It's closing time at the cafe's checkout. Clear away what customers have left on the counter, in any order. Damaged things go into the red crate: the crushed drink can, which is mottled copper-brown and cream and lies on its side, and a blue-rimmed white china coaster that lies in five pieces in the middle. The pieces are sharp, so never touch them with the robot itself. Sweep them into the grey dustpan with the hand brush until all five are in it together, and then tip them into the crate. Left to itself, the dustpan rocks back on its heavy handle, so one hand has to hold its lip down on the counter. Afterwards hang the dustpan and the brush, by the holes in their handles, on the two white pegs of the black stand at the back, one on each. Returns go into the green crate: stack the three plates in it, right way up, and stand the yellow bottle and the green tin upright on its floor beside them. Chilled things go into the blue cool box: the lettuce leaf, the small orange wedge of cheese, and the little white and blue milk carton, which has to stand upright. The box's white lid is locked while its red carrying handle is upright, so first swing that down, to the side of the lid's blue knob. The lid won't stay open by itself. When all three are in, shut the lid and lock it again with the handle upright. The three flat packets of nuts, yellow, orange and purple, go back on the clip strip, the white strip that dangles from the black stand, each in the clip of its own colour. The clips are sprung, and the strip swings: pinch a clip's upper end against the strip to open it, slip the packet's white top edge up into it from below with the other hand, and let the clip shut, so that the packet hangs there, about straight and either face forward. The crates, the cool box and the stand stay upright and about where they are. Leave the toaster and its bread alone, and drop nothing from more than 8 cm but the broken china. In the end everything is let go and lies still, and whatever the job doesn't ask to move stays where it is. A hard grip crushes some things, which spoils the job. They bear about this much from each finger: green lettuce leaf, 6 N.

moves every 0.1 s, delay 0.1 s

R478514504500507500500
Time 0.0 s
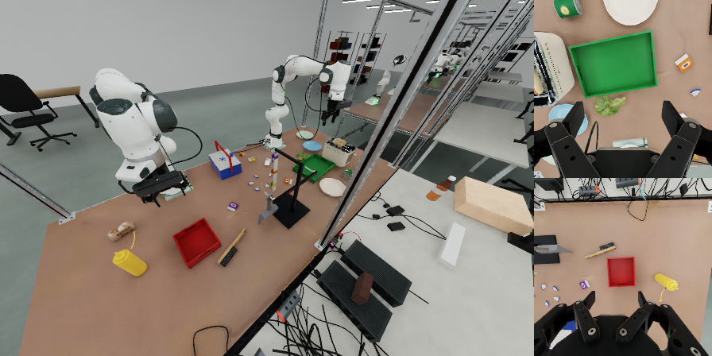C542 R408622349500600500422500438088e334554444 L605614517502600500416501446088e534554614

R456528508500513500500
R436540512500519500500
R423544517499522499500
R418543523498523499500
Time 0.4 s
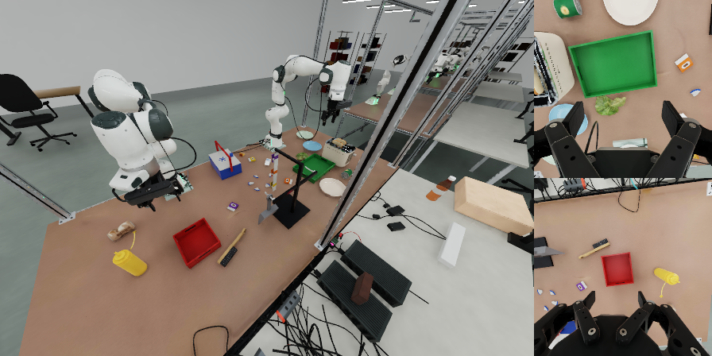C542 R399631348499600502415501448088e332553446 L605614517502600500416501446088e534554614

R418541526497523499500
R420541527496523499500
R423541526496523500500
R424542525496523500500
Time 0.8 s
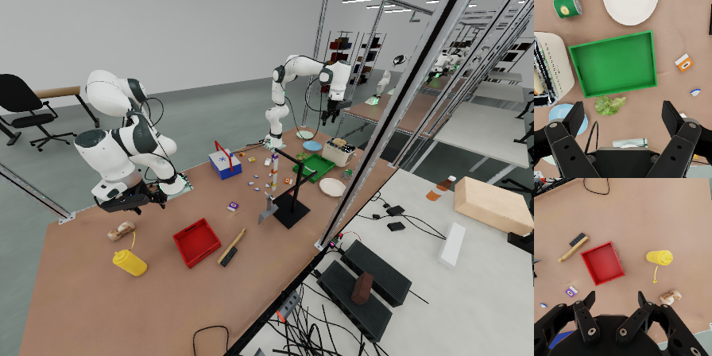C542 R375645352500600503405501469088e322552455 L605614517502600500416501446088e534554614

R425542524497523500500
R426541523497523499500
R426541522497523499500
R427540521496523500500
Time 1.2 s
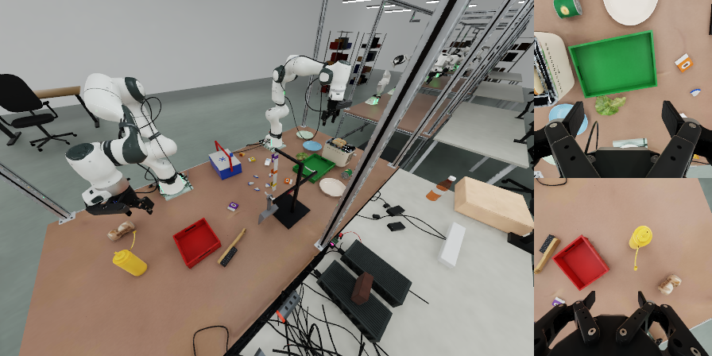C542 R349661358500600503400500495088e316552463 L605614517502600500416501446088e534554614

R427540521496523500500
R429540520496523500500
R430539520497522500500
R430539519497522500500
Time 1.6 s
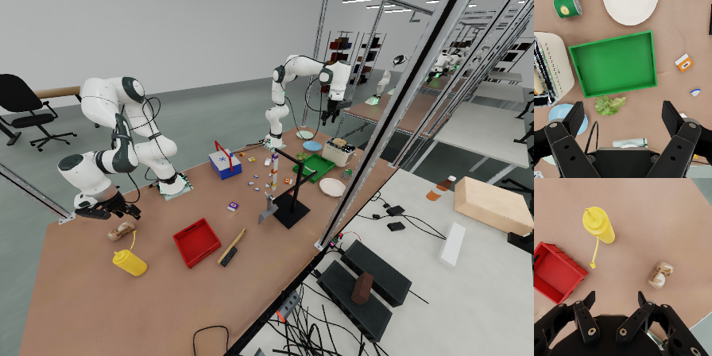C542 R327675362500600502402500518088e314553466 L605614517502600500416501446088e534554614

R430540518497523500500
R430542516497523501500
R429545515498523501500
R428547513500523502500
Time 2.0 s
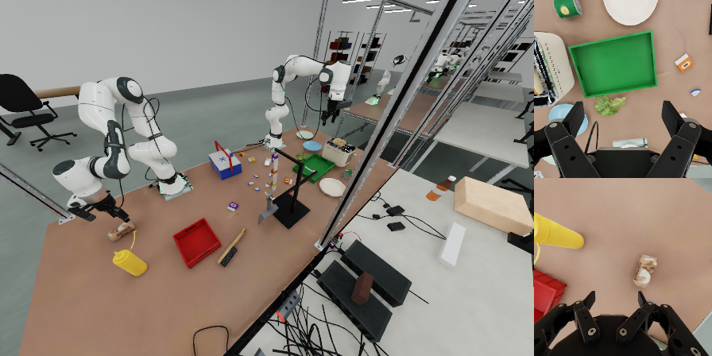C542 R308685367502600500407502537088e313553466 L605614517502600500416501446088e534554614

R427549512501523502500
R448536507501516503500
R470523503501509502500
R489509498500504501500
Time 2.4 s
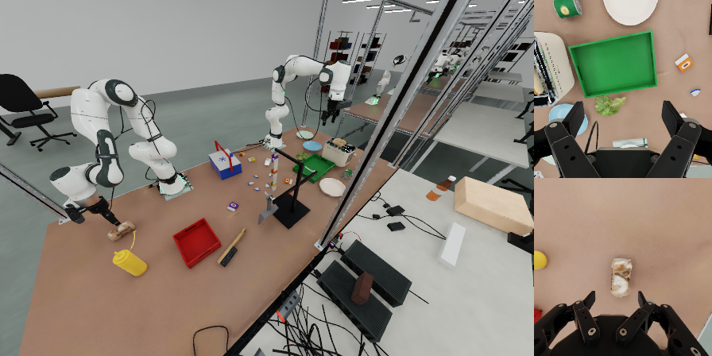C542 R288699372500600501417499556088e313553456 L605614517502600500416501446088e534554614

R498501494
R499497493
R500497493
R500498495
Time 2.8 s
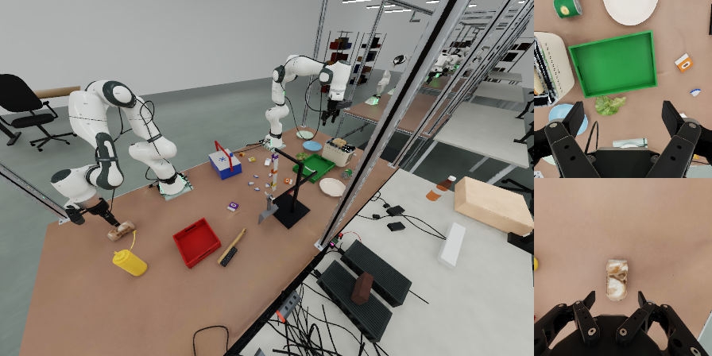C542 R287699372499600501418499557088e314553453 L605614517502600500416501446088e534554614

R501499497
hold
hold
hold
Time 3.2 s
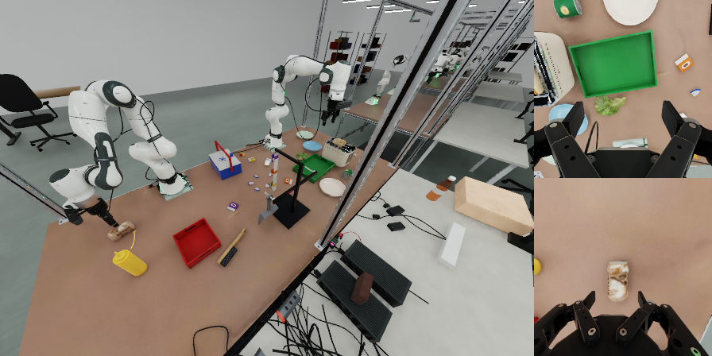C542 R287699371500600500418500558088e314553453 L605614517502600500416501446088e534554614

hold
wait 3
R499509499
R499518498
R498526497
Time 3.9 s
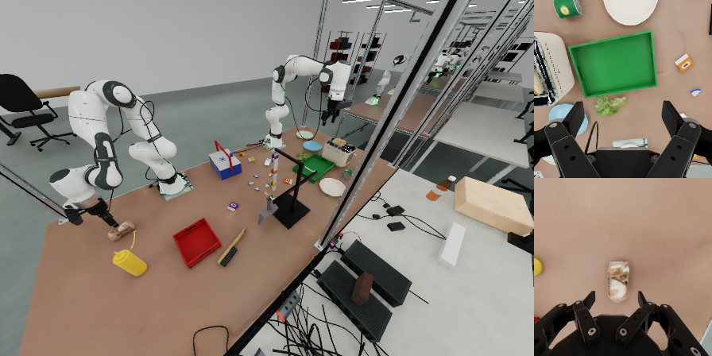C542 R287700370500600499419501558088e314553451 L605614517502600500416501446088e534554614

R498533498501500501500
R497537500
R496539501
R495538502
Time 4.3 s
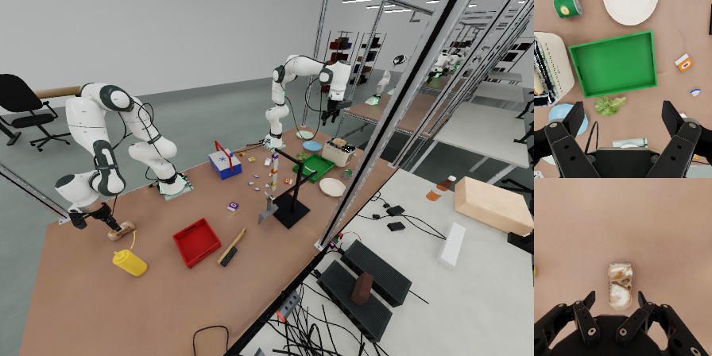C542 R288707369501600498420502560088e316554442 L605614517502600500416501446088e534554614

R495536501502498502500
R495524500502498502500
R496514498
R496505497
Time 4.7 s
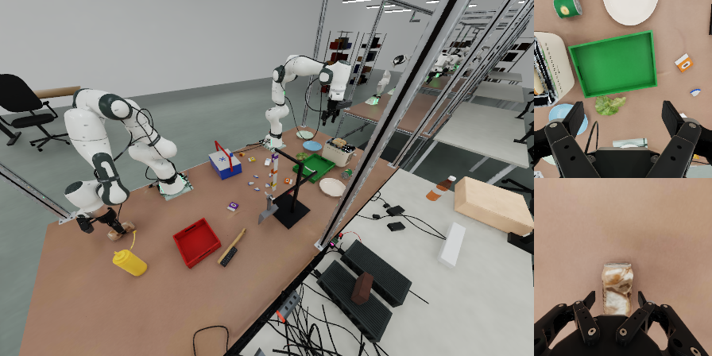C542 R288718370499600500420499559088e320558429 L605614517502600500416501446088e534554614

R497499497
R498497498
R498497499
R498498500499499499460
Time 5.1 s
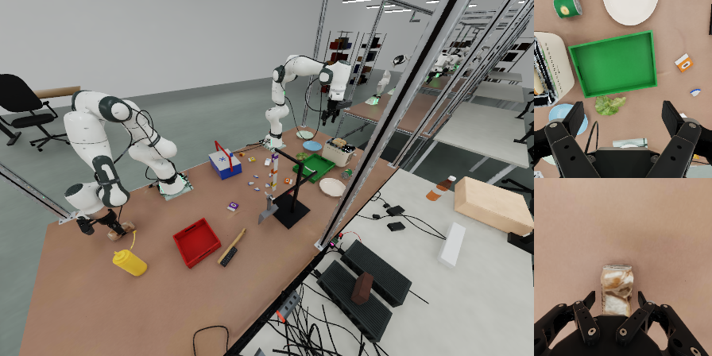C542 R287718369499600500419499559088e321559427 L605614517502600500416501446088e534554614

R498498500499499499460
R499498501500499499460
R500498500500500499460
R502499500500500499460
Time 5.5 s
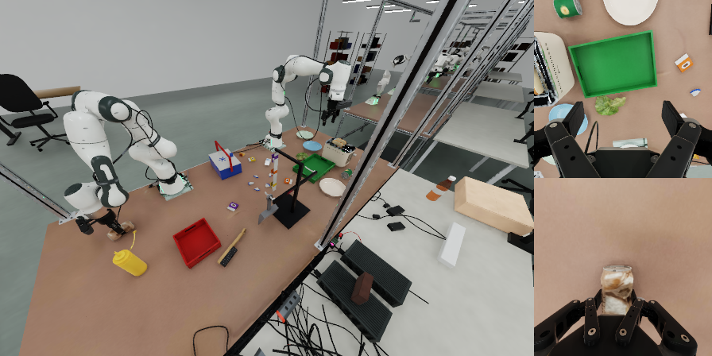C542 R286718370499600500419499558061e321559427 L605614517502600500416501446088e534554614

R502499500500500499460
R503499501500500499460
R503499500
R503499500
R502499501
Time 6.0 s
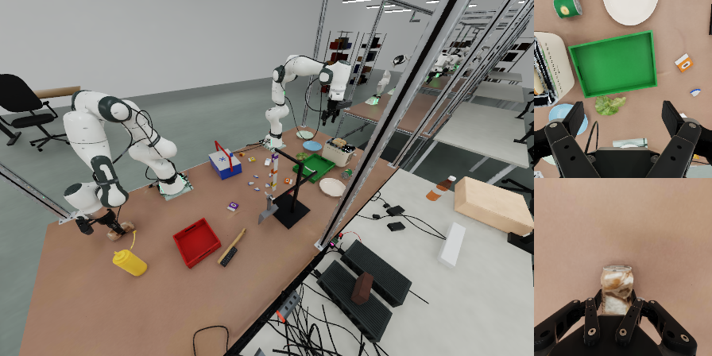C542 R286718369499600500419500558061e320559427 L605614517502600500416501446088e534554614

R502499501
R502471501
R502443500
R518427502e470478604
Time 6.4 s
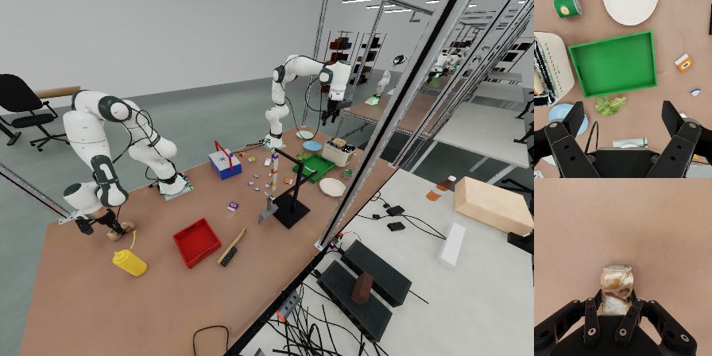C542 R286717370499600501418499557061e320558430 L605614517502600500416501446088e534554614

R539420505497504499490e470482618
R565429510496505498490
R580444515496506499490
R587458518497506500490
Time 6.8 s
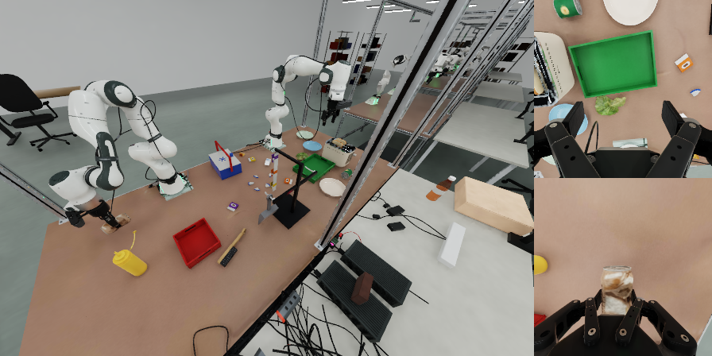C542 R296695369501600502419499559061e314553455 L605614517502600500416501446088e534554614

R586467518498506502490
R585476512499505503490
R586482507499506502490
R586491499499506501490
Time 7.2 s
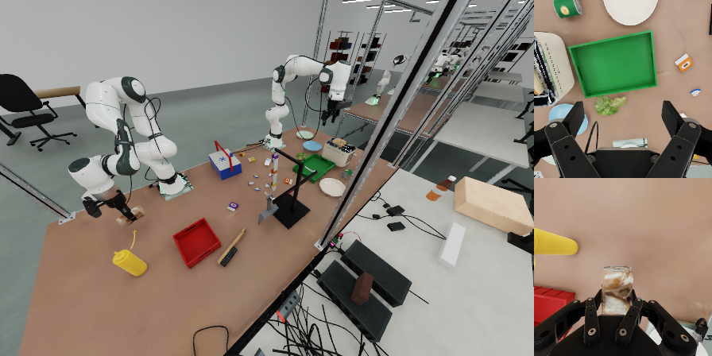C542 R322684372501600500421500562061e313554472 L605614517502600500416501446088e534554614

R585498494500507501490
R583505487501507501490
R583512478501507501490
R584521469502507502490
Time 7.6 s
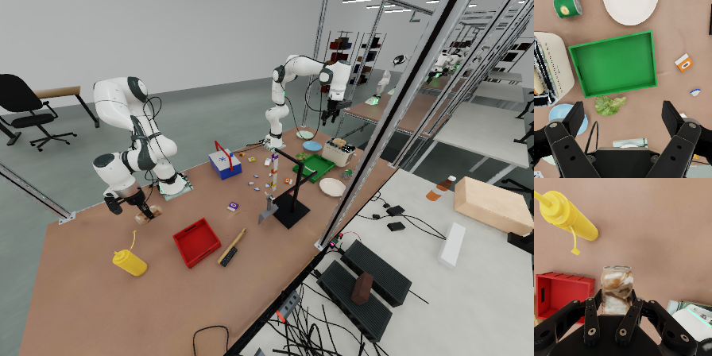C542 R347680372502600499424502565061e314554471 L605614517502600500416501446088e534554614

R586530462502508502490
R588536459502508503490
R589540457502508503490
R590541458502508503490
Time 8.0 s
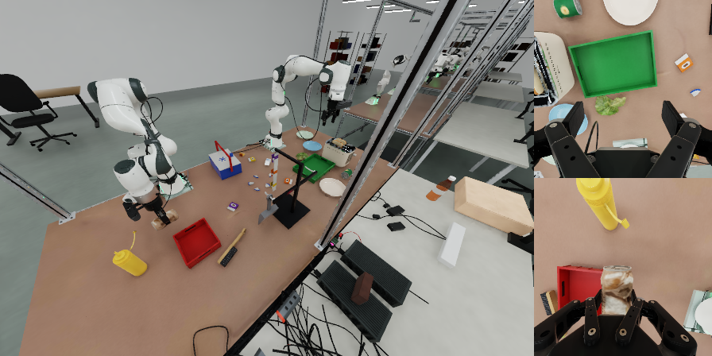C542 R371683365502600499427502568061e324552455 L605614517502600500416501446088e534554614

R591540458501508502490
R592539459501508502490
R592539460501507501490
R567532470501506501490
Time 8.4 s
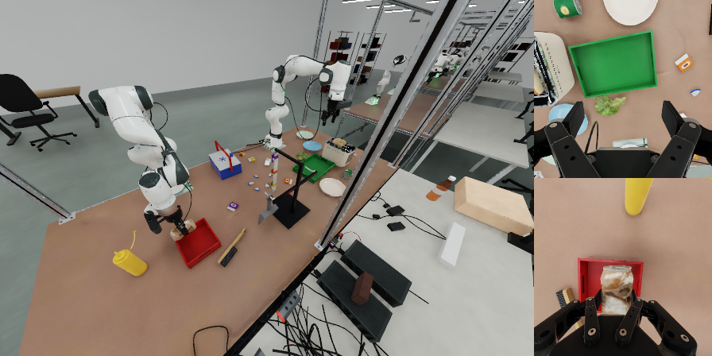C542 R400691353501600499430502572061e340557436 L605614517502600500416501446088e534554614

R541527480501505502490
R517520490501505502490
R506514496501504502490
R503510499501504502490
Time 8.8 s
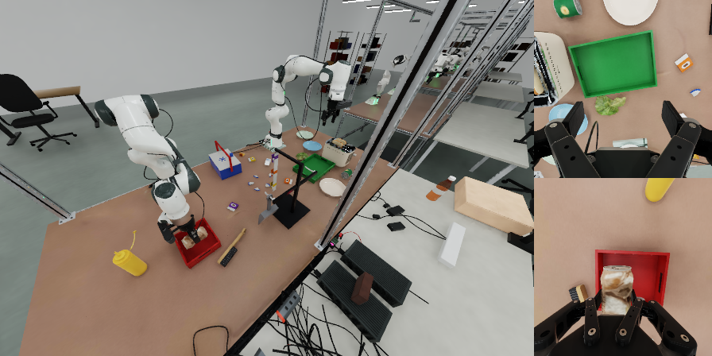C542 R410695349502600499431502573061e348562428 L605614517502600500416501446088e534554614

R502510500501504502490
R502510500500503502490
R502510499
R502508498
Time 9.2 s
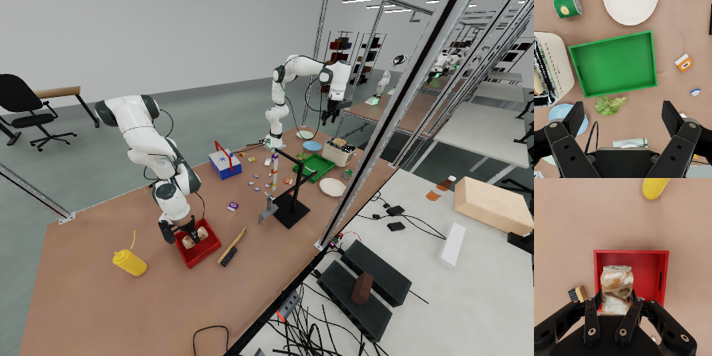C542 R410696349501600501434500575061e349563427 L605614517502600500416501446088e534554614

R501504497
R500501496
R499499497
R498498498
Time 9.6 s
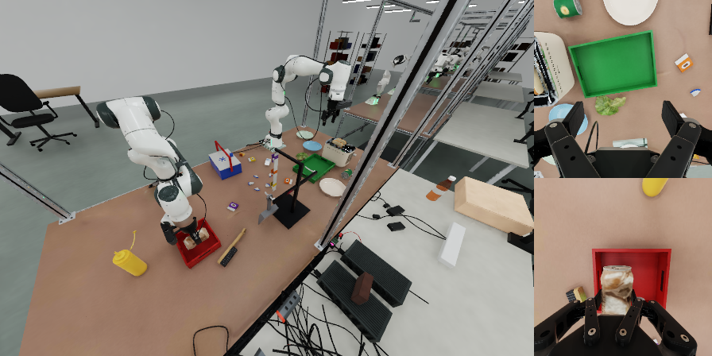C542 R411698349500600501434499575061e350564426 L605614517502600500416501446088e534554614

R498499499
R498499499
hold
hold
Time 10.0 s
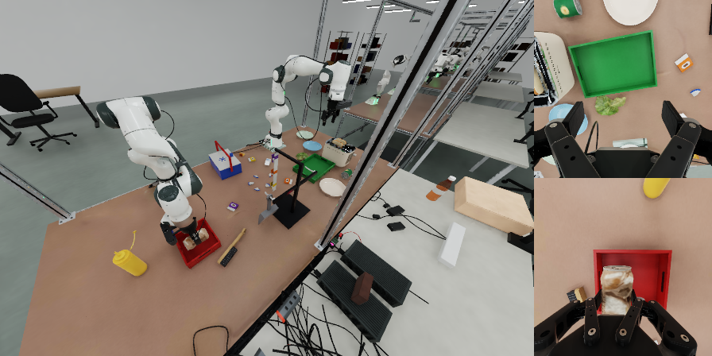C542 R410697348500600500434500575061e350564426 L605614517502600500416501446088e534554614

R499499501
R499499502
R499499502
R499499502
R499499502
R499500502
R499499502
R499499502
R499509502
R499518502
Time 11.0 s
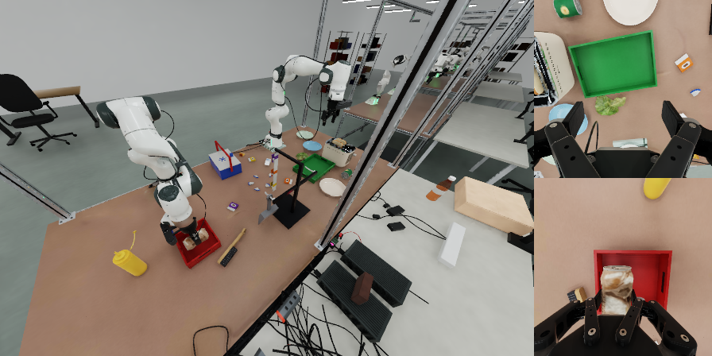C542 R410698348500600500434500575061e350564426 L605614517502600500416501446088e534554614

R499527501
R500533500
R502538498
R503539497
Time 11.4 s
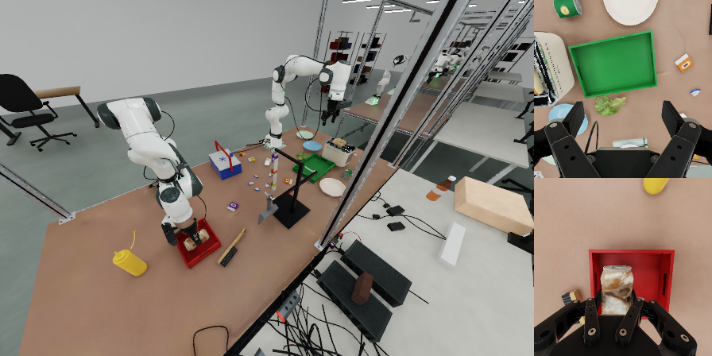C542 R409704349500600499434501575061e352565424 L605614517502600500416501446088e534554614

R503539497
R503538497
R504528497
R504518496
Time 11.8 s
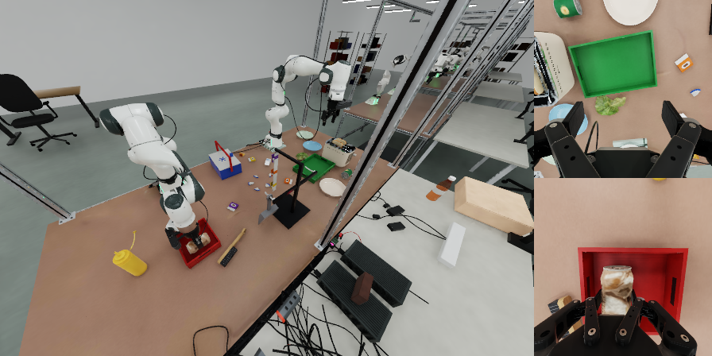C542 R409713350500600499434500575061e354568420 L605614517502600500416501446088e534554614

R505510496
R505505495
R505504495
R505504495
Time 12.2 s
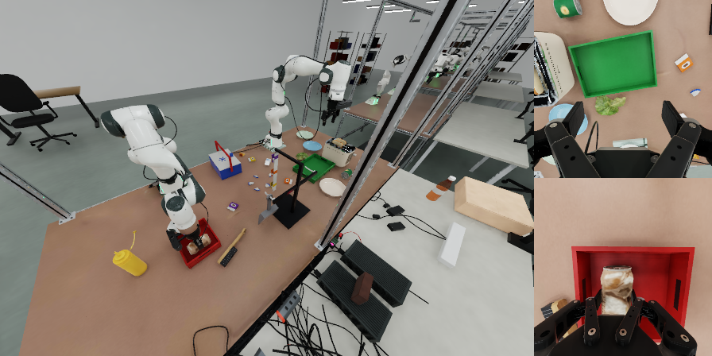C542 R409715350500600499434500575061e356570419 L605614517502600500416501446088e534554614

R505504496
R504504497
R503504498
R502503499
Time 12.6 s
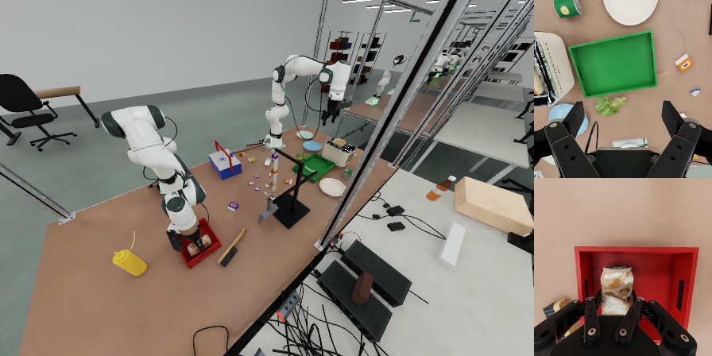C542 R410716348500600499434501575061e356571418 L605614517502600500416501446088e534554614

hold
hold
R499498503
R499498503
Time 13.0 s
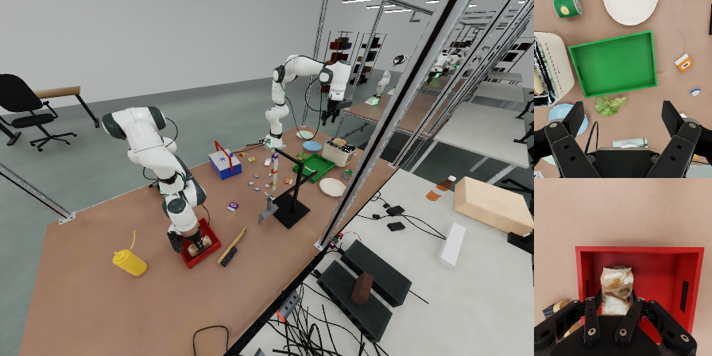C542 R410717348499600499434500575061e357571418 L605614517502600500416501446088e534554614

R499498503
R499498503
R500498502
R500498502
R500498502
R500498502
R500498501
R500498501
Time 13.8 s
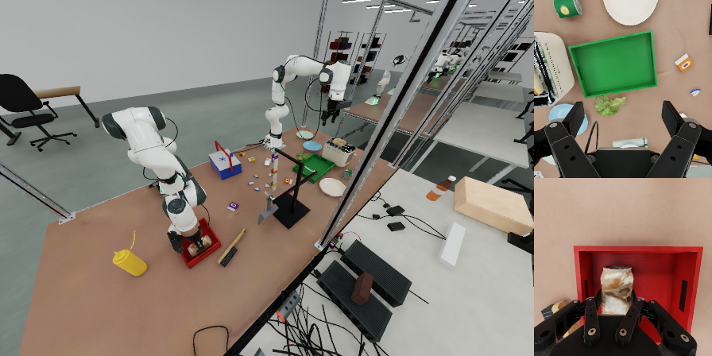C542 R410717348499600500434500575061e357571418 L605614517502600500416501446088e534554614

R500498501
R500498501
R499498501
R499498501500499500514
R499498500500499500512
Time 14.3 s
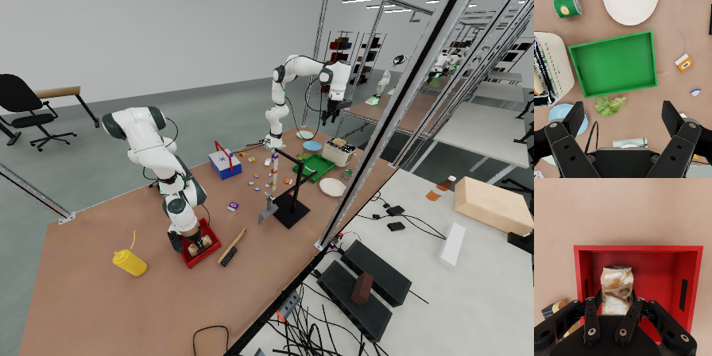C542 R410717348500600500434500575061e357571418 L605614517502600500416501446088e534554614

R499498500500499500512
R499499500500500500506
hold
hold
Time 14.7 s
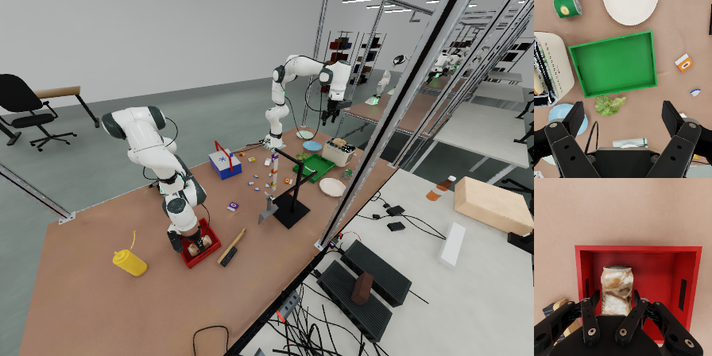C542 R410716348500600500434500575072e356571418 L605614517502600500416501446088e534554614

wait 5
R499476500
R499451500
R507438502499499501500
R515433503498498501500
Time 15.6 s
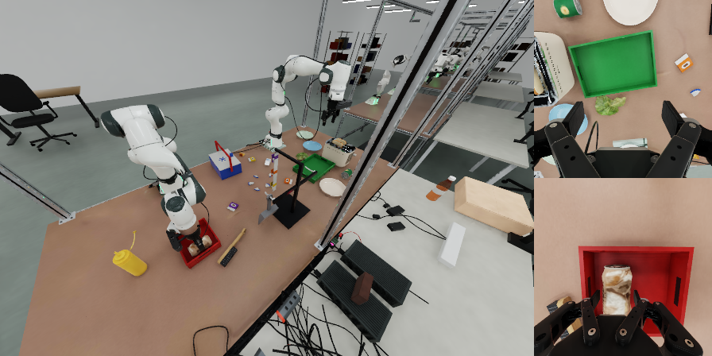C542 R411708349499600501434499575072e355568421 L605614517502600500416501446088e534554614

R536455509495494504493
R554480512492491506493
R568503513489490509489
R576516511488489511495
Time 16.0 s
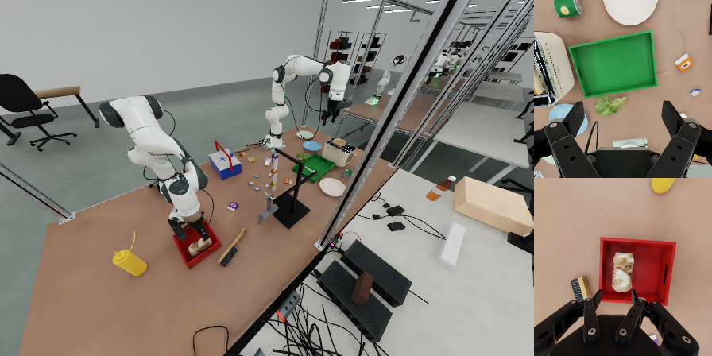C542 R423695355497600496427501568065e354564428 L605614517502600500416501446088e534554614

R580522507488489511490
R582525502487490511494
R583525499487490511489
R583524498486490510494
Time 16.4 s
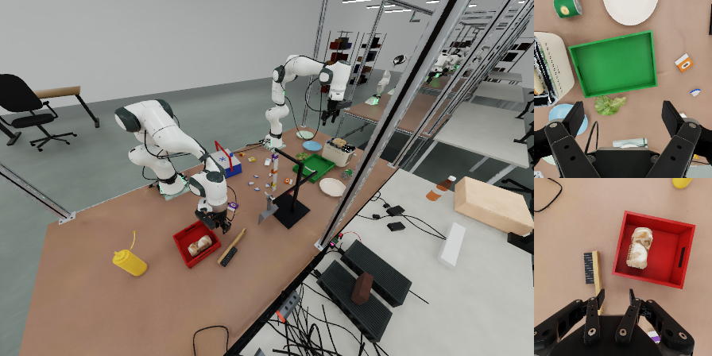C542 R442697362491599487419500559055e364569429 L605614517502600500416501446088e534554614

R561520492489494508495
R538516486491497505500
R517511480493500503500
R506507477493501502500
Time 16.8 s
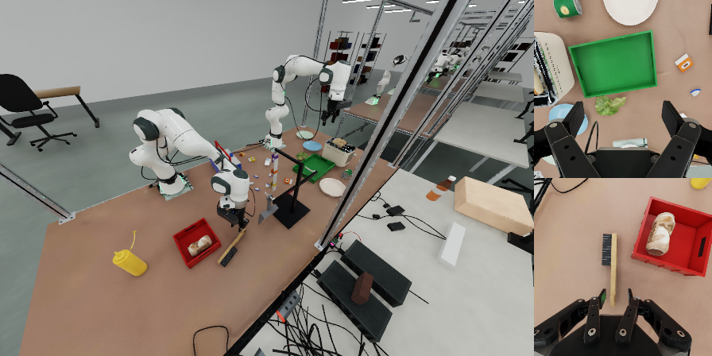C542 R459702366486597480414498552050e376578429 L605614517502600500416501446088e534554614

R503505480494502502500
R504505484494501502500
R505506489496501501500
R505507493
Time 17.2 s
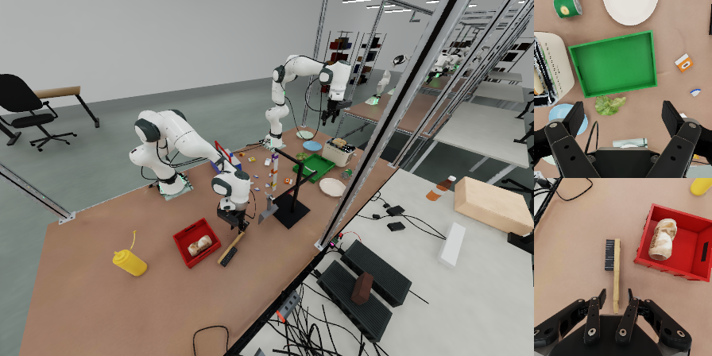C542 R459701362485596476415499552050e377580428 L605614517502600500416501446088e534554614

R504505497
R503502499
R501499500
R500498501
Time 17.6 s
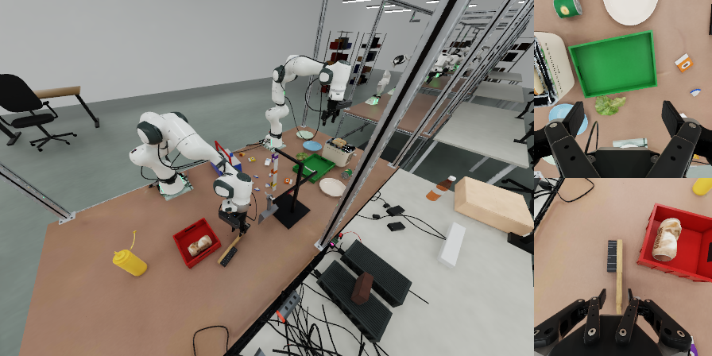C542 R460703360484596475415499553050e378581427 L605614517502600500416501446088e534554614

R499498502
R498498502
R498498502
R498498501
R498498501
R498498501
R498498501
R498498501
R498498501
R498498501
R498499501
R498499501
R498499502
R498500502
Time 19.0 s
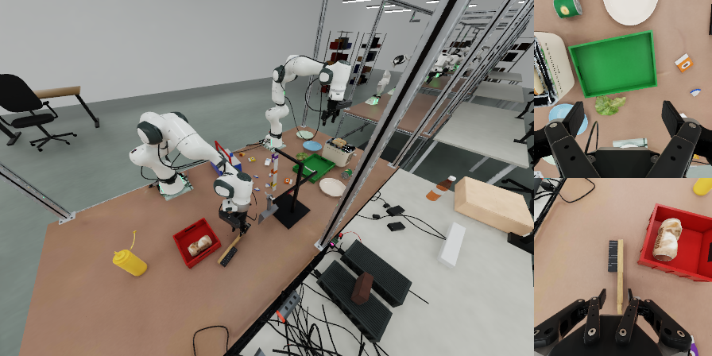C542 R460703360484596475415500553050e378581428 L605614517502600500416501446088e534554614

R498500502
R498501502
hold
hold
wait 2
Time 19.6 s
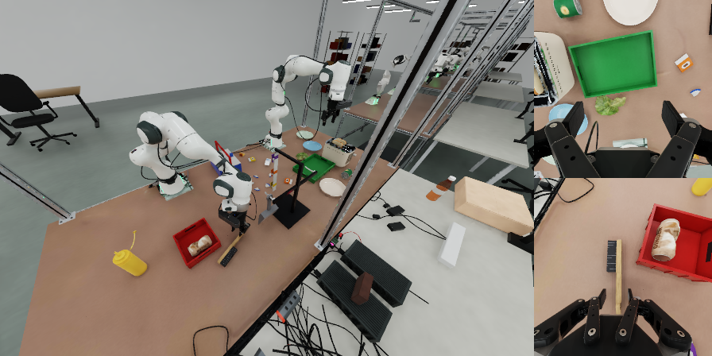C542 R460703361484596476415499553050e378581428 L605614517502600500416501446088e534554614

hold
R500507498
R499514496
R498521495
R498527492499499499500
R500531490
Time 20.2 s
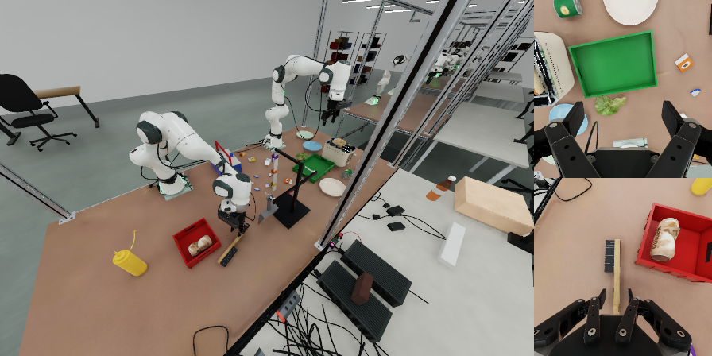C542 R458705361483596476415499553050e378581428 L605614517502600500416501446088e534554614

R501533489
R502534488
R503534487
R503533487
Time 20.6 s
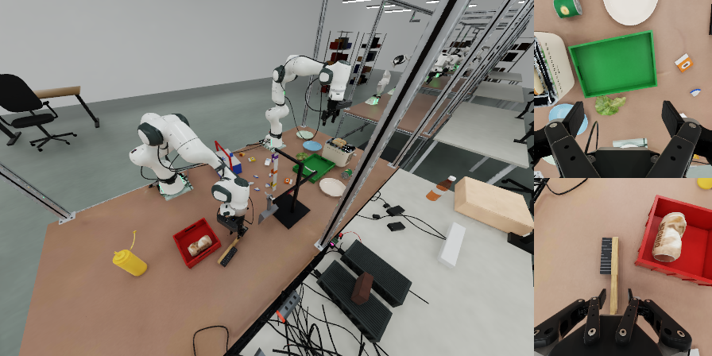C542 R456712360484596476415499553050e379583426 L605614517502600500416501446088e534554614

R504533486
R505526487
R506519489
R508512490
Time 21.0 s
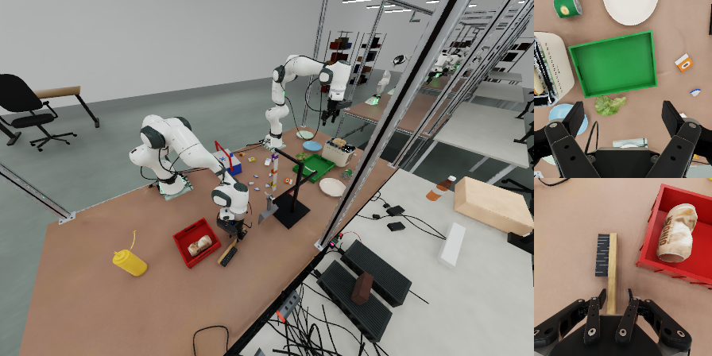C542 R455718359484596476415498552050e381586425 L605614517502600500416501446088e534554614

R509509490
R509508490
R509508490
R508508491
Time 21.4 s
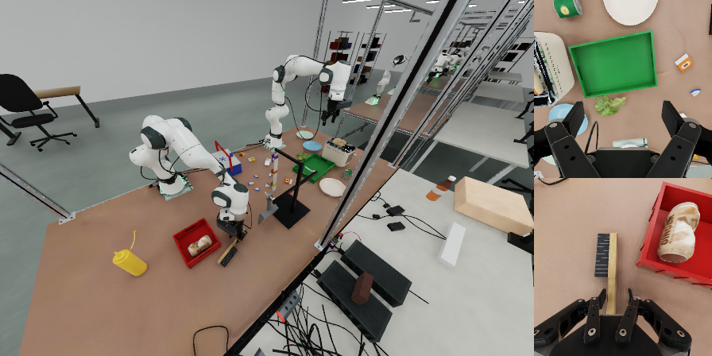C542 R455719358484596476415499552050e382587425 L605614517502600500416501446088e534554614

R507507493
R505506496
R503503499
R502500501
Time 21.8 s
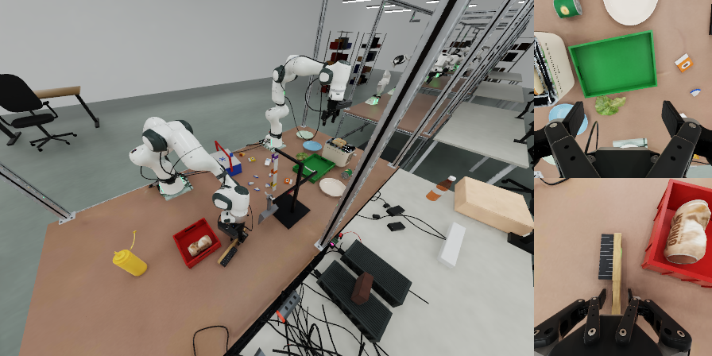C542 R457721356484595474415500552050e383589424 L605614517502600500416501446088e534554614

R500498502
R499497503
R498497502
R498497502
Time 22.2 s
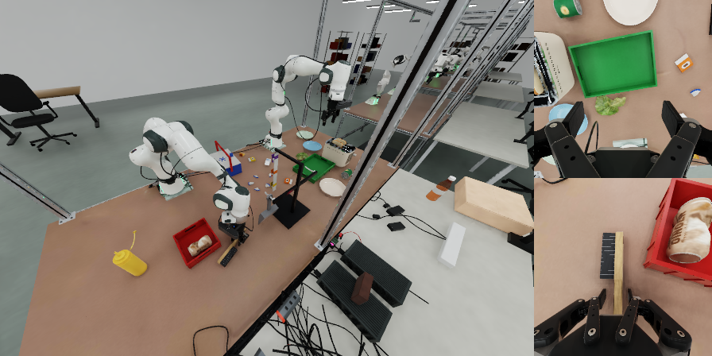C542 R458721356485596475415500552050e383590423 L605614517502600500416501446088e534554614

R498497502
R498497502
R497497501
R497497501
R497497501
R498497502
R497498502
R497499502
R497500502
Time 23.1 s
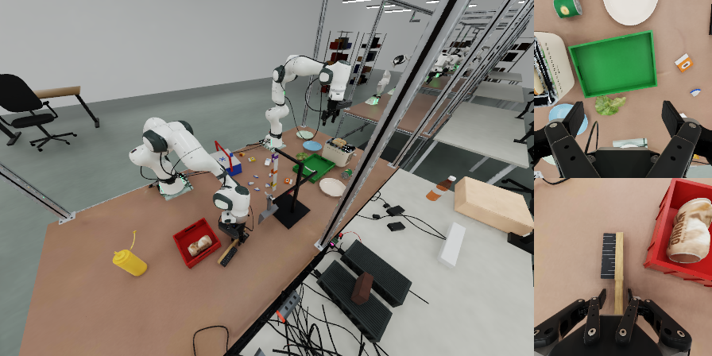C542 R458721356485596475415501552050e383590423 L605614517502600500416501446088e534554614

R496500502
R497500502
R498500502
hold
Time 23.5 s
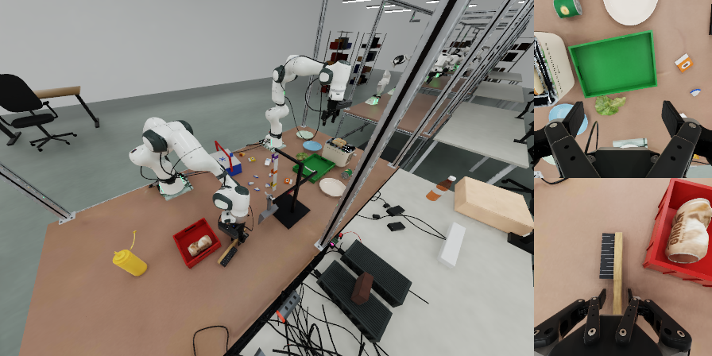C542 R457721356485596475415500552050e383589423 L605614517502600500416501446088e534554614

hold
hold
R500500500500500500460
R500500500500500500460
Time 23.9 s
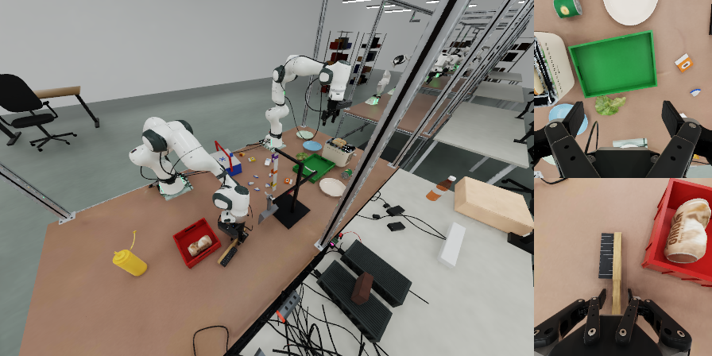C542 R457721356485596475415500552049e383589423 L605614517502600500416501446088e534554614

R500500500500500500460
R500500500500500500469
R500500500500500500483
R500500500500500500483
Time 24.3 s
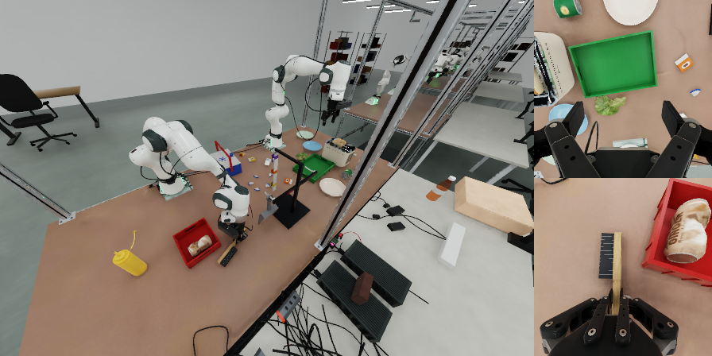C542 R457721356485596475415500552017e383589423 L605614517502600500416501446088e534554614

R500500500500500500483
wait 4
R500481500
R500462500
R500448505500498501490
R499441511499496502490
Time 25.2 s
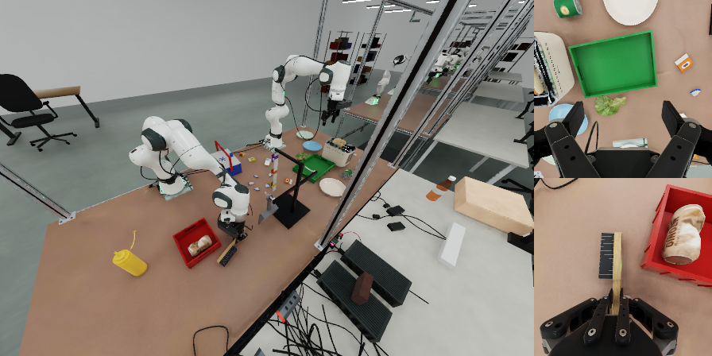C542 R457714356484595474415500553017e381586425 L605614517502600500416501446088e534554614

R496451530495484507490
R494464546491473512490
R492477560488466516490
R490484568487463517490
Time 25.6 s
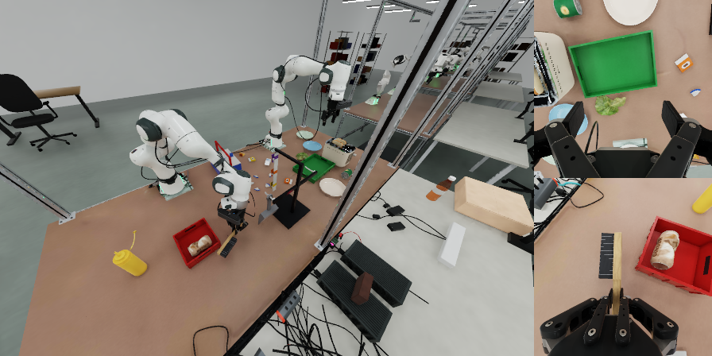C542 R457702363482592465408497540017e377578431 L605614517502600500416501446088e534554614

R488484567486463518490
R487482563485463517490
R487480560485464517490
R489479559485464517490
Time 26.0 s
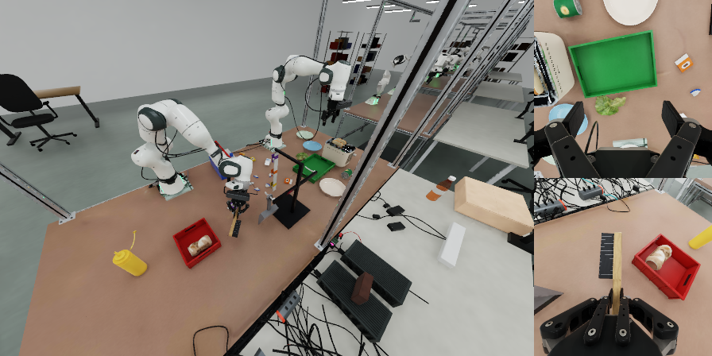C542 R455697387484580442402479498017e373570445 L605614517502600500416501446088e534554614

R490479560485465517490
R491479561486464517490
R493479562486463518490
R494478561486463519490
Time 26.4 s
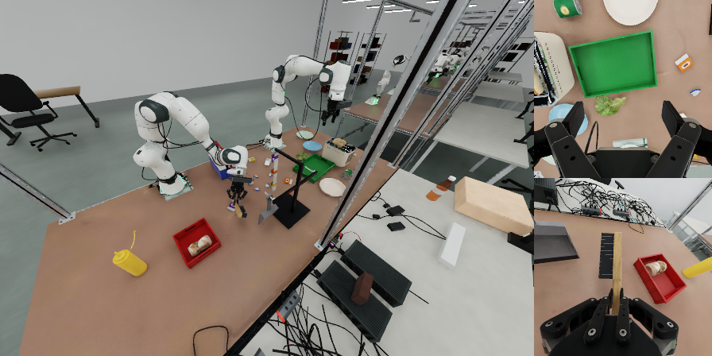C542 R452693404494569428411463472017e369565454 L605614517502600500416501446088e534554614

R497477560485463519490
R500477559485462519490
R503477559485462519490
R505476558485463519490
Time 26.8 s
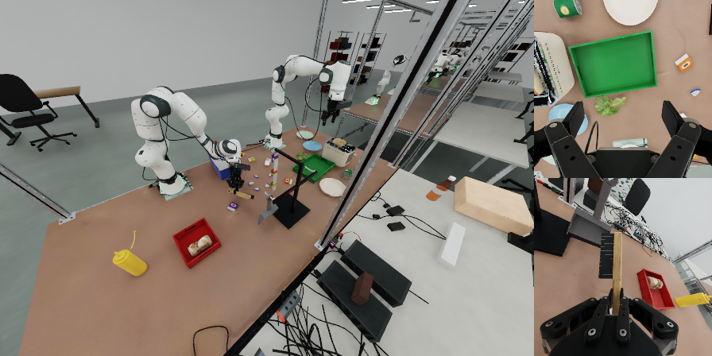C542 R451688426515556418439440448017e363562461 L605614517502600500416501446088e534554614

R509474559484463519490
R512473561484463519490
R517472562484463519490
R519472562484463519490
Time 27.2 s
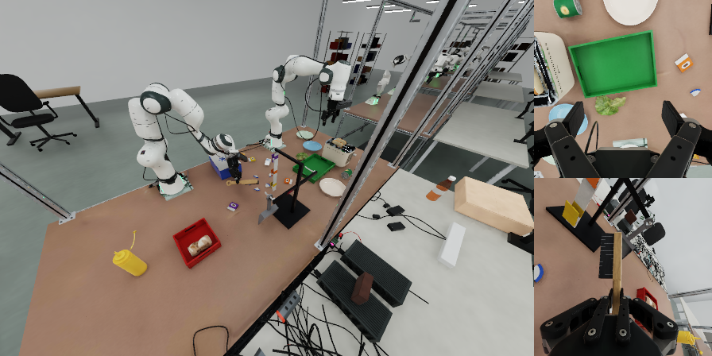C542 R454682445537547420473423442017e357559466 L605614517502600500416501446088e534554614

R523471560483463519490
R525471559483463519490
R527472560484463519490
R527474561484462520490
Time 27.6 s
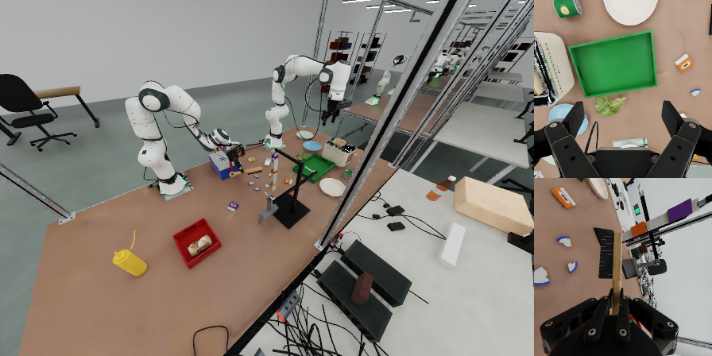C542 R461674463558543430509412453017e352558468 L605614517502600500416501446088e534554614

R528474561484462520490
R528473562484462519490
R521479544489474513490
R515485527494485508490
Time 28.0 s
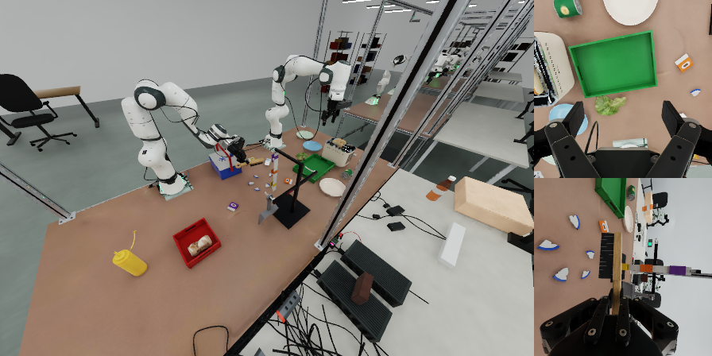C542 R467669478571545446536411473017e348556468 L605614517502600500416501446088e534554614

R511491514497493504490
R510495510499496503490
R509496509500497502490
R509496509500497502490
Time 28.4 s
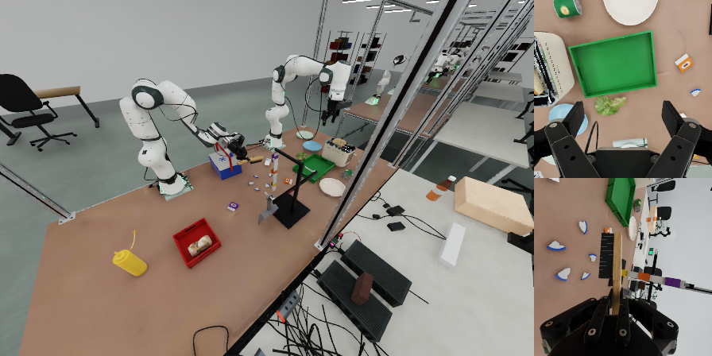C542 R468667481573546449541411480017e347556468 L605614517502600500416501446088e534554614

R509496507
R507498504
R504500501
R502503499
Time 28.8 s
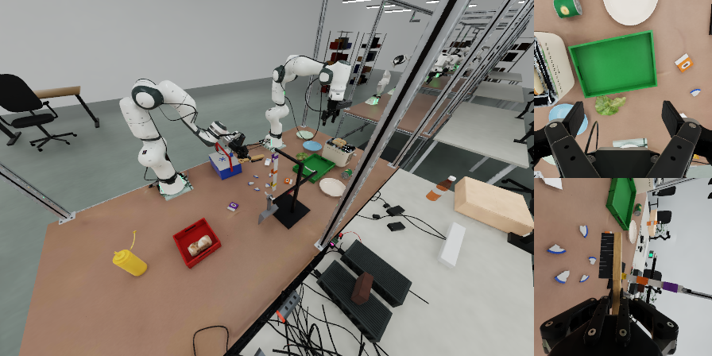C542 R470665483574546451542411481017e347556468 L605614517502600500416501446088e534554614

R500504498
R500504498
R500504499
R500504499
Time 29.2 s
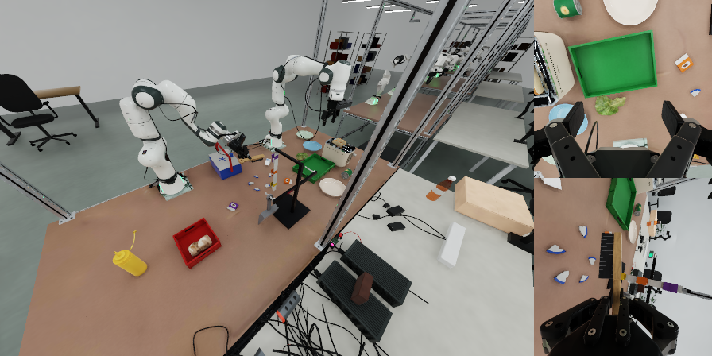C542 R470665483574546451543412481017e347556467 L605614517502600500416501446088e534554614

R500504500
R500503500
R500503500
hold
hold
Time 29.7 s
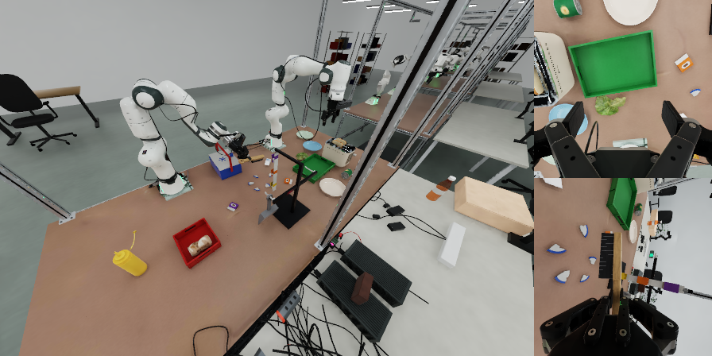C542 R470666483574546451543412481017e347556467 L605614517502600500416501446088e534554614

hold
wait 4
L475508494501509503500
L451516488502517505500
L428524483502524508495
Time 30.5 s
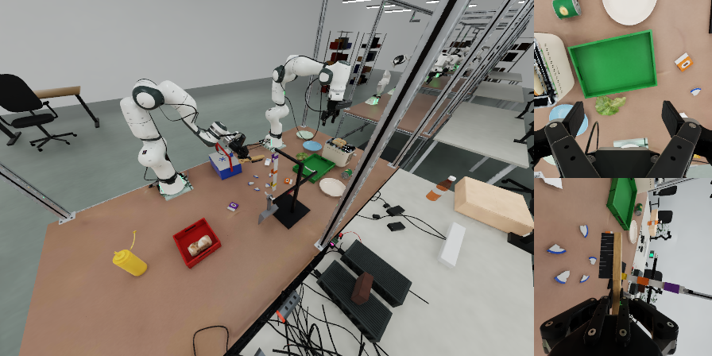C542 R470666483574547451543412481017e347556468 L602615516501600500413501451088e533554614

L414527482502528510495
L411527485502529510492
L412525489502529510500
L413524491502529510494
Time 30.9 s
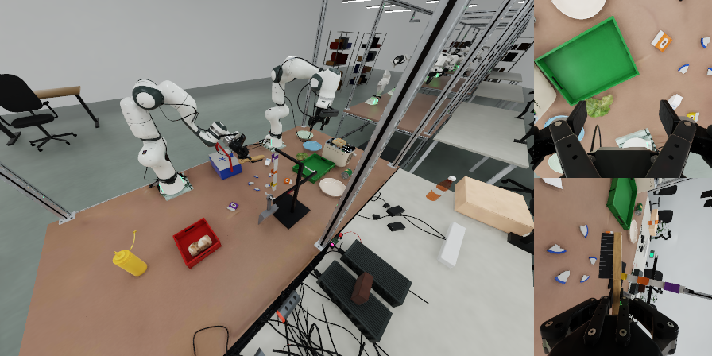C542 R470666483574547451543412481017e347556468 L581623508493600504404494474081e531554613

L414524491502529510500
L415524491502529510495
L416525489502529510500
L417526486503529511495
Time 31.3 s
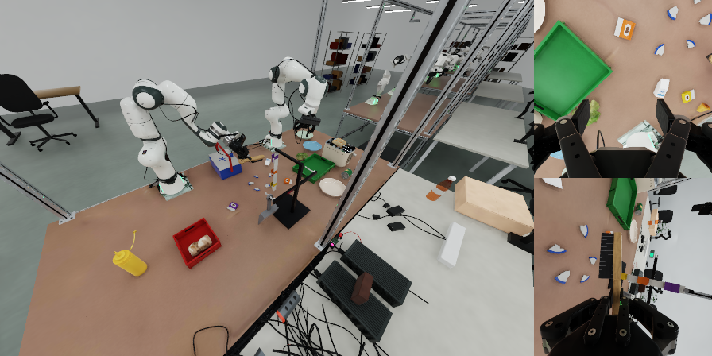C542 R470666483574547451543412481017e347556468 L555631504487599510401486503076e528554611

L418527483503529511500
L418529481503529512495
L419529479503529512500
L419527477503529512495
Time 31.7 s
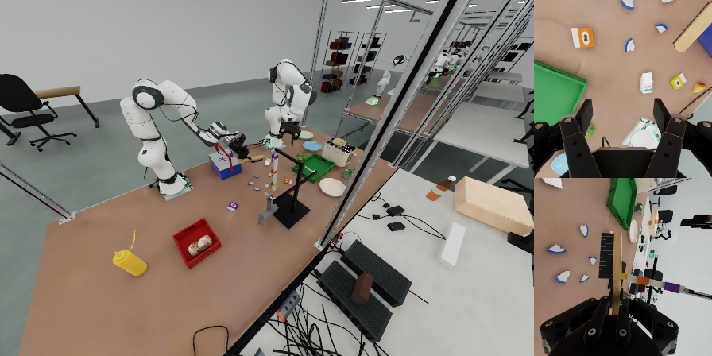C542 R470666483574547451543412481017e347556468 L530639500482597518408477531071e527555606

L419525474503528512500
L418525473503528512495
L417525473503529512500
L418525474504529512495
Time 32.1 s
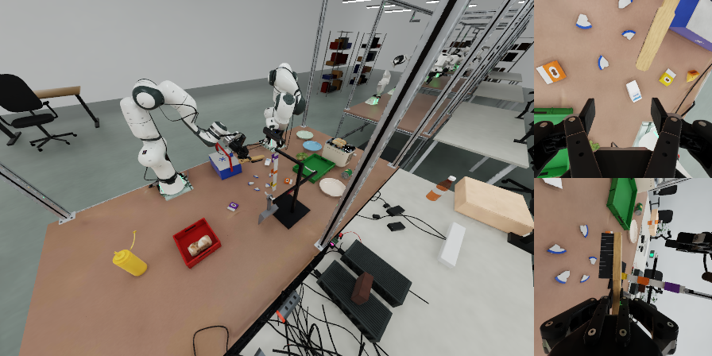C542 R470666483574547451543412481017e347556468 L502648494479594526425467558065e527560593

L420525475504530511500
L447517480504521507500
L472510485503513504500
L493503490501507502500
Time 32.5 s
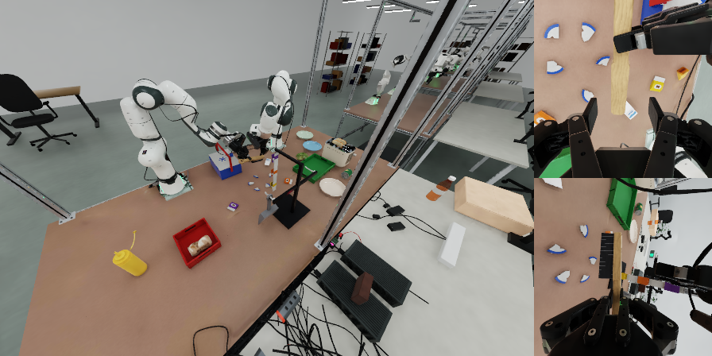C542 R470666483574547451543412481017e347556468 L481655489478591534443459572062e525567581

L504497494500504501500
L506495497500503500500
L505495499
L503497499
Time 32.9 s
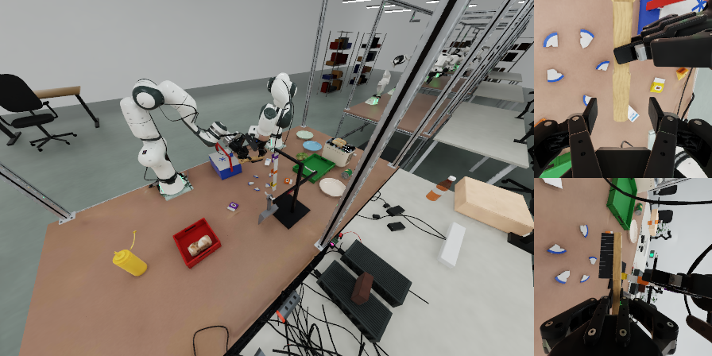C542 R470666483574547451543412481017e347556468 L482655488477591535445459573062e525569578

hold
L500502500
L499503500
L499503500
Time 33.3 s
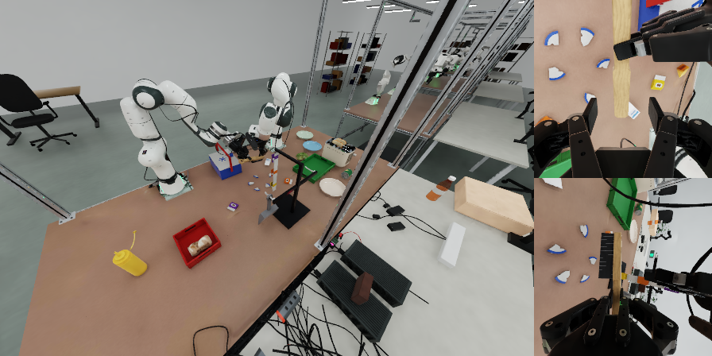C542 R470666483573547451543412481017e347556468 L483654488478591535446459573062e525570578

L499502499
hold
hold
hold
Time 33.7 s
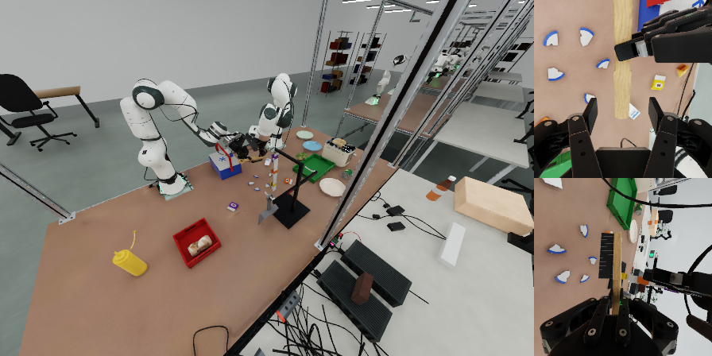C542 R470666483573547451543412481017e347556468 L483655488478591536446458573062e526570578

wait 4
L499508503
L498517506500501501500
L496525508
L495531510499502502500
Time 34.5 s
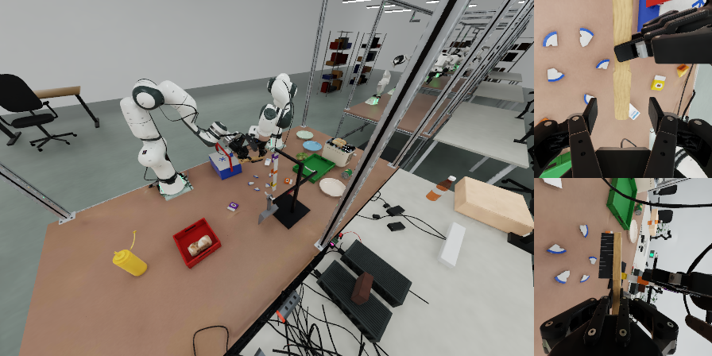C542 R470666483573547451543412481017e347556468 L482656488478591536447458573062e526570577

L495532512
L494531514
L494530515
L493529515
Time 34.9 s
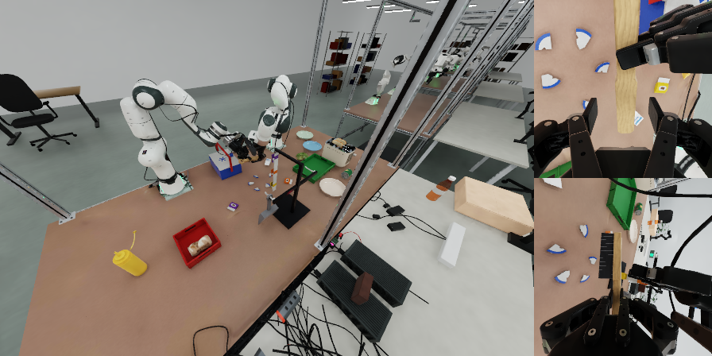C542 R470666483573547451543412481017e347556468 L480666491478590536449457574062e526571577

L496520512
L498511509
L500504506
L500501505
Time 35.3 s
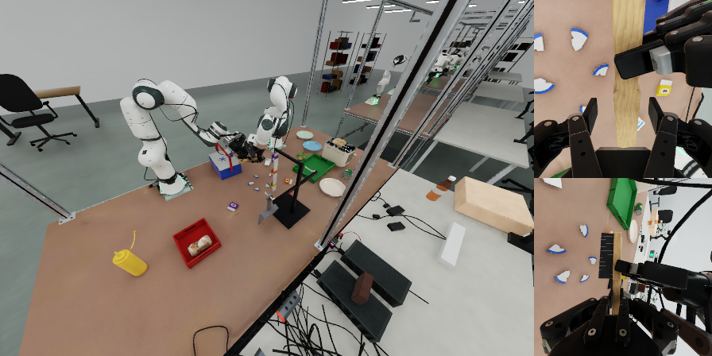C542 R470666483573547451543412481017e347556468 L479671492478590537449457575062e526570577

L501500505
L501498505
L500497505
L499496504
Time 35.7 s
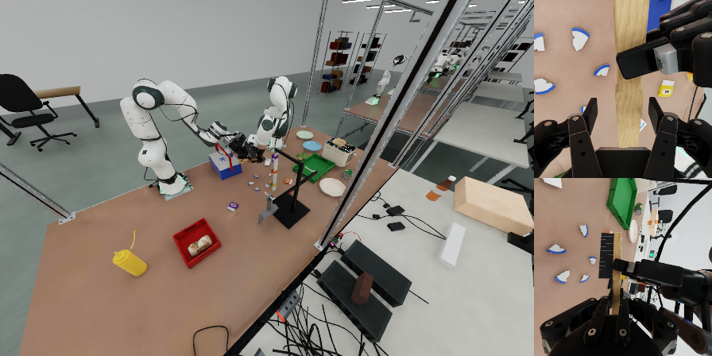C542 R470666483573547451543412481017e347556468 L479672493478591536449458575062e526570578

L499497502
hold
hold
L500502499
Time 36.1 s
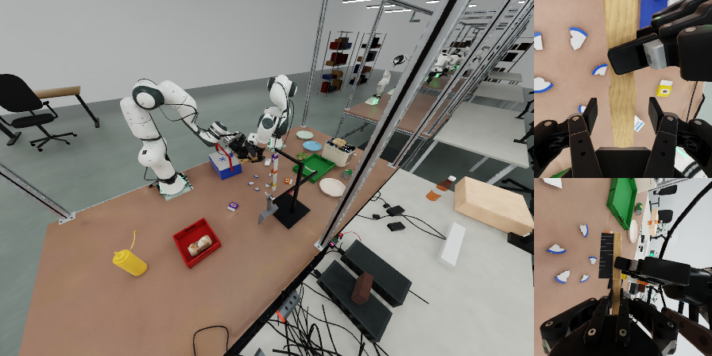C542 R470666483573547451543412481017e347556468 L479670494477591535449458575062e526569579

L500502499
L500501498
L500501498
hold
L499501498
L499501499
L498501499
L498501499
L499501499
L499501499
L499501499
L499501499
L499501499
L499501499501500500460
L499501498501500500460
L499500498500500500460
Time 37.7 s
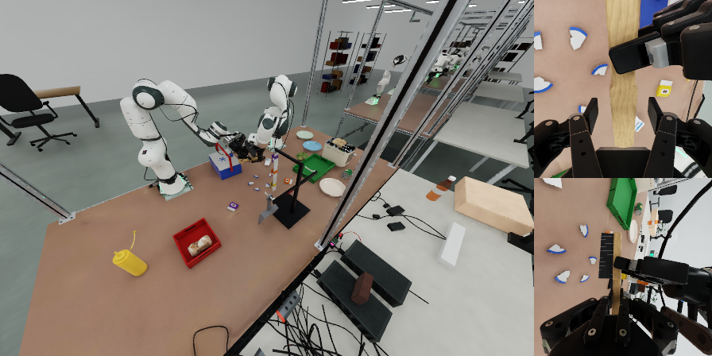C542 R470666483574547451543412481017e347556468 L479671494477591535449458575052e526569579

L499499498500500500460
L500499498500500500471
L500499498500500500472
L500499498500500500472
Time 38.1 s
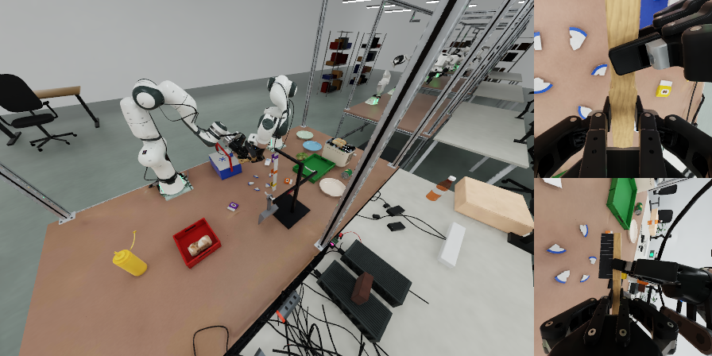C542 R470666482573547451543412481017e347556468 L479671494477591535449458575028e526569579

L500499499500500500472
hold
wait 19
R500500502501499500528
R500500502501499500528
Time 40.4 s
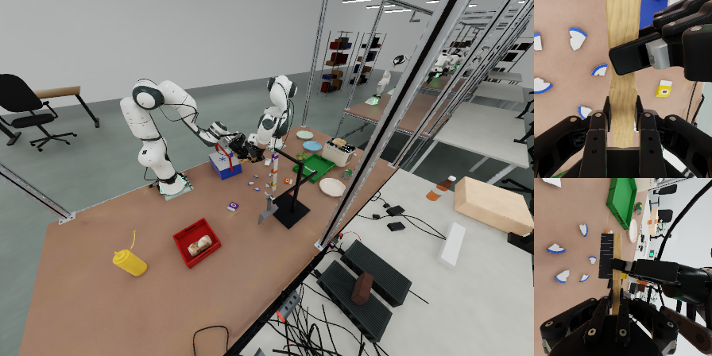C542 R470666482573546450543412481017e347556468 L479671494477590536449457575028e526569579

R500500502501499500528
R500499498500500499517
R500499494499501499505 L501504504
R500499493 L501504505
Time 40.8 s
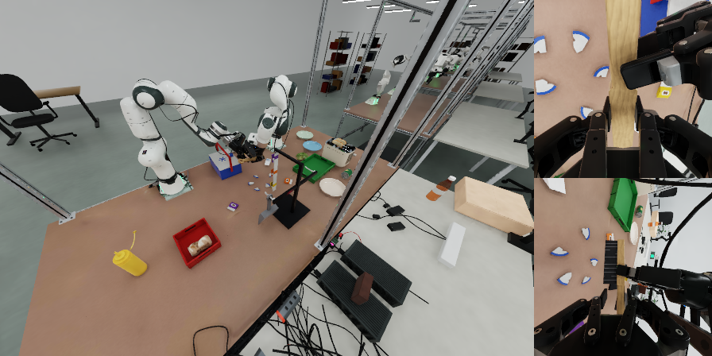C542 R470666484574548452544412480045e347556468 L479670492476591534449458575028e525569579

R500499493 L501504505
R500499493 L501503505
R500499494 L501502504
R499499496 L501501504
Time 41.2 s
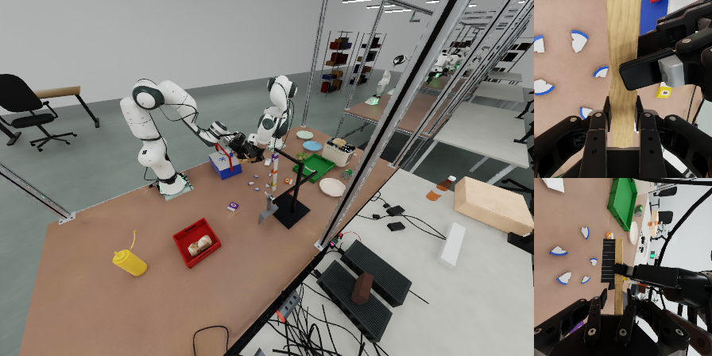C542 R470666484574547452543412480045e347556468 L479671493476591535449458575028e526569578

R499500497 L501500503
L501499502
R487493507 L501499501
R475486515 L501498501
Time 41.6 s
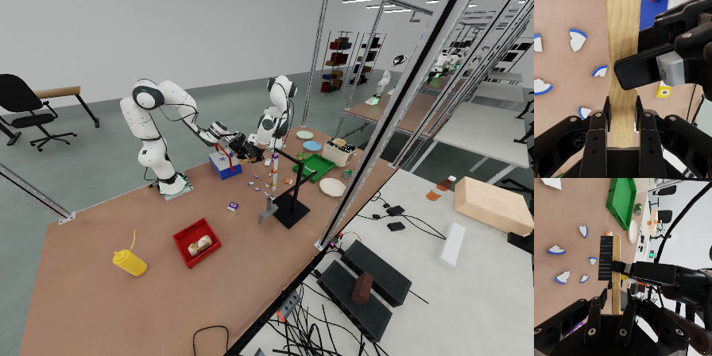C542 R470666483574547451543412480045e347556468 L479671493476590536449457575028e526569578

R463479518 L501498501
R453473517 L501498501
R441471494 L504490502500496498490
R432471472 L506483503501492497490
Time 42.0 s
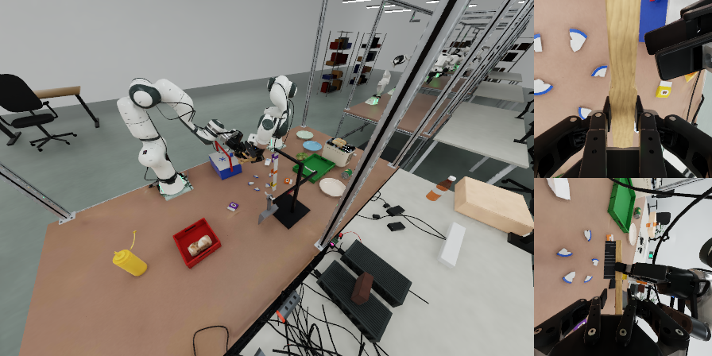C542 R462662488575546452542411480045e338554467 L479671493476590536448457574028e525569579

R433475451 L513460506502480493490
R436479442 L520439510504471490490
R458486438508507497500 L524448512504463489490
R480492438516513490500 L524465512504460489490
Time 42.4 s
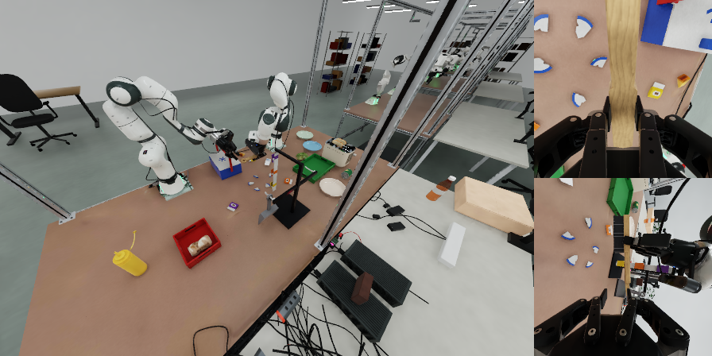C542 R448657476574545450540411480045e322552463 L482662494478591534431461561028e525566583

R508499440522518484500 L519495512504459489490
R529507443526520481500 L514519512505459489490
R542513444528522480500 L509538509505458490490
R551518446529523480500 L507547507504458490490
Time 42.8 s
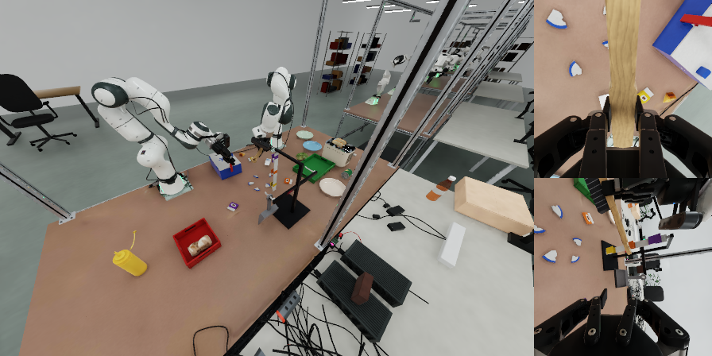C542 R449655453572541445514413453045e317552460 L488660497479594529406473521028e524561591

R558521448529523481505 L507555506504458490490
R562524449529523481505 L507559506504458489490
R564525448529522481506 L507563506504458488490
R564524447529522480500 L507566504504458488490
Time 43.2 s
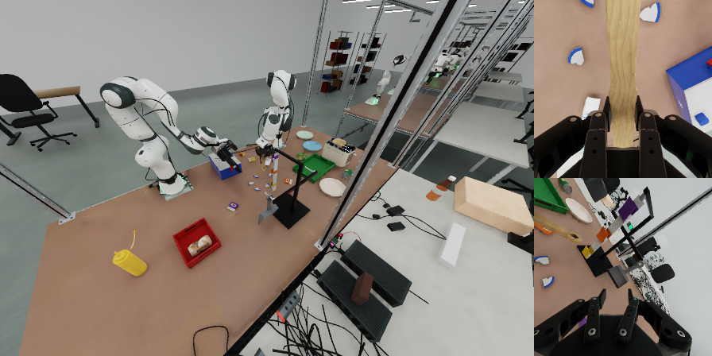C542 R462659435567542439480431430050e332553459 L491677500480595524404485477028e524562590

R564523446529522480500 L507569502504459488490
R564522445528523479500 L509571501504460487490
R564521445528522479500 L508552498503472490490
R564522446528522479500 L505532496501485494490
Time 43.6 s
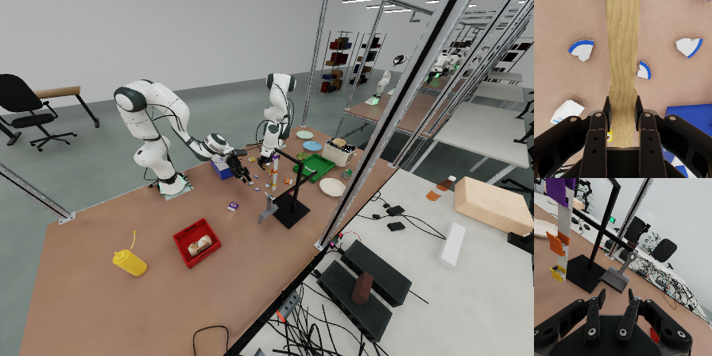C542 R476663418561545435448461424051e349556455 L493696502482596521420498440028e524564586

R564523445528522479500 L504513494500494497490
R564523444529522479500 L504503493499497498490
R549519462521516485500 L504500493
R534515481514509492500 L504500493
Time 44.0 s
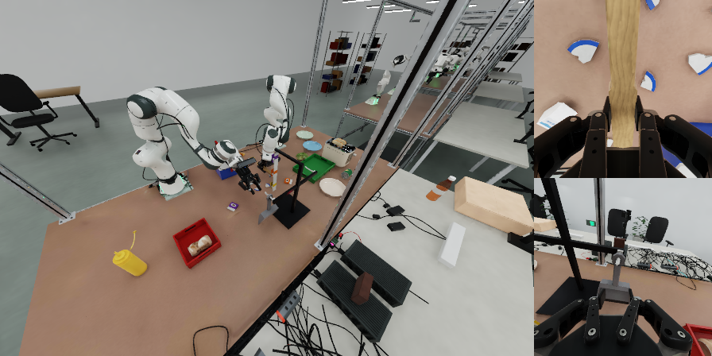C542 R491667400558549434427493431051e362562451 L493700502483596521423500436028e523565584

R521511497508504497500 L503500494
R513506505505502499500 L501500496
R509503506504501500500 L500501497
R508503506504501500500
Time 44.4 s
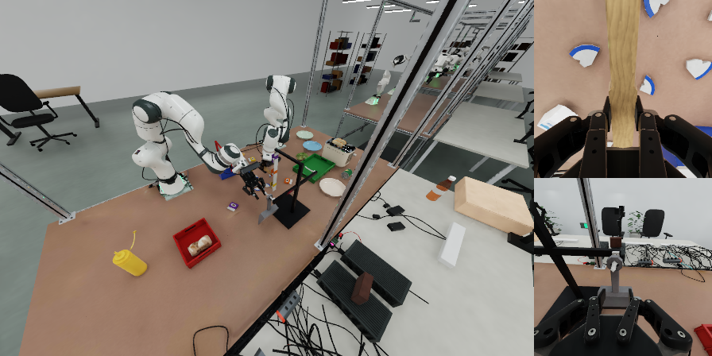C542 R494669398557550435425499434051e367565449 L494699501484597520423500436028e523565584

R508504505
R506504503
R504504501
R502503500
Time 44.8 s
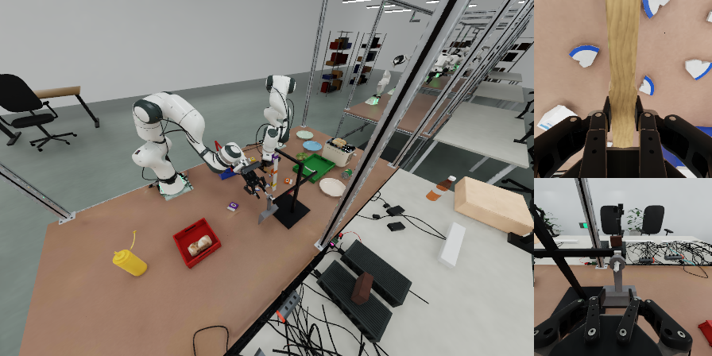C542 R496670399557551436424501434051e368565449 L494699501484597520423500436028e523565584

hold
hold
hold
hold
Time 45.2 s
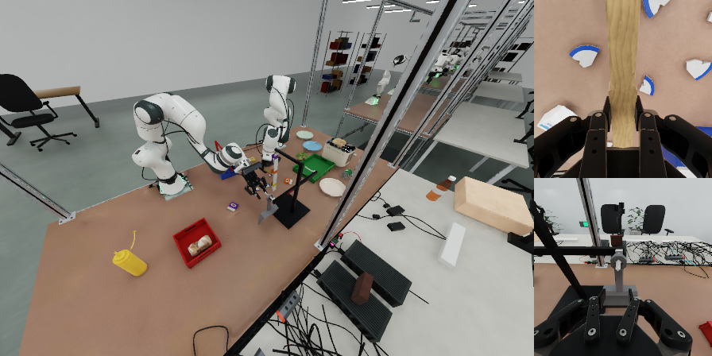C542 R496670399557552436425500434051e368566448 L494700501484597520423501436028e523566584

hold
hold
hold
hold
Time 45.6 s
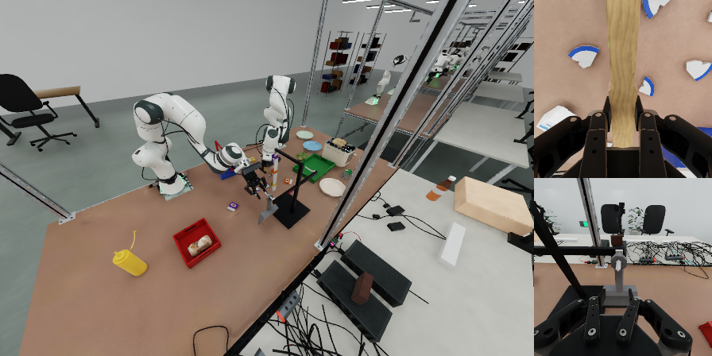C542 R496670399556552436425500434051e369566448 L494700501484597520423500436028e523566583

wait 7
R503503495
R507507490
R511511486
R516515483
R520519483
R522521483
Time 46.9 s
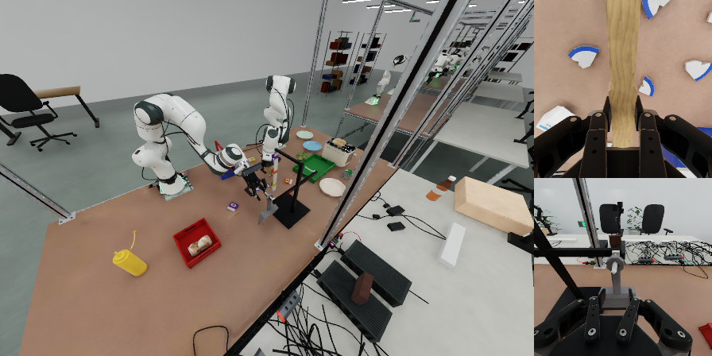C542 R497671396556552435424500435051e370567447 L494700501484597520423500436028e523566583

R523521483
R523520483
R523519483
R523518483
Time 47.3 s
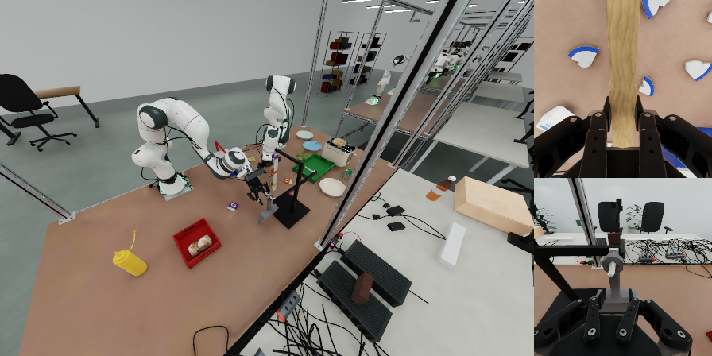C542 R501675392555553435424501436051e374571445 L494700501484597520423500436028e523566583

R519515487
R515511491499497500500
R512508495498497500500
R509505497498497500500
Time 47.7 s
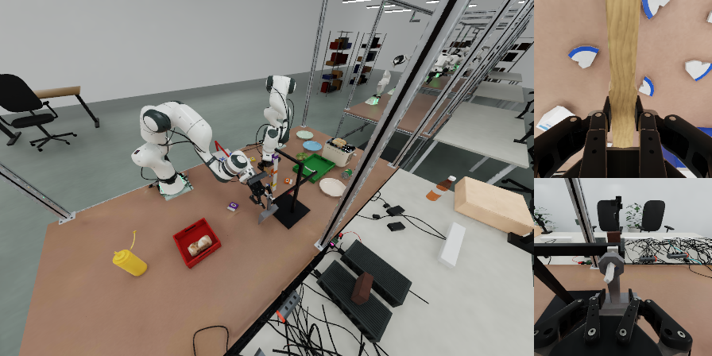C542 R504678389555553436424501436051e378574443 L494700501484597520423500436028e523566583

R508505498498498500500
R507505498
R507505498
R505505498
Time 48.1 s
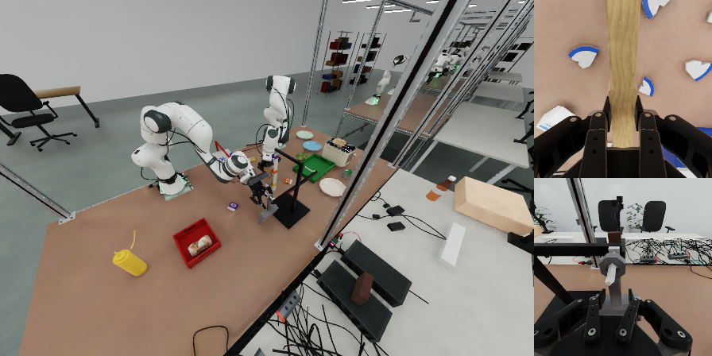C542 R505678388555553436424500435051e378575443 L494700501484597520423500436028e523566583

R504503499
R502501500
R501499501
R500498502
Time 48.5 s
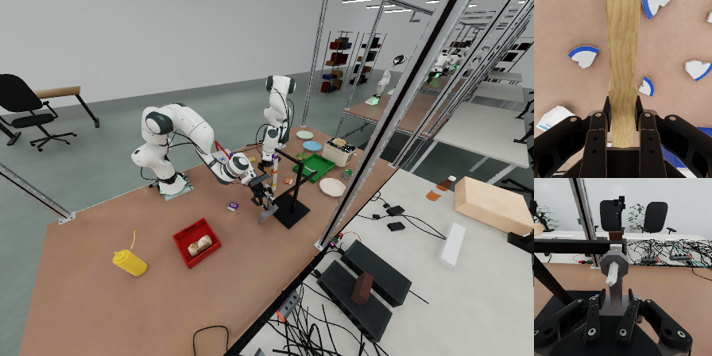C542 R506680388556552436425499434051e380576443 L494700501484597520423500436028e523566583

R499498502
R498498501
R498498501
R498498500
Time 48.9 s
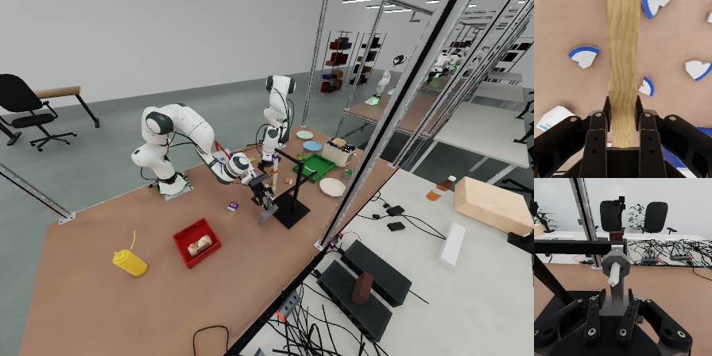C542 R507680388556552436425499434051e380576443 L494700501484597520423500436028e523566583

R498499500
R498499500
R498499500
R498499500
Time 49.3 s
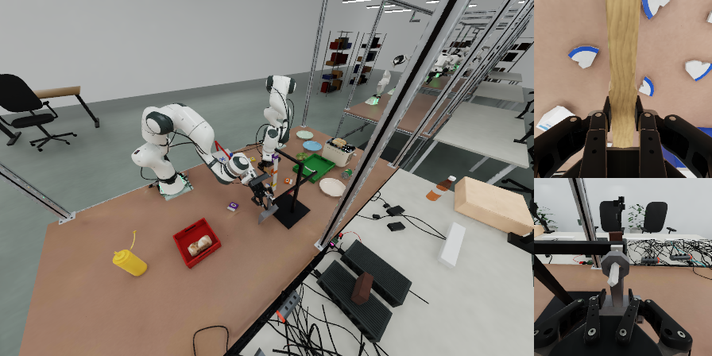C542 R507680388556552436425500434051e380576443 L494700501484597520423500436028e523566583

R498499501500500500460
R498499501500500500460
R498499501500500500460
R498499500500500500468
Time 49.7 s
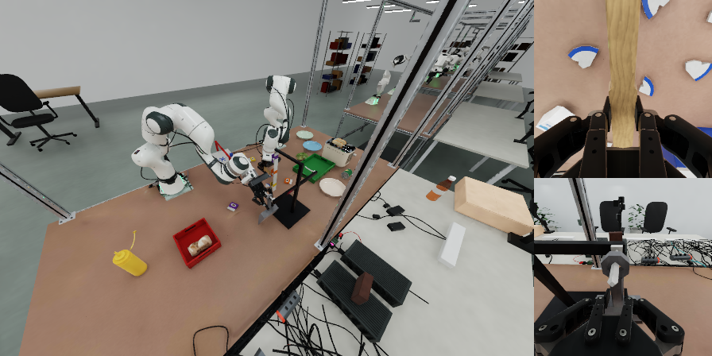C542 R507680388556552436425500434028e380576443 L494700501484597520423500436028e523566583

R498499500500500500477
R498499500500500500477
R498499500500500500477
R498499500
R498499500
R498499500
R498499500
R498497500
R498494499499500500490
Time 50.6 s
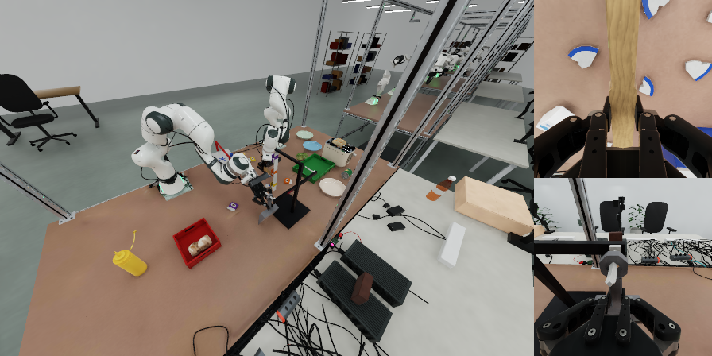C542 R506680388556552436425500434023e380576443 L494700501484597520423500436028e523566583

R497494500498500499490
R497493501
R496493503497500498490
R495493505497501497490
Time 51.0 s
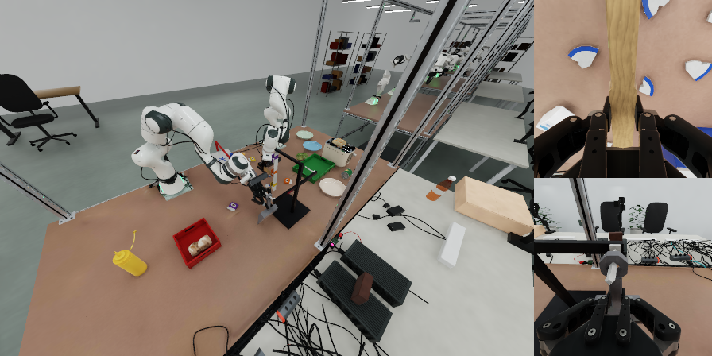C542 R505679388557552436425500433023e379575443 L494700501484597520423500436028e523566583

R496493504497501498490
R498493503497501498490
R500493500
R501493498
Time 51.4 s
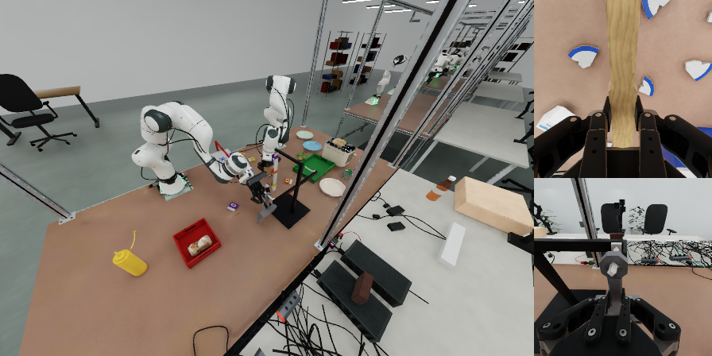C542 R504679390558550436426500433023e378574444 L494700501484597520423500436028e523566583

R501494498
R502494498
R502495499
R502496500
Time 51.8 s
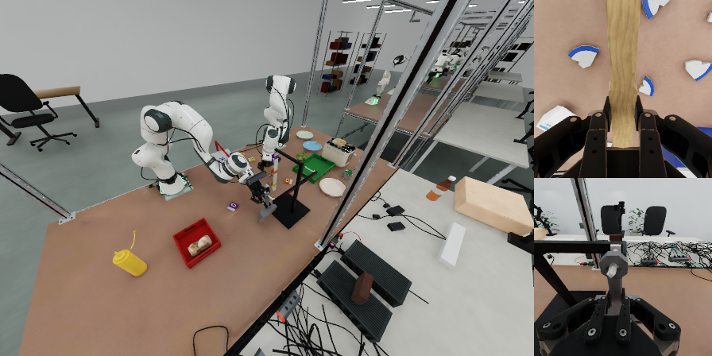C542 R504678389558549435425500434023e378574444 L494700501484597520423500436028e523566583

R501498500
hold
hold
hold
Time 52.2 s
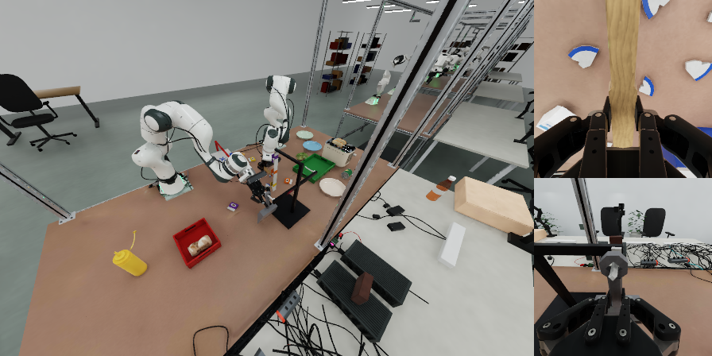C542 R504677390558548434425500434023e378574445 L494700501484597520423500436028e523566583

R498501502
R497502504501500501490
R495502505
R495501506
R494500507
R494499507
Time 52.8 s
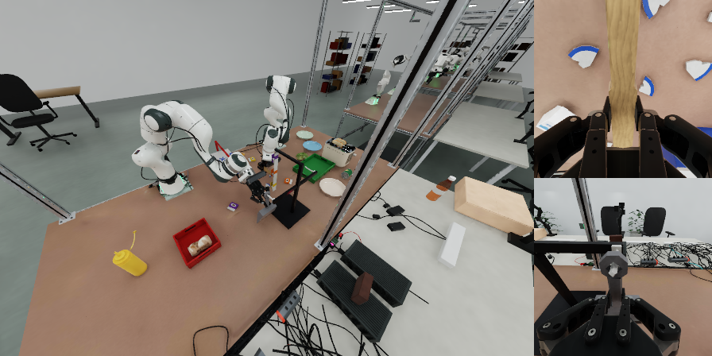C542 R503678390558549434425499434023e377573445 L494700501484597520423500436028e523566583

R494498507
R494498507
R494498506
R494498506
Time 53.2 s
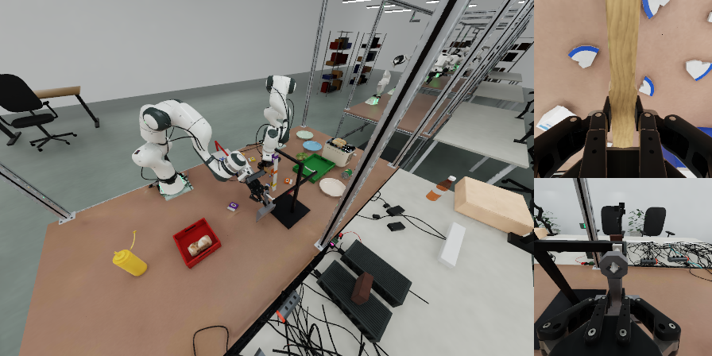C542 R502678392558549435425499434023e376572446 L494700501484597520423500436028e523566583

R494498507
R494498508
R493498509
R493498509
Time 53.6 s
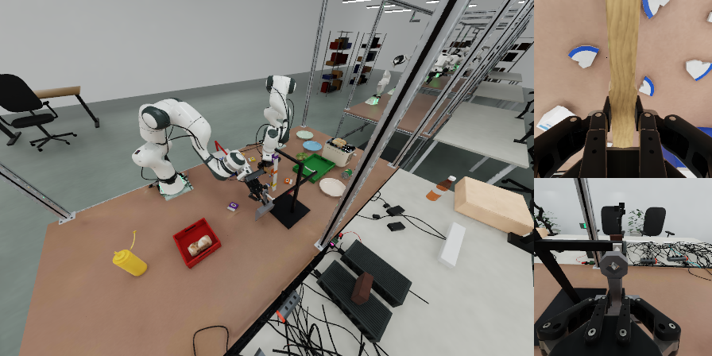C542 R500677394558549435425499434023e375571446 L494700501484597520423500436028e523566583

R489497513
R485496517
R482496520
R480495522
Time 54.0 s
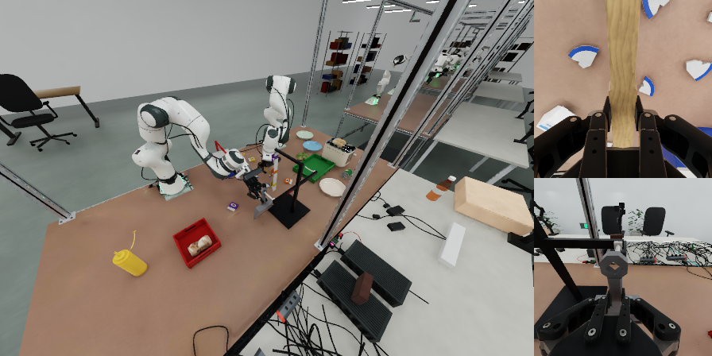C542 R498677397558549435425500434023e373569447 L494700501484597520423500436028e523566583

R485495516
R490496509
R495497503
R498499500
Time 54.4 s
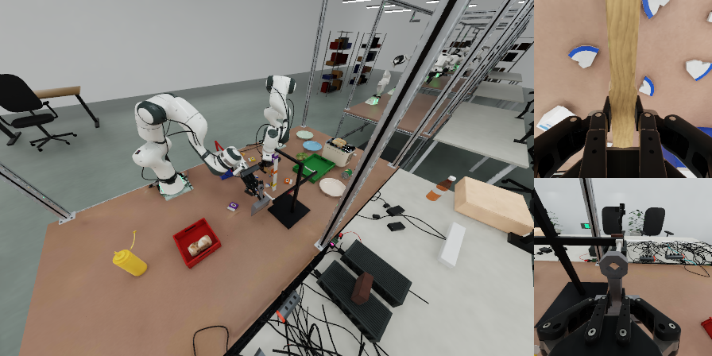C542 R494676402558549435425500433023e370567449 L494700501484597520423500436028e523566583

hold
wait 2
R481502514510510499490
R462505527519520498490
R445506539526528498490
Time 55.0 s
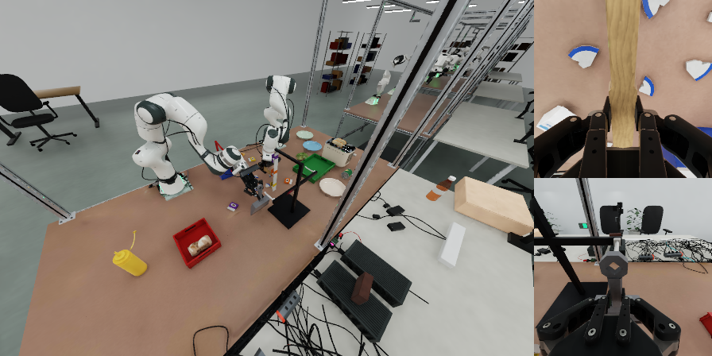C542 R491677404553553434420506440023e367565450 L494700501484597520423500436028e523566583

R436503545529530499490
R433503545529531499490
R433503544529530499490
R435507543529530499490
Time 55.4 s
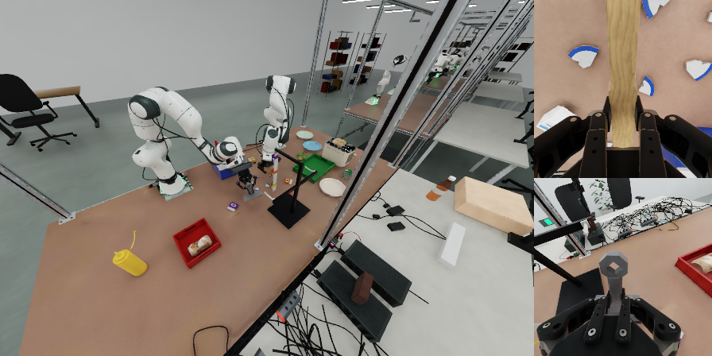C542 R473680418533572439406522475023e359560453 L494700501484597520423500436028e523566583

R438511543530530499490
R440516543530530498490
R443519545531530498490
R447523546531531496490
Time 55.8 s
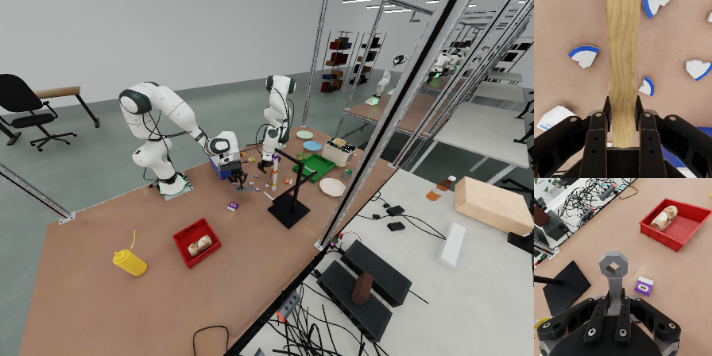C542 R455685429517587453403524510023e350556455 L494700501484597520423500436028e523566583

R451526546532531495490
R456528544531532494490
R460529542531533493490
R470537539530533493490
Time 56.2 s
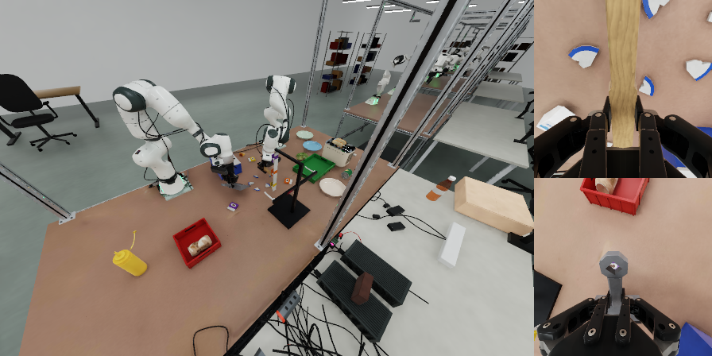C542 R436697445505598484416514553023e344555456 L494700501484597520423500436028e523566583

R479543535530532493490
R493535524517522498490
R506528514506514503490
R515521508501507503490
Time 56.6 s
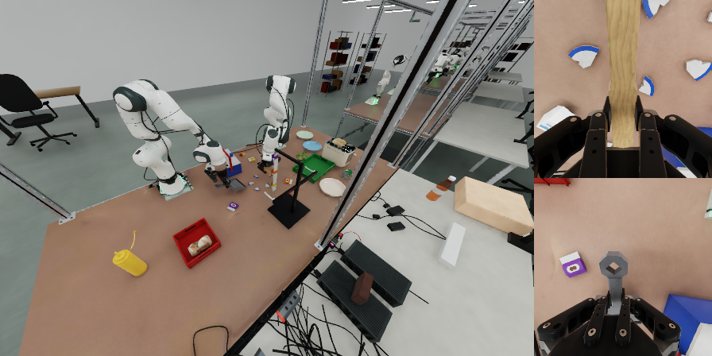C542 R427706454505600503432501573023e345555457 L494700501484597520423500436028e523566583

R520517505500504500490
R522511501
R522507498
R522504498
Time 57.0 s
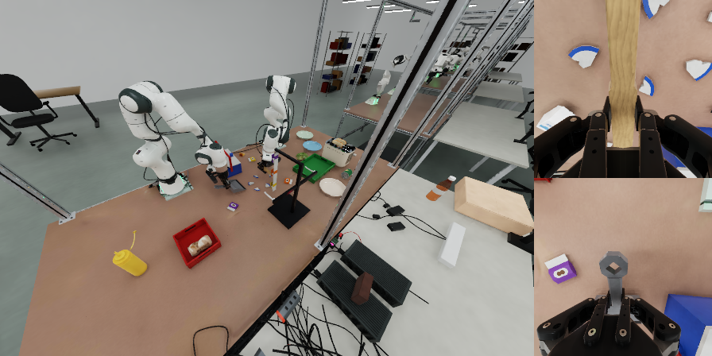C542 R426711456501600504435498576023e349556456 L494700501484597520423500436028e523566583

R521503498499501497490
R521503498
R518504498
R512505498
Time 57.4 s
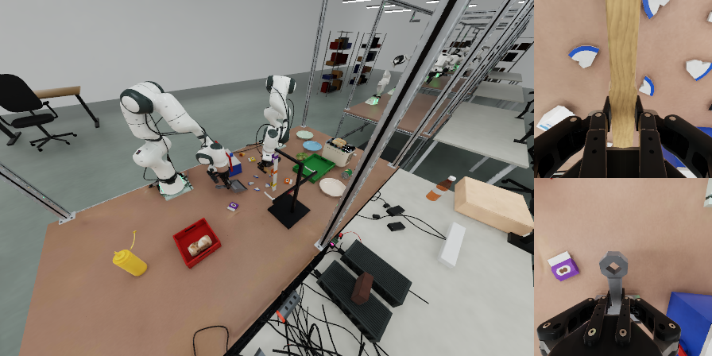C542 R429711456503600503436500577023e351557456 L494700501484597520423500436028e523566583

R506504498499500501490
R502502498
R499500499
R498499500499500502490
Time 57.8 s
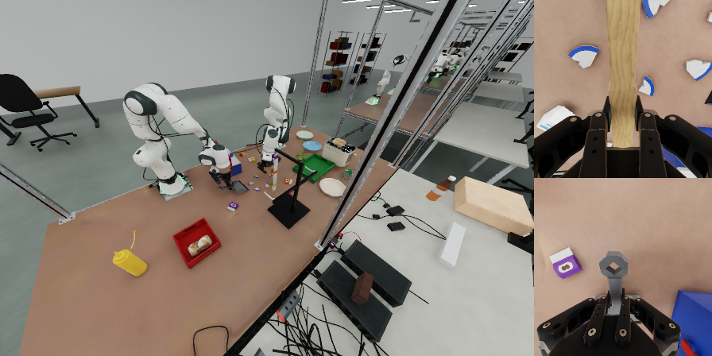C542 R432712455503600502436500577023e354558456 L494700501484597520423500436028e523566583

R496498500
R496499500498500503490
R495500500498500503490
R495500500499501504490
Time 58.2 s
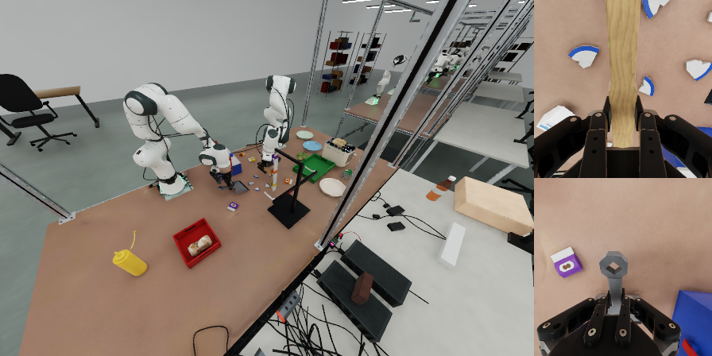C542 R432712455503600501436501577023e355558456 L494700501484597520423500436028e523566583

R495501500499501504490
R495502500499500504490
R495502500499500503490
R495503499
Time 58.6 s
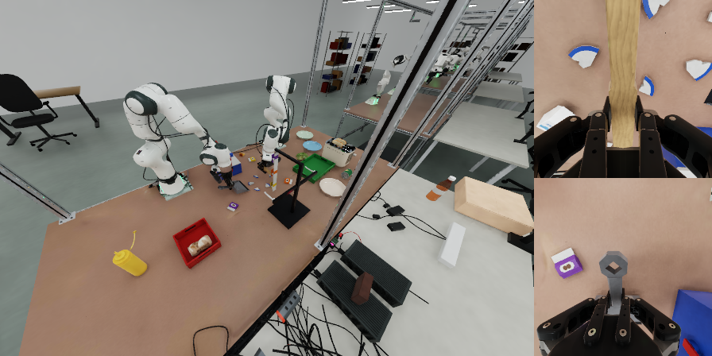C542 R432712455500600500436500577023e355558456 L494700501484597520423500436028e523566583

R496503500
R497502500
R498502500
hold
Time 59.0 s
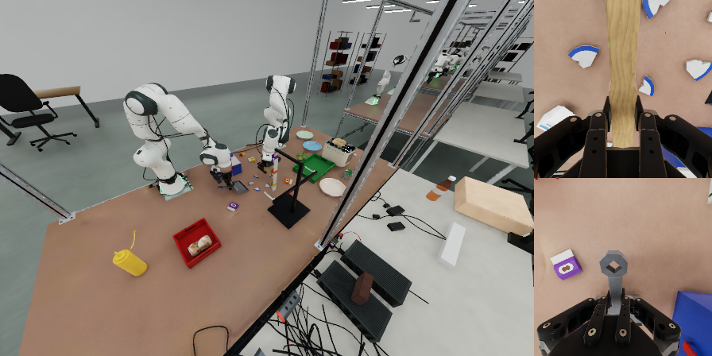C542 R431712455500600500436500577023e355558456 L494700501484597520423500436028e523566583

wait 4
L500515500
L500531500
L500533499
L500543497
L500549494
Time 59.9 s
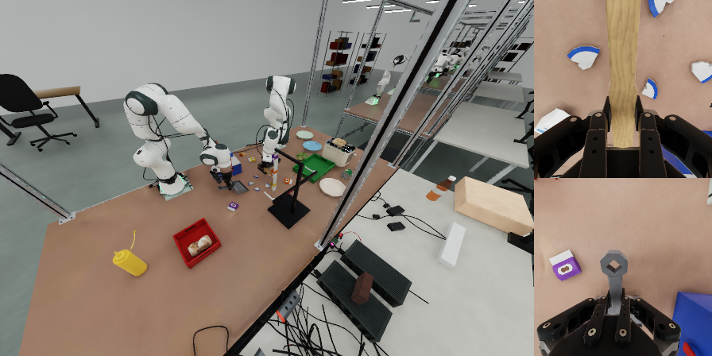C542 R431713455499600500436500577023e355558456 L494705502483597520424500435028e524567581

L500545493
L500540493
L498529491
L497520489
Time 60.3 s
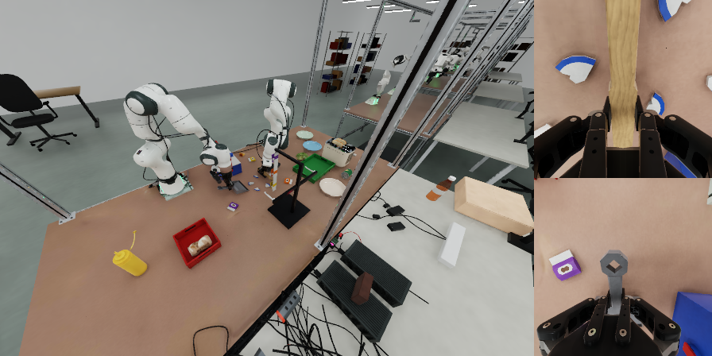C542 R431713455499600500436500577023e355558456 L494715503483596521424500435028e524571576

L487514479
L477513471
L467515465
L462518463
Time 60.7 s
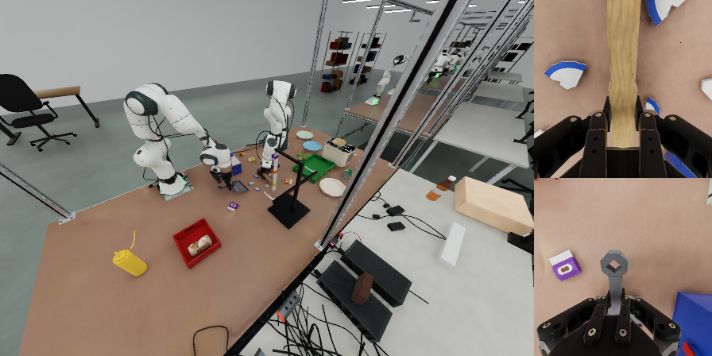C542 R431713455499600500436500577023e355558456 L490716499482597519423498437028e523574574

L460519463
L462520463
L463520462
L463522462
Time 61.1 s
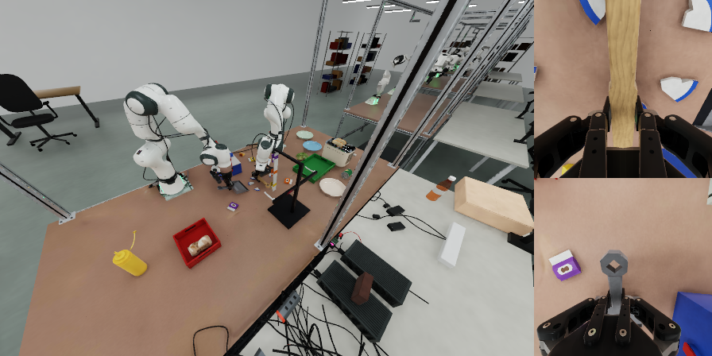C542 R431713455499600500436500577023e355558456 L479716490482597519422498437028e520579568

L463522462502498498490
L463521462501499498490
L463522463501498498490
L464521464501498497490
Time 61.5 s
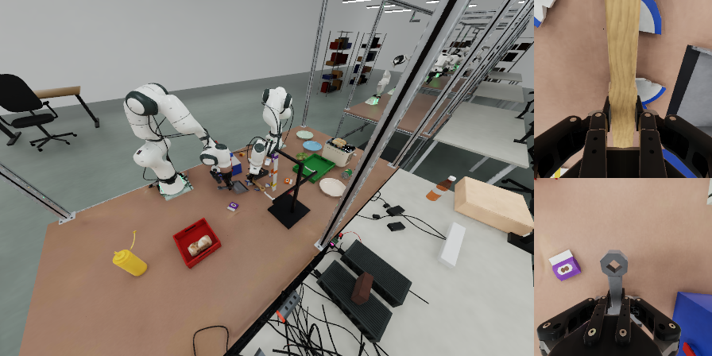C542 R431713455499600500436500577023e355558456 L470717483482596519422498438028e516585564

L468522467502498497490
L471522470501498497490
L473519471501498497490
L475519473501498497490
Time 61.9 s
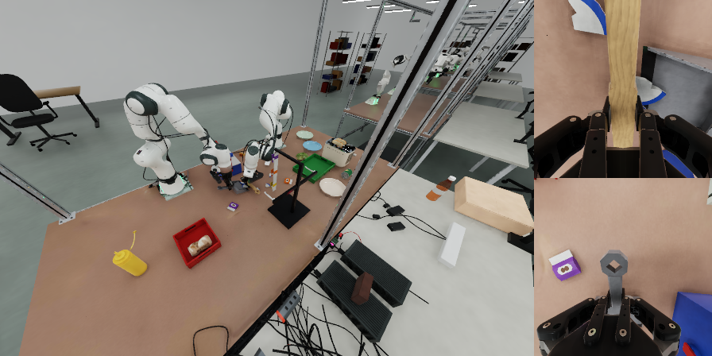C542 R431713455499600500436500577023e355558456 L461717475482596520422498438028e512593559

L477519476501498497490
L478521476500498498490
L482523480
L486526484
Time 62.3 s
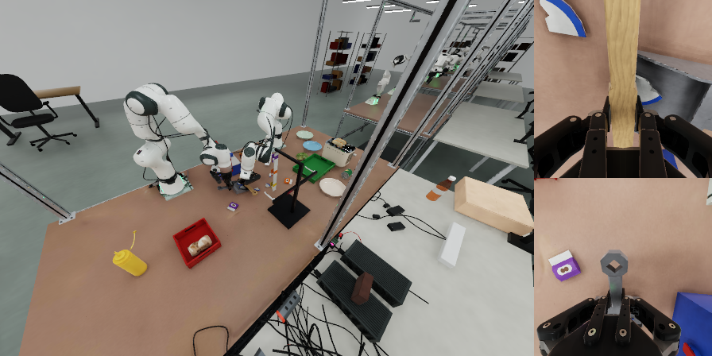C542 R430713455499600500436499577023e355558456 L457716471483596521422500438028e509598557

R502499501 L490518492
R502499501 L492509499499498498490
R502499501 L499495510499498498490
R502499501 L505481522499498498490
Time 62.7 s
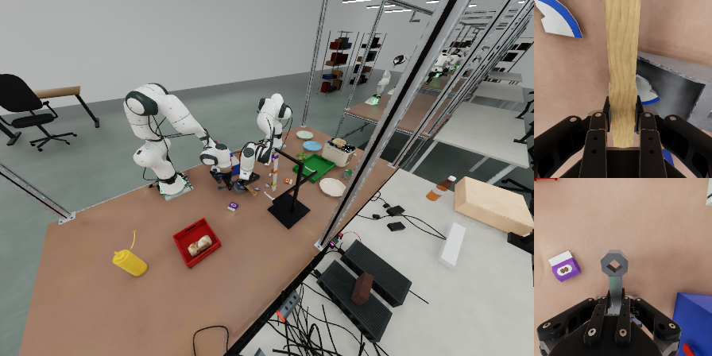C542 R430713455498600500436499577023e355558456 L457715471483596522422500438028e509598557

R502499501 L514476532
L522474539
L526478541500497499490
L521487534500497500490
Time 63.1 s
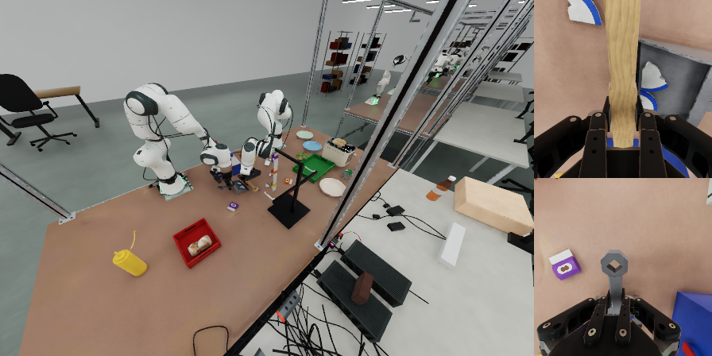C542 R431713456499600500436500577023e355558456 L460709476485597520421501438028e511590562

L517493531500497501490
L512497527501498502490
L508499523501498503490
L506499519501499503490
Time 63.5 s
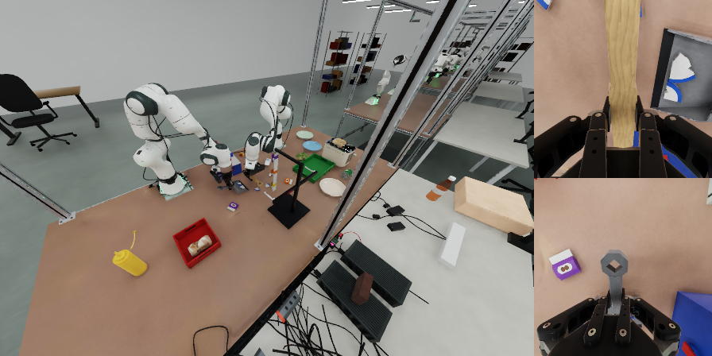C542 R431713456499600500436500577023e355558456 L467705484486597520422502437028e514580568

L504500516500499503490
L502500513
L501501511
L500501510
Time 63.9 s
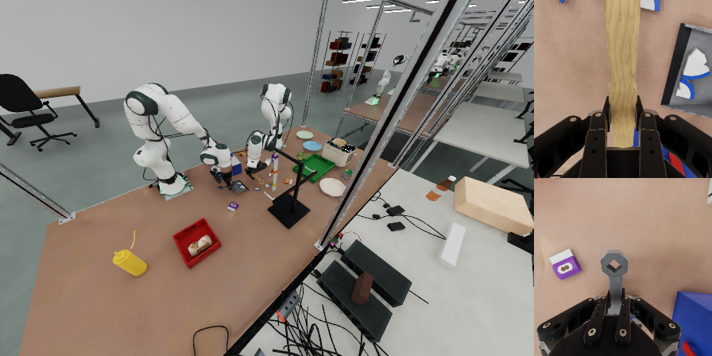C542 R431712455499600500436500577023e355558456 L470705488486597520422502437028e515577570

L500502510
L500502510
L499501507
L497502505
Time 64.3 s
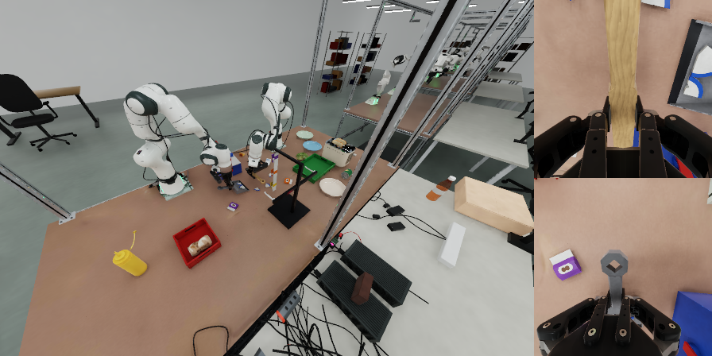C542 R431712455499600500436500577023e355558456 L472705490486597520422502437028e516576572

L495503503
L494505502
L500500500500500500490
L500500500
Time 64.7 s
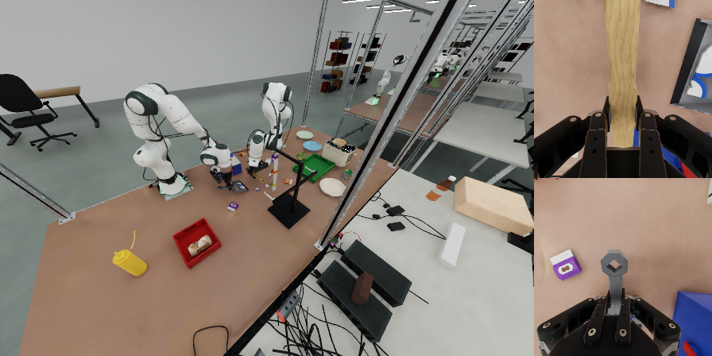C542 R431712455499600500436500577023e355558456 L472706491486597520422502437028e516575572

hold
hold
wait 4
L520499508
L541497516500502501490
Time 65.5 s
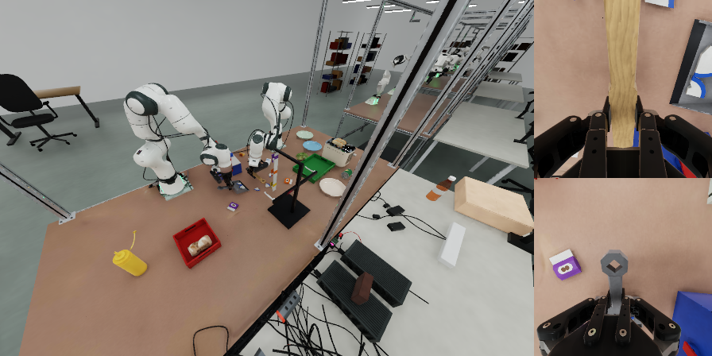C542 R431713455499600500436500577023e355558456 L473705491486597520422502437028e517575573

L558494523
L567490528500502502490
L568488530499502502490
L565488530499502502490
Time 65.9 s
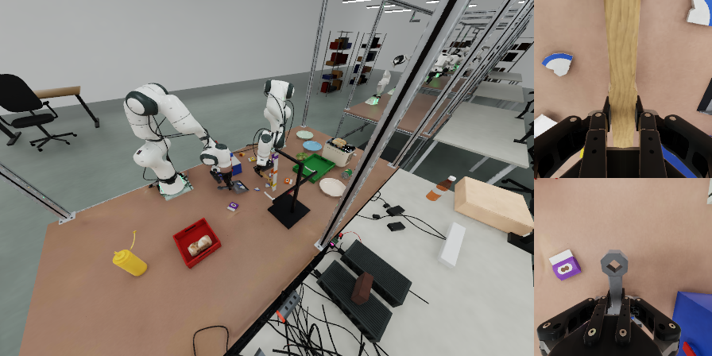C542 R431713455499600500436500577023e355558456 L492704497487597522420503440028e522570578

L562489530499502502490
L560490529499502502490
L560490528499502502490
L560491528499502503490
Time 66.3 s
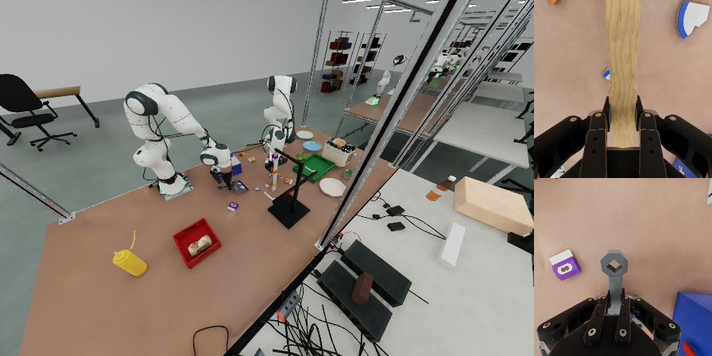C542 R431713455499600500436500577023e355558456 L511702504487597523418503442028e526565584

L540492520499501502490
L519494512
L501496505
L493498501
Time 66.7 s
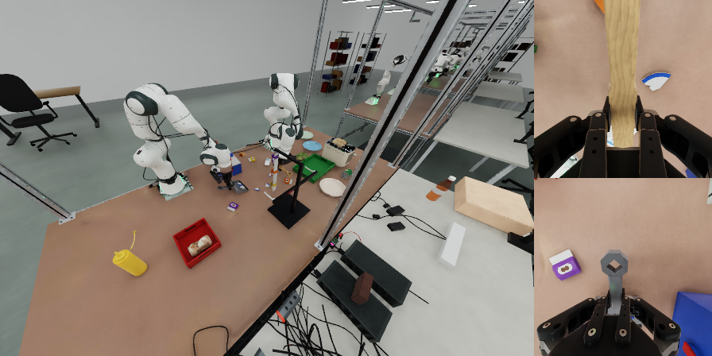C542 R431713455499600500436500577023e355558456 L525700510487596523418502443028e529562590

L492499500
L492499499
L493498499
L496498499
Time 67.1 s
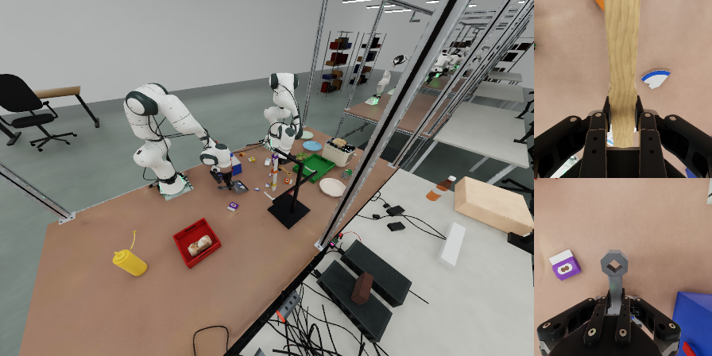C542 R431713455499600500436500577023e355558456 L524700510486596523417501444028e529562590

L498499499
hold
hold
hold
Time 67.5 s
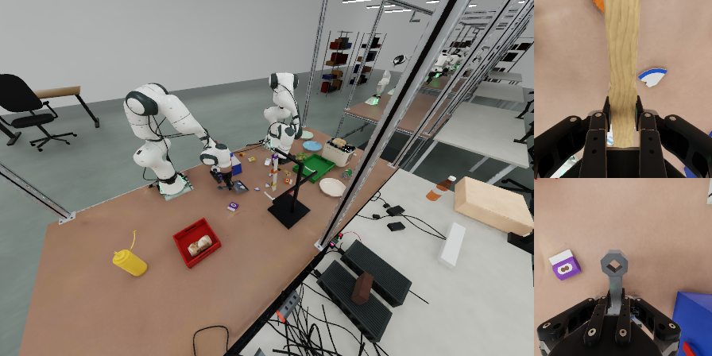C542 R431713455499600500436500577023e355558456 L523700510486596522417501444028e529562590

hold
L501515500
L501532500
L501533500
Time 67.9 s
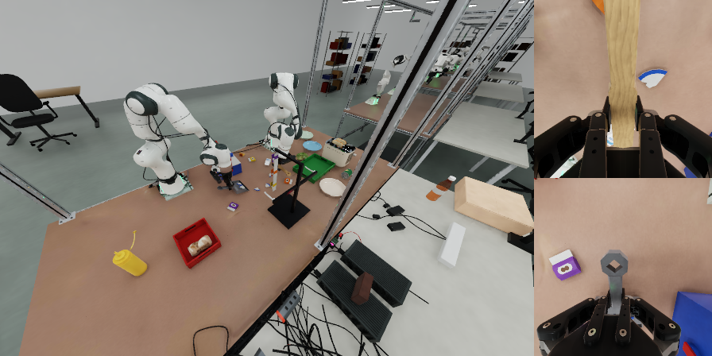C542 R431713455499600500436500577023e355558456 L523701511486597521418500443028e529562589

L500542499
L500548496
L501544495
L501539495
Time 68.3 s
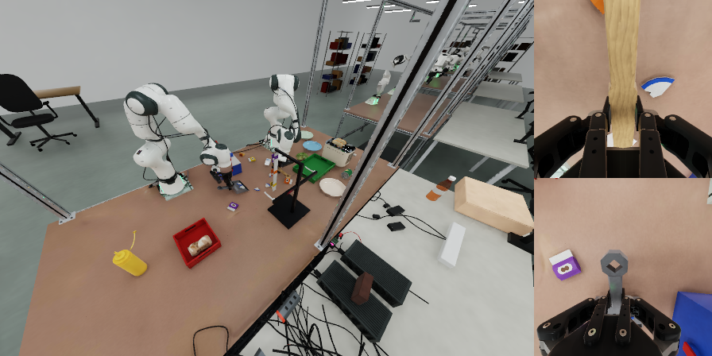C542 R431713455499600500436500577023e355558456 L523710512485597521418500443028e530564586

L500529493
L498520490
L487515482
L477512475
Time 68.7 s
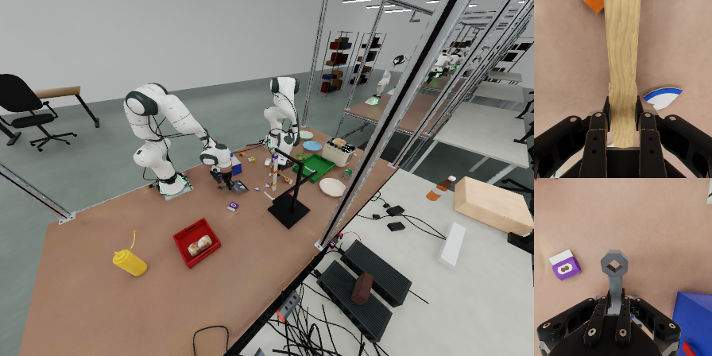C542 R431713455499600500436500577023e355558456 L522716512485597521418499443028e530568581

L468514470
L462516467
L461518467
L462519468503498499490
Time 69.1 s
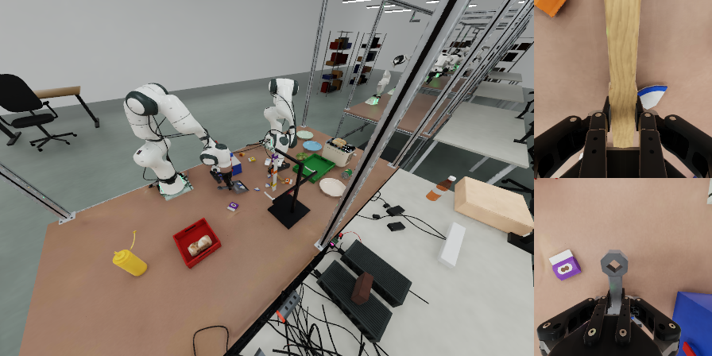C542 R431713455499600500436500577023e355558456 L513716505485597519417498445028e528569579

L463518469503498499490
L463520469503498499490
L463521469504499499490
L462523469504499499490
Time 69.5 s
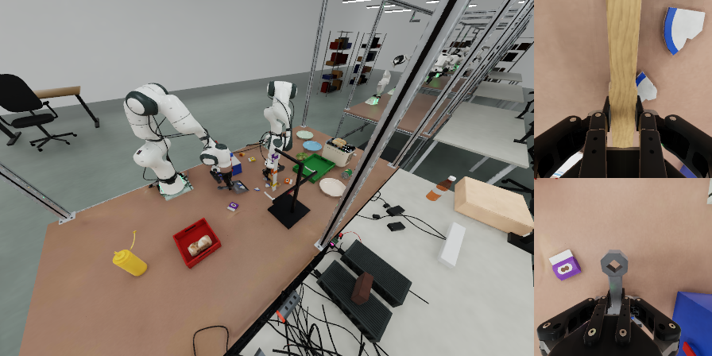C542 R431713455499600500436500577023e355558456 L501717497484597519417497445028e525574573

L462524469504498498490
L462526468503498498490
L462527468503498498490
L462528468503499497490
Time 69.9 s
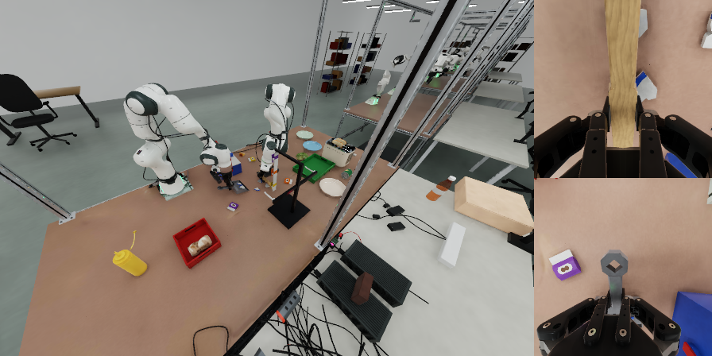C542 R431713455499600500436500577023e355558456 L490717491483597519417497445028e522578570

L463530467503499497490
L462527467503499497490
L458527463503497497490e482550467
L448529456503496497490e477558462
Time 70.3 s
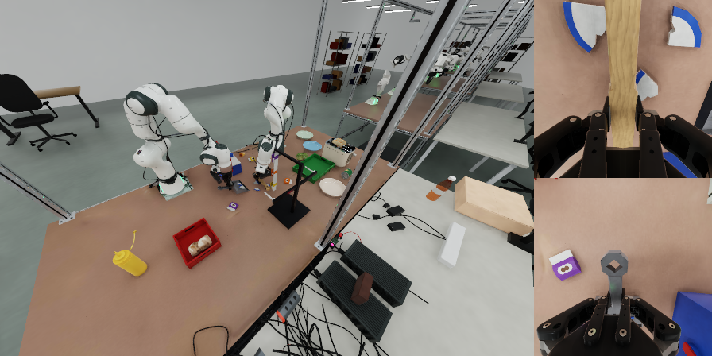C542 R431713455499600500436500577023e355558456 L483717486483597519417496445028e519581567

L447532456504496497490
L456531461503496497490
L464531463504494496490e480559470
L458532458504493496490e477566467
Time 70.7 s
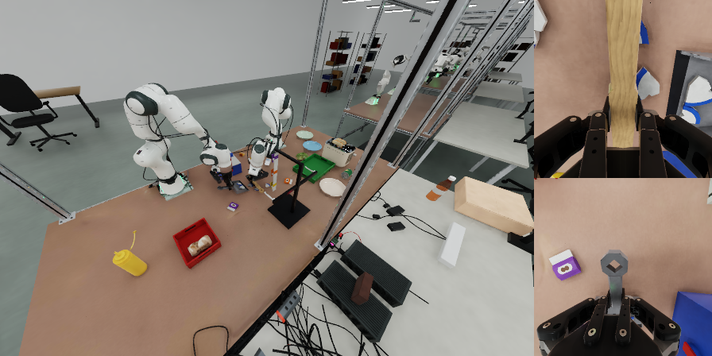C542 R431713455499600500436500577023e355558456 L471717480483597519417496445028e514587563

L458534459504493496490
L467533466503494496490
L478533471502494496490
R502499501 L480530472500494498490
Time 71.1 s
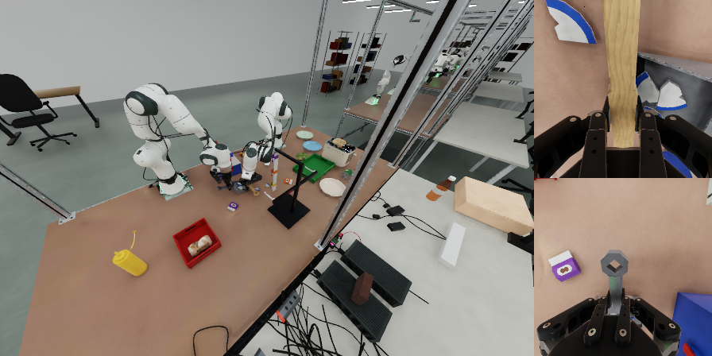C542 R430713455499600500437499577023e355558456 L460718473483596522419499441028e509596558

R504498502 L483531475499496498490
R504498503 L486533479498496498490
R504498503 L489534483498496498490
R504498503 L491533485498497498490
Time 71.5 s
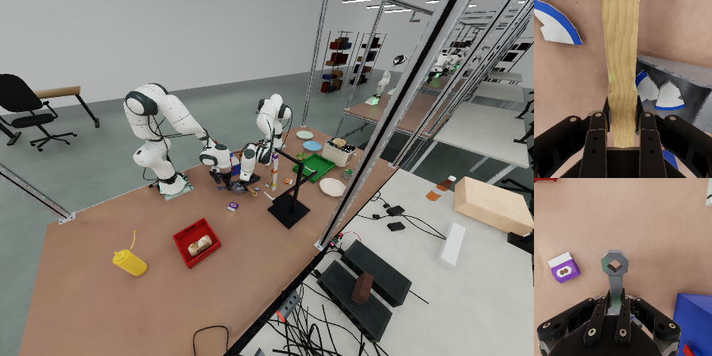C542 R430713455498600500437499578023e355558456 L458717470483596523420500440028e508600556

R504498503 L495517494498497498490
R504498503 L498501503498497498490
R504498502 L509489516498497498490
R504498502 L522478530499497498490
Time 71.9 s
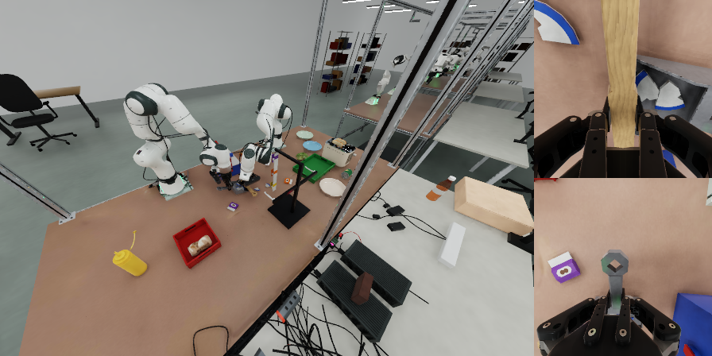C542 R430713455499600500437500577023e355558456 L457716470482596522420499440028e508599557

R502499500 L535475539500497497490
L543476542501496498490
R498501497 L543481541502497498490
R497501497 L534491534502498499490
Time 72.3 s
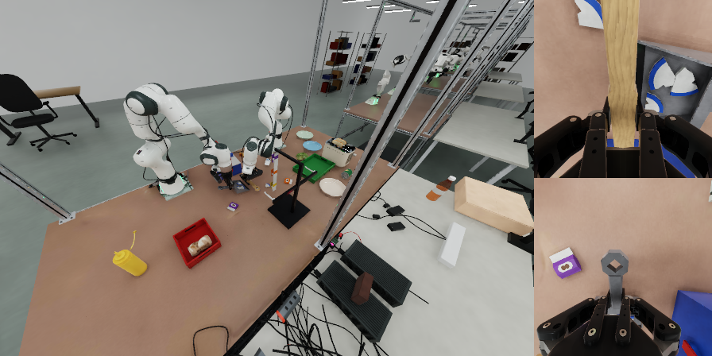C542 R432712456500600500436500577023e355558456 L465708478484597520421499438028e512586564

R497501497 L527496529
R497501497 L521499523
R497501498 L518501520
R498501499 L516501517
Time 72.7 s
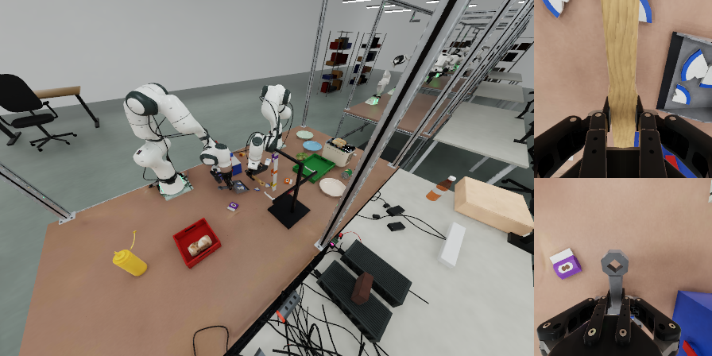C542 R431712455500600500436500577023e355558456 L471706485485597520421500438028e515579569

L514501514
L512502511
L511502510
L510503509
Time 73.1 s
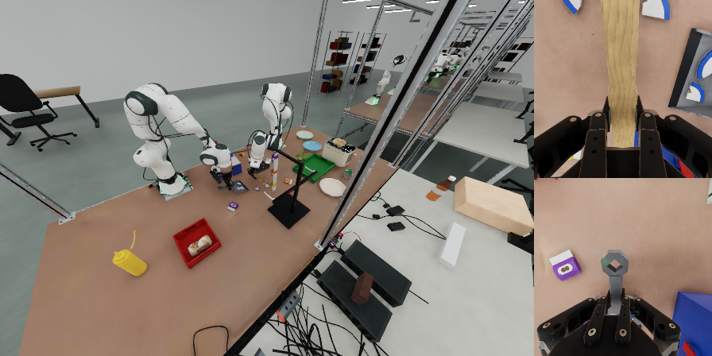C542 R431713455499600500436500577023e355558456 L475705488485597520421501438028e516576572

L510503508
L509503508
L507504506
L505504504
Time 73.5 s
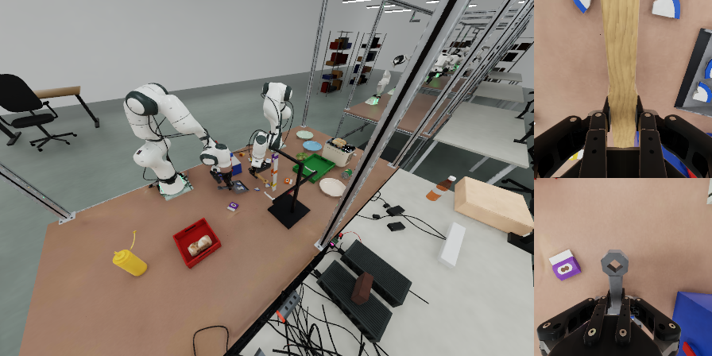C542 R431713455499600500436500577023e355558456 L477706490485597520421501438028e517575572

L504505503
L503506502
L503507501
L500500500500500500490
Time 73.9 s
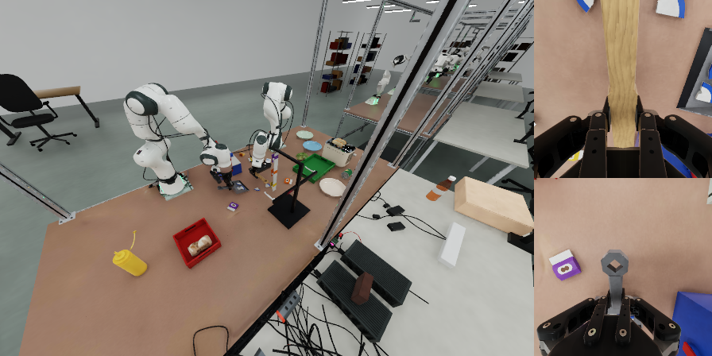C542 R431713455499600500436500577023e355558456 L477706491485597520421501438028e517575573

L500500500
hold
L502501500
L503502500
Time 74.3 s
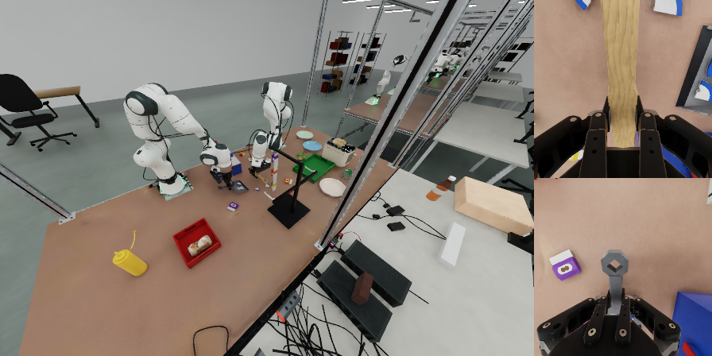C542 R431713455499600500436500577023e355558456 L476706491485597520421500438028e517574573

L503503500
L503503500
L503502500
L502502500
L501502500
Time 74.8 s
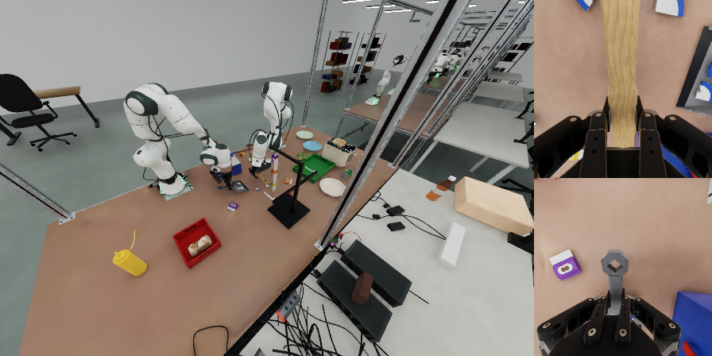C542 R431713455499600500436500577023e355558456 L477706491484597520422500438028e517574573

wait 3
L501502499
L501502499
L501502499
L501502499
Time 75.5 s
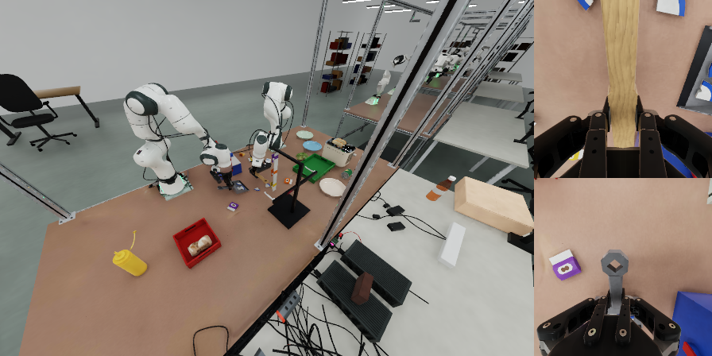C542 R431713455499600500436500577023e355558456 L477706491484597520421500438028e517574573

hold
hold
hold
hold
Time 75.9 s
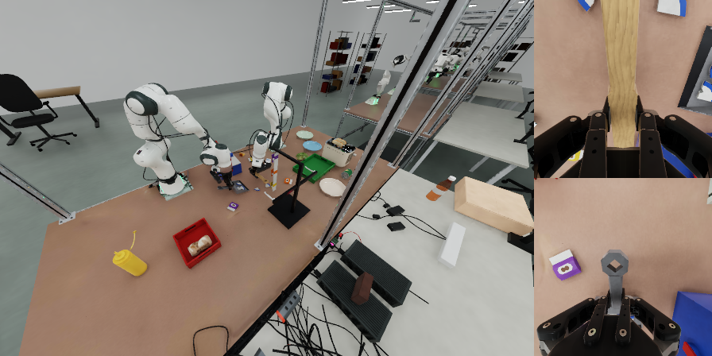C542 R431713455499600500436500577023e355558456 L477706491485597520421500439028e517575573

hold
L500499498
L500499498
L500499498
L499499498
L499499498
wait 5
R500492500 L504500501500514500490
R500484499 L508499501500527500490
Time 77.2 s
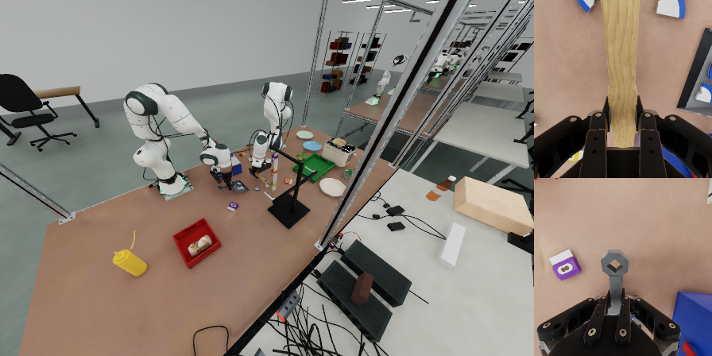C542 R431713455499600500436500577023e355558456 L478706491485597520421501439028e517575573

R506481492500502500490 L511497502501538501490
R512479484500505500490 L513496501502543501490
R519482472500510499490 L514496501502546501490
R525486464500513499490 L514496501502547502490
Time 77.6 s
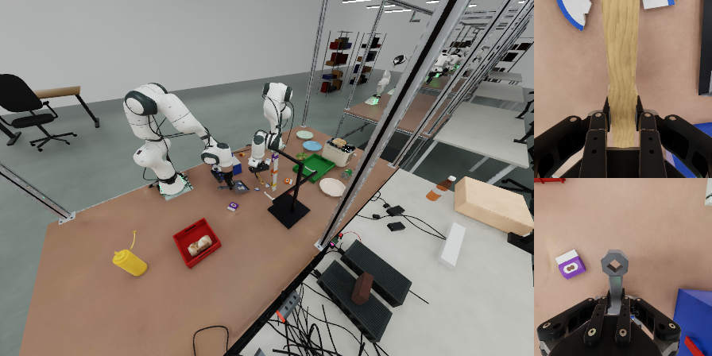C542 R434709452498600499438500579023e355558455 L482705491496597524403502475028e517576572

R528491459500516499490 L513496502502547502490
R531496458500517500490 L513496503502547502490
R526506468501515500490 L514496503502547502490
R521515479501512500490 L514496504503547501490
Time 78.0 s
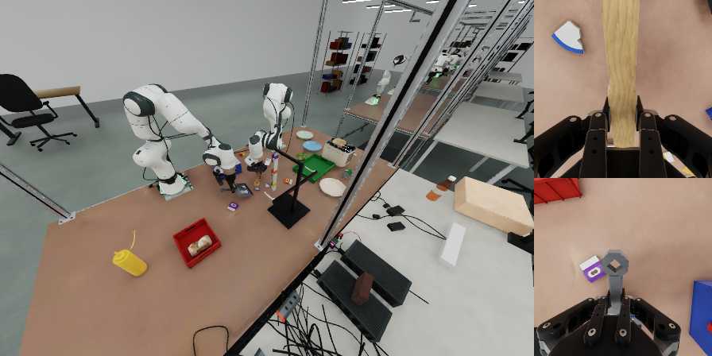C542 R442705439499600498449501586023e357559453 L486705491508597523402502522028e518576571

R513520490501508500490 L515495505503547501490
R507521498501506500490 L515495506503547501490
R506515500501505499490 L515495508503547501490
R505509501501504499490 L516494510503547501490
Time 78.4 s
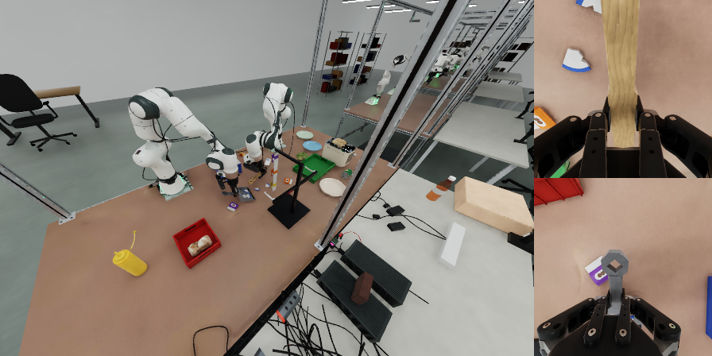C542 R444710437497600499452500588023e362562452 L489704489517597519419502559028e518576571

R505504501501504498490 L517493511502547501490
R505502501501504498490 L518491512501548501490
R504501501501504498490 L518489513501548501490
R504501501501504498490 L519488514501548500490
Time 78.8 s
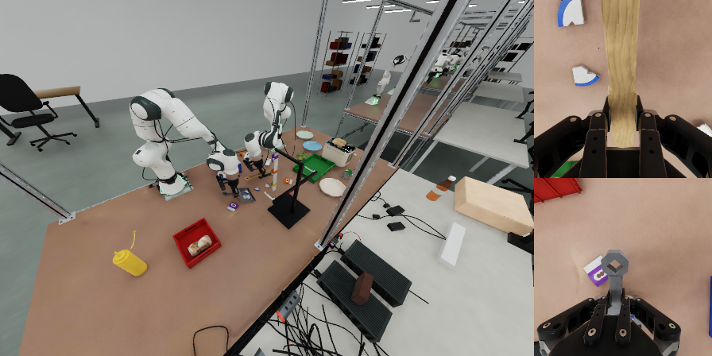C542 R444711437497600499452500588023e363562451 L493705488523597511454501589028e520575572

R503502501500503499490 L519487515501548500490
R502502501 L519488515500548500490
R501503501 L520488516500548500490
R501503500 L520489516501548499490
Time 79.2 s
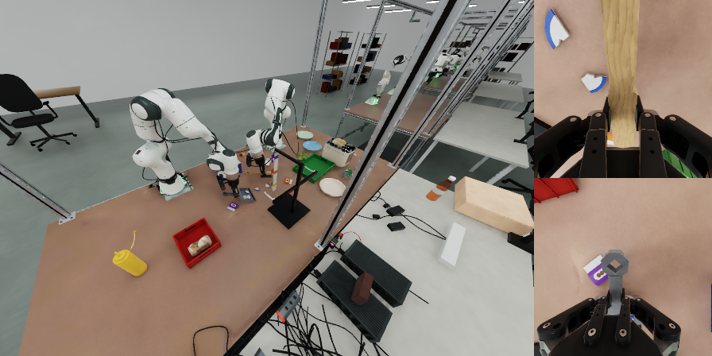C542 R445712437498600499455500589023e364563451 L497703488525597498505501600028e522570578

R501502500499500501490 L520489517501548499490
R500501499 L520489516501548499490
R500501499499499502490 L519489516500548499490
R500500499499499503490 L520489516500547498490
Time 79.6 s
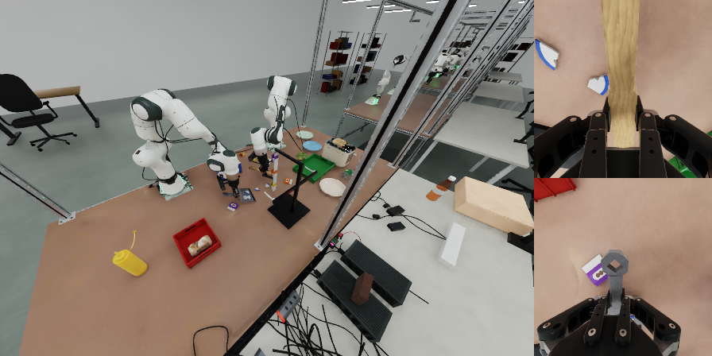C542 R445712437498600499456500590023e364563451 L501702488520597487551501586028e526566582

R499500499498499503490 L516490516500534498490
R498500499498499503490 L512491516500520498490
R498501499498499503490 L507492514500510498490
R497502500498499503490 L503492512499506498490
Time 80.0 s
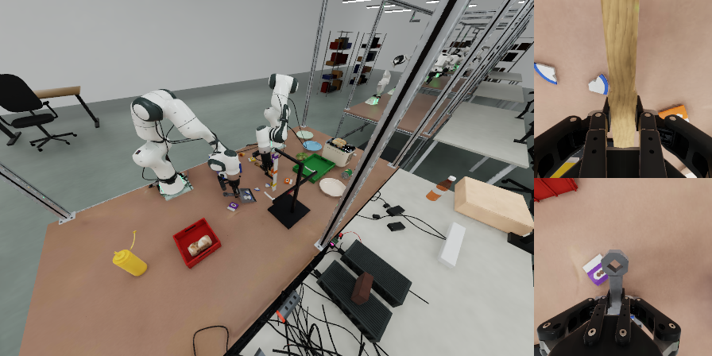C542 R446712437497600498456500590023e365563451 L504702489517597482571501571028e528564586

R497502499 L503493511499505498490
R497503499 L504493511499504498490
R497503499 L506493510500503498490
R497504499 L506494507
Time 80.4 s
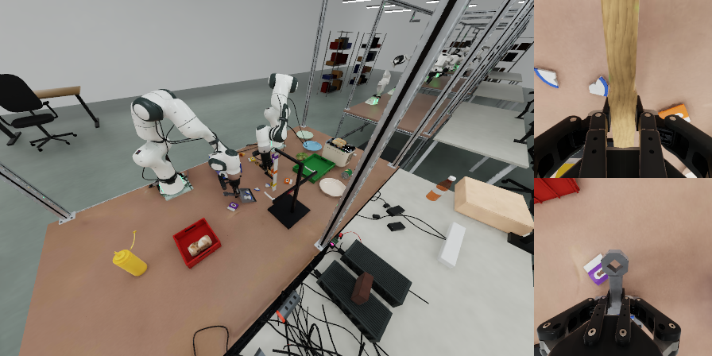C542 R446712437496600498455500589023e365563451 L504701491517597481573500568028e527563587

R496504500 L504496504
R497503500 L502499501
R497503500
R498501500 L499503499
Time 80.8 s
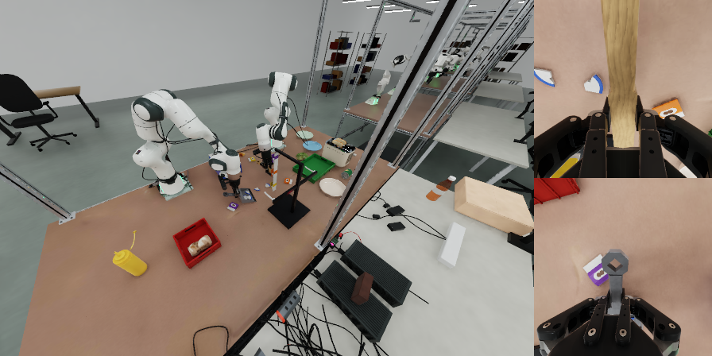C542 R446712437495600497455500589023e365564451 L505699492519596481574499567028e527562590

L498503498
L498503498
L498503499
L498503499
L498503498
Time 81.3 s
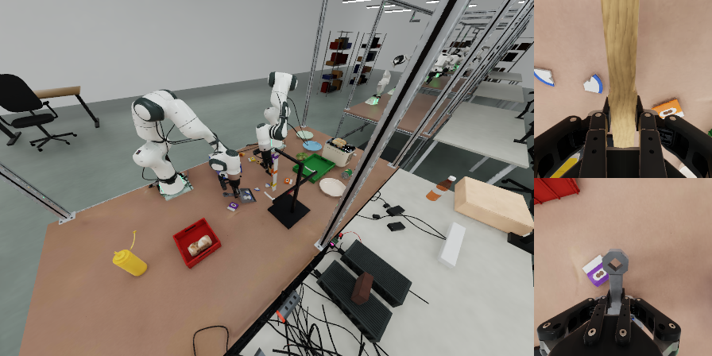C542 R445713437494600497455500589023e366564452 L505699492518596481574499568028e527562590

L498503498
L498503498
L498502498
L498502498
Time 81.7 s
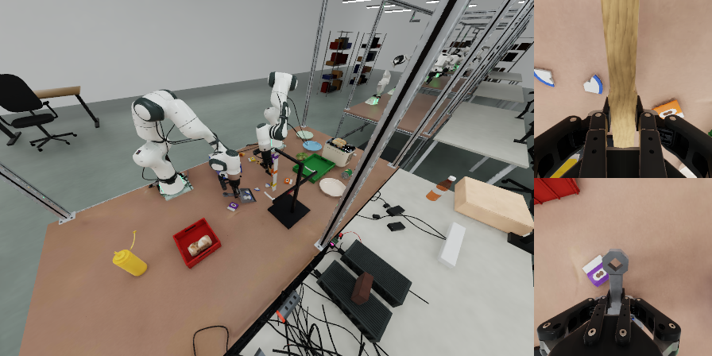C542 R445713437494600497455500589023e366564452 L505699492518597481574499568028e527562590

L499501498
L499500497
L499500497
L499500498
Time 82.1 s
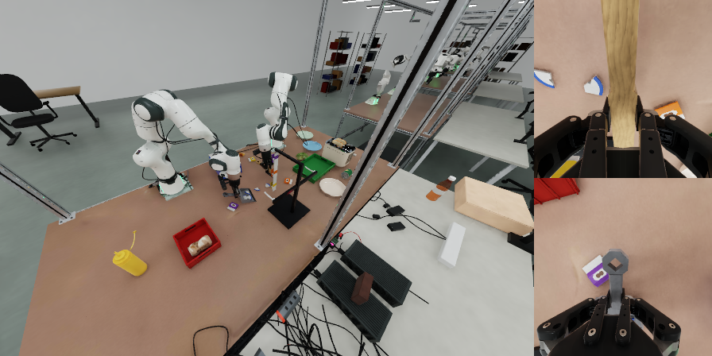C542 R445713437494600497455500589023e366564452 L505700492518597481574500568028e527562589

hold
hold
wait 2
L500514501
L500531501
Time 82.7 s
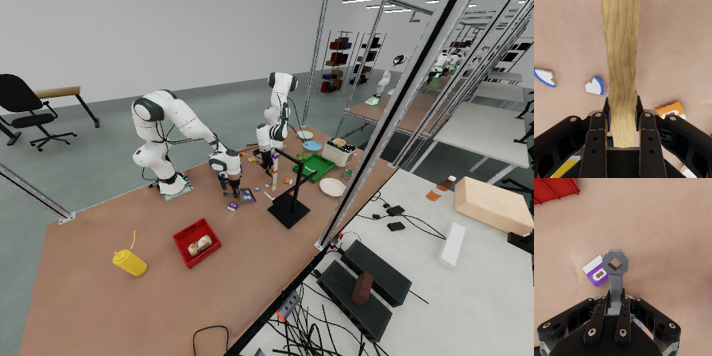C542 R445713437494600497455500589023e366564452 L505700492517597482573500568028e527563588

L500533500
L499540499
L498543497
L498536496
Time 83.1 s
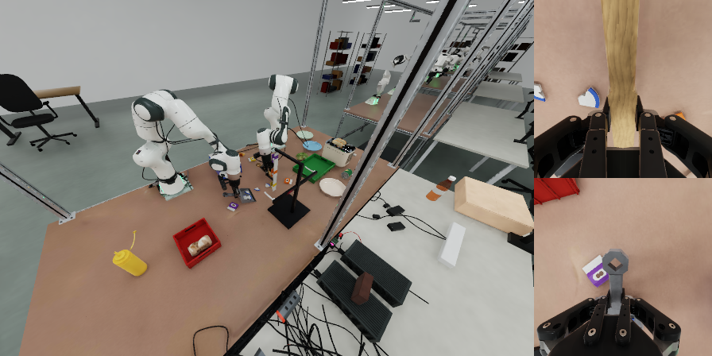C542 R445713437494600497455500589023e366564452 L505709493517597483574499567028e528566583

L497529495
L495518492
L493508490497499500490
L485503482497499500490
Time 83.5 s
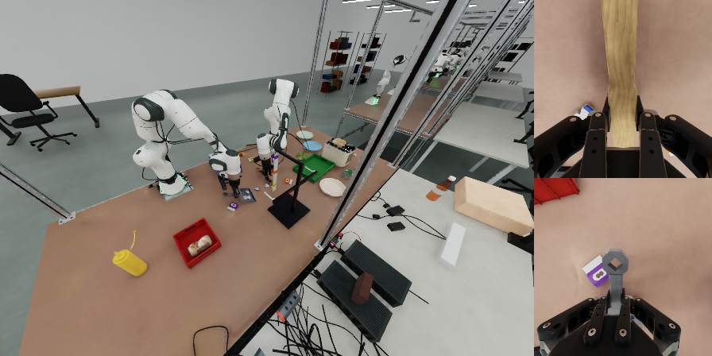C542 R445713437494600497455500589023e366564452 L505718492517597483574499567028e529571577

L476504476497498500490
L469506470
L465506467
L463507466
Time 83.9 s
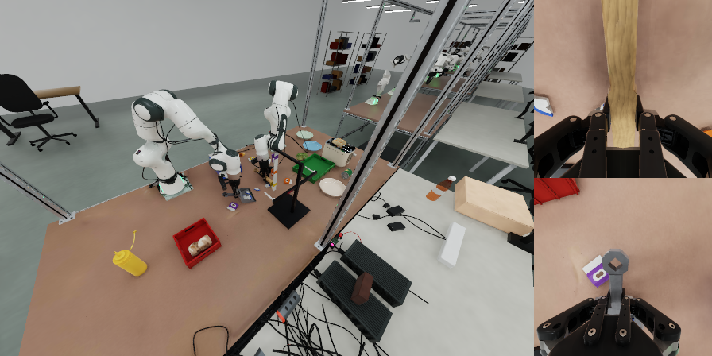C542 R445713437494600497455500589023e366564452 L498718485517597481575500566028e527574573

L463508466
L462510467
L462509468501497501490
L461510468501501501490
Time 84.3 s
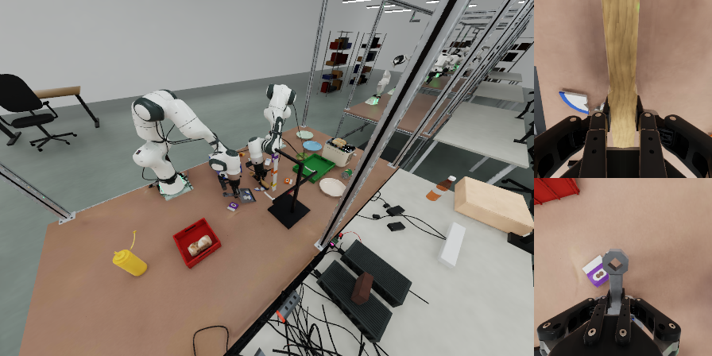C542 R445713437494600497455500589023e366564452 L490718476518596480575500566028e523579568

L460509468501505501490
L461510468501508501490
L461510468502510501490
L465510471502510502490
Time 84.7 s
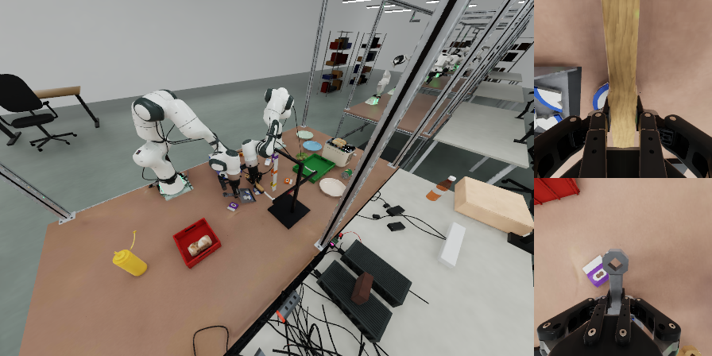C542 R445713437494600497455500589023e366564452 L479718465517596478580499560028e520587562

L468510474502509502490
L470509476501508502490
L472509478502507502490
L473506480501506502490
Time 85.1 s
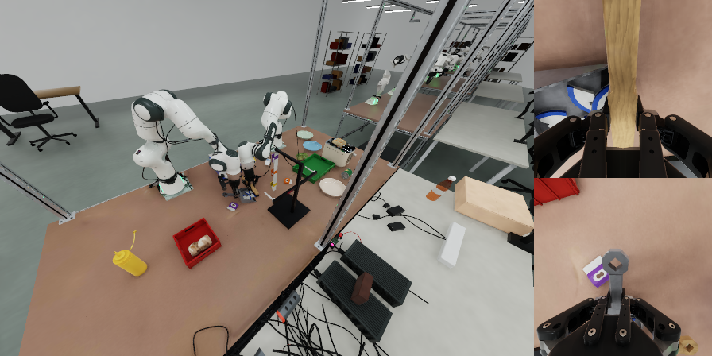C542 R445713436494600497456500590023e366564451 L473718459517596478585497552028e518592559

R502500503 L471505480501505504490
R502500504 L475506486500503504490
R502500504 L478507491500502504490
R502500504 L483507495501501504490
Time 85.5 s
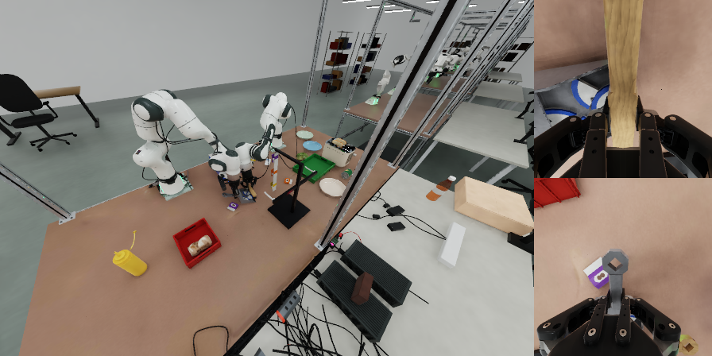C542 R445713436494600497456500590023e365564451 L470717455516596477587497549028e516595557

R502500504 L484507497501501504490
R502500504 L493490502501500504490
R502500504 L502474508501500504490
R502500504 L515463522500500504490
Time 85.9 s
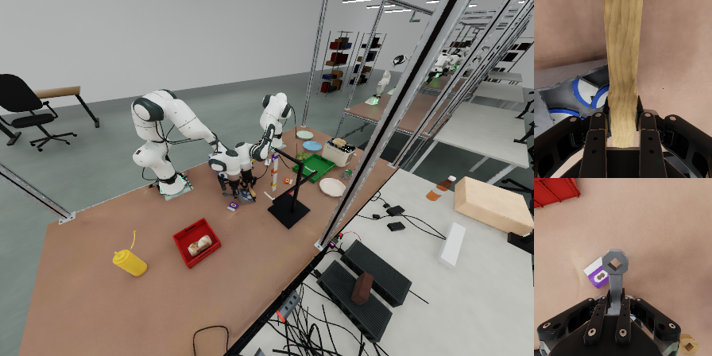C542 R445713436494600497456500590023e365564451 L470717455515596477588498548028e517595558

L529456536
L537456545
R498501496 L539461552
R498501495 L537468554
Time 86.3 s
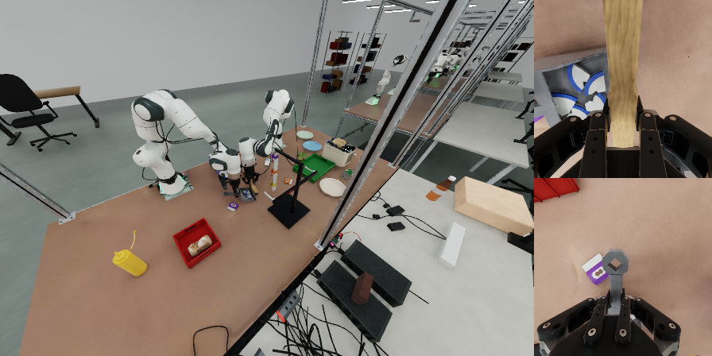C542 R446712438495600497454500589023e365564452 L475709459512597477588501548028e522587562

R498501495 L527478546
R498501496 L522482541
R498501496 L518485536
R498501498 L516486532
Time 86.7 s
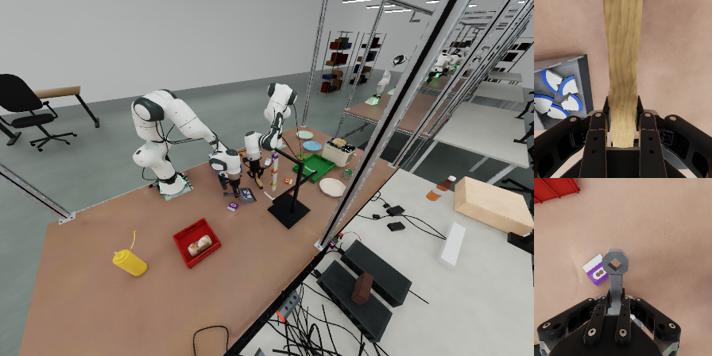C542 R446712437495600497455500589023e365564452 L483704470512597478588500548028e526577570

R498501499 L515487528
L514488525
L512489522
L511490520
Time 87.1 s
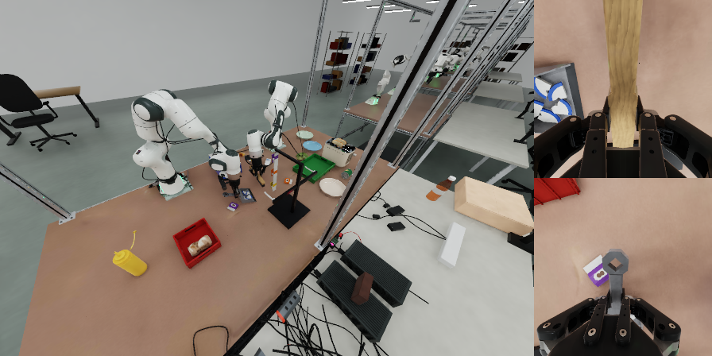C542 R445713437495600497455500589023e365564452 L487703474512597478588500548028e527574574

L509490519
L509490519
L509490519
L508491517
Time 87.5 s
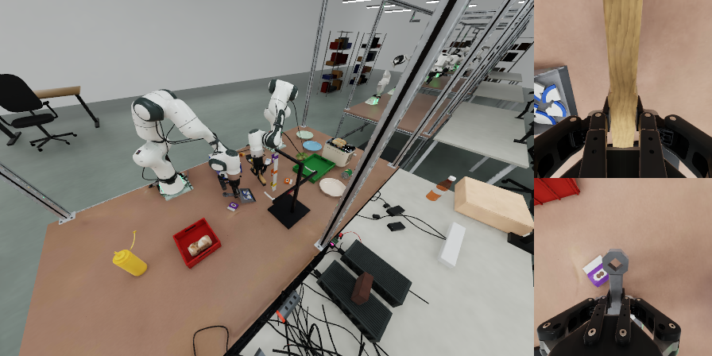C542 R445713437494600497455500589023e365564452 L488704476512597478588500548028e528572575

L507491514
L505492512
L504493511
L504494510
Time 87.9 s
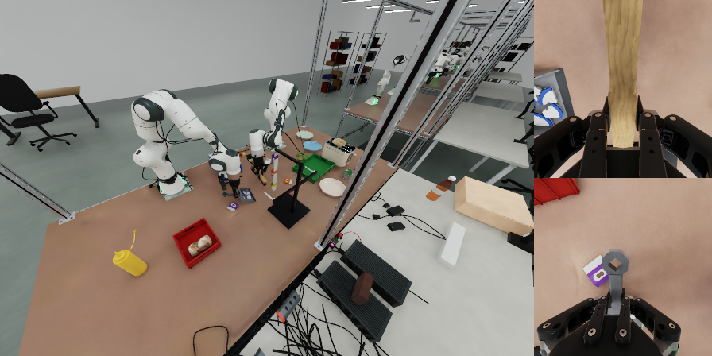C542 R445713437494600497455500589023e365564451 L489704478512597478588500548028e528572576

L500500500500500500490
L500500500
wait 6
R494495492506498490490 L500490509497487500490
R490490486511495482490 L500481519494474500490
R488488483509496482490 L500481519494476499490
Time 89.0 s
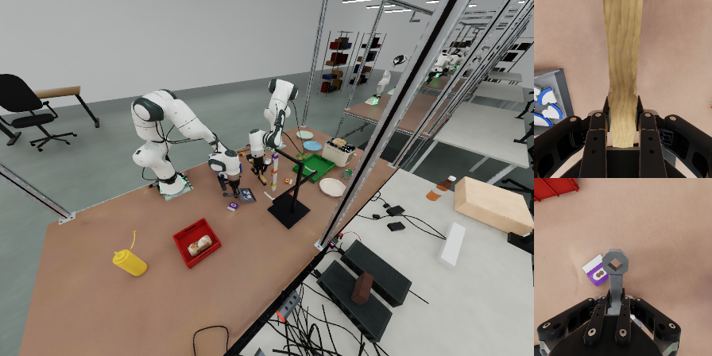C542 R446713437498600501454499589023e365563451 L488704478512597478585501553028e528571576

R481481459505487488490 L502473528493472497490
R482476444502477494490 L506467534491466496490
R485473431501469496490 L512463536488460496490
R487473423501466498490 L515462536486458496490
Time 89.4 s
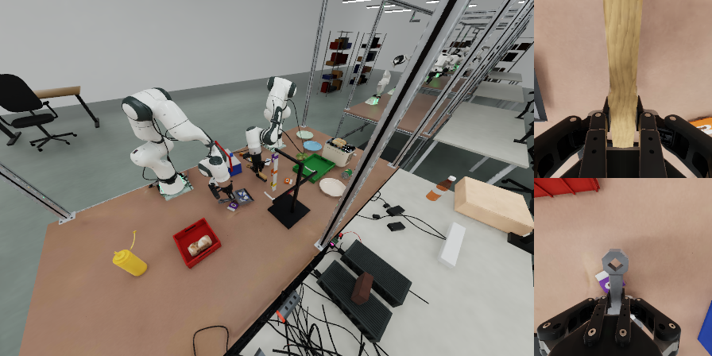C542 R440710423509599508439499579023e358561445 L486700483517596478565506575028e524568580

R490473421502465499490 L520464533484457496490
R494475421502465499490 L523467530482457497490
R495476419502464499490 L526471525480458498490
R495479417501464500490 L528474522479459498490
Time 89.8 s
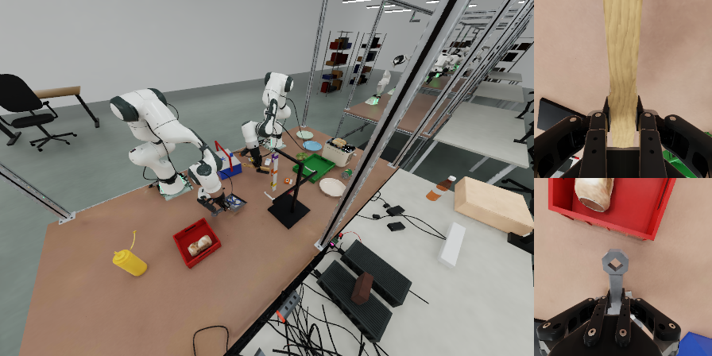C542 R434703399507599512414500551023e354560439 L488692490528593475528517595028e519562589

R495484415500463501490 L530476518477460500490
R495489411500463502490 L531477516475461501490
R495492409500463502490 L532479513474462502490
R495493407500463502490 L533480512473462502490
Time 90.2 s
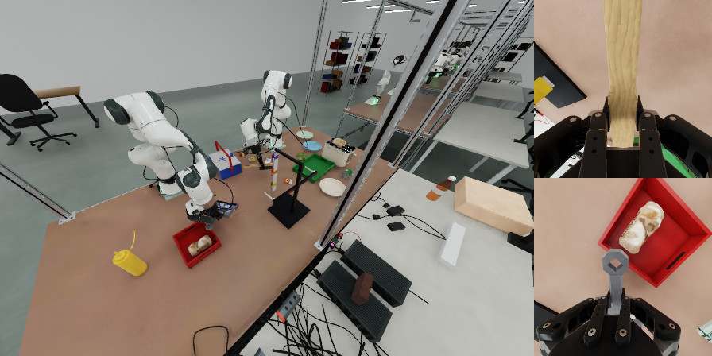C542 R429694373503599515401502510023e353563431 L495688493539587470483539590028e517559595

R494493406500463503490 L534481510472463503490
R494493406500463503490 L534482508471464504490
R490497416499470503490 L535483506470466506490
R486502427499477503490 L536484504468467507490
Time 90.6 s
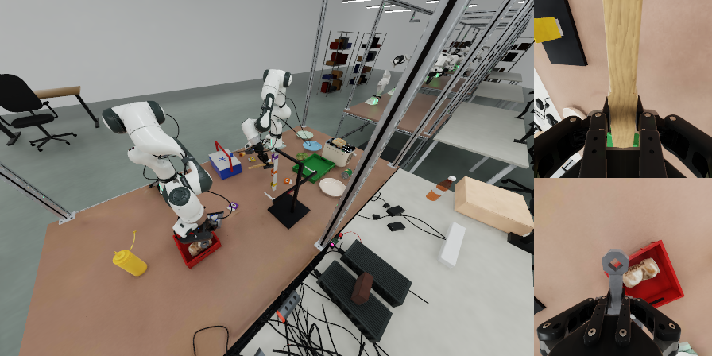C542 R425689348499599515404503473023e356569421 L503686493547580464451558565028e517558598

R479509442499487503490 L538486502468468507490
R475512454500493504490 L539488500467469508490
R471513461500497504490 L540489498467471510490
R469513463499498504490 L540491496466473512490
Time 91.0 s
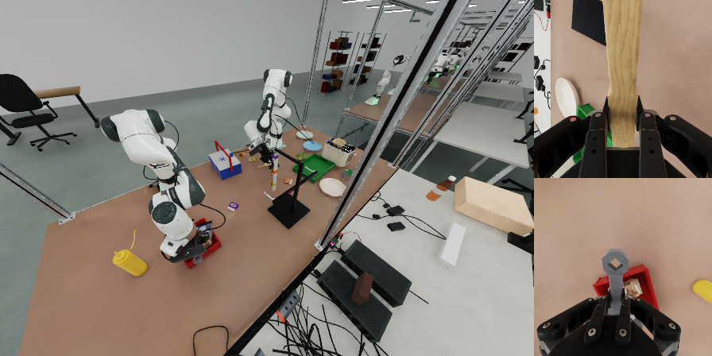C542 R418690335498599515407503463023e356573414 L512684490553573457432567530028e518558598

R479510472499499504490 L542494493465474513490
R488508480499499504490 L542497491465475514490
R497506487499499504490 L544502488465476516490
R501505491499499504490 L545507484465477517490
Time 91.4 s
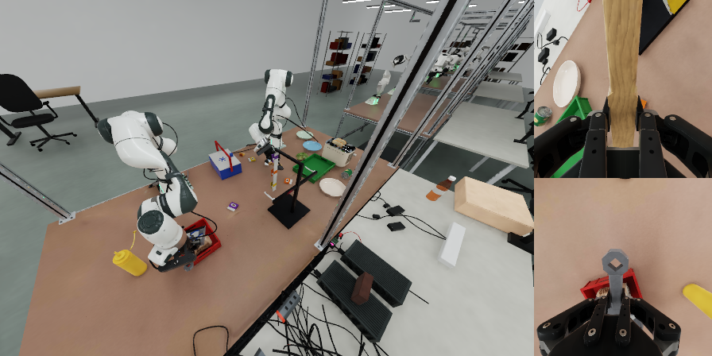C542 R412691329497599515407503463023e355575411 L524683486557563448421560486028e519558597

R501505491499499504490 L549512479466479519490
R501506492499499504490 L550516475466480520490
R502506492 L552518470465481522490
R502505494 L552519466465482522490
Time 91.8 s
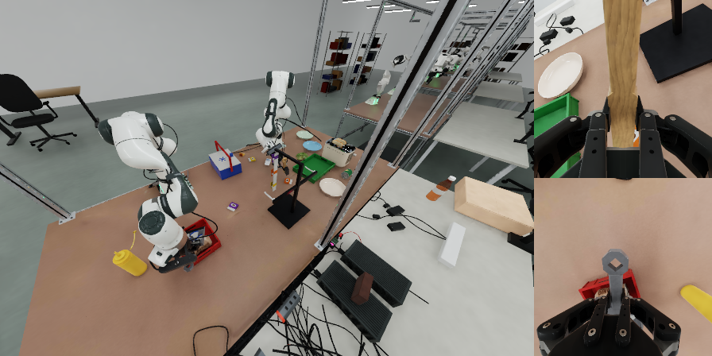C542 R412692328495599515408501461023e356576411 L539685480559553439419533452028e523560592

R501503496 L544517467473486518490
L537514469480490513490
R498498500 L527508471488495508490
R498497501 L522503472493498504490
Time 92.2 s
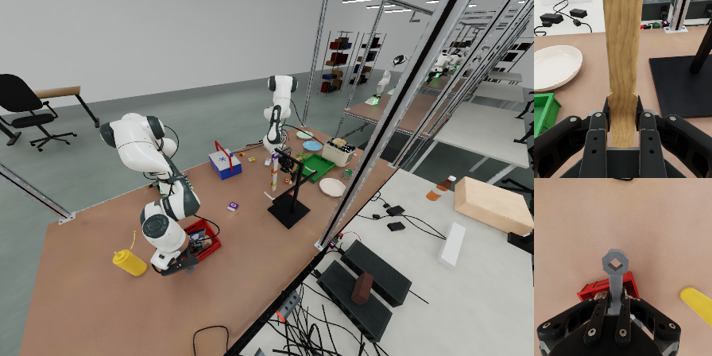C542 R412694327494599514408500461023e357578409 L552690471560547435424505435028e527565584

R498497502 L513500481496500502490e512508491
R498498502 L507499489497500502490e509504496
R499498502 L502500496
R499498502
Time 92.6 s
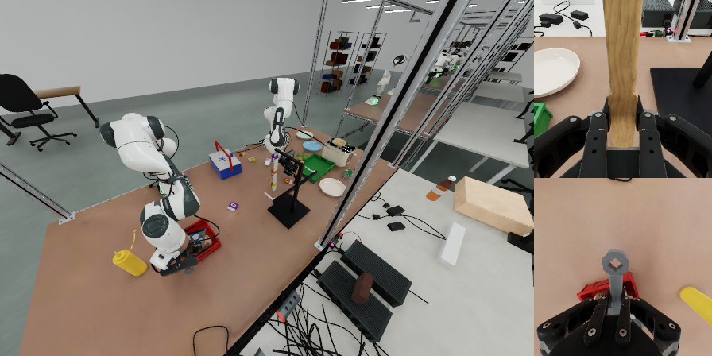C542 R412693326493599514408499462023e357578409 L557691466560545434426502433028e530568580

R499498503 L498499499
R499498502 L498499499
R499498502
R498498502
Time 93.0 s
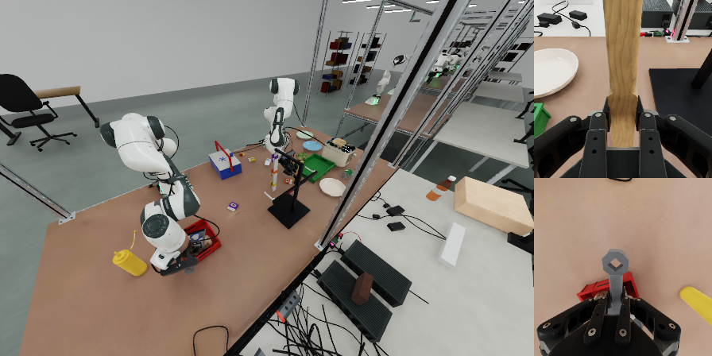C542 R412693326493599514408499462023e357578409 L557690465560545433425501434028e530568580

R498498502
R498498502 L500501502
R499499503 L500501502
R499500503 L499501502
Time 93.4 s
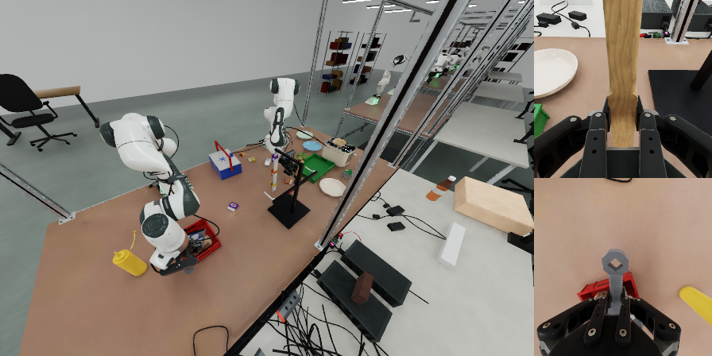C542 R412693326494599514408499462023e357578409 L557690465559545433425500434028e531568580

R499501502 L499501502
R499501502 L500501502
hold
hold
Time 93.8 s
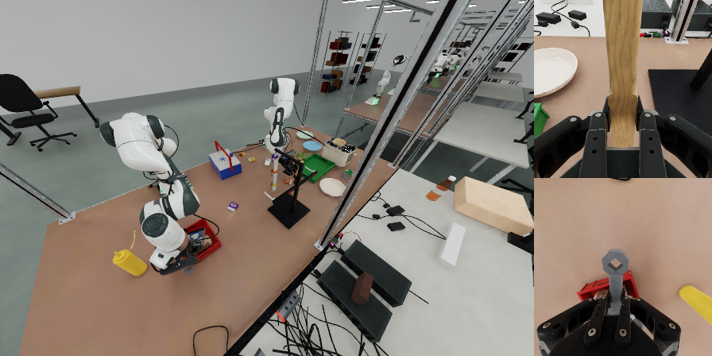C542 R412693327493599514408499462023e357577410 L557691465559545433425500434028e531568580

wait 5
R501501499
hold
hold
hold
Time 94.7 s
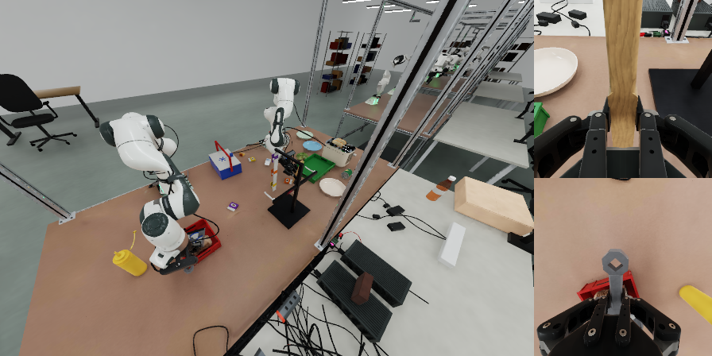C542 R412693327493599514408499462023e357577410 L557691465559545433425500434028e531568580

hold
hold
R500495501494500497490
R500490503487500494490
R497485507482500492490
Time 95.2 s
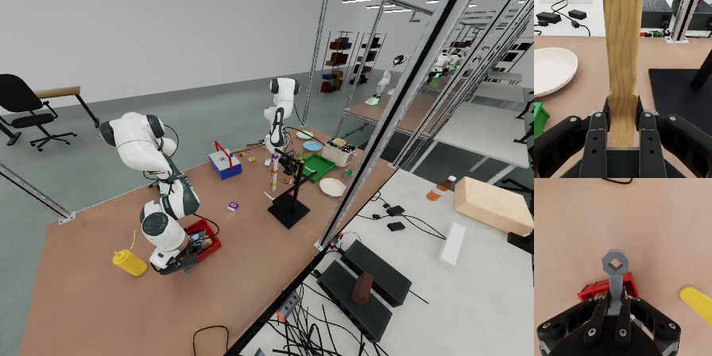C542 R413693326495599511408500462023e356576411 L557691465559545433425500434028e531568580

R493480514480500492490
R490479518480501492490
R489480519480501493490
R488484519481501493490
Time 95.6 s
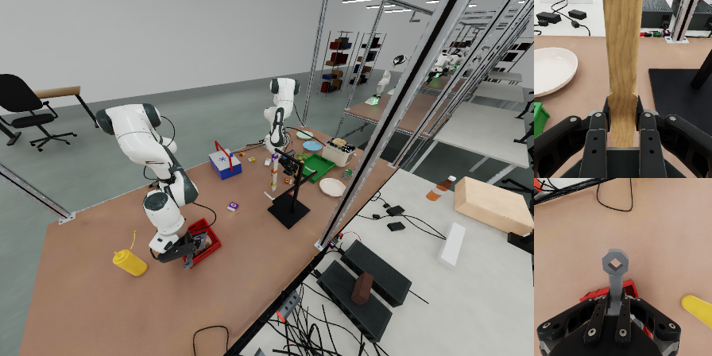C542 R413688327506599487408500461023e350566421 L557691465559545433425500434028e531568580

R489487518482501493490
R489489517483501493490
R490489515484501493490
R491489514484501493490
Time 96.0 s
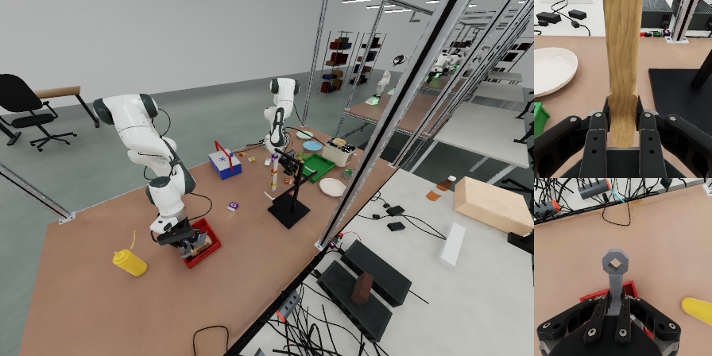C542 R412686331512595470408500461023e346561429 L557691465559545433425500434028e531568580

R491488513484501493490
R492488512485502493490
R493488511487502493490
R494488507489502494490
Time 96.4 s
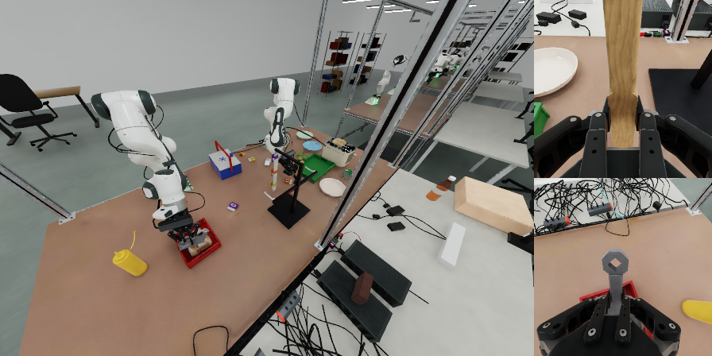C542 R410684337519586453408499461023e342558434 L557691465559545433425500434028e531568580

R495487503489502495490
R497488497492502497490
R499487490494502498490
R502486484495501499490
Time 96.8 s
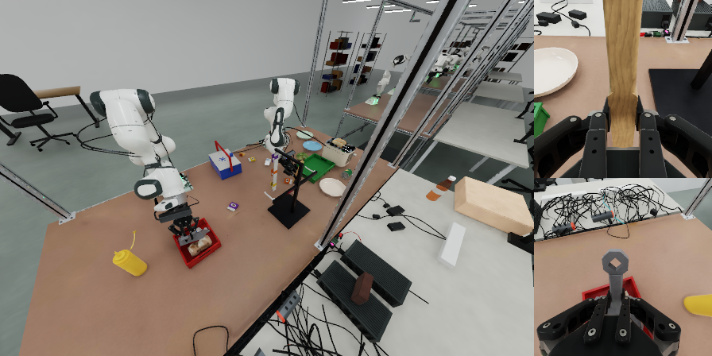C542 R407684342522583448408501462023e341557435 L557691465559545433425500434028e531568580

R503487482495501500490
R503488482496501500490
R502488482496501500490
R502490484496501501490
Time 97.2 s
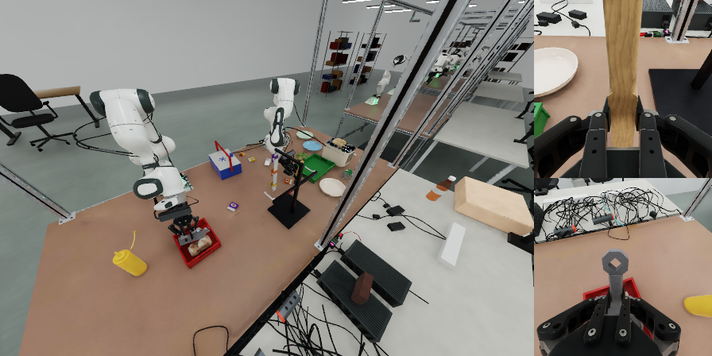C542 R408682340523582447408501462023e340557435 L557691465559545433425500434028e531568580

R500495489
R500499494
R499502498
R499503500
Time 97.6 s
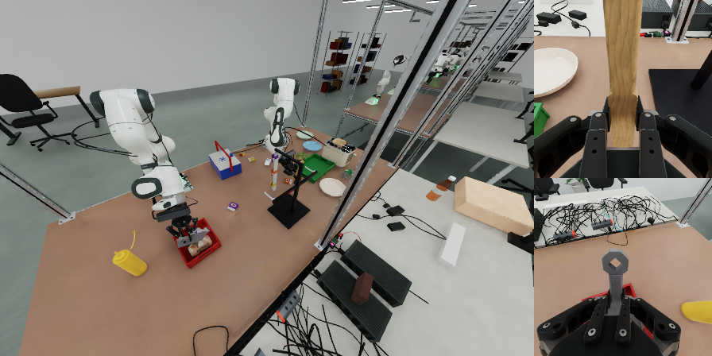C542 R409680337522580445407500462023e340557435 L557691465559545433425500434028e531568580

R499503501
R500503501
R500503501
R500503501
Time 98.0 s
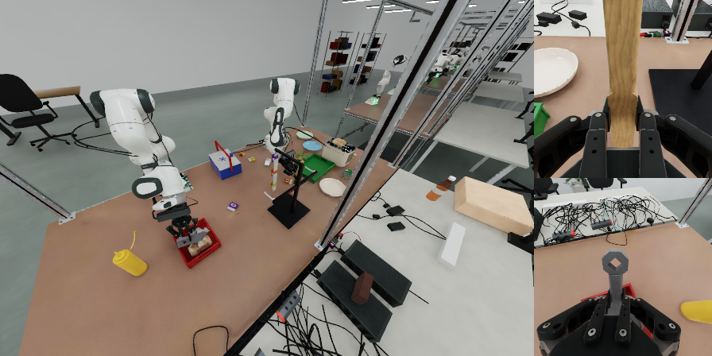C542 R408680337522580444407499462023e340557435 L557691465559545433425500434028e531568580

R500503500
R500502500
R500502500
R500502500
hold
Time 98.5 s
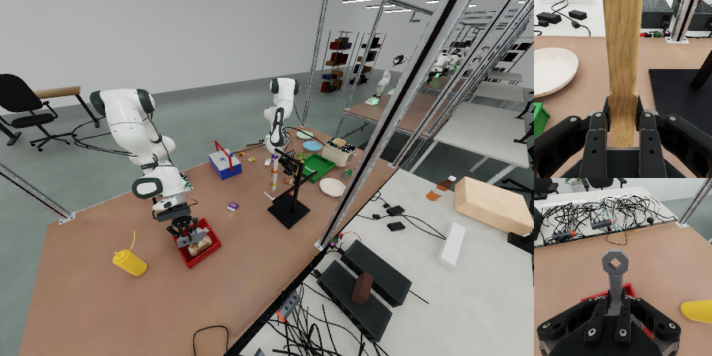C542 R408681337522580444407499462023e341557435 L557691466559545433425500434028e531568580

hold
hold
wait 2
R499486504496500497490
R497472509491500496490
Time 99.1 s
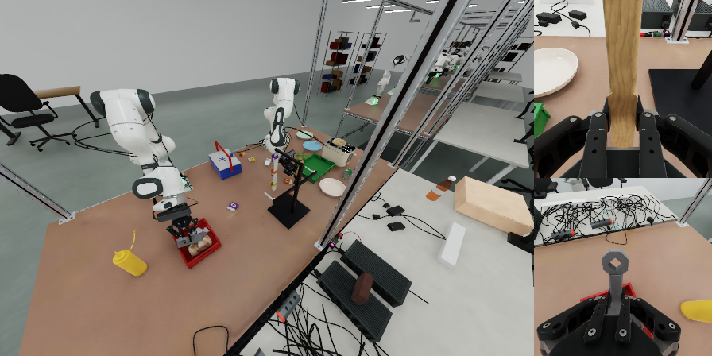C542 R408681338522580444407499462023e340557436 L557691466559545433425500434028e531568580

R499461514487500494490
R501452517484500493490
R522459531485497492490
R541472546488495492490
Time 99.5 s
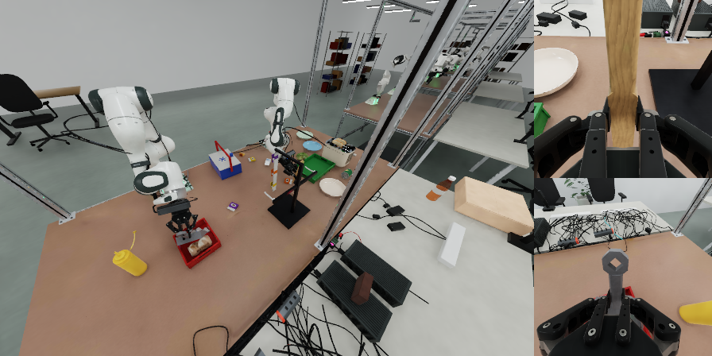C542 R409675339525573436408498462023e337556439 L557691466559545433425500434028e531568580

R556486558490493493490
R563496562491492494490
R564500561491492495490
R563501558491492495490
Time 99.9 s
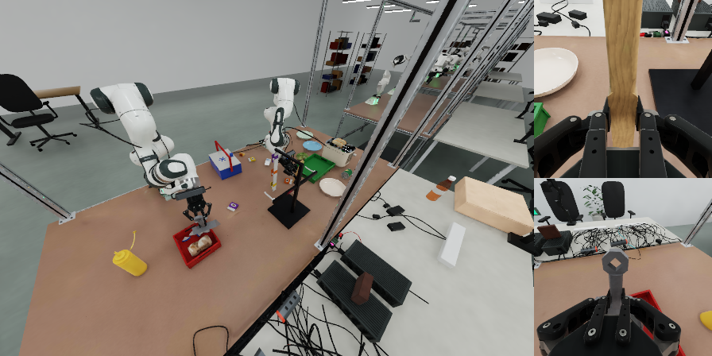C542 R427671354535564431410501456023e337554444 L557691466559545433425500434028e531568580

R563504554491492496490
R563508552491492496490
R565510551491492496490
R569510549491491496490
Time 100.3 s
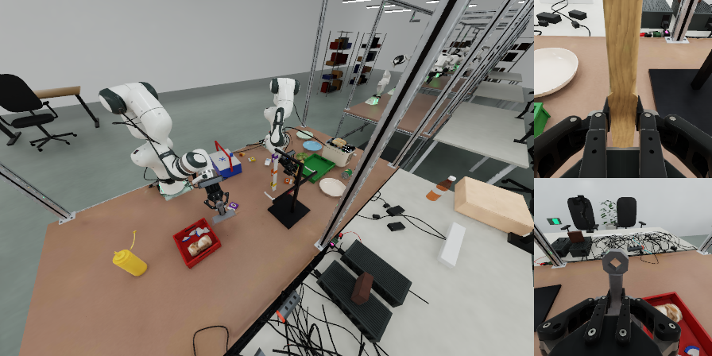C542 R449671374545554429415501448023e344556447 L557691466559545433425500434028e531568580

R572510548491491496490
R574510547491491496490
R574511547492492495490
R574511548492492495490
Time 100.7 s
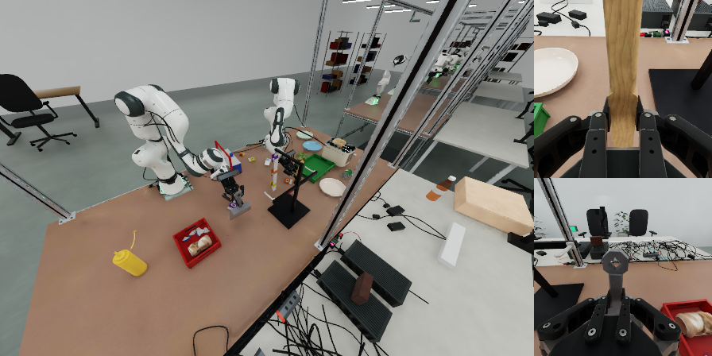C542 R467673388553547429420501441023e354559449 L557691466559545433425500434028e531568580

R570511541492493496490
R566510535493494497490
R550509514495496498490
R536507496497499499490
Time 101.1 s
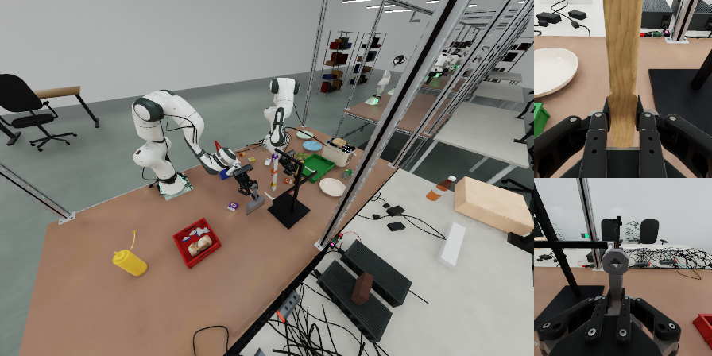C542 R490675403561538431425500434023e368565451 L557691465559545433425500434028e531568580

R524504484
R517501479
R512500481
R510501484
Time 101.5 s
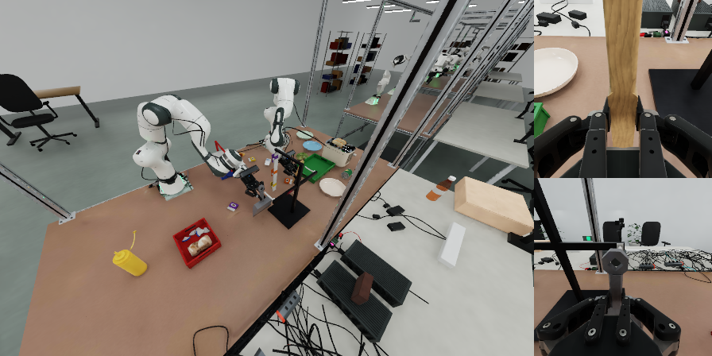C542 R496676400561536430424501435023e373569451 L557691465559545433425500434028e531568580

R506502490499498503490
R504503494499498503490
R502503496499498503490
R501503496499498503490
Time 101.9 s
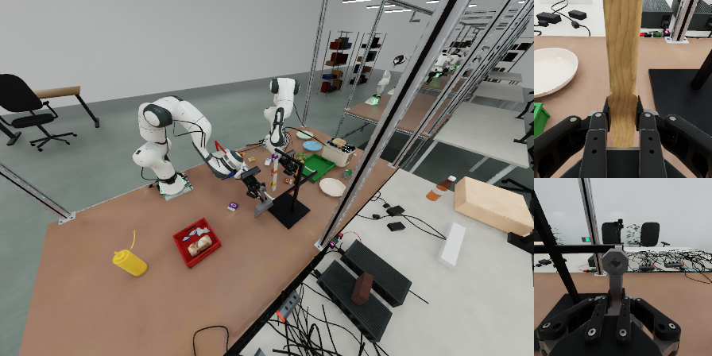C542 R498676398561536429424502435023e374570450 L557691465559545433425500434028e531568580

R500503497499498503490
R500503497499498503490
R500502497499498503490
R500501497
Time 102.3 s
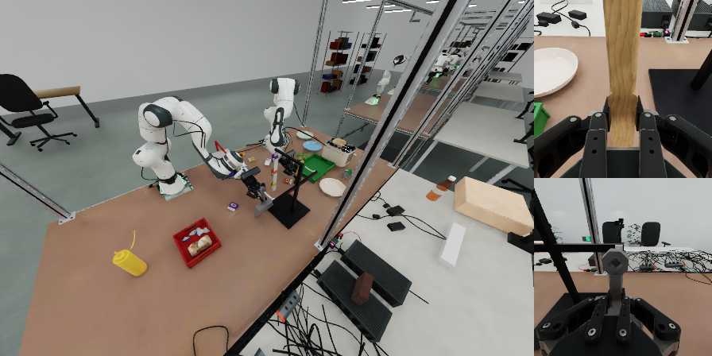C542 R498676398561536430425501434023e374570449 L557691465559545433425500434028e531568580

hold
hold
hold
hold
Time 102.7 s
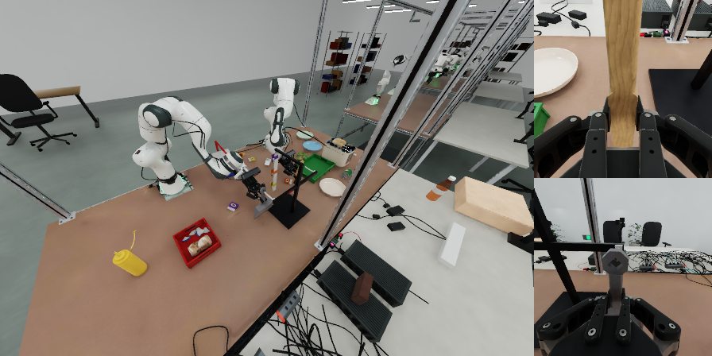C542 R498676397562537430425499433023e374570449 L557691465559545433425500434028e531568580

hold
R501500500
R502501499
R502501498501500500490
R503502497
R503502496
R502501495
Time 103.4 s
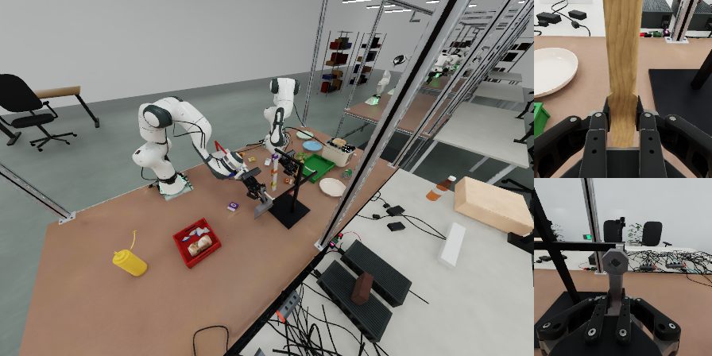C542 R499677397562537431426499433023e375571449 L557691465559545433425500434028e531568580

R502501495
R502501495
R502500496
R502500496
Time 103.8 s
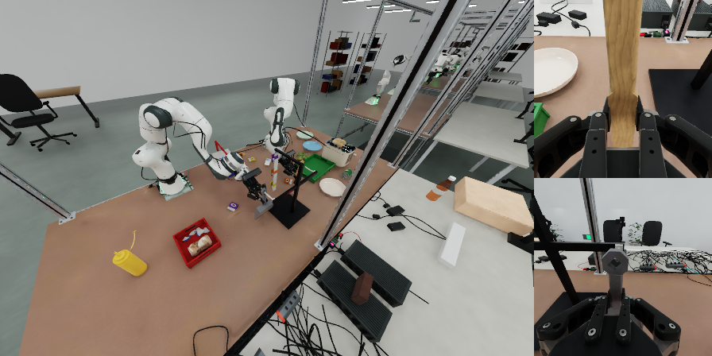C542 R499677395562537431425499433023e375571448 L557691465559545433425500434028e531568580

R502500496
R502500496
R502501496
R503501496
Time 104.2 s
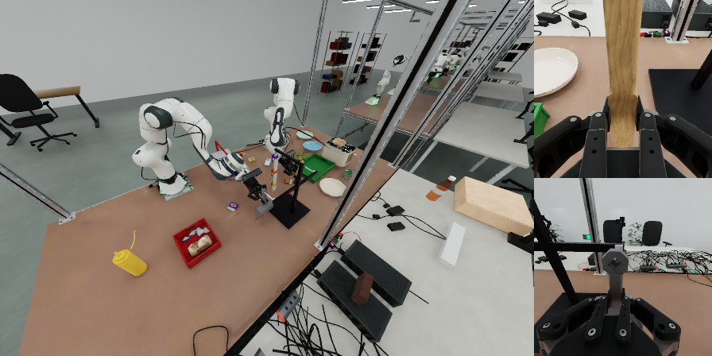C542 R500677395562537431425499433023e376571448 L557691465559545433425500434028e531568580

R503501496
R503501496
R502501496
R502501496
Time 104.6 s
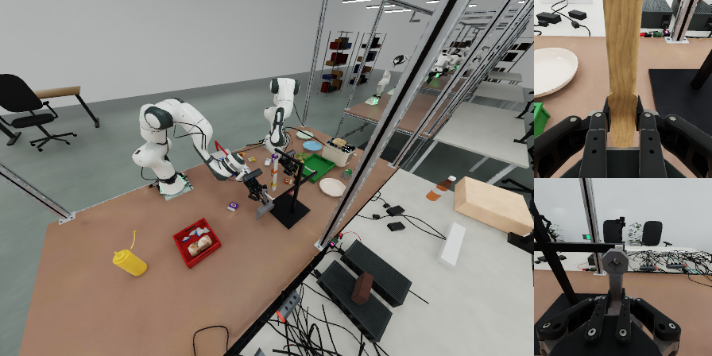C542 R501677394562537431425499433023e376572448 L557691465559545433425500434028e531568580

R502500496
R502500496
R502500496
R502500497
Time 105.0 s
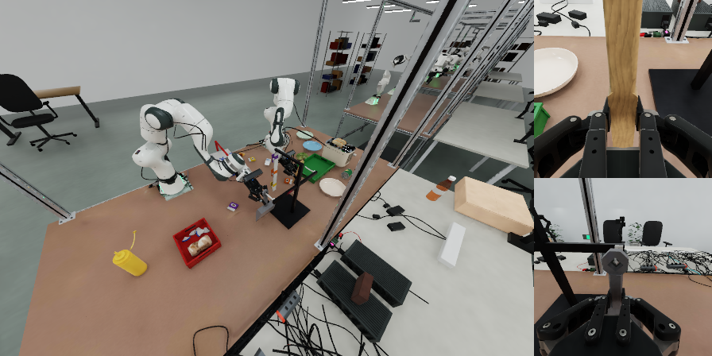C542 R501677393562537431425499433023e377572447 L557691465559545433425500434028e531568580

R501501497
R500501498
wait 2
R500500498
R501500498
R502500497
R503500497
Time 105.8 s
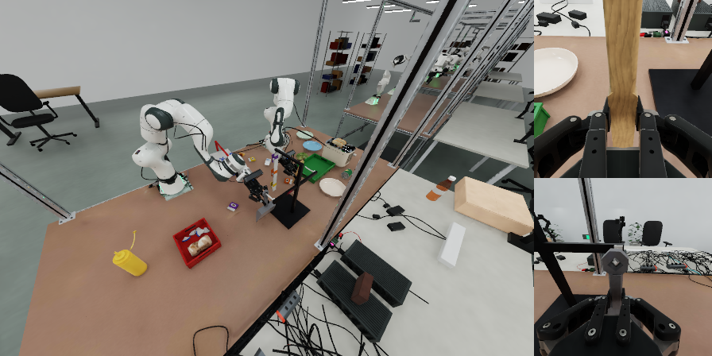C542 R502677393562538431425499433023e377573447 L557691465559545433425500434028e531568580

R503501497
R503501497
R502501498
R502501499
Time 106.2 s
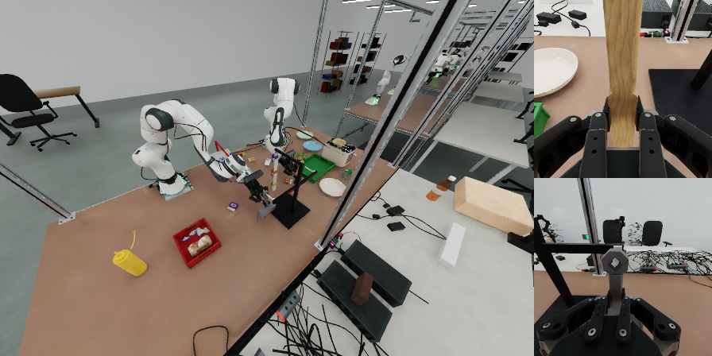C542 R502677392562538431425499433023e378573447 L557691465559545433425500434028e531568580

hold
hold
R502500499
R502500498
R504501496
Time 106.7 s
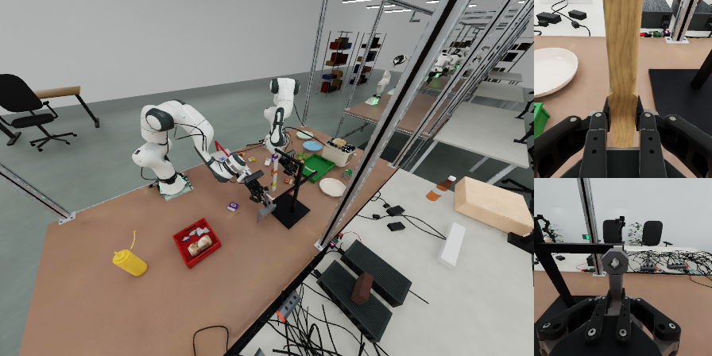C542 R503678391562537431425499433023e378574447 L557691465559545433425500434028e531568580

R505501494
R506502493
R507502493
R508502493
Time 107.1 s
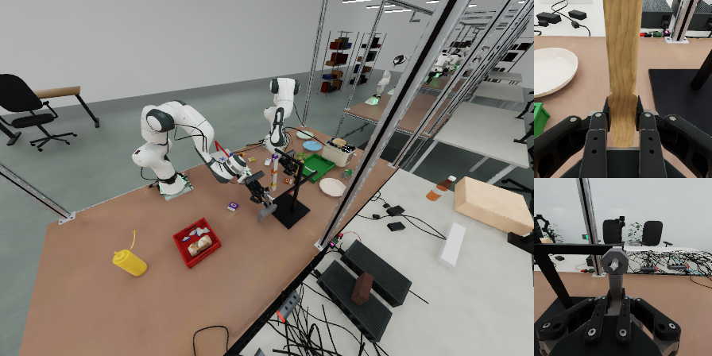C542 R504678389561538431425499433023e379575446 L557691465559545433425500434028e531568580

R508501493
R506501495
R504501498
R502500500
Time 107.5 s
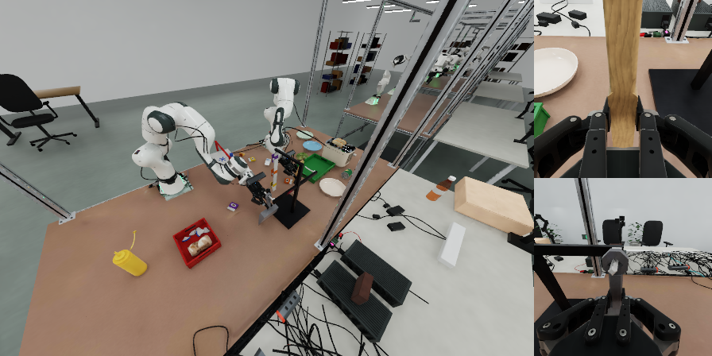C542 R506678388561538431425499433023e380576445 L557691465559545433425500434028e531568580

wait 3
R500502501501500501490
R500504501
R500503500
R500503499
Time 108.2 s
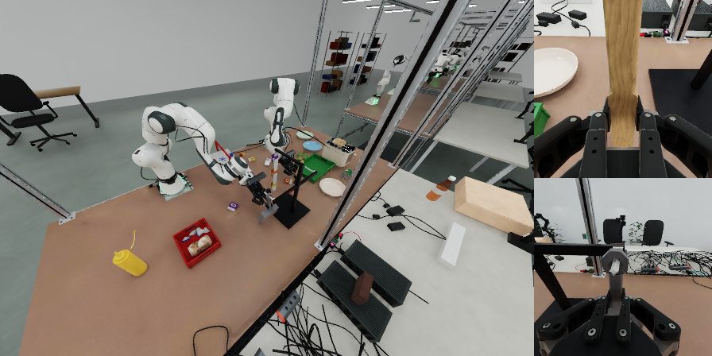C542 R506679388562538431426499433023e380576445 L557691465559545433425500434028e531568580

R500502499501501500532
R499502499501501500532
R499501499501501500532
R499502499501501500522
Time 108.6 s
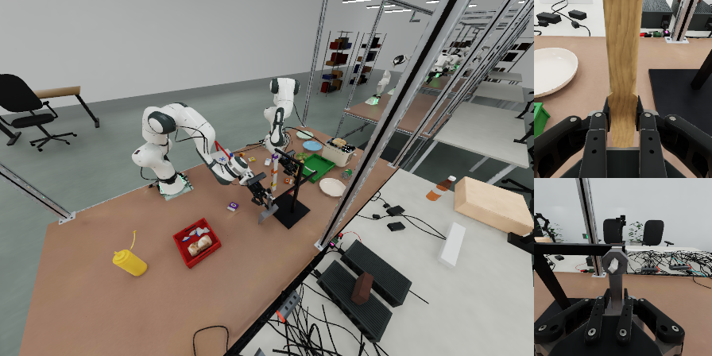C542 R507678388562538431426499433040e380576445 L557691465559545433425500434028e531568580

R498504499501501501509
R497504500
R498504500
R498503500
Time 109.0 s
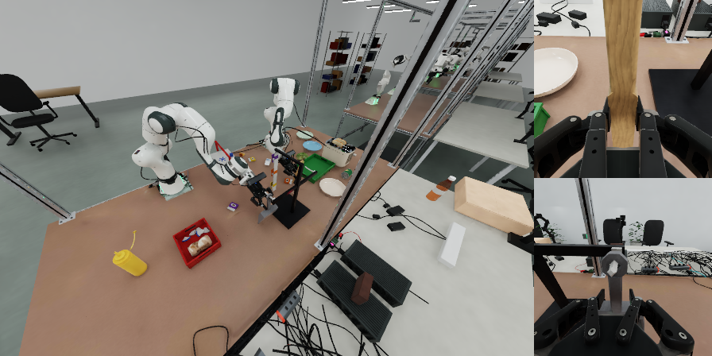C542 R507678388562538431426499433055e380576445 L557691465559545433425500434028e531568580

R498503501
R498502501
hold
hold
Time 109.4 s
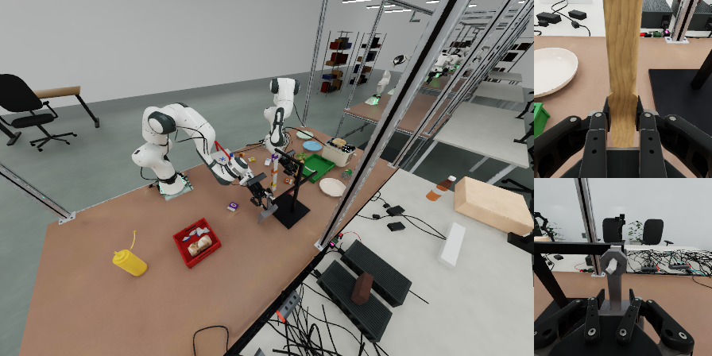C542 R506679387561539431425499433055e380576445 L557691465559545433425500434028e531568580

R491494511
R482488522
R473482531
R464474537
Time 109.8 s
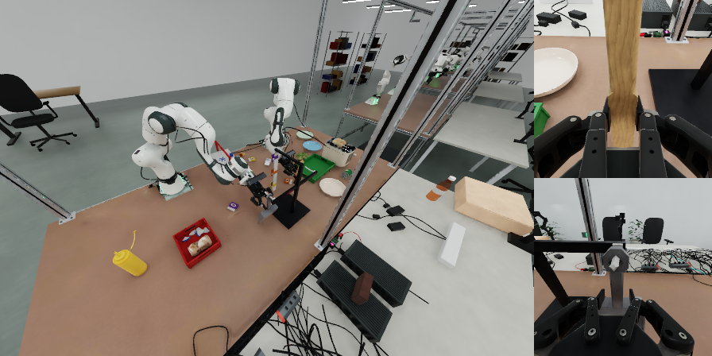C542 R506680391561541432426500433055e379575446 L557691465559545433425500434028e531568580

R462468546499497500500
R463465554498493500500
R469465568499486501509
R476466579499479502509
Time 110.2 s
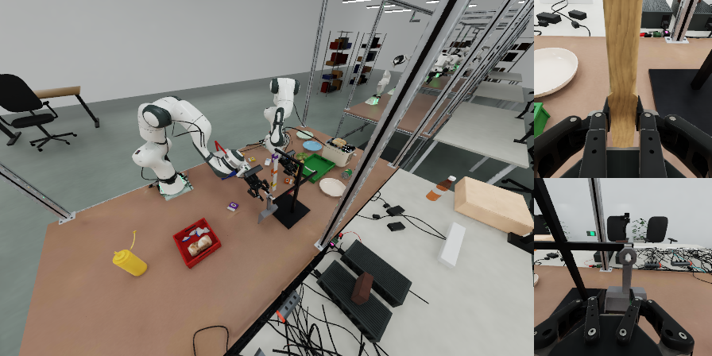C542 R501675404564542435429500430055e373569449 L557691465559545433425500434028e531568580

R482467587499474502514
R485468589499472502506
R487469589499472502511
R488470589499472502506
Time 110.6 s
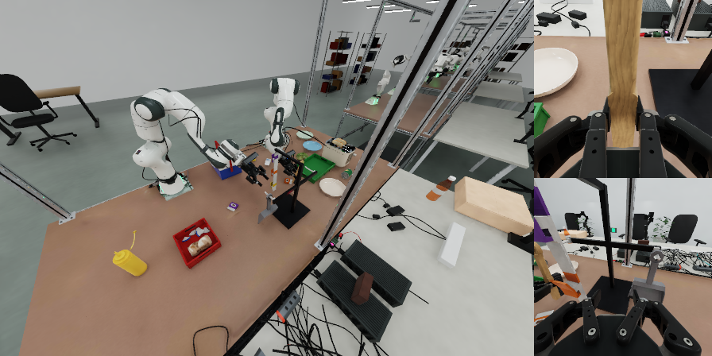C542 R499668430576546454448500414070e364563453 L557691465559545433425500434028e531568580

R489471589499471502512
R489471588499471502506
R490472587500471501512
R493471587500472501506
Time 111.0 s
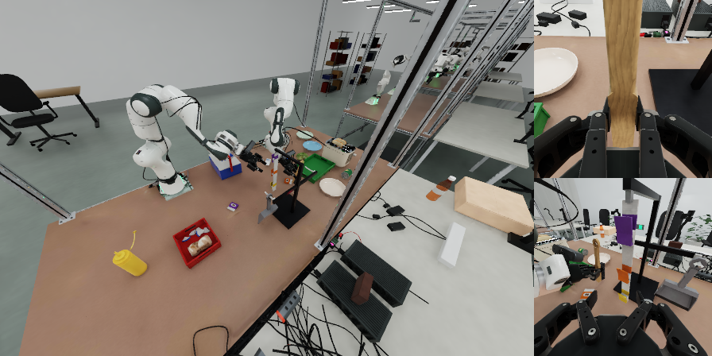C542 R498662458584550479476499403082e359560456 L557691465559545433425500434028e531568580

R496477560501481500506
R498484533501489499500
R497490511501496498500
R497494501
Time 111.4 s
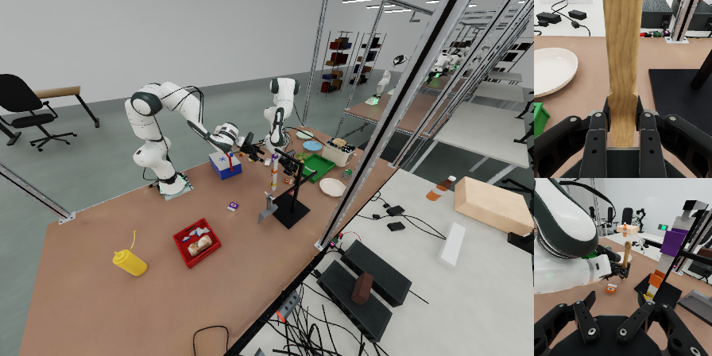C542 R497657477586551496495499400087e357559458 L557691465559545433425500434028e531568580

R497495500
R497495500
R497495500
R497494500
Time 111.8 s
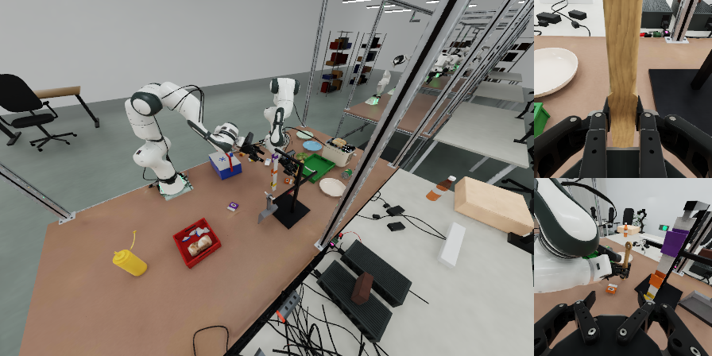C542 R497657477586551496496500400087e357559458 L557691465559545433425500434028e531568580

R497495501
R497496501
R497498501
R497501500
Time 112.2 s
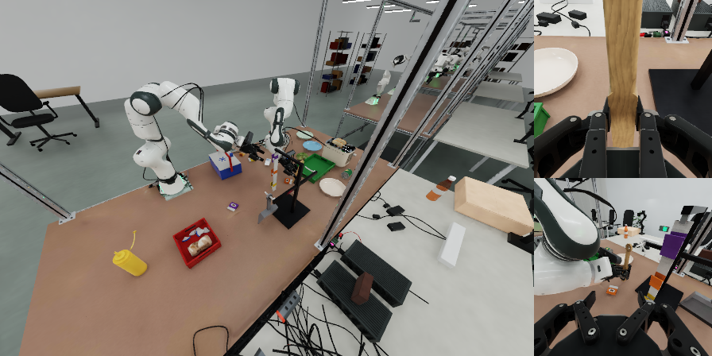C542 R497655477587550497496501400087e356559458 L557691465559545433425500434028e531568580

R497502499
R497503498
R498502498
R499500498
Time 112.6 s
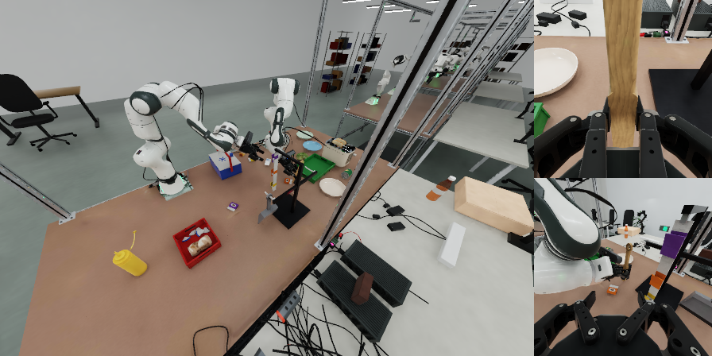C542 R496655477587550497496501400087e356558458 L557691465559545433425500434028e531568580

R500499498
R500499498
R500499498
hold
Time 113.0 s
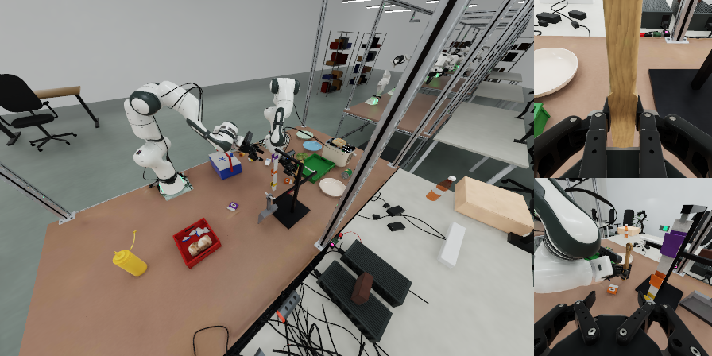C542 R496655477587550497496500400087e356558458 L557690465559545433425500434028e531568580

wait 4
L499500494501500501490
L499499488
L500500484
L501502483503500502490
L504506484504500501490
L507509486504500501490
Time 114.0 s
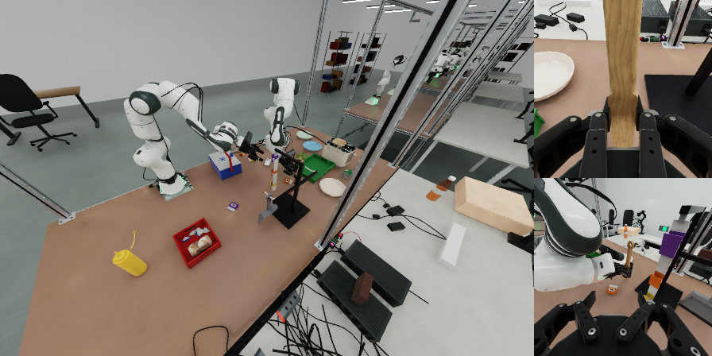C542 R496655477587550497496500400087e355558458 L557688462559544432425498434028e531568580

L507512490504500500490
L505515493504500500490
L503515495504500500490
L502515495504501500490
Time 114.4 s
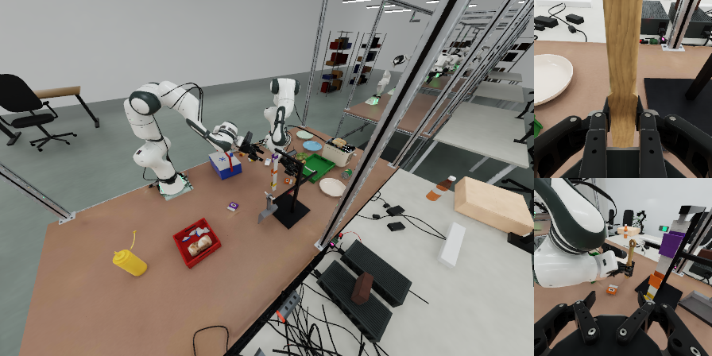C542 R496655477587550497496500400087e355558458 L558687460559544432425498434028e531569580

L502513495504501500490
L502513496504501500490
L502511496503500500490
L502509497
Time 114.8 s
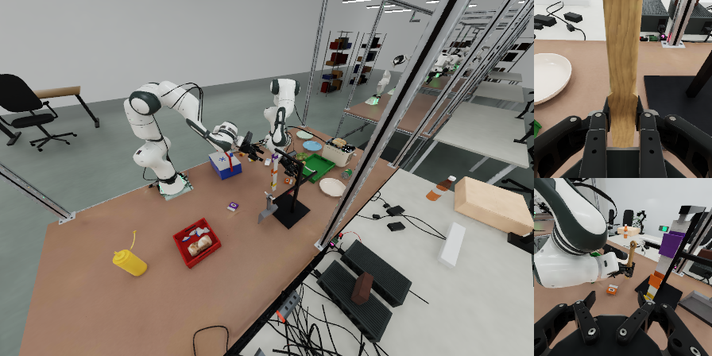C542 R496655477587550497496500400087e355558458 L558689459558546433425499434028e532570579

L501505498
hold
L499498501
L498497501
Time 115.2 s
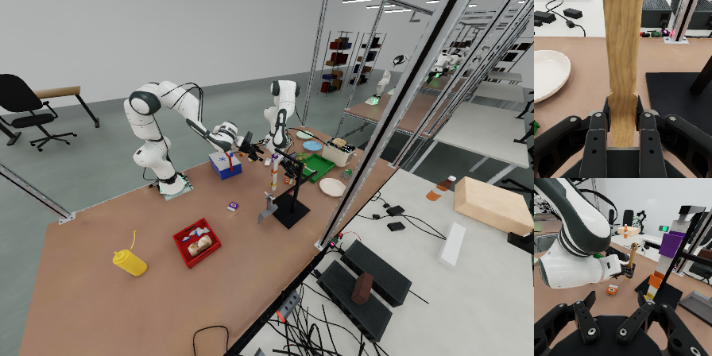C542 R496655477587550497496500400087e355558458 L559691458559547434425500434028e532571577

L498497502
L499497502
L499497502
L500497502
L501497502
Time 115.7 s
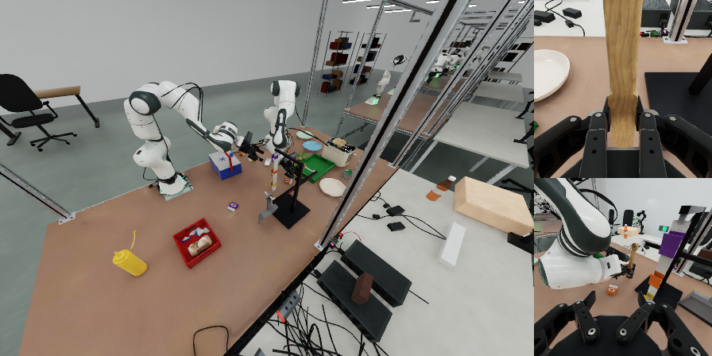C542 R496655477587550497496500400087e355558458 L558691458558547434425500434028e532571577

L502496502
L503496502
L503496502
L502496502
L500496502
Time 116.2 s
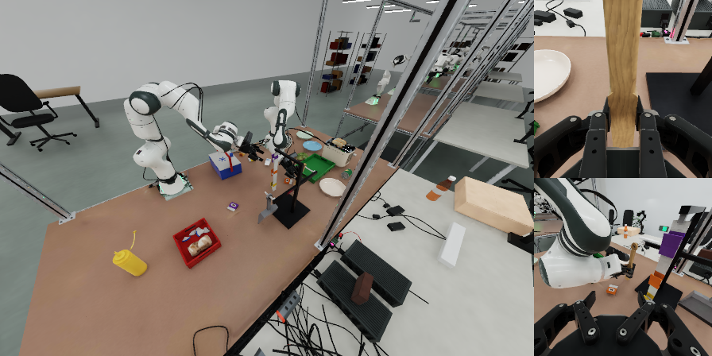C542 R496655477587550497496500400087e355558458 L559691459559547434425500434028e533571577

L500496501
L500496501
L501496500
L502497499
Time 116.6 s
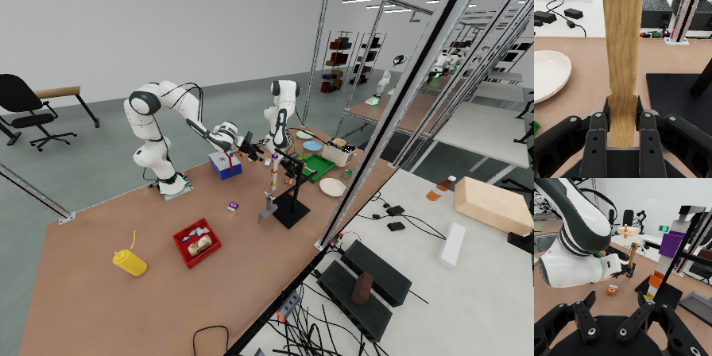C542 R496655477587550497496500400087e355558458 L559691458559547434425500434028e533571577

L503499499
L503500498
L503501498
L503501497
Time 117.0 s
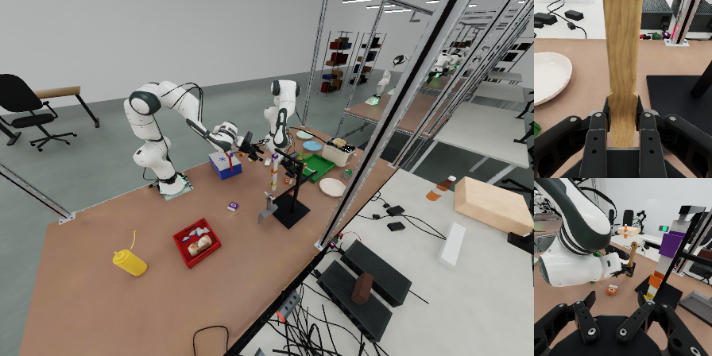C542 R496655477587550497496500400087e355558458 L560690458559546434425500433028e533571577

L502501496
L502501495
L503501494
L503502494
L503502494
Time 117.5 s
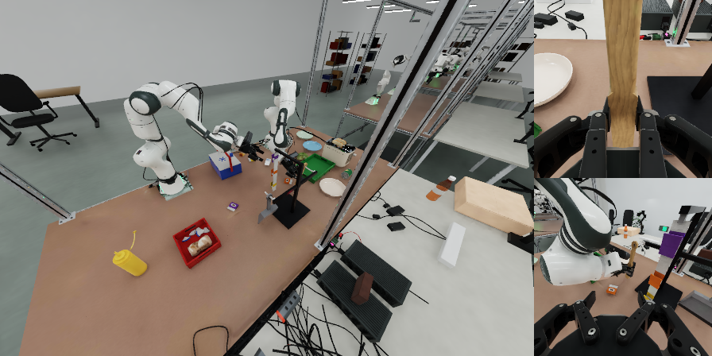C542 R496655477587550497496500400087e355558458 L560689458559546434425500433028e533571577

L503503494
L503504494
L503504494
L503505493e507505495
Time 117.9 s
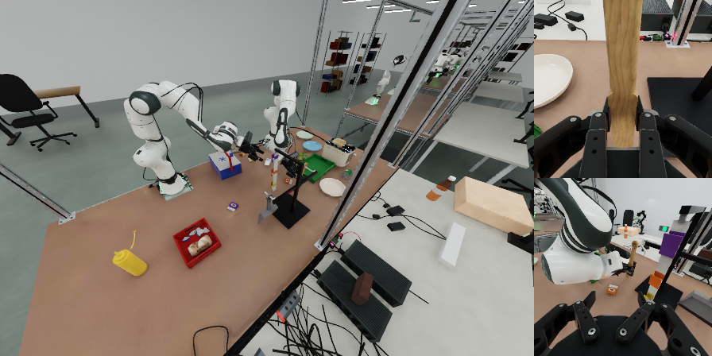C542 R496655477587550497496500400087e355558458 L561689458559546434425500433028e533571577

L504505493e508506495
L504506492
L504506492
L505506491
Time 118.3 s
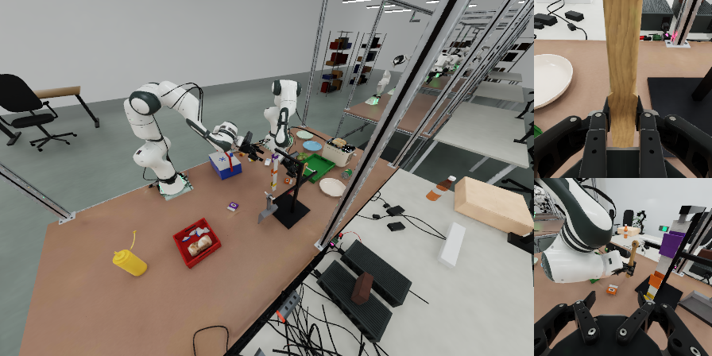C542 R496655477587550497496500400087e355558458 L561689457559547434425500434028e534571578

L505506491
L505506491
L505506491
L505506491
L505506491
L504505492
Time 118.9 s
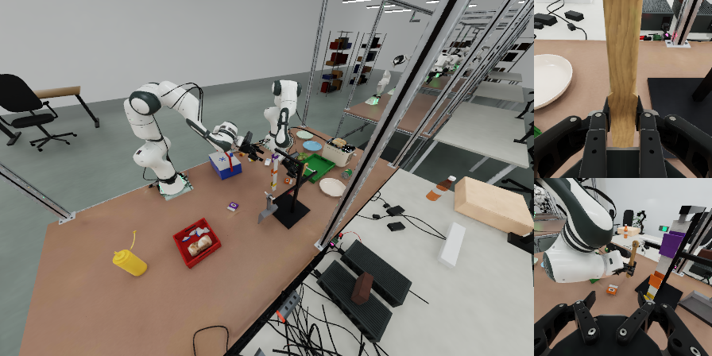C542 R496655477587550497496500400087e355558458 L562689457559547434425500433028e535571577

L502504494
L500503496
L498501498
L497501499
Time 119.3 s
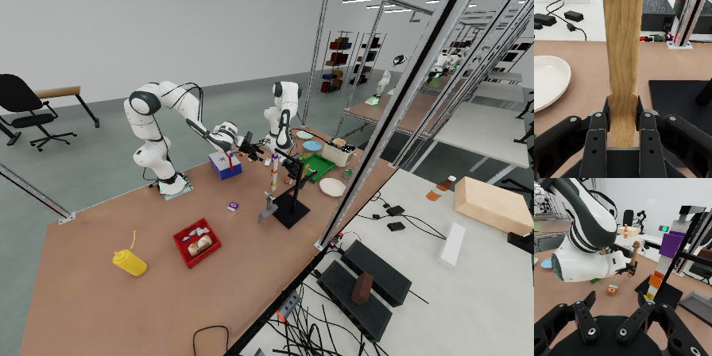C542 R496655477587550497496500400087e355558458 L564691454559547434426500433028e536573575

L497501499
L498501499
L497501500
L497501501
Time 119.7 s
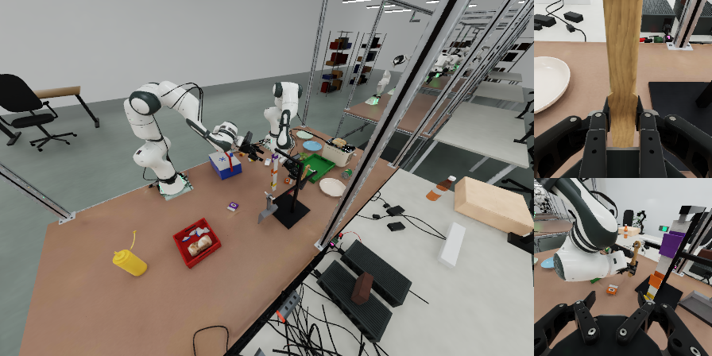C542 R496655477587550497496500400087e355558458 L565690454559546434426500433028e536574575

L496501501
L496501502
L497501501
L498501499
L500501497
L502502496
L503502495
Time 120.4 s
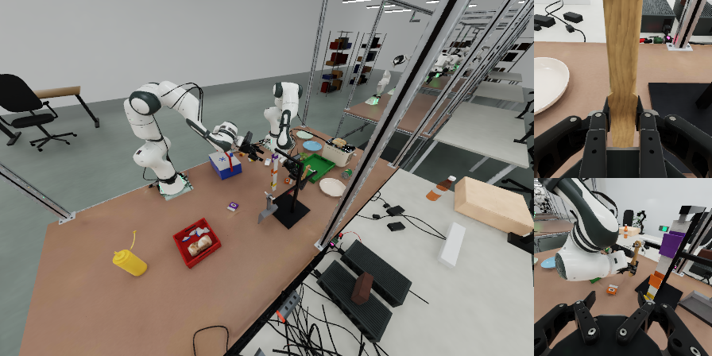C542 R496655477587550497496500400087e355558458 L565690453559546434425500433028e537574574

L504503494
L504503494
L503502493
L501502495
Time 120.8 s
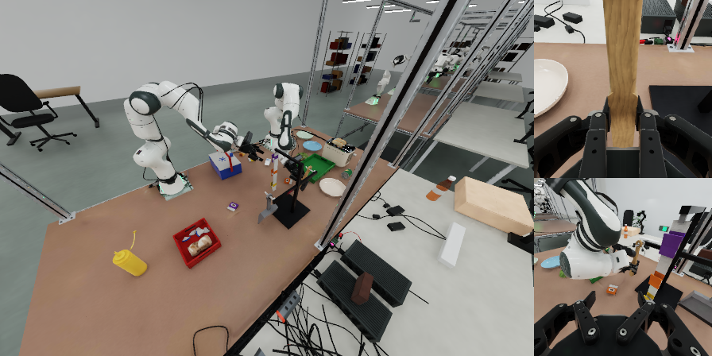C542 R496655477587550497496500400087e355558458 L567691451559546434426500433028e538575574

L499502498
L498501500
L498501501
L498501501
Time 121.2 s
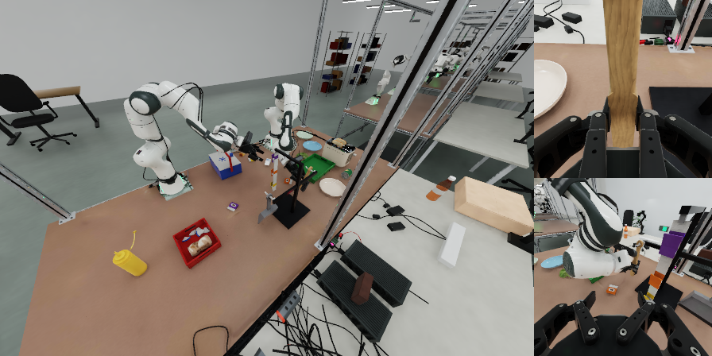C542 R496655477587550497496500400087e355558458 L568691450559546434426500433028e538576573

L498500501
L498500501
hold
hold
L498499500
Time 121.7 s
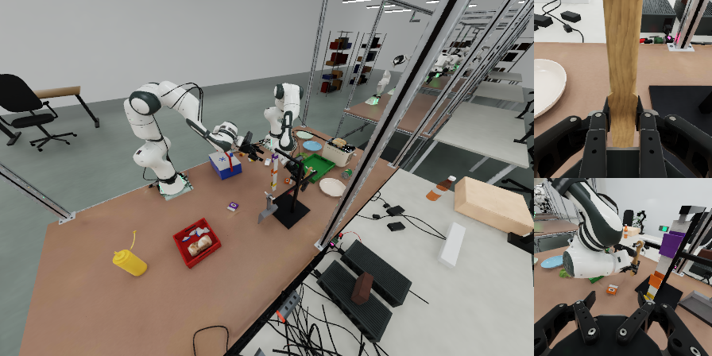C542 R496655477587550497496500400087e355558458 L567691450559547434425500434028e538576573

L498499500
L498499500
hold
hold
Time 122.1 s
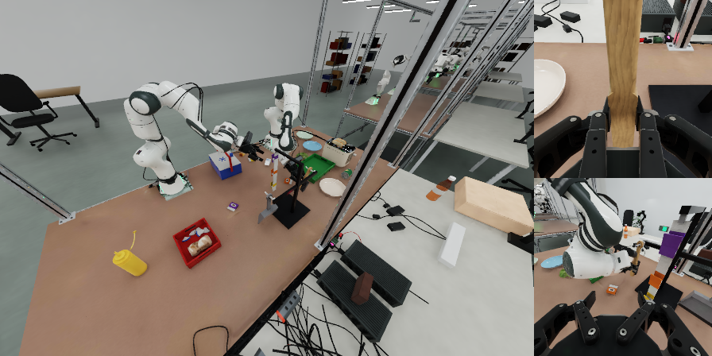C542 R496655477587550497496500400087e355558458 L567692450558547434425500434028e538576573

L501498501
L501498501
L501498501
hold
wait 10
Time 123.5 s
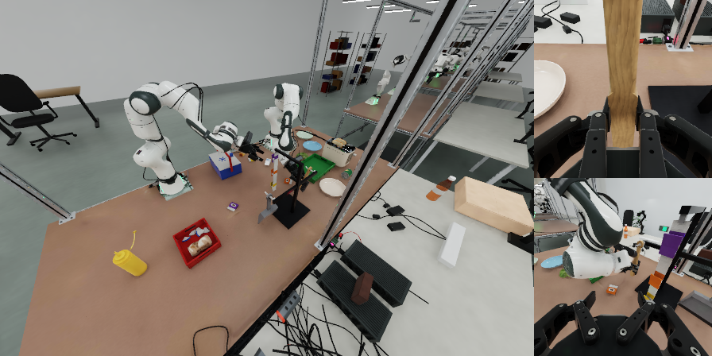C542 R496655477587550497496500400087e355558458 L567691450558547434425500434028e538576573

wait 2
L502502500498500499490
L504503498496500497490
L505505496495500495490
L505508495494500495490
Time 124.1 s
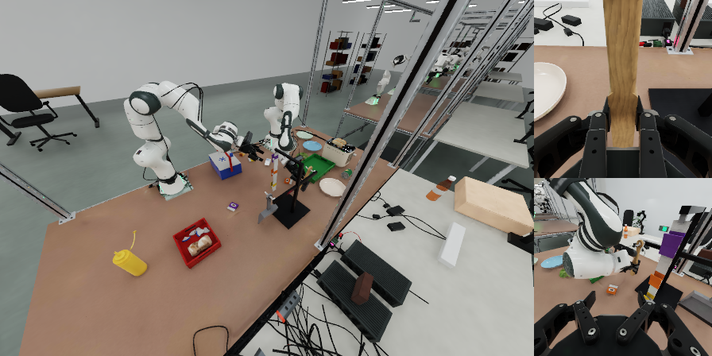C542 R496655477587550497496500400087e355558458 L568690449559544433425500434028e538576573

L503509495495500496490
L503509495497500498490
L502508496499500499532
L501507496499500499532
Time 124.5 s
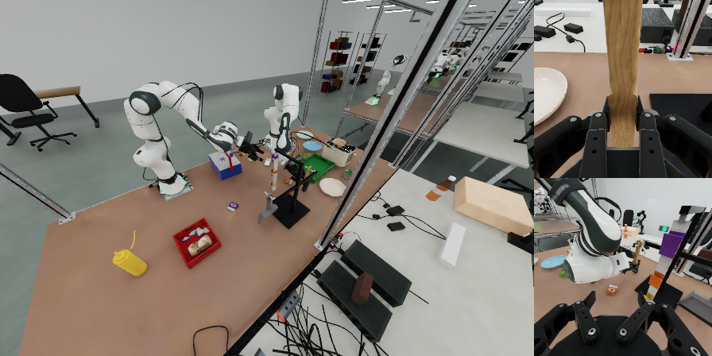C542 R496655477587550497496500400087e355558458 L569691449561540431425500434028e537577572

L500507496499501499532
L499507496500501499523
L499509497500501500511
L499508497
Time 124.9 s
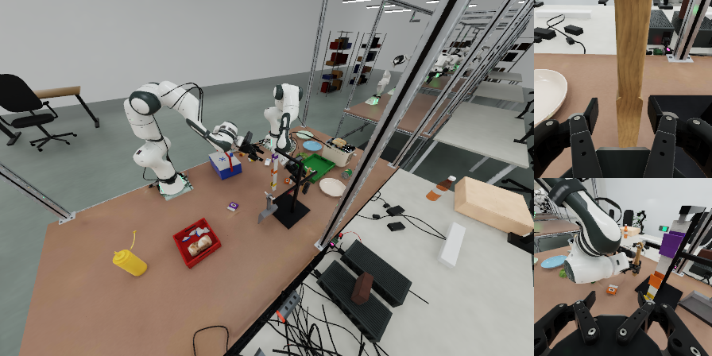C542 R496655477587550497496500400087e355558458 L569691449561539431425500434060e537577571

L500506497
L500503496
L500501496
L500499497
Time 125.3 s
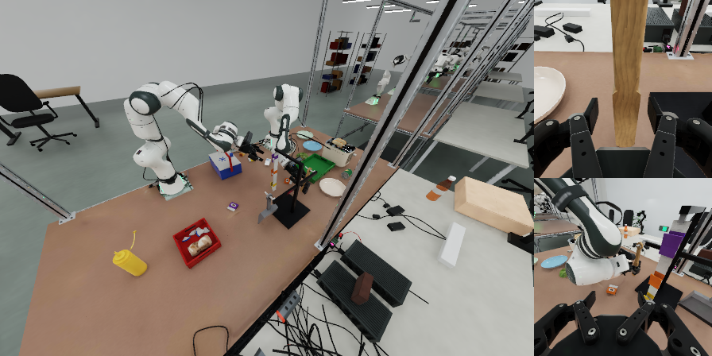C542 R496655477587550497496500400087e355558458 L569693449561539431425500434060e537578571

hold
hold
L491494511
L481488522
L477484532
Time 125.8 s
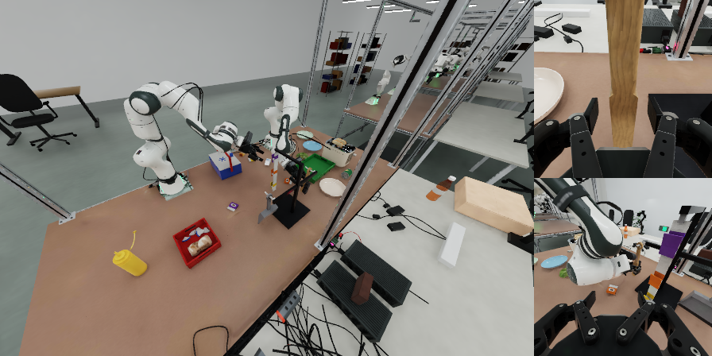C542 R496655477587550497496500400087e355558458 L568693448560539430425500434060e537578571

L476478542
L504477554510491502500
L532478564520482505500
L555484569528478509500
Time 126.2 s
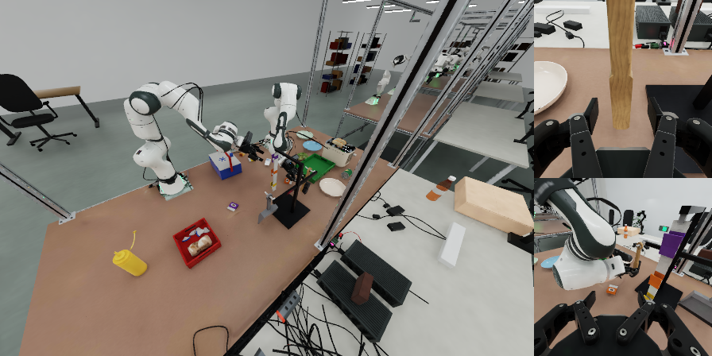C542 R496655477587550497496500400087e355558458 L566691457564544437429503430060e535573575

L567490568531478514500e519474538
R505501507500499501500 L566500568532480520500e525481533
R509501514499498502500 L560510568532481525500
R525502536499495504500 L548516560527485532500
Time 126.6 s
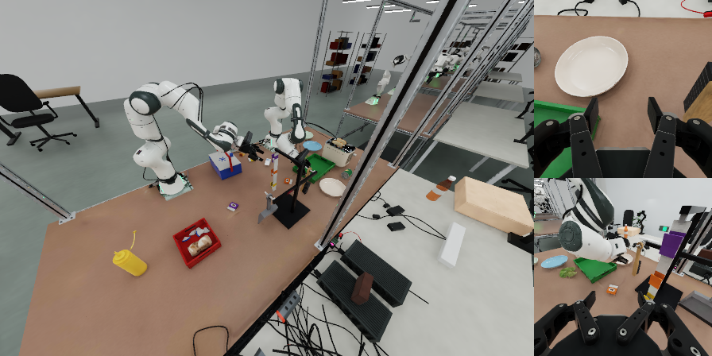C542 R496655478587550497496500400087e357559459 L587690476566570473447518417060e540568583

R540503556499492506500 L539518551521488537500
R553507573499489508500 L535518538511491541500
R560511580500488509500 L536517528503492543500
R564515581499487509500 L544517516493493543481
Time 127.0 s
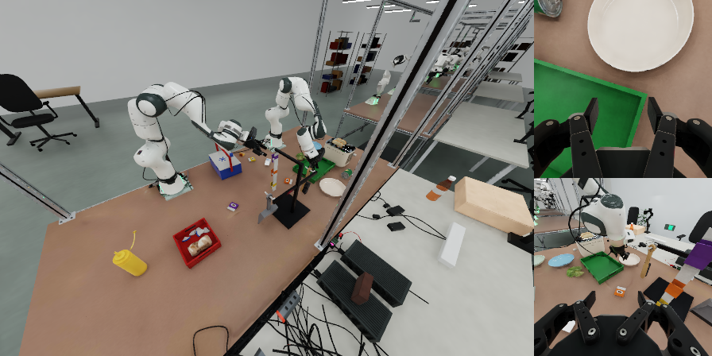C542 R505653494584555501502499400087e364563461 L601695492536593496453515413060e552569589

R563515578499487509500 L551517506485494542481
R549511558499489506500 L536513497486496529482
R549508559500489505500 L544513494480495525485
R552505564500488505500 L548513491476494523487
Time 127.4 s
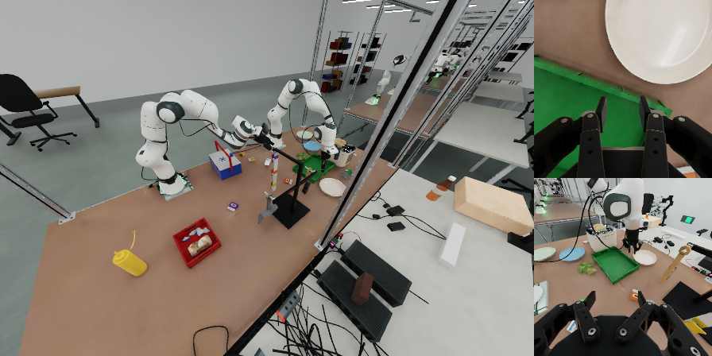C542 R517657512579561507510499401087e376571464 L616700497506599488458492409040e566573595

R557503572500488505500 L561513493470493522488
R562505577500488506500 L576514498467491520500
R550506555501492504500 L558509496474493514500e551542536
R538507532502495502500 L534502491482496509500e531528521
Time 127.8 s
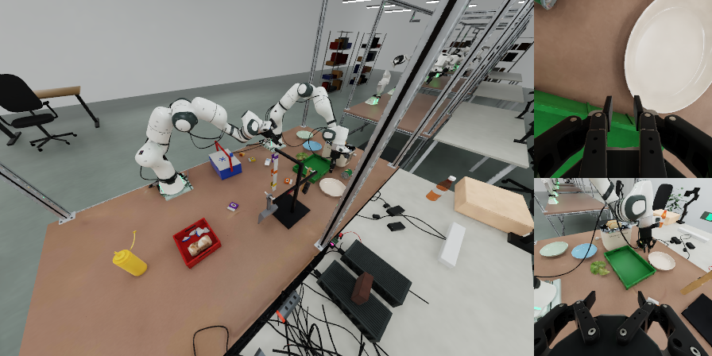C542 R529657532573567514521498402087e386581467 L634706500490593466470464412028e582582604

R526507512502497500500 L509494483489499504500
R516505502 L494486478493501502500
R510501502 L492482480495501500500
R507499505 L495484487495501500500
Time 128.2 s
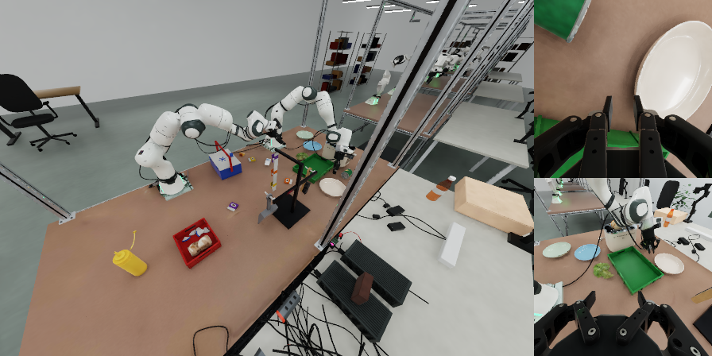C542 R535658536572567516522499403087e392590468 L640708498486589456475454415028e589589608

R505500506 L499488495497501500500
R504503505 L501493502
R502504503 L501496505
R501503502 L500498506
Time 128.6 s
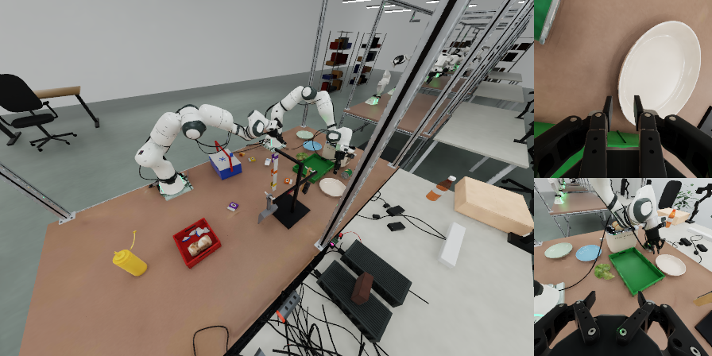C542 R536658537572567518524500403087e393591468 L639705495485587453474451417028e589589608

L499499506
L498500505
R499498501 L496501504
L495501503
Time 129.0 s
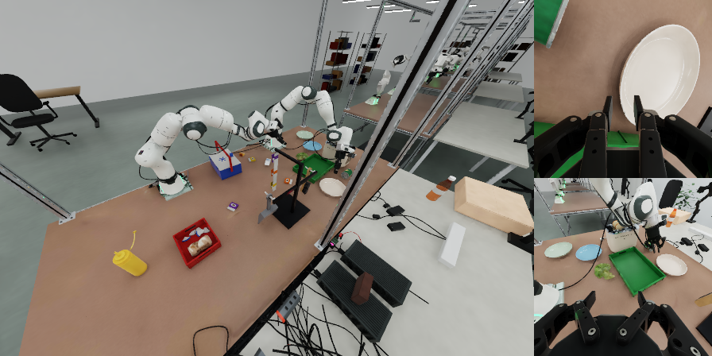C542 R537659537572567518524500403087e393592468 L640705496486587454474451416028e588588608

L496500502
L497500501
hold
hold
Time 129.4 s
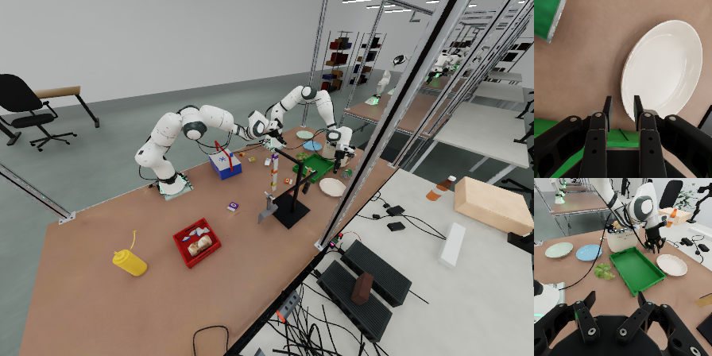C542 R537659537572567518524500403087e393592468 L639705497485588454474452416028e588588608

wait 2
L497506496
L493513492
L492519488
L493524484
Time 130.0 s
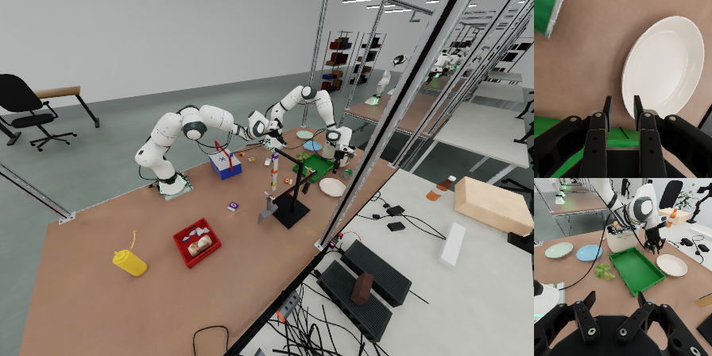C542 R537659537572567518524500403087e393592468 L637706497484588455474452416028e588588608

L497528480
L500532479
L503534478
L505534478
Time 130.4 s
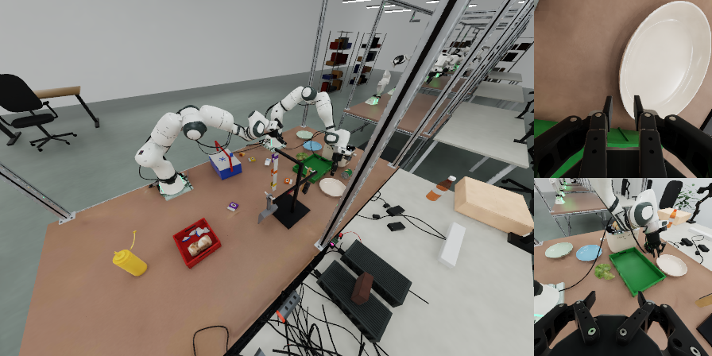C542 R537659537572567518524500403087e393592468 L633712494483588455473452416028e589590606

L508527480499498498500
L510520483499498498500
L511515486
L512512488
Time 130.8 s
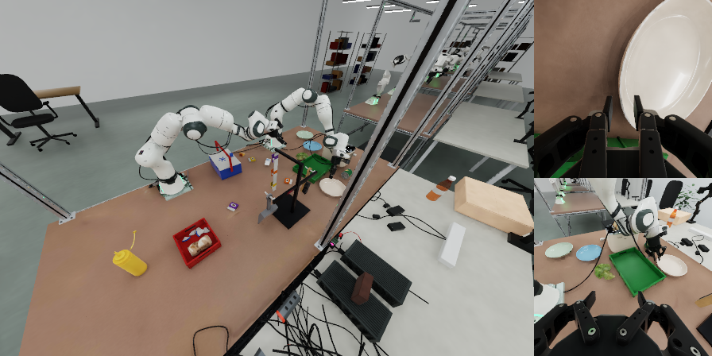C542 R537659537572567518524500403087e393592468 L633716492483587454474451417028e590594604

L511511489
L510511489
L508511490
L506509492
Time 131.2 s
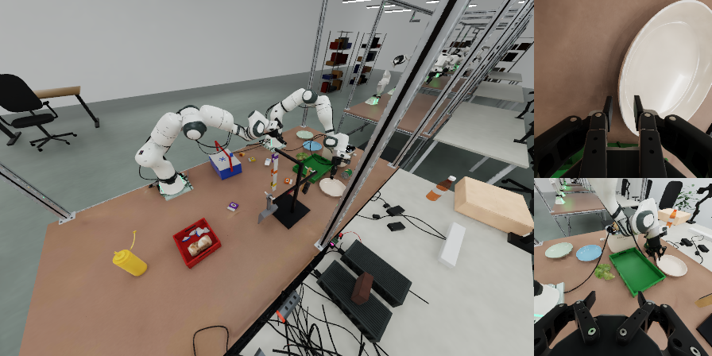C542 R537658537572567518524500403087e393591468 L634716491484587454474451417028e590595603

L504505495
L503501499
L502498502
L500497503
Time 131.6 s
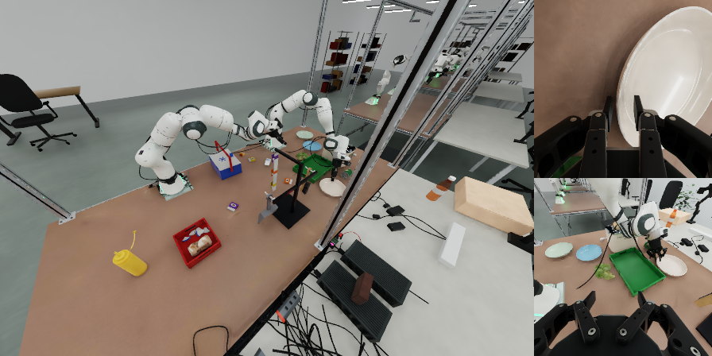C542 R537658537572567518524500403087e393591468 L636719489485587454474451417028e591598601

L499497503
L498497503
L498497503
L498497503
L498497503
L498497503
L498497503
L498498503
L497498503
L497499503
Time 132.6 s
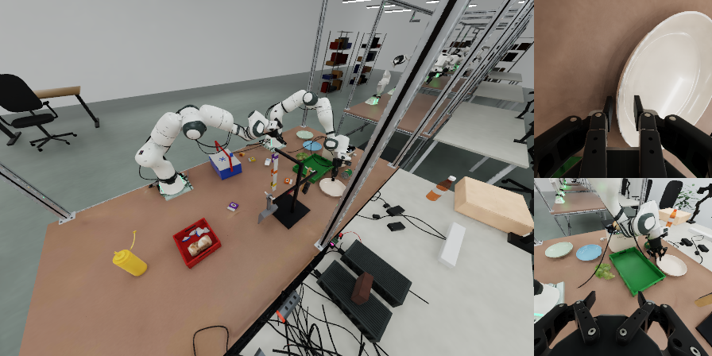C542 R536658537572567518524500403087e393591468 L636718489486587453474451417028e591598601

L497500503
L498500503
L499500502
hold
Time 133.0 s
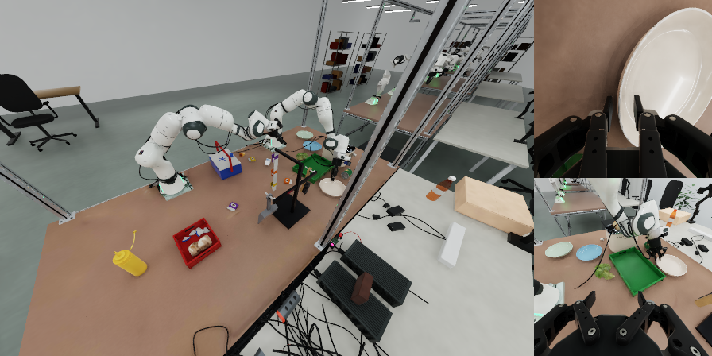C542 R536658537572567518524500403087e393591468 L636718490486588454474452416028e591597601

hold
hold
hold
L499500499500500500472
L499500499500500500472
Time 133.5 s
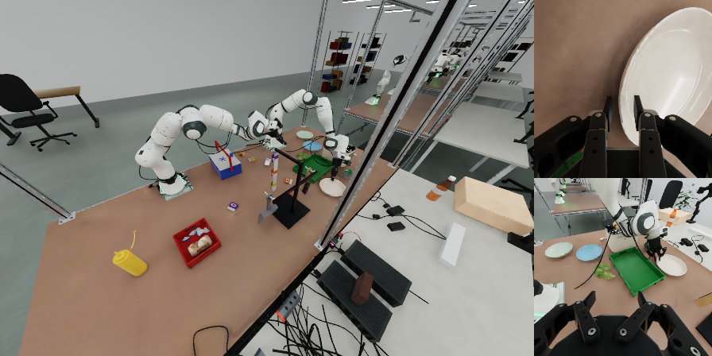C542 R536658537572567518524500403087e393591468 L636718490486588454474452416026e591597602

L500500499500500500473
L500500499500500500489
L500500499500500500492
L500500499500500500492
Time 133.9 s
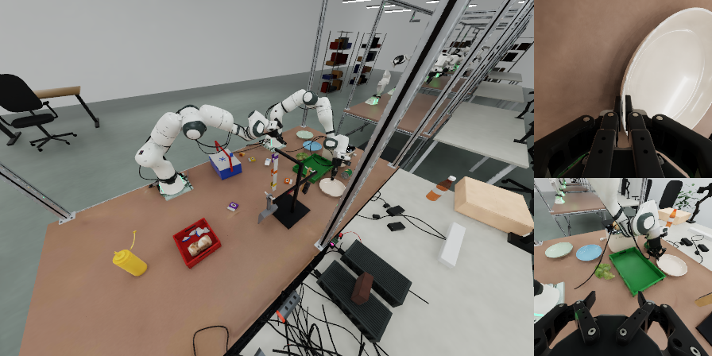C542 R536658537572567518524500403087e393591468 L635718490485588454474452416008e591596602

L500500499500500500492
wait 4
L500489499
L500477500
L496462506
L492451513
L483453529
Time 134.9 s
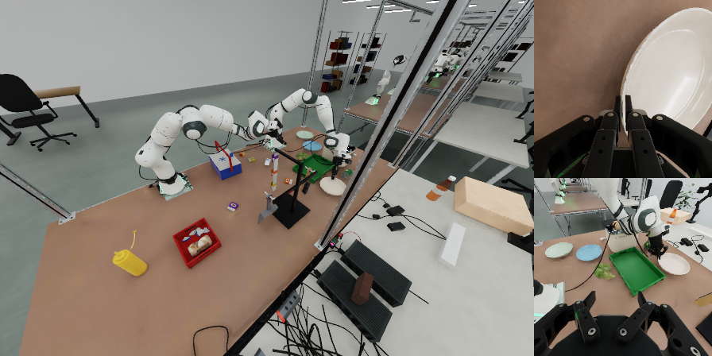C542 R536658537572567518524500403087e393591468 L635713489486587454474452417008e590593603

L475460543
L466475561
L460487573
L458494579
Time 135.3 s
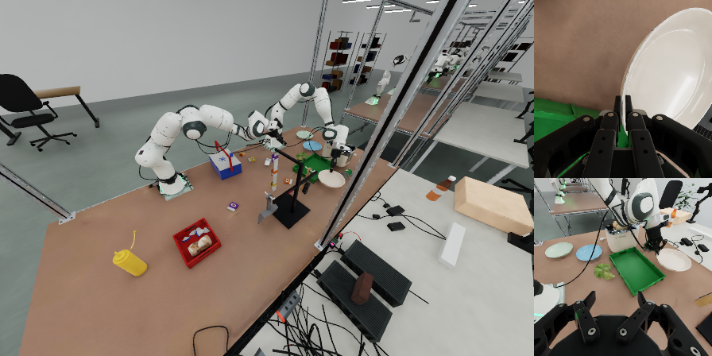C542 R536658537572567518524500403087e393591468 L627701501484588455475452416008e583580614

L458497581
L459497581
L460495579499500497492
L462495579499500496492e449463536
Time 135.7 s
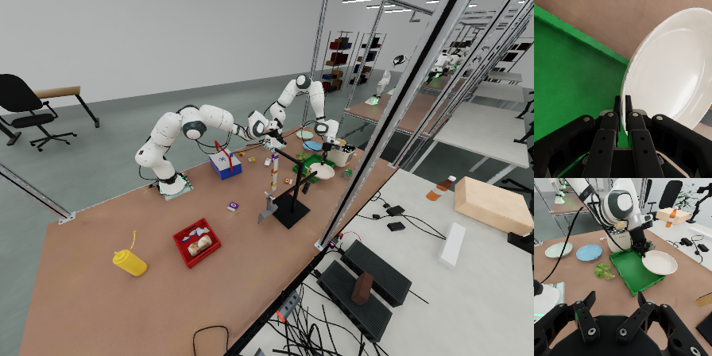C542 R536658537572567518524500403087e393591468 L614701524482587454476451416008e574570628

L464495578500500496492e444465533
L477497557501500495492
L491498534502500494492
L503497512501500494492
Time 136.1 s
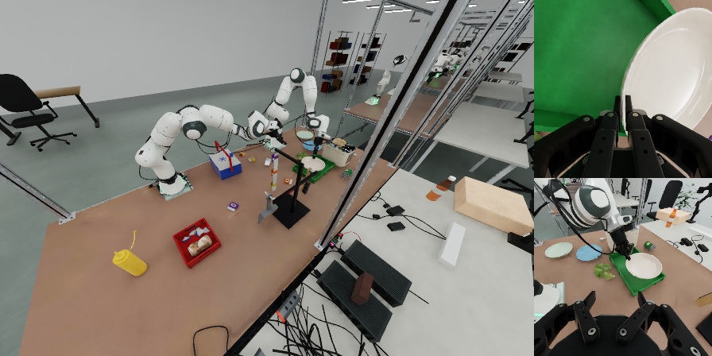C542 R536658537572567518524500403087e393591468 L603700542481587454476450417008e565563638

L508494498499500495492
L510493493499500495492
L511493494498500495492
L510494496499500496492
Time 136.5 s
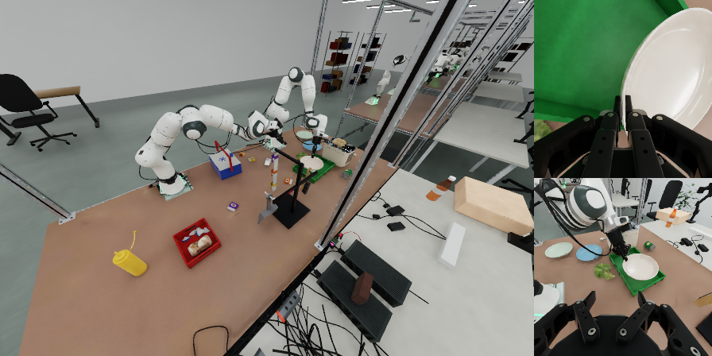C542 R536658537572567518524500403087e393591468 L603700544483587454476451416008e562562638

L508496497
L505497498
L504498498
L501499498
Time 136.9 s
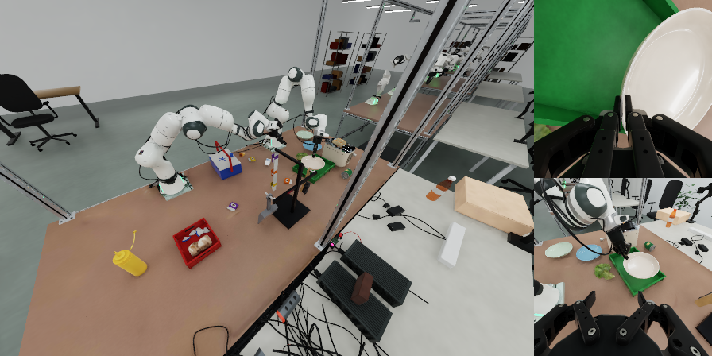C542 R536658537572567518524500403087e393591468 L605699544486588454474452416008e561561637

L500499498
hold
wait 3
L499510500
L499520501
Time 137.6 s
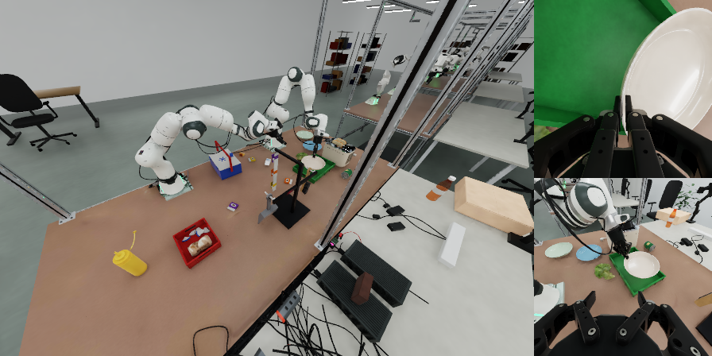C542 R536658537572567518524500403087e393591468 L605699543486588454474452416008e561561636

L499528502
L500533500500500501492
L498535498
L497536496498501503492
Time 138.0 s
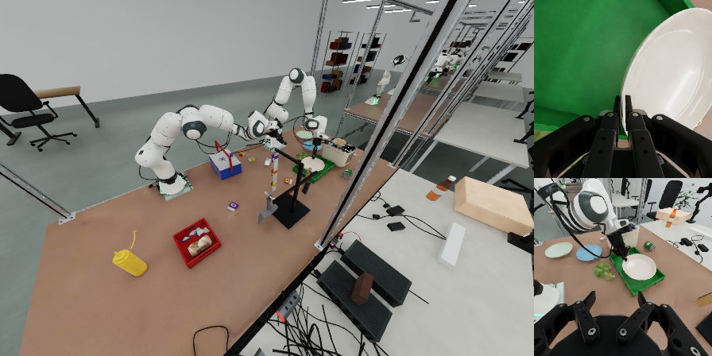C542 R536658537572567518524500403087e393591468 L605706545487589457474455414008e564562633

L497535494497501503492
L496533494496501503492
L496525493496501502492
L495519494496501502492
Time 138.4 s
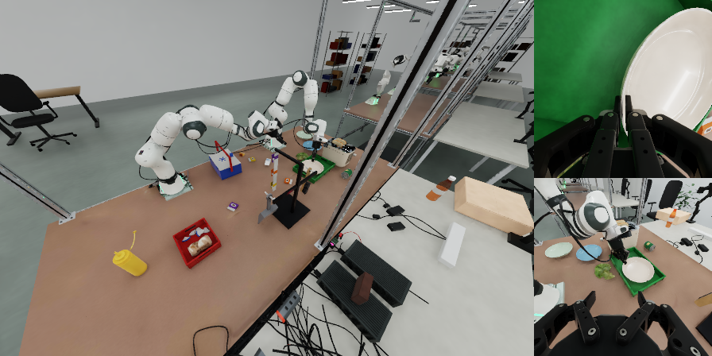C542 R536658537572567518524500403087e393591468 L606713546487590457475455414008e570566631

L495513495497501502492
L496510496497501501492
L496509496
L496509497
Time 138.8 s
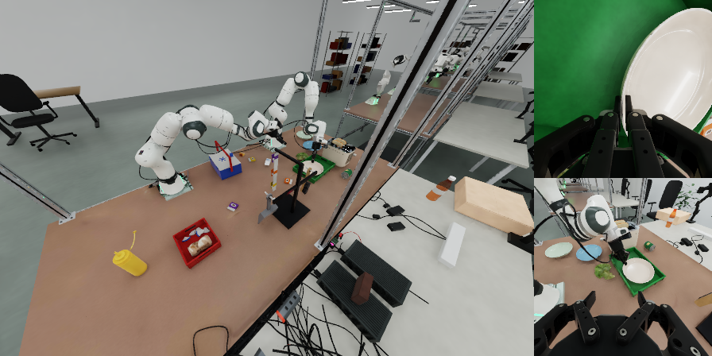C542 R536658537572567518524500403087e393591468 L606714545487589456475454415008e573569632

L495509497
L495508497
L496505498
L498501499
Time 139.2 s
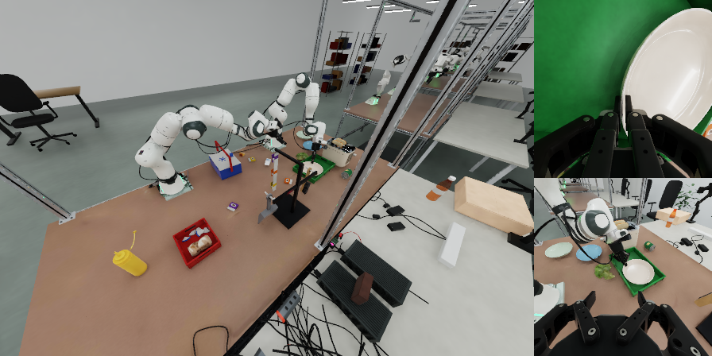C542 R536658537572567518524500403087e393591468 L605717544486588455474453416008e576571633

hold
L500497501
L500497501
L500497501
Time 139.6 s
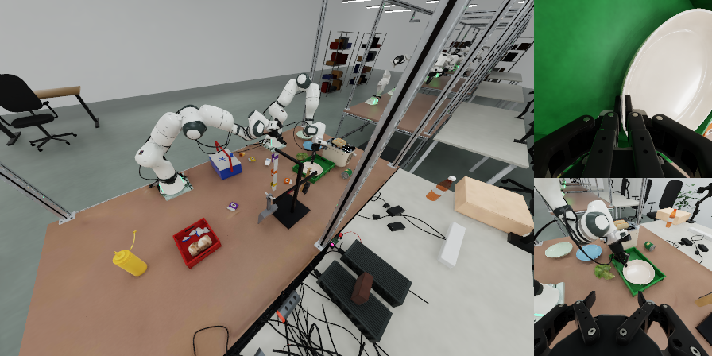C542 R536658537572567518524500403087e393591468 L605717544485588454474452416008e577572634

L500497501501500500514
L500497501501500500513
L500497501501500500513
L500498502
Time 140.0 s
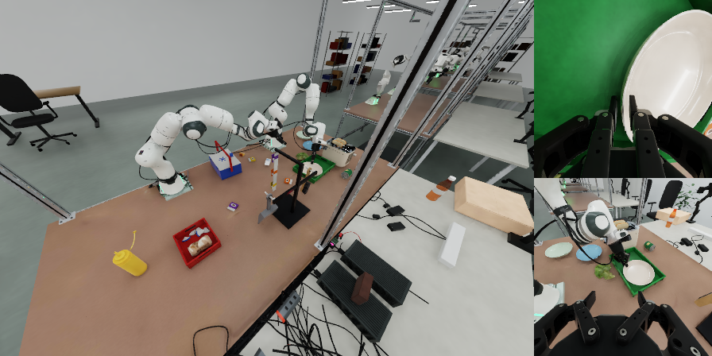C542 R536658537572567518524500403087e393591468 L605717544485588454474452416021e577572634

L499498502
L499498503
L499499503
L500499503
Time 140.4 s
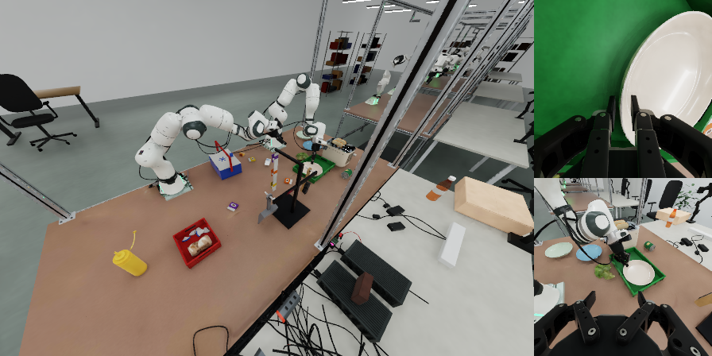C542 R536658537572567518524500403087e393591468 L605717543485587454475451416021e577572634

L500499503
L500499503
L500499502
L500495504
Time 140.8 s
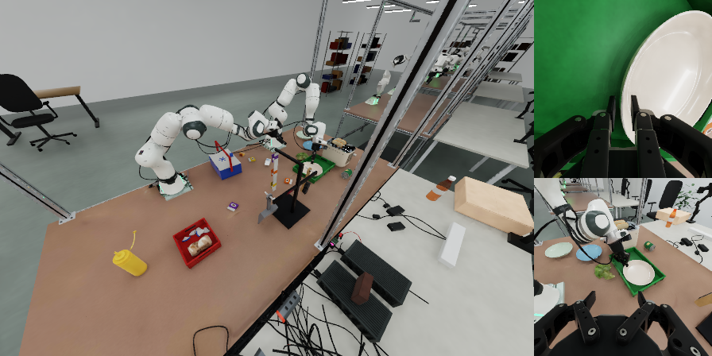C542 R536658537572567518524500403087e393591468 L605717544485588454475452416021e576571634

L501491506
L501488508
L501486510
L500483512
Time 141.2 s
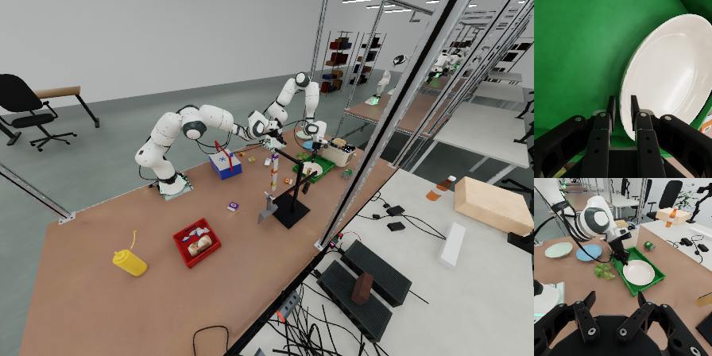C542 R536658537572567518524500403087e393591468 L606714545485588454474452416021e574569635

L500481513
L497471516
L494462518
L490455520501499500504
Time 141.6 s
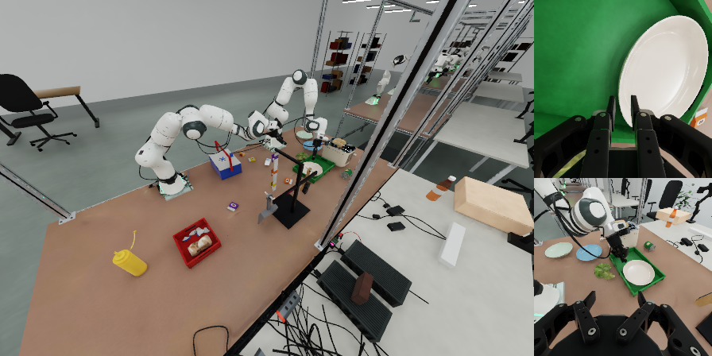C542 R536658537572567518524500403087e393591468 L606707548484587454474451417021e567565639

L488453522
L488456522502499498507
L489457519
L496468511
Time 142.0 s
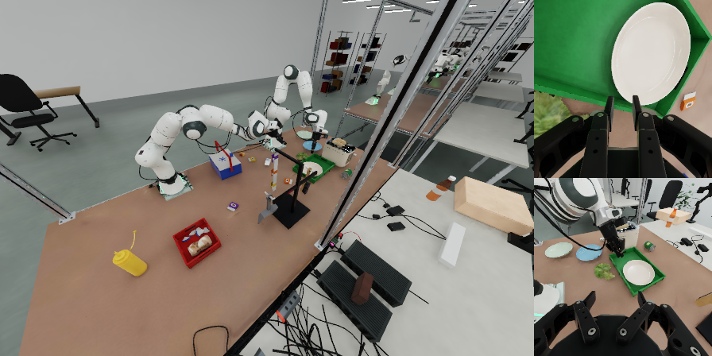C542 R536658537572567518524500403087e393591468 L600693554482589457475454415028e550557643

L503476502497499497500
L509482494495499497500
L510483488494500497500
L511483486493500497500
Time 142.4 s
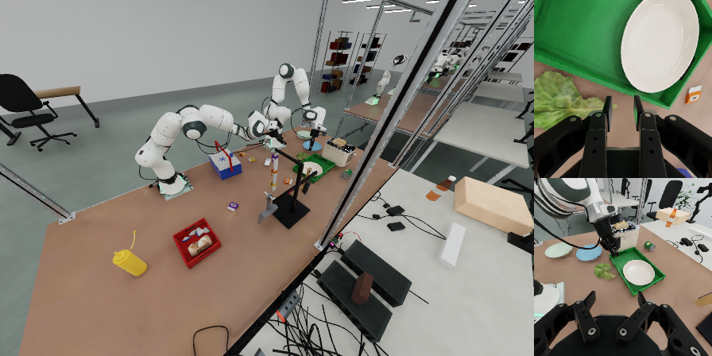C542 R536658537572567518524500403087e393591468 L598691559482590460476457413028e543555645

L511482486493500496500
L511482486493500496500
L509484488494500497500
L505489492496501499500
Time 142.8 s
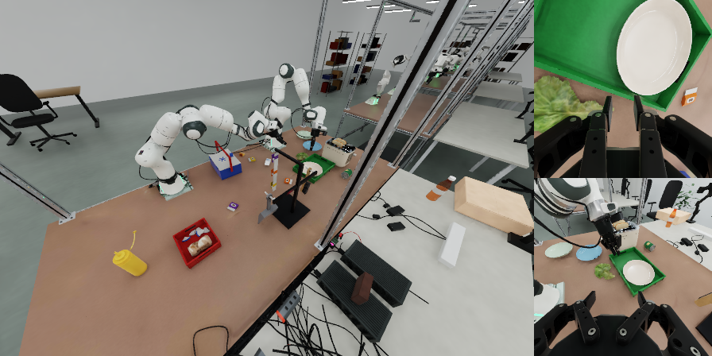C542 R536658537572567518524500403087e393591468 L600688556485589457475454415028e543556647

L502495496
hold
L500502502
L500503503
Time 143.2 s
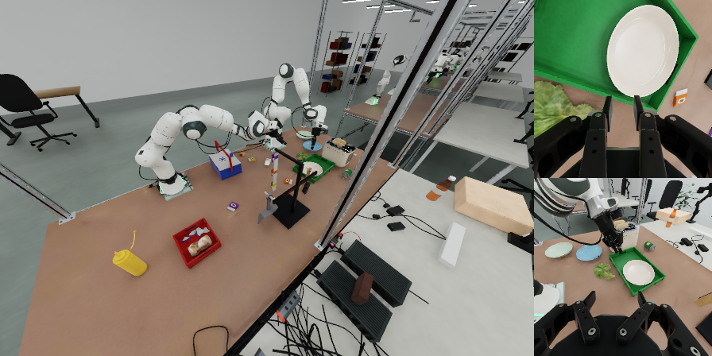C542 R536658537572567518524500403087e393591468 L600686554485588454475452416028e543556649

L500503503
L501504504500500500500e501500498
L505505508500499501500e502500499
L510506514500497502500e503501500
L516508520499495503500e504502502
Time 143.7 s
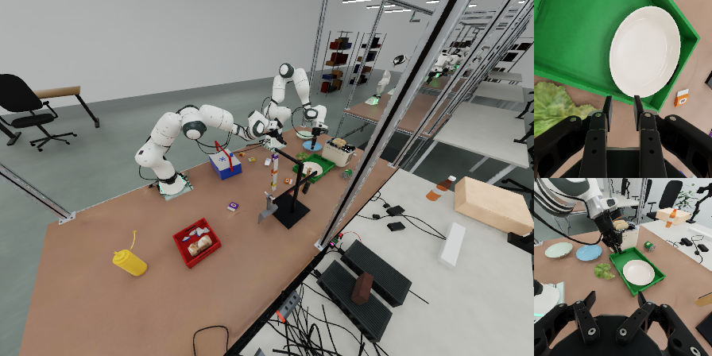C542 R536658537572567518524500403087e393591468 L602687556485588454475452416028e543557649

L521509528499494504500e506502503
L527510535498492505500e507503504
L531511542497490506500e508504505
L533513550496489506500e508504506
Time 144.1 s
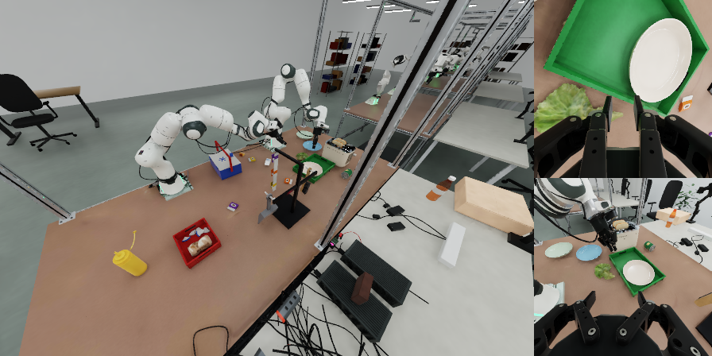C542 R536658537572567518524500403087e393591468 L609690568486586452484450415028e545558652

L534514557495487507500e508505507
L533515564494485506500e508505507
L532516572494484506500e507505507
L529516579494483505500e505504507
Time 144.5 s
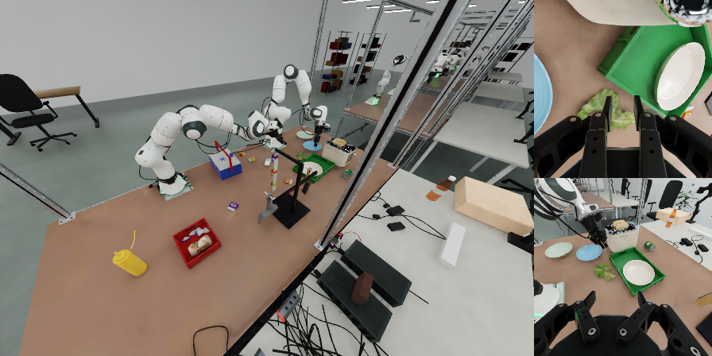C542 R536658537572567518524500403087e393591468 L618695586487584447497446416028e547560656

L526516586494482504500e504504507
L521515592495481503500e503503506
L515514597495481502500e501503505
L508512601496480501500e499502504
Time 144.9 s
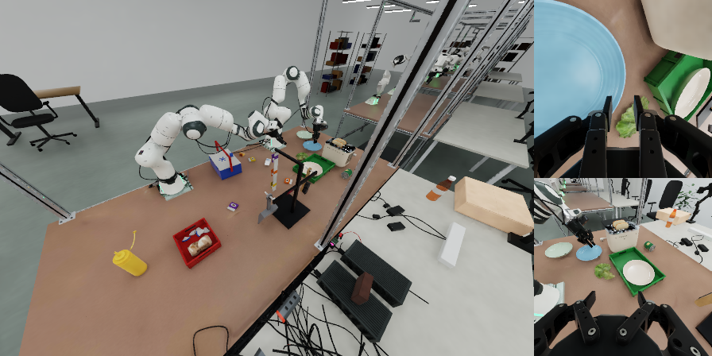C542 R536658537572567518524500403087e393591468 L625703619495579439517440422028e547563663

L501509603497480499500e497500503
L495506604498480498500e495499501
L487502603499480497500e493498499
L481497601500481496500e492496498
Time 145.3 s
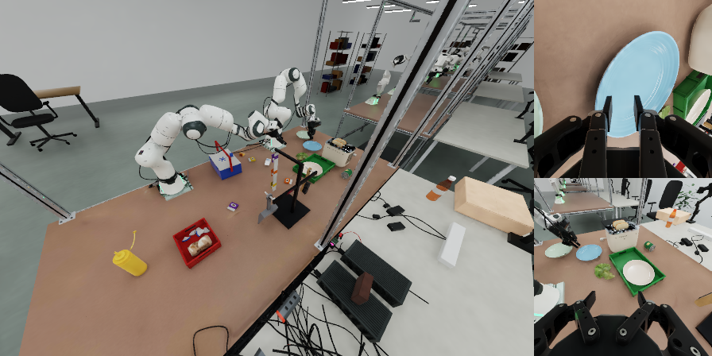C542 R536658537572567518524500403087e393591468 L621709653509577436532437429028e546565668

L476493597501481495500e491495496
L472489592502482494500e490493494
L469485585503483494500e490493493
L468483577504484494500e490492492
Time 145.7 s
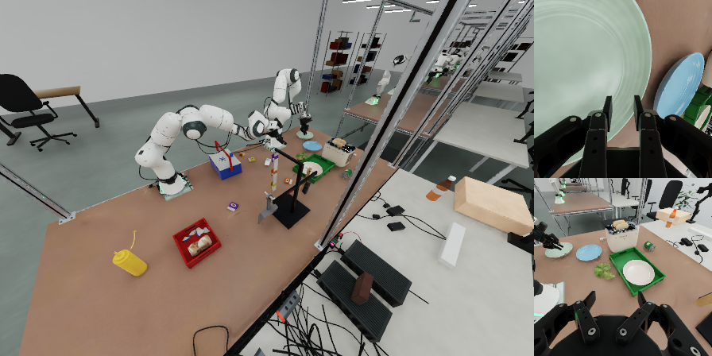C542 R536658537572567518524500403087e393591468 L610712685523577440542437435028e543566671

L469481568504485494500e490492492
L472480558504487494500e491493492
L475480548504489494500e492493492
L481481539503491494500e494493492
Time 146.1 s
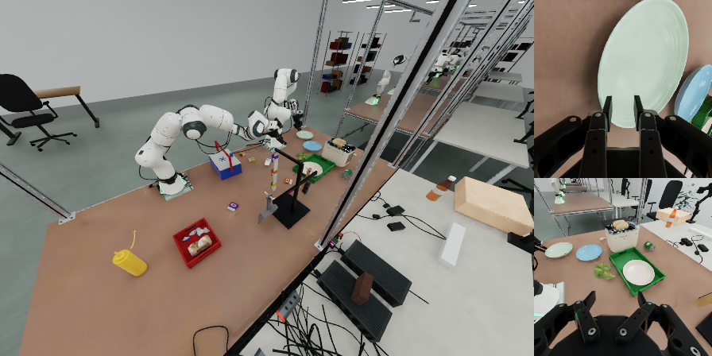C542 R536658537572567518524500403087e393591468 L596710706533578447549438438028e540565672

L488482528503492494500e496494491
L497483517502494495500e497494491
L505485507501496496500e499494491
L510486501501497497500
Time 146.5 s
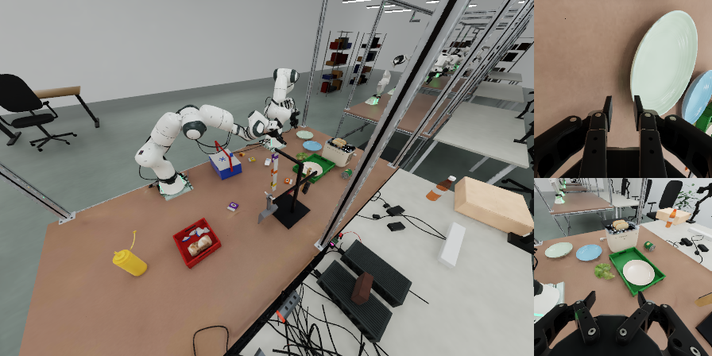C542 R536658537572567518524500403087e393591468 L590709713537579450551438440028e538565672

L512486499501498497500
L511486499501498497500
L510487499500498497500
L509487500500497497500
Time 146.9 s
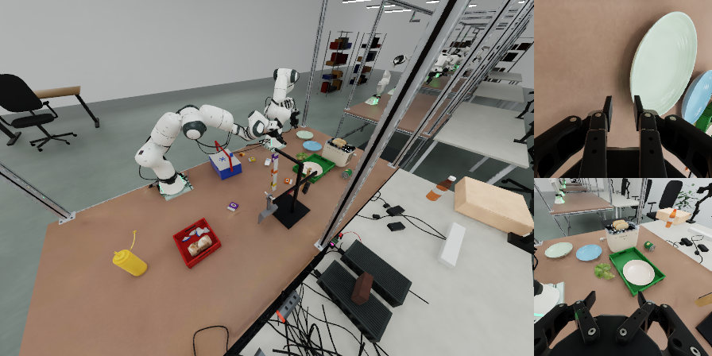C542 R536658537572567518524500403087e393591468 L591708713537579450550438440028e539565672

L507488499500498497500
L504492499
L501496498
L499500497
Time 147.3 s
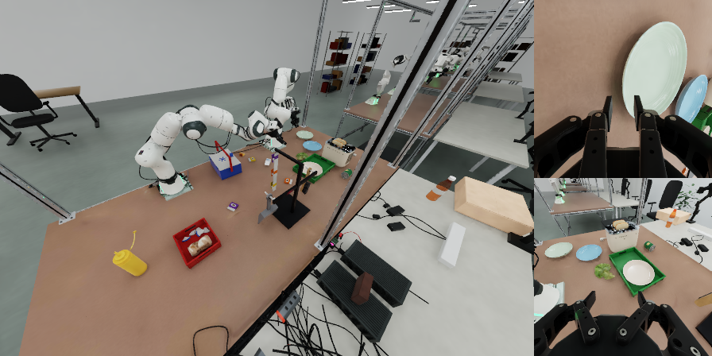C542 R536658537572567518524500403087e393591468 L594705714540578451550437440028e538564670

L498502497
L498502497
L499502498
hold
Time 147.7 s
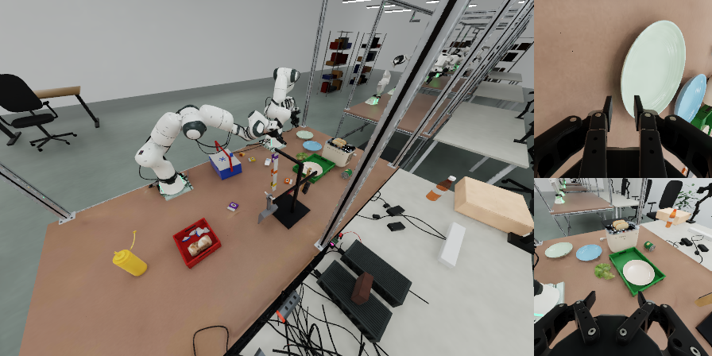C542 R536658537572567518524500403087e393591468 L593705713540577451550437441028e538564670

hold
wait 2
L505508496
L509516491
L512522488
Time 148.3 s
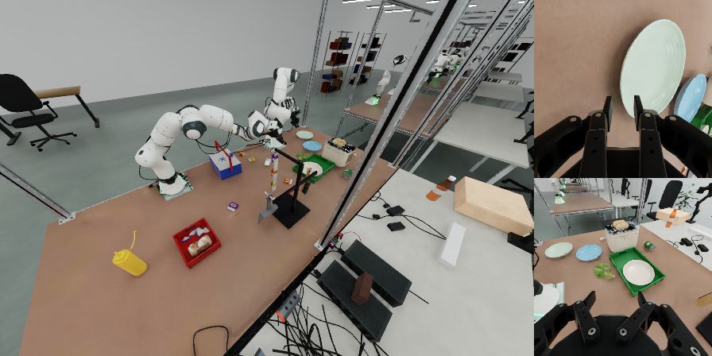C542 R536658537572567518524500403087e393591468 L593706712541577451550436441028e539564670

L513526486
L513528487
L513529489
L513530490
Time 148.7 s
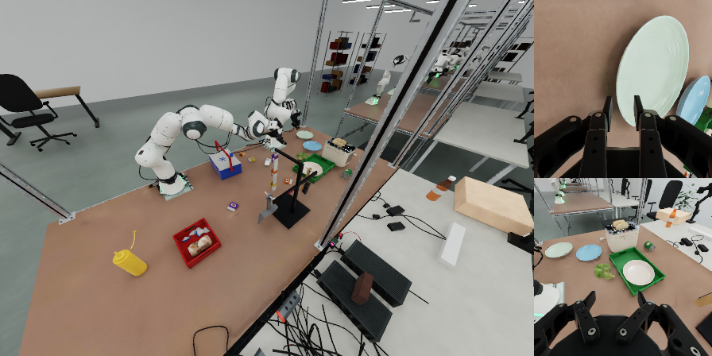C542 R536658537572567518524500403087e393591468 L596710708541578452550437440028e540565670

L514530490
L511524494
L508518497
L506512500
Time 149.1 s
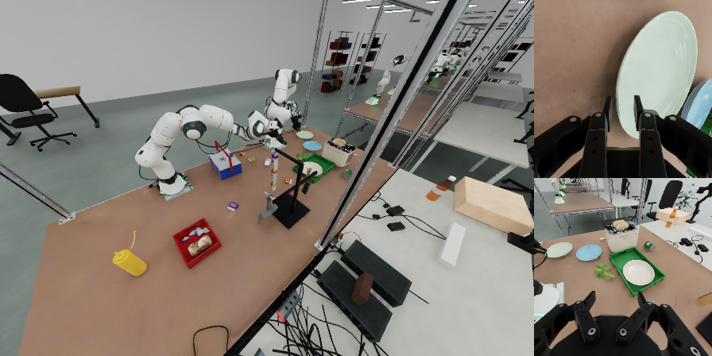C542 R536658537572567518524500403087e393591468 L599715705540578452550437440028e543567673

L505509502
L505508503
L505508502
L504507503
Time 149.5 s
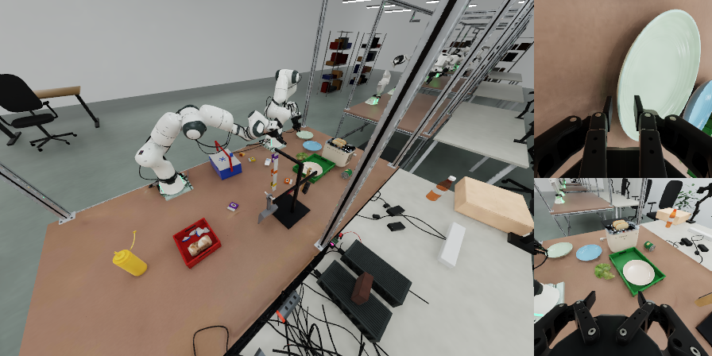C542 R536658537572567518524500403087e393591468 L599717704540578452550437440028e543568674

L503504503
L502502504
L501500503
L500498502
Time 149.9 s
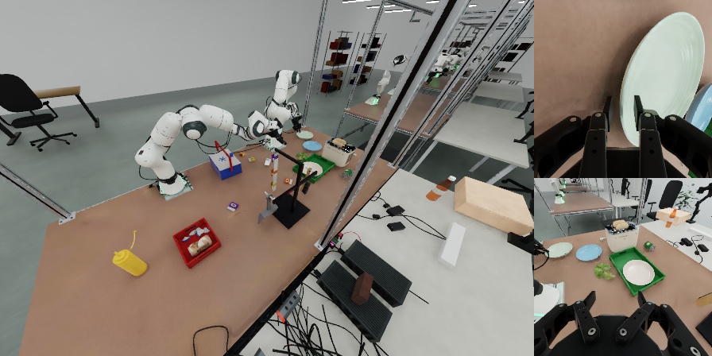C542 R536658537572567518524500403087e393591468 L600719705540578451550437440028e544569675

L499498500
L499498499
L499498498
L499498498
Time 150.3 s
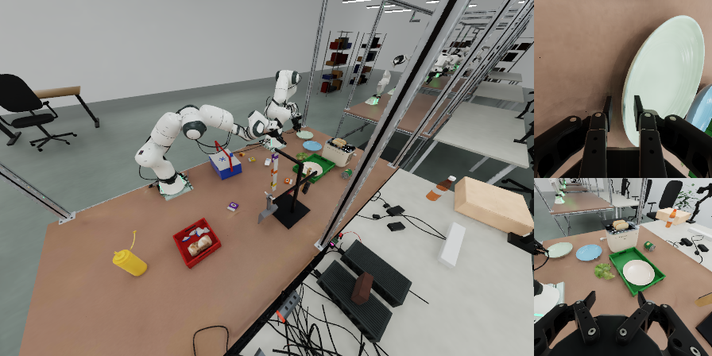C542 R536658537572567518524500403087e393591468 L600719705540578452550437441028e544569676

L499498498
L499498498500500500472
L499498498500500500472
L499498498500500500473
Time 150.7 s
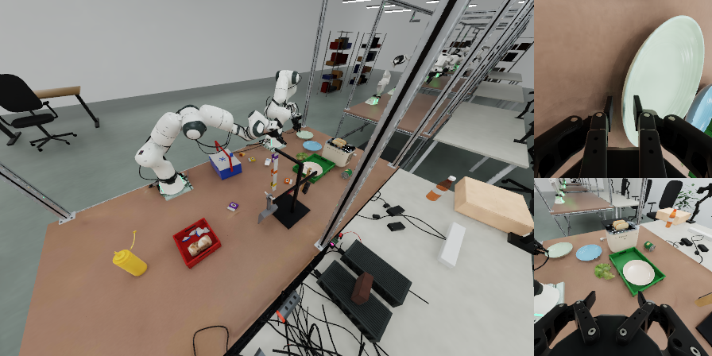C542 R536658537572567518524500403087e393591468 L600719705540578451550437441011e544569676

L499498498500500500489
L499498498500500500493
L499498498500500500493
L499498498500500500493
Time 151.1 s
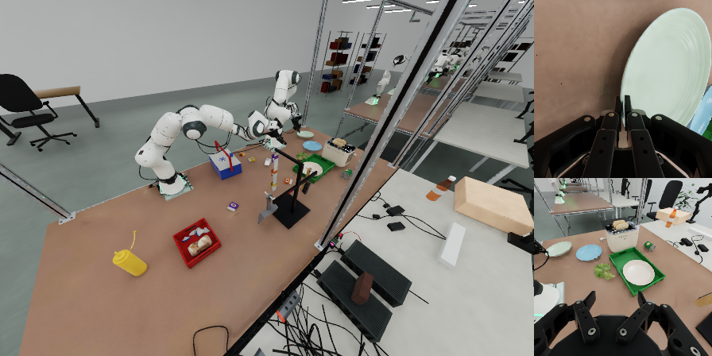C542 R536658537572567518524500403087e393591468 L600719705540577451550437441006e543568675

L499498498
L499498499
L499498499
L499498499
L499485498
L500472498
L504456493
L506445488
L505449467501504502493
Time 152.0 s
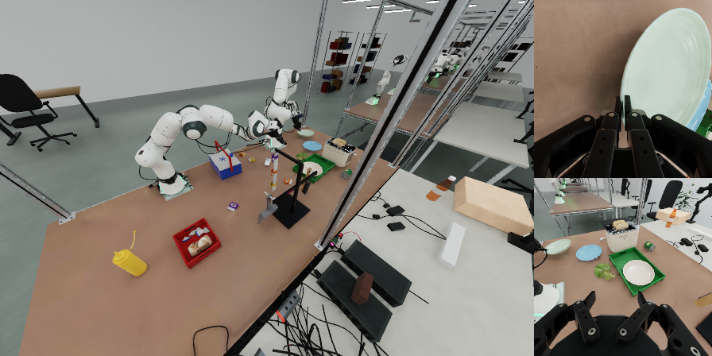C542 R536658537572567518524500403087e393591468 L602712704542576451548435440006e542566671

L504457447501510503493
L502470426501516504493
L500479415501519505493
L499484411502521505493
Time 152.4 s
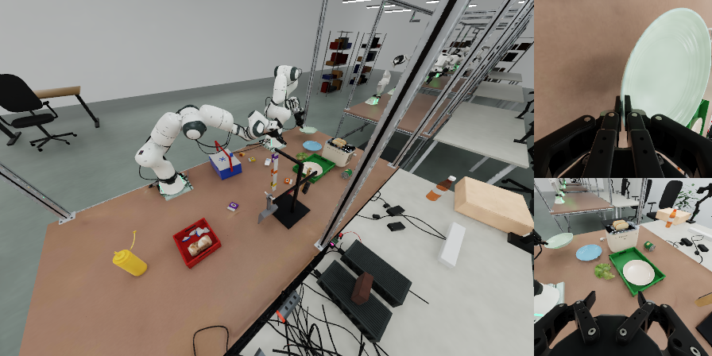C542 R536658537572567518524500403087e393591468 L605699689538575446540434436006e539558657

L498486411502522505493
L498485413503522504493
L499484414503522503493
L501485415503521502493
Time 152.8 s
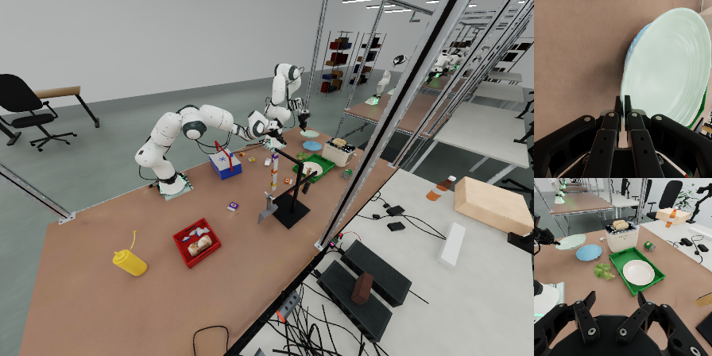C542 R536658537572567518524500403087e393591468 L605695657521576438524435428006e537554641

L503485414503520501493
L505488414503519501493
L505490413503519501493
L505493413503517501493
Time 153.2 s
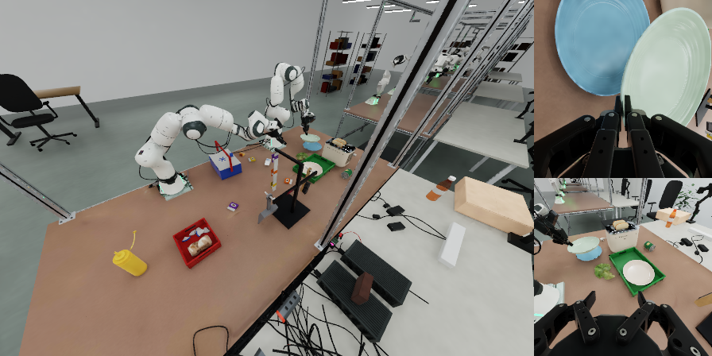C542 R536658537572567518524500403087e393591468 L605693634508576436509435424006e534552630

L506494413504516500493
L506497413504515500493
L507500414505514500493
L507503413505514500493
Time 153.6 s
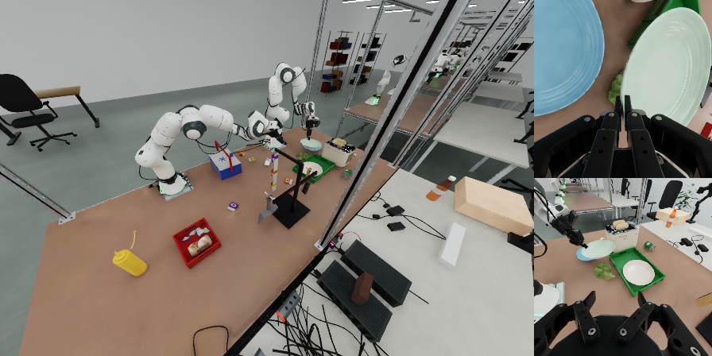C542 R537658537572567518524500403087e393591468 L605692606496577436494436423006e532552621

L509504412504514500493
L512504409503514499493
L515504405501514500493
L517506400499513500493
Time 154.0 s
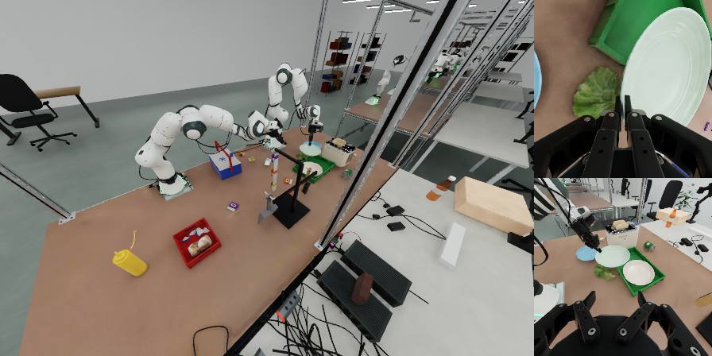C542 R537658537572567518524500403087e393591468 L603694583486581443480442421006e532553617

L518507397498513501493
L517508395497514502493
L517508394497514503493
L517506420496509503493
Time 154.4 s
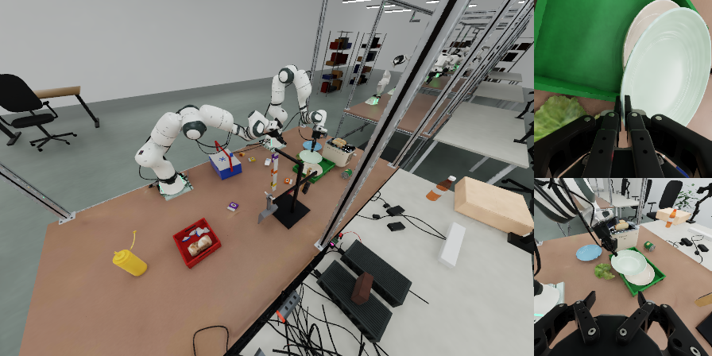C542 R537658537572567518524500403087e393591468 L604696557479583449466445424006e542554619

L517505446495504503493
L516504471496500503493
L515502486
L514499490
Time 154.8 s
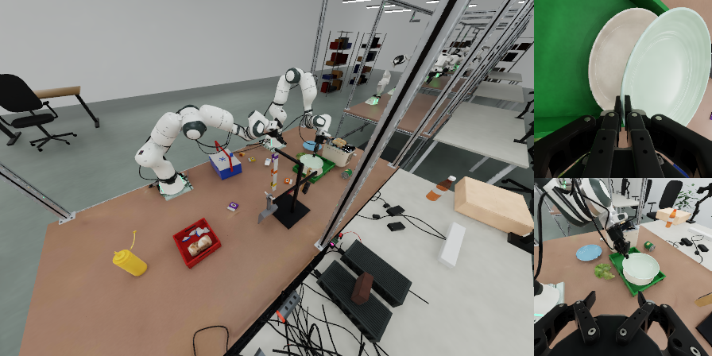C542 R537658537572567518524500403087e393591468 L604698543473581448462442428006e555558623

L514498490
L511498489
L507500491
L503502494
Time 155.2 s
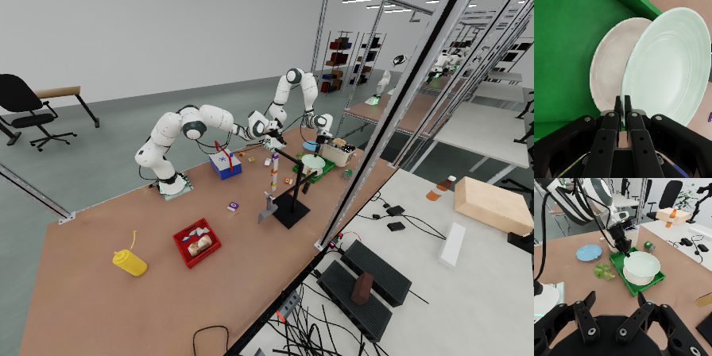C542 R537658537572567518524500403087e393591468 L608697541474581448463442428006e557559624

L500503497
hold
hold
hold
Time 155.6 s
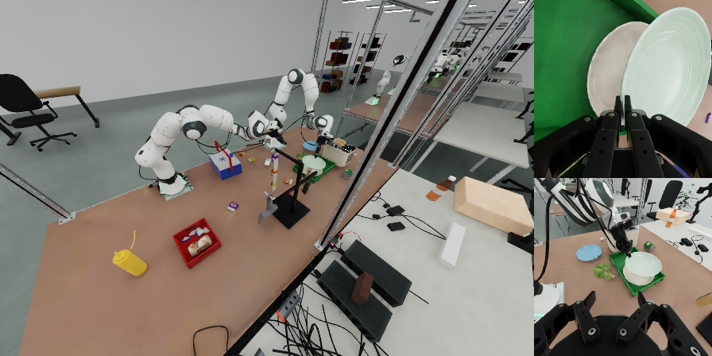C542 R537658537572567518524500403087e393591468 L608698540473580447464440428006e560560624

L500498501
L500498501
L499505503502500497493
L498513506503500494493
L496520507504501492493
L492525508504501493493
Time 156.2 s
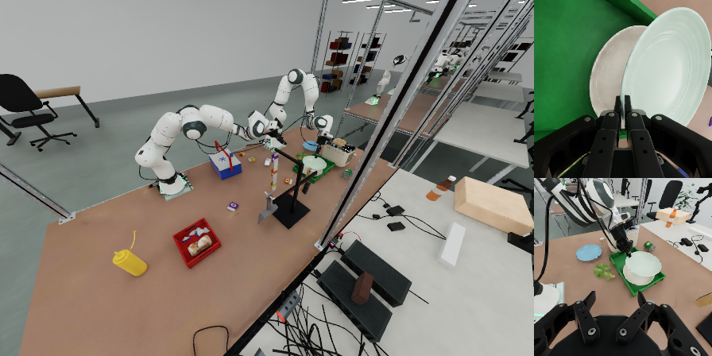C542 R537658537572567518524500403087e393591468 L609700540477583448462444426006e560560624

L492526506502502495493
L493526505500502497493
L495525504
L497524504
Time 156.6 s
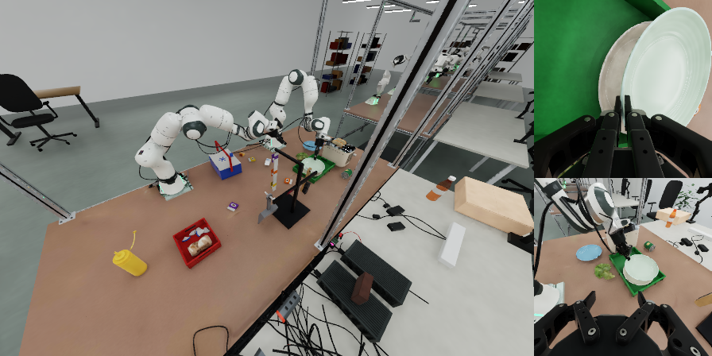C542 R537658537572567518524500403087e393591468 L608706541481585451460447425006e563562623

L497518503
L497512502
L498507501
L499503501
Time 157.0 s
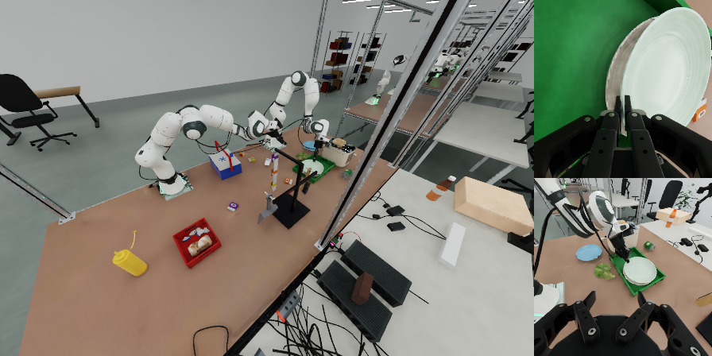C542 R537658537572567518524500403087e393591468 L607710542481584450460447425006e567564624

L500502501
hold
hold
hold
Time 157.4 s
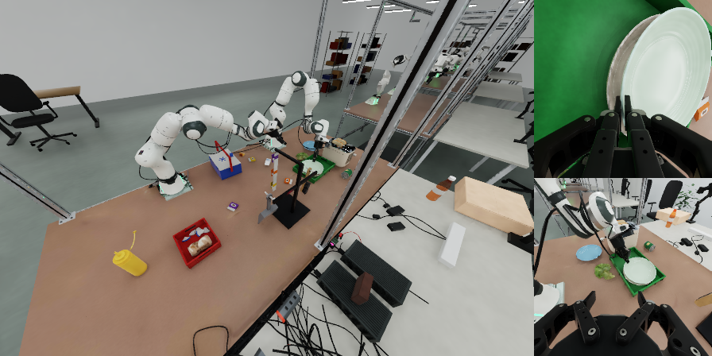C542 R537658537572567518524500403087e393591468 L607710542481584450458447426006e568565624

hold
hold
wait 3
L500499500500500500514
L500499500500500500514
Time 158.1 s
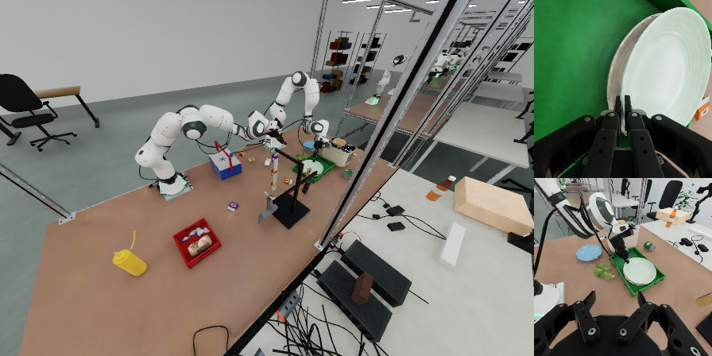C542 R537658537572567518524500403087e393591468 L607710542480584450458447426006e568565625

L500499500500500500514
hold
hold
hold
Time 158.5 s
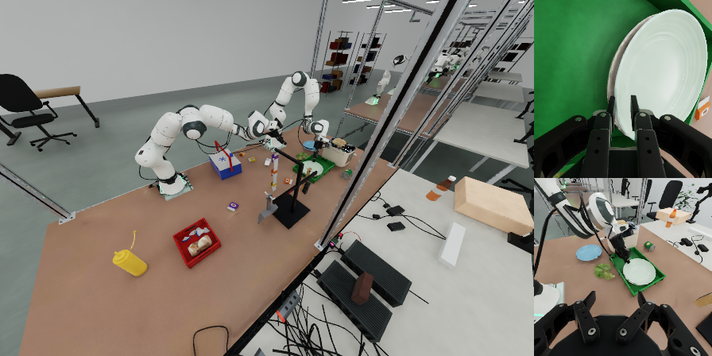C542 R537658537572567518524500403087e393591468 L607710542480584450458447426020e568565625

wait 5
L501494503
L502488507
L503483510
L503478514
L504469522
L505462529
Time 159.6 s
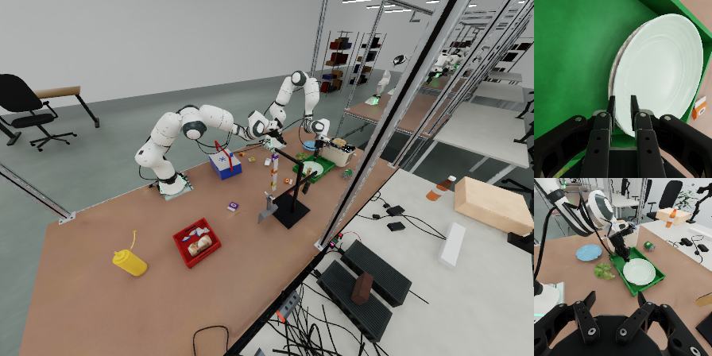C542 R537658537572567518524500403087e393591468 L609707543480584449459445427020e564563625

L503464549502495500500
L501470568502490500500
L497480589503487500500
L493488602504486501500
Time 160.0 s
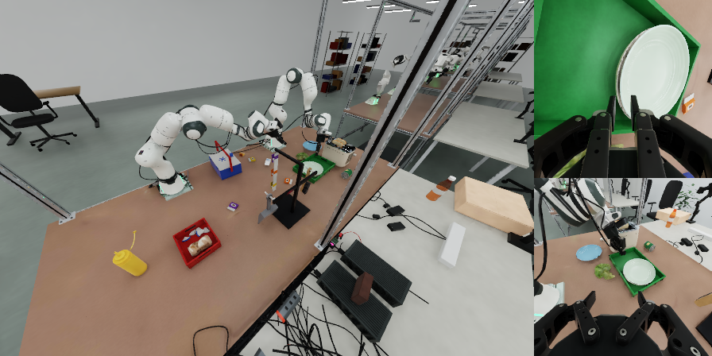C542 R537658537572567518524500403087e393591468 L613698556483582445465443426020e552557625

L493494607505485501500
L494498606504484501500
L495501596503484502500
L494504587502484502500
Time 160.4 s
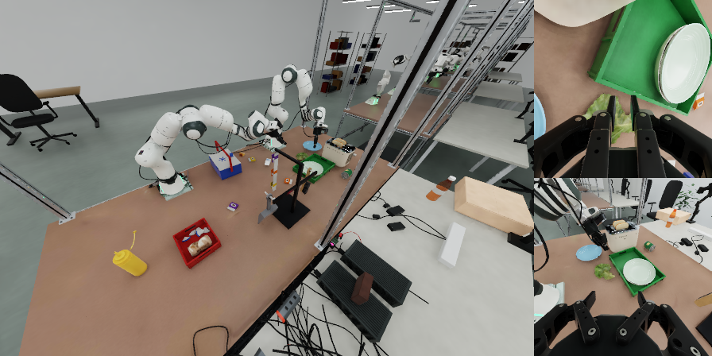C542 R537658537572567518524500403087e393591468 L615697583490583445475444421020e542554624

L494507584501485503500
L493510584501486503500
L493512587501486504505
L494515588500486504505
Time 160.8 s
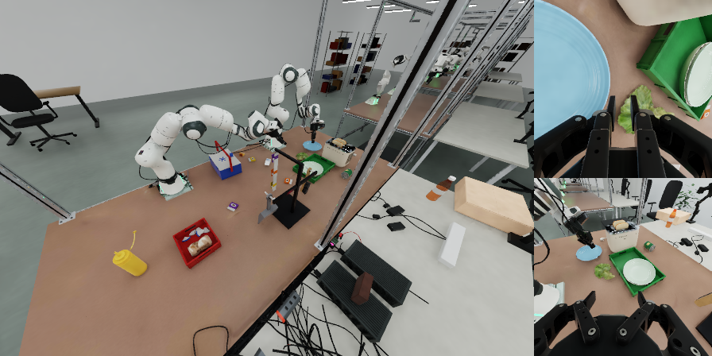C542 R537658537572567518524500403087e393591468 L617698609500583444490445417020e540553628

L494517587499486505506
L497519585498487505500
L501520584497487505500
L504521584497487504500
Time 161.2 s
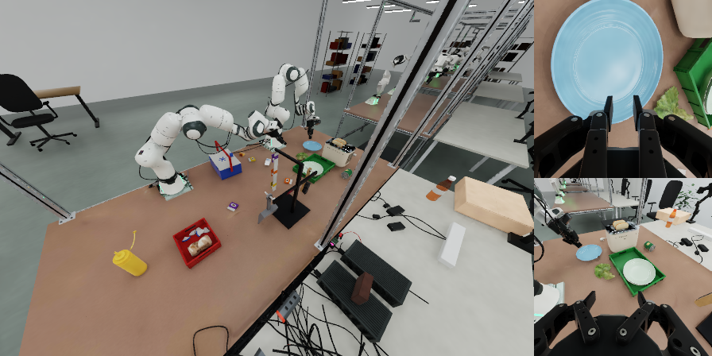C542 R537658537572567518524500403087e393591468 L616701639508584446506446416027e543555638

L502517558497491504500
L500514532497495503500
L498509509498499503500
L497505499499501503500
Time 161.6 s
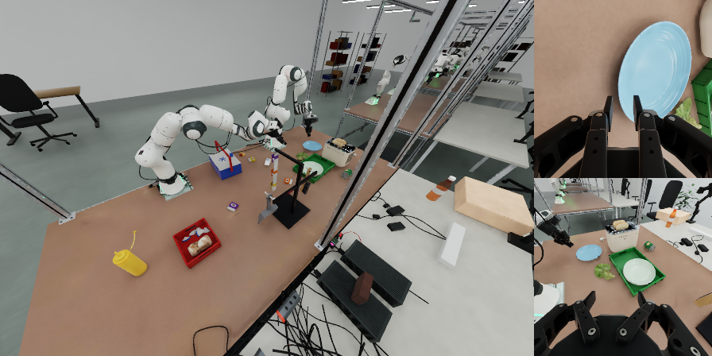C542 R537658537572567518524500403087e393591468 L618705654512583445514444418027e547557648

L495503499500502503500
L495502499500502503500
L496502499
L497501499
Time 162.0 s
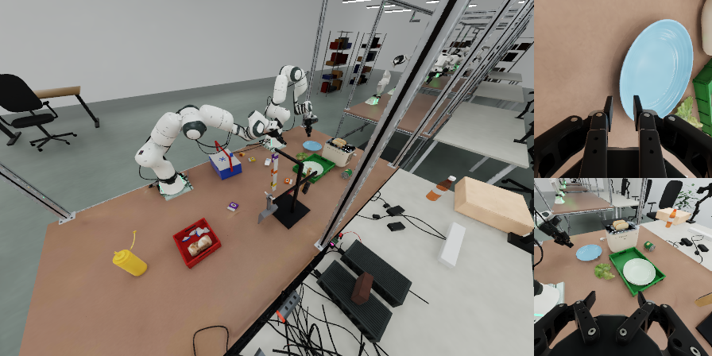C542 R537658537572567518524500403087e393591468 L617705654511583445513444418027e547558649

hold
hold
hold
hold
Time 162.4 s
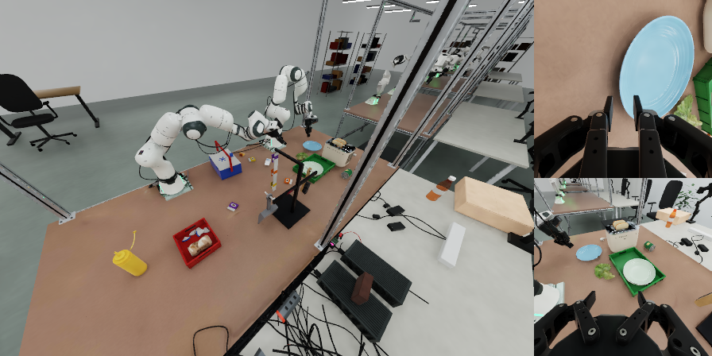C542 R537658537572567518524500403087e393591468 L617706654509583445514444418027e547558649

hold
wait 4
L500507495
L500514489
L501520485
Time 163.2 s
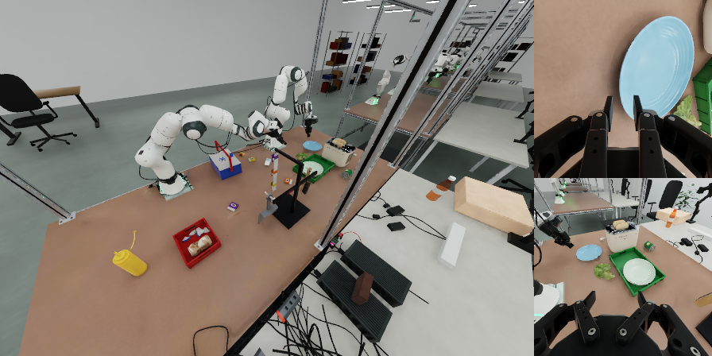C542 R537658537572567518524500403087e393591468 L617706653508583444514444419027e548558650

L502524485
L502525485
L503524485
L503523484501498498500
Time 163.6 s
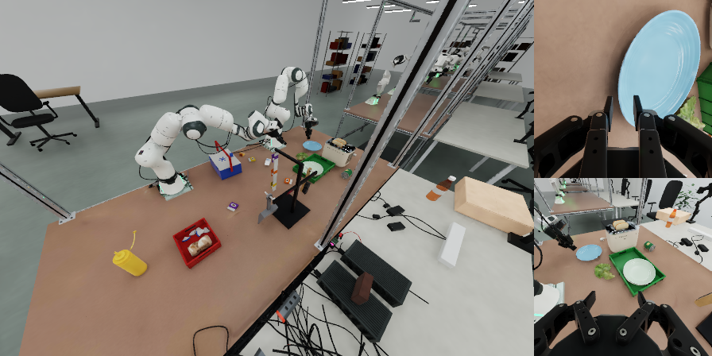C542 R537658537572567518524500403087e393591468 L617712649507582444514443419027e551560654

L504523484501498498500
L503517488502499497500
L501511492502499497500
L500506496502500497500
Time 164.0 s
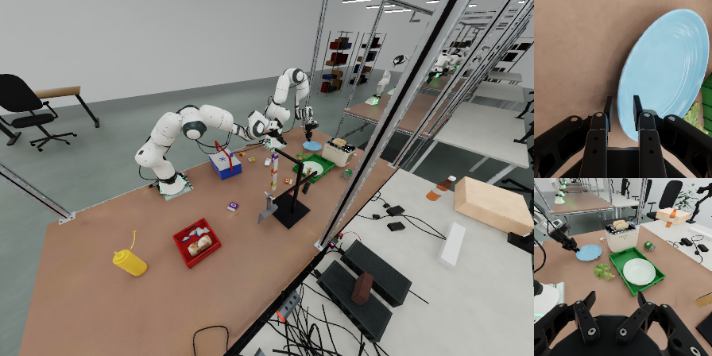C542 R537658537572567518524500403087e393591468 L618717645507582443515443419027e554563657

L500503498502500497500
L500502499502500497500
L500502499502500497500
L498502498
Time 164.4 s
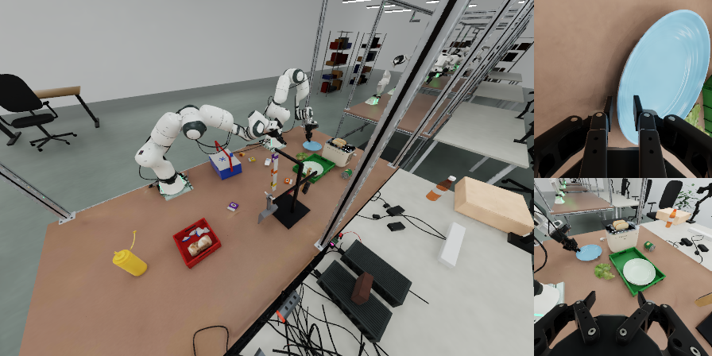C542 R537658537572567518524500403087e393591468 L619718645509582444515443419027e555563657

L497502499
L496501500
L497499502
L498498502
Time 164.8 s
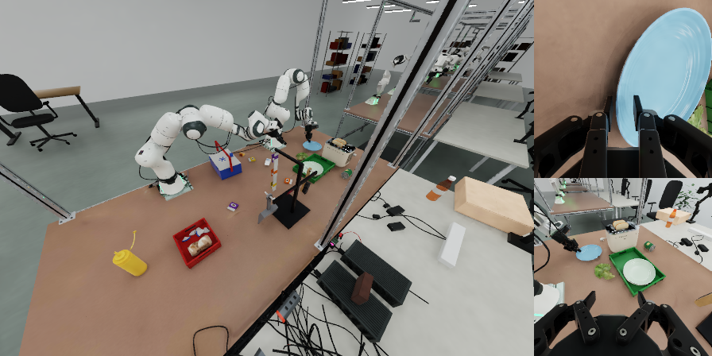C542 R537658537572567518524500403087e393591468 L618719645509583444514444419027e555563656

L499497502
L500497501
L500497500
L500497500
L500497500
L500497500
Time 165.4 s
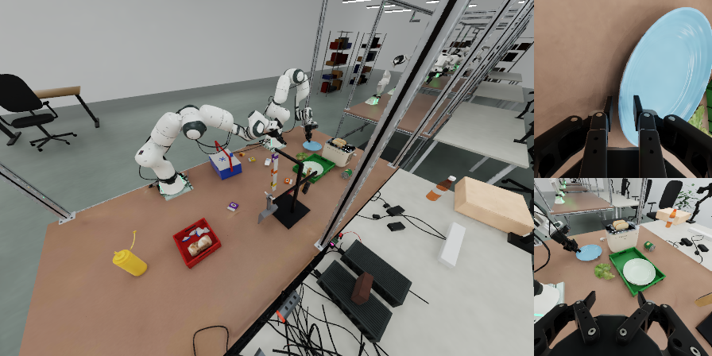C542 R537658537572567518524500403087e393591468 L618719645510583445514444418027e555563656

L499498499
L499499498
L498499498
hold
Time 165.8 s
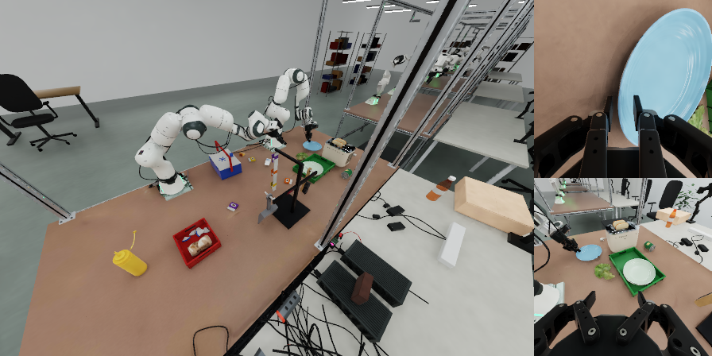C542 R537658537572567518524500403087e393591468 L618718645510583445514444418027e555563656

hold
hold
hold
hold
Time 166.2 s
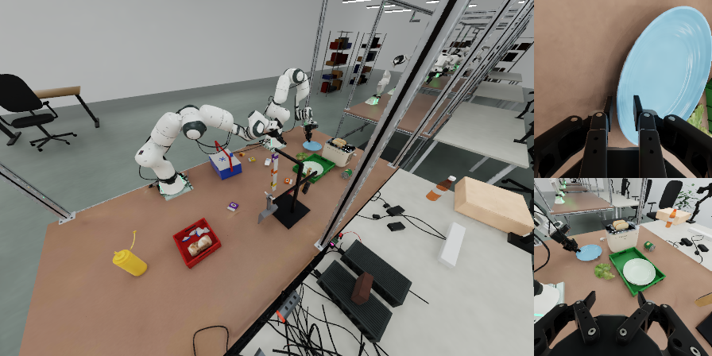C542 R537658537572567518524500403087e393591468 L618718645509583445514444418027e555563656

L501500500500500500473
L501500501500500500473
L501500501500500500475
L501500501500500500490
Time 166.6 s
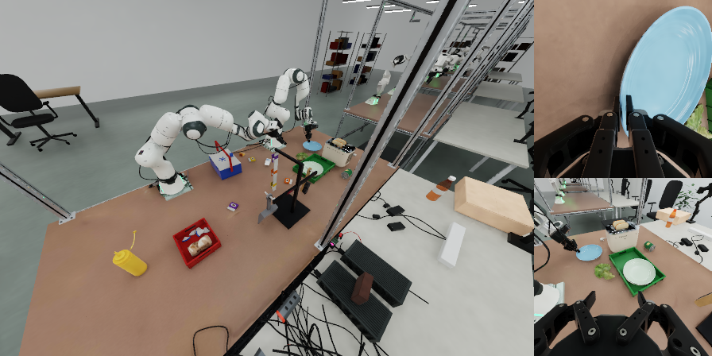C542 R537658537572567518524500403087e393591468 L618718645509583445514444418007e555563656

L500501501500500500493
L500501501500500500493
L500501501500500500493
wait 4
L499488500
L499475499
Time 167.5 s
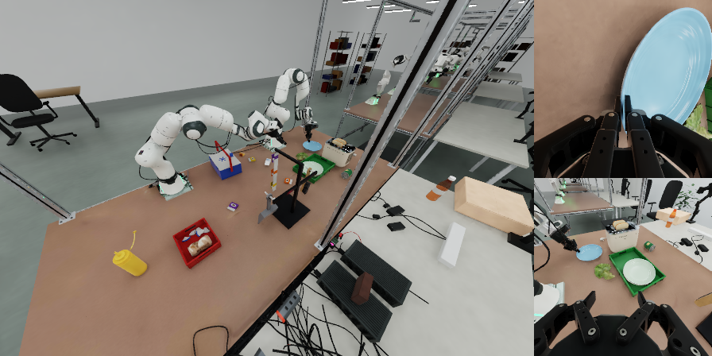C542 R537658537572567518524500403087e393591468 L618718645510583445514444418007e554562655

L494457495
L489443491
L481441474502504501493
L475446458503508501493
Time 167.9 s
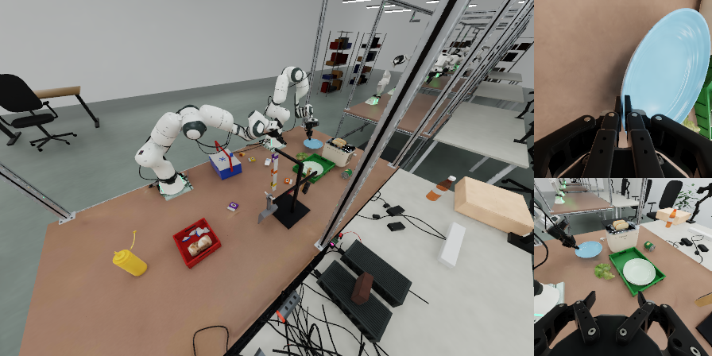C542 R537658537572567518524500403087e393591468 L618706642509581443511442419006e548558645

L470457437503513501493
L468466423503517501493
L470475413503519501493
L474479410504520500493
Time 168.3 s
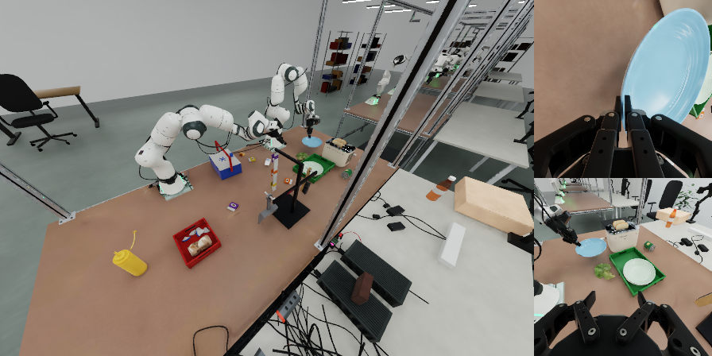C542 R537658537572567518524500403087e393591468 L610694622499581442498442419006e536553627

L481485411504519500493
L486489412504519499493
L493494415504518499493
L498498416503517499493
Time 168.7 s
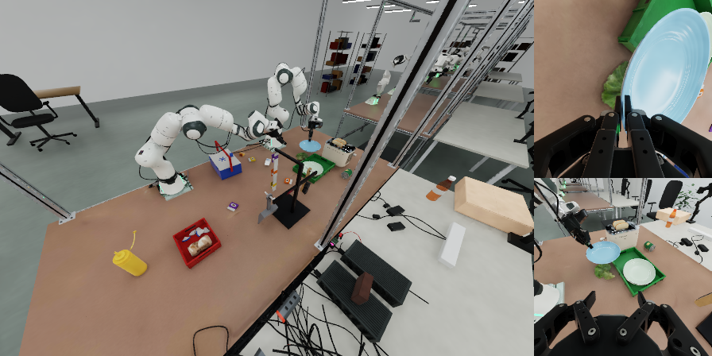C542 R537658537572567518524500403087e393591468 L604691594486583446480444420006e528553616

L507501415503516499493
L514503411501516499493
L518507405500516500493
L519510401499517501493
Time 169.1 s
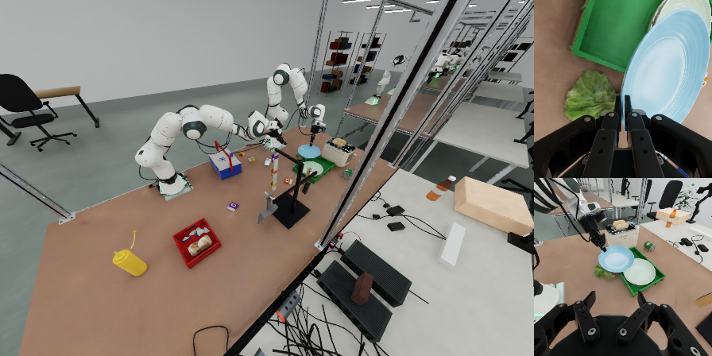C542 R537658537572567518524500403087e393591468 L604691571480587455464451421006e531554615

L521512397497518502493
L522512394495517503493
L520509418493511504493
L516507446493505504493
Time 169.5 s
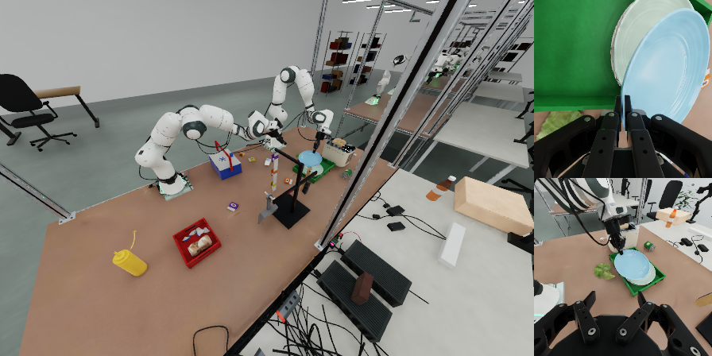C542 R537658537572567518524500403087e393591468 L606693549474589463450454427006e546555621

L513506473494501503493
L512503489497499501493
L510500493
L509498492
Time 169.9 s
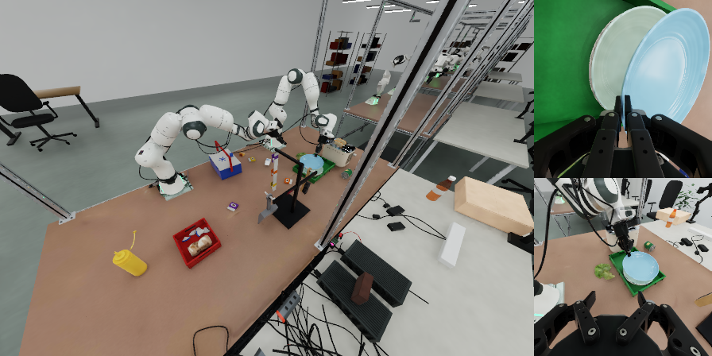C542 R537658537572567518524500403087e393591468 L608696541470586459450449430006e559560625

L507498492
L504499493
L501501494
L500502496
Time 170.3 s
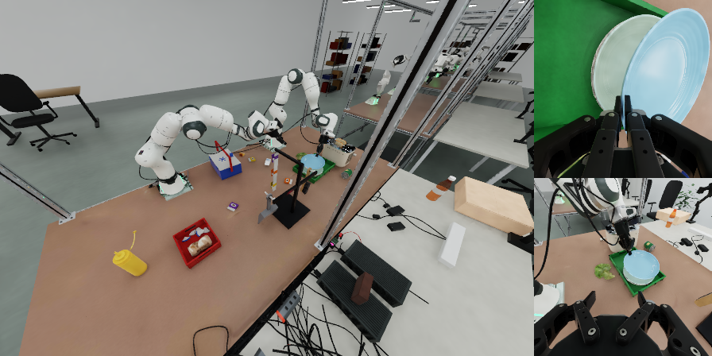C542 R537658537572567518524500403087e393591468 L610695540471586459449449430006e560560625

L499502497
hold
hold
hold
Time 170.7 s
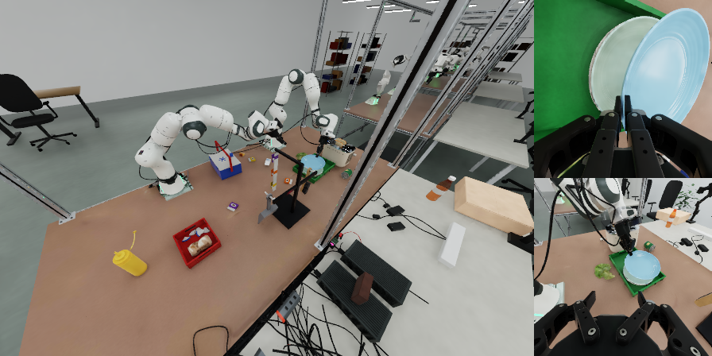C542 R537658537572567518524500403087e393591468 L610695539470586458450448431006e561561625

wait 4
L500499502
L500499502
L500499502
L500499502
L500499502
L500499502
L500499502
L501508503499500501493
L502518505498500503493
L502526505498500504493
L501534504497500504493
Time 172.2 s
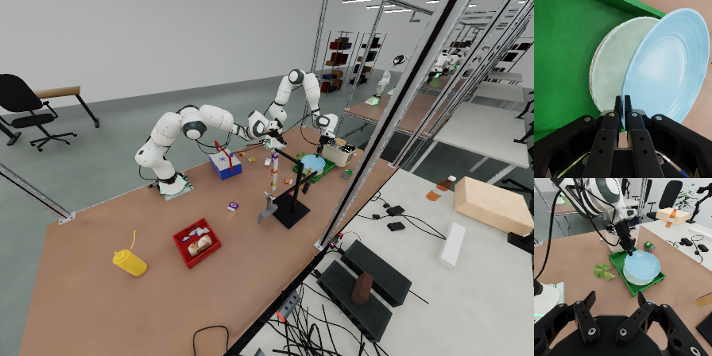C542 R537658537572567518524500403087e393591468 L610696539470586458450448430006e562562626

L499536499497501504493
L497535496497501503493
L497526494497501502493
L499517494497501502493
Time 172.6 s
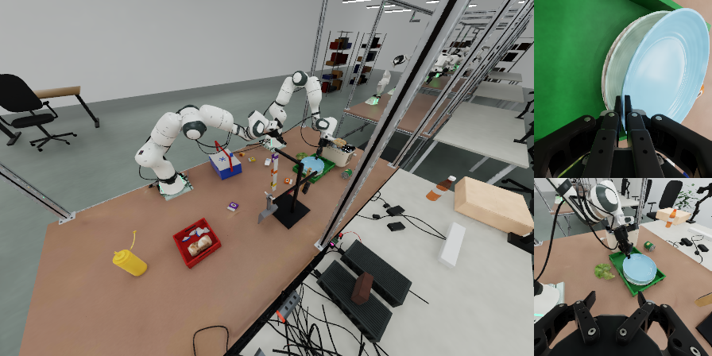C542 R537658537572567518524500403087e393591468 L610704541468585457452447430006e569565628

L500510495498502501493
L501507496
L501507497
L500507497
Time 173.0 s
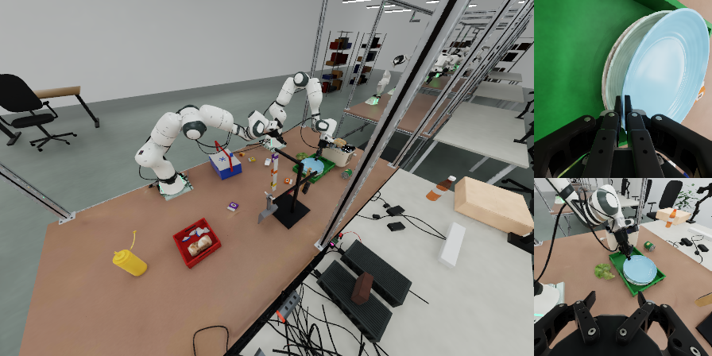C542 R537658537572567518524500403087e393591468 L610705540468584457452446431007e571567628

L500507497
L500505498
L500503498
hold
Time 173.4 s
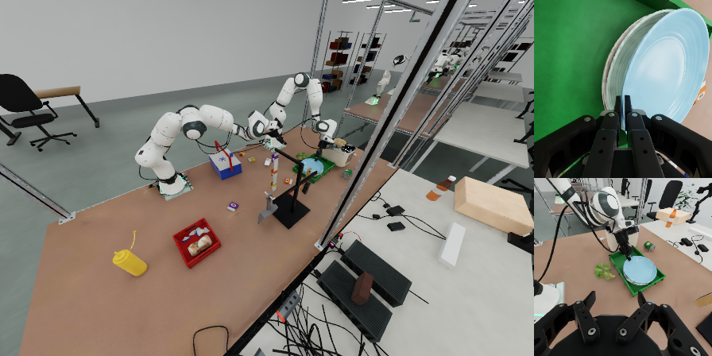C542 R537658537572567518524500403087e393591468 L610707540467584457452445432006e572568628

hold
hold
hold
hold
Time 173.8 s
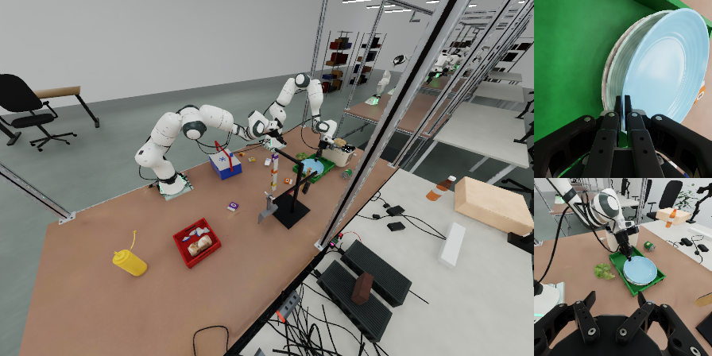C542 R537658537572567518524500403087e393591468 L610707540466583456452445432006e573569628

hold
L500499501500500500514
L500499501500500500514
L500499501500500500514
hold
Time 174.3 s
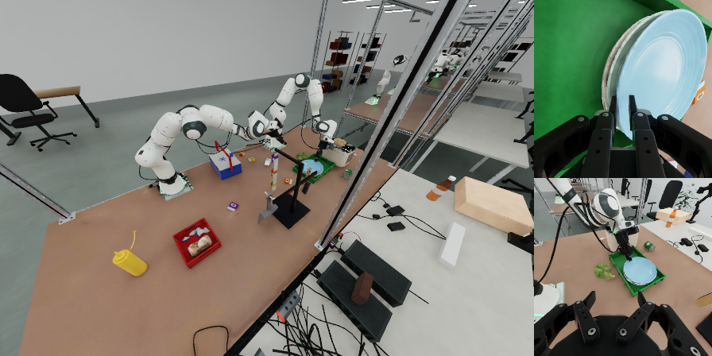C542 R537658537572567518524500403087e393591468 L610707540467583456452445432018e573569628

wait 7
L502494504
L504488507
L505482510
L505478511
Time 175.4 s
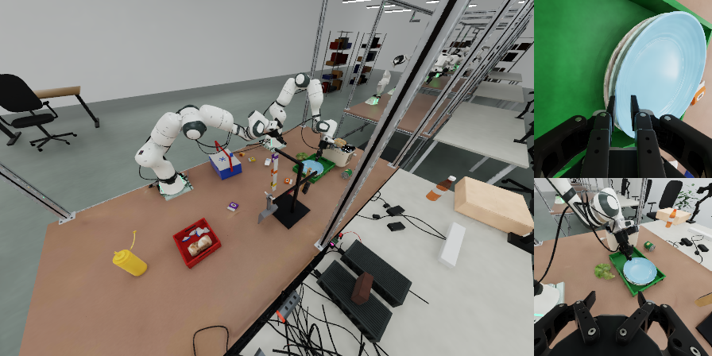C542 R537658537572567518524500403087e393591468 L611707540467583455452444432020e573568628

L508472510502501499500
L510468508503503499500
L512471495509513496500
L513477483515523492500
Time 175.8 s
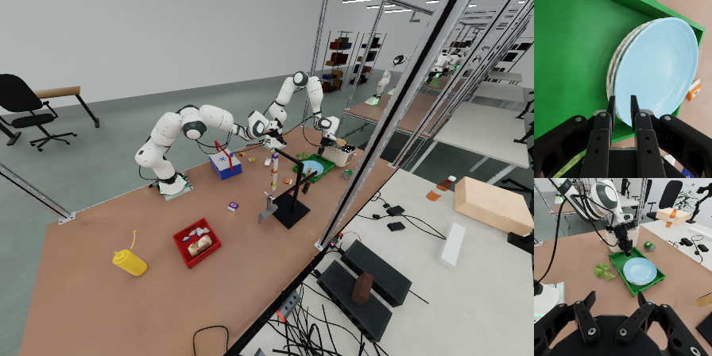C542 R537658537572567518524500403087e393591468 L615700543466584457449446433020e570566628

L516483468519529490500
L517488456521532490500
L519492450521532490500
L521498448521532491500
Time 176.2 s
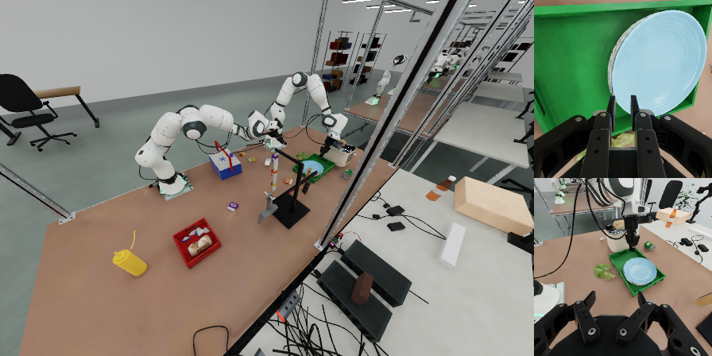C542 R537658537572567518524500403087e393591468 L619692535470595490420469449020e570567618

L524505451521532492500
L527510453521531492500
L529514455521531492500
L530516456521531492500
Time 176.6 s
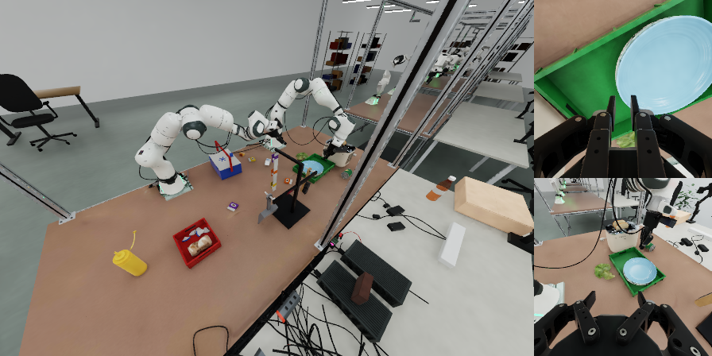C542 R537658537572567518524500403087e393591468 L624689524482597517405487473020e575575604

L532517458521533492511
L533518459521534491511
L536521461522534491524
L537524463522534491514
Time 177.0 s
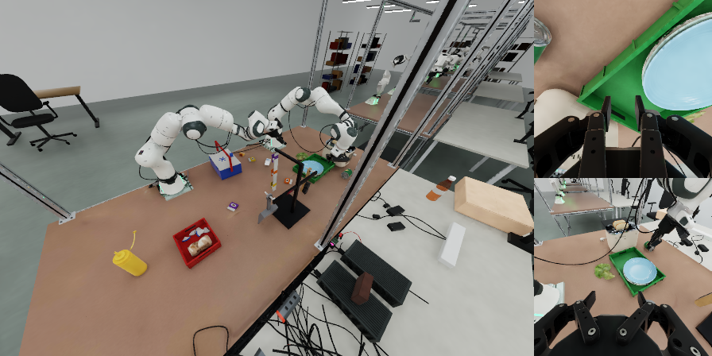C542 R537658537572567518524500403087e393591468 L633691514503591540400501507032e577589586

L538527466522534490527
L539530469522534490515
L539532472522534490528
L540531474523534490515
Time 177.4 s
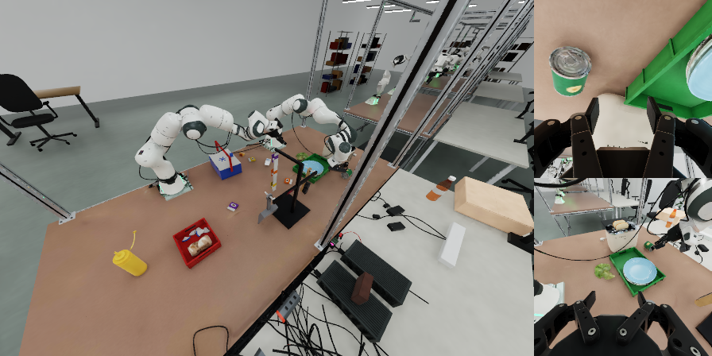C542 R537658537572567518524500403087e393591468 L646697504535577553412507548060e572606570

L540530474523535489528
L540530472522536489515
L527524479515526492513
L515516486509515496500
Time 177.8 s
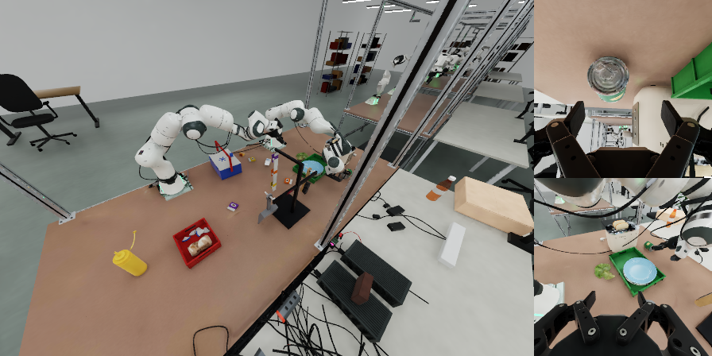C542 R537658537572567518524500403087e393591468 L656703499558562552432503573087e569616564

L507508491505507499500
L504503493503504500500
L503503493502503499500
L501506494
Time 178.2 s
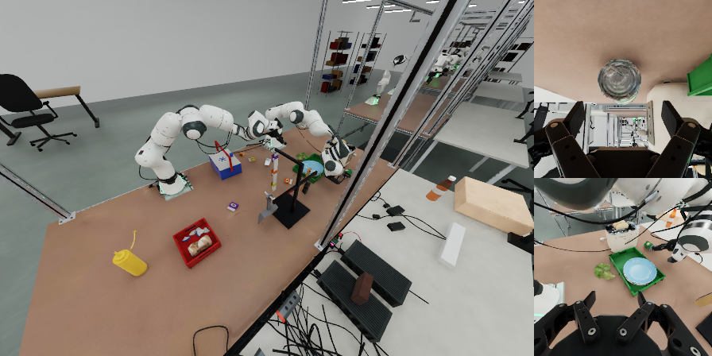C542 R537658537572567518524500403087e393591468 L659704497563558551437500578087e568619563

L500508495
L499507496
L500505497
L501502499
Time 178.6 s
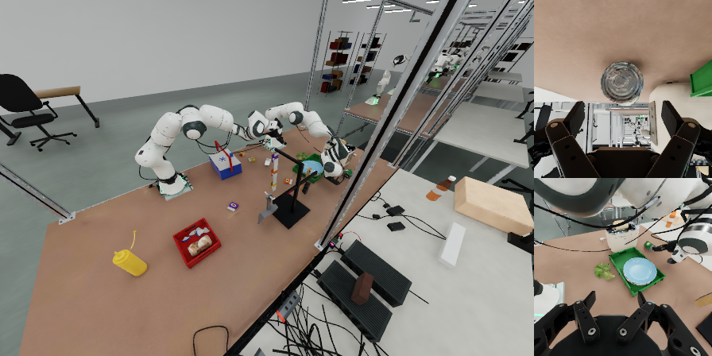C542 R537658537572567518524500403087e393591468 L659706496565557550439500579087e568620562

hold
L502498501
L501498501
hold
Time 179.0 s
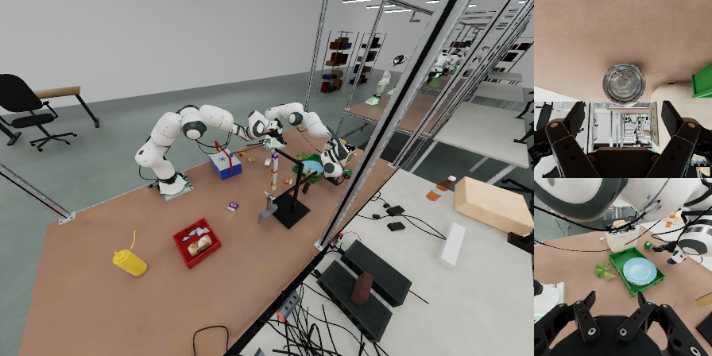C542 R537658537572567518524500403087e393591468 L659706496565557550439500579087e568621562

hold
L499500502
L499500502
L503505507500499501500
L508509512500498501500
L513514516
L517519518
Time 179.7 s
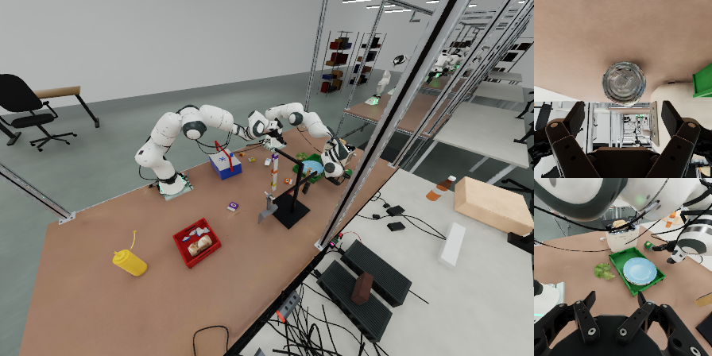C542 R537658537572567518524500403087e393591468 L661707497565557551438500579087e568622562

L518521518
L518522517
L518520517
L517519516
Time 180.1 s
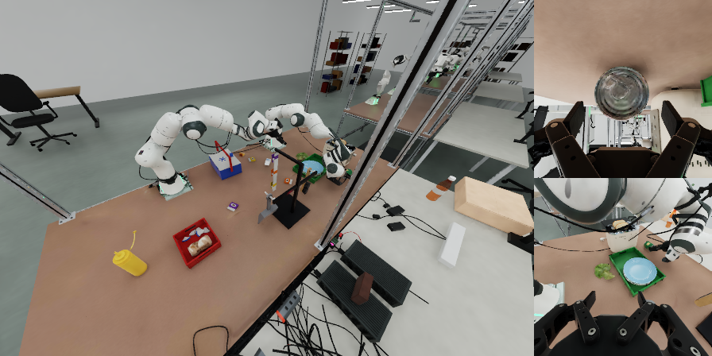C542 R537658537572567518524500403087e393591468 L667713503564557552437499578087e571624564

L512513511
L506508506
L501504502
hold
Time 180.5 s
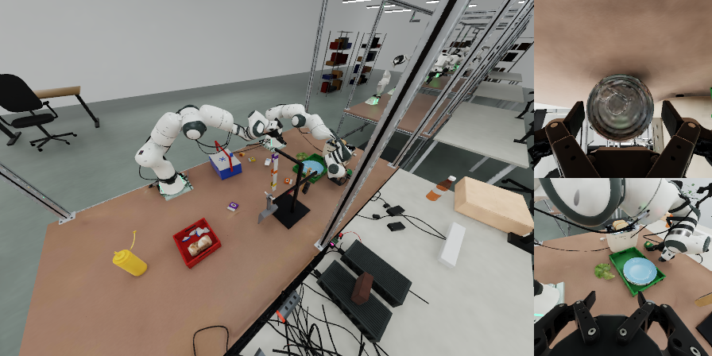C542 R537658537572567518524500403087e393591468 L670716506563558552437499578087e573626565

hold
hold
hold
hold
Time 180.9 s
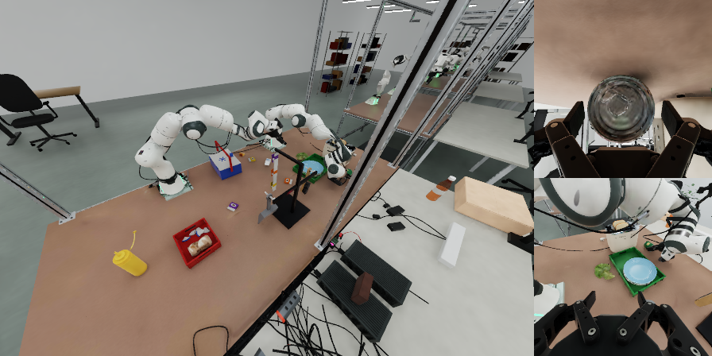C542 R537658537572567518524500403087e393591468 L670716506564557551438499578087e573626565

hold
hold
L500498500
L500498500
L500498500499499499460
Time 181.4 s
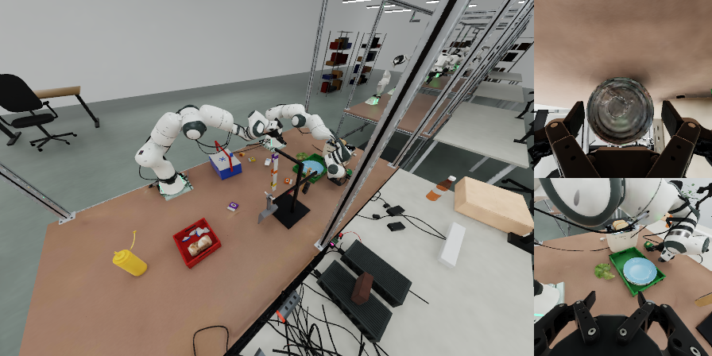C542 R537658537572567518524500403087e393591468 L670717506564557551438499578087e573626565

L500498500499499499460
L499498500499499500460
L499498500500500500460
L499499500500500500460
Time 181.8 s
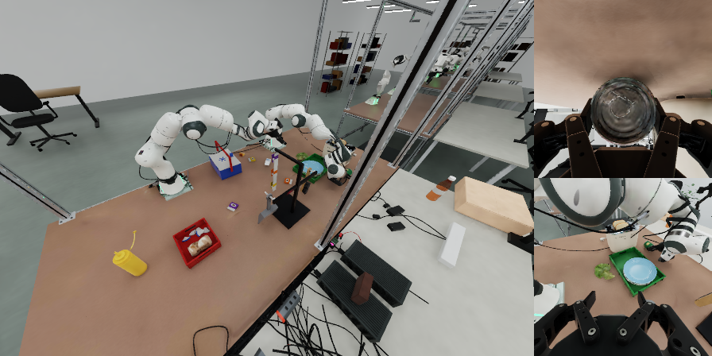C542 R537658537572567518524500403087e393591468 L670717506564557551437500578065e573625565

L499499500500500500460
L499499500500500500460
hold
hold
hold
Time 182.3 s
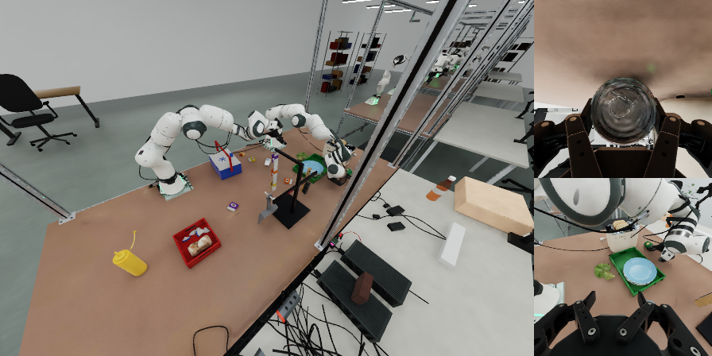C542 R537658537572567518524500403087e393591468 L670716506564557551438500578065e573625565

hold
L500481501
L500462501
L495451505494496502490
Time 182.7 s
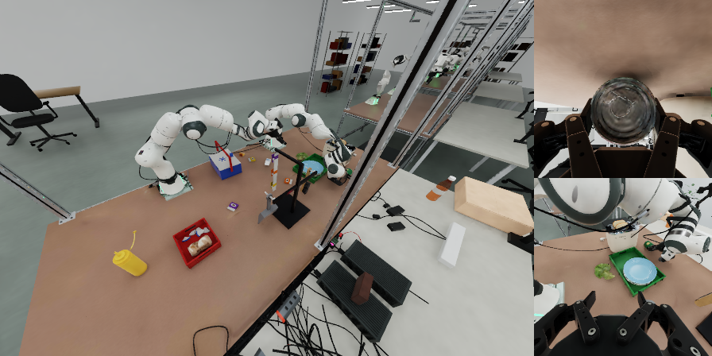C542 R537658537572567518524500403087e393591468 L670715505564557551438500578065e573623565

L490447510488491504490
L482455519478484507490
L477464524471480510490
L474473527466478511490
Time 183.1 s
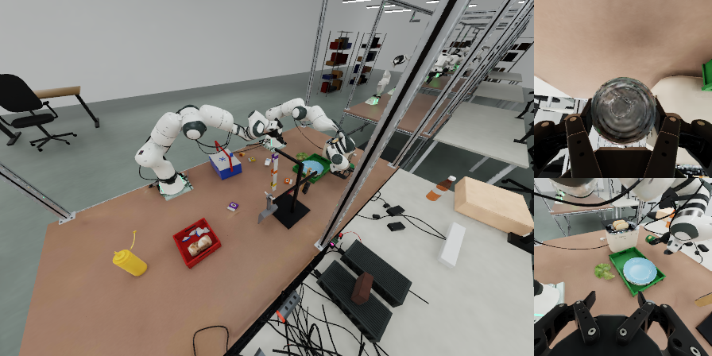C542 R537658537572567518524500403087e393591468 L668698506558567547429513569065e574607572

L471477529464477511490
L468482531463476511490
L466485531463476511490
L465490532463476510490
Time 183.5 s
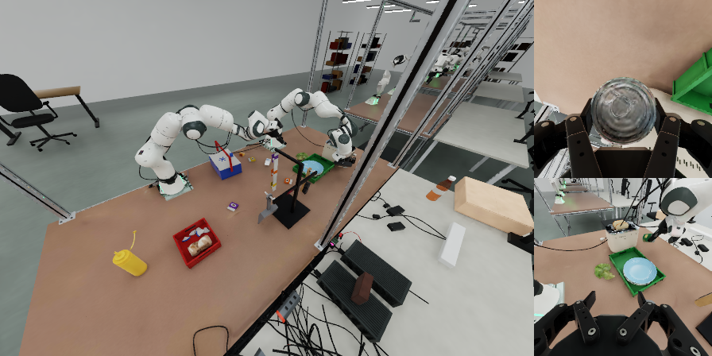C542 R537658537572567518524500403087e393591468 L662692512541586529414527543065e575587587

L466492532463476510490
L466496532463476510490
L466497533463476509490
L468498533464475509490
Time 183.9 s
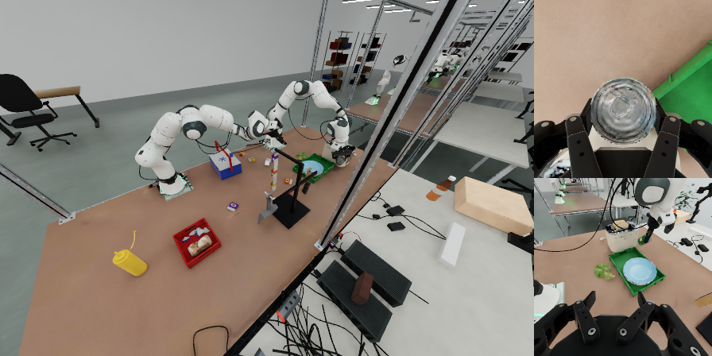C542 R537658537572567518524500403087e393591468 L653692521529596501405528510065e572573604

L469497533464475509490
L471496531464475508490
L473495531464475507490
L476495531464475507490
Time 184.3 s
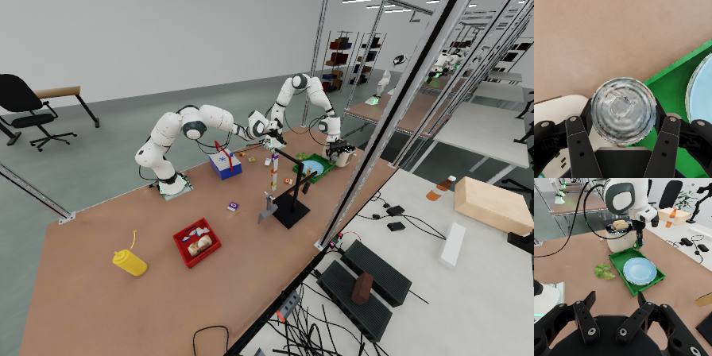C542 R537658537572567518524500403087e393591468 L643694530522593471404516476065e568566618

L479494531464476506490
L491492521475484503490
L502491508484491501490
L512490493491496500490
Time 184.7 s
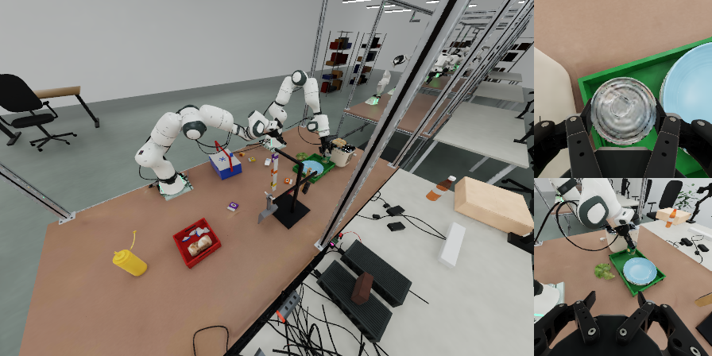C542 R537658537572567518524500403087e393591468 L634695541525585454410502456065e567564630

L516487483493499499490
L517487482495500498490
L518487483495500498490
L517490487496500498490
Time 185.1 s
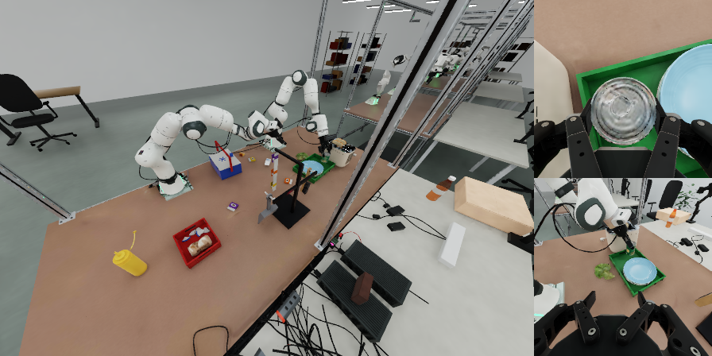C542 R537658537572567518524500403087e393591468 L634694541525584451411500454065e568565632

L513494491497500499490
L507499495
L502501497
hold
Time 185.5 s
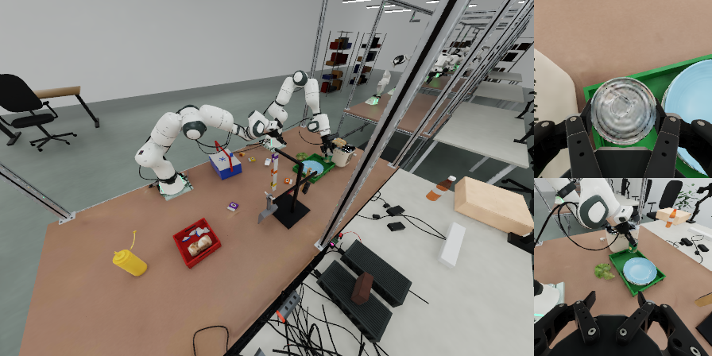C542 R537658537572567518524500403087e393591468 L638692538526582449411499454065e570566633

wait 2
L500499502
L500499502
L500499502
L500499502
L500499502
L500499503
L501499503
L501499503
L501499503
L501499503
L500499503
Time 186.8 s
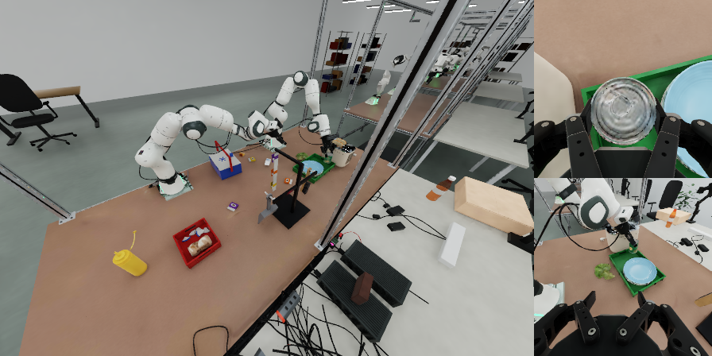C542 R537658537572567518524500403087e393591468 L637693537526582448411499454065e570566633

L499500502
hold
L498501501
L498501501
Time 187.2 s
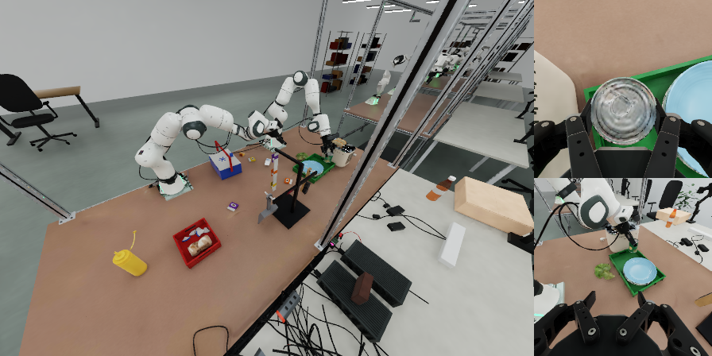C542 R537658537572567518524500403087e393591468 L638692538527582449411500454065e570566633

L498502501
L498502501
L498501501
hold
hold
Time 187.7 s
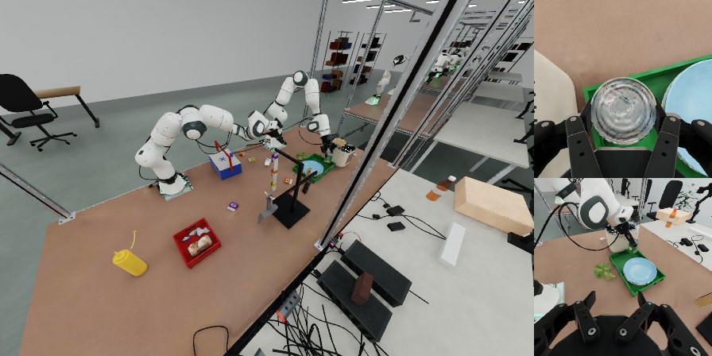C542 R537658537572567518524500403087e393591468 L637693538526582449411500454065e570566632

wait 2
L500510500
L500521500
L500530499
L500535496
L499535493
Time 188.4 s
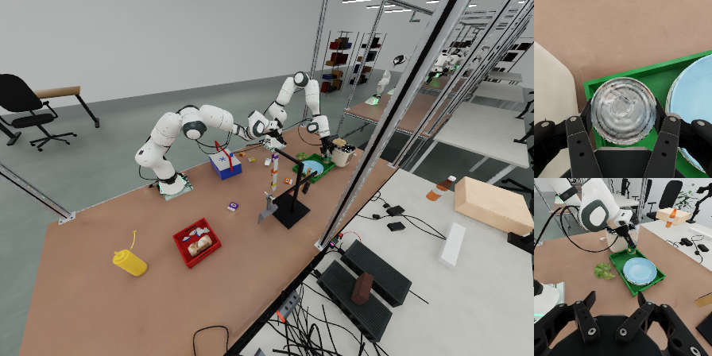C542 R537658537572567518524500403087e393591468 L638698540528583451412501452065e571567629

L499535492497502501490
L500532491497503501490
L501529491497503501490
L503523491497502501490
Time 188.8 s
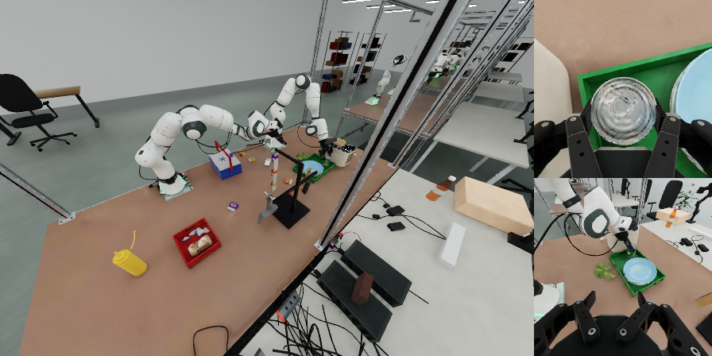C542 R537658537572567518524500403087e393591468 L637703540528583452412502452065e574569626

L503518491497502501490
L503514491497502501490
L503513491497502500490
L503512491497502500490
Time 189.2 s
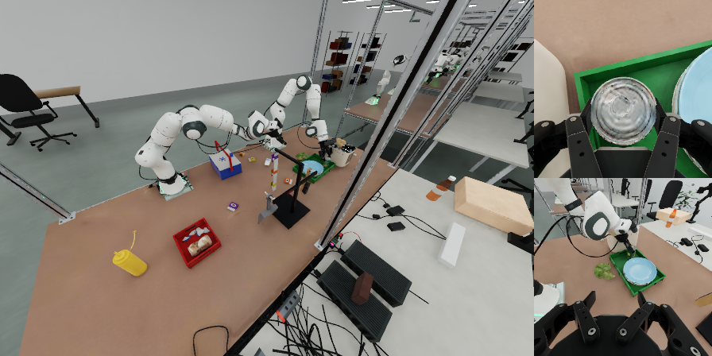C542 R537658537572567518524500403087e393591468 L637705540528583451412501452065e576571626

L502513491497502500490
L500513492498502501490
L499513493498502502490
L498510495
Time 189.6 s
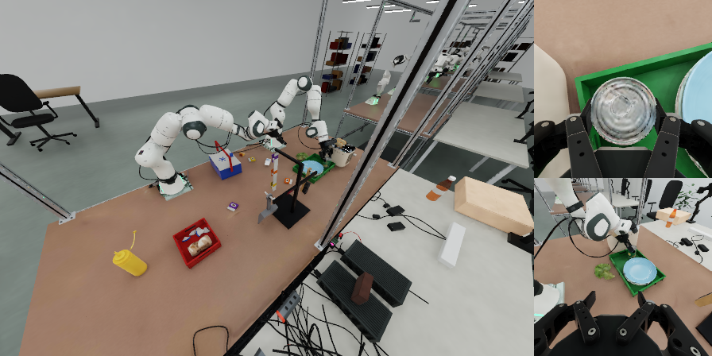C542 R537658537572567518524500403087e393591468 L638706539528582450412501453065e578573626

L498506498
L498501500
L497500502
L496500503
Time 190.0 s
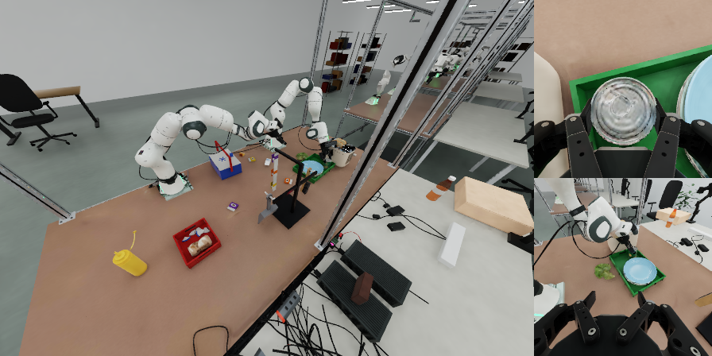C542 R536658537572567518524500403087e393591468 L638708537527581448411500454065e581576627

L496500503
L496500503
L496500503
L496500503
L496500503
L496500503
L496500503
L496500503
L497500502
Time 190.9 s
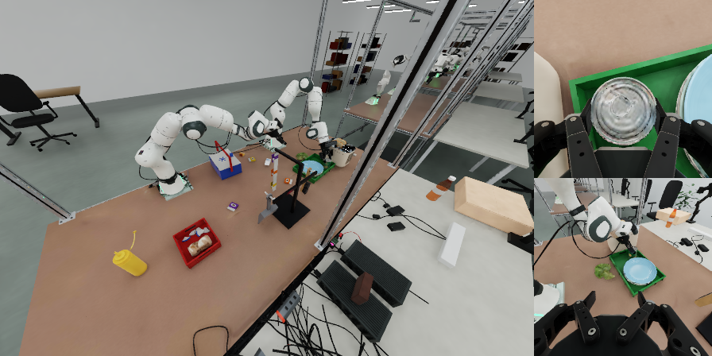C542 R537658537572567518524500403087e393591468 L638708537526581448411499454065e581575627

L497500502
L497500502
R485498477502505502500 L497500502501500500517
R469497453504510504500 L497500502501499500517
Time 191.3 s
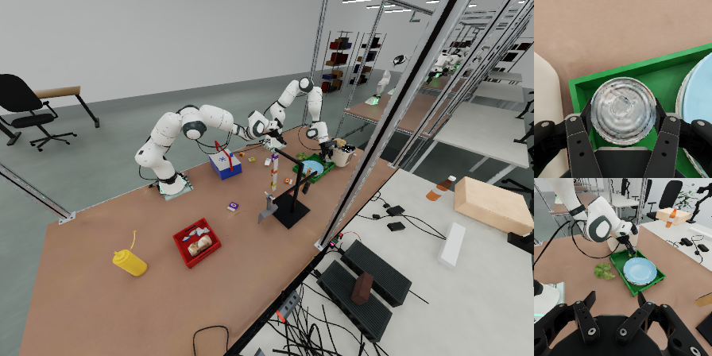C542 R537659537572567518524500403087e392590468 L638708537526581448411499454065e581575627

R454495431506515506500 L498500502501499500517
R440491415506518507500 L499499501500499500512
R431488410506520508500 L505495500
R425489410506520509500 L508494499
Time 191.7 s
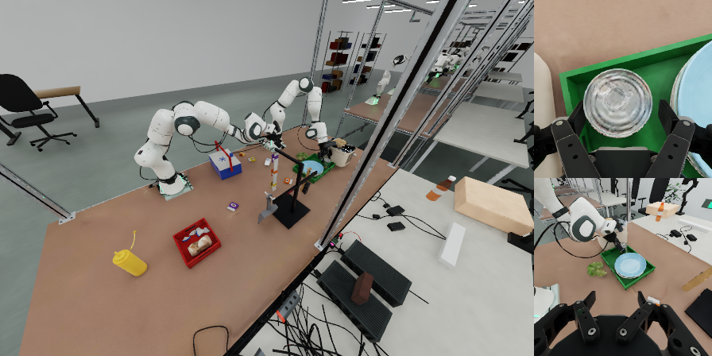C542 R529658518571569513511507401087e385580462 L635710538524582449411498455082e581575627

R423491413506520509500 L508493499
R423492416506520509500 L507494499
R424494418506520509500 L503485504
R425494419506519508500 L498476509
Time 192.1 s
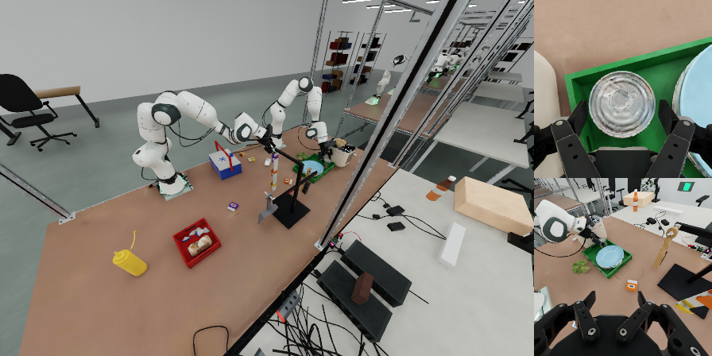C542 R513656492567574504490514401087e369566456 L637708538526582449411500454082e579574628

R425494422505518508500 L492469512
R426493423504517508500 L485466515
R427493424504516507500 L467468505504496504500
R428492425503516507500 L452470493507492506500
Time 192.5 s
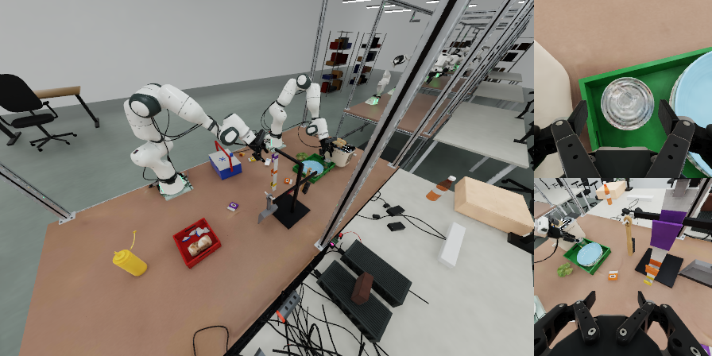C542 R499655471562579499473520406087e355558455 L637700540527581448412499453082e574570631

R428493425503516507500 L437473477509488508500
R428493425503516507500 L429473468511486509500
R429493425503517508500 L426476464512484508500
R430492426503517508500 L426479463513483508500
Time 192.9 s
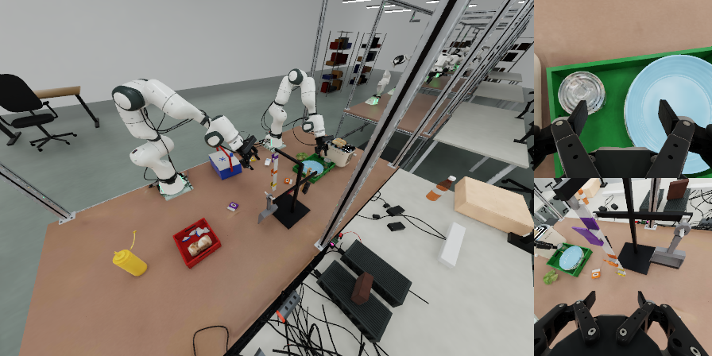C542 R482653447556582494456523413087e341554458 L619693532523586455418492443082e559560624

R430493429504516508500 L435485466512484506500
R447494454503511506500 L455489475508487503500
R447495455503511506500 L459494473507487504500
R443498454504512507500 L457503470507486507500
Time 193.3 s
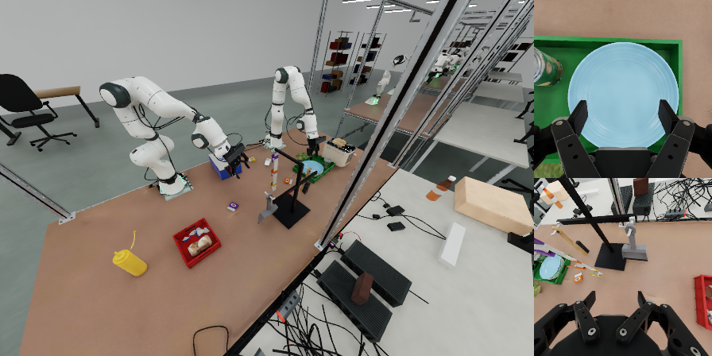C542 R466652424549586488440524423087e330552460 L597689522523592470430495429082e537554612

R435499445505514507500 L449509462508485510500
R427500440506515508500 L442514454507485512500
R424500440506516507500 L437519449507485513500
R421502445506516507500 L433527446507486515500
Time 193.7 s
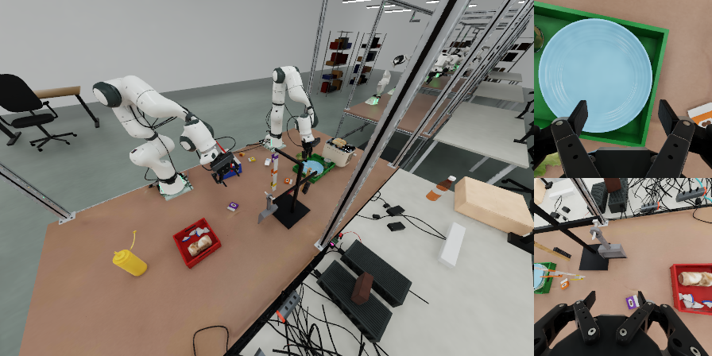C542 R449653404541590486427523436087e323552460 L581690514522596482445497417082e536555609

R420504449506516507500 L432533445507486516500
R419505452506515507500 L431537444507485517500
R419506453506515507500 L431539444508485517500
R419506453506515507500 L431540445509485517500
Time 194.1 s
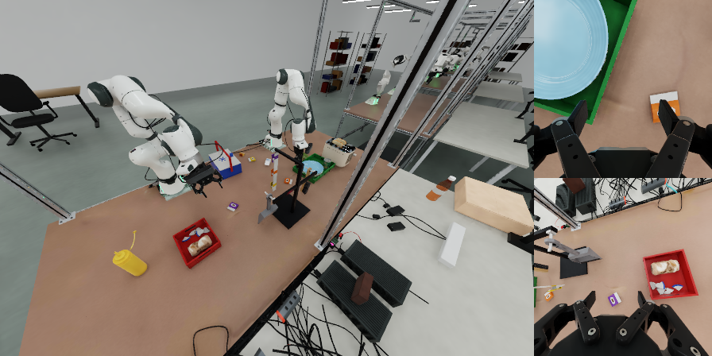C542 R430655387533593486417523449087e318552461 L563694502515598490458497409082e543559602

R419507453505515508500 L431540445509485516500
R419507452505515508500 L452533458507490512500
R419507451505515509500 L471526472505495509500
R420506449505515509500 L488519484503498506500
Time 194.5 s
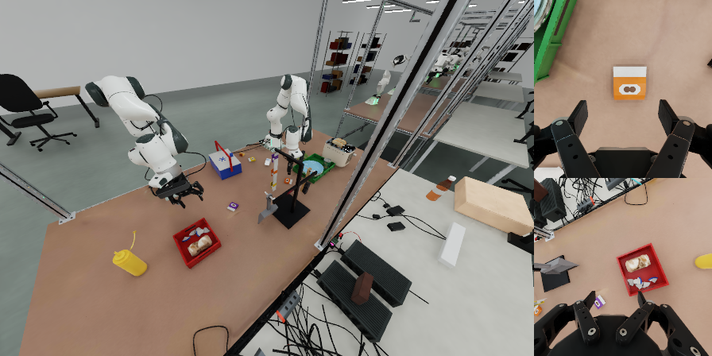C542 R405659369526596488407521469087e316552461 L544702489504600498472499404082e551568590

R422506447505515510500 L497514491502499504500
R424507444505515511500 L498510494502500503500
R426510441506515511500 L495509494502501503500
R426512439507515512500 L494509494501501503500
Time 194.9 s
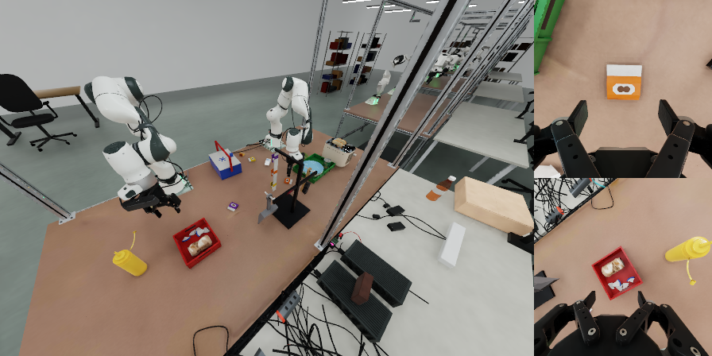C542 R382660354519598490402517487087e317552458 L545703488502600500474500403082e553570587

R426514437507515512500 L493509495501501503500
R425514436508515512500 L495507497
R425514437508515512500 L498503498
R424513437508515512500
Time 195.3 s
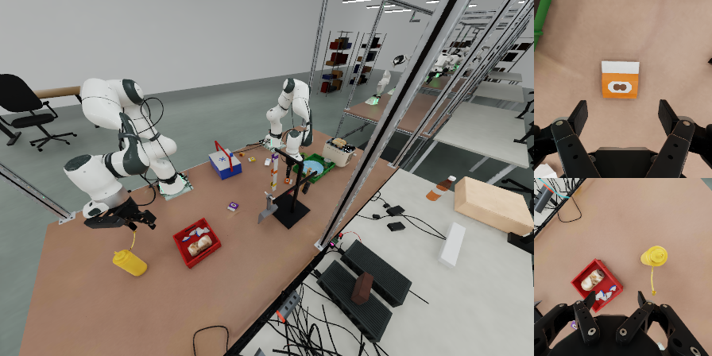C542 R364663339512599493401512503087e322553449 L543706487499600500474500403082e555572585

R425512437508515512500 L502497500
R447509455507510510500 L502497501
R470506472505505507500 L502497502
R490503488504501504500 L502497502
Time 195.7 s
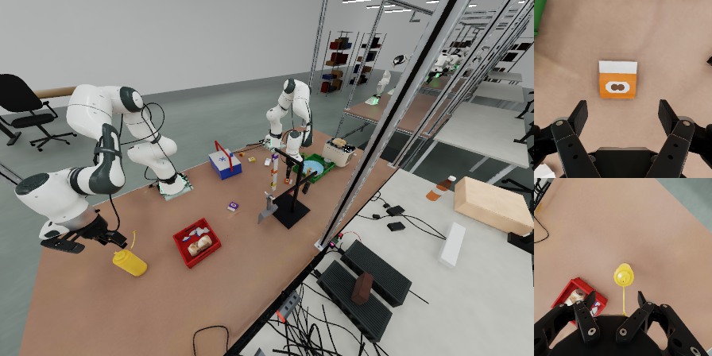C542 R342666322502600498402502518087e328555436 L543706486499600500474500404082e556573584

R499500497503500502500 L502498502
R500497501 L502498502
R500497502 L502498502
R500498502 L502498502
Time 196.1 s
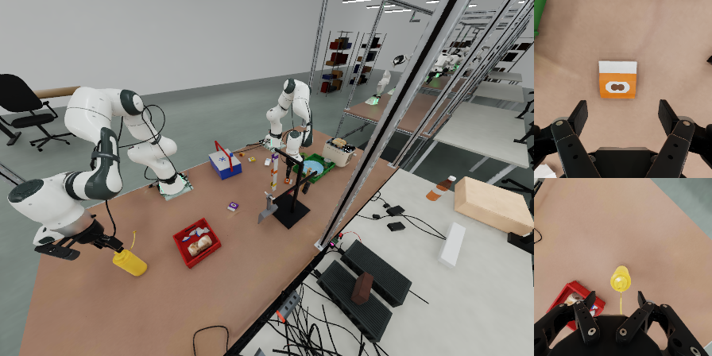C542 R342667321501600499402501518087e330556433 L543706486499600500473500404082e556573584

L502498502
L502498502
R498501499 L501498502
R497501499 L501499503
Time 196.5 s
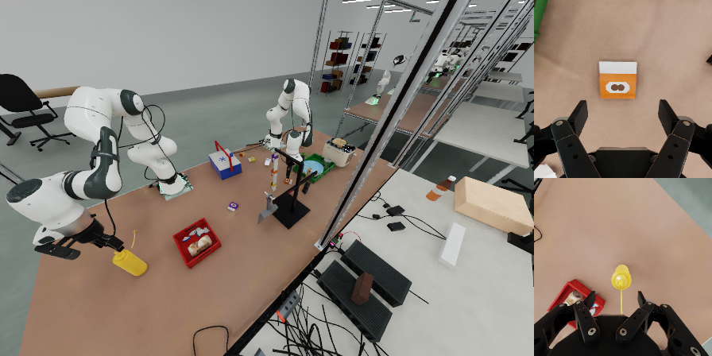C542 R343666321501600500402501518087e330556433 L543705486499600500473500404082e555573584

R497501499 L500500503
R498501499 L500501503
L499501502
hold
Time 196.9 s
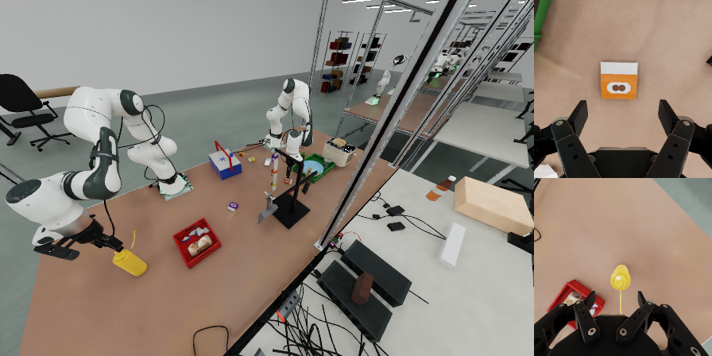C542 R342666321501600500402501518087e330557432 L544705487500600501473501404082e555572585

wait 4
R499509499 L500510499
R498518498 L500520499
R497526497 L499528499
R497532496 L497533497
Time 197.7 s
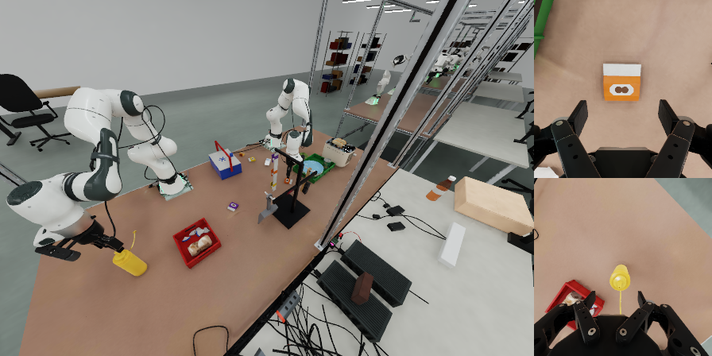C542 R342669321499600501402499518087e331557431 L545708488501600501472501404082e555573584

R499537497 L495536495
R501539499 L494538494
R503540501498498498500 L493539493499498503500
R503540502498498497500 L493539492499498503500
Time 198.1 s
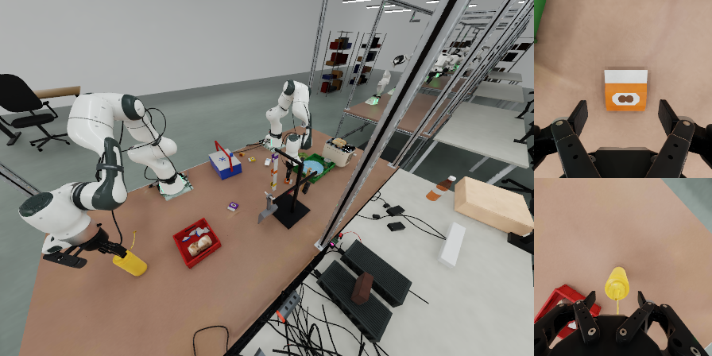C542 R340678320497600501402497519087e333559426 L545714489502600501471501404082e555575582

R503528502498499497500 L494531491499498503500
R503516503499499497500 L494522491500497502500
R503506502498499497500 L495514490500497502500
R504501502498499496500 L496510489499497501500
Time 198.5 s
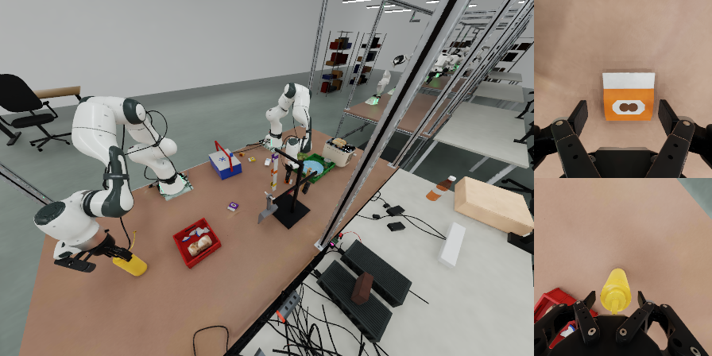C542 R340687320497600502402496518087e336561423 L544721490501600501471501404082e557578579

R504499501498499496500 L496509489499497501500
R503499502498499496500 L496509490499497501500
R502500503498499497500 L496509491
R501500504 L497508493
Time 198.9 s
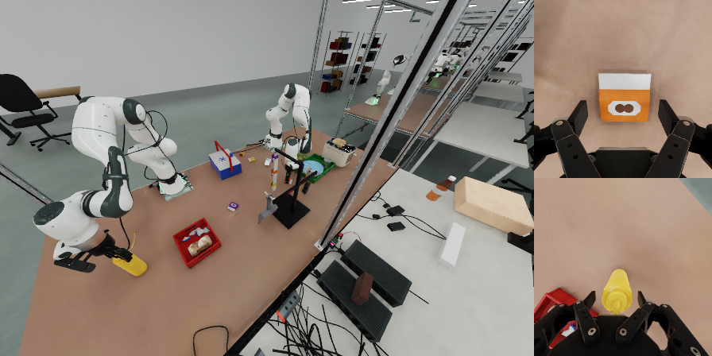C542 R341687319499600501402498518087e336561422 L544721488502600500472501404082e557579578

R501499505 L498506496
R502497505 L499503498
R502495504
R502495503 L501497501
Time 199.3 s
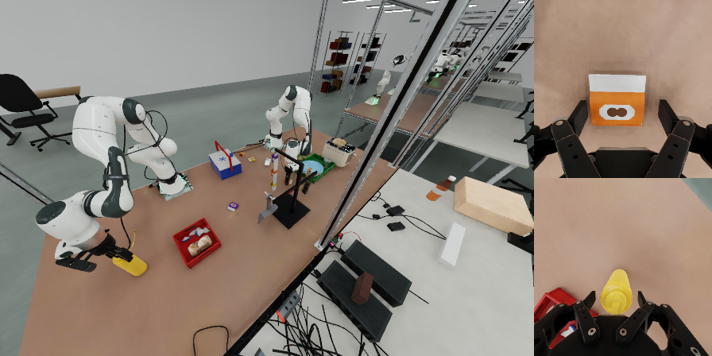C542 R341688320500600500401500517087e335561423 L543724487500600500473500404082e558582576

R501497502 L501496501
L501496502
L501497502
L501497502
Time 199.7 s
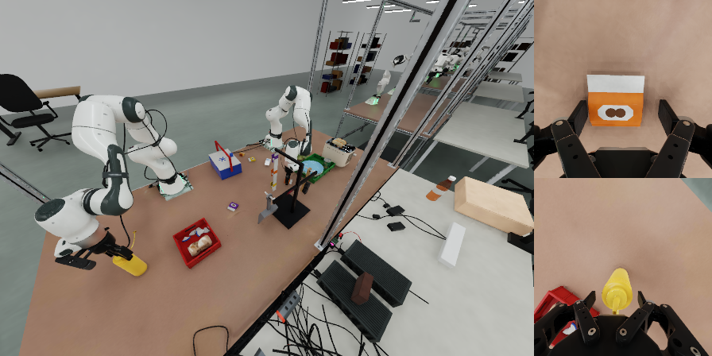C542 R341686320500600500401501517087e334560424 L543724487500600500473500404082e558582576

L501497502
L501497502
L501497502
L501497502
L500497503
L500498503
L500499504
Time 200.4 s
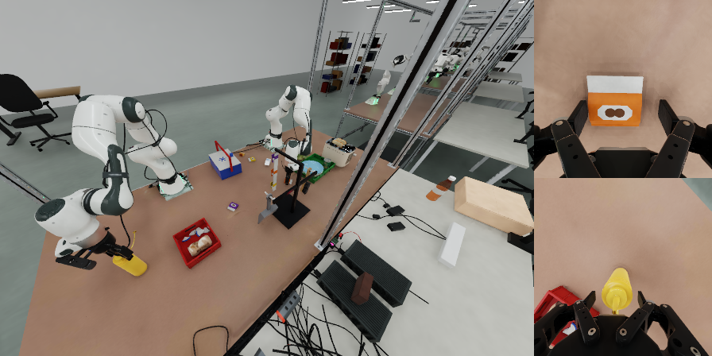C542 R341686320500600500401501517087e334560424 L544723486500600500473500404082e558582576

L499500504
L499500503
L499500502
hold
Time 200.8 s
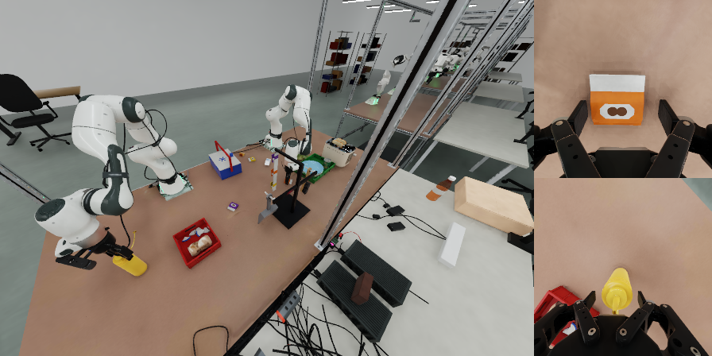C542 R341686320500600500401501517087e334560424 L544723487501600500473500404082e558581577

hold
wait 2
R500501498500500501460 L500500500500500501460
R499501498500500501460 L500500500500500501460
R499501498500500501460 L500500500500500501460
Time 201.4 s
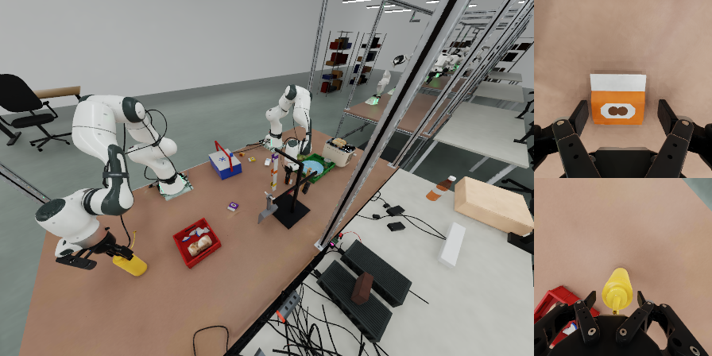C542 R341687321500600500401500517069e335560424 L543723487501600500473500404064e558581577

R499500498500501501460 L500500500500500501460
R499500498500501500460 L500500500500500501460
R499500498500501500460 L500500500500500501460
R499500498500501500460 L500500500500500501460
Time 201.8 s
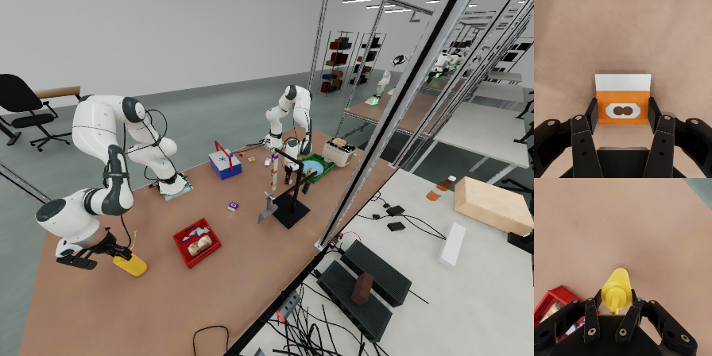C542 R342687321500600500401500517062e335560424 L544723487501600500473500404058e558581577

R499500498
R499500498
R499500498 L498500500
L497500500
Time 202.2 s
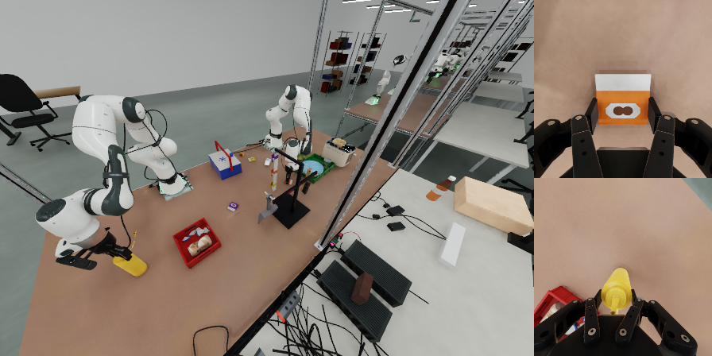C542 R341687320500600500401500517062e335561424 L544723487501600500473500404058e558581577

R499481500 L496483500
R499461501 L495465501
R502446505 L477462506501503500490
R505436510 L461464513501505498490
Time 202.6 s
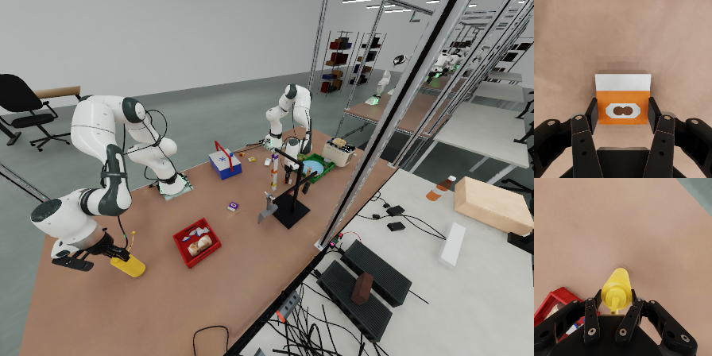C542 R341682318500600500402500518062e334560425 L541717486497600499473498404058e557579579

R516440529500492501490 L439477518501506497490
R527449545500485501490 L424487520501507497490
R541466564500478500490 L418495512501505497490
R551479578500473500490 L417498502501505497490
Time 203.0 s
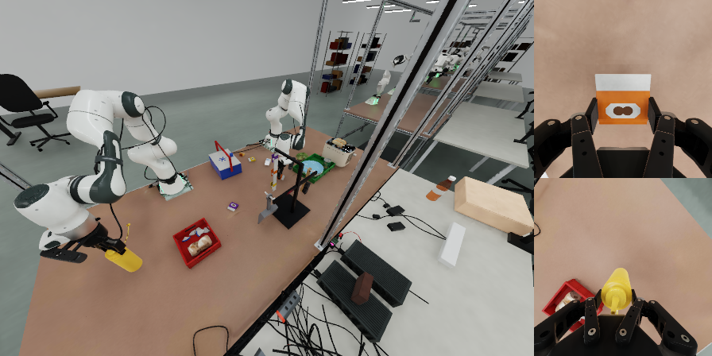C542 R348668323500600500400500508062e331557433 L520712491498600500465499406058e549574580

R554488587500470500490 L418500488500505497490
R553491591500468500490 L421501477500505497490
R551491590499467499490 L430506470500504497490
R549490588498467499490 L437515466500503498490
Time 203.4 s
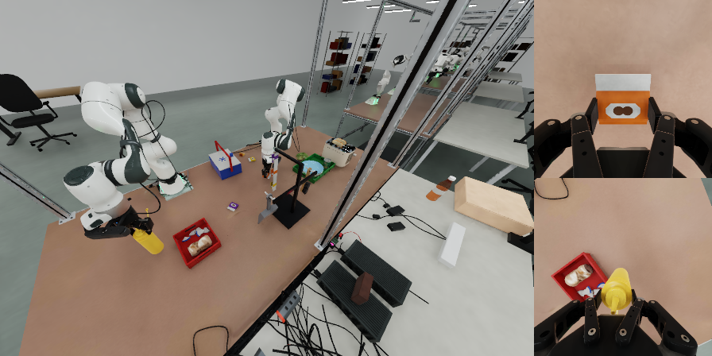C542 R365666341500600502401500484062e327553444 L497710490499600500459499409058e541574576

R547490586498467499490 L460531471
R546490584497467499490 L480544477
R545490583497467500490 L496545482
R544491581497467500490 L502540484
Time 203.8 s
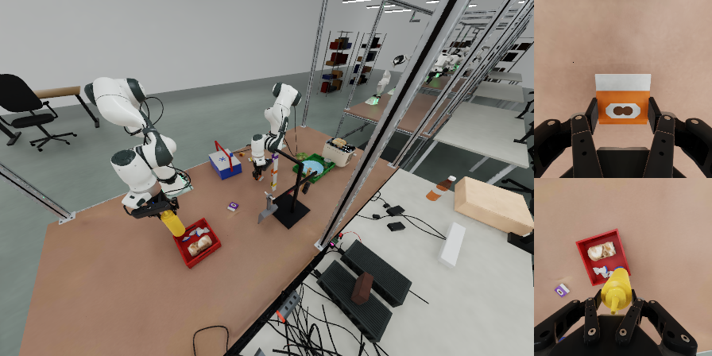C542 R386665367500600503412502452062e322552455 L483716486499600501456500410058e535580569

R544491580497467500490 L502527484
R543492579497467500490 L500517485498499498490
R525493558498476499490 L499510486497499497490
R508494536499485499490 L499508486497499497490
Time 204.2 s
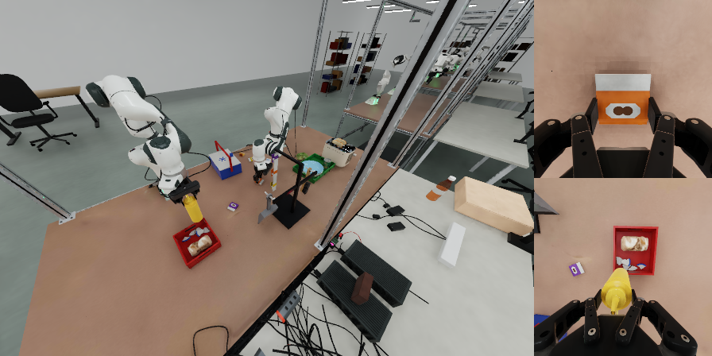C542 R403664388499600501431500428062e319552459 L484721486498600502457501410058e536584565

R493494518499492499490 L499508487497499497490
R488494509499495499490 L500508487498499497490
R488494509499496499490 L499508490
R488494509499497499490 L498507493
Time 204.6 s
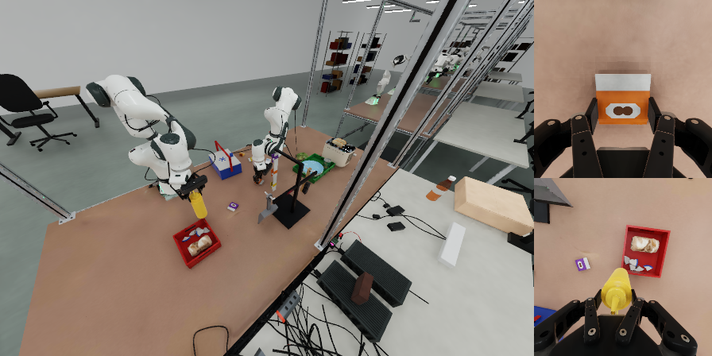C542 R404664390499600501434500425062e318552460 L484721484500600500457500410058e535584565

R489493508 L499506496
R492492505 L501503499
R496493503 L502500500
R499495501 L502498501
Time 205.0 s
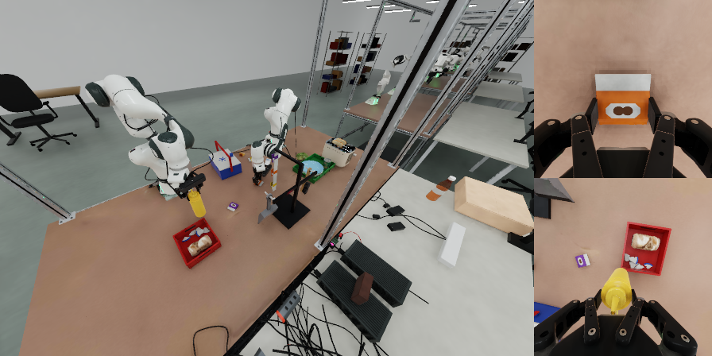C542 R401664392499600501435500424062e315552463 L483723482500600499458500409058e534586563

R501498499 L502499502
R502501498 L501499502
R502502498 L501498502
R502502498 L501498502
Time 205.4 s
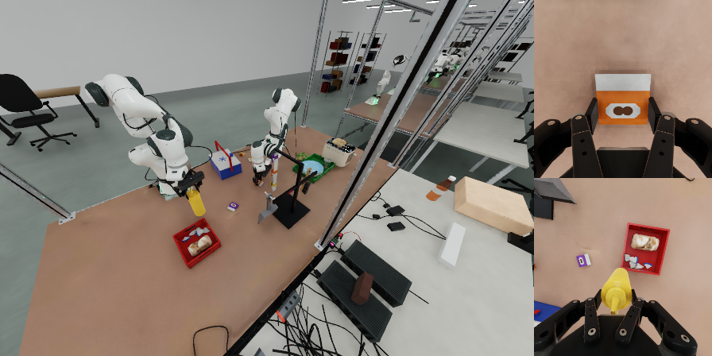C542 R400662393500600500436500423062e313553464 L484723482501600500458500409058e534587563

R502502498 L501498502
R502502497 L501498501
R502502497 L501498502
R502502497 L501498501
R502502498 L501498501
R502502498 L501498502
R502501498 L500498502
R502500497 L500498501
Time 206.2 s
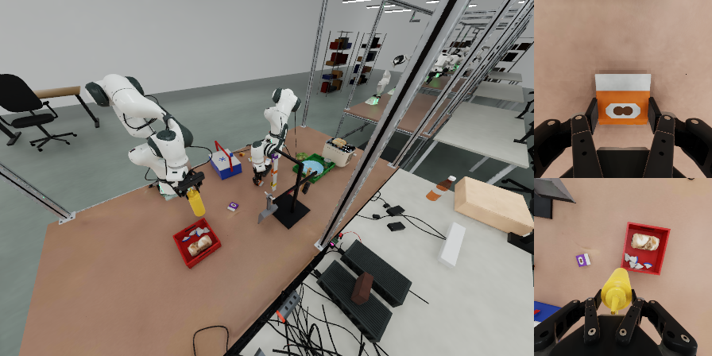C542 R400663393500600500436500423062e314553464 L484723482501600500458500409058e534587563

R503499497 L500498501
R502499497
R502499498
hold
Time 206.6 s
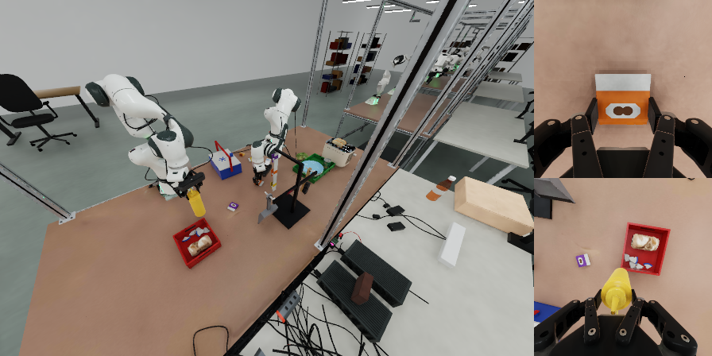C542 R401663392500600500436500423062e315553464 L484723482501600500458500409058e534586563

hold
hold
hold
L501499501500500500520
L501500501500500500520
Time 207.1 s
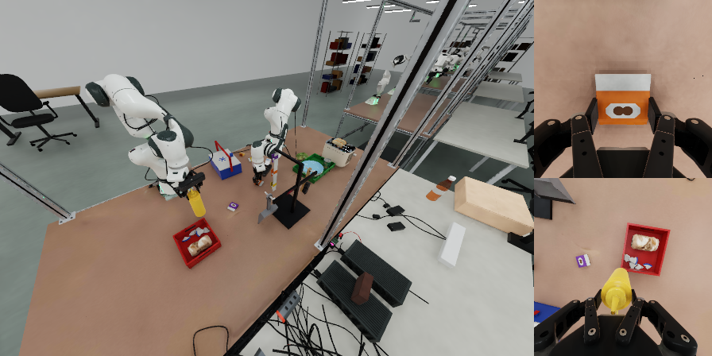C542 R401663392500600500436500423062e315553463 L484723482501600500458500409058e534586563

L501500501500500500520
L500500502500500500514
hold
hold
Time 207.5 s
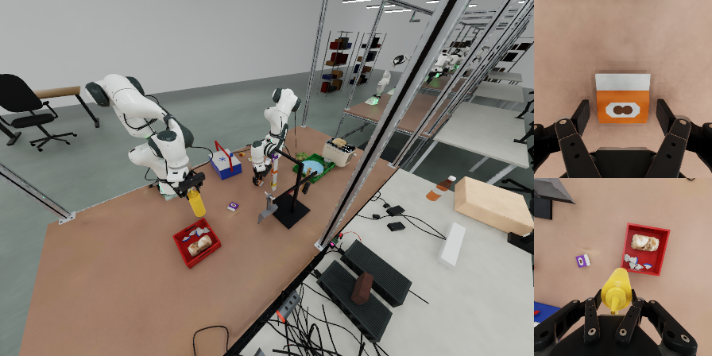C542 R401663392500600500436500423062e315553463 L484722482501600500458500409078e534586563

hold
hold
hold
hold
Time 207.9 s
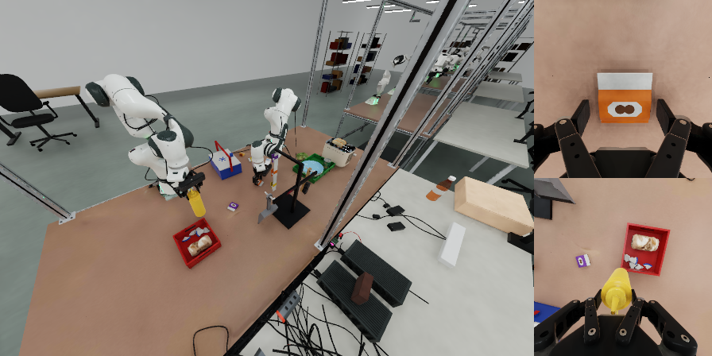C542 R401663392500600500436500423062e315553463 L484722483501600500458500409078e535585564

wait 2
L500482499
L501463499
L511451503500503501500
L523445508500508500500
R507500510500497500490 L545453516501516499500
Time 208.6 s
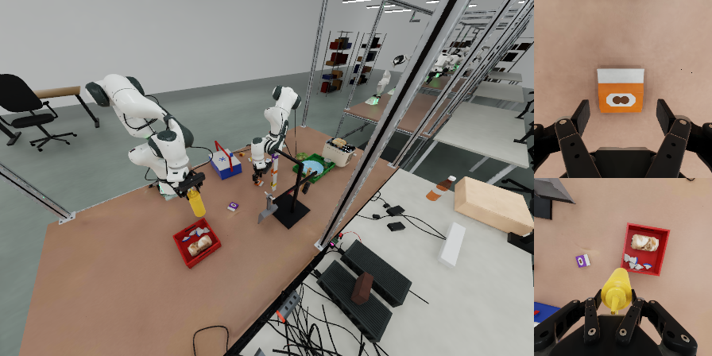C542 R401663392500600500436500423062e315553463 L484714481500600499457499410078e535582567

R514501519500494500490 L562462523501523499500
R531502539500487500490 L573470527502527500500
R545503556501481499490 L577473529502528500500
R555504568501477499490 L576474527501529501500
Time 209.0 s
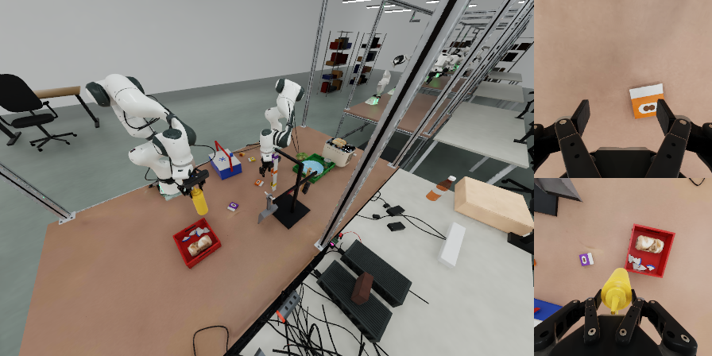C542 R406663397499600499442498419062e315553463 L503702486501600499438500422078e541572579

R560505573502476499490 L574473525500530501500
R562505573503476499490 L571472522499530501500
R563505572504476499490 L570471519499530500500
R565505570505476499490 L571470517498530500500
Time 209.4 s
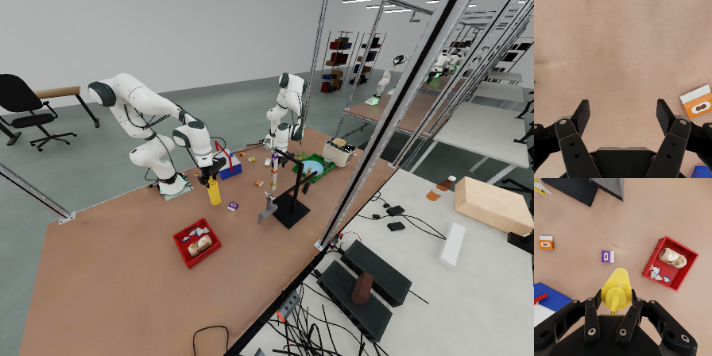C542 R423663421499600495466495406062e320552462 L530695495500600501415501447078e547564593

R566506569505475500490 L573468515499530500500
R569507568506475500490 L575467514499530500505
R571508566506474500490 L576467512499530500505
R573508564506474500490 L576467510499530500507
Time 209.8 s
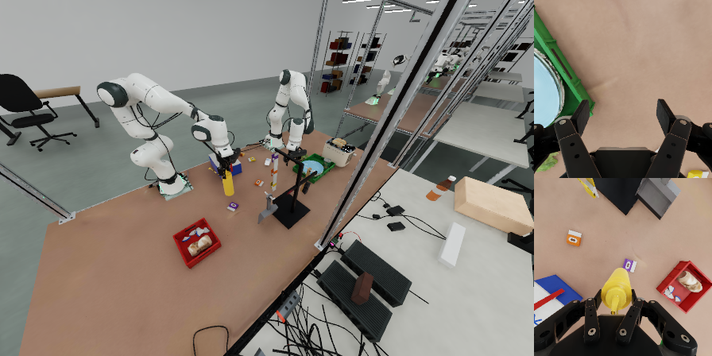C542 R439664439500600495486495401062e329552460 L552688500500600501404500472080e548560602

R574509561505474501490 L575467508499530500500
R577509558504473501490 L574465505499530500505
R578510555503473502490 L575463503499530501500
R579510552502473502490 L550469497499522501500
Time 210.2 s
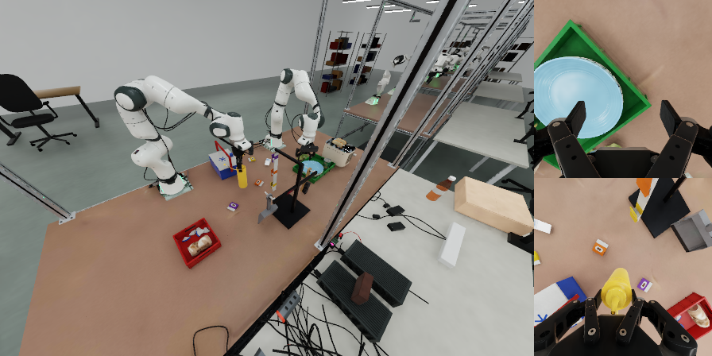C542 R462666460502600498514498401062e349556458 L579681507502600501400501507088e550559609

R580510550502473503490 L526477492498513502500
R580510550502473503490 L505485487498506502500
R581510550502473503490 L495489486498504503500
R582510551502473503490 L496490487498502503500
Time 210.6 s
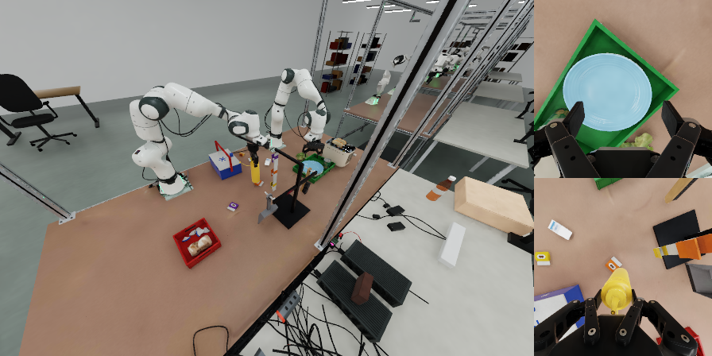C542 R481668473502600499536498407062e366564457 L587678508502600501401502516088e551559610

R582510551501473503490 L498490488498502503500
R576515547501474503490 L500492489499501503500
R569519542502476503490 L501494492
R550528529502483502490 L499498494
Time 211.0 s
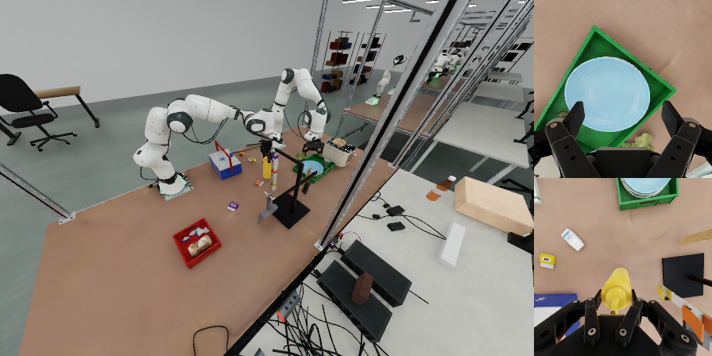C542 R504671490501600498560498420062e387583461 L586675506502600501402502517088e552559610

R534534517502490502490 L497502495
R519535507502494501490 L497503497
R509532501501495501490 L497503498
R505523500501495501490
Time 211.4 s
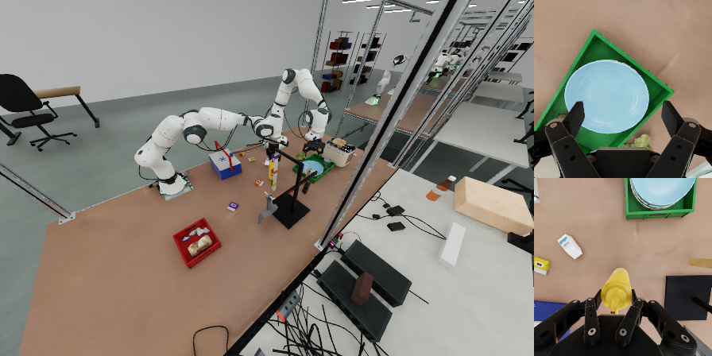C542 R512683494500600499564500423062e397597464 L586675505499600500402499518088e553560610

R504516501501496500490
R504508501501496499490 L502499501
R504504501501496499490 L503499501
R503502501501496499490 L503499502
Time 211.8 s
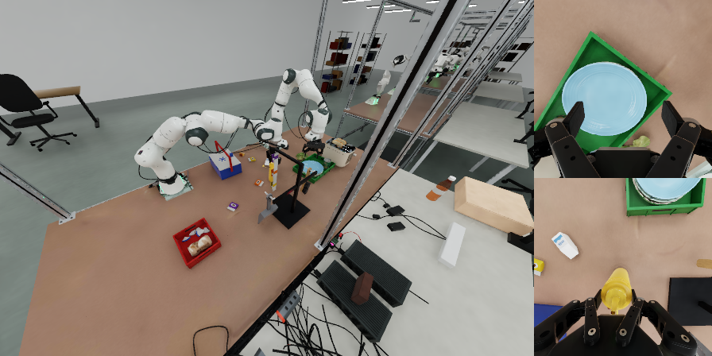C542 R512686494500600499564500423062e398599464 L585675505498600500402498518088e554560610

R502503500501496500490 L503500502
R502503500501496500490 L503500502
R502503500501496500490 L503500502
R502502500501497500490 L502500502
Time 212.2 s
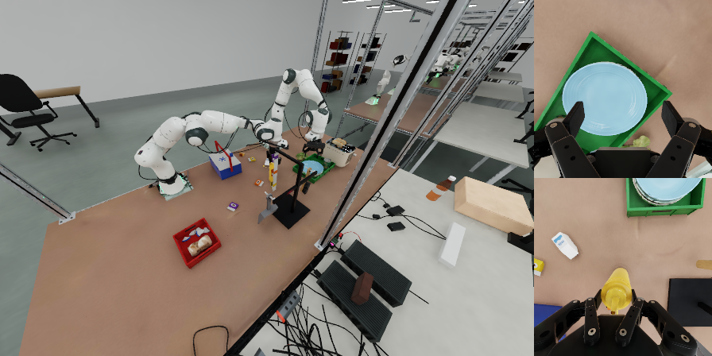C542 R512686494500600499565500424062e398599464 L585675505498600500402498518088e554560610

R502502501 L502500501
R501502501
R501502501
R501502501 L502499501
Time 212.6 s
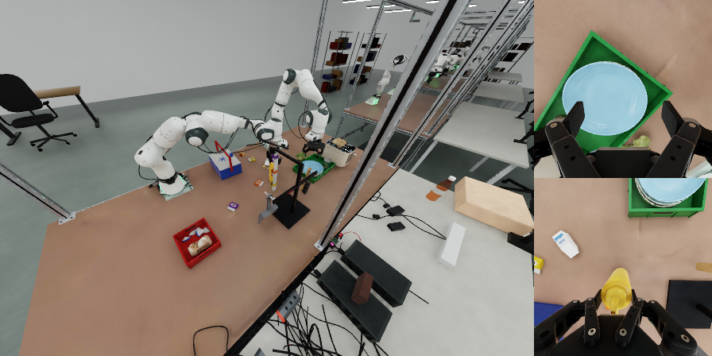C542 R512686494500600500567500426062e398599464 L585676505498600500402498518088e554560610

R501502501 L502499501
R501502501 L502499501
R501502501 L502499501
R500502501 L502499501
R500502501 L501499501
R500502501
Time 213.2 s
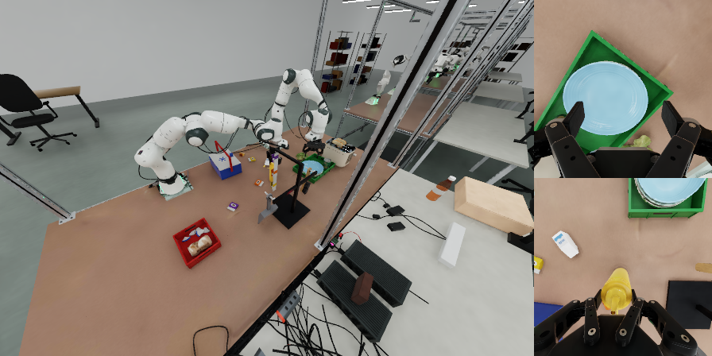C542 R513686494500600500567500426062e398599464 L586676505499600500402499518088e554560610

R500502501
R500502501
R499502501
R499502501
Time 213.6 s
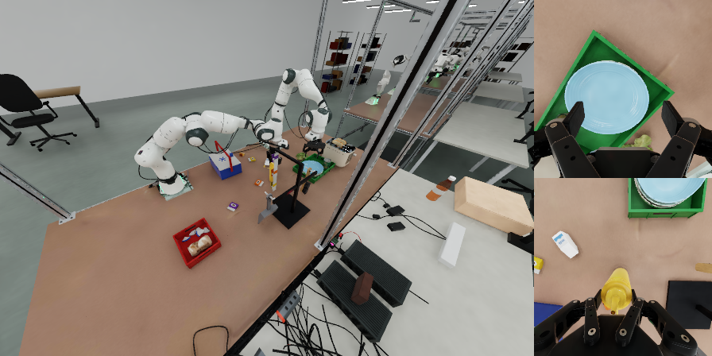C542 R513686494500600500567500426062e398600464 L586675505500600500402500517088e554560610

R499502501
R499502501500500500524
R499502502500500500524
R499502502500500500524
R499501502500500500517
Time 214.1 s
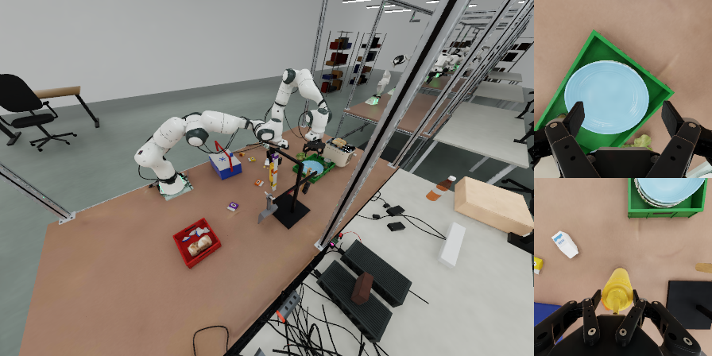C542 R513687493500600500567500426075e398600464 L586675505500600500402500517088e553560610

R499497502
R499493502
R498493502
R498493502
R498494501
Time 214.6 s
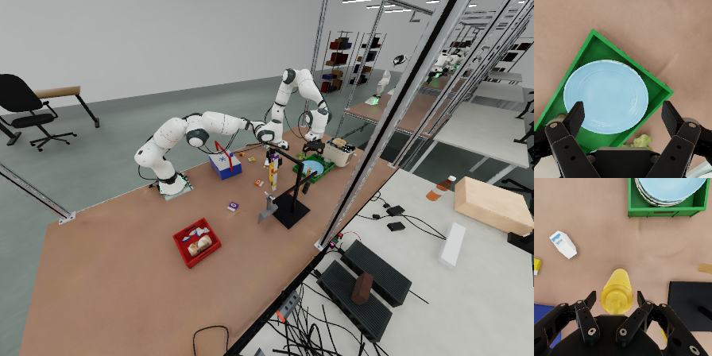C542 R513688494500600500567500426085e398601464 L586675505500600501402499517088e553560610

R497494500
R497495499
R496496499
R496478499
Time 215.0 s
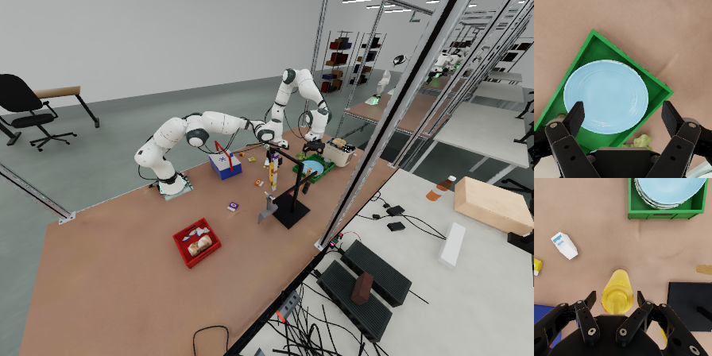C542 R514687494501600500567500426085e398600464 L586675505500600501402499517088e553560610

R496459499
R493445501501501499500
R490438504502502497500
R481452509504506493500
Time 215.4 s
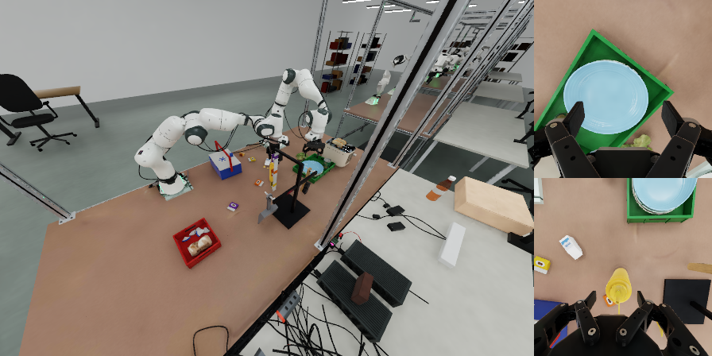C542 R513677494502600501566499425085e396596464 L586675505500600501402499517088e553560610

R475472509504506493500
R462486513505511489500
R451492517507514485500
R452496514506513487500
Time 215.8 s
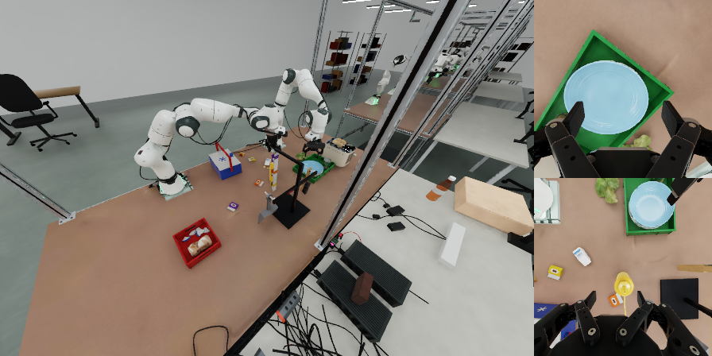C542 R512664499513599506562497421085e388583463 L586675505500600500402500517088e553560610

R439493516507516484500
R431489524510520479500
R424486533512523473500
R420487535512523473500 L496499499500501500500
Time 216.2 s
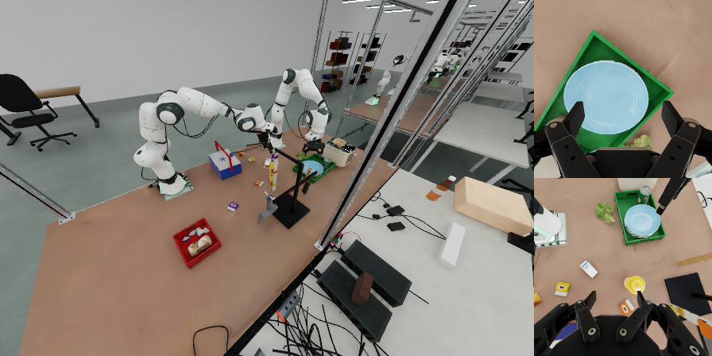C542 R500660509537592513544495410085e369566462 L586675505500600500402500517088e553560610

R426488528509520477500 L493498498500502500500
R440492520507514483500 L493498498
R454493517507511486500 L486496497500504500500
R467493515506508487500 L479495496500505500500
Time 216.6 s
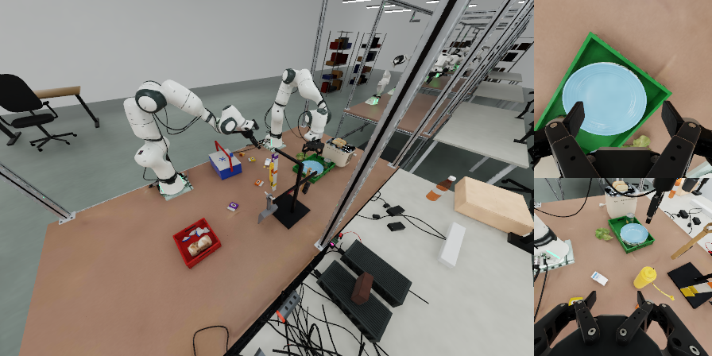C542 R484657516556582511526495404085e353557464 L584675504500600500402499519088e553560610

R475495515505506490500 L482495497500505500500
R475495518505505491500 L479494497500506500500
R479495516504503493500 L486495499500504500500
R476494519505505491500 L481494498500505500500
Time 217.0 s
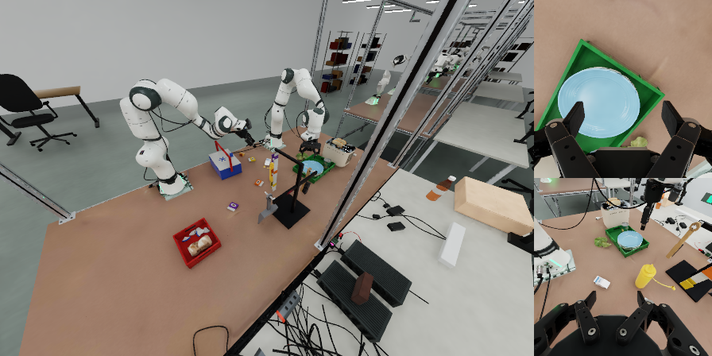C542 R478656519566575510517497402085e348556464 L578674503501600500403500523088e551559610

R480495514504503493500 L462489493500510501500
R483496510502502495500 L441485488500515502500
R488497505 L426482486500519502500
R490498503 L422480487500520501500
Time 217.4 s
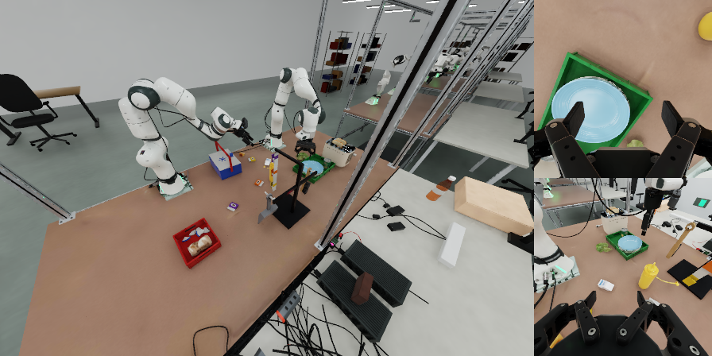C542 R475655523570571510513501401085e346555465 L564672499500600499406500534088e546558609

R490499502 L423482489501521500500
R490500502 L426484490502521500500
R491499502 L423489490502521500500
R493499501 L417492489502521502500
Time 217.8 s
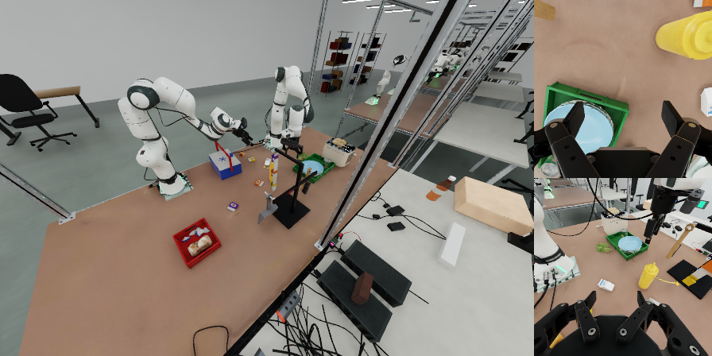C542 R473655523571570510514500401085e345555465 L540668495502600499415502552088e539556607

R496499501 L416495489501522503500
L418497489501522502500
L446497490502516503500
L470497492502509504500
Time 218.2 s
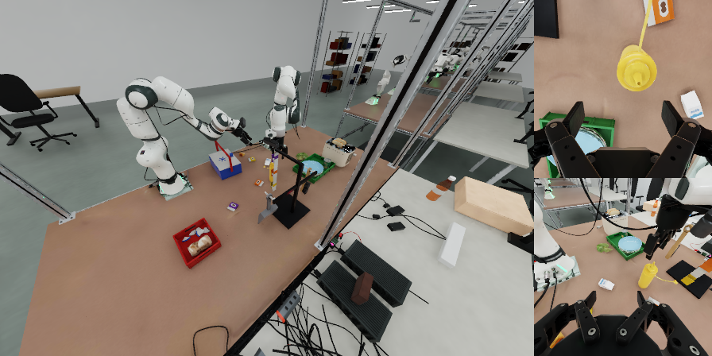C542 R472654523571570509514499401085e344555465 L518668494504600498426505567088e535556605

R501501501 L490498493503503506500
R501501501 L499499493503501506500
R501501501 L499499494503501506500
R502501501 L496498494502501506500
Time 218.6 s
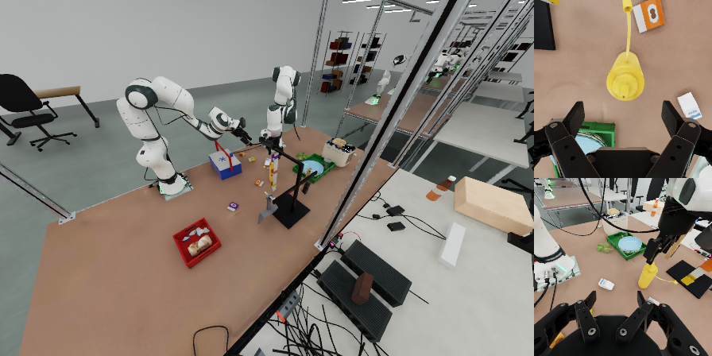C542 R472654523571570509514499401085e344555465 L514668493505600498429505570088e534557603

R502501501 L494499495502501506500
R502501501 L494500497502501505500
R502501500 L496502499501501503500
R502501500 L497501500
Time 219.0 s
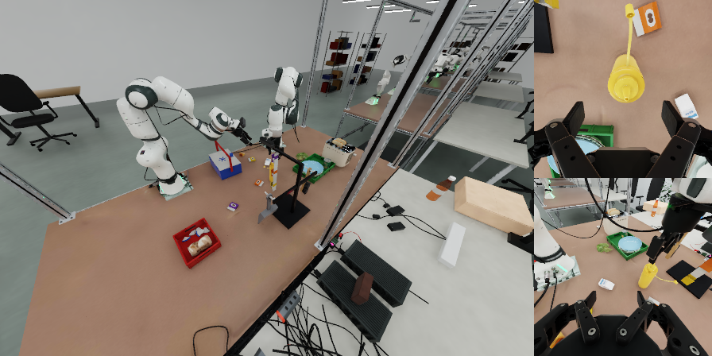C542 R472655523571570509514499401085e344555465 L513667492501600500429501570088e538558602

R502501500
R502501500
R502501500
R502501501 L501498501
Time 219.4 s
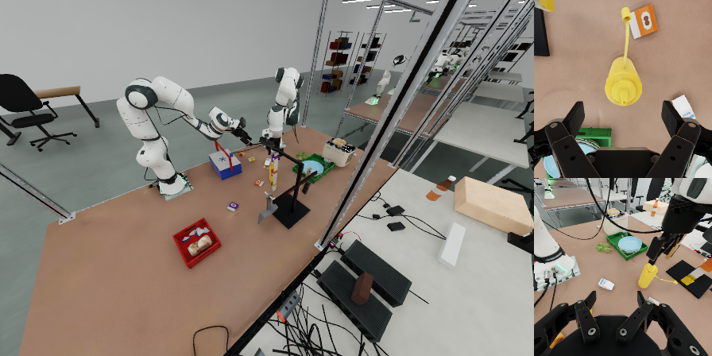C542 R472655523571570509514499401085e344555465 L512668491499600501429499571088e540559601

R501501501 L502498501
R501501502 L502498501
R501501502 L502499501
R501501501 L503499501
R502501501 L503499501
R502501501 L503499501
R501501501 L503500501
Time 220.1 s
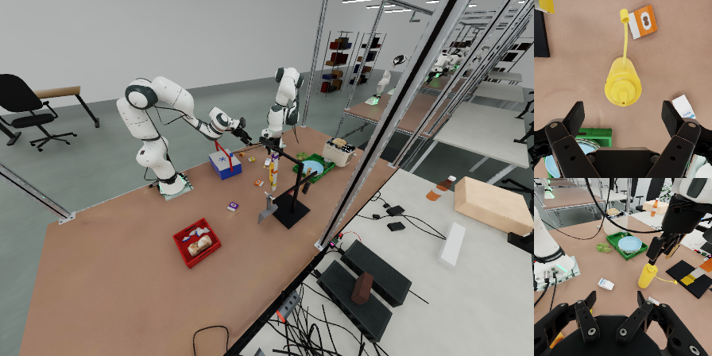C542 R472655523571570509514499401085e344555465 L512667491500600500430500571088e540558601

R501501502 L502500501
R501500502 L501501501
R502499501 L500502502
R502499501 L499503502
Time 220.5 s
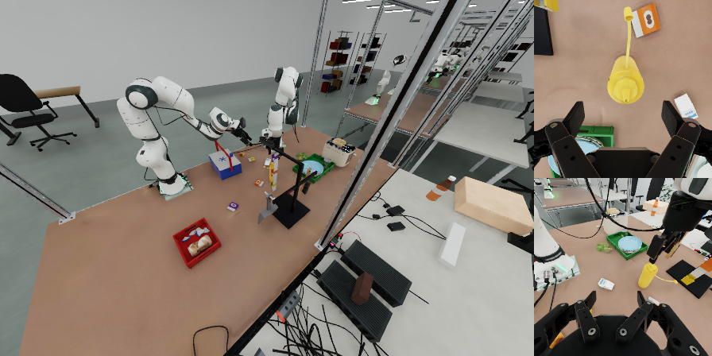C542 R472655523571570509514499401085e344555465 L513667491501600500429501571088e539558601

L499502501
L498501501
hold
L498500500
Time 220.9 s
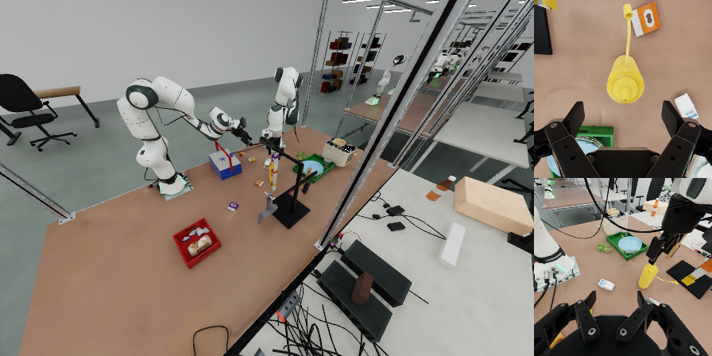C542 R472655523571570509514499401085e344555465 L513668492501600500429501571088e539558602

hold
hold
hold
L500508501
L501517502
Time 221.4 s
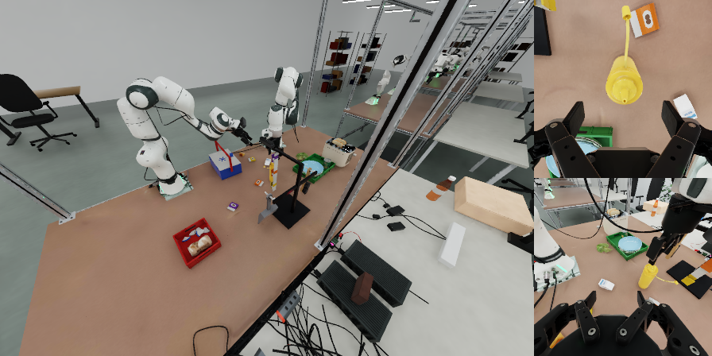C542 R472655523571570509514499401085e344555465 L513668492500600500429500571088e539558601

L501525502
L502530502
L500534500
L498537498
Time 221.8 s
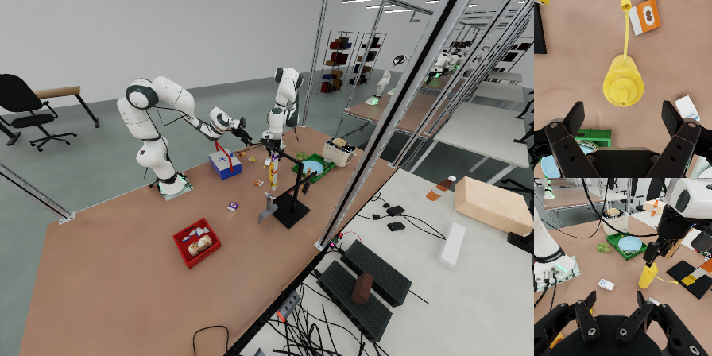C542 R472655523571570509514499401085e344555465 L514674493501600499429501571088e539558601

L495540497
L492543496
L491535496501499503500
L490527496502499503500
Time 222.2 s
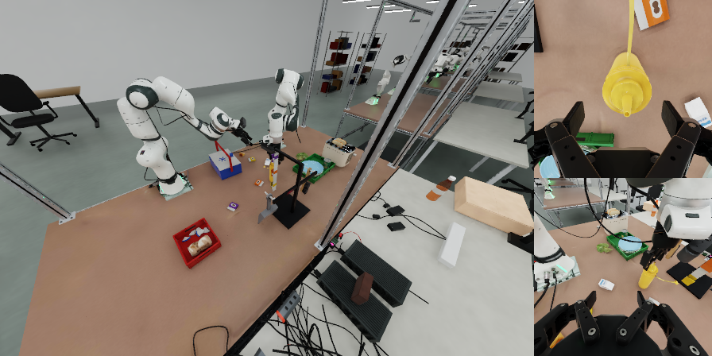C542 R472655524571570509514500401085e344555465 L515682494502600499430502571088e541560598

L491518496502499502500
L492513495
L492511494
L493510494
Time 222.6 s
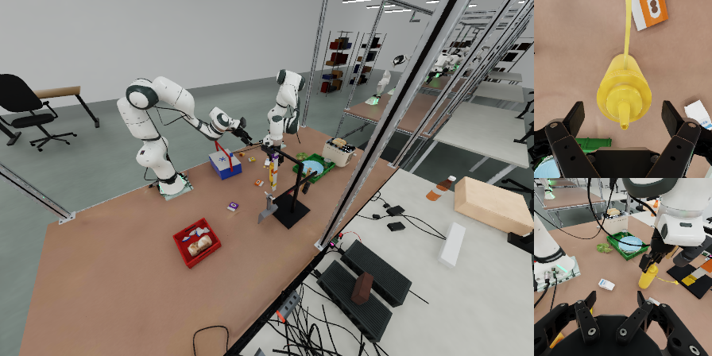C542 R472655524571570510514500401085e344555465 L515684494501600499430501571088e543561596

L493509495
L494508496
L497506498
L499503500
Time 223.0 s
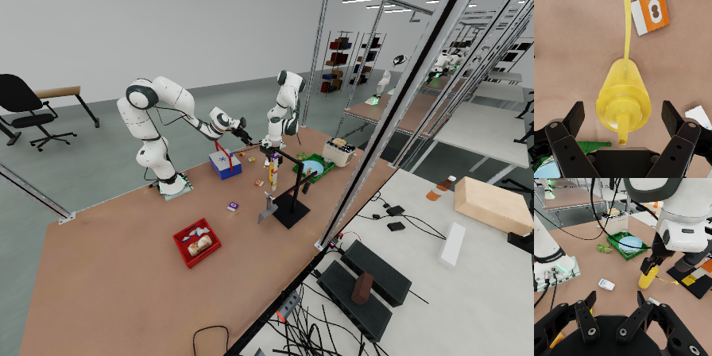C542 R472655524571570510514500401085e344555465 L513686492501600499429501571088e545563594

hold
L502498502
L502497502
L502497502
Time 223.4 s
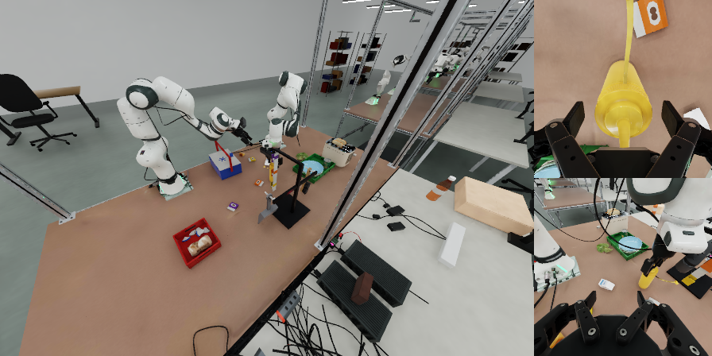C542 R472655524571570510514500401085e344555465 L513687492499600501429499570088e547564592

L501497502
L501497502
L501497502
L502498502
L502498502
L503498502
L503498502
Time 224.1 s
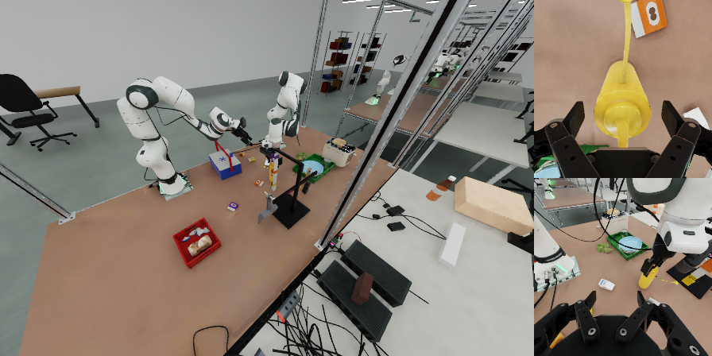C542 R472655524571570510514500401085e344555465 L512687492499600501429499571088e547564592

L503499502
L502500502
L501501502
L500502502
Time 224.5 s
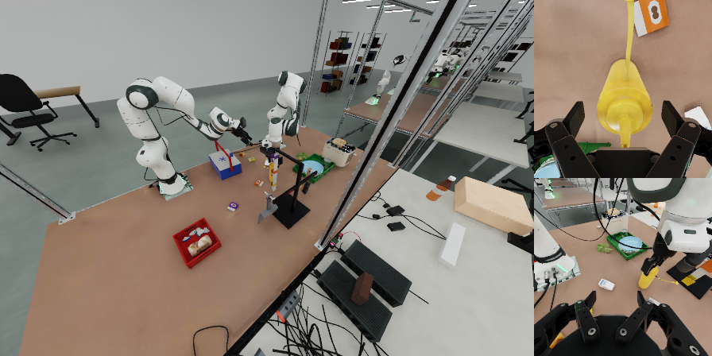C542 R472655524571570510514499401085e344555465 L513686492501600500429500571088e546564593

L500502502
hold
hold
hold
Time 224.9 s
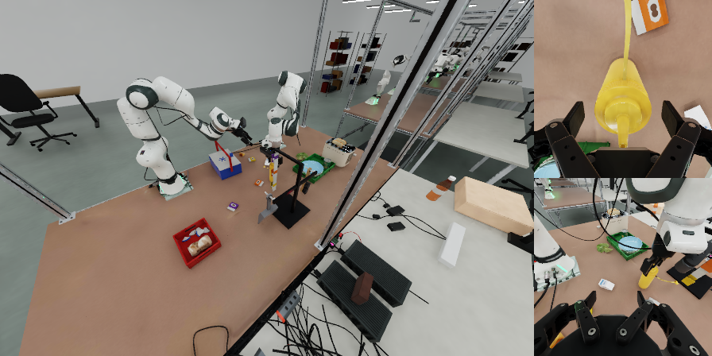C542 R472655524571570510514499401085e344555465 L513687493501600501429500571088e546564593

hold
hold
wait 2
L498500499499500501460
L498500499499500501460
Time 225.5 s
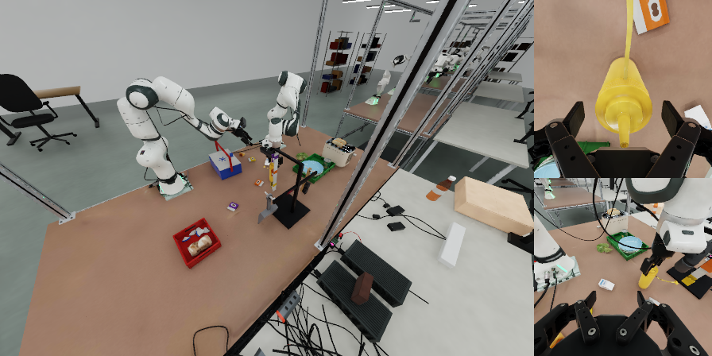C542 R472655523571570510514500401085e344555465 L513687493501600501429500571087e546564593

L499500500500500501460
L500500501500500501460
L500500501500500501460
L499500500500500500460
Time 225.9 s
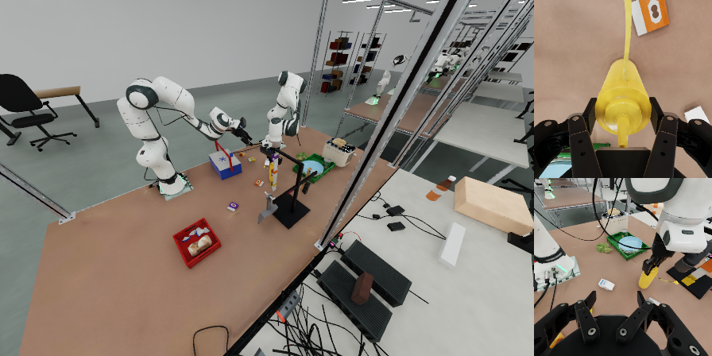C542 R472655523571570510514500401085e344555465 L513687493500600500429500571062e546563593

L499500500500500500460
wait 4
L500475499
L501450498
L504427497
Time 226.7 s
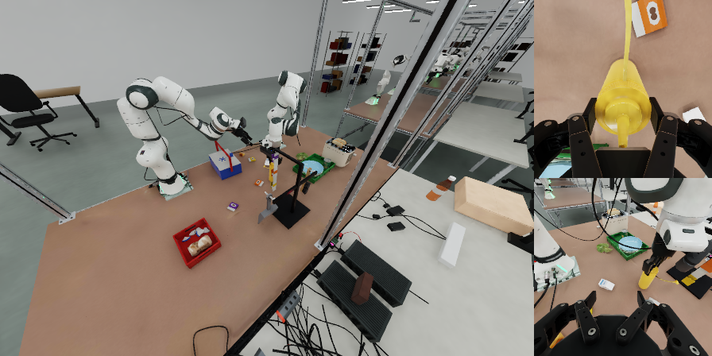C542 R472655523571570510514500401085e344555465 L511683493497600500428498570062e544562596

L510413496500502497490
L513409497500502496490
L513409497500502496490
L512435498500502496490
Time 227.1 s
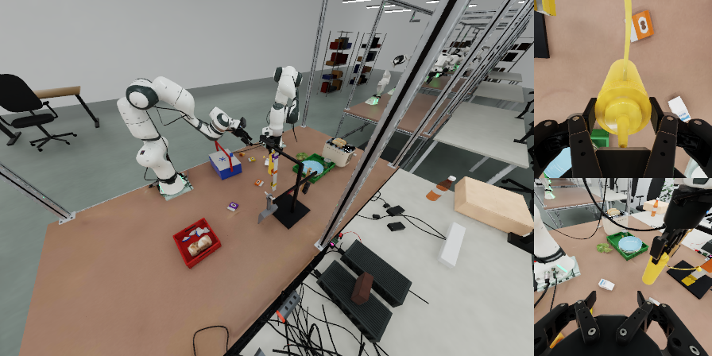C542 R472655523571570510514500401085e344555465 L511662492496600500428497570062e535557604

L513461498500502495490e466495511
L510482498501501496490e485499503
L506488498
L505488497
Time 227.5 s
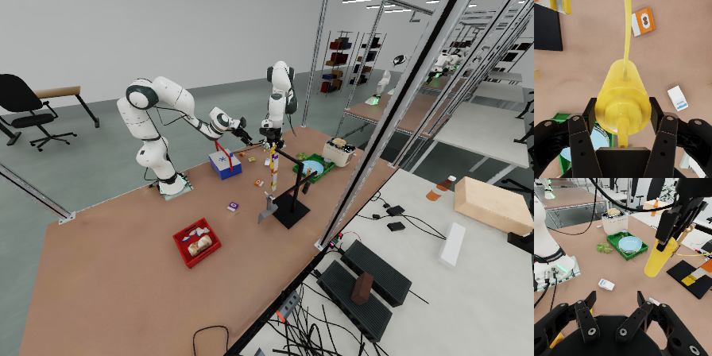C542 R472655523571570510514500401085e344555465 L513652492502600500429501570062e523554608

L505488496e507500499
L503488496e506500499
L499491496
L496495498
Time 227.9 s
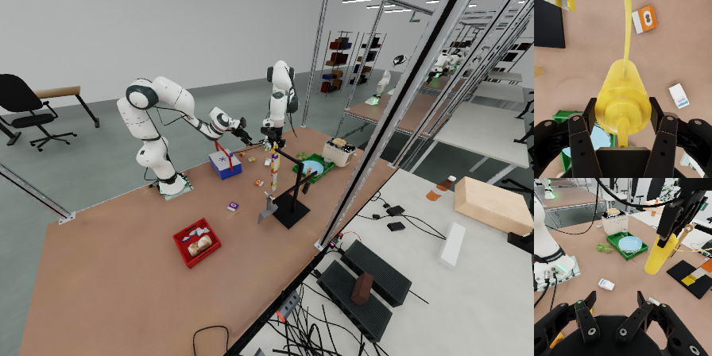C542 R472655523571570510514500401085e344555465 L515649491502600500429501570062e523554608

L496499499e505500500
L498501500
hold
hold
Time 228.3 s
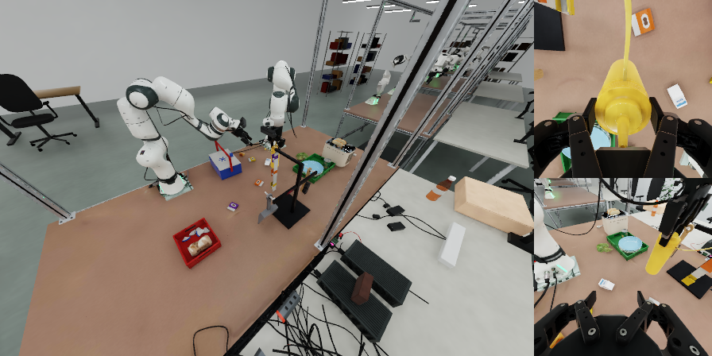C542 R472655523571570510514500401085e344555465 L515649491500600500429500571062e524554608

hold
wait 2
L503501501e490499502
L513503501500498499490e490499502
L529507503500494498490e491499503
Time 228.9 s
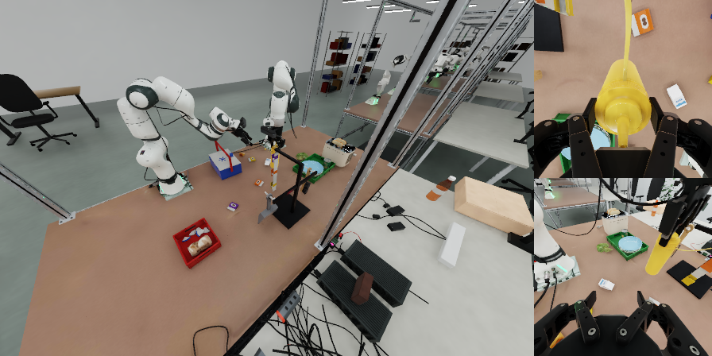C542 R472655523571570510514500401085e344555465 L515649491499600501429499571062e525554608

L546510506500490497490e492499504
L563514511501487496490e492498505
L578516517501483495490e492498507
L591517524500480494490e491497509
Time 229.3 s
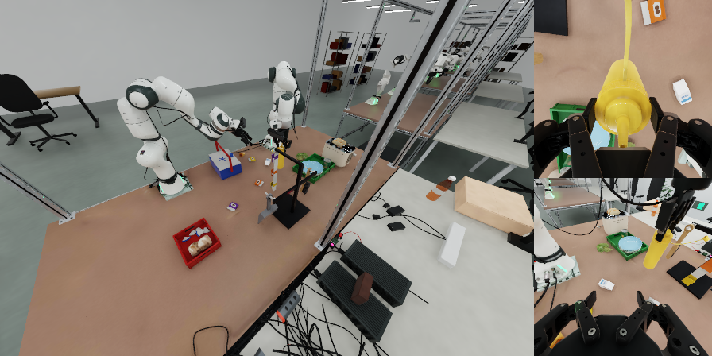C542 R472655523571570510514500401085e344555465 L530653493499600504422497563062e527555608

L601517531500478494490e489497511
L607516540499476493490e488496513
L606512549499475493490e486495516
L602508558499474492490e484495519
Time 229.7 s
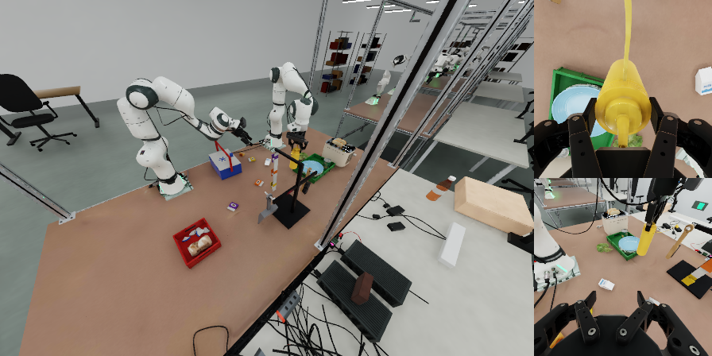C542 R472655523571570510514500401085e344555465 L558659501499600506411497546062e530554609

L596504565498474493490e483494522
L589501571497474493490e483494524
L580499575497474494490e483494526
L570498577496475496490e484494527
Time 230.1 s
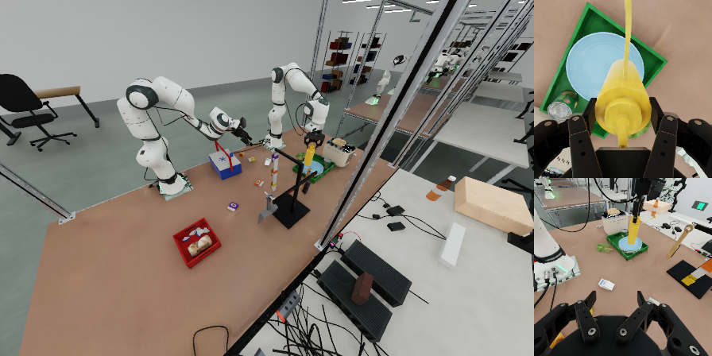C542 R472655523571570510514500401085e344555465 L590663520501600507402499520062e532554612

L559498576495476497490e485494528
L549499572495478497490e486495528
L538500566495480498490e486495527
L527500557495482498490e487496525
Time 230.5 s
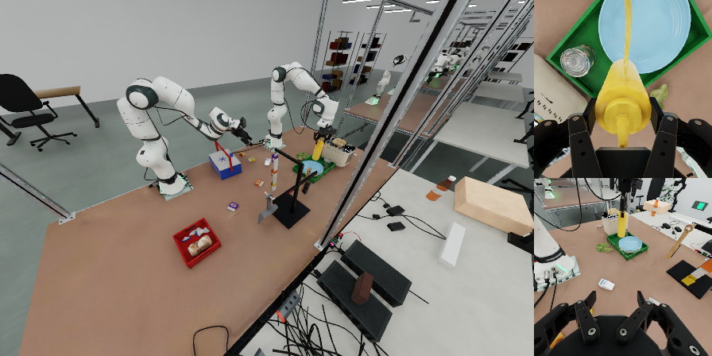C542 R472655523571570510514500401085e344555465 L611665543500600506400500495062e532553618

L518500547495485498490e487497523
L510498536495488498490e486497520
L503497523495492498490e486497517
L498495511496495498490e486498513
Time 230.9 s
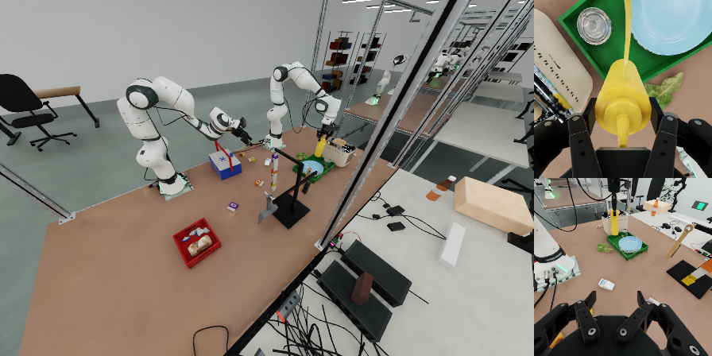C542 R472655523571570510514500401085e344555465 L620667559498600504402499480062e532552622

L495494504496497497490
L494493500497498497490
L494493500497498497490
L494493500497498497490
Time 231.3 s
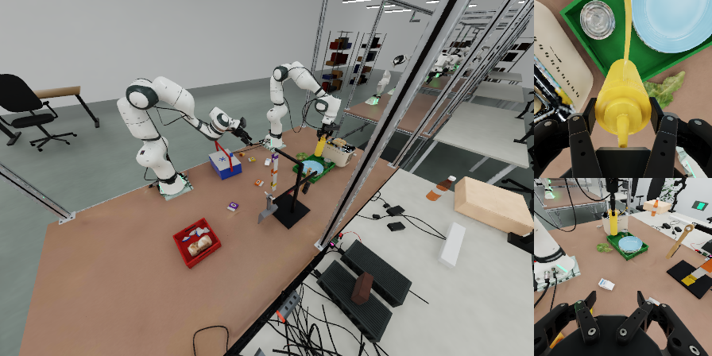C542 R472655523571570510514500401085e344555465 L620667559498600504402499479062e532552623

L495493501497498497490
L495494501497498498490
L495495502
L497497501
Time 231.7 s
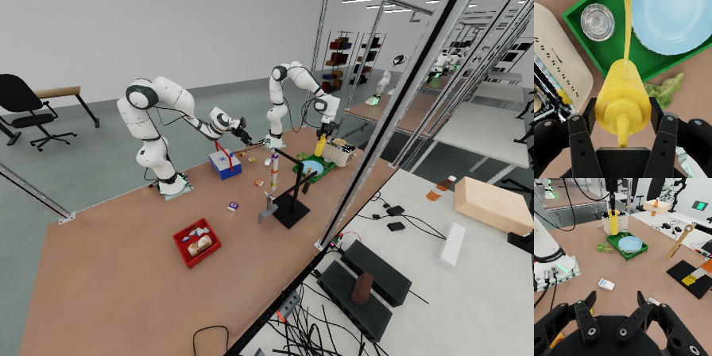C542 R472655523571570510514500401085e344555465 L619665559500600501402500479062e530552624

hold
L502502500
L503502499
L503502499
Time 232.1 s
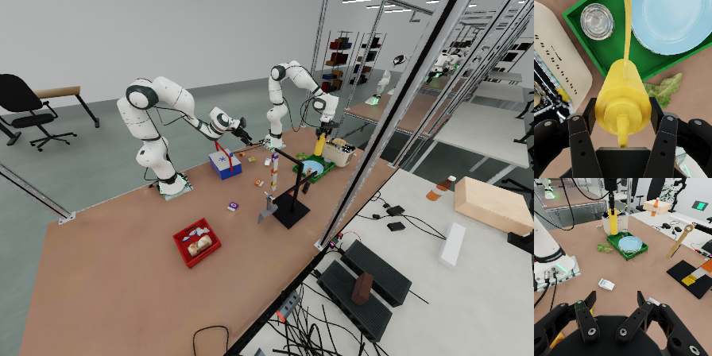C542 R472655523571570510514500401085e344555465 L618665560500600500403500478062e528552625

L503502499
L503502499
L503502499
L503502499
L503502499
L503502499
L503501498
L503501498
L502500498
L502499499
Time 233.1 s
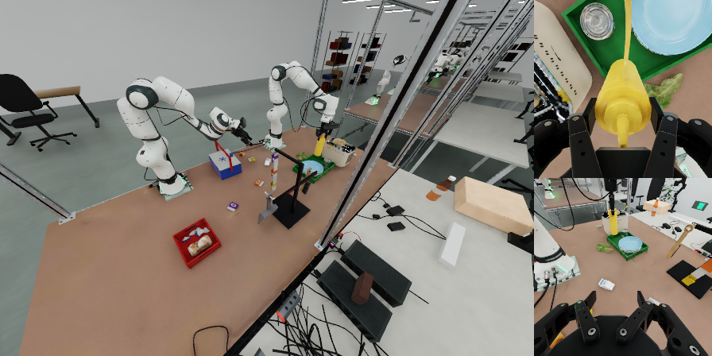C542 R472655523571570510514500401085e344555465 L618665560500600500403500478062e529552625

hold
hold
hold
hold
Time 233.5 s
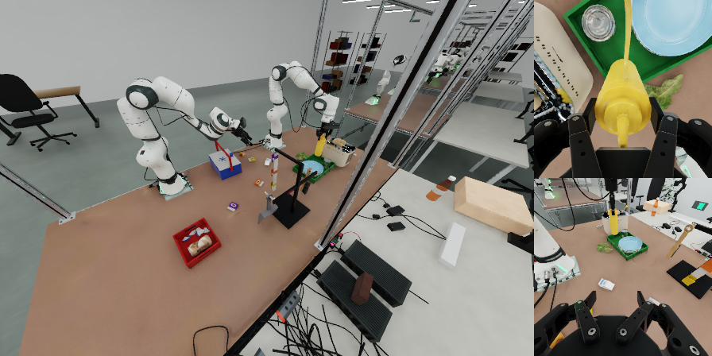C542 R472655523571570510514500401085e344555465 L619665559500600500403500478062e530552624

hold
L499512501
L499524501
L499536501
L498544501
L498544502
L498541502
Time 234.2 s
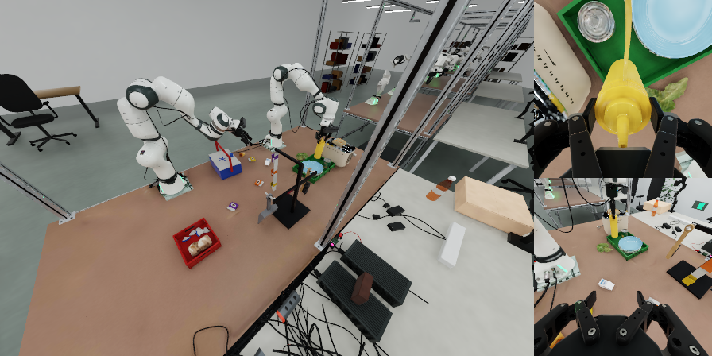C542 R472655523571570510514500401085e344555465 L619676559500600501403500477062e534553621

L498532502
L497524502
L497514502
L497506502
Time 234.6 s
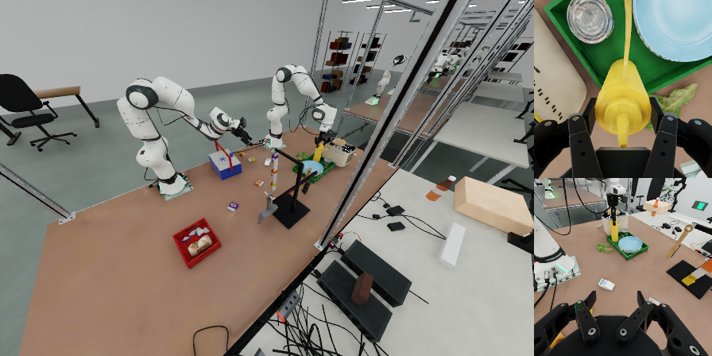C542 R472655523571570510514500401085e344555465 L619684559499600501403499477062e538554618

L497502502
L497501502
L497501502
L497501502
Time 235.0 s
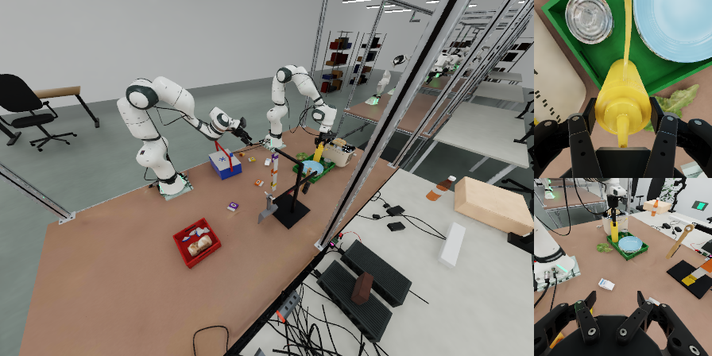C542 R472655523571570510514500401085e344555465 L620685559499600501403499477062e539554618

L496500502
L496500502
L496500502
L496500502
L497500502
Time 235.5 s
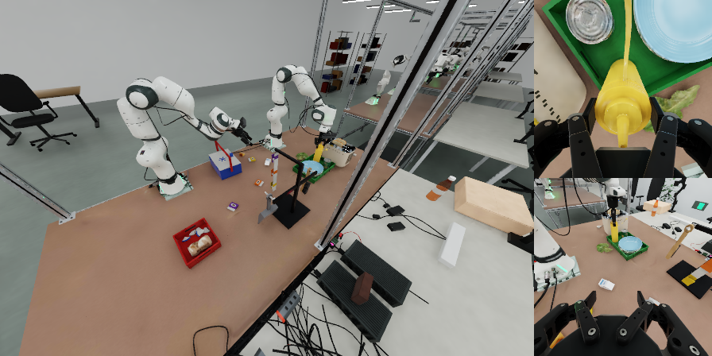C542 R472655523571570510514500401085e344555465 L619685559500600500403500477062e538554618

L497500502
L498500501
L498500501
L498500501
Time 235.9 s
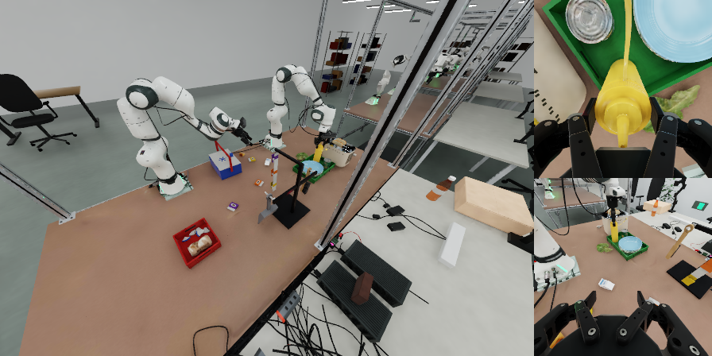C542 R472655523571570510514500401085e344555465 L619685559501600500403501477062e538553618

L498500501
L498500501501500500524
L498500501501500500524
L498500501501500500524
L499499501501500500518
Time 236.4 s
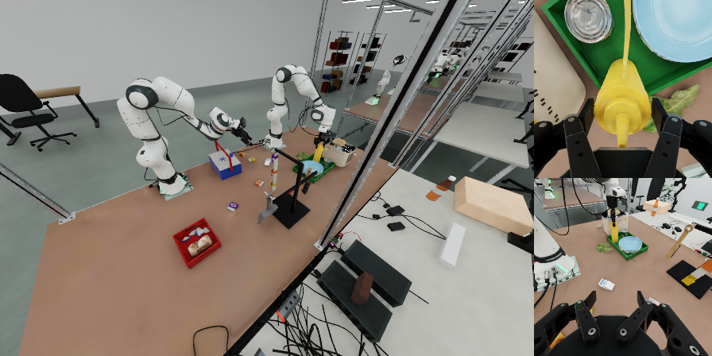C542 R472655523571570510514500401085e344555465 L619685560500600500403500478074e538553618

L502496499500500500505
L504495498
L504495498
L503496498
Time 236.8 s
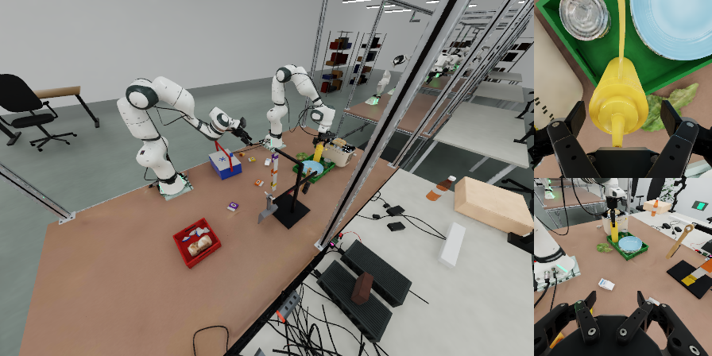C542 R472655523571570510514500401085e344555465 L618686560500600501403500478086e537553618

L503497499
L503499499
L502500499
hold
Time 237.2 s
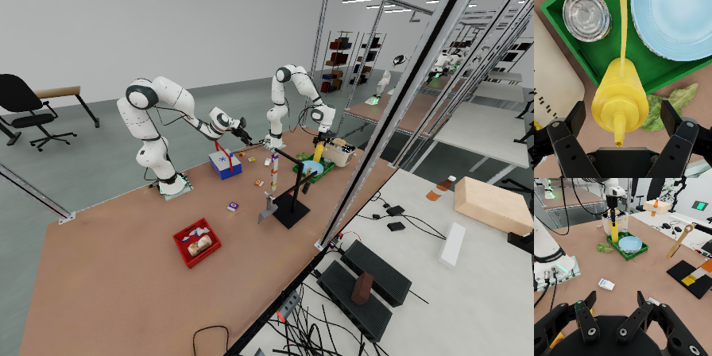C542 R472655523571570510514500401085e344555465 L618684560500600500403500478086e537553619

L501482500
L501463500
L499447501
L497438501
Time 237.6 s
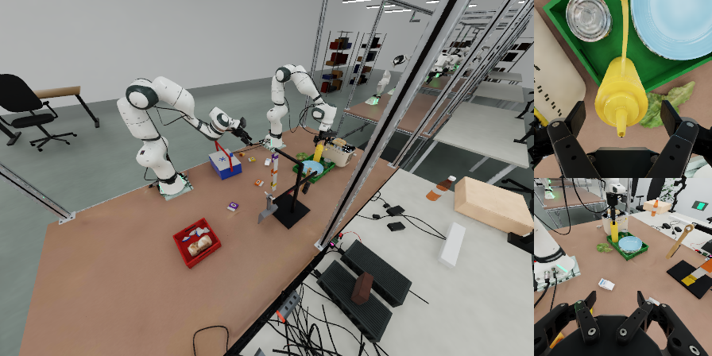C542 R472655523571570510514500401085e344555465 L619680559499600501403499478086e535553620

L485453505500486499500
L474471508500473499500
L464489509500463499500
L458500511500459499500
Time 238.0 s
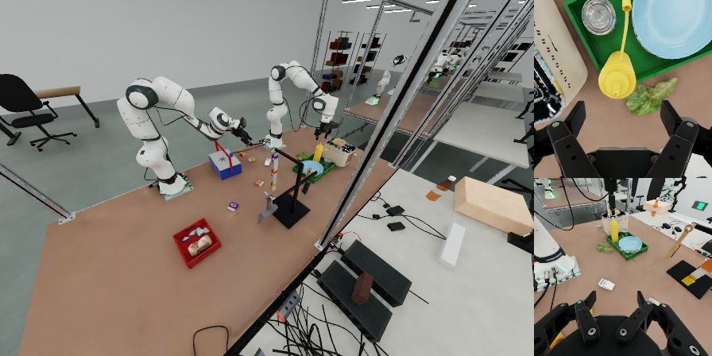C542 R472655523571570510514500401085e344555465 L615665560499600501408500462086e527552626

L456506513499458499500
L456507514499457499500
L459511513498456499500
L462514512498456498500
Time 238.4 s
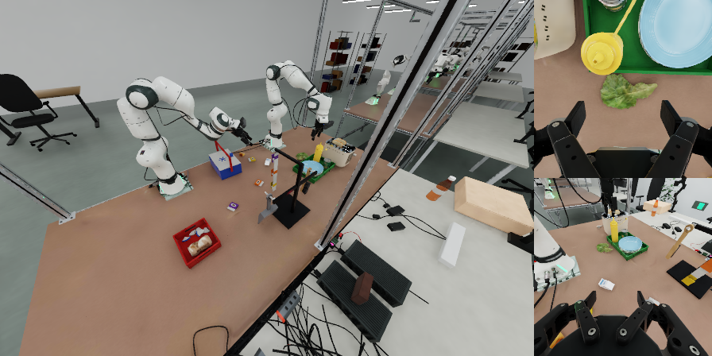C542 R472655523571570510514500401085e344555465 L602666563499600503437502422086e517552630

L466519510498456498500
L469523509498456498500
L473529507497456497500
L476533507497456497500
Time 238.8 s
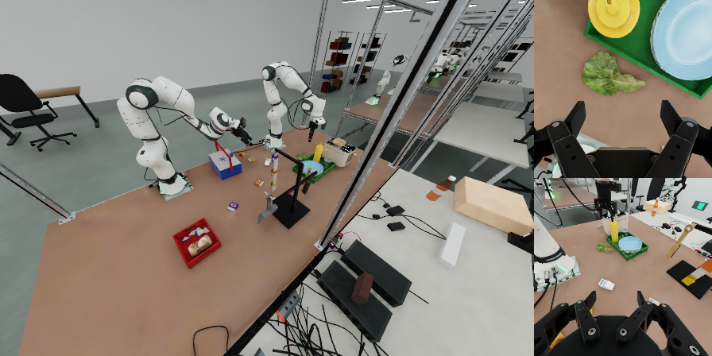C542 R472655523571570510514500401085e344555465 L593670565498600503474503404086e511553632

L478536506498457497500
L479536506498457497500
L481535505498456497500
L483535505498456497500
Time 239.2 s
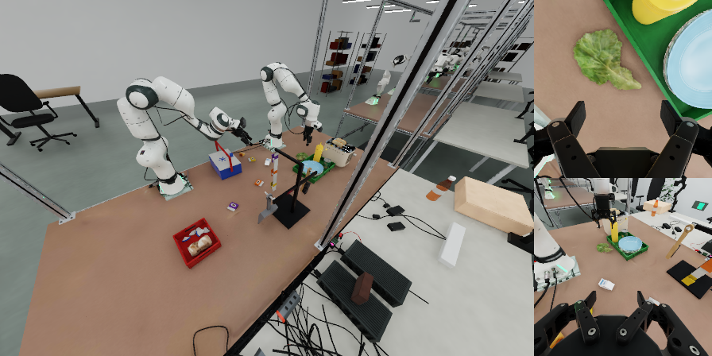C542 R472655523571570510514500401085e344555465 L586681566498600503519503402086e508553630

L486538504498456498500
L488541504498456498500
L493545502498456499494
L495549500498456500494
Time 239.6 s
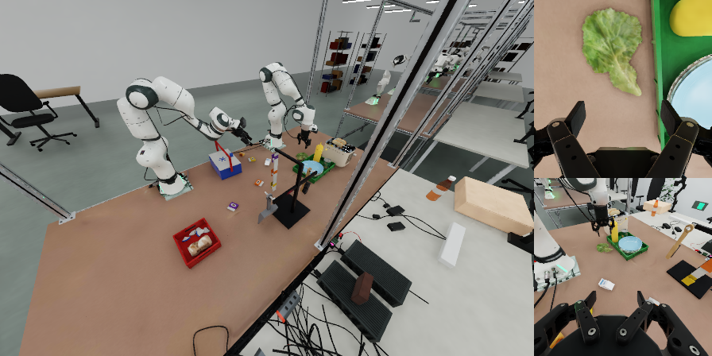C542 R472655523571570510514500401085e344555465 L581690568500600502561501421085e508553627

L498551498498456500491
L499552496498456501500
L499539495498469502500
L499526495498483502500
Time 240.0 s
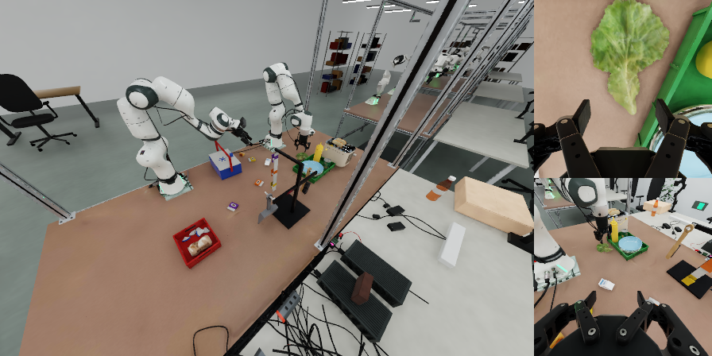C542 R472655523571570510514500401085e344555465 L580704569501600501592500460076e516552620

L500514496498494501500
L502506495
L502503495
L502503495
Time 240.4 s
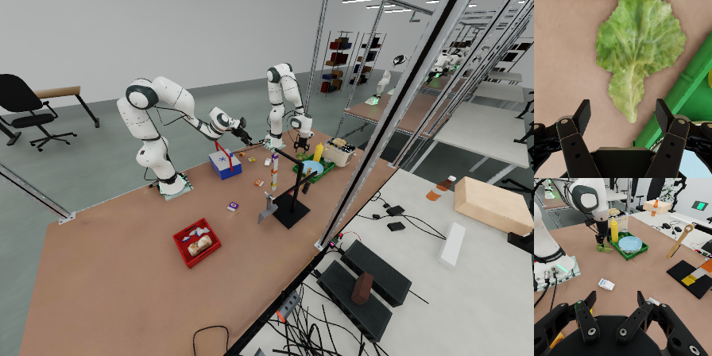C542 R472655523571570510514500401085e344555465 L580707569500600501594501465076e522552617

L501503496
L500504497
L499504498
L499503499
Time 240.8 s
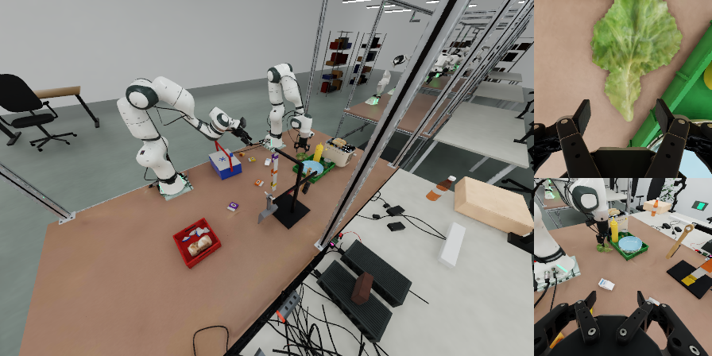C542 R472655523571570510514500401085e344555465 L581707568500600500594499465076e523552617

L499502499
hold
hold
hold
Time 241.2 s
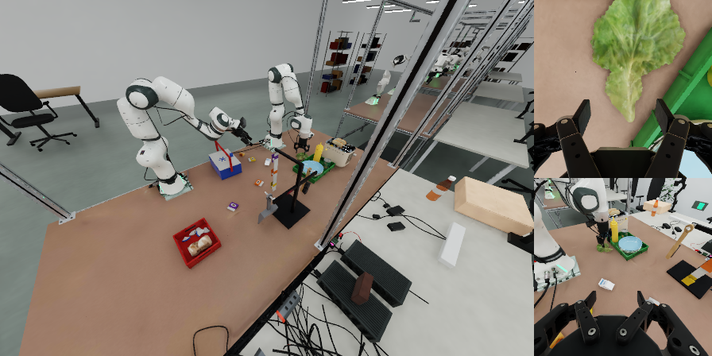C542 R472655523571570510514500401085e344555465 L580708568500600500594500465076e524553616

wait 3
L500506501
L500512500
L499519500
L498524501500499501500
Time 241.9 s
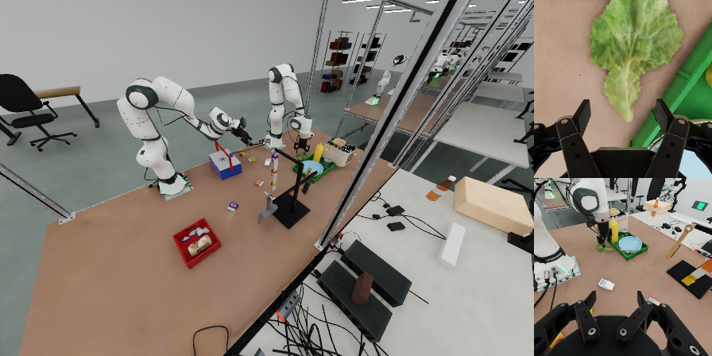C542 R472655523571570510514500401085e344555465 L581709567502600500593499464076e528553616

L498526502
L498526502
L498524501
L499523500
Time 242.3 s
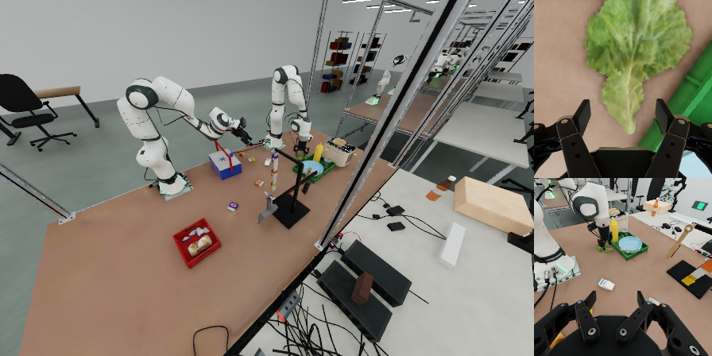C542 R472655523571570510514500401085e344555465 L580716568502600501593499464076e538554614

L500522500
L501522500
L500516499
L499510498
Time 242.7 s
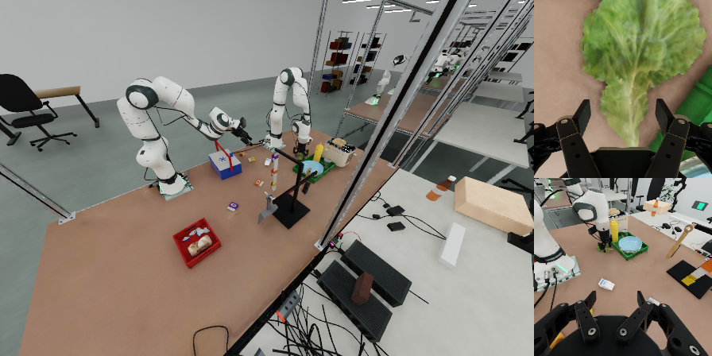C542 R472655523571570510514500401085e344555465 L580722568501600500594499465076e547557613

L500505498
hold
hold
hold
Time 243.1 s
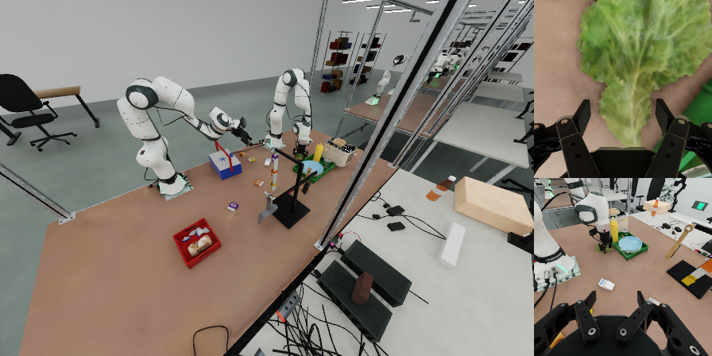C542 R472655523571570510514500401085e344555465 L580723568500600500594500465076e551558613

hold
hold
hold
hold
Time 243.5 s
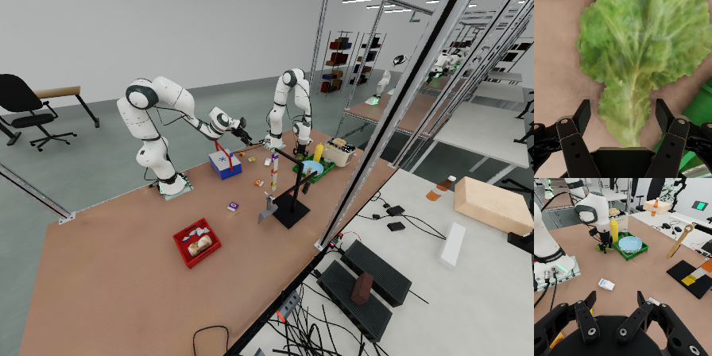C542 R472655523571570510514500401085e344555465 L580723568500600500594500465076e551558612

hold
L500499500500500500482
L500499500500500500482
L500499500500500500483
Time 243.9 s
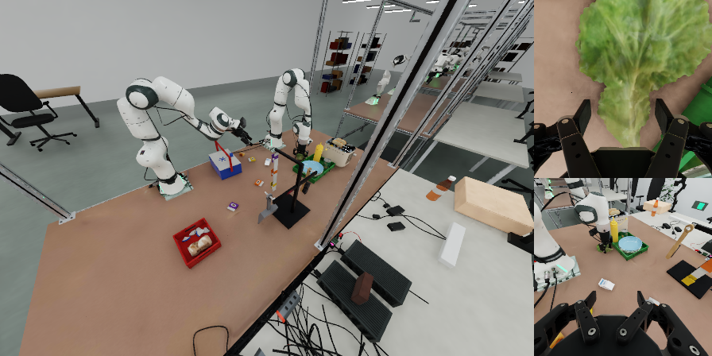C542 R472655523571570510514500401085e344555465 L580723568500600500594500465060e550558612

hold
hold
hold
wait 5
L500494501
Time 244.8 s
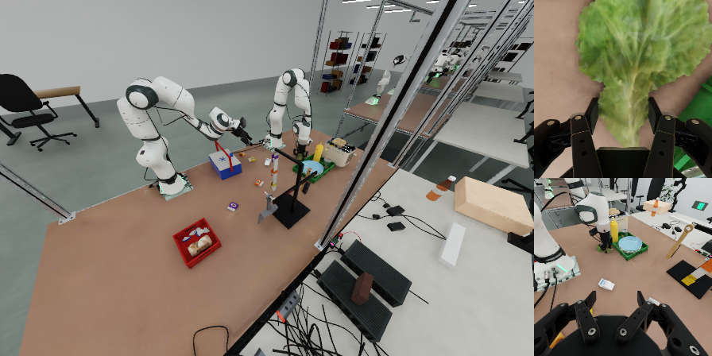C542 R472655523571570510514500401085e344555465 L580723568500600500594500465058e550558612

L501489501
L501477503
L503465507
L503454511502502498500
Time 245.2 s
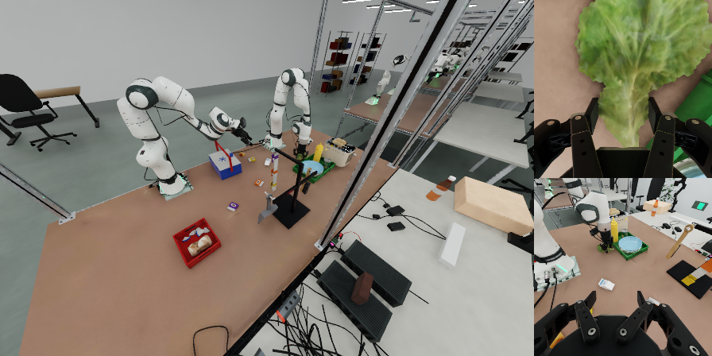C542 R472655523571570510514500401085e344555465 L579720564496600497595502468058e544556613

L503447515503503496500
L503458516504503495500
L503471513503502494500
L500486510502502496500
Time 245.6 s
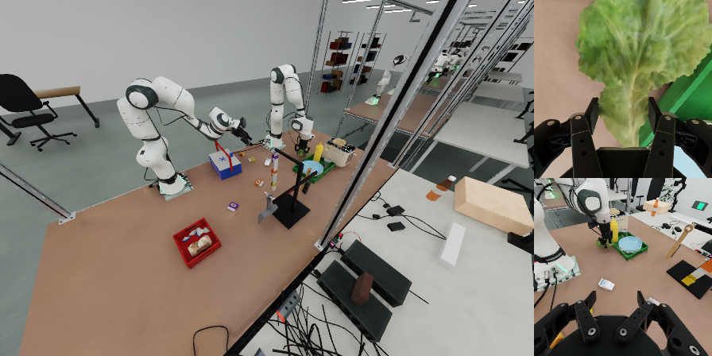C542 R472655523571570510514500401085e344555465 L581709566498600499594502467058e528553614

L496496508
L495500506
L495500504
L497499503
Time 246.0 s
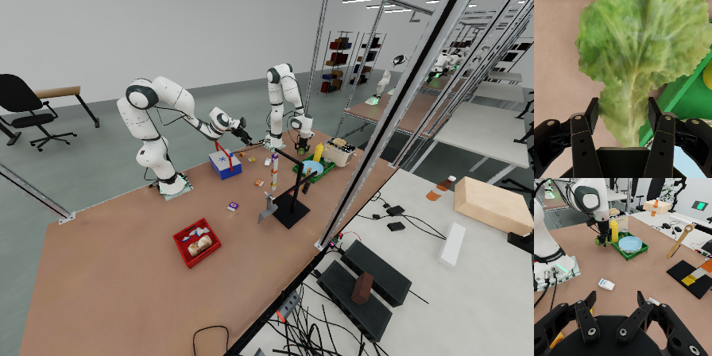C542 R472655523571570510514500401085e344555465 L581707567500600500594500467058e522553615

L498498502
L500497502
L501497502
L502497502
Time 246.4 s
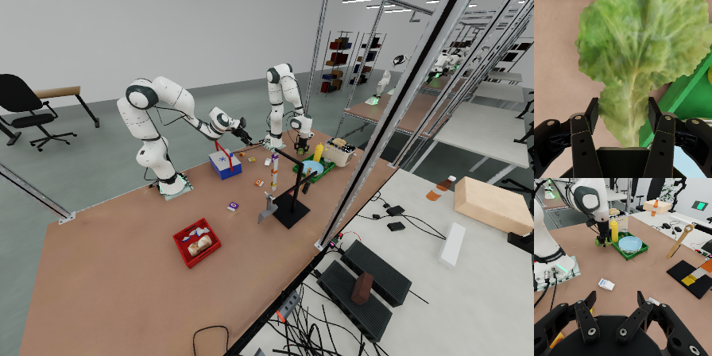C542 R472655523571570510514500401085e344555465 L580707567499600500594500465058e522553615

L502498501
hold
hold
hold
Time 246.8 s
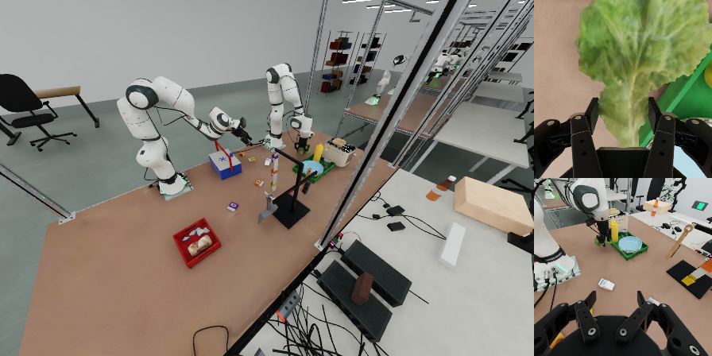C542 R472655523571570510514499401085e344555465 L580706568500600500594500465058e521553616

hold
R486498499503507505500
R479499498504510507500
R463496496505516512500
R464496497503513510500
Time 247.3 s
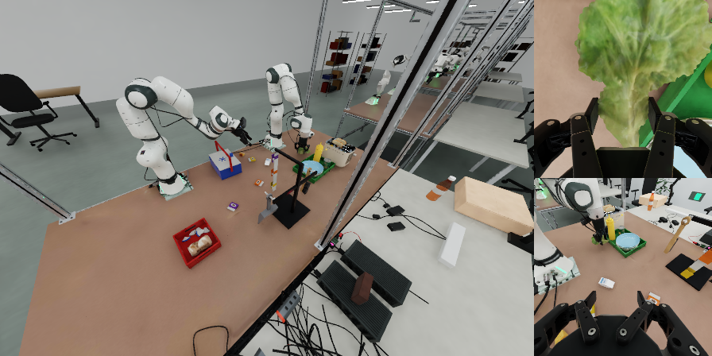C542 R470655523568573507506504400085e342554465 L580706568500600500594500465058e521553616

R453494495504518514500
R444493493507523518500
R438494494508527521500
R435494496509528522500
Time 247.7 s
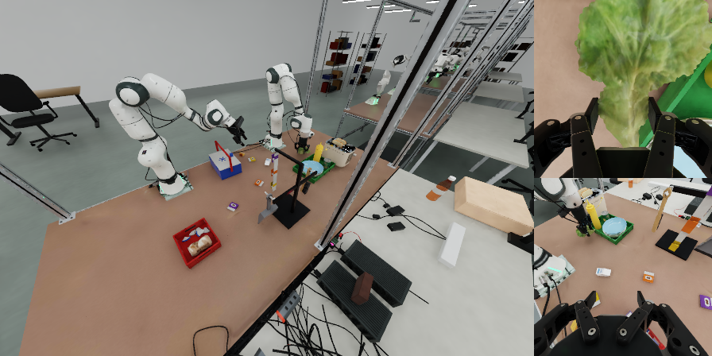C542 R454654521552585497478510403085e330552464 L580706568500600500594500465058e521553616

R436497498510529522500
R439502499511530522500
R441510502511532522481
R441517506511533522481
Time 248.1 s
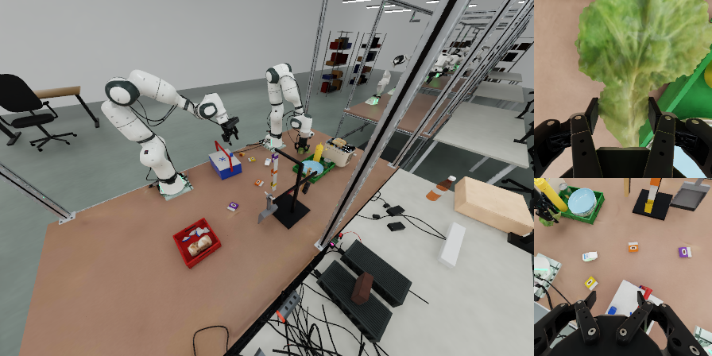C542 R436654519530595493451509413085e321552462 L580706568500600500594500465058e521553616

R443524510511534522465
R445528512510534522482
R465520509507524515484
R484510507504514507500
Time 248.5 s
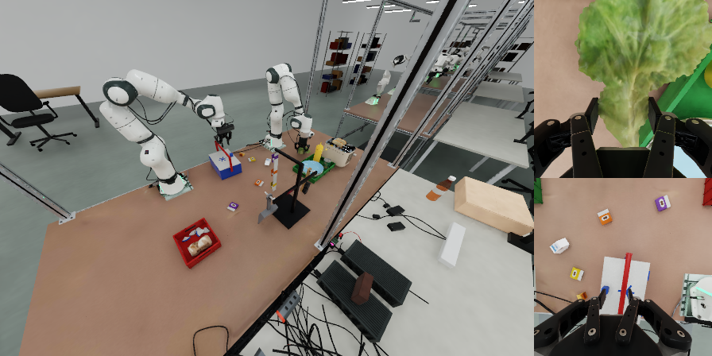C542 R415662521502600498422500437050e319552462 L580706568500600500594500465058e521553616

R498503506502507502500
R503499506501504500500
R504498505501503500500
R504498505501503500500
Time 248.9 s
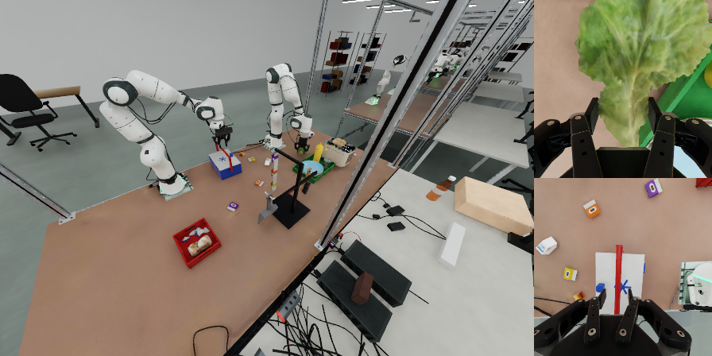C542 R414664521500600499420499440050e319552462 L580706568500600500594500465058e521553616

R504498505
R504498505
R504498504
R504499504
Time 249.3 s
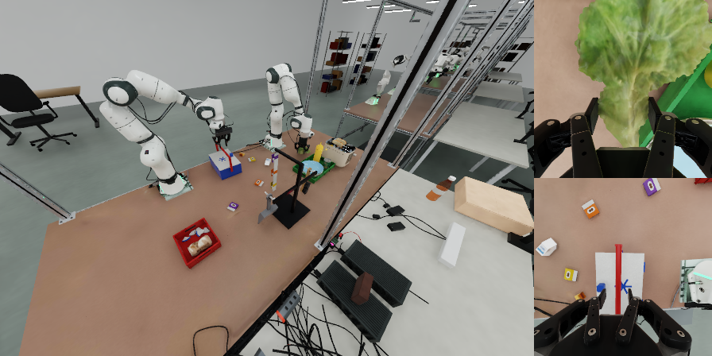C542 R414663522500600500418500442050e319552462 L580706568500600500594500465058e521553616

R503500503
R502502502
R502502501
R502503501
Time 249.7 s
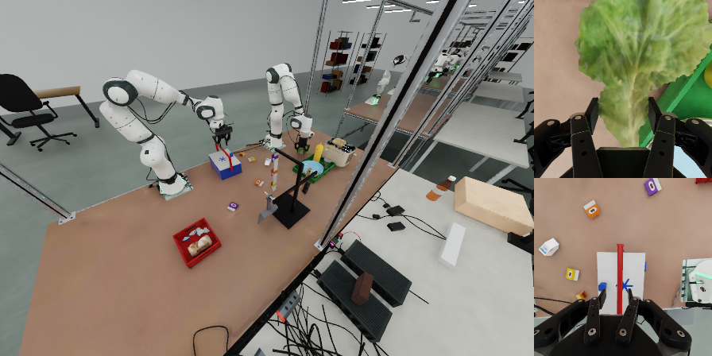C542 R414662522500600500418500442050e319552462 L580706568500600500594500465058e521553616

R502503500
R502502500
R502502500
hold
hold
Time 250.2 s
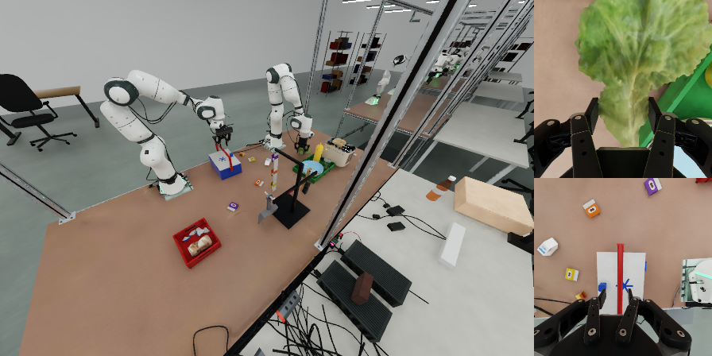C542 R414663523500600500418500442050e320552462 L580706568500600500594500465058e521553616

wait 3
R500511498
R499523497
R499531496500501499488
R497537495500501500488
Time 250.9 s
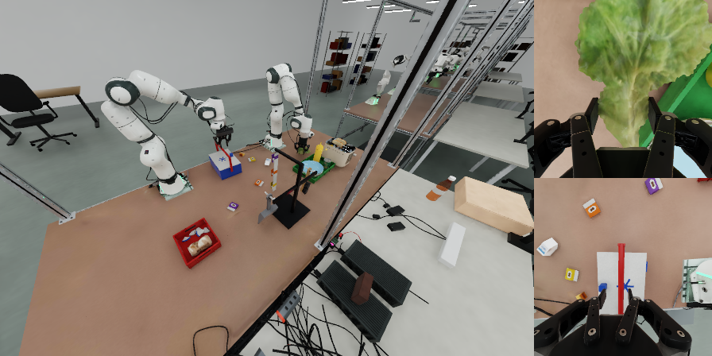C542 R415665523500600500418500443049e321552463 L580706568500600500594500465058e521553616

R497531495500501500478
R497523495500500499489
R504512501497500502490
R511506506495500505500
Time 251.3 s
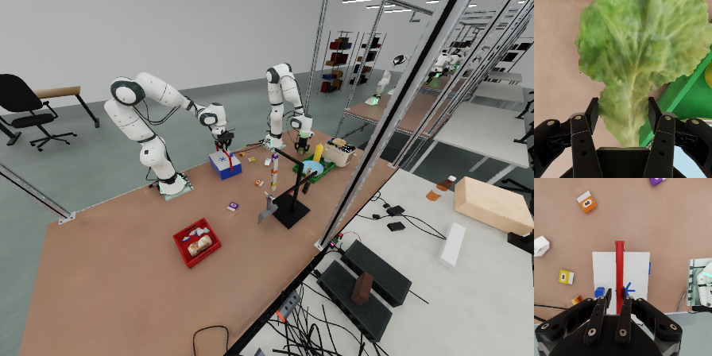C542 R415674522498600500418499443027e327552465 L580706568500600500594500465058e521553616

R520504512492500509500
R529504516490499512500
R536508519489499513500
R539512520489499513500
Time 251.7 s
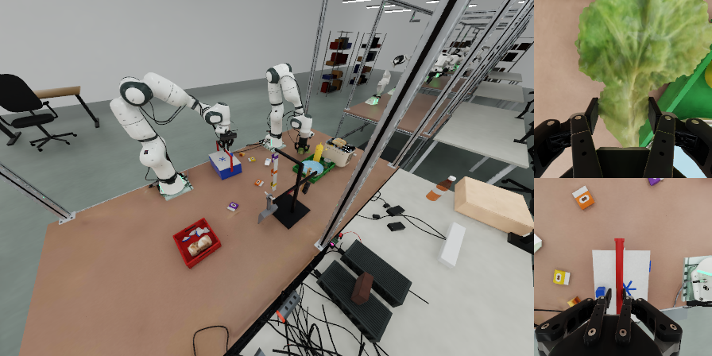C542 R419674526488599495418487444027e338554468 L580706568500600500594500465058e521553616

R539518519489499512500
R537522518489499511500
R534525516489499510493
R531526515489499509493
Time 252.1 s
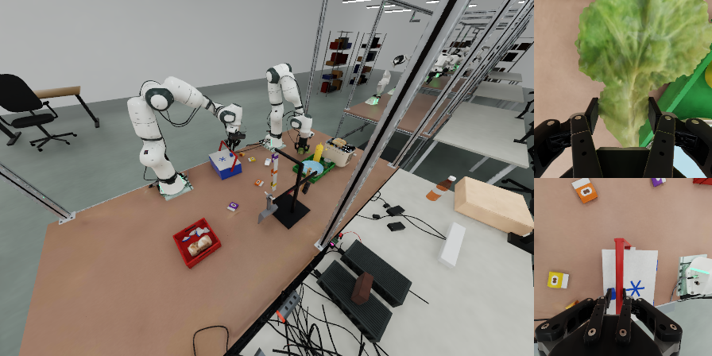C542 R427678532477597488421474445027e356560474 L580706568500600500594500465058e521553616

R529528514490499507493
R527529513491498506500
R525531510492498504500
R523532508492498502500
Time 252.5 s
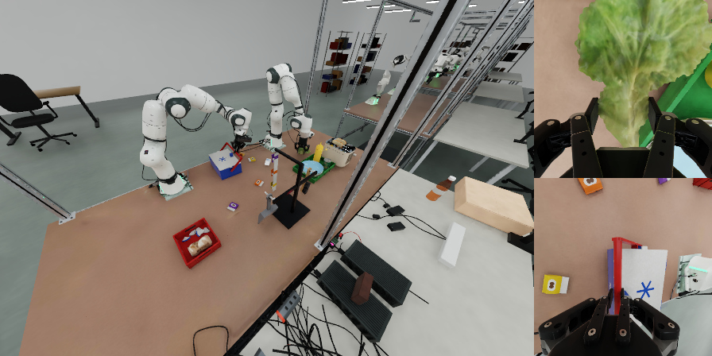C542 R434688538467593483424463447020e372571480 L580706568500600500594500465058e521553616

R520531505493498501500
R517529502493498500500
R514526500494498499500
R512524498494498498500
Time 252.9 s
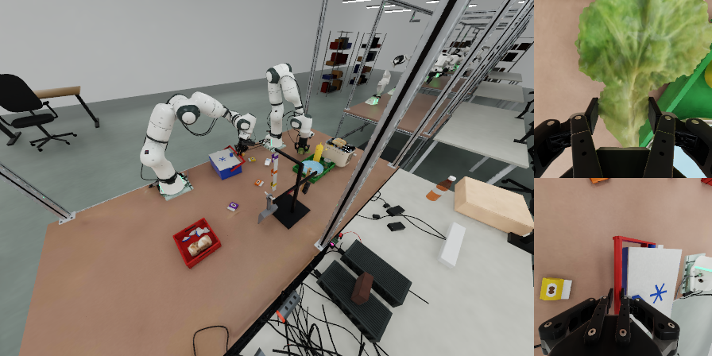C542 R438696540464592482425460447020e379579484 L580706568500600500594500465058e521553616

R510523496494498497500
R508524495494498497500
R508523495495498496500
R507523495495498496500
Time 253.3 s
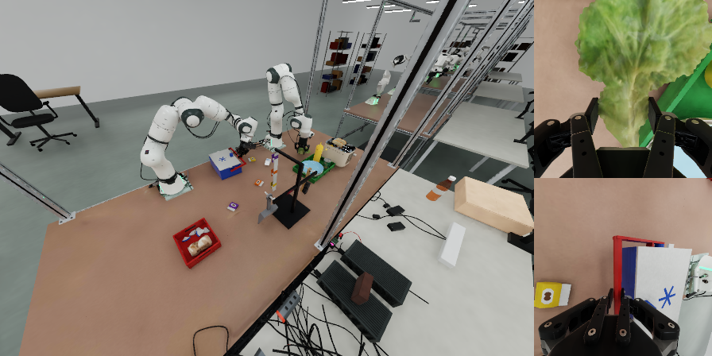C542 R439703541463591481425459448020e383584485 L580706568500600500594500465058e521553616

R507518494495497496500
R507513494495497496500
R507508494495497496500
R508504494496498495500
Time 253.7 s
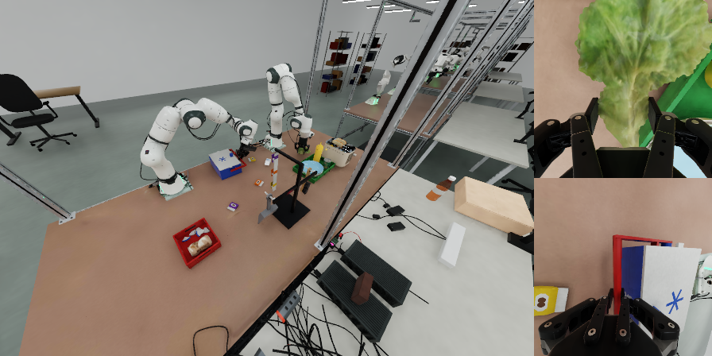C542 R438708541462591481426458448020e384586486 L580706568500600500594500465058e521553616

R508503494496498495500
R508502495496498495500
R508502495496497495500
R507502495496498496500
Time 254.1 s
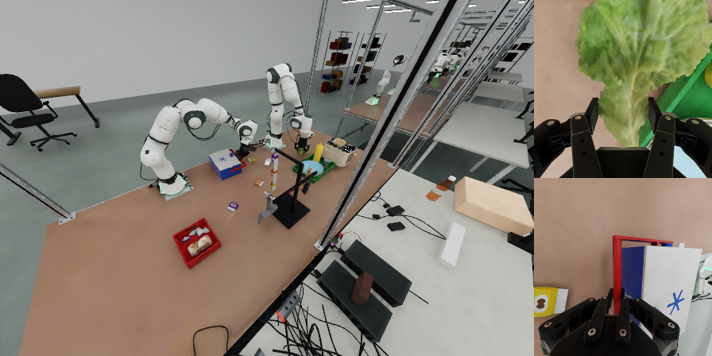C542 R439708540464591479425458448020e384586487 L580706568500600500594500465058e521553616

R506501496498498497500
R505500497
R504500498
R503499499
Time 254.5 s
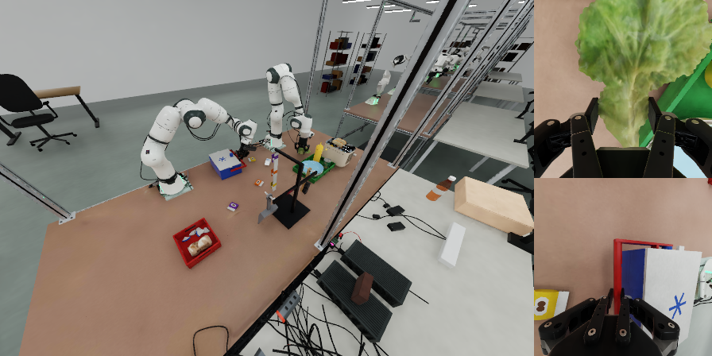C542 R439709540466591477425458448020e384586488 L580706568500600500594500465058e521553616

R503499499
R505492500500500499508
R508485502500500499508
R511471505500500499507
R508460507
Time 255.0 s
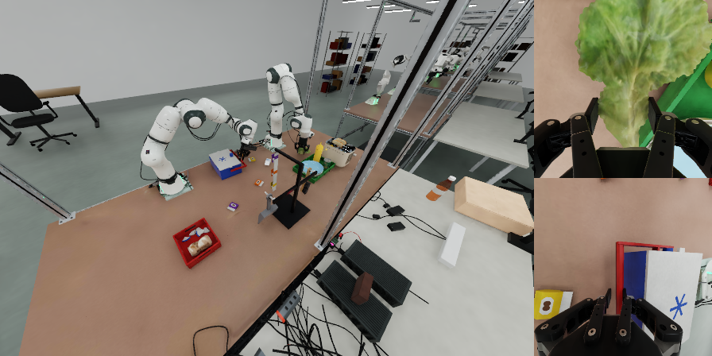C542 R442708540467592477425460448028e384586488 L580706568500600500594500465058e521553616

R504454508503492502500
R496452506505483503500
R485456502508470505500
R477461499510462506500
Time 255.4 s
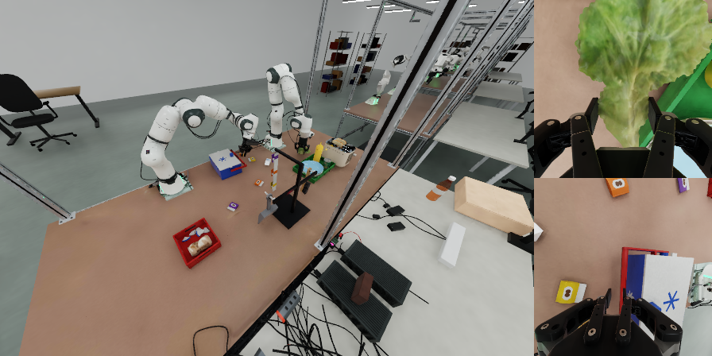C542 R447697543471593478428464441028e382584488 L580706568500600500594500465058e521553616

R471465495511457507500
R466468491512455508500
R465472488513455507500
R464476487513455506500
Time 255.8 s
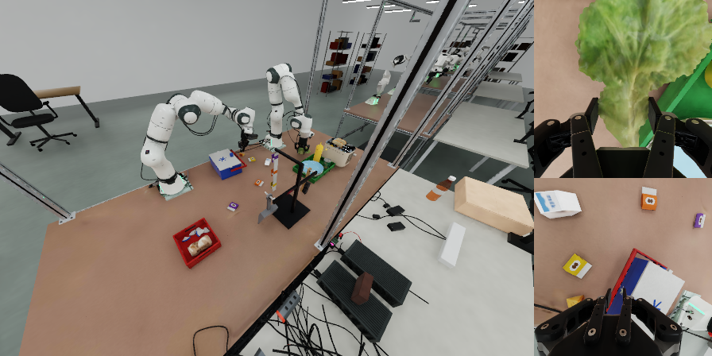C542 R444688546477595478460470413028e378578485 L580706568500600500594500465058e521553616

R461482486513454505514
R458486485513454505514
R455492483512454505528
R452496482512454505515
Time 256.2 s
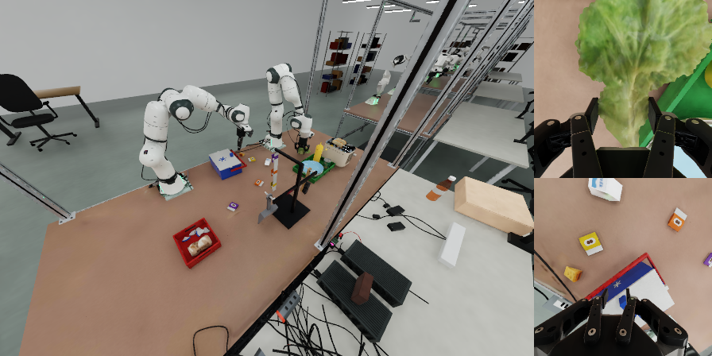C542 R437683546484597483509485402042e370570479 L580706568500600500594500465058e521553616

R451500482513455505527
R449502483513455505514
R457500485510469505513
R466498486505482504500
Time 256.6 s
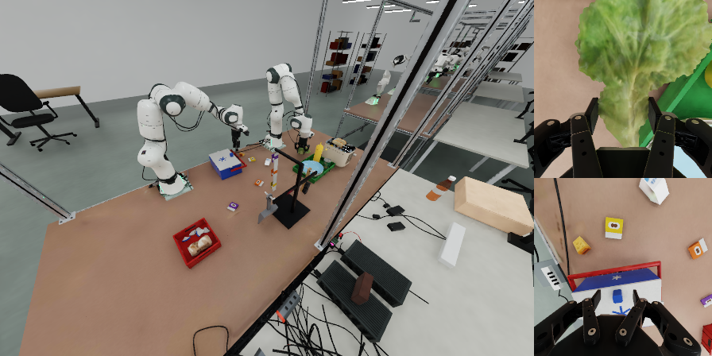C542 R430684544488599488547495412069e364564476 L580706568500600500594500465058e521553616

R475496488503492504500
R479496492502496504500
R481497494502498504500
R481497494502499504500
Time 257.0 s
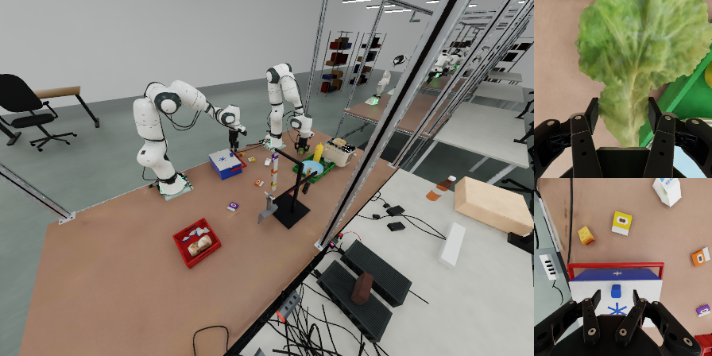C542 R427684543488599489556497417069e359562474 L580706568500600500594500465058e521553616

R484497494502499503500
R489496495
R494497497
R498498500
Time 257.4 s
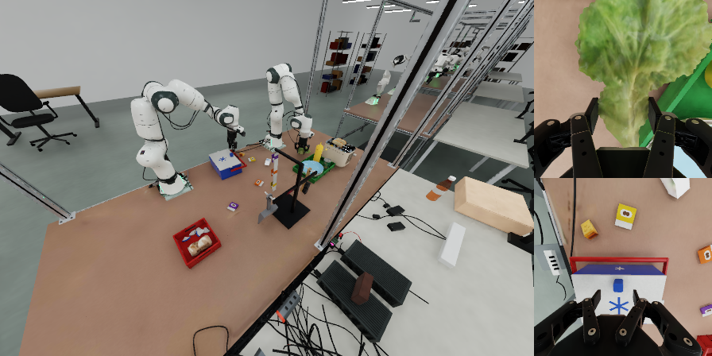C542 R423684541486599490557500418069e358561473 L580706568500600500594500465058e521553616

hold
R501501503
R502502502
R502502502
R501502502
R501502502
R501502502
R501502502
R501502502
R501502502
R501502502
R501502502
R501501502
R501501502
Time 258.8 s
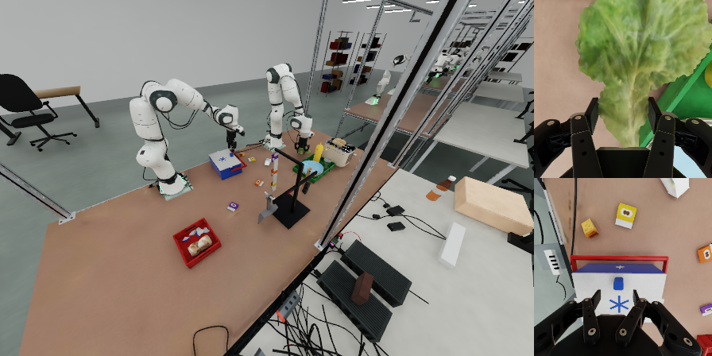C542 R422683541486599490557500418069e356560473 L580706568500600500594500465058e521553616

R502500501
R502499501
R502499501
R502499501
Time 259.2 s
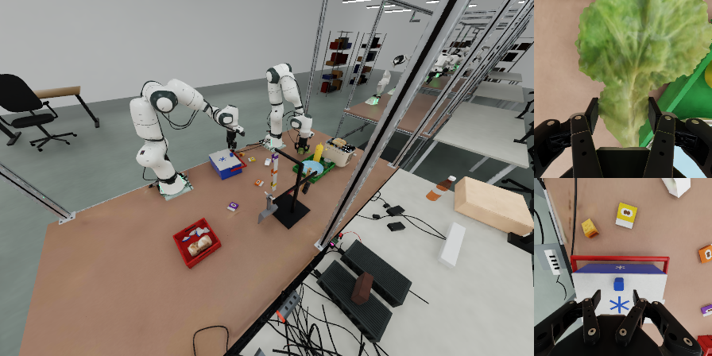C542 R422684541486599491557500418069e357560473 L580706568500600500594500465058e521553616

hold
hold
hold
hold
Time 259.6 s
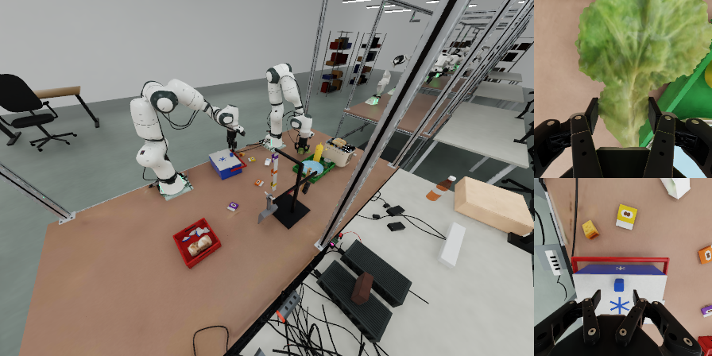C542 R423684542486599491557501418069e358561473 L580706568500600500594500465058e521553616

hold
R499507498
R499514498
R498522497
R498528497
R498530496
R497529495
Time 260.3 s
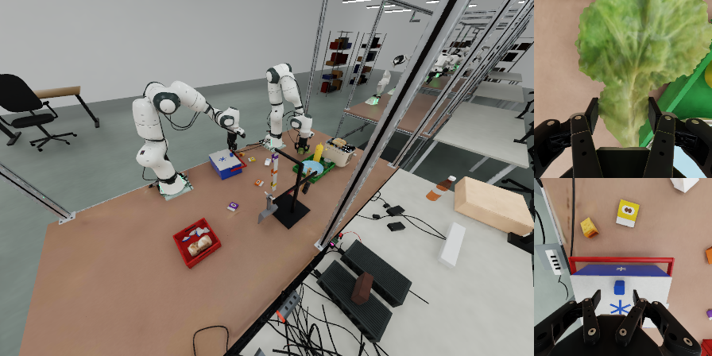C542 R422689542483598492557503418069e361562473 L580706568500600500594500465058e521553616

R498521494498499497500
R499512495497500497500
R500505495497500496500
R501502496498500496500
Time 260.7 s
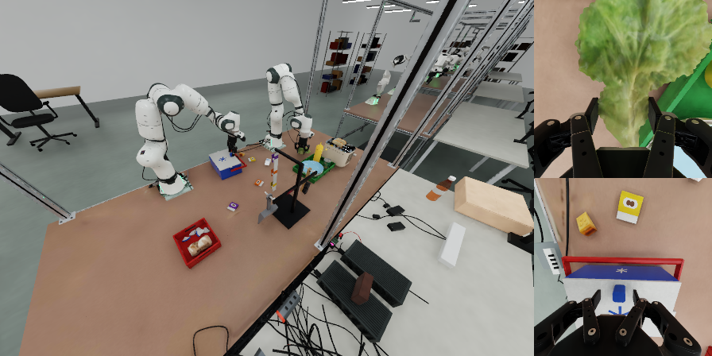C542 R421694541482598492557504418069e363564474 L580706568500600500594500465058e521553616

R502501496498500496500
R502501495498500496500
R501501496498500496460
R499501496498500497460
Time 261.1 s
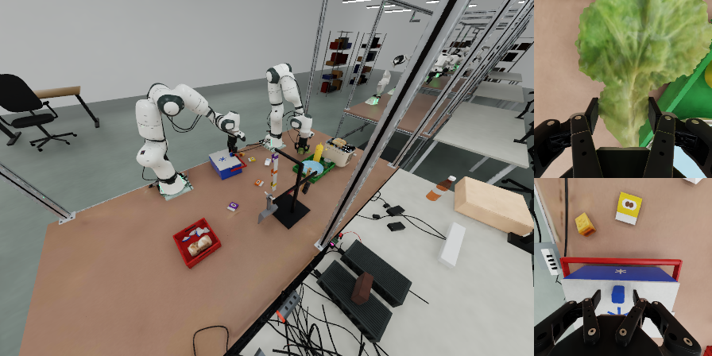C542 R422694541484598491557502418068e363564474 L580706568500600500594500465058e521553616

R498500497499500498460
R498499497499500499460
R500497497500500499466
R498497499500500500473
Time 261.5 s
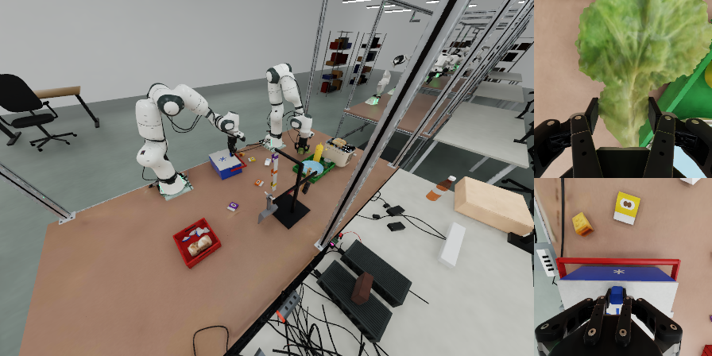C542 R422695541485598490557500418027e363564474 L580706568500600500594500465058e521553616

R498497499500500500473
R498497499500500500473
R498497499
R498498499
R498498499
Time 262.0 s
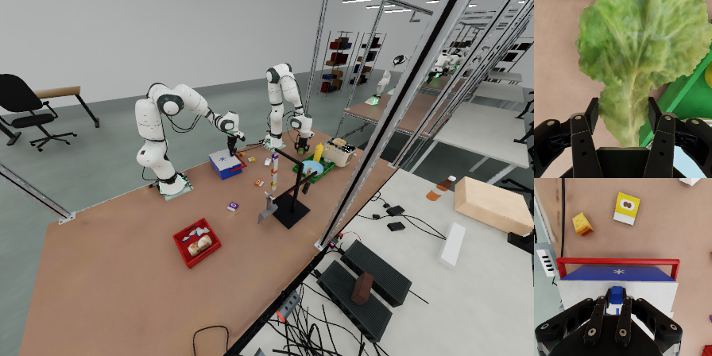C542 R422695541486599490558500418027e363563474 L580706568500600500594500465058e521553616

R498498499
R497493498501501500490
R496488498501501499490
R493477496502501497490 L485487486500509500500
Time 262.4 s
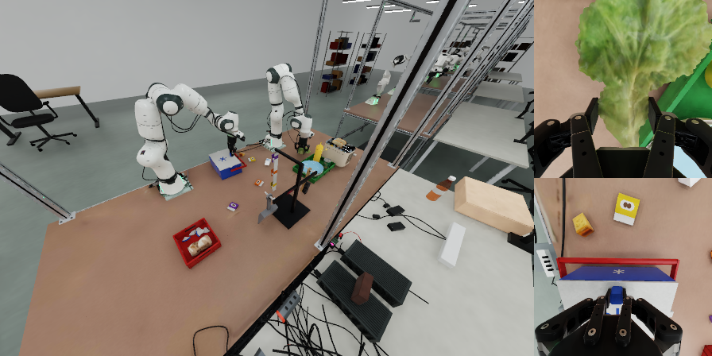C542 R422694540487599490558500418027e361563474 L580706568500600500594500465058e521553616

R491467494504501496490 L470473471500519500500
R487461491505500495490 L451465458500529500500
R484458489506499495490 L439459451499534499500
R481459487506499494490 L431460452499536498500
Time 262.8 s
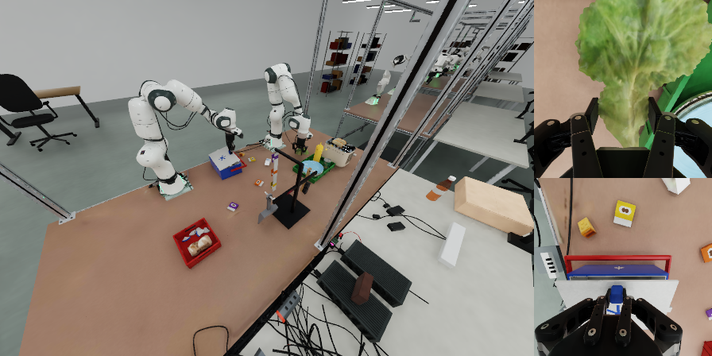C542 R420685539492599494556499417028e350558472 L569702558498600501584502446058e515553618

R480462486505498494490 L427464455499537498500
R478465485505498494490 L422468460499537499500
R476467484505498494490 L419471463499537500500
R474470482505498494490 L417474471499537501500
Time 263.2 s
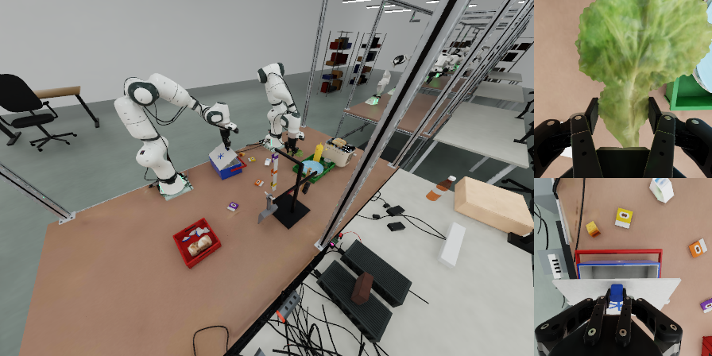C542 R415675535498600498555499417028e332554470 L546695544501600501558501419058e504554625

R472472481505497493490 L417475477498537501500
R470475480505497493490 L416476486499537501500
R468477479505497493490 L415476492499537501500
R466480477505497494490 L413477497499538501500
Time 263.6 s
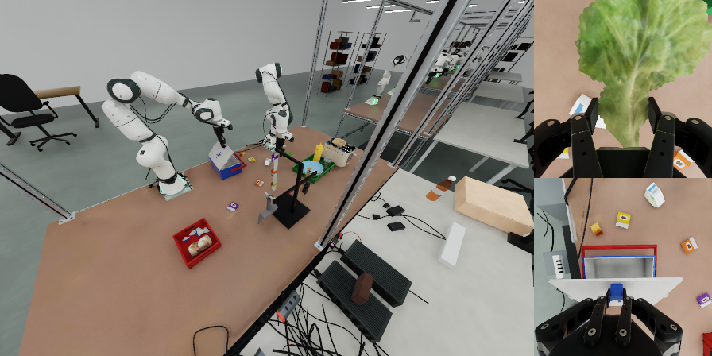C542 R407667530506600503555499417028e312554467 L521692538501600501525501403058e500555631

R465482477505497494490 L411477500499538501500
R464486476505497494490 L410477502499538502500e485508533
R463489475505497494490 L409477503499537502500e489507527
R472493481504497496490 L437480503499526502500
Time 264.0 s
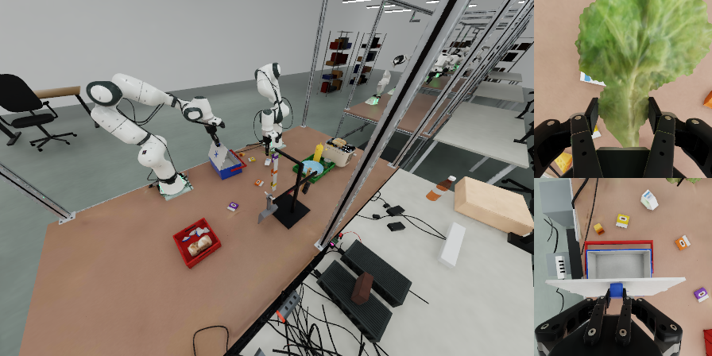C542 R400662525512599507555499416028e296557462 L498689538501600501492501400058e498556636

R480497488503497498490 L464484502499516502500
R489500494501496500490 L487488502500508502500
R495501498501496502490 L497490501500504502500
R498502500500496503490 L498490501500503502500
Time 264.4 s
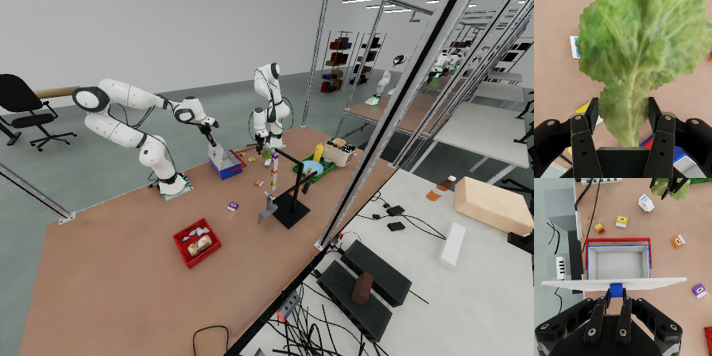C542 R394661521517598509554498416028e284562456 L486687538501600500476500403058e497556639

R498502501500496503490 L498490501
R498502501500497503490 L499490501
R499502501500497503490 L500491500
R499502501500498503490 L500494500
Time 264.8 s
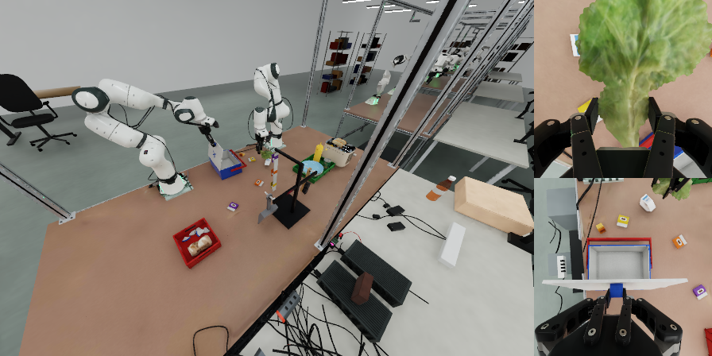C542 R394661521516598510556499417027e284563456 L485685539500600500474500403058e496557640

R499502501 L500497500
R499502501
R500502501 L499502501
R500502501 L498503501
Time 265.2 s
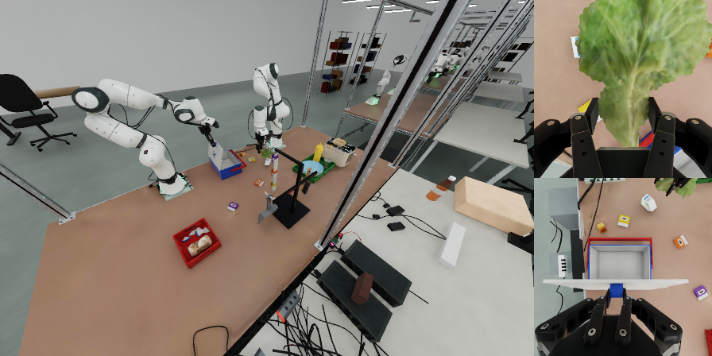C542 R394661521516598510557500418027e284563456 L485683538500600499474499404058e495558642

R500502501 L498503501
R500502501 L498503501
R500502501 L498503501
R500502501 L499503501
R500502501 L499503501
R500502501 L499503501
R500502501 L499503501
R500502501 L499502500
R500502501 L499502500
R500502501
R500502501
R500502501
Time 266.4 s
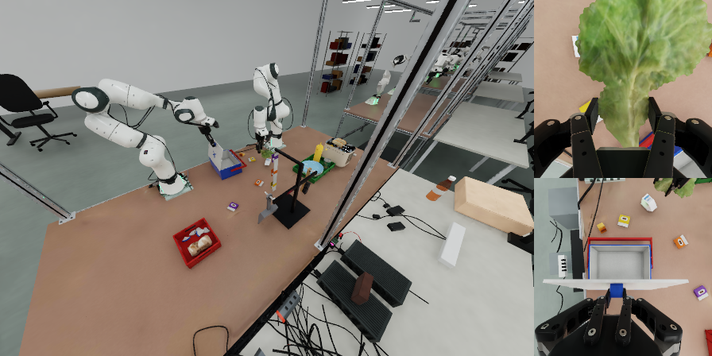C542 R394661521516598510557500418027e284563456 L485684539500600500473500404058e495557642

R500502501 L499500498
R500502501 L500499498
R500502501
R500502501
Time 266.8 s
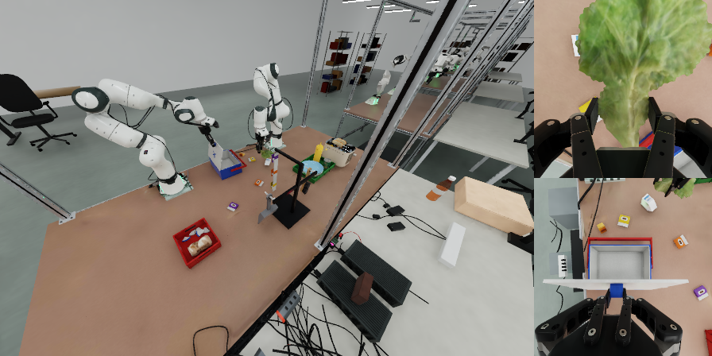C542 R394661521516598510557500418027e284563456 L485684539500600500473500404058e496557641

R500502501
R500502501
R500502501 L498499499e501500499
R500502501 L491496496499501501500e505498498
R500502501 L481492493498503502500e511496497
R500502501 L469488490496505504500e519493494
R500502501 L458484487495507506500e526490489
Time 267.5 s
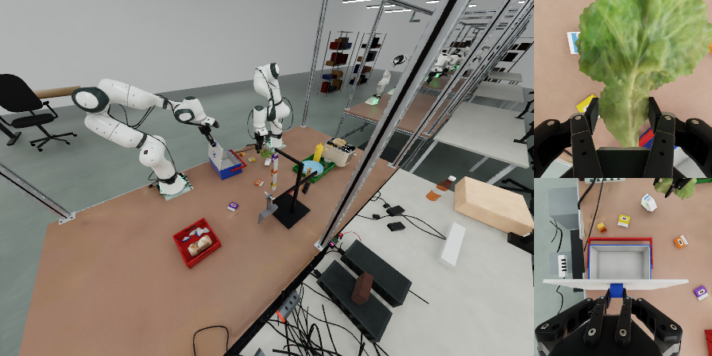C542 R394661521516598510557500418027e284563456 L482683538498600498472497404058e497557642

R500502501 L449482486495508507500e531489483
R500502501 L443483486495509507500e533489475
R500502501 L438485486495509507500e532489468
R500502501 L435489487496510508500e529491461
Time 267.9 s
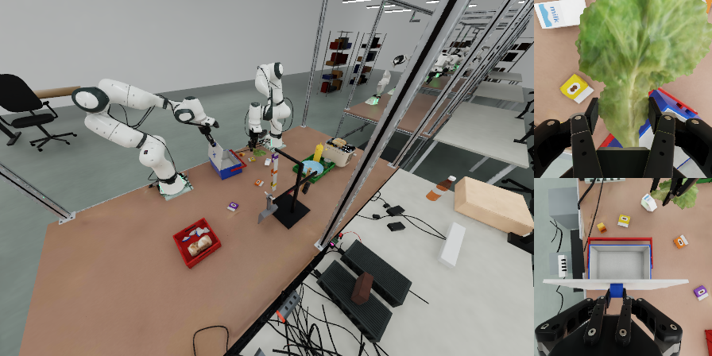C542 R394661521516598510557500418027e284563456 L468677534490599491464488408058e505554639

R500502501 L432494489496510507500e523494455
R500502501 L432499490496510507500e515497452
R500502501 L432504492496509505500e506500450
R500502501 L434509494496509504500e497503452
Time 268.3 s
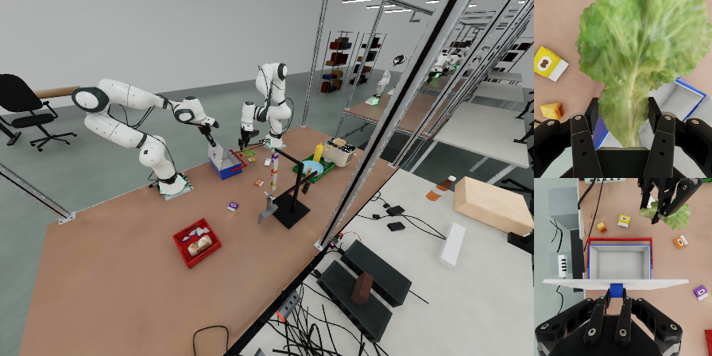C542 R394661521516598510557500418027e284563456 L445675533479597487454478414058e512552628

R500502501 L436512496496509503500e489506455
R500502501 L439514498496509502500e483508460
R500502501 L444515498495508501500e478509466
R500502501 L449514498495507500500e476510472
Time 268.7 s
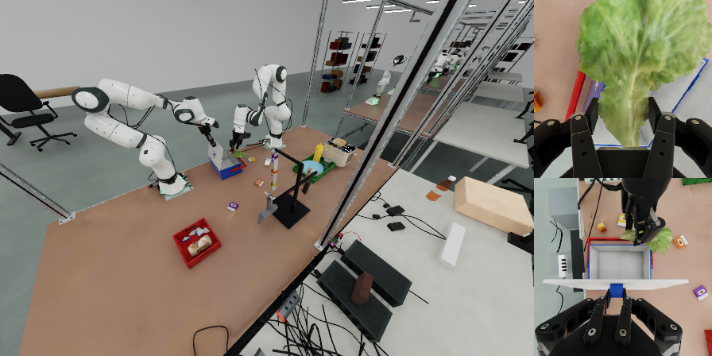C542 R394661521516598510557500418027e284563456 L430680534475596486448474419058e510553618

R500502501 L455512498495506500500e476510478
R500502501 L461510499495505500500e477509485
R500502501 L469506498495504500500e480507491
R500502501 L478501497496503500500e486505495
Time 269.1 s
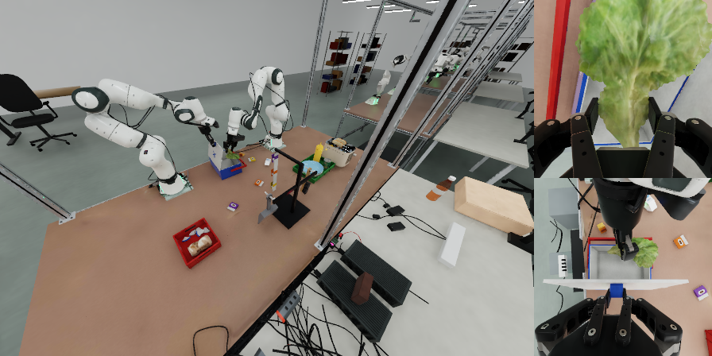C542 R394661521516598510557500418027e284563456 L417686536473595484442470424058e503556611

R500502501 L486497495497502499500e493503497
R500502501 L492493493
R500502501 L495492492
R500502501 L496492492
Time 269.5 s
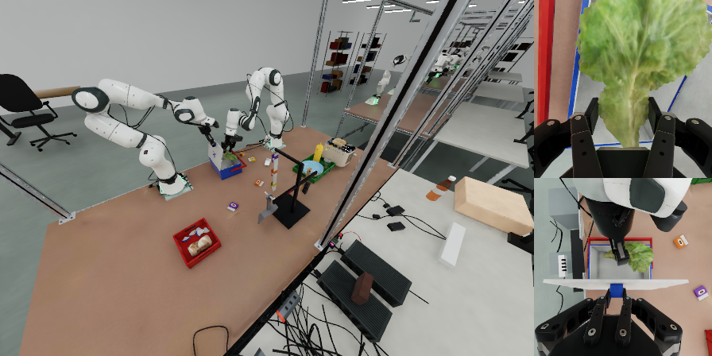C542 R394661521516598510557500418027e284563456 L414687537473595483440470426058e501557610

R500502501 L496492493
R500502501 L496493493
R500502501 L497494495
R500502501 L499496497
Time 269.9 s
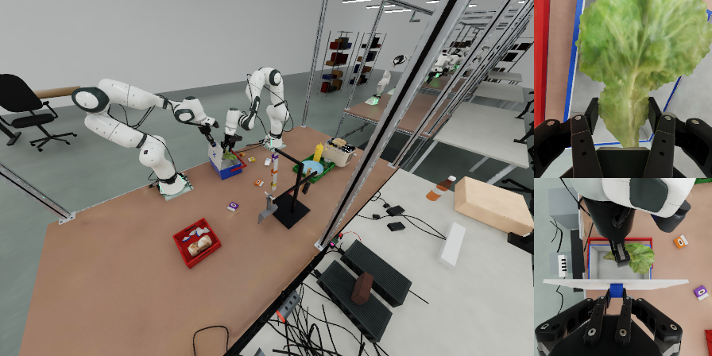C542 R394661521516598510557500418027e284563456 L413686536473595481441469426058e501557610

R500502501 L501499498
R500502501
R500502501
R500502501
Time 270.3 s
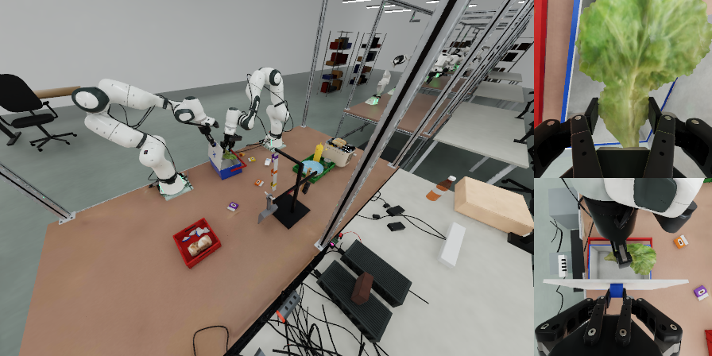C542 R394661521516598510557500418027e284563456 L413686534474595481441469426058e501557610

R500502501 L499500502
R500502501 L499500502
R500502501
R500502501
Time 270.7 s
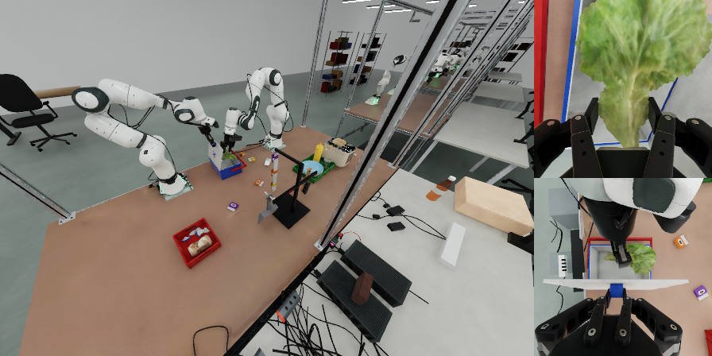C542 R394661521516598510557500418027e284563456 L413686535474595481441469426058e501557610

R500502501
R500502501
R500502501 L493510499501498500500
R500502501 L485521497502496500500
R500502501 L479531495503494499500
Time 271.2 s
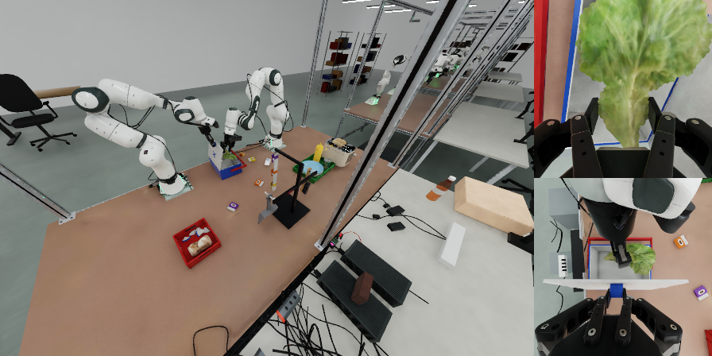C542 R394661521516598510557500418027e284563456 L413687535474595482442470424058e499558608

R500502501 L474538493503494499500
R500502501 L476540492503496498500
R500502501 L479540493502498497500
R500502501 L484539493502499497500
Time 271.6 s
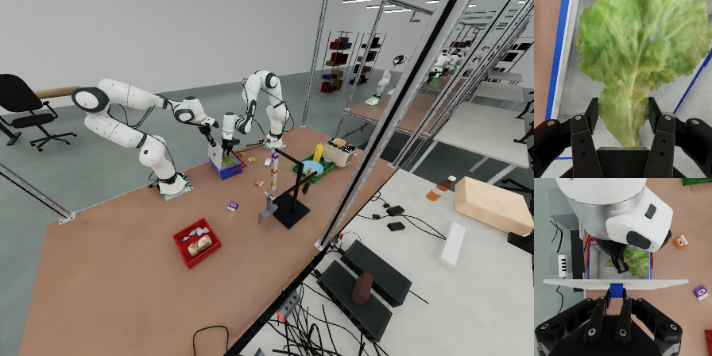C542 R394661521516598510557500418027e284563456 L408698534478596485445475420058e492563602

R500502501 L487537494501500497500
R500502501 L490536494501500497500
R500502501 L491535494501500497500
R500502501 L491535494501500497500
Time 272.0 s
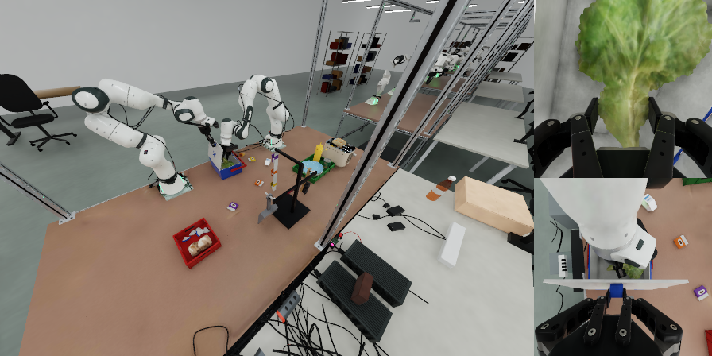C542 R394661521516598510557500418027e284563456 L406708533481597488444479419058e485568597

R500502501 L491536494501500496500
R500502501 L492526495
R500502501 L493515496
R500502501 L495505497
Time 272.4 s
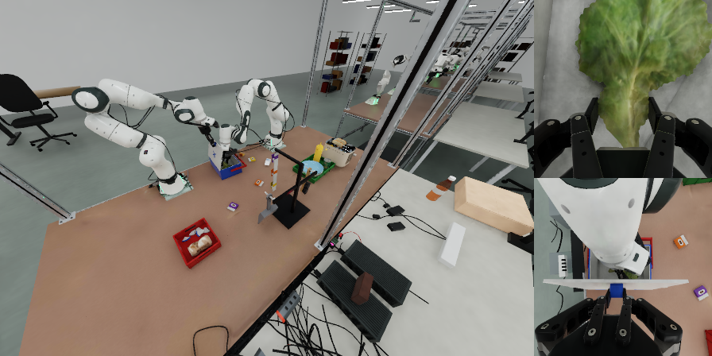C542 R394661521516598510557500418027e284563456 L404718532484598491444483419058e480574593

R500502501 L498499497
R500502501 L500497498
R500502501 L501498498
R500502501
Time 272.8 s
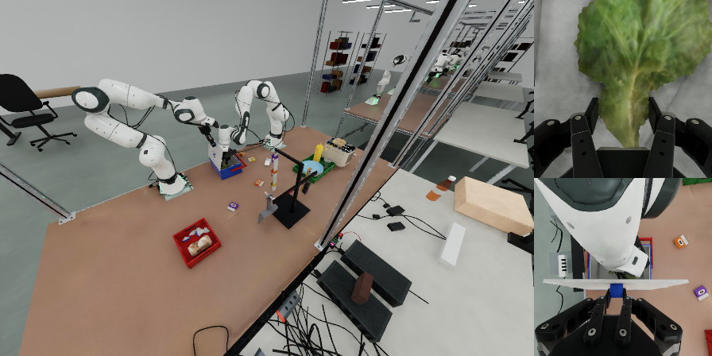C542 R394661521516598510557500418027e284563456 L403719532484598490444483419058e479576592

R500502501
R500502501
R500502501
R500502501
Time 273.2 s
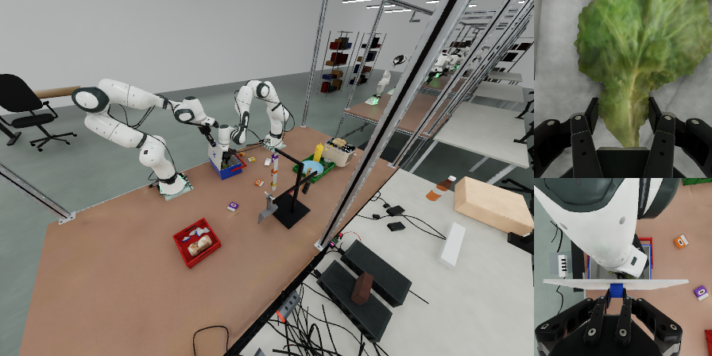C542 R394661521516598510557500418027e284563456 L403718532485598489444482419058e478576593

R500502501
R500502501
R500502501
R500502501
R500502501
R500502501
R500502501
R500502501
R500502501
R500502501
R500502501
R500502501
R500502501
R500502501
R500502501 L500499501500500500508
R500502501 L500499501500500500508
R500502501 L500500501500500500508
R500502501
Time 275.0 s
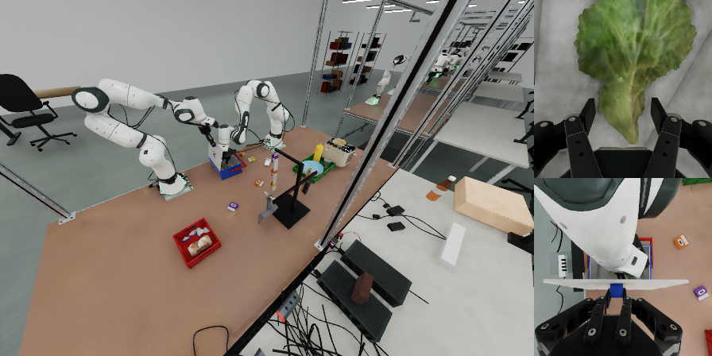C542 R394661521516598510557500418027e284563456 L403718531485598489444482419066e478575593

R500502501
R500502501
R500502501
R500502501
R500502501
R500502501
R500502501 L502487502499500502500
R500502501 L504473503498500504500
R500502501 L506460505497500505500
R500502501 L508452505496500506500
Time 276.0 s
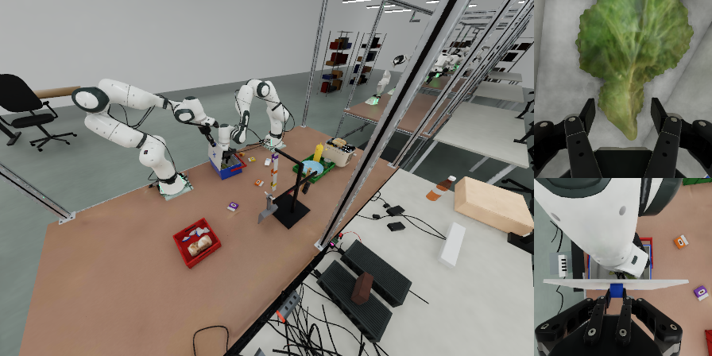C542 R394661521516598510557500418027e284563456 L403715532484598488444481419067e480574595

R500502501 L510449506496500507500
R500502501 L510449507496500507500
R500502501 L515454513496506505500
R500502501 L520459519496511503500
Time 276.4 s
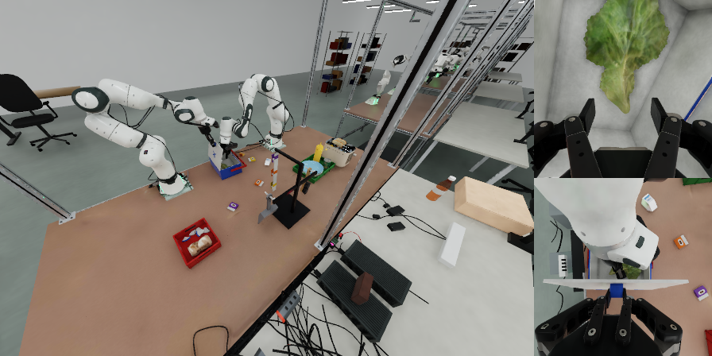C542 R394661521516598510557500418027e284563456 L405701533479597485445476420067e488566601

R500502501 L531467532495523498500
R500502501 L540472542495532493500
R500502501 L546480550495538490500
R500502501 L547484554495540489500
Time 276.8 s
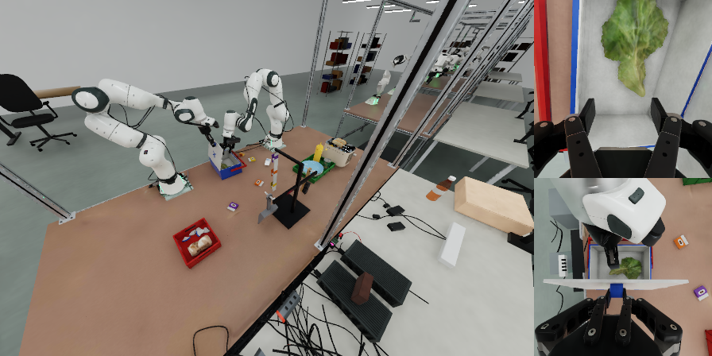C542 R394661521516598510557500418027e284563456 L413692542479597486429475434067e498559609

R500502501 L542492553497542490500
R500502501 L536499551499542490500
R500502501 L530508549500543491500
R500502501 L524514549501543492500
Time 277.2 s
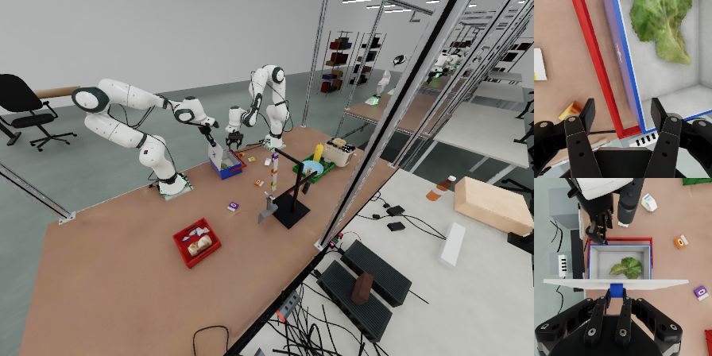C542 R394661521516598510557500418027e284563456 L427692560488599492404486475067e508554618

R500502501 L520519551502543492500
R500502501 L518521553503542492500
R500502501 L517521554503542492500
R500502501 L517520553502543492500
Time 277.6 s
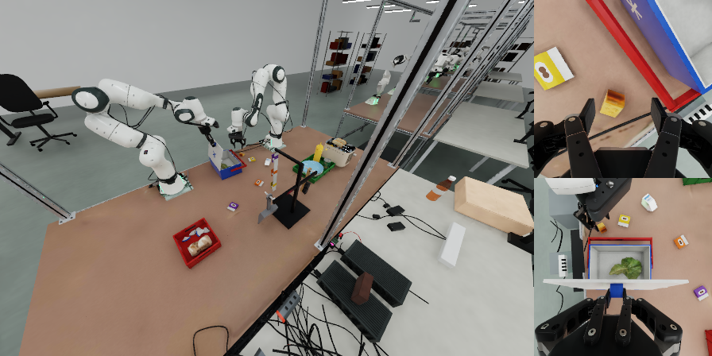C542 R394661521516598510557500418027e284563456 L434699573495600498401495511067e509553621

R500502501 L510511536501531496500
R500502501 L504503520501519499500
R500502501 L498497506500510501500
R500502501 L496494499500506502500
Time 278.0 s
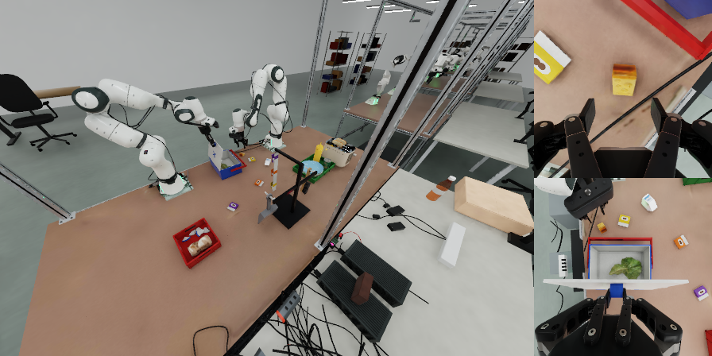C542 R394661521516598510557500418027e284563456 L438704584502600501408501538067e509553622

R500502501 L495494499499504502500
R500502501 L495494499499503502500
R500502501 L496494499500502502500
R500502501 L496496499
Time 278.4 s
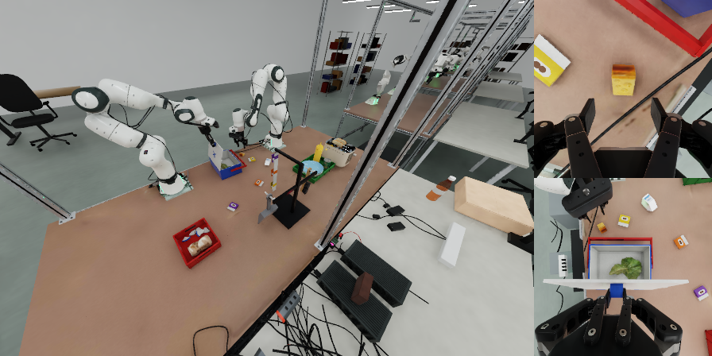C542 R394661521516598510557500418027e284563456 L438703584501600500409501541067e509553623

R500502501 L498498500
R500502501
R500502501
R500502501 L500501502
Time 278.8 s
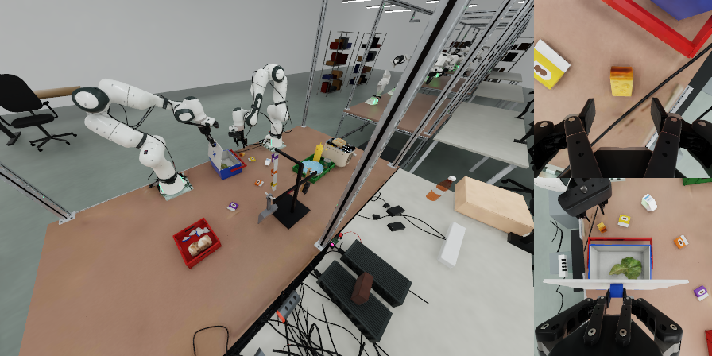C542 R394661521516598510557500418027e284563456 L437702584500600499409500542067e510553623

R500502501 L500501502
R500502501
R500502501
R500502501
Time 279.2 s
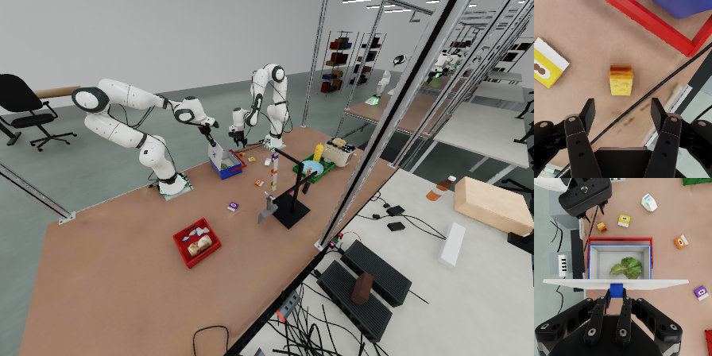C542 R394661521516598510557500418027e284563456 L437702584500600500409500542067e510553623

R500502501
R500502501 L500512499
R500502501 L499522498500501500500
R500502501 L499532497
R500502501 L497540496
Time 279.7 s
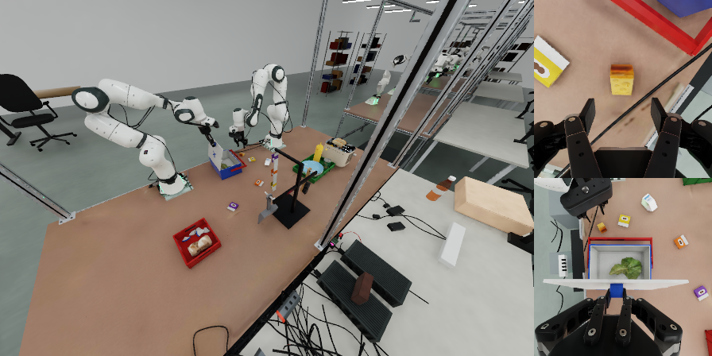C542 R394661521516598510557500418027e284563456 L438703584499600500409499542067e509553622

R500502501 L497545496
R500502501 L496547495
R500502501 L496543495
R500502501 L494538496
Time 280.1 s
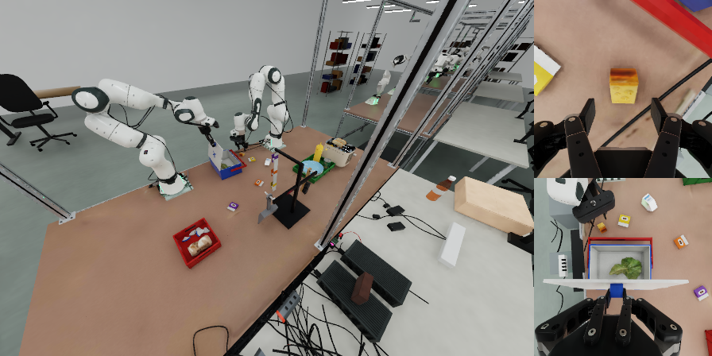C542 R394661521516598510557500418027e284563456 L439714584499600501409499542067e501556617

R500502501 L492527496
R500502501 L491518497
R500502501 L490512497
R500502501 L491509497
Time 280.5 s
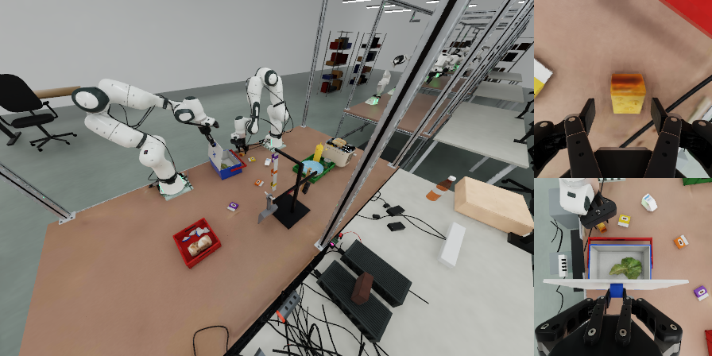C542 R394661521516598510557500418027e284563456 L440719584500600501410499543067e496558613

R500502501 L491508497
R500502501 L492508498
R500502501 L493508498499499499460
R500502501 L495507499500499499460
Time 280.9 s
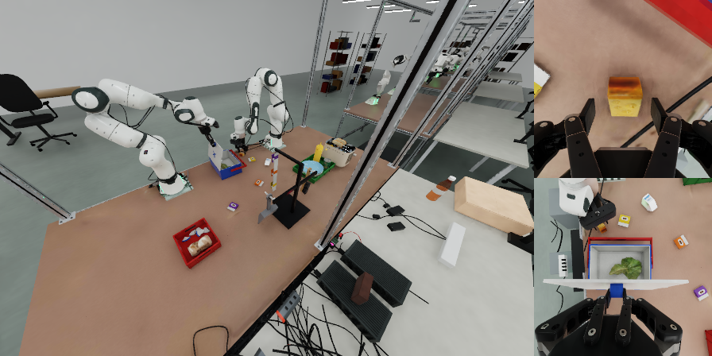C542 R394661521516598510557500418027e284563456 L438720584500600500410500543065e495559612

R500502501 L497505499500500500460
R500502501 L499502500500500500460
R500502501 L501498500500500500463
R500502501 L502497501500500500464
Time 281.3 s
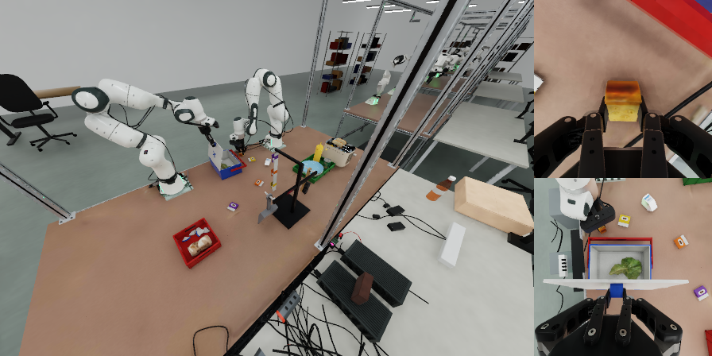C542 R394661521516598510557500418027e284563456 L437721583500600500409500543036e493560611

R500502501 L502497501500500500464
R500502501 L502497501
R500502501 L502497501
R500502501 L502497501
R500502501 L502497501
R500502501 L502476501
R500502501 L503455501
R500502501 L502434500
R500502501 L502420500
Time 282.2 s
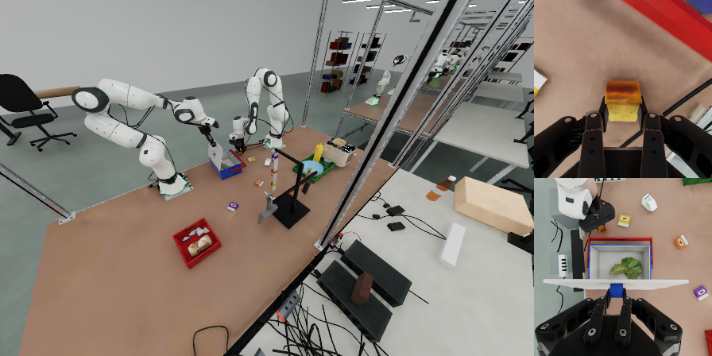C542 R394661521516598510557500418027e284563456 L436716583501600500409501542035e498557615

R500502501 L499420490498505503490
R500502501 L495427481496509505490
R500502501 L485445461493518509490
R500502501 L477461444491524511490
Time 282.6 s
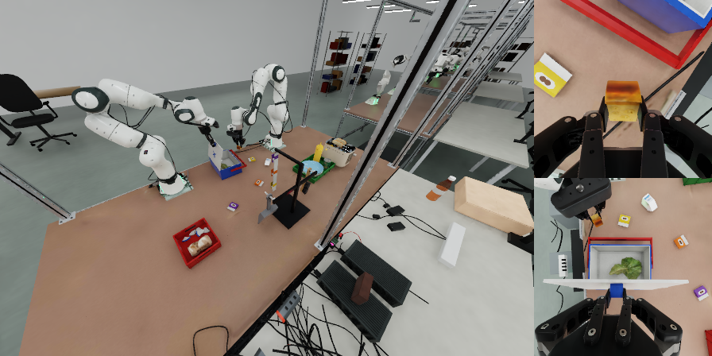C542 R394661521516598510557500418027e284563456 L433694578496600495412499548035e511553623

R500502501 L470477433490527511490
R500502501 L464488429489528510490
R500502501 L461501438492525506490
R500502501 L459511447494521502490
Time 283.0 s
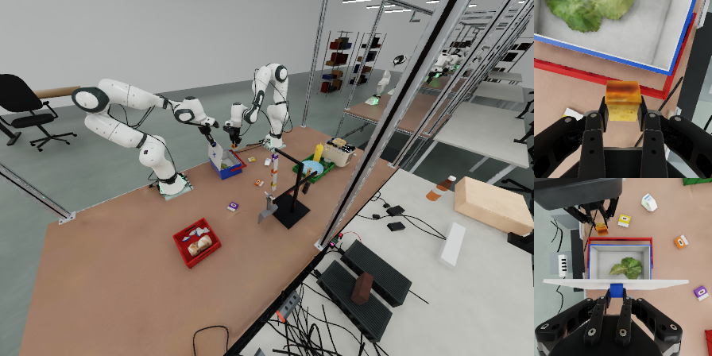C542 R394661521516598510557500418027e284563456 L424686559483598486428497570035e511553621

R500502501 L456518454497518500490
R500502501 L454521457497517499490
R500502501 L466517467499512500490
R500502501 L478512478500507500490
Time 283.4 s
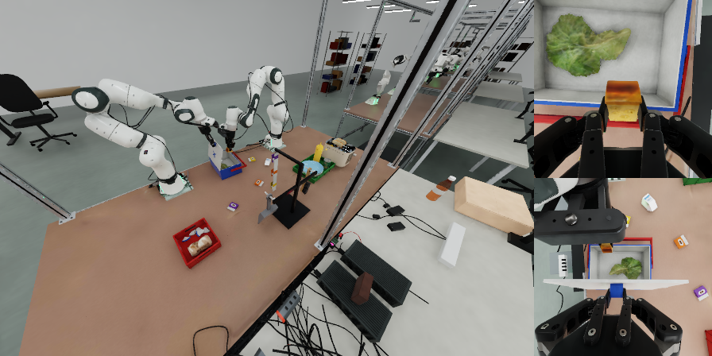C542 R394661521516598510557500418027e284563456 L413690548481597485441501580035e502556614

R500502501 L489507487500504501490
R500502501 L495501493
R500502501 L497498495
R500502501 L498498496
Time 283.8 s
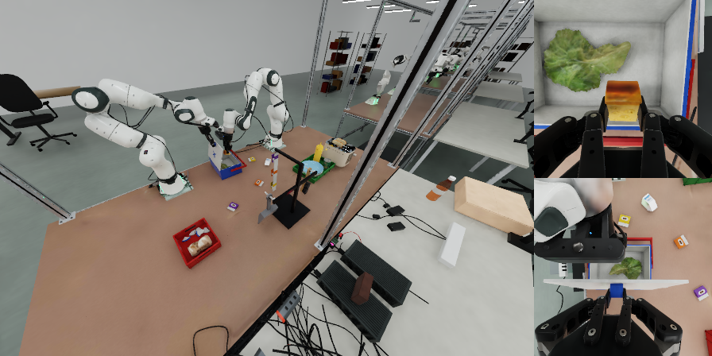C542 R394661521516598510557500418027e284563456 L411692546481597485442501582035e498558610

R500502501 L499499497
R500502501 L499499499
R500502501
R500502501 L498500501
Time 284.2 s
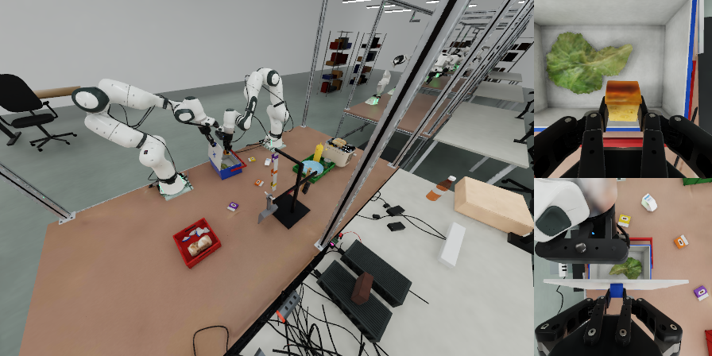C542 R394661521516598510557500418027e284563456 L411692545480597486443500582035e498558610

R500502501
R500502501
R500502501
R500502501
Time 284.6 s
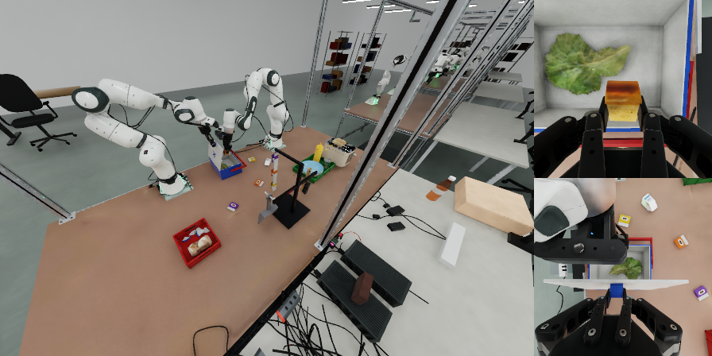C542 R394661521516598510557500418027e284563456 L410692545480597486443500582035e497558610

R500502501
R500502501 L500510500
R500502501 L500519500
R500502501 L499528500501500499490
R500502501 L500534501
R500502501 L499535500
R500502501 L498534500
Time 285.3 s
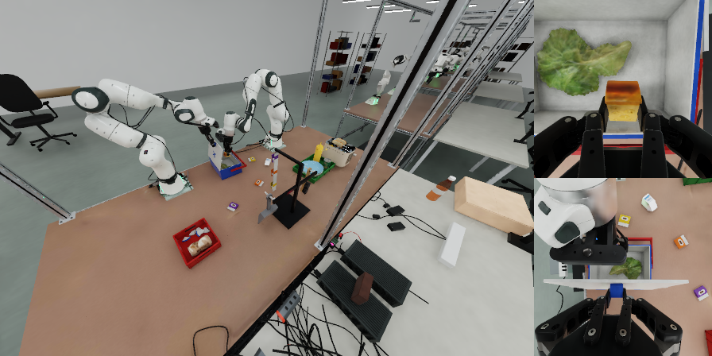C542 R394661521516598510557500418027e284563456 L411700545480597487443500582035e494561606

R500502501 L498532499
R500502501 L497529499501500498490
R500502501 L498525499502500497490
R500502501 L497520498503500495490
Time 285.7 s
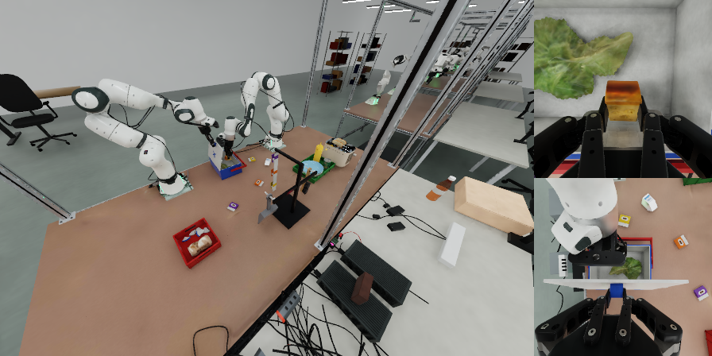C542 R394661521516598510557500418027e284563456 L411709546482598488443500582035e489564602

R500502501 L498517499503500494490
R500502501 L499516499504500493490
R500502501 L500515500504500492490
R500502501 L500515500505500492490
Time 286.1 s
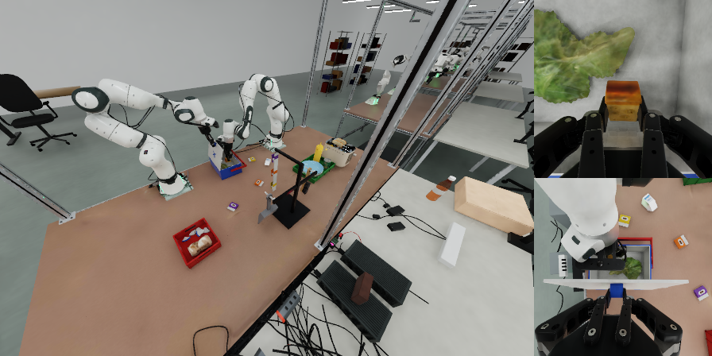C542 R394661521516598510557500418027e284563456 L410713545486599491443499582035e485567600

R500502501 L500515500504500492490
R500502501 L500514500504500492490
R500502501 L501511500503500494490
R500502501 L501507500502500495490
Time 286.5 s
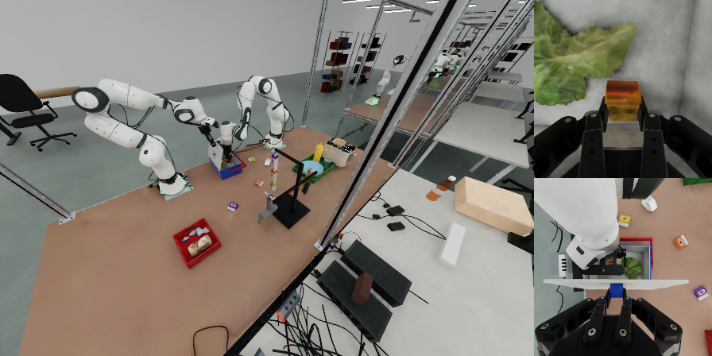C542 R394661521516598510557500418027e284563456 L410717545491600496443499582035e483570598

R500502501 L501504500501500496490
R500502501 L502502500
R500502501 L502501500
R500502501 L502500501
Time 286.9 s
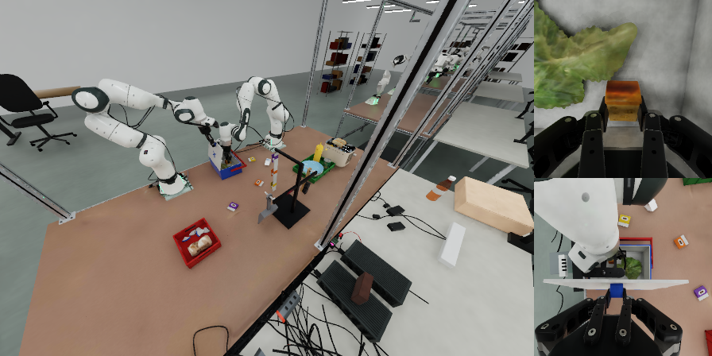C542 R394661521516598510557500418027e284563456 L410718545493600497443498582035e482571597

R500502501 L502500500
R500502501
R500502501
R500502501
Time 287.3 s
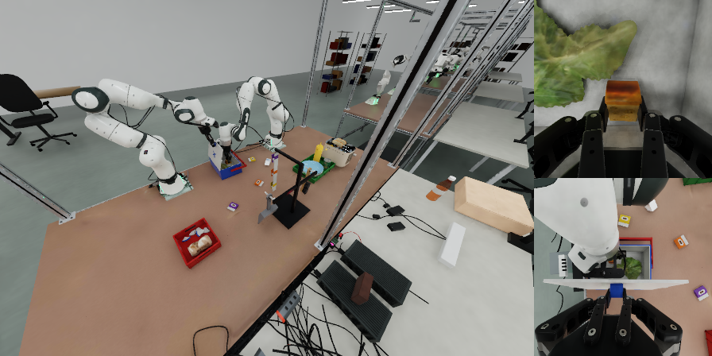C542 R394661521516598510557500418027e284563456 L410718546495600498444499583035e482571597

R500502501
R500502501
R500502501
R500502501
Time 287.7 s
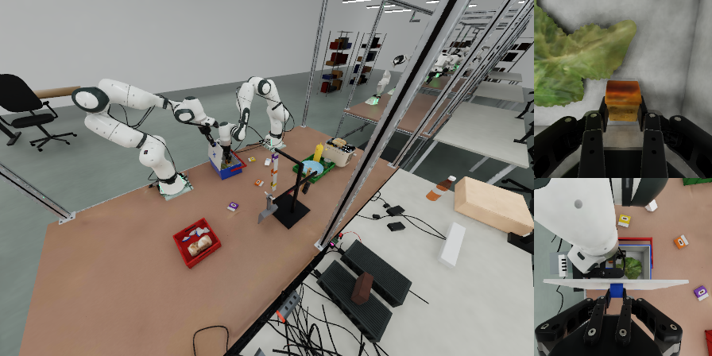C542 R394661521516598510557500418027e284563456 L410718546495600497443500582035e481571597

R500502501
R500502501
R500502501
R500502501
R500502501 L500500500500500501514
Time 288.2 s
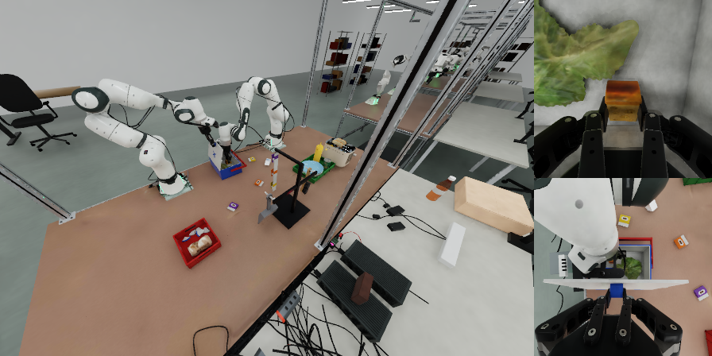C542 R394661521516598510557500418027e284563456 L411718545496600497443500582035e481571597

R500502501 L500500500500500501512
R500502501 L500500500500500501512
R500502501 L500500500500500501506
R500502501
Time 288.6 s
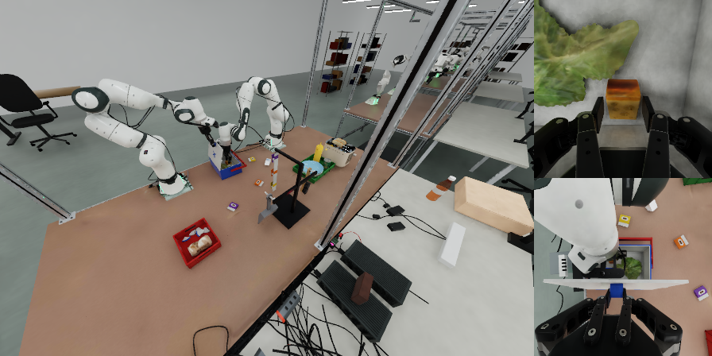C542 R394661521516598510557500418027e284563456 L411718545496600497443500582047e481571597

R500502501
R500502501
R500502501
R500502501
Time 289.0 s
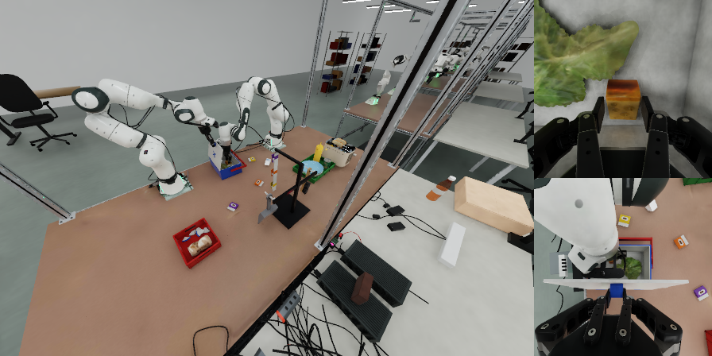C542 R394661521516598510557500418027e284563456 L410718545495600497443500582046e481571597

R500502501
R500502501 L501501501
R500502501 L501495502
R500502501 L501489502499500501500
R500502501 L501483502
R500502501 L501478502498500502500
R500502501 L502471503496500506500
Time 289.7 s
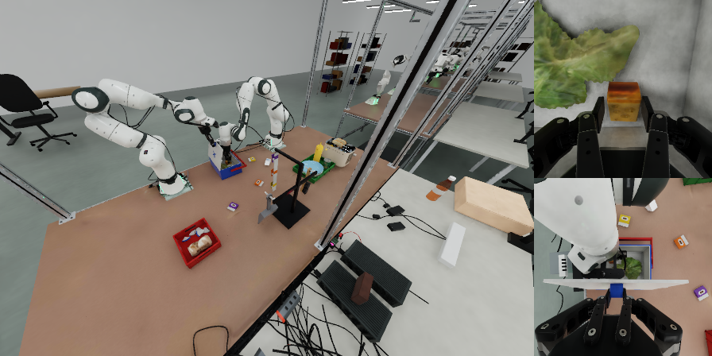C542 R394661521516598510557500418027e284563456 L410717544494600496443500582046e482570598

R500502501 L504466504493500510500
R500502501 L507461506493500511500
R500502501 L510457508493500510500
R500502501 L513448509496500507500
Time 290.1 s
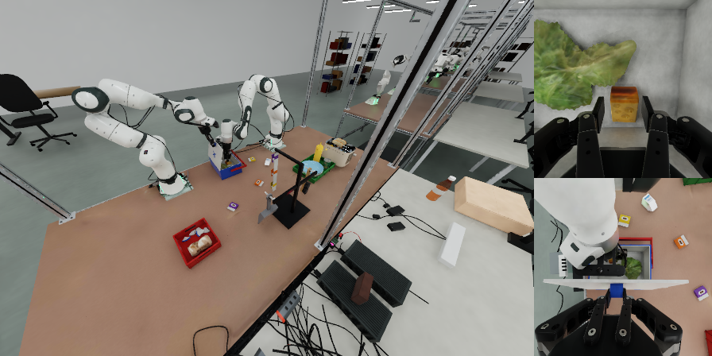C542 R394661521516598510557500418027e284563456 L408709543484598488443500582046e487566601

R500502501 L513440509498500504500
R500502501 L524439505503498499500
R500502501 L536442501508496495500
R500502501 L556451493515492490500
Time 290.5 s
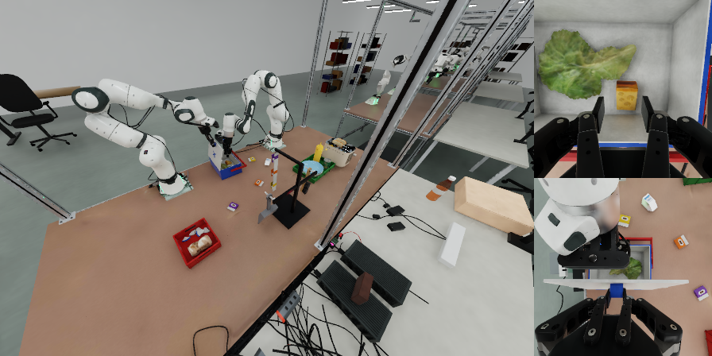C542 R394661521516598510557500418027e284563456 L413695543483598488441500580046e496560607

R500502501 L570460486520489487500
R500502501 L577467480524487485500
R500502501 L578471477526486485500
R500502501 L574480480527486485500
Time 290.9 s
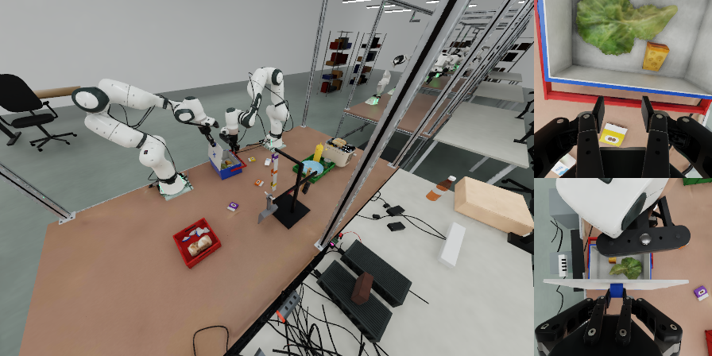C542 R394661521516598510557500418027e284563456 L433687538497600505431495572046e504557609

R500502501 L570488484527486485500
R500502501 L565502489527486485506
R500502501 L562514492528486485506
R500502501 L561527496528486484511
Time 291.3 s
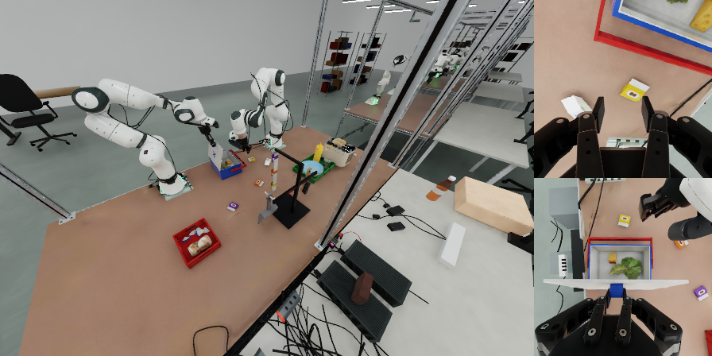C542 R394661521516598510557500418027e284563456 L459683534511595530418491557049e505559602

R500502501 L561535499529485484506
R500502501 L560541502529485484511
R500502501 L560544503528484484506
R500502501 L560544504528483484512
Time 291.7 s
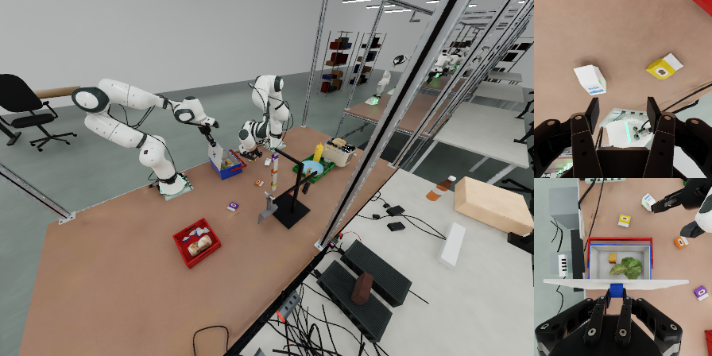C542 R394661521516598510557500418027e284563456 L482694535520580557409493541061e501568587

R500502501 L561543504528483483506
R500502501 L539528501520487488506
R500502501 L516514497512492493500
R500502501 L497500495505496497500
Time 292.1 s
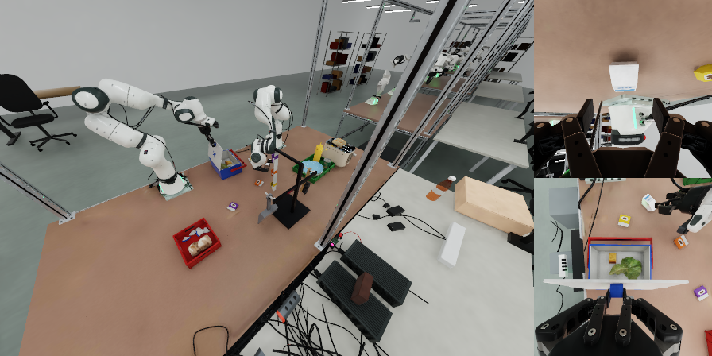C542 R394661521516598511557500418027e284563456 L501707537521560577404499527070e499582570

R500502501 L488489496502499499500
R500502501 L488485498
R500502501 L489487500
R500502501 L492490501
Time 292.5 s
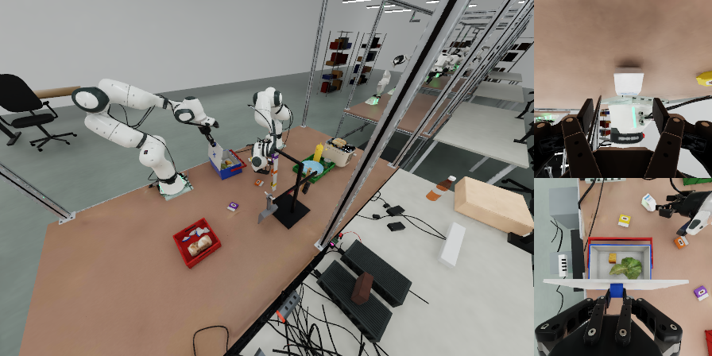C542 R394661521516598511557500418027e284563456 L501708536521558579403500525070e499587567

R500502501 L496494502
R500502501 L500496502
R500502501 L502498501
R500502501 L503499501
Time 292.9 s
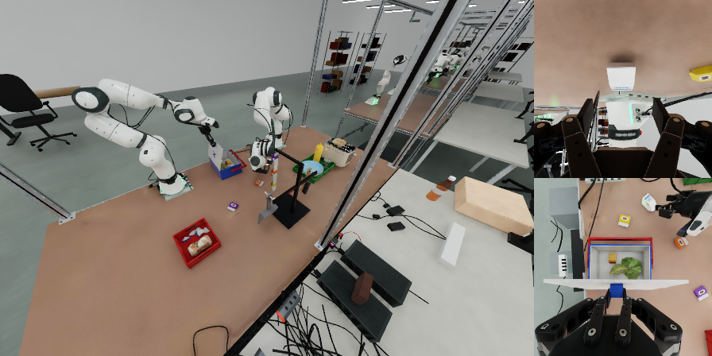C542 R394661521516598511557500418027e284563456 L499706536520557579403500525070e498586568

R500502501 L502500502
R500502501 L501501502
R500502501 L500501502
R500502501 L500501502
R500502501 L501508507500499500500
R500502501 L501515512
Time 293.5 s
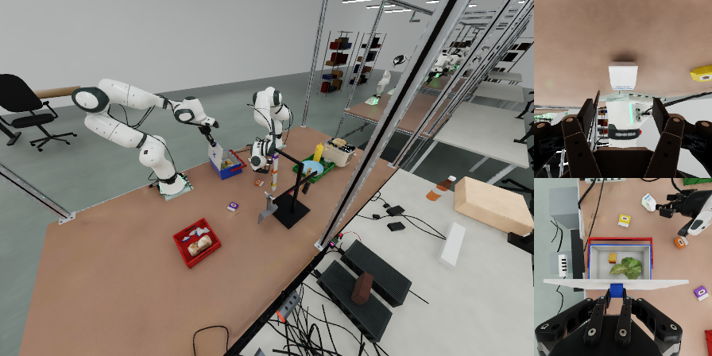C542 R394661521516598511557500418027e284563456 L499706536520557580403500524070e498586568

R500502501 L502521516500498500500
R500502501 L503525518
R500502501 L504525519
R500502501 L504524520
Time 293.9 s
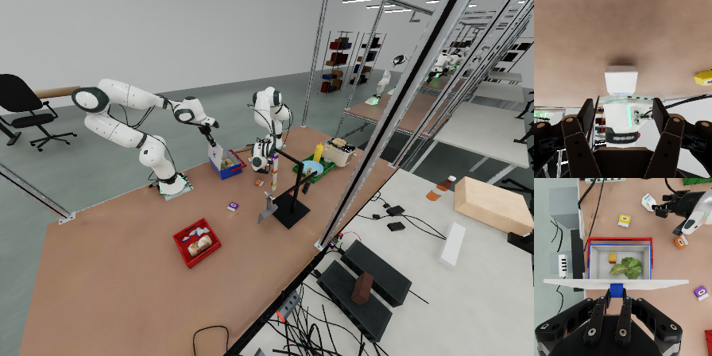C542 R394661521516598511557500418027e284563456 L500710541519556581403500523070e498586568

R500502501 L504523520
R500502501 L503523521
R500502501 L502517514
R500502501 L500511508
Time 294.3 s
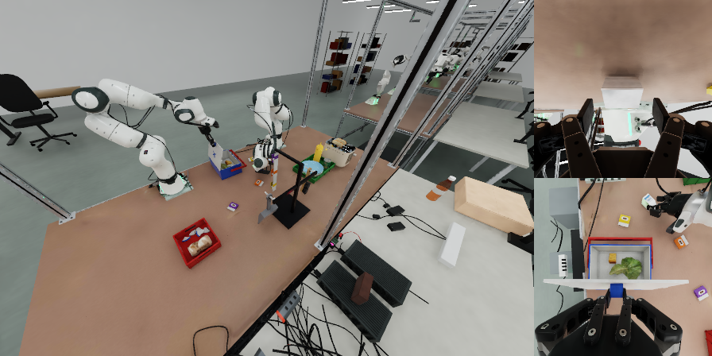C542 R394661521516598511557500418027e284563456 L502716547519556581403500522070e497586568

R500502501 L498505502
R500502501 L497503498
R500502501 L497503497
R500502501 L497503498
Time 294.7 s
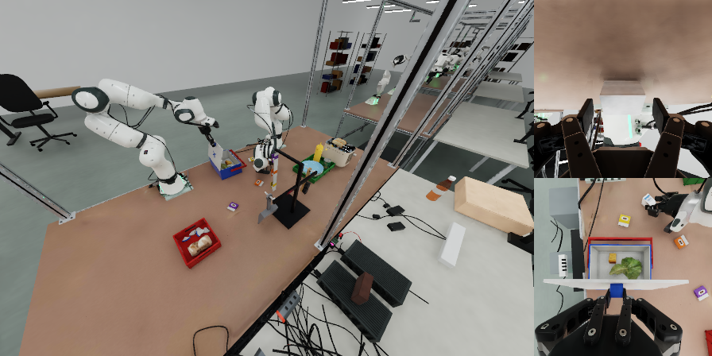C542 R394661521516598511557500418027e284563456 L502718549519556581403500522070e497586568

R500502501 L497502499
R500502501 L498501500
R500502501
R500502501
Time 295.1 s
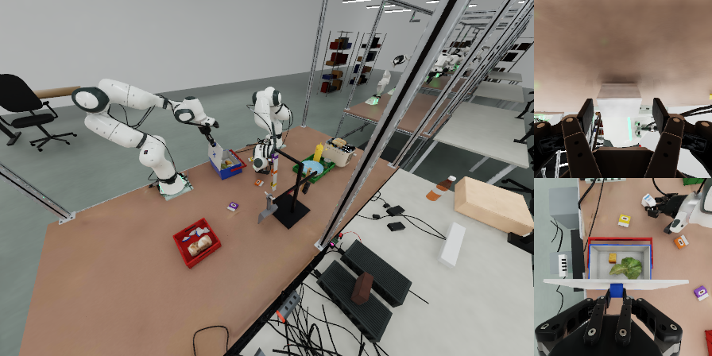C542 R394661521516598511557500418027e284563456 L501718548519557580403500523070e497586568

R500502501
R500502501
R500502501
R500502501
R500502501 L501500499500499500460
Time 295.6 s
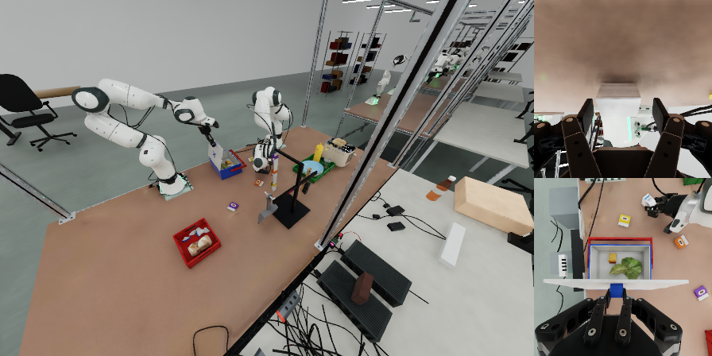C542 R394661521516598511557500418027e284563456 L501718549519557580403500523070e497586568

R500502501 L501500499500499500460
R500502501 L501500499500499500460
R500502501 L500500499500500500460
R500502501 L499501500500500500460
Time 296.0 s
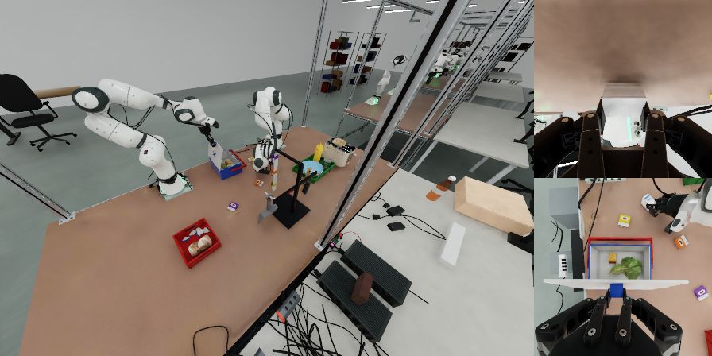C542 R394661521515598511557500418027e284563456 L502718548518557580402500522040e498586568

R500502501 L499501500500500500460
R500502501 L500501500500500500460
R500502501
R500502501
R500502501
R500502501
R500502501 L500485498
R500502501 L500470496
R500502501 L496457495
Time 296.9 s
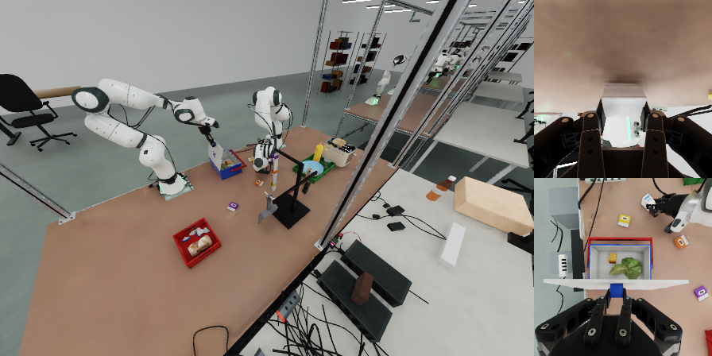C542 R394661521515598511557500418027e284563456 L501718548518558580402500522040e498585569

R500502501 L494448495
R500502501 L479452499494508508490
R500502501 L464459502487516517490
R500502501 L449466509482523524490
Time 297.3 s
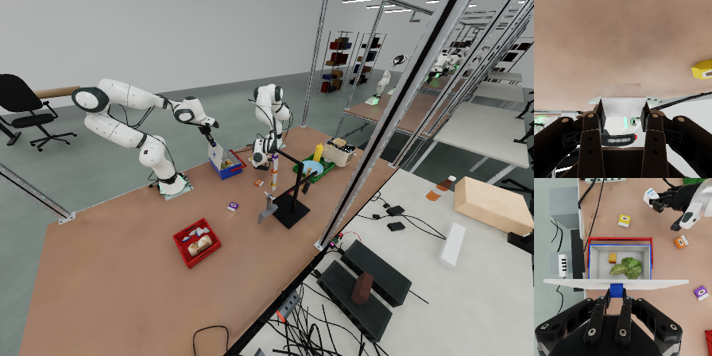C542 R394661521515598511557500418027e284563456 L495705545515563577403494524040e501576576

R500502501 L441471515479527528490
R500502501 L438473518478528529490
R500502501 L437474519478528530490
R500502501 L438476518479527531490
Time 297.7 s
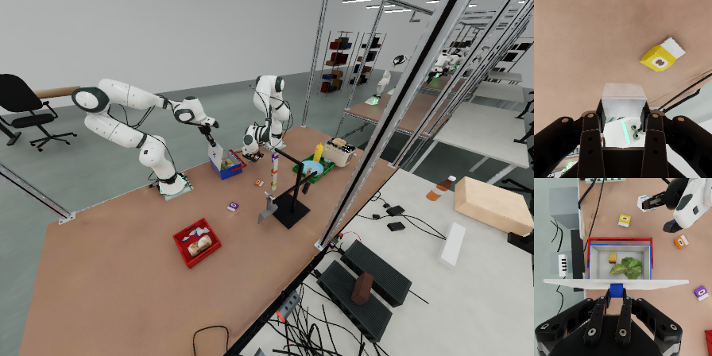C542 R394661521515598511557500418027e284563456 L475698547513582556417478551040e504564592

R500502501 L438476517479527531490
R500502501 L438477515479527531490
R500502501 L437477515479527530490
R500502501 L436476514479527530490
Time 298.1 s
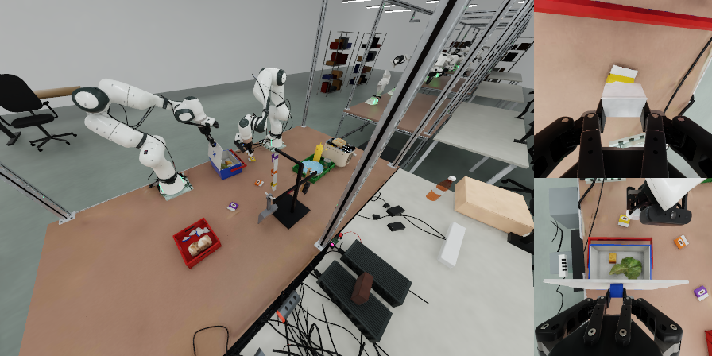C542 R394661521515598511557500418027e284563456 L455692551496594534441470575040e509556608

R500502501 L435476514478528530490
R500502501 L435476514478528530490
R500502501 L435476514478528530490
R500502501 L434475514478527529490
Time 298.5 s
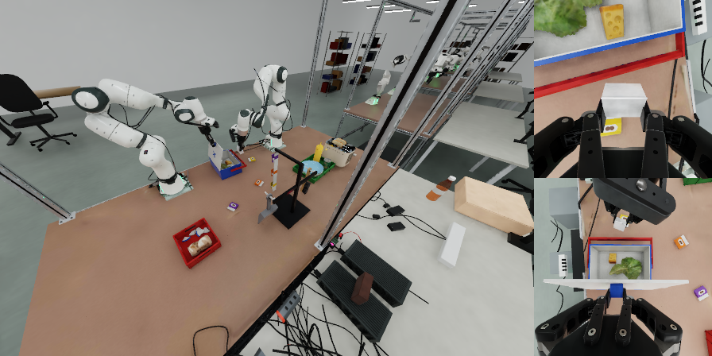C542 R394661521515598511557500418027e284563456 L435686554472595517472476593040e512553617

R500502501 L433475513477527529490
R500502501 L435479510479525526490
R500502501 L436483508480524523490
R500502501 L442494499487517515490
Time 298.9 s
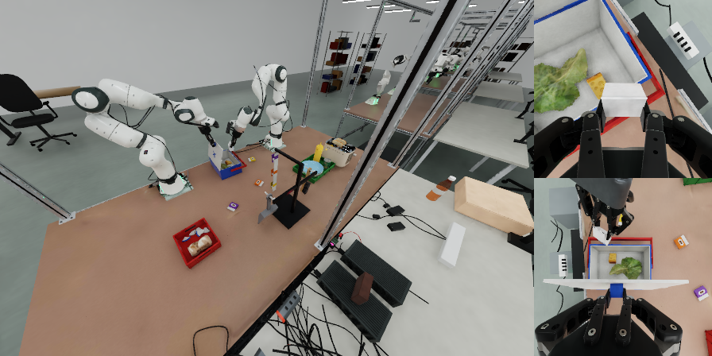C542 R394661521515598511557500418027e284563456 L418681557451587507497490599040e512553621

R500502501 L444505490492511508490
R500502501 L455509487496506504490
R500502501 L465511487498504502490
R500502501 L475509491499504501490
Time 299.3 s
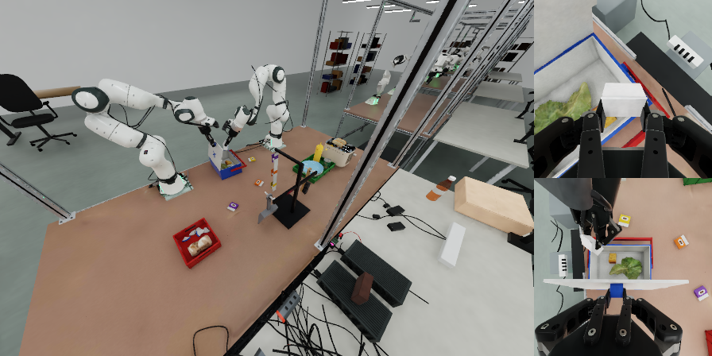C542 R394661521515598511557500418027e284563456 L408680556444583504506499600040e508554619

R500502501 L480505494499504501490
R500502501 L483501496499504502490
R500502501 L484500497498504502490
R500502501 L486501498499503502490
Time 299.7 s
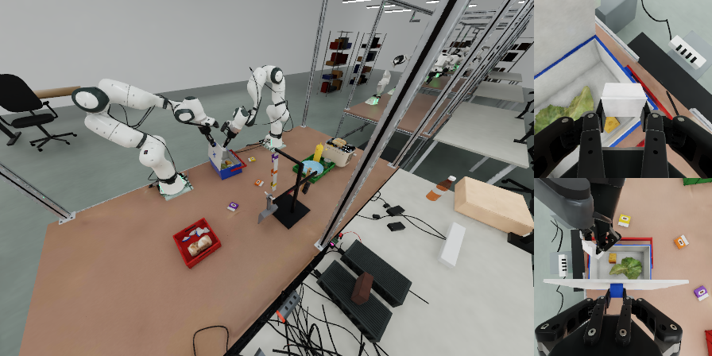C542 R394661521515598511557500418027e284563456 L406681555444583505507499600040e505555616

R500502501 L490502499
R500502501 L494503499
R500502501 L498502499
R500502501
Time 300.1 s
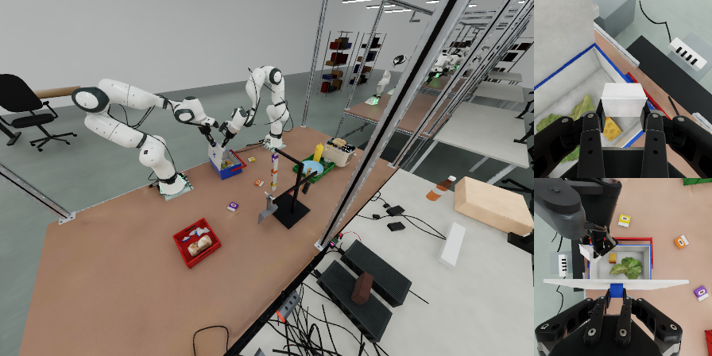C542 R394661521515598511557500418027e284563456 L402682555443582505510500600040e503555615

R500502501 L502498500
R500502501 L502498501
R500502501 L502498502
R500502501 L501498502
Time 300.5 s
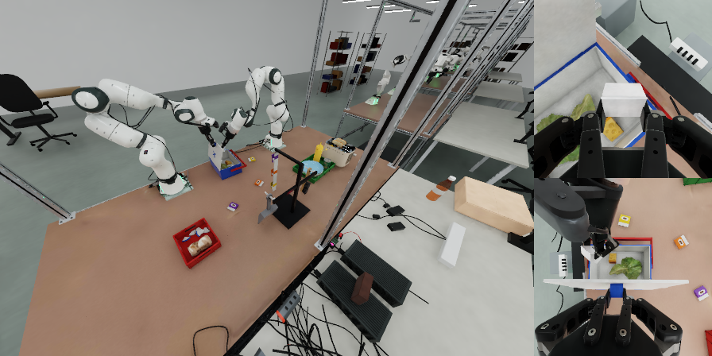C542 R394661521515598511557500418027e284563456 L402682554443582505509500600040e502556614

R500502501 L501498502
R500502501 L501498502
R500502501 L502498502
R500502501 L502498502
R500502501 L502498502
R500502501 L502498501
R500502501 L502498501
R500502501 L502498501
R500502501 L502498501
R500502501 L502498501
R500502501 L502499501
R500502501 L502500501
R500502501 L502500501
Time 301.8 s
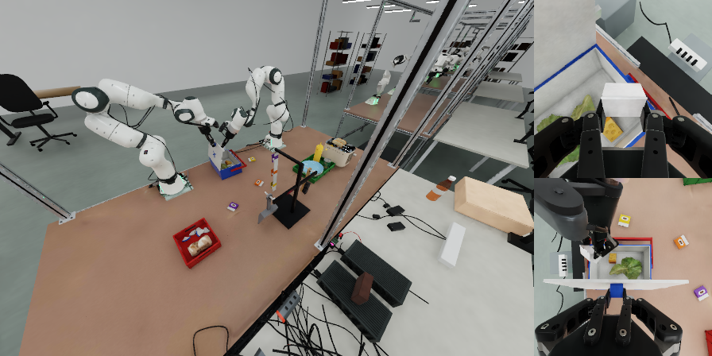C542 R394661521515598511557500418027e284563456 L402681555442582505509500600040e503555615

R500502501
R500502501
R500502501
R500502501
R500502501
R500502501 L497511497
R500502501 L494522495
R500502501 L491533492
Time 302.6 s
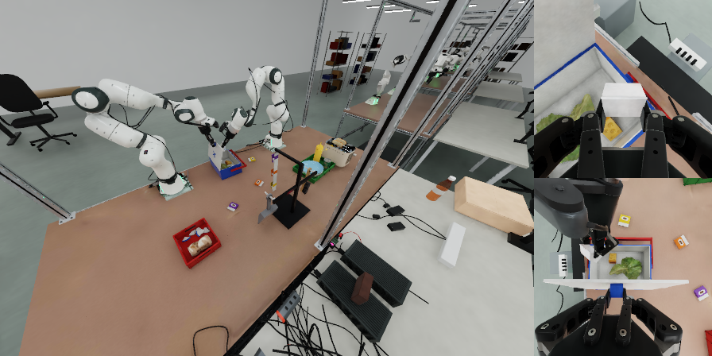C542 R394661521515598511557500418027e284563456 L403681555442581505509500600040e503556615

R500502501 L488543490
R500502501 L484546486
R500502501 L481546482
R500502501 L479542481
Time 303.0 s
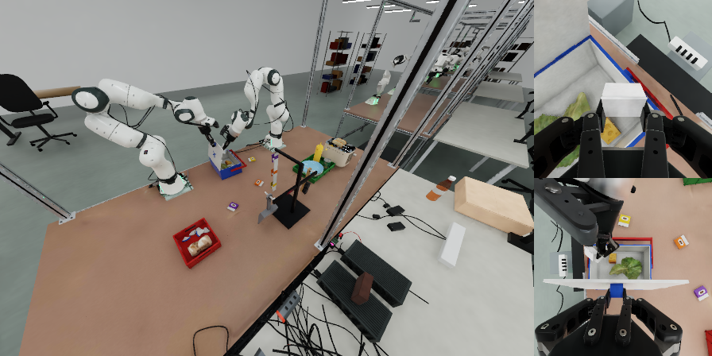C542 R394661521515598511557500418027e284563456 L402689555442581507510499599040e499558611

R500502501 L479539482
R500502501 L479537483
R500502501 L480535483
R500502501 L482533485
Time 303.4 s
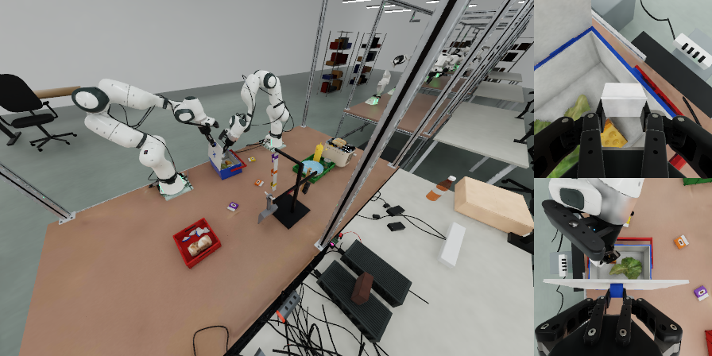C542 R394661521515598511557500418027e284563456 L399698552442581507510499599040e491562605

R500502501 L485532487
R500502501 L487530489
R500502501 L489528490
R500502501 L491527491
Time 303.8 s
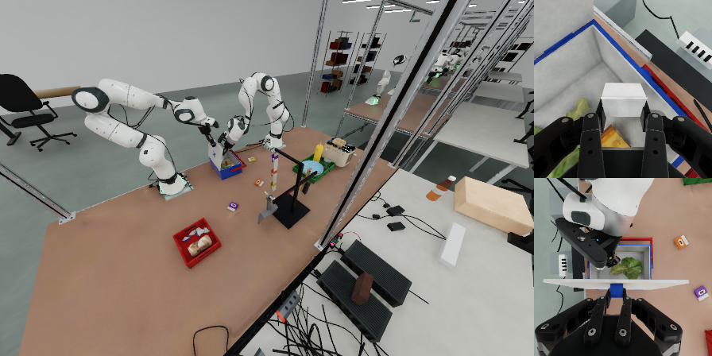C542 R394661521515598511557500418027e284563456 L397703551442581507510499599040e487565602

R500502501 L492527491
R500502501 L493523492
R500502501 L493519492
R500502501 L493516492
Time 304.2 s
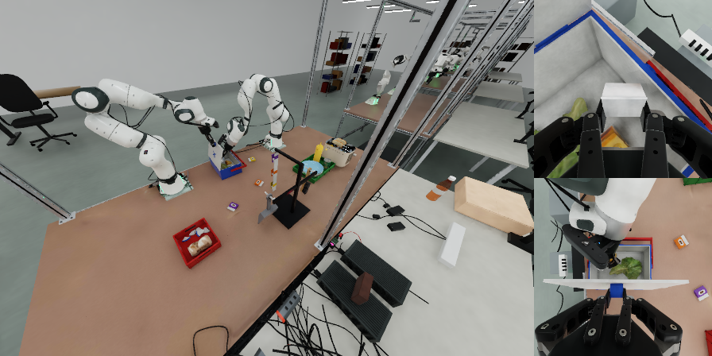C542 R394661521515598511557500418027e284563456 L396707551442581507511499599040e485567600

R500502501 L493513492
R500502501 L494513493
R500502501 L494513493
R500502501 L495512494
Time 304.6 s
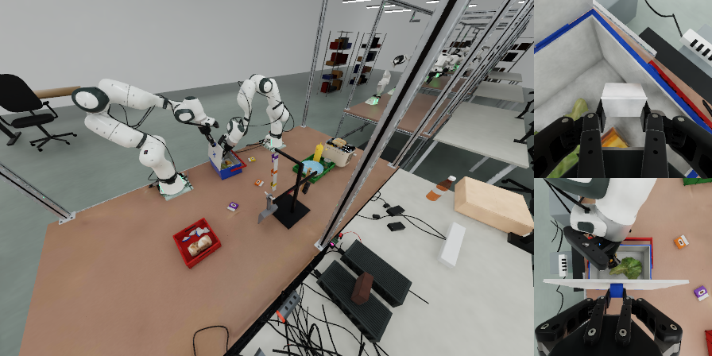C542 R394661521515598511557500418027e284563456 L396708550442581506510500599040e484568599

R500502501 L496510495
R500502501 L497506497
R500502501 L499501499
R500502501 L500498500
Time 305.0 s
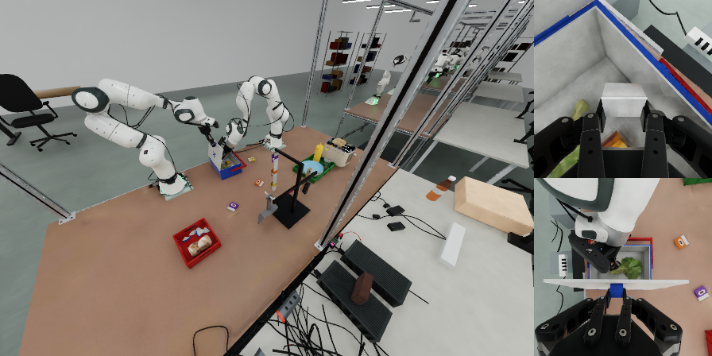C542 R394661521515598511557500418027e284563456 L394711548443582506509500600040e483571597

R500502501 L501496501
R500502501 L502496502
R500502501 L502496502
R500502501 L502496502
R500502501 L502496502
R500502501 L502496502
R500502501 L502496502
R500502501 L502497502
R500502501 L502498502
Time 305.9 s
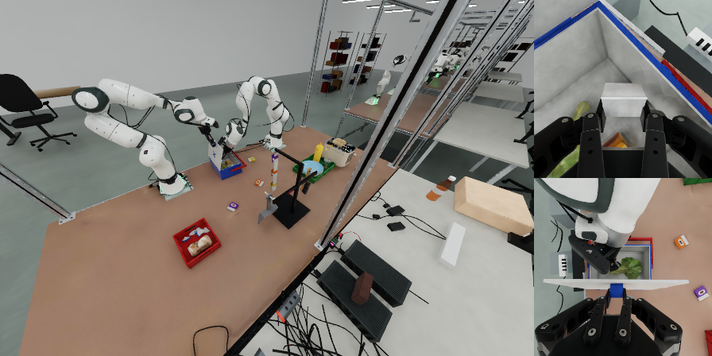C542 R394661521515598511557500418027e284563456 L394711548442582505509500600040e482571596

R500502501 L503499503
R500502501 L503500503
R500502501 L502500502
R500502501
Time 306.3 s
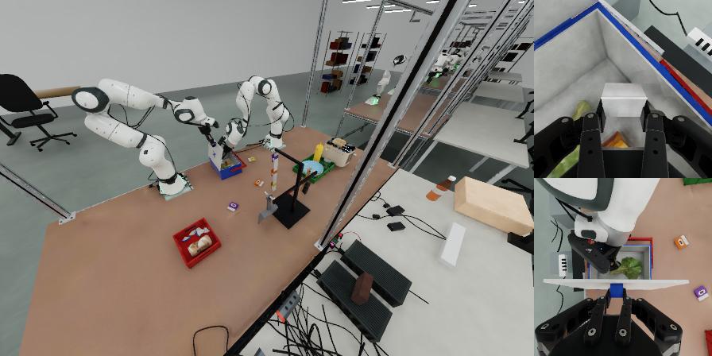C542 R394661521515598511557500418027e284563456 L395710548443582505509500600040e483570597

R500502501
R500502501
R500502501
R500502501 L499500500500500500514
R500502501 L499500500500500500508
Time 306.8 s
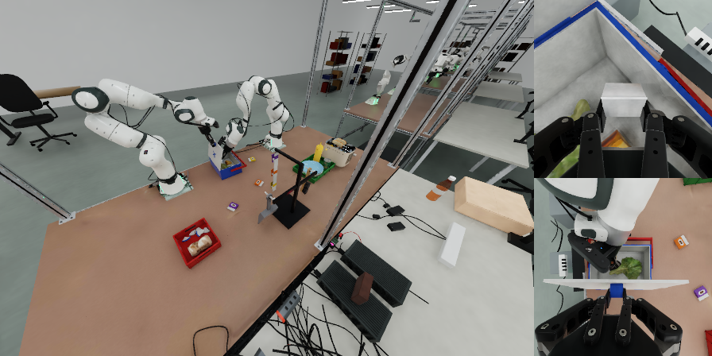C542 R394661521515598511557500418027e284563456 L395710548443582505509500600040e483570597

R500502501 L499500500500500500508
R500502501
R500502501
R500502501
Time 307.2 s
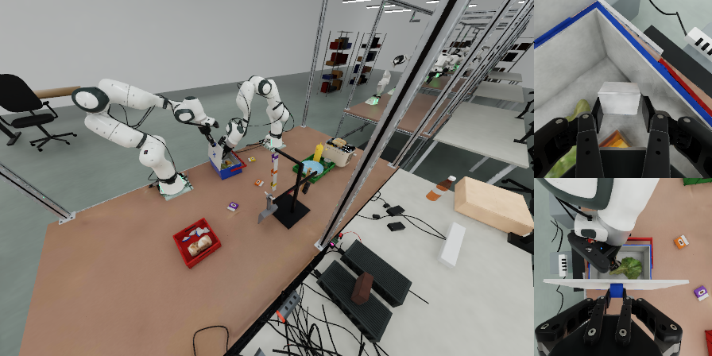C542 R394661521515598511557500418027e284563456 L395710548443582505509500600048e483570597

R500502501
R500502501
R500502501
R500502501
R500502501
R500502501
R500502501 L504494500
R500502501 L507487499
R500502501 L511480499
R500502501 L516476499
R500502501 L520474500
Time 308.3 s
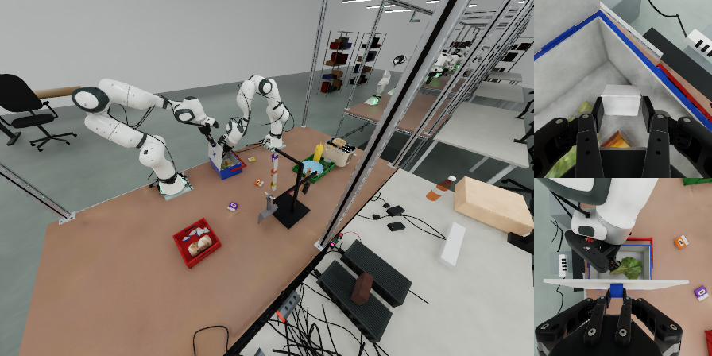C542 R394661521515598511557500418027e284563456 L395706548442581504509502600048e485568599

R500502501 L521475501
R500502501 L524471501
R500502501 L527467501
R500502501 L530461500
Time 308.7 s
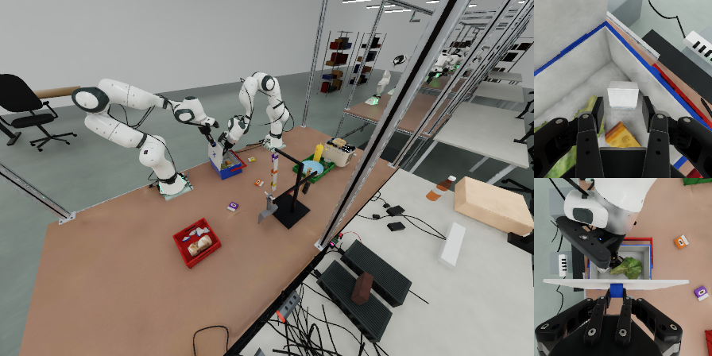C542 R394661521515598511557500418027e284563456 L398699547442581504509502600048e490564603

R500502501 L533456500
R500502501 L537454497
R500502501 L541455495502498500500
R500502501 L553458481501494503500
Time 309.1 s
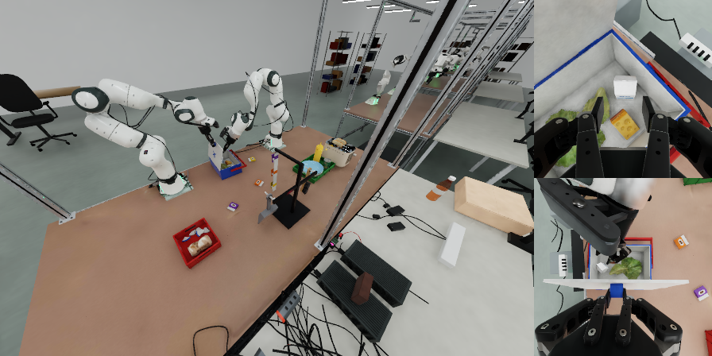C542 R394661521515598511557500418027e284563456 L405687546442581504509502600048e499558609

R500502501 L564462468500491506500
R500502501 L572465458499489508500
R500502501 L575466453498489510500
R500502501 L573466452497489511500
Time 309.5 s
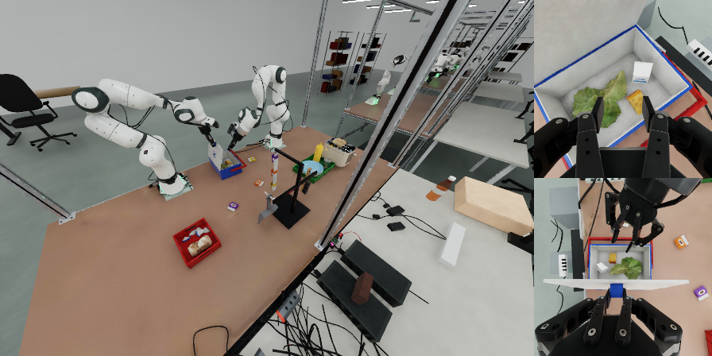C542 R394661521515598511557500418027e284563456 L422675535437578497499503600048e511554616

R500502501 L571466452496488511500
R500502501 L569465452496488512505
R500502501 L567465451496488512505
R500502501 L567465450496488512506
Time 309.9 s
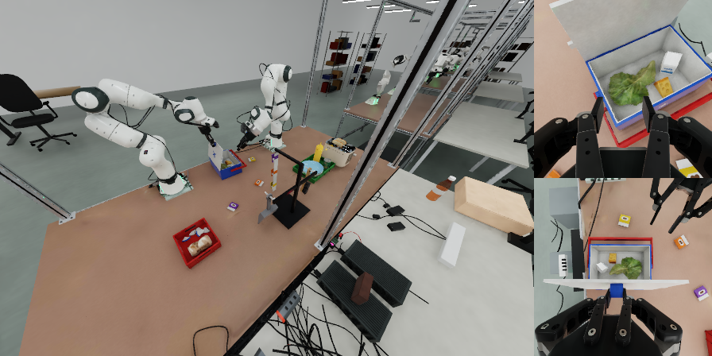C542 R394661521515598511557500418027e284563456 L446664518429569484483505598053e521552620

R500502501 L568465449496488512500
R500502501 L567464447495488512500
R500502501 L566463444495488511500
R500502501 L566463442495487511500
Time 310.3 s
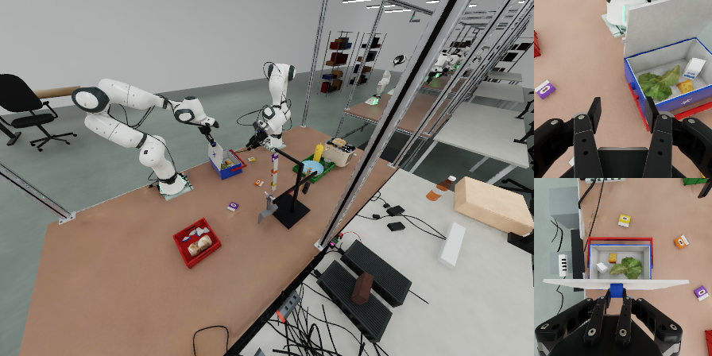C542 R394661521515598511557500418027e284563456 L467654503424559472469506595054e526552621

R500502501 L567464441495487511500
R500502501 L568467439495487510500
R500502501 L569471438496488510500
R500502501 L570474435496488509505
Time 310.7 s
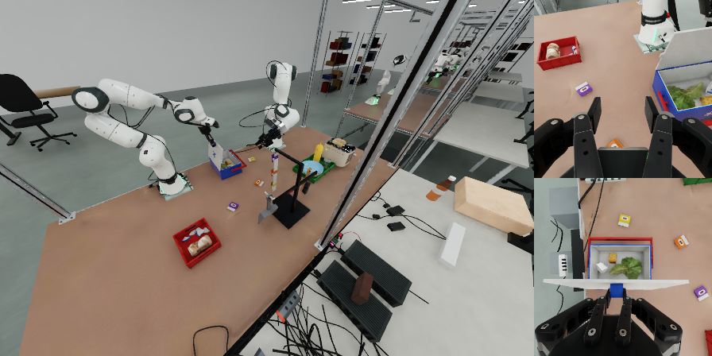C542 R394661521515598511557500418027e284563456 L484643491422549460457505590054e529552621

R500502501 L570477433496488508505
R500502501 L571479431497488508506
R500502501 L571480431497488508500
R500502501 L571481431498488508500
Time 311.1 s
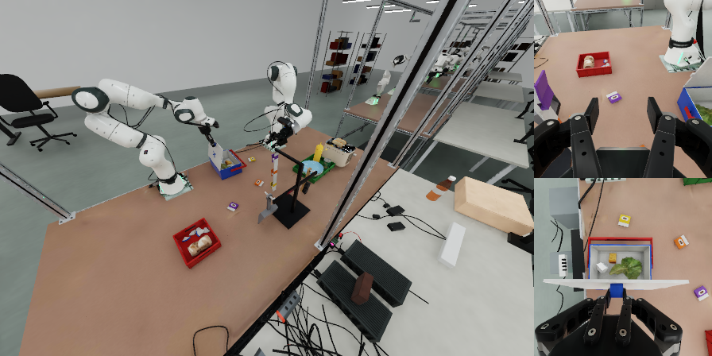C542 R394661521515598511557500418027e284563456 L507630473424535446443503582060e529554613

R500502501 L572481432498487508500
R500502501 L551491448500491505500
R500502501 L530501465502496502500
R500502501 L513507479503499500500
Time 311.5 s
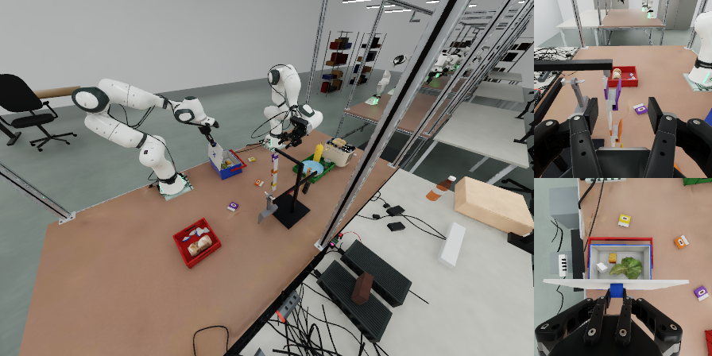C542 R394661521515598511557500418027e284563456 L523623459428527437434501576060e528556603

R500502501 L507508486
R500502501 L507507489
R500502501 L507507491
R500502501 L506507491
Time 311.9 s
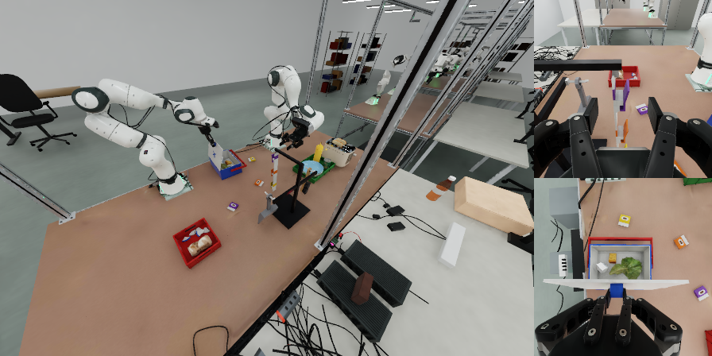C542 R394661521515598511557500418027e284563456 L523624457428528437434501575060e528557600

R500502501 L505506493
R500502501 L504504496
R500502501 L502501498
R500502501
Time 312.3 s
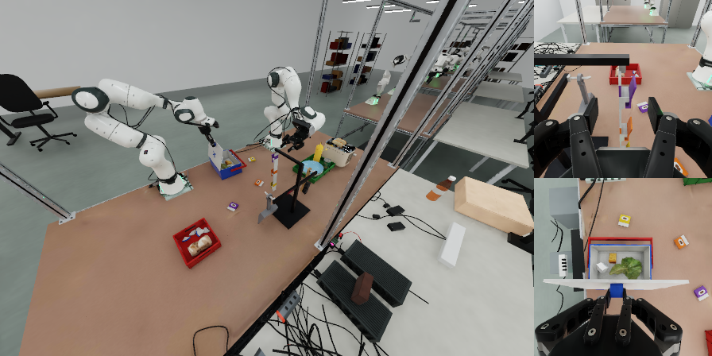C542 R394661521515598511557500418027e284563456 L525626456428530437434500575060e527558598

R500502501 L500498502
R500502501 L499498502
R500502501 L499498503
R500502501 L499498503
R500502501 L499498503
R500502501 L499498503
R500502501 L499498503
R500502501 L499498503
R500502501 L499498503
R500502501 L499498503
R500502501 L499499503
R500502501 L499499502
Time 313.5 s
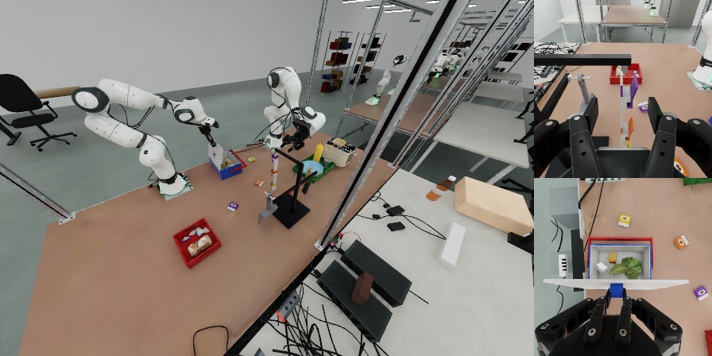C542 R394661521515598511557500418027e284563456 L525626455428529437434500575060e527558597

R500502501 L499500502
R500502501 L499501502
R500502501 L499501502
R500502501
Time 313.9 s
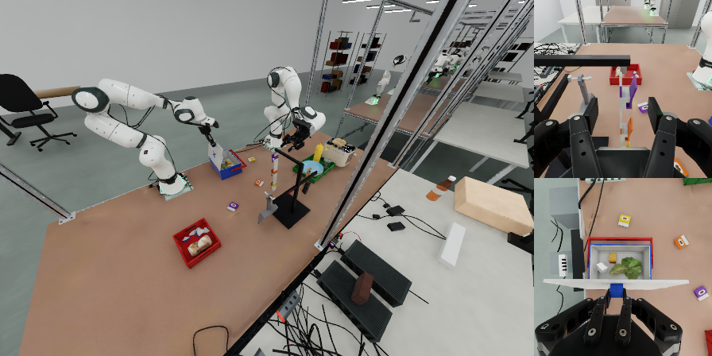C542 R394661521515598511557500418027e284563456 L525625456428529437434499575060e527558598

R500502501
R500502501
R500502501
R500502501
R511505508498500504490
R521508516496500506490
R531513522495500508490
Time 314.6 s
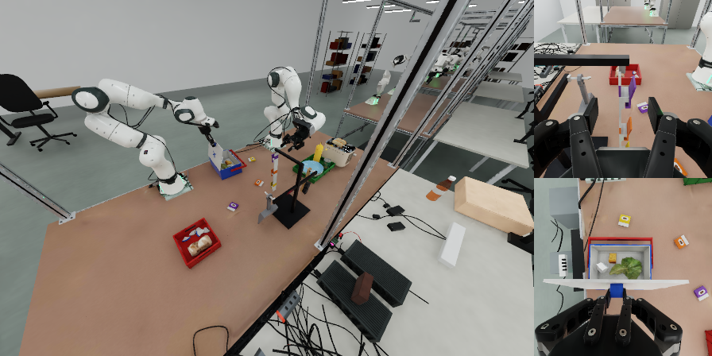C542 R394661521515598510557500418027e285562457 L525625456428529437434499575060e527558598

R540517528494500509490
R545523532493500510490
R546528533493501510490
R545532532493502510490
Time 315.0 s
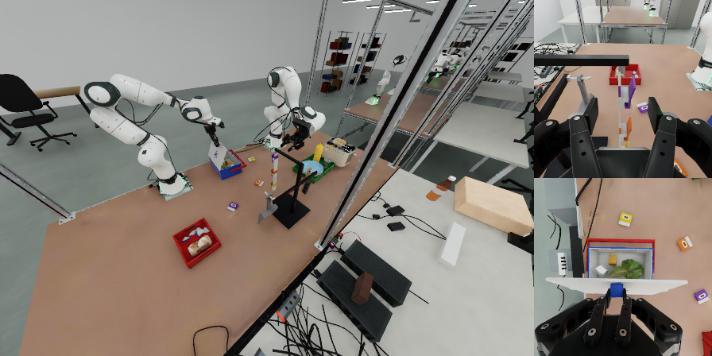C542 R402664527508600506559500419028e301556464 L525625456428529437434499575060e527558598

R542536530493502509490
R538539527494502509490
R535542525494502509490
R532545523494502509490
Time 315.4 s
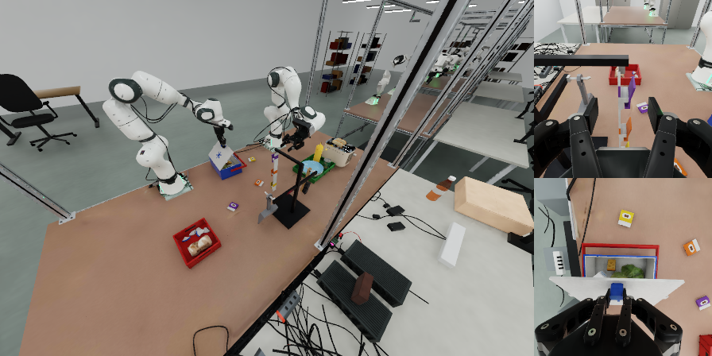C542 R411671533500600500559500419028e324553469 L525625456428529437434499575060e527558598

R529548521494502509490
R525550518494502509490
R522550516494503509490
R516543512495503508490
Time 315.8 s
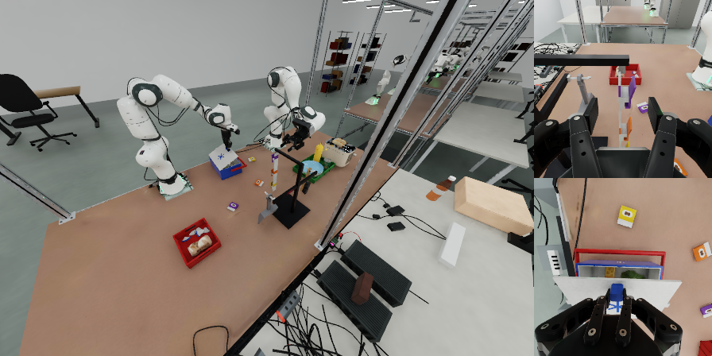C542 R418681537494600496559500419028e343555471 L525625456428529437434499575060e527558598

R512536509495503506490
R508530507495503505490
R506525505495503504490
R505519504495502502490
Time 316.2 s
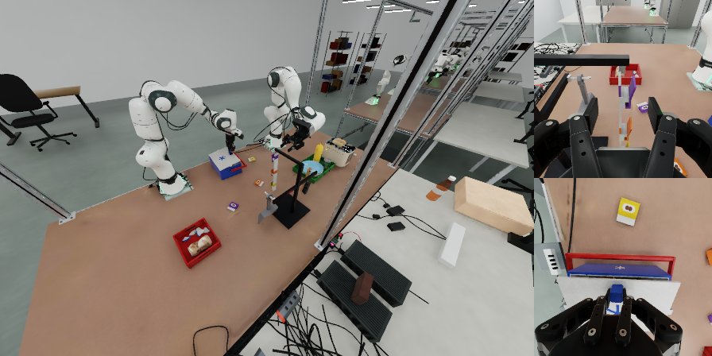C542 R421691539487599493559502419028e357560472 L525625456428529437434500575060e527558598

R504515504496502501490
R503511503496502501490
R503509503496502500490
R502507503497502500522
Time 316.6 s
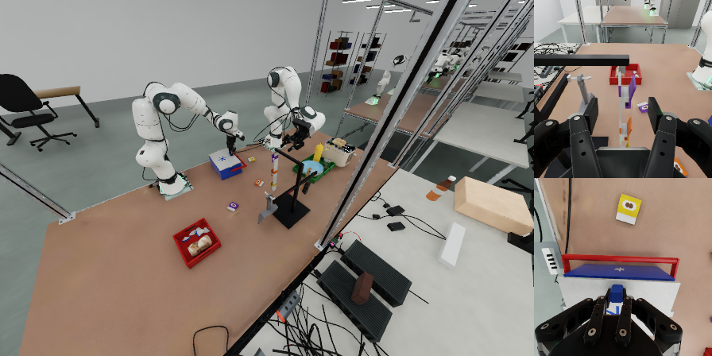C542 R421693540486599493559503419027e360562472 L525625456428529437434500575060e527558598

R502507503497502500523
R502507503497502500522
R504507505497502499514
R505505509499503499500
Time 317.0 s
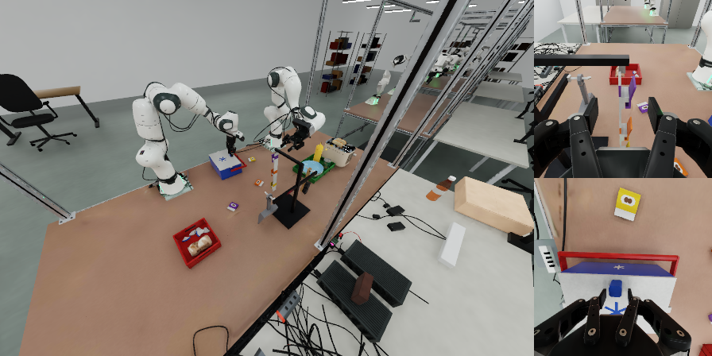C542 R420694538485598490559501419049e361562473 L525625456428529437434500575060e527558598

R506502510
R506500509
R505498505
R503498502
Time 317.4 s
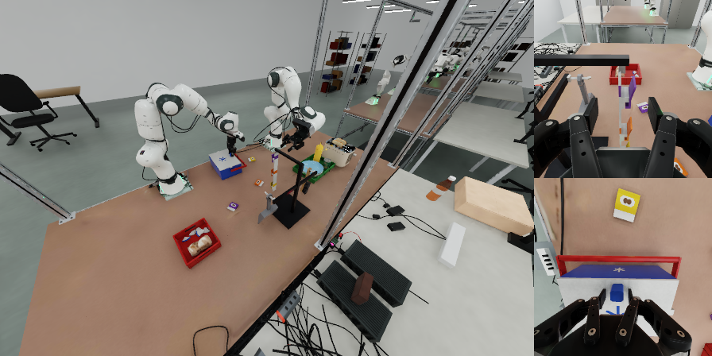C542 R422695540485598490557500418050e363563473 L525625456428529437434500575060e527558598

hold
hold
R501485500
R504470502
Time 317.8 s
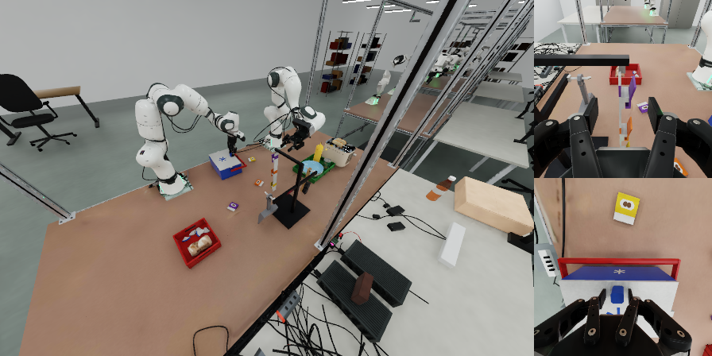C542 R422694541485598490557501418050e363563473 L525625456428529437434500575060e527558598

R510466503498506499500
R513466504496513498500
R515475503492525498500
R518485502489534497500
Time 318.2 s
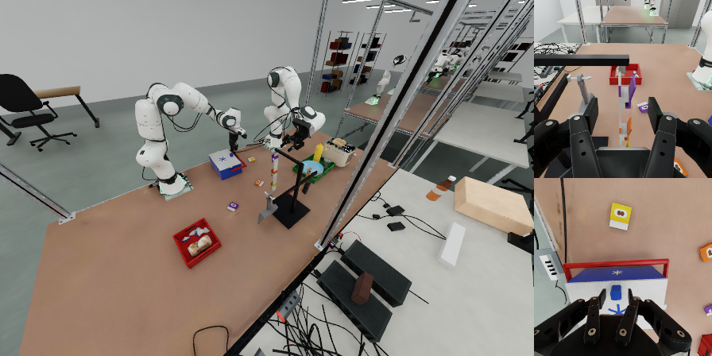C542 R427686542485598488547496412050e364564474 L525625456428529437434500575060e527558598

R522496502487539497500
R526506504487541498500
R526514506487542499500
R526518506487543499500
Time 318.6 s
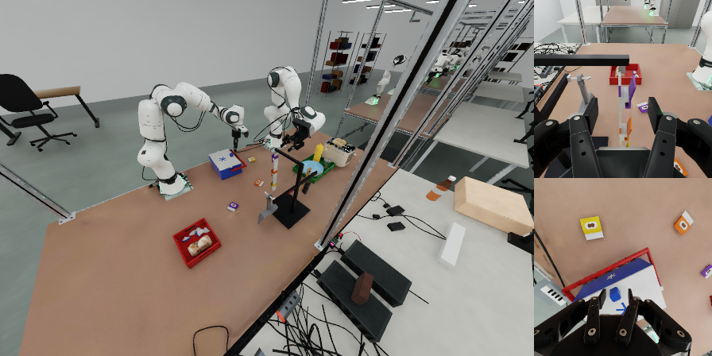C542 R433685541483597481505481402050e368567477 L525625456428529437434500575060e527558598

R524521506487543498495
R522522505487543498495
R518523504487543498491
R516524503487543498495
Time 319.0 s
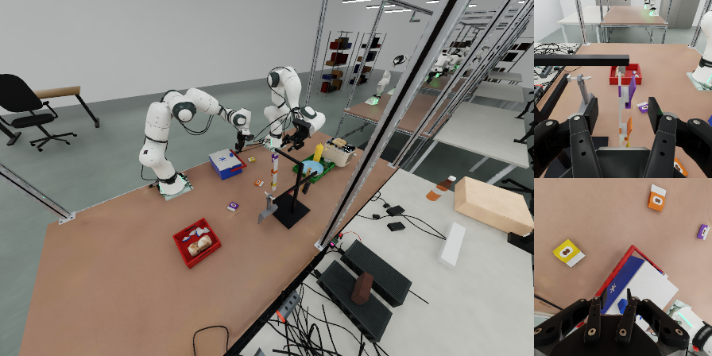C542 R439690541477594477466469411045e376575481 L525625456428529437434500575060e527558598

R513525504488543498491
R510526505488543498495
R505517507493530500500
R501508509498518502500
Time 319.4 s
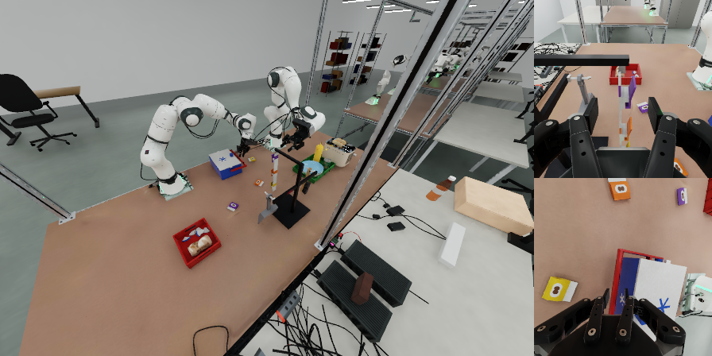C542 R444700539470592473428460443035e382583486 L525625456428529437434500575060e527558598

R498500510502508503500
R496495509503505503500
R495494508503503503500
R494495508503502503500
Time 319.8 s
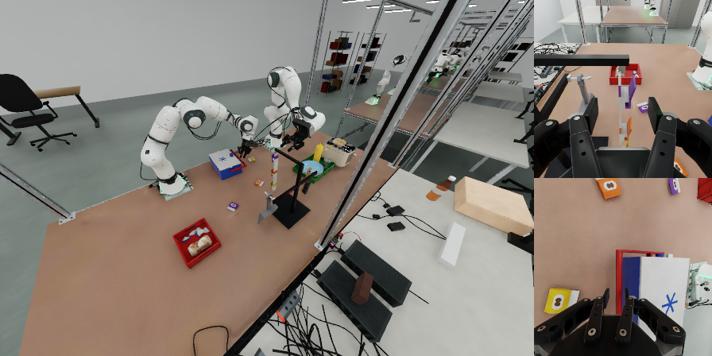C542 R444701540469591474425459448035e384586487 L525625456428529437434500575060e527558598

R495497506503501502500
R497498503
R498499501
hold
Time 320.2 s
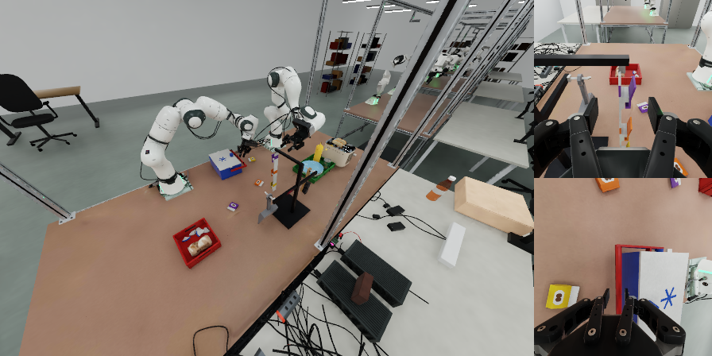C542 R443700542466591476425459449035e384586487 L525625456428529437434500575060e527558598

hold
hold
R497506498
R494513496
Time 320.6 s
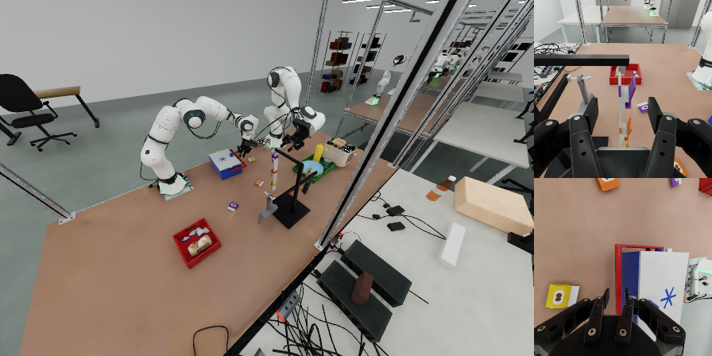C542 R443700542466591476425459448035e384586487 L525625456428529437434500575060e527558598

R492518495
R491521495
R492520496
R493518496
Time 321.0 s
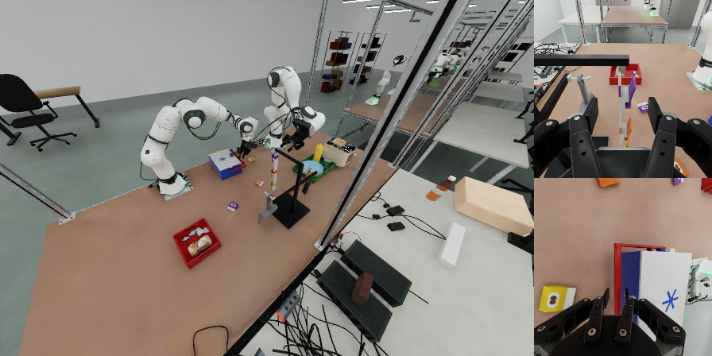C542 R442703541466591476425458448035e384586487 L525625456428529437434500575060e527558598

R495515497
R496512498
R497509499
R498507500
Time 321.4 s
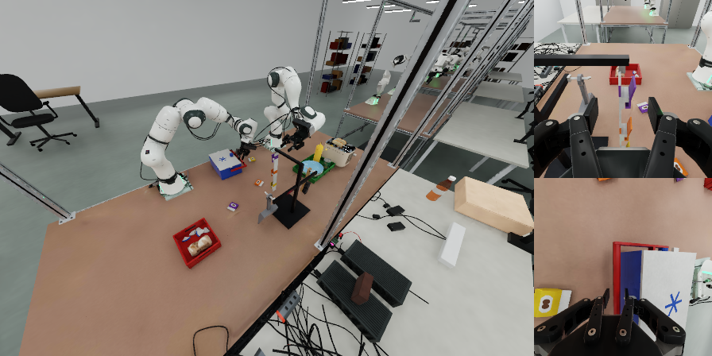C542 R440706540466591476425458448035e384586487 L525625456428529437434500575060e527558598

R499506500501500499477
R499506500501500499477
R499505499500500499479
R499503499
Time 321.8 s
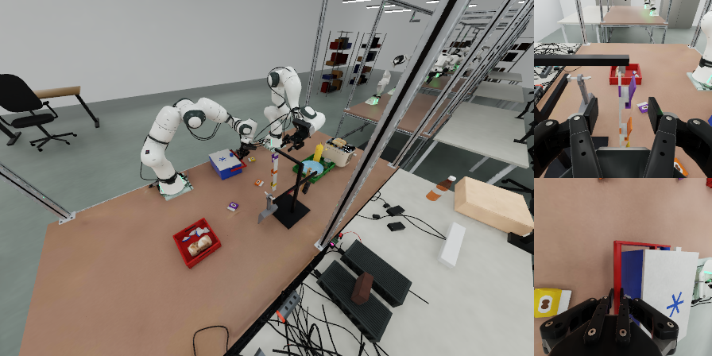C542 R440707540466591476425459448017e384586487 L525625456428529437434500575060e527558598

R499503499
R499503499
R499503499
R499503499
R499503499
R499503499
R499503499
R499496498
R498489498
R497482497
R496474497
R494463495
R491453493
R487446490501500499490
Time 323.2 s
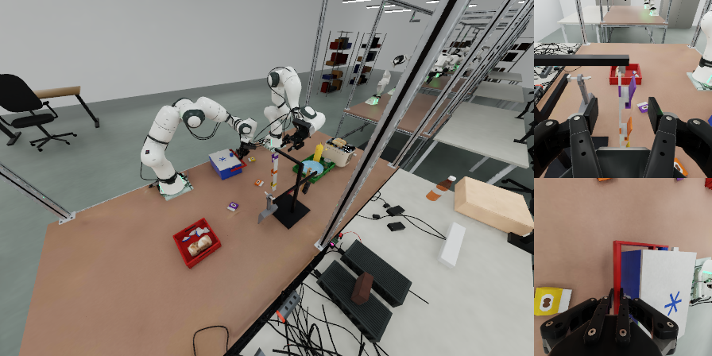C542 R440703540467591477425459448016e382583486 L525625456428529437434500575060e527558598

R482445487501500498490
R477448483503500497490
R473452481503500495490
R469457478504500494490
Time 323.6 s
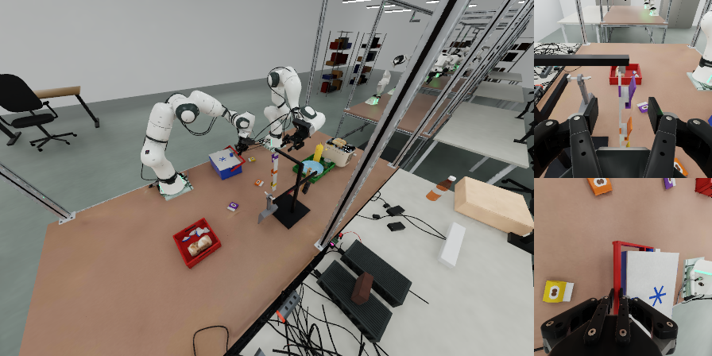C542 R438692539469593479424462447015e376576484 L525625456428529437434500575060e527558598

R466461476505500492490
R462464473506500491514
R458467470506500490500
R455471468507500489507
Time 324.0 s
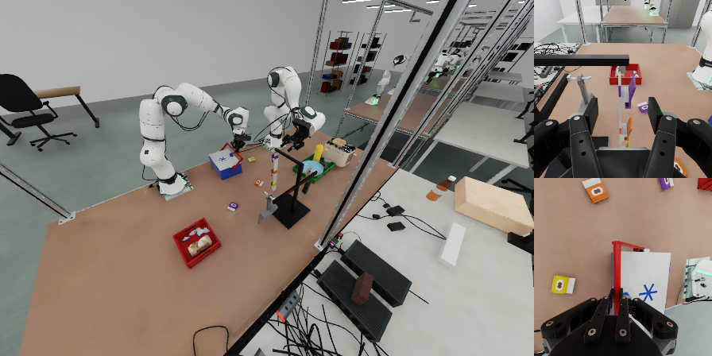C542 R432682535478597486421474445025e361564477 L525625456428529437434500575060e527558598

R454475467507500488500
R454481466507499487493
R451488464507499487500
R455495467506499488500
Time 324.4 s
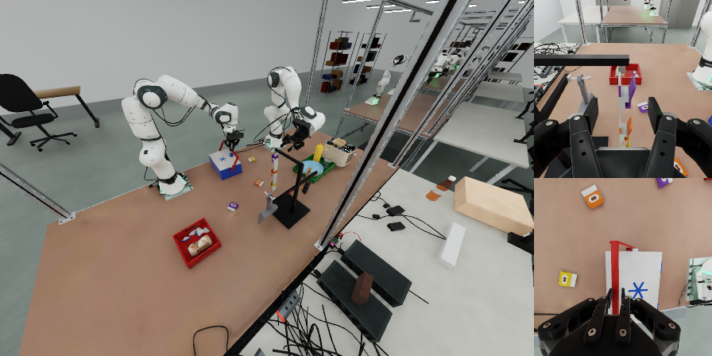C542 R425676530490599495418489443022e345556470 L525625456428529437434500575060e527558598

R459499469504500490500
R467503475501500494500
R475506481
R482508486499499500508
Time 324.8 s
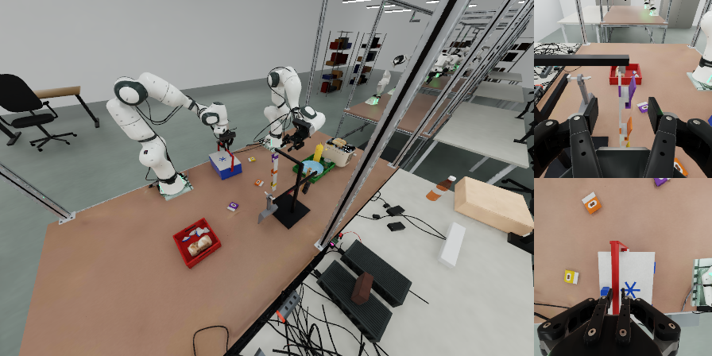C542 R417673524501600501417501444022e327552465 L525625456428529437434500575060e527558598

R488508491499499501508
R493504495499499500507
R497499497
R499497499
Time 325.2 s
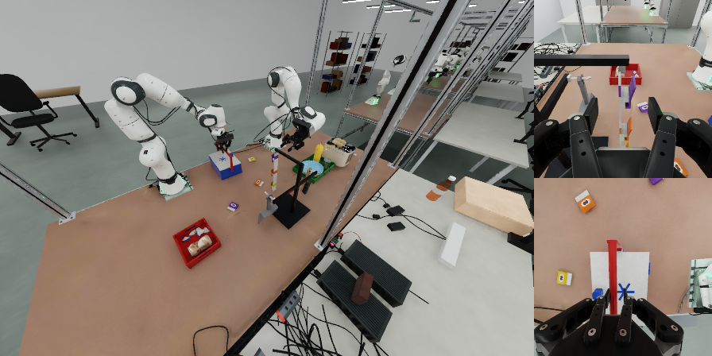C542 R414676522499600500418500443030e325552465 L525625456428529437434500575060e527558598

R499496499
R500496499
R500496500
R500497500
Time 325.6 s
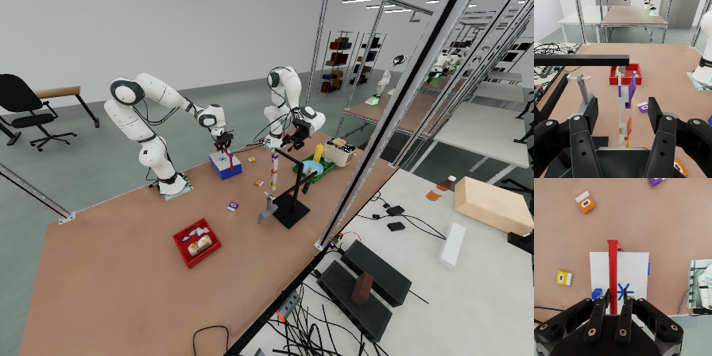C542 R414675521500600500418500443030e324552465 L525625456428529437434500575060e527558598

hold
R501488500
R501477501
R501464501
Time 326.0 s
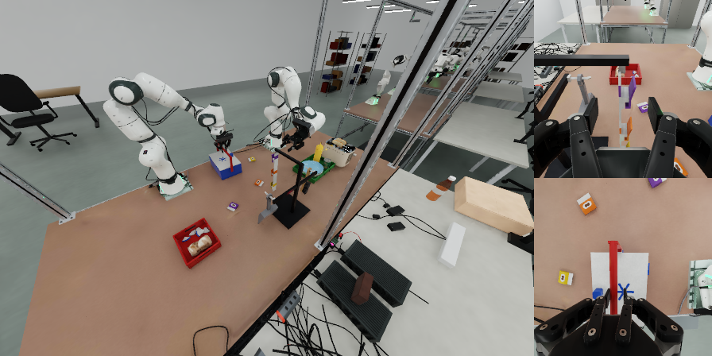C542 R414674521501600500418501443030e322552465 L525625456428529437434500575060e527558598

R502454502
R503463502
R503476502
R503489502
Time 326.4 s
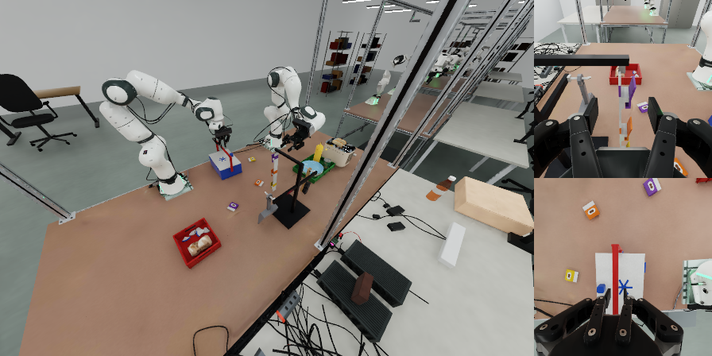C542 R414663521502600500418502443030e317552463 L525625456428529437434500575060e527558598

R503497502
R503499502
R503499502
R504499502
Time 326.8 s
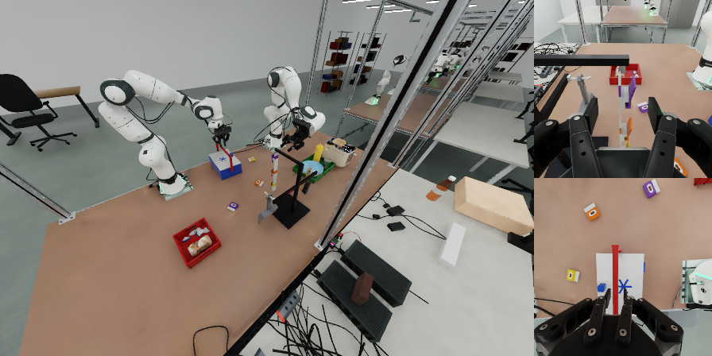C542 R413662521502600499418501443030e315552463 L525625456428529437434500575060e527558598

R504499503
R504501503
R503503503
R502504503
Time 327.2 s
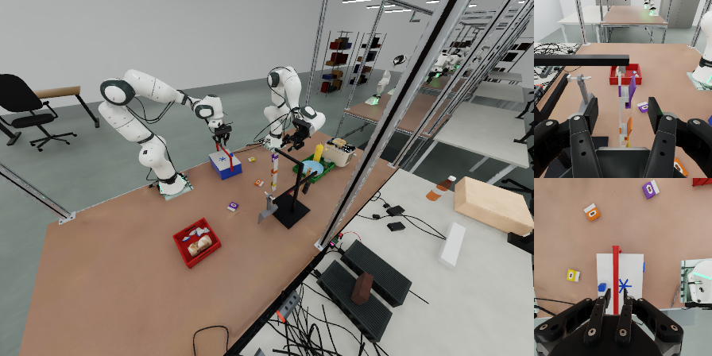C542 R414661521501600500418501443030e316552463 L525625456428529437434500575060e527558598

R501504503
R501502502
hold
hold
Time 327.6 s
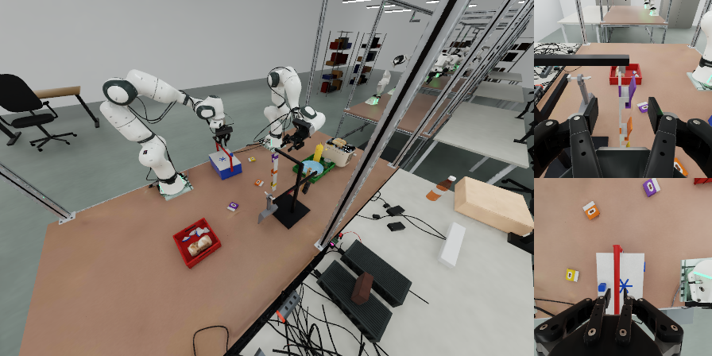C542 R414662522500600500418500443030e318552463 L525625456428529437434500575060e527558598

hold
hold
hold
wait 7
R499501472501507500520
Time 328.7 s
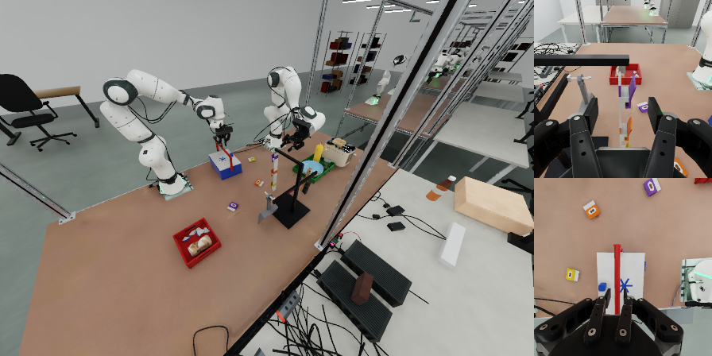C542 R414662522500600500418500443030e318552463 L525625456428529437434500575060e527558598

R499502446502513500520
R499506422503519500537
R497508408503523499523
R500515408504523499528
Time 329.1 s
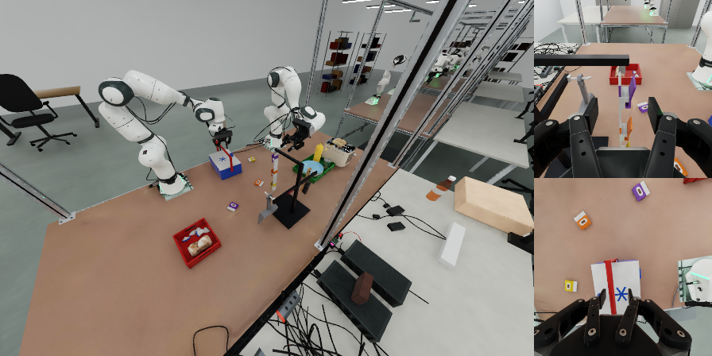C542 R417663508498600501412499453056e316552461 L525625456428529437434500575060e527558598

R504521413504523498515
R509528423504523498510
R512532431504523498500
R517536435503522499500
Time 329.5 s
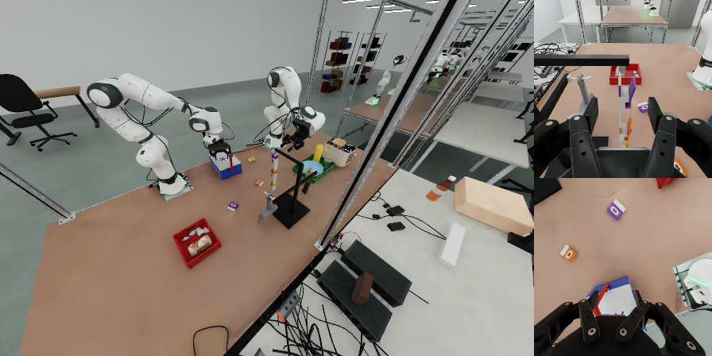C542 R419668481500600505403501476077e311553459 L525625456428529437434500575060e527558598

R521541436503522500500
R527546436503523501500
R530551434504524502500
R532554433504524502500
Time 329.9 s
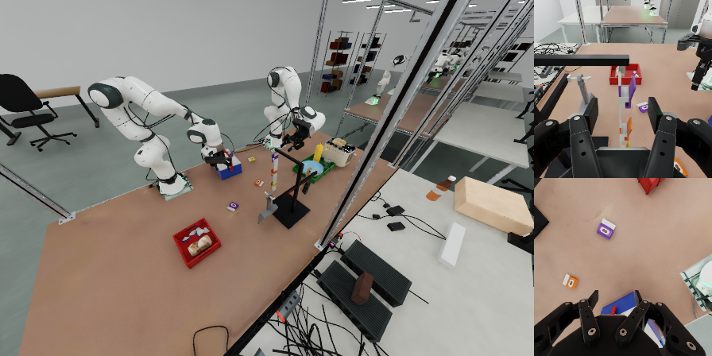C542 R425679459504600507400504501078e320552458 L525625456428529437434500575060e527558598

R535553433504524502500
R537552433504523502500
R538552433504523502500
R538552432504523502500
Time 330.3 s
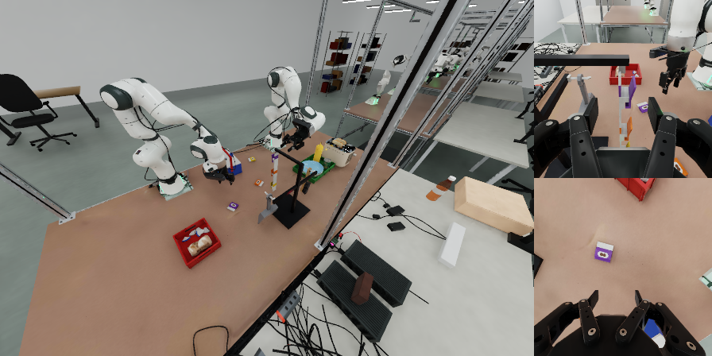C542 R432691441505599510403503523078e336553455 L525625456428529437434500575060e527558598

R538553431504522502500
R529541451503515502500
R521528472502508501500
R513516491501504500500
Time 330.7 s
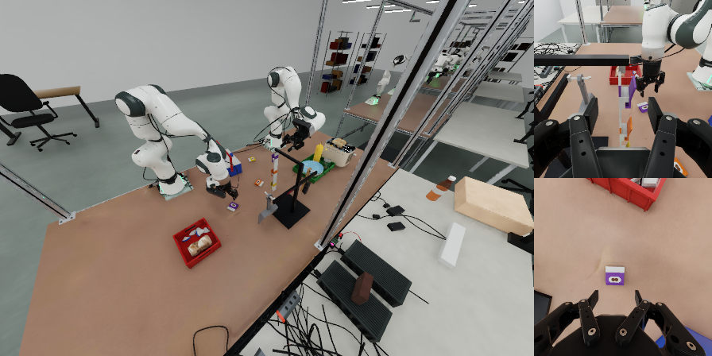C542 R440703422506599511410500543078e353558449 L525625456428529437434500575060e527558598

R509507500
R505504503
R504503503
R503504503
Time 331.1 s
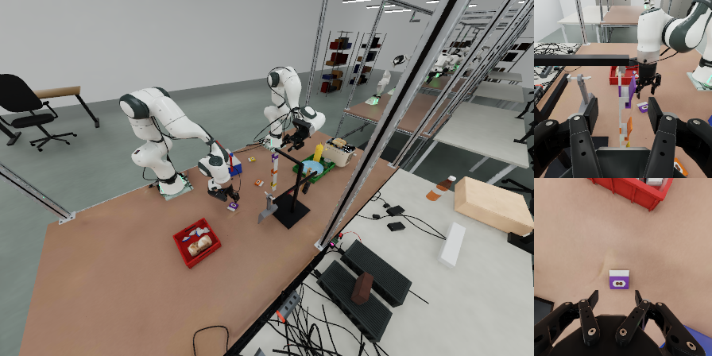C542 R442705420506599512410500544078e357560447 L525625456428529437434500575060e527558598

R502504502
R501504500
R500504498
R500503498
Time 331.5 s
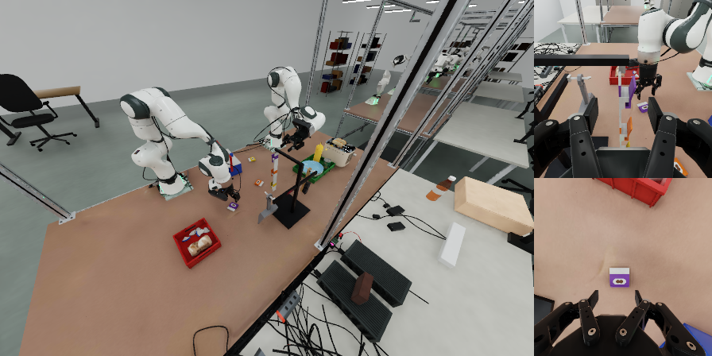C542 R443705421507599512411500545078e358560447 L525625456428529437434500575060e527558598

R500502498
hold
hold
hold
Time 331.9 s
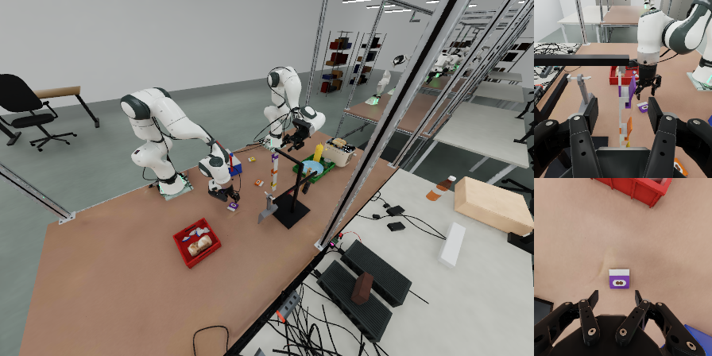C542 R443706421507599512411501545078e359561447 L525625456428529437434500575060e527558598

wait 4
R499509501 L493503494
R499518503500499501500 L486506489
R500526503 L481509483
R501531504 L479511478
R502532503 L478510475
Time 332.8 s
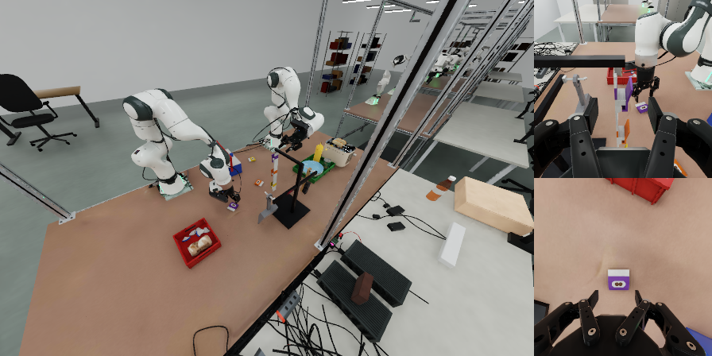C542 R442711422506599512410500544078e362563446 L520627454427530439436500577060e526559596

R503532503 L478510473
R504530502 L478509473499497501500
R504530502 L478508473499497501500
R503520501 L484505480498498501500
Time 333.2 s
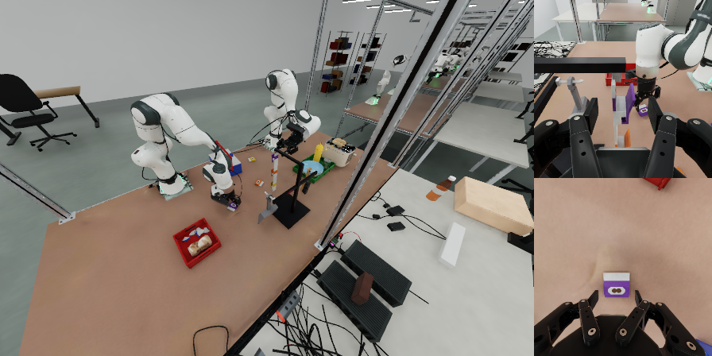C542 R443719423505599512410499544078e368566445 L514630449427531439436499577060e524561592

R503512500 L491502486
R502503499 L498500491498498501500
R502498499 L500498493498497501500
R501497500 L500497494498497501500
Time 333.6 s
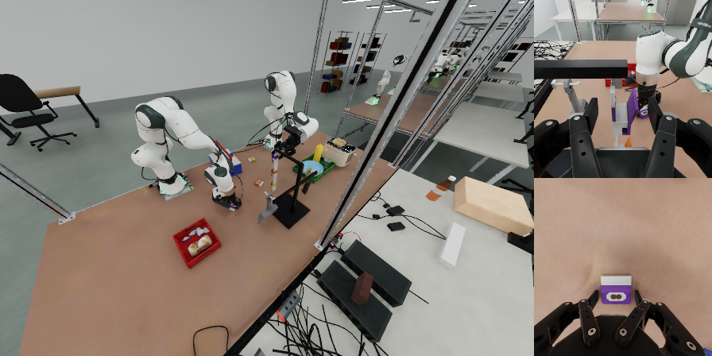C542 R443724423505599512410499544078e371569444 L511632446427531439436499577060e523562589

R501497500 L500498496
R500498500 L499500498
R500498500
R499498500
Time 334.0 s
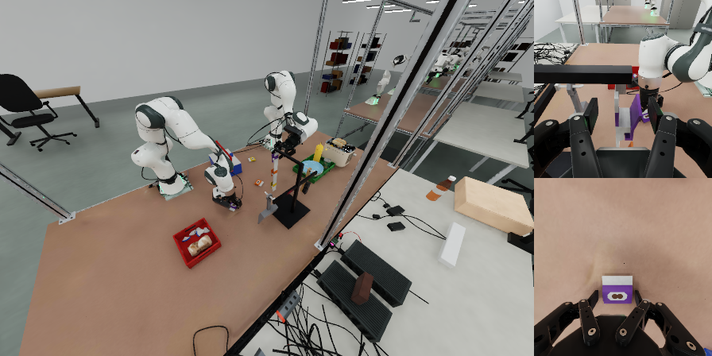C542 R444724423505599512410500544078e371569444 L511631444428529437434499575060e522562589

R499498501 L501502501
R499498501 L501501501
R499498501
R499498501
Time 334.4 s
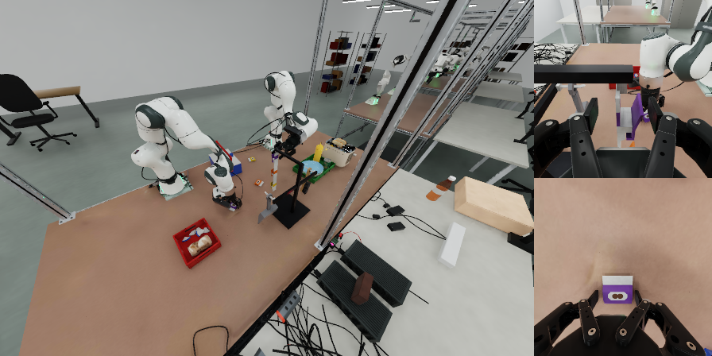C542 R444724423506599512410500544078e371569444 L511631444428529437434500575060e522562589

R499498500
R499498500
R499498500
R499498500
R499498500
R498498500
R498499500
R498499501
R498500501
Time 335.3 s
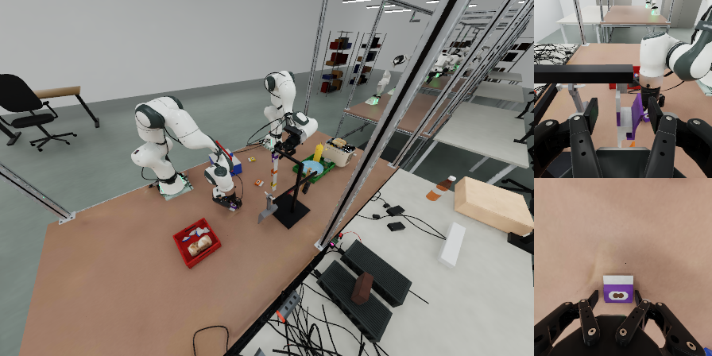C542 R444723423506599512410500544078e371569444 L511631444428529437434500575060e522562589

R497500501
R497500501
R498500501
hold
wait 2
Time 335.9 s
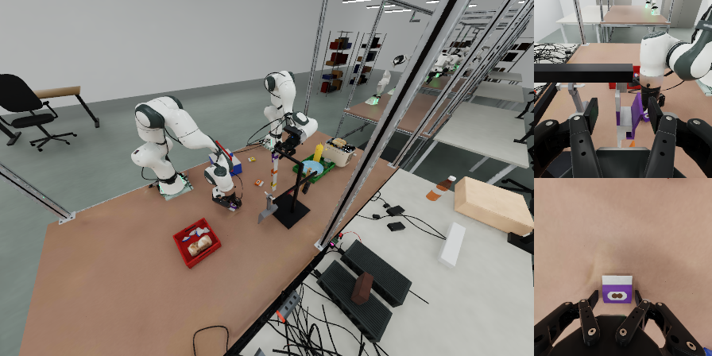C542 R443723423506599512410500544078e371569444 L511631444428529437434500575060e522562589

R500500500500499500460
R500500500500499500460
R500500500500499500460
R500500500500499500460
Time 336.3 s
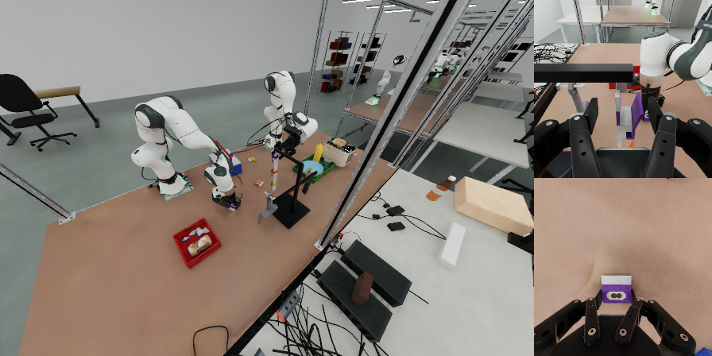C542 R443723423506599512410500544058e371568444 L511631444428529437434500575060e522562589

R500501501501500500460
R500501501501500500460
R500501500500500500460
hold
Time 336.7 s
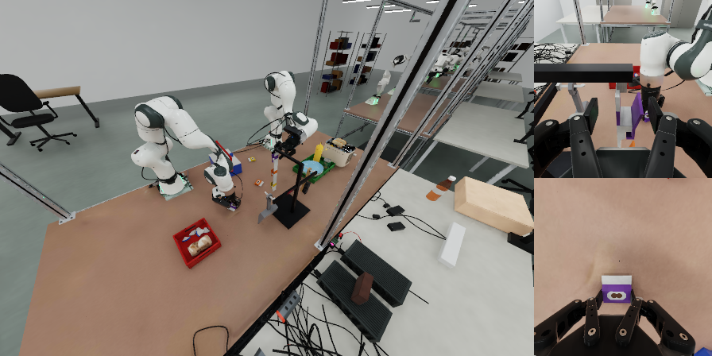C542 R443723423506599512410500544058e370568444 L511631444428529437434500575060e522562589

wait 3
R501482500
R501463500
R513446508493494499490
R522435514486488499490
R536433525477481498490
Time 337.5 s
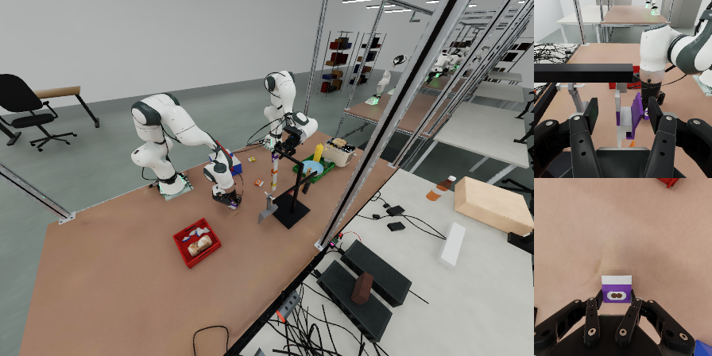C542 R446715424507599510408502540058e366565446 L511631444428529437434500575060e522562589

R545436534472477497490
R552441537469475496490
R556443534468474496490
R560444528467474496490
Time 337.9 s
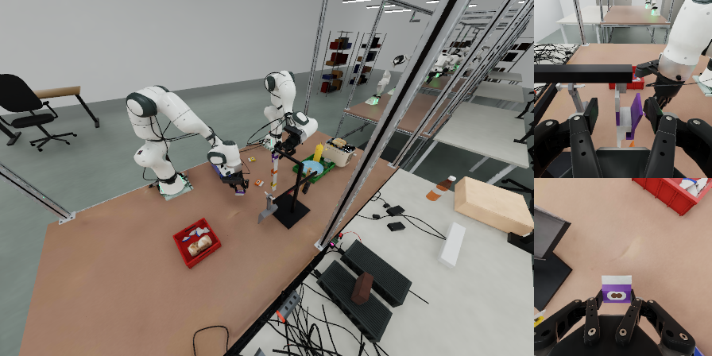C542 R460694437513598482401514507058e358560455 L511631444428529437434500575060e522562589

R564444524466474495490
R567443523466474494490
R568442525466474494490
R570443526465474493490
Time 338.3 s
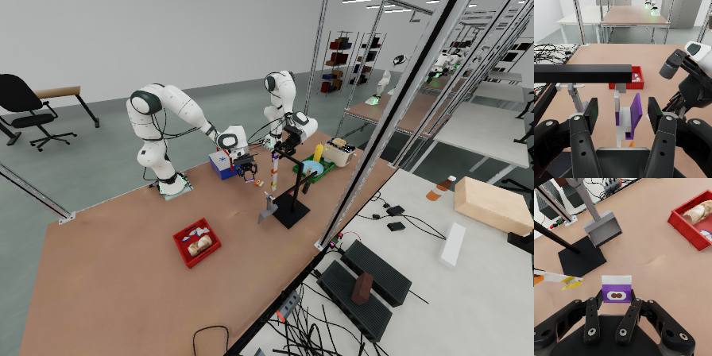C542 R474679446524589461404515476058e357559460 L511631444428529437434500575060e522562589

R573445529465474493490
R575448531465474493490
R577449534466473493490
R560467524475481495490
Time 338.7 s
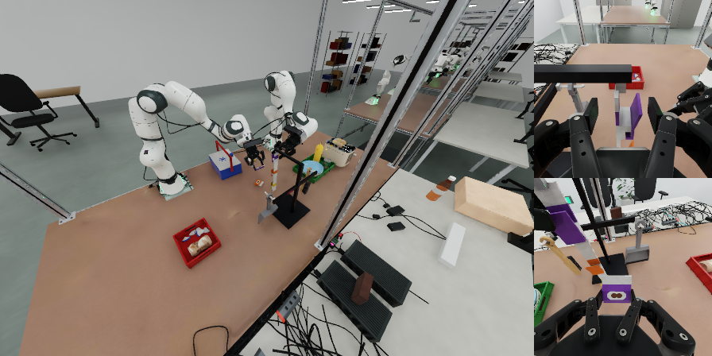C542 R493658456546568443419506442058e359560466 L511631444428529437434500575060e522562589

R543483513484489496490
R528494503490495497490
R521498499493497498490
R518498499495498498490
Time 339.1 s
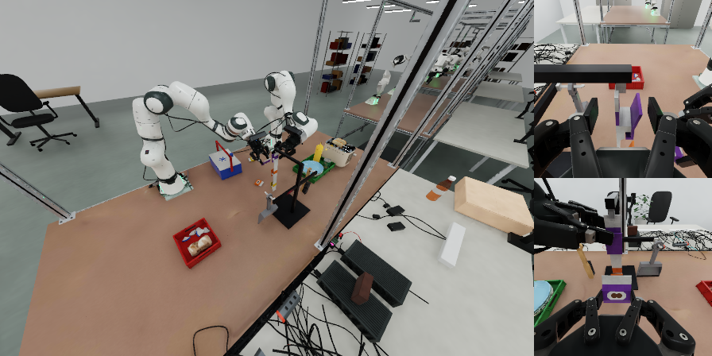C542 R499655460552562441424501435058e362562468 L511631444428529437434500575060e522562589

R517497499495499498490
R515499500496499498490
R511501500497500498490
R506501501
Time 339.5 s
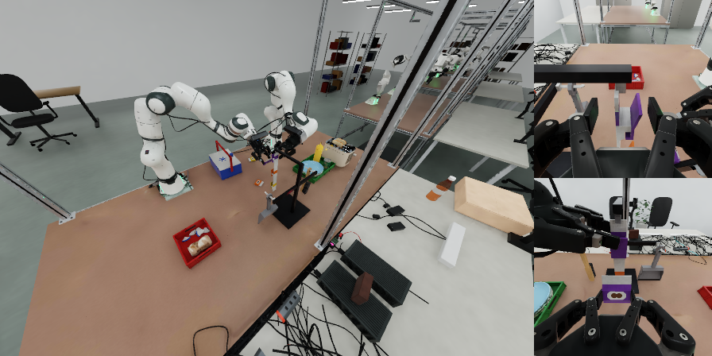C542 R502654459553559439425500434058e364563469 L511631444428529437434500575060e522562589

R502500501
R499499501
R498498501
R497499500
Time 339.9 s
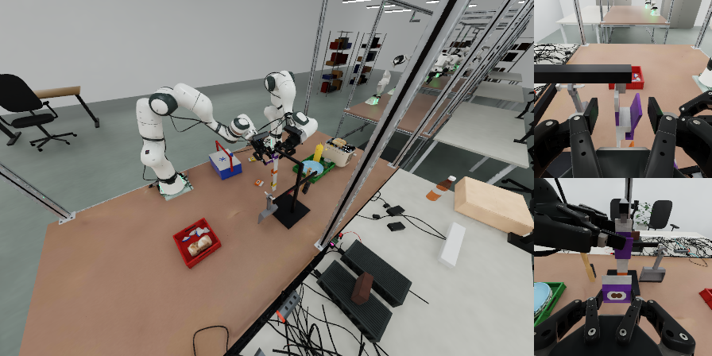C542 R504654459553558439425499434058e366564470 L511631444428529437434500575060e522562589

R497499500
R497499499
R497499499
R497499500 L498502499
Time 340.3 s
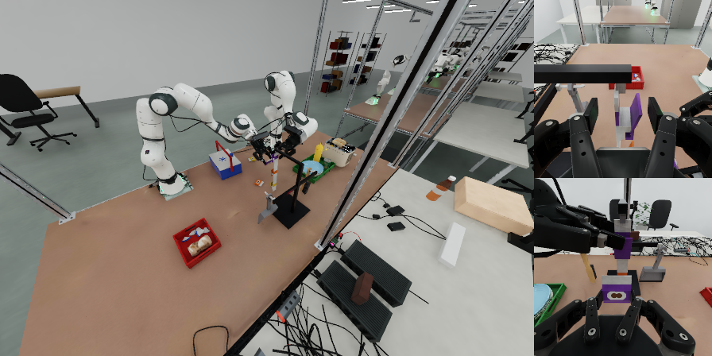C542 R504654459554558438425500434058e366564470 L511631444428529437434500575060e522562589

R497499500 L495503499
R497499500 L495503499
R497499500 L497503498
R497499500 L500502498
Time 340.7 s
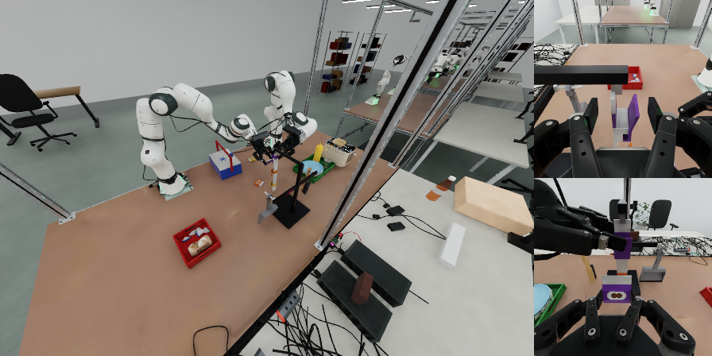C542 R504654459554558438424500434058e366564470 L510631445428529437435500576060e522562589

R497499500 L501502498
R497499500 L501502498500499500462
R497499500 L501502498500499500462
R497500500 L501501498500499500463
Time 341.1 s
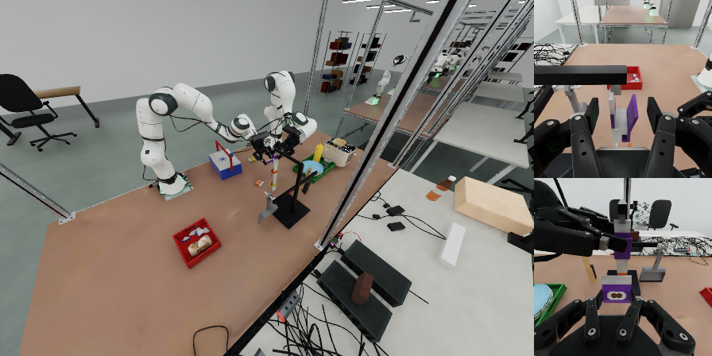C542 R504654459554558438424500434058e365564470 L510631445428529437435500576051e522562589

R497500500 L501501498500499500479
R498501500 L501501498500499500494
hold
hold
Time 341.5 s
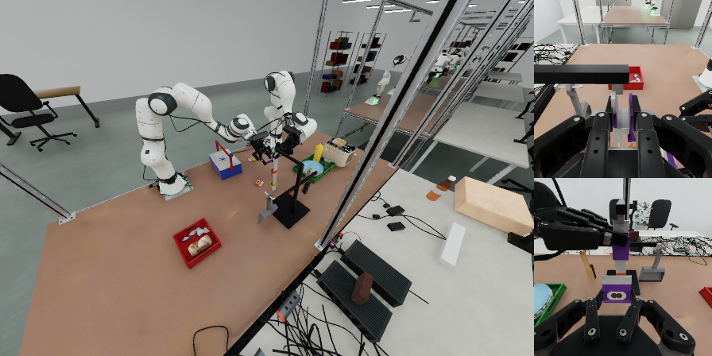C542 R503654459553558438424500434058e365564469 L510631444428529437434500575023e522562589

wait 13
R506500492
R511500483501499501490
R516500475
R521500471
R522499474
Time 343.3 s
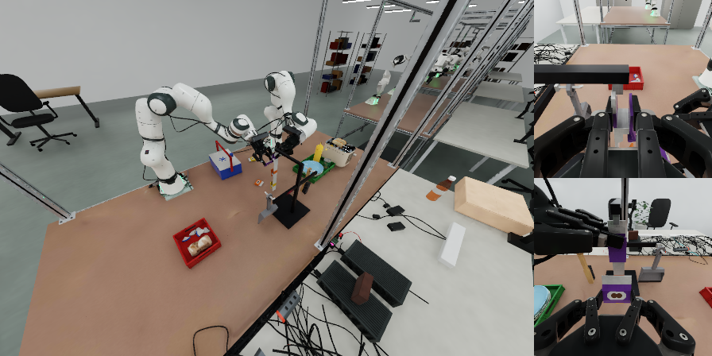C542 R504654456553559439424501435058e365564469 L510631444428529437434500575023e522562589

R522500480
R520502489
R517504495
R515505498
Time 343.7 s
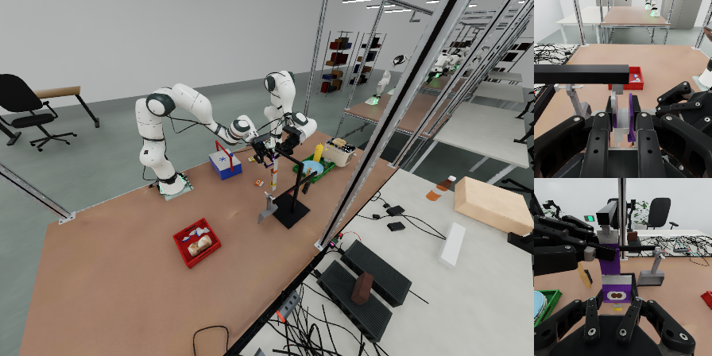C542 R506653450553559439424502435058e366564467 L510631444428529437434500575023e522562589

R514505499
R514504498
R514504498
R512504498
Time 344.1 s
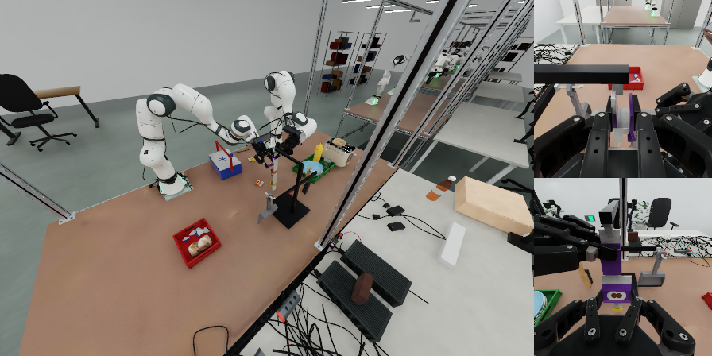C542 R507653450554559439424501434058e367565467 L510631444428529437434500575023e522562589

R509504498
R504503499
hold
R498500501
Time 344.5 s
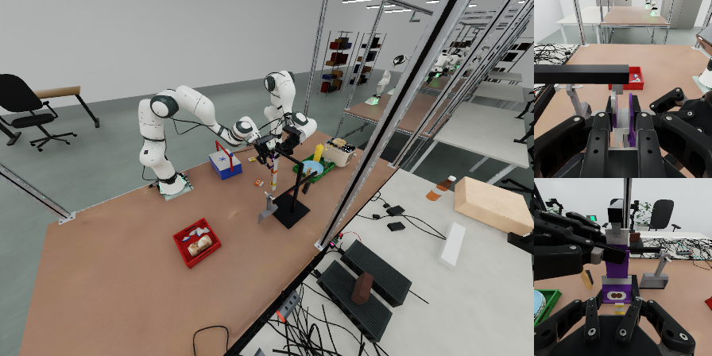C542 R511654449554558439425499433058e369566467 L510631444428529437434500575023e522562589

R497499501
R496499501
R496499501
R497499501
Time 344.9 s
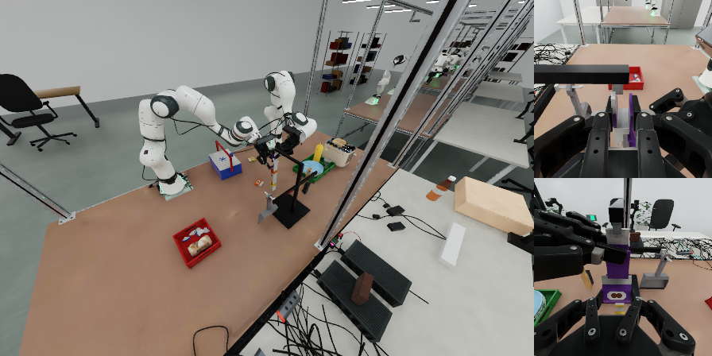C542 R511654449554559439425500434058e370566467 L510631444428529437434500575023e522562589

R497499500
R497498500
R497496500
R497493500
R497490499
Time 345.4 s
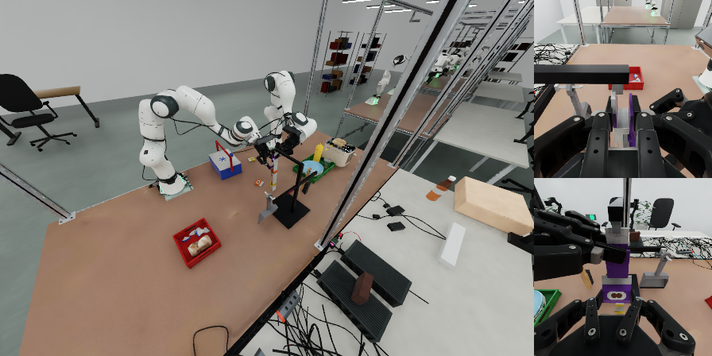C542 R511654449553559439425500434058e369566467 L510631444428529437434500575023e522562589

R497488499
R498488498
R498488498498501499490
R498489497497501498490
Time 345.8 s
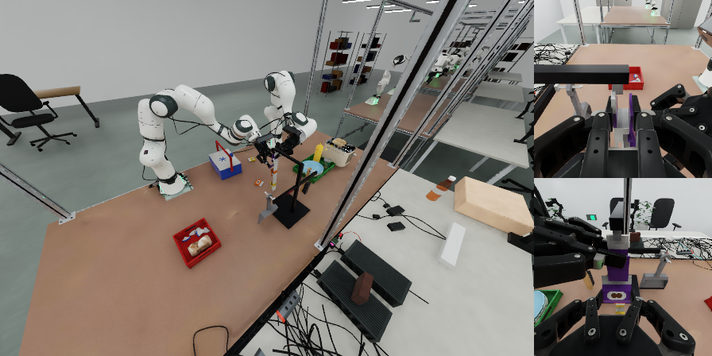C542 R511652450554559440425500433058e369566467 L510631444428529437434500575023e522562589

R498488497495501497490
R498488497495501497490
R498488497495501497490
R499489496492501494490
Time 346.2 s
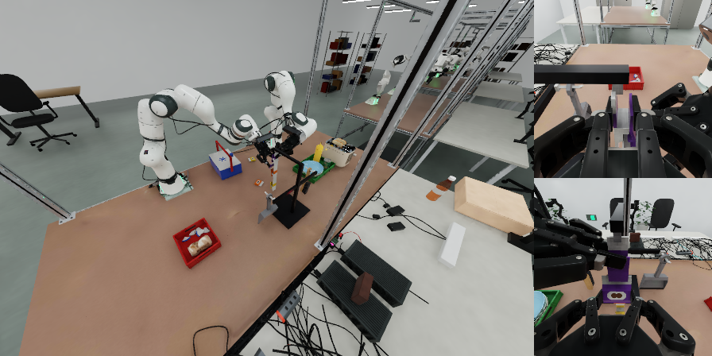C542 R511652450554559440425500433058e368566467 L510631444428529437434500575023e522562589

R501489494489501491490
R503491492484501485490
R503497491481501482490
R504499490479501480490
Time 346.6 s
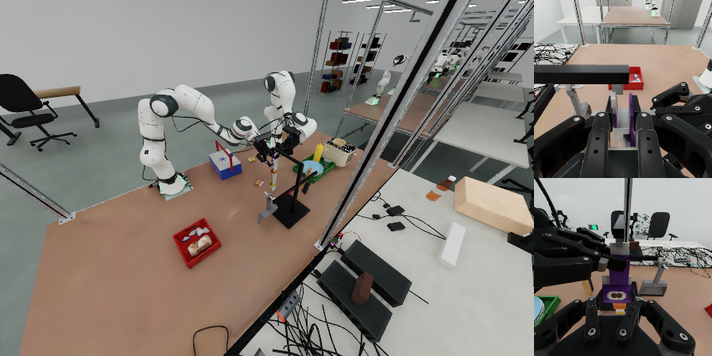C542 R511649449558548434425499433058e369566469 L510631444428529437434500575023e522562589

R506501492478501479490
R506502495485500485490
R505502498491500490490
R504501500496499494490
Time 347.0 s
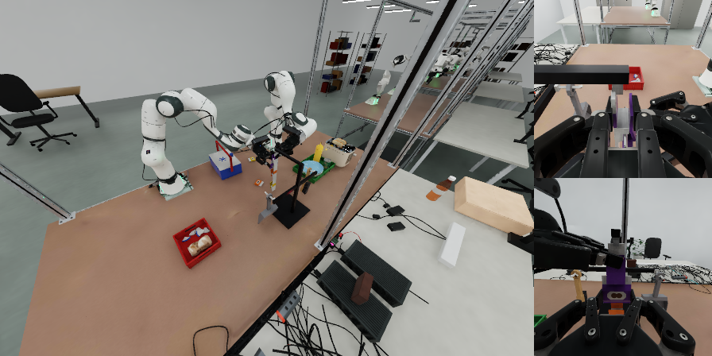C542 R512650446563524426424498435058e371568473 L510631444428529437434500575023e522562589

R504498500498499496490
R504499500499499496490
R504499501499499496490
R503500501499499497490
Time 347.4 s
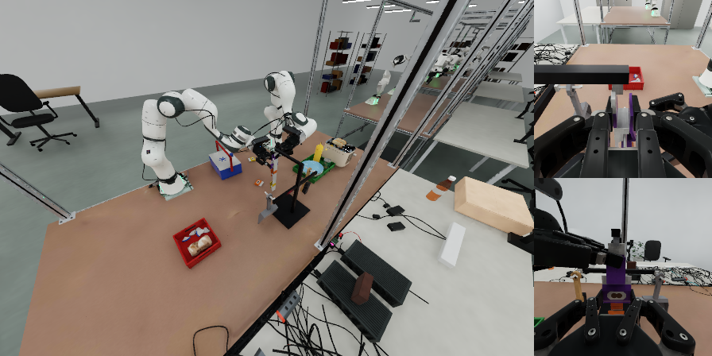C542 R512649446564522426424499435058e372569474 L510631444428529437434500575023e522562589

R502502501
R501503501
R500503501
hold
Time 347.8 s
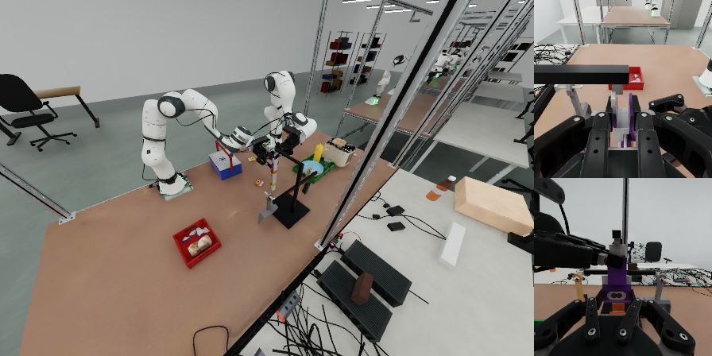C542 R513649446565520426425500434058e372569474 L510631444428529437434500575023e522562589

hold
hold
hold
hold
L500501499501501500539
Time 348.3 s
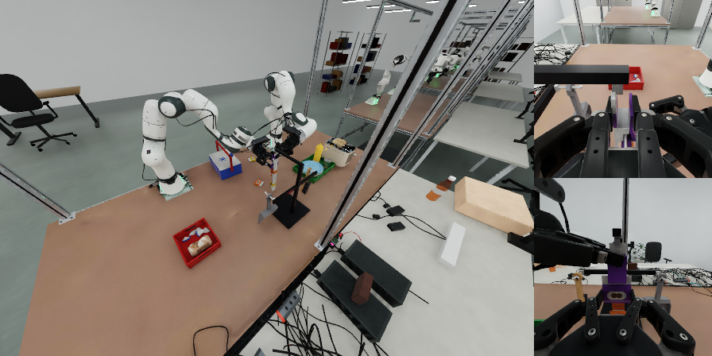C542 R513649446565520426425500434058e372570474 L510631444428529437434500575023e522562589

L500501499500501500539
L500501499500501500538
L504498499500500500526
L507493499499499500514
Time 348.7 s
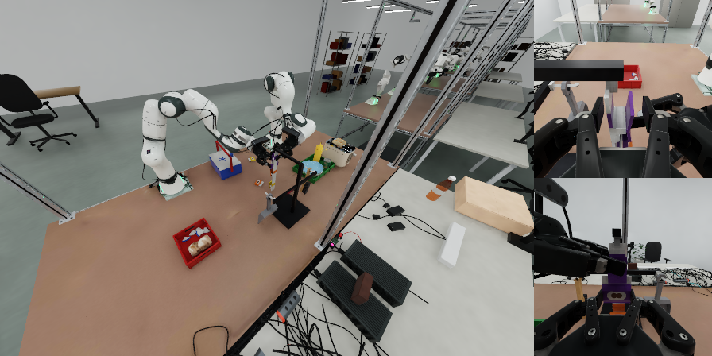C542 R513649446565520426425500434058e372570474 L508634444428530438435500576054e521563588

L508491500
L507493501
L505495502
L502497503
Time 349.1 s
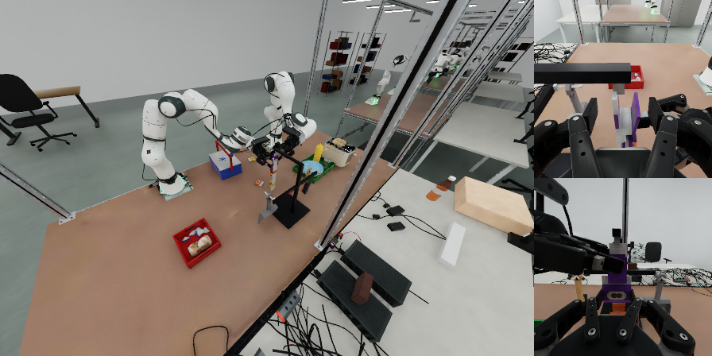C542 R513649446565520426425500434058e372570474 L510632443428530437434501575062e521563588

L500497504
L498497504
L498497504
L498497504
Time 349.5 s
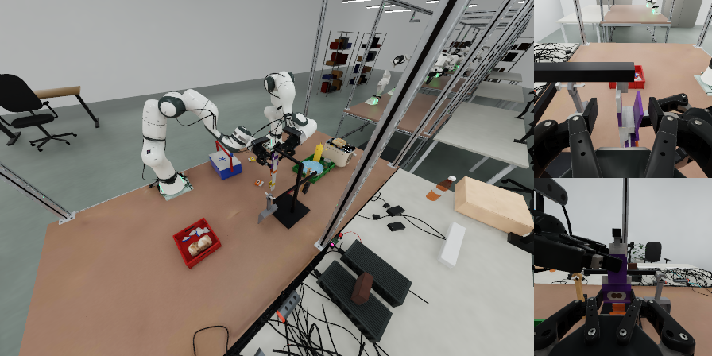C542 R513649446565520426425500434058e372570474 L510632443429529437434501575062e521563588

L506495511
L514493517
L521492524
L525491529
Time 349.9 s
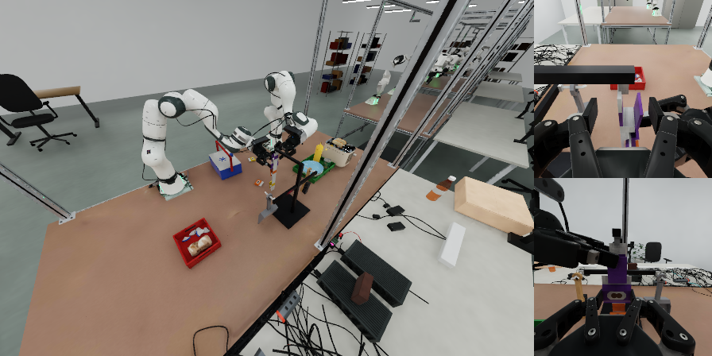C542 R513649446565520426425500434058e372570474 L513630445429529436433501574062e523561590

L526491531
L525491531
L516494524
L508498516
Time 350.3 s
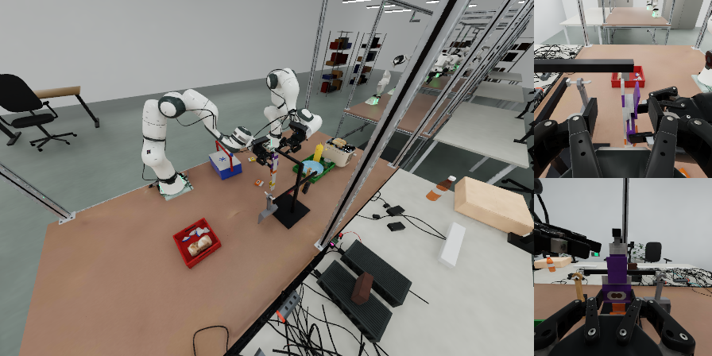C542 R513649446565520426425500434058e372570474 L521626452429528436433501574062e526559595

L501502510
L498504506
L498505505
L498504504
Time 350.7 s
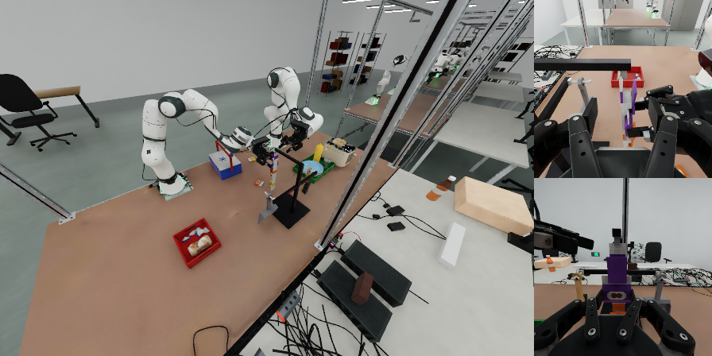C542 R513649446565520426425500434058e372570474 L522626453429528436433500574062e527558597

L499503503
L499502502
hold
hold
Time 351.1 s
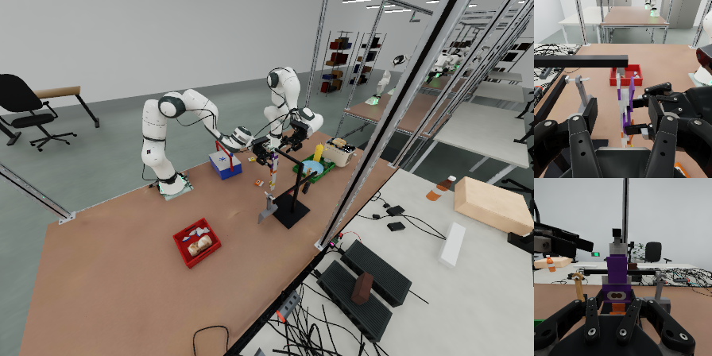C542 R513649446565520426425500434058e372570474 L522627454428529437434500575062e527558597

hold
hold
hold
R500500499500500500520
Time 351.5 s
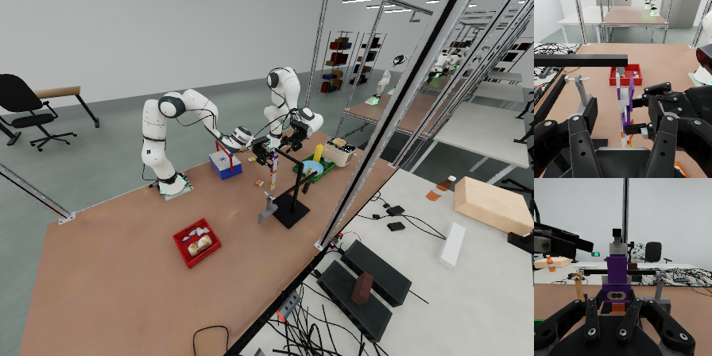C542 R513649446565520426425500434058e372570474 L522627454428529437434500575062e526558597

R500500499500500500520
R500500499500500500520
R500500499500500500513
hold
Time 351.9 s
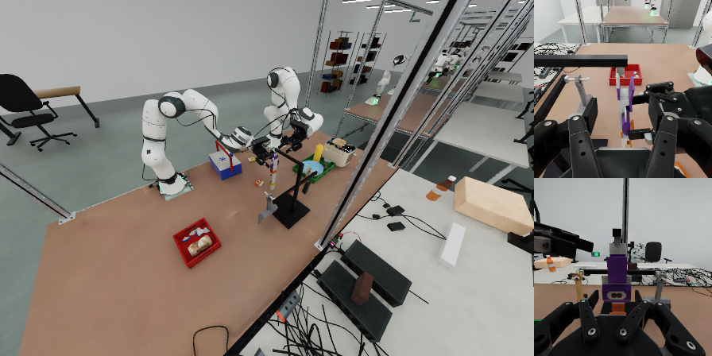C542 R513649446565520426425500434077e372570474 L521627454428529437434500575062e526558597

hold
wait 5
R491497510
R482494521
R473492530
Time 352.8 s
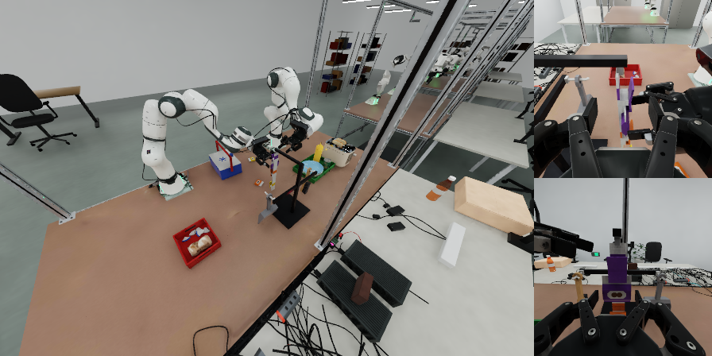C542 R513649447565520427425500434077e372569474 L521627454428529437434500575062e526558597

R463490534
R452495539506499509500
R444501542514498519500
R443514540519495528500
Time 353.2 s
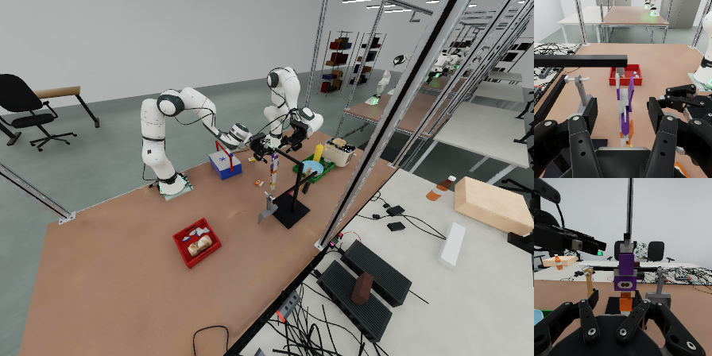C542 R507649459566524429427500432077e368567475 L521627454428529437434500575062e526558597

R447524537523493533500
R456537527524491534500
R465549519525491535500
R473560514524491535500
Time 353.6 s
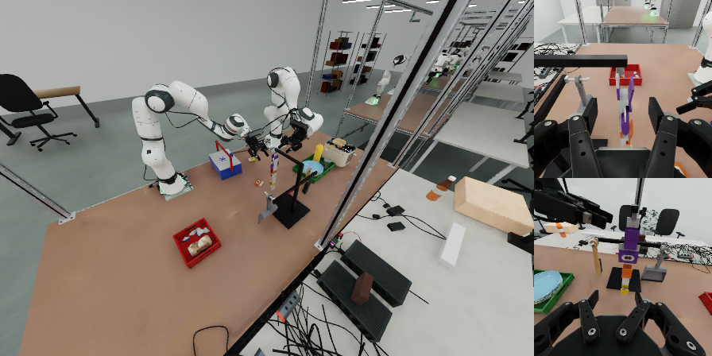C542 R496656471558559443433494426077e360561471 L521627454428529437434500575062e526558597

R478567513524491534500
R482571516524490534500
R485576519525490534500
R490577521525490534500
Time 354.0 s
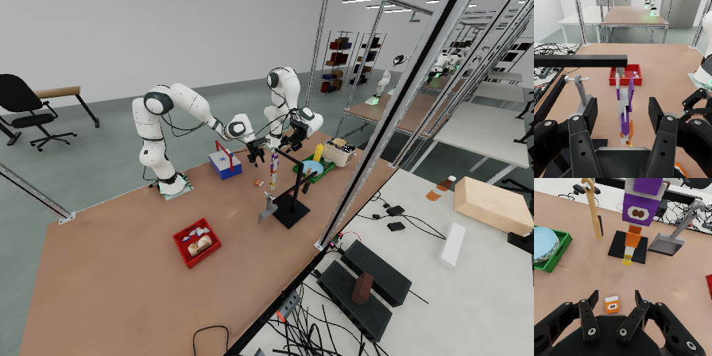C542 R488674474535587467443492418077e364563467 L521627454428529437434500575062e526558597

R494577522525490534500
R495577523525490535500 L501512501
R495576525526490535500 L501525501
R499555523520493525500 L502539501
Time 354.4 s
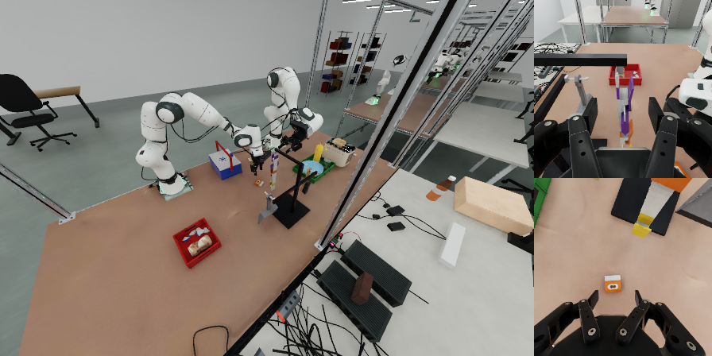C542 R484697478501600495454495411077e378573462 L521629455428530437434499575062e526558597

R502534519513496516500 L502548498
R501516517508498508500 L503553495
R496503517505498506500 L504555492
R493498516504498505500 L506555490
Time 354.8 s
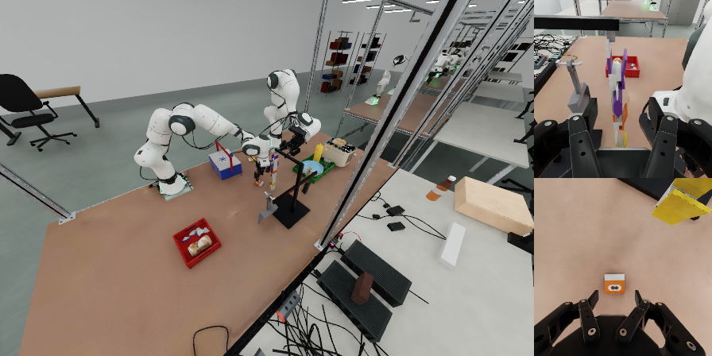C542 R486706479491600502457498410077e388583459 L521640458428531438434498575062e526560594

R492498514504499504500 L507555490497500500500
R494500510503499503500 L506539489497500500500
R495503505 L505524489496500501500
R497503501 L504511488496499501500
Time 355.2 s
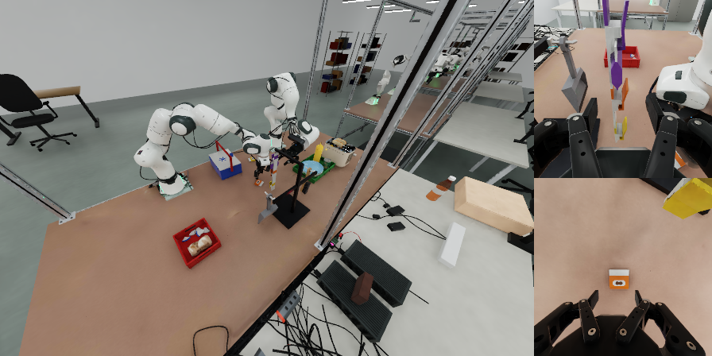C542 R485705482488599506458500409077e388583459 L521655458428532439435497576062e525563587

R499503500 L505503487495499501500
R500503500 L505502487496499501500
R500502500 L505502488496499501500
L504504489497500500500
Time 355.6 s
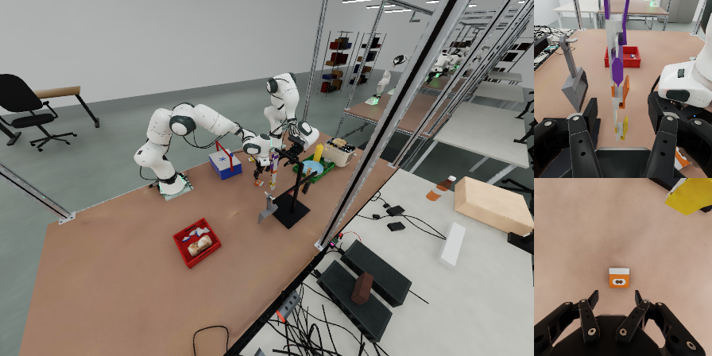C542 R484705482487599506458500409077e388583459 L522654458428531438434498575062e525564586

L503505491
L501505494
L500503496
hold
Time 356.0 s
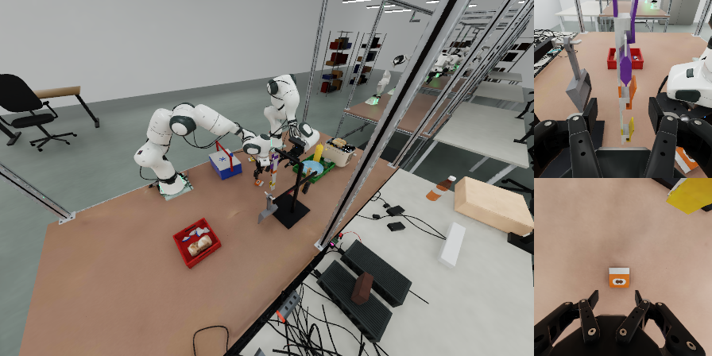C542 R484706483487599506458500409077e388583459 L522656455428530437434500575062e525566583

L500498501
L500497502
L500497503
L500497503
L500497503
L500498503
L500498503
L500498503
L500498503
L500498503
L500498503
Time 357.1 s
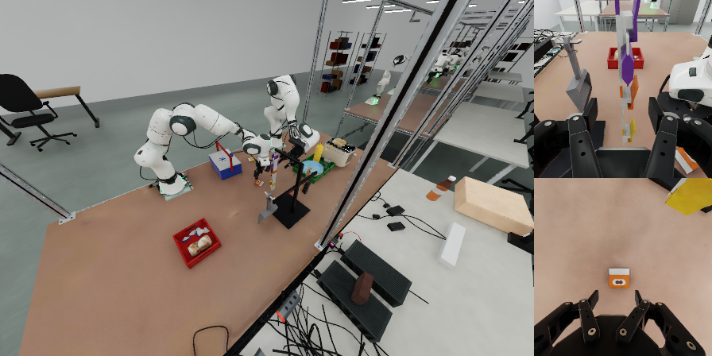C542 R484706482487599506458500409077e388583460 L522656454428530437434500575062e525566583

L500499503
L500500503
L500500503
L500501502
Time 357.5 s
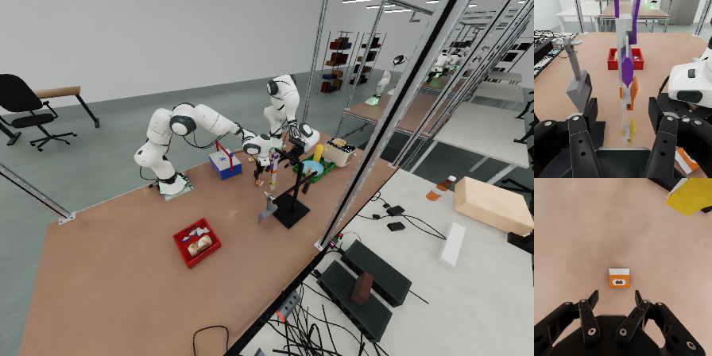C542 R484706482487599506458500409077e388583460 L522655455428529437434500575062e525566583

hold
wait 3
R500509500 L493503494
R500518500 L487506489
R499526501 L481508483
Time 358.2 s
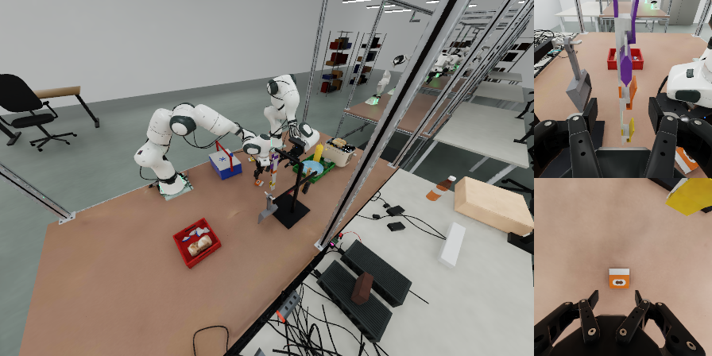C542 R484706482487599506458500409077e388584460 L522655455428529437434500575062e525566584

R498532501 L477510477
R497533501 L477512472
R496533501 L478515469
R496531501 L479518467
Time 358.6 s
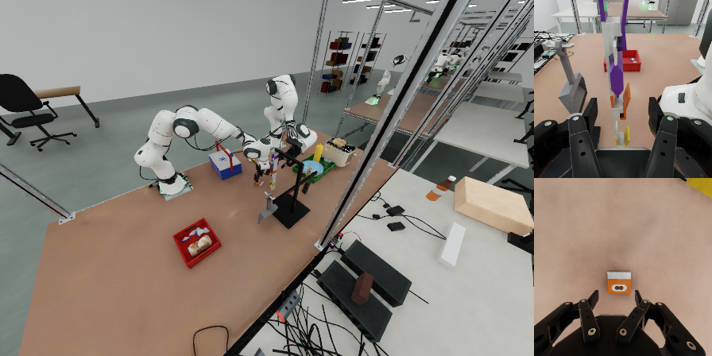C542 R484716483487599507458501409077e391587460 L515656453427529438435500576062e523566582

R495530501 L479520466
R496520500 L485518470
R496512499 L491515476
R497504498 L497512481
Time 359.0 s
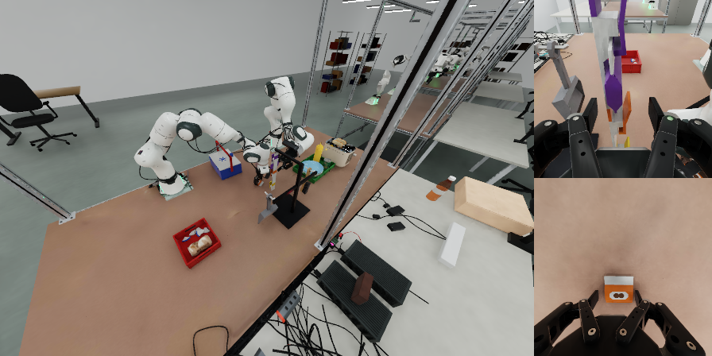C542 R483723484487599507458501409077e393591460 L510658448427529438435500576062e521568580

R498500498 L499509484
R498499498 L500508485
R498499498 L500508485
R498499498 L499508487
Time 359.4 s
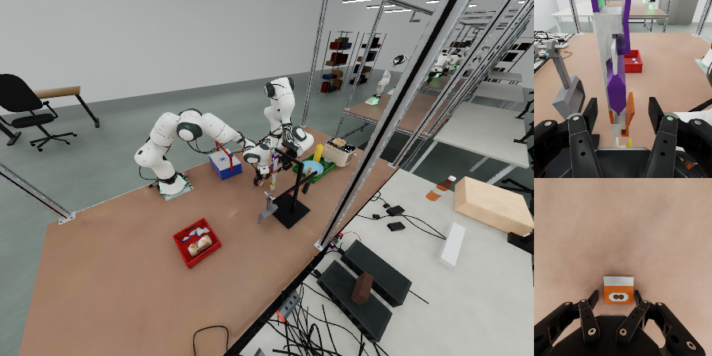C542 R483723484487599507458501409077e394591460 L510659447427529438435500576062e521569578

R498499498 L498507490
R498499498 L498505494
R498499498 L499501498
R498499498
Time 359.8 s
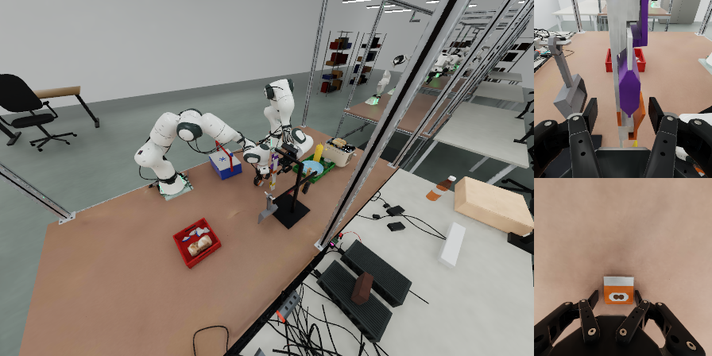C542 R483723484487599507458501409077e394591460 L510661444428530437434500576062e520572576

R498499499 L501497502
R498499499 L501497502
R498498500 L500497503
R499498500 L500497503
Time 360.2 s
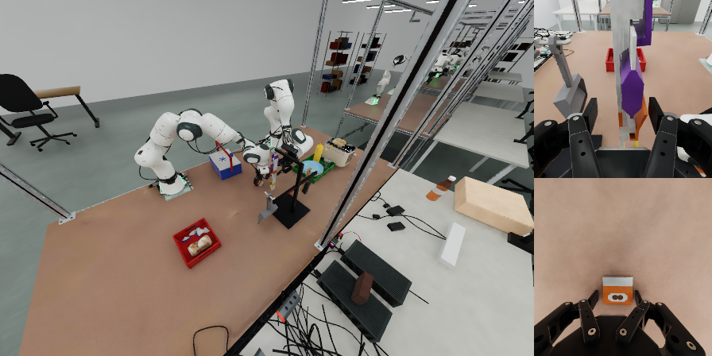C542 R483724483487599506459500409077e394591460 L510661443428530437434500575062e520572575

R499497500 L500497503
R499498500 L500497503
L500497503
L500497503
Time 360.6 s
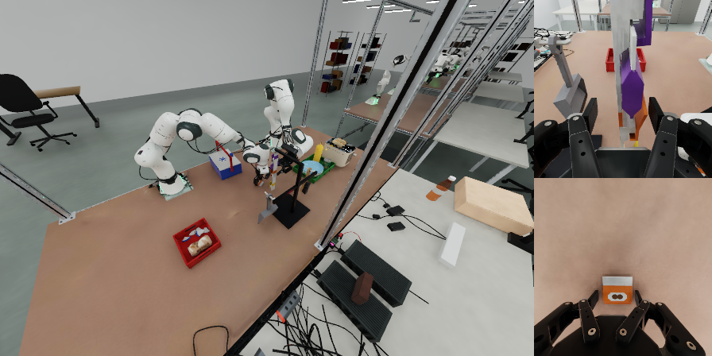C542 R483723483487599506458500409077e393591460 L510661443428530437434500575062e520572575

L500497503
L500498503
L500500503
L500501503
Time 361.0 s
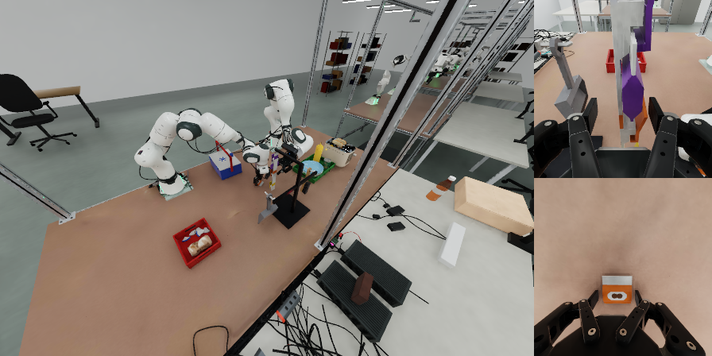C542 R483723483487599506458500409077e393590460 L510660443428529437434500575062e520572576

L500501503
hold
hold
hold
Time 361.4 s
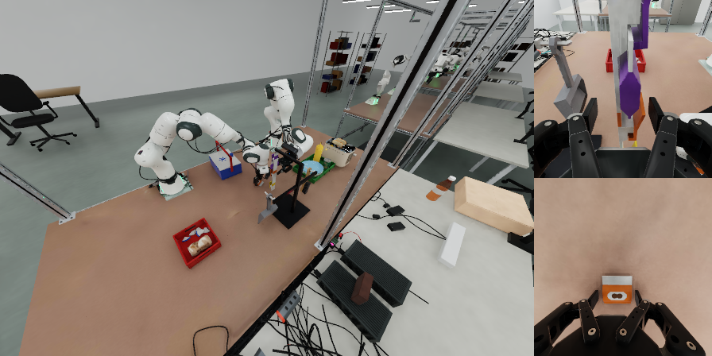C542 R483723483487599506458500409077e393590460 L510661444428529437434499575062e520571576

hold
hold
R501500500500499500460
R501500500500499500460 L498501501
R501500500500500500460 L498501501500500500460
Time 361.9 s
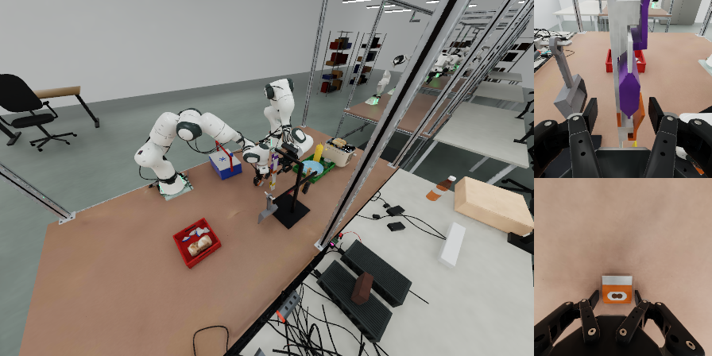C542 R483723483487599505458500409059e393590460 L510660444428529437434499575062e520571576

R501500500500500500460 L499501501500500500460
R500500500500500500460 L500500500499500500462
R500500500500500500460 L500500500499500500478
R500500500500500500460 L500499500499500500493
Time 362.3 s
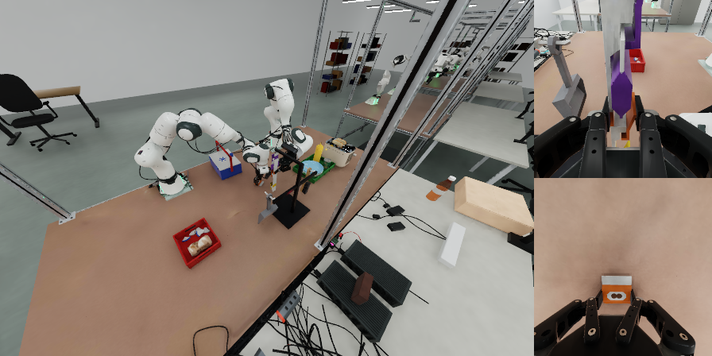C542 R483723483487599505458500409058e393590460 L510661444428530437434499575023e520571576

hold
hold
hold
hold
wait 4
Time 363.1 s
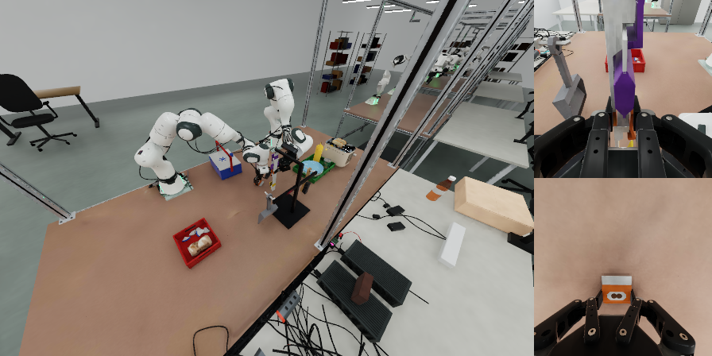C542 R483723483487599505458500409058e393590460 L510661444428529437434500575023e520571576

hold
hold
hold
R500480501
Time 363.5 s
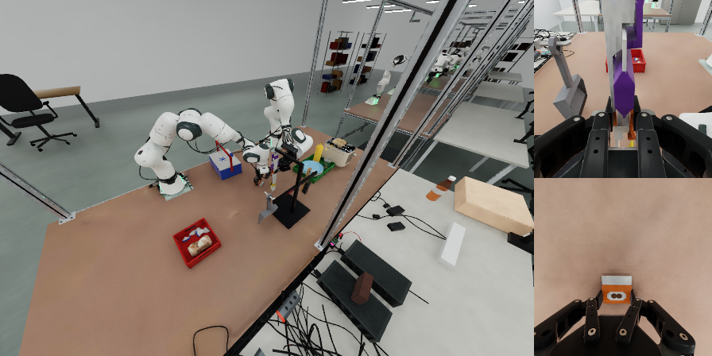C542 R483723483487599505458500409058e393590460 L510661444428529437434500575023e520571576

R499460502
R503447495494504492490
R505439488487508484490
R506441481480511475490
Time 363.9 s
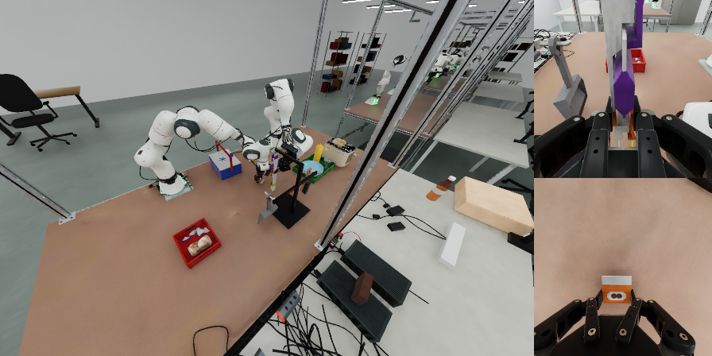C542 R486714483492600503457500410058e390586461 L510661444428529437434500575023e520571576

R505445477476513470490
R506451473476514468490
R509455470476515468490
R515460465477515468490
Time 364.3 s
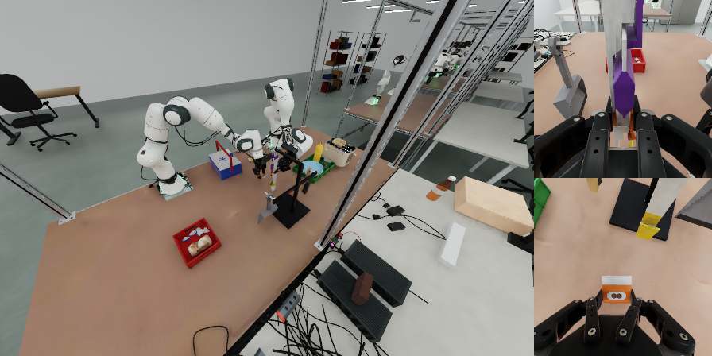C542 R491698476522595477444493417058e379574467 L510661444428529437434500575023e520571576

R521463462477515467490
R526466461477514467490
R530466460477514466490
R524476472483510477490
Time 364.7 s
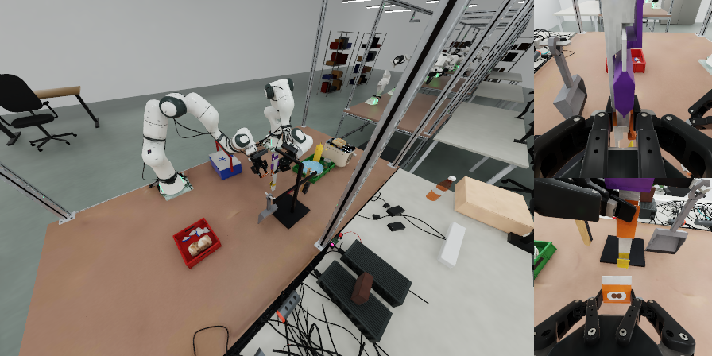C542 R497686462549570448429497430058e373571477 L510661444428529437434500575023e520571576

R519486484489506487490
R516492494494503494490
R516491496495502496490
R515491496496501496490
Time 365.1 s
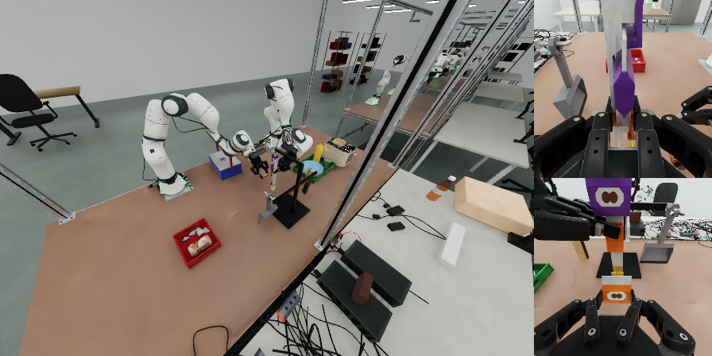C542 R498685459552562442425500433058e373572481 L510661444428529437434500575023e520571576

R514491497496501497490
R512494498496500498490
R508497500497500499490
R504500501
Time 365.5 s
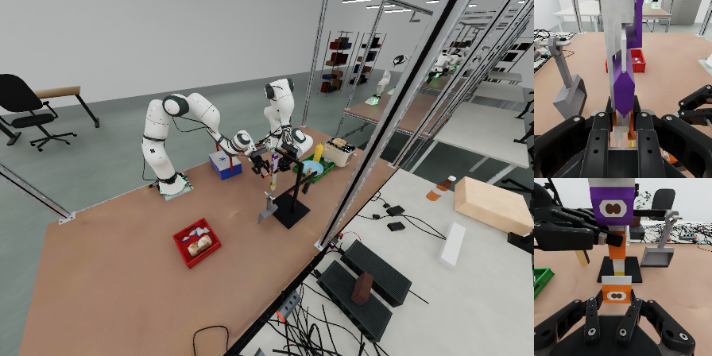C542 R502683458553559439425500434058e374573482 L510661444428529437434500575023e520571576

hold
hold
R498500499
R498499499
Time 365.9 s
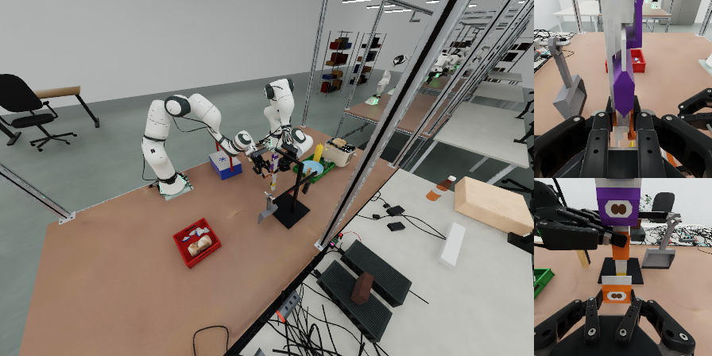C542 R503683459554558439425499434058e375574483 L510661444428529437434500575023e520571576

R498499499
R498500500
R498500500
R498500500
R498500500
R497500500
R498500500
R497500500
R497500500
R497500500
R497500500
R497500500
R503499492
R509499484
R514499478501500502490
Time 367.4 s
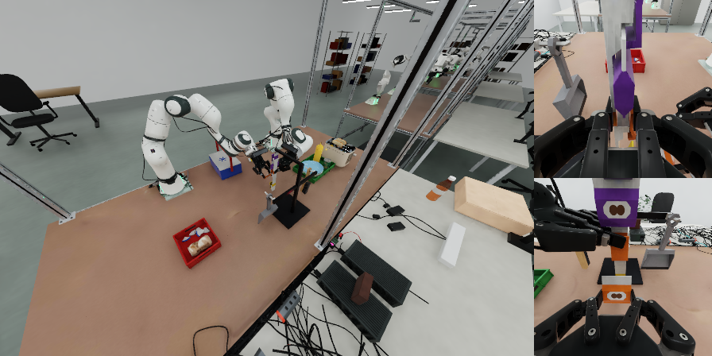C542 R503683457553558438425499434058e375574483 L510661444428529437434500575023e520571576

R519499476
R520498481
R520499487499498502490
R516502495499498502490
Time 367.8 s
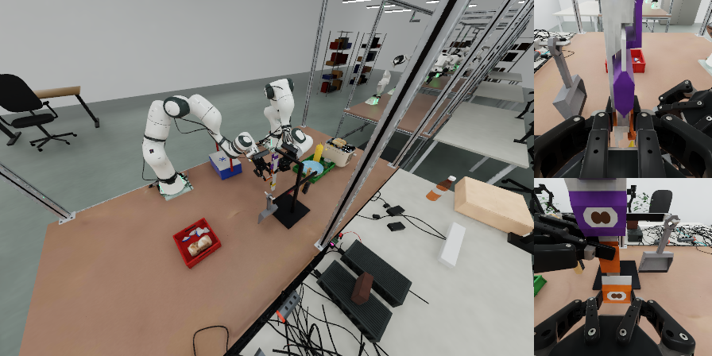C542 R505682449552559438424500436058e376574480 L510661444428529437434500575023e520571576

R514504501499497502490
R512506504499497502490
R511507504498497502490
R511507503498498502490
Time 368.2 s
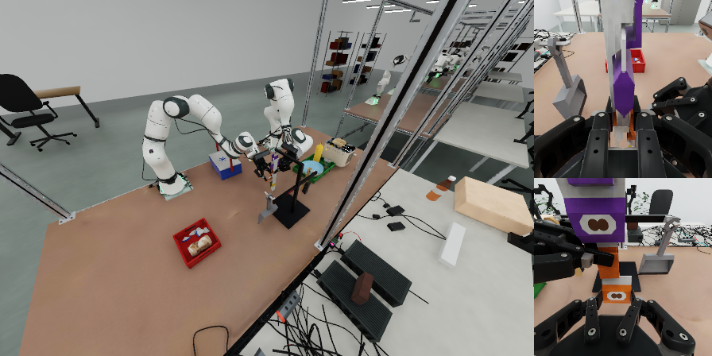C542 R506681448552559439424501435058e377574479 L510661444428529437434500575023e520571576

R511507503498498502490
R510506503
R508505502
R506504501
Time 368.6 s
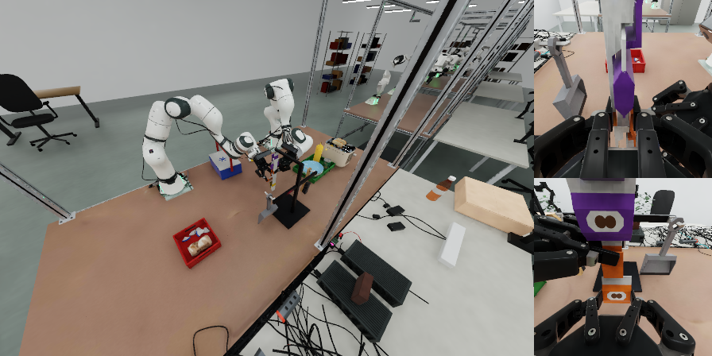C542 R508682449552559439425499434058e378576479 L510661444428529437434500575023e520571576

R503501500
hold
R499498499
R498498500
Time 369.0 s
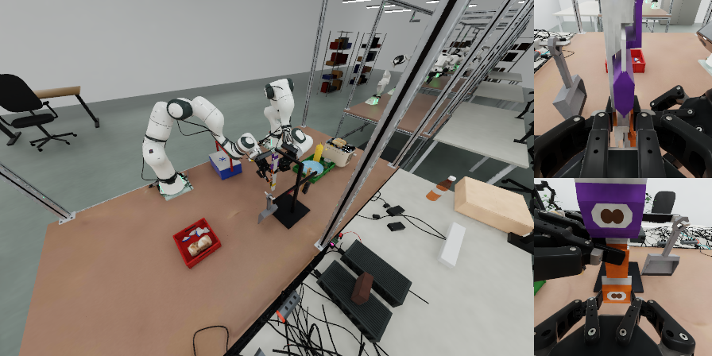C542 R510683449552559439425498434058e379577480 L510661444428529437434500575023e520571576

R497498500
R497498500
R497498500
R497498500
R497498500
R497499500
R497499500
R497499500
R497499500
R497499500
R497499500
R497500500
R497500500
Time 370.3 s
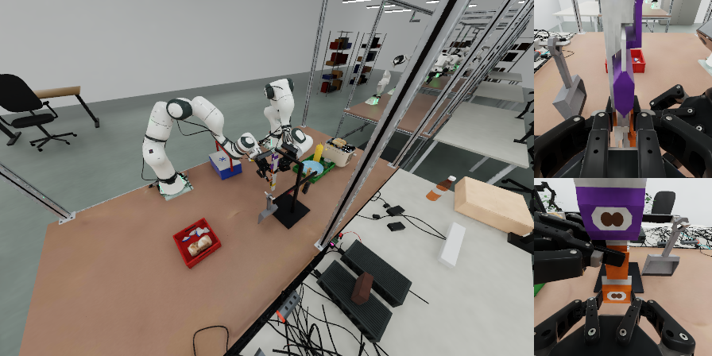C542 R510682449552559439425498434058e379577480 L509661444428529437434500575023e520571576

R497500500
hold
R499497501
R501495501
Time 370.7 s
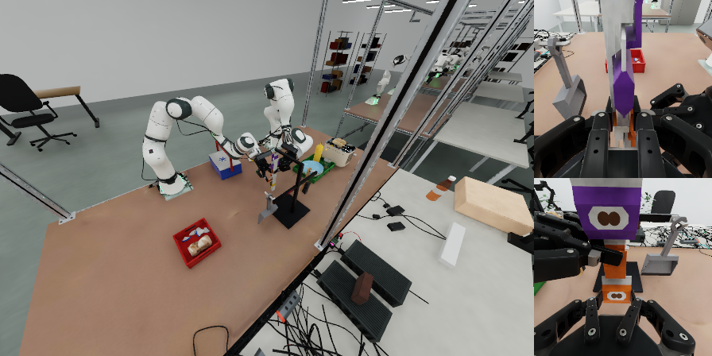C542 R509682449552559439425498434058e379577480 L509661444428529437434500575023e520571576

R501492500
R501491499
R501490499499500499490
R501491498498500499490
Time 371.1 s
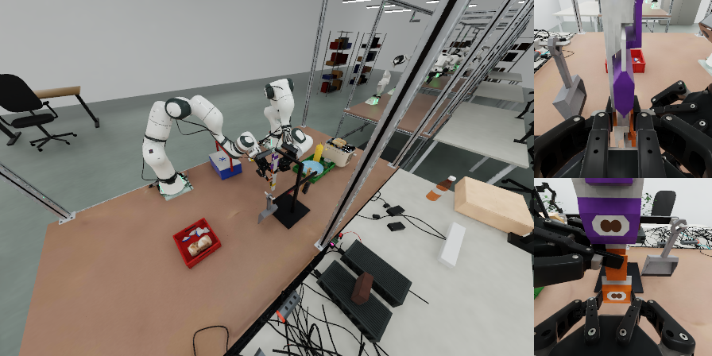C542 R509681449553559439425499434058e378576479 L509661444428529437434500575023e520571576

R500491498496500498490
R501491497495500497490
R501492497494500497490
R501492496495500497490
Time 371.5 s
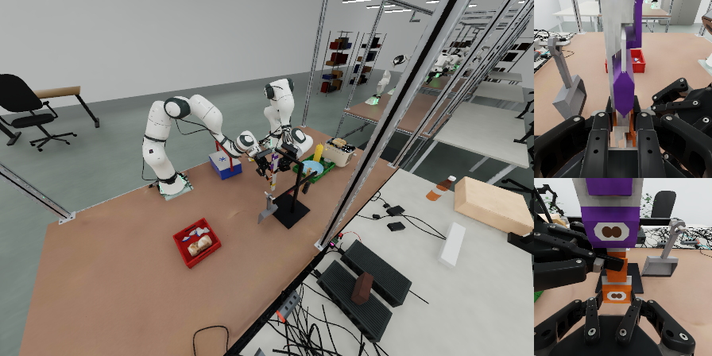C542 R509679450553559439425499434058e377575479 L509661444428529437434500575023e520571576

R502493495492500494490
R504493494489500491490
R505494492484501486490
R508496493480501481490
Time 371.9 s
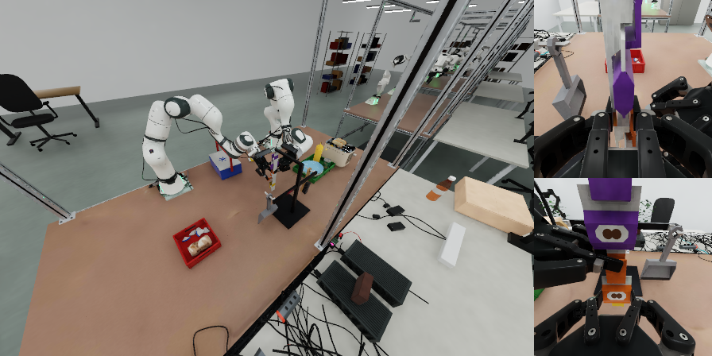C542 R508678448555554437426498433058e377576481 L509661444428529437434500575023e520571576

R512498494477500478490 L502500499
R515499496475500477490 L503500499
R516499499481499482490 L503500499
R516498502487498487490 L503500499
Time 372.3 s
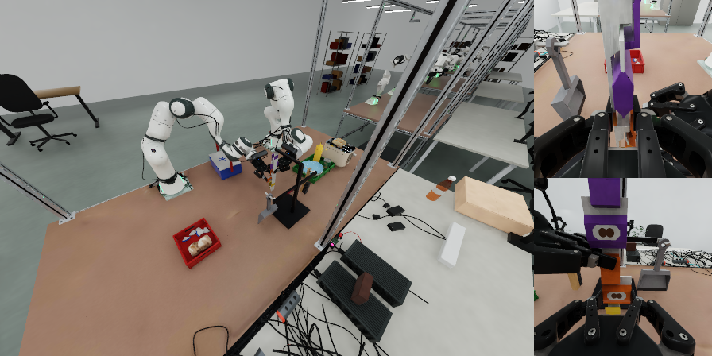C542 R507678445560532427424497436058e378579487 L509661445428529437435500576023e520571576

R518495505493497491490 L503500499
R518492506495497493490 L503500499
R518490506496496493490 L503500499
R518490506496496493490 L503500499
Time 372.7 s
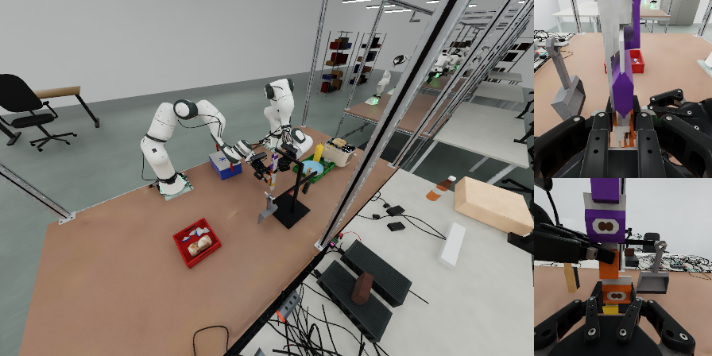C542 R508679445561525425423497436058e379583492 L509661445428529437435500576023e520571576

R515493505496497494490 L502500499
R510497504497499496490
R506501503
R503502502
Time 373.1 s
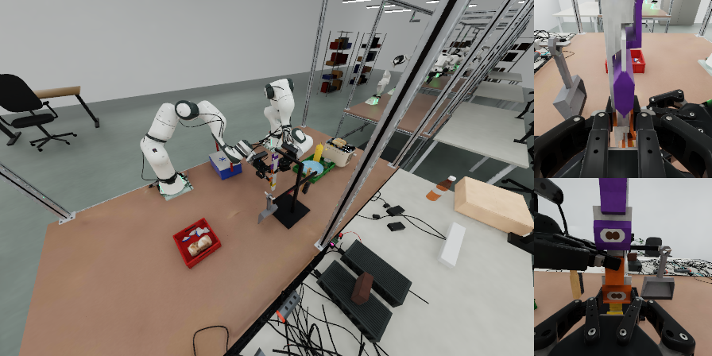C542 R512677446564520426425498434058e380585493 L510661444428529437434500575023e520571576

R500502500
R498501499
R497500498
R497500498
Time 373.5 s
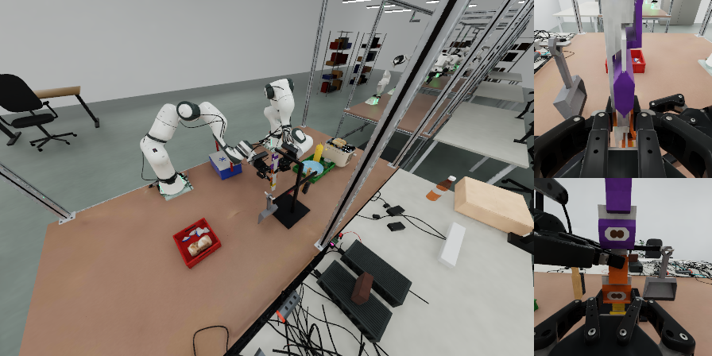C542 R512678447565519426425498434058e381586494 L510661444428529437434500575023e520571576

R497500498 L499500499501500500539
R497500498 L499500499501500500539
R497500498 L499500499501500500538
R497501499 L500509503502500500526
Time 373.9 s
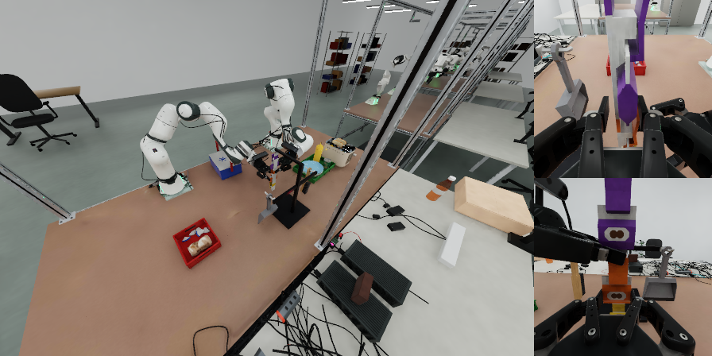C542 R512677446565519426425498434058e381586494 L510656443428527436434501575048e520571577

R497501499 L499518506503500499513
R497501499 L497522507503500499500
R497501499 L497520506503500499500
R497501499 L497516503
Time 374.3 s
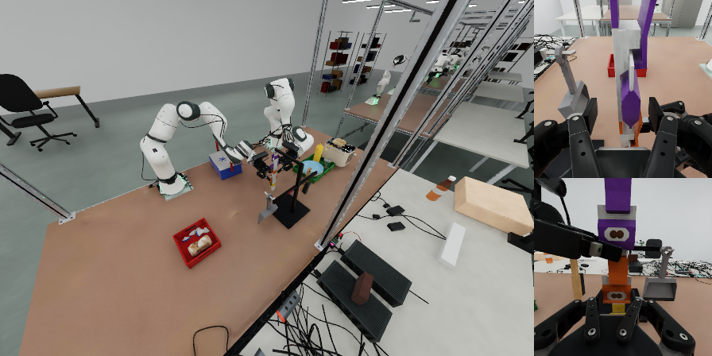C542 R512677446565519426425498434058e381586494 L510658444428528436434500575062e520570577

R497501499 L496510501
R497501499 L497505499
R497501499 L498501498
R497501499 L500498498
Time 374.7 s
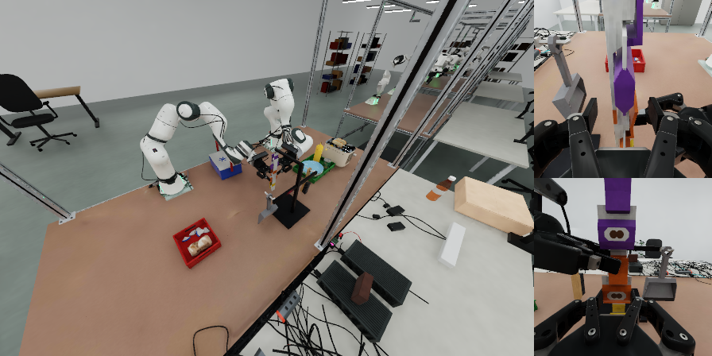C542 R512677446564519426425498434058e381586494 L509661445428529437434499575062e520571576

R498501499 L501498498
L509494505
L516491512
L524488518
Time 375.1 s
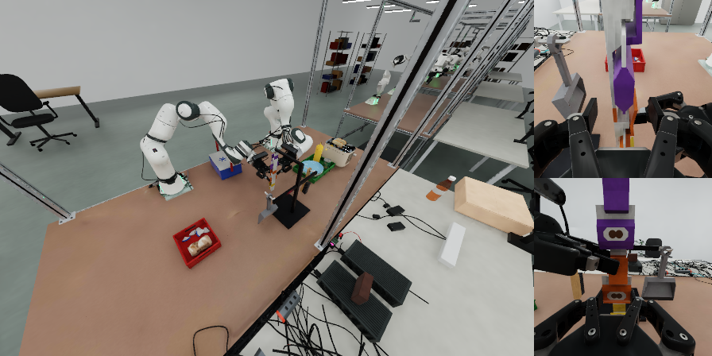C542 R512677446564519426425498434058e380586494 L510661445429530437433499575062e520571577

L528485526
L528482532
L527480536
L517482531499502502500
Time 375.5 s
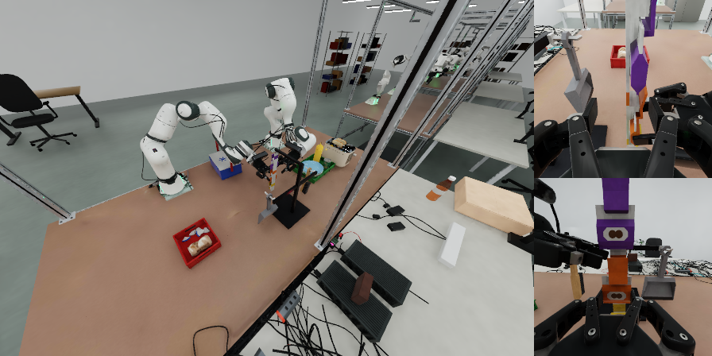C542 R512677446564520426425499434058e380586494 L519660448430531436432500574062e522569579

L508485525499503502500
L500489519499503501500
L497492515499503501500
L498493513
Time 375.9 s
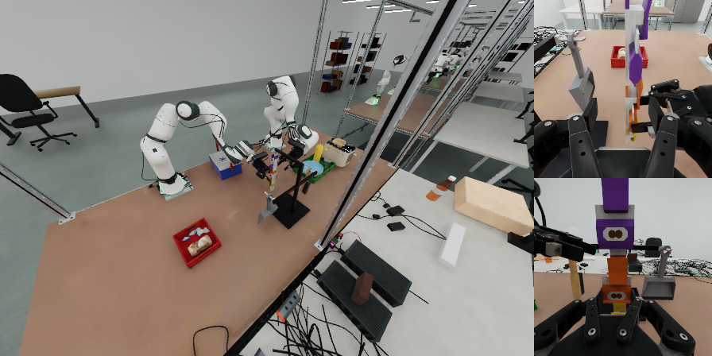C542 R512677446564520426425499434058e380586493 L522658451430531436433500574062e524567581

L498493513
L499493512
L501494509
L502495505
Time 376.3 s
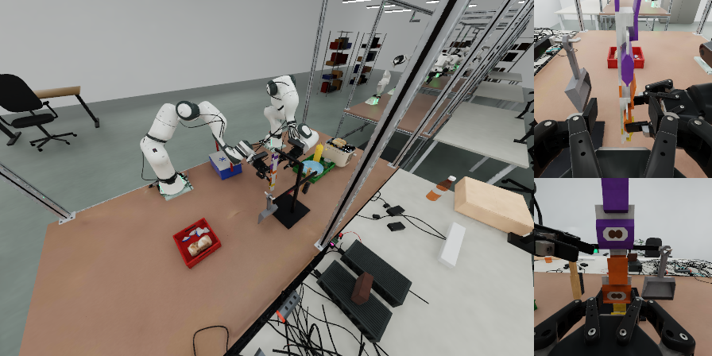C542 R512677446564520426425499434058e380586493 L521657454428530437434500575062e524566582

L501498502
hold
L500502498
L500502498
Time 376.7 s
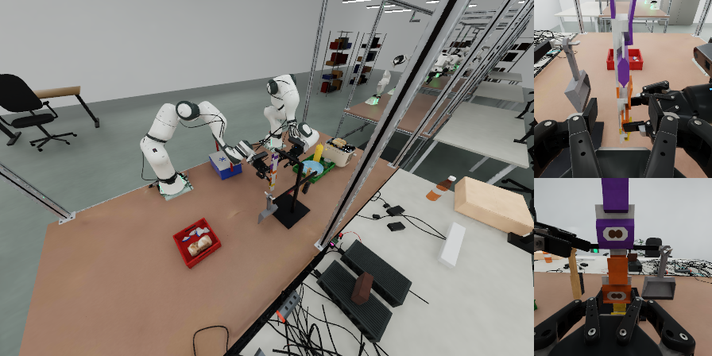C542 R512678446564520426425498434058e380586493 L521655455428529437434500575062e525565584

L500502498
L500502498
L500502498
L500502498
L500502498
L500502498
L500502498
L500502498
L500502498
L500502498
L500502498
L500502498
L500501498
L500501497
L500500497
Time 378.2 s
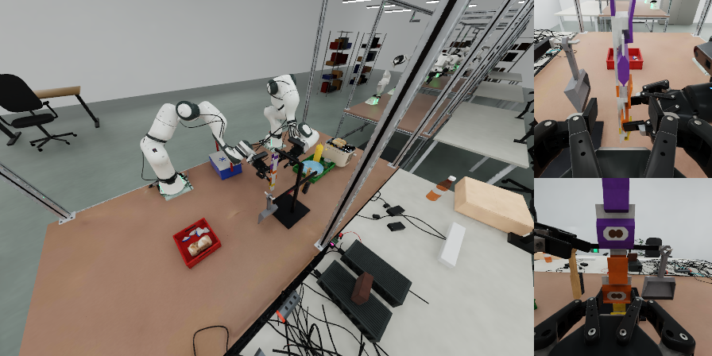C542 R512678446564520426425498434058e380586493 L521656455428529437434500575062e525566584

L500500498
hold
hold
hold
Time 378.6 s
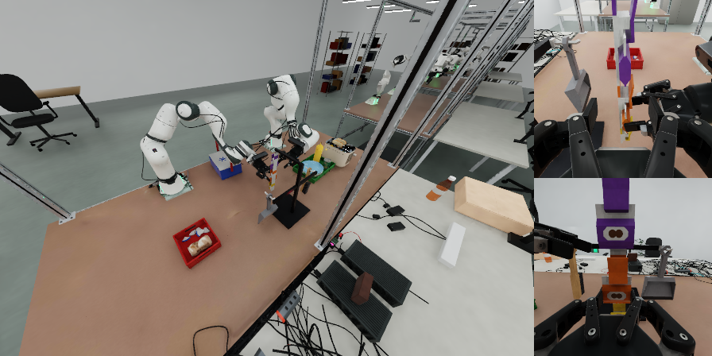C542 R512678446564520426425498434058e380586493 L521656454428530437434500575062e525566583

hold
R500500500500500500520
R500500500500500500520
R500500500500500500520
R501500501500499500513
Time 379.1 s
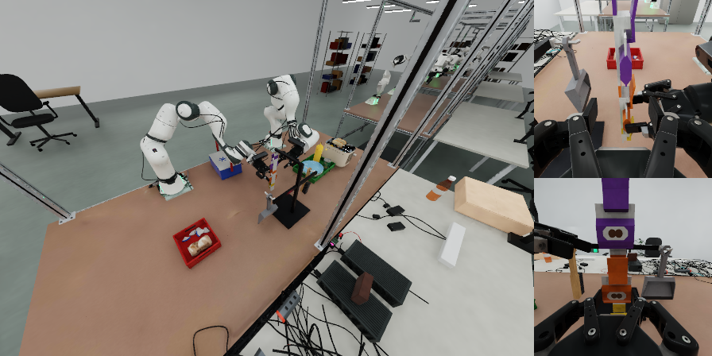C542 R512678446564520426424499435077e380586493 L521656454428530437434500575062e525566583

R501499501
hold
hold
hold
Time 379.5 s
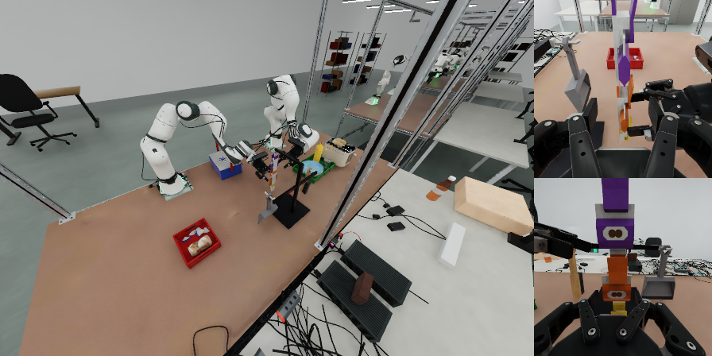C542 R512678446564520426424499435077e380586494 L521656454428530437434500575062e525566583

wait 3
R491496511
R482493522
R472490532
R463487538
R459489537496499507500
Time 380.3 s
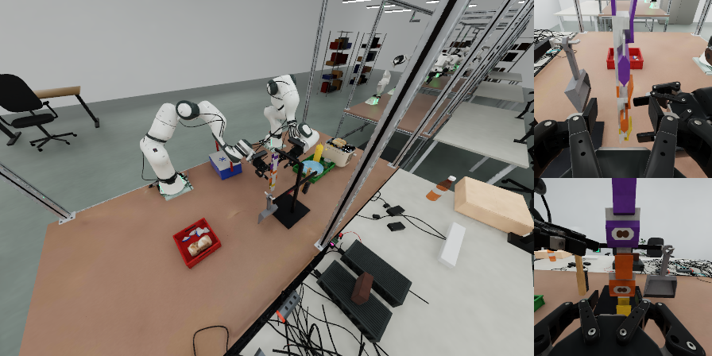C542 R510677454566519428427498432077e378584495 L521656455428530437434500576062e525566583

R459492534493498515500
R462497530488495525500
R466499527484493532500
R468502526482492536500
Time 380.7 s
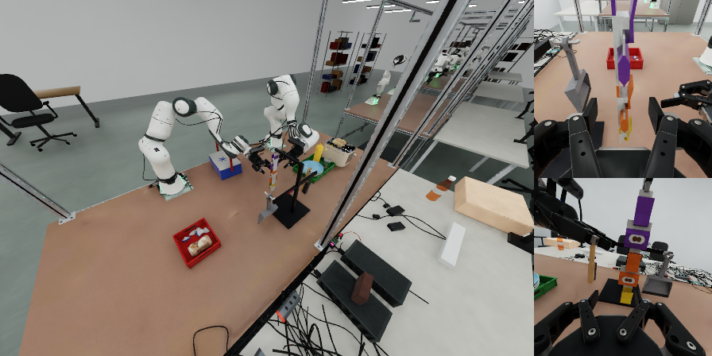C542 R504677464567523430433480429077e373581497 L521656454428530437434500576062e525566583

R470504528481491538500
R471506529481489538500
R472507530482488538500
R473508529483486538500
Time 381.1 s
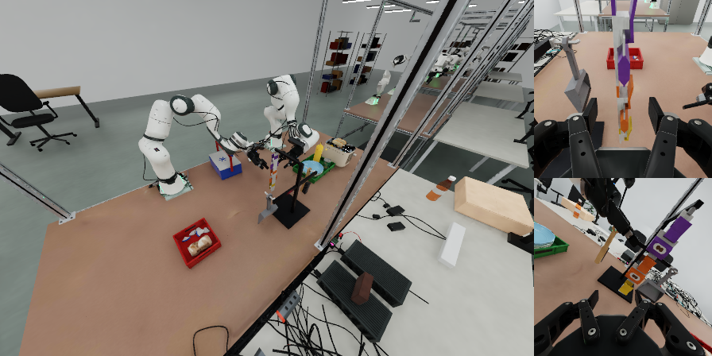C542 R498679475565534432461438432077e371577495 L521656454428530437434500576062e525566583

R474509529484484538500
R475509529485483537500
R475508529485482537500
R475508530485482537500 L500512500
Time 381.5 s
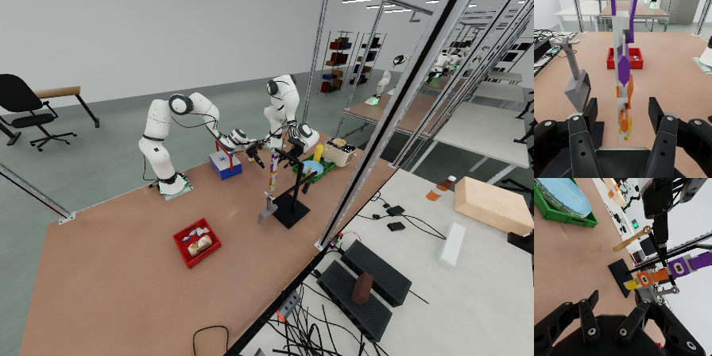C542 R494683485562545435501418443077e369576494 L521656454428530437434500576062e525566583

R476508531485482538500 L501524500
R478508532486479536500 L502539501
R480508533487477535500 L503549501
R480508533488475534500 L504554501
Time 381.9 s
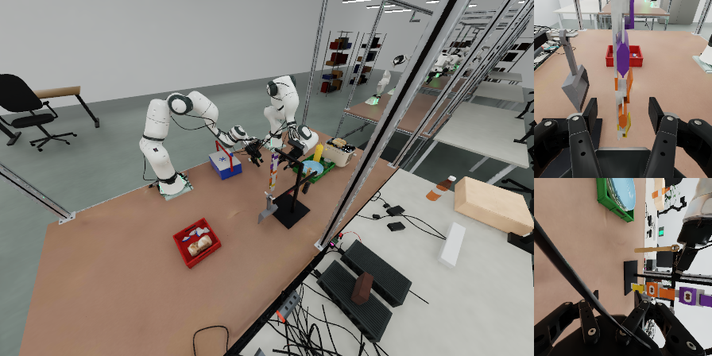C542 R489686495557555439539417460077e369574493 L521661455428530438434498575062e524568580

R480508533489474534500 L505554500
R480508533490474534500 L505552499
R480508533490474534500 L506550497
R480508534491472532500 L505534495
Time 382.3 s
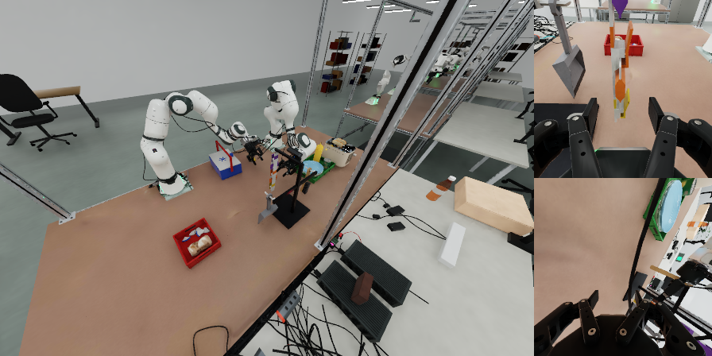C542 R485690506550568447577436491077e369574491 L521679457428530438434498575062e524575572

R481508535492469530500 L505520494
R480509536493467528500 L504507494
R479510536493467528500 L504500494497500499500
R478509536494467527500 L503498496497500499500
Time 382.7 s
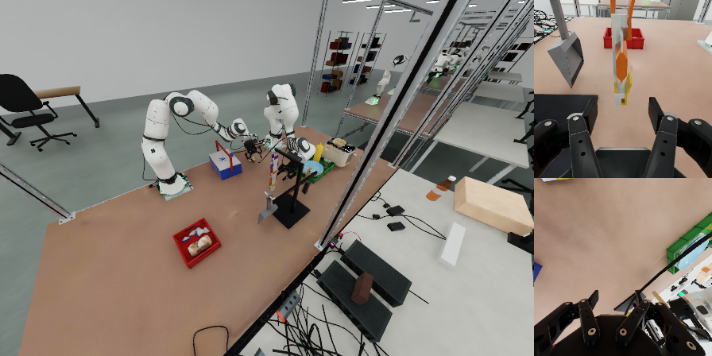C542 R481693516546577456589459521077e370574490 L522685456428530438434498575062e525578569

R478509536494466527500 L503499497
R479509537495464525500 L503500498
R480511537496463523500 L502501499
R480513538498462521500
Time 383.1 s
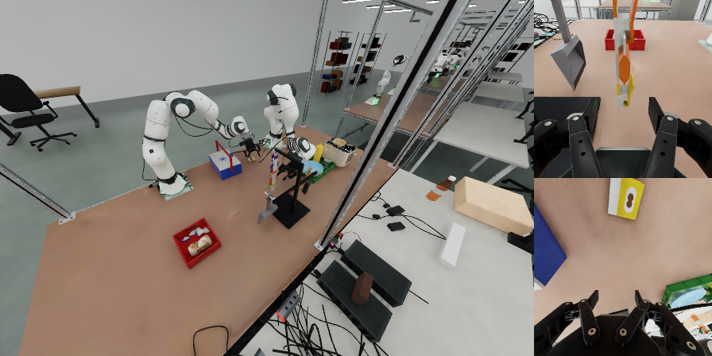C542 R477695528540585466581485557077e372574488 L522684455428529437434500575062e525578569

R480514539498461520500
R479516539499460519500 L499502499
R479518540499460519500
R479519540500459515500
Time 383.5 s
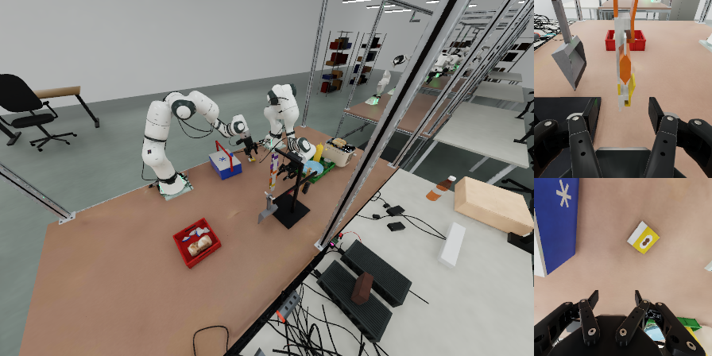C542 R472697539535591479551500586077e374575486 L522684455428529437434500575062e525579569

R480520542501459512500
R480520543502458509500
R478520542502458508500
R476520541503457508500
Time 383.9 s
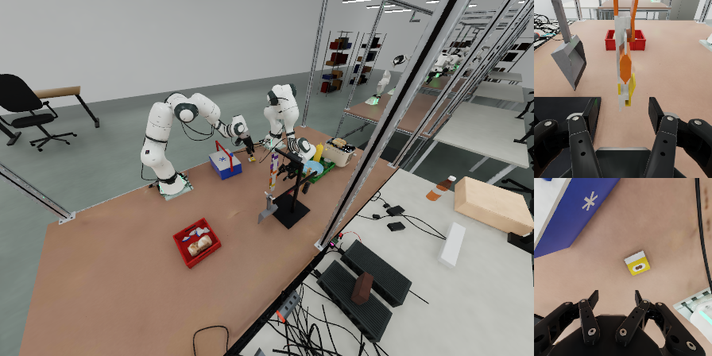C542 R468701553531595496502503600077e378577483 L522684455428529437434500575062e525579568

R475519540503457507500
R480515528502470506500
R484512516502484505500
R488508508501494504500
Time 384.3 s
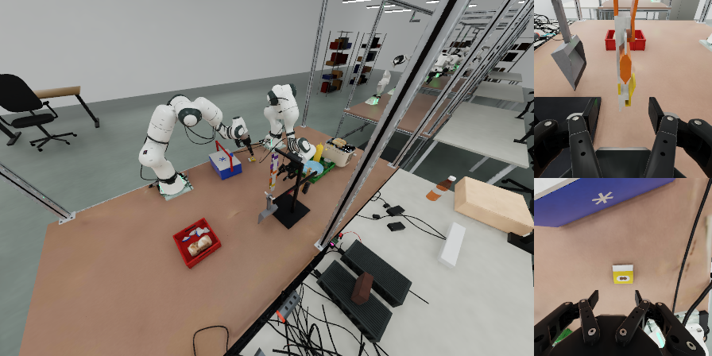C542 R465705562527596508467502594077e381580481 L522684455428529437434500575062e525579568

R489505505501498503500
R490504505500499503500
R490505504500500503500
R491505502500500503500
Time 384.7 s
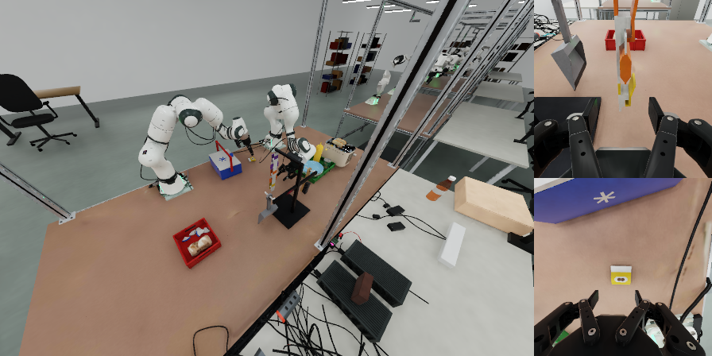C542 R464705563526596509465501594077e382580481 L522684455428529437434500575062e525579568

R493505500
R495503498
R497501497
R498500497
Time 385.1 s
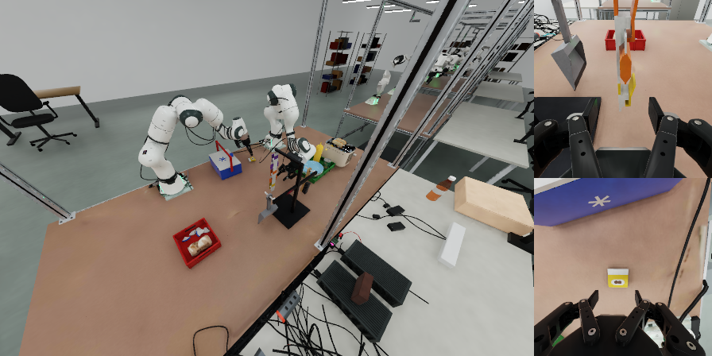C542 R463706564524597509465500594077e382581481 L522684455428529437434500575062e525579568

R499499498
R499499498
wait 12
R502507501 L494502495
R504516502 L487505489
R507524503 L481507484
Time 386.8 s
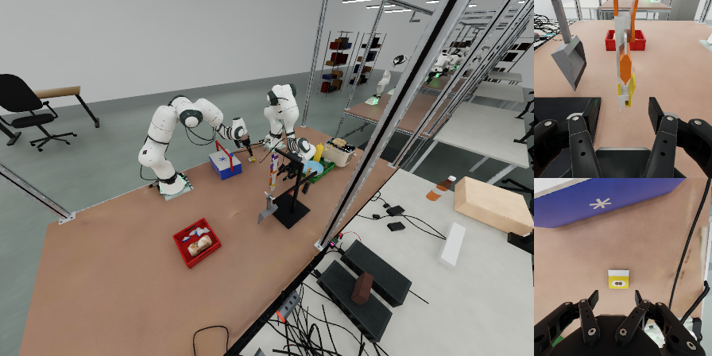C542 R462707563524597509465500594077e383581481 L521684455428529437434500575062e525579568

R510531504 L478511480
R513537507 L478515478
R516540511 L479517477
R519540514 L480517477
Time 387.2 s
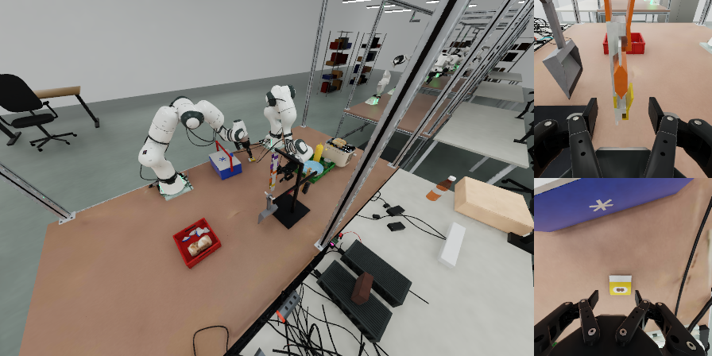C542 R461712561522597508465500594077e384583481 L515685451427528437435501576062e522581567

R521540515501500497500 L481516476
R520531514501500497500 L488513482
R518523513501500497500 L494510487
R516515512501500496500 L500507492
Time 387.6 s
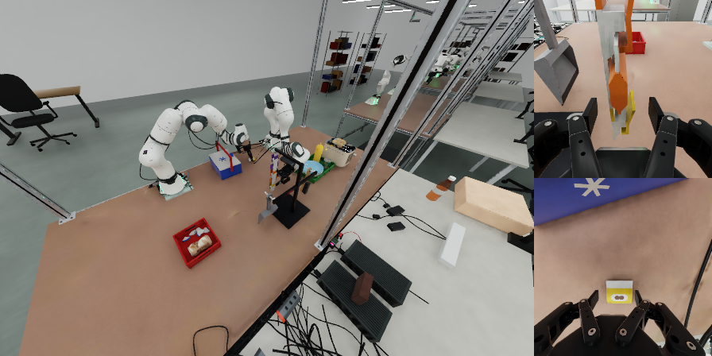C542 R463721562520598508465500594077e388589483 L509688446427528438435501576062e520584564

R515510511501500496500 L502505494
R513509510501500496500 L502504495
R513509509501500496500 L501504496
R510510508501501497500 L501503497
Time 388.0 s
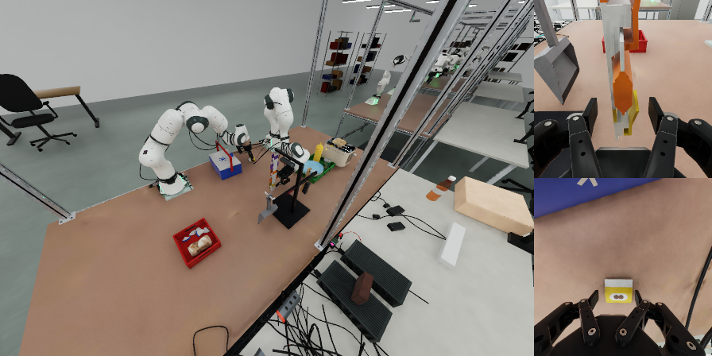C542 R464721563522597509464500593077e389590484 L509689445428529437435501576062e520585564

R507509506 L501502498
R505505504
R503501502
R501498500
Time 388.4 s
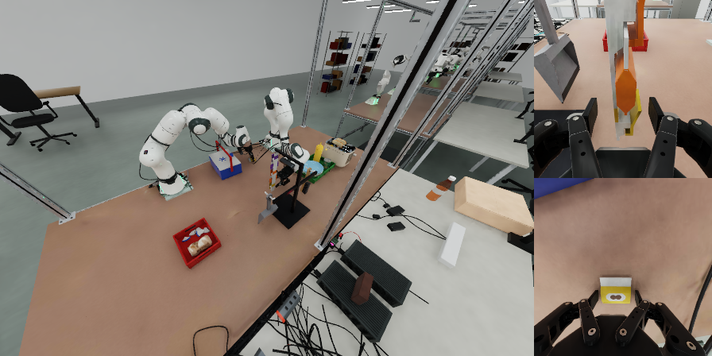C542 R467724565524597509465500594077e390593485 L509690444428530437434500575062e520586563

R500497499
R498497498
R498497498
R498498498
R498498498
R498498498
R498498498
R498498498
R498498498
R498498498
R498498498
R498498498
R497498498
R497499498
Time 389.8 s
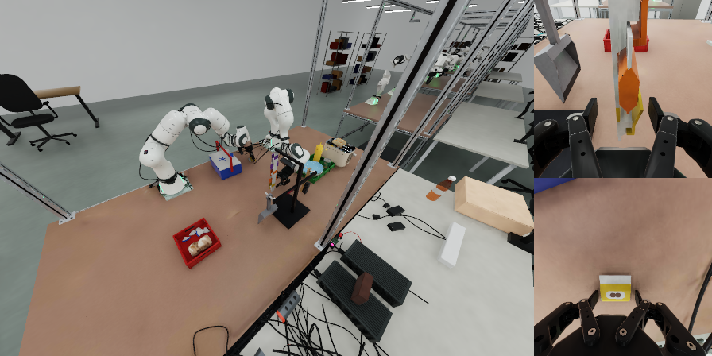C542 R467724566524597509465499594077e390594485 L510690444428529437434500575062e520586563

R497499498
R498500498
R499500498
hold
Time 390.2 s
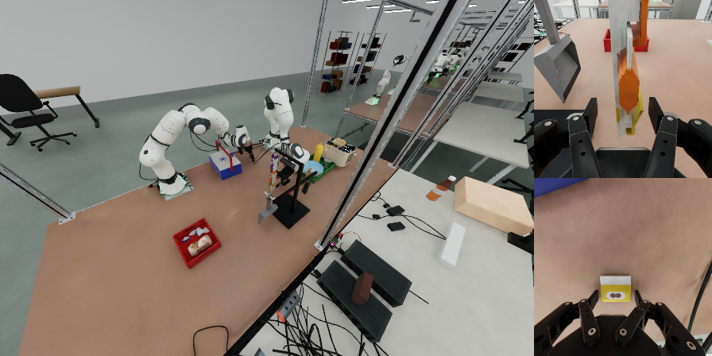C542 R466723565524597509465500594077e390593485 L510690444428529437434500575062e520586563

hold
hold
hold
hold
hold
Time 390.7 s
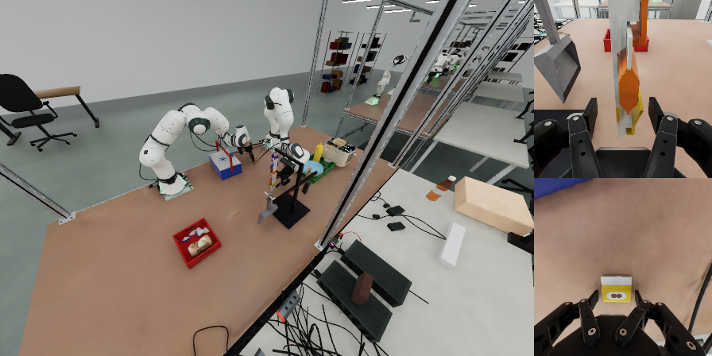C542 R467723565524597509465500594077e390593485 L510690444428529437434500575062e520586563

hold
hold
R499500501500500500460 L498500501
R499500501500500500460 L497500500
R499500501500500500460 L497500500500500500460
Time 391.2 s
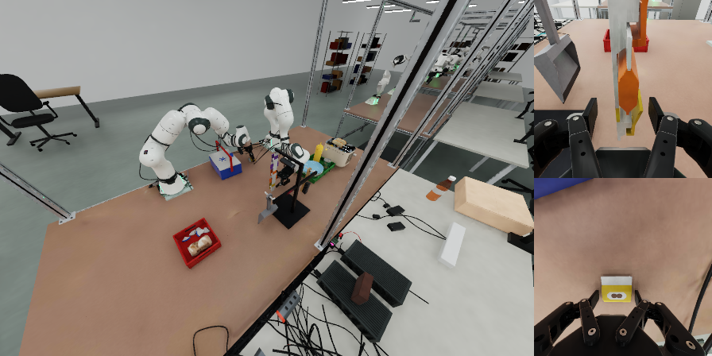C542 R467723565524597509465500594059e390593485 L510689444428529437434500575062e520586563

R500500501500500500460 L497500500500500500460
R500500501500500500460 L497500500500500500462
R500500501500500500460 L497500500500500500478
R500500501500500500460 L498500500500500500493
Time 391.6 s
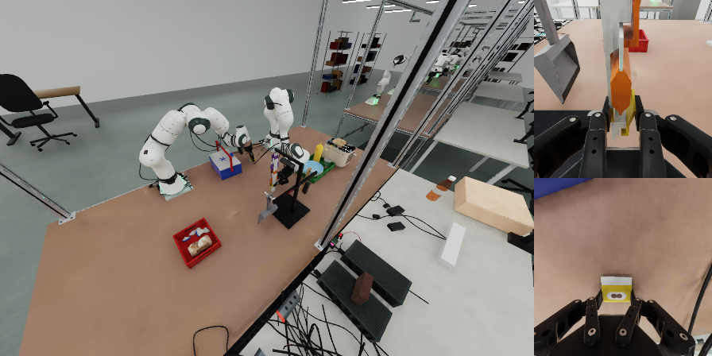C542 R467723565524597509465500594058e390593485 L509689444428529437434500575023e520586563

hold
hold
hold
hold
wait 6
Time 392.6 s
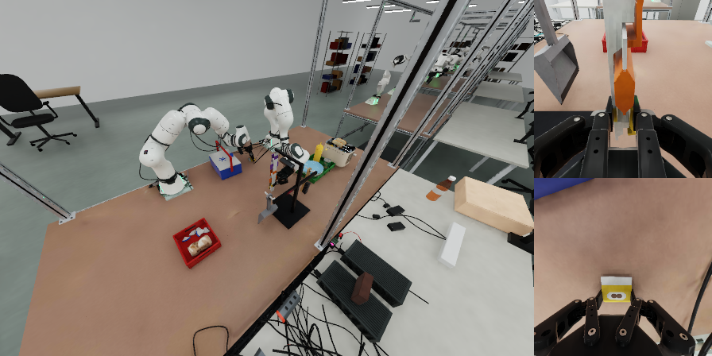C542 R466723565524597509465500594058e390593485 L509689444428529437435500576023e520586563

hold
R501481500
R501462499
R503445491501509499490
R504436482502518499490
R504436470503530500490
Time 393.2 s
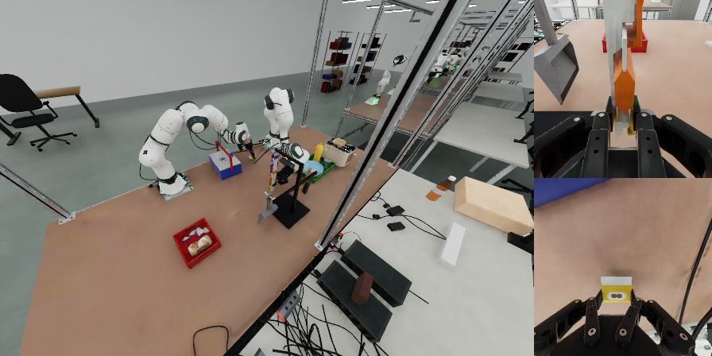C542 R469714565526596508469500595058e387588483 L509689444428529437435500576023e520586563

R502438463504537500490
R502443459505541500490
R503446458505543500490
R505452458506543498490
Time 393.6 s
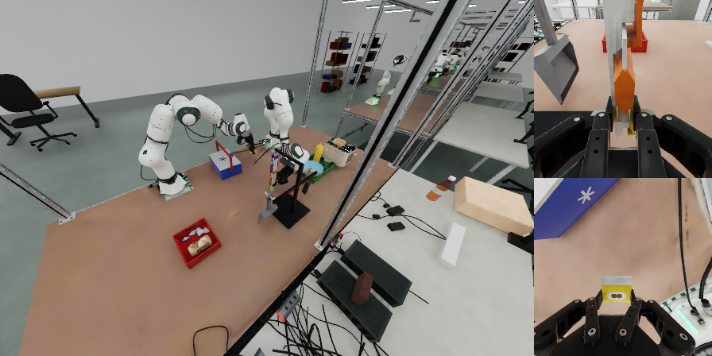C542 R472693554530595499512497599058e378576480 L509689444428529437435500576023e520586563

R506456460507543497490
R506462462508543495490
R505466463509543495490
R505471464509542494490
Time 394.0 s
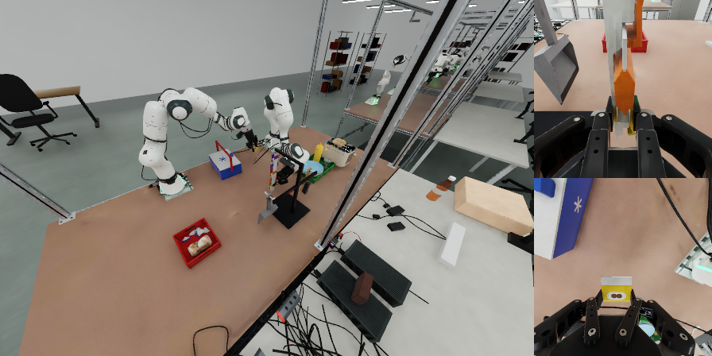C542 R476680541534593490553489584058e371570477 L509689444428529437435500576023e520586563

R505474465510542493490
R506478466510542492490
R507480466510541491490
R508483466510540490490
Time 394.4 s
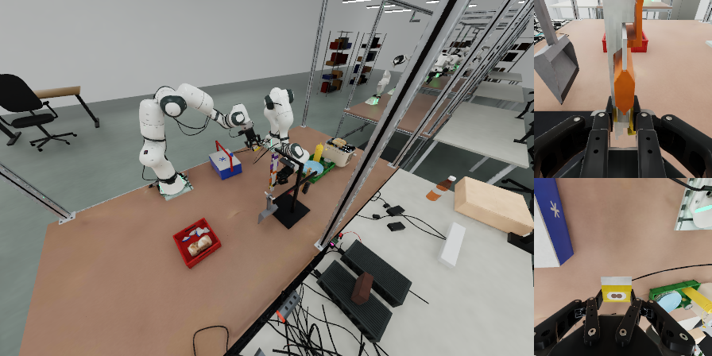C542 R479673530537591483583477551058e367566476 L509689444428529437434500576023e520586563

R509485465510540488490
R510488464510539486490
R510490464509539485490
R510493464509538485490
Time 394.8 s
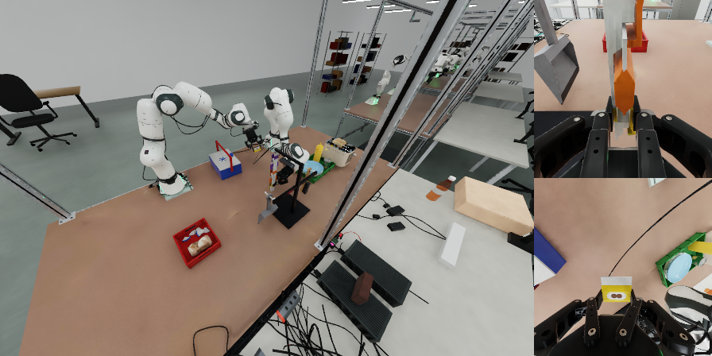C542 R483669518539588475592462509058e364565475 L509689444428529437434500575023e520586563

R510495465510538485490
R511498466511537483490
R511500465511536481490
R511504465511536480490
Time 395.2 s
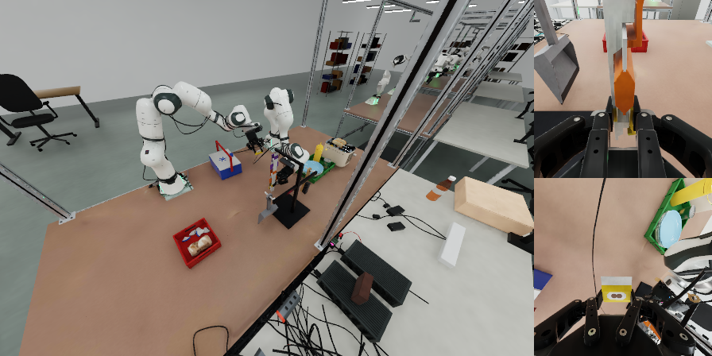C542 R486669507542584467579448468058e364564474 L509689444428529437434500575023e520586563

R511507467512535480490
R512511468512534480490
R514514469513534479490
R516519470513532477490
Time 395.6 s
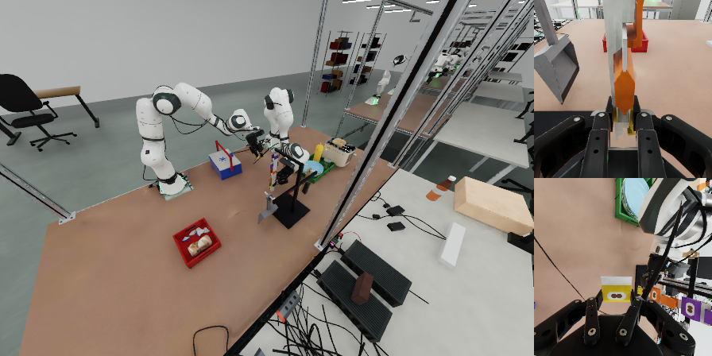C542 R488670494545579458547439436058e365564474 L509689444428529437434500575023e520586563

R518525471514531476490
R518532472514530476490
R519536472514530476490
R520540472514530475490
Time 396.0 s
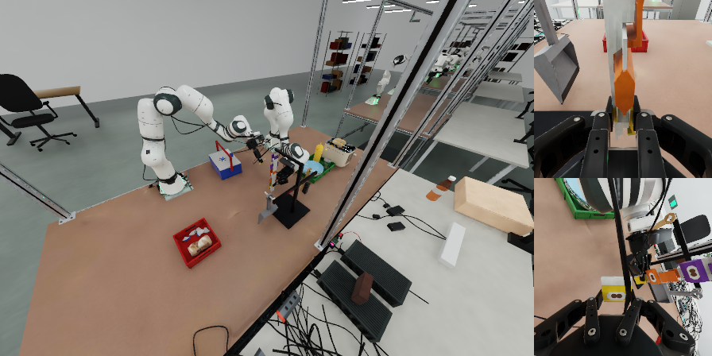C542 R492676482548573451504442419058e367566474 L509689444428529437434500575023e520586563

R520543472514530475490
R521549472515528474490
R523552472515526473490
R525557472515525471490
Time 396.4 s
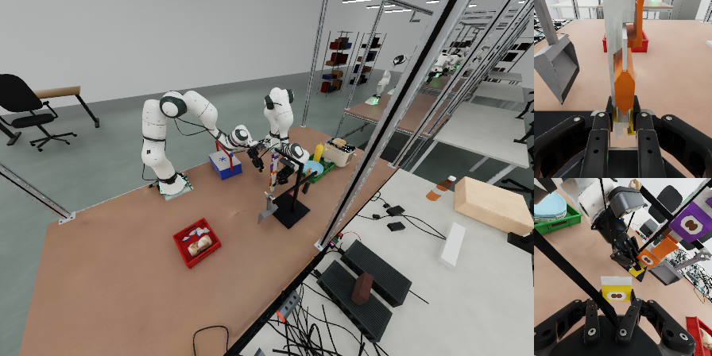C542 R494686472549567445466457416058e373570476 L509689444428529437434500575023e520586563

R527561471515525471490
R528564472515525471490
R529566472514525471490
R526548484509516480490
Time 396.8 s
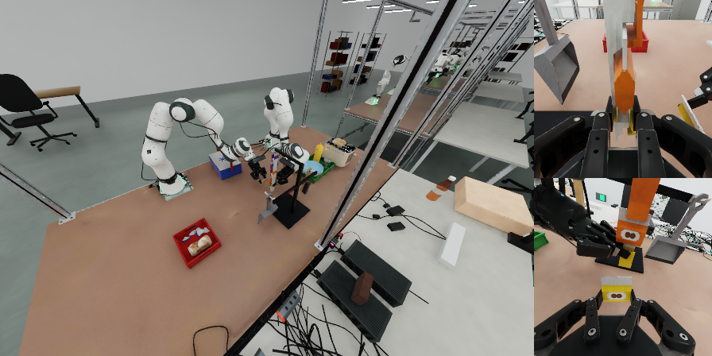C542 R497705459551560439429489430058e382580480 L509689444428529437434500575023e520586563

R523531496505507488490
R520514505502501495490
R517503508501498497490
R514501507500497499490
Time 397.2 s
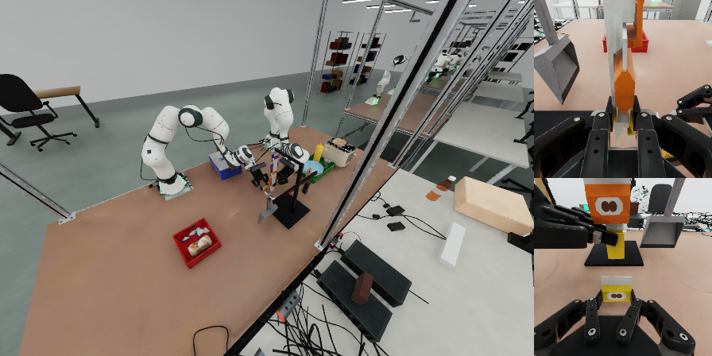C542 R499712456551558437423499436058e387587482 L509689444428529437434500575023e520586563

R511502506
R508505504
R505506503
R503506501
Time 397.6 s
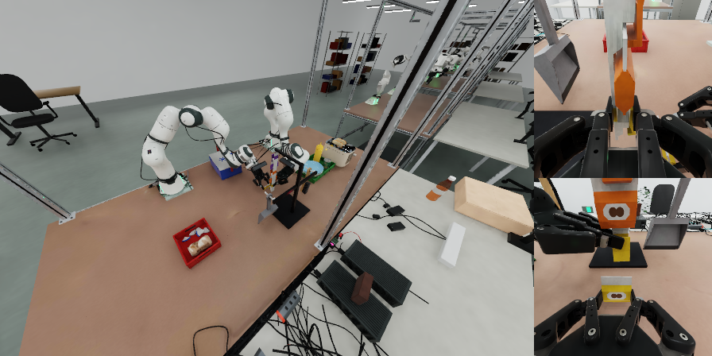C542 R502711458553558438424500435058e387588483 L509689444428529437434500575023e520586563

R502504500
hold
hold
R499498499
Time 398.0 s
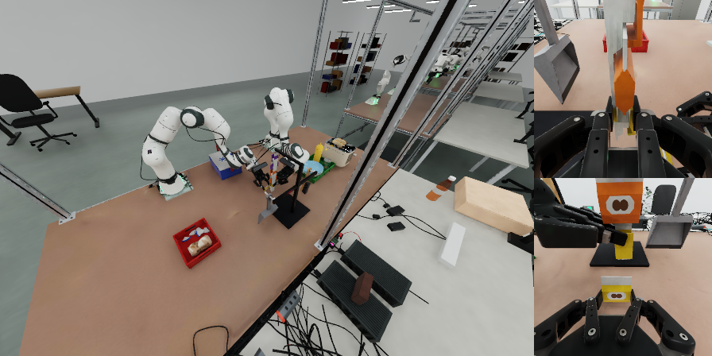C542 R503713458554557438425500434058e388590484 L509689444428529437434500575023e520586563

R499498500
R498499500
R498499500
R498499500
R498499500
R498499500
R498499500
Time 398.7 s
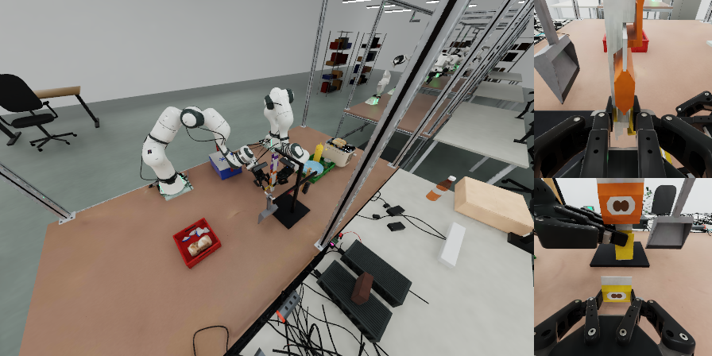C542 R503713458554557438425499434058e388590484 L509689444428529437434500575023e520586563

R498499500
R498499500
R498499500
R498499500
R498499500
R501499492
R504498485499501501490
R506498478
R509498474498500501490
R511498476
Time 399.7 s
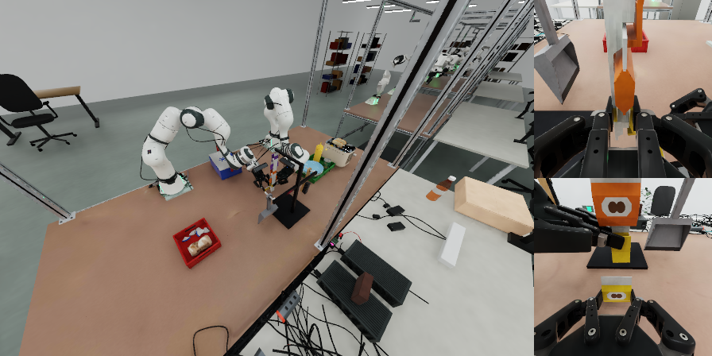C542 R503713454553557437424498435058e389590482 L509689444428529437434500575023e520586563

R512499479498499501490
R513500485
R514501489
R512502493
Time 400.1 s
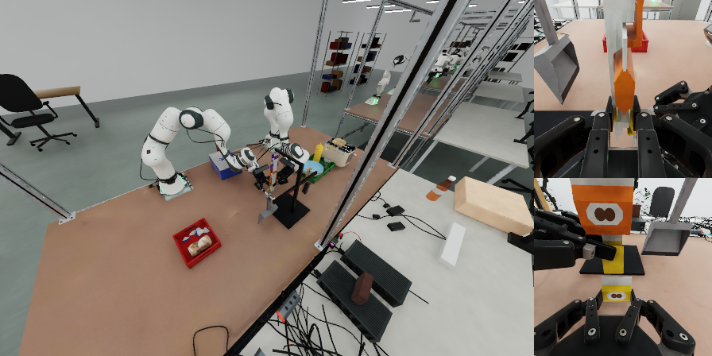C542 R505711447552557436424496435058e390590480 L509689444428529437434500575023e520586563

R510504496
R508505498
R507506499
R507506499
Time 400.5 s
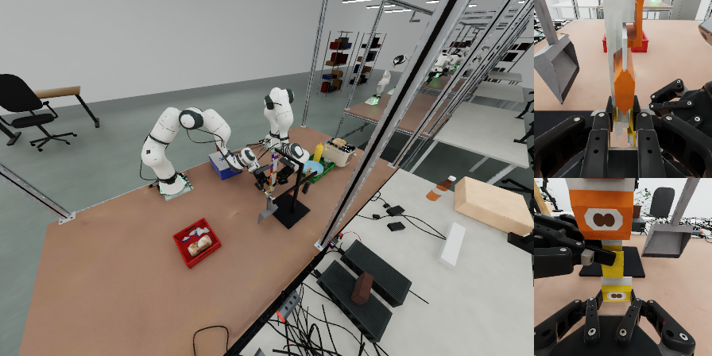C542 R506711447552557436424496435058e390590479 L509689444428529437434500575023e520586563

R507506499
R507506499
R506505499
R505503499
R503501499
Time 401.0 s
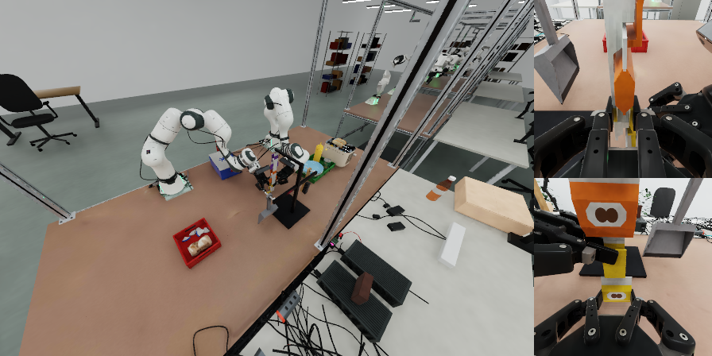C542 R507712446552557436425496434058e391591480 L509689444428529437434500575023e520586563

hold
hold
R499498500
R499498501
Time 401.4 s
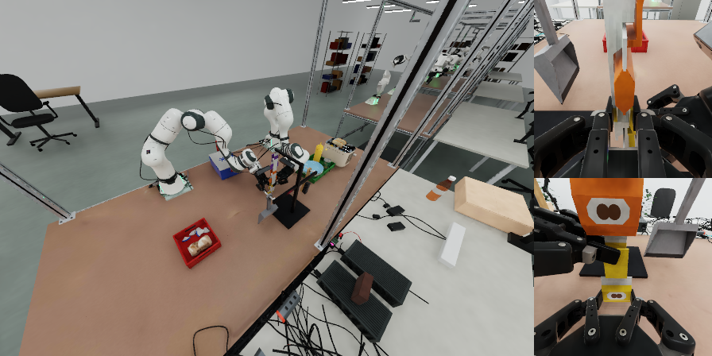C542 R508712446552557436425495434058e391592480 L509689444428529437434500575023e520586563

R498498501
R498498501
R498499500
R498499500
R498499500
R498499500
R498499500
R498499500
R498499500
R498499500
R498499500
R498496500
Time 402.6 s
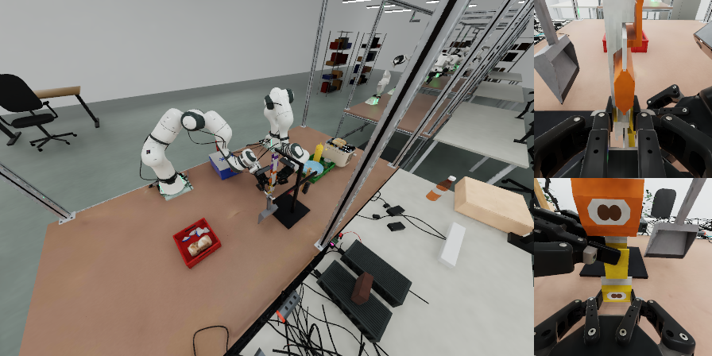C542 R508712446553556436425496434058e391592480 L509689444428529437434500575023e520586563

R498493500
R499491500
R498489500
R498489499499501500490
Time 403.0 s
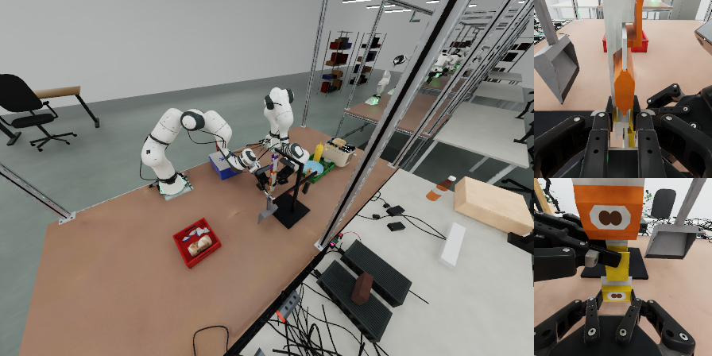C542 R509711447553556437425497434058e391592480 L509689444428529437434500575023e520586563

R497490498498501499490
R496490497496500498490
R497487497495500497490
R497487497495501498490
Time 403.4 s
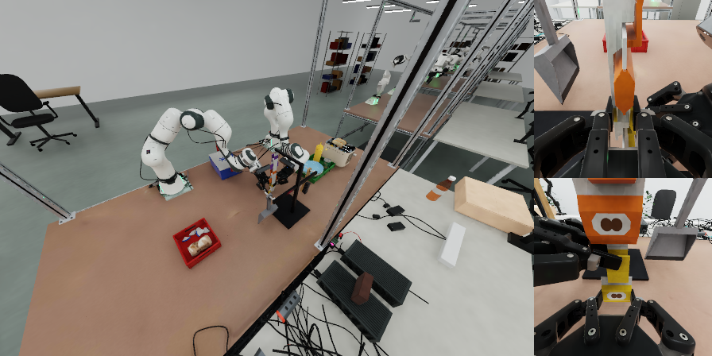C542 R509710447554555437426497433058e391591480 L509689444428529437434500575023e520586563

R497488497496502498490
R498488496493501495490
R499491495490501493490
R500493493484501488490
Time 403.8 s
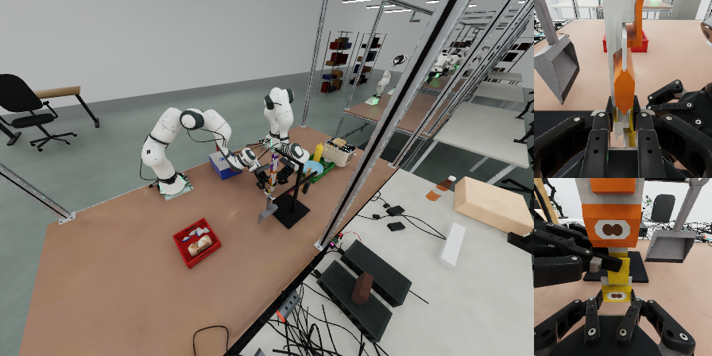C542 R509708446556552435425497433058e390591481 L509689444428529437434500575023e520586563

R502496492479501484490
R503501495483501487490
R504501498488500491490
R506501500493500495490
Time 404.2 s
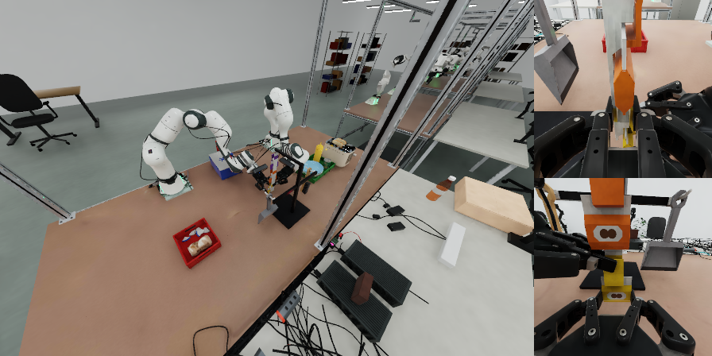C542 R508707444561534428424497435058e390594486 L508689444428529437435500576023e520586563

R507499501496500497490 L503500499
R507499501497500498490 L503500499
R507499501497500498490 L503500499
R506500501497500499490 L502500499
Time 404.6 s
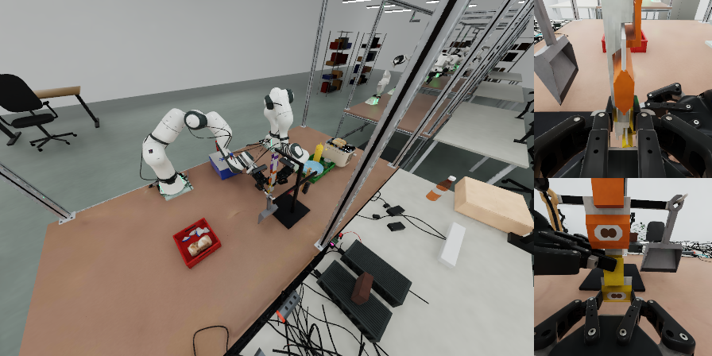C542 R508706444561533428424497435058e390596488 L508689444428529437435500576023e520586563

R505502501
R503502501
R501502500
hold
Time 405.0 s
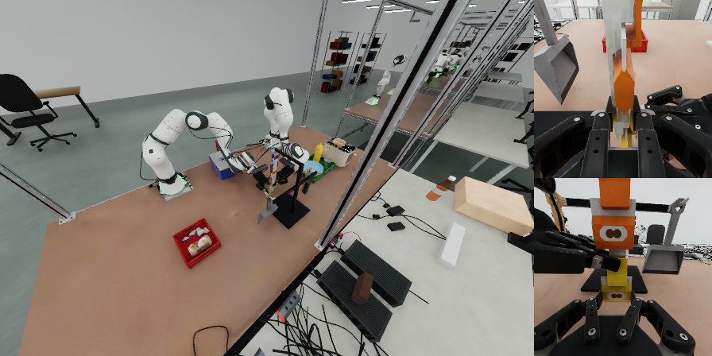C542 R510707445562530428425496434058e391597489 L509689444428529437434500576023e520586563

R498500498
R498500498
R498500499
R498500500
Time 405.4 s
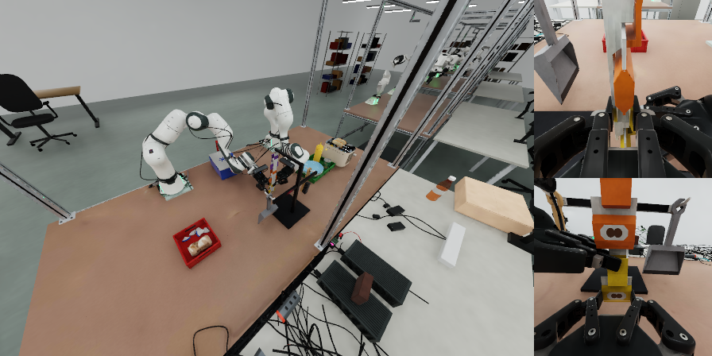C542 R510707444562529427425496434058e391598489 L509689444428529437434500576023e520586563

R498500500
R498500500
hold
hold
hold
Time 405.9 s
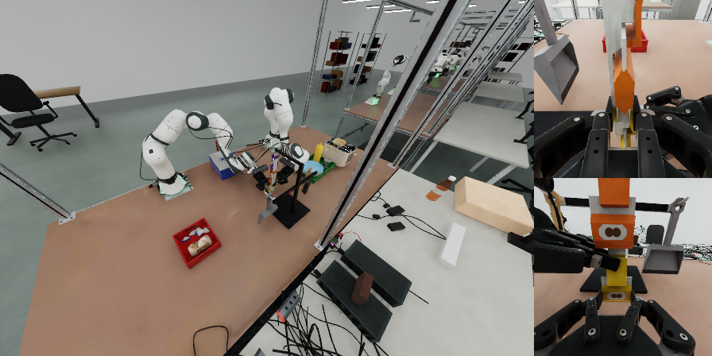C542 R510707444562530427424496435058e391598489 L509689444428529437434500575023e520586563

hold
L500500499500500500539
L500500499500500500539
L500500500500500500538
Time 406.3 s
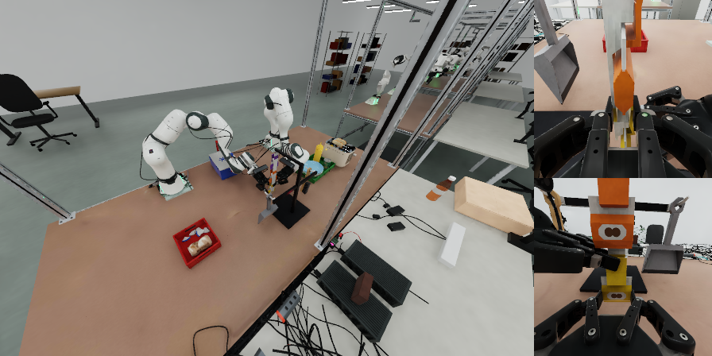C542 R510707444562530427424496435058e391598489 L509689444428529437434500575036e520586563

L500500500500500500526
L499501500500500500513
L498501501
L498501501
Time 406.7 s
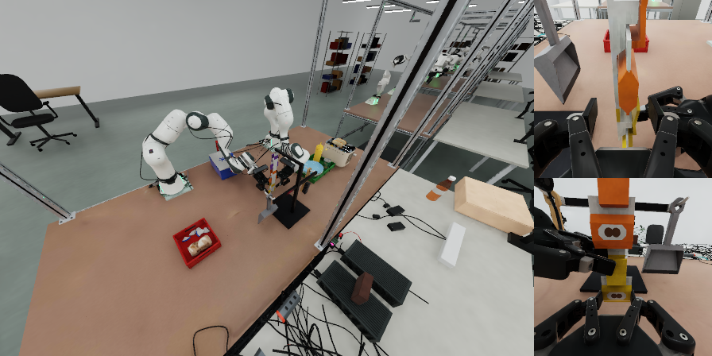C542 R510707444562530427424496435058e391598489 L509689444428529437434500575062e520586563

hold
hold
hold
hold
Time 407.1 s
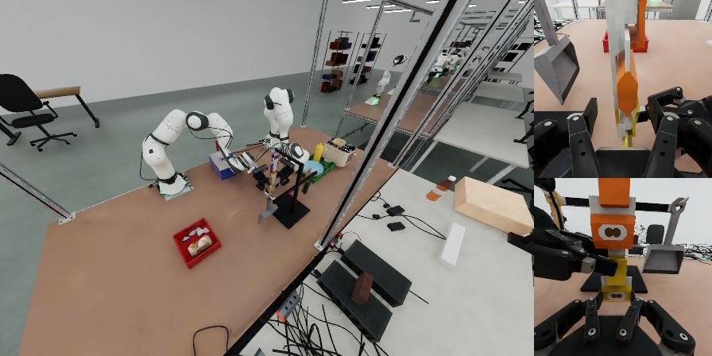C542 R510707445562530427425496434058e391598489 L509689444428529437434500575062e520586563

R498500499
R498500498
R498500498 L511496510
R498500498 L521492519
R498500499 L529486528
L532480536
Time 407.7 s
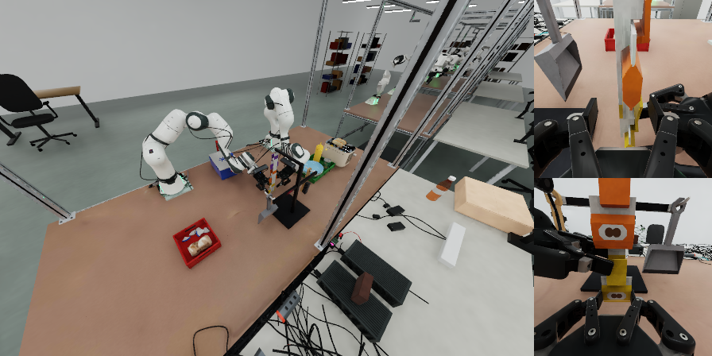C542 R510707445562530427425496434058e391598489 L513690445429530436433500575062e522584564

L528467544
L522459550
L513449555
L507442559
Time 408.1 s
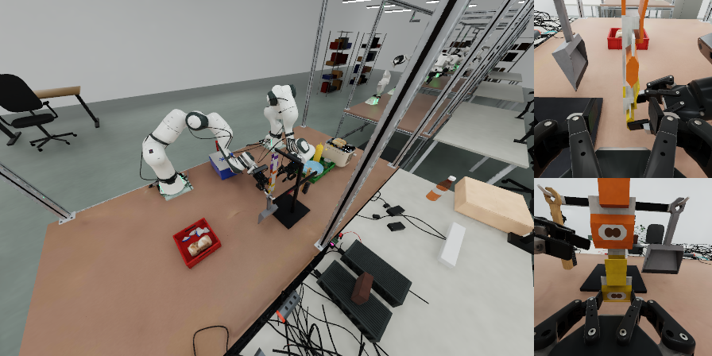C542 R510707444561530427424496435058e391597489 L522683454429531437433499574062e525578570

L504438561
L503437562
L500455548
L497472533
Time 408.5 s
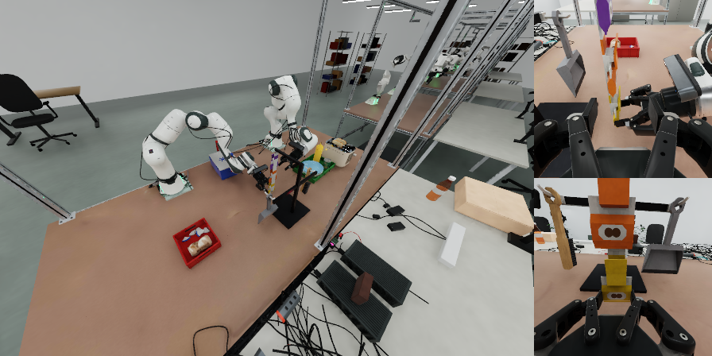C542 R509707444561531427424496435058e391597489 L525667467428529437434501575062e528566583

L493488519
L493499510
L494502506
L496502505
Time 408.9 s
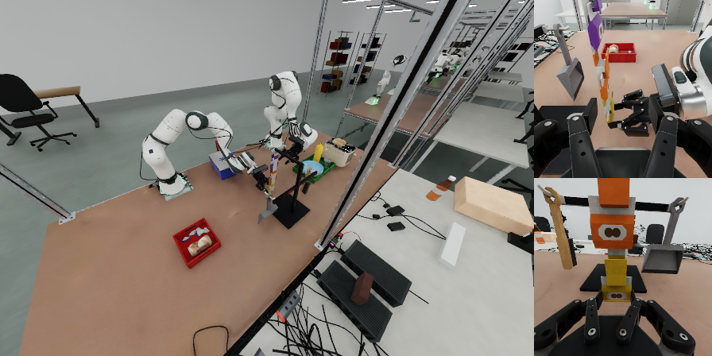C542 R509707444561531427424496435058e391597489 L525662473428528436434501575062e529561591

L498500504
L500499503
L501498502
L500498501
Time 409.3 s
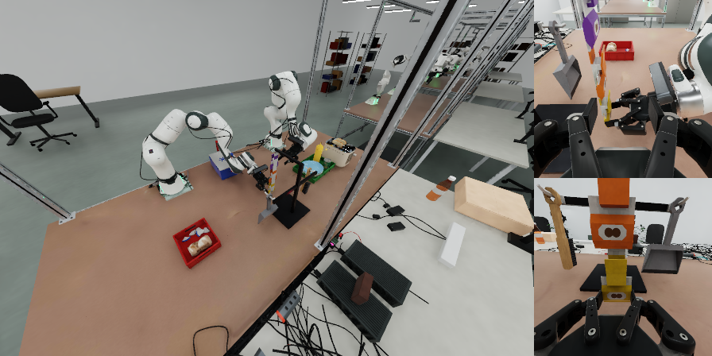C542 R509707444561531427424496435058e391597489 L524663474428529437434500575062e528561592

L500497501
L499497501
L499497501
L499498501
hold
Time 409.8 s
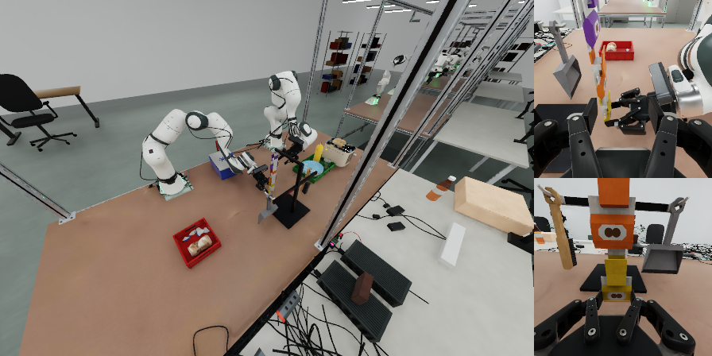C542 R509707444561531427424496435058e391597489 L524662474428529437434500575062e528561592

hold
hold
hold
hold
R501500500500500499528
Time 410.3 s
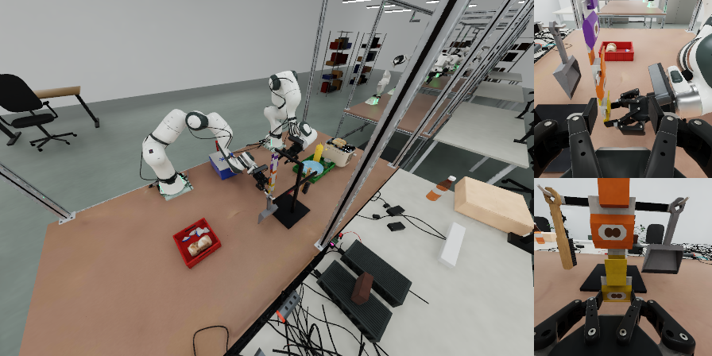C542 R509707444561531427424496435058e391597489 L524662474428529437434500575062e528561592

R501500500500500499528
R501500500500500499528
R501500500500500499520
R501500500500500499507
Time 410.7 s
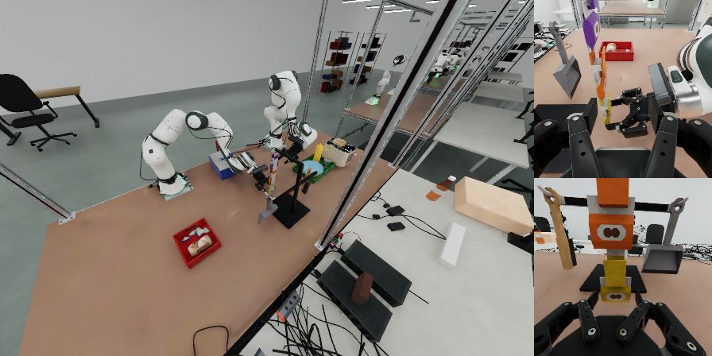C542 R509707444561530427424496435086e391597489 L524662474428529437434500575062e528561592

hold
hold
hold
hold
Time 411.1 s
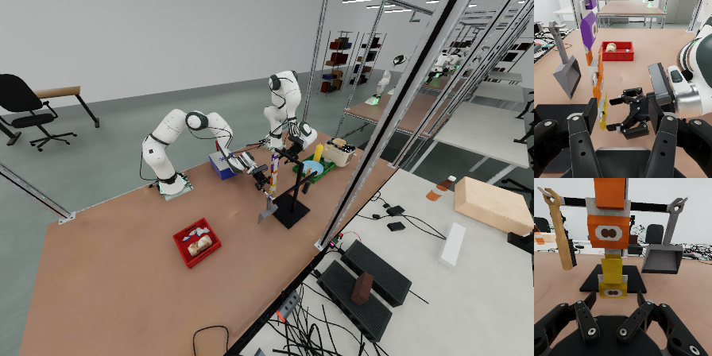C542 R509706444561530427424496435085e391597489 L524662474428529437434500575062e528561592

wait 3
R494497508501499501500
R488494515503499503500
R482490521504499504500
R477484524505500505500
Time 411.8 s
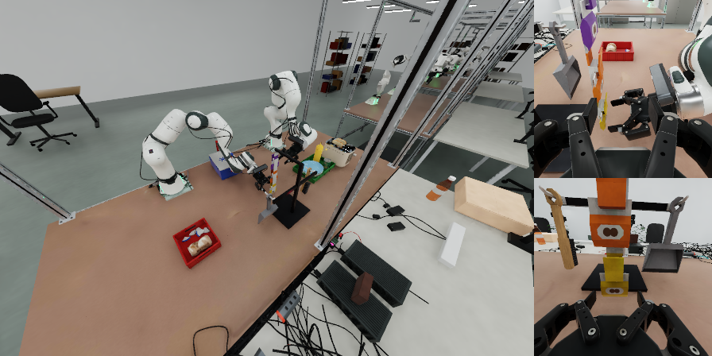C542 R509707447562532428425497434085e389595489 L524662474428529437434500575062e528561592

R476468522507500507500
R476455519509501510500
R478444516510501512500
R479439514512500513500
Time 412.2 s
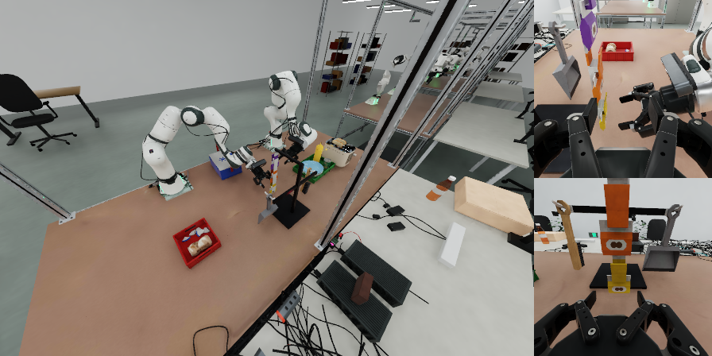C542 R506697453560538430424498435085e384586487 L524662474428529437434500575062e528561592

R477439516511499512500
R475442517510499511500
R472447521505499507500
R470450525500499503500
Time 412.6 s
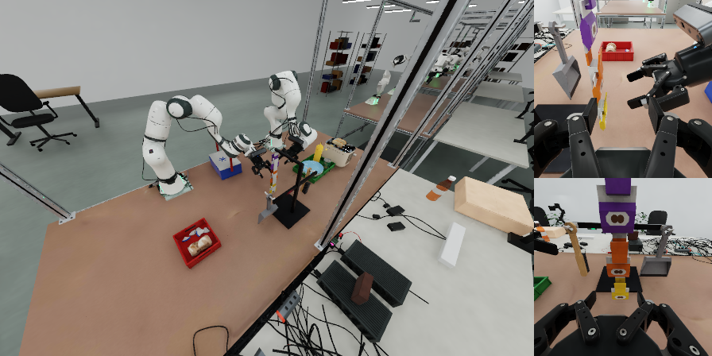C542 R502677458557548433425499434085e374573481 L524662474428529437434500575062e528561592

R468453527496500500500
R466454529494500499500
R473468522495500500500
R481481511497499502500
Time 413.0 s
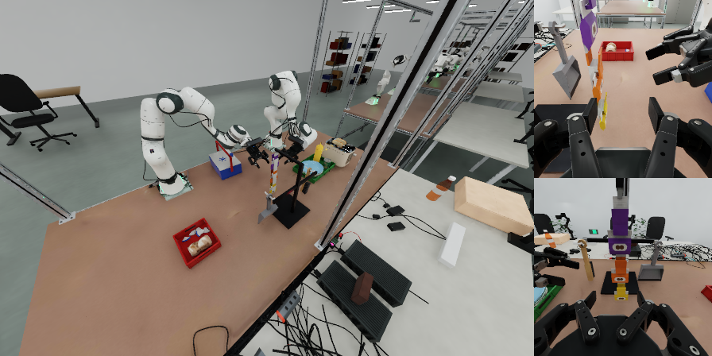C542 R496663467559542431425499434085e366566479 L524662474428529437434500575062e528561592

R488493502499500503500
R492499496500500503500
R494500497500500503500
R495499497500500503500
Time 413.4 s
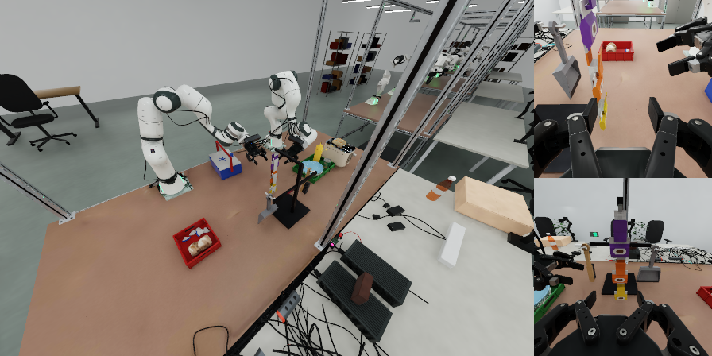C542 R494662468559541431425499434085e363565479 L524662474428529437434500575062e528561592

R496498498
R496498498
R497499499
R498500500
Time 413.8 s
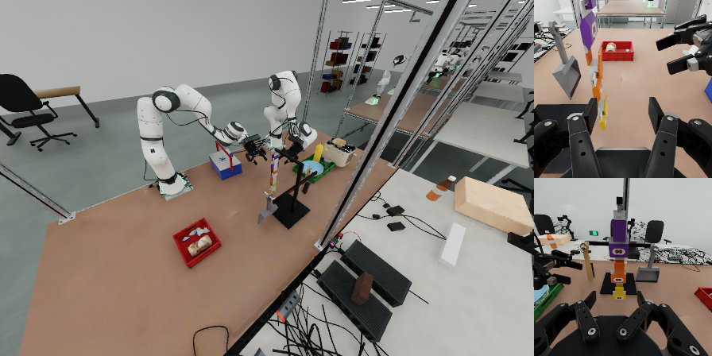C542 R493661467559542431425497434085e363564478 L524662474428529437434500575062e528561592

hold
R500502502
R501502502
R501501502
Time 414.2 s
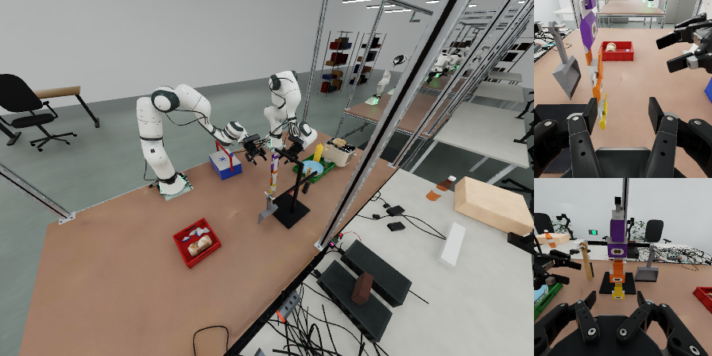C542 R492661467558543431424496435085e362564478 L524662474428529437434500575062e528561592

R502501502
R502501502
R502501501
hold
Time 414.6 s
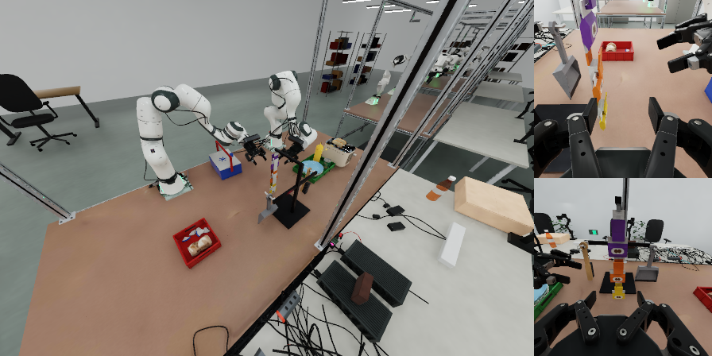C542 R492661467558543431425497434085e362564478 L524662474428529437434500575062e528561592

hold
hold
hold
hold
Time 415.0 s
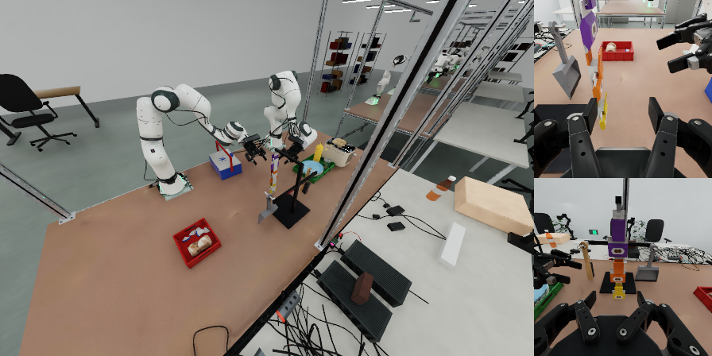C542 R492661467558543431425497434085e362564478 L524662474428529437434500575062e528561592

hold
hold
hold
hold
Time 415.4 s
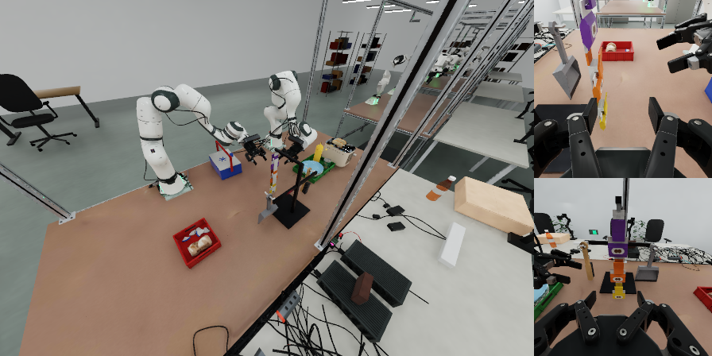C542 R492661467558543431425497434085e362564478 L524662474428529437434500575062e528561592

done
